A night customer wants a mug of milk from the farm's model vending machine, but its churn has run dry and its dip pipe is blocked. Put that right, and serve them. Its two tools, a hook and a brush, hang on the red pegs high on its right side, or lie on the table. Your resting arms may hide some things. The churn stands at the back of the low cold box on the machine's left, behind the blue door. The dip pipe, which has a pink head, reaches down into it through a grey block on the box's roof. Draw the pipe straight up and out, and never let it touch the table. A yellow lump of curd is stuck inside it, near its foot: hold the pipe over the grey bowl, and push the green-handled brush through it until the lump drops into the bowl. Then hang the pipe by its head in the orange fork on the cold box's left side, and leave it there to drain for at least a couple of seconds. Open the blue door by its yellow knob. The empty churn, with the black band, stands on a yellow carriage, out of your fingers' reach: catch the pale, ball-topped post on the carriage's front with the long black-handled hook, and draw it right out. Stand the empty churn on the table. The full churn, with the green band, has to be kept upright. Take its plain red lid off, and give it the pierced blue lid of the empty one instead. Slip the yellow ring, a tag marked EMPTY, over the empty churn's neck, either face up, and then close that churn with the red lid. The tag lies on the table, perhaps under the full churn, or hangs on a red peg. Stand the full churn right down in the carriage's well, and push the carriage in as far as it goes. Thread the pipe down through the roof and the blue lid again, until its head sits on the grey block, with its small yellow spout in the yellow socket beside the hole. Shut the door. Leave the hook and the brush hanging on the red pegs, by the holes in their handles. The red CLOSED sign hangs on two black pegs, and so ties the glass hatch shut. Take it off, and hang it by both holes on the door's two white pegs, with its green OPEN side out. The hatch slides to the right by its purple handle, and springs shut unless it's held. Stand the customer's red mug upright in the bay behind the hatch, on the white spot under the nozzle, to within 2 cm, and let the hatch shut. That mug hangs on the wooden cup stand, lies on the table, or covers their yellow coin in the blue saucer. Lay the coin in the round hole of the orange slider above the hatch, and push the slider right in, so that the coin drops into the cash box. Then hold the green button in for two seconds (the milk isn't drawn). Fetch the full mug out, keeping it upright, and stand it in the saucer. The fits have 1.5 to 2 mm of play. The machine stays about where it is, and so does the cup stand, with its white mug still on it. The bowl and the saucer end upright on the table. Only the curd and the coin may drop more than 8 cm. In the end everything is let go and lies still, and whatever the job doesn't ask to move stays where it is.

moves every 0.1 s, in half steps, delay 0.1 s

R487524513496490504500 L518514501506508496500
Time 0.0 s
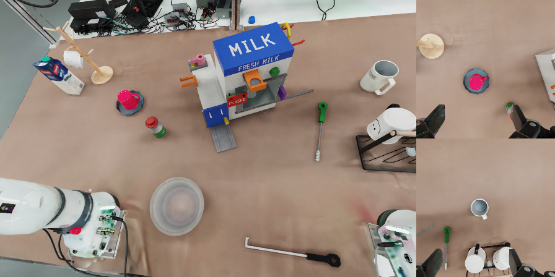C566 R652565379501600499598499481085e634517265 L388573393503600502600497490086e369515273

R473548524495480508500 L534530502511514489500
R458568535491472513500 L550542499517522485500
R464558532493478510500 L545532489515518487500
R462560538493478510500 L547530481515520485500
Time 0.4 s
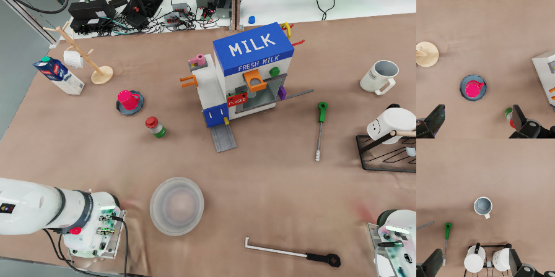C566 R650571381498600495599501490085e634518268 L392578396506600507599495485086e369515272

R459558543495474512500 L551526477519522483500
R453560549495470516500 L557530476521524481500
R465542542497476512500 L545522475517518485500
R465546544495476512500 L545524475517518485500
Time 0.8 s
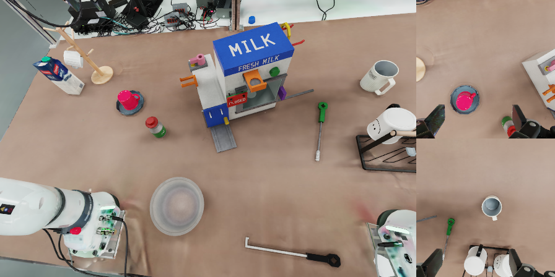C566 R644582385494599490600506502085e634521274 L399584396514598513596490474086e369514268

R461550546495474514500 L551526477519522483500
R453558549493470516500 L559532480523524481500
R451566547491466517460 L563538478523526481470
R451572543489464519460 L565542478525528480470
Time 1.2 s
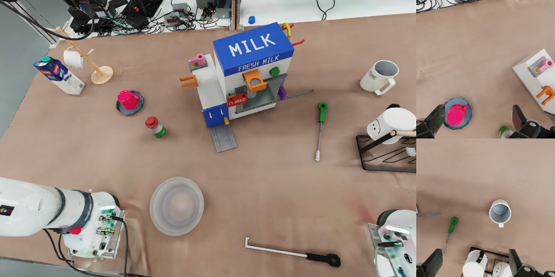C566 R639591390490598485598512515084e634525282 L406590396523595520592486464085e369514265

R454564537489468519460 L559536478523526481470
R458564527489466521476 L561538478525528480486
R457564519487462523491 L565540480527530478500
R467546512489468521500 L551530481523524483500
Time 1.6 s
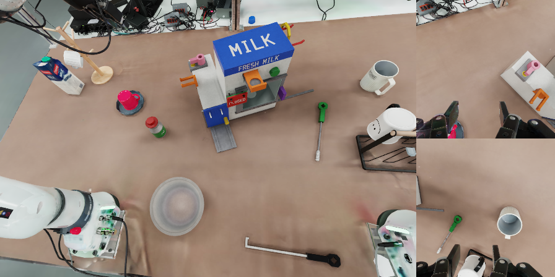C566 R632604394486597478593520531044e634532292 L416598396535590526584482449055e369513264

R468546504489468523500 L553534483523524483500
R470548498489466525500 L559538486525526480500
R474538496491470523500 L552530491523524483500
R475540488491470525500 L554542495523524483500
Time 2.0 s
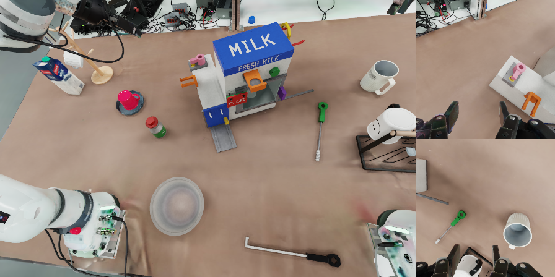C566 R628613394483594469584530545044e634537298 L425604394547583530575481436055e369514264

R475544478490466527500 L560548500525526482500
R479534477491472523500 L552542505521522485500
R478536469489470525500 L557548507523522485500
R477540459490468527500 L561550508525524482500
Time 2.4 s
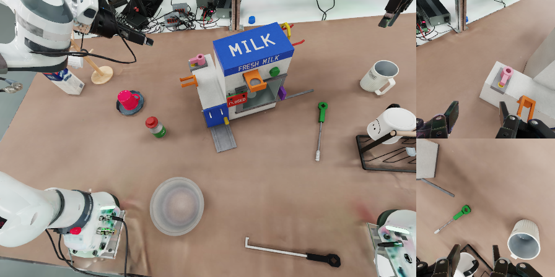C566 R626621392481591463574538555044e635541301 L432610392558575532565481426055e370514267

R480532461491472525500 L553540509523522487500
R483534449490470527500 L557544511523524487500
R482536439490468529500 L565542514525526482500
R485528445489474525500 L559532516521522483500
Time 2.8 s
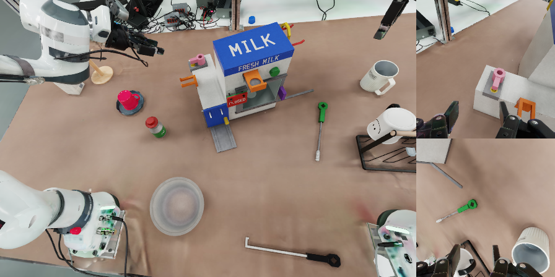C566 R623628386478586455558549565044e636543302 L441619391568566532553486416055e374516274

R486530435490472527500 L563538518523524483500
R487530425490470529500 L569542518525526480500
R490522432492474527500 L561532518521522481500
R491522424490472527500 L563540518523524481500
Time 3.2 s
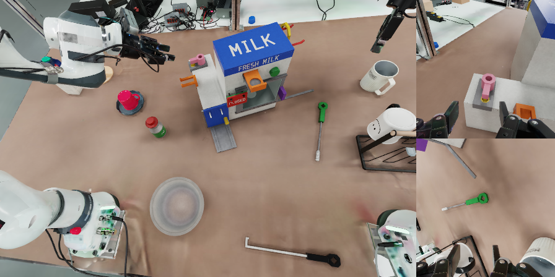C566 R622635378477581447542558570044e637543302 L450626391577557528540491409055e378518282

R493522416490468527500 L567542520525526478500
R493514424491474525500 L555534521523522481500
R493518418493470524500 L536522524515512487500
R495520412494464526500 L516506525509504491500
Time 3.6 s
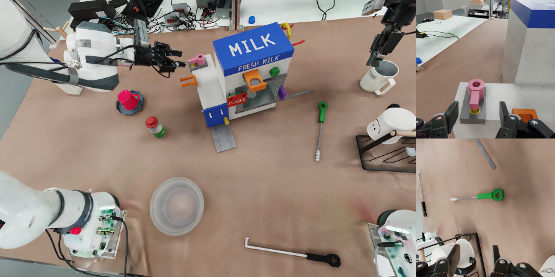C566 R621641368475575439524566572044e638542302 L459633390585548522527497404055e382522290

R498510432497472520500 L507490524508500494500
R496514434499468520500 L505482518508498494500
R496520436501464524500 L503482514506498494500
R492526436504458528500 L503484512506498494500
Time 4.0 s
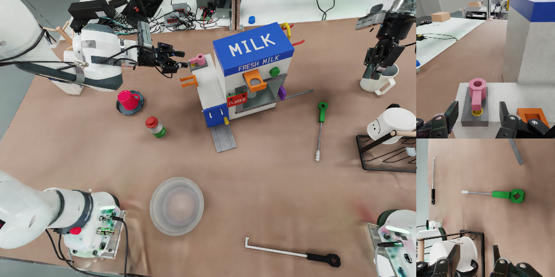C566 R619646359476570433504570571044e638542301 L460635392586547522526499403055e383524293

R488530439506456530500 L502488508504500496500
R487530447508454532500 L500492506
R485528455510454531500 L500496504
R484526463514454531500
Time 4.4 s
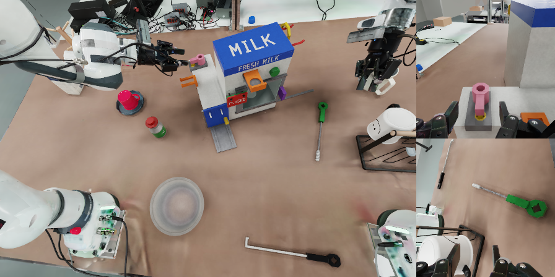C566 R617652351480567429477568570044e638541301 L460633393586545523526500403055e383524294

R482526471516456533500
R479524479516456533500
R479520483518456533500
R477520491520458533500
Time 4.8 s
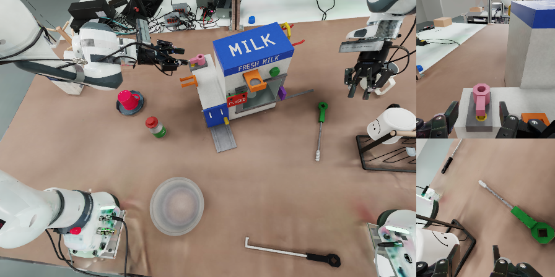C566 R612657348484568429451557566044e637541301 L460633393586544523526500403055e383524294

R476518495520458533500
R476518501520458533500
R476516505522458533500
R475518510524460533500
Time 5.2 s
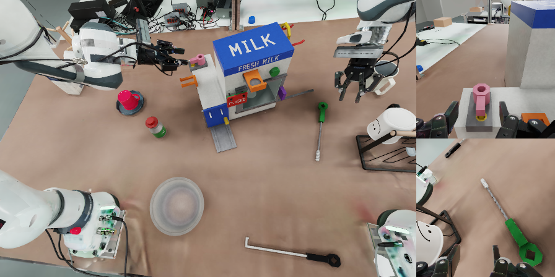C566 R607661349486572432429541558044e636541301 L460633393586544523526500403055e383524294

R473518514524460533500
R473516516522462533500
R477512515520466529500
R481510515518472525500
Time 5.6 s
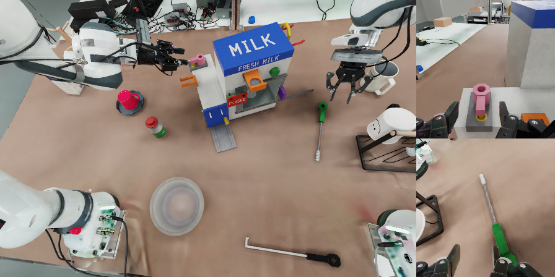C566 R602665351486576437415523547044e636541301 L460633393586544523526500403055e383524294

R491506511513482515500
R495506508511484513500
R495506508511486511500
R493508508511486513500
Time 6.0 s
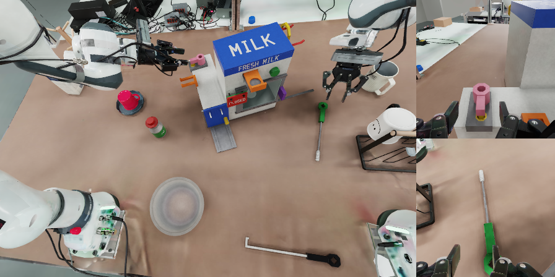C566 R598666354484579441408510538044e637541301 L460633393586544523526500403055e383524294

R491508509511486513500
R491508509509486513500
R491508509509486511500
R494506506506490508500
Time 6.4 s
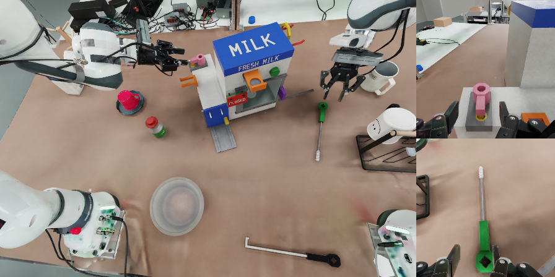C566 R596667356483581443406503533044e637541301 L460633393586544523526500403055e383524294

R498506504504494506500e522504501
R502504502504496504500e522504501
R504502502
R504502502
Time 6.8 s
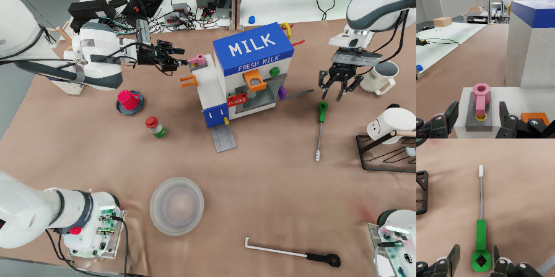C566 R595667356483581444405501530044e638541301 L460633393586544523526500403055e383524294

R504502500
hold
hold
hold
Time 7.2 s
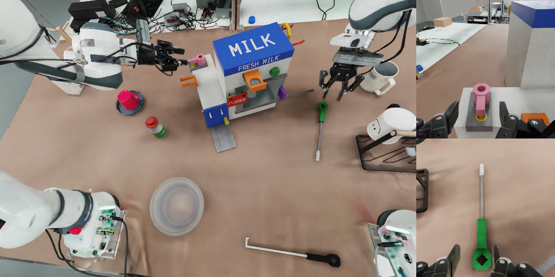C566 R596667356482582445405499530044e640541301 L460633393586544523526500403055e383524294

hold
hold
hold
L522514505
L541526510
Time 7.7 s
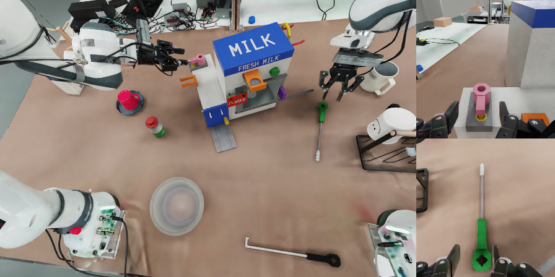C566 R596667356482582445404499529044e640541301 L460633393586544523526500403055e383524294

L547530513
L549534517
L541532521
L533526522
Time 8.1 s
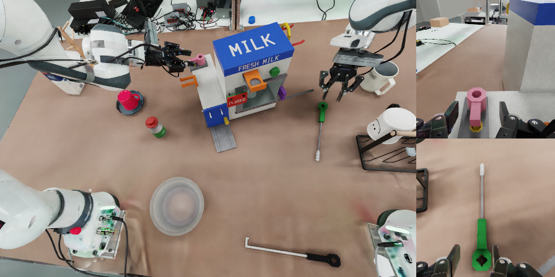C566 R596667356482582445404499529044e640541301 L467636393587544522524499403055e386527297

L525518518
L519514517
L517512513
L515510513
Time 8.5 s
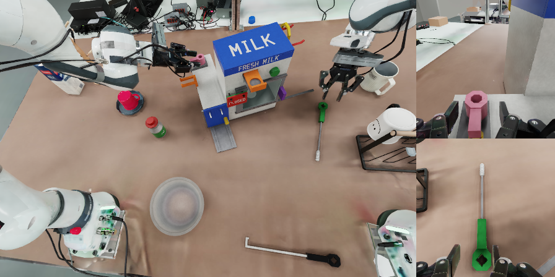C566 R596667356482582445404499529044e640541301 L471639395587544521524499403055e388529300

L515512511
L511510511
L509510511
L509510511
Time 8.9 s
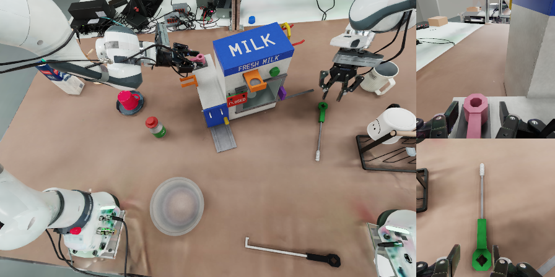C566 R596667356482582445404499529044e640541301 L474640396587544521524499403055e390530301

L507506510
L502506508
L500504506
L498502506
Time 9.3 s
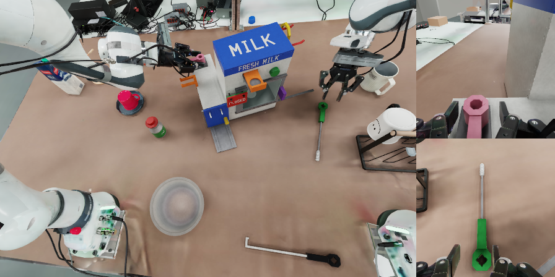C566 R596667356482582445404499529044e640541301 L475641396587544521524499403055e390531302

L498502506
L498502506
L498502504
hold
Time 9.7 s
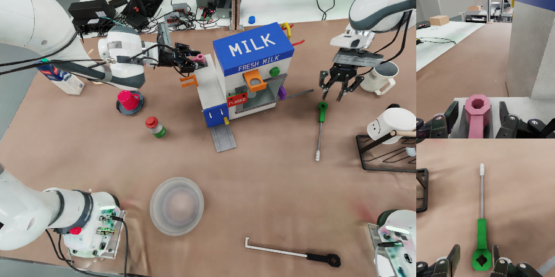C566 R596667356482582445404499529044e640541301 L475641397587544523525500403055e390531302

hold
hold
hold
R489522485 L500498500500500498460
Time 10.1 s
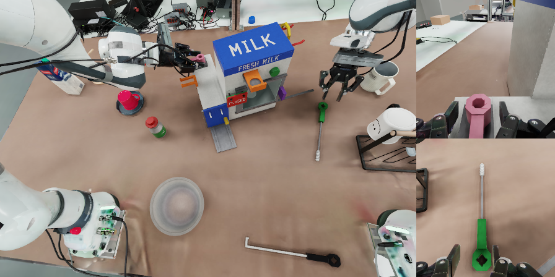C566 R596667356482582445404499529044e640541301 L475642397586545523526500403055e390531302

R480546467500498498500 L500498500500500498460
R480544467 L500498500500500498460
R478552461 L500498498500500498462
R478554463 L500500498500500498468
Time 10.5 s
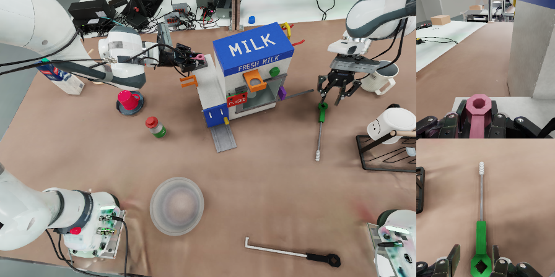C566 R595672353483582445404499529044e640541301 L475641397586544524526500404032e390531302

R482550467e511514509 L500500498500500498468
R484548469e513514511 L500500498500500500468
R487536477
R489524483
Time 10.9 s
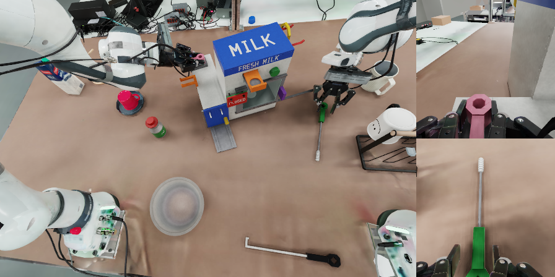C566 R593679348484582445404501528044e640543302 L475641397586544524527500404032e390531302

R493514490 L500486498
R496506494 L500472498
R496504496 L500454498
R496504496e520504501 L500436498
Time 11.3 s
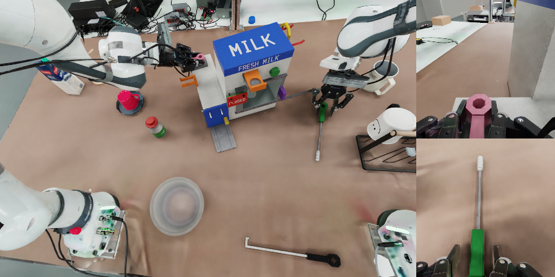C566 R592681347484582445404500528044e640544303 L475641397586544524527500404032e390531302

R496504496e520506501 L500408498
R494504496 L500380498
R496504496 L498392498
R498504498 L498384496
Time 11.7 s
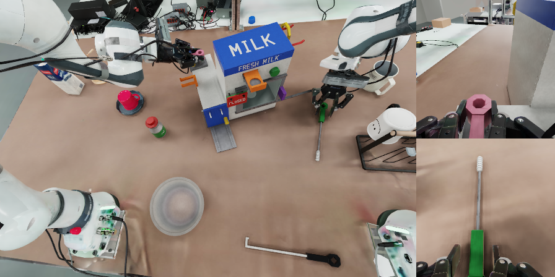C566 R592681347484582445404500528044e642544303 L475634398587544524526500404032e389529299

R498504498 L494386494
L492412495
L490416493
L487424491
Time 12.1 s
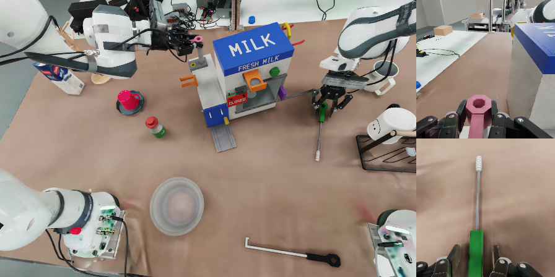C566 R592681347483582445404500529044e643545303 L476622398588542524527500404032e387525294

Re512502499 L485428491496502506490
Re514502499 L487446491496502506490
L487452491496500506490
L487460491496500506490
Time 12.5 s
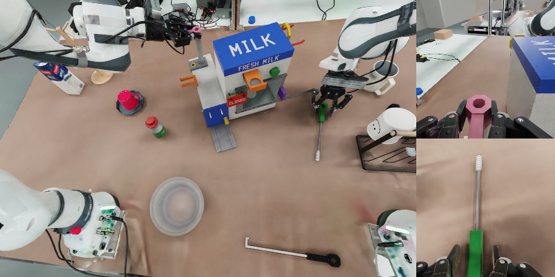C566 R592681347484582445404500528044e644545303 L476612398588541524526501403032e384522290

L487464491496500506490
L487464491496500506490
L487466491496500506490
L487466491496500506490
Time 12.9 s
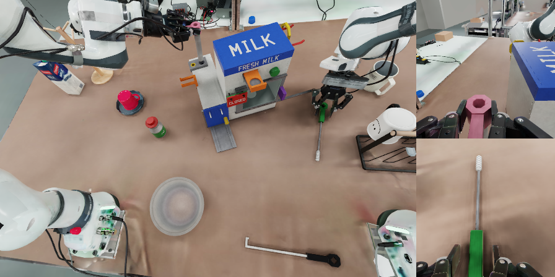C566 R592681347483582445404500529044e644545303 L476608398588541524526501403032e383521288

L487468491496500506490
L487468491496500508490
L488474493496500508490
L490478493496500506490
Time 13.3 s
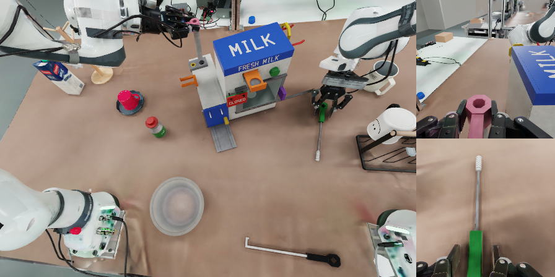C566 R592681347483582445404500529044e644546303 L476605398588541524526501403032e383521287

L490484493496500506490
L490488493496500506490
L490488493496500506490
L490488493496500506490
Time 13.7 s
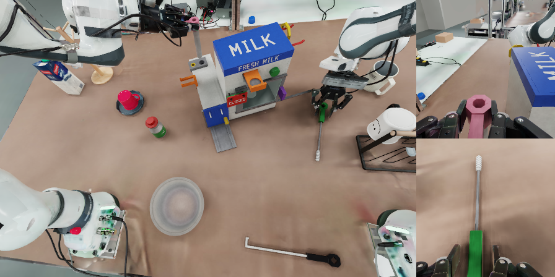C566 R592681347483582445404500529044e644546303 L476604398588541524526501403032e382520286

L492488493496500506490
L494490494
L498496494
L498502494
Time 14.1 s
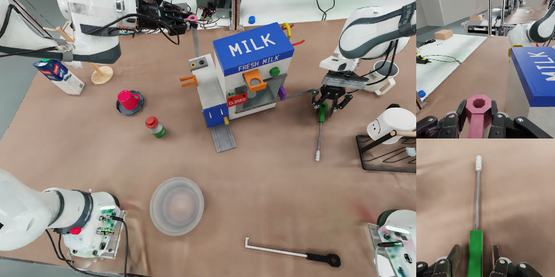C566 R592681347483582445404500529044e644546303 L475602398587543524526500403032e382520285

L500508496
L498508496
L498506498
L498504500
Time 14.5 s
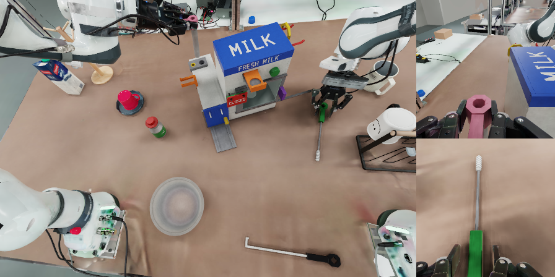C566 R592681347483582445404500529044e644546303 L475602397587544523526500403032e382520284

hold
hold
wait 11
R500498500502500500460
R500498500502500500460
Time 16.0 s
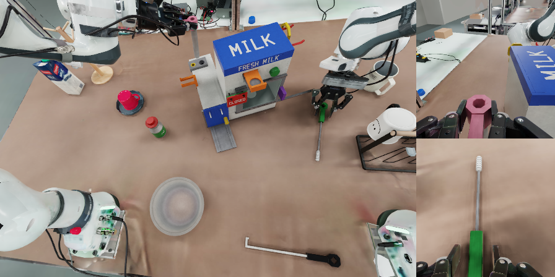C566 R592681347484582445404500529043e644546303 L475603397587544523526500403032e382520284

R500498500502500500460
R500498500502500500473
R500498500502500500482
R500498500500500500482
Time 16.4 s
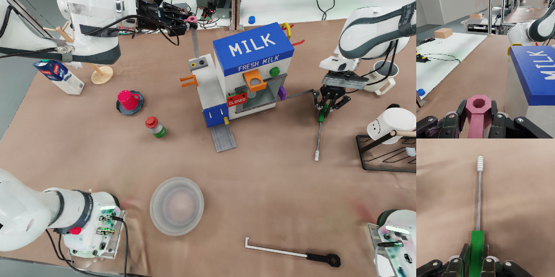C566 R592681347484582445404500529018e644545303 L475603397587544523526500403032e382520284

R500498500500500500482
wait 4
R508478496502500500490
R515458491
R523432481
R530412468
R524422466
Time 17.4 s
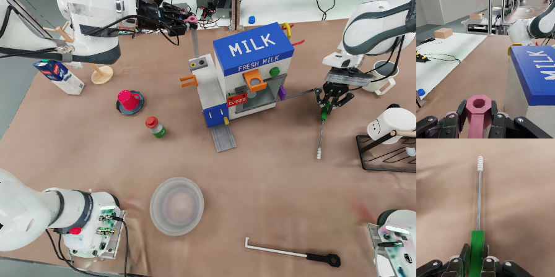C566 R593676347484583446404500529018e645542301 L475603397587544523526500403032e382520284

R514418459504500500490
R503416456506500500490
R497420454e481430419
R475426453516500493490e460424408
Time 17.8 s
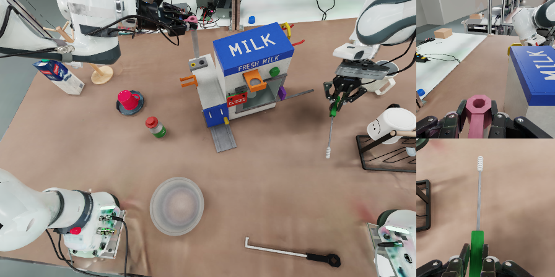C566 R596665344486584448404502529018e644533292 L475603397587544523526500403032e382520284

R453436455523500489490
R447452459525502486490
R437458460531504480490
R434460464535506478490
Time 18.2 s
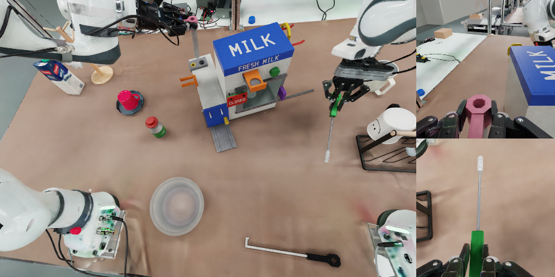C566 R590656339491589456404505528018e638524280 L475603397587544523526500403032e382520284

R442466474531506482490
R436464474533504480490
R432460476535504480490
R439464482531504484490
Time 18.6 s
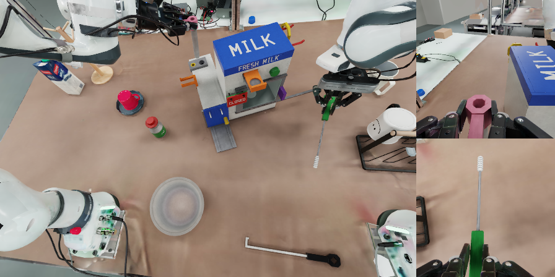C566 R580652334502595470406512531018e628518268 L475603397587544523526500403032e382520284

R439462484531504484490 L500498470498508502490
R439462486531504486490 L498496440496514504490
R437460488533504484490 L495494414494518506490
R433460488535502484490 L489490394493520508490
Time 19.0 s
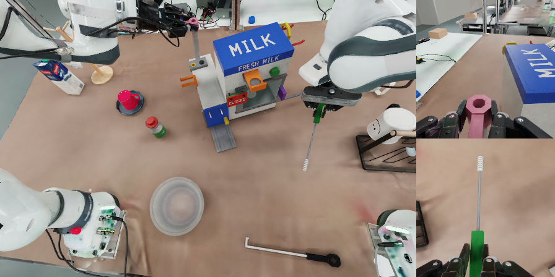C566 R571648329511598483407517534018e620515257 L476603394587545519521501402032e381519284

R433458488535502482490 L485486381491520511490
R431458490535500482490 L484482375491520511490
R431456490535500482490 L484482373491518509490
R427454492535500484490 L484484371491518509490
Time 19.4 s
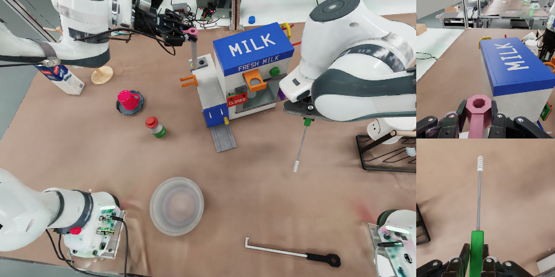C566 R563644326520598496410521538018e615515250 L475603383587549508510500400032e379517279

R425450493533500484490 L484488373491518511490
R423446491531502484490 L486490375491518511490
R421446487529502484490 L486488377491518511490
R413448483525502486490 L486490377491518511490
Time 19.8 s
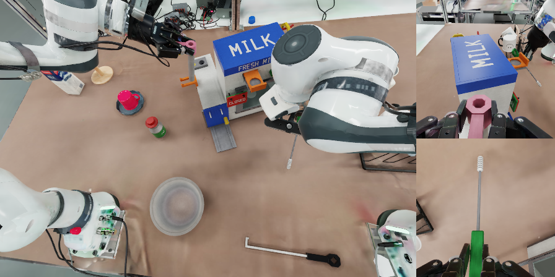C566 R554639323534593517413524542018e613515248 L475602365584554495496497400032e375515271

R404454476521502491490 L487492379493518510490
R398460468518504495490e504528628 L487494379493518512490
R400466466516504495490e481536621 L487496379493518512490
R403466462516504493490 L487500381493518510490
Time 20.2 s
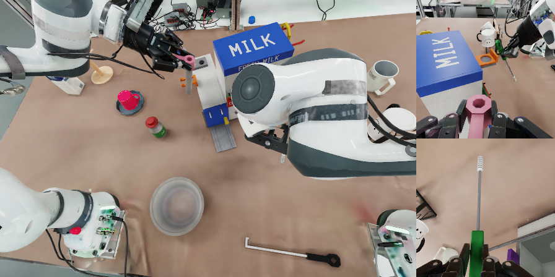C566 R544630319542584534415523547018e613516256 L474601350580557483484493402032e372514264

R407464460518504493490 L487502383493518510490
R409462458518502493490 L487506385495518510490
R432476470510502495490 L487502413496512508490
R436476468510502497490 L489504415496512508490
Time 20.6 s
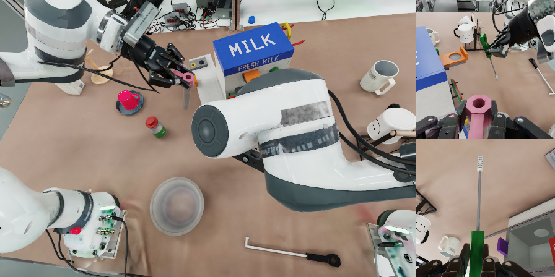C566 R533623313546577545416520551018e608520265 L473603335575560472472490404032e369513259

R438472466512502499490 L488508409495514510490
R431464458516502499490 L488512397495516512490
R444474465510500497490 L489508419497510510490
R443472457508500500490 L489510417496510508490
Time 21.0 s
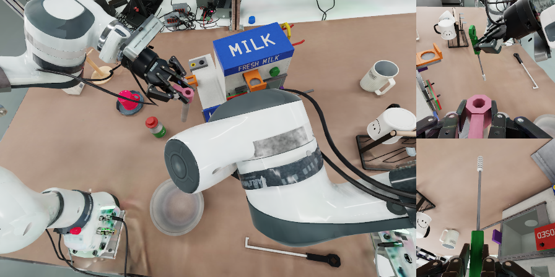C566 R525617308546572552416515553018e603522266 L473605323570562463464487408032e368513257

R443470455508500504490 L486512411496512508490
R441464450510498505490 L486518401495516510490
R452476461506498504490 L487512421498512508490
R455472455506498506490 L489516421498512508490
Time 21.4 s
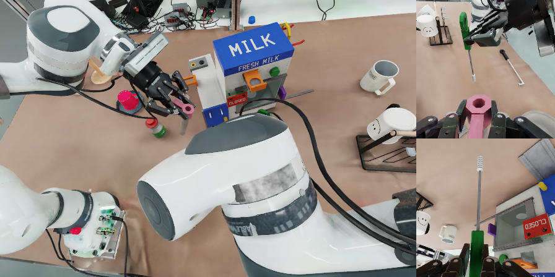C566 R519611302544569557416510553018e600523265 L473607314565562457457484411032e367513255

R455468451506498508490 L489520417498514508490
R452458443509496511490 L486526405499516510490
R461466454506496508490 L487518425498512508490
R465460448507494510490 L487520423500512508490
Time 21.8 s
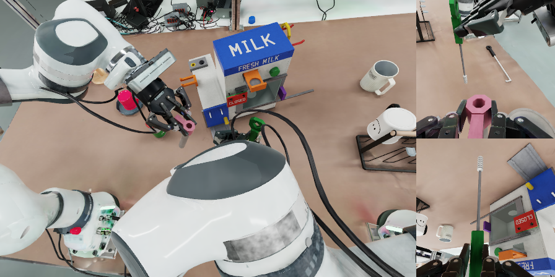C566 R512605293539568563414501551018e598523262 L473611302558563449449480416032e367513253

R467452446507494514490 L485524419500514506490
R466442440509494517490 L484530409498518508490
R475450453507494512490 L485522427500514506490
R473448450507492514490 L485524427500514506490
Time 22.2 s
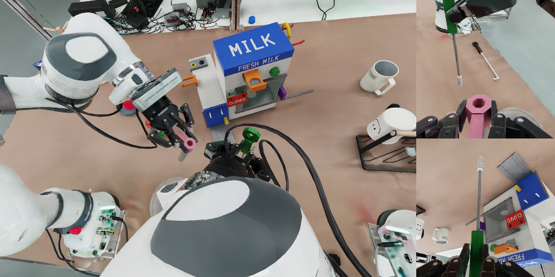C566 R508599285532568566413493549018e598522258 L473615291552564443443476421032e368513253

R473446446507492516490 L487528425502516504490
R466442436507492520490 L487534413500520506490
R471454450505494516490 L488528431500516504490
R469452446505492516490e515488455 L490530429500516504490
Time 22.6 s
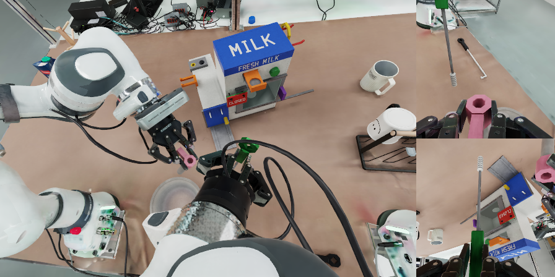C566 R504592277524566571412484545018e600520253 L472619280545564438437473427032e368513252

R466450444505492518490e515488455 L491534426500516504490
R462444436505490522490 L493540416498520506490
R471454452503492516490 L494532434498514504490
R473452454503494516490 L498534438498514504490
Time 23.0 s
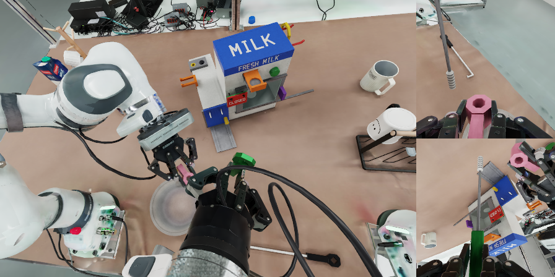C566 R501586270516565574412475541018e601519248 L471623271538565434432472432032e368513251

R473456456503494516490 L498534442498512504490
R469458456501494516490 L500534442498512502490
R469462460501494514490 L501534446498512502490
R472464466503494512490 L503530454498508502490
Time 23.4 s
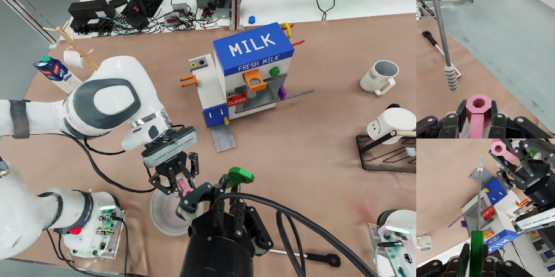C566 R498580263509563577413467538018e603518244 L470626262531565431427469439032e370513252

R478472475500494508490 L504524468498506500490
R479486481500496506490 L507518480
R479494487 L507514490
R477502489500498504490 L510510493
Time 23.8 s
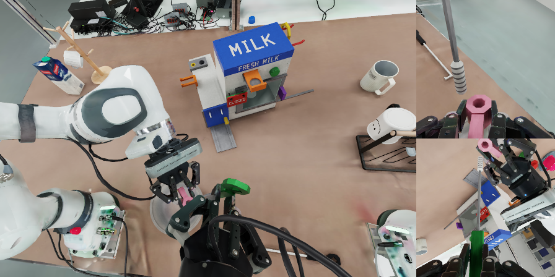C566 R495576258504562579414461535018e603518242 L469629256526564428425467443032e372513253

R477508489 L510508495
R475516489496498502490 L510508495
R475522489 L510508495
R477520491 L510506495
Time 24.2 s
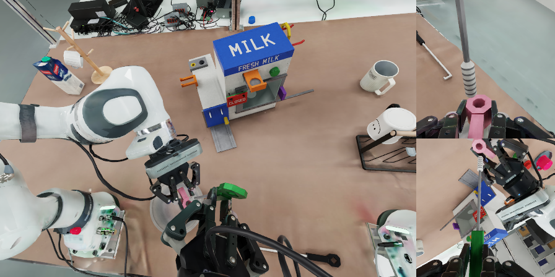C566 R494575257502560580415458533018e603518242 L469629256525564428424467444032e372513254

R480518493 L510504495
R484514495 L506504498
R486512497
R486510497
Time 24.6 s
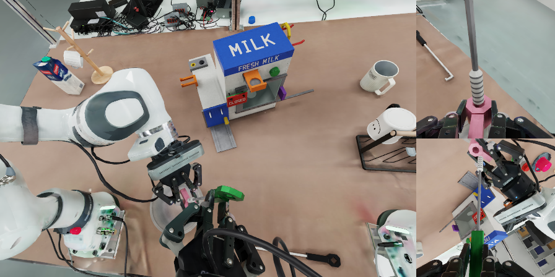C566 R493577256501560580415458533018e602518243 L471630256526565428425468443032e373513254

R486508497
R486508497
R490506497
R494504498
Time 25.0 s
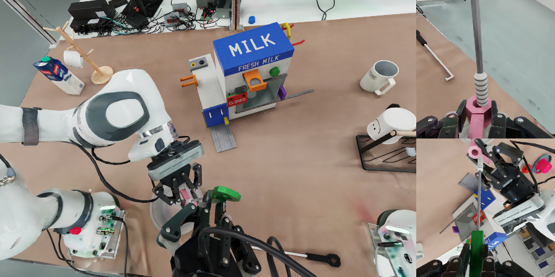C566 R492578256501562579415459533018e600519244 L471631256527564428425467443032e373513254

hold
hold
R504494500
R504494500
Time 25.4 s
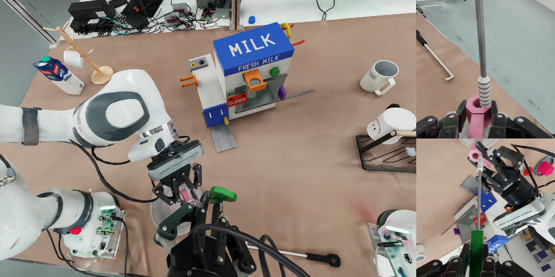C566 R491579256502563578415460534018e598520245 L471631256527564428425467443032e373513254

R504496500
R504496502
R504496502
R504496502
R504496502
R504496502 L496486500494496494490
R504496502 L492474500487494487490
R504496502 L490476501487496489490
R504496502 L486478501492498493490
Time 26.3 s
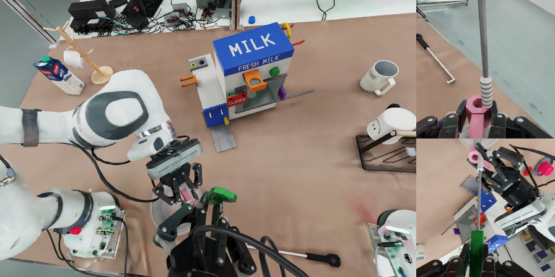C566 R491578256502563578415460534018e598520245 L471630256529562428425468442032e373513254

R504498502 L488482499496500496490
R504500502 L492482496
R504502502 L492482495
R502502502 L492482495
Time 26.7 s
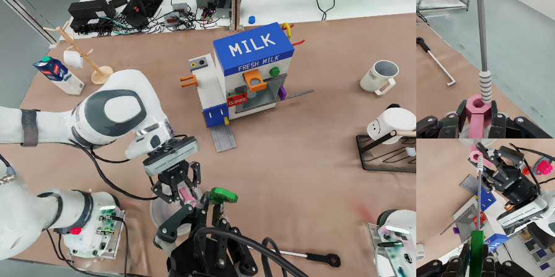C566 R491578256501562578415459534018e599519245 L471630256532560426424469442032e373513254

R500502504 L492484498
L494490500
L494494500
hold
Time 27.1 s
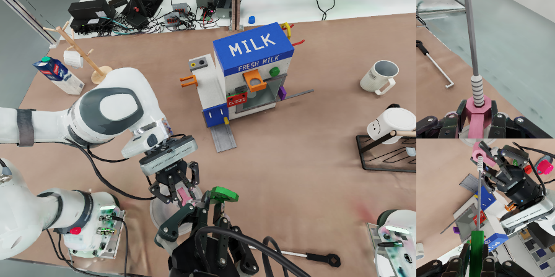C566 R491578256502562579415460534018e599519245 L470628256532559426424469443032e371513253

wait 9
L502502504
L502502506
L502502506
L502502506
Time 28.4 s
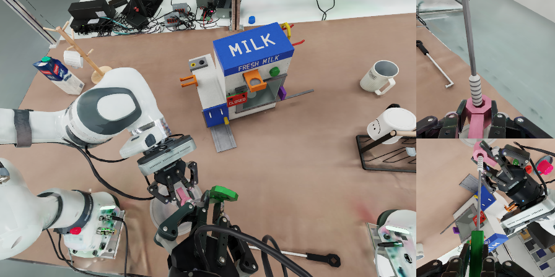C566 R491578256501562578415460534018e599519245 L469627256532559426424469443032e371513253

L502502504
L502502504
L502502502
L502502502
L502502502
L502502502
L502502502
hold
hold
L500504502
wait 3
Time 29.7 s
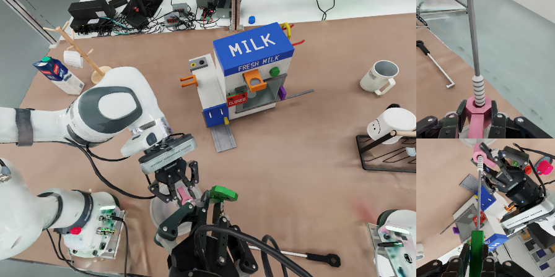C566 R491578256501562578415460534018e599519245 L470627256533558426424469442032e371513253

hold
hold
hold
hold
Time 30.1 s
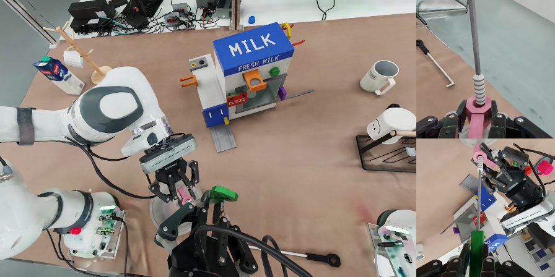C566 R491578256501562578415460534018e599519245 L470627257532559426424469443032e372513254

hold
L500498496
L500498494
L500498494
L500498494
L500498494
L500498494
L500498496
L500498496
L500498496
L500498496
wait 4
L500498500
L500500502
L500500502
L500500502
L500496502
L502492502
L504490502
L506486502
L504488502
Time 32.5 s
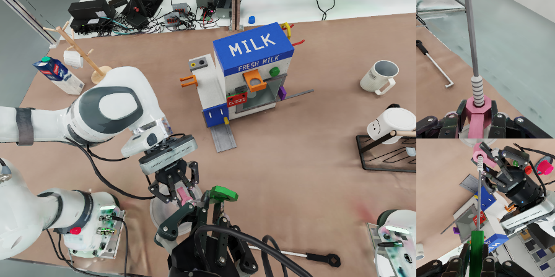C566 R491578256501562578415460534018e599519245 L470627256532559426424469443032e371513253

L504490500
L504494500
L502494500
R498506500 L502496500
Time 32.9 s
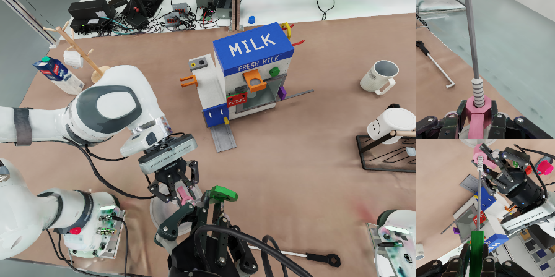C566 R491578256501562578415460534018e599519245 L470626256532559426424469443032e371513253

R496512500 L502496500
R496512500 L502496500
R496510500 L502496500
R496510500
R496510500
R496510500
R496510500
R496510500
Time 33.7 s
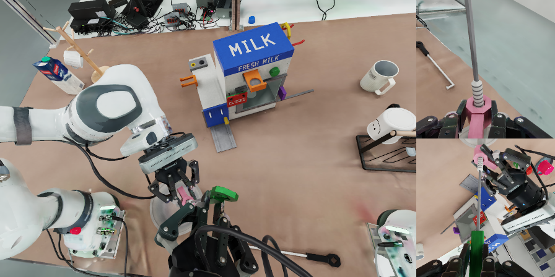C566 R491578256501562578415460534018e599519245 L470626256532559426424469443032e371513253

R494508500
R496506500
R496506500
R496504498
R496504498
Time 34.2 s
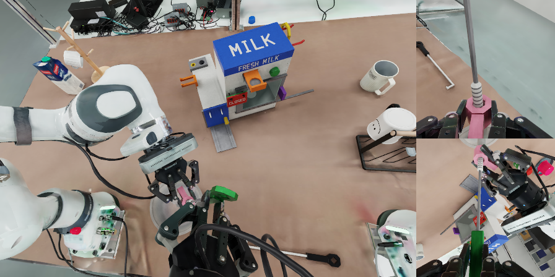C566 R491579256501562578415460534018e599519245 L470626256532559426424469443032e371513253

R496502498
R496502498
R496500498
hold
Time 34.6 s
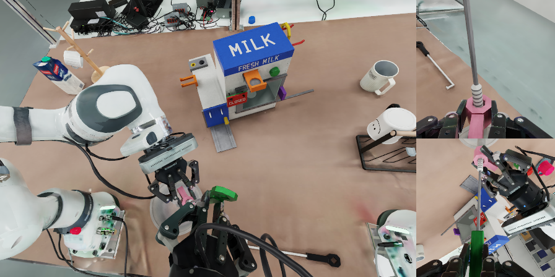C566 R491580256502563578415460534018e599520245 L470626256532559426424469443032e371513253

hold
R500496500
R500494500
R500494500
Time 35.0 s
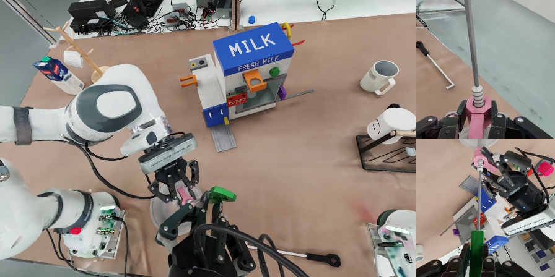C566 R491580256501562578415460534018e598520245 L470626256532559426424469443032e371513253

R498502500
R494510500
R490518501
R488524501
R486530501
R484534503
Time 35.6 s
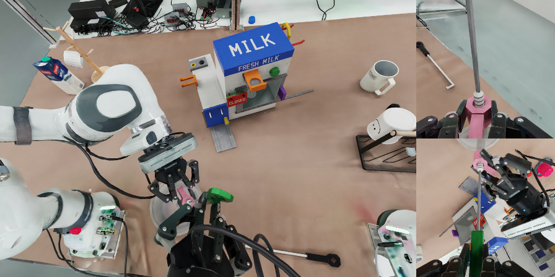C566 R489582256501562579415459533018e596521246 L470625256532559426424469443032e371513253

R482538503
R482538503
R482538503
R482536503
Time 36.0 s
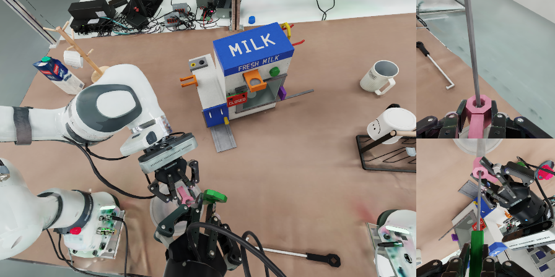C566 R487588257501562578415459533018e592523248 L470625256532559426424469443032e371513253

R482536503
R482534503
R482534503
R482534503
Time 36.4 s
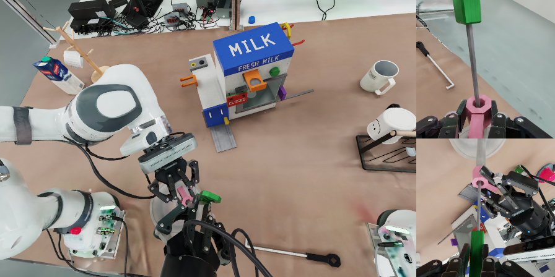C566 R484594257501562578415460533018e588526250 L470625256532559426424469443032e371513253

R482536503
R482536503
R482536503
R482536503
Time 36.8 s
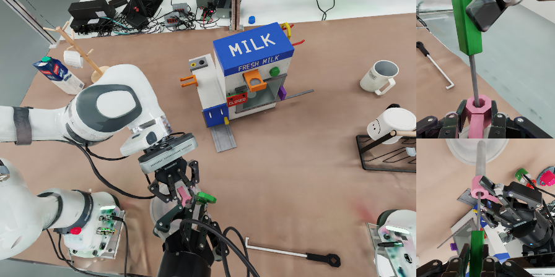C566 R482599257501562579415460533018e585528252 L470625256532559426424469443032e371513253

R482536503
R482536503
R486524503
R486522503
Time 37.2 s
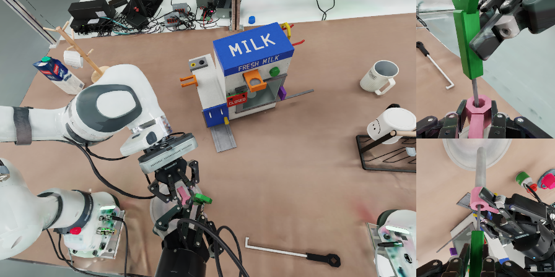C566 R479606257501562579415460533018e581532253 L470625256532559426424469443032e371513253

R488520503
R488518505
R492512504
R492512504
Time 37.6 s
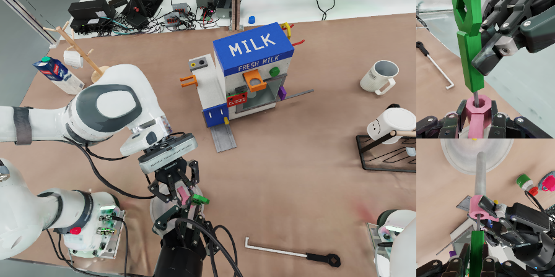C566 R477609257502562579415460533018e578534253 L470625256532559426424469443032e371513253

R492512504
R492514502
R490516503
R492514502
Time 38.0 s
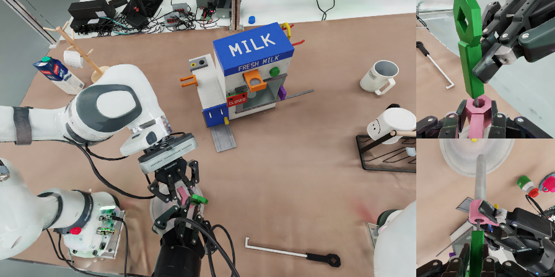C566 R476611258502562579415460533018e577535253 L470626256532559426424469443032e371513253

R494508504
R496504504
hold
hold
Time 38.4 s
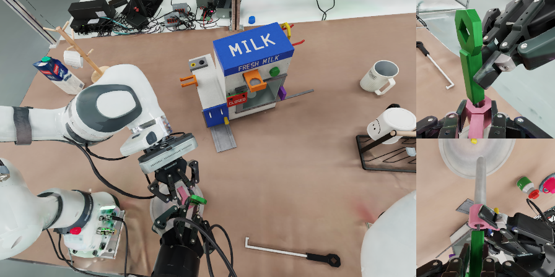C566 R475613258502562579415460534018e576536254 L470626256532559426424469443032e371513253

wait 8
R508484500
R514470499
R524450497
R534430496
R544412493
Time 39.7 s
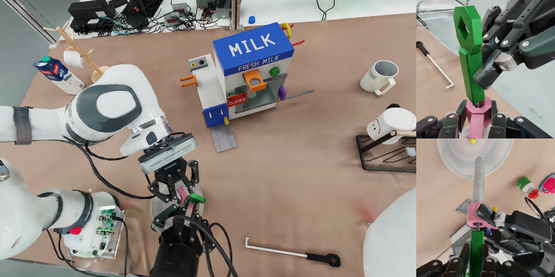C566 R475611258502563578415460535018e577535254 L470626256532559426424469443032e371513253

R552400495
R558396494506498500490
R562396496508498500490
R562398498508498500490
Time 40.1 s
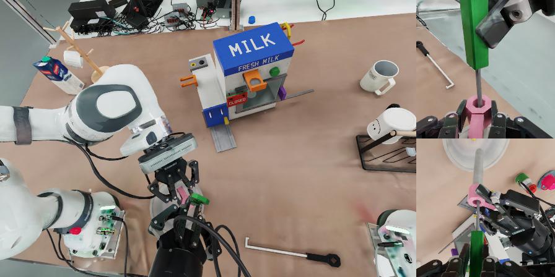C566 R479600257501565576415460535018e583530253 L470626256532559426424469443032e371513253

R562398500508498498490
R560400502508500498490
R560402502508500498490
R560404502508500498490
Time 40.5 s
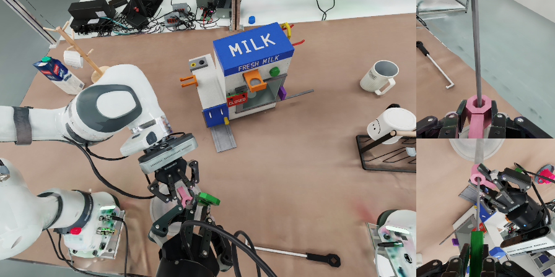C566 R485587256501564576415460535018e592524249 L470626256532559426424469443032e371513253

R560404502508500498490
R548428503508500500490
R536452504508500500490
R526476504506500498490
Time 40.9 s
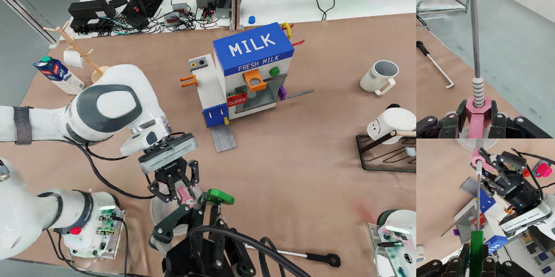C566 R491575255501564577415459534018e599519245 L470626256532559426424469443032e371513253

R520494503
R516500503
R514498503
R512496501
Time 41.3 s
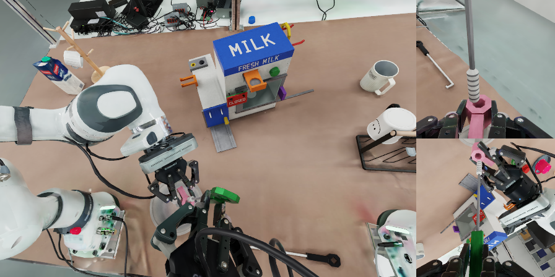C566 R492574256501563578415459534018e601518243 L470626256532559426424468443032e371513253

R510492499e517492481
R508492498e515494481
R506492498
R502494500
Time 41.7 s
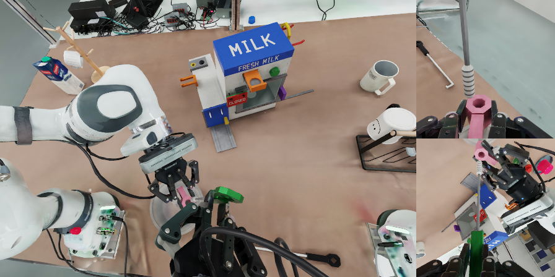C566 R493574256501563578415460534018e603518242 L470626256532559426424468443032e371513253

hold
R496504498
R496506498
R496506498
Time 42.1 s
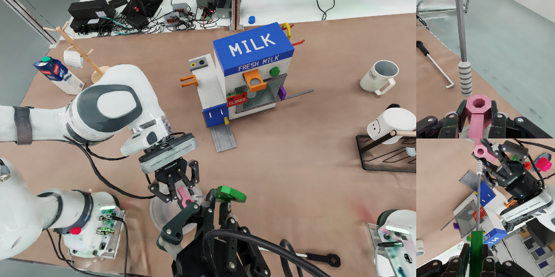C566 R494573256501562579415459533018e604517240 L470626256532559426424469443032e371513253

R496504498
R496504496
R496504496
R496504498
R496504498
R498504500
R498504498
R525502509498502500490 L488500525502494496490
R553500517498504500490 L473498552504486492490
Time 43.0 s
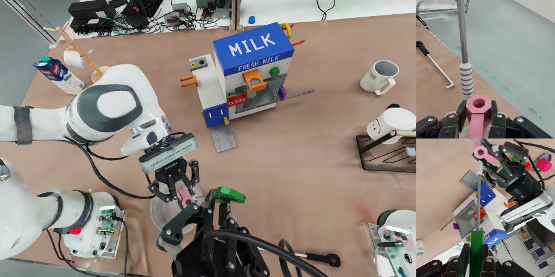C566 R494573256501562578415460533018e605517239 L470626257532559426424469443032e371513253

R580492531 L459498577503480488490
R580478537510504503490 L456498567503482488490
R591476552518514505490 L448498567505480486490
R596486558516522505490 L444494566505478486490
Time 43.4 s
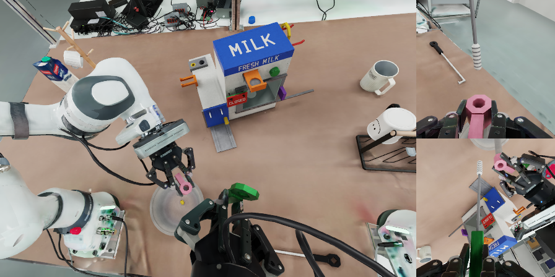C566 R500576257503568573415463538018e613515232 L468626267540558429427473437032e369513254

R596502564510528503490 L440492572507476484490
R572506560508522504490 L447490555505480488490
R566510560506524504490 L447490557505478486490
R568516558504528506490 L448490559505478486490
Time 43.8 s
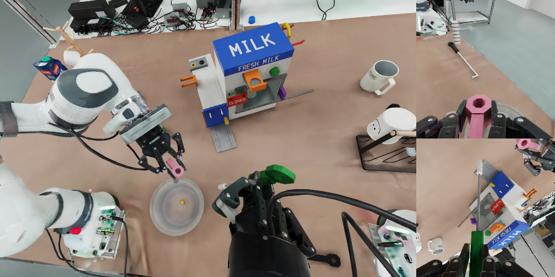C566 R511576264511566575420461546018e621515223 L462627278551556435433479429032e366513253

R574520562502534506490 L444490570505476484490
R563514552504528506490 L451490553505480486490
R567512552504530506490 L451490555505478486490
R573512552504532508490 L451490557505478486490
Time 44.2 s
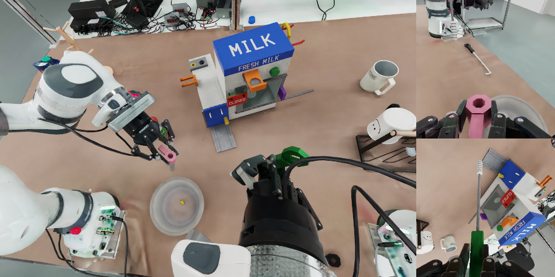C566 R518579271519568571427462557018e623515222 L456627289561554442439485422032e364513252

R582514555504536508490 L448490567505476484490
R571508548504530506490 L457490553503480486490
R573510548504532506490 L461492556503478486490
R575512549504534506490 L464494560503476486490
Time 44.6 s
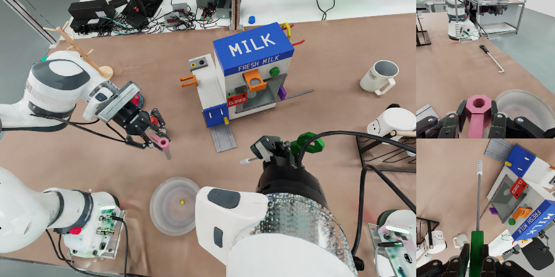C566 R526583278528570566436461567018e624515221 L450627300570552451447490416032e363513252

R584516555504538504490 L464494572503472484490
R573510546504532504490 L472498558501476486490
R575512545504532504490 L474504564501476488490
R579512545504534504490 L480512571501474488490
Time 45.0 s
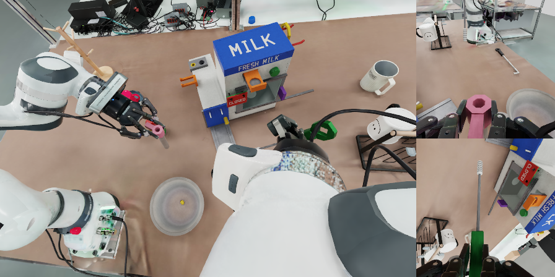C566 R533586285536571560448462576018e624515222 L446625310578548460457495410032e362513253

R585514549504538504490 L479516585501470488490
R575510539504532502490 L482516573501476490490
R577510539504532502490 L487516579502474492490
R579512541504534502490 L493516589502472492490
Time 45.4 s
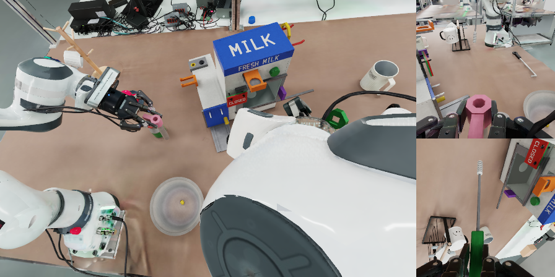C566 R541589292543573553460462583018e624514222 L443626320585544472469499405032e363513256

R585516545502538504490 L496518600502468492490
R572510536502532502490 L495516578500476492490
R572510538502532502490 L497520582500474494490
R570512536502534504490 L499522588500470494490
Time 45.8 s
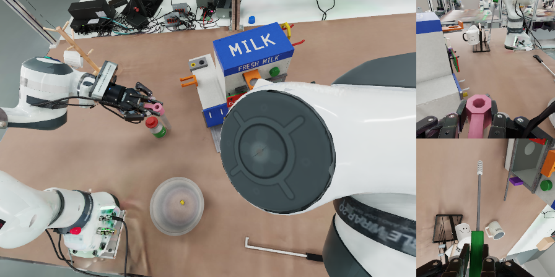C566 R549592298548574546471464589018e623514224 L443627331590541484482500402032e364513261

R573516540502538504490 L502524600502466494490
R560512530502530502490 L501522576502476496490
R556512531502532502490 L507524576500476498490
R554514529500534502490 L511524583500472498490
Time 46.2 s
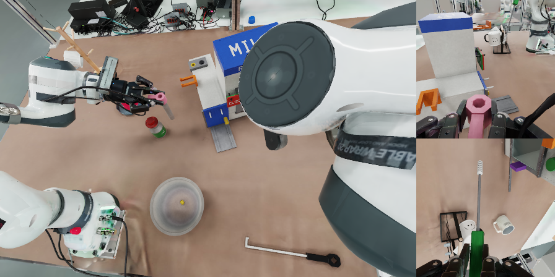C566 R556594304553576538485464592018e623514225 L444629343592539497497501400032e367514267

R554518533498538502490 L518526595500468498490
R544516525498532500490 L518524569500476498490
R540518526496534500490 L522528569500476500490
R538518526496536502490 L525530577500474500490
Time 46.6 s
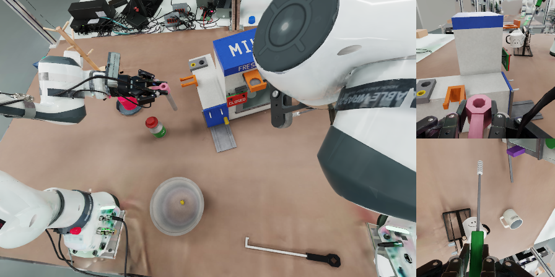C566 R563596309556577530498465594018e622514227 L445631355592537511512501401032e370515272

R538516530494540502490 L527530588500468500490
R530510524496532502490 L524526567498478500490
R532512530494538502490 L516522539498488502490
R534514536492546502490 L507516520
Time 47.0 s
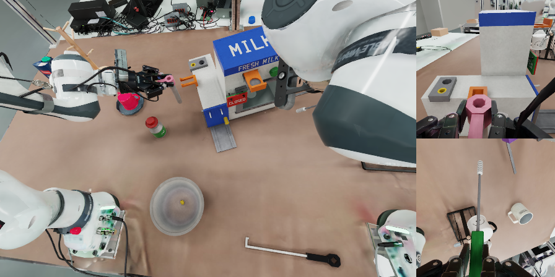C566 R568599314558579520513467593018e620513232 L448633366590536524526500403032e374516278

R541516544490554505490 L503510512
R541518552488560505490 L502506508
R539520554488562507490 L502506506
R533520550488562507490 L502506504
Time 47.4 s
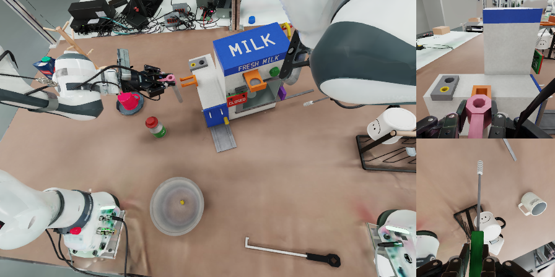C566 R574601321557582502537471588018e618514242 L449635368589537526528500404032e375517280

R529518546488560505490 L502506502
R527514544488560505490 L502504502
R523512543486560505490
R521512543486560505490
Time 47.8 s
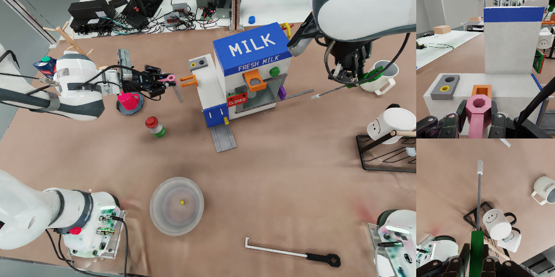C566 R579604328552584484559477577018e617515253 L449635368589537526528500404032e375517280

R521510543486560505490
R519510541486560505490
R519508541486560507490
R517508541486558507490
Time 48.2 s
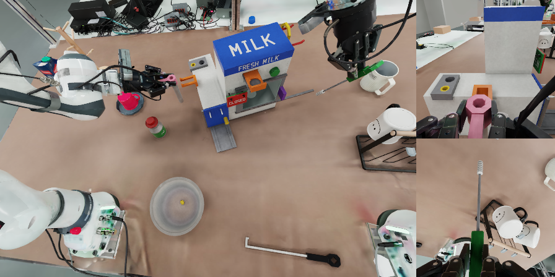C566 R583608336539585464582486555018e619518266 L449635368589537526528500404032e375517280

R517506541486558505490
R514504539486558505490
R512504539486558505490
R510504539486558505490
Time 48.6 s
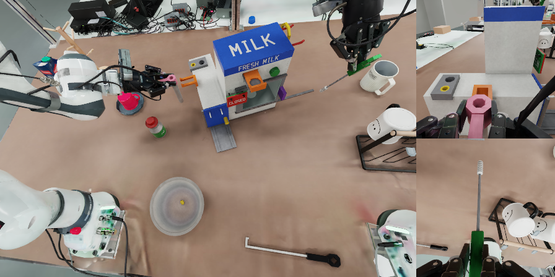C566 R586610343523584451595492531018e621522275 L449635368589537526528500404032e375517280

R510504537486558505490
R510504537484558507490
R512502537484558507490
R512502539484558507490
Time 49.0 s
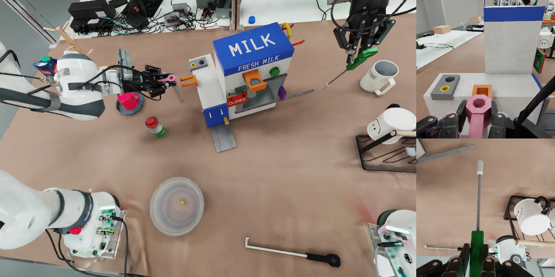C566 R587612349506583444600497507018e624525282 L449635368589537526528500404032e375517280

R512502539484558507490
R510502539484556507490
R510504539484556507490
R509506542484556507490
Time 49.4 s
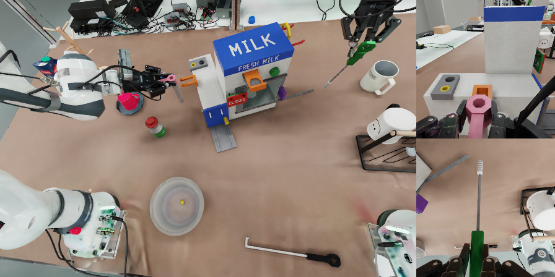C566 R590613355485579441598502478018e628528287 L449635368589537526528500404032e375517280

R509506546486558507490
R509508548486558507490
R509508548486558507490
R509508546486558507490
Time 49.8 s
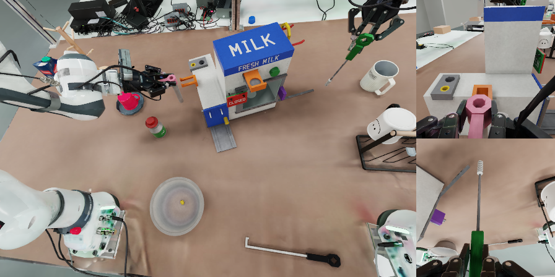C566 R592614363463574444586505449018e633530290 L449635368589537526528500404032e375517280

R511510541487558509490
R510510539485558509490
R510510535485558509490
R510510533484558507490
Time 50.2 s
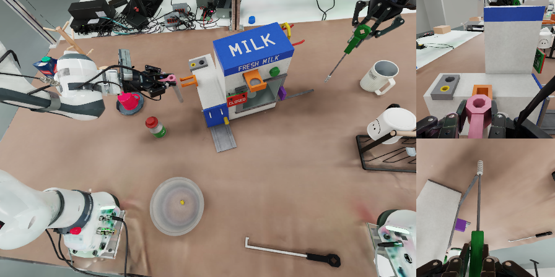C566 R594616371444569454568506427018e637531291 L449635368589537526528500404032e375517280

R506512534484558507490
R502510530485558509490
R483508523485556509490
R467506514485556509490
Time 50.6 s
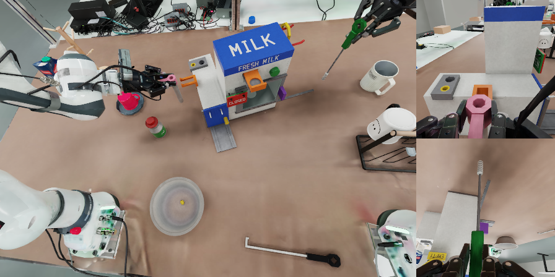C566 R594618380430563468545505411018e639531290 L449635368589537526528500404032e375517280

R441500492488540505490
R422496469490526501490
R407490456492514496490
R421488459494510496490
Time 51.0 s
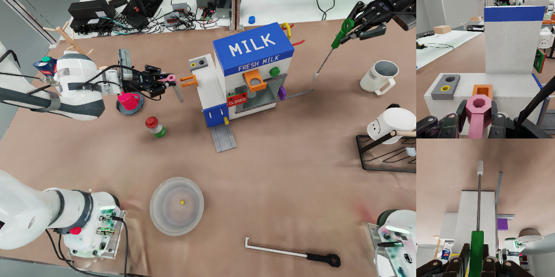C566 R587620382422559479528502404018e638529288 L449635368589537526528500404032e375517280

R421490459496508496490
R427492460496508498490
R429494460496506498490
R436496462496506498490
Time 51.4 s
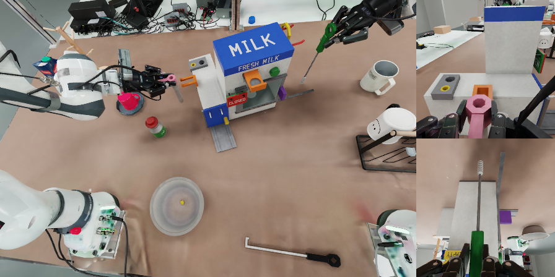C566 R575620379422559480526502404018e635526285 L449635368589537526528500404032e375517280

R454496469496506496490
R464494472496506496490
R470492476496506498490
R472492476496506498490
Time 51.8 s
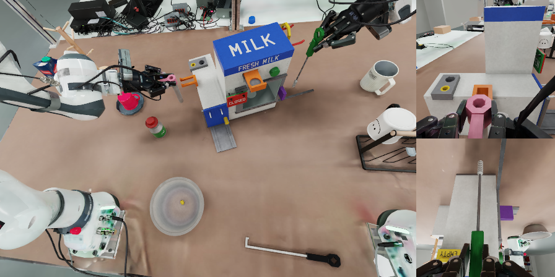C566 R567620376422560480527502404018e632526283 L449635368589537526528500404032e375517280

R472492476496506498490
R474492476496506498490
R475492478496506498490
R477492477496506498490
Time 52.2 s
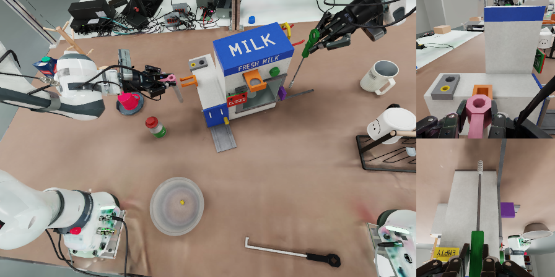C566 R563620375422559480527502404018e631525283 L449635368589537526528500404032e375517280

R479492477496506498490
R483492479496506496490
R489492481496506496490
R493492480496506496490
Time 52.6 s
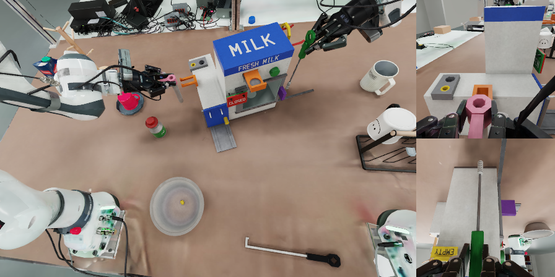C566 R561620375422559480527502404018e631525283 L449635368589537526528500404032e375517280

R495492482496506498490
R497492482496506498490
R497492484496504498490
R499494488
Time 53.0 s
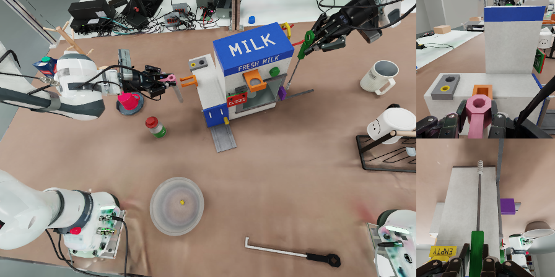C566 R560620374422560480525501403018e630524282 L449635368589537526528500404032e375517280

R502496494
hold
R504500502
R502502504
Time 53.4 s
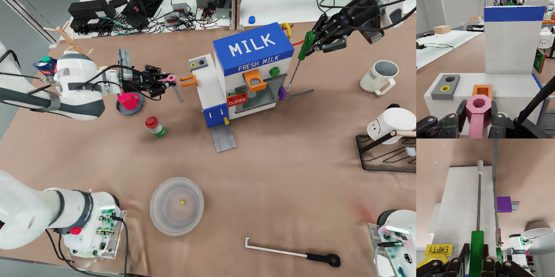C566 R560619372423560481524500403018e630523280 L449635368589537526528500404032e375517280

hold
hold
R496500502
hold
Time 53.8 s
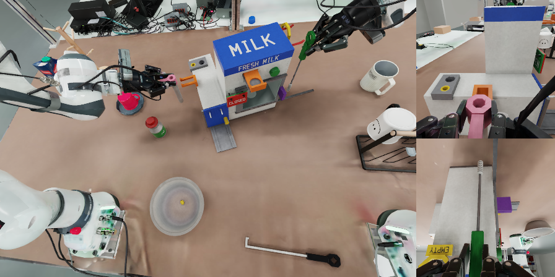C566 R560619372422560481524500403018e630523280 L449635368589537526528500404032e375517280

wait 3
R498502500500498500490
R496502498502494500490
R496502498
R496502498
hold
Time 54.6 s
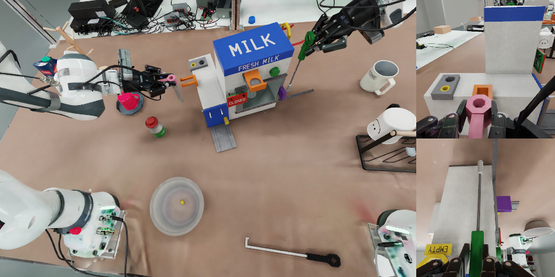C566 R560619372422560480524500403018e630523280 L449635368589537526528500404032e375517280

hold
hold
hold
R496504498
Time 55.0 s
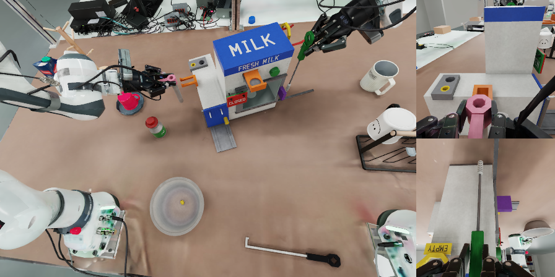C566 R559619372422560480525501403018e630523280 L449635368589537526528500404032e375517280

R490504495
R486504493
R483504491
R484506493
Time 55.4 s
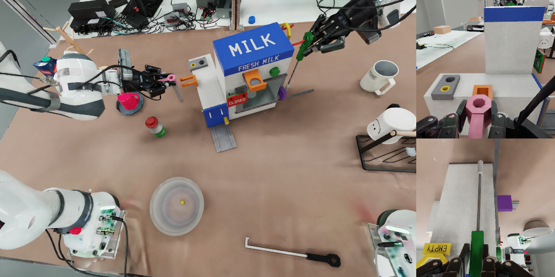C566 R558619372422560479526501403018e630524280 L449635368589537526528500404032e375517280

R484508495
R490508497
R494508500
R498506502
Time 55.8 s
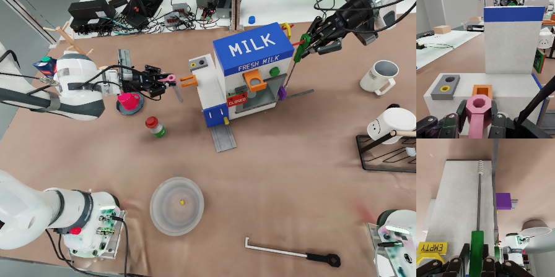C566 R556619370423559478528500404018e630524280 L449635368589537526528500404032e375517280

R498506502
R498506502
R498506502
R492506500
R488506499
R484506495
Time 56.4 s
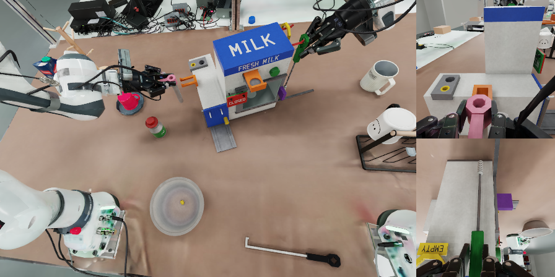C566 R556620371423560479527501404018e629524281 L449635368589537526528500404032e375517280

R482506493
R486504493
R486506493
R486506493
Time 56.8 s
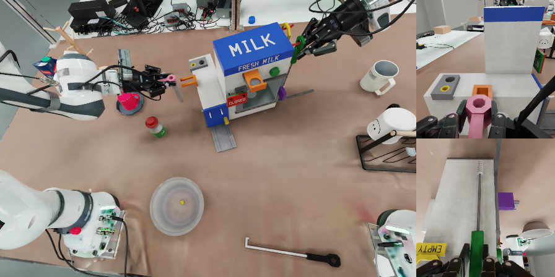C566 R553620370423560479528502404018e629524281 L449635368589537526528500404032e375517280

R488506495496506500490
R492504495496506500490
R494502496496506500490
R496502496496506500490
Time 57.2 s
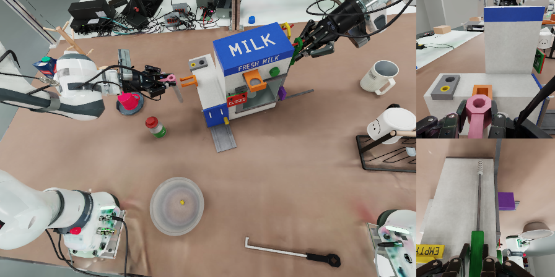C566 R552621370424561478528502404018e628524281 L449635368589537526528500404032e375517280

R496502496496506500490
R496502496496506500490
R496500496
hold
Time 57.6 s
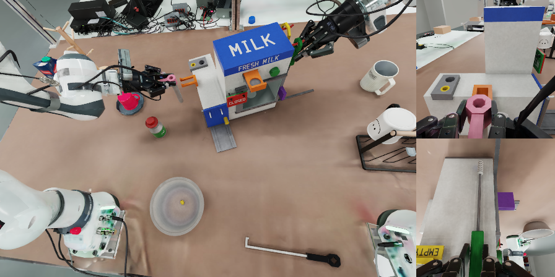C566 R552622370423560478528501404018e628524281 L449635368589537526528500404032e375517280

hold
hold
R498500498500504500522 L504500502
R498500498500504500522 L508500504
R498500498500504500522 L514500505
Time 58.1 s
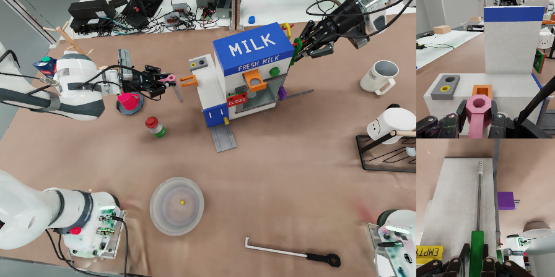C566 R552622370423560479527501404022e628524281 L449635368589537526528500404032e375517280

R498500498500502500513 L519500509
R500498496 L515500511
R502496498 L511500513
R528484506 L517502517
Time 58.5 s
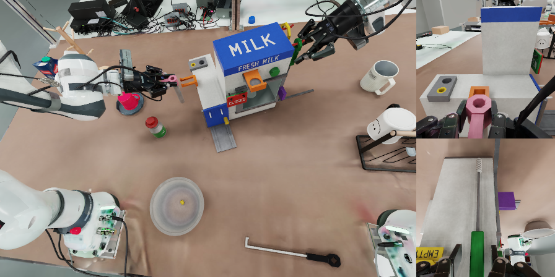C566 R551622370423560479526500404040e628524281 L451635367589537525527500404032e375517280

R555474513 L527502520
R561472514 L527502520
R574464528496502508500 L533506522
R576460537493504516500 L536510524
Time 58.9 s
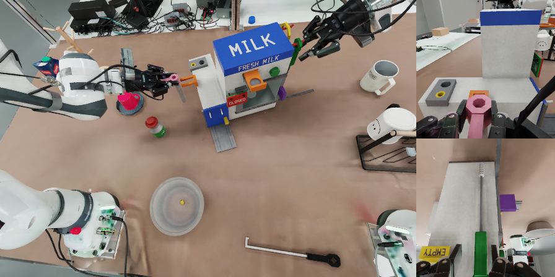C566 R556621372422560481524501403040e629524280 L453634368590536525527500404032e376517280

R562468534493502516500 L532514524
R537464552492500527500 L538516526498496504490
R512466565490498535500 L546516525
R500476562492496531500 L543520521
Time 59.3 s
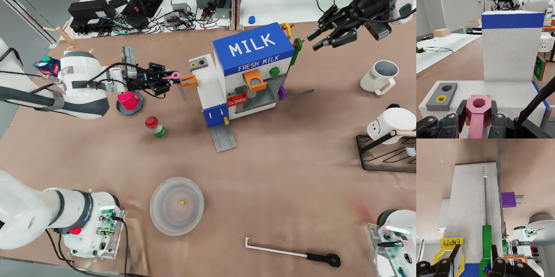C566 R564615377417554483519499402040e633525282 L454633369589536527528501404032e376517280

R492480561494492528531 L545522517
R487480555497488524531 L547522515
R485474549499486522530 L543526515
R487472543499486518518 L539528514
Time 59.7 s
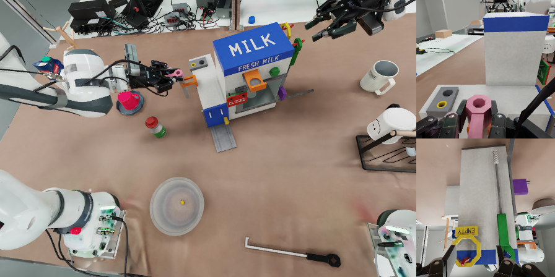C566 R562612384412543481520498402059e635530289 L457632370589535528529502404032e377517280

R488474537499488516505 L535530512
R492480531499490514500 L533530512496500504490
R494484526499492512500 L531530512496500504490
R497488520497492510500 L529530510496500504490
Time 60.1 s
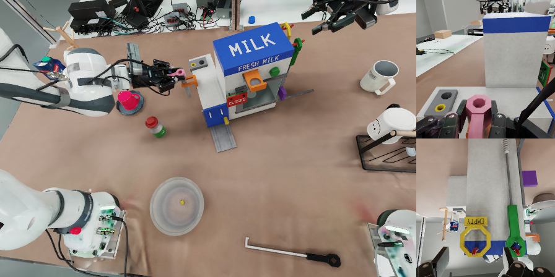C566 R560609389410538478524500403071e636534294 L459632371589535527529502404032e378518281

R501492514496494508500 L527530510496500504490
R505494510496494506500 L525530511496500504490
R506496508498494506500 L525530511496500504490
R506496506498494504500 L525530511496500504490
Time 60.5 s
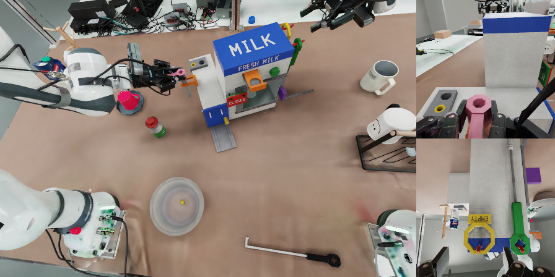C566 R559608390410537477525500403071e636536296 L459632371589535527529502404032e378518281

R506496506498494504500 L523532509
R506498506 L514532507
R506502504 L506528504
R506504502 L498524502
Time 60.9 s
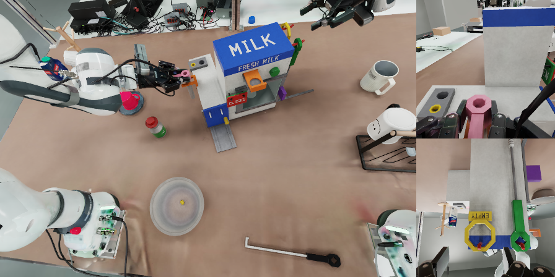C566 R559607391410535476526500403071e636537297 L463635372589537527529501404032e381519284

R504504498 L496514500
R502502496 L494506500
R502500494 L494502500
R502500494 L494502500
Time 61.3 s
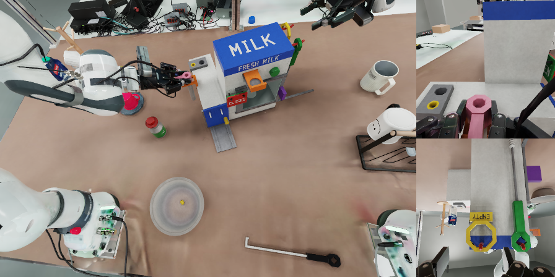C566 R560607391409534475527500404071e637538299 L463638372589538527529500404032e382520286

R502500496 L494502500
R502500496 L494502500
L494502500
L494502500
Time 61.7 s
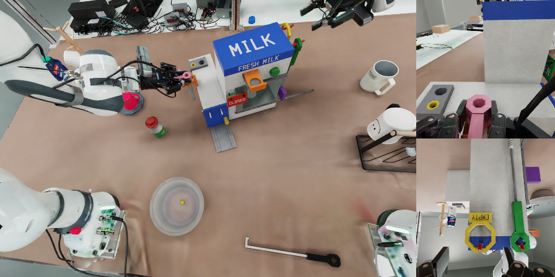C566 R560607391410535474527500404071e637538299 L463638372589538527529500404032e382520286

L494502500
L494502500
L494502500
L494502500
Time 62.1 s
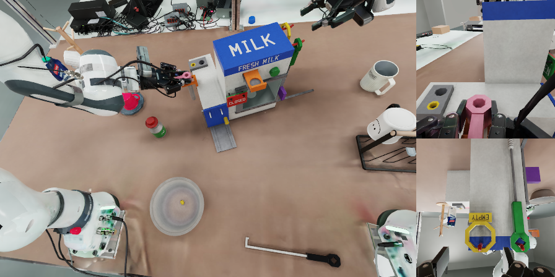C566 R560607391410535474527500404071e637538299 L463638372589537527528501404032e382520286

L496502500
L496502498
hold
R500502496
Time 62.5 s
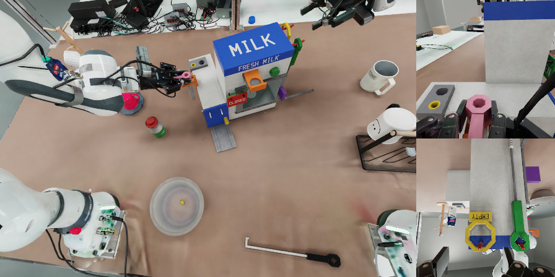C566 R560607391410535474527500404071e637538298 L463638372589537527529501404032e382520286

R500504498
hold
hold
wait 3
R476510493500504502500 L498502498500500502524
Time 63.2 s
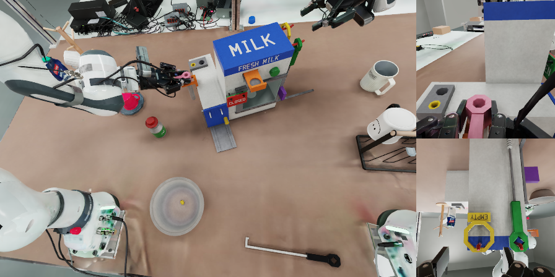C566 R560607391410535474527500404071e637538298 L463638372589537527529501404032e382520286

R449520485500508506500 L498502498500500502524
R431524482500508506500 L498502498500500502524
R423522483500508506500 L500498498500500500517
R433516486502506506500 L506490504500500498505
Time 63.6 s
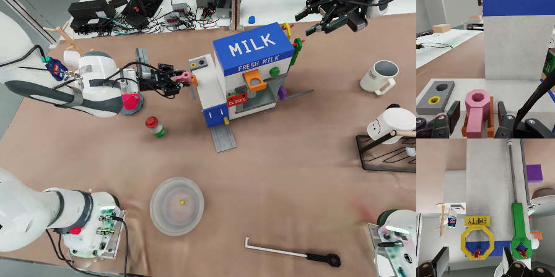C566 R554610388409534475525498403071e636537298 L461639372588538527529501404053e382520286

R443510493504504506500 L510486505
R460504498504504506500 L488468499
R472500504504504506500 L465448492
R480498507504504506500 L449438487
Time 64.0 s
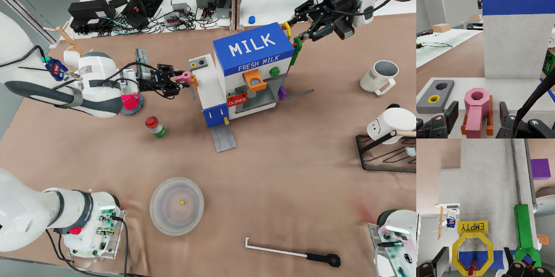C566 R547613386409534476525498403071e634537297 L461639372588538527529501404055e381520285

R485496509504504506500 L446420467502508502500
R487496509504504506500 L451408447502516504500
R487494509504504506500 L456402437504518504500
R487494509504504506500 L468400430506520508500
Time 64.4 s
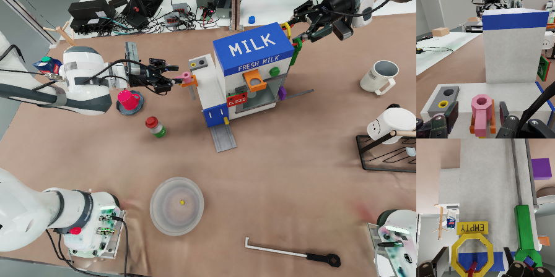C566 R547613385409534476525498403071e634537297 L456632371589538526527504404055e377517280

R488496507 L477404425509524509500
R492500504 L487408423509526511500
L490430436507520510500
L500440432505520516500
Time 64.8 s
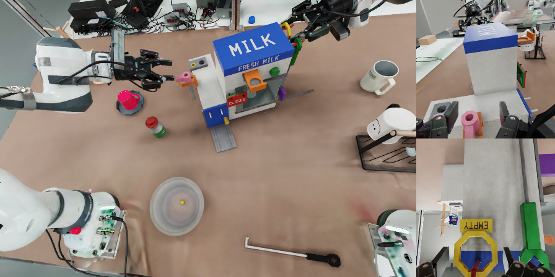C566 R545613386408532478523500403071e633537297 L454618363590539518515510402055e370514267

R504500502 L509446425503524522500
R504500502 L517446421504524526500
L525446418504524530490
L531448416504524534490
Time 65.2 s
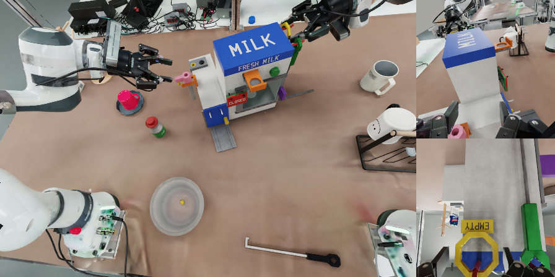C566 R545613387408532478523500403071e633537297 L457610355589545509503514401055e365513258

L528458426504522532490
L532462430502520534500
L536464434502520538500
L531470446502516534500
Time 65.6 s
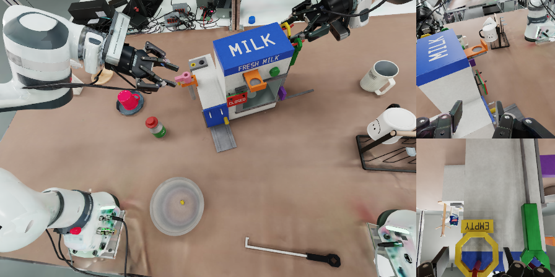C566 R545613387408532478523500403071e633537297 L463604341581558497485515402045e363514248

L537470446502518536500
L540474441502518538500
L533478450502516534500
L539476444500518536500
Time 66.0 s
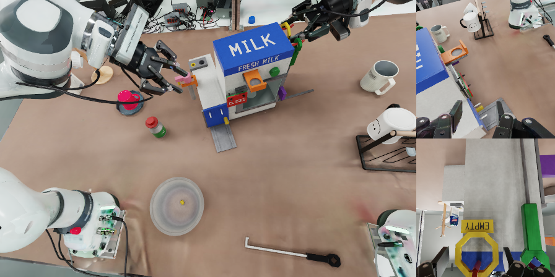C566 R545613387408532478523500403071e633537297 L470600332570571490473513405045e363514245

L540480439500520540500
L531484452498516536500
L541488453500516540500
L545496455501518544500
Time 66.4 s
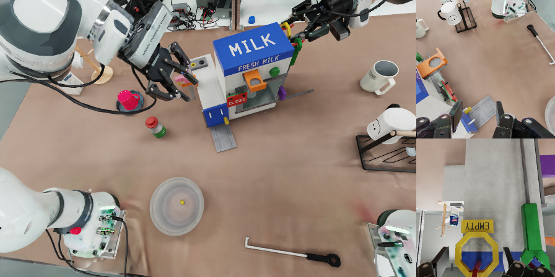C566 R545613387408532478523500403071e633537297 L477597322556581484462509408045e365514244

L538502472500514536500
L545508475502516538500
L545516477505520544500
L549524475509524548500
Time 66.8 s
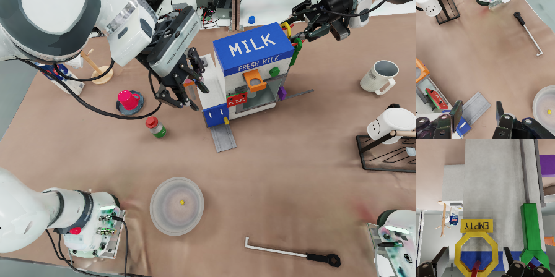C566 R545613387408532478523500403071e633537297 L483596314540590482452504412045e370514247

L557528476513526549500
L555540489517526547500
L550550499521526545500
L543562513525526543500
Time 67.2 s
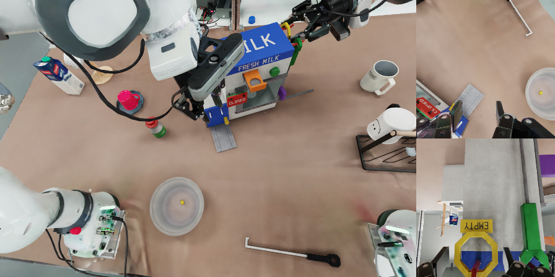C566 R545613387408532478523500403071e633537297 L490601308517598486439499421045e378514255

L538570524527526540500
L530578536530526536500
L525584543532524532500
L516560539523516523500
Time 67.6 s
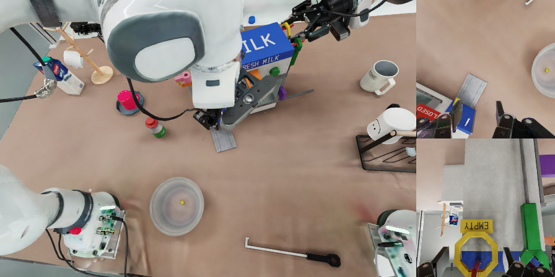C566 R545613387408532478523500403071e633537297 L494610308499600497428498431045e386516265

L515560545525514518500
L511562555529516516500
L511556553529514512500
L513566551531516512500
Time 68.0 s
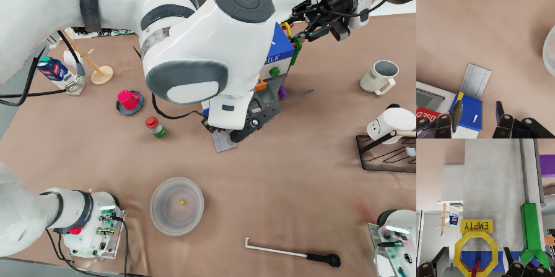C566 R545613387408532478523500403071e633537297 L495623312488599512420497441045e394519272

L511576555533518512500
L507572552531516510500
L507580552531518510500
L506582558533518510500
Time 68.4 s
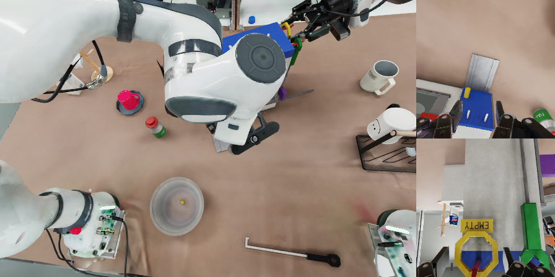C566 R545613387408532478523500403071e633537297 L496632316484596524414499449045e399522276

L505572556533516508500
L505576554533518510500
L507574552533518508500
L507568550531518508500
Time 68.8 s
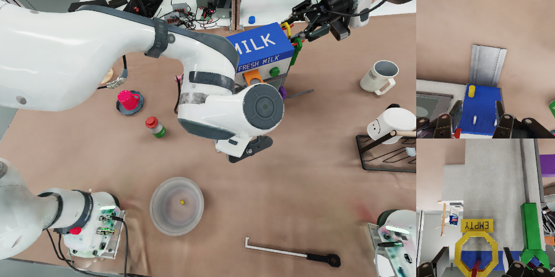C566 R545613387408532478523500403071e633537297 L496645323481589541409499460045e405526280

L508548540522512505500
L508538538520510503500
L508530540520510501500
L510526539520508501500
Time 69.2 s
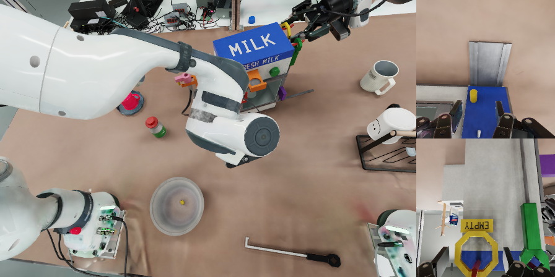C566 R545613387408532478523500403071e633537297 L496654326481584550406498467045e410530282

L510526535518508499500
L510522531516506499500
L510520529516504499500
L510516529516504497500
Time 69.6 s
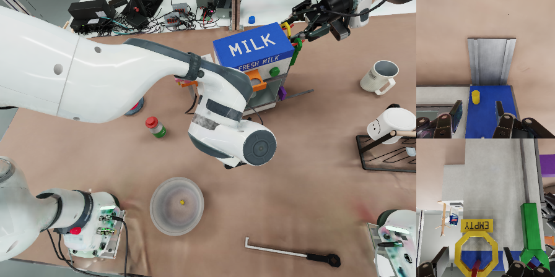C566 R545613387408532478523500403071e633537297 L496658328481581556404497472045e413532283

L510516529516504497500
L510514529514504497500
L510512527512502497500
L509506523510502497500
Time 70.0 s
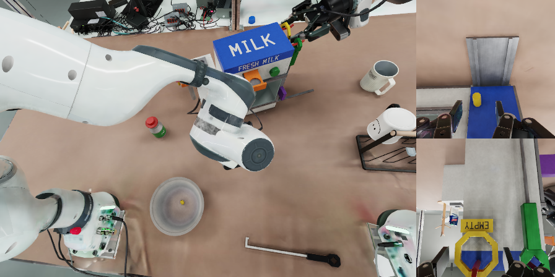C566 R545613387408532478523500403071e633537297 L496660329482579559404497474045e414534284

L509502523510500495500
L511498523510500495500
L511496523510500495500
L511496521510500495500
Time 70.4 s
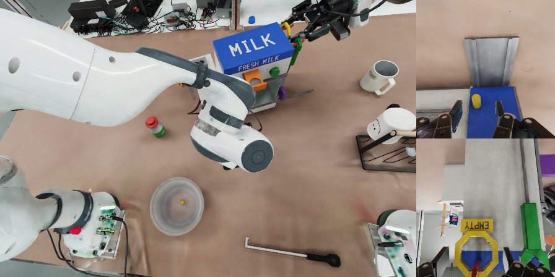C566 R545613387408532478523500403071e633537297 L496662330482578560403497475045e415534284

L509498517508500496500
L507500512
L506500508
L504500504
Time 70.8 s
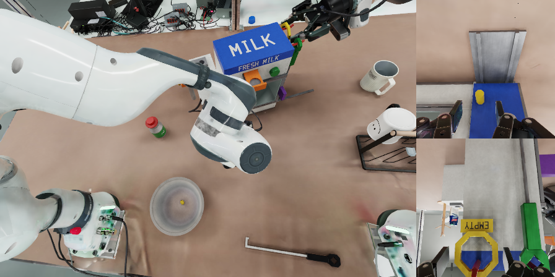C566 R545613387408532478523500403071e633537297 L497661332484576562403500475045e415534284

hold
hold
hold
hold
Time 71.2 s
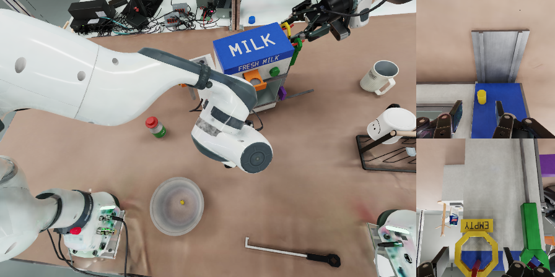C566 R545613387408532478523500403071e633537297 L497661332484576563403500475045e415535284

R500500500500500500460 L495514512
R500500500500500500460 L492530527
R500500500500500500460 L488544537
R500502500500500500460 L488554541
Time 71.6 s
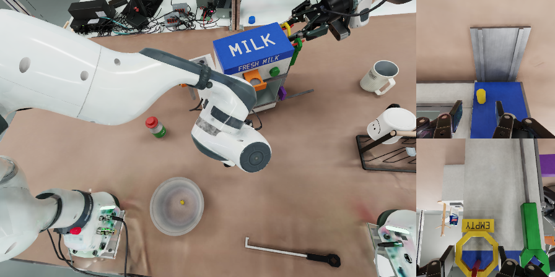C566 R545612387408532478523500403058e633537297 L497663334484575564403500475045e416536285

R500502500500500500460 L492554537
R500502500500500500460 L496548530
L499534522
L501522516
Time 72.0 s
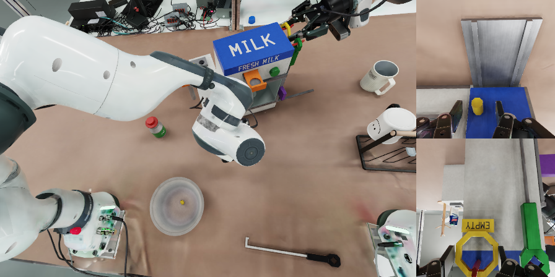C566 R545612387408532478523500403057e633537297 L495669340483575564403499474045e418539288

R500494500500498498490 L502510508
R500488500 L504504504
R500480500500496496490
R502478498500494496490
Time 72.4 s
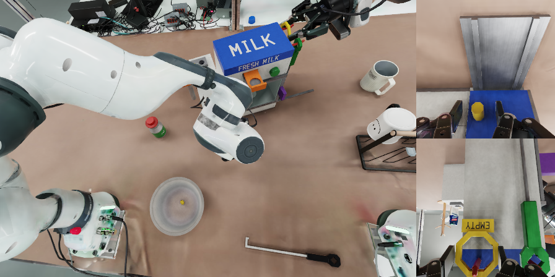C566 R545612387408532478523500403057e633537297 L495672342483575564403499474045e419541289

R502484498502494496490
R502494496502496494490
R518500499502496494490
R532502500502496494490
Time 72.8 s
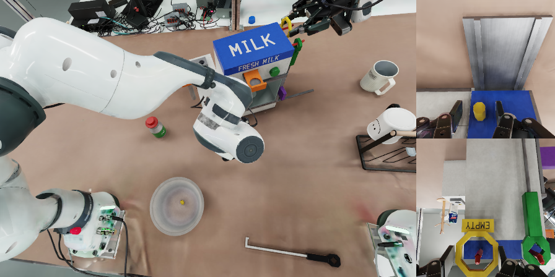C566 R545609388408532477524500403057e633537297 L495672341483576563403500474045e419541289

R546500505 L498502498498500500460
R555498509 L498500496498500500460
R561498506506492494490 L498500494498500500460
R562498504511488491490 L498500494498500500471
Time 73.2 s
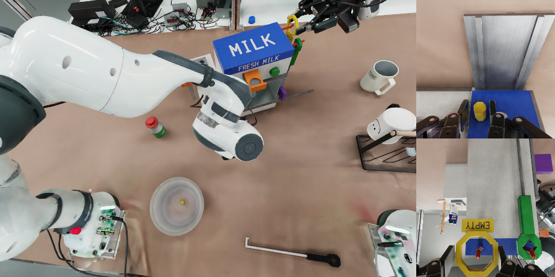C566 R551608389408533476525500403057e635537297 L495672342484576563403501474022e418541290

R550498497521478485490 L500500496498500500485
R537500490531472482490 L498500496498500500485
R525500484539466480490 L500500496498500500485
R519500481543464479490 L498500496
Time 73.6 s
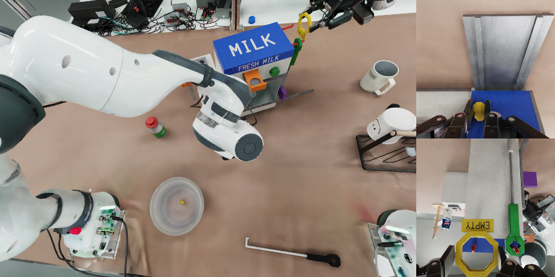C566 R559607388413540472533506406057e636537297 L495672342484576563403501474016e418540290

R515500479545462477490 L499500484498516500490
R514496475545462477490 L498500472498532500490
R516494475545462475490 L496500462500548500490
R518492473545462475490 L495500456498556500490
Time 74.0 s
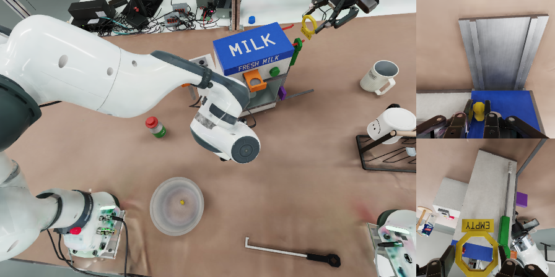C566 R562608387422553467548518414057e635536296 L495672341486576563402501478016e418540290

R520492473545462475490 L491500454498558502490
R520492475545462475490 L489500455498558502490
R522494475545462477490 L485500455498558502490
R522498475545462477490 L481500457498558502490
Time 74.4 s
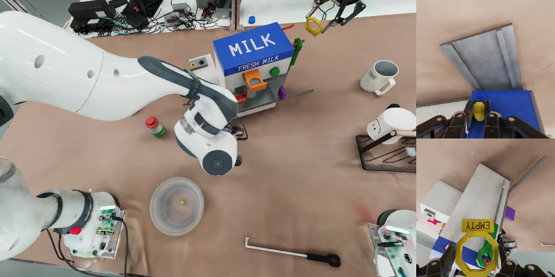C566 R565606383436569466567528431057e632532292 L494672335506576565400501508016e412534288

R522500473547462479490 L479500457498558502490
R522504471547462479490 L477500459498556502490
R522504465547462481490 L482500471498538500490
R522502461547460483490 L487500483498522500490
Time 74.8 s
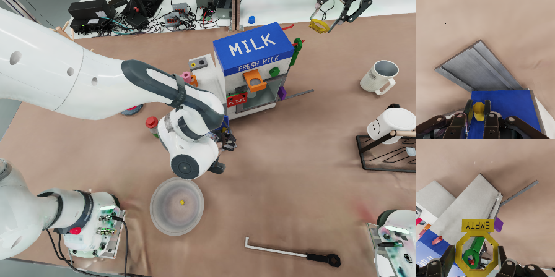C566 R568606381448580470580533451057e630528287 L492672330524576560407500537016e407530287

R523502456549458485490 L493500490500508500490
R525502454549458485490 L494500492
R525504452547458485490 L496500494
R527504448547458487490 L496500494
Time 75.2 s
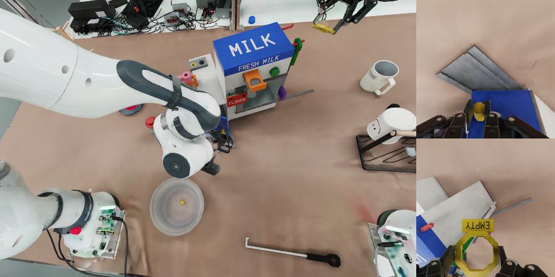C566 R570606377457588478589537474057e628522277 L491672329527577558409500542016e406529287

R527504446547456489490 L496500494
R529504446547456489490 L496500494
R529504444548456491490 L496500494
R528504442546456491490 L496500494
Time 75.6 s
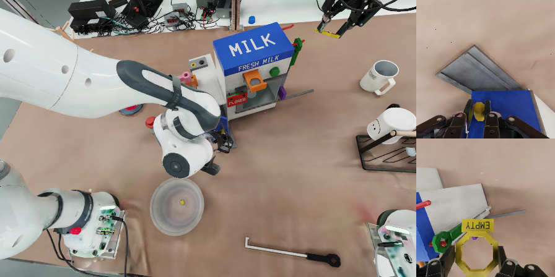C566 R572606371463592488593538501057e626517265 L491672329527577558409500542016e406529287

R526504440546456493490 L496500494
R522502439544454497490 L496500494
R518502437544454499490 L496500494
R518500437542454501490 L496500494
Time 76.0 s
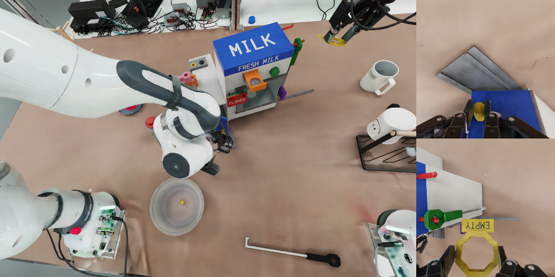C566 R575607364466594498590533528057e625514253 L491672329527577558409500542016e406529287

R518500435542456503490 L496500494
R520498435542456505490 L496500494
R520498435542454505490 L496500494
R520496435540454506490 L496500494
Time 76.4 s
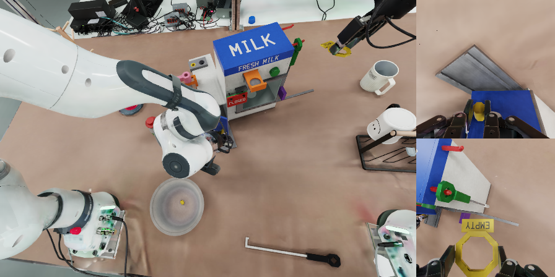C566 R577608358464593505582529550057e624513241 L491672329527577558409500542016e406529287

R518496433540454506490 L496500494
R516496433541454508490 L496500494
R516498433539454508490 L496500494
R516498431539452510490 L496500494
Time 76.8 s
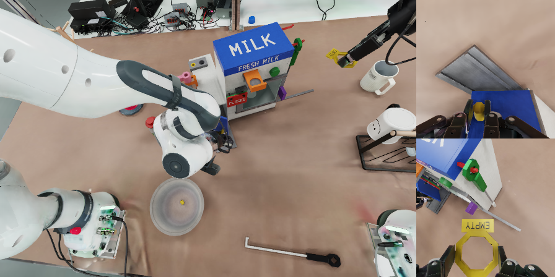C566 R579609348458590511564521574057e626513228 L491672329527577558409500542016e406529287

R514496435537456510490e545518411 L496500494
R512496441533460508490 L496500494
R509494449531466508490 L496500494
R504494464524478507490 L496500494
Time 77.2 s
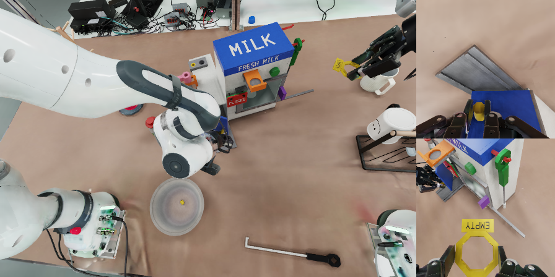C566 R581610340451586512545513588057e630515220 L491672329527577558409500542016e406529287

R502494472520482507490 L496500494
R502494474520482505490 L496500494
R503494476518482505490 L496500494
R502492474518482505490 L496500494
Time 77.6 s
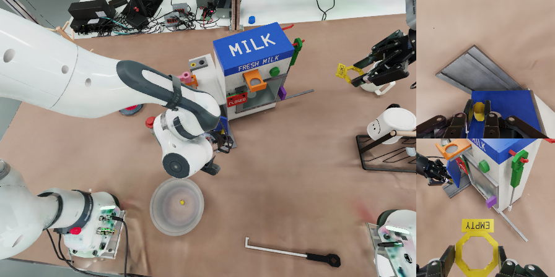C566 R582611337449585513537508592057e632516216 L491672329527577558409500542016e406529287

R500492472518482507490 L496500494
R500492472518482507490 L496500494
R499490476516488507490 L496500494
R499490480512492505490 L496500494
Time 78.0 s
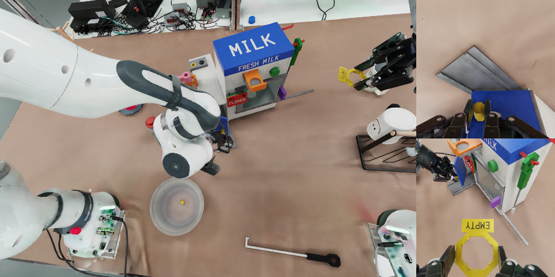C566 R583611334447584513529504596057e634516214 L491672329527577558409500542016e406529287

R497488484510494505490 L496500494
R495490488510496503490 L496500494
R495490490510496503490 L496500494
R495490490508496504490 L496500494
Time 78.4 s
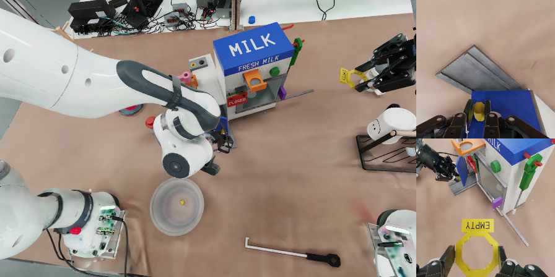C566 R583611333446583513528503596057e635517212 L491672329527577558409500542016e406529287

R500492492508498504490 L496500494
R502494494506500502490 L496500494
R502496498 L496500494
L496500494
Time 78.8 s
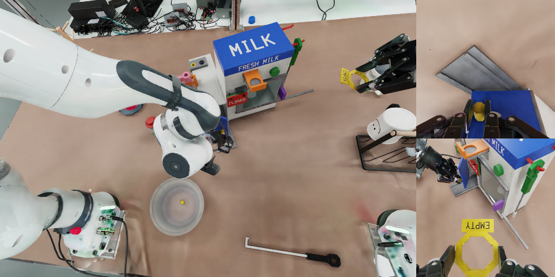C566 R582610332444582515526500596057e636518210 L491672329527577558409500542016e406529287

L496500494
R498502504 L496500494
R498504504 L496500494
R498504504 L496500494
R498504504 L496500494
R498504504 L496500494
R498504504 L496500494
R498504504 L496500494
R498504504 L496500494500502500530
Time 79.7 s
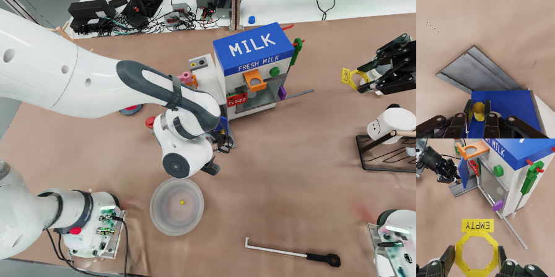C566 R582609332444582516526499596057e636518208 L491672329527577558409500542016e406529287

R498504504 L496500494500500500530
R498502504 L496500494500500500530
L496496500502500500520
R498498504 L498492506504500500507
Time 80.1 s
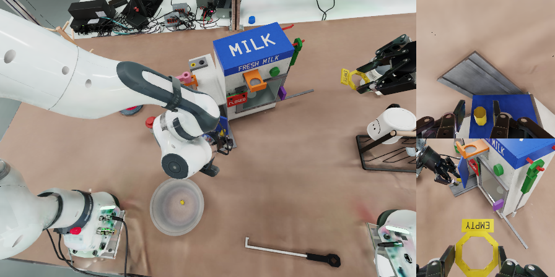C566 R583610332445582516527500596057e636518209 L491673327527578557410500543042e406529286

R498496502 L501490510
R498496502 L503490510
L502488508
L504488506
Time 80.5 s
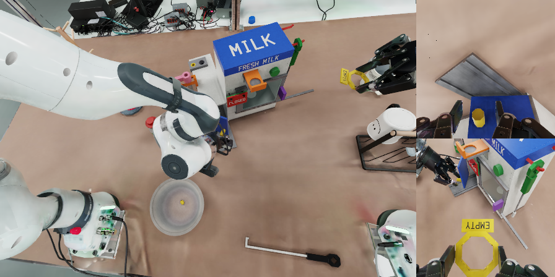C566 R582610332445582516526499596057e636518209 L490673327527577557410500543045e406529286

L504490506
L504492504
L502496502
R477514487500496500490 L493482488
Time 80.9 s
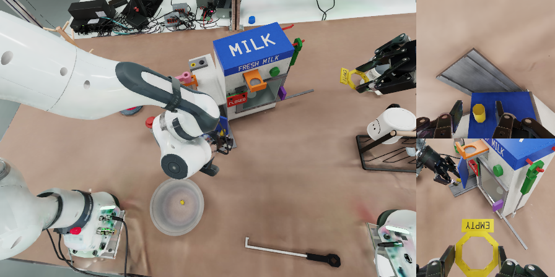C566 R582610332445582516526499596057e636518209 L491672328528577558410500543045e406529285

R454530477500492498490 L486468475
R436544466500488494490 L480452463
R450542471502490494490 L476458465
R450546469502492494490 L469454458
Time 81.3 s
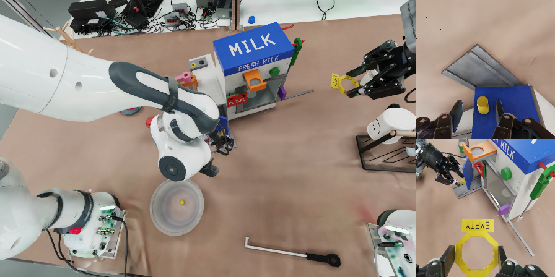C566 R575613329445582513523500597057e636517211 L491668326529575559410501544045e404527283

R448546467502492494490 L465454454496496502500
R440550462502490494490 L463450448496496504500
R456540469502492496490 L467462458496498506500
R454542469502492494490 L460454466492494506500
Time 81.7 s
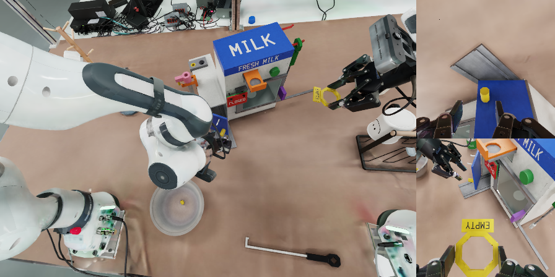C566 R566619325446584511518499598057e635516214 L489661321530575559410502543045e399522277

R452544469502492494490 L452448473487488509500
R442550464502490494490 L446440475483486509500
R456540471500492494490 L457450481487490509500
R456542471500492494490 L451450489484488507500
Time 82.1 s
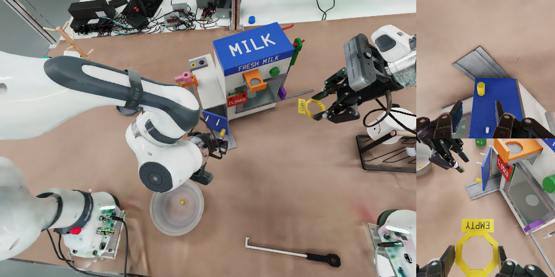C566 R557624320448585508513499599057e634515218 L485654317525578557407502537045e392518270

R450542473502492494490 L446452495479482509500
R438544470502492494490 L442448500475478510500
R450534477502492496490 L454460503480486507500
R446536477502492496490 L456458507482484505500
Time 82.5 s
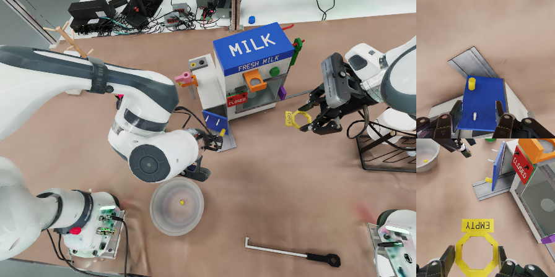C566 R549631315450587506508498600057e631514223 L480646317517584552404502528045e384515263

R445538479500492496490 L452460507480480505500
R434544474502490496490 L450456509476478507500
R449534481502492496490 L458466509482484507500
R447538479502492496490 L463466510484482505500
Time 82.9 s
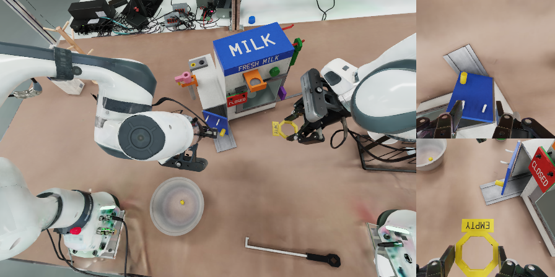C566 R542635311452587504504498600057e628513228 L476640318511588547402503518045e379514258

R443540477502492496490 L466468508482478505500
R434544474502492494490 L467468510478476505500
R449534481502494496490 L479474509482484503500
R445536479500492496490 L485472515482482503500
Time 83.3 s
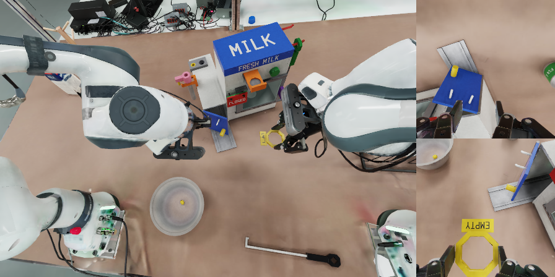C566 R532642306454589501499498600057e622513236 L470634321505591541400503504045e374513255

R443538479502492494490 L487474517482478501500
R434544476502490494490 L487472521480474501500
R451536483502492494490 L493478514482482501500
R449538481502490494490 L495480516482480501500
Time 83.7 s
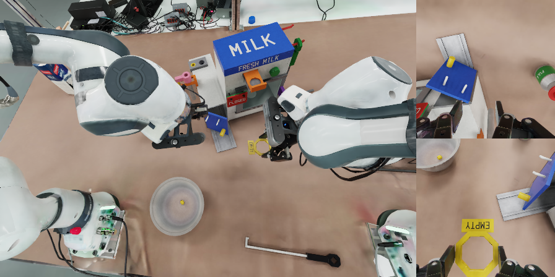C566 R523647301455589499495499600057e616514244 L467629325501593537401504491045e373513255

R445542483504490494490 L495482518480478499500
R437544478504488492490 L495480524480474499500
R449536483504490494490 L499486520482480499500
R447538481504490494490 L501488524482478499500
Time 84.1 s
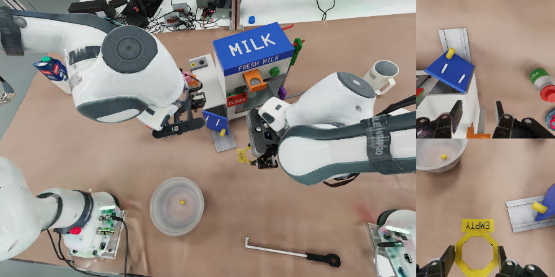C566 R515652297458591497491499600057e611516251 L466626328498595532402505480045e372513255

R443540481504490494490 L502490526482472497500
R435544478504488494490 L502490534480468497500
R428548474504488494490 L504490538478464495500
R426552474504488494490 L507492542476462495500
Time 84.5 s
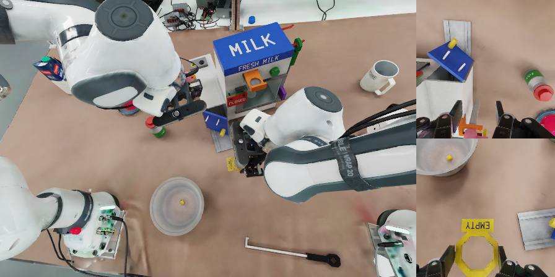C566 R505659292461592494485500599057e603520259 L464621333496596528406506466045e372513256

R435550480504488494490 L510498537478464495500
R433550482504488494490 L514500537478460495540
R431548482506488494490 L514500537478456495540
R447534491506490496490 L518504527480466495540
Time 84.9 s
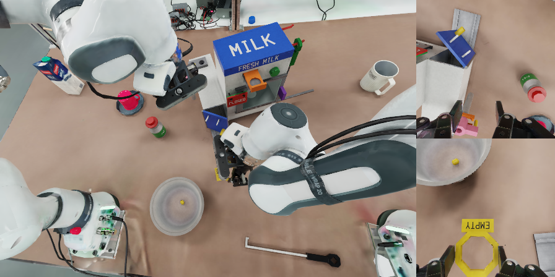C566 R494667286464593491480501598057e593526263 L462617339494597522415506447052e374513258

R453538491506490496490 L518502527480464495527
R458544495506490496490 L516502527480458493515
R472550502506492498490 L516502527480450493500
R484556507504494498490 L516500529479448491500
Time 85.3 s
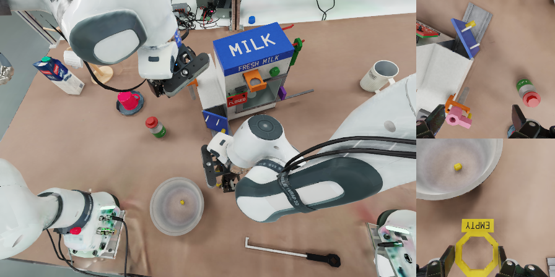C566 R486673282466594490476501597057e586532265 L461614343493598516428506431085e376514261

R495552512504496498490 L516504525481446491500
R499544516506496500490 L517506523481446491500
R501528516506496500490 L517508517483446491500
R501516514508494500490 L519508515483446491500
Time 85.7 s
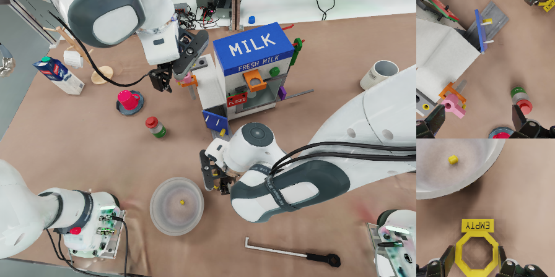C566 R485680281467594489477503597057e581537268 L461612346493599512447506415085e377514264

R503504514508494500490 L519510511483446491500
R503498514508494500490 L519510511485446491500
R505496514506494500490 L519512509485446491500
R505496512506494500490 L519512509486446493500
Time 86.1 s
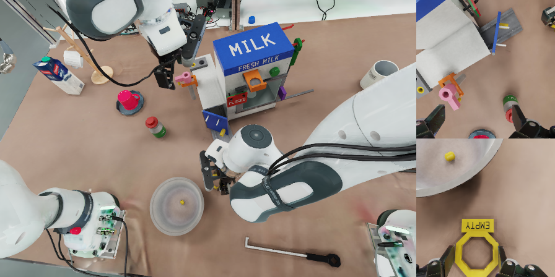C566 R484683282467594490477502597057e579538268 L460611348494599509474507404085e378514265

R505496512506494500490 L518512507486446493500
R505496512506494500490 L518512507487446491500
R505496512506496500490 L518512507487446491500
R504496508 L518514507487446491500
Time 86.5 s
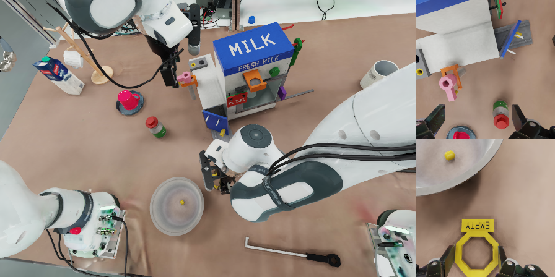C566 R484683283467594491475501597057e579538268 L460610349494600507506507400085e378514265

R504496504 L518512507489446489500
R502496498 L518512507491446489500
R502496498 L520512507493446488500
R504496498 L520512507495446486500
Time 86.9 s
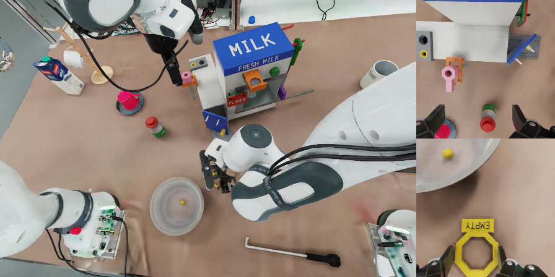C566 R484683283467594492474499597057e579539268 L460610350495600506535507406085e378514266

R504496500 L520512505497448486500
R504496500 L518514503499448486500
R504496500 L514516499499448486500
R504496500 L510516497501448486500
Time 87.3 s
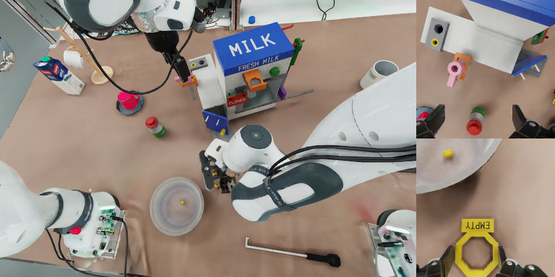C566 R484683283467594492474499597057e579539268 L462610351498600508560507420085e378514265

R504496500 L506514494503448488500
R504496498 L504512494505448488500
R506498498 L500510494509448489500
R506498498 L498512496511450491500
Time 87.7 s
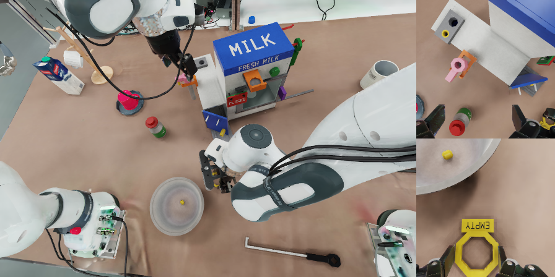C566 R484683283467594492475499597057e579538268 L463610351501600510578506438085e377514265

R504500498 L494512496514450493500
L494512496514450495500
L494514498514450495500
L494514500514450493500
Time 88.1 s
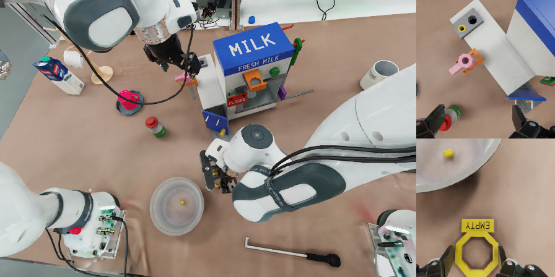C566 R485682283467594492475499597057e579538268 L464611350500598518594506466085e376514262

L494514500516450493500
L492514500516452493500
L492512500516452495500
L494512500514452495500
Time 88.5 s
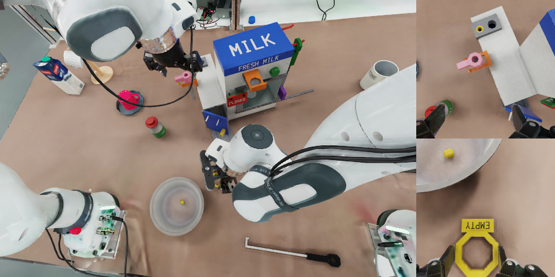C566 R485683283467594492475499597057e579538268 L464611350497597525600504494085e376514260

L494512500514450495500
L494512500514450495500
L492512502508466498500
L492512502502482500500
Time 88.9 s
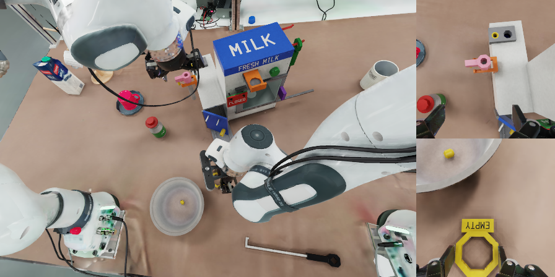C566 R485683283467594492475499597057e579538268 L464611350493594532598500520085e376514259

L490512505500494502500
L488512505
L490512505
L492512502
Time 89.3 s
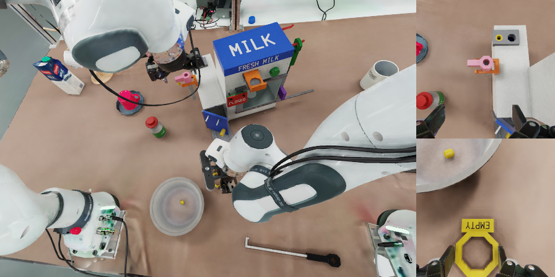C566 R485683283467594492475499597057e579538268 L464612350493594533597499526085e376514259

L494510502
L496508502
L500504500
hold
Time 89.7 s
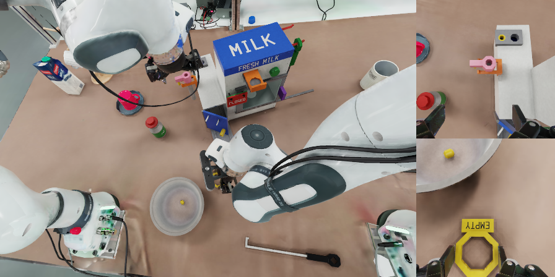C566 R485683283467594492475499597057e579538268 L463613350492594533597500526085e377514259

hold
hold
hold
hold
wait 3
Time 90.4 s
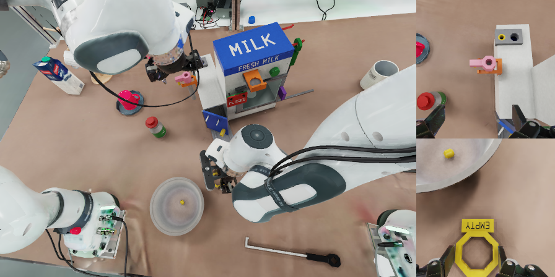C566 R485683283467594492475499597057e579538268 L463613350491594533597500525085e377514258

hold
R500500500500500500516
R500500500500500500516
R500500500500500500516
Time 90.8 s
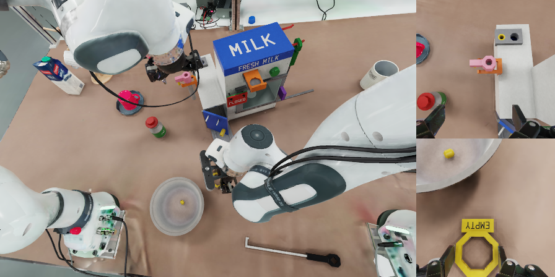C566 R485683283467594492475499597060e579538268 L463613350491594533597500525085e377514258

R500500500500500500512
hold
hold
hold
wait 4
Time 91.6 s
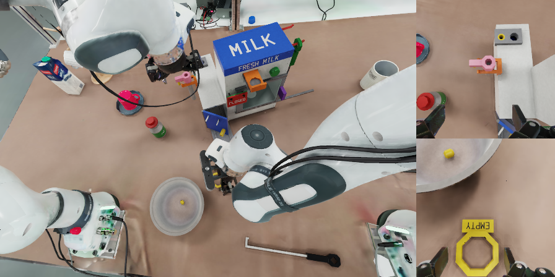C566 R485683283467594492475499597073e580538267 L463613350491594533597500525085e377514259

R508464494
R517428485500502496500
R540424465499506490500
R565432448501508486500
R584450437503508484500
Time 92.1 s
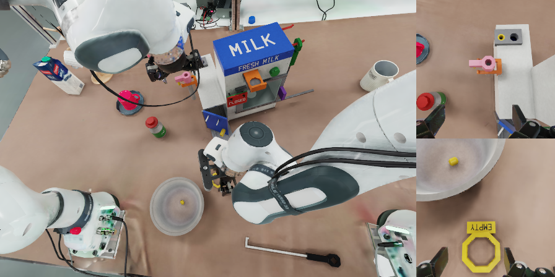C566 R486677281469595492477501597073e582534264 L463613350491594533597500525085e377514259

R594470430503510482500
R596482432503510480500
R594486436503510480500
R570488458501508486500
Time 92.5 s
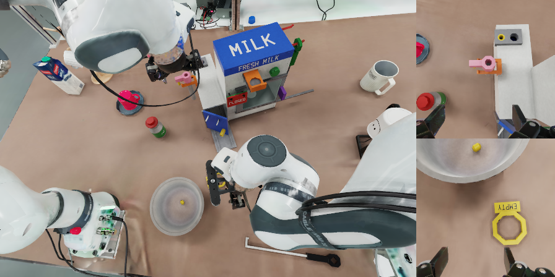C566 R497672271478597494482502598073e588527254 L463613350491594533597500525085e377514259

R568486458501508488500
R571484456501508486500
R579484447501510484500
R562484458501506488500
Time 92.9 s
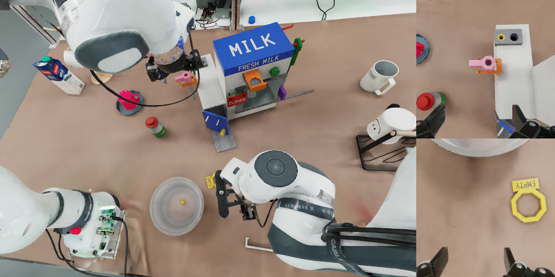C566 R506672263485599496487502599073e592523249 L463613350491594533597500525085e377514259

R563482454501506490470
R569482452501508488470
R579482445501510484471
R562482458501506488487
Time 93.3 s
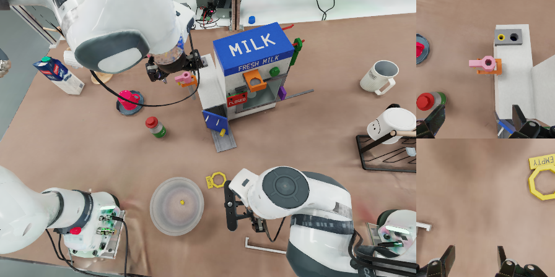C566 R515671256492600496491503600050e597520245 L463613350491594533597500525085e377514259

R561480456501506490500
R565480454501508488500
R577482445503510486500
R560484458501506490500
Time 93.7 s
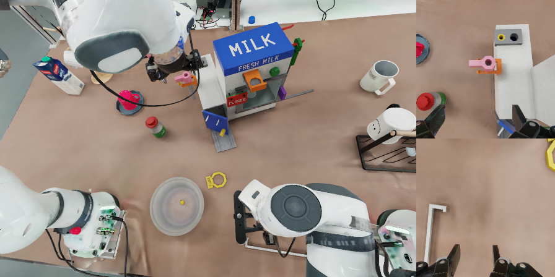C566 R522670249498600497496503600044e601518243 L463613350491594533597500525085e377514259

R559482452501506490500
R565482448501506488500
R572482439501508486500
R555482453501504490500
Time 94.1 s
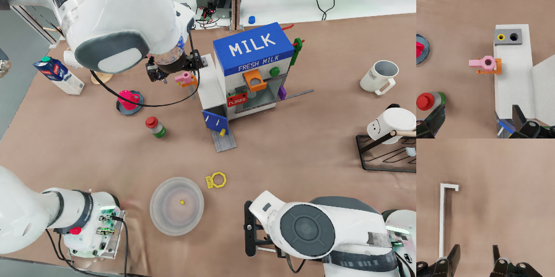C566 R533669241507600498501502600044e606516241 L463613350491594533597500525085e377514259

R557482452501506490500
R563482448501508488500
R569482444501508488500
R555484451499506490500
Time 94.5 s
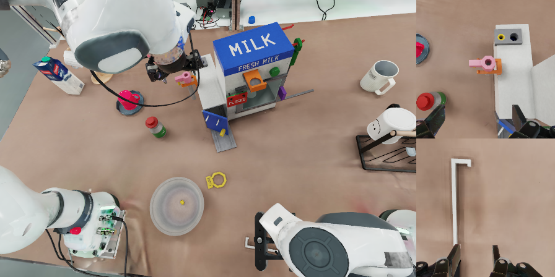C566 R541668234514599499505501600044e611515239 L463613350491594533597500525085e377514259

R549482453498506492500
R543484457498506494500
R540484459498506494500
R536486462496506494500
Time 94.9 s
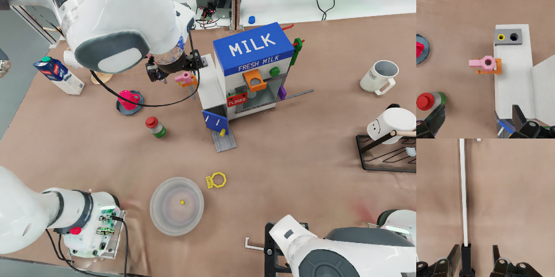C566 R548667229519598500508499600044e614514237 L463613350491594533597500525085e377514259

R530486466496506496500
R526486470496504498500
R522488473496504498500
R522488473
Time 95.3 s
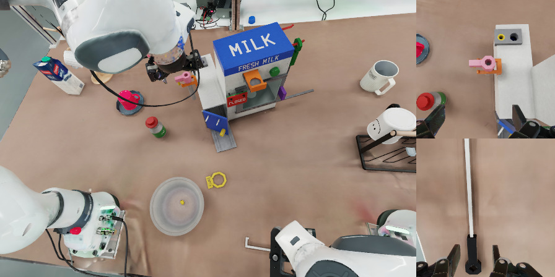C566 R552667226522598500510498599044e616514236 L463613350491594533597500525085e377514259

R522488471496504498500
R520488471
R516488475
R511488479
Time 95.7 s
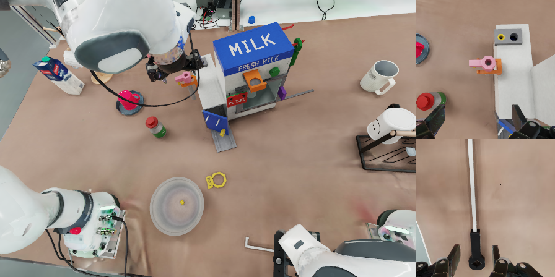C566 R554667224524597499511498599044e617514236 L463613350491594533597500525085e377514259

R509488483
R507488486
R507488486
R507488486
R505490488
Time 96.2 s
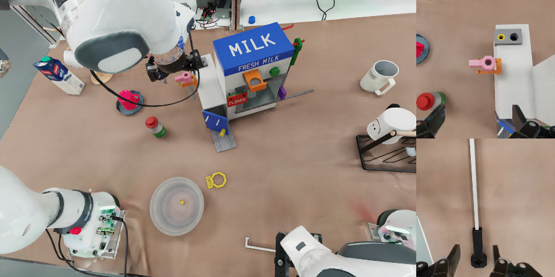C566 R555666223524597499512498599044e618514236 L463613350491594533597500525085e377514259

R504492494
R502496498
hold
hold
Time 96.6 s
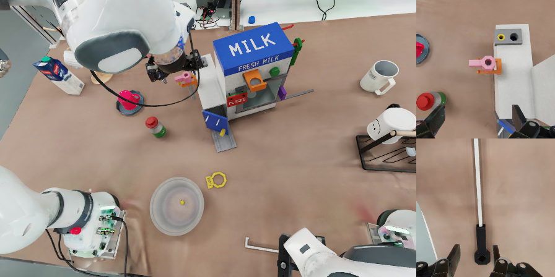C566 R555665221523597498513499599044e620513235 L463613350491594533597500525085e377514259

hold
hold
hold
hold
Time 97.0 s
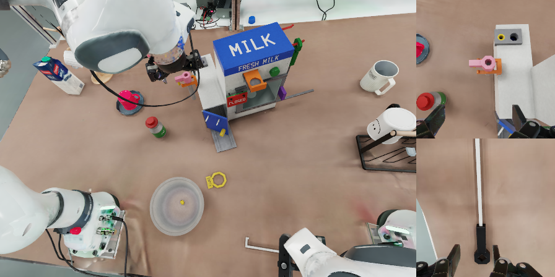C566 R556665221523597498512500599044e620513235 L463613350491594533597500525085e377514259

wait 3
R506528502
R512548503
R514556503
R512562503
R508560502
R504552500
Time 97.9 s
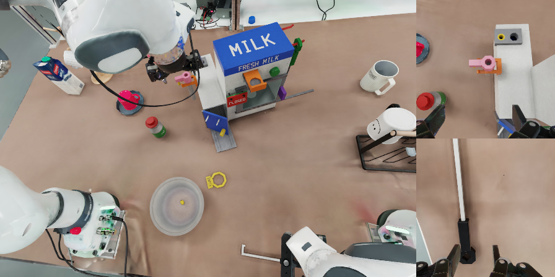C566 R559671222523597497512500599044e616514235 L463613350491594533597500525085e377514259

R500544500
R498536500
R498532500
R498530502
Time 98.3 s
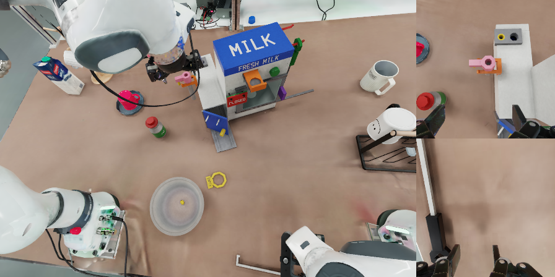C566 R560676222524597497513500599044e610515235 L463613350491594533597500525085e377514259

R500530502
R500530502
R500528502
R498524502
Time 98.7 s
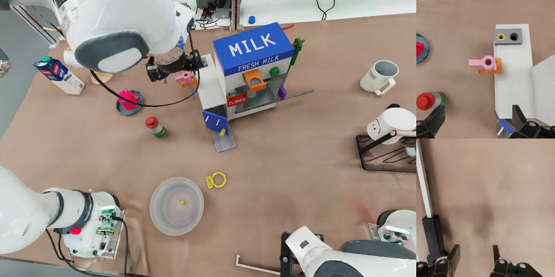C566 R560678221524597496513500599044e608516236 L463613350491594533597500525085e377514259

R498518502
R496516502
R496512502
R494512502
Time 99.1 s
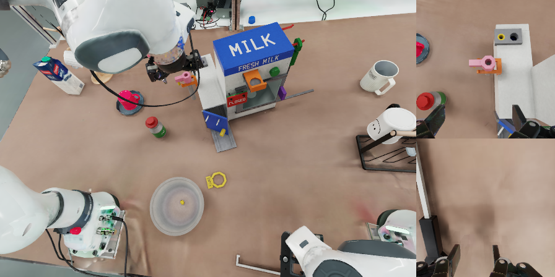C566 R560679221524597496513501599044e606516236 L463613350491594533597500525085e377514259

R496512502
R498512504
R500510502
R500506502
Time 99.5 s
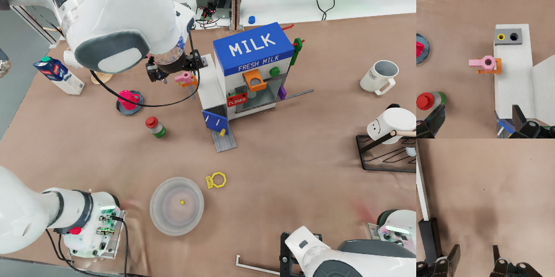C566 R560681222523597497511500599044e605517236 L463613350491594533597500525085e377514259

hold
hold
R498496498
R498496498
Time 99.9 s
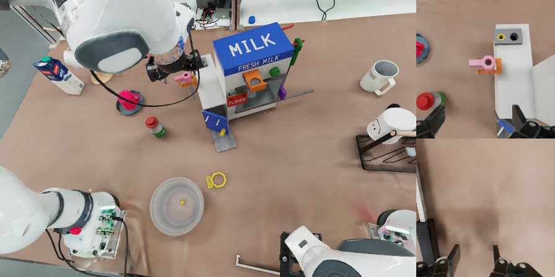C566 R560681222523597497511500599044e604517236 L463613350491594533597500525085e377514259

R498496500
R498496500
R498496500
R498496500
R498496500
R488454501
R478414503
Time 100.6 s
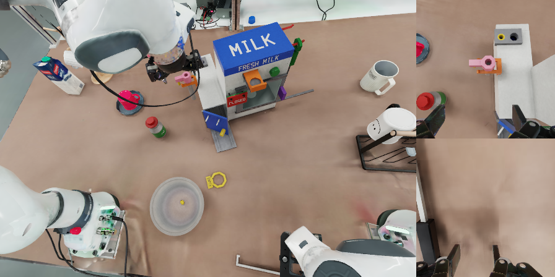C566 R560681222523597497512500599044e605517236 L463613350491594533597500525085e377514259

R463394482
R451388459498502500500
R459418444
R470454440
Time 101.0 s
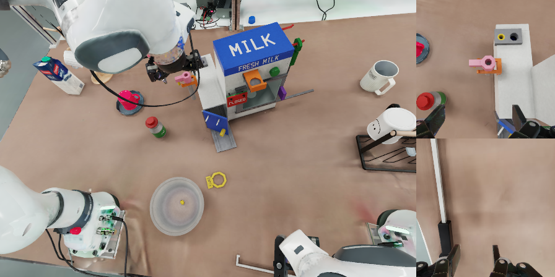C566 R553669220522598499512499599044e613515235 L463613350491594533597500525085e377514259

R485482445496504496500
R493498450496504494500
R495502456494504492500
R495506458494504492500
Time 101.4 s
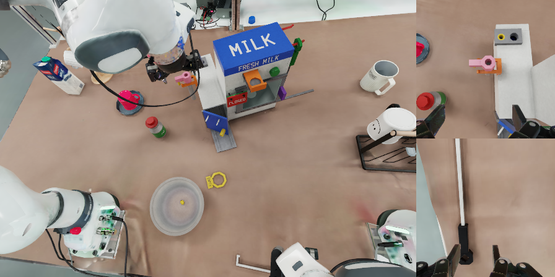C566 R549665215520598499512498599044e616514234 L463613350491594533597500525085e377514259

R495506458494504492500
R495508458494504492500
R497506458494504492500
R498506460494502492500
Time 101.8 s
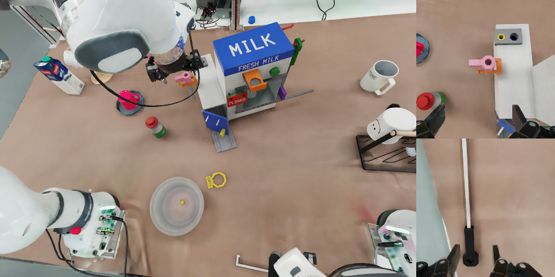C566 R547665212520598499513498599044e614514234 L463613350491594533597500525085e377514259

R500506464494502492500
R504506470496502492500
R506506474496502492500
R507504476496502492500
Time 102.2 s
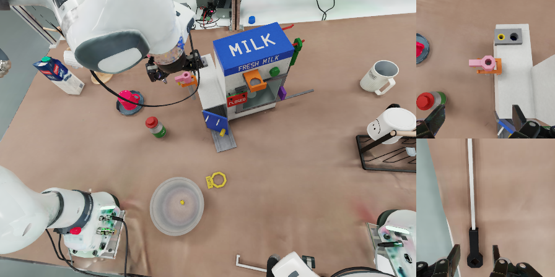C566 R546665210520598499513499599044e613515234 L463613350491594533597500525085e377514259

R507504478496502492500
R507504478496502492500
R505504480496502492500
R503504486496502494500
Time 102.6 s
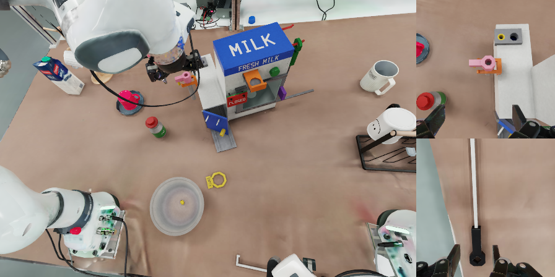C566 R547665209522598498514499599044e612515233 L463613350491594533597500525085e377514259

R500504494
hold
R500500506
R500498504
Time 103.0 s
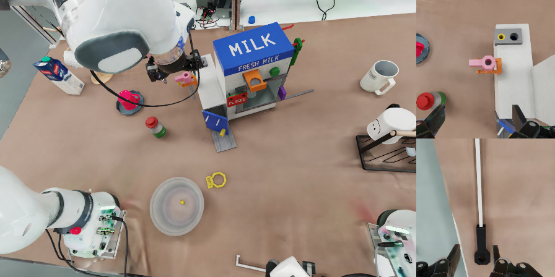C566 R547666207524597496515500599044e610515233 L463613350491594533597500525085e377514259

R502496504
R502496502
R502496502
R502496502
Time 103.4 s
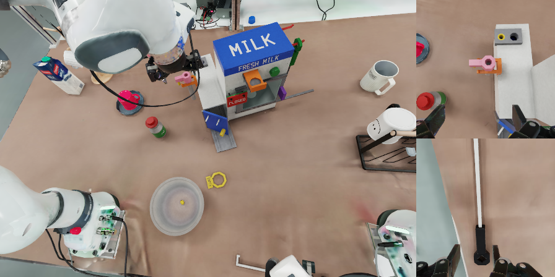C566 R547666207524597496515500599044e610515233 L463613350491594533597500525085e377514259

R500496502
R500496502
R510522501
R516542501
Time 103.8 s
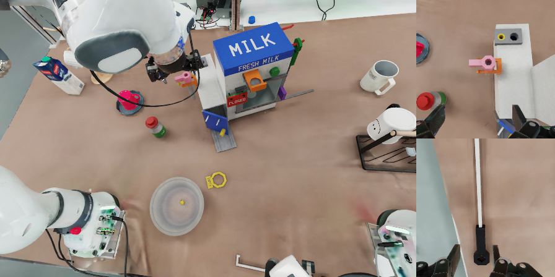C566 R547666207524597496515500599044e610516233 L463613350491594533597500525085e377514259

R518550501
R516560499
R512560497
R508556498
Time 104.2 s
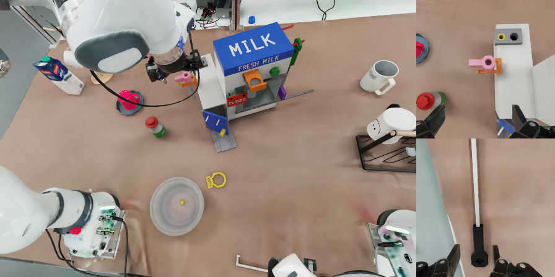C566 R550670207525597496515500599044e607516233 L463613350491594533597500525085e377514259

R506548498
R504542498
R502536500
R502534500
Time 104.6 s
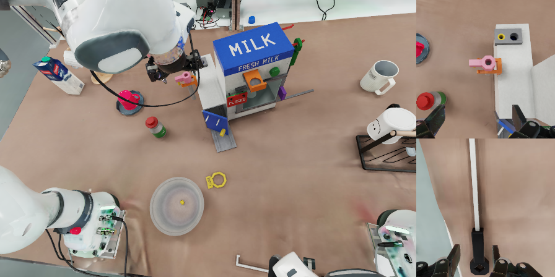C566 R551675207525597495515501599044e603518233 L463613350491594533597500525085e377514259

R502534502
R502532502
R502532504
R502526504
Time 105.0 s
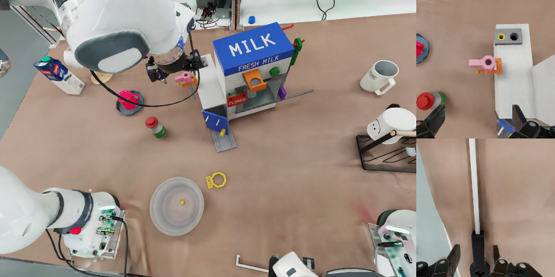C566 R551678207525597494515502599044e600519233 L463613350491594533597500525085e377514259

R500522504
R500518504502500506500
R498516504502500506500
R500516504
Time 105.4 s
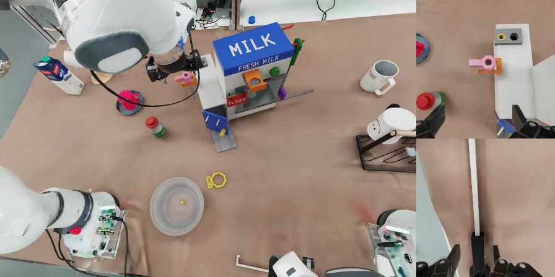C566 R551679206525597494515502599044e599519233 L463613350491594533597500525085e377514259

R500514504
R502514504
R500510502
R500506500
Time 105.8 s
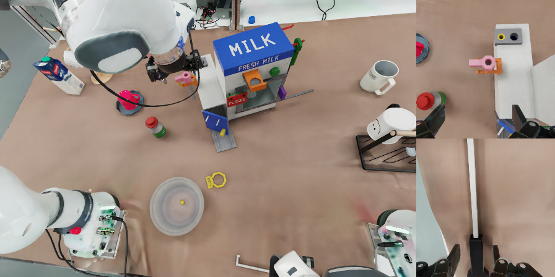C566 R552680207523597495515501599044e599520233 L463613350491594533597500525085e377514259

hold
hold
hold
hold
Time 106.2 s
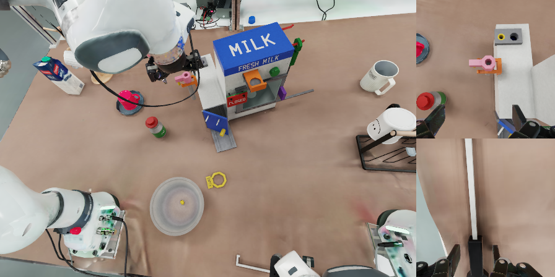C566 R552681207523597495515501599044e598520233 L463613350491594533597500525085e377514259

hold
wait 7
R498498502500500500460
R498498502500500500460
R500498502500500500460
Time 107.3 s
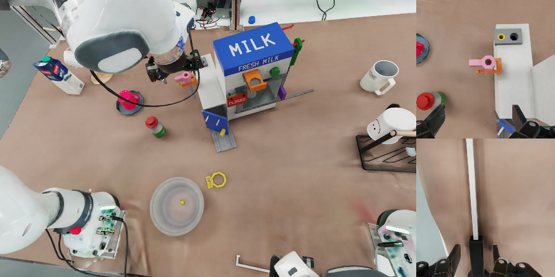C566 R551681207523597495515501599035e598520233 L463613350491594533597500525085e377514259

R500498500500500500473
R502498500500500500482
R502498500500500500482
R502498500500500500482
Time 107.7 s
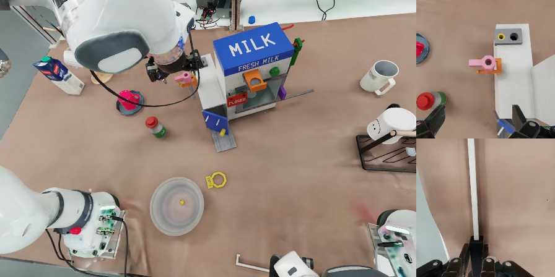C566 R551681207523597495515501599018e599520233 L463613350491594533597500525085e377514259

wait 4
R502470502
R500442502
R489428521500512500490
R476422540500524500490
R464442558498538500490
R456466571498546498490
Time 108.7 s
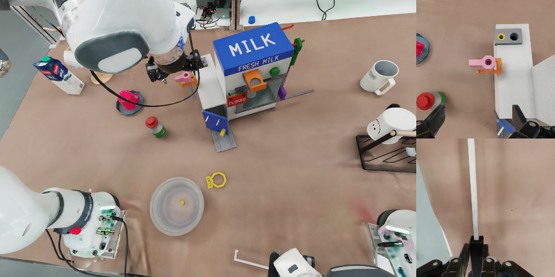C566 R549673210522597495521500598018e604517234 L463613350491594533597500525085e377514259

R469486552498536496490
R467498552496538496490
R461502550496542496490
R468504534496532496490
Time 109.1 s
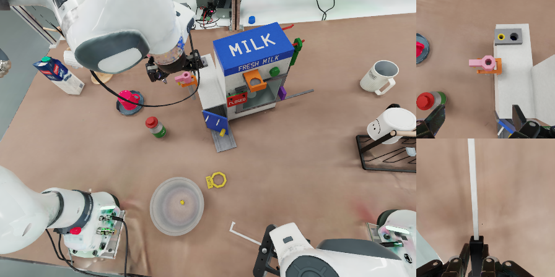C566 R543670221520598492540500592018e607516237 L463613350491594533597500525085e377514259

R461508543496536496490
R455512547494542494490
R462512534494534494490
R457516543494538494490
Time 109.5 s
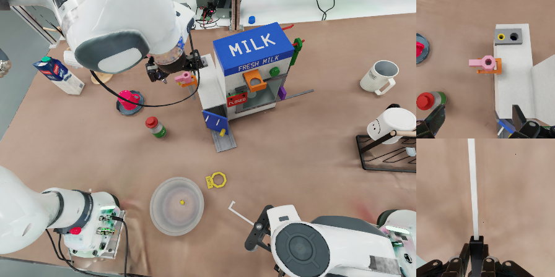C566 R538669229517598489556500583018e606516239 L463613350491594533597500525085e377514259

R453516551494542494490
R462514534494534494490
R457514545494536494490
R451516551494542494490
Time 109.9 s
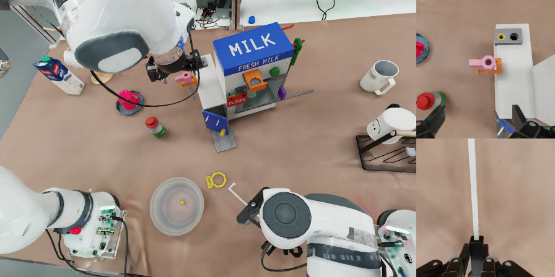C566 R533670237515598486570500572018e603518242 L463613350491594533597500525085e377514259

R460514537494532496490
R455516547494536496490
R451516553494542496490
R460514539496534496490
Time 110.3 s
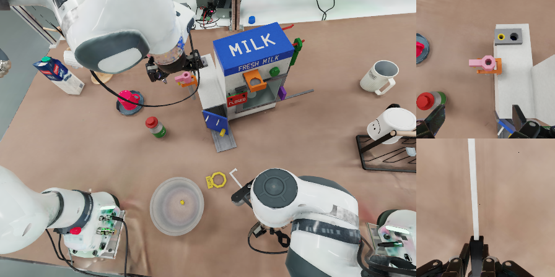C566 R528670245512598483581500558018e600519245 L463613350491594533597500525085e377514259

R455516547496536496490
R453516551496540496490
R460516539494532496490
R461522543494532496490
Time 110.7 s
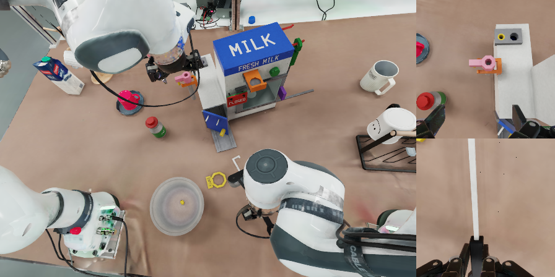C566 R522670253509598481591500542018e597521248 L463613350491594533597500525085e377514259

R462526538494530496490
R466526532494526496490
R473534520494518496490
R481540509496512496490
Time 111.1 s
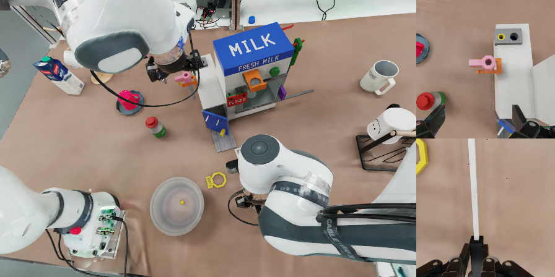C566 R518672260507598479595500530018e594523250 L463613350491594533597500525085e377514259

R486542503496508496490
R486540501496506498490
R486538501496506500490
R484536503
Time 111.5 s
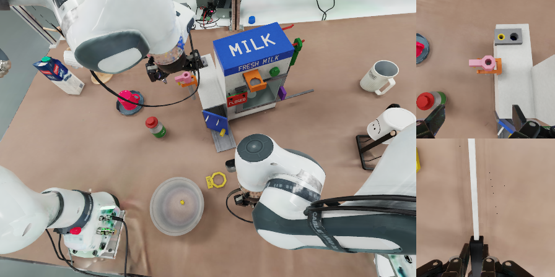C566 R518675260508597478596498527018e590525252 L463613350491594533597500525085e377514259

R486536503
R486530503
R486528501
R486528501
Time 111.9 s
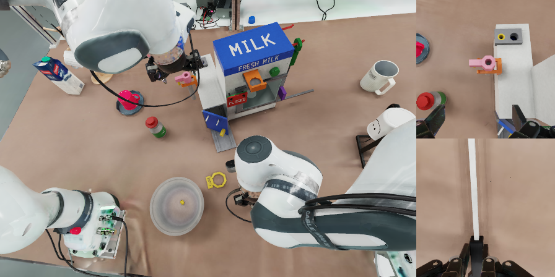C566 R518678260508597478596498526018e589526252 L463613350491594533597500525085e377514259

R486524501
R488522501
R488518501
R488518501
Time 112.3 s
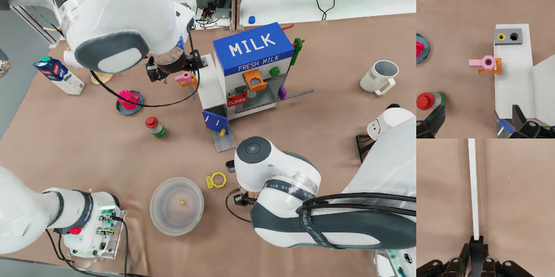C566 R518679260508597478597498526018e588526253 L463613350491594533597500525085e377514259

R486516501
R486516501
R490516501
R492514500
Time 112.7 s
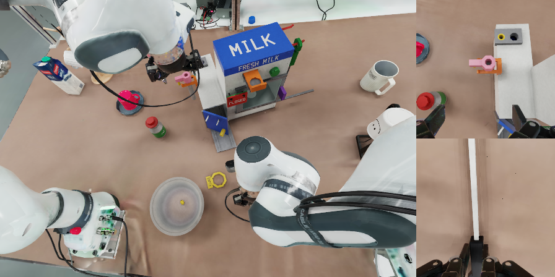C566 R517680260507597477597499525018e587527253 L463613350491594533597500525085e377514259

R496508502
hold
hold
hold
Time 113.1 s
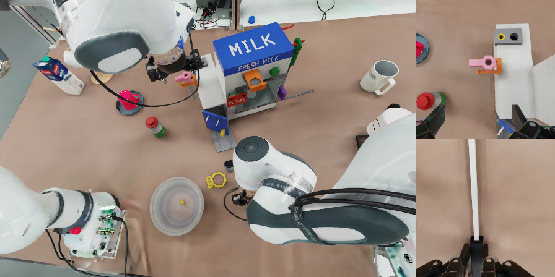C566 R516681260507597477597499525018e586528254 L463613350491594533597500525085e377514259

hold
hold
hold
hold
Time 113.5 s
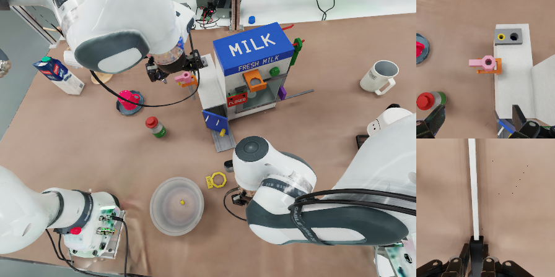C566 R516681261507597477597499525018e586528253 L463613350491594533597500525085e377514259

hold
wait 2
R504500498500500500537
R504500498500500500537
R504500498500500500537
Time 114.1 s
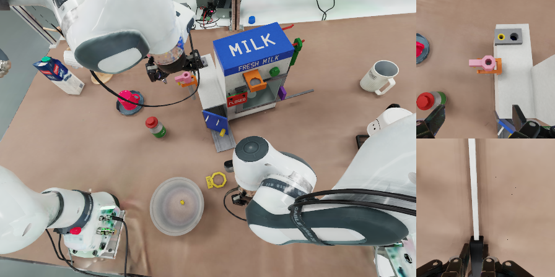C566 R516681261507597477597499525023e585528253 L463613350491594533597500525085e377514259

R502500498500500500527
R502498498500500500515
hold
hold
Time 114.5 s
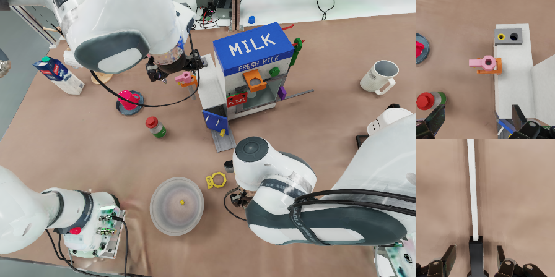C566 R516682260507597477597499525055e585528253 L463613350491594533597500525085e377514259

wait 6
R496470504512502495500
R492444506523504491500
R487438511537506484500
R485440509543508479500
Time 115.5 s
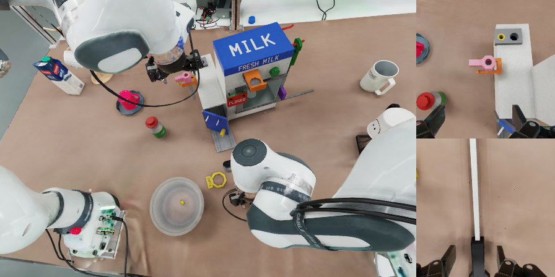C566 R515679262508598483597496525055e586527251 L463613350491594533597500525085e377514259

R485454509547510477500
R485472517549512475500
R486484525551512475500
R482492531551512475500
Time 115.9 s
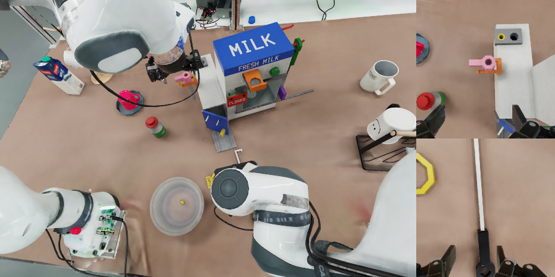C566 R512672261518598504597482518055e587526244 L463613350491594533597500525085e377514259

R480498529555512479500
R480502527557510480500
R485504513559506488500
R490502503560500496500
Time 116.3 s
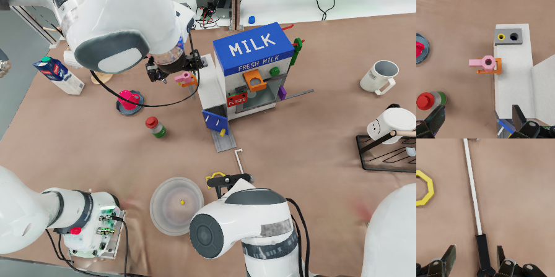C566 R511670261528593526595470508055e583529238 L463613350491594533597500525085e377514259

R501500486557494507500
R512496475555488515500
R526494464548482523500
R537494458542478529500
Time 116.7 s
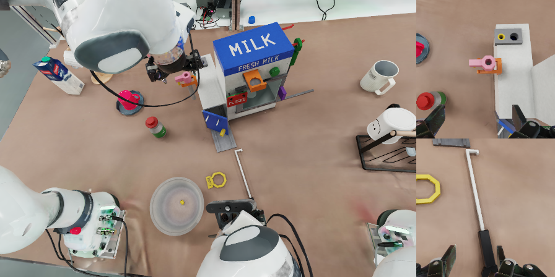C566 R510671257524585547595470504055e580531230 L463613350491594533597500525085e377514259

R543492453532476532500
R541488457522476533500
R536482466516480529500
R523480487509486521500
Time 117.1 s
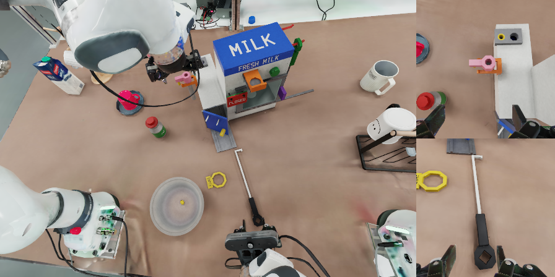C566 R515673247507576564598482512055e585529222 L463613350491594533597500525085e377514259

R518480493507488520500
R510482497505488520500
R510484495505490518500
R512486493505490516500
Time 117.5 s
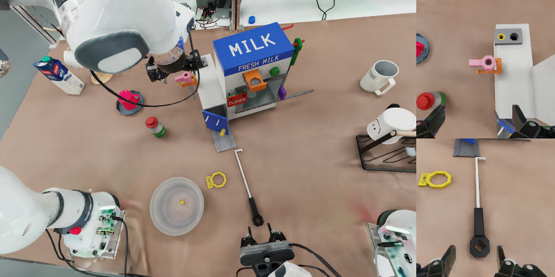C566 R519673243495574567598490519055e589527221 L463613350491594533597500525085e377514259

R509484491505490516500
R507484492505490516500
R505484492505492516500
R506484494505492516500
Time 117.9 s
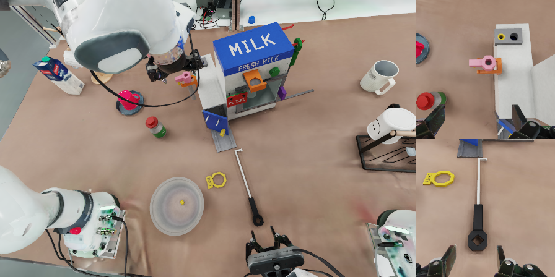C566 R521673241489573568597493522055e591526220 L463613350491594533597500525085e377514259

R502484498503494514500
R500484504503496510500
R496484506500496508500
R495484508500496508500
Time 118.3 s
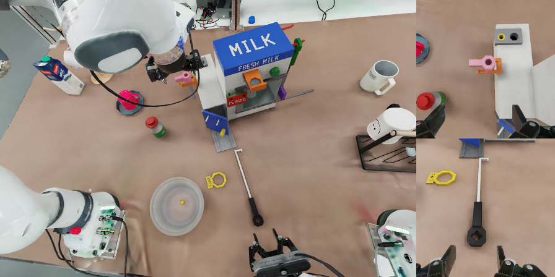C566 R522673239486571569597496524055e592525219 L463613350491594533597500525085e377514259

R495484508500496508500
R495484508502498508500
R496488508500498506500
R498490508
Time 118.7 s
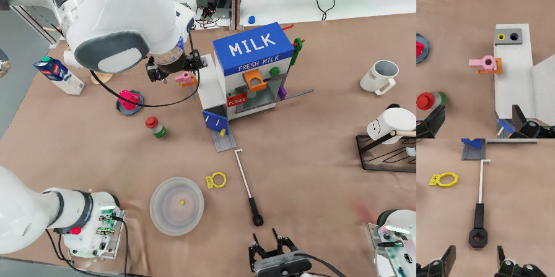C566 R522672239483571569597498526055e593525220 L463613350491594533597500525085e377514259

R498494506
R500498506
R498500504
hold
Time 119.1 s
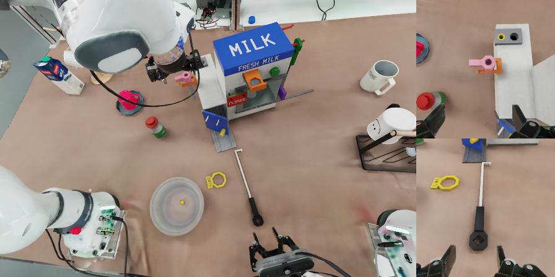C566 R522671240482571568597500526055e594524221 L463613350491594533597500525085e377514259

hold
R498504498
R498504496
R498504496
R498504496
R498504498
R498504498
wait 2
R495520514
R489532525500502500500
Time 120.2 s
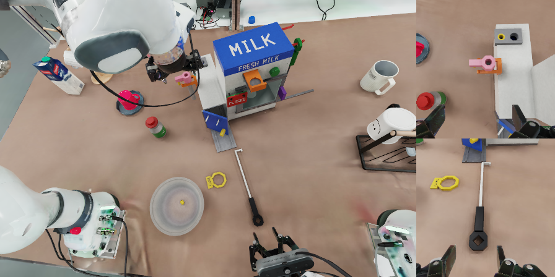C566 R522671240482571568597500526055e594524221 L463613350491594533597500525085e377514259

R490542531
R490542529
R488538527
R483532521
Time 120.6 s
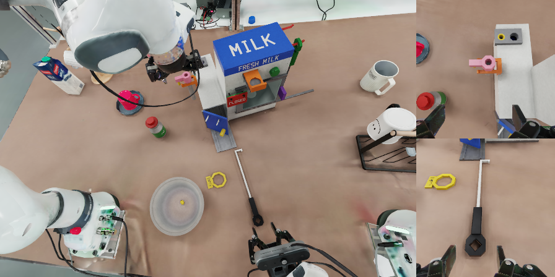C566 R522674243482571568597499526055e591525221 L463613350491594533597500525085e377514259

R483526519
R485522517
R485520517
R487516515e487516479
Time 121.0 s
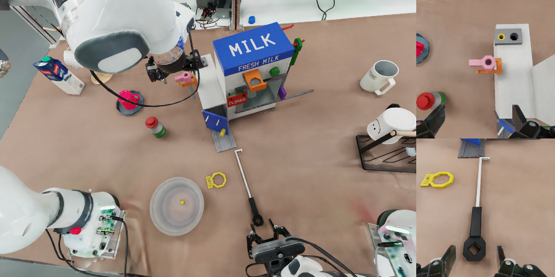C566 R521678246483571568597499526055e588528220 L463613350491594533597500525085e377514259

R487516515e487516477
R487514515
R489510509
R488508503
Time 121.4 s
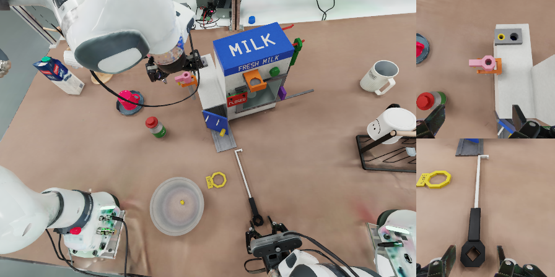C566 R520680248483572568597499525055e587529220 L463613350491594533597500525085e377514259

R488504501
R488502501
R490502501
R490502501
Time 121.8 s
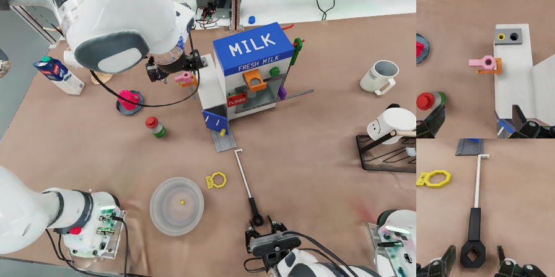C566 R520681248483572568597499525055e586529219 L463613350491594533597500525085e377514259

R492502500
R494502500
R496502500
hold
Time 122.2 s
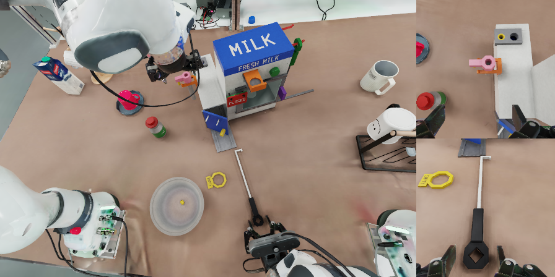C566 R519681248482571568597499525055e586530218 L463613350491594533597500525085e377514259

hold
hold
hold
hold
R502500500500502500460
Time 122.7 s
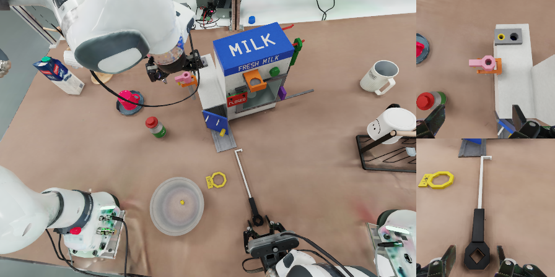C566 R519681249482570569597500525055e585530217 L463613350491594533597500525085e377514259

R502500500500502500460
R502500500500502500460
R502500500500502500462
R502500500500502500466
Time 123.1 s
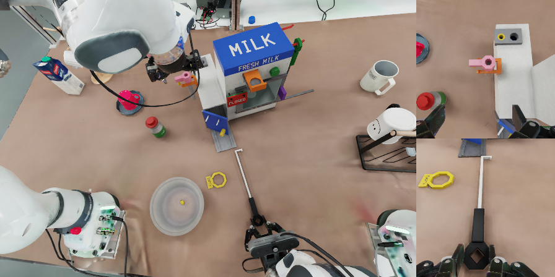C566 R519681249482570569597500525034e585530217 L463613350491594533597500525085e377514259

R502500500500502500466
R502500500500502500466
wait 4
R502474500
R504448500
R510422505500496500490
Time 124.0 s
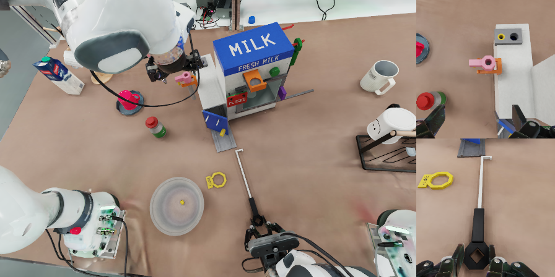C566 R519681248483571569597501524034e586530218 L463613350491594533597500525085e377514259

R521398509500492500490
R547396521500486498490
R572404536500480496490
R583420541500476496490
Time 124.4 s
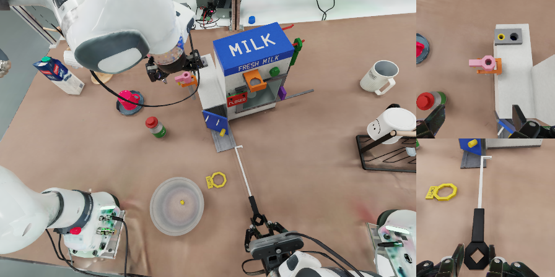C566 R519671250481570569597501525034e593524222 L463613350491594533597500525085e377514259

R585430551500474494490
R584436557500474494490
R574442556500474496490
R544452567500480496490
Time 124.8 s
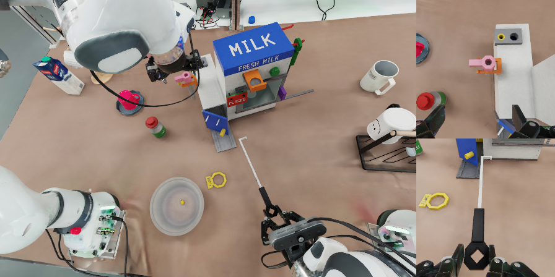C566 R529664257476570567594499535034e605517232 L463613350491594533597500525085e377514259

R521460575500484498490
R501470576500488498490
R495480554498490498490
R492488541498490498490
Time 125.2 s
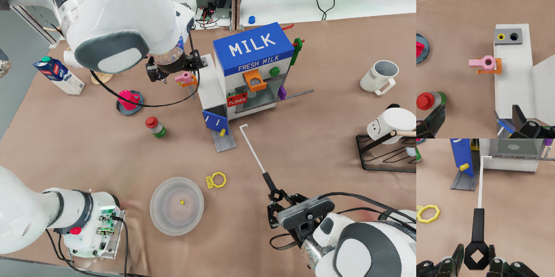C566 R532659268473570567592499538034e613514240 L463613350491594533597500525085e377514259

R488490533498490498490
R484490531498490500490
R482490529498490500490
R482492527498490498490
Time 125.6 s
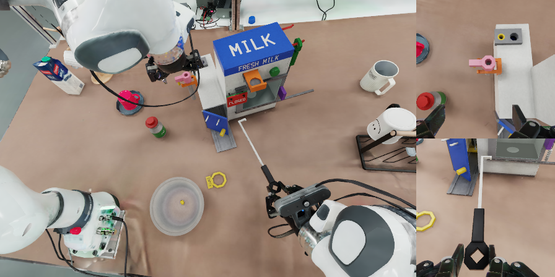C566 R531659273473570566592499539034e614514242 L463613350491594533597500525085e377514259

R483494523500490498490
R483494521500492498490
R485496521500492498490
R483498521500492498490
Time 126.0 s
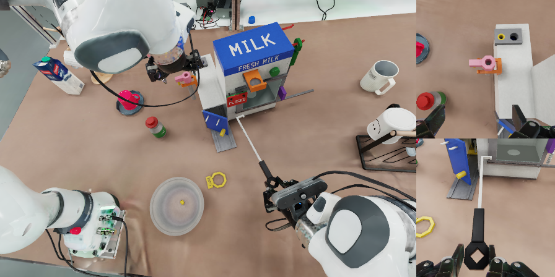C566 R530658277473570566592499539034e614514243 L463613350491594533597500525085e377514259

R485500519500490498490
R487502515500490496490
R491502509500492496490
R492502506500492496490
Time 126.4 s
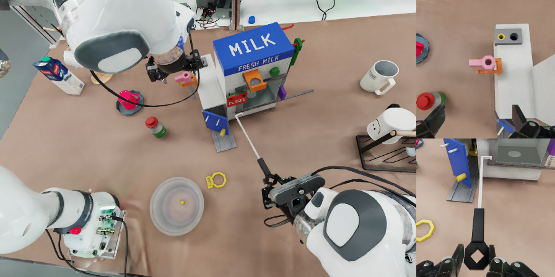C566 R529657279472570566592500539034e614514243 L463613350491594533597500525085e377514259

R492502504500492496490
R492502504500492496490
R492502504500494498490
R494502504
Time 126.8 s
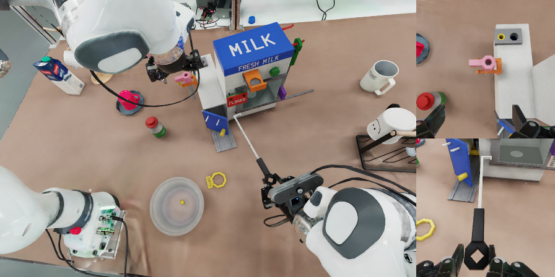C566 R529658279472570565591499541034e613515243 L463613350491594533597500525085e377514259

hold
hold
hold
hold
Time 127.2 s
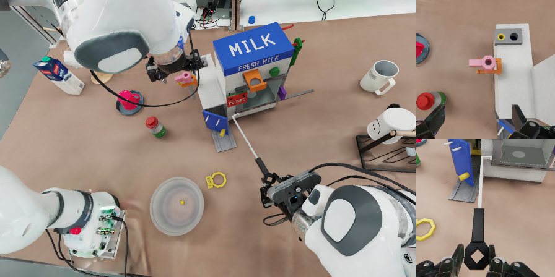C566 R528658280471571565591498542034e613515243 L463613350491594533597500525085e377514259

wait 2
R474500496502498500490
R445500491
R434502476
R434506462
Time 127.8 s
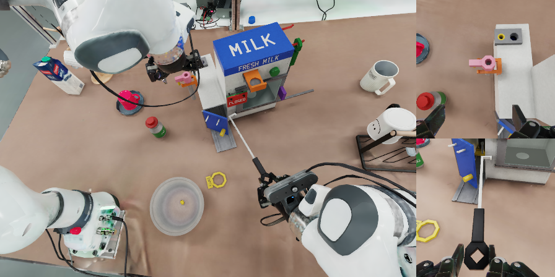C566 R524657280470570564590499543034e611515242 L463613350491594533597500525085e377514259

R448510443
R458512430
R460508428
R460504434
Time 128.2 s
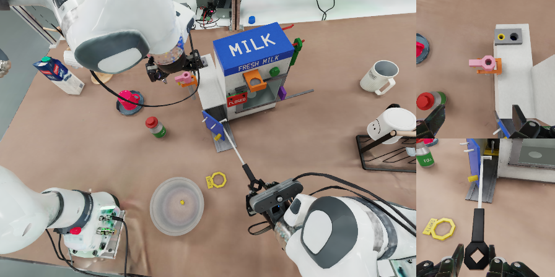C566 R516658273469571564590499544034e605517238 L463613350491594533597500525085e377514259

R455500447
R449498457504504498490
R444498469506504498490
R439498478506504498490
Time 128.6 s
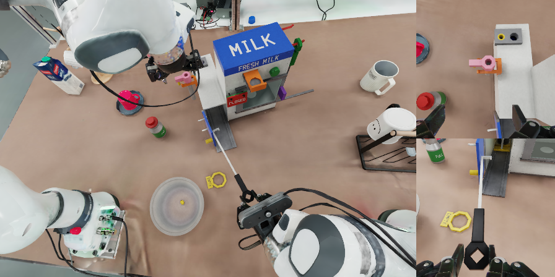C566 R509658266469571563590499544034e600519234 L463613350491594533597500525085e377514259

R435500486506504498490
R433500492504504498490
R453500493
R473502492
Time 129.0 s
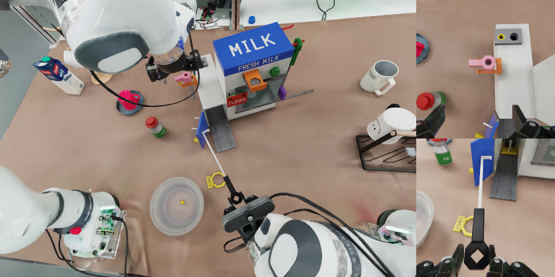C566 R500658265470570564590498544034e595521231 L463613350491594533597500525085e377514259

R491502491
R497500490
R520504505500510498490
R541510518502518498490
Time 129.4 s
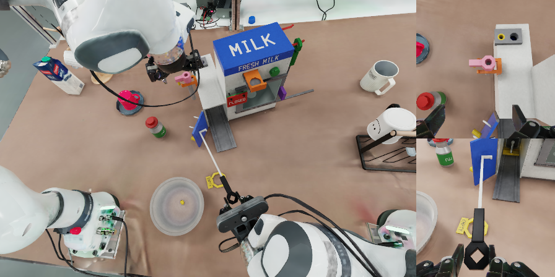C566 R498659265470570565590498543034e593523230 L463613350491594533597500525085e377514259

R543524543506522500490
R540536566510524501490
R523544575512524505490
R507544574514520505490e446536495
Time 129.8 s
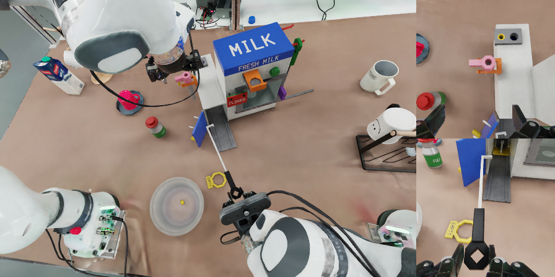C566 R501662270476569568593496537034e590524229 L463613350491594533597500525085e377514259

R490536563514514507490e446538495
R484524541512510507490
R484516531510508507490
R486512525510506507490
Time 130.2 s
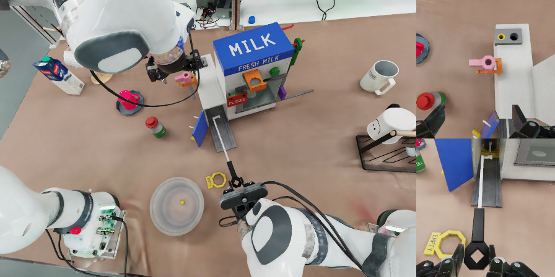C566 R501668279480566573595495531034e584529229 L463613350491594533597500525085e377514259

R489508523510506507490
R491506523508506507490
R493506522508506507490
R493504522508506505490
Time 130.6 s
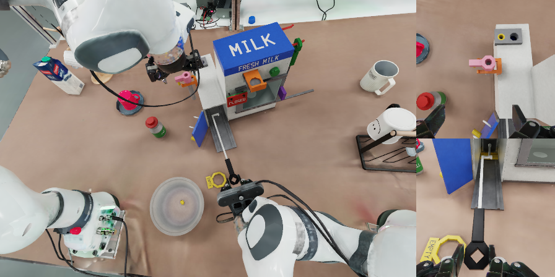C566 R499670282480563575596496529034e580532228 L463613350491594533597500525085e377514259

R495504522508506505490
R495504522508506505490
R497502518506504508490
R499498512506504506490
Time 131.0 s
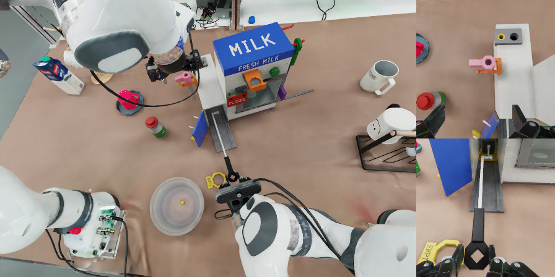C566 R498671285481562576596495528034e578533228 L463613350491594533597500525085e377514259

R500496508504504506490
R500494506504504506490
R502492506504504506490
R502494506504504506490
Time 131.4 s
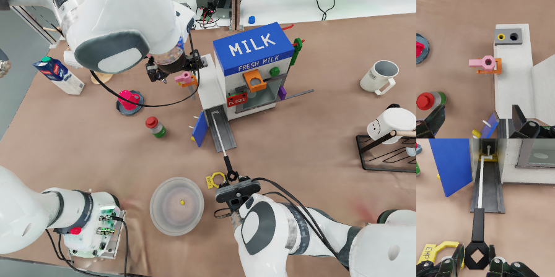C566 R498672285481561577596496528034e577534227 L463613350491594533597500525085e377514259

R502494504504502504490
R502496500
hold
R502500496
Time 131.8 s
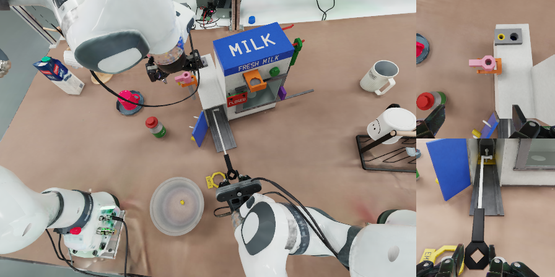C566 R498671286481560578596497526034e577534227 L463613350491594533597500525085e377514259

hold
hold
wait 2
R496496528498500500490
R487494557494500498490
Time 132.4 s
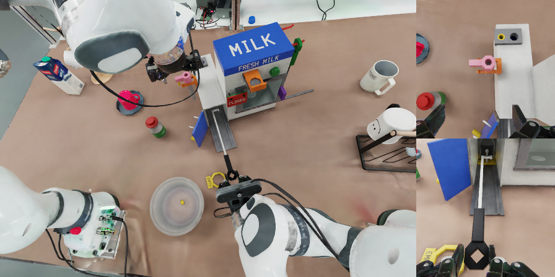C566 R498671286480560578596497526034e577534228 L463613350491594533597500525085e377514259

R488494559
R478494573490500499490
R473492580490496497490
R474494562492496496490
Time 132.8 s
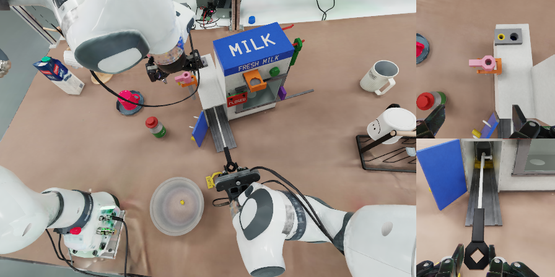C566 R497670295481560578597498525034e577534231 L463613350491594533597500525085e377514259

R472494568490496495490
R468496572490494495490
R471498556492494496490
R472496558490496497490
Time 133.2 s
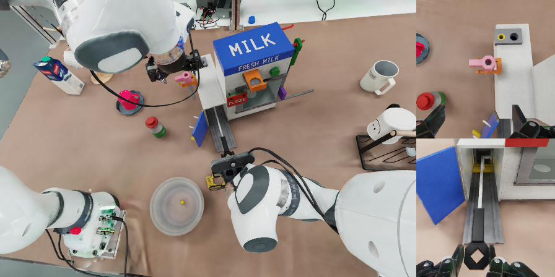C566 R495668304482563576597498525034e576534235 L463613350491594533597500525085e377514259

R472492558490494495490
R470488560488494495490
R470486564488496495490
R472486560488498497490
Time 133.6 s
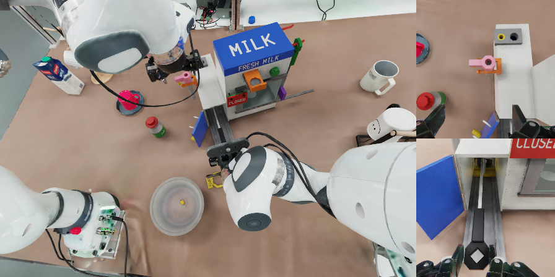C566 R493667313482565574597497526034e575535239 L463613350491594533597500525085e377514259

R473486556488498497490
R475492542488498497490e496506534
R478494529490498499490
R481500515492498498490
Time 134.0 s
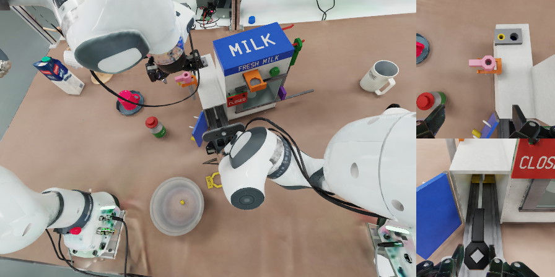C566 R491664322483568571597497526034e575536244 L463613350491594533597500525085e377514259

R482502503492496498490
R484504497492496498490
R484504495492496498490
R486502497494498500490
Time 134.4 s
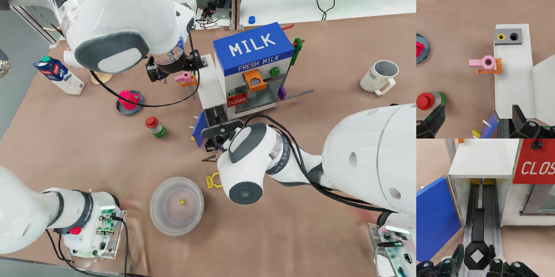C566 R490664324483568571596497526034e575536246 L463613350491594533597500525085e377514259

R486502499494498500490
R488512501
R492524502
R496534502
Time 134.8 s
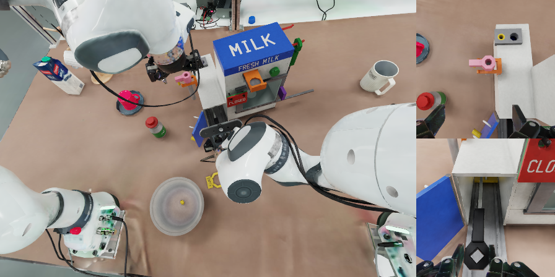C566 R489664323483570569596498527034e574536246 L463613350491594533597500525085e377514259

R498540502
R496540500
R494538500
R494524500
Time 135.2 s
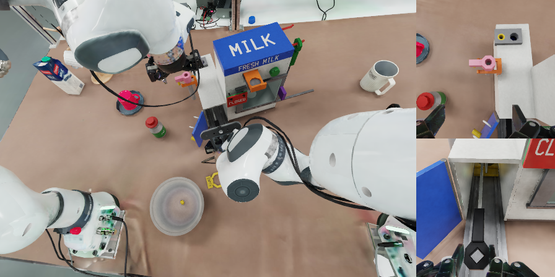C566 R489670323483571568596496527034e571539247 L463613350491594533597500525085e377514259

R494512500
R494502502
R496496500
R500494492
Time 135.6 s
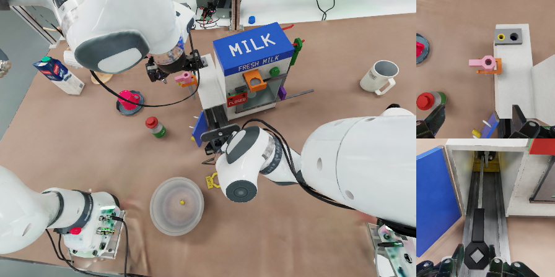C566 R489673323484571568596496527034e569542247 L463613350491594533597500525085e377514259

R503496482
R508496469
R514494459
R523494443
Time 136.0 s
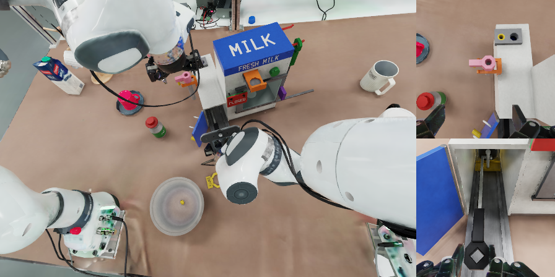C566 R488673322483571568596498527034e569542246 L463613350491594533597500525085e377514259

R530490428
R535486414
R538482403
R540480399
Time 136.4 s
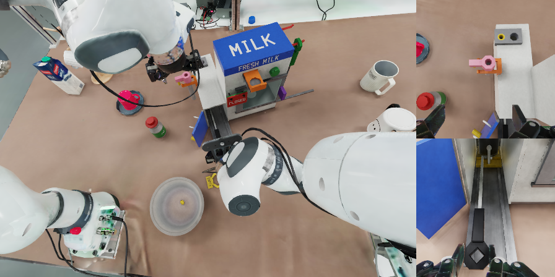C566 R489675316482571568596498527034e569541244 L463613350491594533597500525085e377514259

R542478399
R542478403
R540478405
R540478405
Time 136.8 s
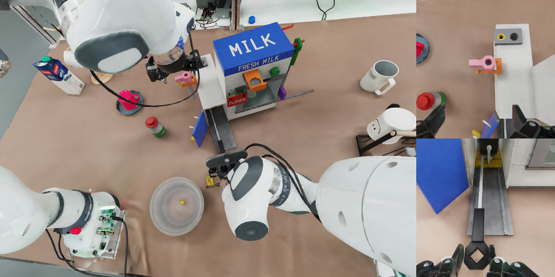C566 R492675302483571569596498526034e573537238 L463613350491594533597500525085e377514259

R540478405e545460481
R540478405e545460483
R540478405
R538476405
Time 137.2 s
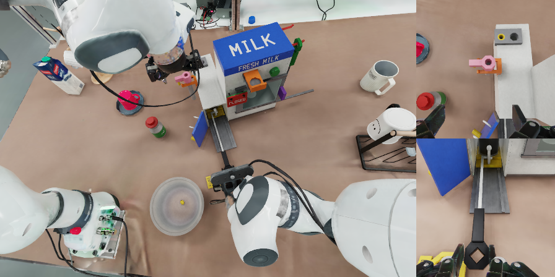C566 R496675290482570569596498527034e575535235 L463613350491594533597500525085e377514259

R538476405
R540478405
R540478405
R540478405
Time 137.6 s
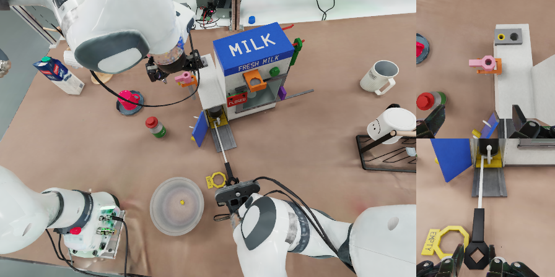C566 R499675279482571569596498526034e578533233 L463613350491594533597500525085e377514259

R538478407
R534478430
R532478438
R531478446
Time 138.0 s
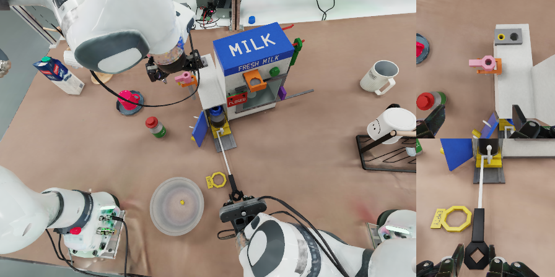C566 R501675268482571569596498526034e580531229 L463613350491594533597500525085e377514259

R529478448
R529478450
R527478454
R527478458
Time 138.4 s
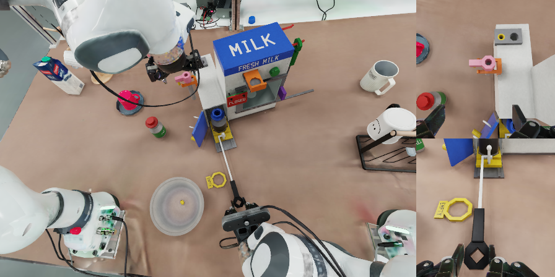C566 R503675262482571569596498526034e581531227 L463613350491594533597500525085e377514259

R524478468
R524478468
R524478468
R524478466
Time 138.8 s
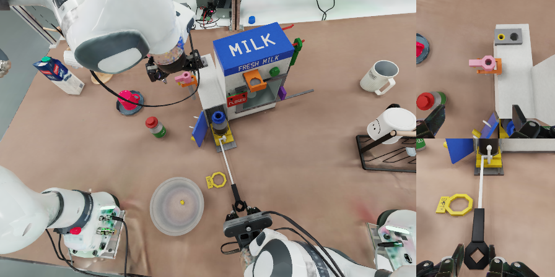C566 R504675259483571569596498526034e582531227 L463613350491594533597500525085e377514259

R524478466
R524478470
R523478477
R521478481
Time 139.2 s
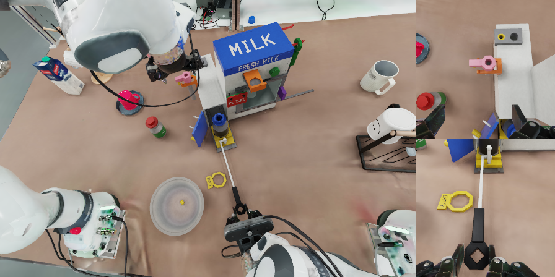C566 R504675257483571569596498526034e582530226 L463613350491594533597500525085e377514259

R521478483
R521478483
R519480487
R516482493
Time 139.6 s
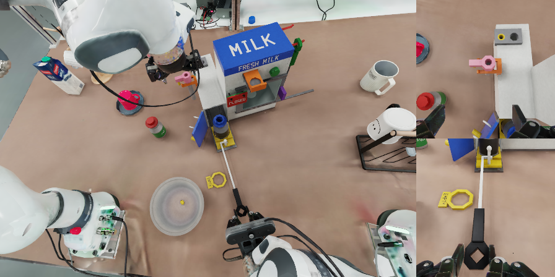C566 R505674255482571568596498527034e583530226 L463613350491594533597500525085e377514259

R512490501
R508500502
R508506502
R506508502
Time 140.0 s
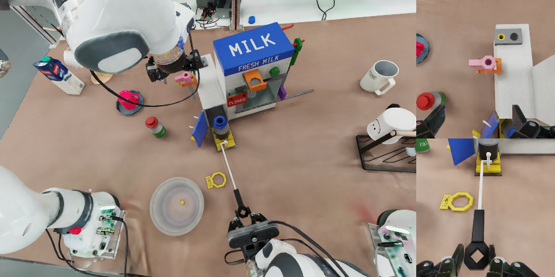C566 R506671255481570569596498527034e585528226 L463613350491594533597500525085e377514259

R506508502
R504508502
R504508502
R504506500
R502506500
R502506500
R502506500
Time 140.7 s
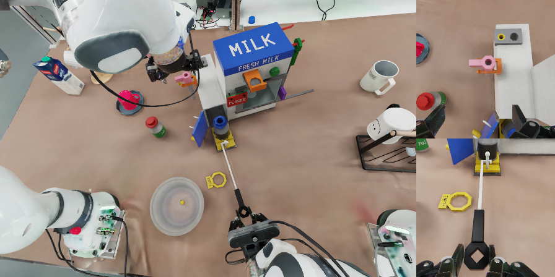C566 R507672255482570569596498527034e585528226 L463613350491594533597500525085e377514259

R500506500
R500504500
R498504498
R498504498
R498504498
R498504498
R498504498
R496502504
R495502510
R495500516
R491498523
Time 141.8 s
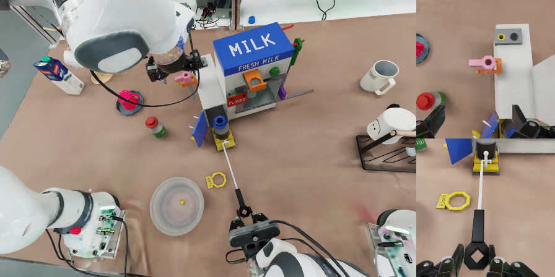C566 R507672255483570569596497527034e585528226 L463613350491594533597500525085e377514259

R491496523
R489494523
R489494521
R489492519
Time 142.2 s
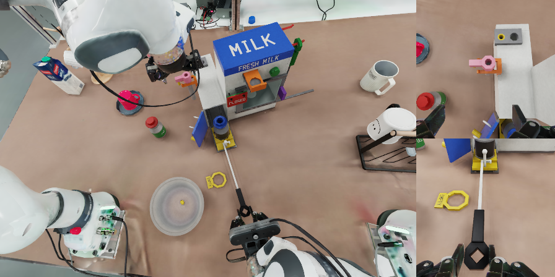C566 R508673256483571568596498526034e585528226 L463613350491594533597500525085e377514259

R489492519
R489492517
R477492513
R466490508
R458490501
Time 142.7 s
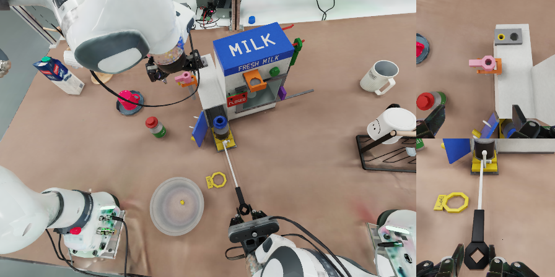C566 R507672257483571568597498526034e585528226 L463613350491594533597500525085e377514259

R451494493
R451498487
R453502485
R465504486
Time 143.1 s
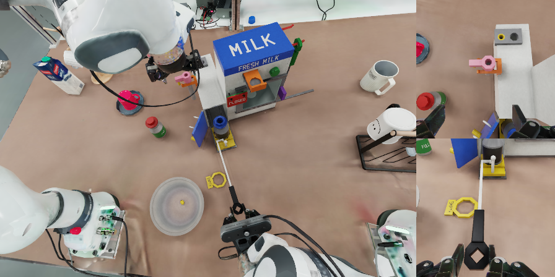C566 R501670257482571568596499527034e584529226 L463613350491594533597500525085e377514259

R477506489
R490486473
R497464456
R506444438504498498490
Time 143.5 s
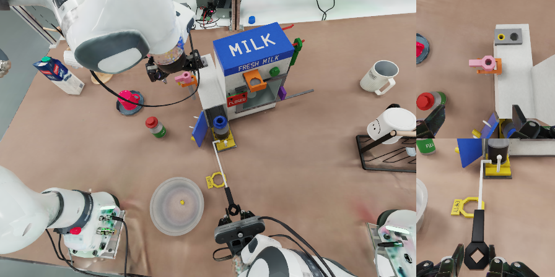C566 R498670256482571568596499527034e583530226 L463613350491594533597500525085e377514259

R516428427508492500490
R543438425510486501490
R570454428510482501490
R575472447510484501490
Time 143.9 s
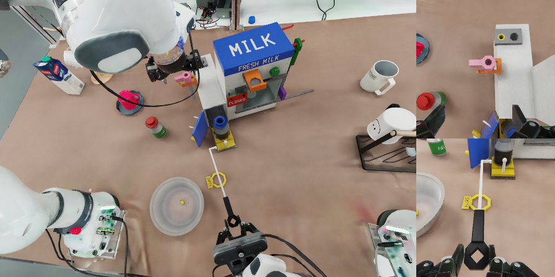C566 R499665246479570568595498531034e586528224 L463613350491594533597500525085e377514259

R584484463506496502490
R585490475504506504490
R581492479502512504490
R565488482502512504490
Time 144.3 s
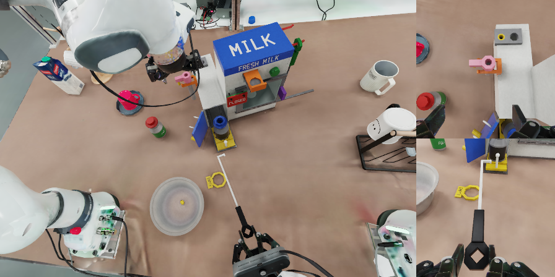C566 R508665241478569569594496535034e591525223 L463613350491594533597500525085e377514259

R559486482500514504490
R555486483500516504490
R553486485500516504490
R549486485500514504490
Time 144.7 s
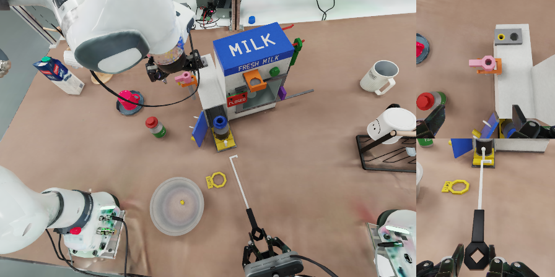C566 R517667239483570569596496528034e593524223 L463613350491594533597500525085e377514259

R543484487500512504490
R539484488500510504490
R537482490502510504490
R537482490502510504490
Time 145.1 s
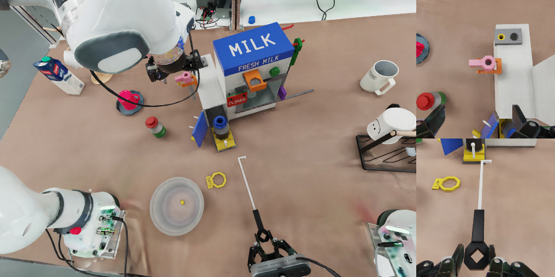C566 R521668238486571569597496524034e594523223 L463613350491594533597500525085e377514259

R537482488502510504490
R533482488502508504490
R527480490502506504490
R522480493502504504490
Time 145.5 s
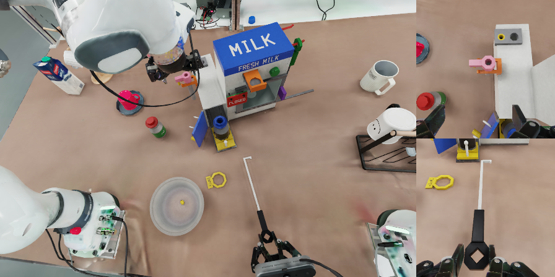C566 R523668237488572569598496520034e594523222 L463613350491594533597500525085e377514259

R520478493502504504490
R518478493502504504490
R518480493
R516482493
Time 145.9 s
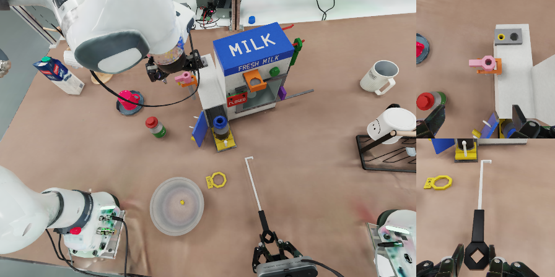C566 R524668237489571569598497519034e595523223 L463613350491594533597500525085e377514259

R512486495
R506492498
hold
hold
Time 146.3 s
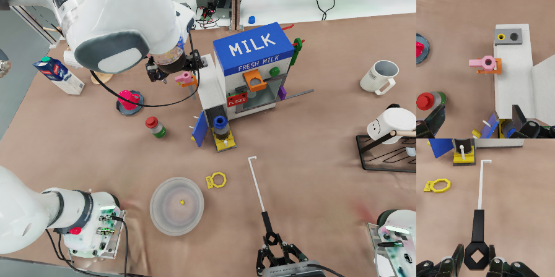C566 R526665236488571570598498519034e597522223 L463613350491594533597500525085e377514259

R498506500
R498506500
R498506500
R498506500
R498506500
R498506500
R498506500
R496506500
R496506500 L523498485506500502500
R496504500 L548494467514500503500
R496504500 L569492450520502505500
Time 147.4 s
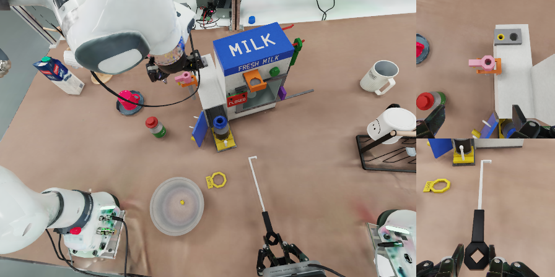C566 R526665236488571570598498519034e597521223 L463613350491594533597500525085e377514259

R496502500 L559494456516502505500
R494502498 L559510454514500505500
R494500498 L560524458516500507500
R494500498 L567536454519498509500
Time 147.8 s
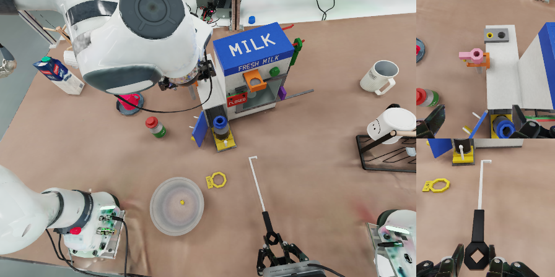C566 R526666236488571570598498519034e597522223 L472611342491589545597498524085e379514257

L558538462510498507500
L558550462508498507500
L556560468510498505500
L558570466514498507500
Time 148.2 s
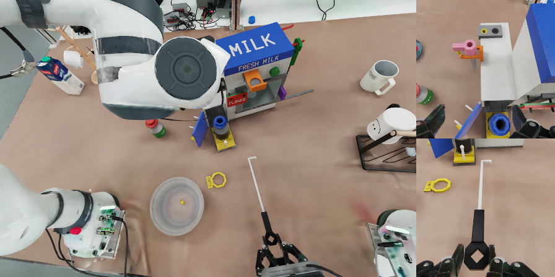C566 R526666236488571570598498519034e597522223 L479616335488584553597499524085e383515259

L552560471508498505500
L550568469508498505500
L546572473508498505500
L546584471510496505500
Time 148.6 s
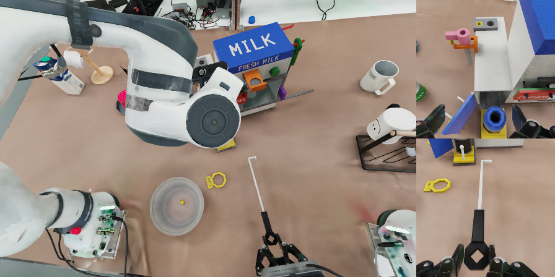C566 R526666236488571570598498518034e597522223 L484625330487580559597499523085e389516265

L541570475506496506500
L539576476506496506500
L539580478508498505500
L537586476510498505500
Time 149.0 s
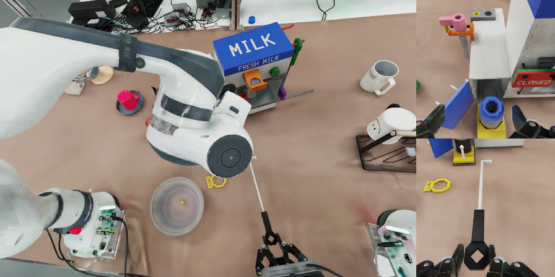C566 R526666236488571570598498518034e597522223 L487635326485576563597499524085e396520271

L533576478506496506500
L531572480506496506500
L529562486506496504500
L527556490506498504500
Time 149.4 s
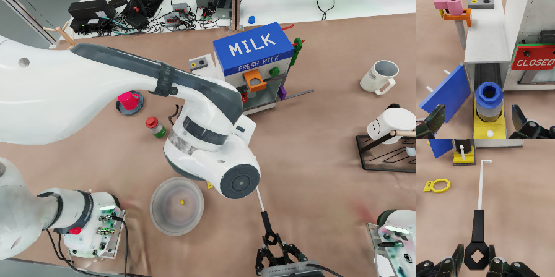C566 R526666236488571570598498518034e597522223 L489645322484574566597499524085e403524275

L524550493506498504500
L520544495506498504500
L518538497504498504500
L518536497504498504500
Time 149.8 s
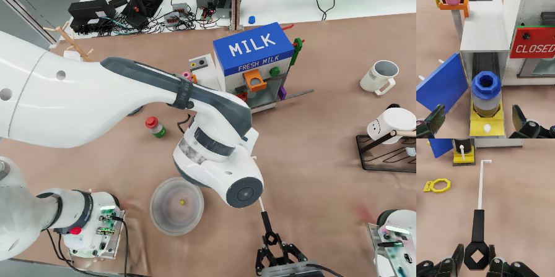C566 R526666236488571570598498518034e597522223 L491650320484572567597499524085e408527277

L518532497504498504500
L518532497504496506500
L516534495504496506500
L516530497504498504500
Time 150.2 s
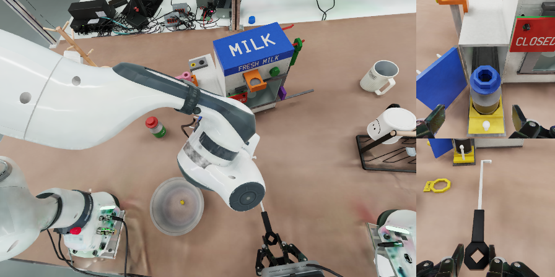C566 R526666236488571570598498518034e597522223 L492653319483572568597499525085e410529278

L514526499
L512520501
L510516503
L510514503
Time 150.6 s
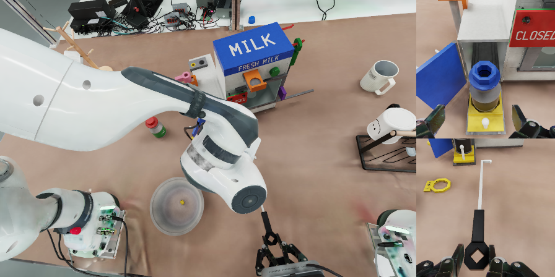C566 R526666236488571570598498518034e597522223 L492655319483571568597499525085e412530279

L510514501
L508512500
L504508500
hold
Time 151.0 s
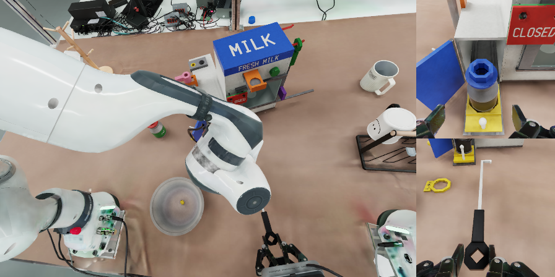C566 R526666236488571570598498518034e597522223 L493657319482570569597500525085e414531279

hold
L498494502
L498494500
L498494500
L496496500
L496496500
L496496500
L496496500
L496496500
L493516520
L490534539
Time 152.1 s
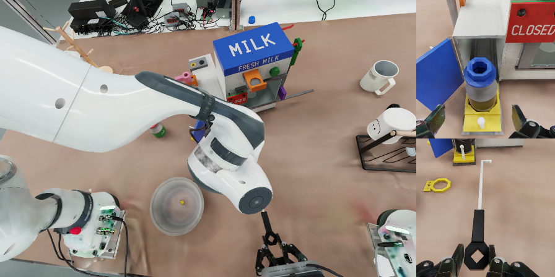C566 R526666236488571570598498519034e597522223 L494657319482570569597500526085e415532280

L489544543
L488556541
L490562533
L494560526
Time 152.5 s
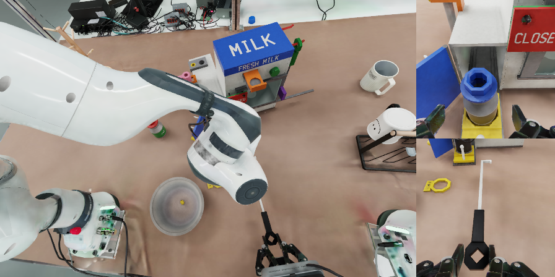C566 R526666236488571570598498519034e597522223 L492659326481568571597500525085e415533281

L497552518
L499544514
L503540512
L505536510
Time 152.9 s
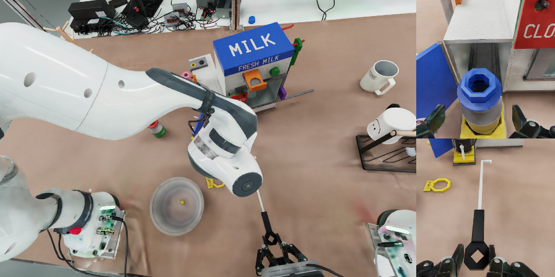C566 R526666236488571570598498519034e597522223 L490664329481568571597501526085e416535284

L505536510
L505536510
L505536510
L505536510
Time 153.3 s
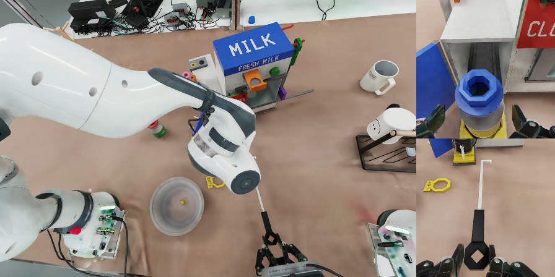C566 R526666236488571570598498519034e597522223 L490665331481568571597501525085e417536284

L506534508
L506530504
L508528502
L510526499
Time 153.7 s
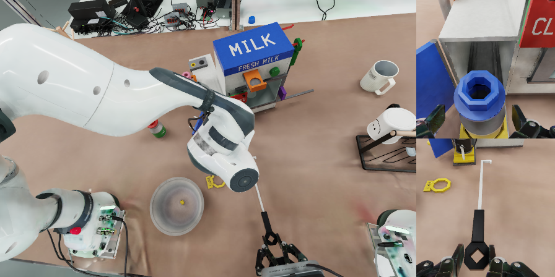C566 R526666236488571570598498519034e597522223 L489667332481568571597501525085e417537285

L510524499
L510524499
L508522502
L506516502
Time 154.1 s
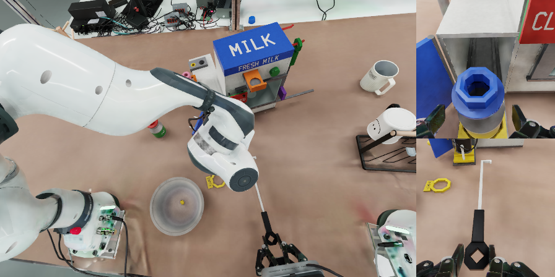C566 R526666236488571570598498519034e597522223 L490668332482569570597500525085e417537286

L504510500
L504502500
L502498498
L500494498
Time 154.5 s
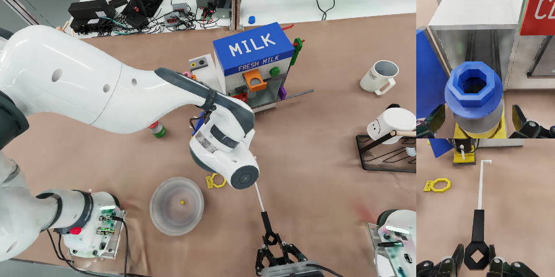C566 R526666236488571570598498519034e597522223 L490671333482570569597500526085e418539287

L500494496
L500496496
L498496496
L498496498
L498496500
L496496500
L496496500
L496496500502500502460
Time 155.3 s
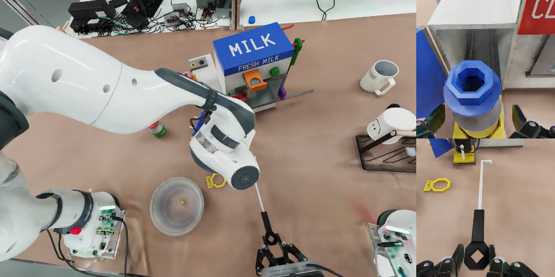C566 R526666236488571570598498519034e597522223 L491671332482570569597500525085e418539287

L496496500502500502460
L496496500502500502460
L496496500502500502460
L498496500502500502460
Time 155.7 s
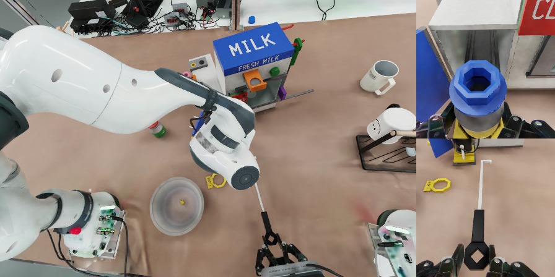C566 R526666236488571570598498519034e597522223 L491670332482570569597500526060e418539287

L498496500502500500460
L498496500502500500460
hold
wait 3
L500482500
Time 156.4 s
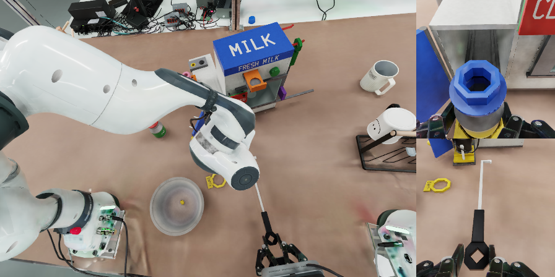C566 R526666236488571570598498519034e597522223 L490670332482570569597500526060e418538287

L500466500
L500436498
L500408494498498502490
L496384502496486502490
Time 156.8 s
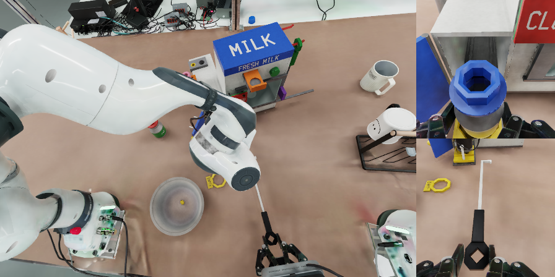C566 R526666236488571570598498519034e597522223 L491668333482569570597499525060e418538286

L489374513494476504490
L476366495492480502490
L464366474490488503490
L453368447490498503490
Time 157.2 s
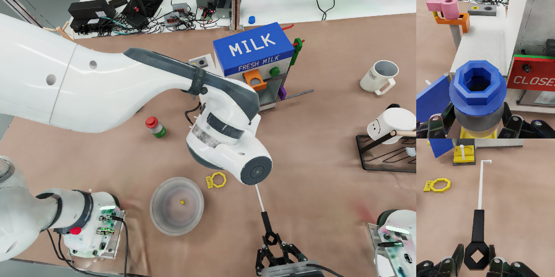C566 R526666236488571570598498519034e597522223 L491648334477567570594498534060e411530280

L440368430490506503490
L427368422492510504490
L421368421492512504490
L408370436492514502490
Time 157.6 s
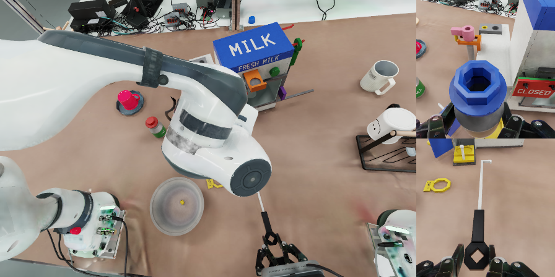C566 R526666236488571570598498519034e597522223 L486629324478568570595498532060e398521269

L399374450492514502490
L397402484492510500490
L400430510494506498490
L406456528492504496490
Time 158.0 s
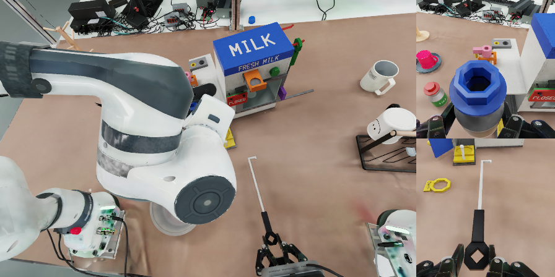C566 R526666236488571570598498519034e597522223 L472611318480567571596500527060e380514253

L435480524490504497490
L444498536488502497490
L451506545488502497490
L447510555488500497490
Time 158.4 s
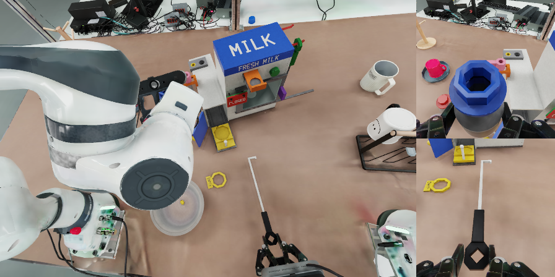C566 R526666236488571570598498519034e597522223 L460608323479566572596500528060e368514244

L461506546490500497490
L463506552492500496490
L464506558494502496490
L460510569496502496490
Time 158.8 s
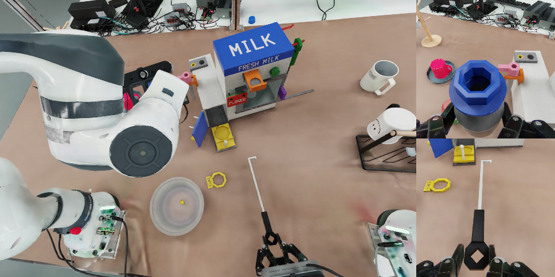C566 R526666236488571570598498519034e597522223 L451611330476569569595501532060e366514243

L470504560
L468504564498504498490
L466504566498504498490
L463508576498502498490
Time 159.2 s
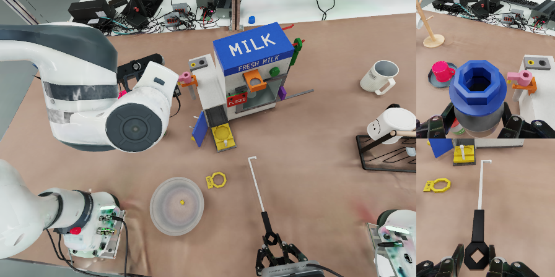C566 R526666236488571570598498519034e597522223 L445614338475569568594501535060e366514244

L472504562
L470508566498502498490
L470512570498502498490
L467518578
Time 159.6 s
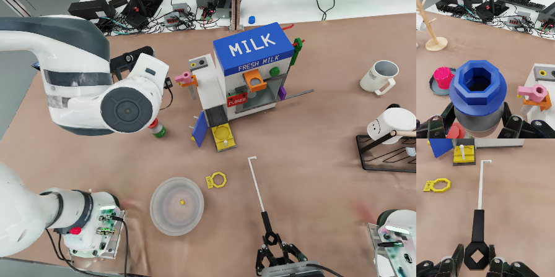C566 R526666236488571570598498519034e597522223 L437616347473569567593501537060e367514245

L478516565496502496490
L476522570494500496490
L476526574496500496490
L471528584496500496490
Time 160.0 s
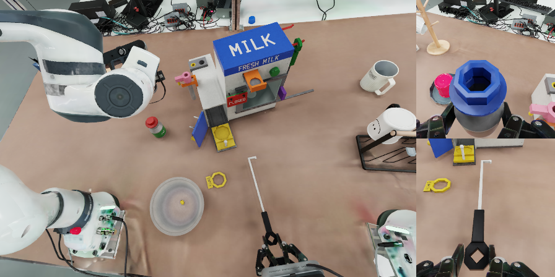C566 R526666236488571570598498519034e597522223 L430619356471568567592501539060e367514247

L480526571
L480528573496498496490
L481528579498496496490
L477530590498496494490
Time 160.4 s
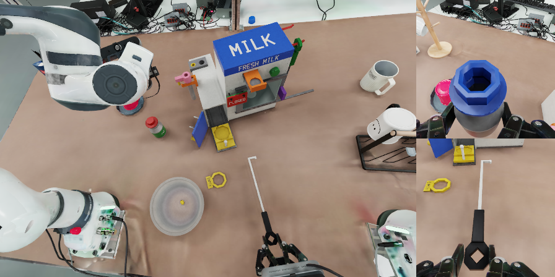C566 R526666236488571570598498519034e597522223 L422623364470569566591502540060e369513251

L487526581498498494490
L485534583498498494490
L483538587498498494490
L480544593498498494490
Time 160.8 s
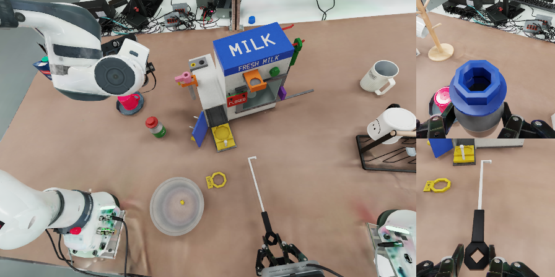C566 R526666236488571570598498519034e597522223 L416627372468569565591502542060e372513257

L489538581498498494490
L491548581498500494490
L495560578498502494490
L495570582498504494490
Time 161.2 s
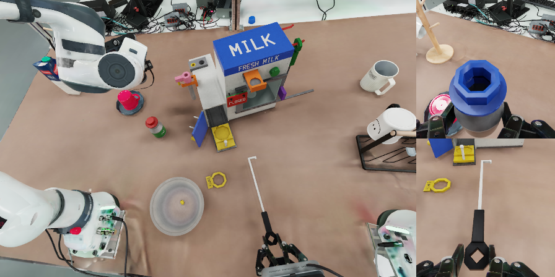C566 R526666236488571570598498519034e597522223 L411632379467569565590502544060e374514265

L498560570498502494490
L508570560498504494490
L519580551498508494490
L525586545498510494490
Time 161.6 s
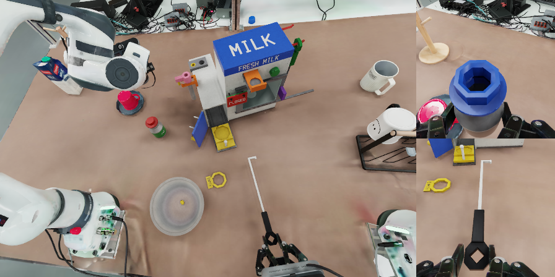C566 R526666236488571570598498519034e597522223 L409641386468569565591502542060e377516276

L526598538496510494490
L526604538496510494490
L524586535496508494490
L520584533496504494490
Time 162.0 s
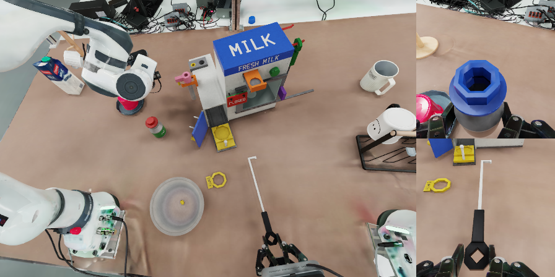C566 R526666236488571570598498519034e597522223 L411654388471569567593502538060e381520286

L516576531498504494490
L514564529498502494490
L510558525498500494490
L508552526
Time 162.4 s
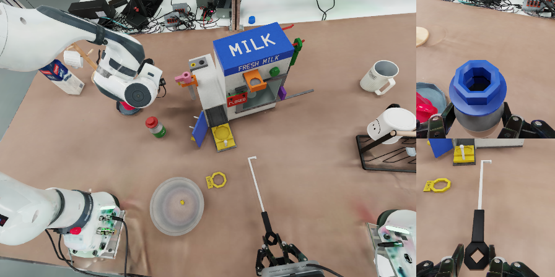C566 R526666236488571570598498519034e597522223 L412664389473569567593501536060e384524294

L506544526
L503538524
L503534524
L501530524
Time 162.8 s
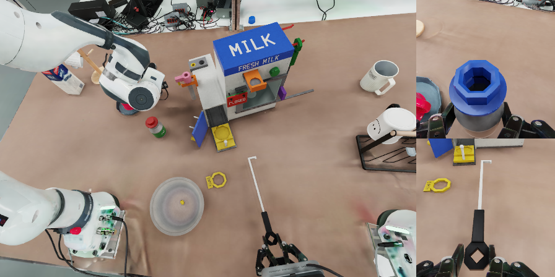C566 R526666236488571570598498519034e597522223 L413669389474570567593500536060e385527298

L501530524
L501528522
L499526522
L501526522
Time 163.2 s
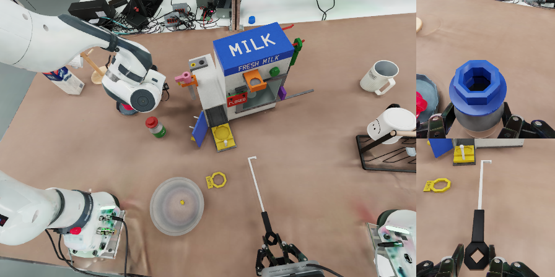C566 R526666236488571570598498519034e597522223 L413672389474570567593500536060e386528300

L501520522
L501516522
L501514522
L499512520
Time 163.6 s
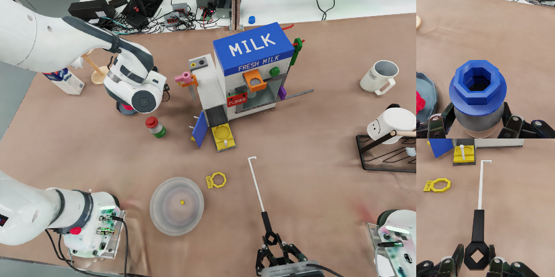C566 R526666236488571570598498519034e597522223 L413673390474570566593500536060e387529301

L499512520
L499512516
L499510512
L500508506
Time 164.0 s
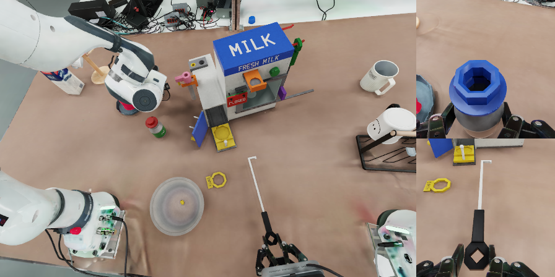C566 R526666236488571570598498519034e597522223 L413674391474570567593500536060e387530302

hold
hold
L502500496
L502500496
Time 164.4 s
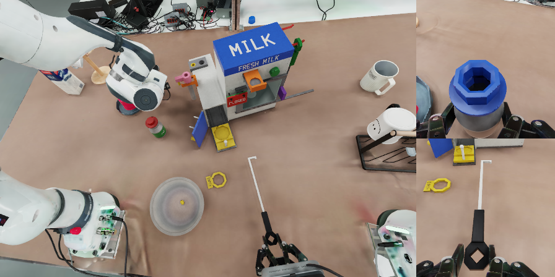C566 R526666236488571570598498519034e597522223 L413675393474570567593500536060e387531303

L502500496
L502500496
L502500496
L502500496
L502500496
L502500496
L502500496498502500525
L502500496498502500525
L502500496498502500525
L500498496500502500520
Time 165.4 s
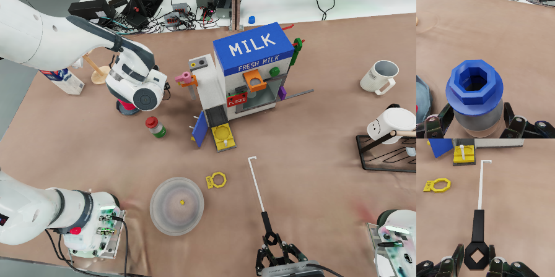C566 R526666236488571570598498519034e597522223 L413675392475571566593499536072e387531303

L496496500500500502507
L494496500
L494496500
L494496500
L494496500
L496496498
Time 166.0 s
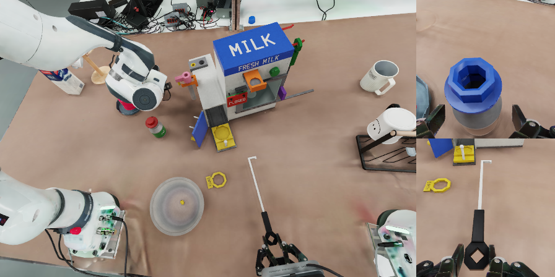C566 R526666236488571570598498519034e597522223 L414675392475571566593499536085e387531303

L498496498
L498496498
L507466476
L515438451
L521412425498494498500
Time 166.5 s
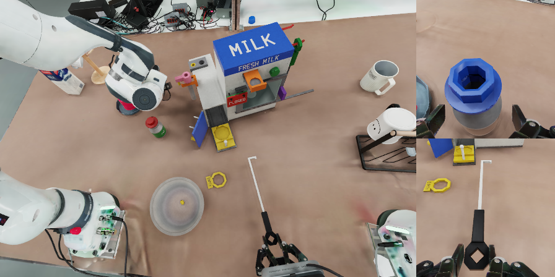C566 R526666236488571570598498519034e597522223 L414675392476571566594500535085e387531303

L522394406496490496500
L516398399487482489500
L510412395481474481500
L504434402474470476500
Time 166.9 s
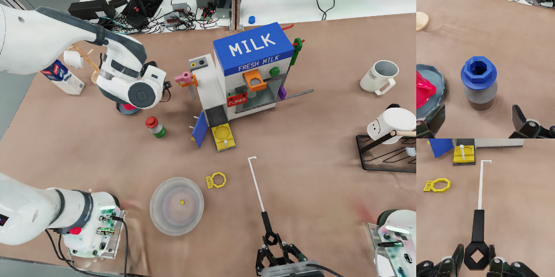C566 R526666236488571570598498519034e597522223 L418663380474575561591499541085e383522290

L502450408472468472500
L503460414470468472500
L507464417470468470500
L509464419470468470475
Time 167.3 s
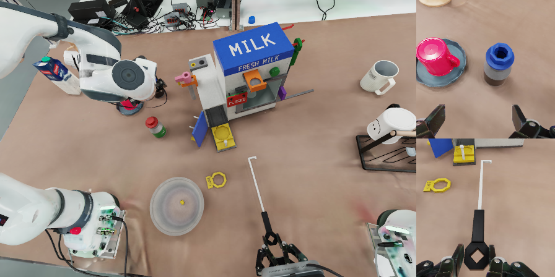C566 R526666236488571570598498519034e597522223 L418655367475586544583496556085e379517276

L511462421472468470475
L513460421472466470475
L513460419472466470491
L511460421474468474500
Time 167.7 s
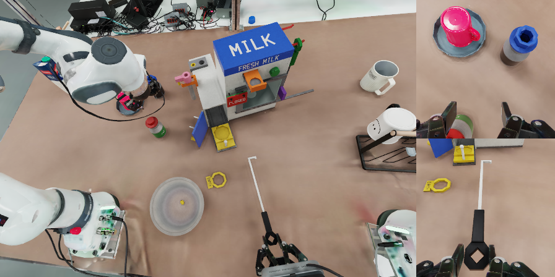C566 R526666236488571570598498519034e597522223 L419651356482595524571495571060e375514267

L510462429477472477500
L510466441481476479500
L510474459487484485500
L510478465489486487500
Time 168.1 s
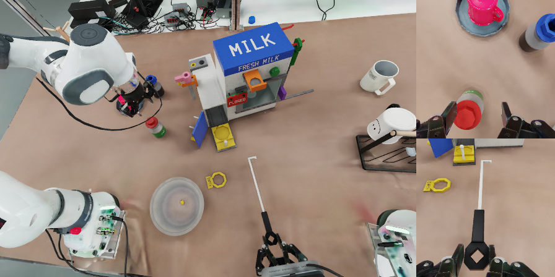C566 R526666236488571570598498519034e597522223 L419647347490599511560497580060e372513259

L512480467489488489500
L512482469489488489500
L512480471489488489500
L512480471489488489500
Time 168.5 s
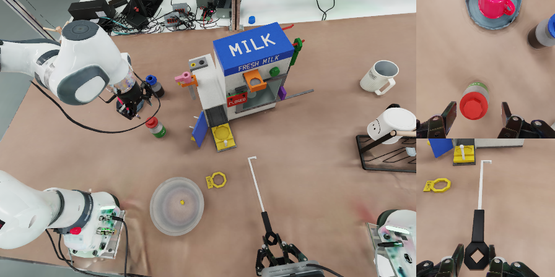C566 R526666236488571570598498519034e597522223 L419646343493600506556499583060e370513256

L512480471489490487500
L512480473491490487500
L513482477493492488500
L511484483496494492500
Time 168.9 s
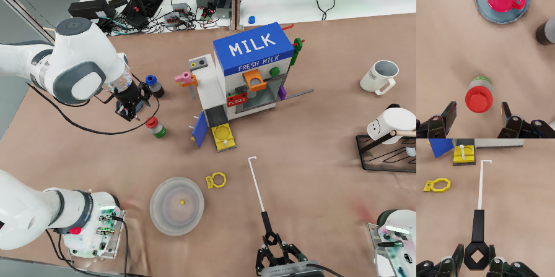C566 R526666236488571570598498519034e597522223 L419645341496600502551500586060e369513255

L513486485496496494500
L513486489498498494500
L513488489498498494500
L513488491498498494500
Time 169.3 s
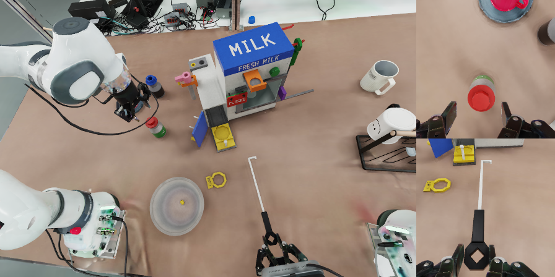C566 R526666236488571570598498519034e597522223 L419644340497600501550501586060e368513254

L511488491498498494500
L506490496
L502494498
hold
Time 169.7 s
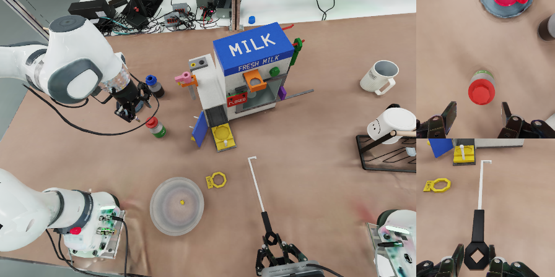C566 R526666236488571570598498519034e597522223 L421643338500600500550500587060e367513253

hold
hold
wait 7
L502524502500486500500
L502544502500472500500
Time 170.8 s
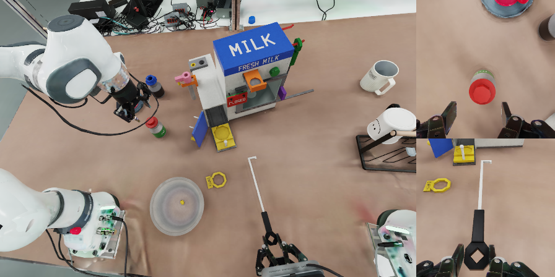C566 R526666236488571570598498519034e597522223 L421643338500600499549500587060e366513252

L502544504500472500500
L502554506500474502500
L505556510500480502500
L507556512500482502500
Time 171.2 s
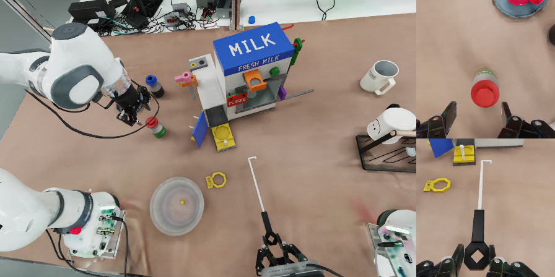C566 R526666236488571570598498519034e597522223 L420647337501600499540500592060e367513254

L507548512500484502500
L505544512502488502500
L505538514502490502500
L503536512502492502500
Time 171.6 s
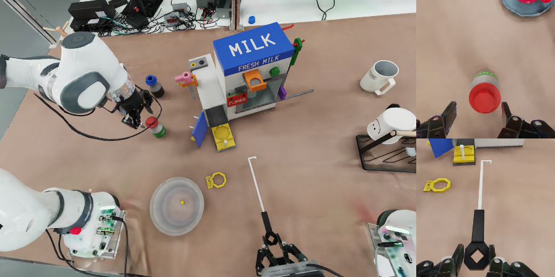C566 R526666236488571570598498519034e597522223 L421652337501600499536501593060e370513258

L503534512502494502500
L503530512
L503530512
L503530510
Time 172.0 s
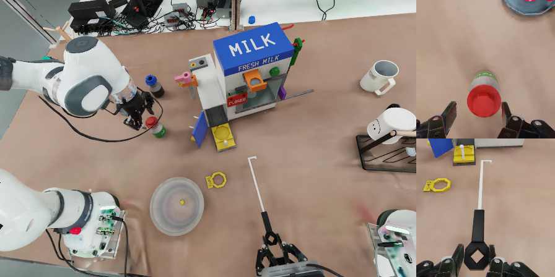C566 R526666236488571570598498519034e597522223 L421655337501600499535500594060e371513260

L503526510
L503522510
L503518510
L503516512
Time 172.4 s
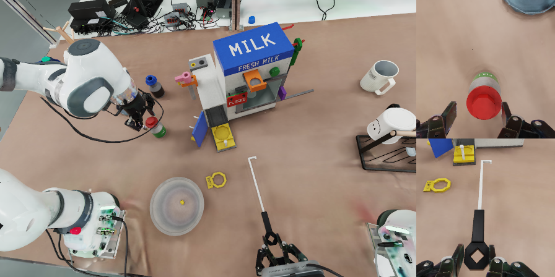C566 R526666236488571570598498519034e597522223 L421656337501600499535500594060e372513262

L503514510
L500510508
L500506508
L498500508
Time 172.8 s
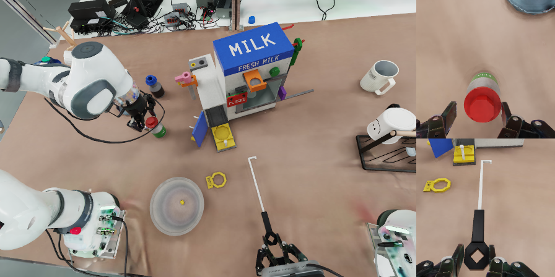C566 R526666236488571570598498519034e597522223 L421658337501600499533500595060e373514263

L498496508
L500496506
L500496502
hold
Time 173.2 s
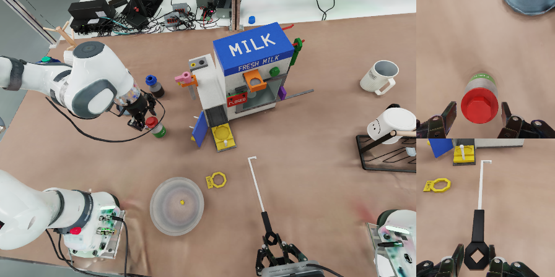C566 R526666236488571570598498519034e597522223 L421658338501600500533500595060e373514264

hold
hold
hold
hold
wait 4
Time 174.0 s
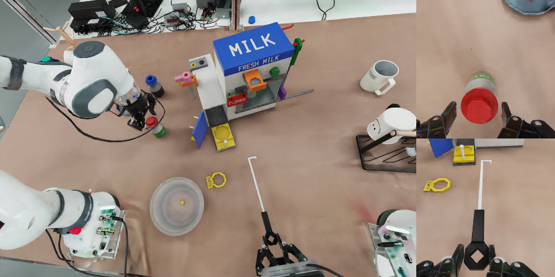C566 R526666236488571570598498519034e597522223 L421658338500600500533500594060e373514264

hold
hold
L500498500500500500460
L500498500500500500460
L500498500500500500460
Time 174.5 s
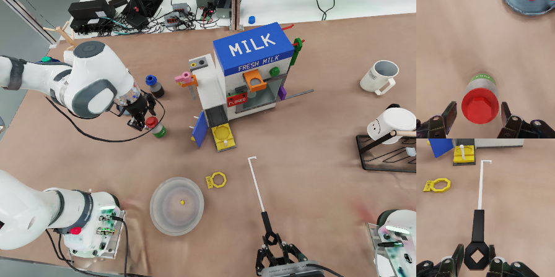C566 R526666236488571570598498519034e597522223 L421658338500600500533500594059e373514264

L500498500500500500460
L498502496498500500470
L498502498500500500470
L498502498500500500470
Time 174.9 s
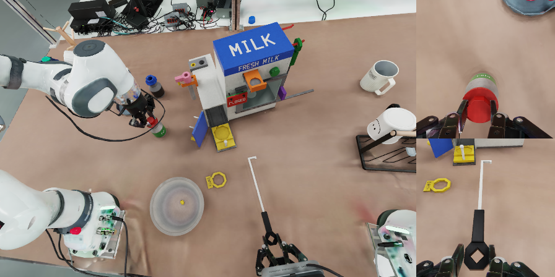C566 R526666236488571570598498519034e597522223 L421658338500600500533500594030e373514264

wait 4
L498488498
L498474498
L498452500
L498432502
L498424530504490500490
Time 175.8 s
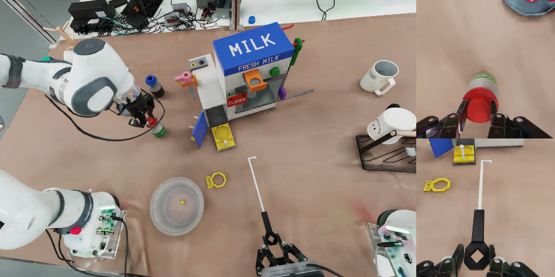C566 R526666236488571570598498519034e597522223 L421657338499600499533501594030e373514263

L493424557508482498490
L491432579510474499490
L486456593508468500490
L484476601506464502490
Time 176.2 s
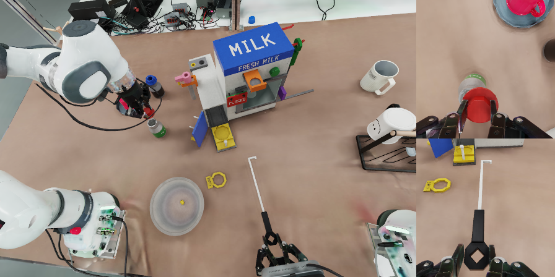C566 R526666236488571570598498519034e597522223 L420648345499600502524498597030e371513260

L488494597504466502490
L493534585500466500490
L498566570498468498490
L502580562498470498490
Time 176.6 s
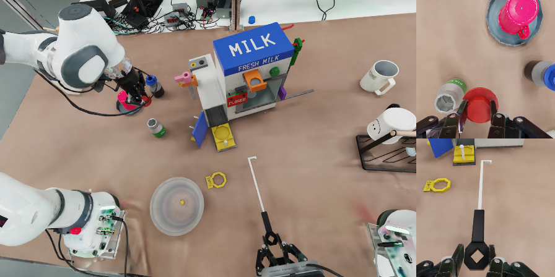C566 R526666236488571570598498519034e597522223 L417646356498600504506496600030e373514266

L503592552498472498490
L505596546496474496490
L506580538498480496490
L506576536500482496490
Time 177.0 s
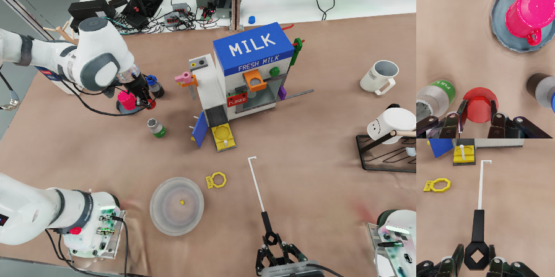C566 R526666236488571570598498519034e597522223 L416659361498600501491499600030e377517279

L506568534500484496490
L506554530500486496490
L506548528502490496490
L506542526502494496490
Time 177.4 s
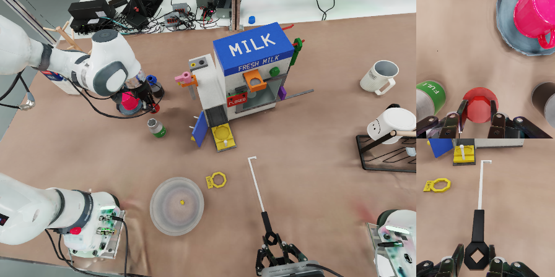C566 R526666236488571570598498519034e597522223 L416670362499600499484501599030e380521288

L505536522504496498490
L505530522
L505526522
L507522520
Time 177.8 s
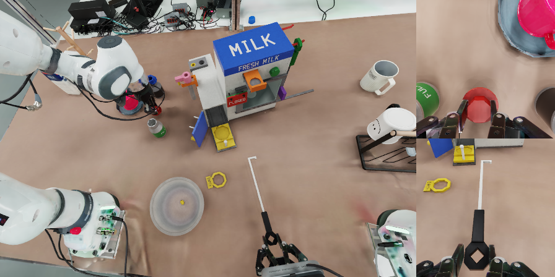C566 R526666236488571570598498519034e597522223 L416675363499600499482501598030e382523292

L507522520
L507520520
L507518520
L507518520
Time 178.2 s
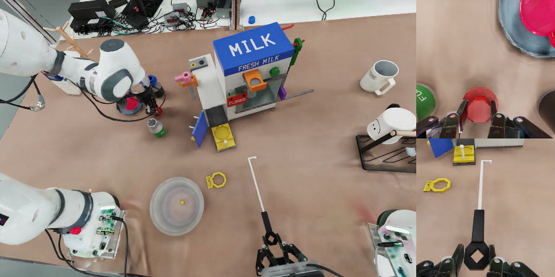C566 R526666236488571570598498519034e597522223 L416677363499600499482501598030e383524294

L507514520
L507510518
L507506518
L507504518
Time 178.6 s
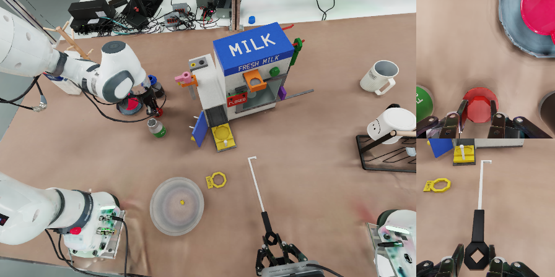C566 R526666236488571570598498519034e597522223 L416679363499600499482501598030e383525295

L507502518
L507502518
L505504516
L505504510
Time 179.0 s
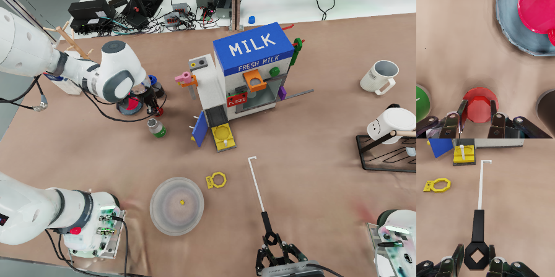C566 R526666236488571570598498519034e597522223 L416679364499600500482500598030e383525296

L502504504
hold
hold
hold
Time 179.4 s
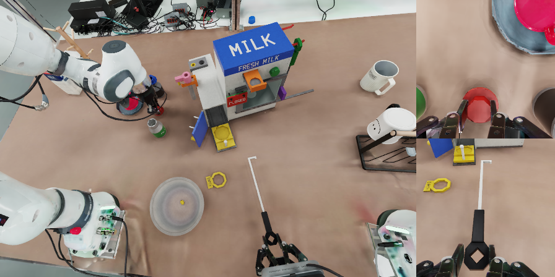C566 R526666236488571570598498519034e597522223 L417679365500600501482499598030e383526296

L502502498498500498520
L502502498498500498520
L502502498498500498520
L502502498500500498515
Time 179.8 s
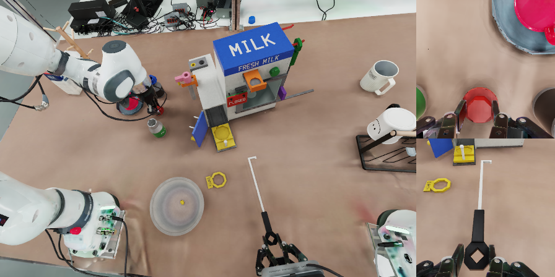C566 R526666236488571570598498519034e597522223 L417679365499600501482499598042e383526296

L502498500
L502496500
L500496500
L500496498
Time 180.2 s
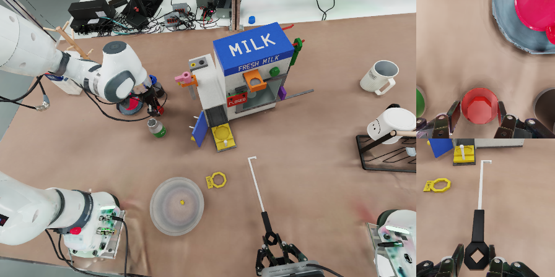C566 R526666236488571570598498519034e597522223 L417680365500600501482499598050e384526297

L500496498
L500496498
L500496498
L500496498
L500456498
L498416498
L498380498498506500500
L494356496498510502500
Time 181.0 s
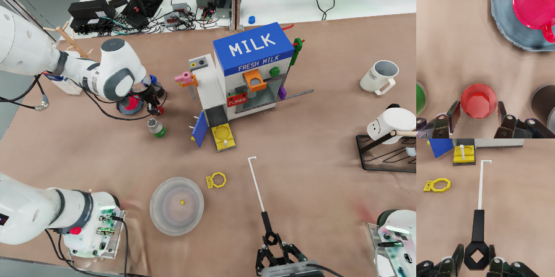C566 R526666236488571570598498519034e597522223 L418676366501600501481499598050e382525294

L492374496498526502500
L488402499500540502500
L488442501498548502500
L488470503496552502500
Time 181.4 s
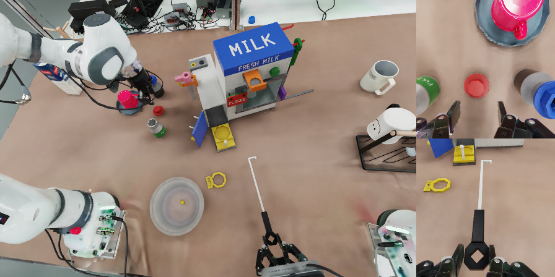C566 R526666236488571570598498519034e597522223 L418659368501600502496498600050e379519284

L490484505496552504500
L495486508496554502500
L495484510496554502500
L495484514496554504500
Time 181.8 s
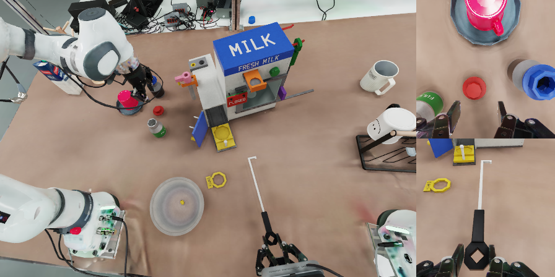C566 R526666236488571570598498519034e597522223 L417657370501600502524498597050e378518283

L495484514496554504510
L497484514496554504510
L495486516496554504509
L495488516496554504500
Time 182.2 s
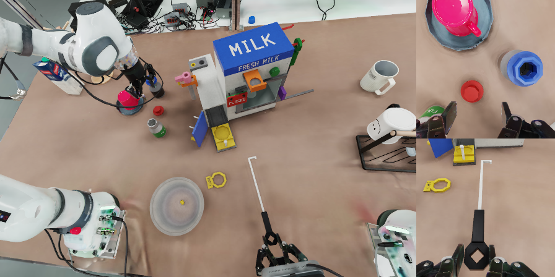C566 R526666236488571570598498519034e597522223 L416655372501600501547498588060e377518283

L493490518498554504500
L493492518496554504500
L493492518496556504500
L495492518496556504500
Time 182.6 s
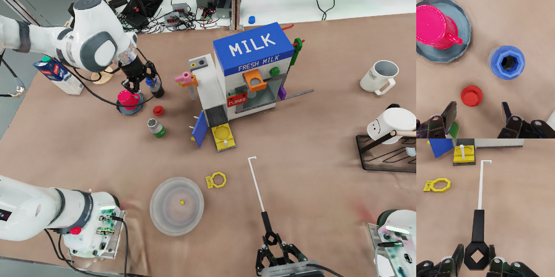C566 R526666236488571570598498519034e597522223 L416653374501600502570498571060e377518283

L495494520496556504500
L495494520496554504500
L495494520496554504500
L495494520496554504500
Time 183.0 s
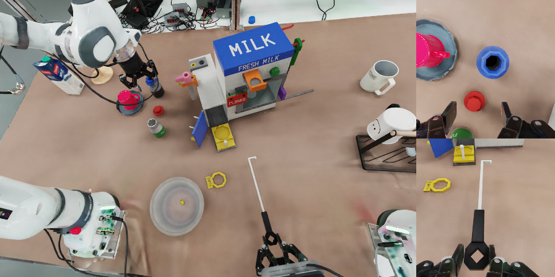C566 R526666236488571570598498519034e597522223 L416651377501600502590498544060e377518284

L495494520496554504500
L495494520496554504500
L495494522496554504500
L495494522496554504500
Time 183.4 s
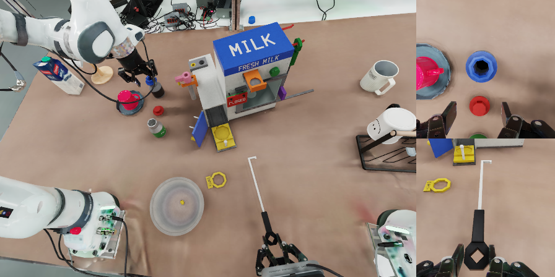C566 R526666236488571570598498519034e597522223 L415649379501600502599498517060e376519285

L495496522496554504500
L495496520496556504500
L495496520496556504500
L495494520496554504500
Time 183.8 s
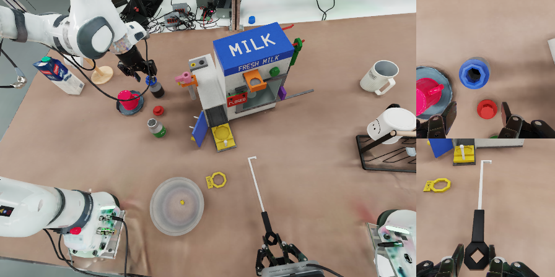C566 R526666236488571570598498519034e597522223 L415648382501600502599499488060e376519286

L495494522496554504500
L495492522496554504500
L495494522496554504500
L495494522496554504500
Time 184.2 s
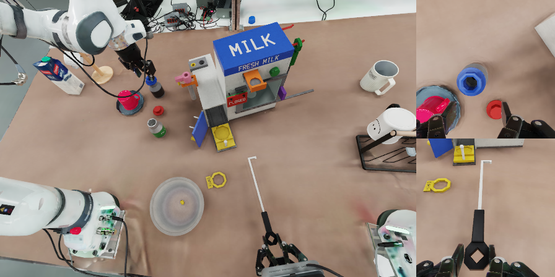C566 R526666236488571570598498519034e597522223 L415646385502600502592499460060e376520287

L495494520496554504500
L495494520496556504500
L493494520496556504500
L493494522496554504500
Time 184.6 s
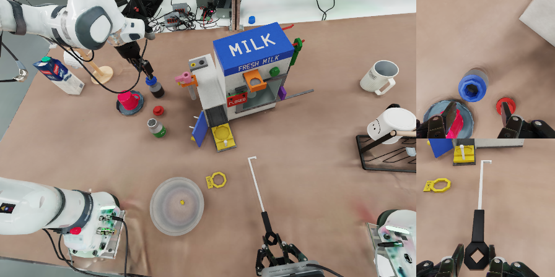C566 R526666236488571570598498519034e597522223 L415645387502600502576500435060e376520288

L493494522496554504500
L493494522496554506500
L495498516496538506500
L495498516496538506500
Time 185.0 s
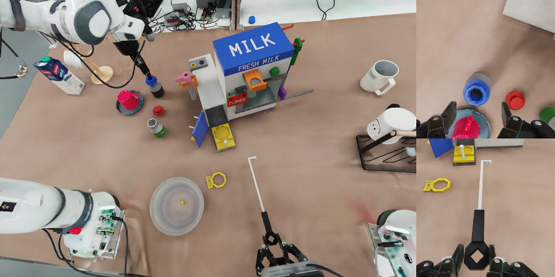C566 R526666236488571570598498519034e597522223 L414644389502600502558500418060e375521289

L493496518496542506500
L491498517496534506500
L489500513496520506500
L491502509496510506500
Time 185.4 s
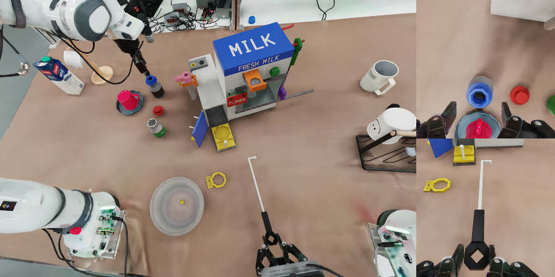C566 R526666236488571570598498519034e597522223 L415643391502600501540500408060e375521291

L490504507496506506500
L490504507496504506500
L490504507496502506500
L490502507
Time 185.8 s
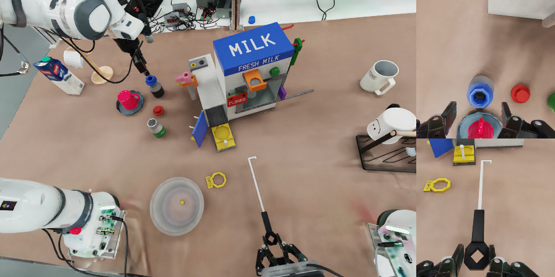C566 R526666236488571570598498519034e597522223 L414643391502600500537500407060e375522291

L492502506
L494502504
hold
hold
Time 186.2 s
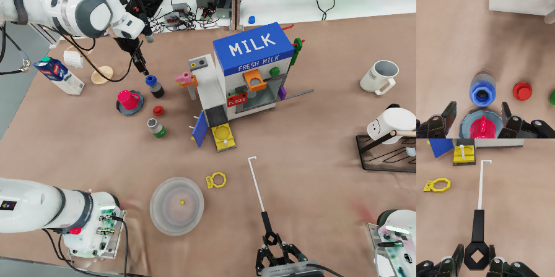C566 R526666236488571570598498519034e597522223 L413643392500600499536499407060e375522293

hold
hold
hold
hold
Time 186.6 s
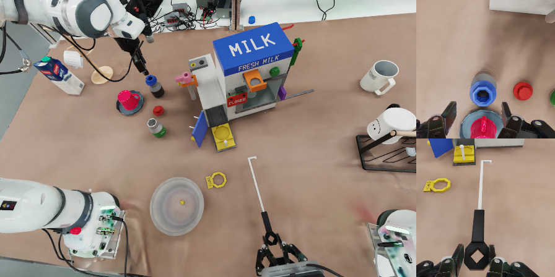C566 R526666236488571570598498519034e597522223 L413643392500600499536500407060e375522293

hold
hold
hold
L498522496500498500500
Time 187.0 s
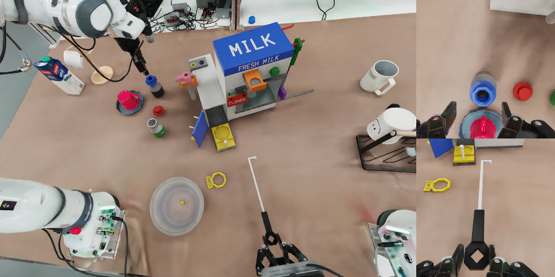C566 R526666236488571570598498519034e597522223 L413643392499600499537500407060e375522293

L496542494500496500500
L496550494
L498558496
L498554500504498498500
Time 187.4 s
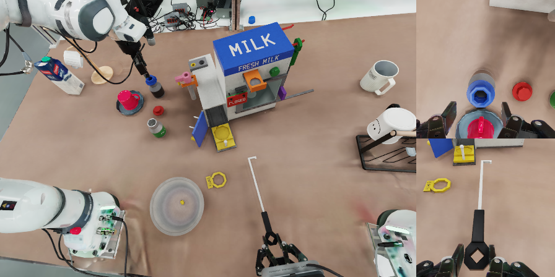C566 R526666236488571570598498519034e597522223 L413647391499600498538499408060e375523294

L498548502
L496538504
L496532504
L496528504
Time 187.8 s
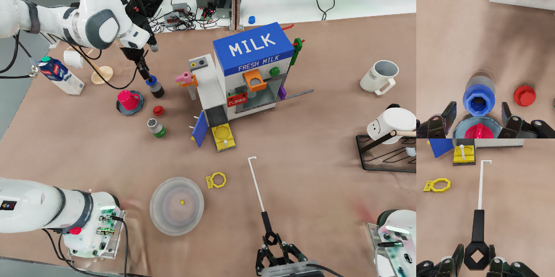C566 R526666236488571570598498519034e597522223 L413652391499600498539498408060e376525297

L496526502
L496526502
L496526502
L494524502
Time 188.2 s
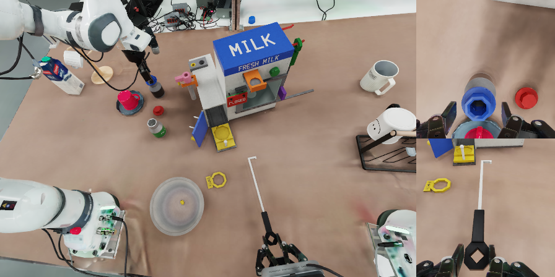C566 R526666236488571570598498519034e597522223 L413655391499600498539498408060e376526299

L494520502
L494514502
L494512502
L494510502
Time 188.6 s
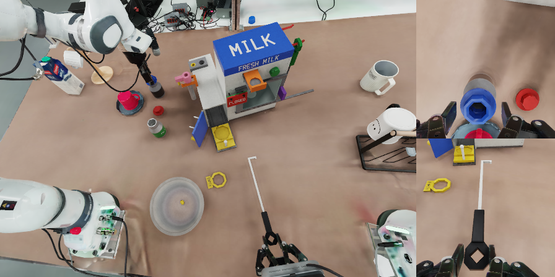C566 R526666236488571570598498519034e597522223 L413657391500600498539499408060e376526299

L496508500
L498506500
hold
hold
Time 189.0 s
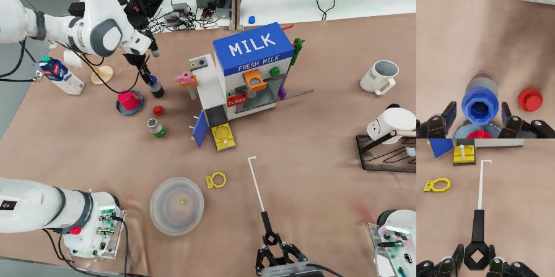C566 R526666236488571570598498519034e597522223 L412658392500600500539500408060e376526299

hold
hold
hold
hold
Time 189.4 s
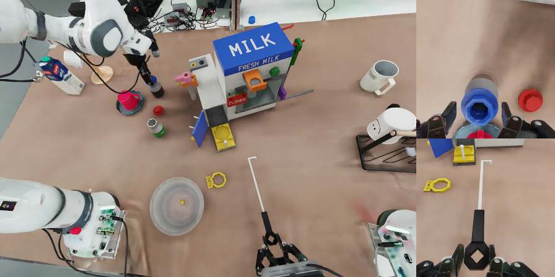C566 R526666236488571570598498519034e597522223 L413658391500600500539500408060e376526299

hold
hold
L500498500500498500460
L500498500500498500460
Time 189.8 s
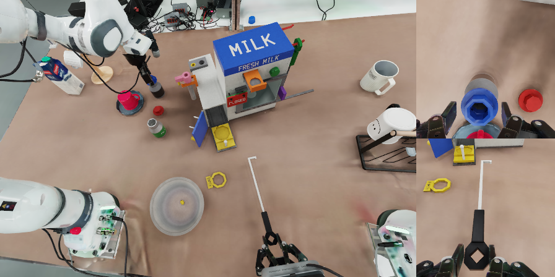C566 R526666236488571570598498519034e597522223 L413658391500600500539500408060e376526299

L500498500500498500460
L500498500500500500460
L500500498500500500464
L500500498500500500464
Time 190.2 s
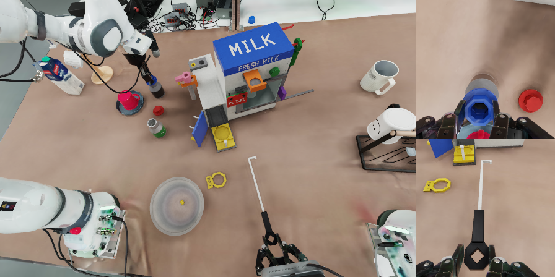C566 R526666236488571570598498519034e597522223 L413658392500600500539500408036e376526299

L500500498500500500464
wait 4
L500486498
L500474498
L500454498
L500436498
L502430468
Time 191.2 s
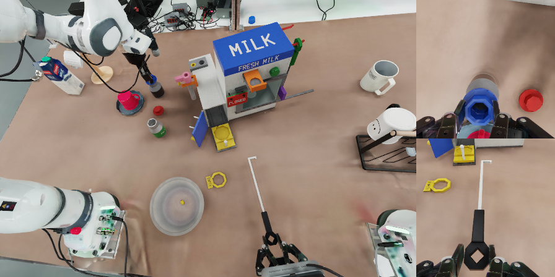C566 R526666236488571570598498519034e597522223 L413657392500600501539501408036e376525298

L504432438
L507444419
L510458395494498498490
L511468383494498496490
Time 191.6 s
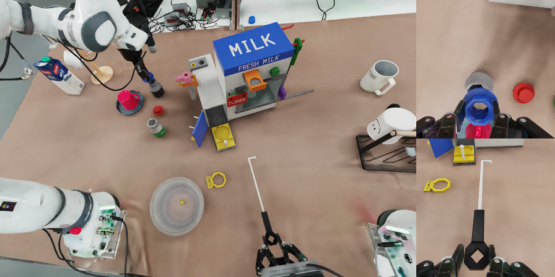C566 R526666236488571570598498519034e597522223 L413649388498600502538503408036e376522291

L512474377494498494490
L510478405496498494490
L510482407498496496490
L514488407500496494490
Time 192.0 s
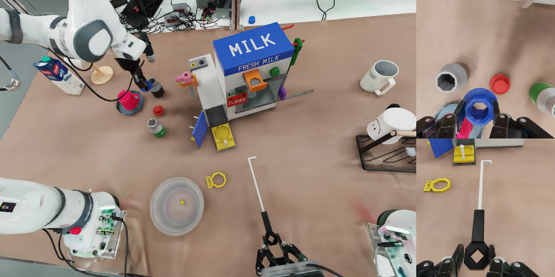C566 R526666236488571570598498519034e597522223 L414647374498600500538501408036e375518281

L522492398500494494490
L519492419502496494490
L519494417502496494490
L519496413502494494490
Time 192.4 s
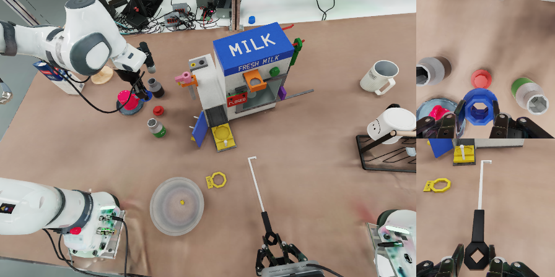C566 R526666236488571570598498519034e597522223 L415648362498600499539500408036e375515273

L520500409502494494490
L517496423502494496490
L516496431502494496490
L516494441502494496490
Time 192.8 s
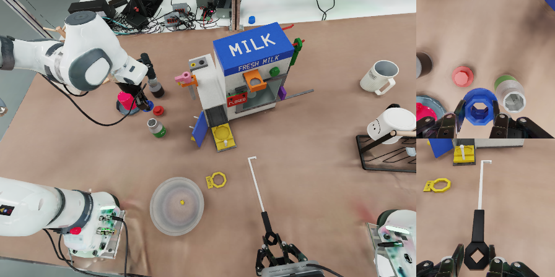C566 R526666236488571570598498519034e597522223 L417650351498600499540500408036e375514266

L517496447502496494490
L515496453504496494490
L514494459504496494490
L512492465502496496490
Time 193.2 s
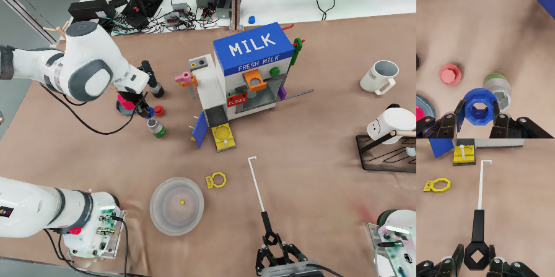C566 R526666236488571570598498519034e597522223 L419652345498600499541500409036e375514262

L512490467502496496490
L512488471502496496490
L512488471502496494490
L512490471502496494490
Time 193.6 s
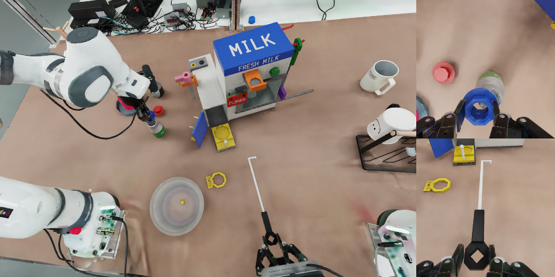C566 R526666236488571570598498519034e597522223 L419653341498600499542500409036e375514260

L511488477502496494490
L509486483502496496490
L509486487502496496490
L509486489
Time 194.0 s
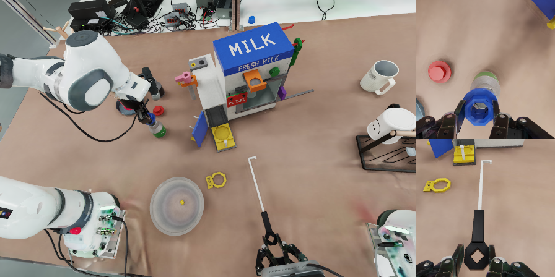C566 R526666236488571570598498519034e597522223 L420653339498600499542500409036e375513259

L509486489
L509486489
L505486492
L502490494
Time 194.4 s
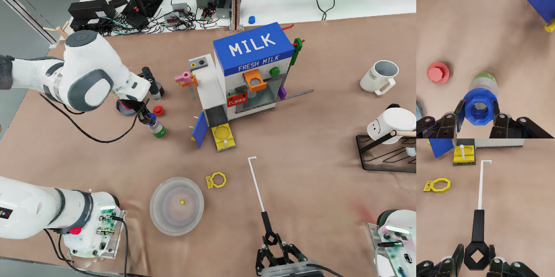C566 R526666236488571570598498519034e597522223 L421653339499600499543500410036e375513258

L498494496
hold
hold
hold
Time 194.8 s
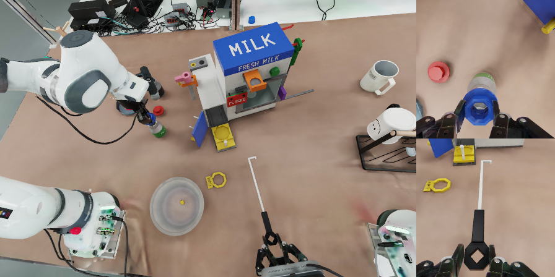C566 R526666236488571570598498519034e597522223 L421651338500600501544501410036e374513255

hold
hold
hold
hold
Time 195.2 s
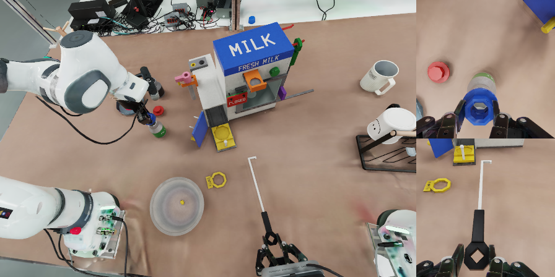C566 R526666236488571570598498519034e597522223 L421651338500600501544500410036e374513255

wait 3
L498514502
L498522502
L498526502
L500524502
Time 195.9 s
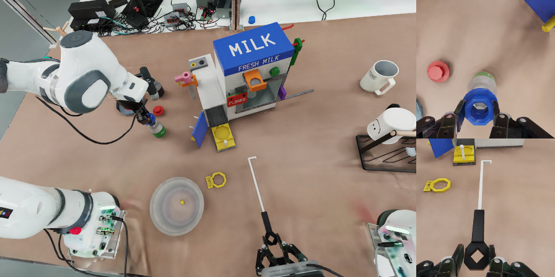C566 R526666236488571570598498519034e597522223 L420652338500600500544500410036e374513255

L502520504
L504516506
L504512508
L504510506
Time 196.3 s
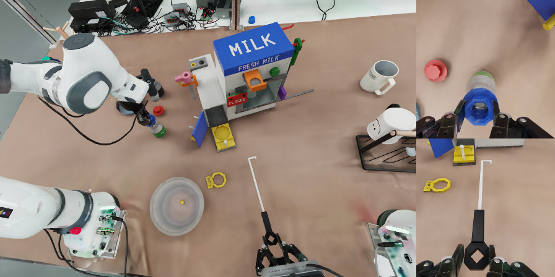C566 R526666236488571570598498519034e597522223 L420653337500600499544499410036e375513257

L502508504
L500506502
L498506502
L498506502
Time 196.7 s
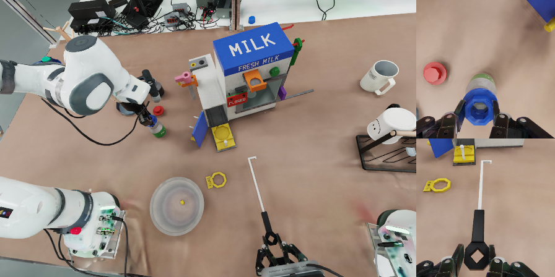C566 R526666236488571570598498519034e597522223 L421655338501600499544499410036e375513259

L496508502
L496506500
L496504500
L496502500
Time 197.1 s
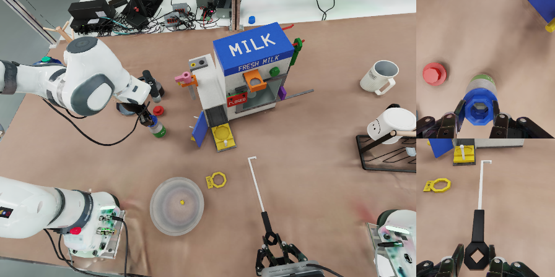C566 R526666236488571570598498519034e597522223 L421656338501600499544499410036e375514260

hold
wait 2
L498506500
L498510500
L498512500
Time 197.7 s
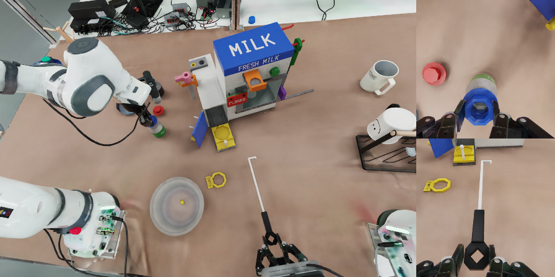C566 R526666236488571570598498519034e597522223 L420656338500600500543500410036e375514260

L500514500
L500510500
L500506502
hold
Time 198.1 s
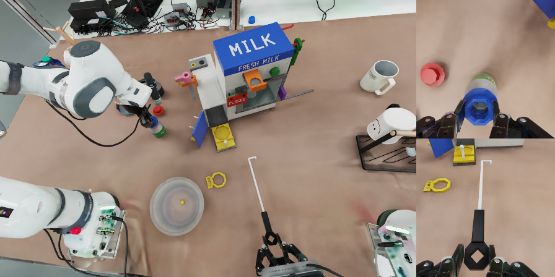C566 R526666236488571570598498519034e597522223 L420658338500600500542500409036e376514262

hold
hold
L500502500502496500524
L500502500502496500524
L500502500502498500524
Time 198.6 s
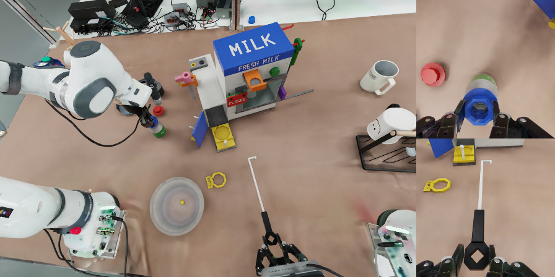C566 R526666236488571570598498519034e597522223 L420658338500600500543500410039e376514262

L500500500500500500518
L500500500500500500505
hold
hold
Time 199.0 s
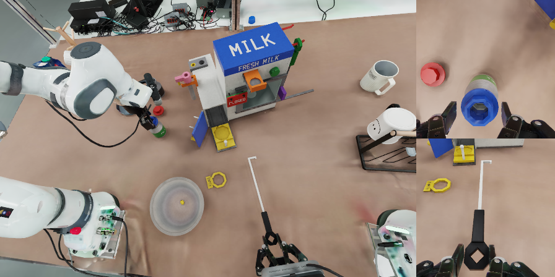C566 R526666236488571570598498519034e597522223 L420658338500600500543500410060e376514262

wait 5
L500468500500496500500
L500440498500492500500
L504436496500478500500
L503436490500464500500
L505446482500454500500
L509458475498448498500
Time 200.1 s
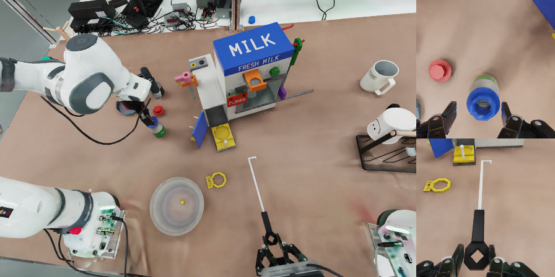C566 R526666236488571570598498519034e597522223 L421653339499600501554501416060e375513258

L511466475498448498500
L511470475498446496500
L509470475498446496526
L508470473498446496526
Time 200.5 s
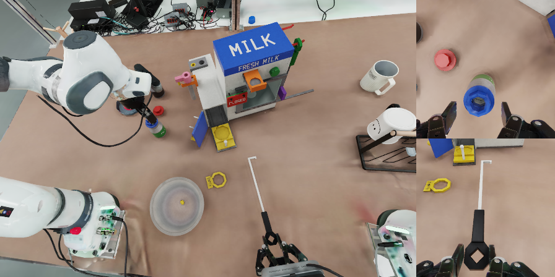C566 R526666236488571570598498519034e597522223 L422650338499600502574503433060e375513254

L508468473498446496525
L508468473498446496512
L508468473498446496500
L508468473498446496500
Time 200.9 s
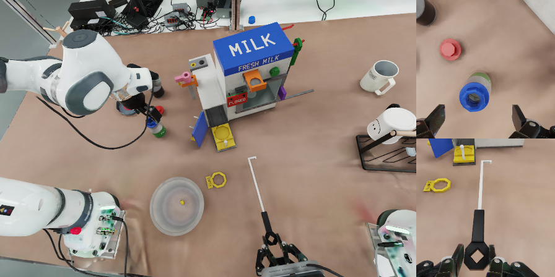C566 R526666236488571570598498519034e597522223 L424649336498600502589502455085e376514251

L508468473498446496500
L509468475498446496500
L509468475498446496500
L509468475498446496500
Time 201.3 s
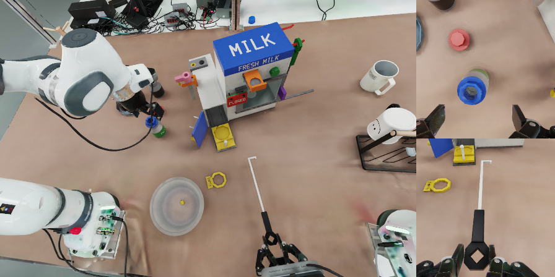C566 R526666236488571570598498519034e597522223 L425647335498600502597503478085e376514248

L509472479498460496500
L507474482498476496500
L505478484496488496500
L505480486496494496500
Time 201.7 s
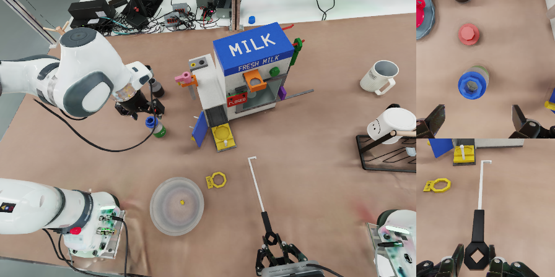C566 R526666236488571570598498519034e597522223 L425646334497600502600503499085e377514245

L505480486496496494500
L507480486496496494500
L505482488
L504486492
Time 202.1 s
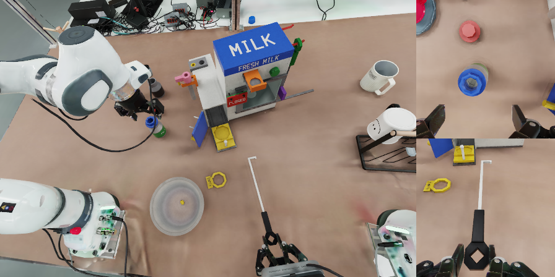C566 R526666236488571570598498519034e597522223 L426645333498600501600502502085e377514244

L502492496
hold
hold
L498506498
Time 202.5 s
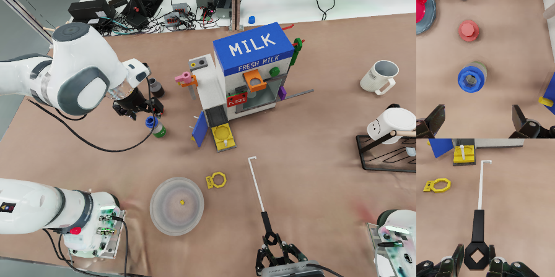C566 R526666236488571570598498519034e597522223 L426642332499600501600501502085e376515241

L498506500
L498506500
L498506500
L498506500
L500504500
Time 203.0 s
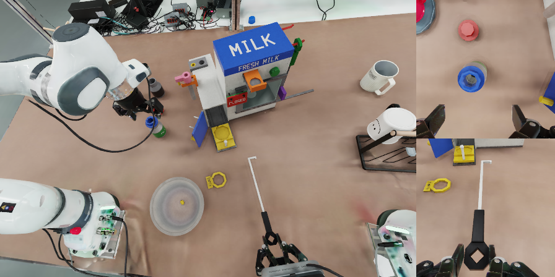C566 R526666236488571570598498519034e597522223 L426643332499600500600501501085e376515241

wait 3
Le500500506
L502504500500498502500e498498508
L502508496500496504500e499498510
L503510490498494506500e497498516
L503516484499490510500e495496520
L505520478499486514500e492494529
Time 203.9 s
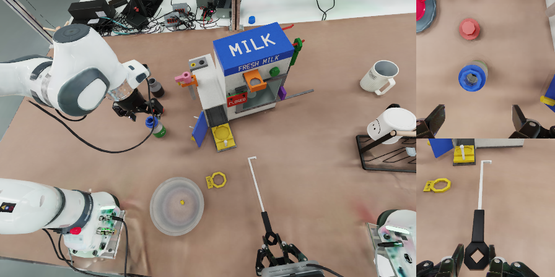C566 R526666236488571570598498519034e597522223 L426643331499600500600501502085e376515241

L502522474499484520500e492494535
L502524472499484522500e490494541
L500526472499482524500e493494545
L500526474503482524500e495494548
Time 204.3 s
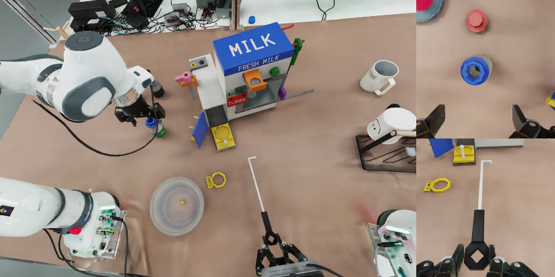C566 R526666236488571570598498519034e597522223 L426646328493600499599507509085e376514243

L501526478506480526500e497494552
L499526480510478527500e501496556
L499526484512478529500e506496558
L499526488516478529500e510498560
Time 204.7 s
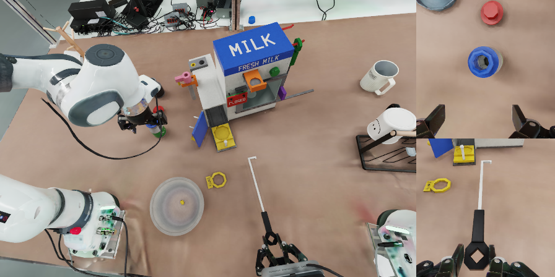C566 R526666236488571570598498519034e597522223 L424649323482598500597517519085e375514248

L502524494520478529500e514500559
L502524498526478526500e518500561
L502522504530480526500e522502559
L504522508534480524500e526504557
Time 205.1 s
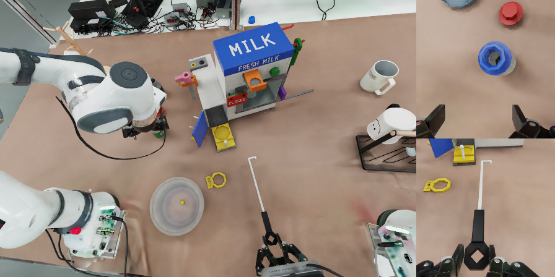C566 R526666236488571570598498519034e597522223 L423654320468595506590528534085e376513254

L507520512535482522500e531506554
L509518517539484520500e533508552
L511516521541486516500e537508550
L516516525543488513500e539510546
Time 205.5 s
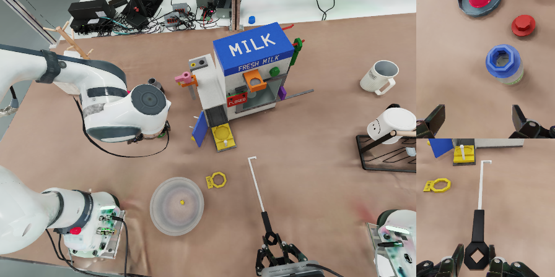C566 R526666236488571570598498519034e597522223 L422657320458589517583530547085e378514260

L520514527545490509500e541510542
L522512529547492507500e543512539
L526510530546494503500e542512535
L530508530544496499500e542512531
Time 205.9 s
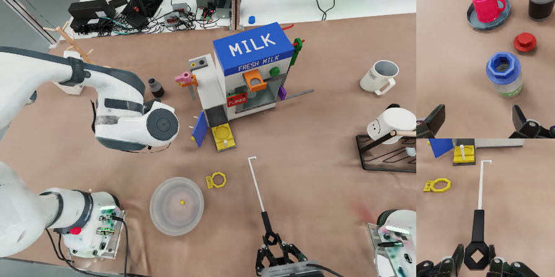C566 R526666236488571570598498519034e597522223 L422659322452582531579524557085e382515264

L534506528542498497500e542512527
L536506526540500496500e540512524
L538504524536500496500e539512520
L536504524534502496500e537512518
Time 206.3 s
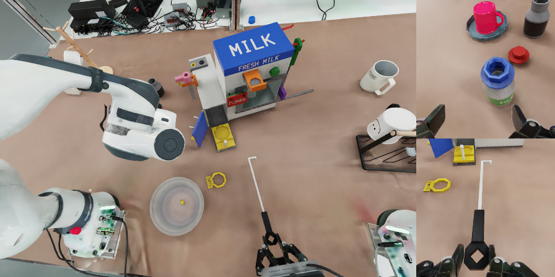C566 R526666236488571570598498519034e597522223 L424660324452576543577513563085e386516266

L534502524530502496500e535512516
L532502524526504494500e531510512
L527502520520504497500e525508511
L523500521516504497500e521506509
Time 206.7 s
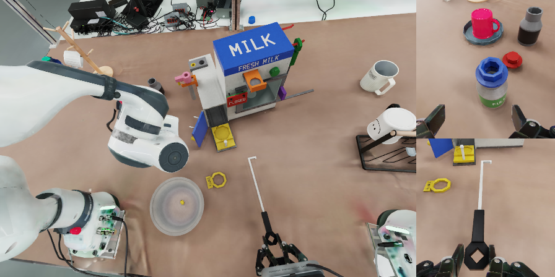C566 R526666236488571570598498519034e597522223 L426660325453573550577506564085e388517268

L521498519514504497500
L519498519512504497500
L519498517512504499500
L519498515512504499500
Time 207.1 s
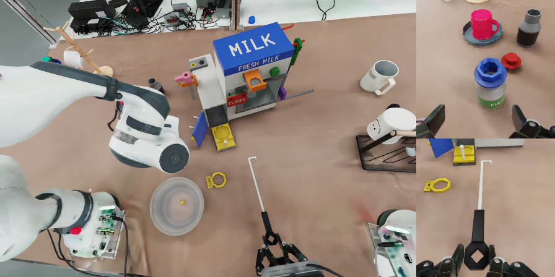C566 R526666236488571570598498519034e597522223 L426660326453572552577504564085e389517268

L519500511510504499500
L514502507506502500500
L506504504
hold
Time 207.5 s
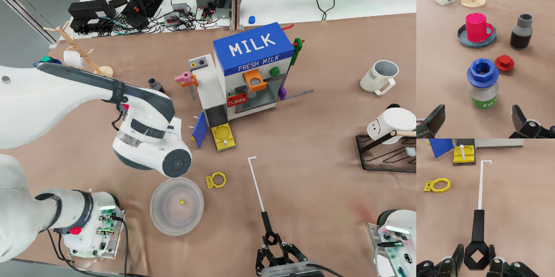C566 R526666236488571570598498519034e597522223 L429660327455570555578501563085e391517268

hold
L496498502
L498496500
hold
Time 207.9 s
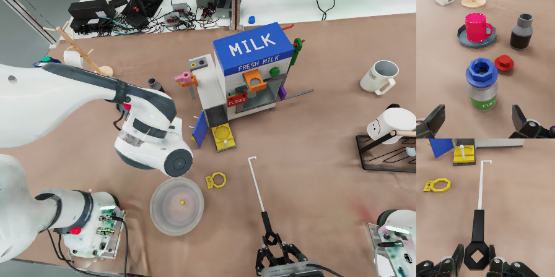C566 R526666236488571570598498519034e597522223 L429661328454569555577501563085e392518269

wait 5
L487518517
L476534532
L470546536
L464560532
L468564526494498498500
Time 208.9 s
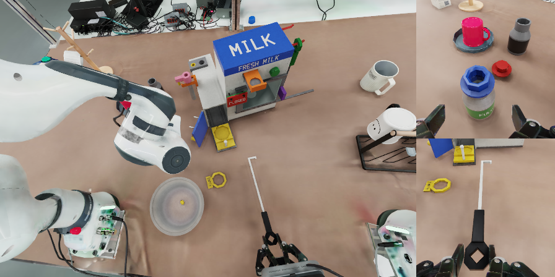C566 R526666236488571570598498519034e597522223 L427661332455568558578500562085e392518270

L473560520494498498500
L481550513
L487542511
L491538509
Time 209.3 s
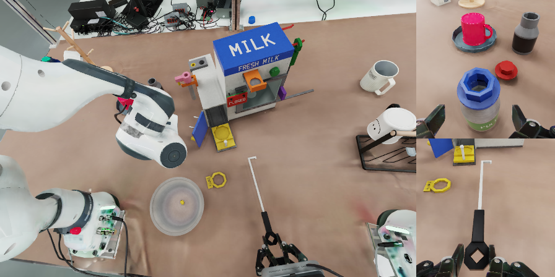C566 R526666236488571570598498519034e597522223 L422668336454568557578501563085e395520275

L493534510
L495534510
L495534508
L495534508
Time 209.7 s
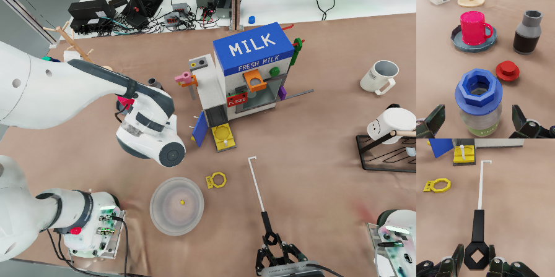C566 R526666236488571570598498519034e597522223 L421670338454568557578501562085e396521277

L495534508
L496532506
L500528504
L502524502
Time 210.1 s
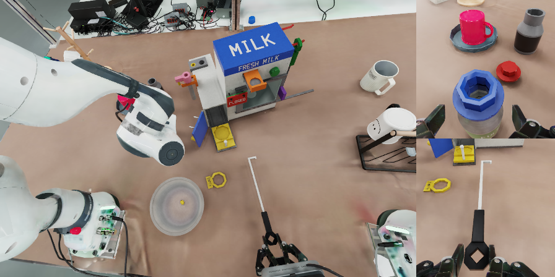C566 R526666236488571570598498519034e597522223 L420671339454568557578501562085e397522278

L502522502
L502522500
L502522500
L500520500
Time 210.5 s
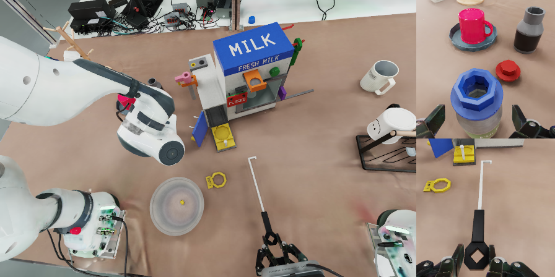C566 R526666236488571570598498519034e597522223 L420672339454569557578501563085e397522279

L500514500
L500508500
hold
hold
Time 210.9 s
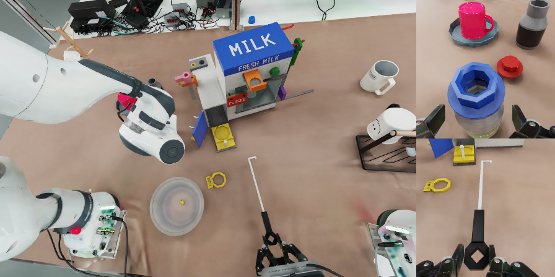C566 R526666236488571570598498519034e597522223 L420674339454570555577501563085e398523280

L500496500
L500496500
L500496500
L500496500
L500496500
L500496500
L500496500
L500496500
L500496500502500500460
L500496500502500500460
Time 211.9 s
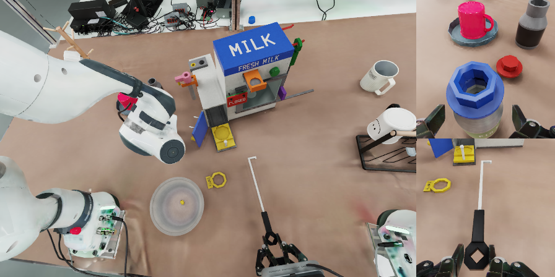C566 R526666236488571570598498519034e597522223 L420675339454570555578501563085e399523281

L500496500500500500460
L500496498500500500460
L500496498500500500460
L500496498500500500460
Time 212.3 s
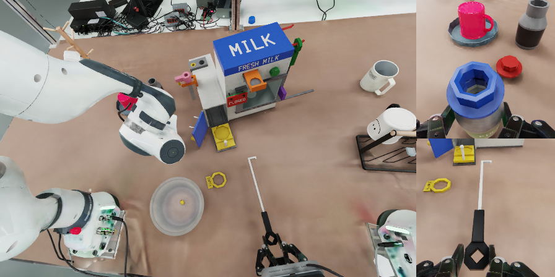C566 R526666236488571570598498519034e597522223 L420675339454570555577501563061e399523281

L500496498500500500460
L500496498
L500496498
L500496498
L500496498
L500468498
L500438498
L507406492500502500490
L511378483500504500490
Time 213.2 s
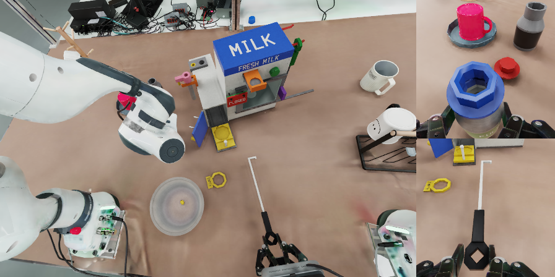C566 R526666236488571570598498519034e597522223 L421672340455570556578500563061e397522279

L528360466500508502490
L541352453500512504490
L553352443502514506490
L558356438502514506490
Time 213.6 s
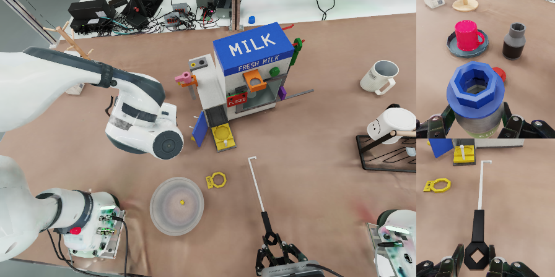C566 R526666236488571570598498519034e597522223 L428655337459571557580499560061e386516268

L564364440500514506490
L573372443498512504490
L589382454498512504490
L604392460496510506490
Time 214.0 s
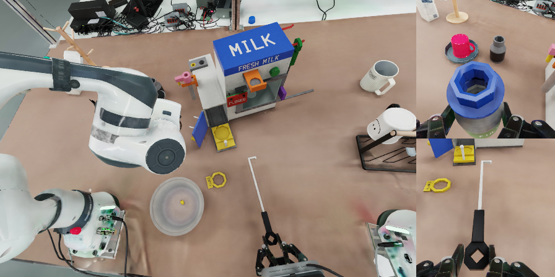C566 R526666236488571570598498519034e597522223 L439636329464570562585497553061e376514257

L606418469496508506490
L605440476494506506490
L601462480495504508490
L573486485493500508490
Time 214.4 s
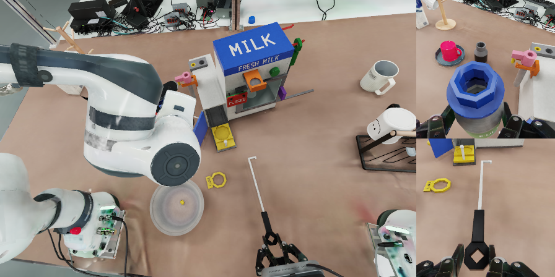C566 R526666236488571570598498519034e597522223 L454622325469569565588495547061e375513255

L577498487493498510490
L585504489491498511490
L600502490493498510490
L583504489493498508490
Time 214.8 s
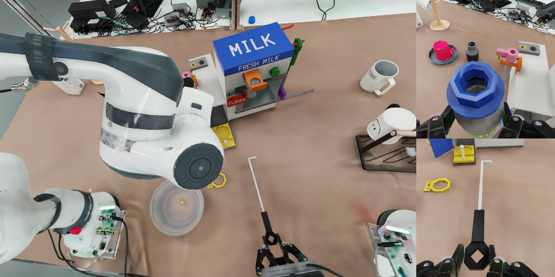C566 R526666236488571570598498519034e597522223 L464620324470569566589495546061e381514258

L588508493493498508490
L592512494493500508490
L600512498495500508490
L582512499495500510490
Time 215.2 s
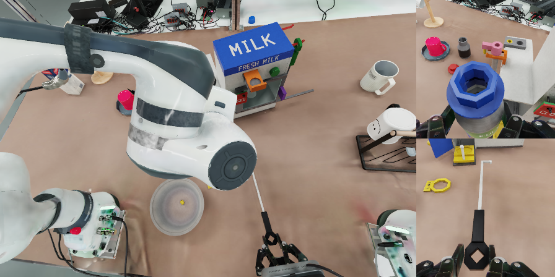C566 R526666236488571570598498519034e597522223 L475619323470570565589496545061e390516262

L584524503497502510490
L589534509497504510490
L597542514499506510490
L577534515501506510490
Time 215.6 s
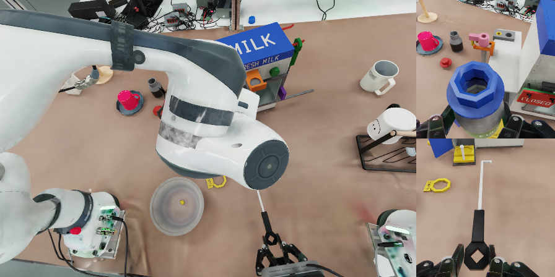C566 R526666236488571570598498519034e597522223 L485621322471571564589496545061e398519265

L561552520501508510490
L548570525501510510490
L540584528500514508490
L526596530500514506490
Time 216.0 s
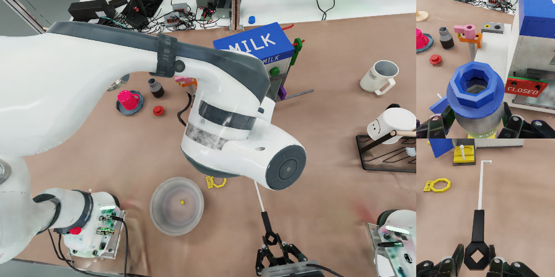C566 R526666236488571570598498519034e597522223 L494629324472571565591498540061e407524269

L510602533500514504490
L494606534502514504490
L490580529502510502490
L484578525500508502490
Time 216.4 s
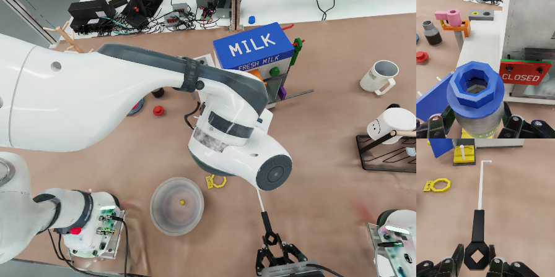C566 R526666236488571570598498519034e597522223 L495642327476570567594500533061e411528272

L484574525500508500490
L484572525502510500490
L484570525502508500490
L487558519
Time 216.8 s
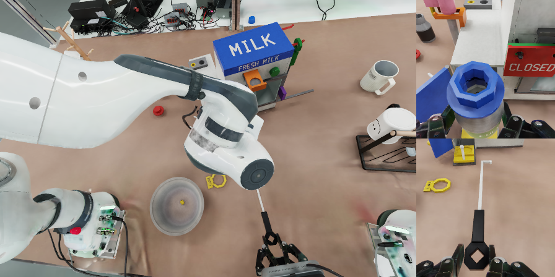C566 R526666236488571570598498519034e597522223 L492651329480570568596500529061e413529274

L493550514
L499544512
L501542512
L503540512500502500490
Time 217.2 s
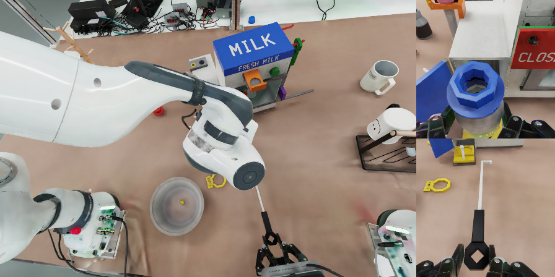C566 R526666236488571570598498519034e597522223 L490656330480570569596500527061e414530275

L501540512
L501538512
L501538512
L501536512
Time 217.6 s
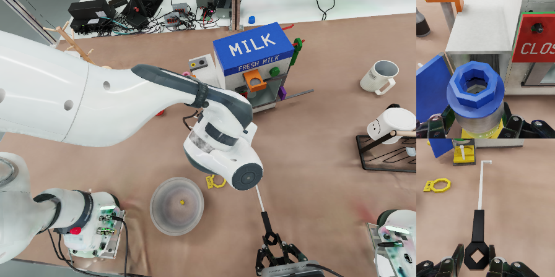C566 R526666236488571570598498519034e597522223 L490660331481570569596500526061e415532276

L501530512
L501524512
L503520512
L503518512
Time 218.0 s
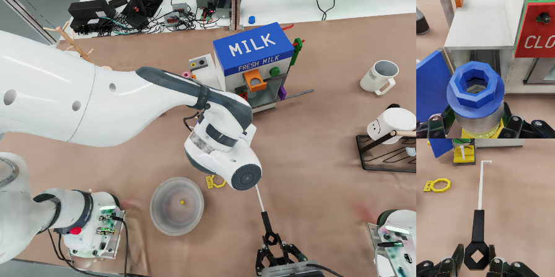C566 R526666236488571570598498519034e597522223 L490662331481570568596501526061e416532277

L503518512
L503518512
L503518510
L504514506
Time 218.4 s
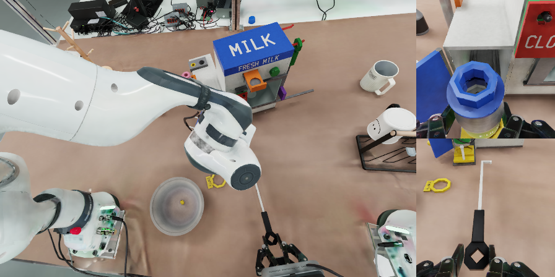C566 R526666236488571570598498519034e597522223 L490663331481570569597500526061e417533277

L506508504
L508500502
L508496500
L504494500
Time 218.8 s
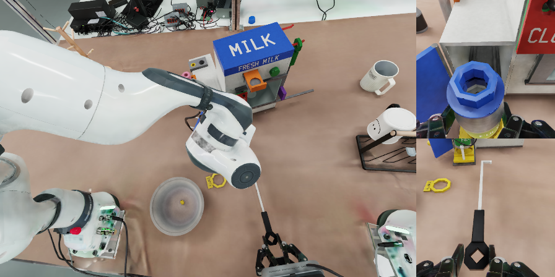C566 R526666236488571570598498519034e597522223 L490665332481570569596500527061e418534278

L500496498
hold
L498498496
L498498496
L498498498
L496498498
L496498498
L496498500
L496498500
L496498500
L496508500
L496516500
L496524500
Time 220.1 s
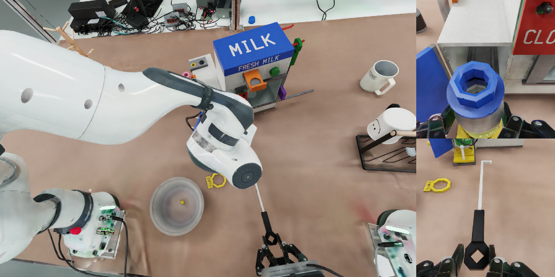C566 R526666236488571570598498519034e597522223 L491665332481570569596500526061e418534278

L496526500
L498520500
L500512502
L502506502
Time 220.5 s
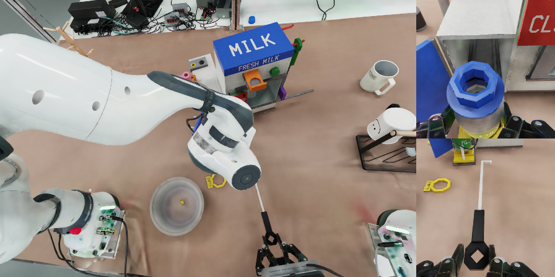C566 R526666236488571570598498519034e597522223 L490667332481570569597502526061e419535279

L504502504
L504502504
L502504502
L502506502
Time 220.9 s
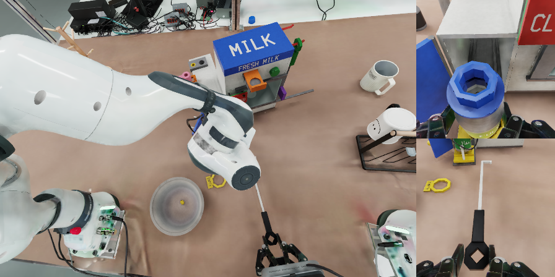C566 R526666236488571570598498519034e597522223 L490667332481570569596501526061e419535279

L502510502
L502512502
L502512502
L504510502
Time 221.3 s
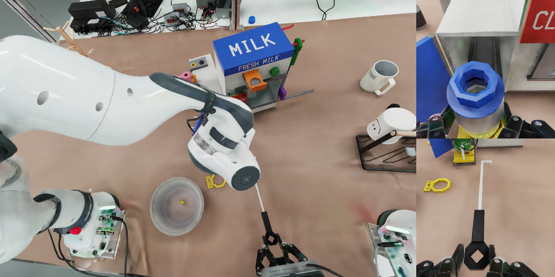C566 R526666236488571570598498519034e597522223 L490668332481570569596500527061e419536279

L506506502
L506504502
L506502502
L506502502
L504502502
L504508500
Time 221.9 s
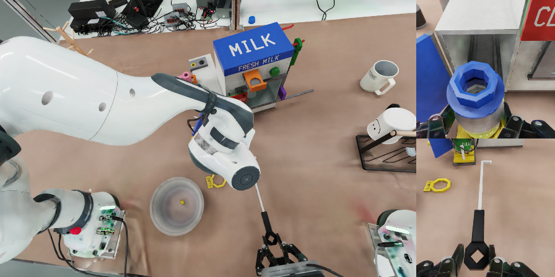C566 R526666236488571570598498519034e597522223 L490669332481570569596500527061e420536279

L504514498
L502512498
L502508498
L502504498
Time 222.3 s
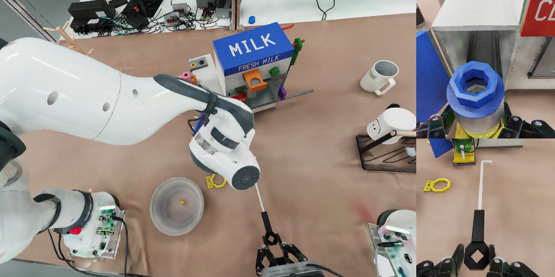C566 R526666236488571570598498519034e597522223 L490670332481570569596501526061e420537280

hold
hold
hold
hold
hold
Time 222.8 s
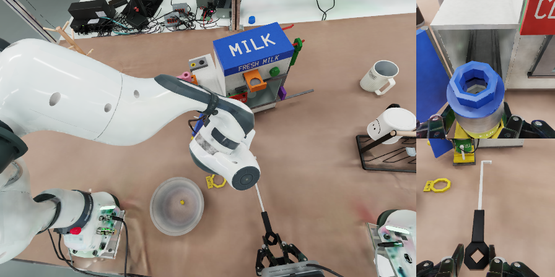C566 R526666236488571570598498519034e597522223 L490671332481570569596500526061e421537279

hold
L500500498500500500516
L500500498500500500516
L500500498500500500516
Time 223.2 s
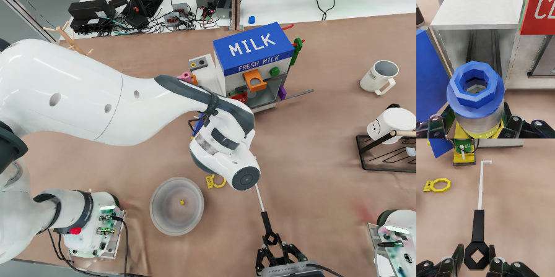C566 R526666236488571570598498519034e597522223 L490670332481570569596500526062e421537279

L500502498500500500512
L496504498
L492504500
L492504500
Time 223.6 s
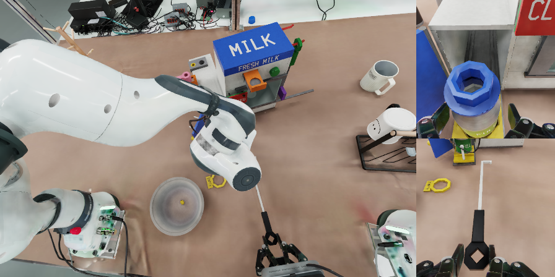C566 R526666236488571570598498519034e597522223 L491670332482570569597500526076e421537279

L492504500
L492504498
L494504498
L494504498
L501474476
L509442453
L514418429496506502500
L513398413492510504500
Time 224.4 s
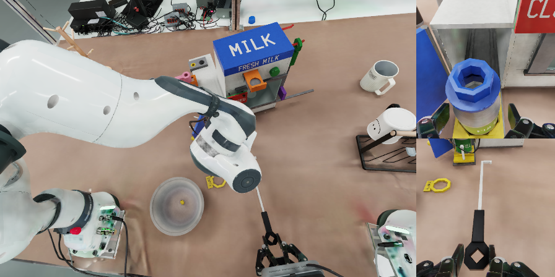C566 R526666236488571570598498519034e597522223 L492669330482570569597500525076e420536278

L501412414487522509500
L485432425481532513500
L472462438475538518500
L467486446471542518500
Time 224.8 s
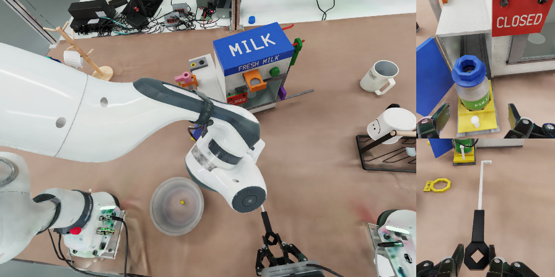C566 R526666236488571570598498519034e597522223 L496659319489572569599503513076e415531274

L467498452469542518500
L469502456469544518500
L471500456471544518500
L475496455471544516500
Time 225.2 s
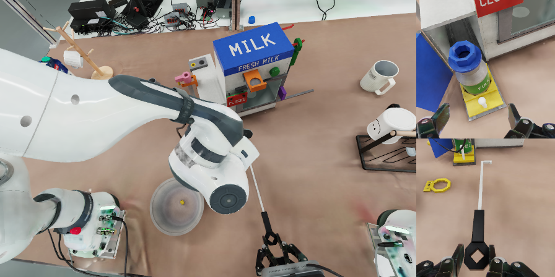C566 R526666236488571570598498519034e597522223 L494661312497579561599512489076e409526272

L477494453471544516500
L477490453473544516500
L479490455473544514500
L479490455473544514500
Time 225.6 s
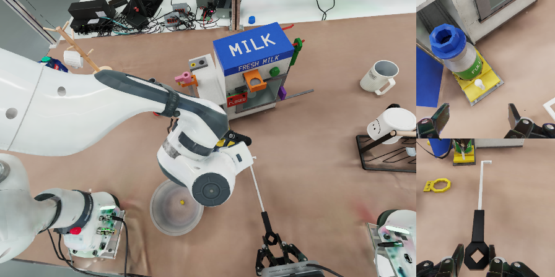C566 R526666236488571570598498519034e597522223 L493663307502586551593516468076e406524273

L481490457473546514500
L481490459475546514500
L484490461475546512500
L484490461475544512500
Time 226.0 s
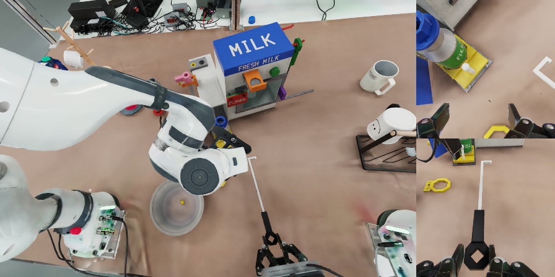C566 R526666236488571570598498519034e597522223 L491666300506593536580518442076e402523274

L486490461475544512500
L486490461477546511500
L488490461477546511500
L488492461477546509500
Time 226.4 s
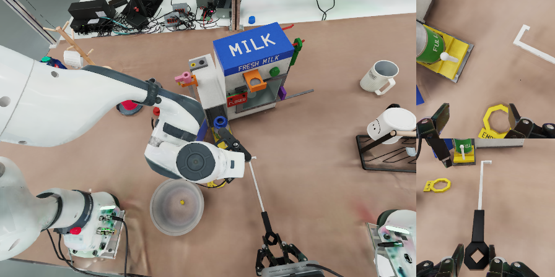C566 R526666236488571570598498519034e597522223 L489668294505597523562515423076e401523275

L492488472482532505500
L495490476482528505500
L497492476482528505500
L499494476482528505500
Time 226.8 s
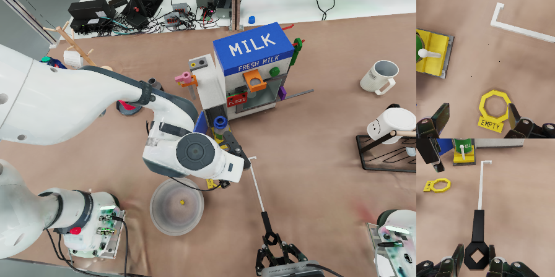C566 R526666236488571570598498519034e597522223 L487669290503599514548511413076e400523276

L499494482486520503500
L499496482486518505500
L499500480486518505500
L499500478484522507500
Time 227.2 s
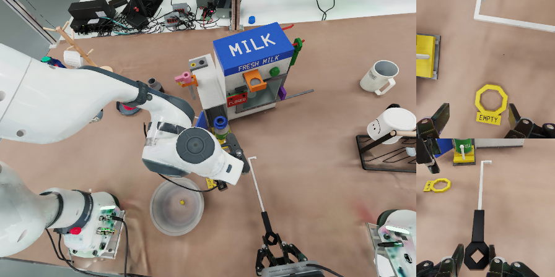C566 R526666236488571570598498519034e597522223 L486668287502600508536507407076e399523278

L501502476482522507500
L503500482484516505500
L509496489488510503500
L512494493492504500500
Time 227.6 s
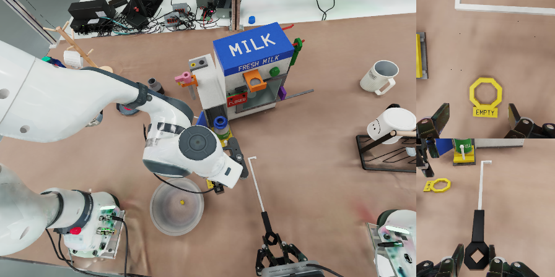C566 R526666236488571570598498519034e597522223 L485670285500600504528504404076e399523279

L514490495492502500500
L514490495492502500500
L514490495492502500500
L514492499
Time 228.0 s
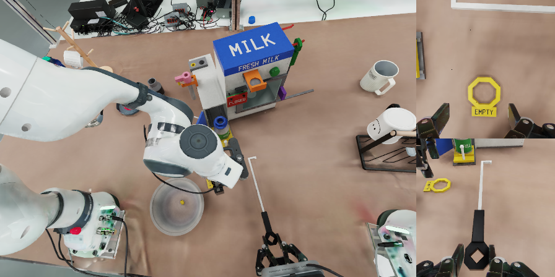C566 R526666236488571570598498519034e597522223 L484670284499600502526502404076e399523279

L510496499
L506498498
L502502498
hold
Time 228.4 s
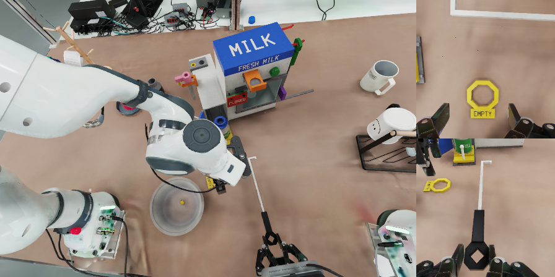C566 R526666236488571570598498519034e597522223 L486669284499600500526500403076e399524280

hold
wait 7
L496522500
L494542498502502498500
L494550498
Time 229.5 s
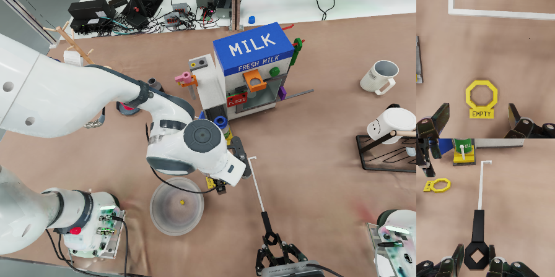C566 R526666236488571570598498519034e597522223 L486669284499600499525499403076e400524281

L496560496
L498558494
L502552492
L504540494504500498500
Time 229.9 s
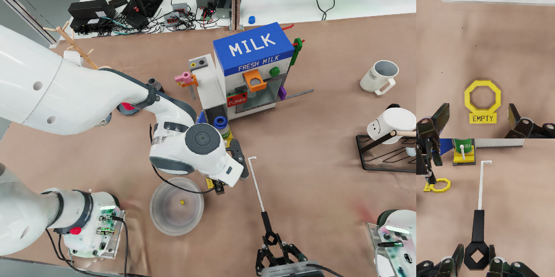C566 R526666236488571570598498519034e597522223 L485676284498600498524499403076e403527284

L506532496
L510528499506500496500
L512526501506500496500
L510528499506500496500
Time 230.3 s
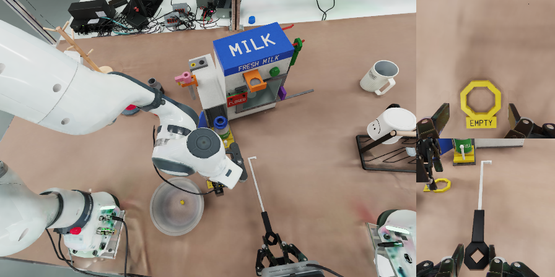C566 R526666236488571570598498519034e597522223 L484680283498600498524499403076e405529286

L510526499504500496500
L510526497504498496500
L510520499504498496500
L510516499504498496500
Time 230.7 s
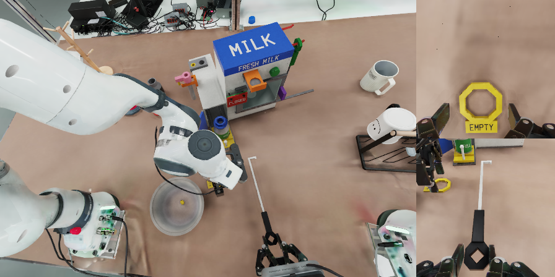C566 R526666236488571570598498519034e597522223 L484682283498600498524499403076e407530287

L510512499504500496500
L510510499506500496500
L510510499506500496500
L508510498506500496500
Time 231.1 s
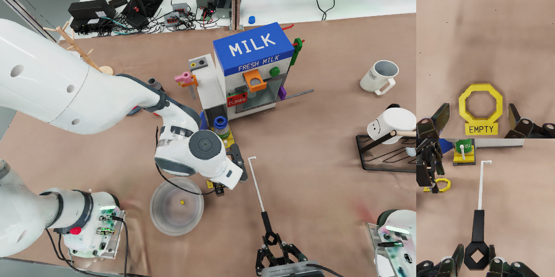C566 R526666236488571570598498519034e597522223 L484683284498600498524499403076e407531288

L506508498
L504506498
L502504500
hold
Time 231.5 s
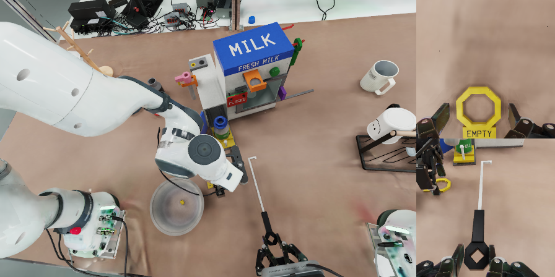C566 R526666236488571570598498519034e597522223 L485684283499600500523500403076e408531287

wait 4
L500498500
L500496500
L500496500
L500496500
L500496498
L498496498
L498496498498498500460
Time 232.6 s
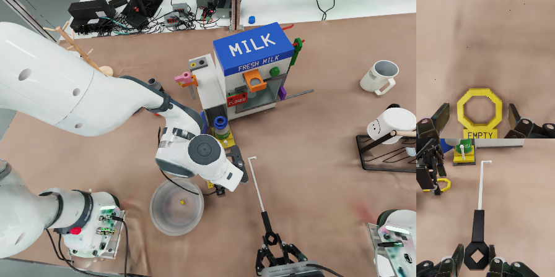C566 R526666236488571570598498519034e597522223 L485684283500600500524501403076e408531287

L498496498498498500460
L498496498498498500460
L498496498498498500460
L494500500498498502460
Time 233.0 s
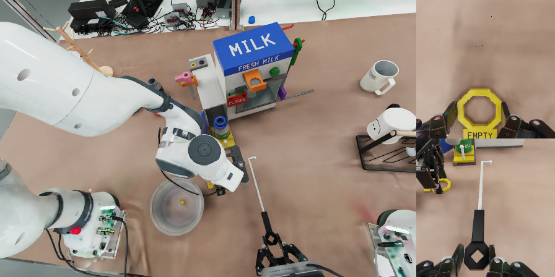C566 R526666236488571570598498519034e597522223 L486684283500600500524500403058e408531287

L494500500498498502460
L494500500498498502460
L496500498
L496500496
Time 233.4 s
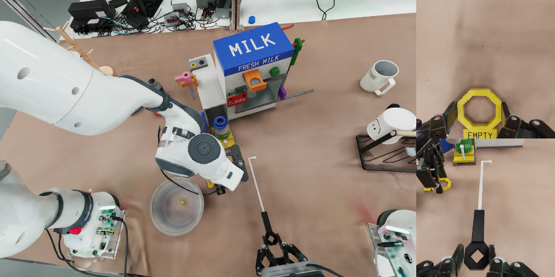C566 R526666236488571570598498519034e597522223 L486684284500600500524500403058e408531288

L496500496
L496500496
L498470498
L498440500
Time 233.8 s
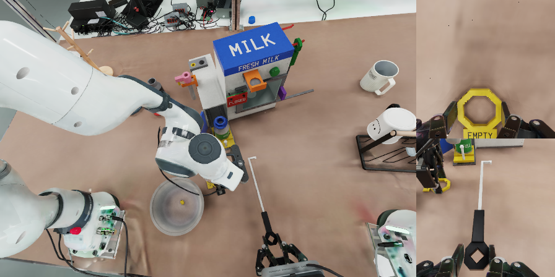C566 R526666236488571570598498519034e597522223 L485684283499600499525500403058e408531288

L498426506
L491406523510502497490
L482396535516500497490
L472396538520498499490
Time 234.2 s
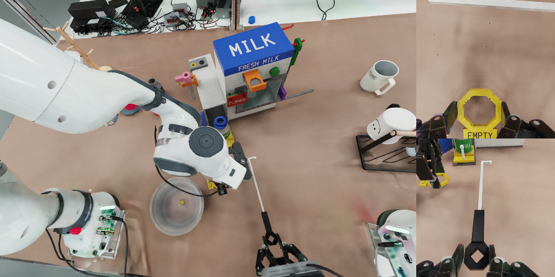C566 R526666236488571570598498519034e597522223 L487677281499600496526497404058e404529287

R479508511500496500490 L465394542524496499490
R457518523500494500490 L461392545526496498490
R436526534500490500490 L461392546526494496490
R444524532500490500490 L466418540522498497490
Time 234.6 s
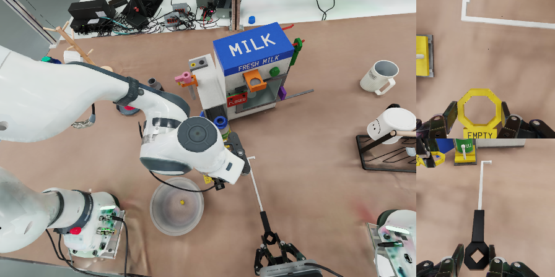C566 R525666236488571570598498519034e596522223 L485664285500600502530502405058e396521277

R438528536500490500490 L465418544522496497490
R432528536500488500490 L465416548522494499490
R422530539500486500490 L463408552522492497490
R440522532500490500490 L460406565522490497490
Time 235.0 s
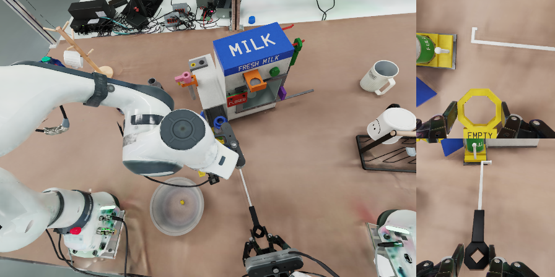C566 R517670240486571569597497523034e591525222 L482653289500600509534509406058e389516264

R459516523500494500490 L453408575522490497490
R477508511 L447412581520488499490
R484502505 L443424588514486499490
R488498503 L443434590510486499490
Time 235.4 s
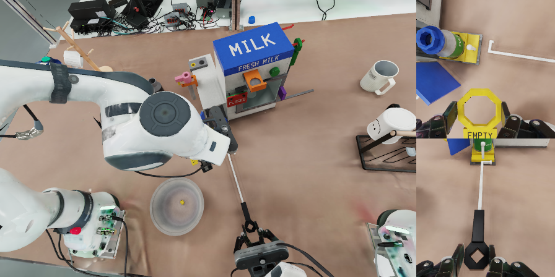C566 R511673244485570569597496525034e586528222 L476642299498599517541516410058e381514253

R490498505 L444444592506486500490
R492498504 L442456592504484500490
R496500504 L442464592500484500490
R498500504 L443468590498484500490
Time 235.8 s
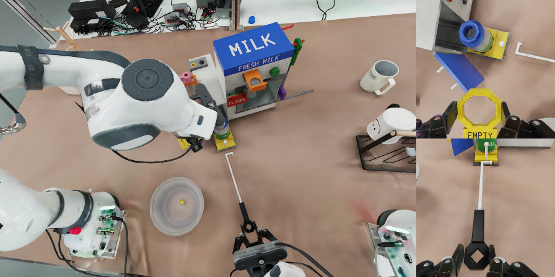C566 R510673244483570569596497527034e586528222 L468637311495598518548518414058e378514250

L462472564500490498490
L466474564498492498490
Re505498490 L464476568496490500490
Re505498490 L459478581494488500490
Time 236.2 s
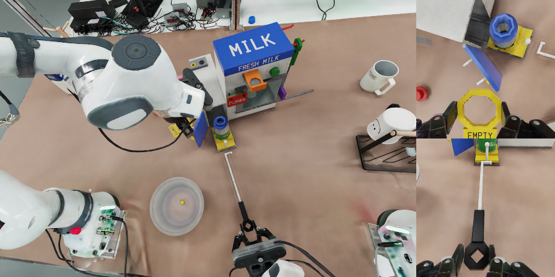C566 R509673244483571569596497527034e586528222 L460636321493599515555516418058e377514252

L472480566496492500490
R506498498 L472488570494492498490
R508500498 L472496572492492498490
R508500498 L467502584490490499490
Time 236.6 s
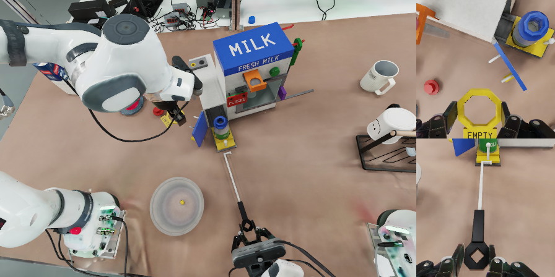C566 R509672244482571569596498527034e586528222 L453635330491599512560515421058e377514254

R506502500 L480502569492492498490
R506502500 L478506573492492498490
R504502500 L475508578492494500490
L465508588492492500490
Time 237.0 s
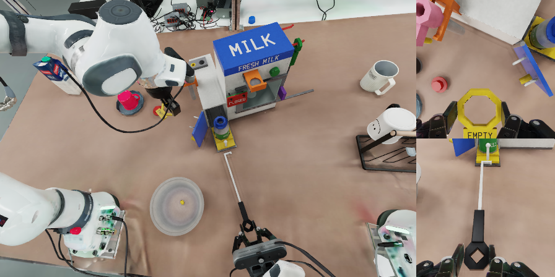C566 R510672244482570569596497527034e587528221 L447636339490599508565512425058e378514259

L474504574494496500490
L471508578496496500490
L467510582496498500490
L459514591496496500490
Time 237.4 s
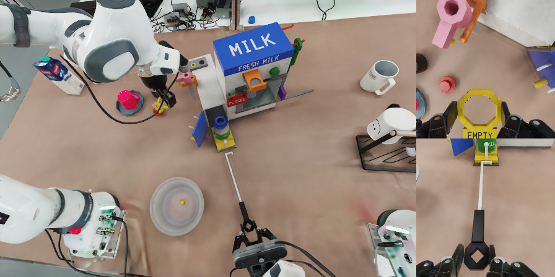C566 R510672244483571569596497527034e587528221 L442638347491600503568508428058e378514266

L469510578
L465514580
L461516585500500500490
L454520595500502500490
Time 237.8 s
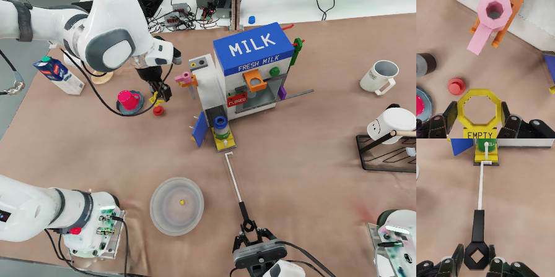C566 R510673244483571569596497527034e587528221 L436641356492600499571505430058e379515272

L463514582
L461520587502502500490
L461524589
L454528597504504498490
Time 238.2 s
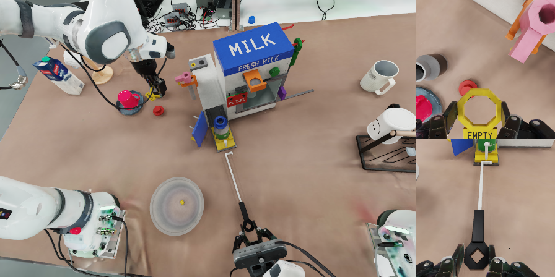C566 R510673244483571569596497527034e587528221 L430643364493600497572503431058e379517278

L465522584506504498490
L459528587506506498490
Re503500490 L459532589506506498490
Re503500490 L456532593506506496490
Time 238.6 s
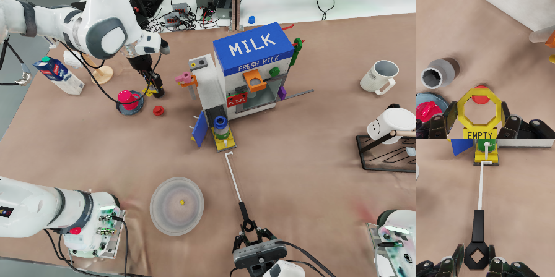C566 R510673244483571569596497527034e587528221 L425647371495600496573501431058e378519284

L463528582506506498490
L467526576506506498490
L474522568508506498490
R502502502 L476520564508506498490
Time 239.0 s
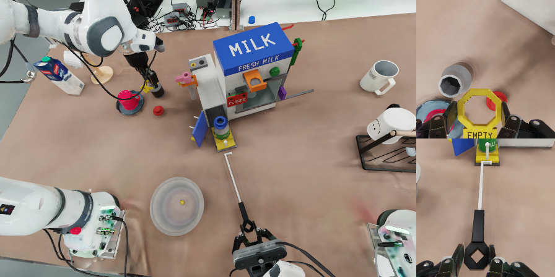C566 R510672244483571569596497527034e587528220 L418652380497600496572499431058e377522291

L477516557508506498490
L479514553506506498490
L481512549506506498490
L485510547506504498490
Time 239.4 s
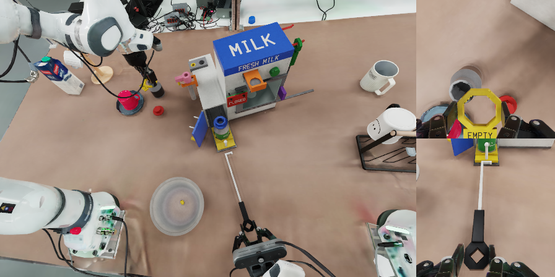C566 R510672244483571569596497527034e587528220 L416654385498600497571499430058e377523294

L487510545506504498490
L487510543506504498490
L487510543506504498490
L490508539506504498490
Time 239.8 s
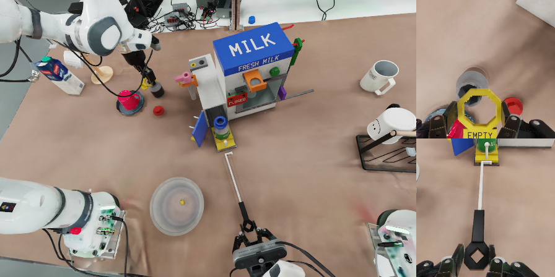C566 R510672244483571569596497527034e587528220 L414655387499600497571499429058e376524296

L492504535506504500490
L496502530506504500490
L496502528506504500490
L496500528506504500490
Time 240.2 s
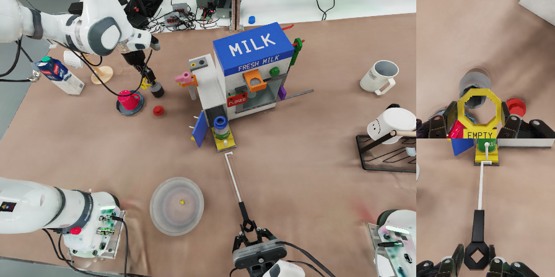C566 R510672244483571569596497527034e587528220 L413656388499600497570498429058e376525297

L496502528
L495502524
L499502516
L500502508
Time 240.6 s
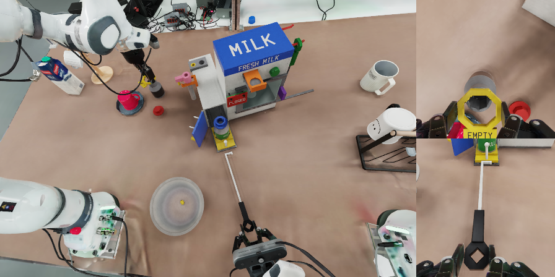C566 R510672244483571569596497527034e587528220 L412656391500600499570499428058e376525297

hold
hold
hold
hold
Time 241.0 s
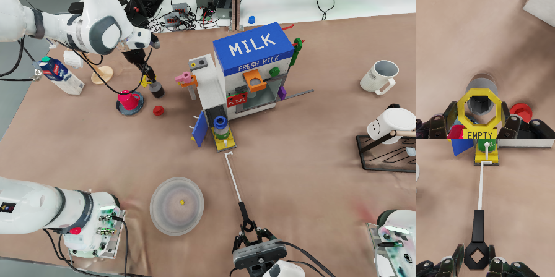C566 R510672244483571569596497527034e587528220 L413656392500600500569500428058e377526298

L496498498
L496498498
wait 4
L500512500
L500524502
L500526502
L500524502
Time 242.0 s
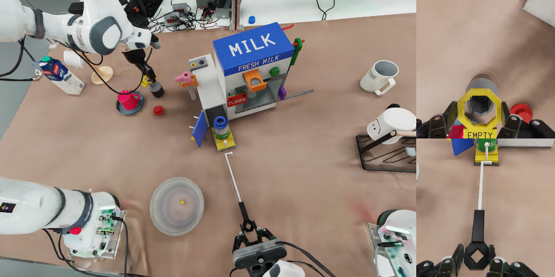C566 R510672244483571569596497527034e587528220 L413657392500600500569500428058e377526299

L500518502
L500512502
L498508502
L498506502
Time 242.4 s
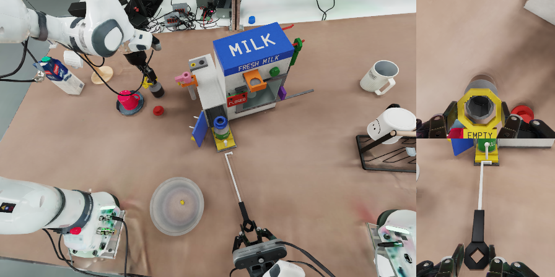C566 R510672244483571569596497527034e587528220 L413659392500600500569500427058e377526300

L500506502
L500510500
L500510500
L502512500
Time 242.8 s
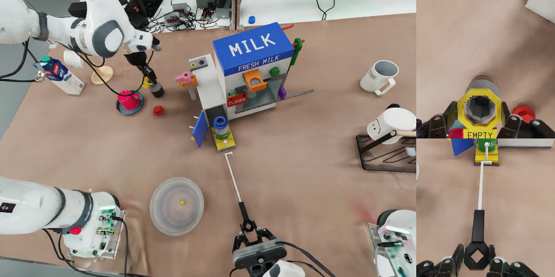C566 R510672244483571569596497527034e587528220 L413660392500600500569500427058e377527300

L502510500
L500508500
hold
hold
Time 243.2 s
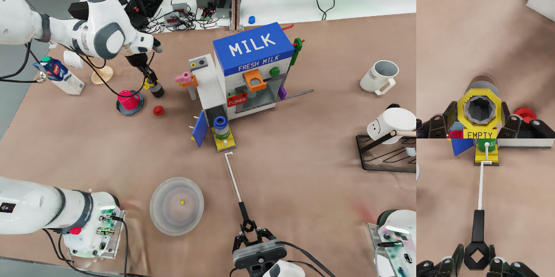C566 R510672244483571569596497527034e587528220 L413661392500600500569500427058e377527301

hold
hold
hold
L502506500
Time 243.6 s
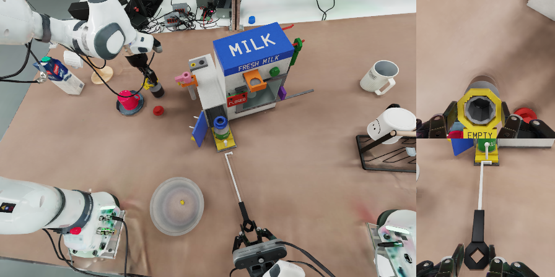C566 R510672244483571569596497527034e587528220 L413661392500600500569500428058e377528301

L502512500
L500516500
L500520500
L500522500
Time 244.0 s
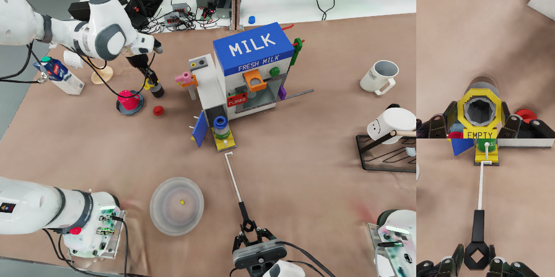C566 R510672244483571569596497527034e587528220 L413662392500600500569500428058e377528302

L500522498
L500516498
L500510498
hold
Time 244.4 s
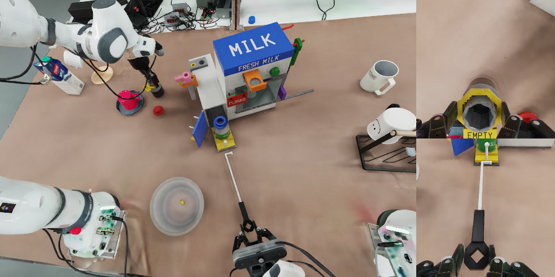C566 R510672244483571569596497527034e587528220 L413665392500600500569500428058e377529303

hold
hold
hold
L500500500500500498523
L500500500500500498523
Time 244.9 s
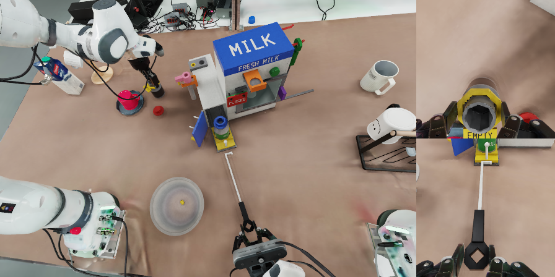C566 R510672244483571569596497527034e587528220 L413666392500600500569500428058e377529303

L500500498500500500523
L500500498498500500517
hold
hold
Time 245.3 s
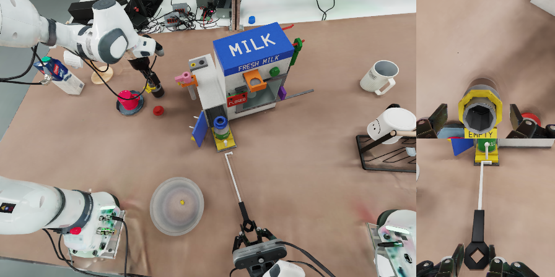C566 R510672244483571569596497527034e587528220 L413666392500600500569500428080e377529303

hold
hold
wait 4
L500462498500496498500
L502424496502490498500
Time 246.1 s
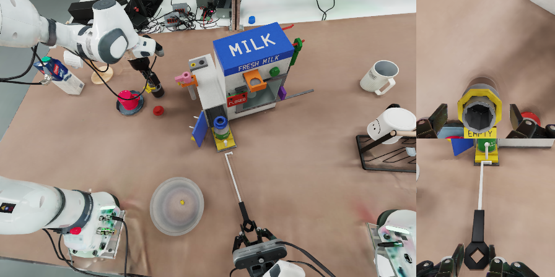C566 R510672244483571569596497527034e587528220 L413666392499600499569500428080e377529303

L503418488504474500500
L504422474506458500500
L508446461508450498500
L507472451508446498500
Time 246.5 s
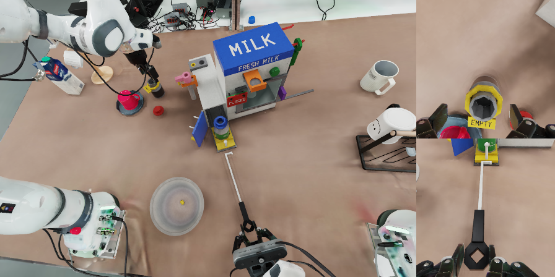C566 R510672244483571569596497527034e587528220 L413658393499600501578502438080e377526299

L503490448510446499500
L501498454512446499500
L497500458514446499500
L496498460514446501500
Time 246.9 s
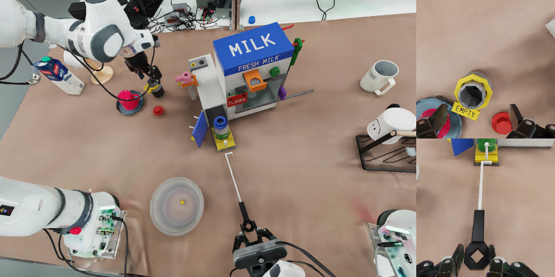C566 R510672244483571569596497527034e587528220 L415657388498600503591503459080e378524295

L494494462514446501480
L494492462514448501480
L496492462514448501481
L496492462514448501500
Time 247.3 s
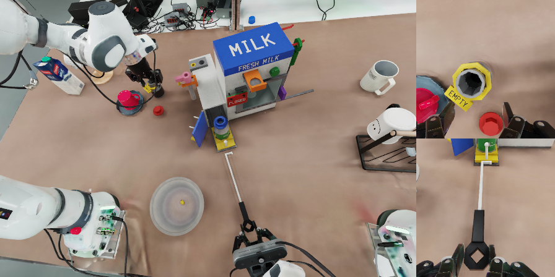C566 R510672244483571569596497527034e587528220 L415660383496600506599505491062e379523292

L496492462514448501500
L496492462516448501500
L498492462516448501500
L498492462514448501500
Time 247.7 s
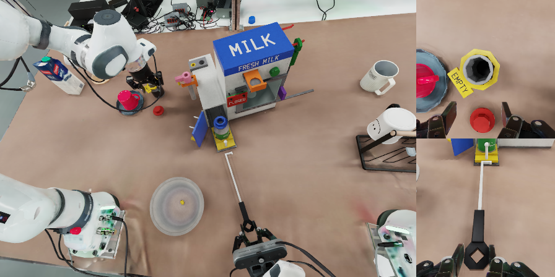C566 R510672244483571569596497527034e587528220 L416661379492599509599507516060e380522290

L498492462514448499500
L498492462514448499500
L498492462514448499500
L498492462514448499500
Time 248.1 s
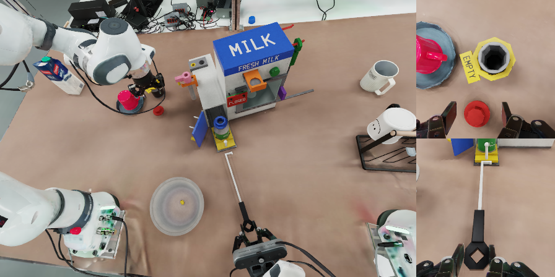C566 R510672244483571569596497527034e587528220 L416663374487599511588506547060e381521289

L498492464514450499500
L496490466512456501500
L494488468510464501500
L492486470510466501500
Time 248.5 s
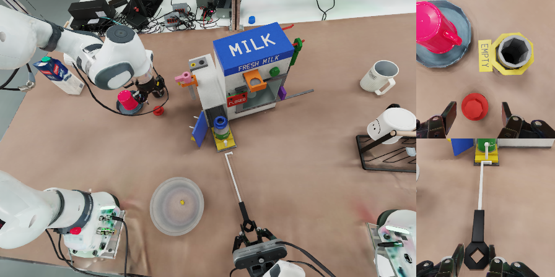C566 R510672244483571569596497527034e587528220 L417665370484598512573504568060e382521288

L492486470508468502500
L490486471508468502500
L490486475508476502500
L491484481506486502500
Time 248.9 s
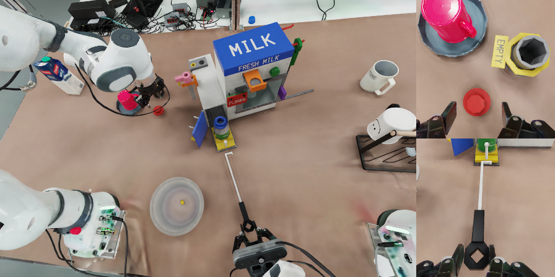C566 R510672244483571569596497527034e587528220 L417666368481598511560502580060e383521287

L491482485504494500500
L491480487
L491480487
L491480487
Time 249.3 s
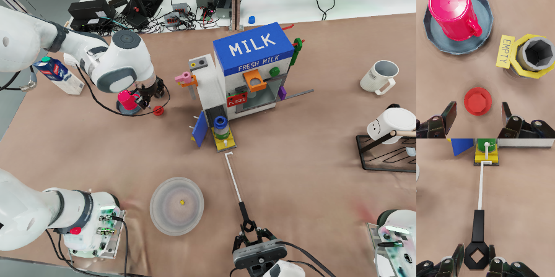C566 R510672244483571569596497527034e587528220 L417666367481597511557502582060e383521287

L493482486
L495486490
L498492494
hold
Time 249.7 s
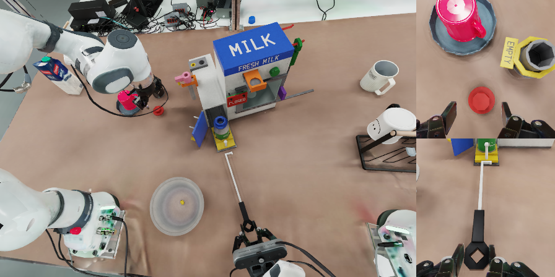C566 R510672244483571569596497527034e587528220 L416664366481597512556500583060e382520284

L500504502
L500506504
L500506504
L502506504
L502506504
L502506504
L502506504
L502506504
L502506504
L502530504500506502500
L502548506500512500500
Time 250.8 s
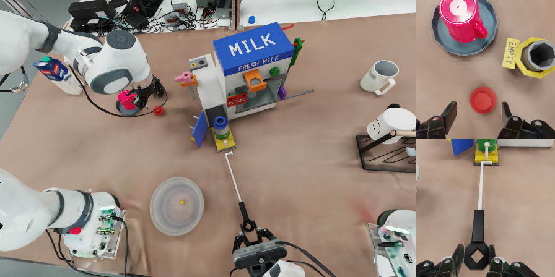C566 R510672244483571569596497527034e587528220 L416663365481597513557500582060e382519284

L504554506500514500500
L506556506500510498500
L506550506500506496500
L508540507502504496500
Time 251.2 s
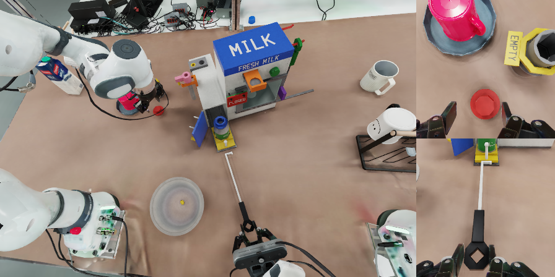C566 R510672244483571569596497527034e587528220 L415670364479597513561502579060e384521288

L511528511
L511522511
L511520511
L511520511
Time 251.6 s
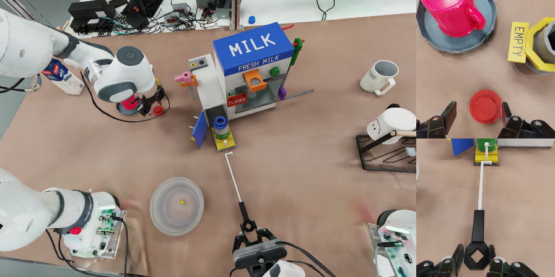C566 R510672244483571569596497527034e587528220 L415675364480597513562502578060e385523291

L511520511
L511518511
L511518511
L511512511
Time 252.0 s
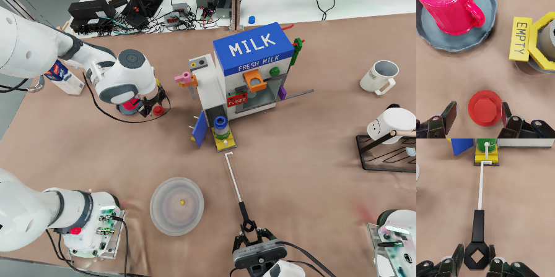C566 R510672244483571569596497527034e587528220 L415677364480597514562502578060e386524293

L511508511
L511504511
L511502511
L511502511
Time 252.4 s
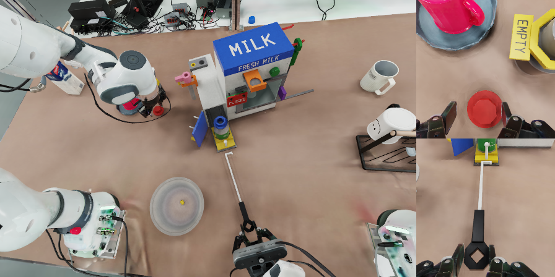C566 R510672244483571569596497527034e587528220 L415678364480597514562502578060e387525294

L508502507
L506504506
L502502502
hold
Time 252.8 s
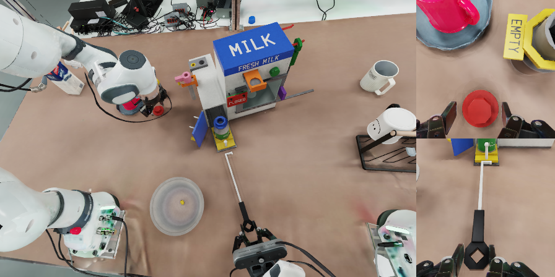C566 R510672244483571569596497527034e587528220 L416679366481597514563500578060e387525294

hold
hold
hold
L500498500500500500460
L500498500500500500460
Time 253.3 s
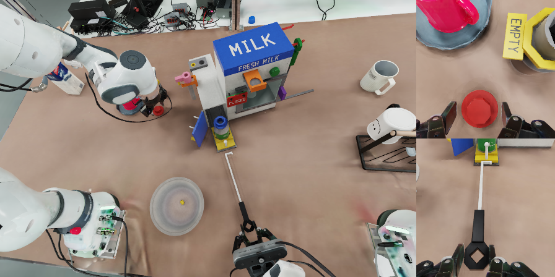C566 R510672244483571569596497527034e587528220 L416679366481597514563500578060e387526294

L500498500500500500460
L500498500500500500460
L500500498500500500470
L500500498500500500470
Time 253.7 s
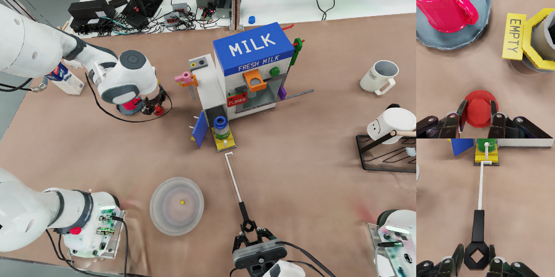C566 R510672244483571569596497527034e587528220 L416679366481597515563500578030e387525294

L500500498500500500470
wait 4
L500462498500502500490
L500424498
L504382496500510500490
L505350492498516500490
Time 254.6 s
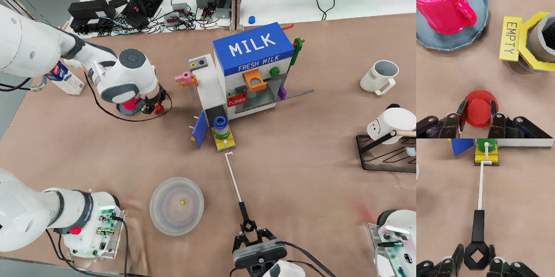C566 R510672244483571569596497527034e587528220 L417676367482597516563499578030e386524292

L505332484496520498490
L501330476496520498490
L495338478494526496490
L491348483494530496490
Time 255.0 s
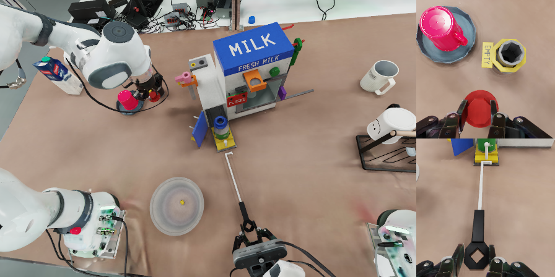C566 R510672244483571569596497527034e587528220 L419654369483597519570499571030e380518279

L485396511494534496490
L480440537494536498490
L481476545492532498490
L481514557490528499490
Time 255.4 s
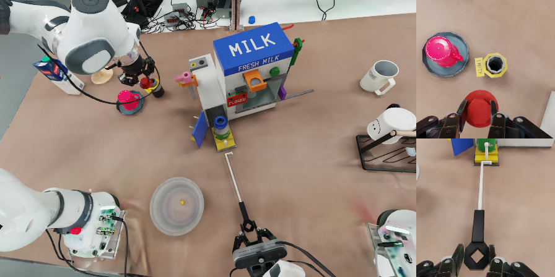C566 R510672244483571569596497527034e587528220 L418638373486596522581498559030e374515270

L486536567492524498490
L492552571492522496490
L498548558494518496490
L499544552494514496490
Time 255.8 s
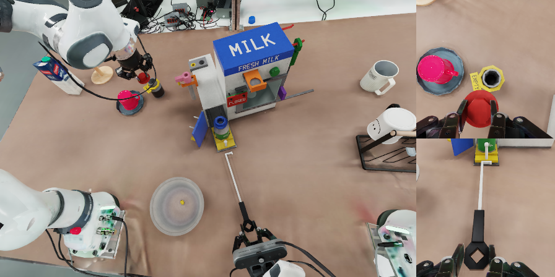C566 R510672244483571569596497527034e587528220 L414641381487597523587500549030e375516275

L501536544494512496490
L500528540496512496490
L500524536496510496490
L500520532496508496490
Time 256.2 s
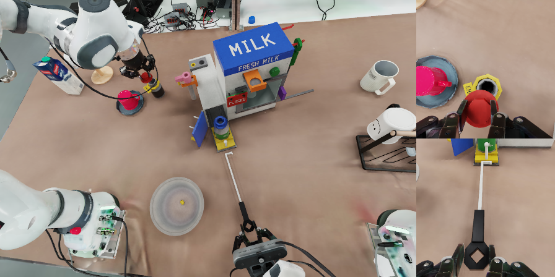C566 R510672244483571569596497527034e587528220 L413646386488597523589501545030e378518282

L500518528496508496490
L500516526496508496490
L499516524496506496490
L497516522496506496490
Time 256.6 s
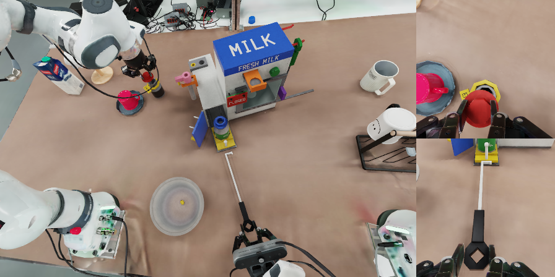C566 R510672244483571569596497527034e587528220 L413649390488597523591501542030e379519285

L499514522496506494490
L499512518496506494490
L501508514496504494490
L503504510496502494490
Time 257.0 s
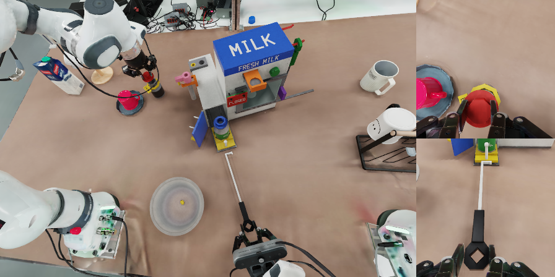C566 R510672244483571569596497527034e587528220 L412650391488597523591501540030e380520287

L504502508496502494490
L504502508496502494490
L504502506496502494490
L502504506
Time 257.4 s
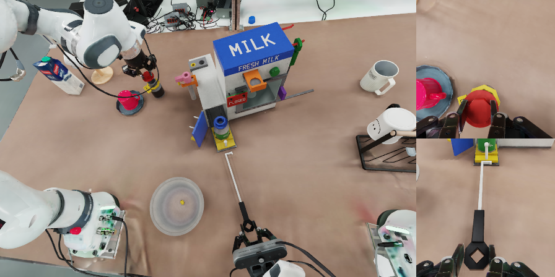C566 R510672244483571569596497527034e587528220 L412650392489597523592501540030e380521288

L502504504
L504502502
L506502500
L504500498
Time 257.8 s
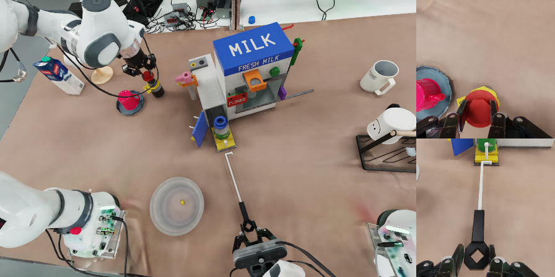C566 R510672244483571569596497527034e587528220 L412651393491597521592500540030e380521288

hold
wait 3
L500510498
L502518496
L502524496
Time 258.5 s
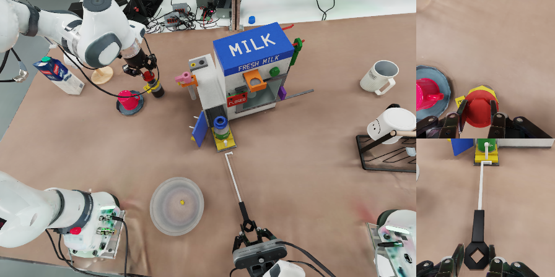C566 R510672244483571569596497527034e587528220 L413651393491597521592500540030e380521289

L502522496
L500516496
L498508496
L498502498
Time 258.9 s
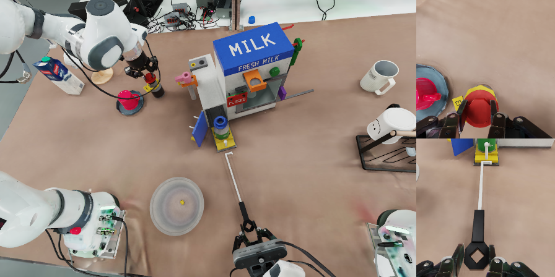C566 R510672244483571569596497527034e587528220 L413654393491597521592500539030e381522290

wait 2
L498502496
L498506496
L498508496
L498512496
L498510498
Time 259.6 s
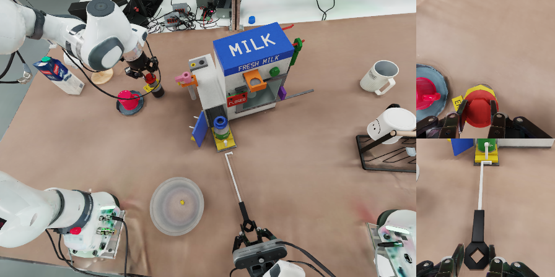C566 R510672244483571569596497527034e587528220 L413654392492597521592500539030e381522291

L496508498
L496506500
L496504500
L496504500
L496504500
L496508500
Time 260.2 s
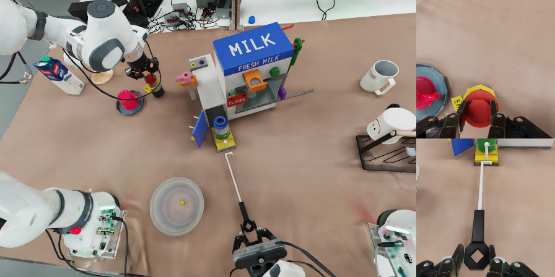C566 R510672244483571569596497527034e587528220 L413655392492597521592499539030e381522291

L496512500
L498516500
L498518500
L498512500
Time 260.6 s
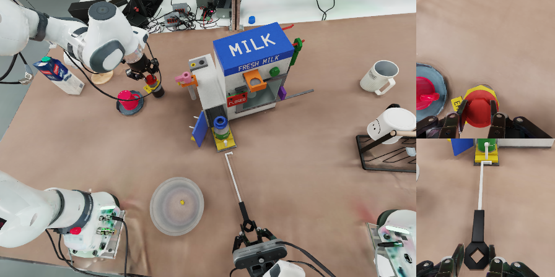C566 R510672244483571569596497527034e587528220 L413656392492597521592499540030e381523291

L498506500
hold
hold
R495498520506500502490 L498502498500500502530
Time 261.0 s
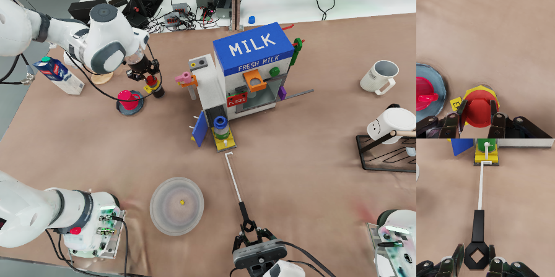C566 R510672244483571569596497527034e587528220 L413658392492597521592499540030e382523292

R488494539510500503490 L498502498500500500530
R487494549512500503490 L498502498500500500530
R487498553510502501490 L500502500500500500523
R489502547508502500490 L500500500500500500510
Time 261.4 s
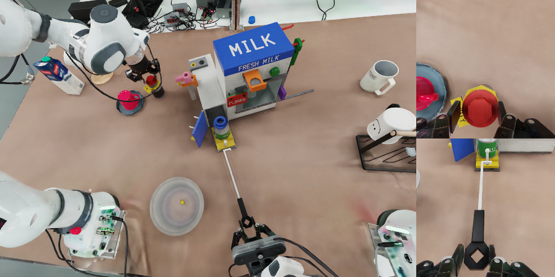C566 R509671248482568571596498527034e587528220 L413658392491597521592500540055e382523292

R489504543
R487506543 L502468498498496496500
R485506547 L504438494496492492500
R483508547 L505422492495490488500
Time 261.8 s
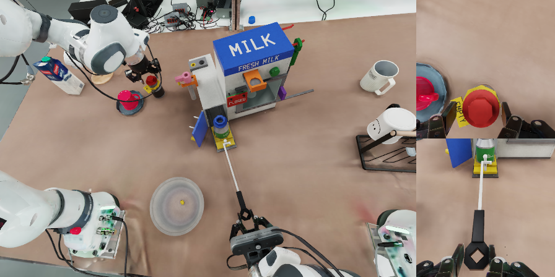C566 R508670254482567572597498526034e586528222 L413658392491597521592499540060e381523292

R479508557 L509412477489480479500
R476508568 L512414463484474471500
R475508576 L513424455480470465500
R473508580 L515436451480470461500
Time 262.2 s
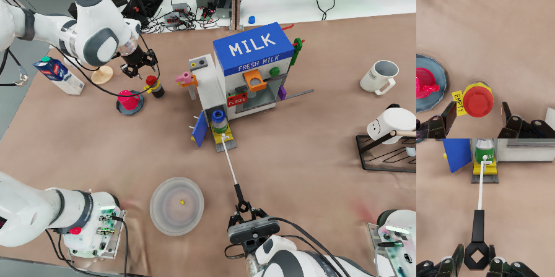C566 R506670260482567572597498526034e585528224 L414648392499598518585492551060e379520287

R471508582 L517444447479468459500
R471510580 L519450445479468459500
R471510580 L523452443479470459500
R471510580 L528452442479470457500
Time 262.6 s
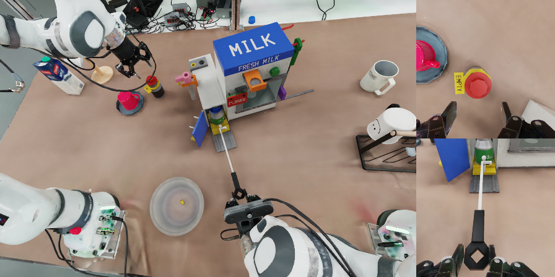C566 R504670271482567572597499525034e583529227 L415642388514598511571482568060e376518282

R471510580502496496490 L535452444479470457495
R471508580502496496490 L539452446481470455495
R471508580502496496490 L545454447481470455495
R471508580502496496490 L547456449483470455500
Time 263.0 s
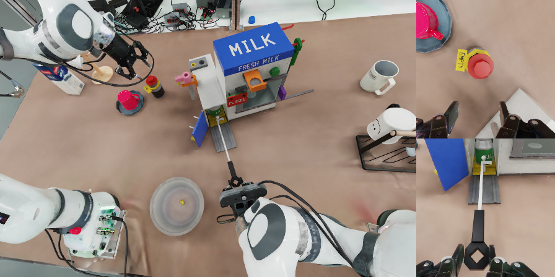C566 R501670281482567572597499525034e581530230 L419639384531595506552478582055e374517279

R471510580502496496490 L551458451483470455500
R469510580502496496490 L555458455483470455500
R469510580504496496490 L559460456483470455500
R469508580504496496490 L562460458483470453500
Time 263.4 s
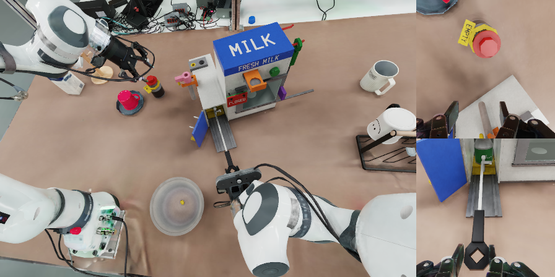C566 R498670291482567572597499525034e579532233 L425636379547588505531478592055e373516276

R469508580504496496490 L566460458485468453500
R467508582504496496490 L570460460485468453500
R467508582502496496490 L576460459487470455500
R467506582502496496490e470530530 L580460461487470455500
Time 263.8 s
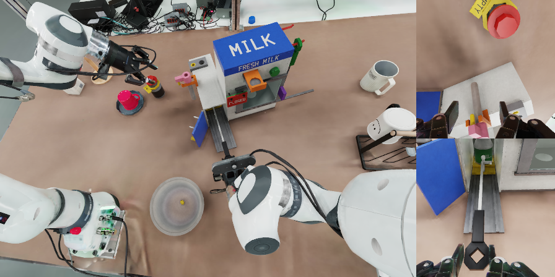C566 R496670301482567572597499525034e576534236 L431635376562578508508483598055e373516275

R470506572504496496490 L584460463487470455500
R475506558504496496490 L582460465489470455500
R478508537504494496490 L562462470494480464500
R480508525502494496490 L557464474496482468500
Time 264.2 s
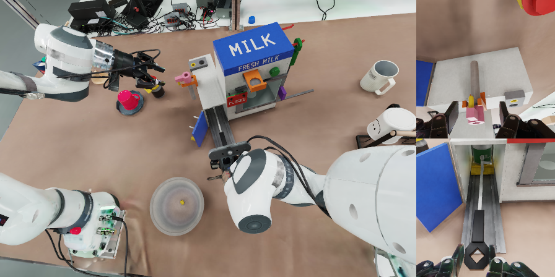C566 R494670311483567572597499524034e574536240 L441634373574566514488493599055e374515274

R479506521502494496490 L553462481498482470500
R479506519502494496490 L555462481498482470500
R481506519502494496490 L551464481500486474500
R479506523502494496490 L539466484503492480500
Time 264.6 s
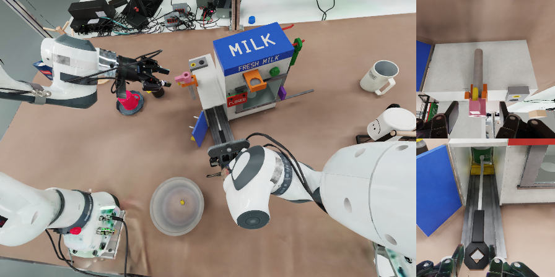C566 R493670312483567572597499524034e573537240 L446634371578560518478499598055e374515274

R480506525502494496490 L527466490505496484500
R480506527502494496490 L522464493507498488500
R480506529502494496490 L520464495507500488500
R478506529502494496490 L520464495507500488500
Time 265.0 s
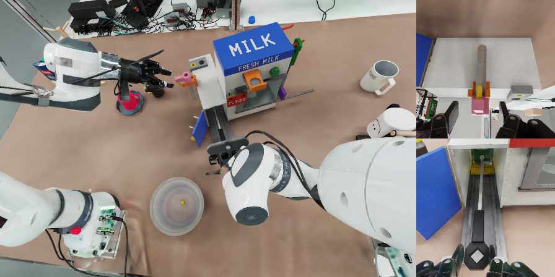C566 R492670314483567572597499524034e573537241 L448634370580557520474502597055e374515274

R480506527502494496490 L520464495507500488500
R481506523502494496490 L516468495507500492500
R483506517502494496490 L510476495506500494500
R483508513502494496490 L506486494
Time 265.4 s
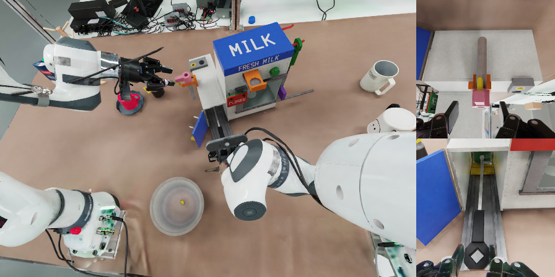C566 R492670317483567572597499524034e572538242 L450631370582554521475501597055e374515273

R485508511502494496490 L502494496
R485506511502494496490
R489504511
R492500506 L500504502
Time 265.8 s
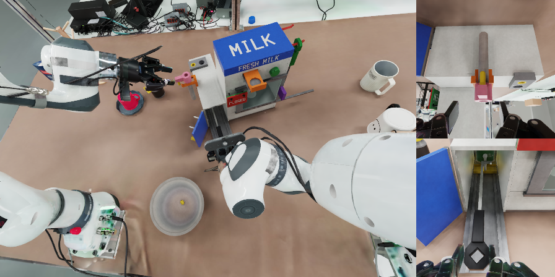C566 R491672317482567572596498526034e571539242 L450629369583552522475500597055e373515271

R494496506 L500502502
R496492506 L500502502
R496490506 L500502502
R496490506 L500504502
R496490506 L500502502
R496490506 L500502502
R496490506 L500502502
R496490506 L500502502
R496490506 L500502502
R496490506 L500502502
R496490506 L500502502
R496490506 L500502502
R496490506 L500502502
R496490506 L500502502
R505490478
R513488449
R521488421
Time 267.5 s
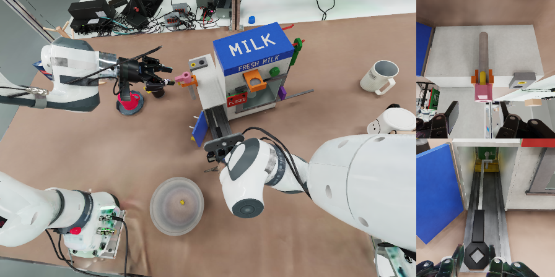C566 R490672317482567572596497527034e570540242 L450629369583552522475500597055e373515271

R532488398
R547486385502506500490
R559484378500510502490
R567482378498510502490
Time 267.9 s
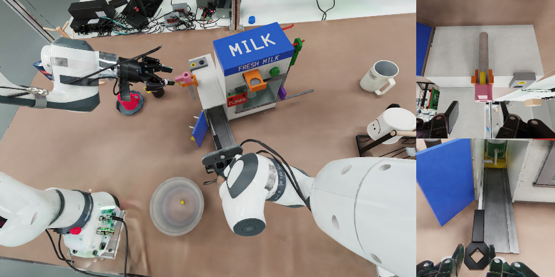C566 R489672306480566572595495531034e571539237 L450629369583552522475500597055e373515271

R569480380498510502490
R569478382498510502490
R569478384498510504490
R569480384498510504490
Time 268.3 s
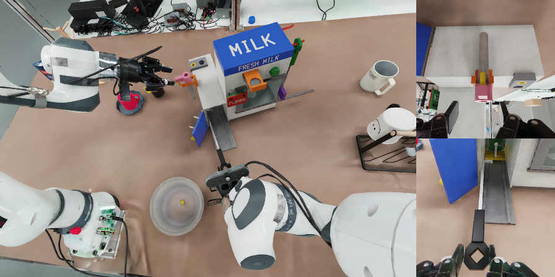C566 R492672291480566573595495530034e575535232 L450629369583552522475500597055e373515271

R571480385498508502490e555456489
R571478387496510500490e556456493
R571472389496510498490
R568468396496510496490
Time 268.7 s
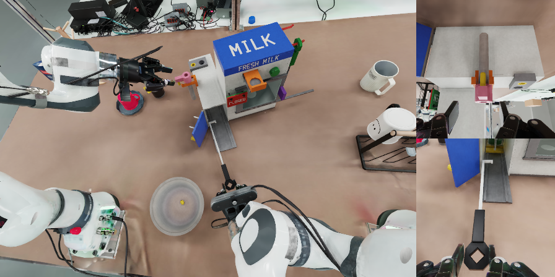C566 R496672278480566572595495530034e578533229 L450630369582552522475500597055e374515272

R565446416489516485490
R560426434482520471490
R551408453478522463490
R542398465475520459490
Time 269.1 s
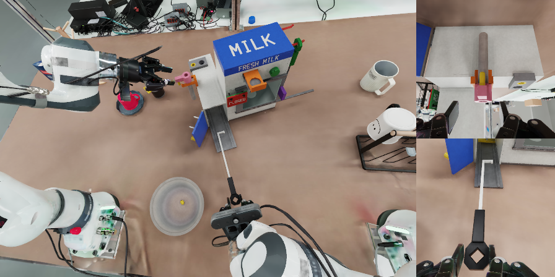C566 R500668265489571570597491524034e583529227 L450630369582552522475500597055e374515272

R538400470473522460490
R538406470471522458490
R540412469471524458490
R540414469469524458490
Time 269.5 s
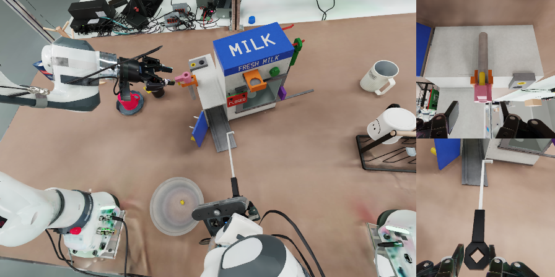C566 R502652262514580558595472516034e588525231 L450630369582552522475500597055e374515272

R547414479470526462490
R549412487468526464490
R545434487474520474490
R550440497475522482490
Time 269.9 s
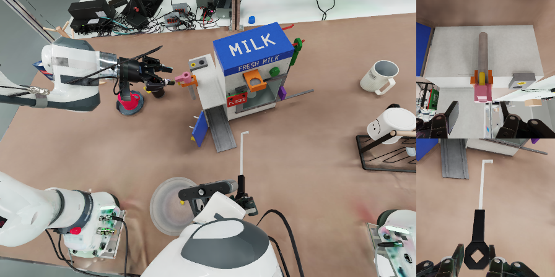C566 R505638263534584543590458510034e588525234 L450630369582552522475500597055e374515272

R556440505475524486490
R565434510473526486490
R571430522473526492490
R574428528474526498490
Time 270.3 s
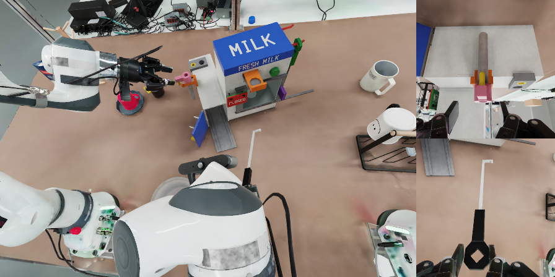C566 R508631268543585529588454506034e589524238 L450630369582552522475500597055e374515272

R578430529474526504490
R569446510480520501490
R573454510482518505490
R577460509482518507490
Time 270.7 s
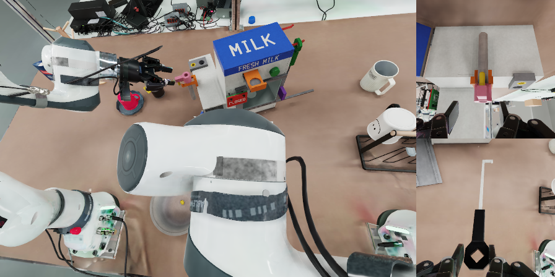C566 R512622277543589517590456500034e594522242 L450630369582552522475500597055e374515272

R583460517481522509490
R572470506482518507490
R571470512481518511490
R569470512481518513490
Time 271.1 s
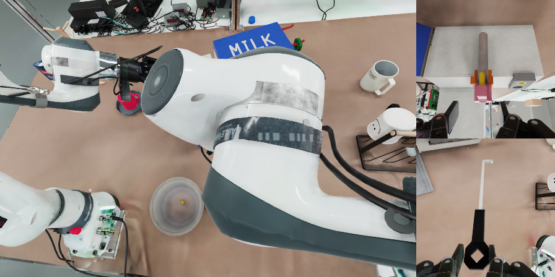C566 R519616287539592508592461494034e602518246 L450630369582552522475500597055e374515272

R571468520481520515490
R561476506485516513490
R561474508483516515490
R559474508483518517490
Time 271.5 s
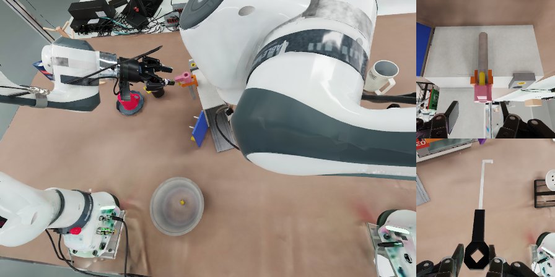C566 R526611296533594500594467487034e609516248 L450630369582552522475500597055e374515272

R561470516481520519490
R552478503483516515490
R552474505483516515490
R552474505483518517490
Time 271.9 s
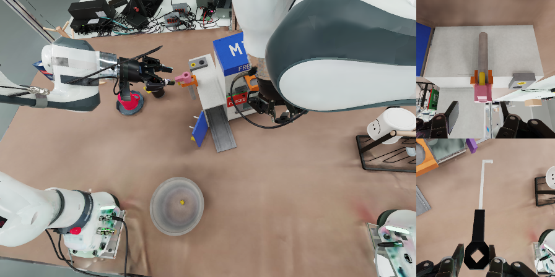C566 R532606306525597493595474480034e616515250 L450630369582552522475500597055e374515272

R553470515481520519490
R544478501483516515490
R544476505483516515490
R543472507481516517490
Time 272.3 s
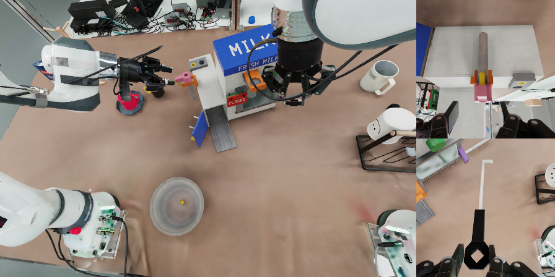C566 R539601314516598486594480473034e621514251 L450630369582552522475500597055e374515272

R545468515479518519490
R536472504483514515490
R537468508483516515490 L512508505
R535464508481516517490 L527516510
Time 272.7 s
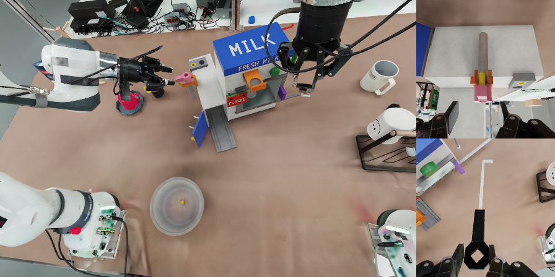C566 R544598323508598481593486467034e624514253 L450630369582552522475500597055e374515272

R537458514479518519490 L537524516500500502500
R532466502481514513490e512498495 L533524516
R534464504479514513490e506500500 L533528518
R531464508479516513490 L531528520
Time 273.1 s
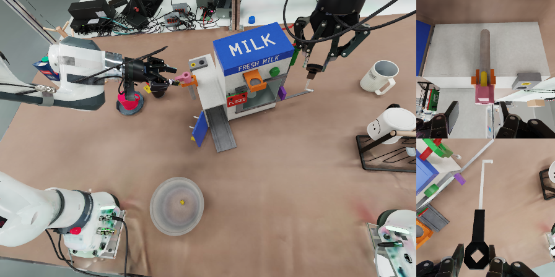C566 R551593332496597476590494458034e626514254 L455631369583552520476501597055e375516275

R531462520477516515490 L533530520
R519472511481512511490 L527524516
R519474517481512511490 L527524514502496504500
R519472523479514513490 L525522512502496504500
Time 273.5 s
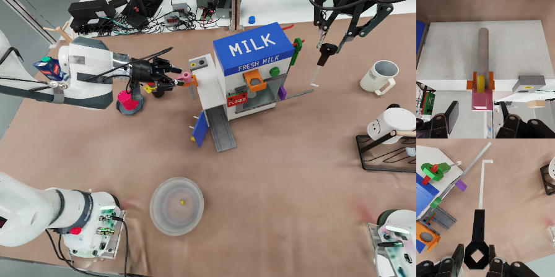C566 R558587340485595472587499450034e627514255 L458634371583552520476502597055e378517279

R522468531477516515490 L527520512502496504500
R517474521479512511490 L521518509502496504500
R518474525479514511490 L517516509502496504500
R516472529479514513490 L512514507502498504500
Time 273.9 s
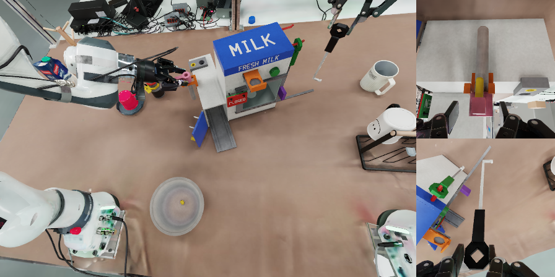C566 R563582348475592469582503443034e624515259 L461636372583552520476502597055e379518281

R518468539477516517490 L512512507502498504500
R514476527481512513490 L510510507502496504500
R514480533481514513490 L508510505502496504500
R510482539479518515490 L506510504502496504500
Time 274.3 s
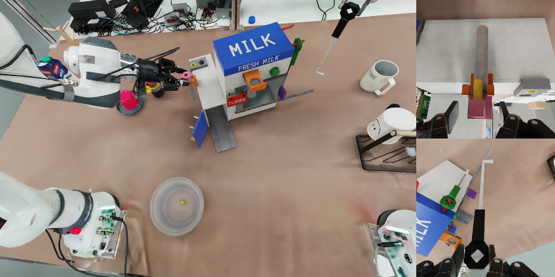C566 R569578357465588468576507436034e620517264 L462637372583552519476502597055e380519282

R511480549477520517490 L506508504502496504500
R514492561475524520490 L504508504504496504500
R510504569475526518490 L504508504504496504500
R504512564477524515490 L506506502
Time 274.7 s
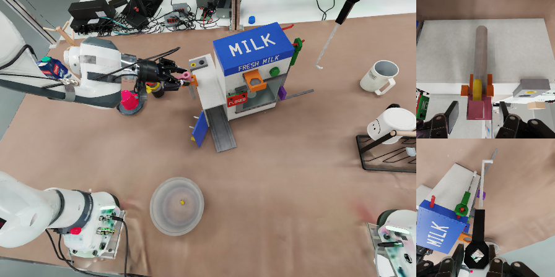C566 R573575368453582468566509426034e616521272 L462637373583553520475501597055e380519282

R487532555479526511490e488538563 L502504502
R473546548479528509490e491530549 L500502504
R461552543479530511490 L496500504
R448560535483530509490 L494500504
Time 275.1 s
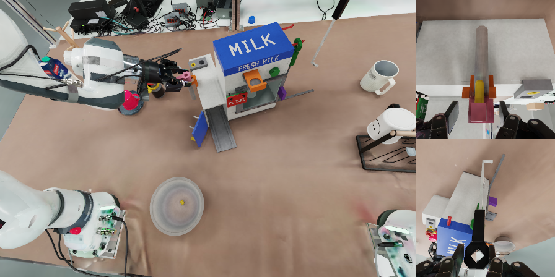C566 R576580378446579470557509418034e614526281 L463638372582554521475500597055e381519282

R443566526482528507490
R439572516484528507490
R444552499484522507490
R444554495484522507490 L504498498
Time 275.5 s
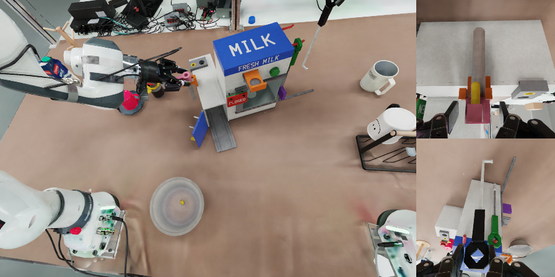C566 R572593388442578476545507411034e611530286 L463638373581554522474500597055e381519283

R443550493484522507490
R441550494484522507490
R445550491484520507490
R451536487486516507490
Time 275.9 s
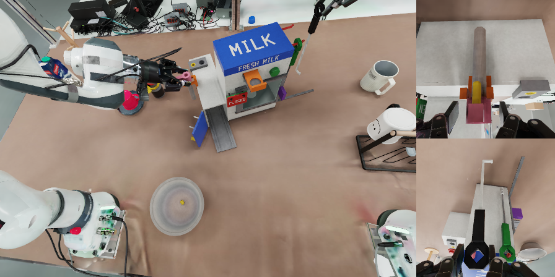C566 R568601392440578480538506408034e609532287 L463638373582554522474500597055e381519283

R449526481487514509490
R446514477487512509490
R446508473487510509490
R448506471487510509490
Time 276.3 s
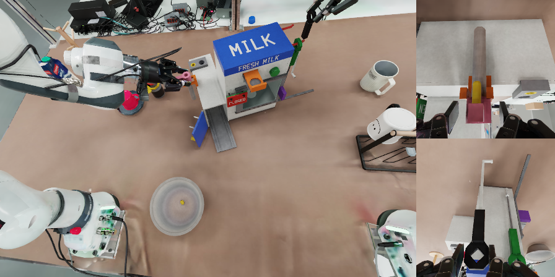C566 R565606393440578482534505406034e607533287 L463638373582554522474500597055e381519283

R450506471487510509490
R450508471487510509490
R452508471487510509490
R452508473486510507490
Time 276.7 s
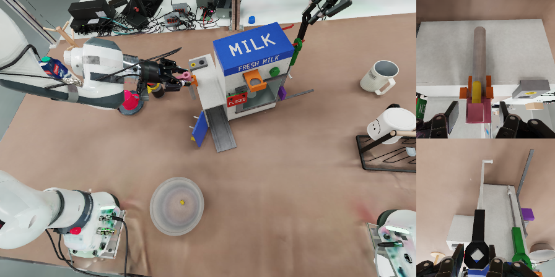C566 R562608393439578483533505406034e606533287 L463638373582554522474500597055e381519283

R458506473486508507490
R462502472487508509490
R466500472489506509490
R468498472489506509490
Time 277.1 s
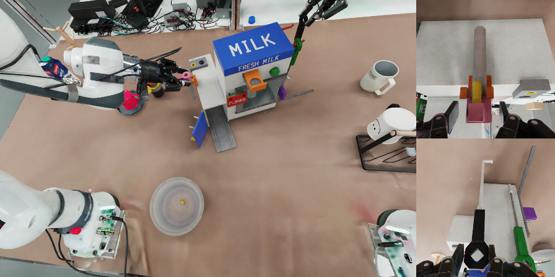C566 R560609393439578483532505405034e605533287 L463638373582553522474500597055e381519283

R470498472489506509490
R470498472489506509490
R474498474488506507490
R483494477492504504490
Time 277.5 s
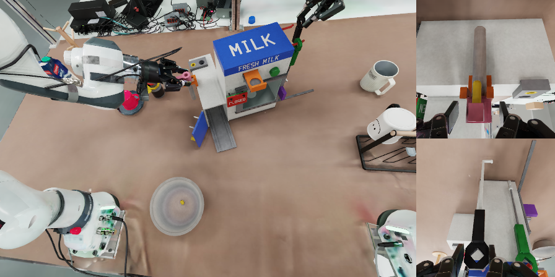C566 R558609392438576483530503405034e605533287 L463638373582553522474500597055e381519283

R491490485496502504490
R497488490
R502488494
R504492498
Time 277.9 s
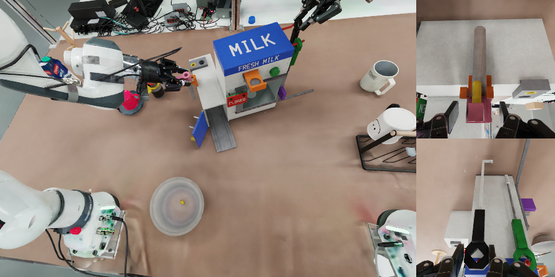C566 R556609390436575481529501404034e605533286 L463638373582553522474500597055e381519283

hold
hold
R500506502
R500506502
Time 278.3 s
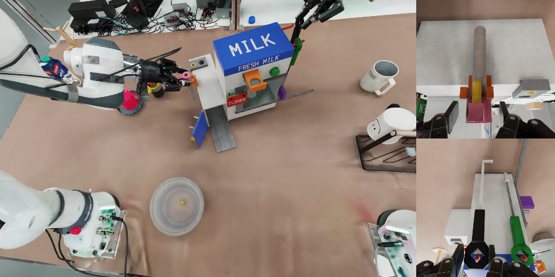C566 R556608389435574482528501404034e606532285 L463638373582553522474500597055e381519283

R500506504
R500504504
R502504504
R502504504
R502504504
R502504504
R498502502 L498500500498500500460
R496500502502498502490 L498500500498500500460
R496500502 L498500500498500500460
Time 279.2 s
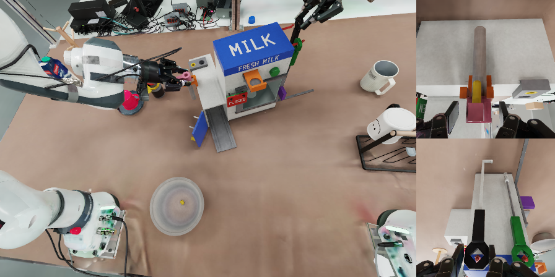C566 R556608389435574482528501404034e606532285 L463638373582553522474500597046e381519283

R496500502 L500500498500502500462
R496500502 L498502500500502502468
L498502500500502502468
L498502500500502502468
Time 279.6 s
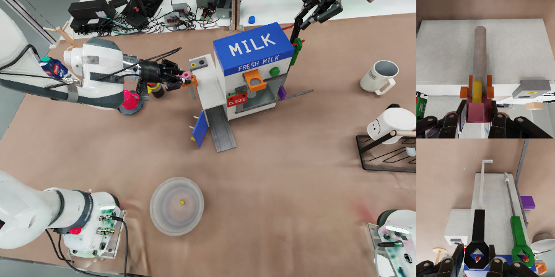C566 R555608389435574482529501404034e606532285 L463638373582553522474501597032e381519283

hold
R492500500 L498492498
R486500499 L500482498
R484502499 L500482498
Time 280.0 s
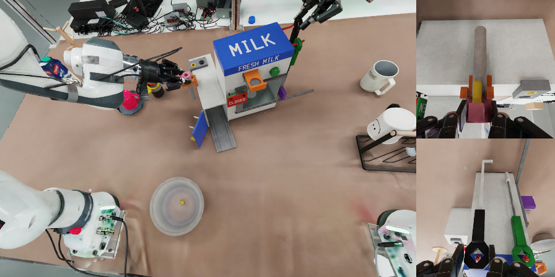C566 R555608389435574482529502404034e606532285 L463638373582553521474501597032e381519283

R482502497 L500482498
R482504497 L482480493
R482506495 L463476488
R488506497 L445472483
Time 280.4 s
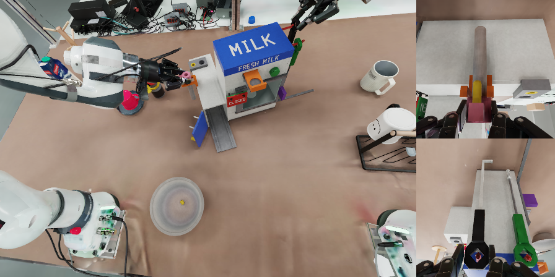C566 R553608389435574482530503405034e605532285 L463637373582554521475501597032e381519283

R492506496 L431470480
R496504498 L423458479
R498504498 L421446479
R498504498 L439422482
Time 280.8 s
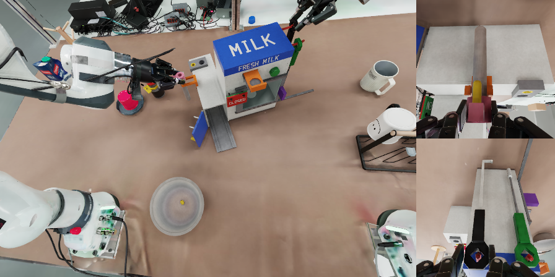C566 R552608389435574482530503405034e605532285 L458636372582554519476501597032e378517280

R498504498 L457400487
R498504498 L479402481
L492400474
L494402472
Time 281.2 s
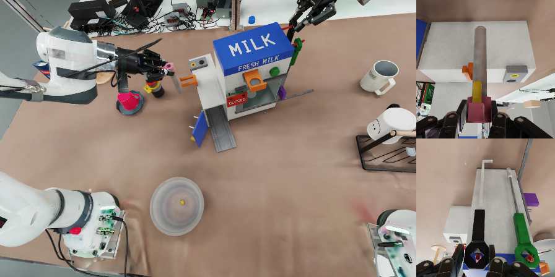C566 R551609389435574482530503405034e605532285 L451623373581554521474500597032e373515270

L496416472
R498498500 L491412479502500502490
R494500498 L487410485504498504490
R492500498 L483414491504498506490
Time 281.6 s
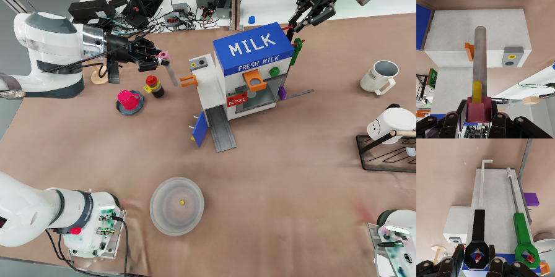C566 R551609389435574482530503405034e604532284 L450611373581555522474500597032e369513262

R488502497 L471418510507494512490
R488502497 L460424529511492517490
R488502497 L453428543513490523490
R488504497 L480444559513490519490
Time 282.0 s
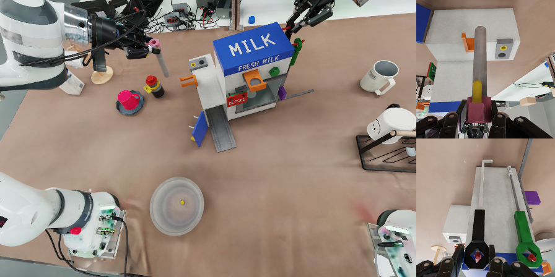C566 R549609388435574482530502404034e604532284 L447601374578558524473497596032e366513255

R488504497 L510460571511492515490
R488504497 L530478566507494512490
R492504498 L556506565502498504490
R496502498 L574528564498502498490
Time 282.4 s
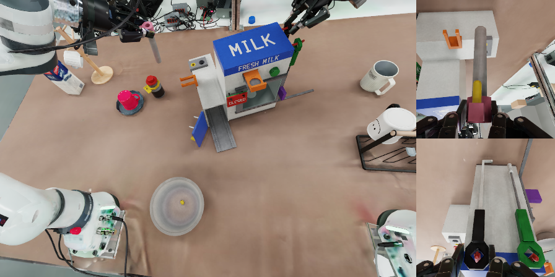C566 R547610388435574482529502404034e603532284 L444592383571563530469489595032e367513256

L586542563498502494490
R500502500 L598544560495504488490
L608542555497504484490
R500502500 L605538550499504482490
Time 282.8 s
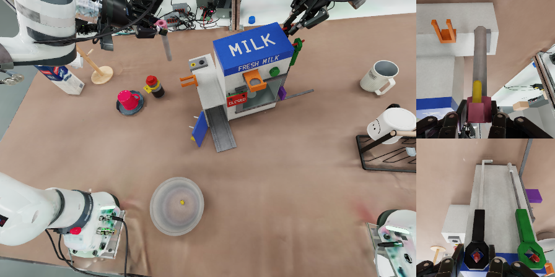C566 R547610387435574482529502404034e603532284 L452596388572563528470492595032e372514265

L583528539501504486490
L572522534501504488490
L562516530501504488490
L560512524503504488490
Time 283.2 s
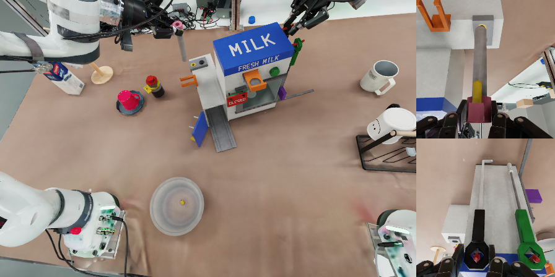C566 R547610387435574482529502404034e603532284 L464603394576560524472497596032e377516277

L557510519503504488490
L553510515503504488490
L549508513501504490490
L543506511501502490490
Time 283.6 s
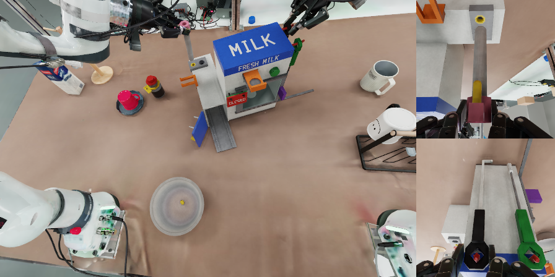C566 R547610387435574482529502404034e603532284 L469605396578558523473499596032e379518281

L541506512501502490490
L541506510503502490490
L541506510504504492490
L537504508504504492490
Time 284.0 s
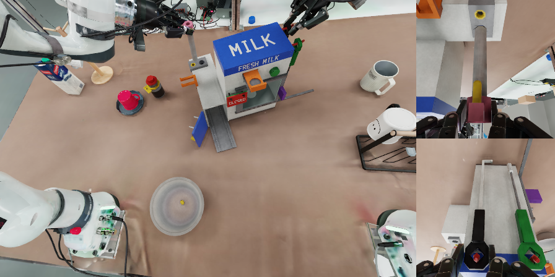C566 R547610387435574482529502404034e603532284 L471606397580556522473500596032e381519284

L532502506504502492490
L528500504504502494490
L524498503504502494490
L524498501504502494490
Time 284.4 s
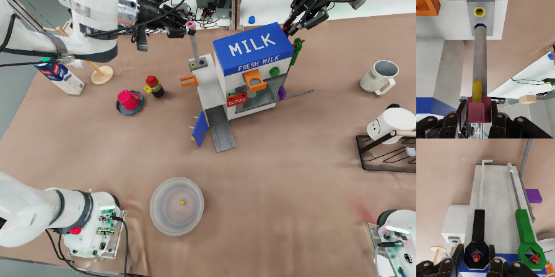C566 R547610387435574482529502404034e603532284 L473607398580556522474501596032e381520285

L524498501504502494490
L520500501
L514502501
L506502504
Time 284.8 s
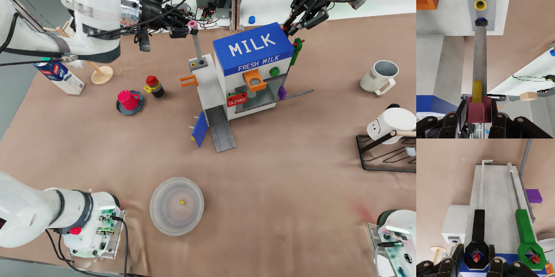C566 R547610387435574482529502404034e603532284 L475606398582554521475500597032e382520285

hold
hold
L496498500
L496498500
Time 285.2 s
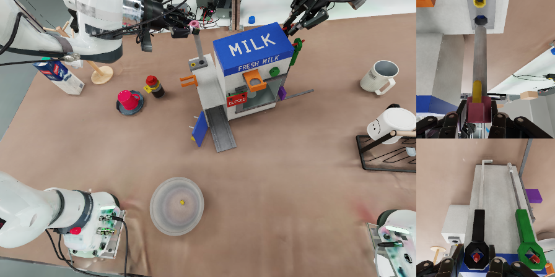C566 R547610387435574482529502404034e603532284 L476607398582553522475500597032e382520286

L496498500
L496498500
L496498500
L496498500
L496498500
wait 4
R500500500500500500526 L498506498
R500500500500500500526 L496512498
R500500500500500500526 L496518498
R500500500500500500519 L496526498
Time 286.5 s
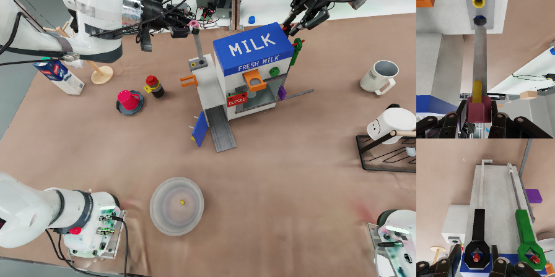C566 R547611387435574482529502404047e603532284 L476606398582553522474500597032e382520286

R500500500500500500506 L496526496
L496524496
R520484507 L496520496
R539472512 L496516498
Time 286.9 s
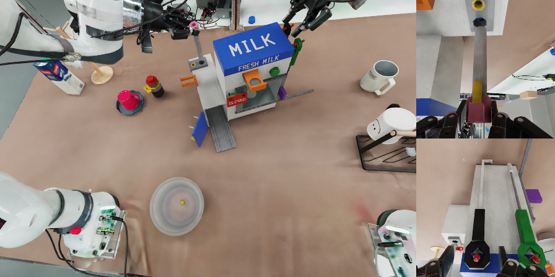C566 R547610388435574482529502404060e603532284 L476608398582553522474500597032e383521287

R541470512 L496514498
R544466505 L498512498
R542468499 L498508498
R540470496 L500504500
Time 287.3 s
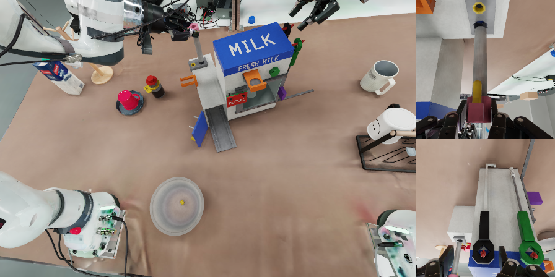C566 R552607391434573484527503404060e605532285 L475609398582553522475500597032e383521287

R536474494
R531478490
R523484489498496496500
R517490485498496496500
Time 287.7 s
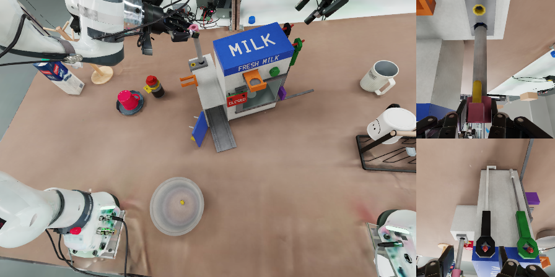C566 R556604392433573484527503404060e607532286 L475610398582553522475500597032e383521287

R513494483498494496500
R511494483498494496500
R511494483498494496500 L500502500
R511496483498494496500 L500504500
R511496487498496496500 L500508500
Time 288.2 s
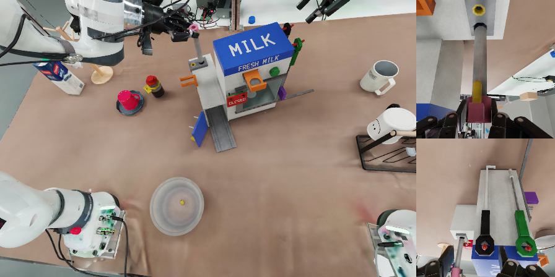C566 R556603392433573483527503404060e607532286 L475610398582553522474500597032e383521287

R509498489 L500510500
R506498494 L500512500
R502500496 L500514500
L500510498
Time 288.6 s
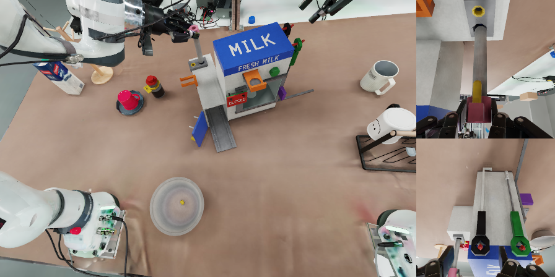C566 R558603391434573482529502404060e607531285 L475611398582553522474500597032e383521288

L500506498
hold
hold
hold
hold
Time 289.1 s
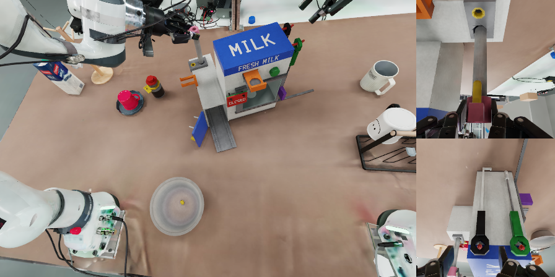C566 R558603391435573482529502404060e607531285 L475612398582553522474500597032e383521288

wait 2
L500506500
L500510500
L500510500
L500508502
L500506502
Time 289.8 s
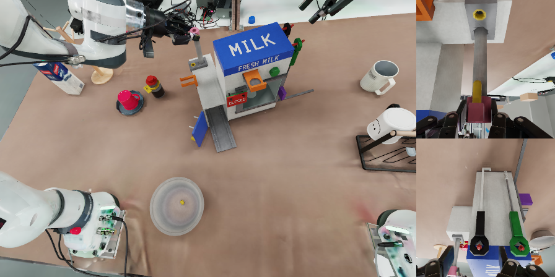C566 R558603390435573481529502404060e607531285 L475613398582553522474500597032e383521288

L500504502
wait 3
L500508502
L500516502
L500522502
L500526502
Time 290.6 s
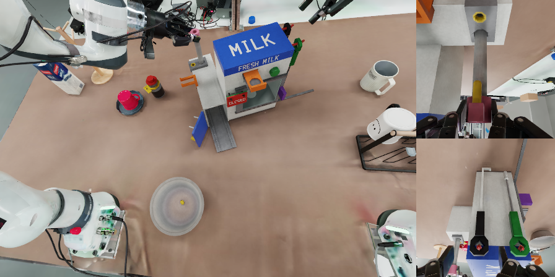C566 R558603390435573481529502404060e607531285 L475614398582553522474500597032e384522289

L500528502
L500528502
L500530502
L500534502
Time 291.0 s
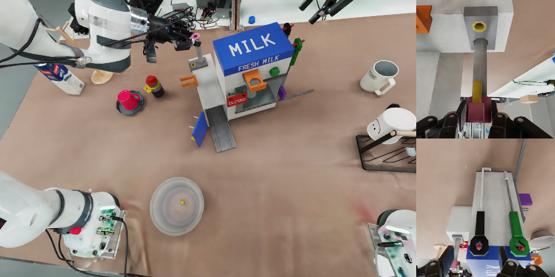C566 R558603390435573481529502404060e607531285 L475618398582553522474500597032e384523291

L500536502
L500538502
L502540502
L502540502
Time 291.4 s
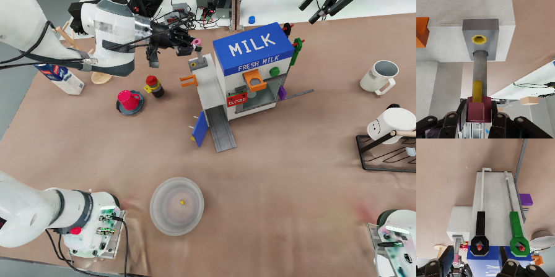C566 R558603390435574482529502404060e607531285 L475624398582553522474500597032e385524293

L502540502
L502538502
L502538504
L502540504
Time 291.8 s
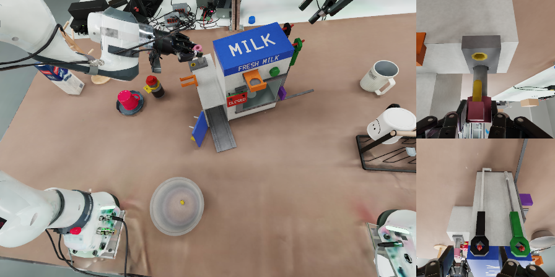C566 R558603391435574482529502404060e607531285 L475631398582553522474500597032e387526296

L504536504
L504536504
L504526504
L504522504
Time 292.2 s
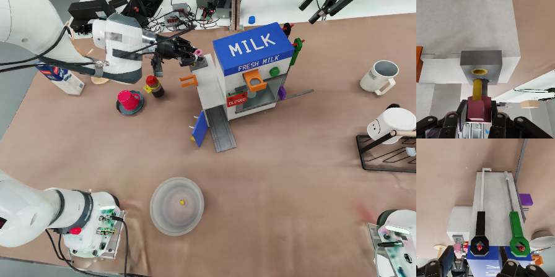C566 R558603391435574482529502404060e607531285 L475636397582553522474500597032e387528298

L504520504
L504522504
L504524504
L504526504
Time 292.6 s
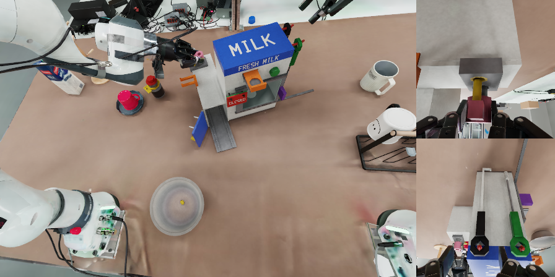C566 R558603391435574482529502404060e607531285 L475638398582553522474500597032e388529299

L502528504
L502522502
L502518502
L502512502
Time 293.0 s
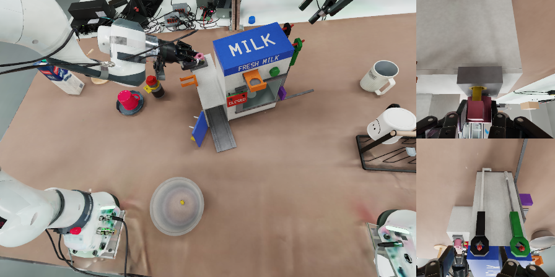C566 R558603390435574482529502404060e607531285 L475640398582553522474500597032e389530301

L502506502
L502504502
L502504502
L502504502
L502504502
L502504502
L502504502
L502504502
L502504502
L502504502
L502504502
R519516485504502492500 L502504500498502498524
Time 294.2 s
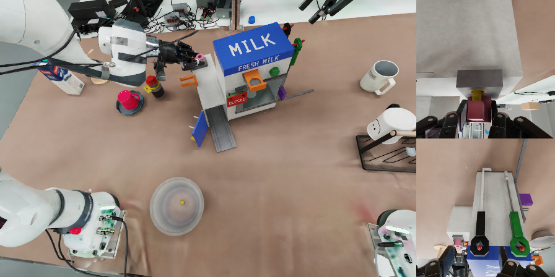C566 R558603390435574482529502404060e607531285 L475641398582553522474500597032e389530301

R540534469505504486500 L502504500498502498524
R559548452507506478500 L502504500498502498524
R549534453505502484500 L502502500500502500517
R551534447507502484500 L502492498500502498505
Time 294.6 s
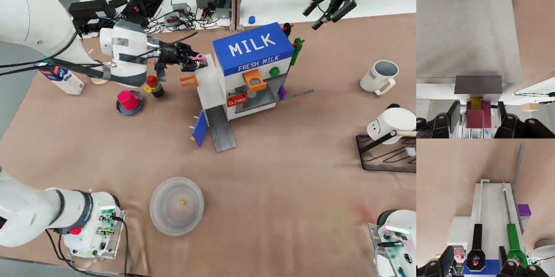C566 R562607389439578485526502403060e607529282 L475643398582553522474501597051e389531302

R557536446509502481500 L500484498
R569546444509502477500 L498482496
R551532451507502484500 L496486494
R551532449505500482500 L496490492
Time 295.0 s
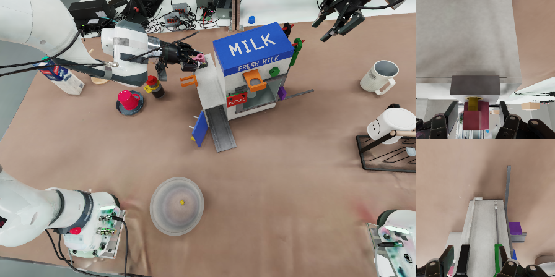C566 R570614383446584490523503403060e610524275 L476643399583552521475501597055e389532303

R555534447507500478500 L495490490
R563538442508500473500 L495492490
R545524455507498482500 L493494490
R539520450505494480518 L471480484500500502500
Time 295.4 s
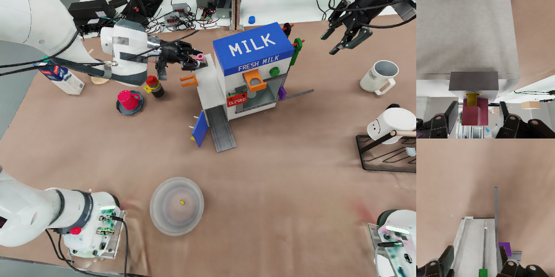C566 R578622376458590494522503403060e615519268 L476642399583552521475501597055e389531303

R541522447504488474518 L446464477500502504500
R541522451506488472517 L436456476
R539524446506482468500 L420454475499508514500
R538526440506478464500 L412458471500516526500
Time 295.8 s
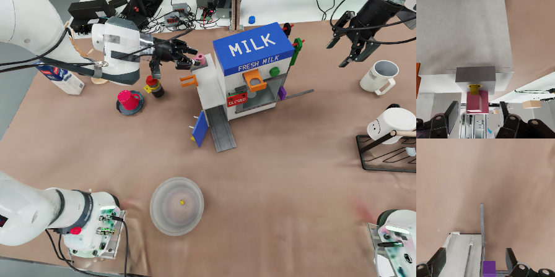C566 R584628368471595493527501404078e621517263 L470638398582554520477498597055e386528299

R536524438504474460500 L418470475500520536500
R530522438504472460500 L429480480502522540500
R525518442504470460500 L441490484503524542500
R521514447504468460500 L449498487503524542500
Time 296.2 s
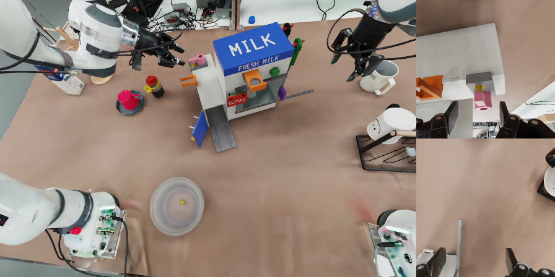C566 R589634357493599491540494408078e625515259 L457633394572568512491493599055e382523292

R519512449502468460500 L455502491503524542500
R519510451499466458500 L458502495505524542500
R521506451497466458500 L462498496507526542460
R521502453497466456500 L464494500506526540460
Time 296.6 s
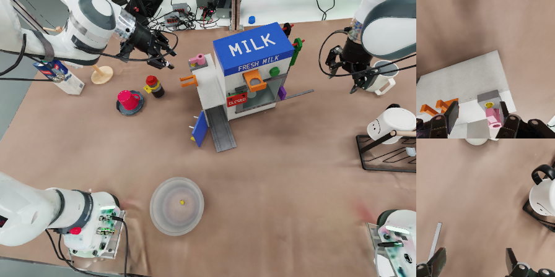C566 R590638348515599493553486417078e625515257 L447634391555584503508491599055e381521289

R521502455497468456500 L468492498506524540460
R521502457497468456500 L472494496508524540462
R520496475498478466500 L475496489511524541477
R522492493501488478500 L481496483511524541486
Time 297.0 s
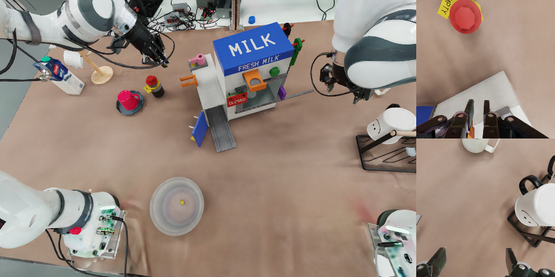C566 R590641340533594495563474426078e623515256 L440635389537593500524491597014e381521288

R523488511501496486500 L484498475513524541500
R525486516501500488500 L488498469514526539500
R525486516501500490500 L491502456516526539500
R525486518501500490500 L493504446518524539500
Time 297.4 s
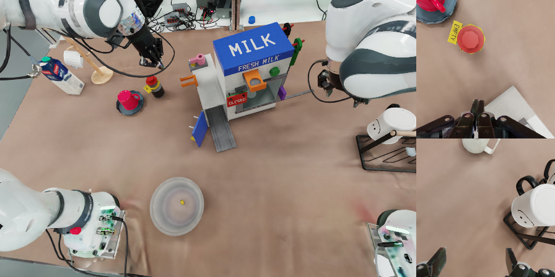C566 R590642337538592496565470430078e623515256 L435636385512599503542493590000e382520284

R519486519502500492500 L500506436520524539500
R513488515 L506506430522524537500
R507494512 L517508419526526534500
R502498506 L525510412528526532500
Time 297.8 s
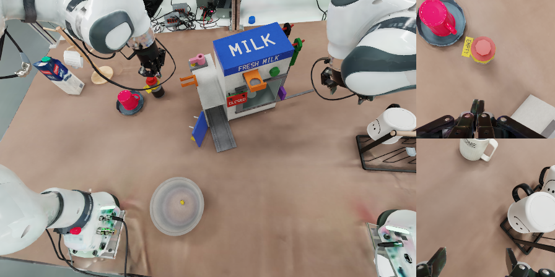C566 R593640339541591497564468430078e623515256 L432638376489599512556496583000e382518279

L526506434521518519500
R498504502 L532506432519518515500
R498504502 L530508434521518517500
L528506442521516515500
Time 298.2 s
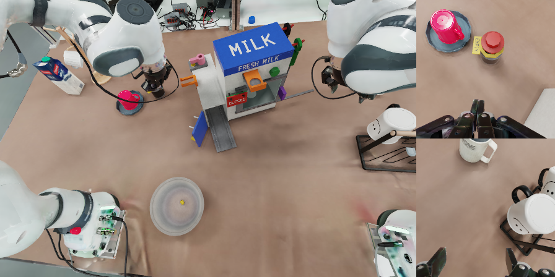C566 R593639339542591497564468430078e623515256 L434641365476594524566497575000e381516273

L534508428521518517500
L535508420523520521500
L532504430521516517500
L535506426521518519500
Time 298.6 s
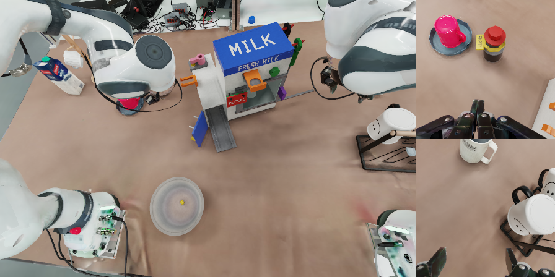C566 R593640339543590497563467430078e621515256 L436644355468588537573498568000e382516270

L535508424523520521500
L532506434519516517500
L532530440517514513500
L531554452515512511500
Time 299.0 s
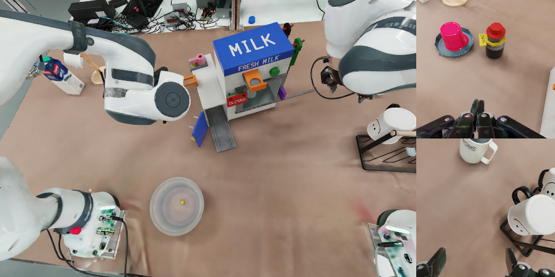C566 R593640340543590497563468430078e621515257 L439645344463579549579500561000e384516268

L526556468510508507500
L527578478504504504500
L527592488
L536582468500502502500
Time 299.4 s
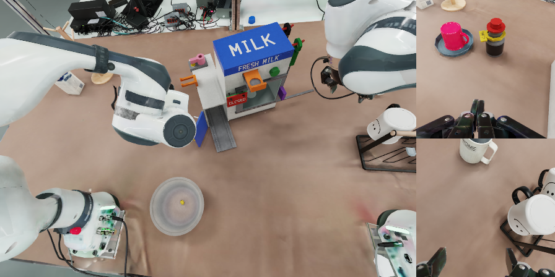C566 R593640340543590497563468430078e621515257 L439651340461574555582501558000e388517269

L549568443502502500500
L570548426504502500500
L581530417506502500500
L596518424506500502500
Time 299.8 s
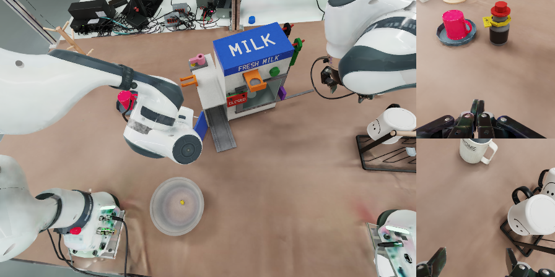C566 R593640340543590497563468430078e621515257 L440660334460573555582502557000e394519272

L604518431504498502500
L611522441502496502500
L615530447500494502500
L618538457500492504500
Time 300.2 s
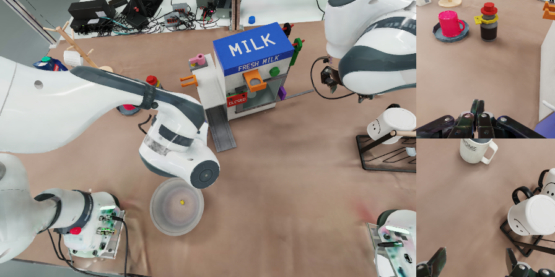C566 R593640340543590497564467430078e621515257 L452658325461568562584499554000e401522271

L618542463498492504500
L617544481498490504500
L612546497496490504500
L607542515496490504500
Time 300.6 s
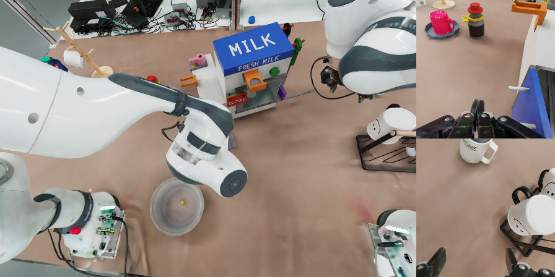C566 R593640340543590497564467430078e621515257 L465658324460566564584498554000e409527273

L604542528496492504500
L593542538496494506500
L579542543498496508500e577574511
L558540532498498508500e562562504
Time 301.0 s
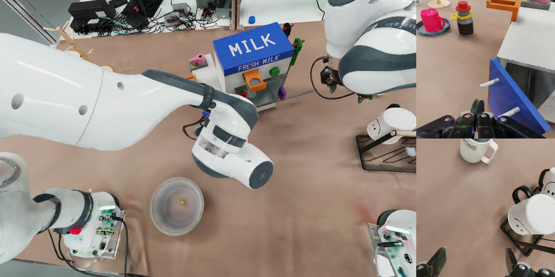C566 R593640339542590497564468430078e621515257 L479660329458564564583498556000e419535277

L546536527500498508500
L540532524500498508500
L535526512498500506500
L535524514500500506500
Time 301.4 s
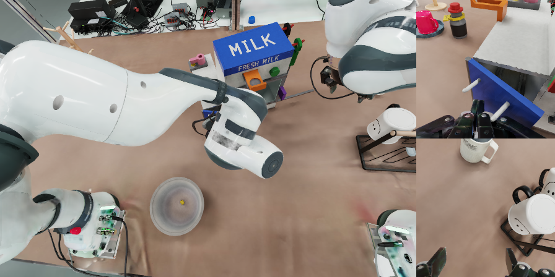C566 R593640340542591497564468430078e622515256 L483662336456562564582498558000e424540278

L535524514
L535524516500502506500
L535524510500504506500
L533522510500504506500
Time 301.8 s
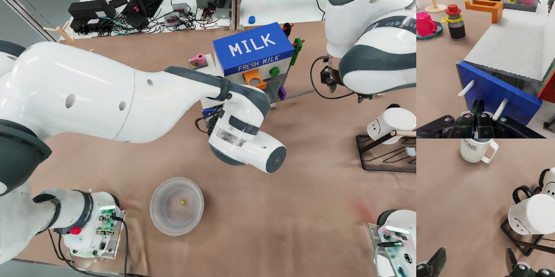C566 R593640340542591497564468430078e622515256 L484662339454561564581499559000e425542279

L531522512502504506500
L531522514502504506500
L531522516502504506500
L531522514502504504500
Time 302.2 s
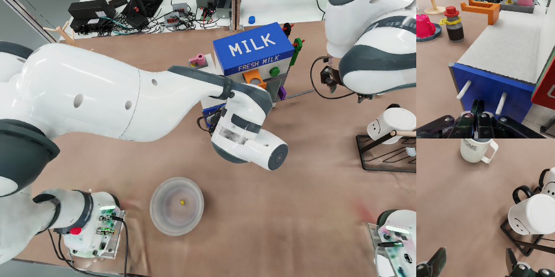C566 R593640339542591497564468430078e622515256 L485662341453560565581499559000e426543280

L529520510502504504500
L527520510500504504500
L525520511500504504500
L525518511500504504500
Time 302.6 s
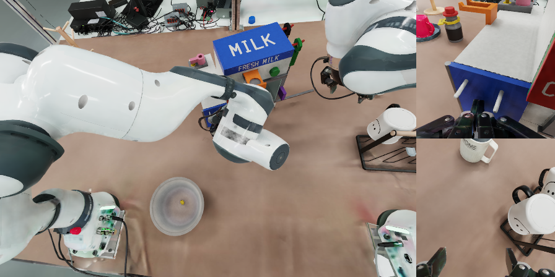C566 R593640339542591497564468430078e622515256 L486662341453560565581499559000e427544280

L523518511500504504500
L523518511500504504500
L521518509
L516514507
L510510505
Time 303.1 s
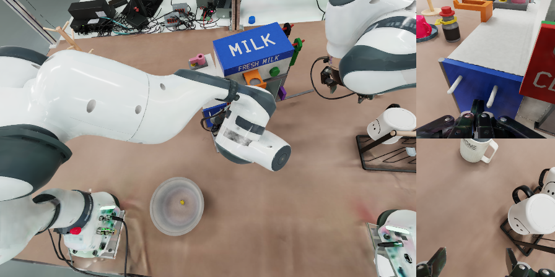C566 R593640339542591497564468430078e622515256 L487664341454559566582500557000e429546279

L506506506
L502502504
hold
hold
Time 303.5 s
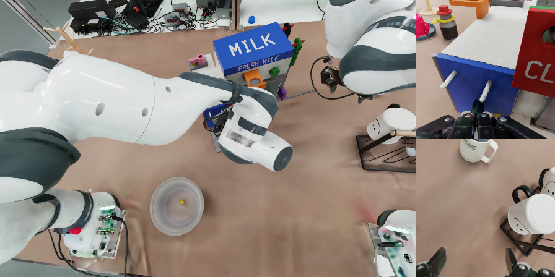C566 R593640339542591497564468430078e622515256 L489665342454559566582501557000e430547279

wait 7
L503498482
L510498459
L516494435
L522492408
L521480388492498493500
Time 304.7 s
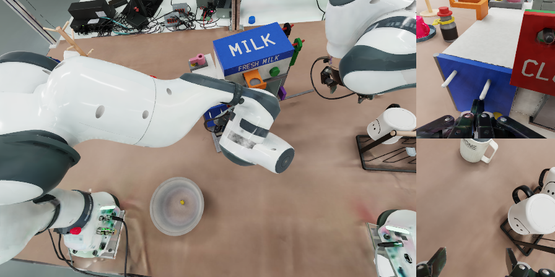C566 R593640339542591497564468430078e622515256 L489664341454558567582500557000e430547279

L516470377481496485500
L506470399481494485500
L489458423472492476500
L474456437464492470500
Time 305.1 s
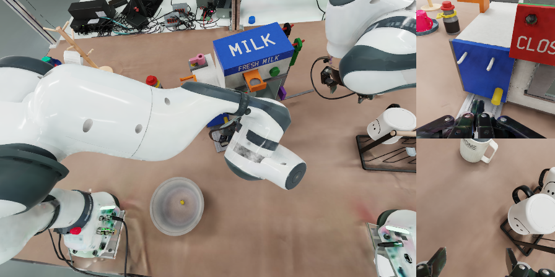C566 R593640339542591497564468430078e622515256 L495661329457562565583500556000e429545275

L464456442454494465500
L457452445450496461500
L455448445449496459500
L454448441449498459500
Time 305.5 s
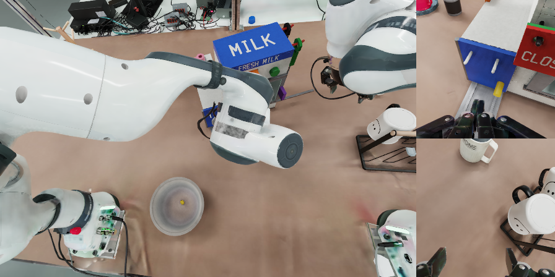C566 R593640339542591497564468430078e622515256 L495656327466579550581498558000e419535277

R481502479505488492500 L456450437451498459540
R461504460511476481500 L458452434454498461540
R444506443514466473500 L458454434454498461540
R434504432518462469500 L462454436455496461540
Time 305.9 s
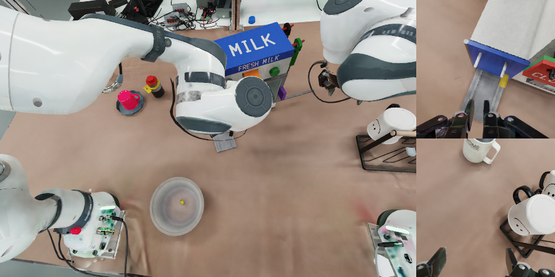C566 R591640337545589501567466434078e621515256 L492649324483594528580497559020e405525277

R438502430520460465500 L462452438457496461540
R444498433520460463500 L464452442457496461540
R448498439522462463500 L464452444459496460535
R448498443522462463500 L467450446460494462522
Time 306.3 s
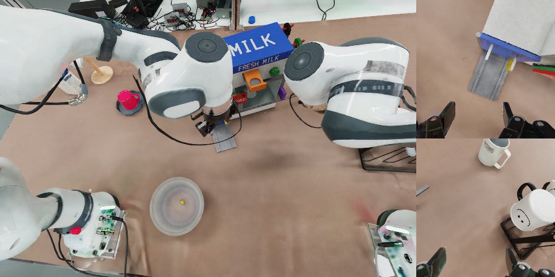C566 R581642327554582516574462445078e618515253 L490644320499600507580497560063e395520274

R447502449524462462500 L467452450462494462510
R445504453524462462500 L469452452462494462500
R444506461526460460500 L467452454462494464500
R442506466526460460500 L465452454460492466500
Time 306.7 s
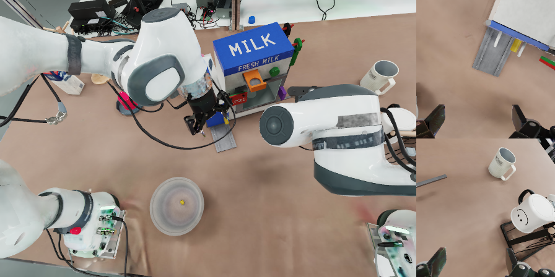C566 R571642315560571536579453460078e613515249 L488637317521596482578495562085e387517270

R438504474526460460500 L465450452458492467500
R433502480526460460500 L467448452458492465500
R429500488526460460500 L469448452458494465500
R425500493526460460500 L471448454458494465500
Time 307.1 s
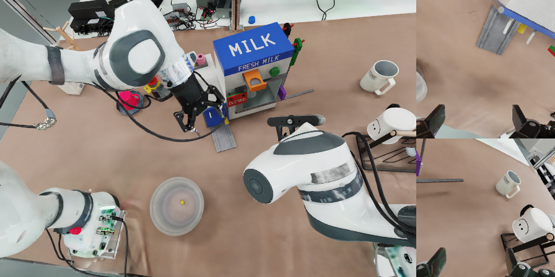C566 R564643308561558555578443473078e603518245 L486630314537585463577494564085e383515269

R424498497526460460500 L473448454456494465500
R424498501524458460500 L475448453456492465500
R424496505522458461500 L477448453456492465500
R424496509522458461500 L481448455454492465500
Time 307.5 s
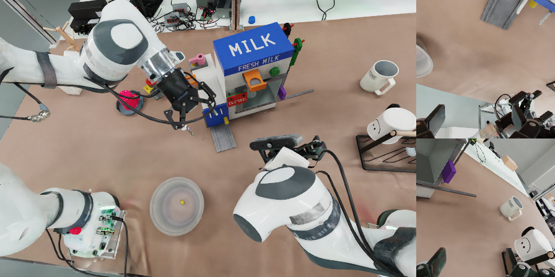C566 R555643306555543571573433484078e594522241 L482623311551567446576495565085e380515270

R423494513522458461500 L483450457454492465500
R423494515522456461500 L486452461454492465500
R423494517520456461500 L490458463452492465500
R423494519520458461500 L492460464452492465500
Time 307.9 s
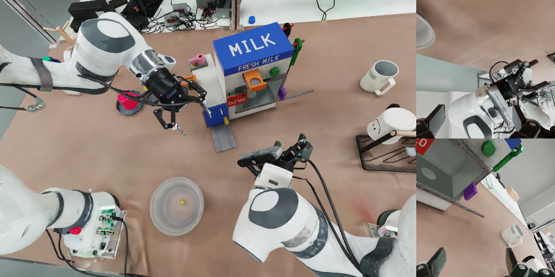C566 R545642308544529585563423494078e587526238 L479615307562544435574495567085e379516273

R423492523520458461500 L494460468450492465500
R424492527520458461500 L494458470450492465500
R424492531520458461500e456534497 L499470476462494476500
R424494533520458461500e460532498 L503484482475494488500
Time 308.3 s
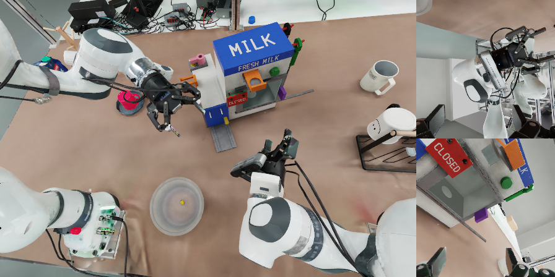C566 R536641312529518594549413502078e583529236 L476609305568517428573497568085e380517279

R426496537520458461500 L507490484486494495500
R430498542518458463500 L509488483490494497500
R433498546518458463500 L509486485492494496500
R437500550516458463500 L509488485492494498500
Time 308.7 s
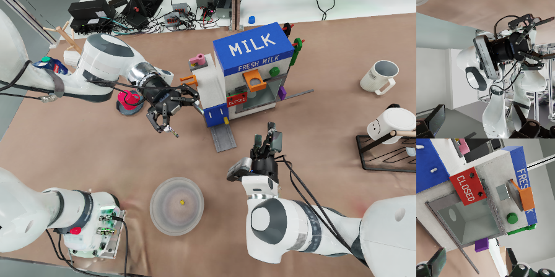C566 R527639317512508599535406504078e580531236 L476609304568511428573498568085e381518281

R454506537510470471500 L507492484492496500500
R458508535508474473500 L503496484494496500500
R456508529507474476500 L499496488
R454508529507472476500 L498496494
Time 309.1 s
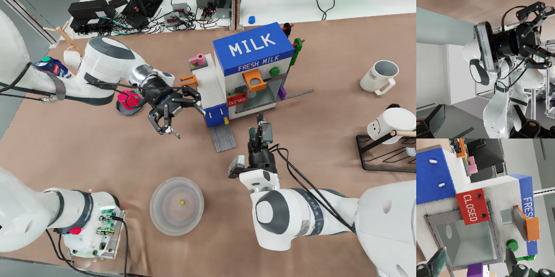C566 R519637324495502600518402503078e579531238 L477608303570508429571499570085e382518281

R467510522507480482500 L496494498
R473508520507482484500 L498494500
R473508516505482486500 L498494500
R471510514505482486500 L500496498
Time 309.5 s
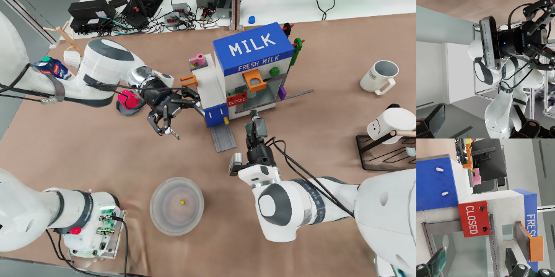C566 R515637327485500599510401502078e579531240 L477608303570507429571500571085e381518281

R473508514505484486500
R475508514505486488500
R475508514505486488500
R473508514505486488500 L502504502
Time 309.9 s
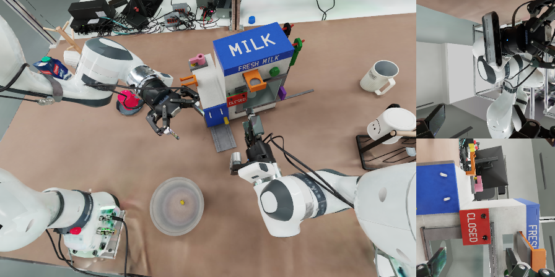C566 R512637329479500598505400501078e579531240 L477607302570507429571500571085e381518280

R479508511503488490500 L502504502
R482510507504492492500 L502504502
R486510503502494494500 L502504502
R486508501502494496500 L502504502
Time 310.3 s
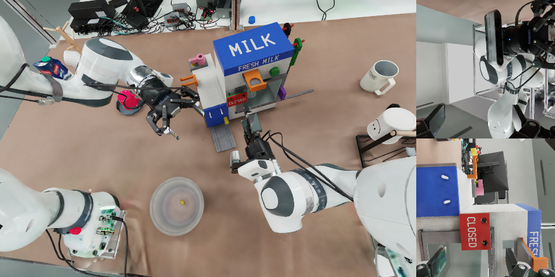C566 R511637331476500597502400500078e579531241 L477607302570507429571500571085e381518280

R486508501502494496500
R486508501504494496500
R490508503502496496500
R494508502
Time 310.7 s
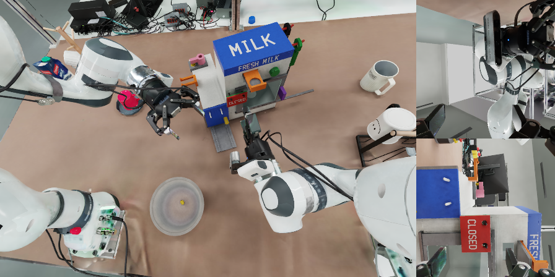C566 R510637331475500597500400500078e579531241 L477607302571508430571500571085e381518280

R496506502
R496504502
R496502502
R496500502
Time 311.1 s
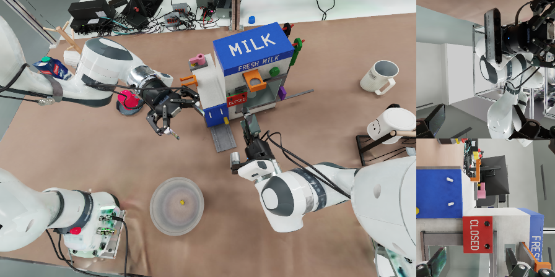C566 R510638331474500597499400500078e579532241 L477607302571508430571500571085e381518280

R494498502
R496498500
hold
hold
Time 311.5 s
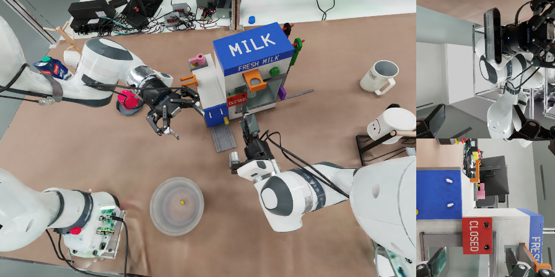C566 R510638331474500597499400500078e578532241 L477607302571508430571500571085e381518280

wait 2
R493500524
R489500545
R487500553
R487502555
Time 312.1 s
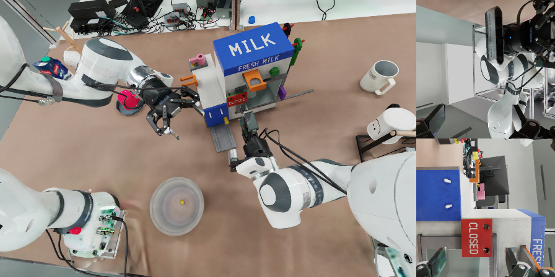C566 R509637334474500597499400500078e578532242 L477607302571508430571500571085e381518280

R487502545
R486502535
R488502525
R489500521
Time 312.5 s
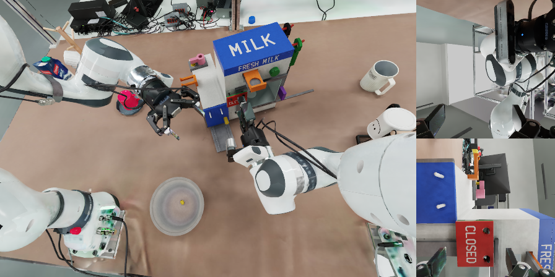C566 R508638341474500597499400500078e576534245 L477607302570508429571500571085e381518280

R489500517
R491500517
R491500517
R491500517
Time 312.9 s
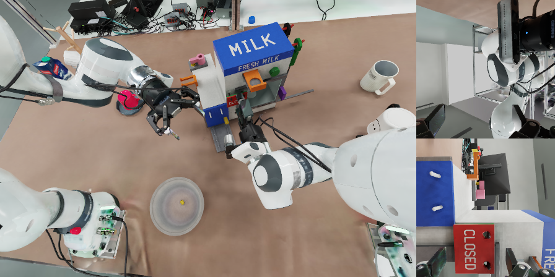C566 R506638344474500597499400500078e575535246 L477607302570508429571500571085e381518280

R493500514
R495500510
R494500504
R496500502
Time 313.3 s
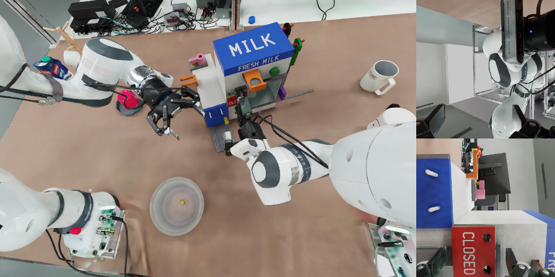C566 R506638347474500597499400500078e575536246 L477607302570508429571500571085e381518280

R496500500
hold
hold
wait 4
R500500500500498502460
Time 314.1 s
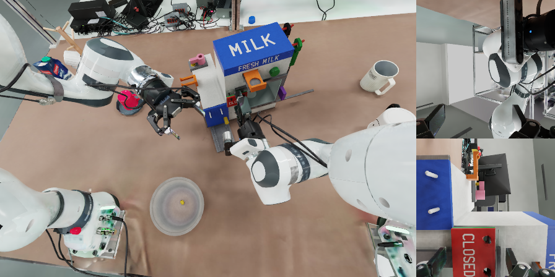C566 R505638347474500597499400500078e575536247 L477608303570508429571500571085e381518280

R500500498500498502460
R502500500500500502460
R502500498500500502460
R502500498500500502460
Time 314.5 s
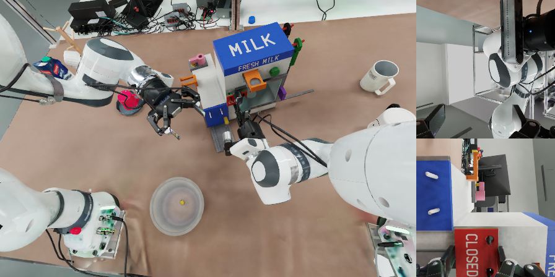C566 R505638347473500596499400499056e575536247 L477608303570508429571500571085e381518280

R502500498500500502460
R502498498500500502460
hold
hold
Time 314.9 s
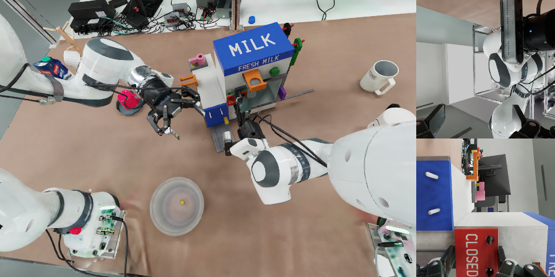C566 R505638347473500596500400500056e575536247 L477608303570508429571500571085e381518280

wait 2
R505498488
R509498477
R512498465
R513496455
R517490443
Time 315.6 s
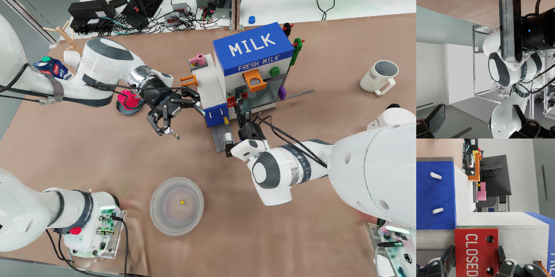C566 R505639345473500596499400500056e575536246 L477608303570508429571500571085e381518280

R522490433
R523484412496500500490
R522476394494498498490
R525468414
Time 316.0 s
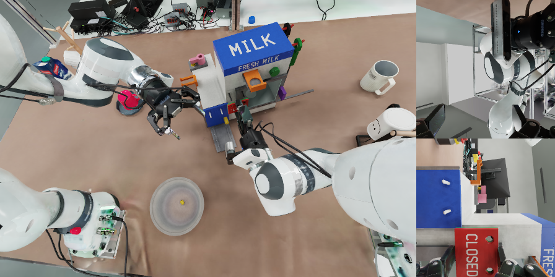C566 R506639338471500596499400500056e576534243 L477608303570508429571500571085e381518280

R507446415488492493490
R489428415479484485490
R472414408471476480490
R462404400467468478490
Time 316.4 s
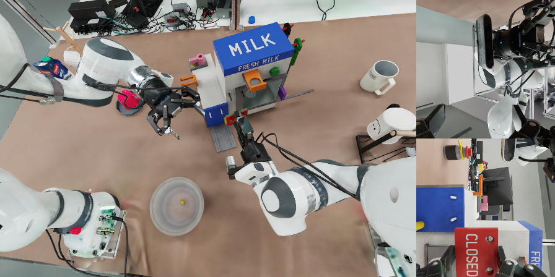C566 R503636326465507594496400506056e583528241 L477608303570508429571500571085e381518280

R460398398465464478490
R462402398467462478490
R460406400469460478490
R460412406469460478490
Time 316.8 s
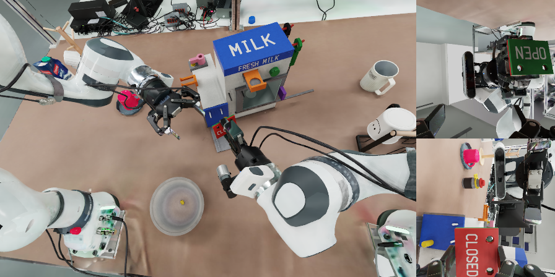C566 R493624311451527583484404522056e603518243 L477608303570508429571500571085e381518280

R458418410469462478490
R455418413469464478490
R464436440479476485490
R478456465489486491490
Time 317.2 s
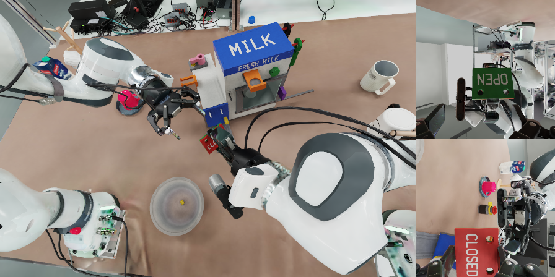C566 R487613297441546566468411533056e616514245 L477608303570508429571500571085e381518280

R491478487496494494490
R498492492498496496490
R498492496
R498492496
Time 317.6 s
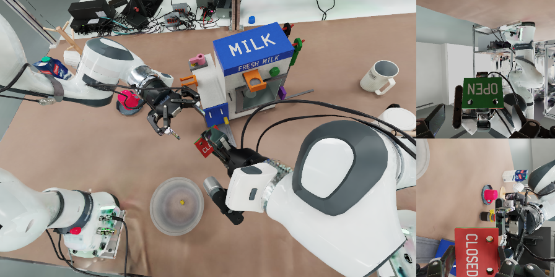C566 R485610294439549562465413534056e619514246 L477607303570508429571500571085e381518280

R498490498
R498490498
R498490498
R500494498
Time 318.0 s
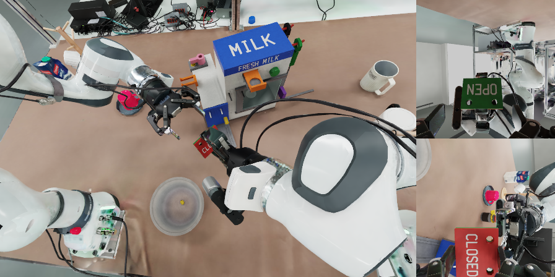C566 R484610294439550562464413534056e619514246 L477607303570508429571500571085e381518280

R502496498
R504498498
hold
hold
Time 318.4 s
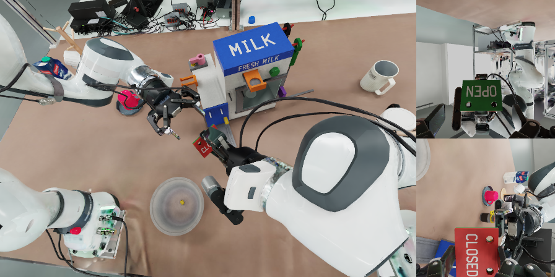C566 R484609294439550562464413534056e619514246 L477607303570508429571500571085e381518280

hold
R504502498
R504502498
R504502500
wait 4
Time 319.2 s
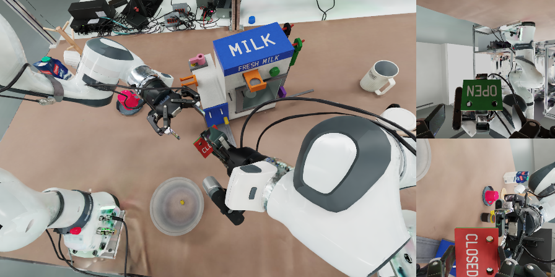C566 R485609294439550561464413535056e619514246 L477607302570508429571500571085e381518280

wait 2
L513502485
L526502472
L540504461
L546506461
L544508467
L536508474
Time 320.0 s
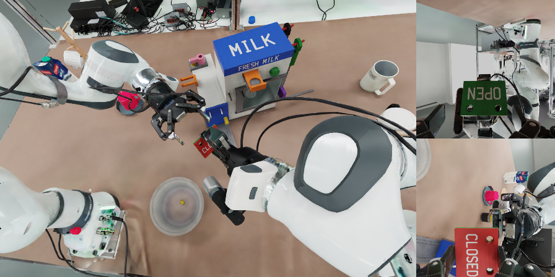C566 R485609294439550561464413535056e619514246 L481607297568508427573500568085e382518279

L531508480500494500500
L527508484500494500500
L525508488500494500500
L525510488500492500500
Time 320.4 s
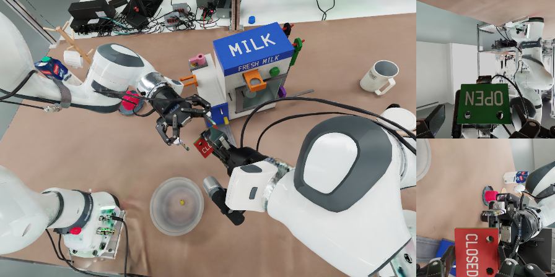C566 R485609294439550561464413535056e619514246 L484607294567507427574500568085e383518279

L527510488500492500500
L527510486500492500500
L523510491500492500500
L518510495500492500500
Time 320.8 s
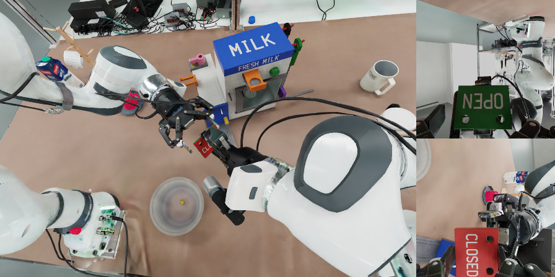C566 R485609294439550561464413535056e619514246 L486607292568507427574500568085e384518278

L514510499500492500500
L512508501500492500500
L512508501500492500500
L510508499
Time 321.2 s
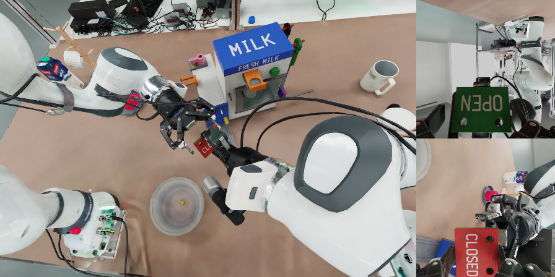C566 R485609294439550561464413535056e619514246 L487608292569507428573500569085e384518278

L506504500
hold
hold
L498498502
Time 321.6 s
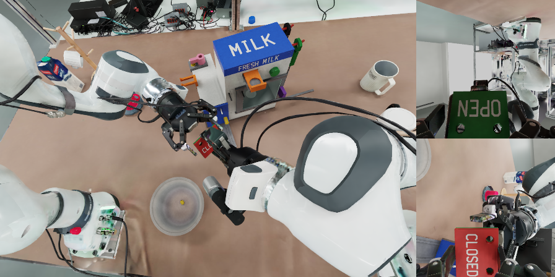C566 R485609294439550561464413535056e619514246 L489609291570507429571500570085e384518278

L498498502
L498498502
hold
hold
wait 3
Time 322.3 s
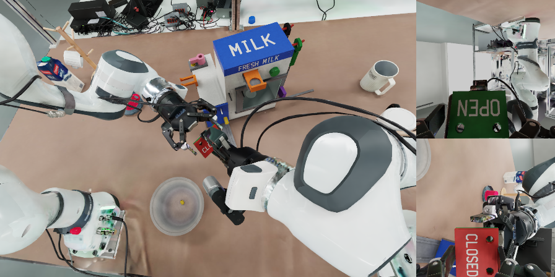C566 R485609294439550562464413535056e619514246 L488609292570507429571500570085e384518278

L498498498500502500460
L498498500500500500460
L498498500500500500460
L498498500500500500460
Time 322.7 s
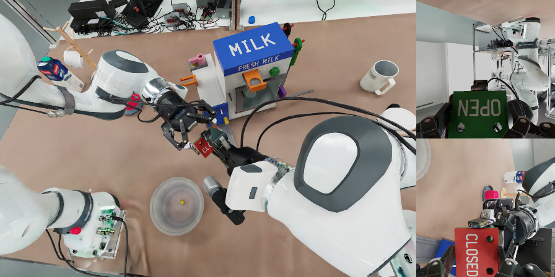C566 R485609294439550562464413534056e619514246 L488609292570507429571500570072e384518278

L498498500500500500460
L498498500500500500460
hold
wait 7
R498500498500500500522
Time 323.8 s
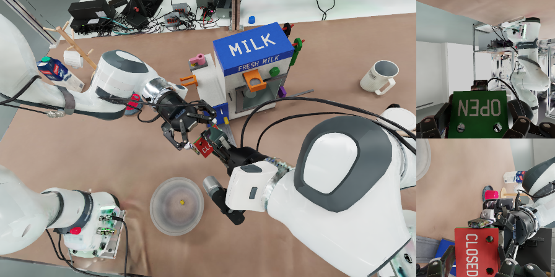C566 R485609294439550562464413534056e619514246 L488609292570507429571500570072e384518278

R498500498500500500522
R498500500500500500522
R498500500500500500516
hold
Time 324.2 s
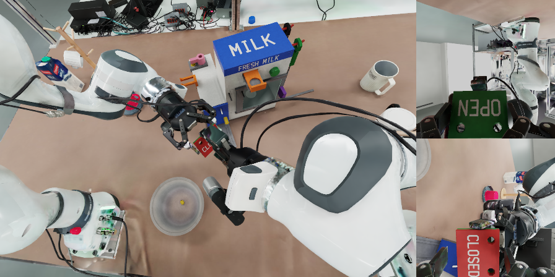C566 R485609294439550562464413534074e619514246 L488609292570507429571500570072e384518278

L500502496
L500502496
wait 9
R515490487
R528478472
R528478472
R542472463
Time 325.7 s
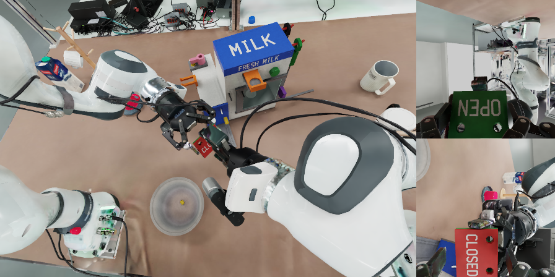C566 R485608294439549562464413534078e620514246 L488609292570507429571500570072e384518278

R550472461
R552474461
R546480469
R542484473
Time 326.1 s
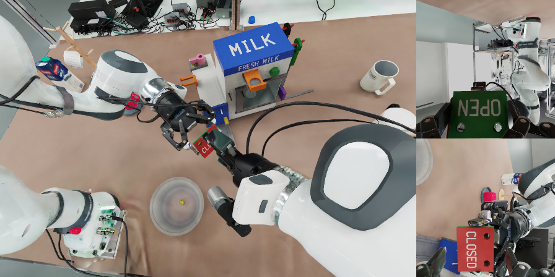C566 R488604289438549562465413533078e626513245 L488609291570507429571500570072e384518278

R541486475
R537488476
R535488476
R535488476
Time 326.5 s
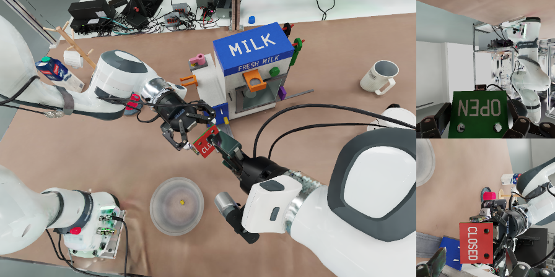C566 R490602287438549562465413533078e630513246 L488609291570507429571500570072e384518278

R535488478
R535488478
R531492482
R527494484
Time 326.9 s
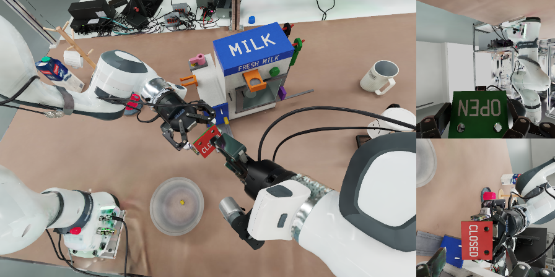C566 R492601285438549562465413533078e633513246 L488609291570507429571500570072e384518278

R523498489
R521498489
R521498489
R519498489
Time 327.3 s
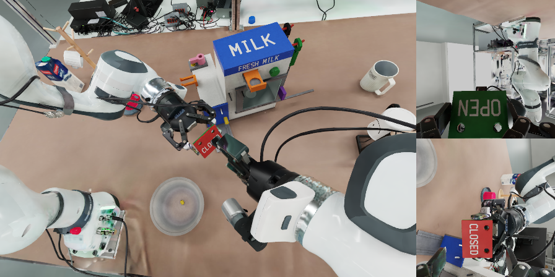C566 R493601285438549562465413533078e635513246 L488609291570507429571500570072e384518278

R517498491
R514496493
R508498498
hold
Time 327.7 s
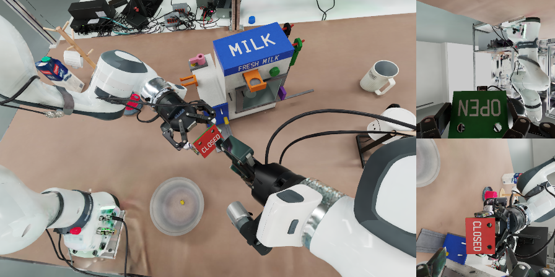C566 R495600283439549562464413534078e637513246 L488609292570507429571500570072e384518278

hold
R496502500
R496502500
R496502500
R496502500
R496502500
R496502500
R496502500
R496502500
R515484517498502496500 L504504500508506505490
R532466532496504494500 L508508500515512511490
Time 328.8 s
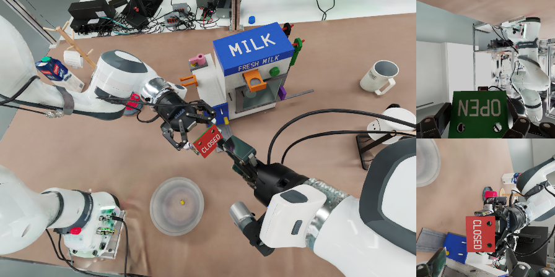C566 R496600283439550562464413535078e639513246 L488609292570507429571500570072e384518278

R549446545496504492500 L510510499521516517490
R547444545496504496500 L510506499519514515490
R557438549496504498500 L510504497519514515490
R567440548494504496500 L506506496521516515490
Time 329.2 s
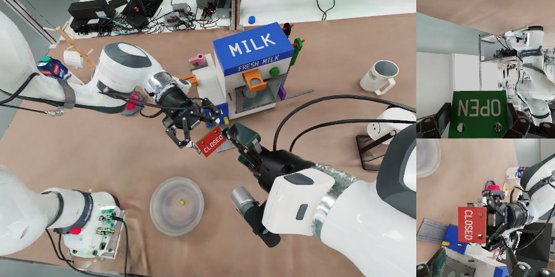C566 R500595288443554562461416537078e644514247 L490610292565517426575498566072e384518277

R573440550494504494500 L506508494525518516490
R563452540496502496500 L506504496521514515490
R565450540496502496500 L506504496521514515490
R567450542494504496500 L506506494521516517490
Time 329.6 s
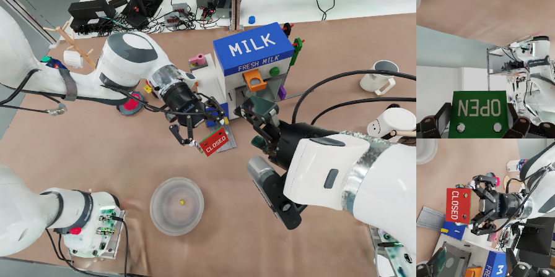C566 R507587294447557562459418540078e654516248 L491611292557529423580497559072e385518276

R571444550494504494500 L504506494525518518490
R559452540496504498500 L504504496521514515490
R563452544496502496462e568530496 L506502496521514513490
R567452546496502494462 L504506496521514515490
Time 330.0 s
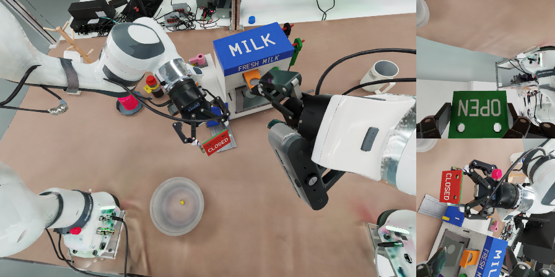C566 R515580300450561562456421543077e663520250 L492613291549541423585497552072e386518276

R573450554496502492463 L504508496523518517490
R559456546498502496479 L504506498519514515490
R561460550498500494494 L506506498519516513490
R566466556499498490500 L506510500521518515490
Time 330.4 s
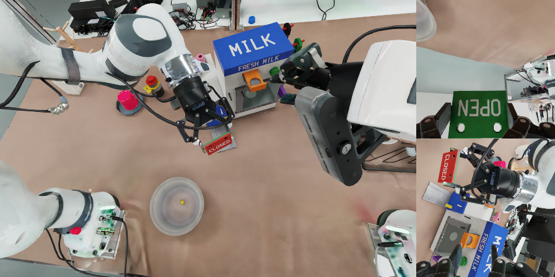C566 R523575306454565561452424545039e670523249 L493613291541550424589498546072e387518275

R574468564499496486500 L508514502523520517490
R561470554499498490500 L510512501517516513490
R563484554501494488500 L514514501517516513490
R568496556505490484500 L512518503517518515490
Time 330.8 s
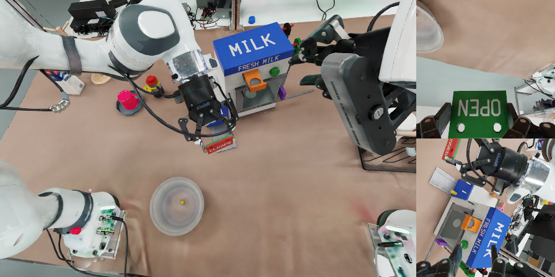C566 R533572314459569559445429544039e676527251 L493614290530561427593500537072e388518274

R574508564505488480500 L512520505521520517490
R561506550503490486500 L512516505515516513490
R561518546505488486500e535524488 L514514503515518513490
R561532542507486484500e535524484 L510516505517522515490
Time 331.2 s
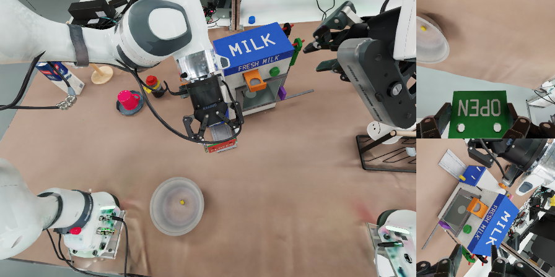C566 R541573321464572559436435540039e680530252 L494615290520569430595502530072e390519275

R567544546509482479500 L510518505519526517490
R567556546509480477500 L512516501517528517490
R565560546511478477500 L510514501517530519490
R559558544513478479500 L508514502515528519490
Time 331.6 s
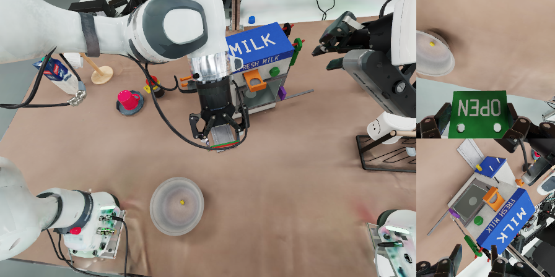C566 R550582328469576557423445532039e683532251 L496617291507578438598506518072e395520276

R555560543515476481500 L508512504515530519490
R551562541517474481500 L506512504515530519490
R548560539515474483500 L506512506515530519490
R548562539515474483500 L506512506513530519490
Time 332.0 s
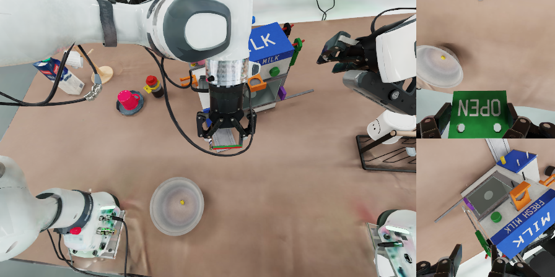C566 R558593334474578556412456520039e685534251 L496619291492584446599513505072e400523278

R546562539515474483500e513508479 L506514506513532519490
R546560539515474483500e507502480 L506514506511530519490
R546564539515474481500 L506514506511532519490
R547566541517476479500 L506512508511532519490
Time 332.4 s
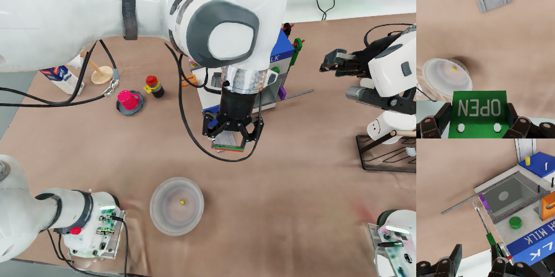C566 R565604338476579557406467506039e687535250 L497621291477587455597521491072e406526279

R545568543515476477500 L506512508511532519490
R543572543515476477500 L506510508509532517490
R543574545514476475500 L505510510507534518490
R543574545514476475500 L503510510505534518490
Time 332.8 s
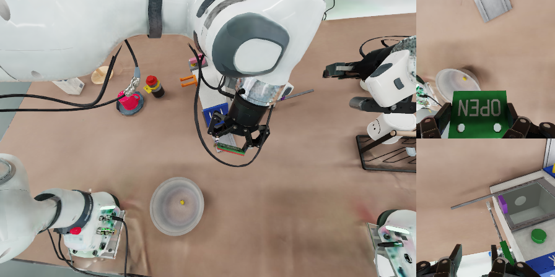C566 R571613343478579558403477494039e687535250 L498623292466587465594529480072e412530279

R545576545514476473500 L503512512505536518490
R547576545514474473500 L503512512503538518490
R545574543514476475500 L503512512503538518490
R530550534511482483500e444460509 L503512512501544520490
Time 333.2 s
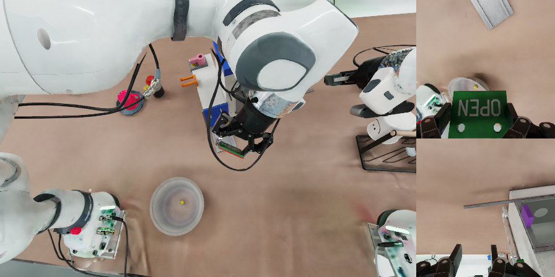C566 R579626349482578560402493480039e683532252 L498625292453585477586539466072e419536279

R514524525507488490500e452466507 L501514514501548522490
R499504520506492496500 L501514514499552522490
R497496516506496498500 L503516514497554524490
R497494514506496500500 L501516514495554524490
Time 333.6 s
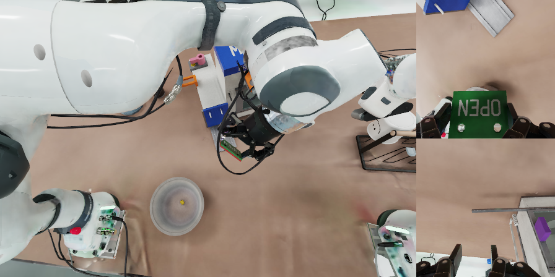C566 R582632351484578560403499475039e679529253 L498627294441580493572548450072e426542277

R495494512506496500500 L501516514496554526490
R497494510 L499514516494552526490
R500498508 L497514516490552527490
R502500504 L495512516488552529490
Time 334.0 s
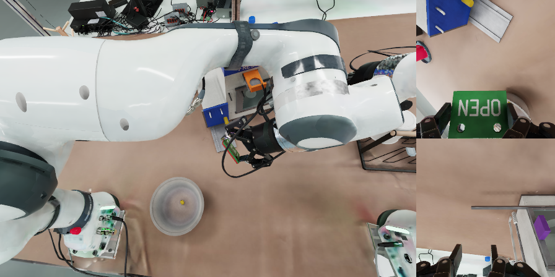C566 R581631352483577561404500473039e677528254 L498630295433573510550556434072e433548274

L493512516488552529490
L493512516486550529490
L491512517486550529490
L489512517484550531490
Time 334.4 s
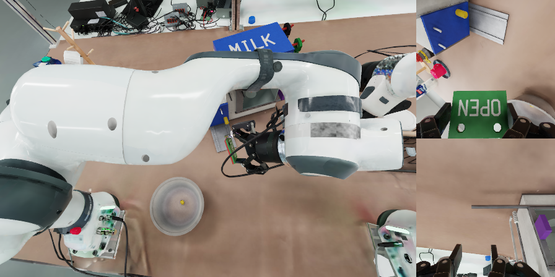C566 R581631353483577562404500473039e676527254 L498632296429565526524558422072e436552271

L487512517484550531490
L483512517482550533490
L479512517482550533490
L479514517482550533490
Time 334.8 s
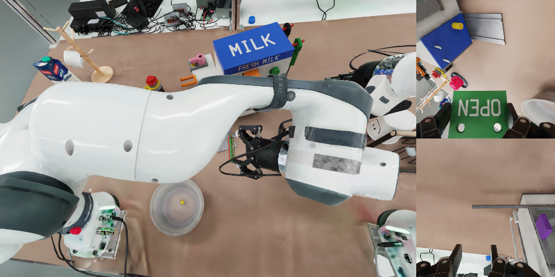C566 R582631353483577562404500474039e676527253 L498634298429558540497554416072e438554268

L479516519484550533490
Re494496496 L481518521484552531490
Re494494496 L481516523482554529490
L480514525482554529490
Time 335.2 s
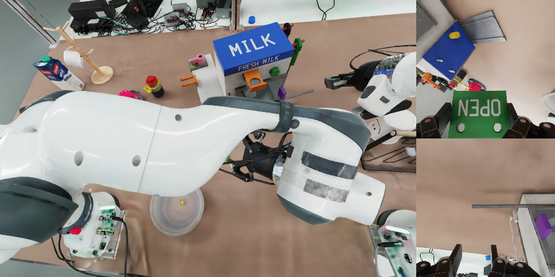C566 R581631353483576562404500473039e676527253 L497638300432551552470546416072e438554267

R502504498 L476508528482554529490
R500506496 L472506532482554529490
R500506496 L470506534482554529490
L468508538482554529490
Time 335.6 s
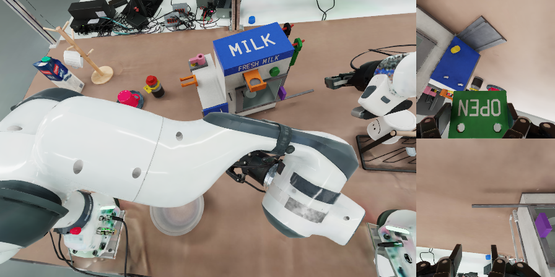C566 R582631353483576562404500473039e675527253 L497641303440547565445535424072e436551267

L466510540480554529490
L465512544480554527490
L465514546480554527490
L463516552480554527490
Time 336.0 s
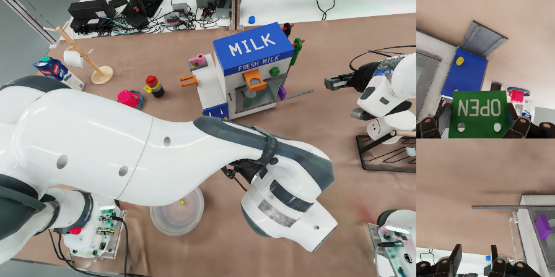C566 R581631352483577562404500473039e675526253 L496645308452546575424521439072e432546269

L462518558482554527490
L460524569481552523490
L459528575481548521490
L460522567483540517490
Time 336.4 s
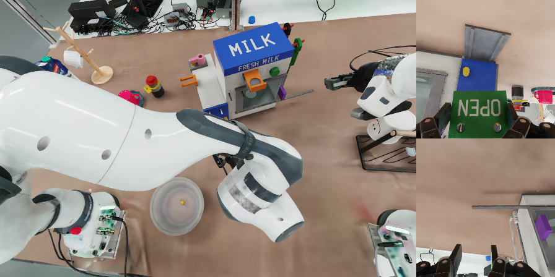C566 R582631352483577562404500474039e675526253 L494651316467548581410508458072e426540273

L462516560487528513490
L467508552491520509490
L475504544492516506490
Re492494496 L478504537494514504490
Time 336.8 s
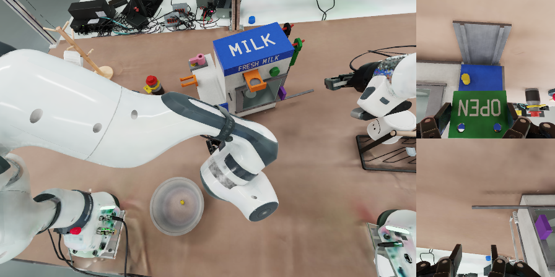C566 R582631352483577562404500474039e675526253 L491655325474552581405503468072e422537277

Re492494496 L480502533494512504490
L480498527494510504490
L480496525496510504490
L479494523496510504490
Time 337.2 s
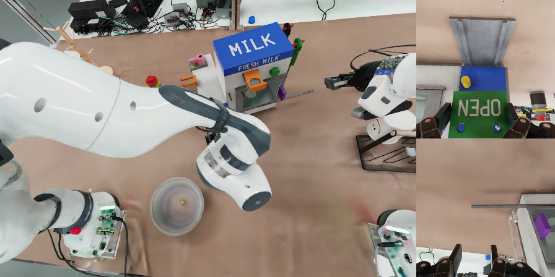C566 R581631352483576562404500473039e674526252 L491658330477554581404502471072e421537279

L479494523496510504490
L479496523496510504490
L479492519496508504490
L481490513498508504490
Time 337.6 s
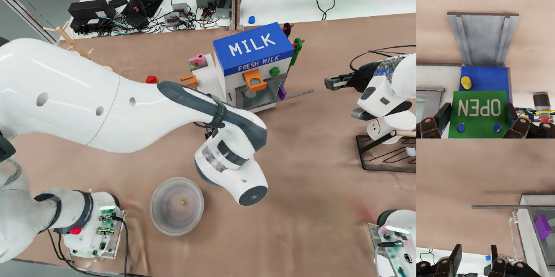C566 R582631352483577562404500473039e674525252 L490659332478555581404502472072e420537280

L483488509498508506490
R500498502 L482488505498508506490
R500498502 L482488505498508506490
L482488505498508504490
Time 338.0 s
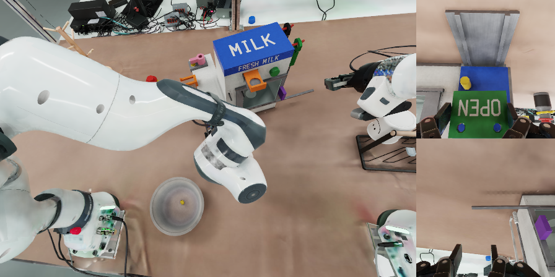C566 R582632352483577562404500473039e673525252 L490659333478555580404502472072e420537280

L484488505498506504490
L488490503
L494492500
L500498496
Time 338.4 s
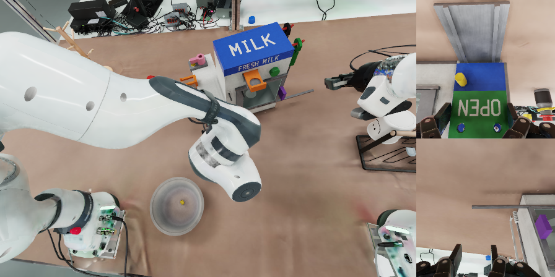C566 R582631352483577562404500474039e673525252 L488658334479555581403500475072e418535280

L504502496
L504504498
L504504500
L502504502
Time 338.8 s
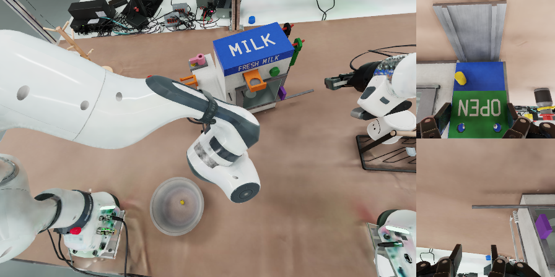C566 R582631352483577562404500474039e673525252 L488657334480555581403499476072e417534280

L502504502
L502504502
L502504502
L504504502
L504504502
L501502510
L497500518
L497500518
L499502514
L502502506
L504502502
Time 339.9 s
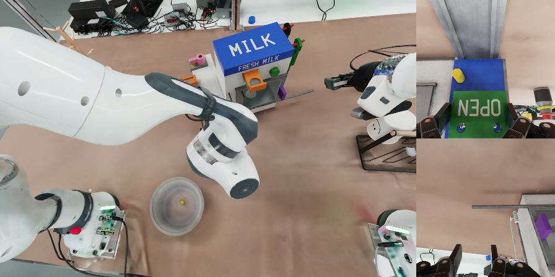C566 R582631352483577562404500474039e673525252 L487657336479555581403500475072e417534281

L506502500
L504502500
L504502500
hold
L500500508
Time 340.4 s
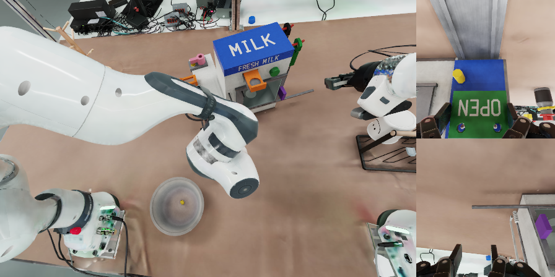C566 R582631352483577562404500474039e673525252 L487657336479556581403500475072e416534281

L499500514
L497500518
L497500520
L495500520
L495500520
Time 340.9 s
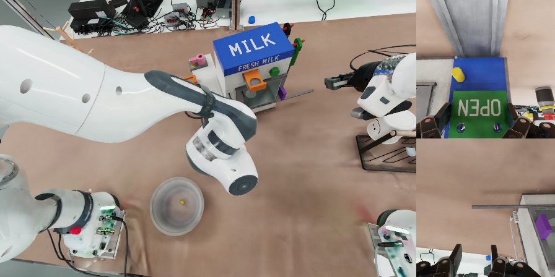C566 R582631352483577562404500474039e673525252 L487657338479555581403499476072e416534281

L497500516
L497500516
L497500516
L497500514
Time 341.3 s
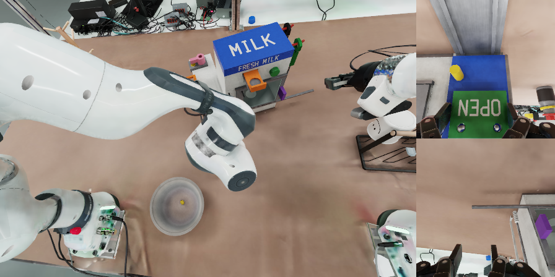C566 R582631352483577562404500474039e673525252 L486657340479555581403499476072e416534282

L499500510
L498500506
hold
L500502502
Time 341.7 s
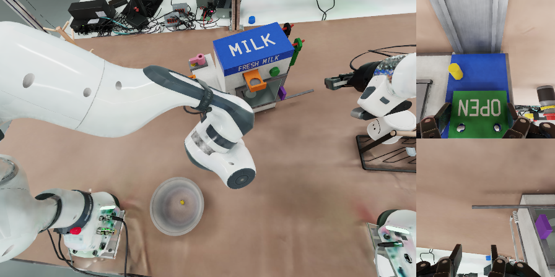C566 R582631352483577562404500474039e673525252 L486658342479555581403499476072e416534282

L500504502
L500504502
L500504502
L500504502
L500504502
L500504502
L500504502
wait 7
L500500498502500500514
L500500498502500500514
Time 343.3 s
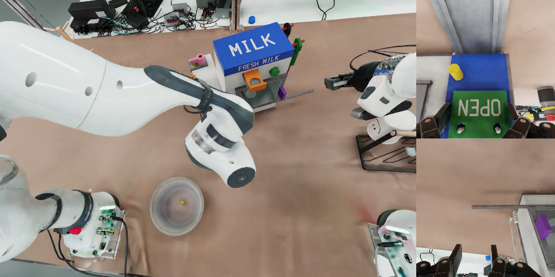C566 R581631352483577562404500473039e673525252 L486658342479555581403499475072e416535283

L500500498502500500514
L498500498502500498510
hold
hold
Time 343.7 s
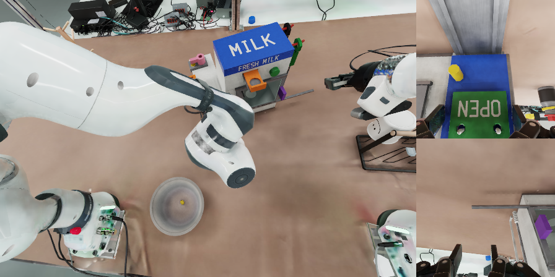C566 R581631352483577562404500473039e673525252 L486658342480555581403499476085e416535283

hold
hold
hold
hold
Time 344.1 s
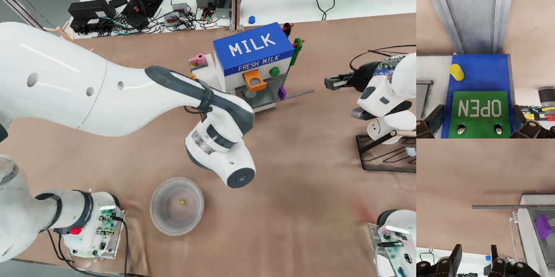C566 R581631352483577562404500473039e673525252 L486658342480555581403500476085e416535283

L498498498
L504478468
L512456437
L501424424490492499500
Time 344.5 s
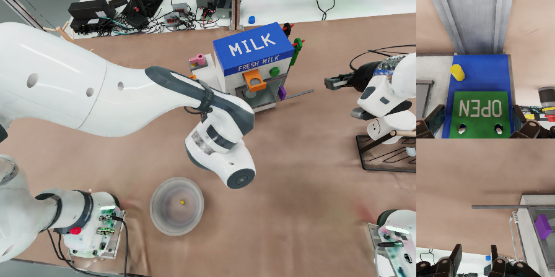C566 R581631352483577562404500473039e673525252 L487658341481555581403501476085e416534282

L483394423480482497500
L459378452468476496500
L439372484460474496500
L424380505456472495500
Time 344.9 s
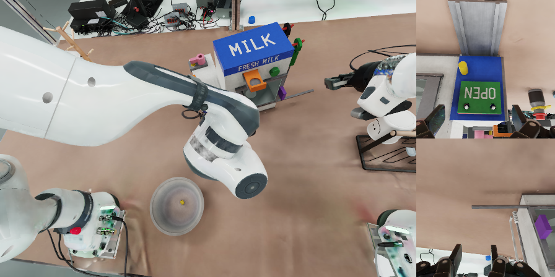C566 R581631352483577562404500473039e673525252 L488647331476562574405501469085e411529277

L419394511451472491500
L415416511451474487500
L412430507451476485500
L408450510455478481500
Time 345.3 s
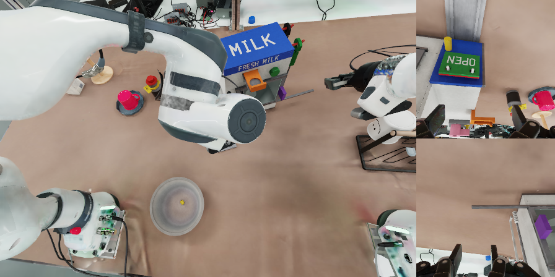C566 R581631352483577562404500473039e673525252 L479633334469576557410497456085e398521273

L407464514459480479500
L423476511469484480500
L423486513471486480500
L423494511473486478500
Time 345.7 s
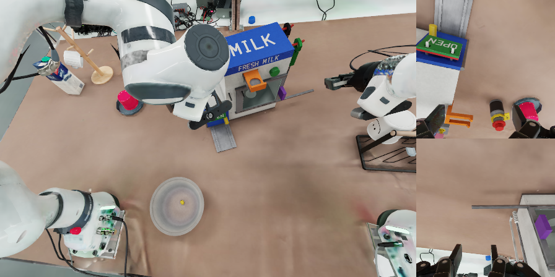C566 R581631352483577562404500473039e673525252 L465627339470588536417495444085e387516268

L425496513472488476500
L419500519474488474500
L417504523476488473500
L415506523478488471500
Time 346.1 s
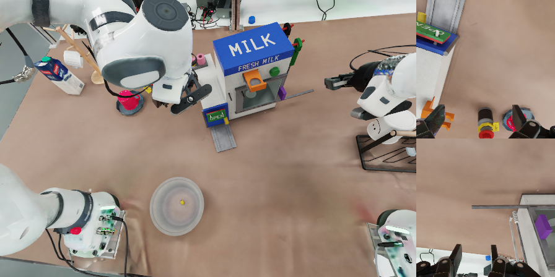C566 R581631352483577562404500473039e673525252 L453629344476594522422495438085e381515265

L443502512485492477500
L445504511487492477500
L445506513486492475500
L435512520484490473500
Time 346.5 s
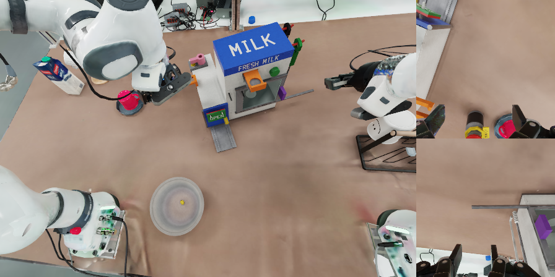C566 R581631352483577562404500473039e673525252 L442633348483598513426496433085e377514264

L449504517489494477500
L445504519489492477500
L447506519488492475500
L439510524486490471500
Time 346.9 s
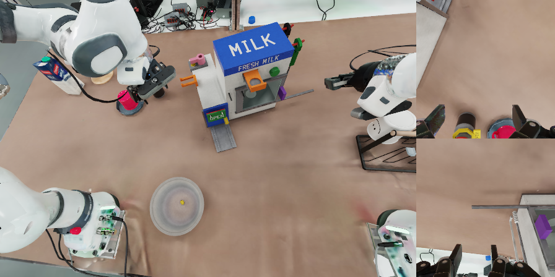C566 R581631352483577562404500473039e673525252 L432637352490599506429497429085e374514265

L453504519491494477500
L449506523490492475500
L451508525490492475500
L442514534488490471500
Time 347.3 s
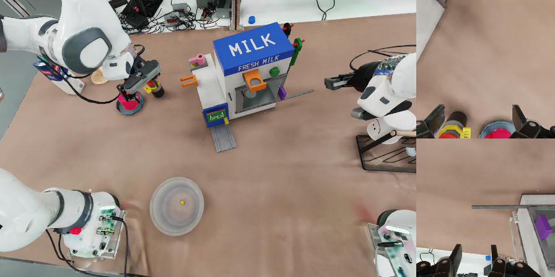C566 R581631352483577562404500473039e673525252 L422640356499600499433499426085e372514266

L458510529493492476500
L454516535493492476500
L456520537490490475500
L447526545488488473500
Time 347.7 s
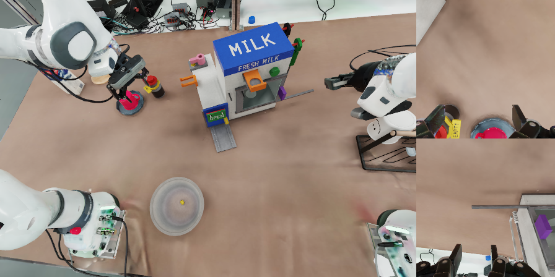C566 R581631352483577562404500473039e673525252 L413642359508599494437501422085e371514268

L460520541491492479500
L457518547491492479500
L459518551488492475500
L449520555486490471500
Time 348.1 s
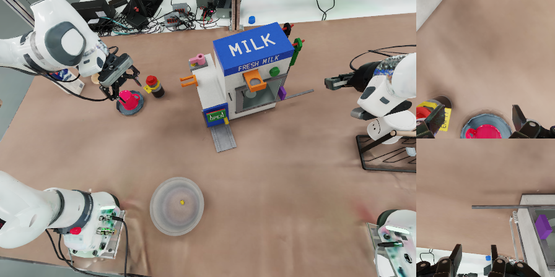C566 R582631352483577562404500473039e673525252 L403647363517598490442502419085e370515273

L461514548491492477500
L457514553491492477500
L457516553490490475500
L449518557488490471500
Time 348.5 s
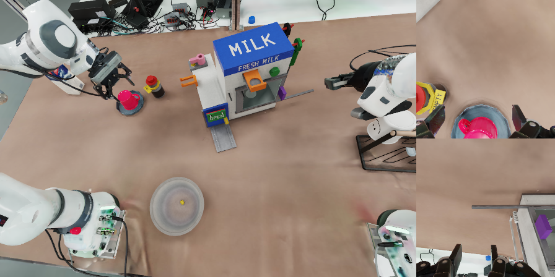C566 R582631352483577562404500473039e673525252 L394651367526595485447501415085e371517281

L461512550493492476500
L457516555493492476500
L458516559490490475500
L454516561490490471500
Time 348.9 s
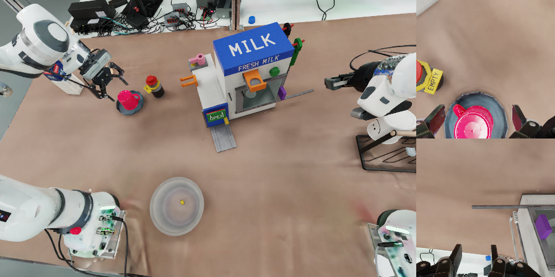C566 R582631352483577562404500473039e673525252 L385654371533593481451500413085e370520288

L461514556494492474500
L463514556497494476500
L475510552497494478500
L481504549499494478500
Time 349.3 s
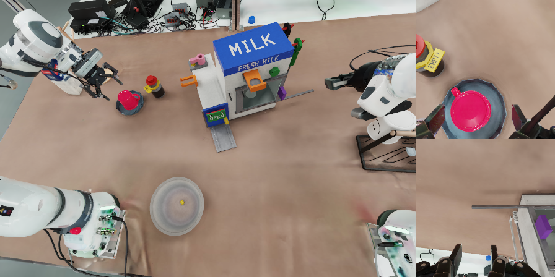C566 R581631352483577562404500473039e673525252 L376658376542588477456497410085e369525299

L485502547501494480500
L487500543501496482500
L490498541503496482500
L494496538503496482500e476522528
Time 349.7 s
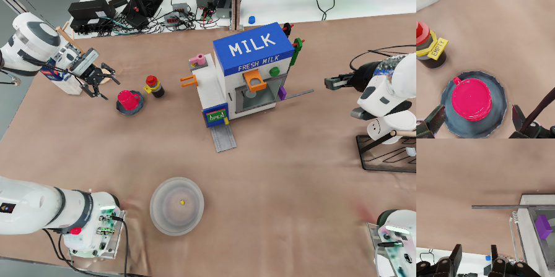C566 R581631352483577562404500473039e674525252 L372660378546585475459496409085e367529304

L496494538503496484500e474520526
L498494536505498482500
L496494534503498484500
L502492532505498486500
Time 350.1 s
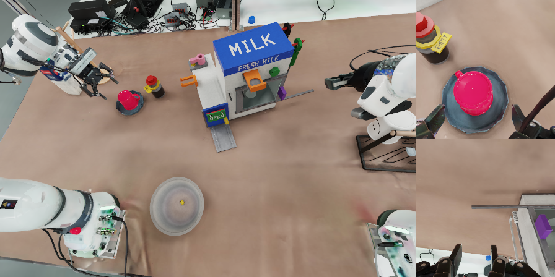C566 R581631352483577562404500473039e674525252 L369661380548584475460496408085e365531307

L508492530505500488500
L514490527507500488500
L516488525507500488500
L514488525507500488500
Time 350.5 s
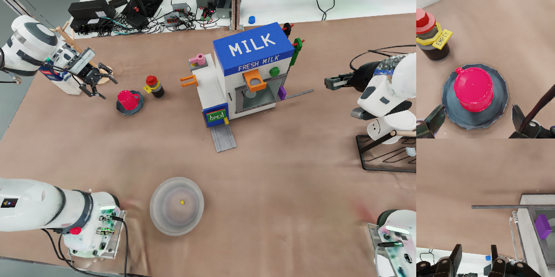C566 R581631352483577562404500473039e674525252 L368662381549583475461495408085e364532308

L514488525507500488500
L509490521505500490500
L505494516504500492500
L502498508
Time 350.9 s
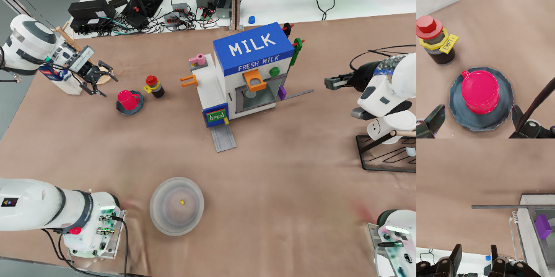C566 R581631352483577562404500473039e674525252 L369660383553582477461499408085e363532308

L502500504
hold
hold
hold
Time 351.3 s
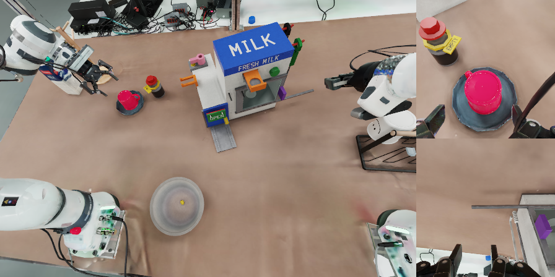C566 R581631352483577562404500473039e674525252 L369660384554581477461500408085e363533309

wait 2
L517522489
L531542480500500504500
L537552476
L537560476
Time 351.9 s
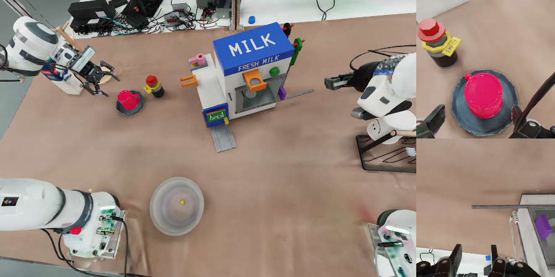C566 R581631352483577562404500474039e674525252 L372662383555580476461500408085e363534310

L531556478
L525548482502500506500
L517538485502500506500
L513532487502500506500e496498498
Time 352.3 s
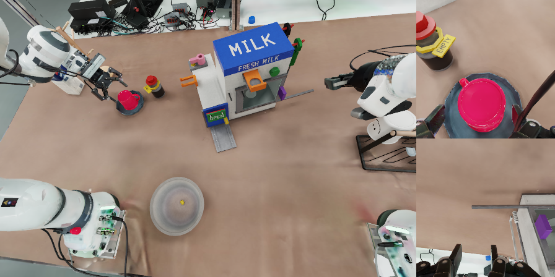C566 R581631352483577562404500474039e674525252 L376669381555580476460499408085e364535311

L511528489504500506500e494498496
L509524489
L503522486
L499520486
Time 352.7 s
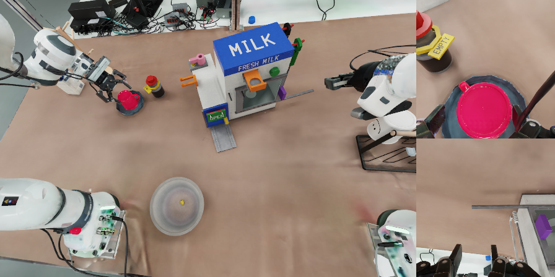C566 R581631352483577562404500474039e674525252 L380672380554581476460500408085e364536312

L499522486
L501522488
L499518488
L499514490
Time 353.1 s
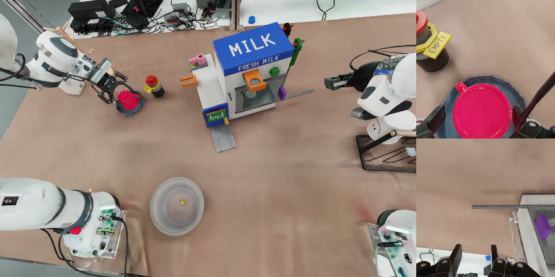C566 R581631352483577562404500474039e674525252 L381674380554581476460499408085e364536313

L498510492
L496510492e492496495
L496508492e492494495
L496506492
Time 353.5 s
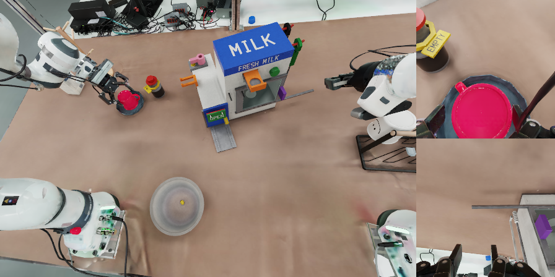C566 R581631352483577562404500474039e674525252 L381675380553581477460500408085e364536313

L495500490
L496496494
L498494496
L498492496
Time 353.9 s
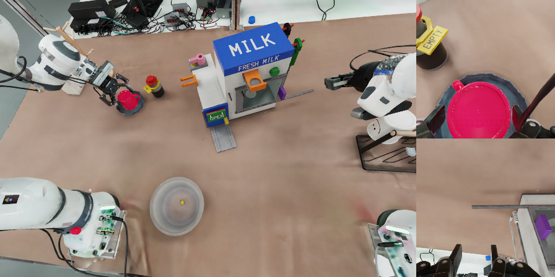C566 R581631352483577562404500474039e674525252 L381677379553582477461500408085e363536313

L496492496
L496492494
L496494494
L498498496
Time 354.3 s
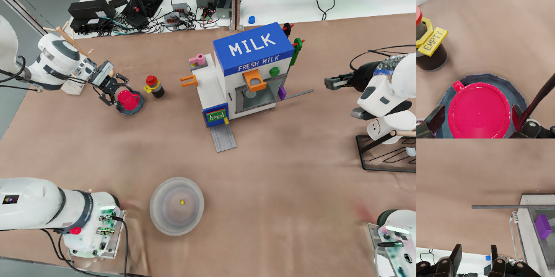C566 R581631352483577562404500474039e674525252 L380676379553582477460500408085e363536312

hold
hold
hold
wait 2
L500502502498498500460
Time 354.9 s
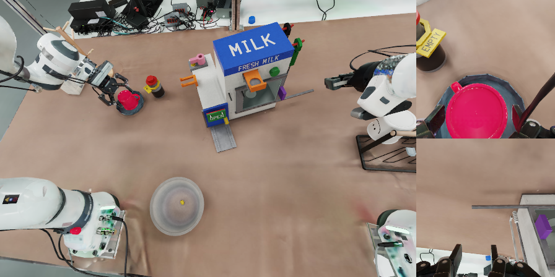C566 R581631352483577562404500474039e674525252 L380676378552582477460500408085e363535312

L500502502498498500460
L500502502498498500460
L500502502498498500460
L500502502498500500460
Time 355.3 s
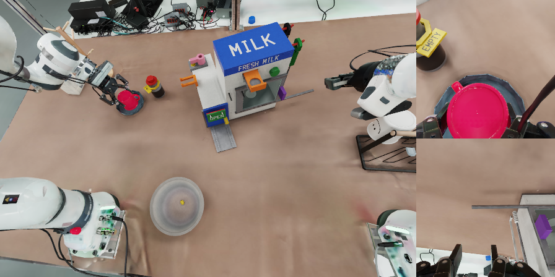C566 R581631352483577562404500474039e674525252 L380676378552582477461500408069e363535312

L500502502500500500460
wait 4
L500478502500504498490
L500456502500506498490
L500422502500506498490
L500390500500506498490
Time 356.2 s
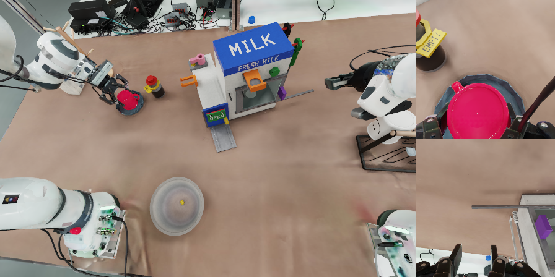C566 R581631352483577562404500474039e674525252 L380675378552582477460499408069e363535312

L500362498
L500346494
L511344477502498508490
L522348461503496516490
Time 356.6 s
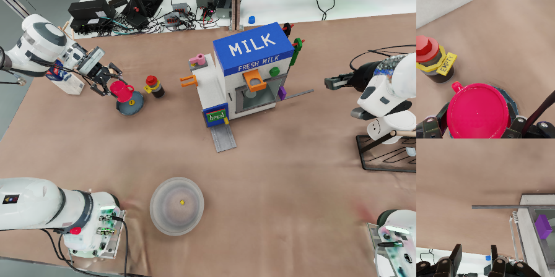C566 R581631352483577562404500474039e674525252 L380658380551582475457499410069e364529303

L544362433504496530490
L565372410506494540490
L578382397509494546490
L580390395513494547490
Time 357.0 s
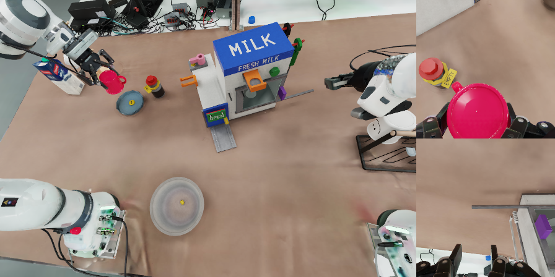C566 R581631352483577562404500474039e674525252 L383640375540588476460493409069e366520289

L572412401519494545490
L565434410523496545490
L542462437520498529490
L539484446522500527490
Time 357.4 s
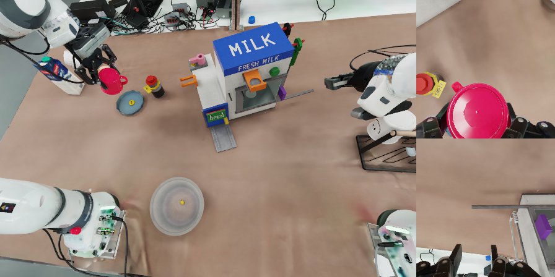C566 R581631352483577562404500474039e674525252 L396624361513598483465489407069e369514264

L537500452526502528490
L541516455532506532490
L551524453536508534490
L551534455540510532490
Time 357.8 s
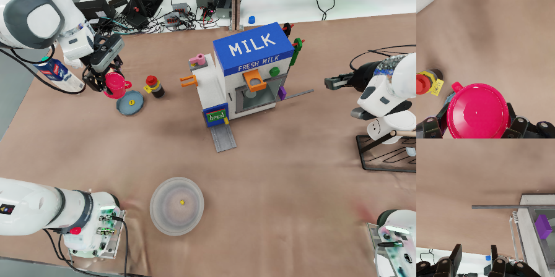C566 R581631352483577562404500474039e674525252 L401625356495600496465494406069e370513253

L545542457542512529490
L540552463542514527490
L534558468542514527490
L531564476542516525490
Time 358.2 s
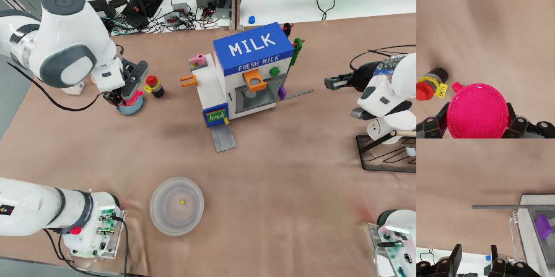C566 R581631352483577562404500474039e674525252 L409633351477596517459507409069e374514247

L527568482542516525490
L527574488542516523490
L533580490539516522490
L542588491535514522490
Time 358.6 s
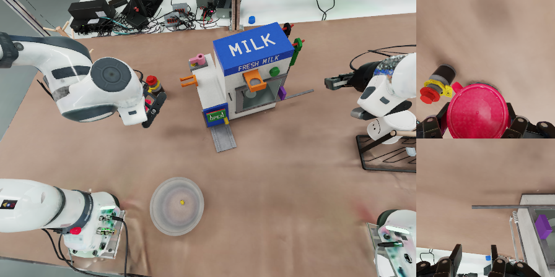C566 R581631352483577562404500474039e674525252 L413643348464583543449521417069e380514248

L548592491531514520490e517508677
L552594491529512520490
L560596494529512518490
L554582495515506511490
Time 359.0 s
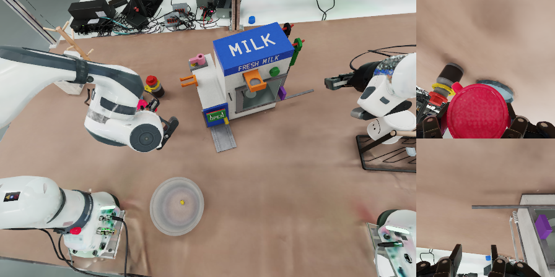C566 R581631352483577562404500474039e674525252 L415652346459566563439531427069e384515260

L547588489506502506490e511574708
L532582494502500506490
L518564501504500508490
L512558497500500506490
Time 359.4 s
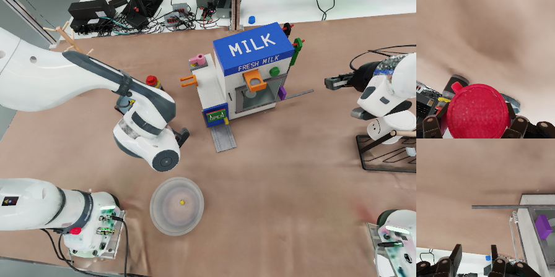C566 R581631352483577562404500474039e674525252 L422664346459557571434535434069e385524292

L508550498
L506540498
L502530500
L500526500
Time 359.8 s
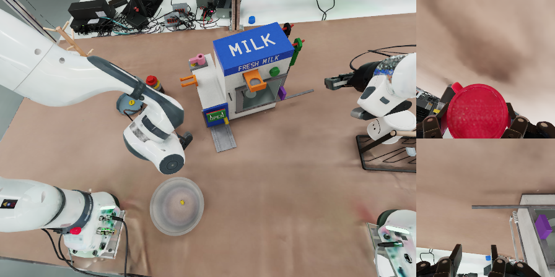C566 R581631352483577562404500474039e674525252 L423671345459557571434535434069e386530302

L500524498
L500526498
L500524498500500506490
L500522496500500506490
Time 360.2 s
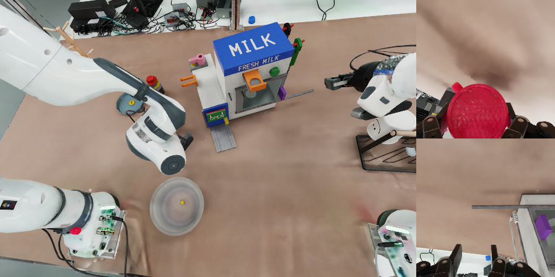C566 R581631352483577562404500474039e674525252 L423673346459557571434535434069e387532304

L500522496
L500518496
L498514498
L498510498
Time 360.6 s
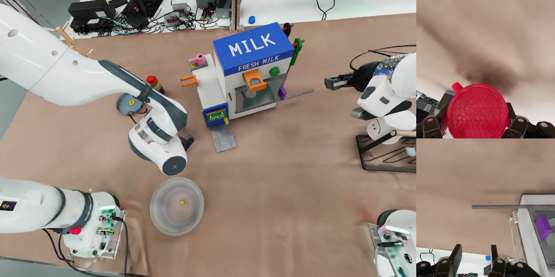C566 R581631352483577562404500474039e674525252 L423675346459557571434535434069e388534306

L498508498
L498508498
L498508496
L498508496
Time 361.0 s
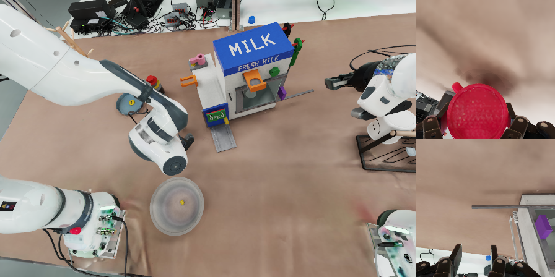C566 R581631352483577562404500474039e674525252 L423675346459557571434535434069e388534306

L500506496
L500504498
hold
hold
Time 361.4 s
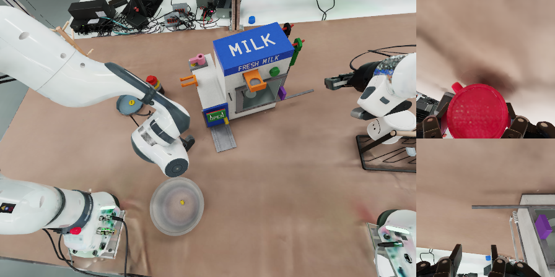C566 R581631352483577562404500474039e674525252 L423676345458556571433533434069e390535307

L496498500
L496498500
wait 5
R487498521501486510500 L498498500500498500517
R475496542499472520500 L498498500500498500517
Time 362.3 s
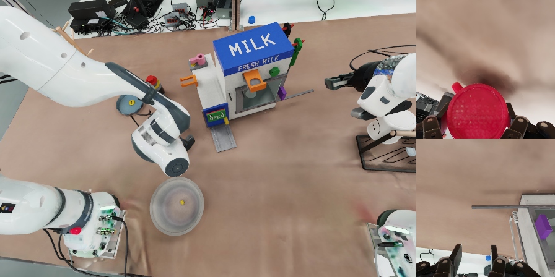C566 R581631352483577562404500473039e674525252 L423676345458556571433533434069e390536308

R447500543499470522500 L498498500500498500517
R426504541501474520500 L498498498500498500514
R414506527501478514500
R402506502500492508500
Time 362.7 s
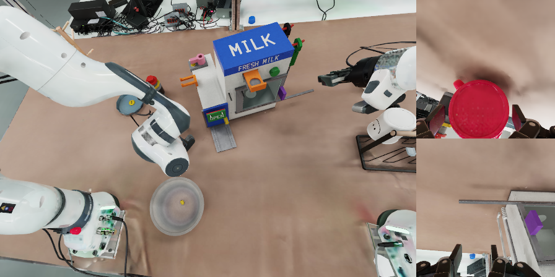C566 R576633357468575558409491460039e675528261 L423676345458556571433533434085e390536308

R405508486502504500500
R412510475504514496500
R437506482504514494500
R442508475503518490500e408458508 L505480490496498498500
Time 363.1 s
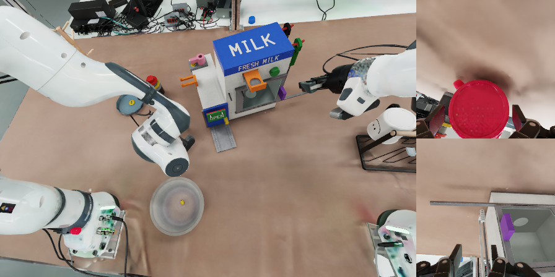C566 R561636354467575557409490459039e670530271 L423676345458556571433533434085e390535307

R446512469503524486500 L511462479492500496500
R444518461503530482500 L520444473490502495500
R454516467505526482500 L517444481492506496500
R471510484507518486500 L509448489482508493500
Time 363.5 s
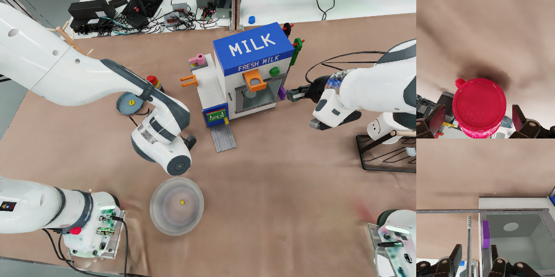C566 R552638347475577558406494467039e662528275 L425674342457560568436533430085e388533305

R492500504507512492500 L500458492469508488500
R505494520506510496500 L494468498459508484500
R509492521504510498500 L487470509457508483500
R507492518502508500500 L483476513459508482500
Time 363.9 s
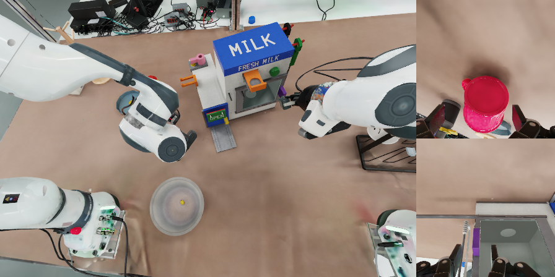C566 R549640344480577560405499470039e654524275 L429670340463574556438525426085e382525296

R507492516502508500500 L487482509459508482500
R507494514504506498500 L490486505459508482500
R505496510 L494488504459510481500
R502498504 L496488504461510480500
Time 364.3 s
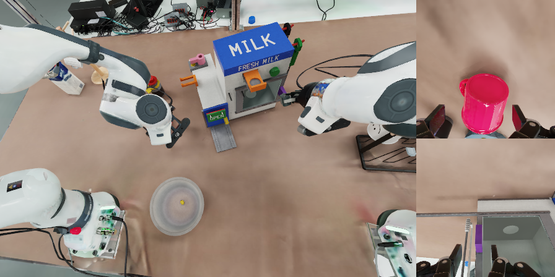C566 R549639346482577561404498473039e653523274 L427668342471589536440513421085e376520287

L496490506461508478500
L496490504463508478500
L498490504462508476500e482496493
L502488504462506476500e470502508
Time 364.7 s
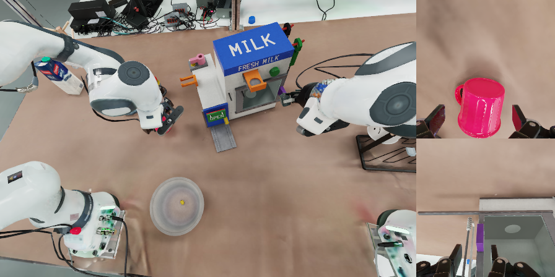C566 R550639346483576562403500474039e649521272 L427667341482598513441500419085e372519285

L506486506462506474500
L510484501462506472500
L514482493456504471500
L513480489460506462500
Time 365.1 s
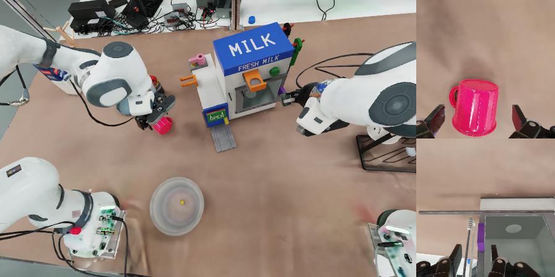C566 R550639347484576563403501474039e649521271 L425666341492600494441491420085e367519286

R496500498 L513478491463506454500
R496500498 L502478500479512447500
L493476508495516444500
L489478511507516445500
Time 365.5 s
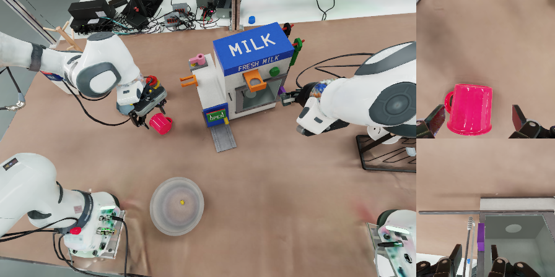C566 R550638347484576563403501474039e649521271 L423664341508598480437489423085e353522290

L491482513515516451500
L495486510519514459500
L504488508516512471500
L506488508517512477500
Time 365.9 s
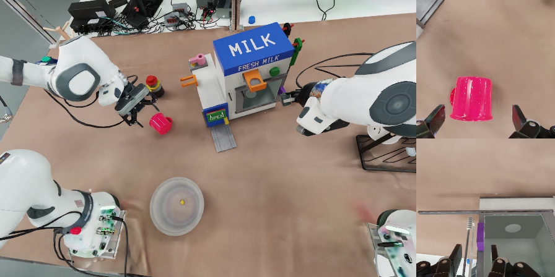C566 R550638347483576562403500474039e649521271 L418663342528594482434505425085e337526288

L507488512519514481500
L501488516521514481500
L497488516523514481500
L495488514523514479500
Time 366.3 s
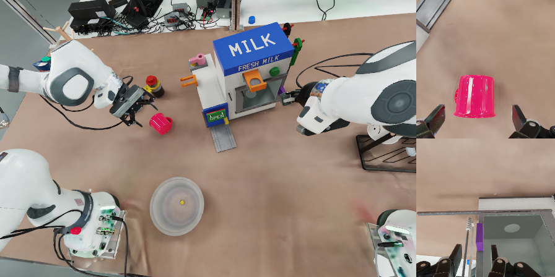C566 R549638347483577562403499474039e650522272 L418662343533593486432513427085e332528286

L501486510517510483500e439532484
L506486506513508485500
L512486505509508487500
L514488505509506489500
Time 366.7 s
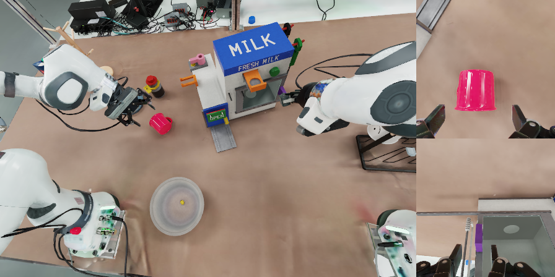C566 R549639346482577562404499473039e650522272 L415662344538592490431521430085e327530284

L510490505510506493500
L506492506510506495500
L506494504506504496500
L504494502504502496500
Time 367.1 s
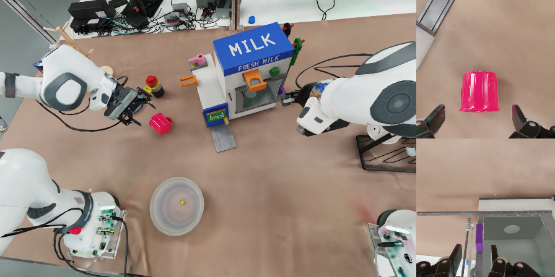C566 R549639346483577562404500473039e650522272 L417661345540591492430524432085e325531284

L504496502
hold
hold
hold
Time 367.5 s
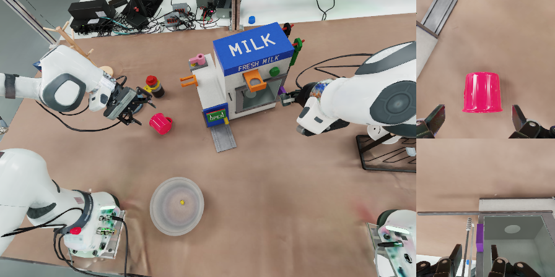C566 R549639346483577562404500474039e650522272 L417660345542591493431526433085e323533284

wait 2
L510528497
L520552495
L524562495498502502500
L526564496e540512572
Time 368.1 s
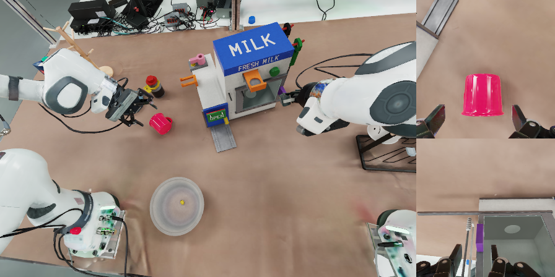C566 R549639346483577562404500474039e650522272 L419664344543590493431528433085e323534287

L520556503500504506500
L515548511
L511536515500498506500
L509530515498496506500
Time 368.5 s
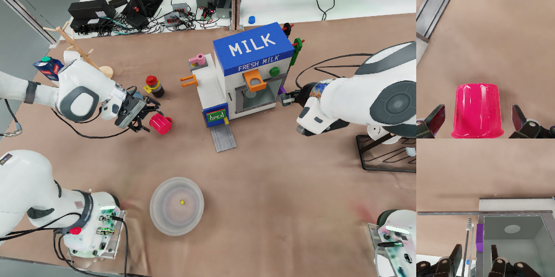C566 R549639346483577562404500473039e650522272 L422672342544590491430528435085e327536295

L507524516498496506500
L507524516500496506500
L507522516500496504500
L507520514
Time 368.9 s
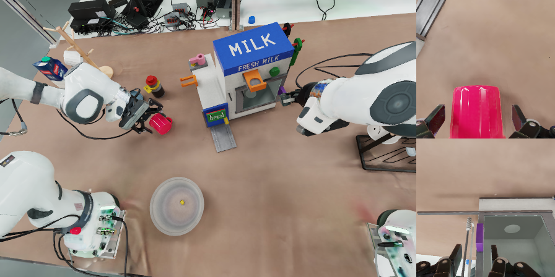C566 R549639347483577562404500473039e650522272 L424675342543590491430527434085e329537299

L505520514498496506500
L507520514498496506500
L505516516
L505510516
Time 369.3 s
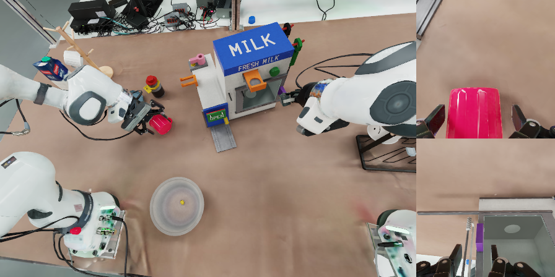C566 R549639347483577562404500473039e650522272 L424677342543590491430527434085e331538301

L503508516
L501506516
L499506516
L499506516
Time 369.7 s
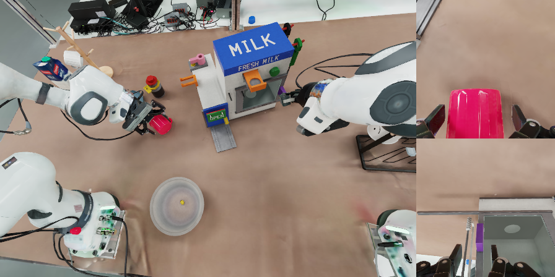C566 R549639347483577562404500473039e650522272 L425678342543590491430527434085e332538302

L501504514
L500502508
hold
L496502500
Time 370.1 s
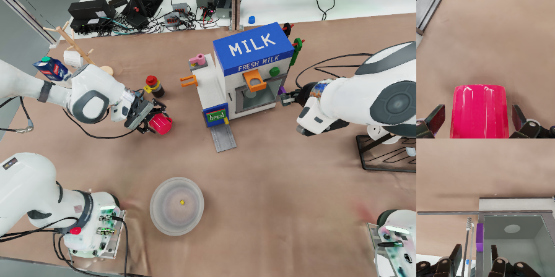C566 R549639347483577562404500473039e650522272 L426678344542590491431526433085e333538303

L494502498
L494502498
L494500498
L496500498
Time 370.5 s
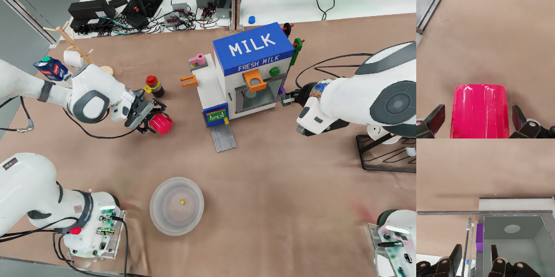C566 R549639347483577562404500473039e650522272 L425678344542590491431526433085e333538303

L496500498
L496500498
L496500498
L496500498
R497516512 L496500498502502500460
R491532525 L496500500502502500460
R488548537 L496500500500500500460
R485554543 L496500500500500500460
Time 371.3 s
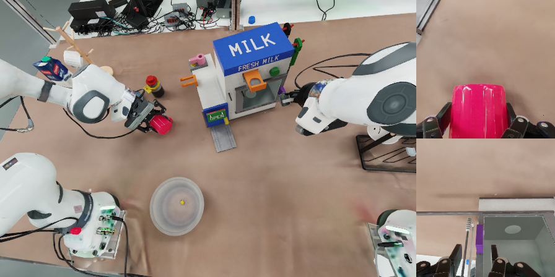C566 R549641348483576562404500473039e648522274 L425678344542591491430526433069e333538303

R482546541 L496500500500500500460
R484538539 L496500500500500500460
R488526531
R491520525
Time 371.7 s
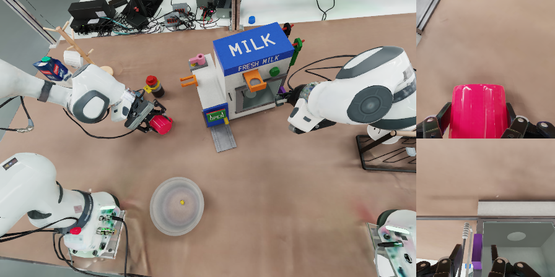C566 R547648353484576563404501473039e643525281 L425678344542591491430526433069e333538303

R493512516 L498470500
R495506512 L498440500
R497502510498502502484 L507416492500502502490
R499500512498502502484 L515404479498502504490
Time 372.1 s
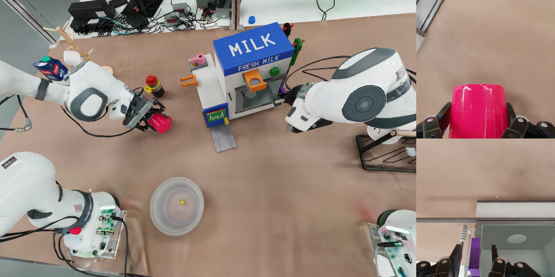C566 R547650354483577562404501473039e643527285 L425674344541591491429526434069e331537300

R499498512500500502485 L514432475e487474447
R499500510 L531462454495504508490e515476477
R498500504 L550488439493510512490
L568496428491514515490
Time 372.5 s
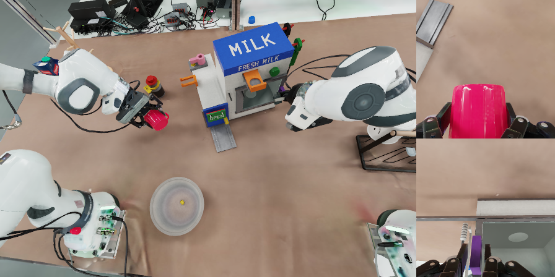C566 R547650356483576562403500474023e643528285 L426665340538592488426523436069e328534293

L559496448495512512490
L561496450495512514490
L563496450495514516490
L571496444493516518490
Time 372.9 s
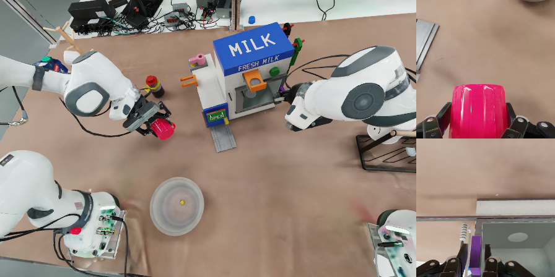C566 R547650356483576562404500474023e644528285 L433666330531593481420515443069e334532296

L562492462495512514490e564488526
R508500502 L568492462497512514490e570490528
R518500505 L570492460497512516490
R529500508 L577494451495516516490
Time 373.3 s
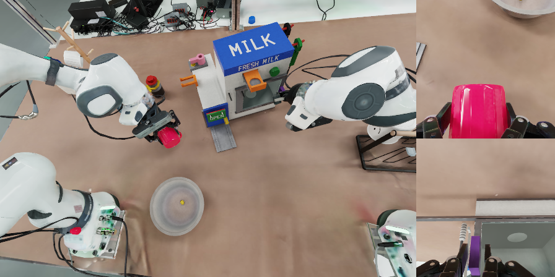C566 R546650356483576562404500473023e644528285 L441666321521595476414506450069e342531300

R528498506 L566494464497510514490
R539498508 L574494467501510514490
R547498507 L580494469505512516490
R561498510 L590494464507514520490
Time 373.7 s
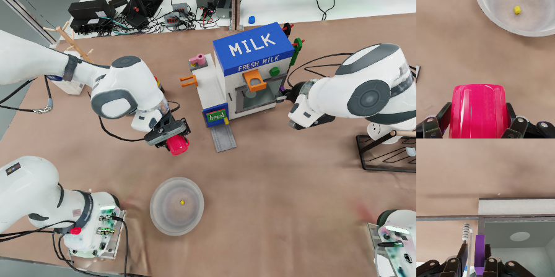C566 R548650357481576562404498473023e645528285 L449666313511596474409499458069e352531304

R557498511 L576492473505510516490e593494508
R569498512502504494500 L585488481513510515490e600492500
R577498513502504492500 L589486488519510515490
R583498515502504492500 L594490494523510517490
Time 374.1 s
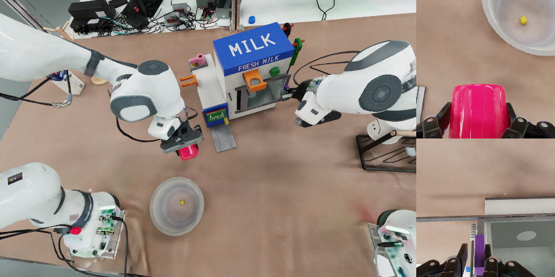C566 R553650358480577561404496473024e648528284 L459666308501597477407493464069e365531306

R593498518504502492500 L602490504531512518490
R601498520504502492500 L609488509537512518490
R595498518503502490500 L593486512533508514490
R601498520503504490500 L591484520537508514490
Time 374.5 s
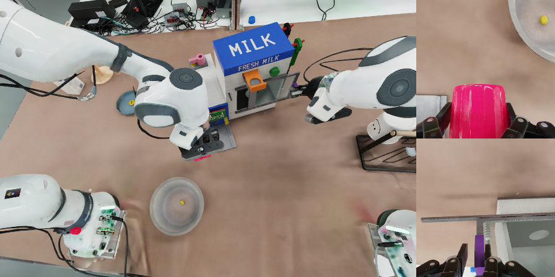C566 R561651360478577560404495472024e653528282 L472666307491599491406489469069e381531305

R606496522505504488500 L588486531541506514490
R591496518505504488500 L568490528533504510490
R595496518505504488500e514482459 L574492528535504510490
R601496520503504488500e515482457 L580494531539504510490
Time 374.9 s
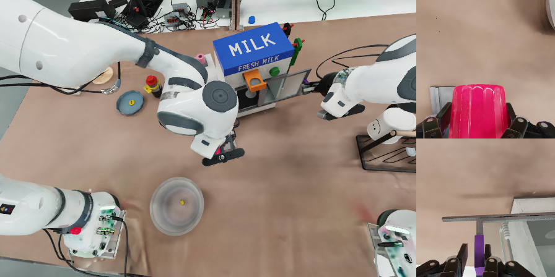C566 R570651363478577560404494472024e658528279 L483663311485598511405489470069e394532301

R585496515503504488500 L561500522528502506490
R581496515503502490500 L571506520530502506490
R575496513503502490500 L576512523533504508490
R567498510503502490500 L586518533539504510490
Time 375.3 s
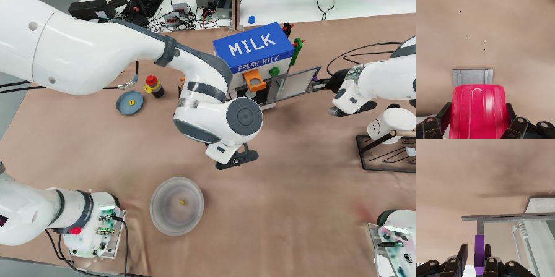C566 R578650365479577561404496473024e661527276 L492659318483593532405492471069e402533296

R559498508503502490500 L596524530543504511490
R548498505504502492500 L600530528543502511490
R540498504502502492500 L600534528543502513490
R534498502502502492500 L598536530543502513490
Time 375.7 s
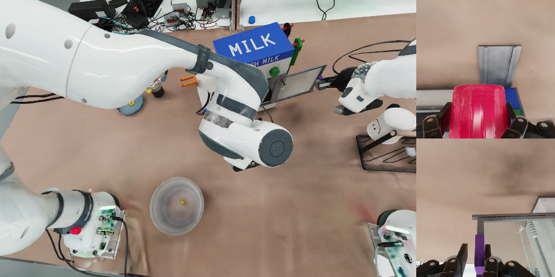C566 R582650366480576561404496472024e662527275 L504654325480581556404496472069e414539293

R532498500502502492500 L594538534545502513490
R532498500502502492500 L567544520529502510490
R532498500502502492500 L561546518527500510490
R528498500502502492500 L555544519525500511490
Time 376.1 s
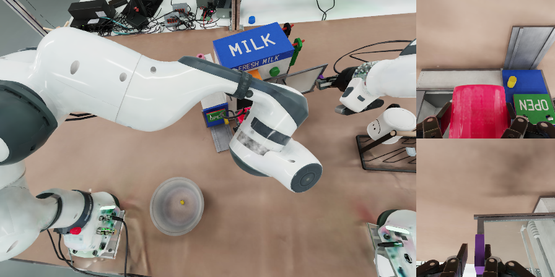C566 R583650366480576561404497473024e663527274 L516653331479565573404499473069e427549289

R522500499502502494500 L553540521527502510490
R514500497500502494500 L541544508519502509490
R508502496 L534548502517502509490
R504502496 L528546502515500509490
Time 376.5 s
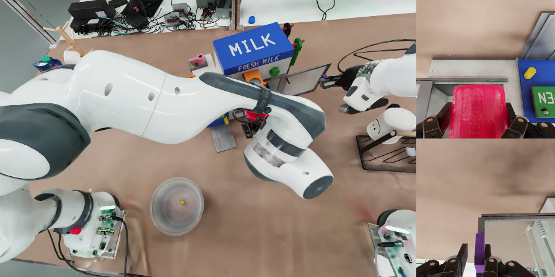C566 R586650367482576562404499473024e663527273 L523652335479554581404501474069e433556286

R500502494 L526544502515500509490
R498504494 L526546500513500509490
R498504496 L524548499511502509490
R498504496 L522548497511502509490
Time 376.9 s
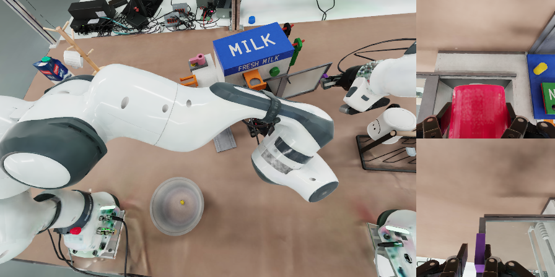C566 R587650367483577562404501473024e661525272 L526651338478548585404503474069e437561284

R496504498 L520548497511502511490
R496504498 L518548497511502511490
R496504498 L514548493507502512490
R496504498 L509550489503502510490
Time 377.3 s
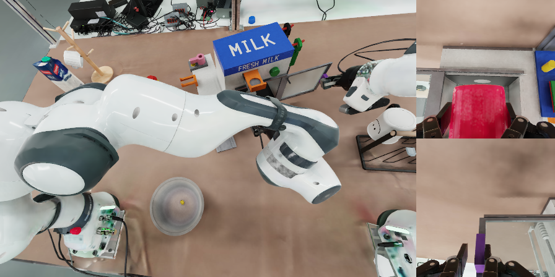C566 R587650367484577562404501474024e660525272 L529651339478543588404504474069e439564282

R498504498 L505550490501502510490
R498504498 L501548490501502510490
R498504500 L501546490501502512490
L501548488501502512490
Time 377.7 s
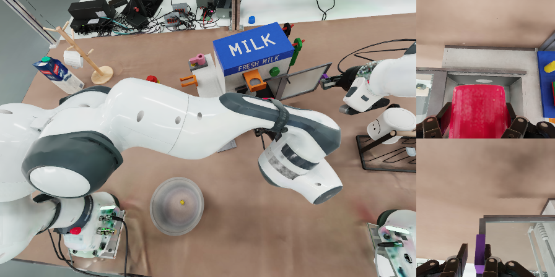C566 R586650366483577562404501473024e660525272 L530651339478542588404504474069e440566281

L501546488499502510490
L501536490498502508490
L500520496
hold
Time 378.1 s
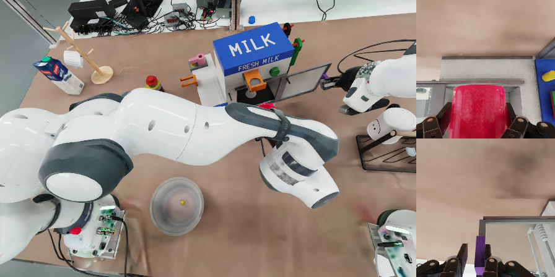C566 R586650366483577561404500473024e660525272 L530657338477541588403500474069e442570280

L500492504
R498498502 L500488504
R498498504 L498492500
R498498504 L496496498
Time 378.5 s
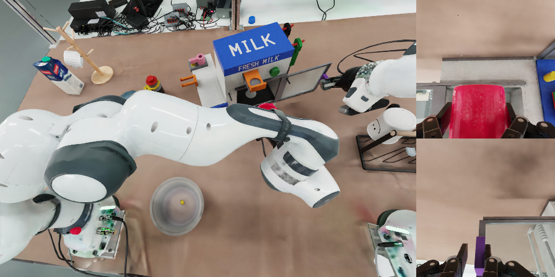C566 R586650366483577561404500474024e660525272 L531657338476541588403499474069e442571280

R498498504 L494498496
R498498504 L494498496
R498496504 L494498496
R498496504 L494498496
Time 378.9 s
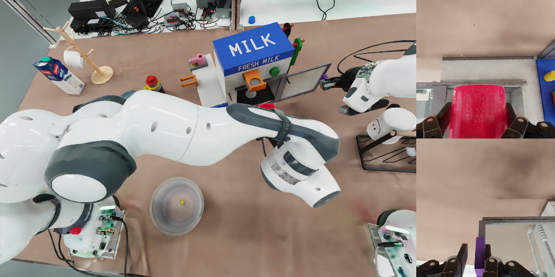C566 R586651366483577561404499474024e661525272 L531657338476541588403499474069e442571280

R500496504 L494498496
R500496504 L494498496
R500496504 L494498498
R500496504 L496500500
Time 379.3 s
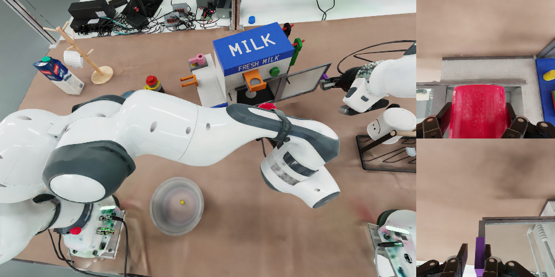C566 R586651366483577561403499474024e661526272 L530657338477541588403499475069e442571280

R500496504 L496502500
R500496504 L496504502
R500496504 L498506500
R500496504 L500506500
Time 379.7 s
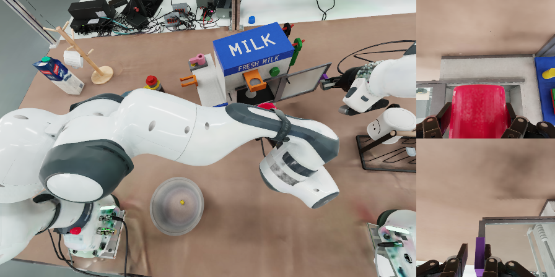C566 R586651366483577561403499474024e661526272 L530656338477540589403499475069e442570280

R500496504 L502504498
R500496504 L502504498
R498496504 L502504498
R498498502 L502504498
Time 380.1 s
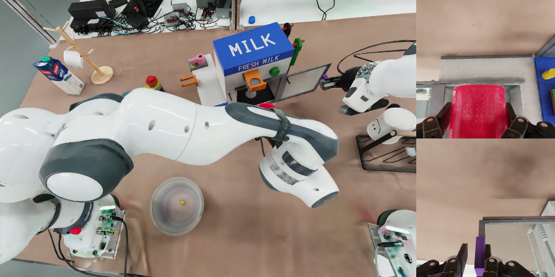C566 R586650366483577561403500474024e661526272 L530656338477541588403499475069e442570281

R498498502 L502504500
hold
L495504522
L491504543
L484502563
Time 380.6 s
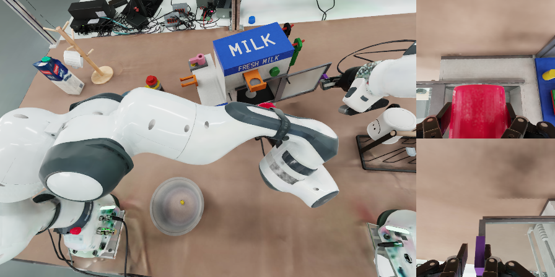C566 R586650366483577562404500474024e661526272 L530657339477541588403500475069e441570281

L482500573500502502490
L481496579
L483492581504506504490
L487488581506508506490
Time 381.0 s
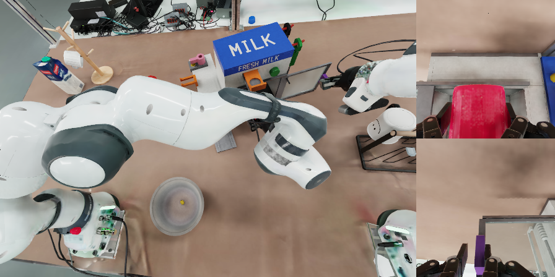C566 R586650366483577562404500474024e661526272 L526659349475544586404500472069e439570286

L489486581506510506490
L491486579506510508490
L492486573506510508490
L496486560506510508490
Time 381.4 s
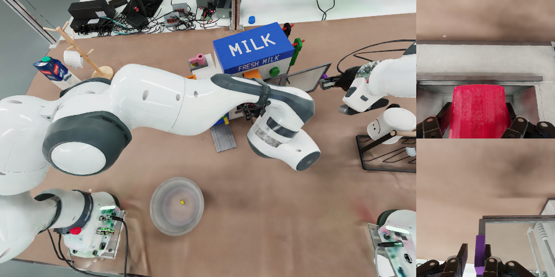C566 R586650366483577562404500474024e661526272 L523659360475544586404501471069e437569291

L499486550506510508490
L501486542506510506490
L502486538506510506490
L504486530506510508490
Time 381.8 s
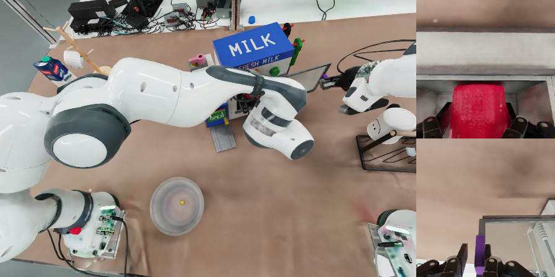C566 R586650366483577562404500474024e661526272 L521659367475544586404501471069e436569293

L504486528506510508490
L506486526506510508490
L507486522506508508490
L507486518506508508490
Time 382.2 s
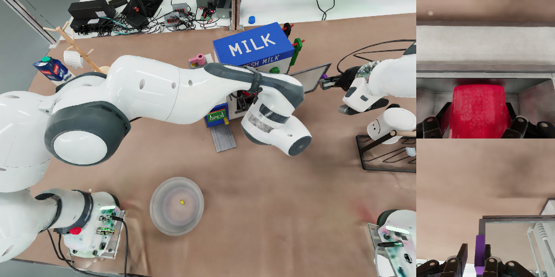C566 R586650366483577562404500474024e661526272 L520659369475544586404501472069e435569294

L509486515506508506490
L511486513506510506490
L511490513506510506490
L511496513506508506490
L507502510506506506490
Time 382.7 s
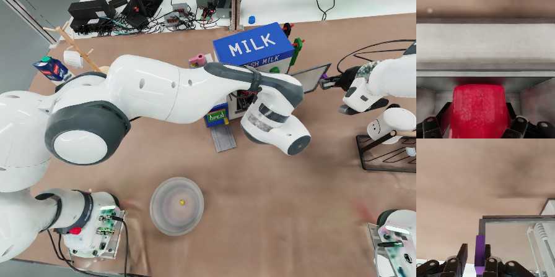C566 R586650366483577562404500474024e661526272 L520659370475543587404500473069e435569294

L506506508504506506490
L508506507504506506490
L508504507504506506490
L508504507504506504490
L508504507504506504490
L508504507504506504490
L508504507504506504490
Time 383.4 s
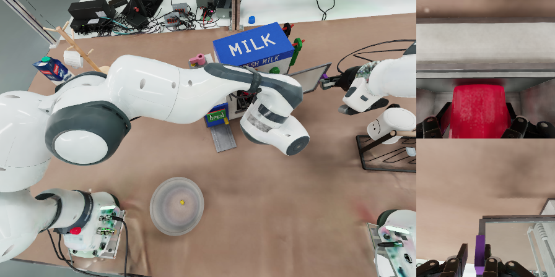C566 R586650366483577562404500474024e661526272 L520659370476543587404500473069e435569294

L506504506504504504490
L506504502
L506504500
L506504498
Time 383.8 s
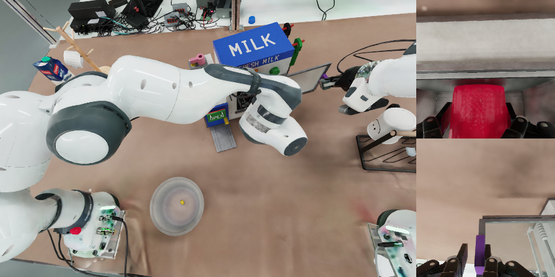C566 R586650366483577562404500474024e661526272 L521659371477541588403499475069e435569295

L506504498
L504504498
L504504498
L502504500
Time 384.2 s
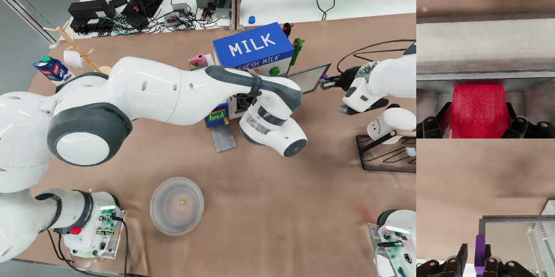C566 R586650366483577562404500474024e661526273 L521659371478540589403499476069e435569294

L502504500
hold
hold
hold
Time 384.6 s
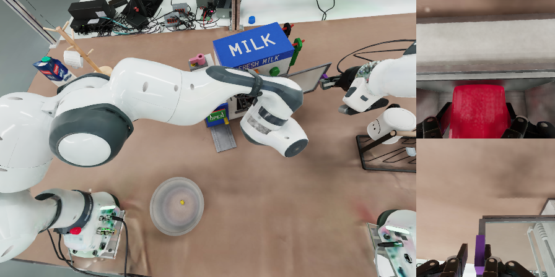C566 R586650366483577562404500474024e661526273 L522659371478540589403499476069e436570294

L498504498
L496504498
L496504498
L496504498498498500514
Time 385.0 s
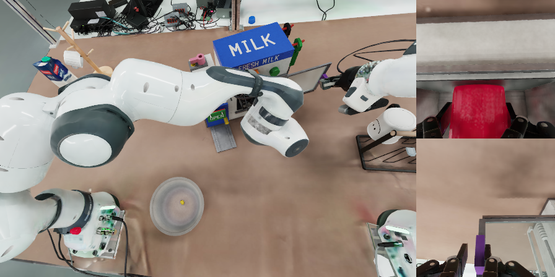C566 R586650366483577562404500474024e661526273 L522659371477540589403499476069e436570294

L496504498498498500511
L496504498498498500511
L498502500498498500507
L500494500
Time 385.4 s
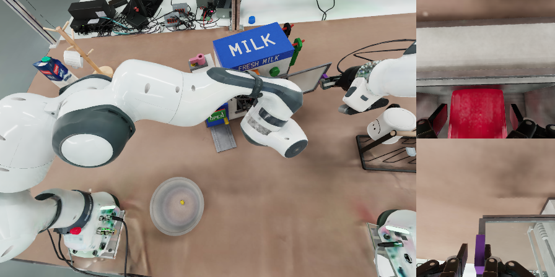C566 R586650367483577562404500474024e661526273 L521661371477540589403498476080e436571294

L502486502
L502484500
L500488498
L498490498
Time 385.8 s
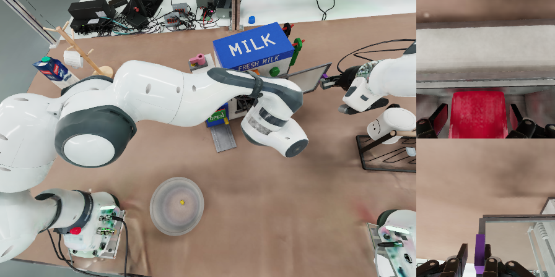C566 R586650367483577562404500474024e661526273 L521661371477540588403499475080e436571294

L498490498
L498492498
L506490470
L512490441
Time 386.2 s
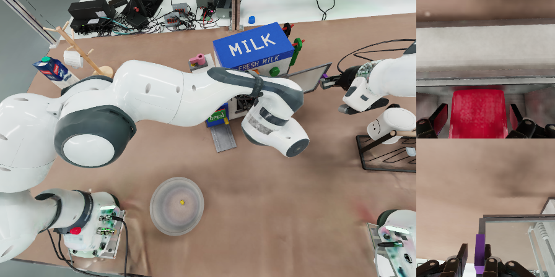C566 R586650367483577562404500474024e661526273 L522660371476541588403499475080e436571294

L516490429
L521490413
L524488404
L517490413
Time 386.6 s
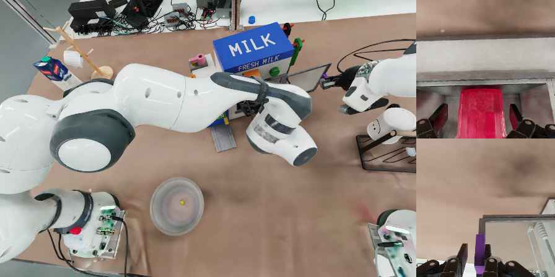C566 R586650367483577562404500473024e661526273 L525659361476542587403498475080e437571291

L511478417
R504500498 L509470423
R504500498 L506468434
R504500498 L490462432502492494500
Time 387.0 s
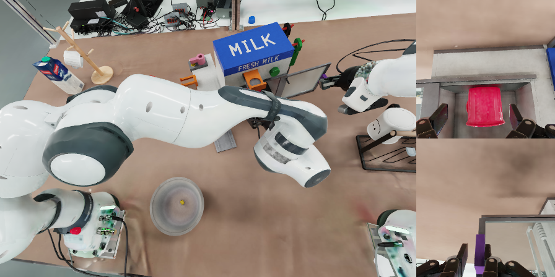C566 R586650367483577562404500473024e661526273 L529656348477542588403497476080e439569286

R504500498 L472462430501488490500
R504500498 L466468442501488488500
R504500498 L439482454501482484500
R504500498 L416496463501478482500
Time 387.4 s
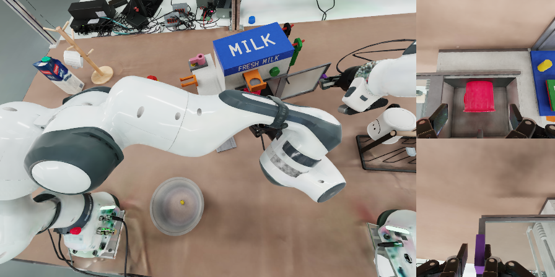C566 R586650367483577562404500473024e661526273 L529651339475544586404499472080e440566283

R504500498 L396506468499474478500
R504500498 L386510471499472478500e453420511
R504500500 L380508473499472476500e447416511
R506500500 L382504473499472476500
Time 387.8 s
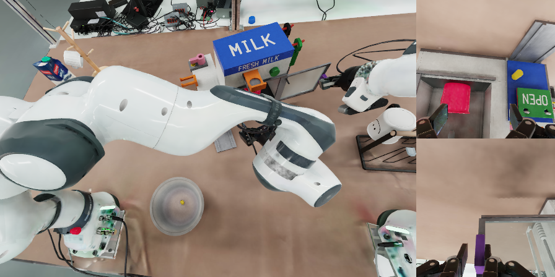C566 R586650366483577561404500473024e661526273 L517652332467550580409507459080e436559283

R504500500 L384506473498474474500
L384508471496474474500
L384508471496474472500
R478500493 L384508471496472472473
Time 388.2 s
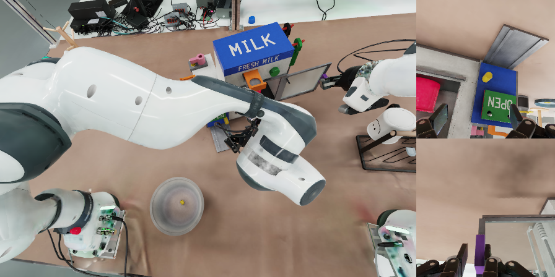C566 R586650366483577561404500473024e661526273 L503652326461556573417514445080e429549285

R455500487 L384508471496472472473
R435502482 L384508471496472474473
R419502481 L382508473498472474489
R407502480 L380508473498470474500
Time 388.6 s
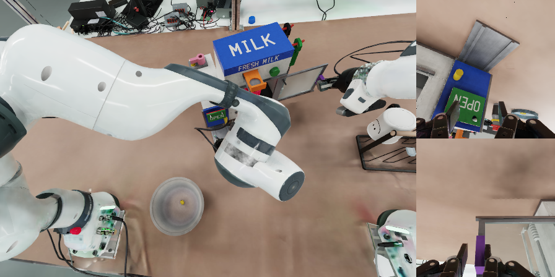C566 R582650364482577561404500472024e660525273 L489654321458563565428520434052e421540286

R405502482 L384506475498470474500
R403500480 L383506481498468474500
R401498482 L381504487498468472500
R407496486 L387502491498470474500
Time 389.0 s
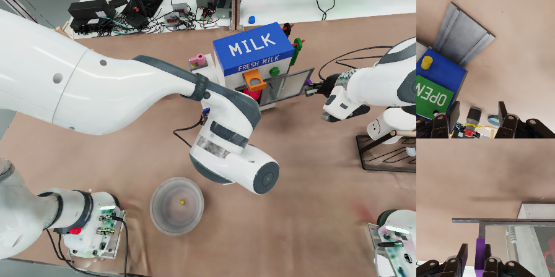C566 R571651361483577561404501472024e655525277 L475656317456570556441524423052e411532285

R405496488502504504500 L384502499498468474500
R405496490502504504500 L382502503500466474500
R411498491500506504500 L390502507500468474500
R421500493498504504500 L389502513500466474500
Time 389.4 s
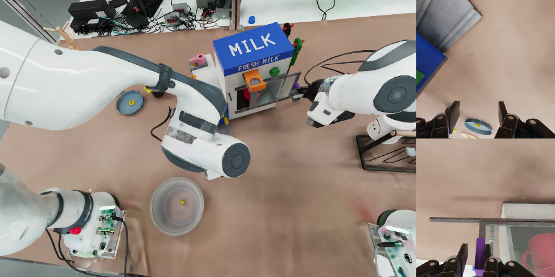C566 R560650358483577562404502472024e650526280 L461657316456577546456526414052e401525281

R430500494498504504500e484524541 L389500519500466474500
R442502498496504506500 L395500522503466476500
R444504497496504506500 L396500532503466476500
R446504495496504506500 L396500538503464476500
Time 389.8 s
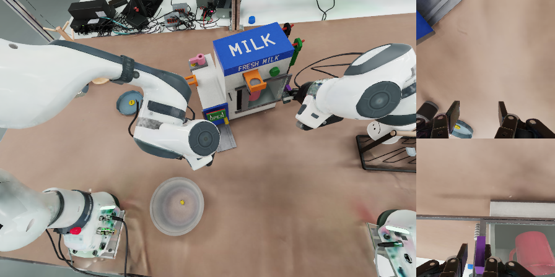C566 R553650356484576563404503472024e647526282 L448659319459583536472527408052e392519275

R446504495496504504500 L400500540503466478500
R454504497496506504500 L403500548501466478500
R462504500496504504500 L407502554501468478500
R468504502496504504500 L409502558499470478500
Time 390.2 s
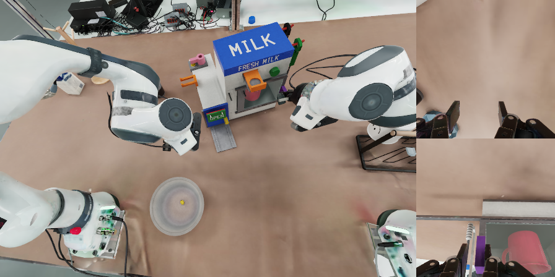C566 R550650355483576563404502472024e646527284 L438660324461587530489528405052e386517270

R474504504496504504500 L430500540499478484500
R476504503496504504500 L432500542499478484500
R476504503496504504500 L435500544499476484500
R478504503 L427502553499474482500
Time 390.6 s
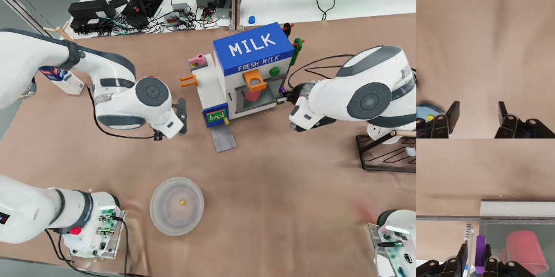C566 R548650355483577562404501472024e646528285 L427661334466591522505526403052e382516270

R482504501 L438500542499478486500
R486502497500502502516 L435502544499478486500
R494500496500500500516 L435504546499476484500
R498498496500500500515 L431506552499474482500
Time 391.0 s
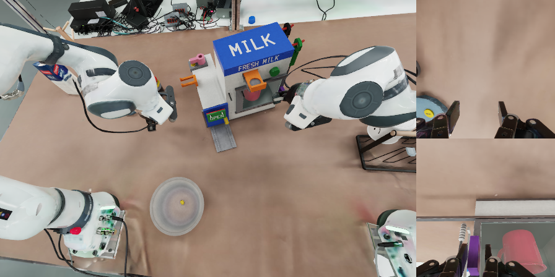C566 R546650356483577562404500474024e646530287 L419662341469593518516524404052e380516272

L442506540499478486500
R502496500 L440508542497478484500
R502496500 L441512544497476484500
R502496500 L435516554495472482500
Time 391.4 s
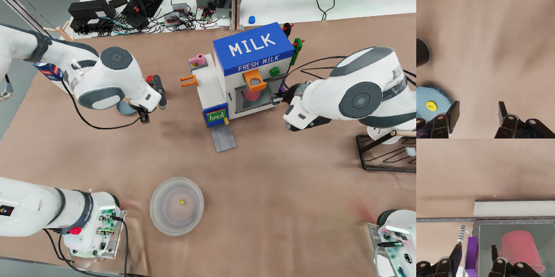C566 R545651355483577561403500474040e646530288 L410662350474596514530521407052e377516274

R502496500 L449516543497478486500
R502496500 L449520551495478484500
R502496500 L451522555495476482500
R502496500 L444524566493472480500
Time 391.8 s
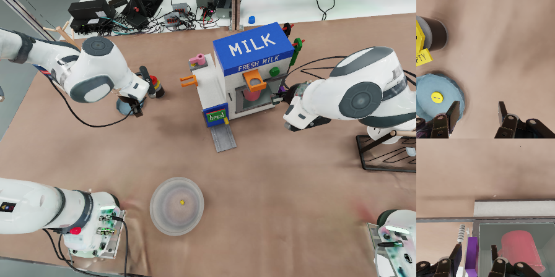C566 R545651355483577561403500474040e646530288 L401662357480597510541517411052e375516276

R502496500 L453524555495478486500
R505482488 L449526557495478486500
R509468477 L450528559495476484500
R514458467 L446526563495474482500
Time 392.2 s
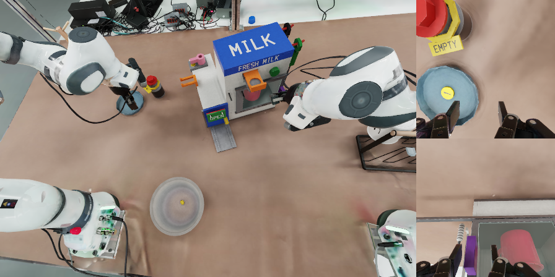C566 R545649355483577561403499474040e646529287 L394663365486599505552512416052e373517281

R520468469 L449524555495478486500
R526476468504498494500 L453524551497480488500
R524482470502498494500 L461524545497482490500
R520484473502498494500 L466522540497484490500
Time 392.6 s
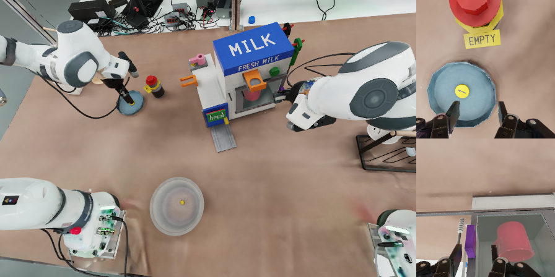C566 R545643351482577562403497475040e647526281 L387664373493600503561507421052e370519287

R519488477500496494500 L468520534498486492500
R517492481500496494500 L470520530496486492500
R515496485 L473518524496488494500
R515498485 L475518520496490494500
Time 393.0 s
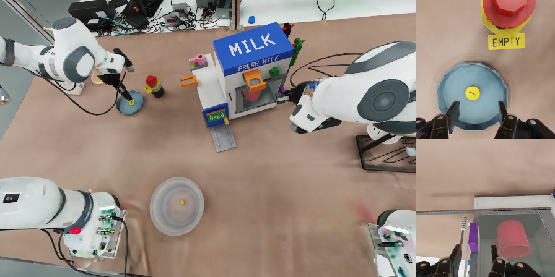C566 R546640349483576562403498475040e648523276 L383665378497600502566504425052e369521290

R513498485 L477518515496490496500
R513498485 L477518513496490496500
R511498487 L475516512494490496500
R511502489 L478516507494492496500
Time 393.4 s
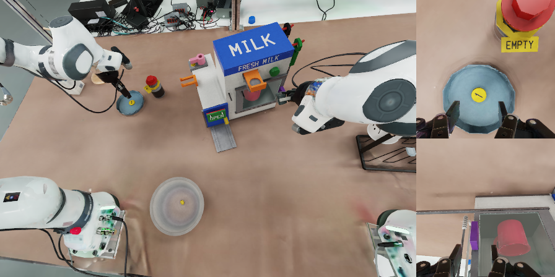C566 R547638347483577562403499475040e649523275 L382665381499600502568502427052e368522292

R509504491 L480514505496494498500
R510506493 L484514501
R510506493 L488514499
R510506495 L488514499
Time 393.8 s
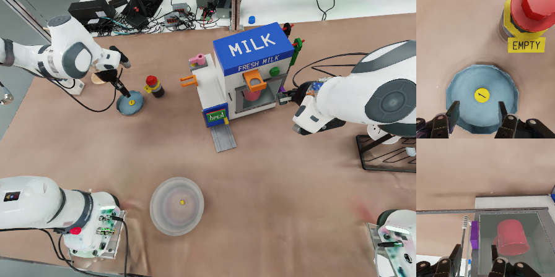C566 R547638347483577562403499475040e650523274 L381665382499600501569501428052e368522293

R510508495 L488514499
R508506496 L490514499
R506504498 L494510500
L498506500
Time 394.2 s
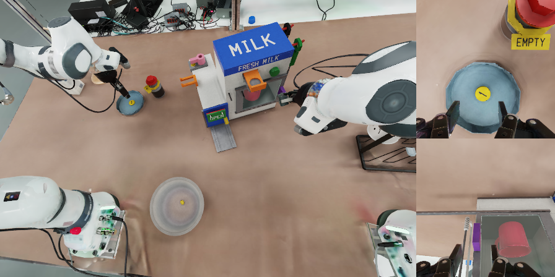C566 R548638346483577562403500474040e650522274 L379667381500600501570501429052e367522294

hold
hold
L502496498
L502496498
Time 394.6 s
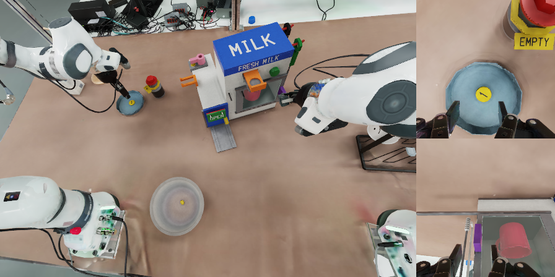C566 R548639346483577562404500474040e650522273 L379668382500600500571500429052e367523295

L502496498
L502496498
L502496498
L502496498
L502496498
L502520496
L502540494
L500548494
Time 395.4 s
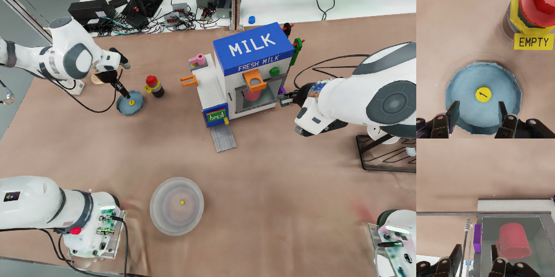C566 R548639346483577562404501473040e649522273 L379668381500600500571500429052e367523295

L500558496
L498558500
L496554502
L496544504
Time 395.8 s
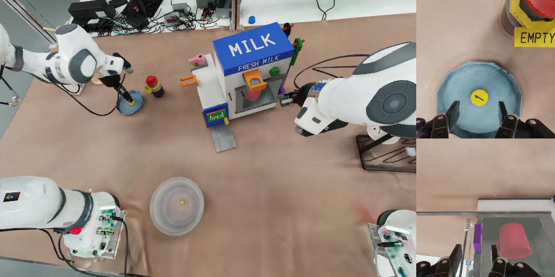C566 R548639346483577562404501473040e649522273 L380674380501600498571498429052e367525299

L496536506
L496530506
L496528508
L495528508
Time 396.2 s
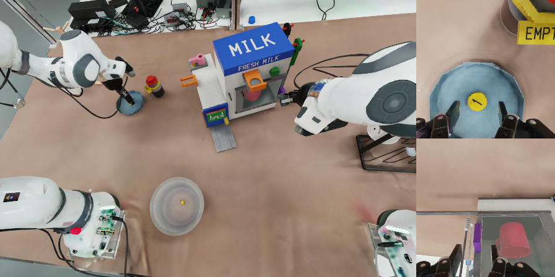C566 R548639346483577562404500473040e649522273 L380678380501600498571498430052e367527302

L495528508
L495528510
L495524510
L495518510
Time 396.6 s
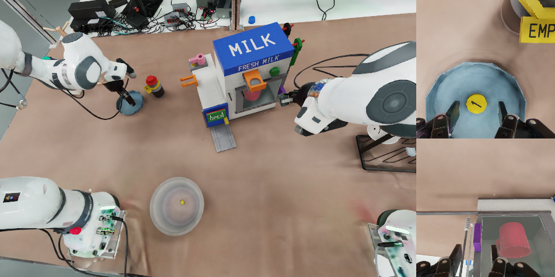C566 R548639346483577562404500473040e649522273 L380680379501600498571498430052e367528303

L495514510504502504500
L495512512504502504500
L496512508
L498510506
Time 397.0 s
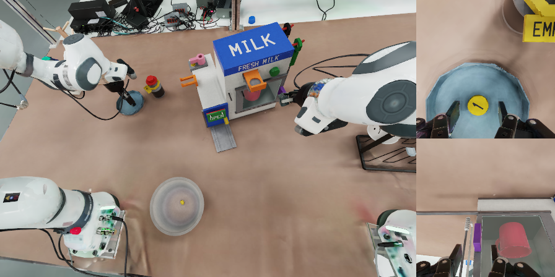C566 R548639346483577562404500473040e649522273 L379681380501600499570499429052e367529304

L500506504
hold
hold
hold
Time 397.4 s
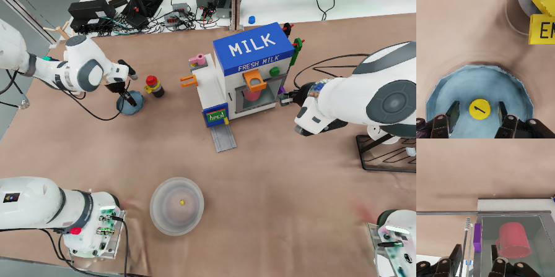C566 R548639346483577562404500473040e649522273 L379683381500600500570500429052e367530305

hold
L500498496
L500498496
L500498496
L500498496
L500498496
L500498496
L500498496500500500460
L500498496500500500460
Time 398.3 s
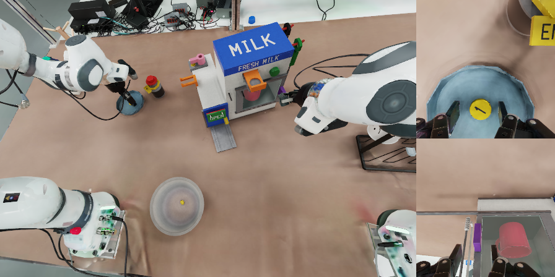C566 R548639346483577562404500474040e649522273 L379683381500600500570500429052e367530305

L500498496500500500460
L500498496500500500465
L500498496500500500471
L500498496500500500471
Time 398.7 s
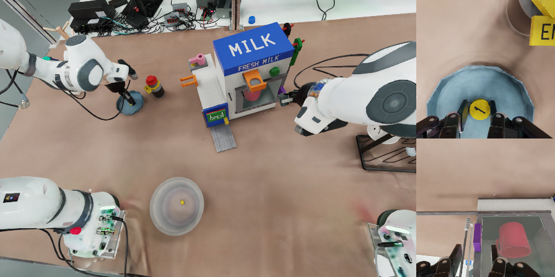C566 R548639346483577562404500474040e649522273 L379683381500600500570500429029e367530305

L500498496500500500471
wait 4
L500468498
L500438498
L500410496
L504390494
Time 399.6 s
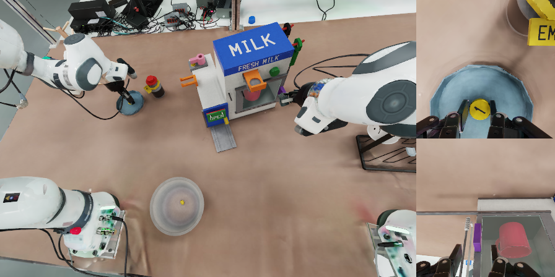C566 R548639346483577562404500474040e649522273 L379680381499600500570501429029e367528303

L530384470500490500490
L559386446500480500490
L586394425502470502490
L603400412502466502490
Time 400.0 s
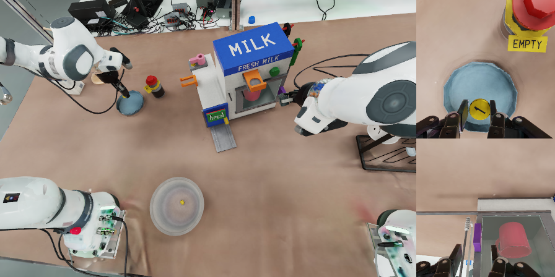C566 R548639346483577562404500474040e649522273 L382664379496600502574504433029e369521290

L608402407504464502490
L605404407504464504490
L601402410504464504490
L599402412504464504490
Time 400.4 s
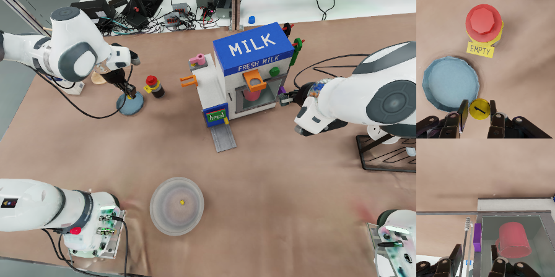C566 R548639346483577562404500474040e649522273 L398651366492600503584508447029e373515273

L599402414504464502490
L603402414504464502490
L605402413502464502490
L607402413502464502490
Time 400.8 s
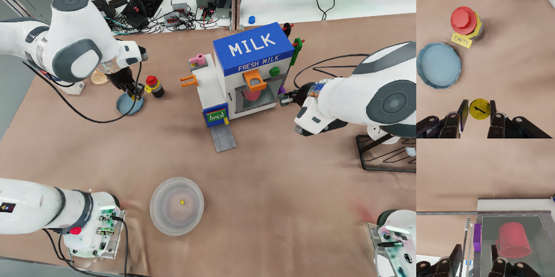C566 R548639346483577562404500474040e649522273 L412638354487599505592514464029e374513257

L611402415502464500490
L615400419502464500490
L610410431500468498490
L605422441500472496490
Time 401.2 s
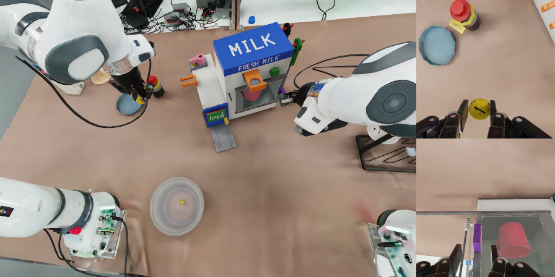C566 R548639346483577562404500474040e649522273 L426625341481598507597520483029e374514245

L601432450498476496490
L580450463494482494490
L584454467492484493490
L594456468492482493490
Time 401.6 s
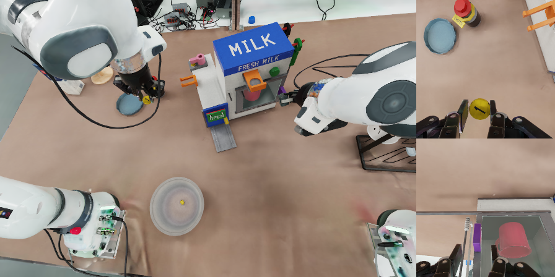C566 R548639346483577562404500474040e649522273 L435618336479597508597522496029e375515242

L608456465491480491490
L598466470489484491490
L607472475487484491490
L615476481485484489490
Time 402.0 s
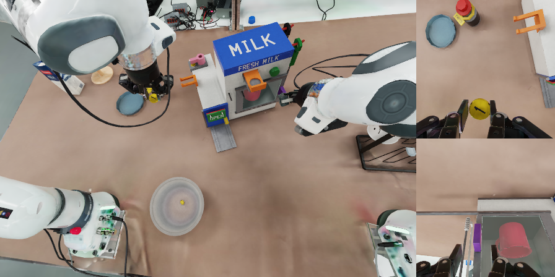C566 R548639346483577562404500474040e649522273 L444611332478597510598521506029e376515242

L627474482485482489490
L607480487485486491490
L610484495485486491490
L610484503487486491490
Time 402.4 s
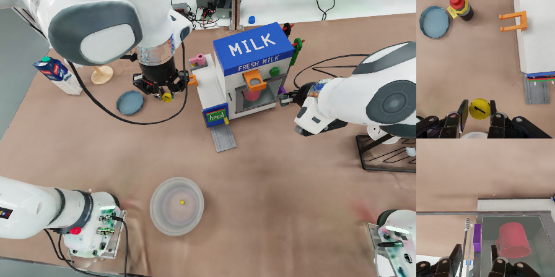C566 R548639346483577562404500474040e649522273 L455608329480598508597518516029e379514248

L619484511489484491490
L601486510488490493490
L605490514487490491490
L609492519487490491490
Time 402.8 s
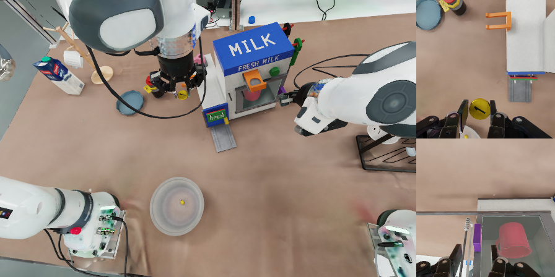C566 R548639346483577562404500474040e649522273 L468607330483598506596514525029e382514259

L620492523489488489490
L601494518487490491490
L603496520487490491490
L606498524487490491490
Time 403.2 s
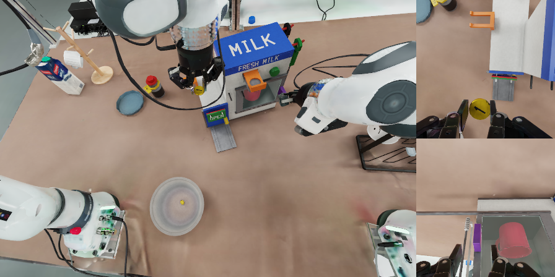C566 R548639346483577562404500474040e649522273 L480606332487599505594511532029e386516270

L616498529489488489490
L598498522489492491490
L600500524487490491490
L602500530489488491490
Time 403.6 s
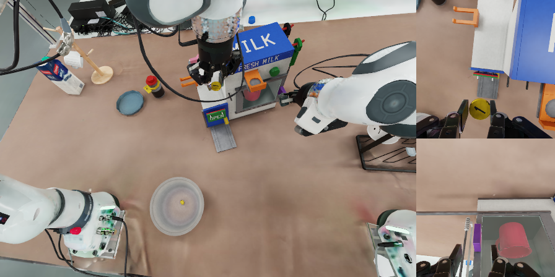C566 R548639346483577562404500474040e649522273 L492606335491599505592507538029e391520280

L606500534489486489490
L592502528489490491490
L584504527490492493490
L574504528490492493490
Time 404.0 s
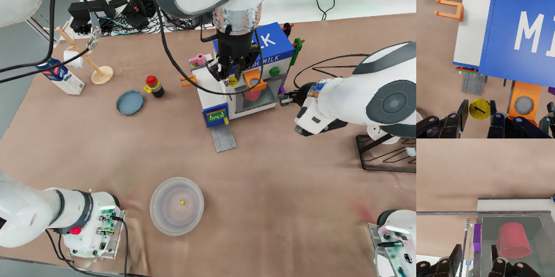C566 R548639346483577562404500474040e649522273 L504607338495600504590503543029e397525288

L568502526490492493490
L562500524490494495490
L554502523492494495490
L547502519492496496490
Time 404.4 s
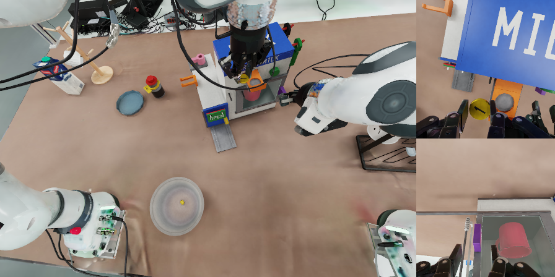C566 R548639346483577562404500474040e649522273 L511607340497600503588501547029e402530292

L541504518492496496490
L537502518492496496490
L535504518492496496490
L533504518492498496490
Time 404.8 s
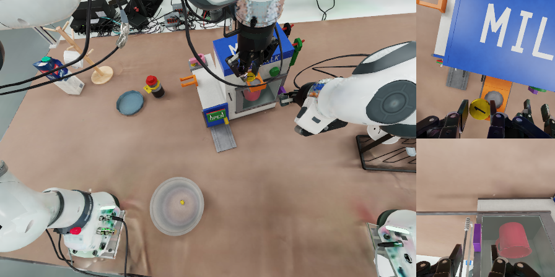C566 R548639346483577562404500474040e649522273 L515607341498600503587500549029e404532293

L529504516492498498490
L523504515492498498490
L519504513492500498490
L517504513492500498490
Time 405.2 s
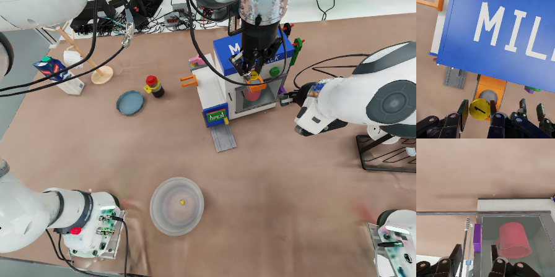C566 R548639346483577562404500474040e649522273 L517607341499600503587499550029e406534294

L515504513492500498490
L515504513492500498490
L515504513494500498490
L515500511494502496490
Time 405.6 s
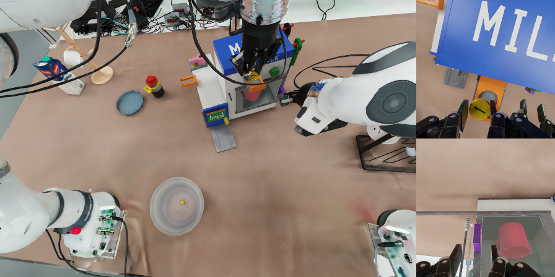C566 R548639346483577562404500474040e649522273 L517608342498600501586501550029e407535295

L513494509
L506488506
L502488500
L500490496
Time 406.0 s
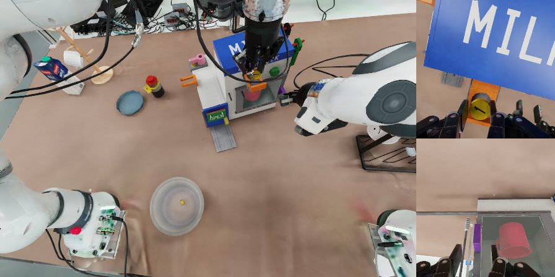C566 R548639346483577562404500474040e649522273 L519609343499600499586501550029e409538297

L498494494
L496498494
L494500496
L494500498
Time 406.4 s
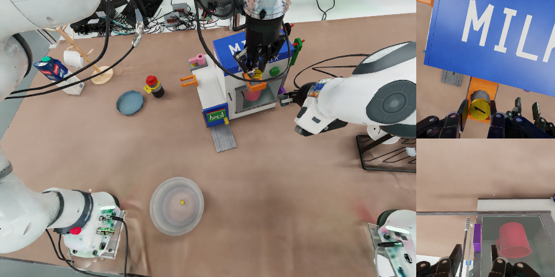C566 R548639346483577562404500474040e649522273 L520607343500600499587501549029e409538297

L494500498
L494500498
L494500498
L494500498
L494500498
L494500498
L494500498
L494498500
L496498500
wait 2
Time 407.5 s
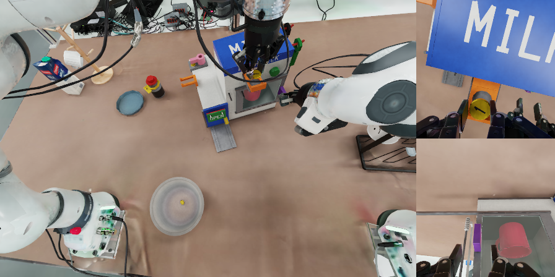C566 R548639346483577562404500474040e649522273 L519607343499600499587501549029e408537297

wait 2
L504500500
L504512498
L506522498
L506524498
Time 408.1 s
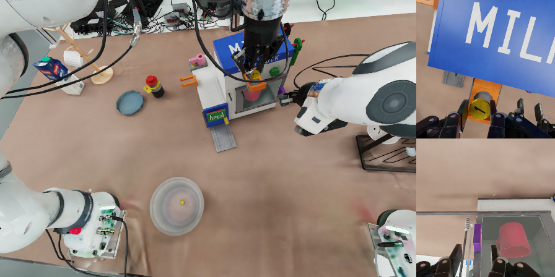C566 R548639346483577562404500474040e649522273 L519608343499600500587501549029e408537297

L506526500
L506524500
L508522502
L508522502500498500490
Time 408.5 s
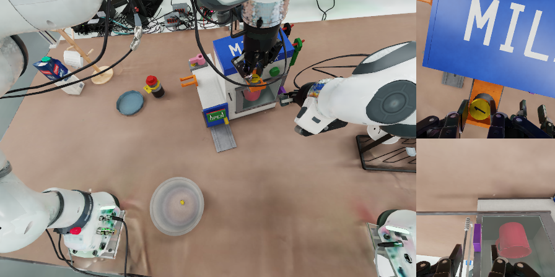C566 R548639346483577562404500474040e649522273 L518611342499600499587501549029e408537297

L508516502
L510512503
L510510505
L510508505
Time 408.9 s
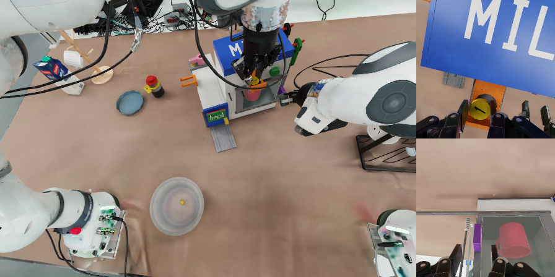C566 R548639346483577562404500474040e649522273 L518613342498600499588502548029e408537297

L510508505
L512508505
L510508505
L510512503
L510514501
L508512500
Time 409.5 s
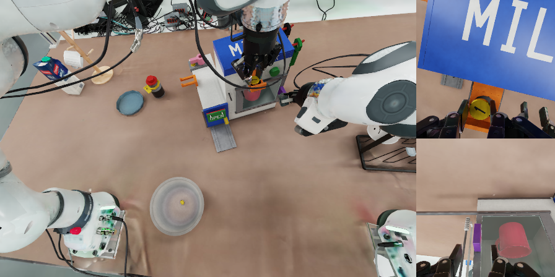C566 R548639346483577562404500474040e650522273 L518613343499600499587501549029e408537298

L508508500
L506504500
L506502500
L506502500
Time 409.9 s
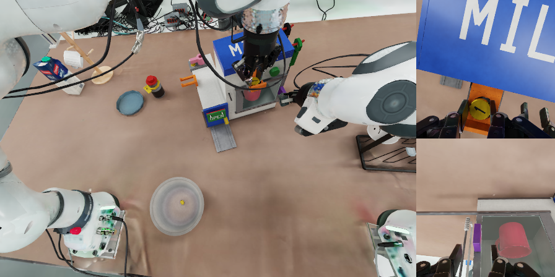C566 R548639346483577562404500474040e650522273 L519614343499600499587502549029e408538298

L506502500
L504502502
L504500504
L502500504
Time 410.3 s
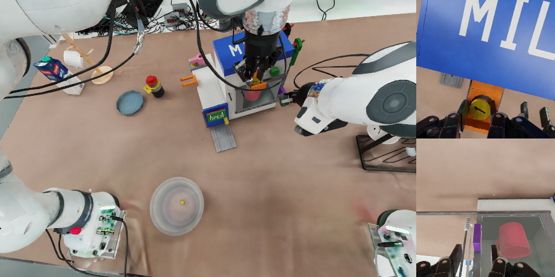C566 R548639346483577562404500474040e650522273 L519615342499600499587502549029e408538298

L502498506
L502498506
L502498504
L502498504
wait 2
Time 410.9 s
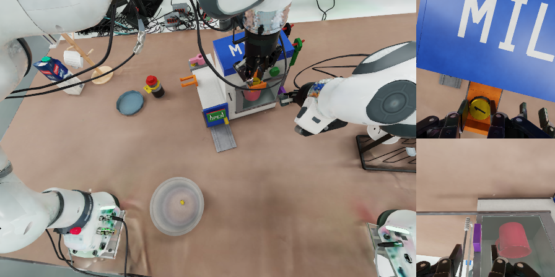C566 R548639346483577562404500474040e650522273 L519615343499600499587501550029e409538298

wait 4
L496500498
L494502498
L494502498
L494502498
L494502498
L494502498
L494502498
L494502498
L496502498500500500514
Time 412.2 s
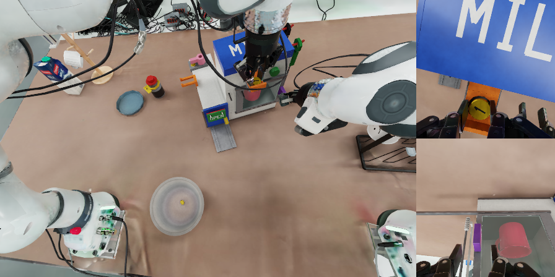C566 R548639346483577562404500474040e650522273 L520615343499600499587501549029e409538298

L496502498500500500513
L496502498500500500513
L496500498500500500508
hold
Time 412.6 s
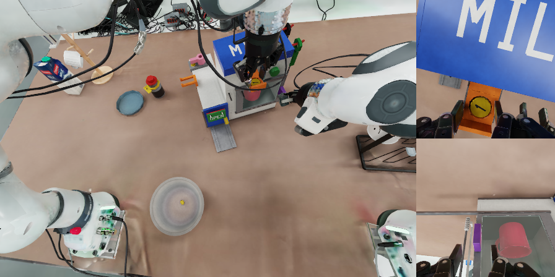C566 R548639346483577562404500474040e650522273 L519615343499600499587501549042e409538298

hold
hold
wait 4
L500474498
L500448498
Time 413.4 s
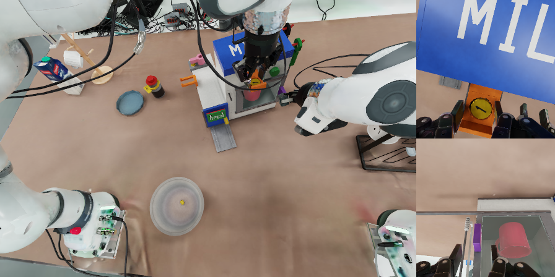C566 R548639346483577562404500474040e650522273 L519615343499600499587502550042e409538298

L500450498
L500458498
L500476498
L502488498
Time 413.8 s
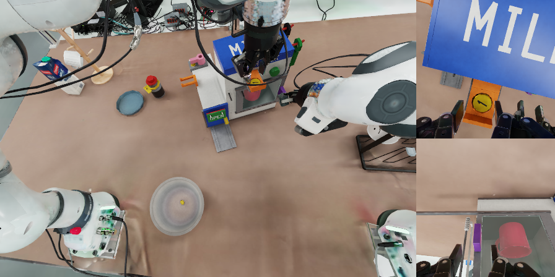C566 R548639346483577562404500474040e650522273 L519610343499600501587500550042e408537297

L502494498
L504496498
L504496498
L508496498
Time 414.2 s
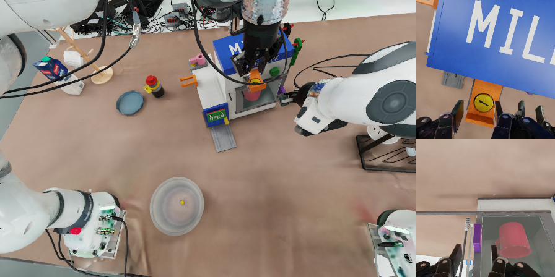C566 R548639346483577562404500474040e650522273 L518609343499600501587501550042e408536297

L508498496
L510502495
L510504493
L510506493
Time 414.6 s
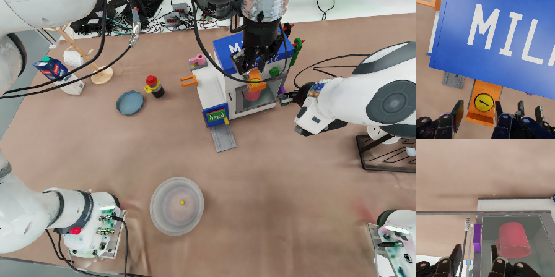C566 R548639346483577562404500474040e650522273 L518608343498600501587501550042e408537297

L506506496
L504504500
hold
hold
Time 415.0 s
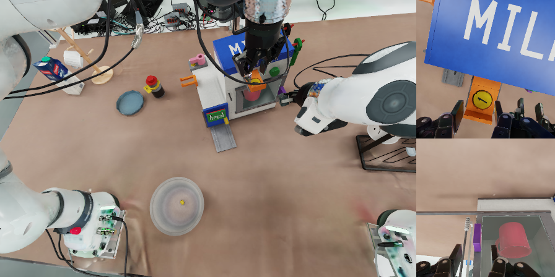C566 R548639346483577562404500474040e650522273 L519609342499600499587501550042e409537297

hold
hold
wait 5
L501486486514508505500
L504476472529514508500
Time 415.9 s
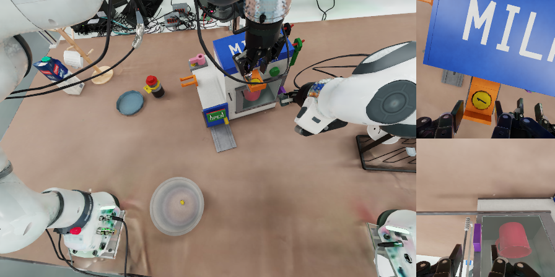C566 R548639346483577562404500474040e650522273 L519609343499600499587501549042e409538297

L506470462541520514500
L502466462551524517500
L496478462555522519500
L490492467555520519500
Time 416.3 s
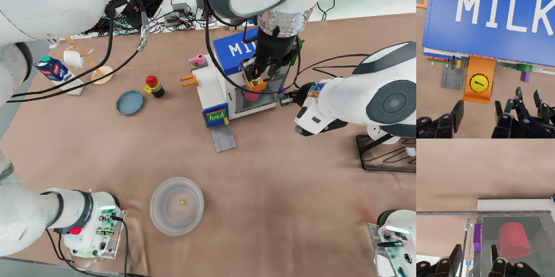C566 R548639346483577562404500474040e650522273 L524606335495599513592499539042e412536292

L486512475551518519460
L485524485545516515460
L486526493539512514460
L486518503531508508474
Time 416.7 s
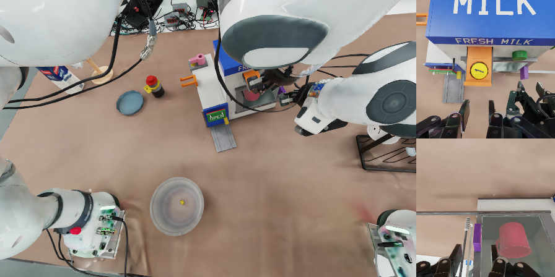C566 R548639346483577562404500474040e650522273 L525608328489594533596501528018e414534285

L487514511524504503490
L487512517520502501500
L489512521516500499500
L491512521516500497500
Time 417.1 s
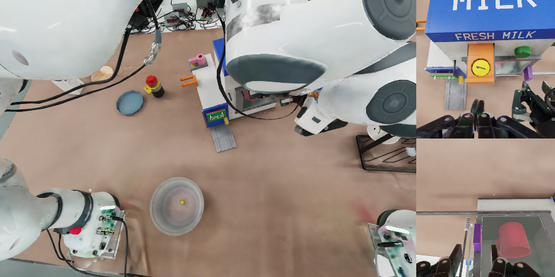C566 R548639346483577562404500474040e650522273 L524611327486591539597504526000e415534284

L495514518516500495500
L499516516514502495500
L499512512514502495500
L501506512514502495500
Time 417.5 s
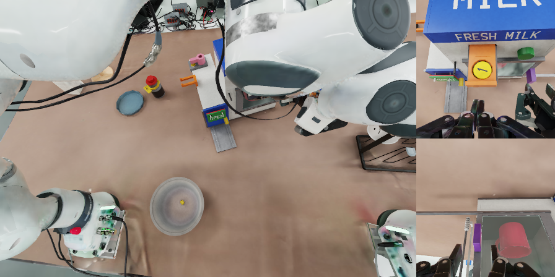C566 R548639346483577562404500474040e650522273 L523614328485591540596504526000e415534284

L501500512514502495500
L501498512514502495500
L501498512512502495500
L501498510512500495500
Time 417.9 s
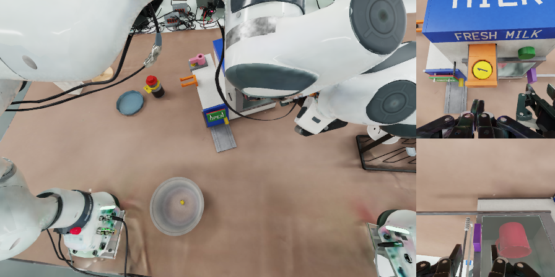C566 R548639346483577562404500474040e650522273 L523614329486590541597504526000e415534284

L498498506510500495500
L496496504508500498500
L494494502
L494494500
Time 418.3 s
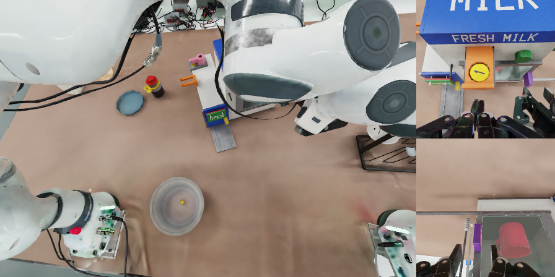C566 R548639346483577562404500474040e650522273 L523615330487589545597501526000e414534284

L498496500
hold
hold
L502504502
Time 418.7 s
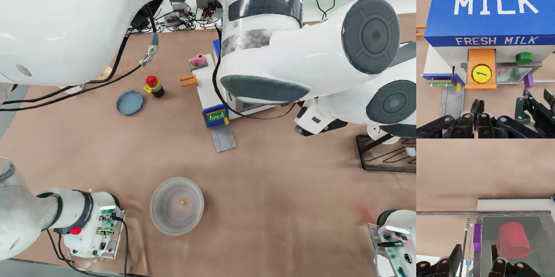C566 R548639346483577562404500474040e650522273 L523614330487588546597501526000e414533283

L502504500
L504504498
L504502498
L504502498
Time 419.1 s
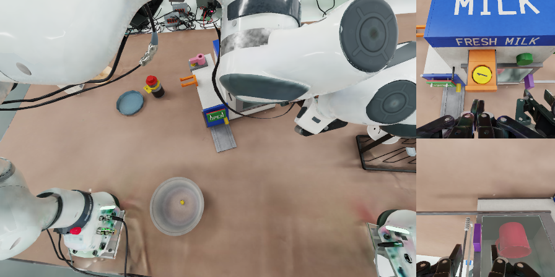C566 R548639346483577562404500474040e650522273 L522614330487588546597501526000e413533283

L504502500
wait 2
L499504514
L496504528
L492502541
L493504547
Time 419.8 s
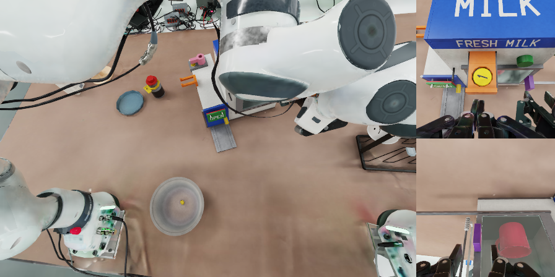C566 R548639346483577562404500474040e650522273 L522614332487588546596500526000e413533284

L493504547
L493504547
L491504551
L491504553
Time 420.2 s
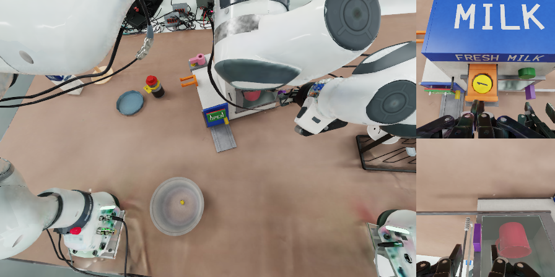C566 R548639346483577562404500474040e650522273 L521614337487588545596500528000e412533285

L493504543
L493504543
L494504540
L494504538
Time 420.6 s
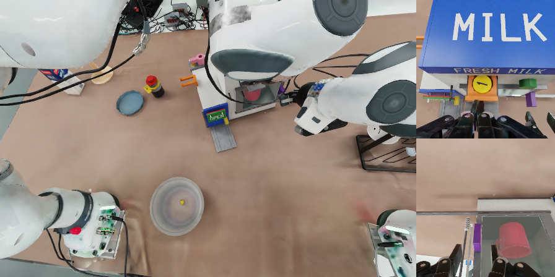C566 R548639346483577562404500474040e650522273 L519614342488589545596499527000e411533287

L494504538
L494504538
L496502534
L496502534
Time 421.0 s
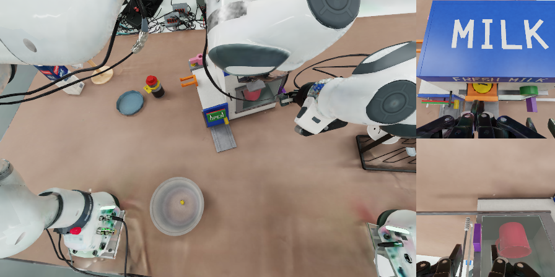C566 R548639346483577562404500474040e650522273 L519614344488589545596499527000e411533287

L496502534
L496502532
L498502528
L498502526
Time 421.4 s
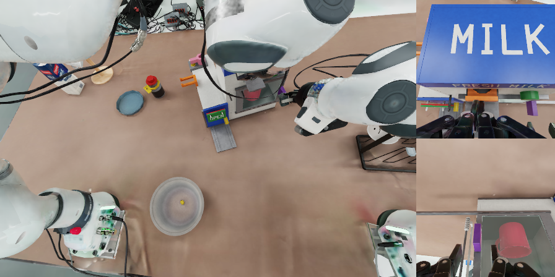C566 R548639346483577562404500474040e650522273 L518614347488589545596499527000e410533288

L499502522
L499502522
L499502522
L499502522
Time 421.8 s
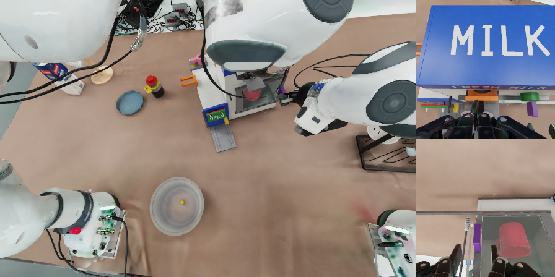C566 R548639346483577562404500474040e650522273 L518614347488589545596499527000e410533288

L501502518
L503502512
L504500506
L504500506
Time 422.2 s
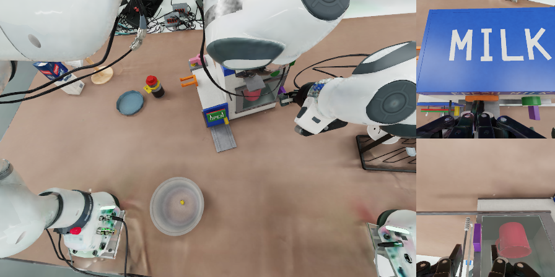C566 R548639346483577562404500474040e650522273 L517614349488588545597501526000e411533289

L504498506
L504498506
L502498506
L500498504
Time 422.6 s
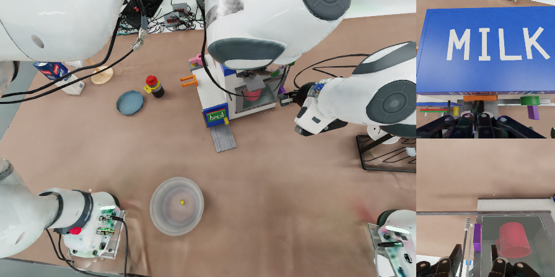C566 R548639346483577562404500474040e650522273 L518614349488589545597501525000e411534289

L498496504
L498496504
L498496504
L496496504
L496496504
L496496504
L496496504
L496496504
L496496504
L494486474
L493478446
L492474436
R494466498510490505500 L471454422500506506500
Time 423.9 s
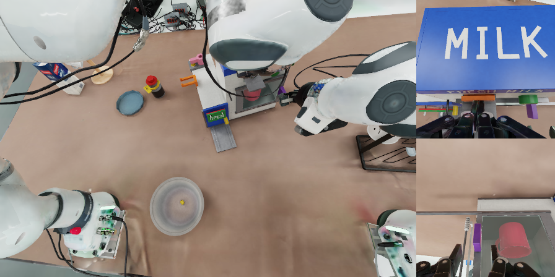C566 R548639346483577562404500474040e650522273 L519614348488588545597500525000e411534288

R490432499521478509500 L447436413499514512500
R472418494525476511460 L424432439499520518500
R463420486521478511460 L407436462497524524500
R455432479517480511462 L402450478495524524500
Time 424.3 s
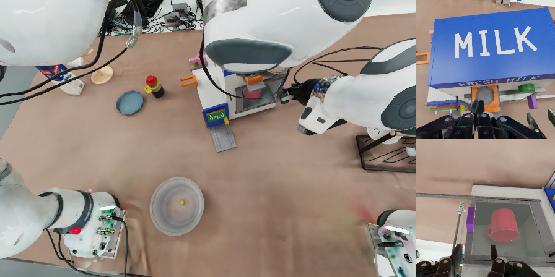C566 R544630347475570567407501464030e654522272 L516606344487586549598506517000e409530285

R467458482512486505477 L399460490493526524500
R487480487506492502493e503496488 L399466494494528526500
R502496494 L407472488493526524500
R508502496 L409472484492528527500
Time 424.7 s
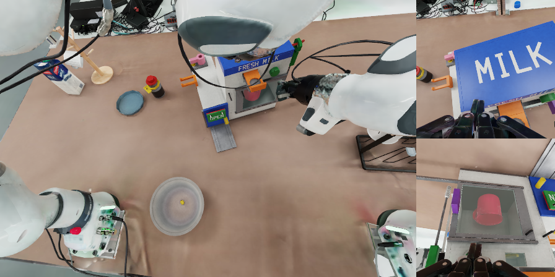C566 R538622345467565569409499458000e657523271 L506597350483583552598519502000e402525281

R510504497 L407472480492532529500
R510506495 L408480476490536533540
R508506496 L410488471490538535540
R506508494 L420502465490538537540
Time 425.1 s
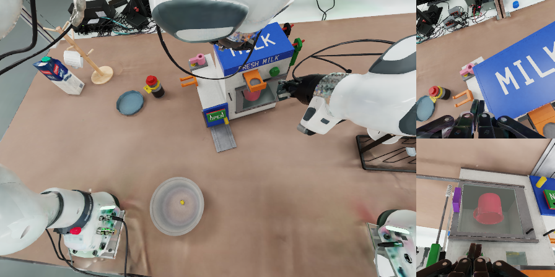C566 R539622345468564569409500458000e657523271 L495592355479581555593535485007e397522278

R502506496 L427512458488538537540
R498504498 L435520456488538537540
L437524456490538537540
L441526456490538537532
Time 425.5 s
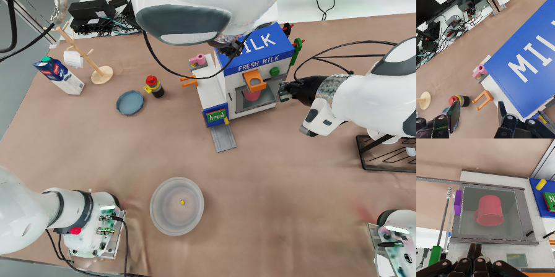C566 R539623344467565569410499457000e658523270 L488591356474578556579551465057e394520275

L443528455492538537520
R498502504 L447530455492538539507
R498502504 L449532457494540538500
R498500504 L453534457496540538500
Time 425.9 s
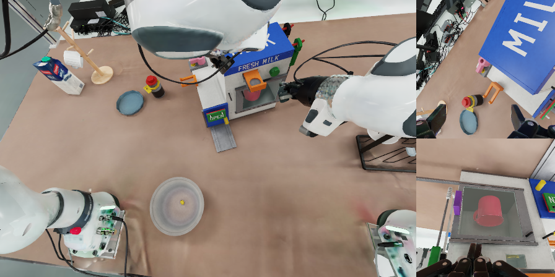C566 R539623344467565569410500457000e658523270 L483594354470577557562561450083e392519273

R498498504 L455534455496540538500
R498496504 L457536453496540538500
R496496504 L459536452496540538500
R498496502 L459538452496540538500
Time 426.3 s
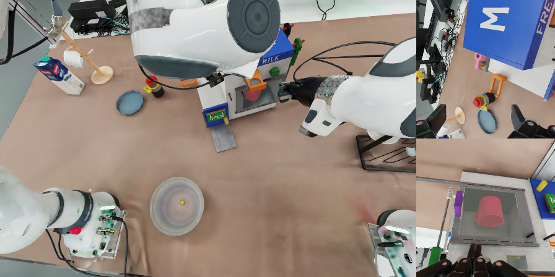C566 R539623344468565569410500457000e657523269 L479600351467572561534569436083e392518272

L461540450494540540500
L461542448494540540500
L463542446496540540500
L465542446496540540500
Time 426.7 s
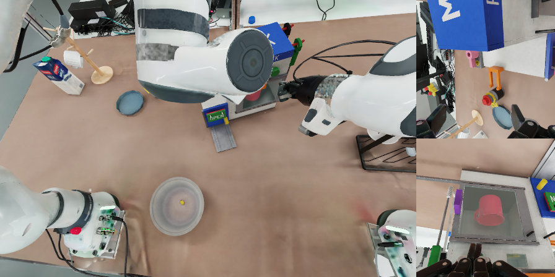C566 R539623345467565569410500457000e656522269 L476606348464568564506570429083e392518271

L467544446496540538500
L467546446494540538500
L467548446494538540500
L467548448494538540500
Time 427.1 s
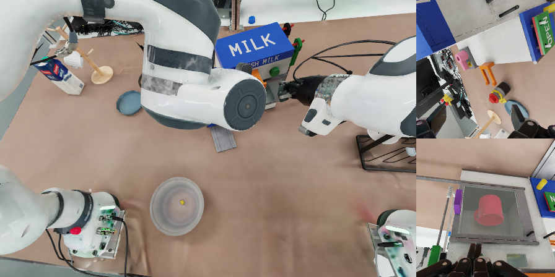C566 R539623344467565569410500457000e656522269 L474612344464563569477566428083e392518270

L469550448494538540500
L471552448492540541500
L473556448492540541500
L473558448492540541500
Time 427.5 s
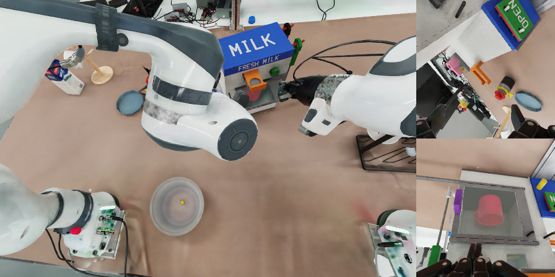C566 R539623344467565569410500457000e656522269 L471617340465558574450555433083e393518269

L473560450492538541500
L473562450492538541500
L473562450490538541500
L473562450490538541500
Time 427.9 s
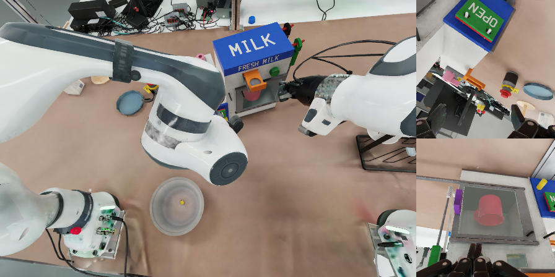C566 R539623344467565569410500457000e656522269 L470624336468554578428540443083e394518269

L471562450490538541500
L471558452492536539500
L471552454492534535500
L473546458494528528500
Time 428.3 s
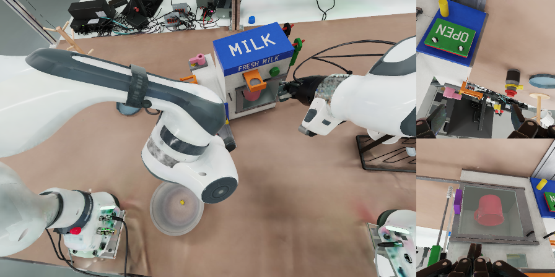C566 R539623344467565569410500457000e656522269 L468631332472551581412521457083e395519270

L476532465495520518500
L476528469497516514500
L476526469497516514500
L476528469497516516500
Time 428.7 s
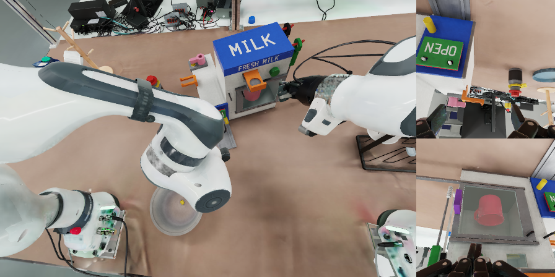C566 R539623344467565569410500457000e656522269 L468635330475550583407512465083e396519270

L474530468497516516500
L476532465497516516500
L476528467497512512500
L476524471496508508500
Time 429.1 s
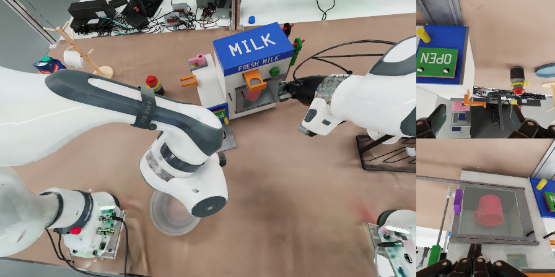C566 R539623344467565569410500457000e656522269 L467637328477549584404503472083e397520271

L476518475498506504500
L477514477
L477512477
L477512477
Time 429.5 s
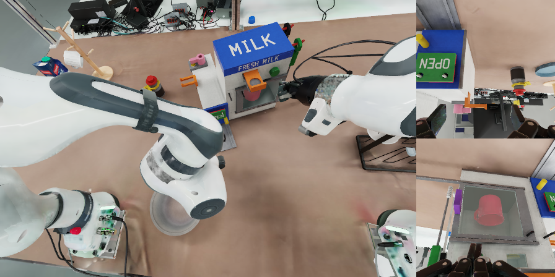C566 R539623344467565569410500457000e656522269 L467638327478550584404501474083e397520271

L479508481
L483502487
L488496495
L492490500
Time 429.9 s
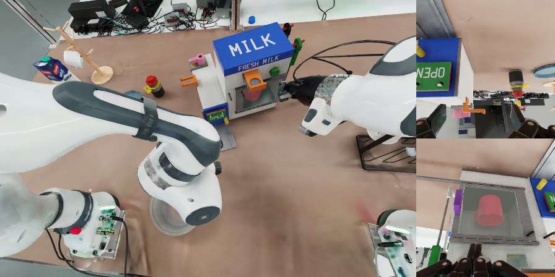C566 R539623344467565569410500457000e656522269 L465641325478550584403498476083e397520271

L494488504
L496490504
L496494502
hold
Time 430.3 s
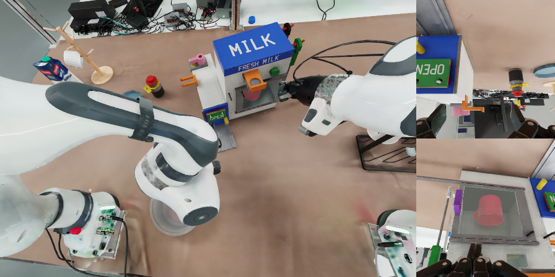C566 R539623344467565569410500457000e656522269 L465640325479549584403500476083e396519270

L498502496
L500504496
L500504498
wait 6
R495500518
R490502535
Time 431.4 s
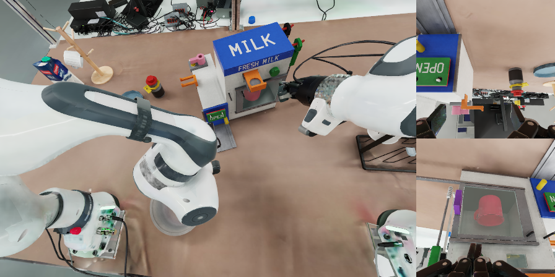C566 R539623344467565569410500457000e656523270 L464639325479549584403501475083e395519269

R490502539
R487500545
R485498545
R485498543
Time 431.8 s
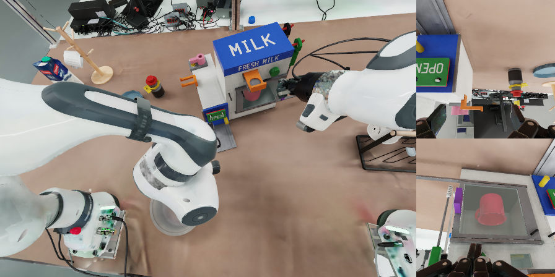C566 R539623347468565569409499459000e656523271 L464639325479550584403501475083e395519269

R484498541504496498500
R486498539506496496500
R488498537506496496500
R488496535506496496500
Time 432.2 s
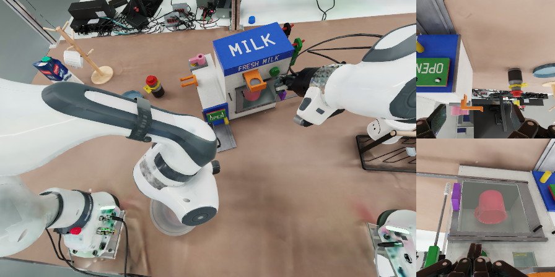C566 R538623351467566568409497459000e654524274 L464639325479550584403501475083e395519269

R488494537508496496500
R490494535508496496500
R492494531508496496500
R491494525508494496500
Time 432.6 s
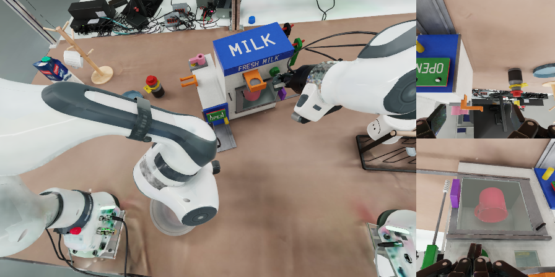C566 R537624353468566568409497459000e652524275 L464639325479550584403501475083e395519269

R493494522508494496500
R495492524508496496500e465482484
R495492524508496496500e465482484
R497490524508496496500
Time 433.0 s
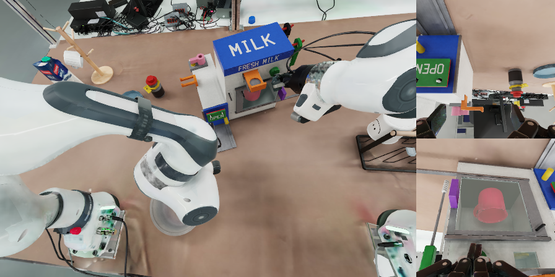C566 R536624354467566567409497458000e651523275 L464640325479550584403501475083e396519269

R497490520508498496500
R499490516
R499492512
R500492508
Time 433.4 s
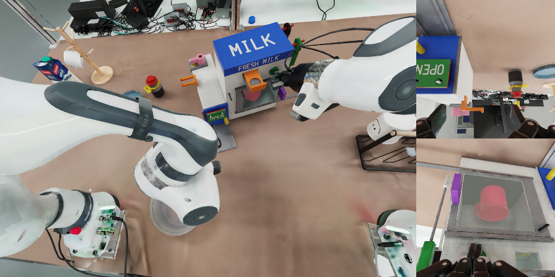C566 R536624355467565568410501457000e648522273 L465640325479550584403501475083e396519270

R500492508
R500492508
R500492508
R500492508
R500492508
R500492508
R500492508
R500492508
R500492508
R500492508
R500492508
R500492508
R500492508
R500492508
R500492508
R500492508
R500492508
R500492508
R500492508
R500492508
R500492508
R500492508
R500492508
R500492508
R500492508
R500492508
R500492508
R500492508
R500492508
R500492508
R500492508
R509492479
R517492451
R534516440494510502500
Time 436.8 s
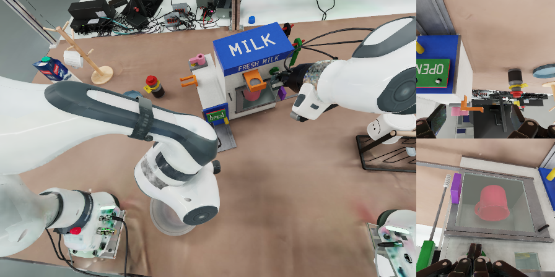C566 R536623355467565569410501456000e647521272 L464640325478550584403500475083e396519270

R552542437486516499500
R558558440482518497500
R557564452478518495540
R550560461478518497540
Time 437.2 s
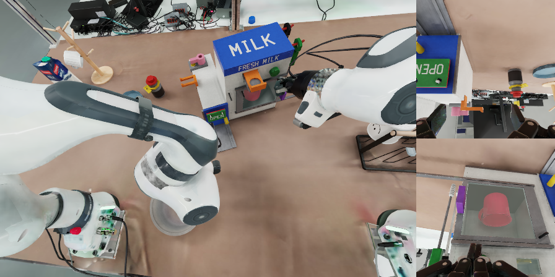C566 R540626351471566569408501461000e648520269 L464640325478550584403500475083e396519270

R542556467480518497538e502500496
R538554472482516495526e496498496
R534552470484514495514
R528548470484510495500
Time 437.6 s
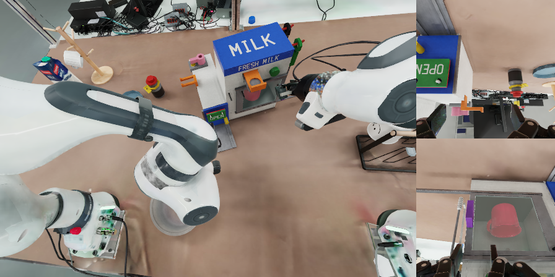C566 R545631350477570567405500467039e648520269 L464640325478550584403500475083e396519270

R522548469484510495500
R520546467484508497500
R518544467486508497500
R516540467486506497500
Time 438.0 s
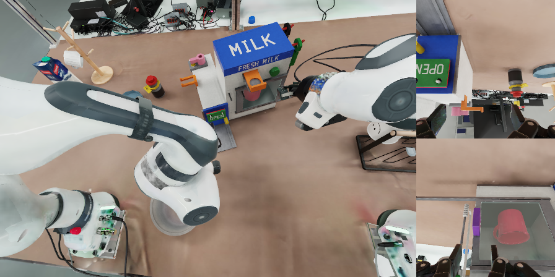C566 R547634350480573566404500471040e646520269 L464640325478550584403500475083e396519270

R512536467486506499500
R510532467488504499500
R508528467488504499500
R506526468490502499500
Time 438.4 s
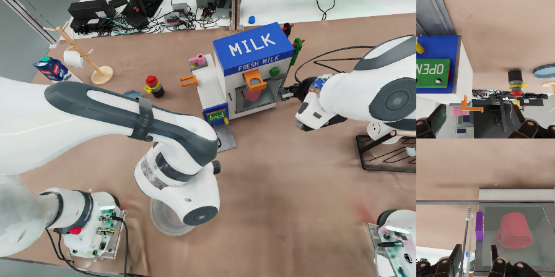C566 R548636350482574565404501473040e646520270 L464640325478550584403500475083e396519270

R506524468490502499500
R504524468490502499500
R504522470490502499500
R505516478494500498500
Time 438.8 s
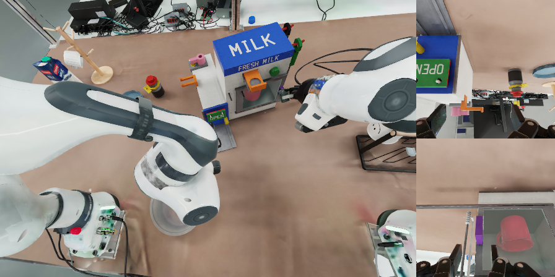C566 R549637349483575563403500474040e645520270 L464640325478550584403500475083e396519270

R503510488
R502504496
R502500500
hold
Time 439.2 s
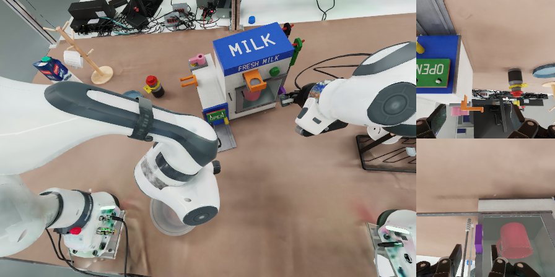C566 R549639346483577562403500474040e645520270 L464640325478550584403500475083e396519270

hold
R497514514
R494530526
R488542541
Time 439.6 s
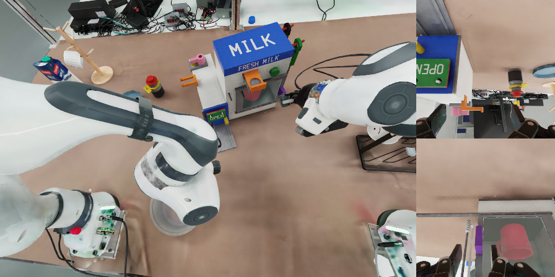C566 R549641346483577561403500474040e644520271 L464640325478550584403500475083e396519270

R481542551
R477532552506500502500
R477528546506500504500
R480522535504500506500
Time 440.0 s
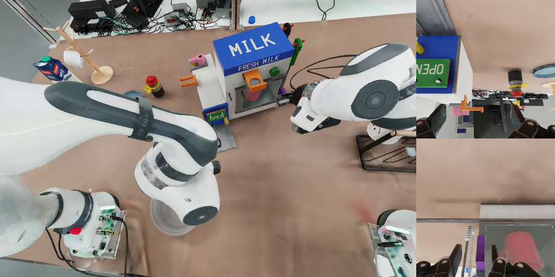C566 R549647352485578560404502473040e639522276 L464640325478550584403500475083e396519270

R484520525504502506500
R485516517502502506500
R485514511500502508500
R485510509500502508484 L527506508
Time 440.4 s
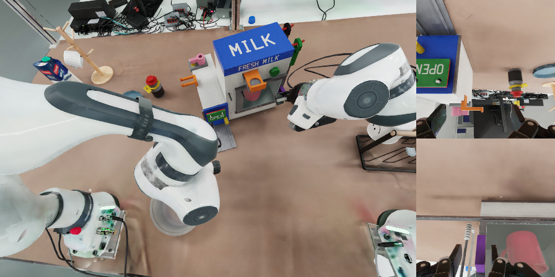C566 R548649355485577561404503473040e638523279 L464640325478550584403500475083e396519270

R487508509500502506484 L555514515
R487508509502502506485 L582524523500502502500
R487508509502502506500 L575534519
R486508507500500506500e526524534 L582550523
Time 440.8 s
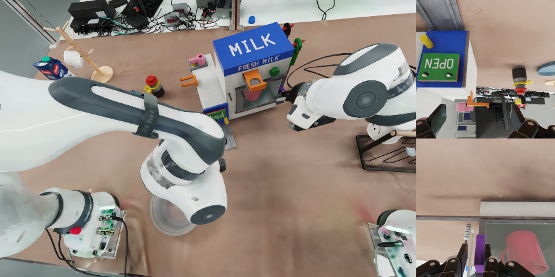C566 R548649355485577562404502473023e638524280 L469637326479549585403502475083e397520271

R488508503e526522530 L586556527498502502500
R492506500 L598556530
R496504498 L580550525
L582550525500502504500
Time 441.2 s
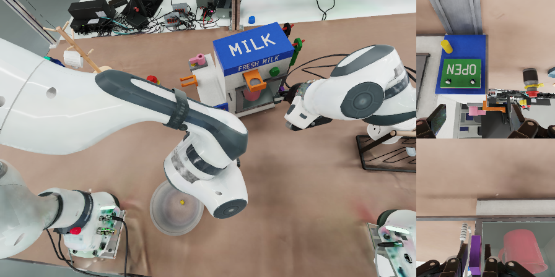C566 R546650356483577562403500474023e641527284 L481641329479549585403501476083e406527279

R504498500 L586548527
R506496502 L598548530500504502500
R506494502 L580544523
R516494503 L580546525500504502495
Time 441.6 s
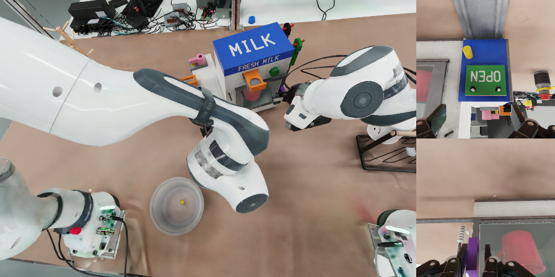C566 R546651356482577561403498474023e642528285 L490644332480548585403501476083e413533283

R526494506 L584548529502504502495
R535494508 L594548532502504504495
R528496502 L576544525
R534496500 L580548527
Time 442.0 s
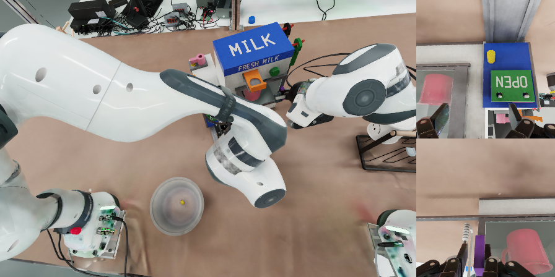C566 R548651357483577562403499474023e643528285 L502647335481548586402501478078e421541286

R544496501 L584550529
R556496505 L594552534
R552496503e514484471 L576548529502502502500
R558496504e514482467 L578552529
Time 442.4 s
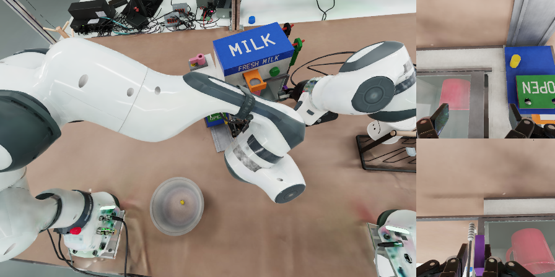C566 R551651358481577561404498473023e646528284 L514650338482548586402500479078e427549287

R562496506 L580554531
R569496508 L590552535
R559498506 L572548530
R573498510 L548544525
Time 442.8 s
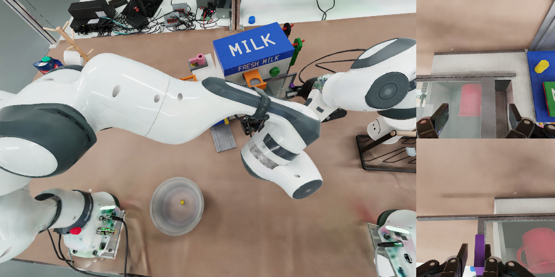C566 R558651360481577561404498473024e650527282 L525653340483548586402501480078e433557287

R585498513 L523538519
R601498516502502494500 L509532517
R609498519502502494500 L505526516
R591498514502504492500 L503522516
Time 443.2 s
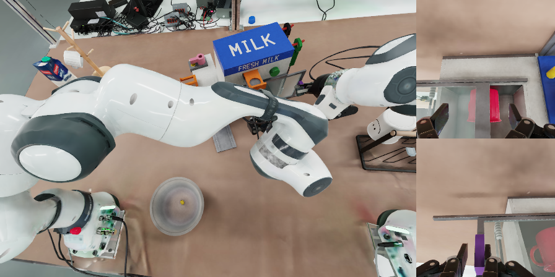C566 R564651362480577561404497472024e654527280 L529655341482549586402500479078e437563287

R583498511502504492500 L503524514
R573498510502504492500e498480464 L503524512
R569498508502502492500e496480466 L500522508
R562498506502502492500 L500512504
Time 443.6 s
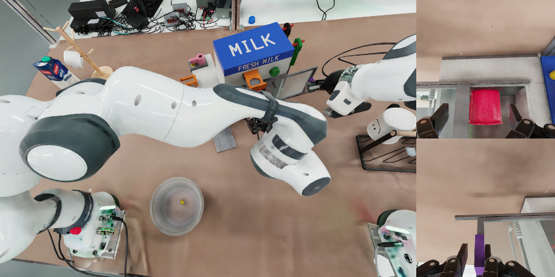C566 R574651364480577561404496473024e658527277 L529656343482547586402500480078e437565287

R556498505502502494500
R550498503502502494500 L502494500
R546498501502502494500 L500492498
R544498501500502494500 L500494496
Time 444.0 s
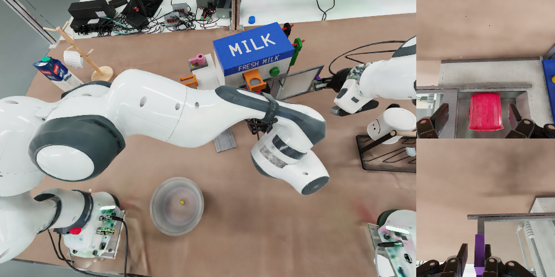C566 R580650366481576562404497473024e660527276 L529659344481547586402500479078e438567287

R540498500500502494500 L498496496
R540498500 L498496496
R540498500 L498496496
R536498500 L496496498
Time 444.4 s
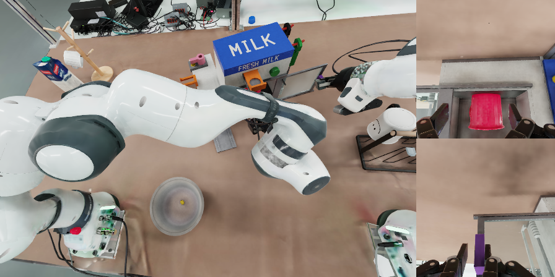C566 R582650367481576562404497473024e661527275 L529658343482547586402500479078e438567287

R532498498 L496496500
R528498496 L496498500
R524498497 L496498500
R524498497 L496498500
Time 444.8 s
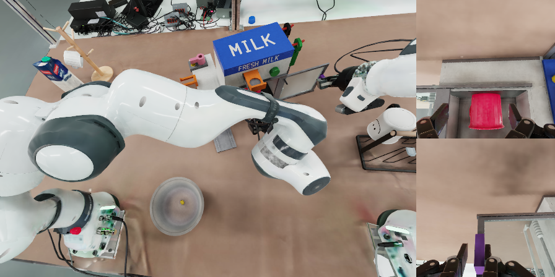C566 R584650367481576562404497474024e661527274 L530658343482547586402500479078e438567287

R524498497 L496498500
R522500497 L496498500
R518500495 L496498500
R512502495 L496498500
R506502494
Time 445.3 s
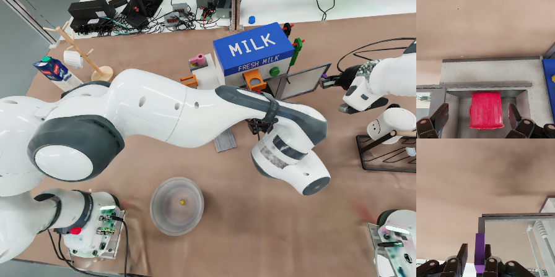C566 R586650367482577562404499473024e660525273 L530658343482547586402500479078e438567287

R502504494
R498504494
R498504494
R498504496
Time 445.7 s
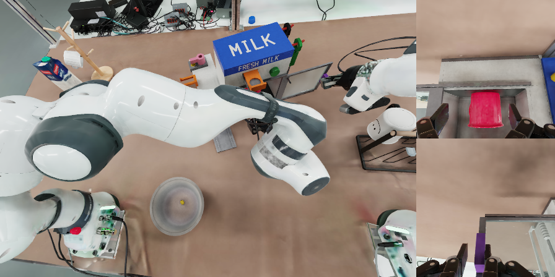C566 R587650367484577562404501473024e658524272 L529658343482547586402499480078e438566287

R498504496
R498504496
R498504498
hold
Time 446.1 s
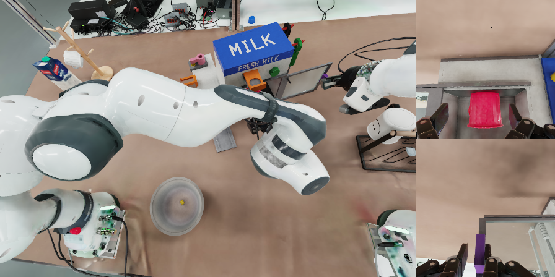C566 R587650367483577562404501474024e658524272 L529658343482547586402499480078e437566287

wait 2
L495502524
L487504549
L484504567
L483506575502500500500
L484504571
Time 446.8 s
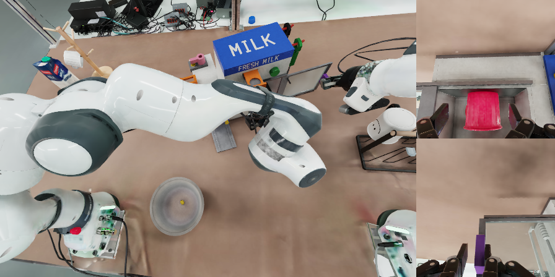C566 R587650366483577562403500474024e658524272 L527658349480547586403500478078e436566290

L490504563
L493504557
L495502554
L495502552
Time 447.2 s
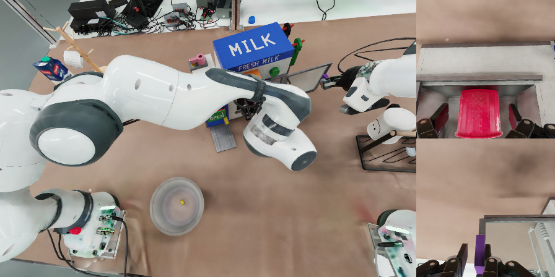C566 R587650366483577562403500474024e658524272 L524659359479547586403500477078e435566293

L497502548
L499502542
L502500528
L503500522
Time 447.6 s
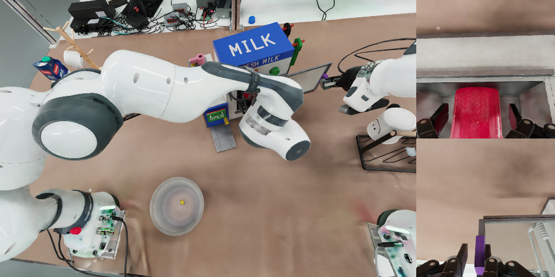C566 R587650366483577561403499474024e659524272 L522659365479547586403500477078e433566296

L505500520
L505500522
L504500526
L505500524
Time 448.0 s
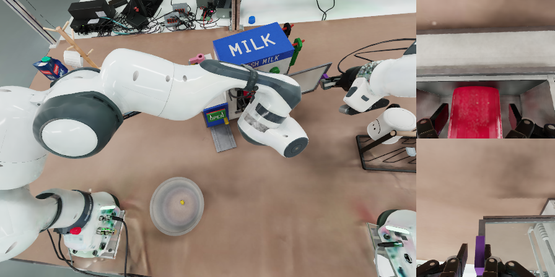C566 R587650366483577561403499474024e659525272 L521660367480547586403500477078e433566296

L505500522
L505500522
L507498518
L507498514
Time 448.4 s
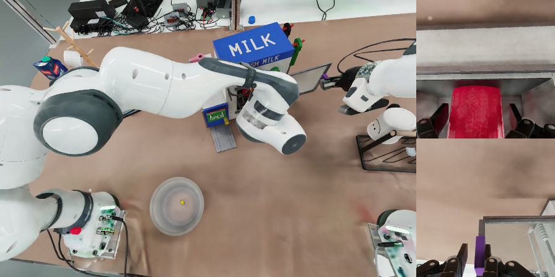C566 R587650366483577562404500474024e659525272 L521660369480547586403500477078e432566297

L509498511
L509498509
L511498509
L511498509
L508498507
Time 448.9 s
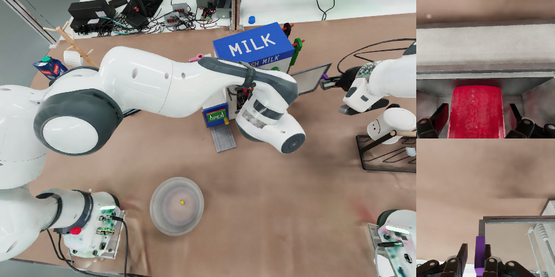C566 R587650366483577562404500474024e659525272 L521660370480547586403500478078e432566297

L506498506
L506498504
L504498502
L504500500
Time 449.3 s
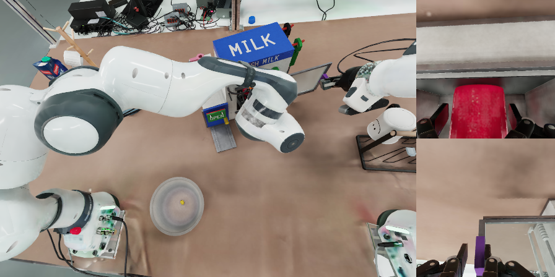C566 R587650366483577562404500474024e659525272 L521660371481547586402499479078e432567298

hold
hold
hold
L502502498500500500460
L502502498500500500460
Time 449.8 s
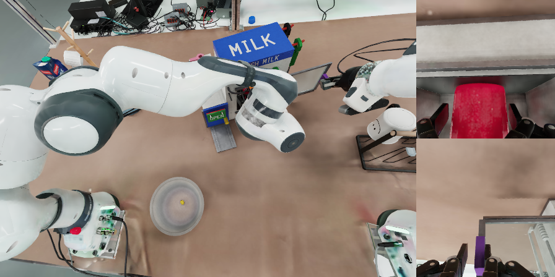C566 R587650366483577562403500474024e659525272 L521659371481547586402500479078e432567298

L502502500500500500460
L500502500500500500460
L500502500500500500460
L500502500500500500460
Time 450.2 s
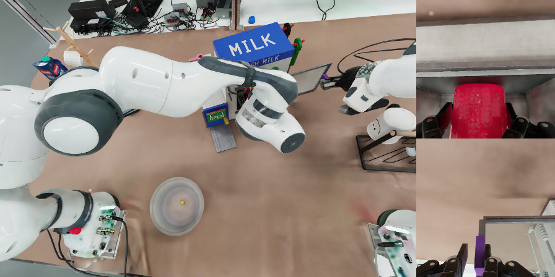C566 R587650366483577562403500474024e659525272 L522659371481546587402500479069e432567297

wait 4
L500492500
L500484500
L500484500
L500484500
L506484472
L513486443
L517486417
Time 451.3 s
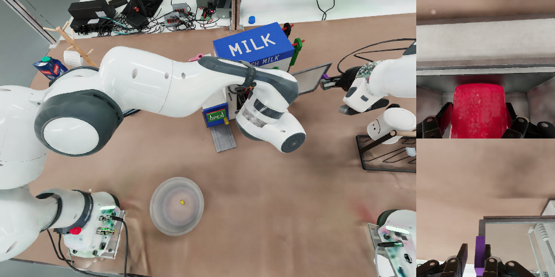C566 R587650366483577562403500474024e659525272 L522659371482546587402500479069e432566297

L516486401
L510486395
L503490394498492498490
L494484398496490498490
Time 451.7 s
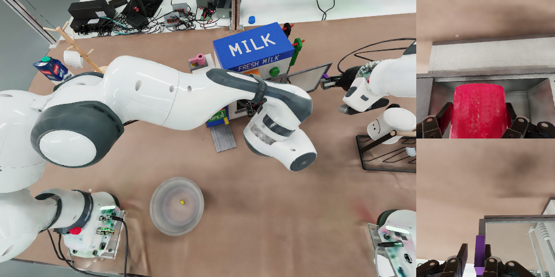C566 R587650367483577562403500474024e659525272 L529657357485545588401499483069e435566292

L486474403496490498490
L479472421496490498490
L454470429498486498490
L428472430498482498490
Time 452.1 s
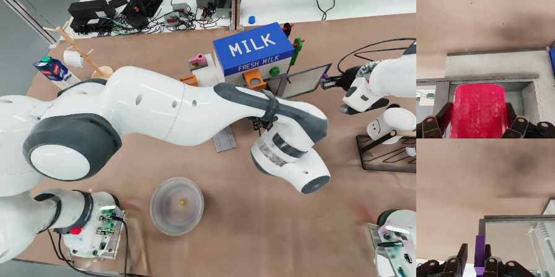C566 R587650367483577562403500474024e659525272 L531655344484546588401499483069e437565287

L414474433498482498490
L398478438498482498490
L386482445498480498490
L377486449498478498490
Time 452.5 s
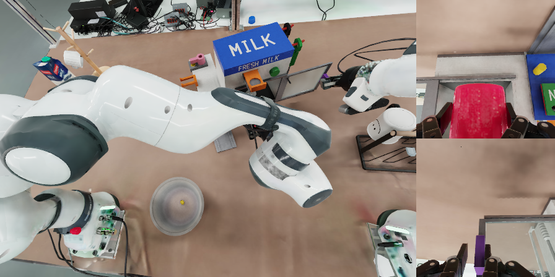C566 R587650367483577562403500474024e659525272 L524652335479546586403499477069e436560285

L395488462498482498490
L394490464498482498490
L387490461498480498490
L379490455498478500490
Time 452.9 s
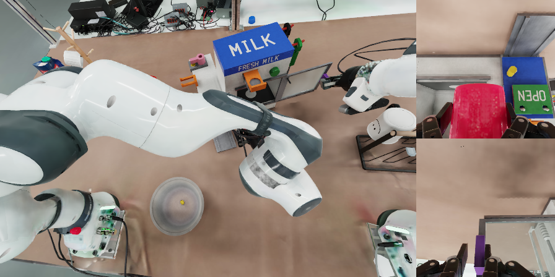C566 R587650367483577562403500474024e659525272 L513652330474546585404500471069e433554284

L397486462500482500490e463444490
L397484462500484498490e461442488
L391482459500482498490
L379482457500480498490
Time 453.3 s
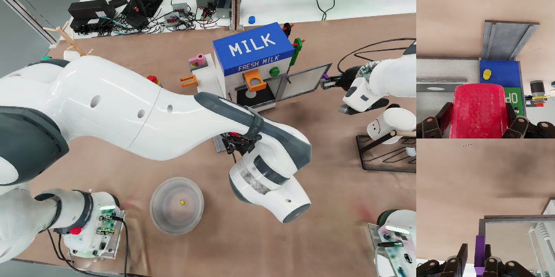C566 R587650367483577562403500474024e659525272 L503653325468547583407499464069e430549284

L398482466500482498490
L396482466502482500490
L389482461500480500490
L381484455500480498490
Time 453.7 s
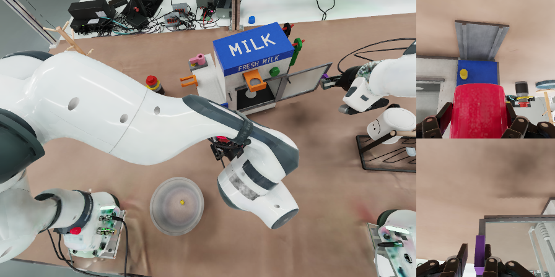C566 R587650367483577562403500474024e659525272 L492653320463547580409499459069e427544282

L399484462500484498490
L398480464502484498490
L391480461502482498490
L381482455502478498490
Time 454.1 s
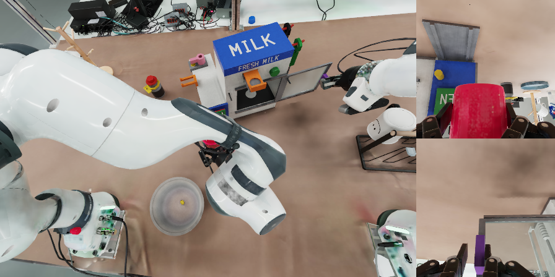C566 R587650367483577562403500474024e659525272 L482653316459547578411499454069e424541282

L400480464502482498490
L398480468502484500490
L390480469502482498490
L380482467502480498490
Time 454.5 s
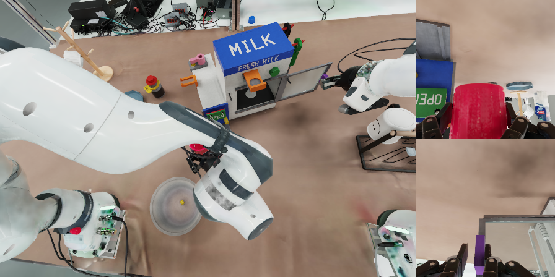C566 R587650367483577562403500474024e659525272 L470653311453546575415499448069e420537280

L398482474502484498490
R477500491 L397484480500486498490
R455500487 L391486485500486496490
R435500482 L379488487500486496490
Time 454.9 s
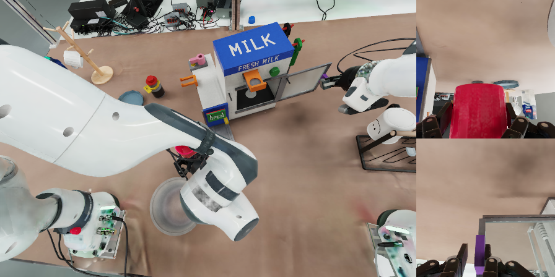C566 R585650366483577561404499474024e658525273 L458653308448546572418498443069e416533279

R447502485 L399486490502488496490
R443502483 L396486500502490496490
R443502483 L394486509502490494490
R437502482 L385490515502490494490
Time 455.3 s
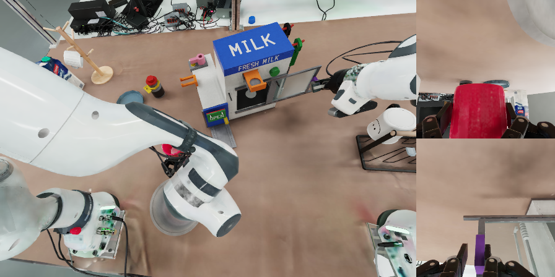C566 R576650364482577561404499472024e655525275 L447654309446546571420498440069e411529278

R451502485 L403486512502490496490
R447502483 L403486522502492496490
R443502483 L406488530502494496490
R435502482 L400492540502496496490
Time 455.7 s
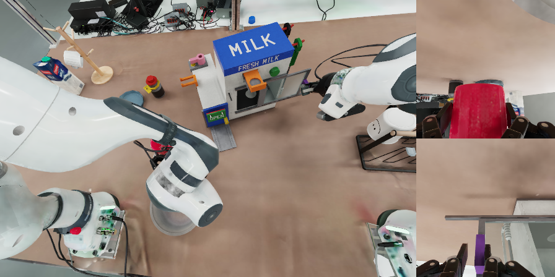C566 R568650362482577561404500472024e652525277 L436655312445547569421498438069e405525277

R447502485 L418490535
R447504483e490514527 L423488551
R447506483e492516531 L428490563506506498490
R443508481 L424492573504508498490
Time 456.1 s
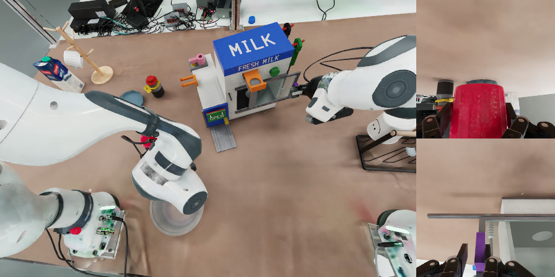C566 R560649360483577562404501473024e648525279 L426656318443548567423498437069e399522276

R453510485 L433492556504506500490
R459510486 L433490558502506500490
R467512488 L436490564502508500490
R469512488 L432492574502510500490
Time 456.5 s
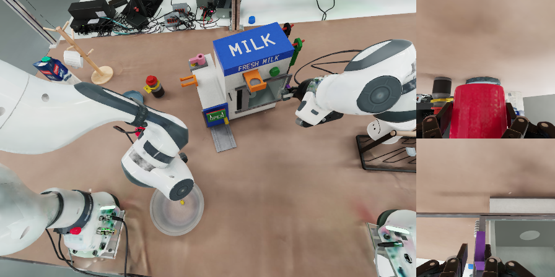C566 R553649358483576562404501472024e645526281 L418657327445547569421499438069e396521276

R475512491 L439490558502508500490
R475512489 L435490556502506500490
R473512490 L436490560502508500490
R471512490 L432492568502510500490
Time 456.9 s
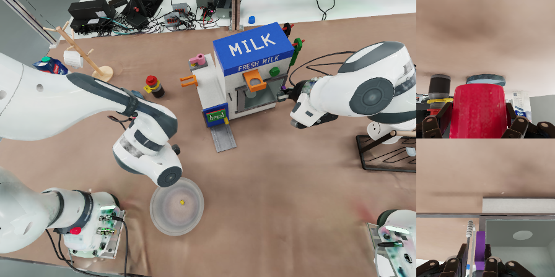C566 R549649357483576562404501472024e644526283 L412659336447547571420499441069e393520277

R477512491 L439490552502506498490
R484512493 L437492552502506498490
R492512495 L437492556502506498490
R494510494 L432492564502508500490
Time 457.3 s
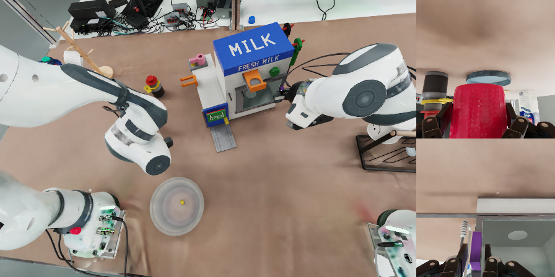C566 R546649356483576562404501473024e643527284 L405660347450547573417499444069e390520280

R496510494 L441492546
R494510494 L439494546502504498490
R494508492 L441496550502506498490
R494508494 L436498560500508498490
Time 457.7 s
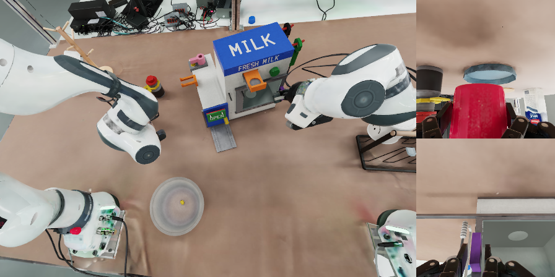C566 R546650356483577562404501474024e643528285 L398661357453546575415499447069e387520283

R496504496 L445500543
R500502500500500500516 L443502546500502498490
R502498502502500500516 L445504553500504498490
R502496504502500500515 L444506566502506498490
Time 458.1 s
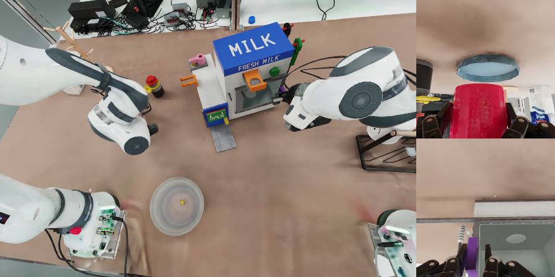C566 R546651355483577561403500474031e644529287 L390661366455546576413498450069e383520286

R500496502 L453508551
R500496502 L451516553500502496490
L453520557
L448524567498504496490
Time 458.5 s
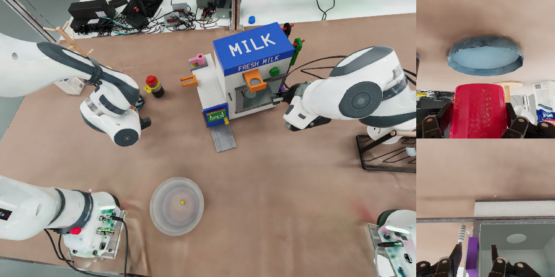C566 R546651355483577561403499474040e644529287 L383660375458545578412498453069e380521288

L455524553
L470522530
L487518511
R505478486 L500514502
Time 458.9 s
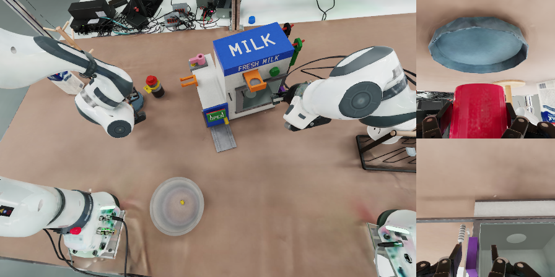C566 R546651355483577561403499474040e644529286 L377662382458546579411498454069e378522292

R508464473 L502510498
R514454465 L502508498
R524468468e500462440 L500506498
R528476466e498462440 L498506498
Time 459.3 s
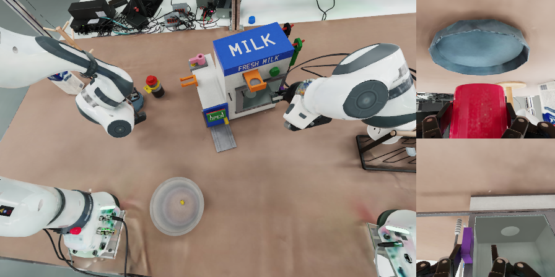C566 R544645354481576562403498474040e645527284 L377663382459546579411498455069e378523293

R526484466498500494500 L498504500
R524486466496498494500 L498504500
R524490470496498494500
R522494473496498494500
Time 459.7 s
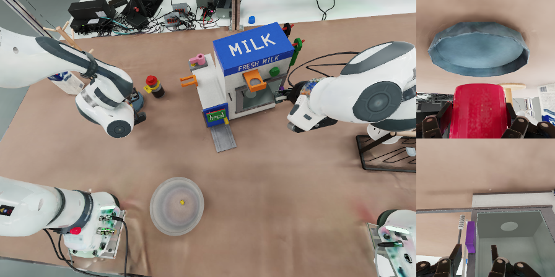C566 R545641351482575563403498475040e647524279 L377663382459547578411499454069e377523293

R522496475496498494500
R520496475496496494500
R520496475496496492500
R519500479496498492500
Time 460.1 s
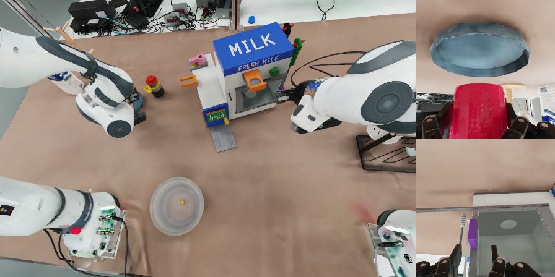C566 R546638349482575564403498475040e649523276 L377663382459547578411500454069e377523293

R517506481496498494500
R515510485496498494500
R515512487496498494500
R515512487496498494500
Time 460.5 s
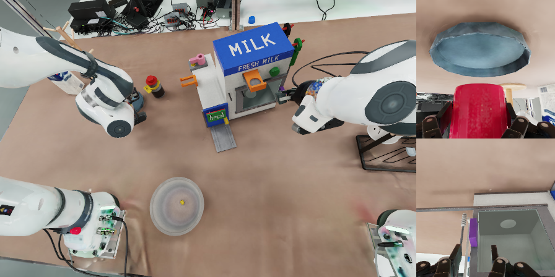C566 R546637348482575563403498475040e650523274 L377663382459547578411500454069e377523293

R515510489496498494500
R513510489496498494500
R508506494
R504504498
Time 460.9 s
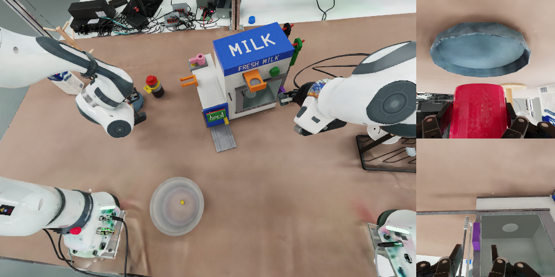C566 R548639347483577562403499474040e650522274 L377663382459547578411500454069e377523293

hold
hold
hold
hold
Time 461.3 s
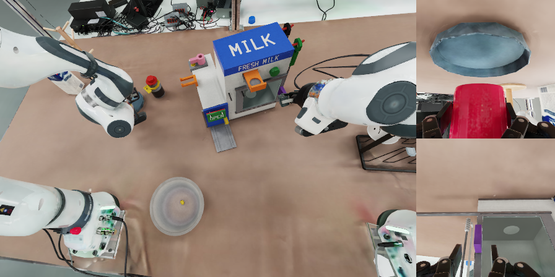C566 R549639346483577562404500474040e648521272 L377663382459547578411500454069e377523294

R498496500
R498496500
R498498500 L500516498
R498498502 L500532498
L500544498
L500548500
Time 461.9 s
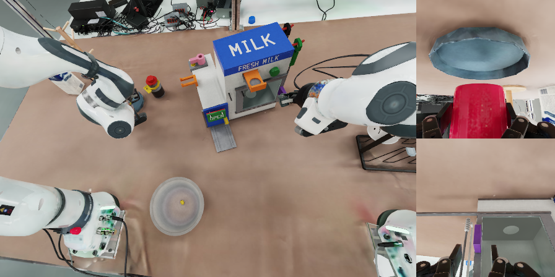C566 R548639346483577562404500474040e648521272 L377665382460547578411499454069e378524295

L500540502
L502532504
L502524504
L502518504
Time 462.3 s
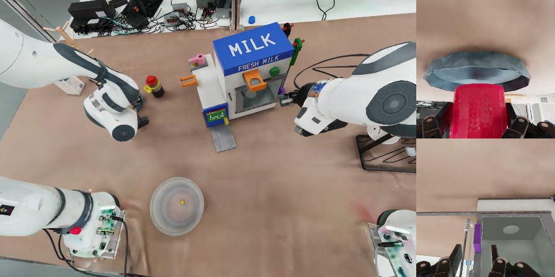C566 R548639346483577562404500474040e648521272 L377672382459548578411499454069e379527301

L502512502
L502510502
L502512502
L502508502
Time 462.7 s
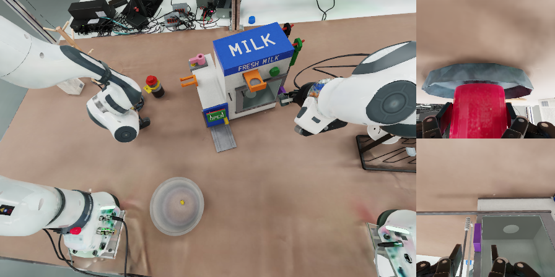C566 R548639346483577562403500474040e648521272 L377675382459548578411499454069e379529303

L502506502
L502506502
hold
hold
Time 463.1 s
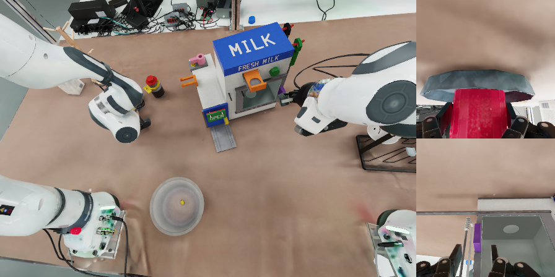C566 R548639346483577562403500474040e648521272 L377676382459548578411499454069e379531305

hold
hold
hold
L504500498
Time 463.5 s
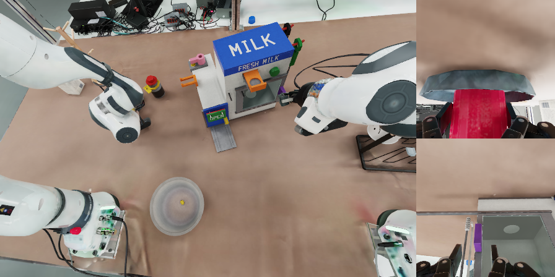C566 R549639347483577562403500474040e648521272 L376676382459547578411499454069e380531305

L504500498
L504500498
hold
hold
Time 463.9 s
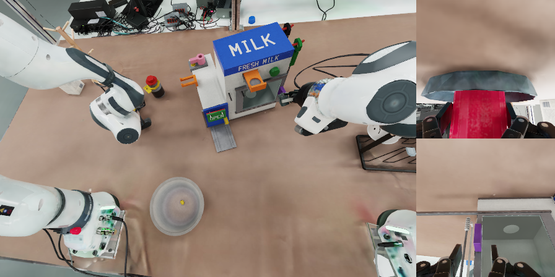C566 R548639346483577562403500474040e649522273 L377676382459547579411499454069e380531305

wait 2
L496500498
L496500498
L496500498
L496500498
hold
L498500498500500500517
L498500498500500500517
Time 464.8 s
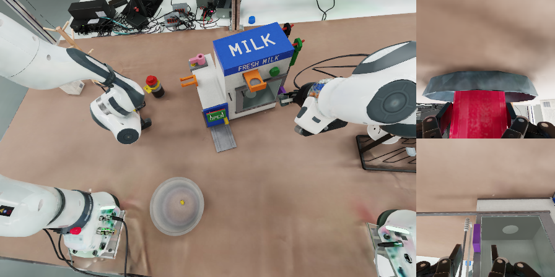C566 R548639346483577561404500474040e649522273 L377676382459546579411500454069e380531305

L498500498500500500516
L500500498500500500512
hold
hold
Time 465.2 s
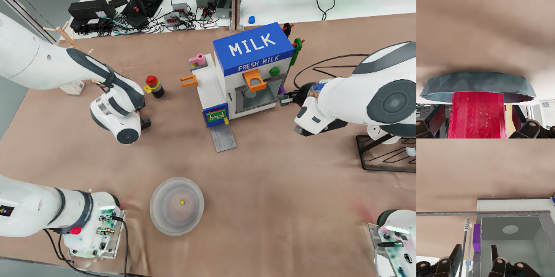C566 R548639346483577561404500474040e649522273 L377677382459547579411499454085e380531305

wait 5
L511478477
L523458454
L534436434
L537416422
L535400418
L531396418
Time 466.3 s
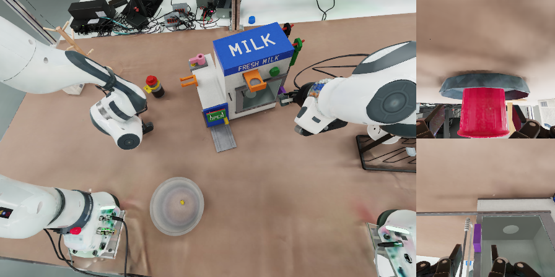C566 R548639346483577561403500474040e649522273 L383673374461548579411500455085e382527299

L516416439
L504440462
L493462480
L487478489496496504500
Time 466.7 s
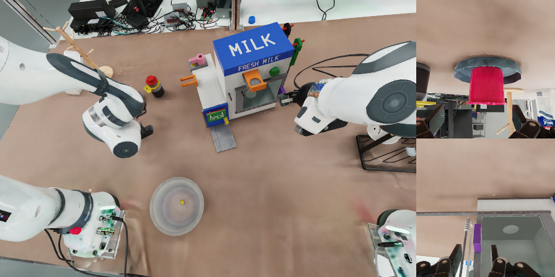C566 R548639346483577561403500474040e649522273 L387663367462546580410502456085e382521288

L490484493494496504500
L492486493494496504500
L494484496
L496484500
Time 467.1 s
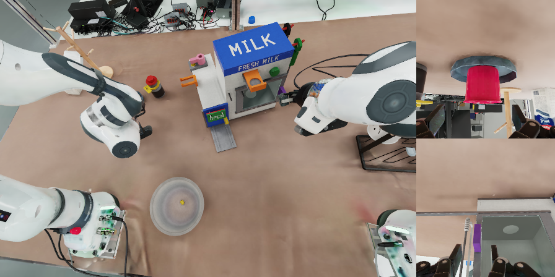C566 R548639346483577561403500474040e649522273 L386663365460547579411500455085e381520286

L498488500
L496494498
L496500496
L498504498
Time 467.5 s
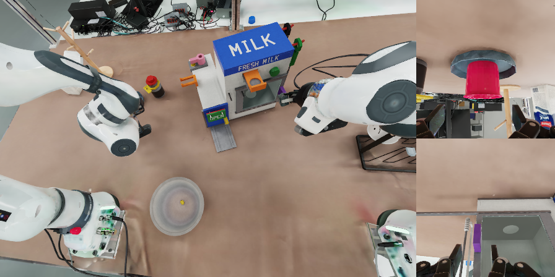C566 R548639346483577561403500474040e649522273 L386661366460547579411500454085e381519283

L500504500
L502504502
L502504502
L502504502
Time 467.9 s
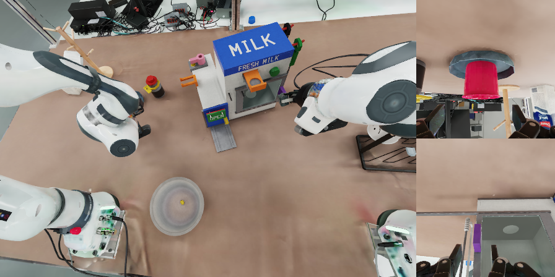C566 R548639346483577561403500474040e649522273 L385661365459547578411499454085e380519283

L502504502
L502504502
L502504502
L502504502
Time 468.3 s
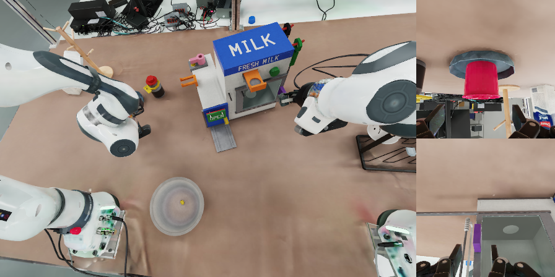C566 R548639346483577561403500474040e649522273 L385661365459547579411499454085e380519283

L502504502
L500504502
L500504502
L500504502
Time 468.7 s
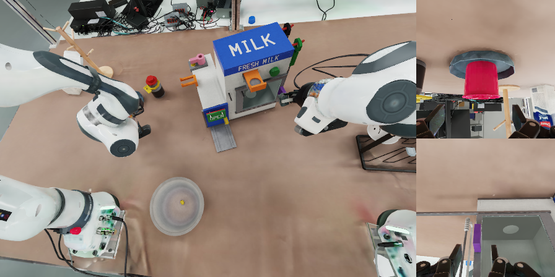C566 R548639346483577561403500474040e649522273 L385661365459547579411499454085e380519283

L500504502
L500504502
L500504502
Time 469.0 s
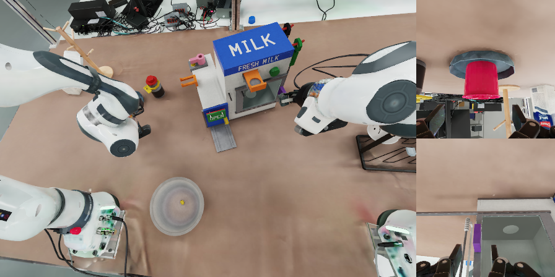C566 R548639346483577561404500474040e649522273 L385661365459547579411499454085e380519283

L500504502
L500504502
L500504502
done
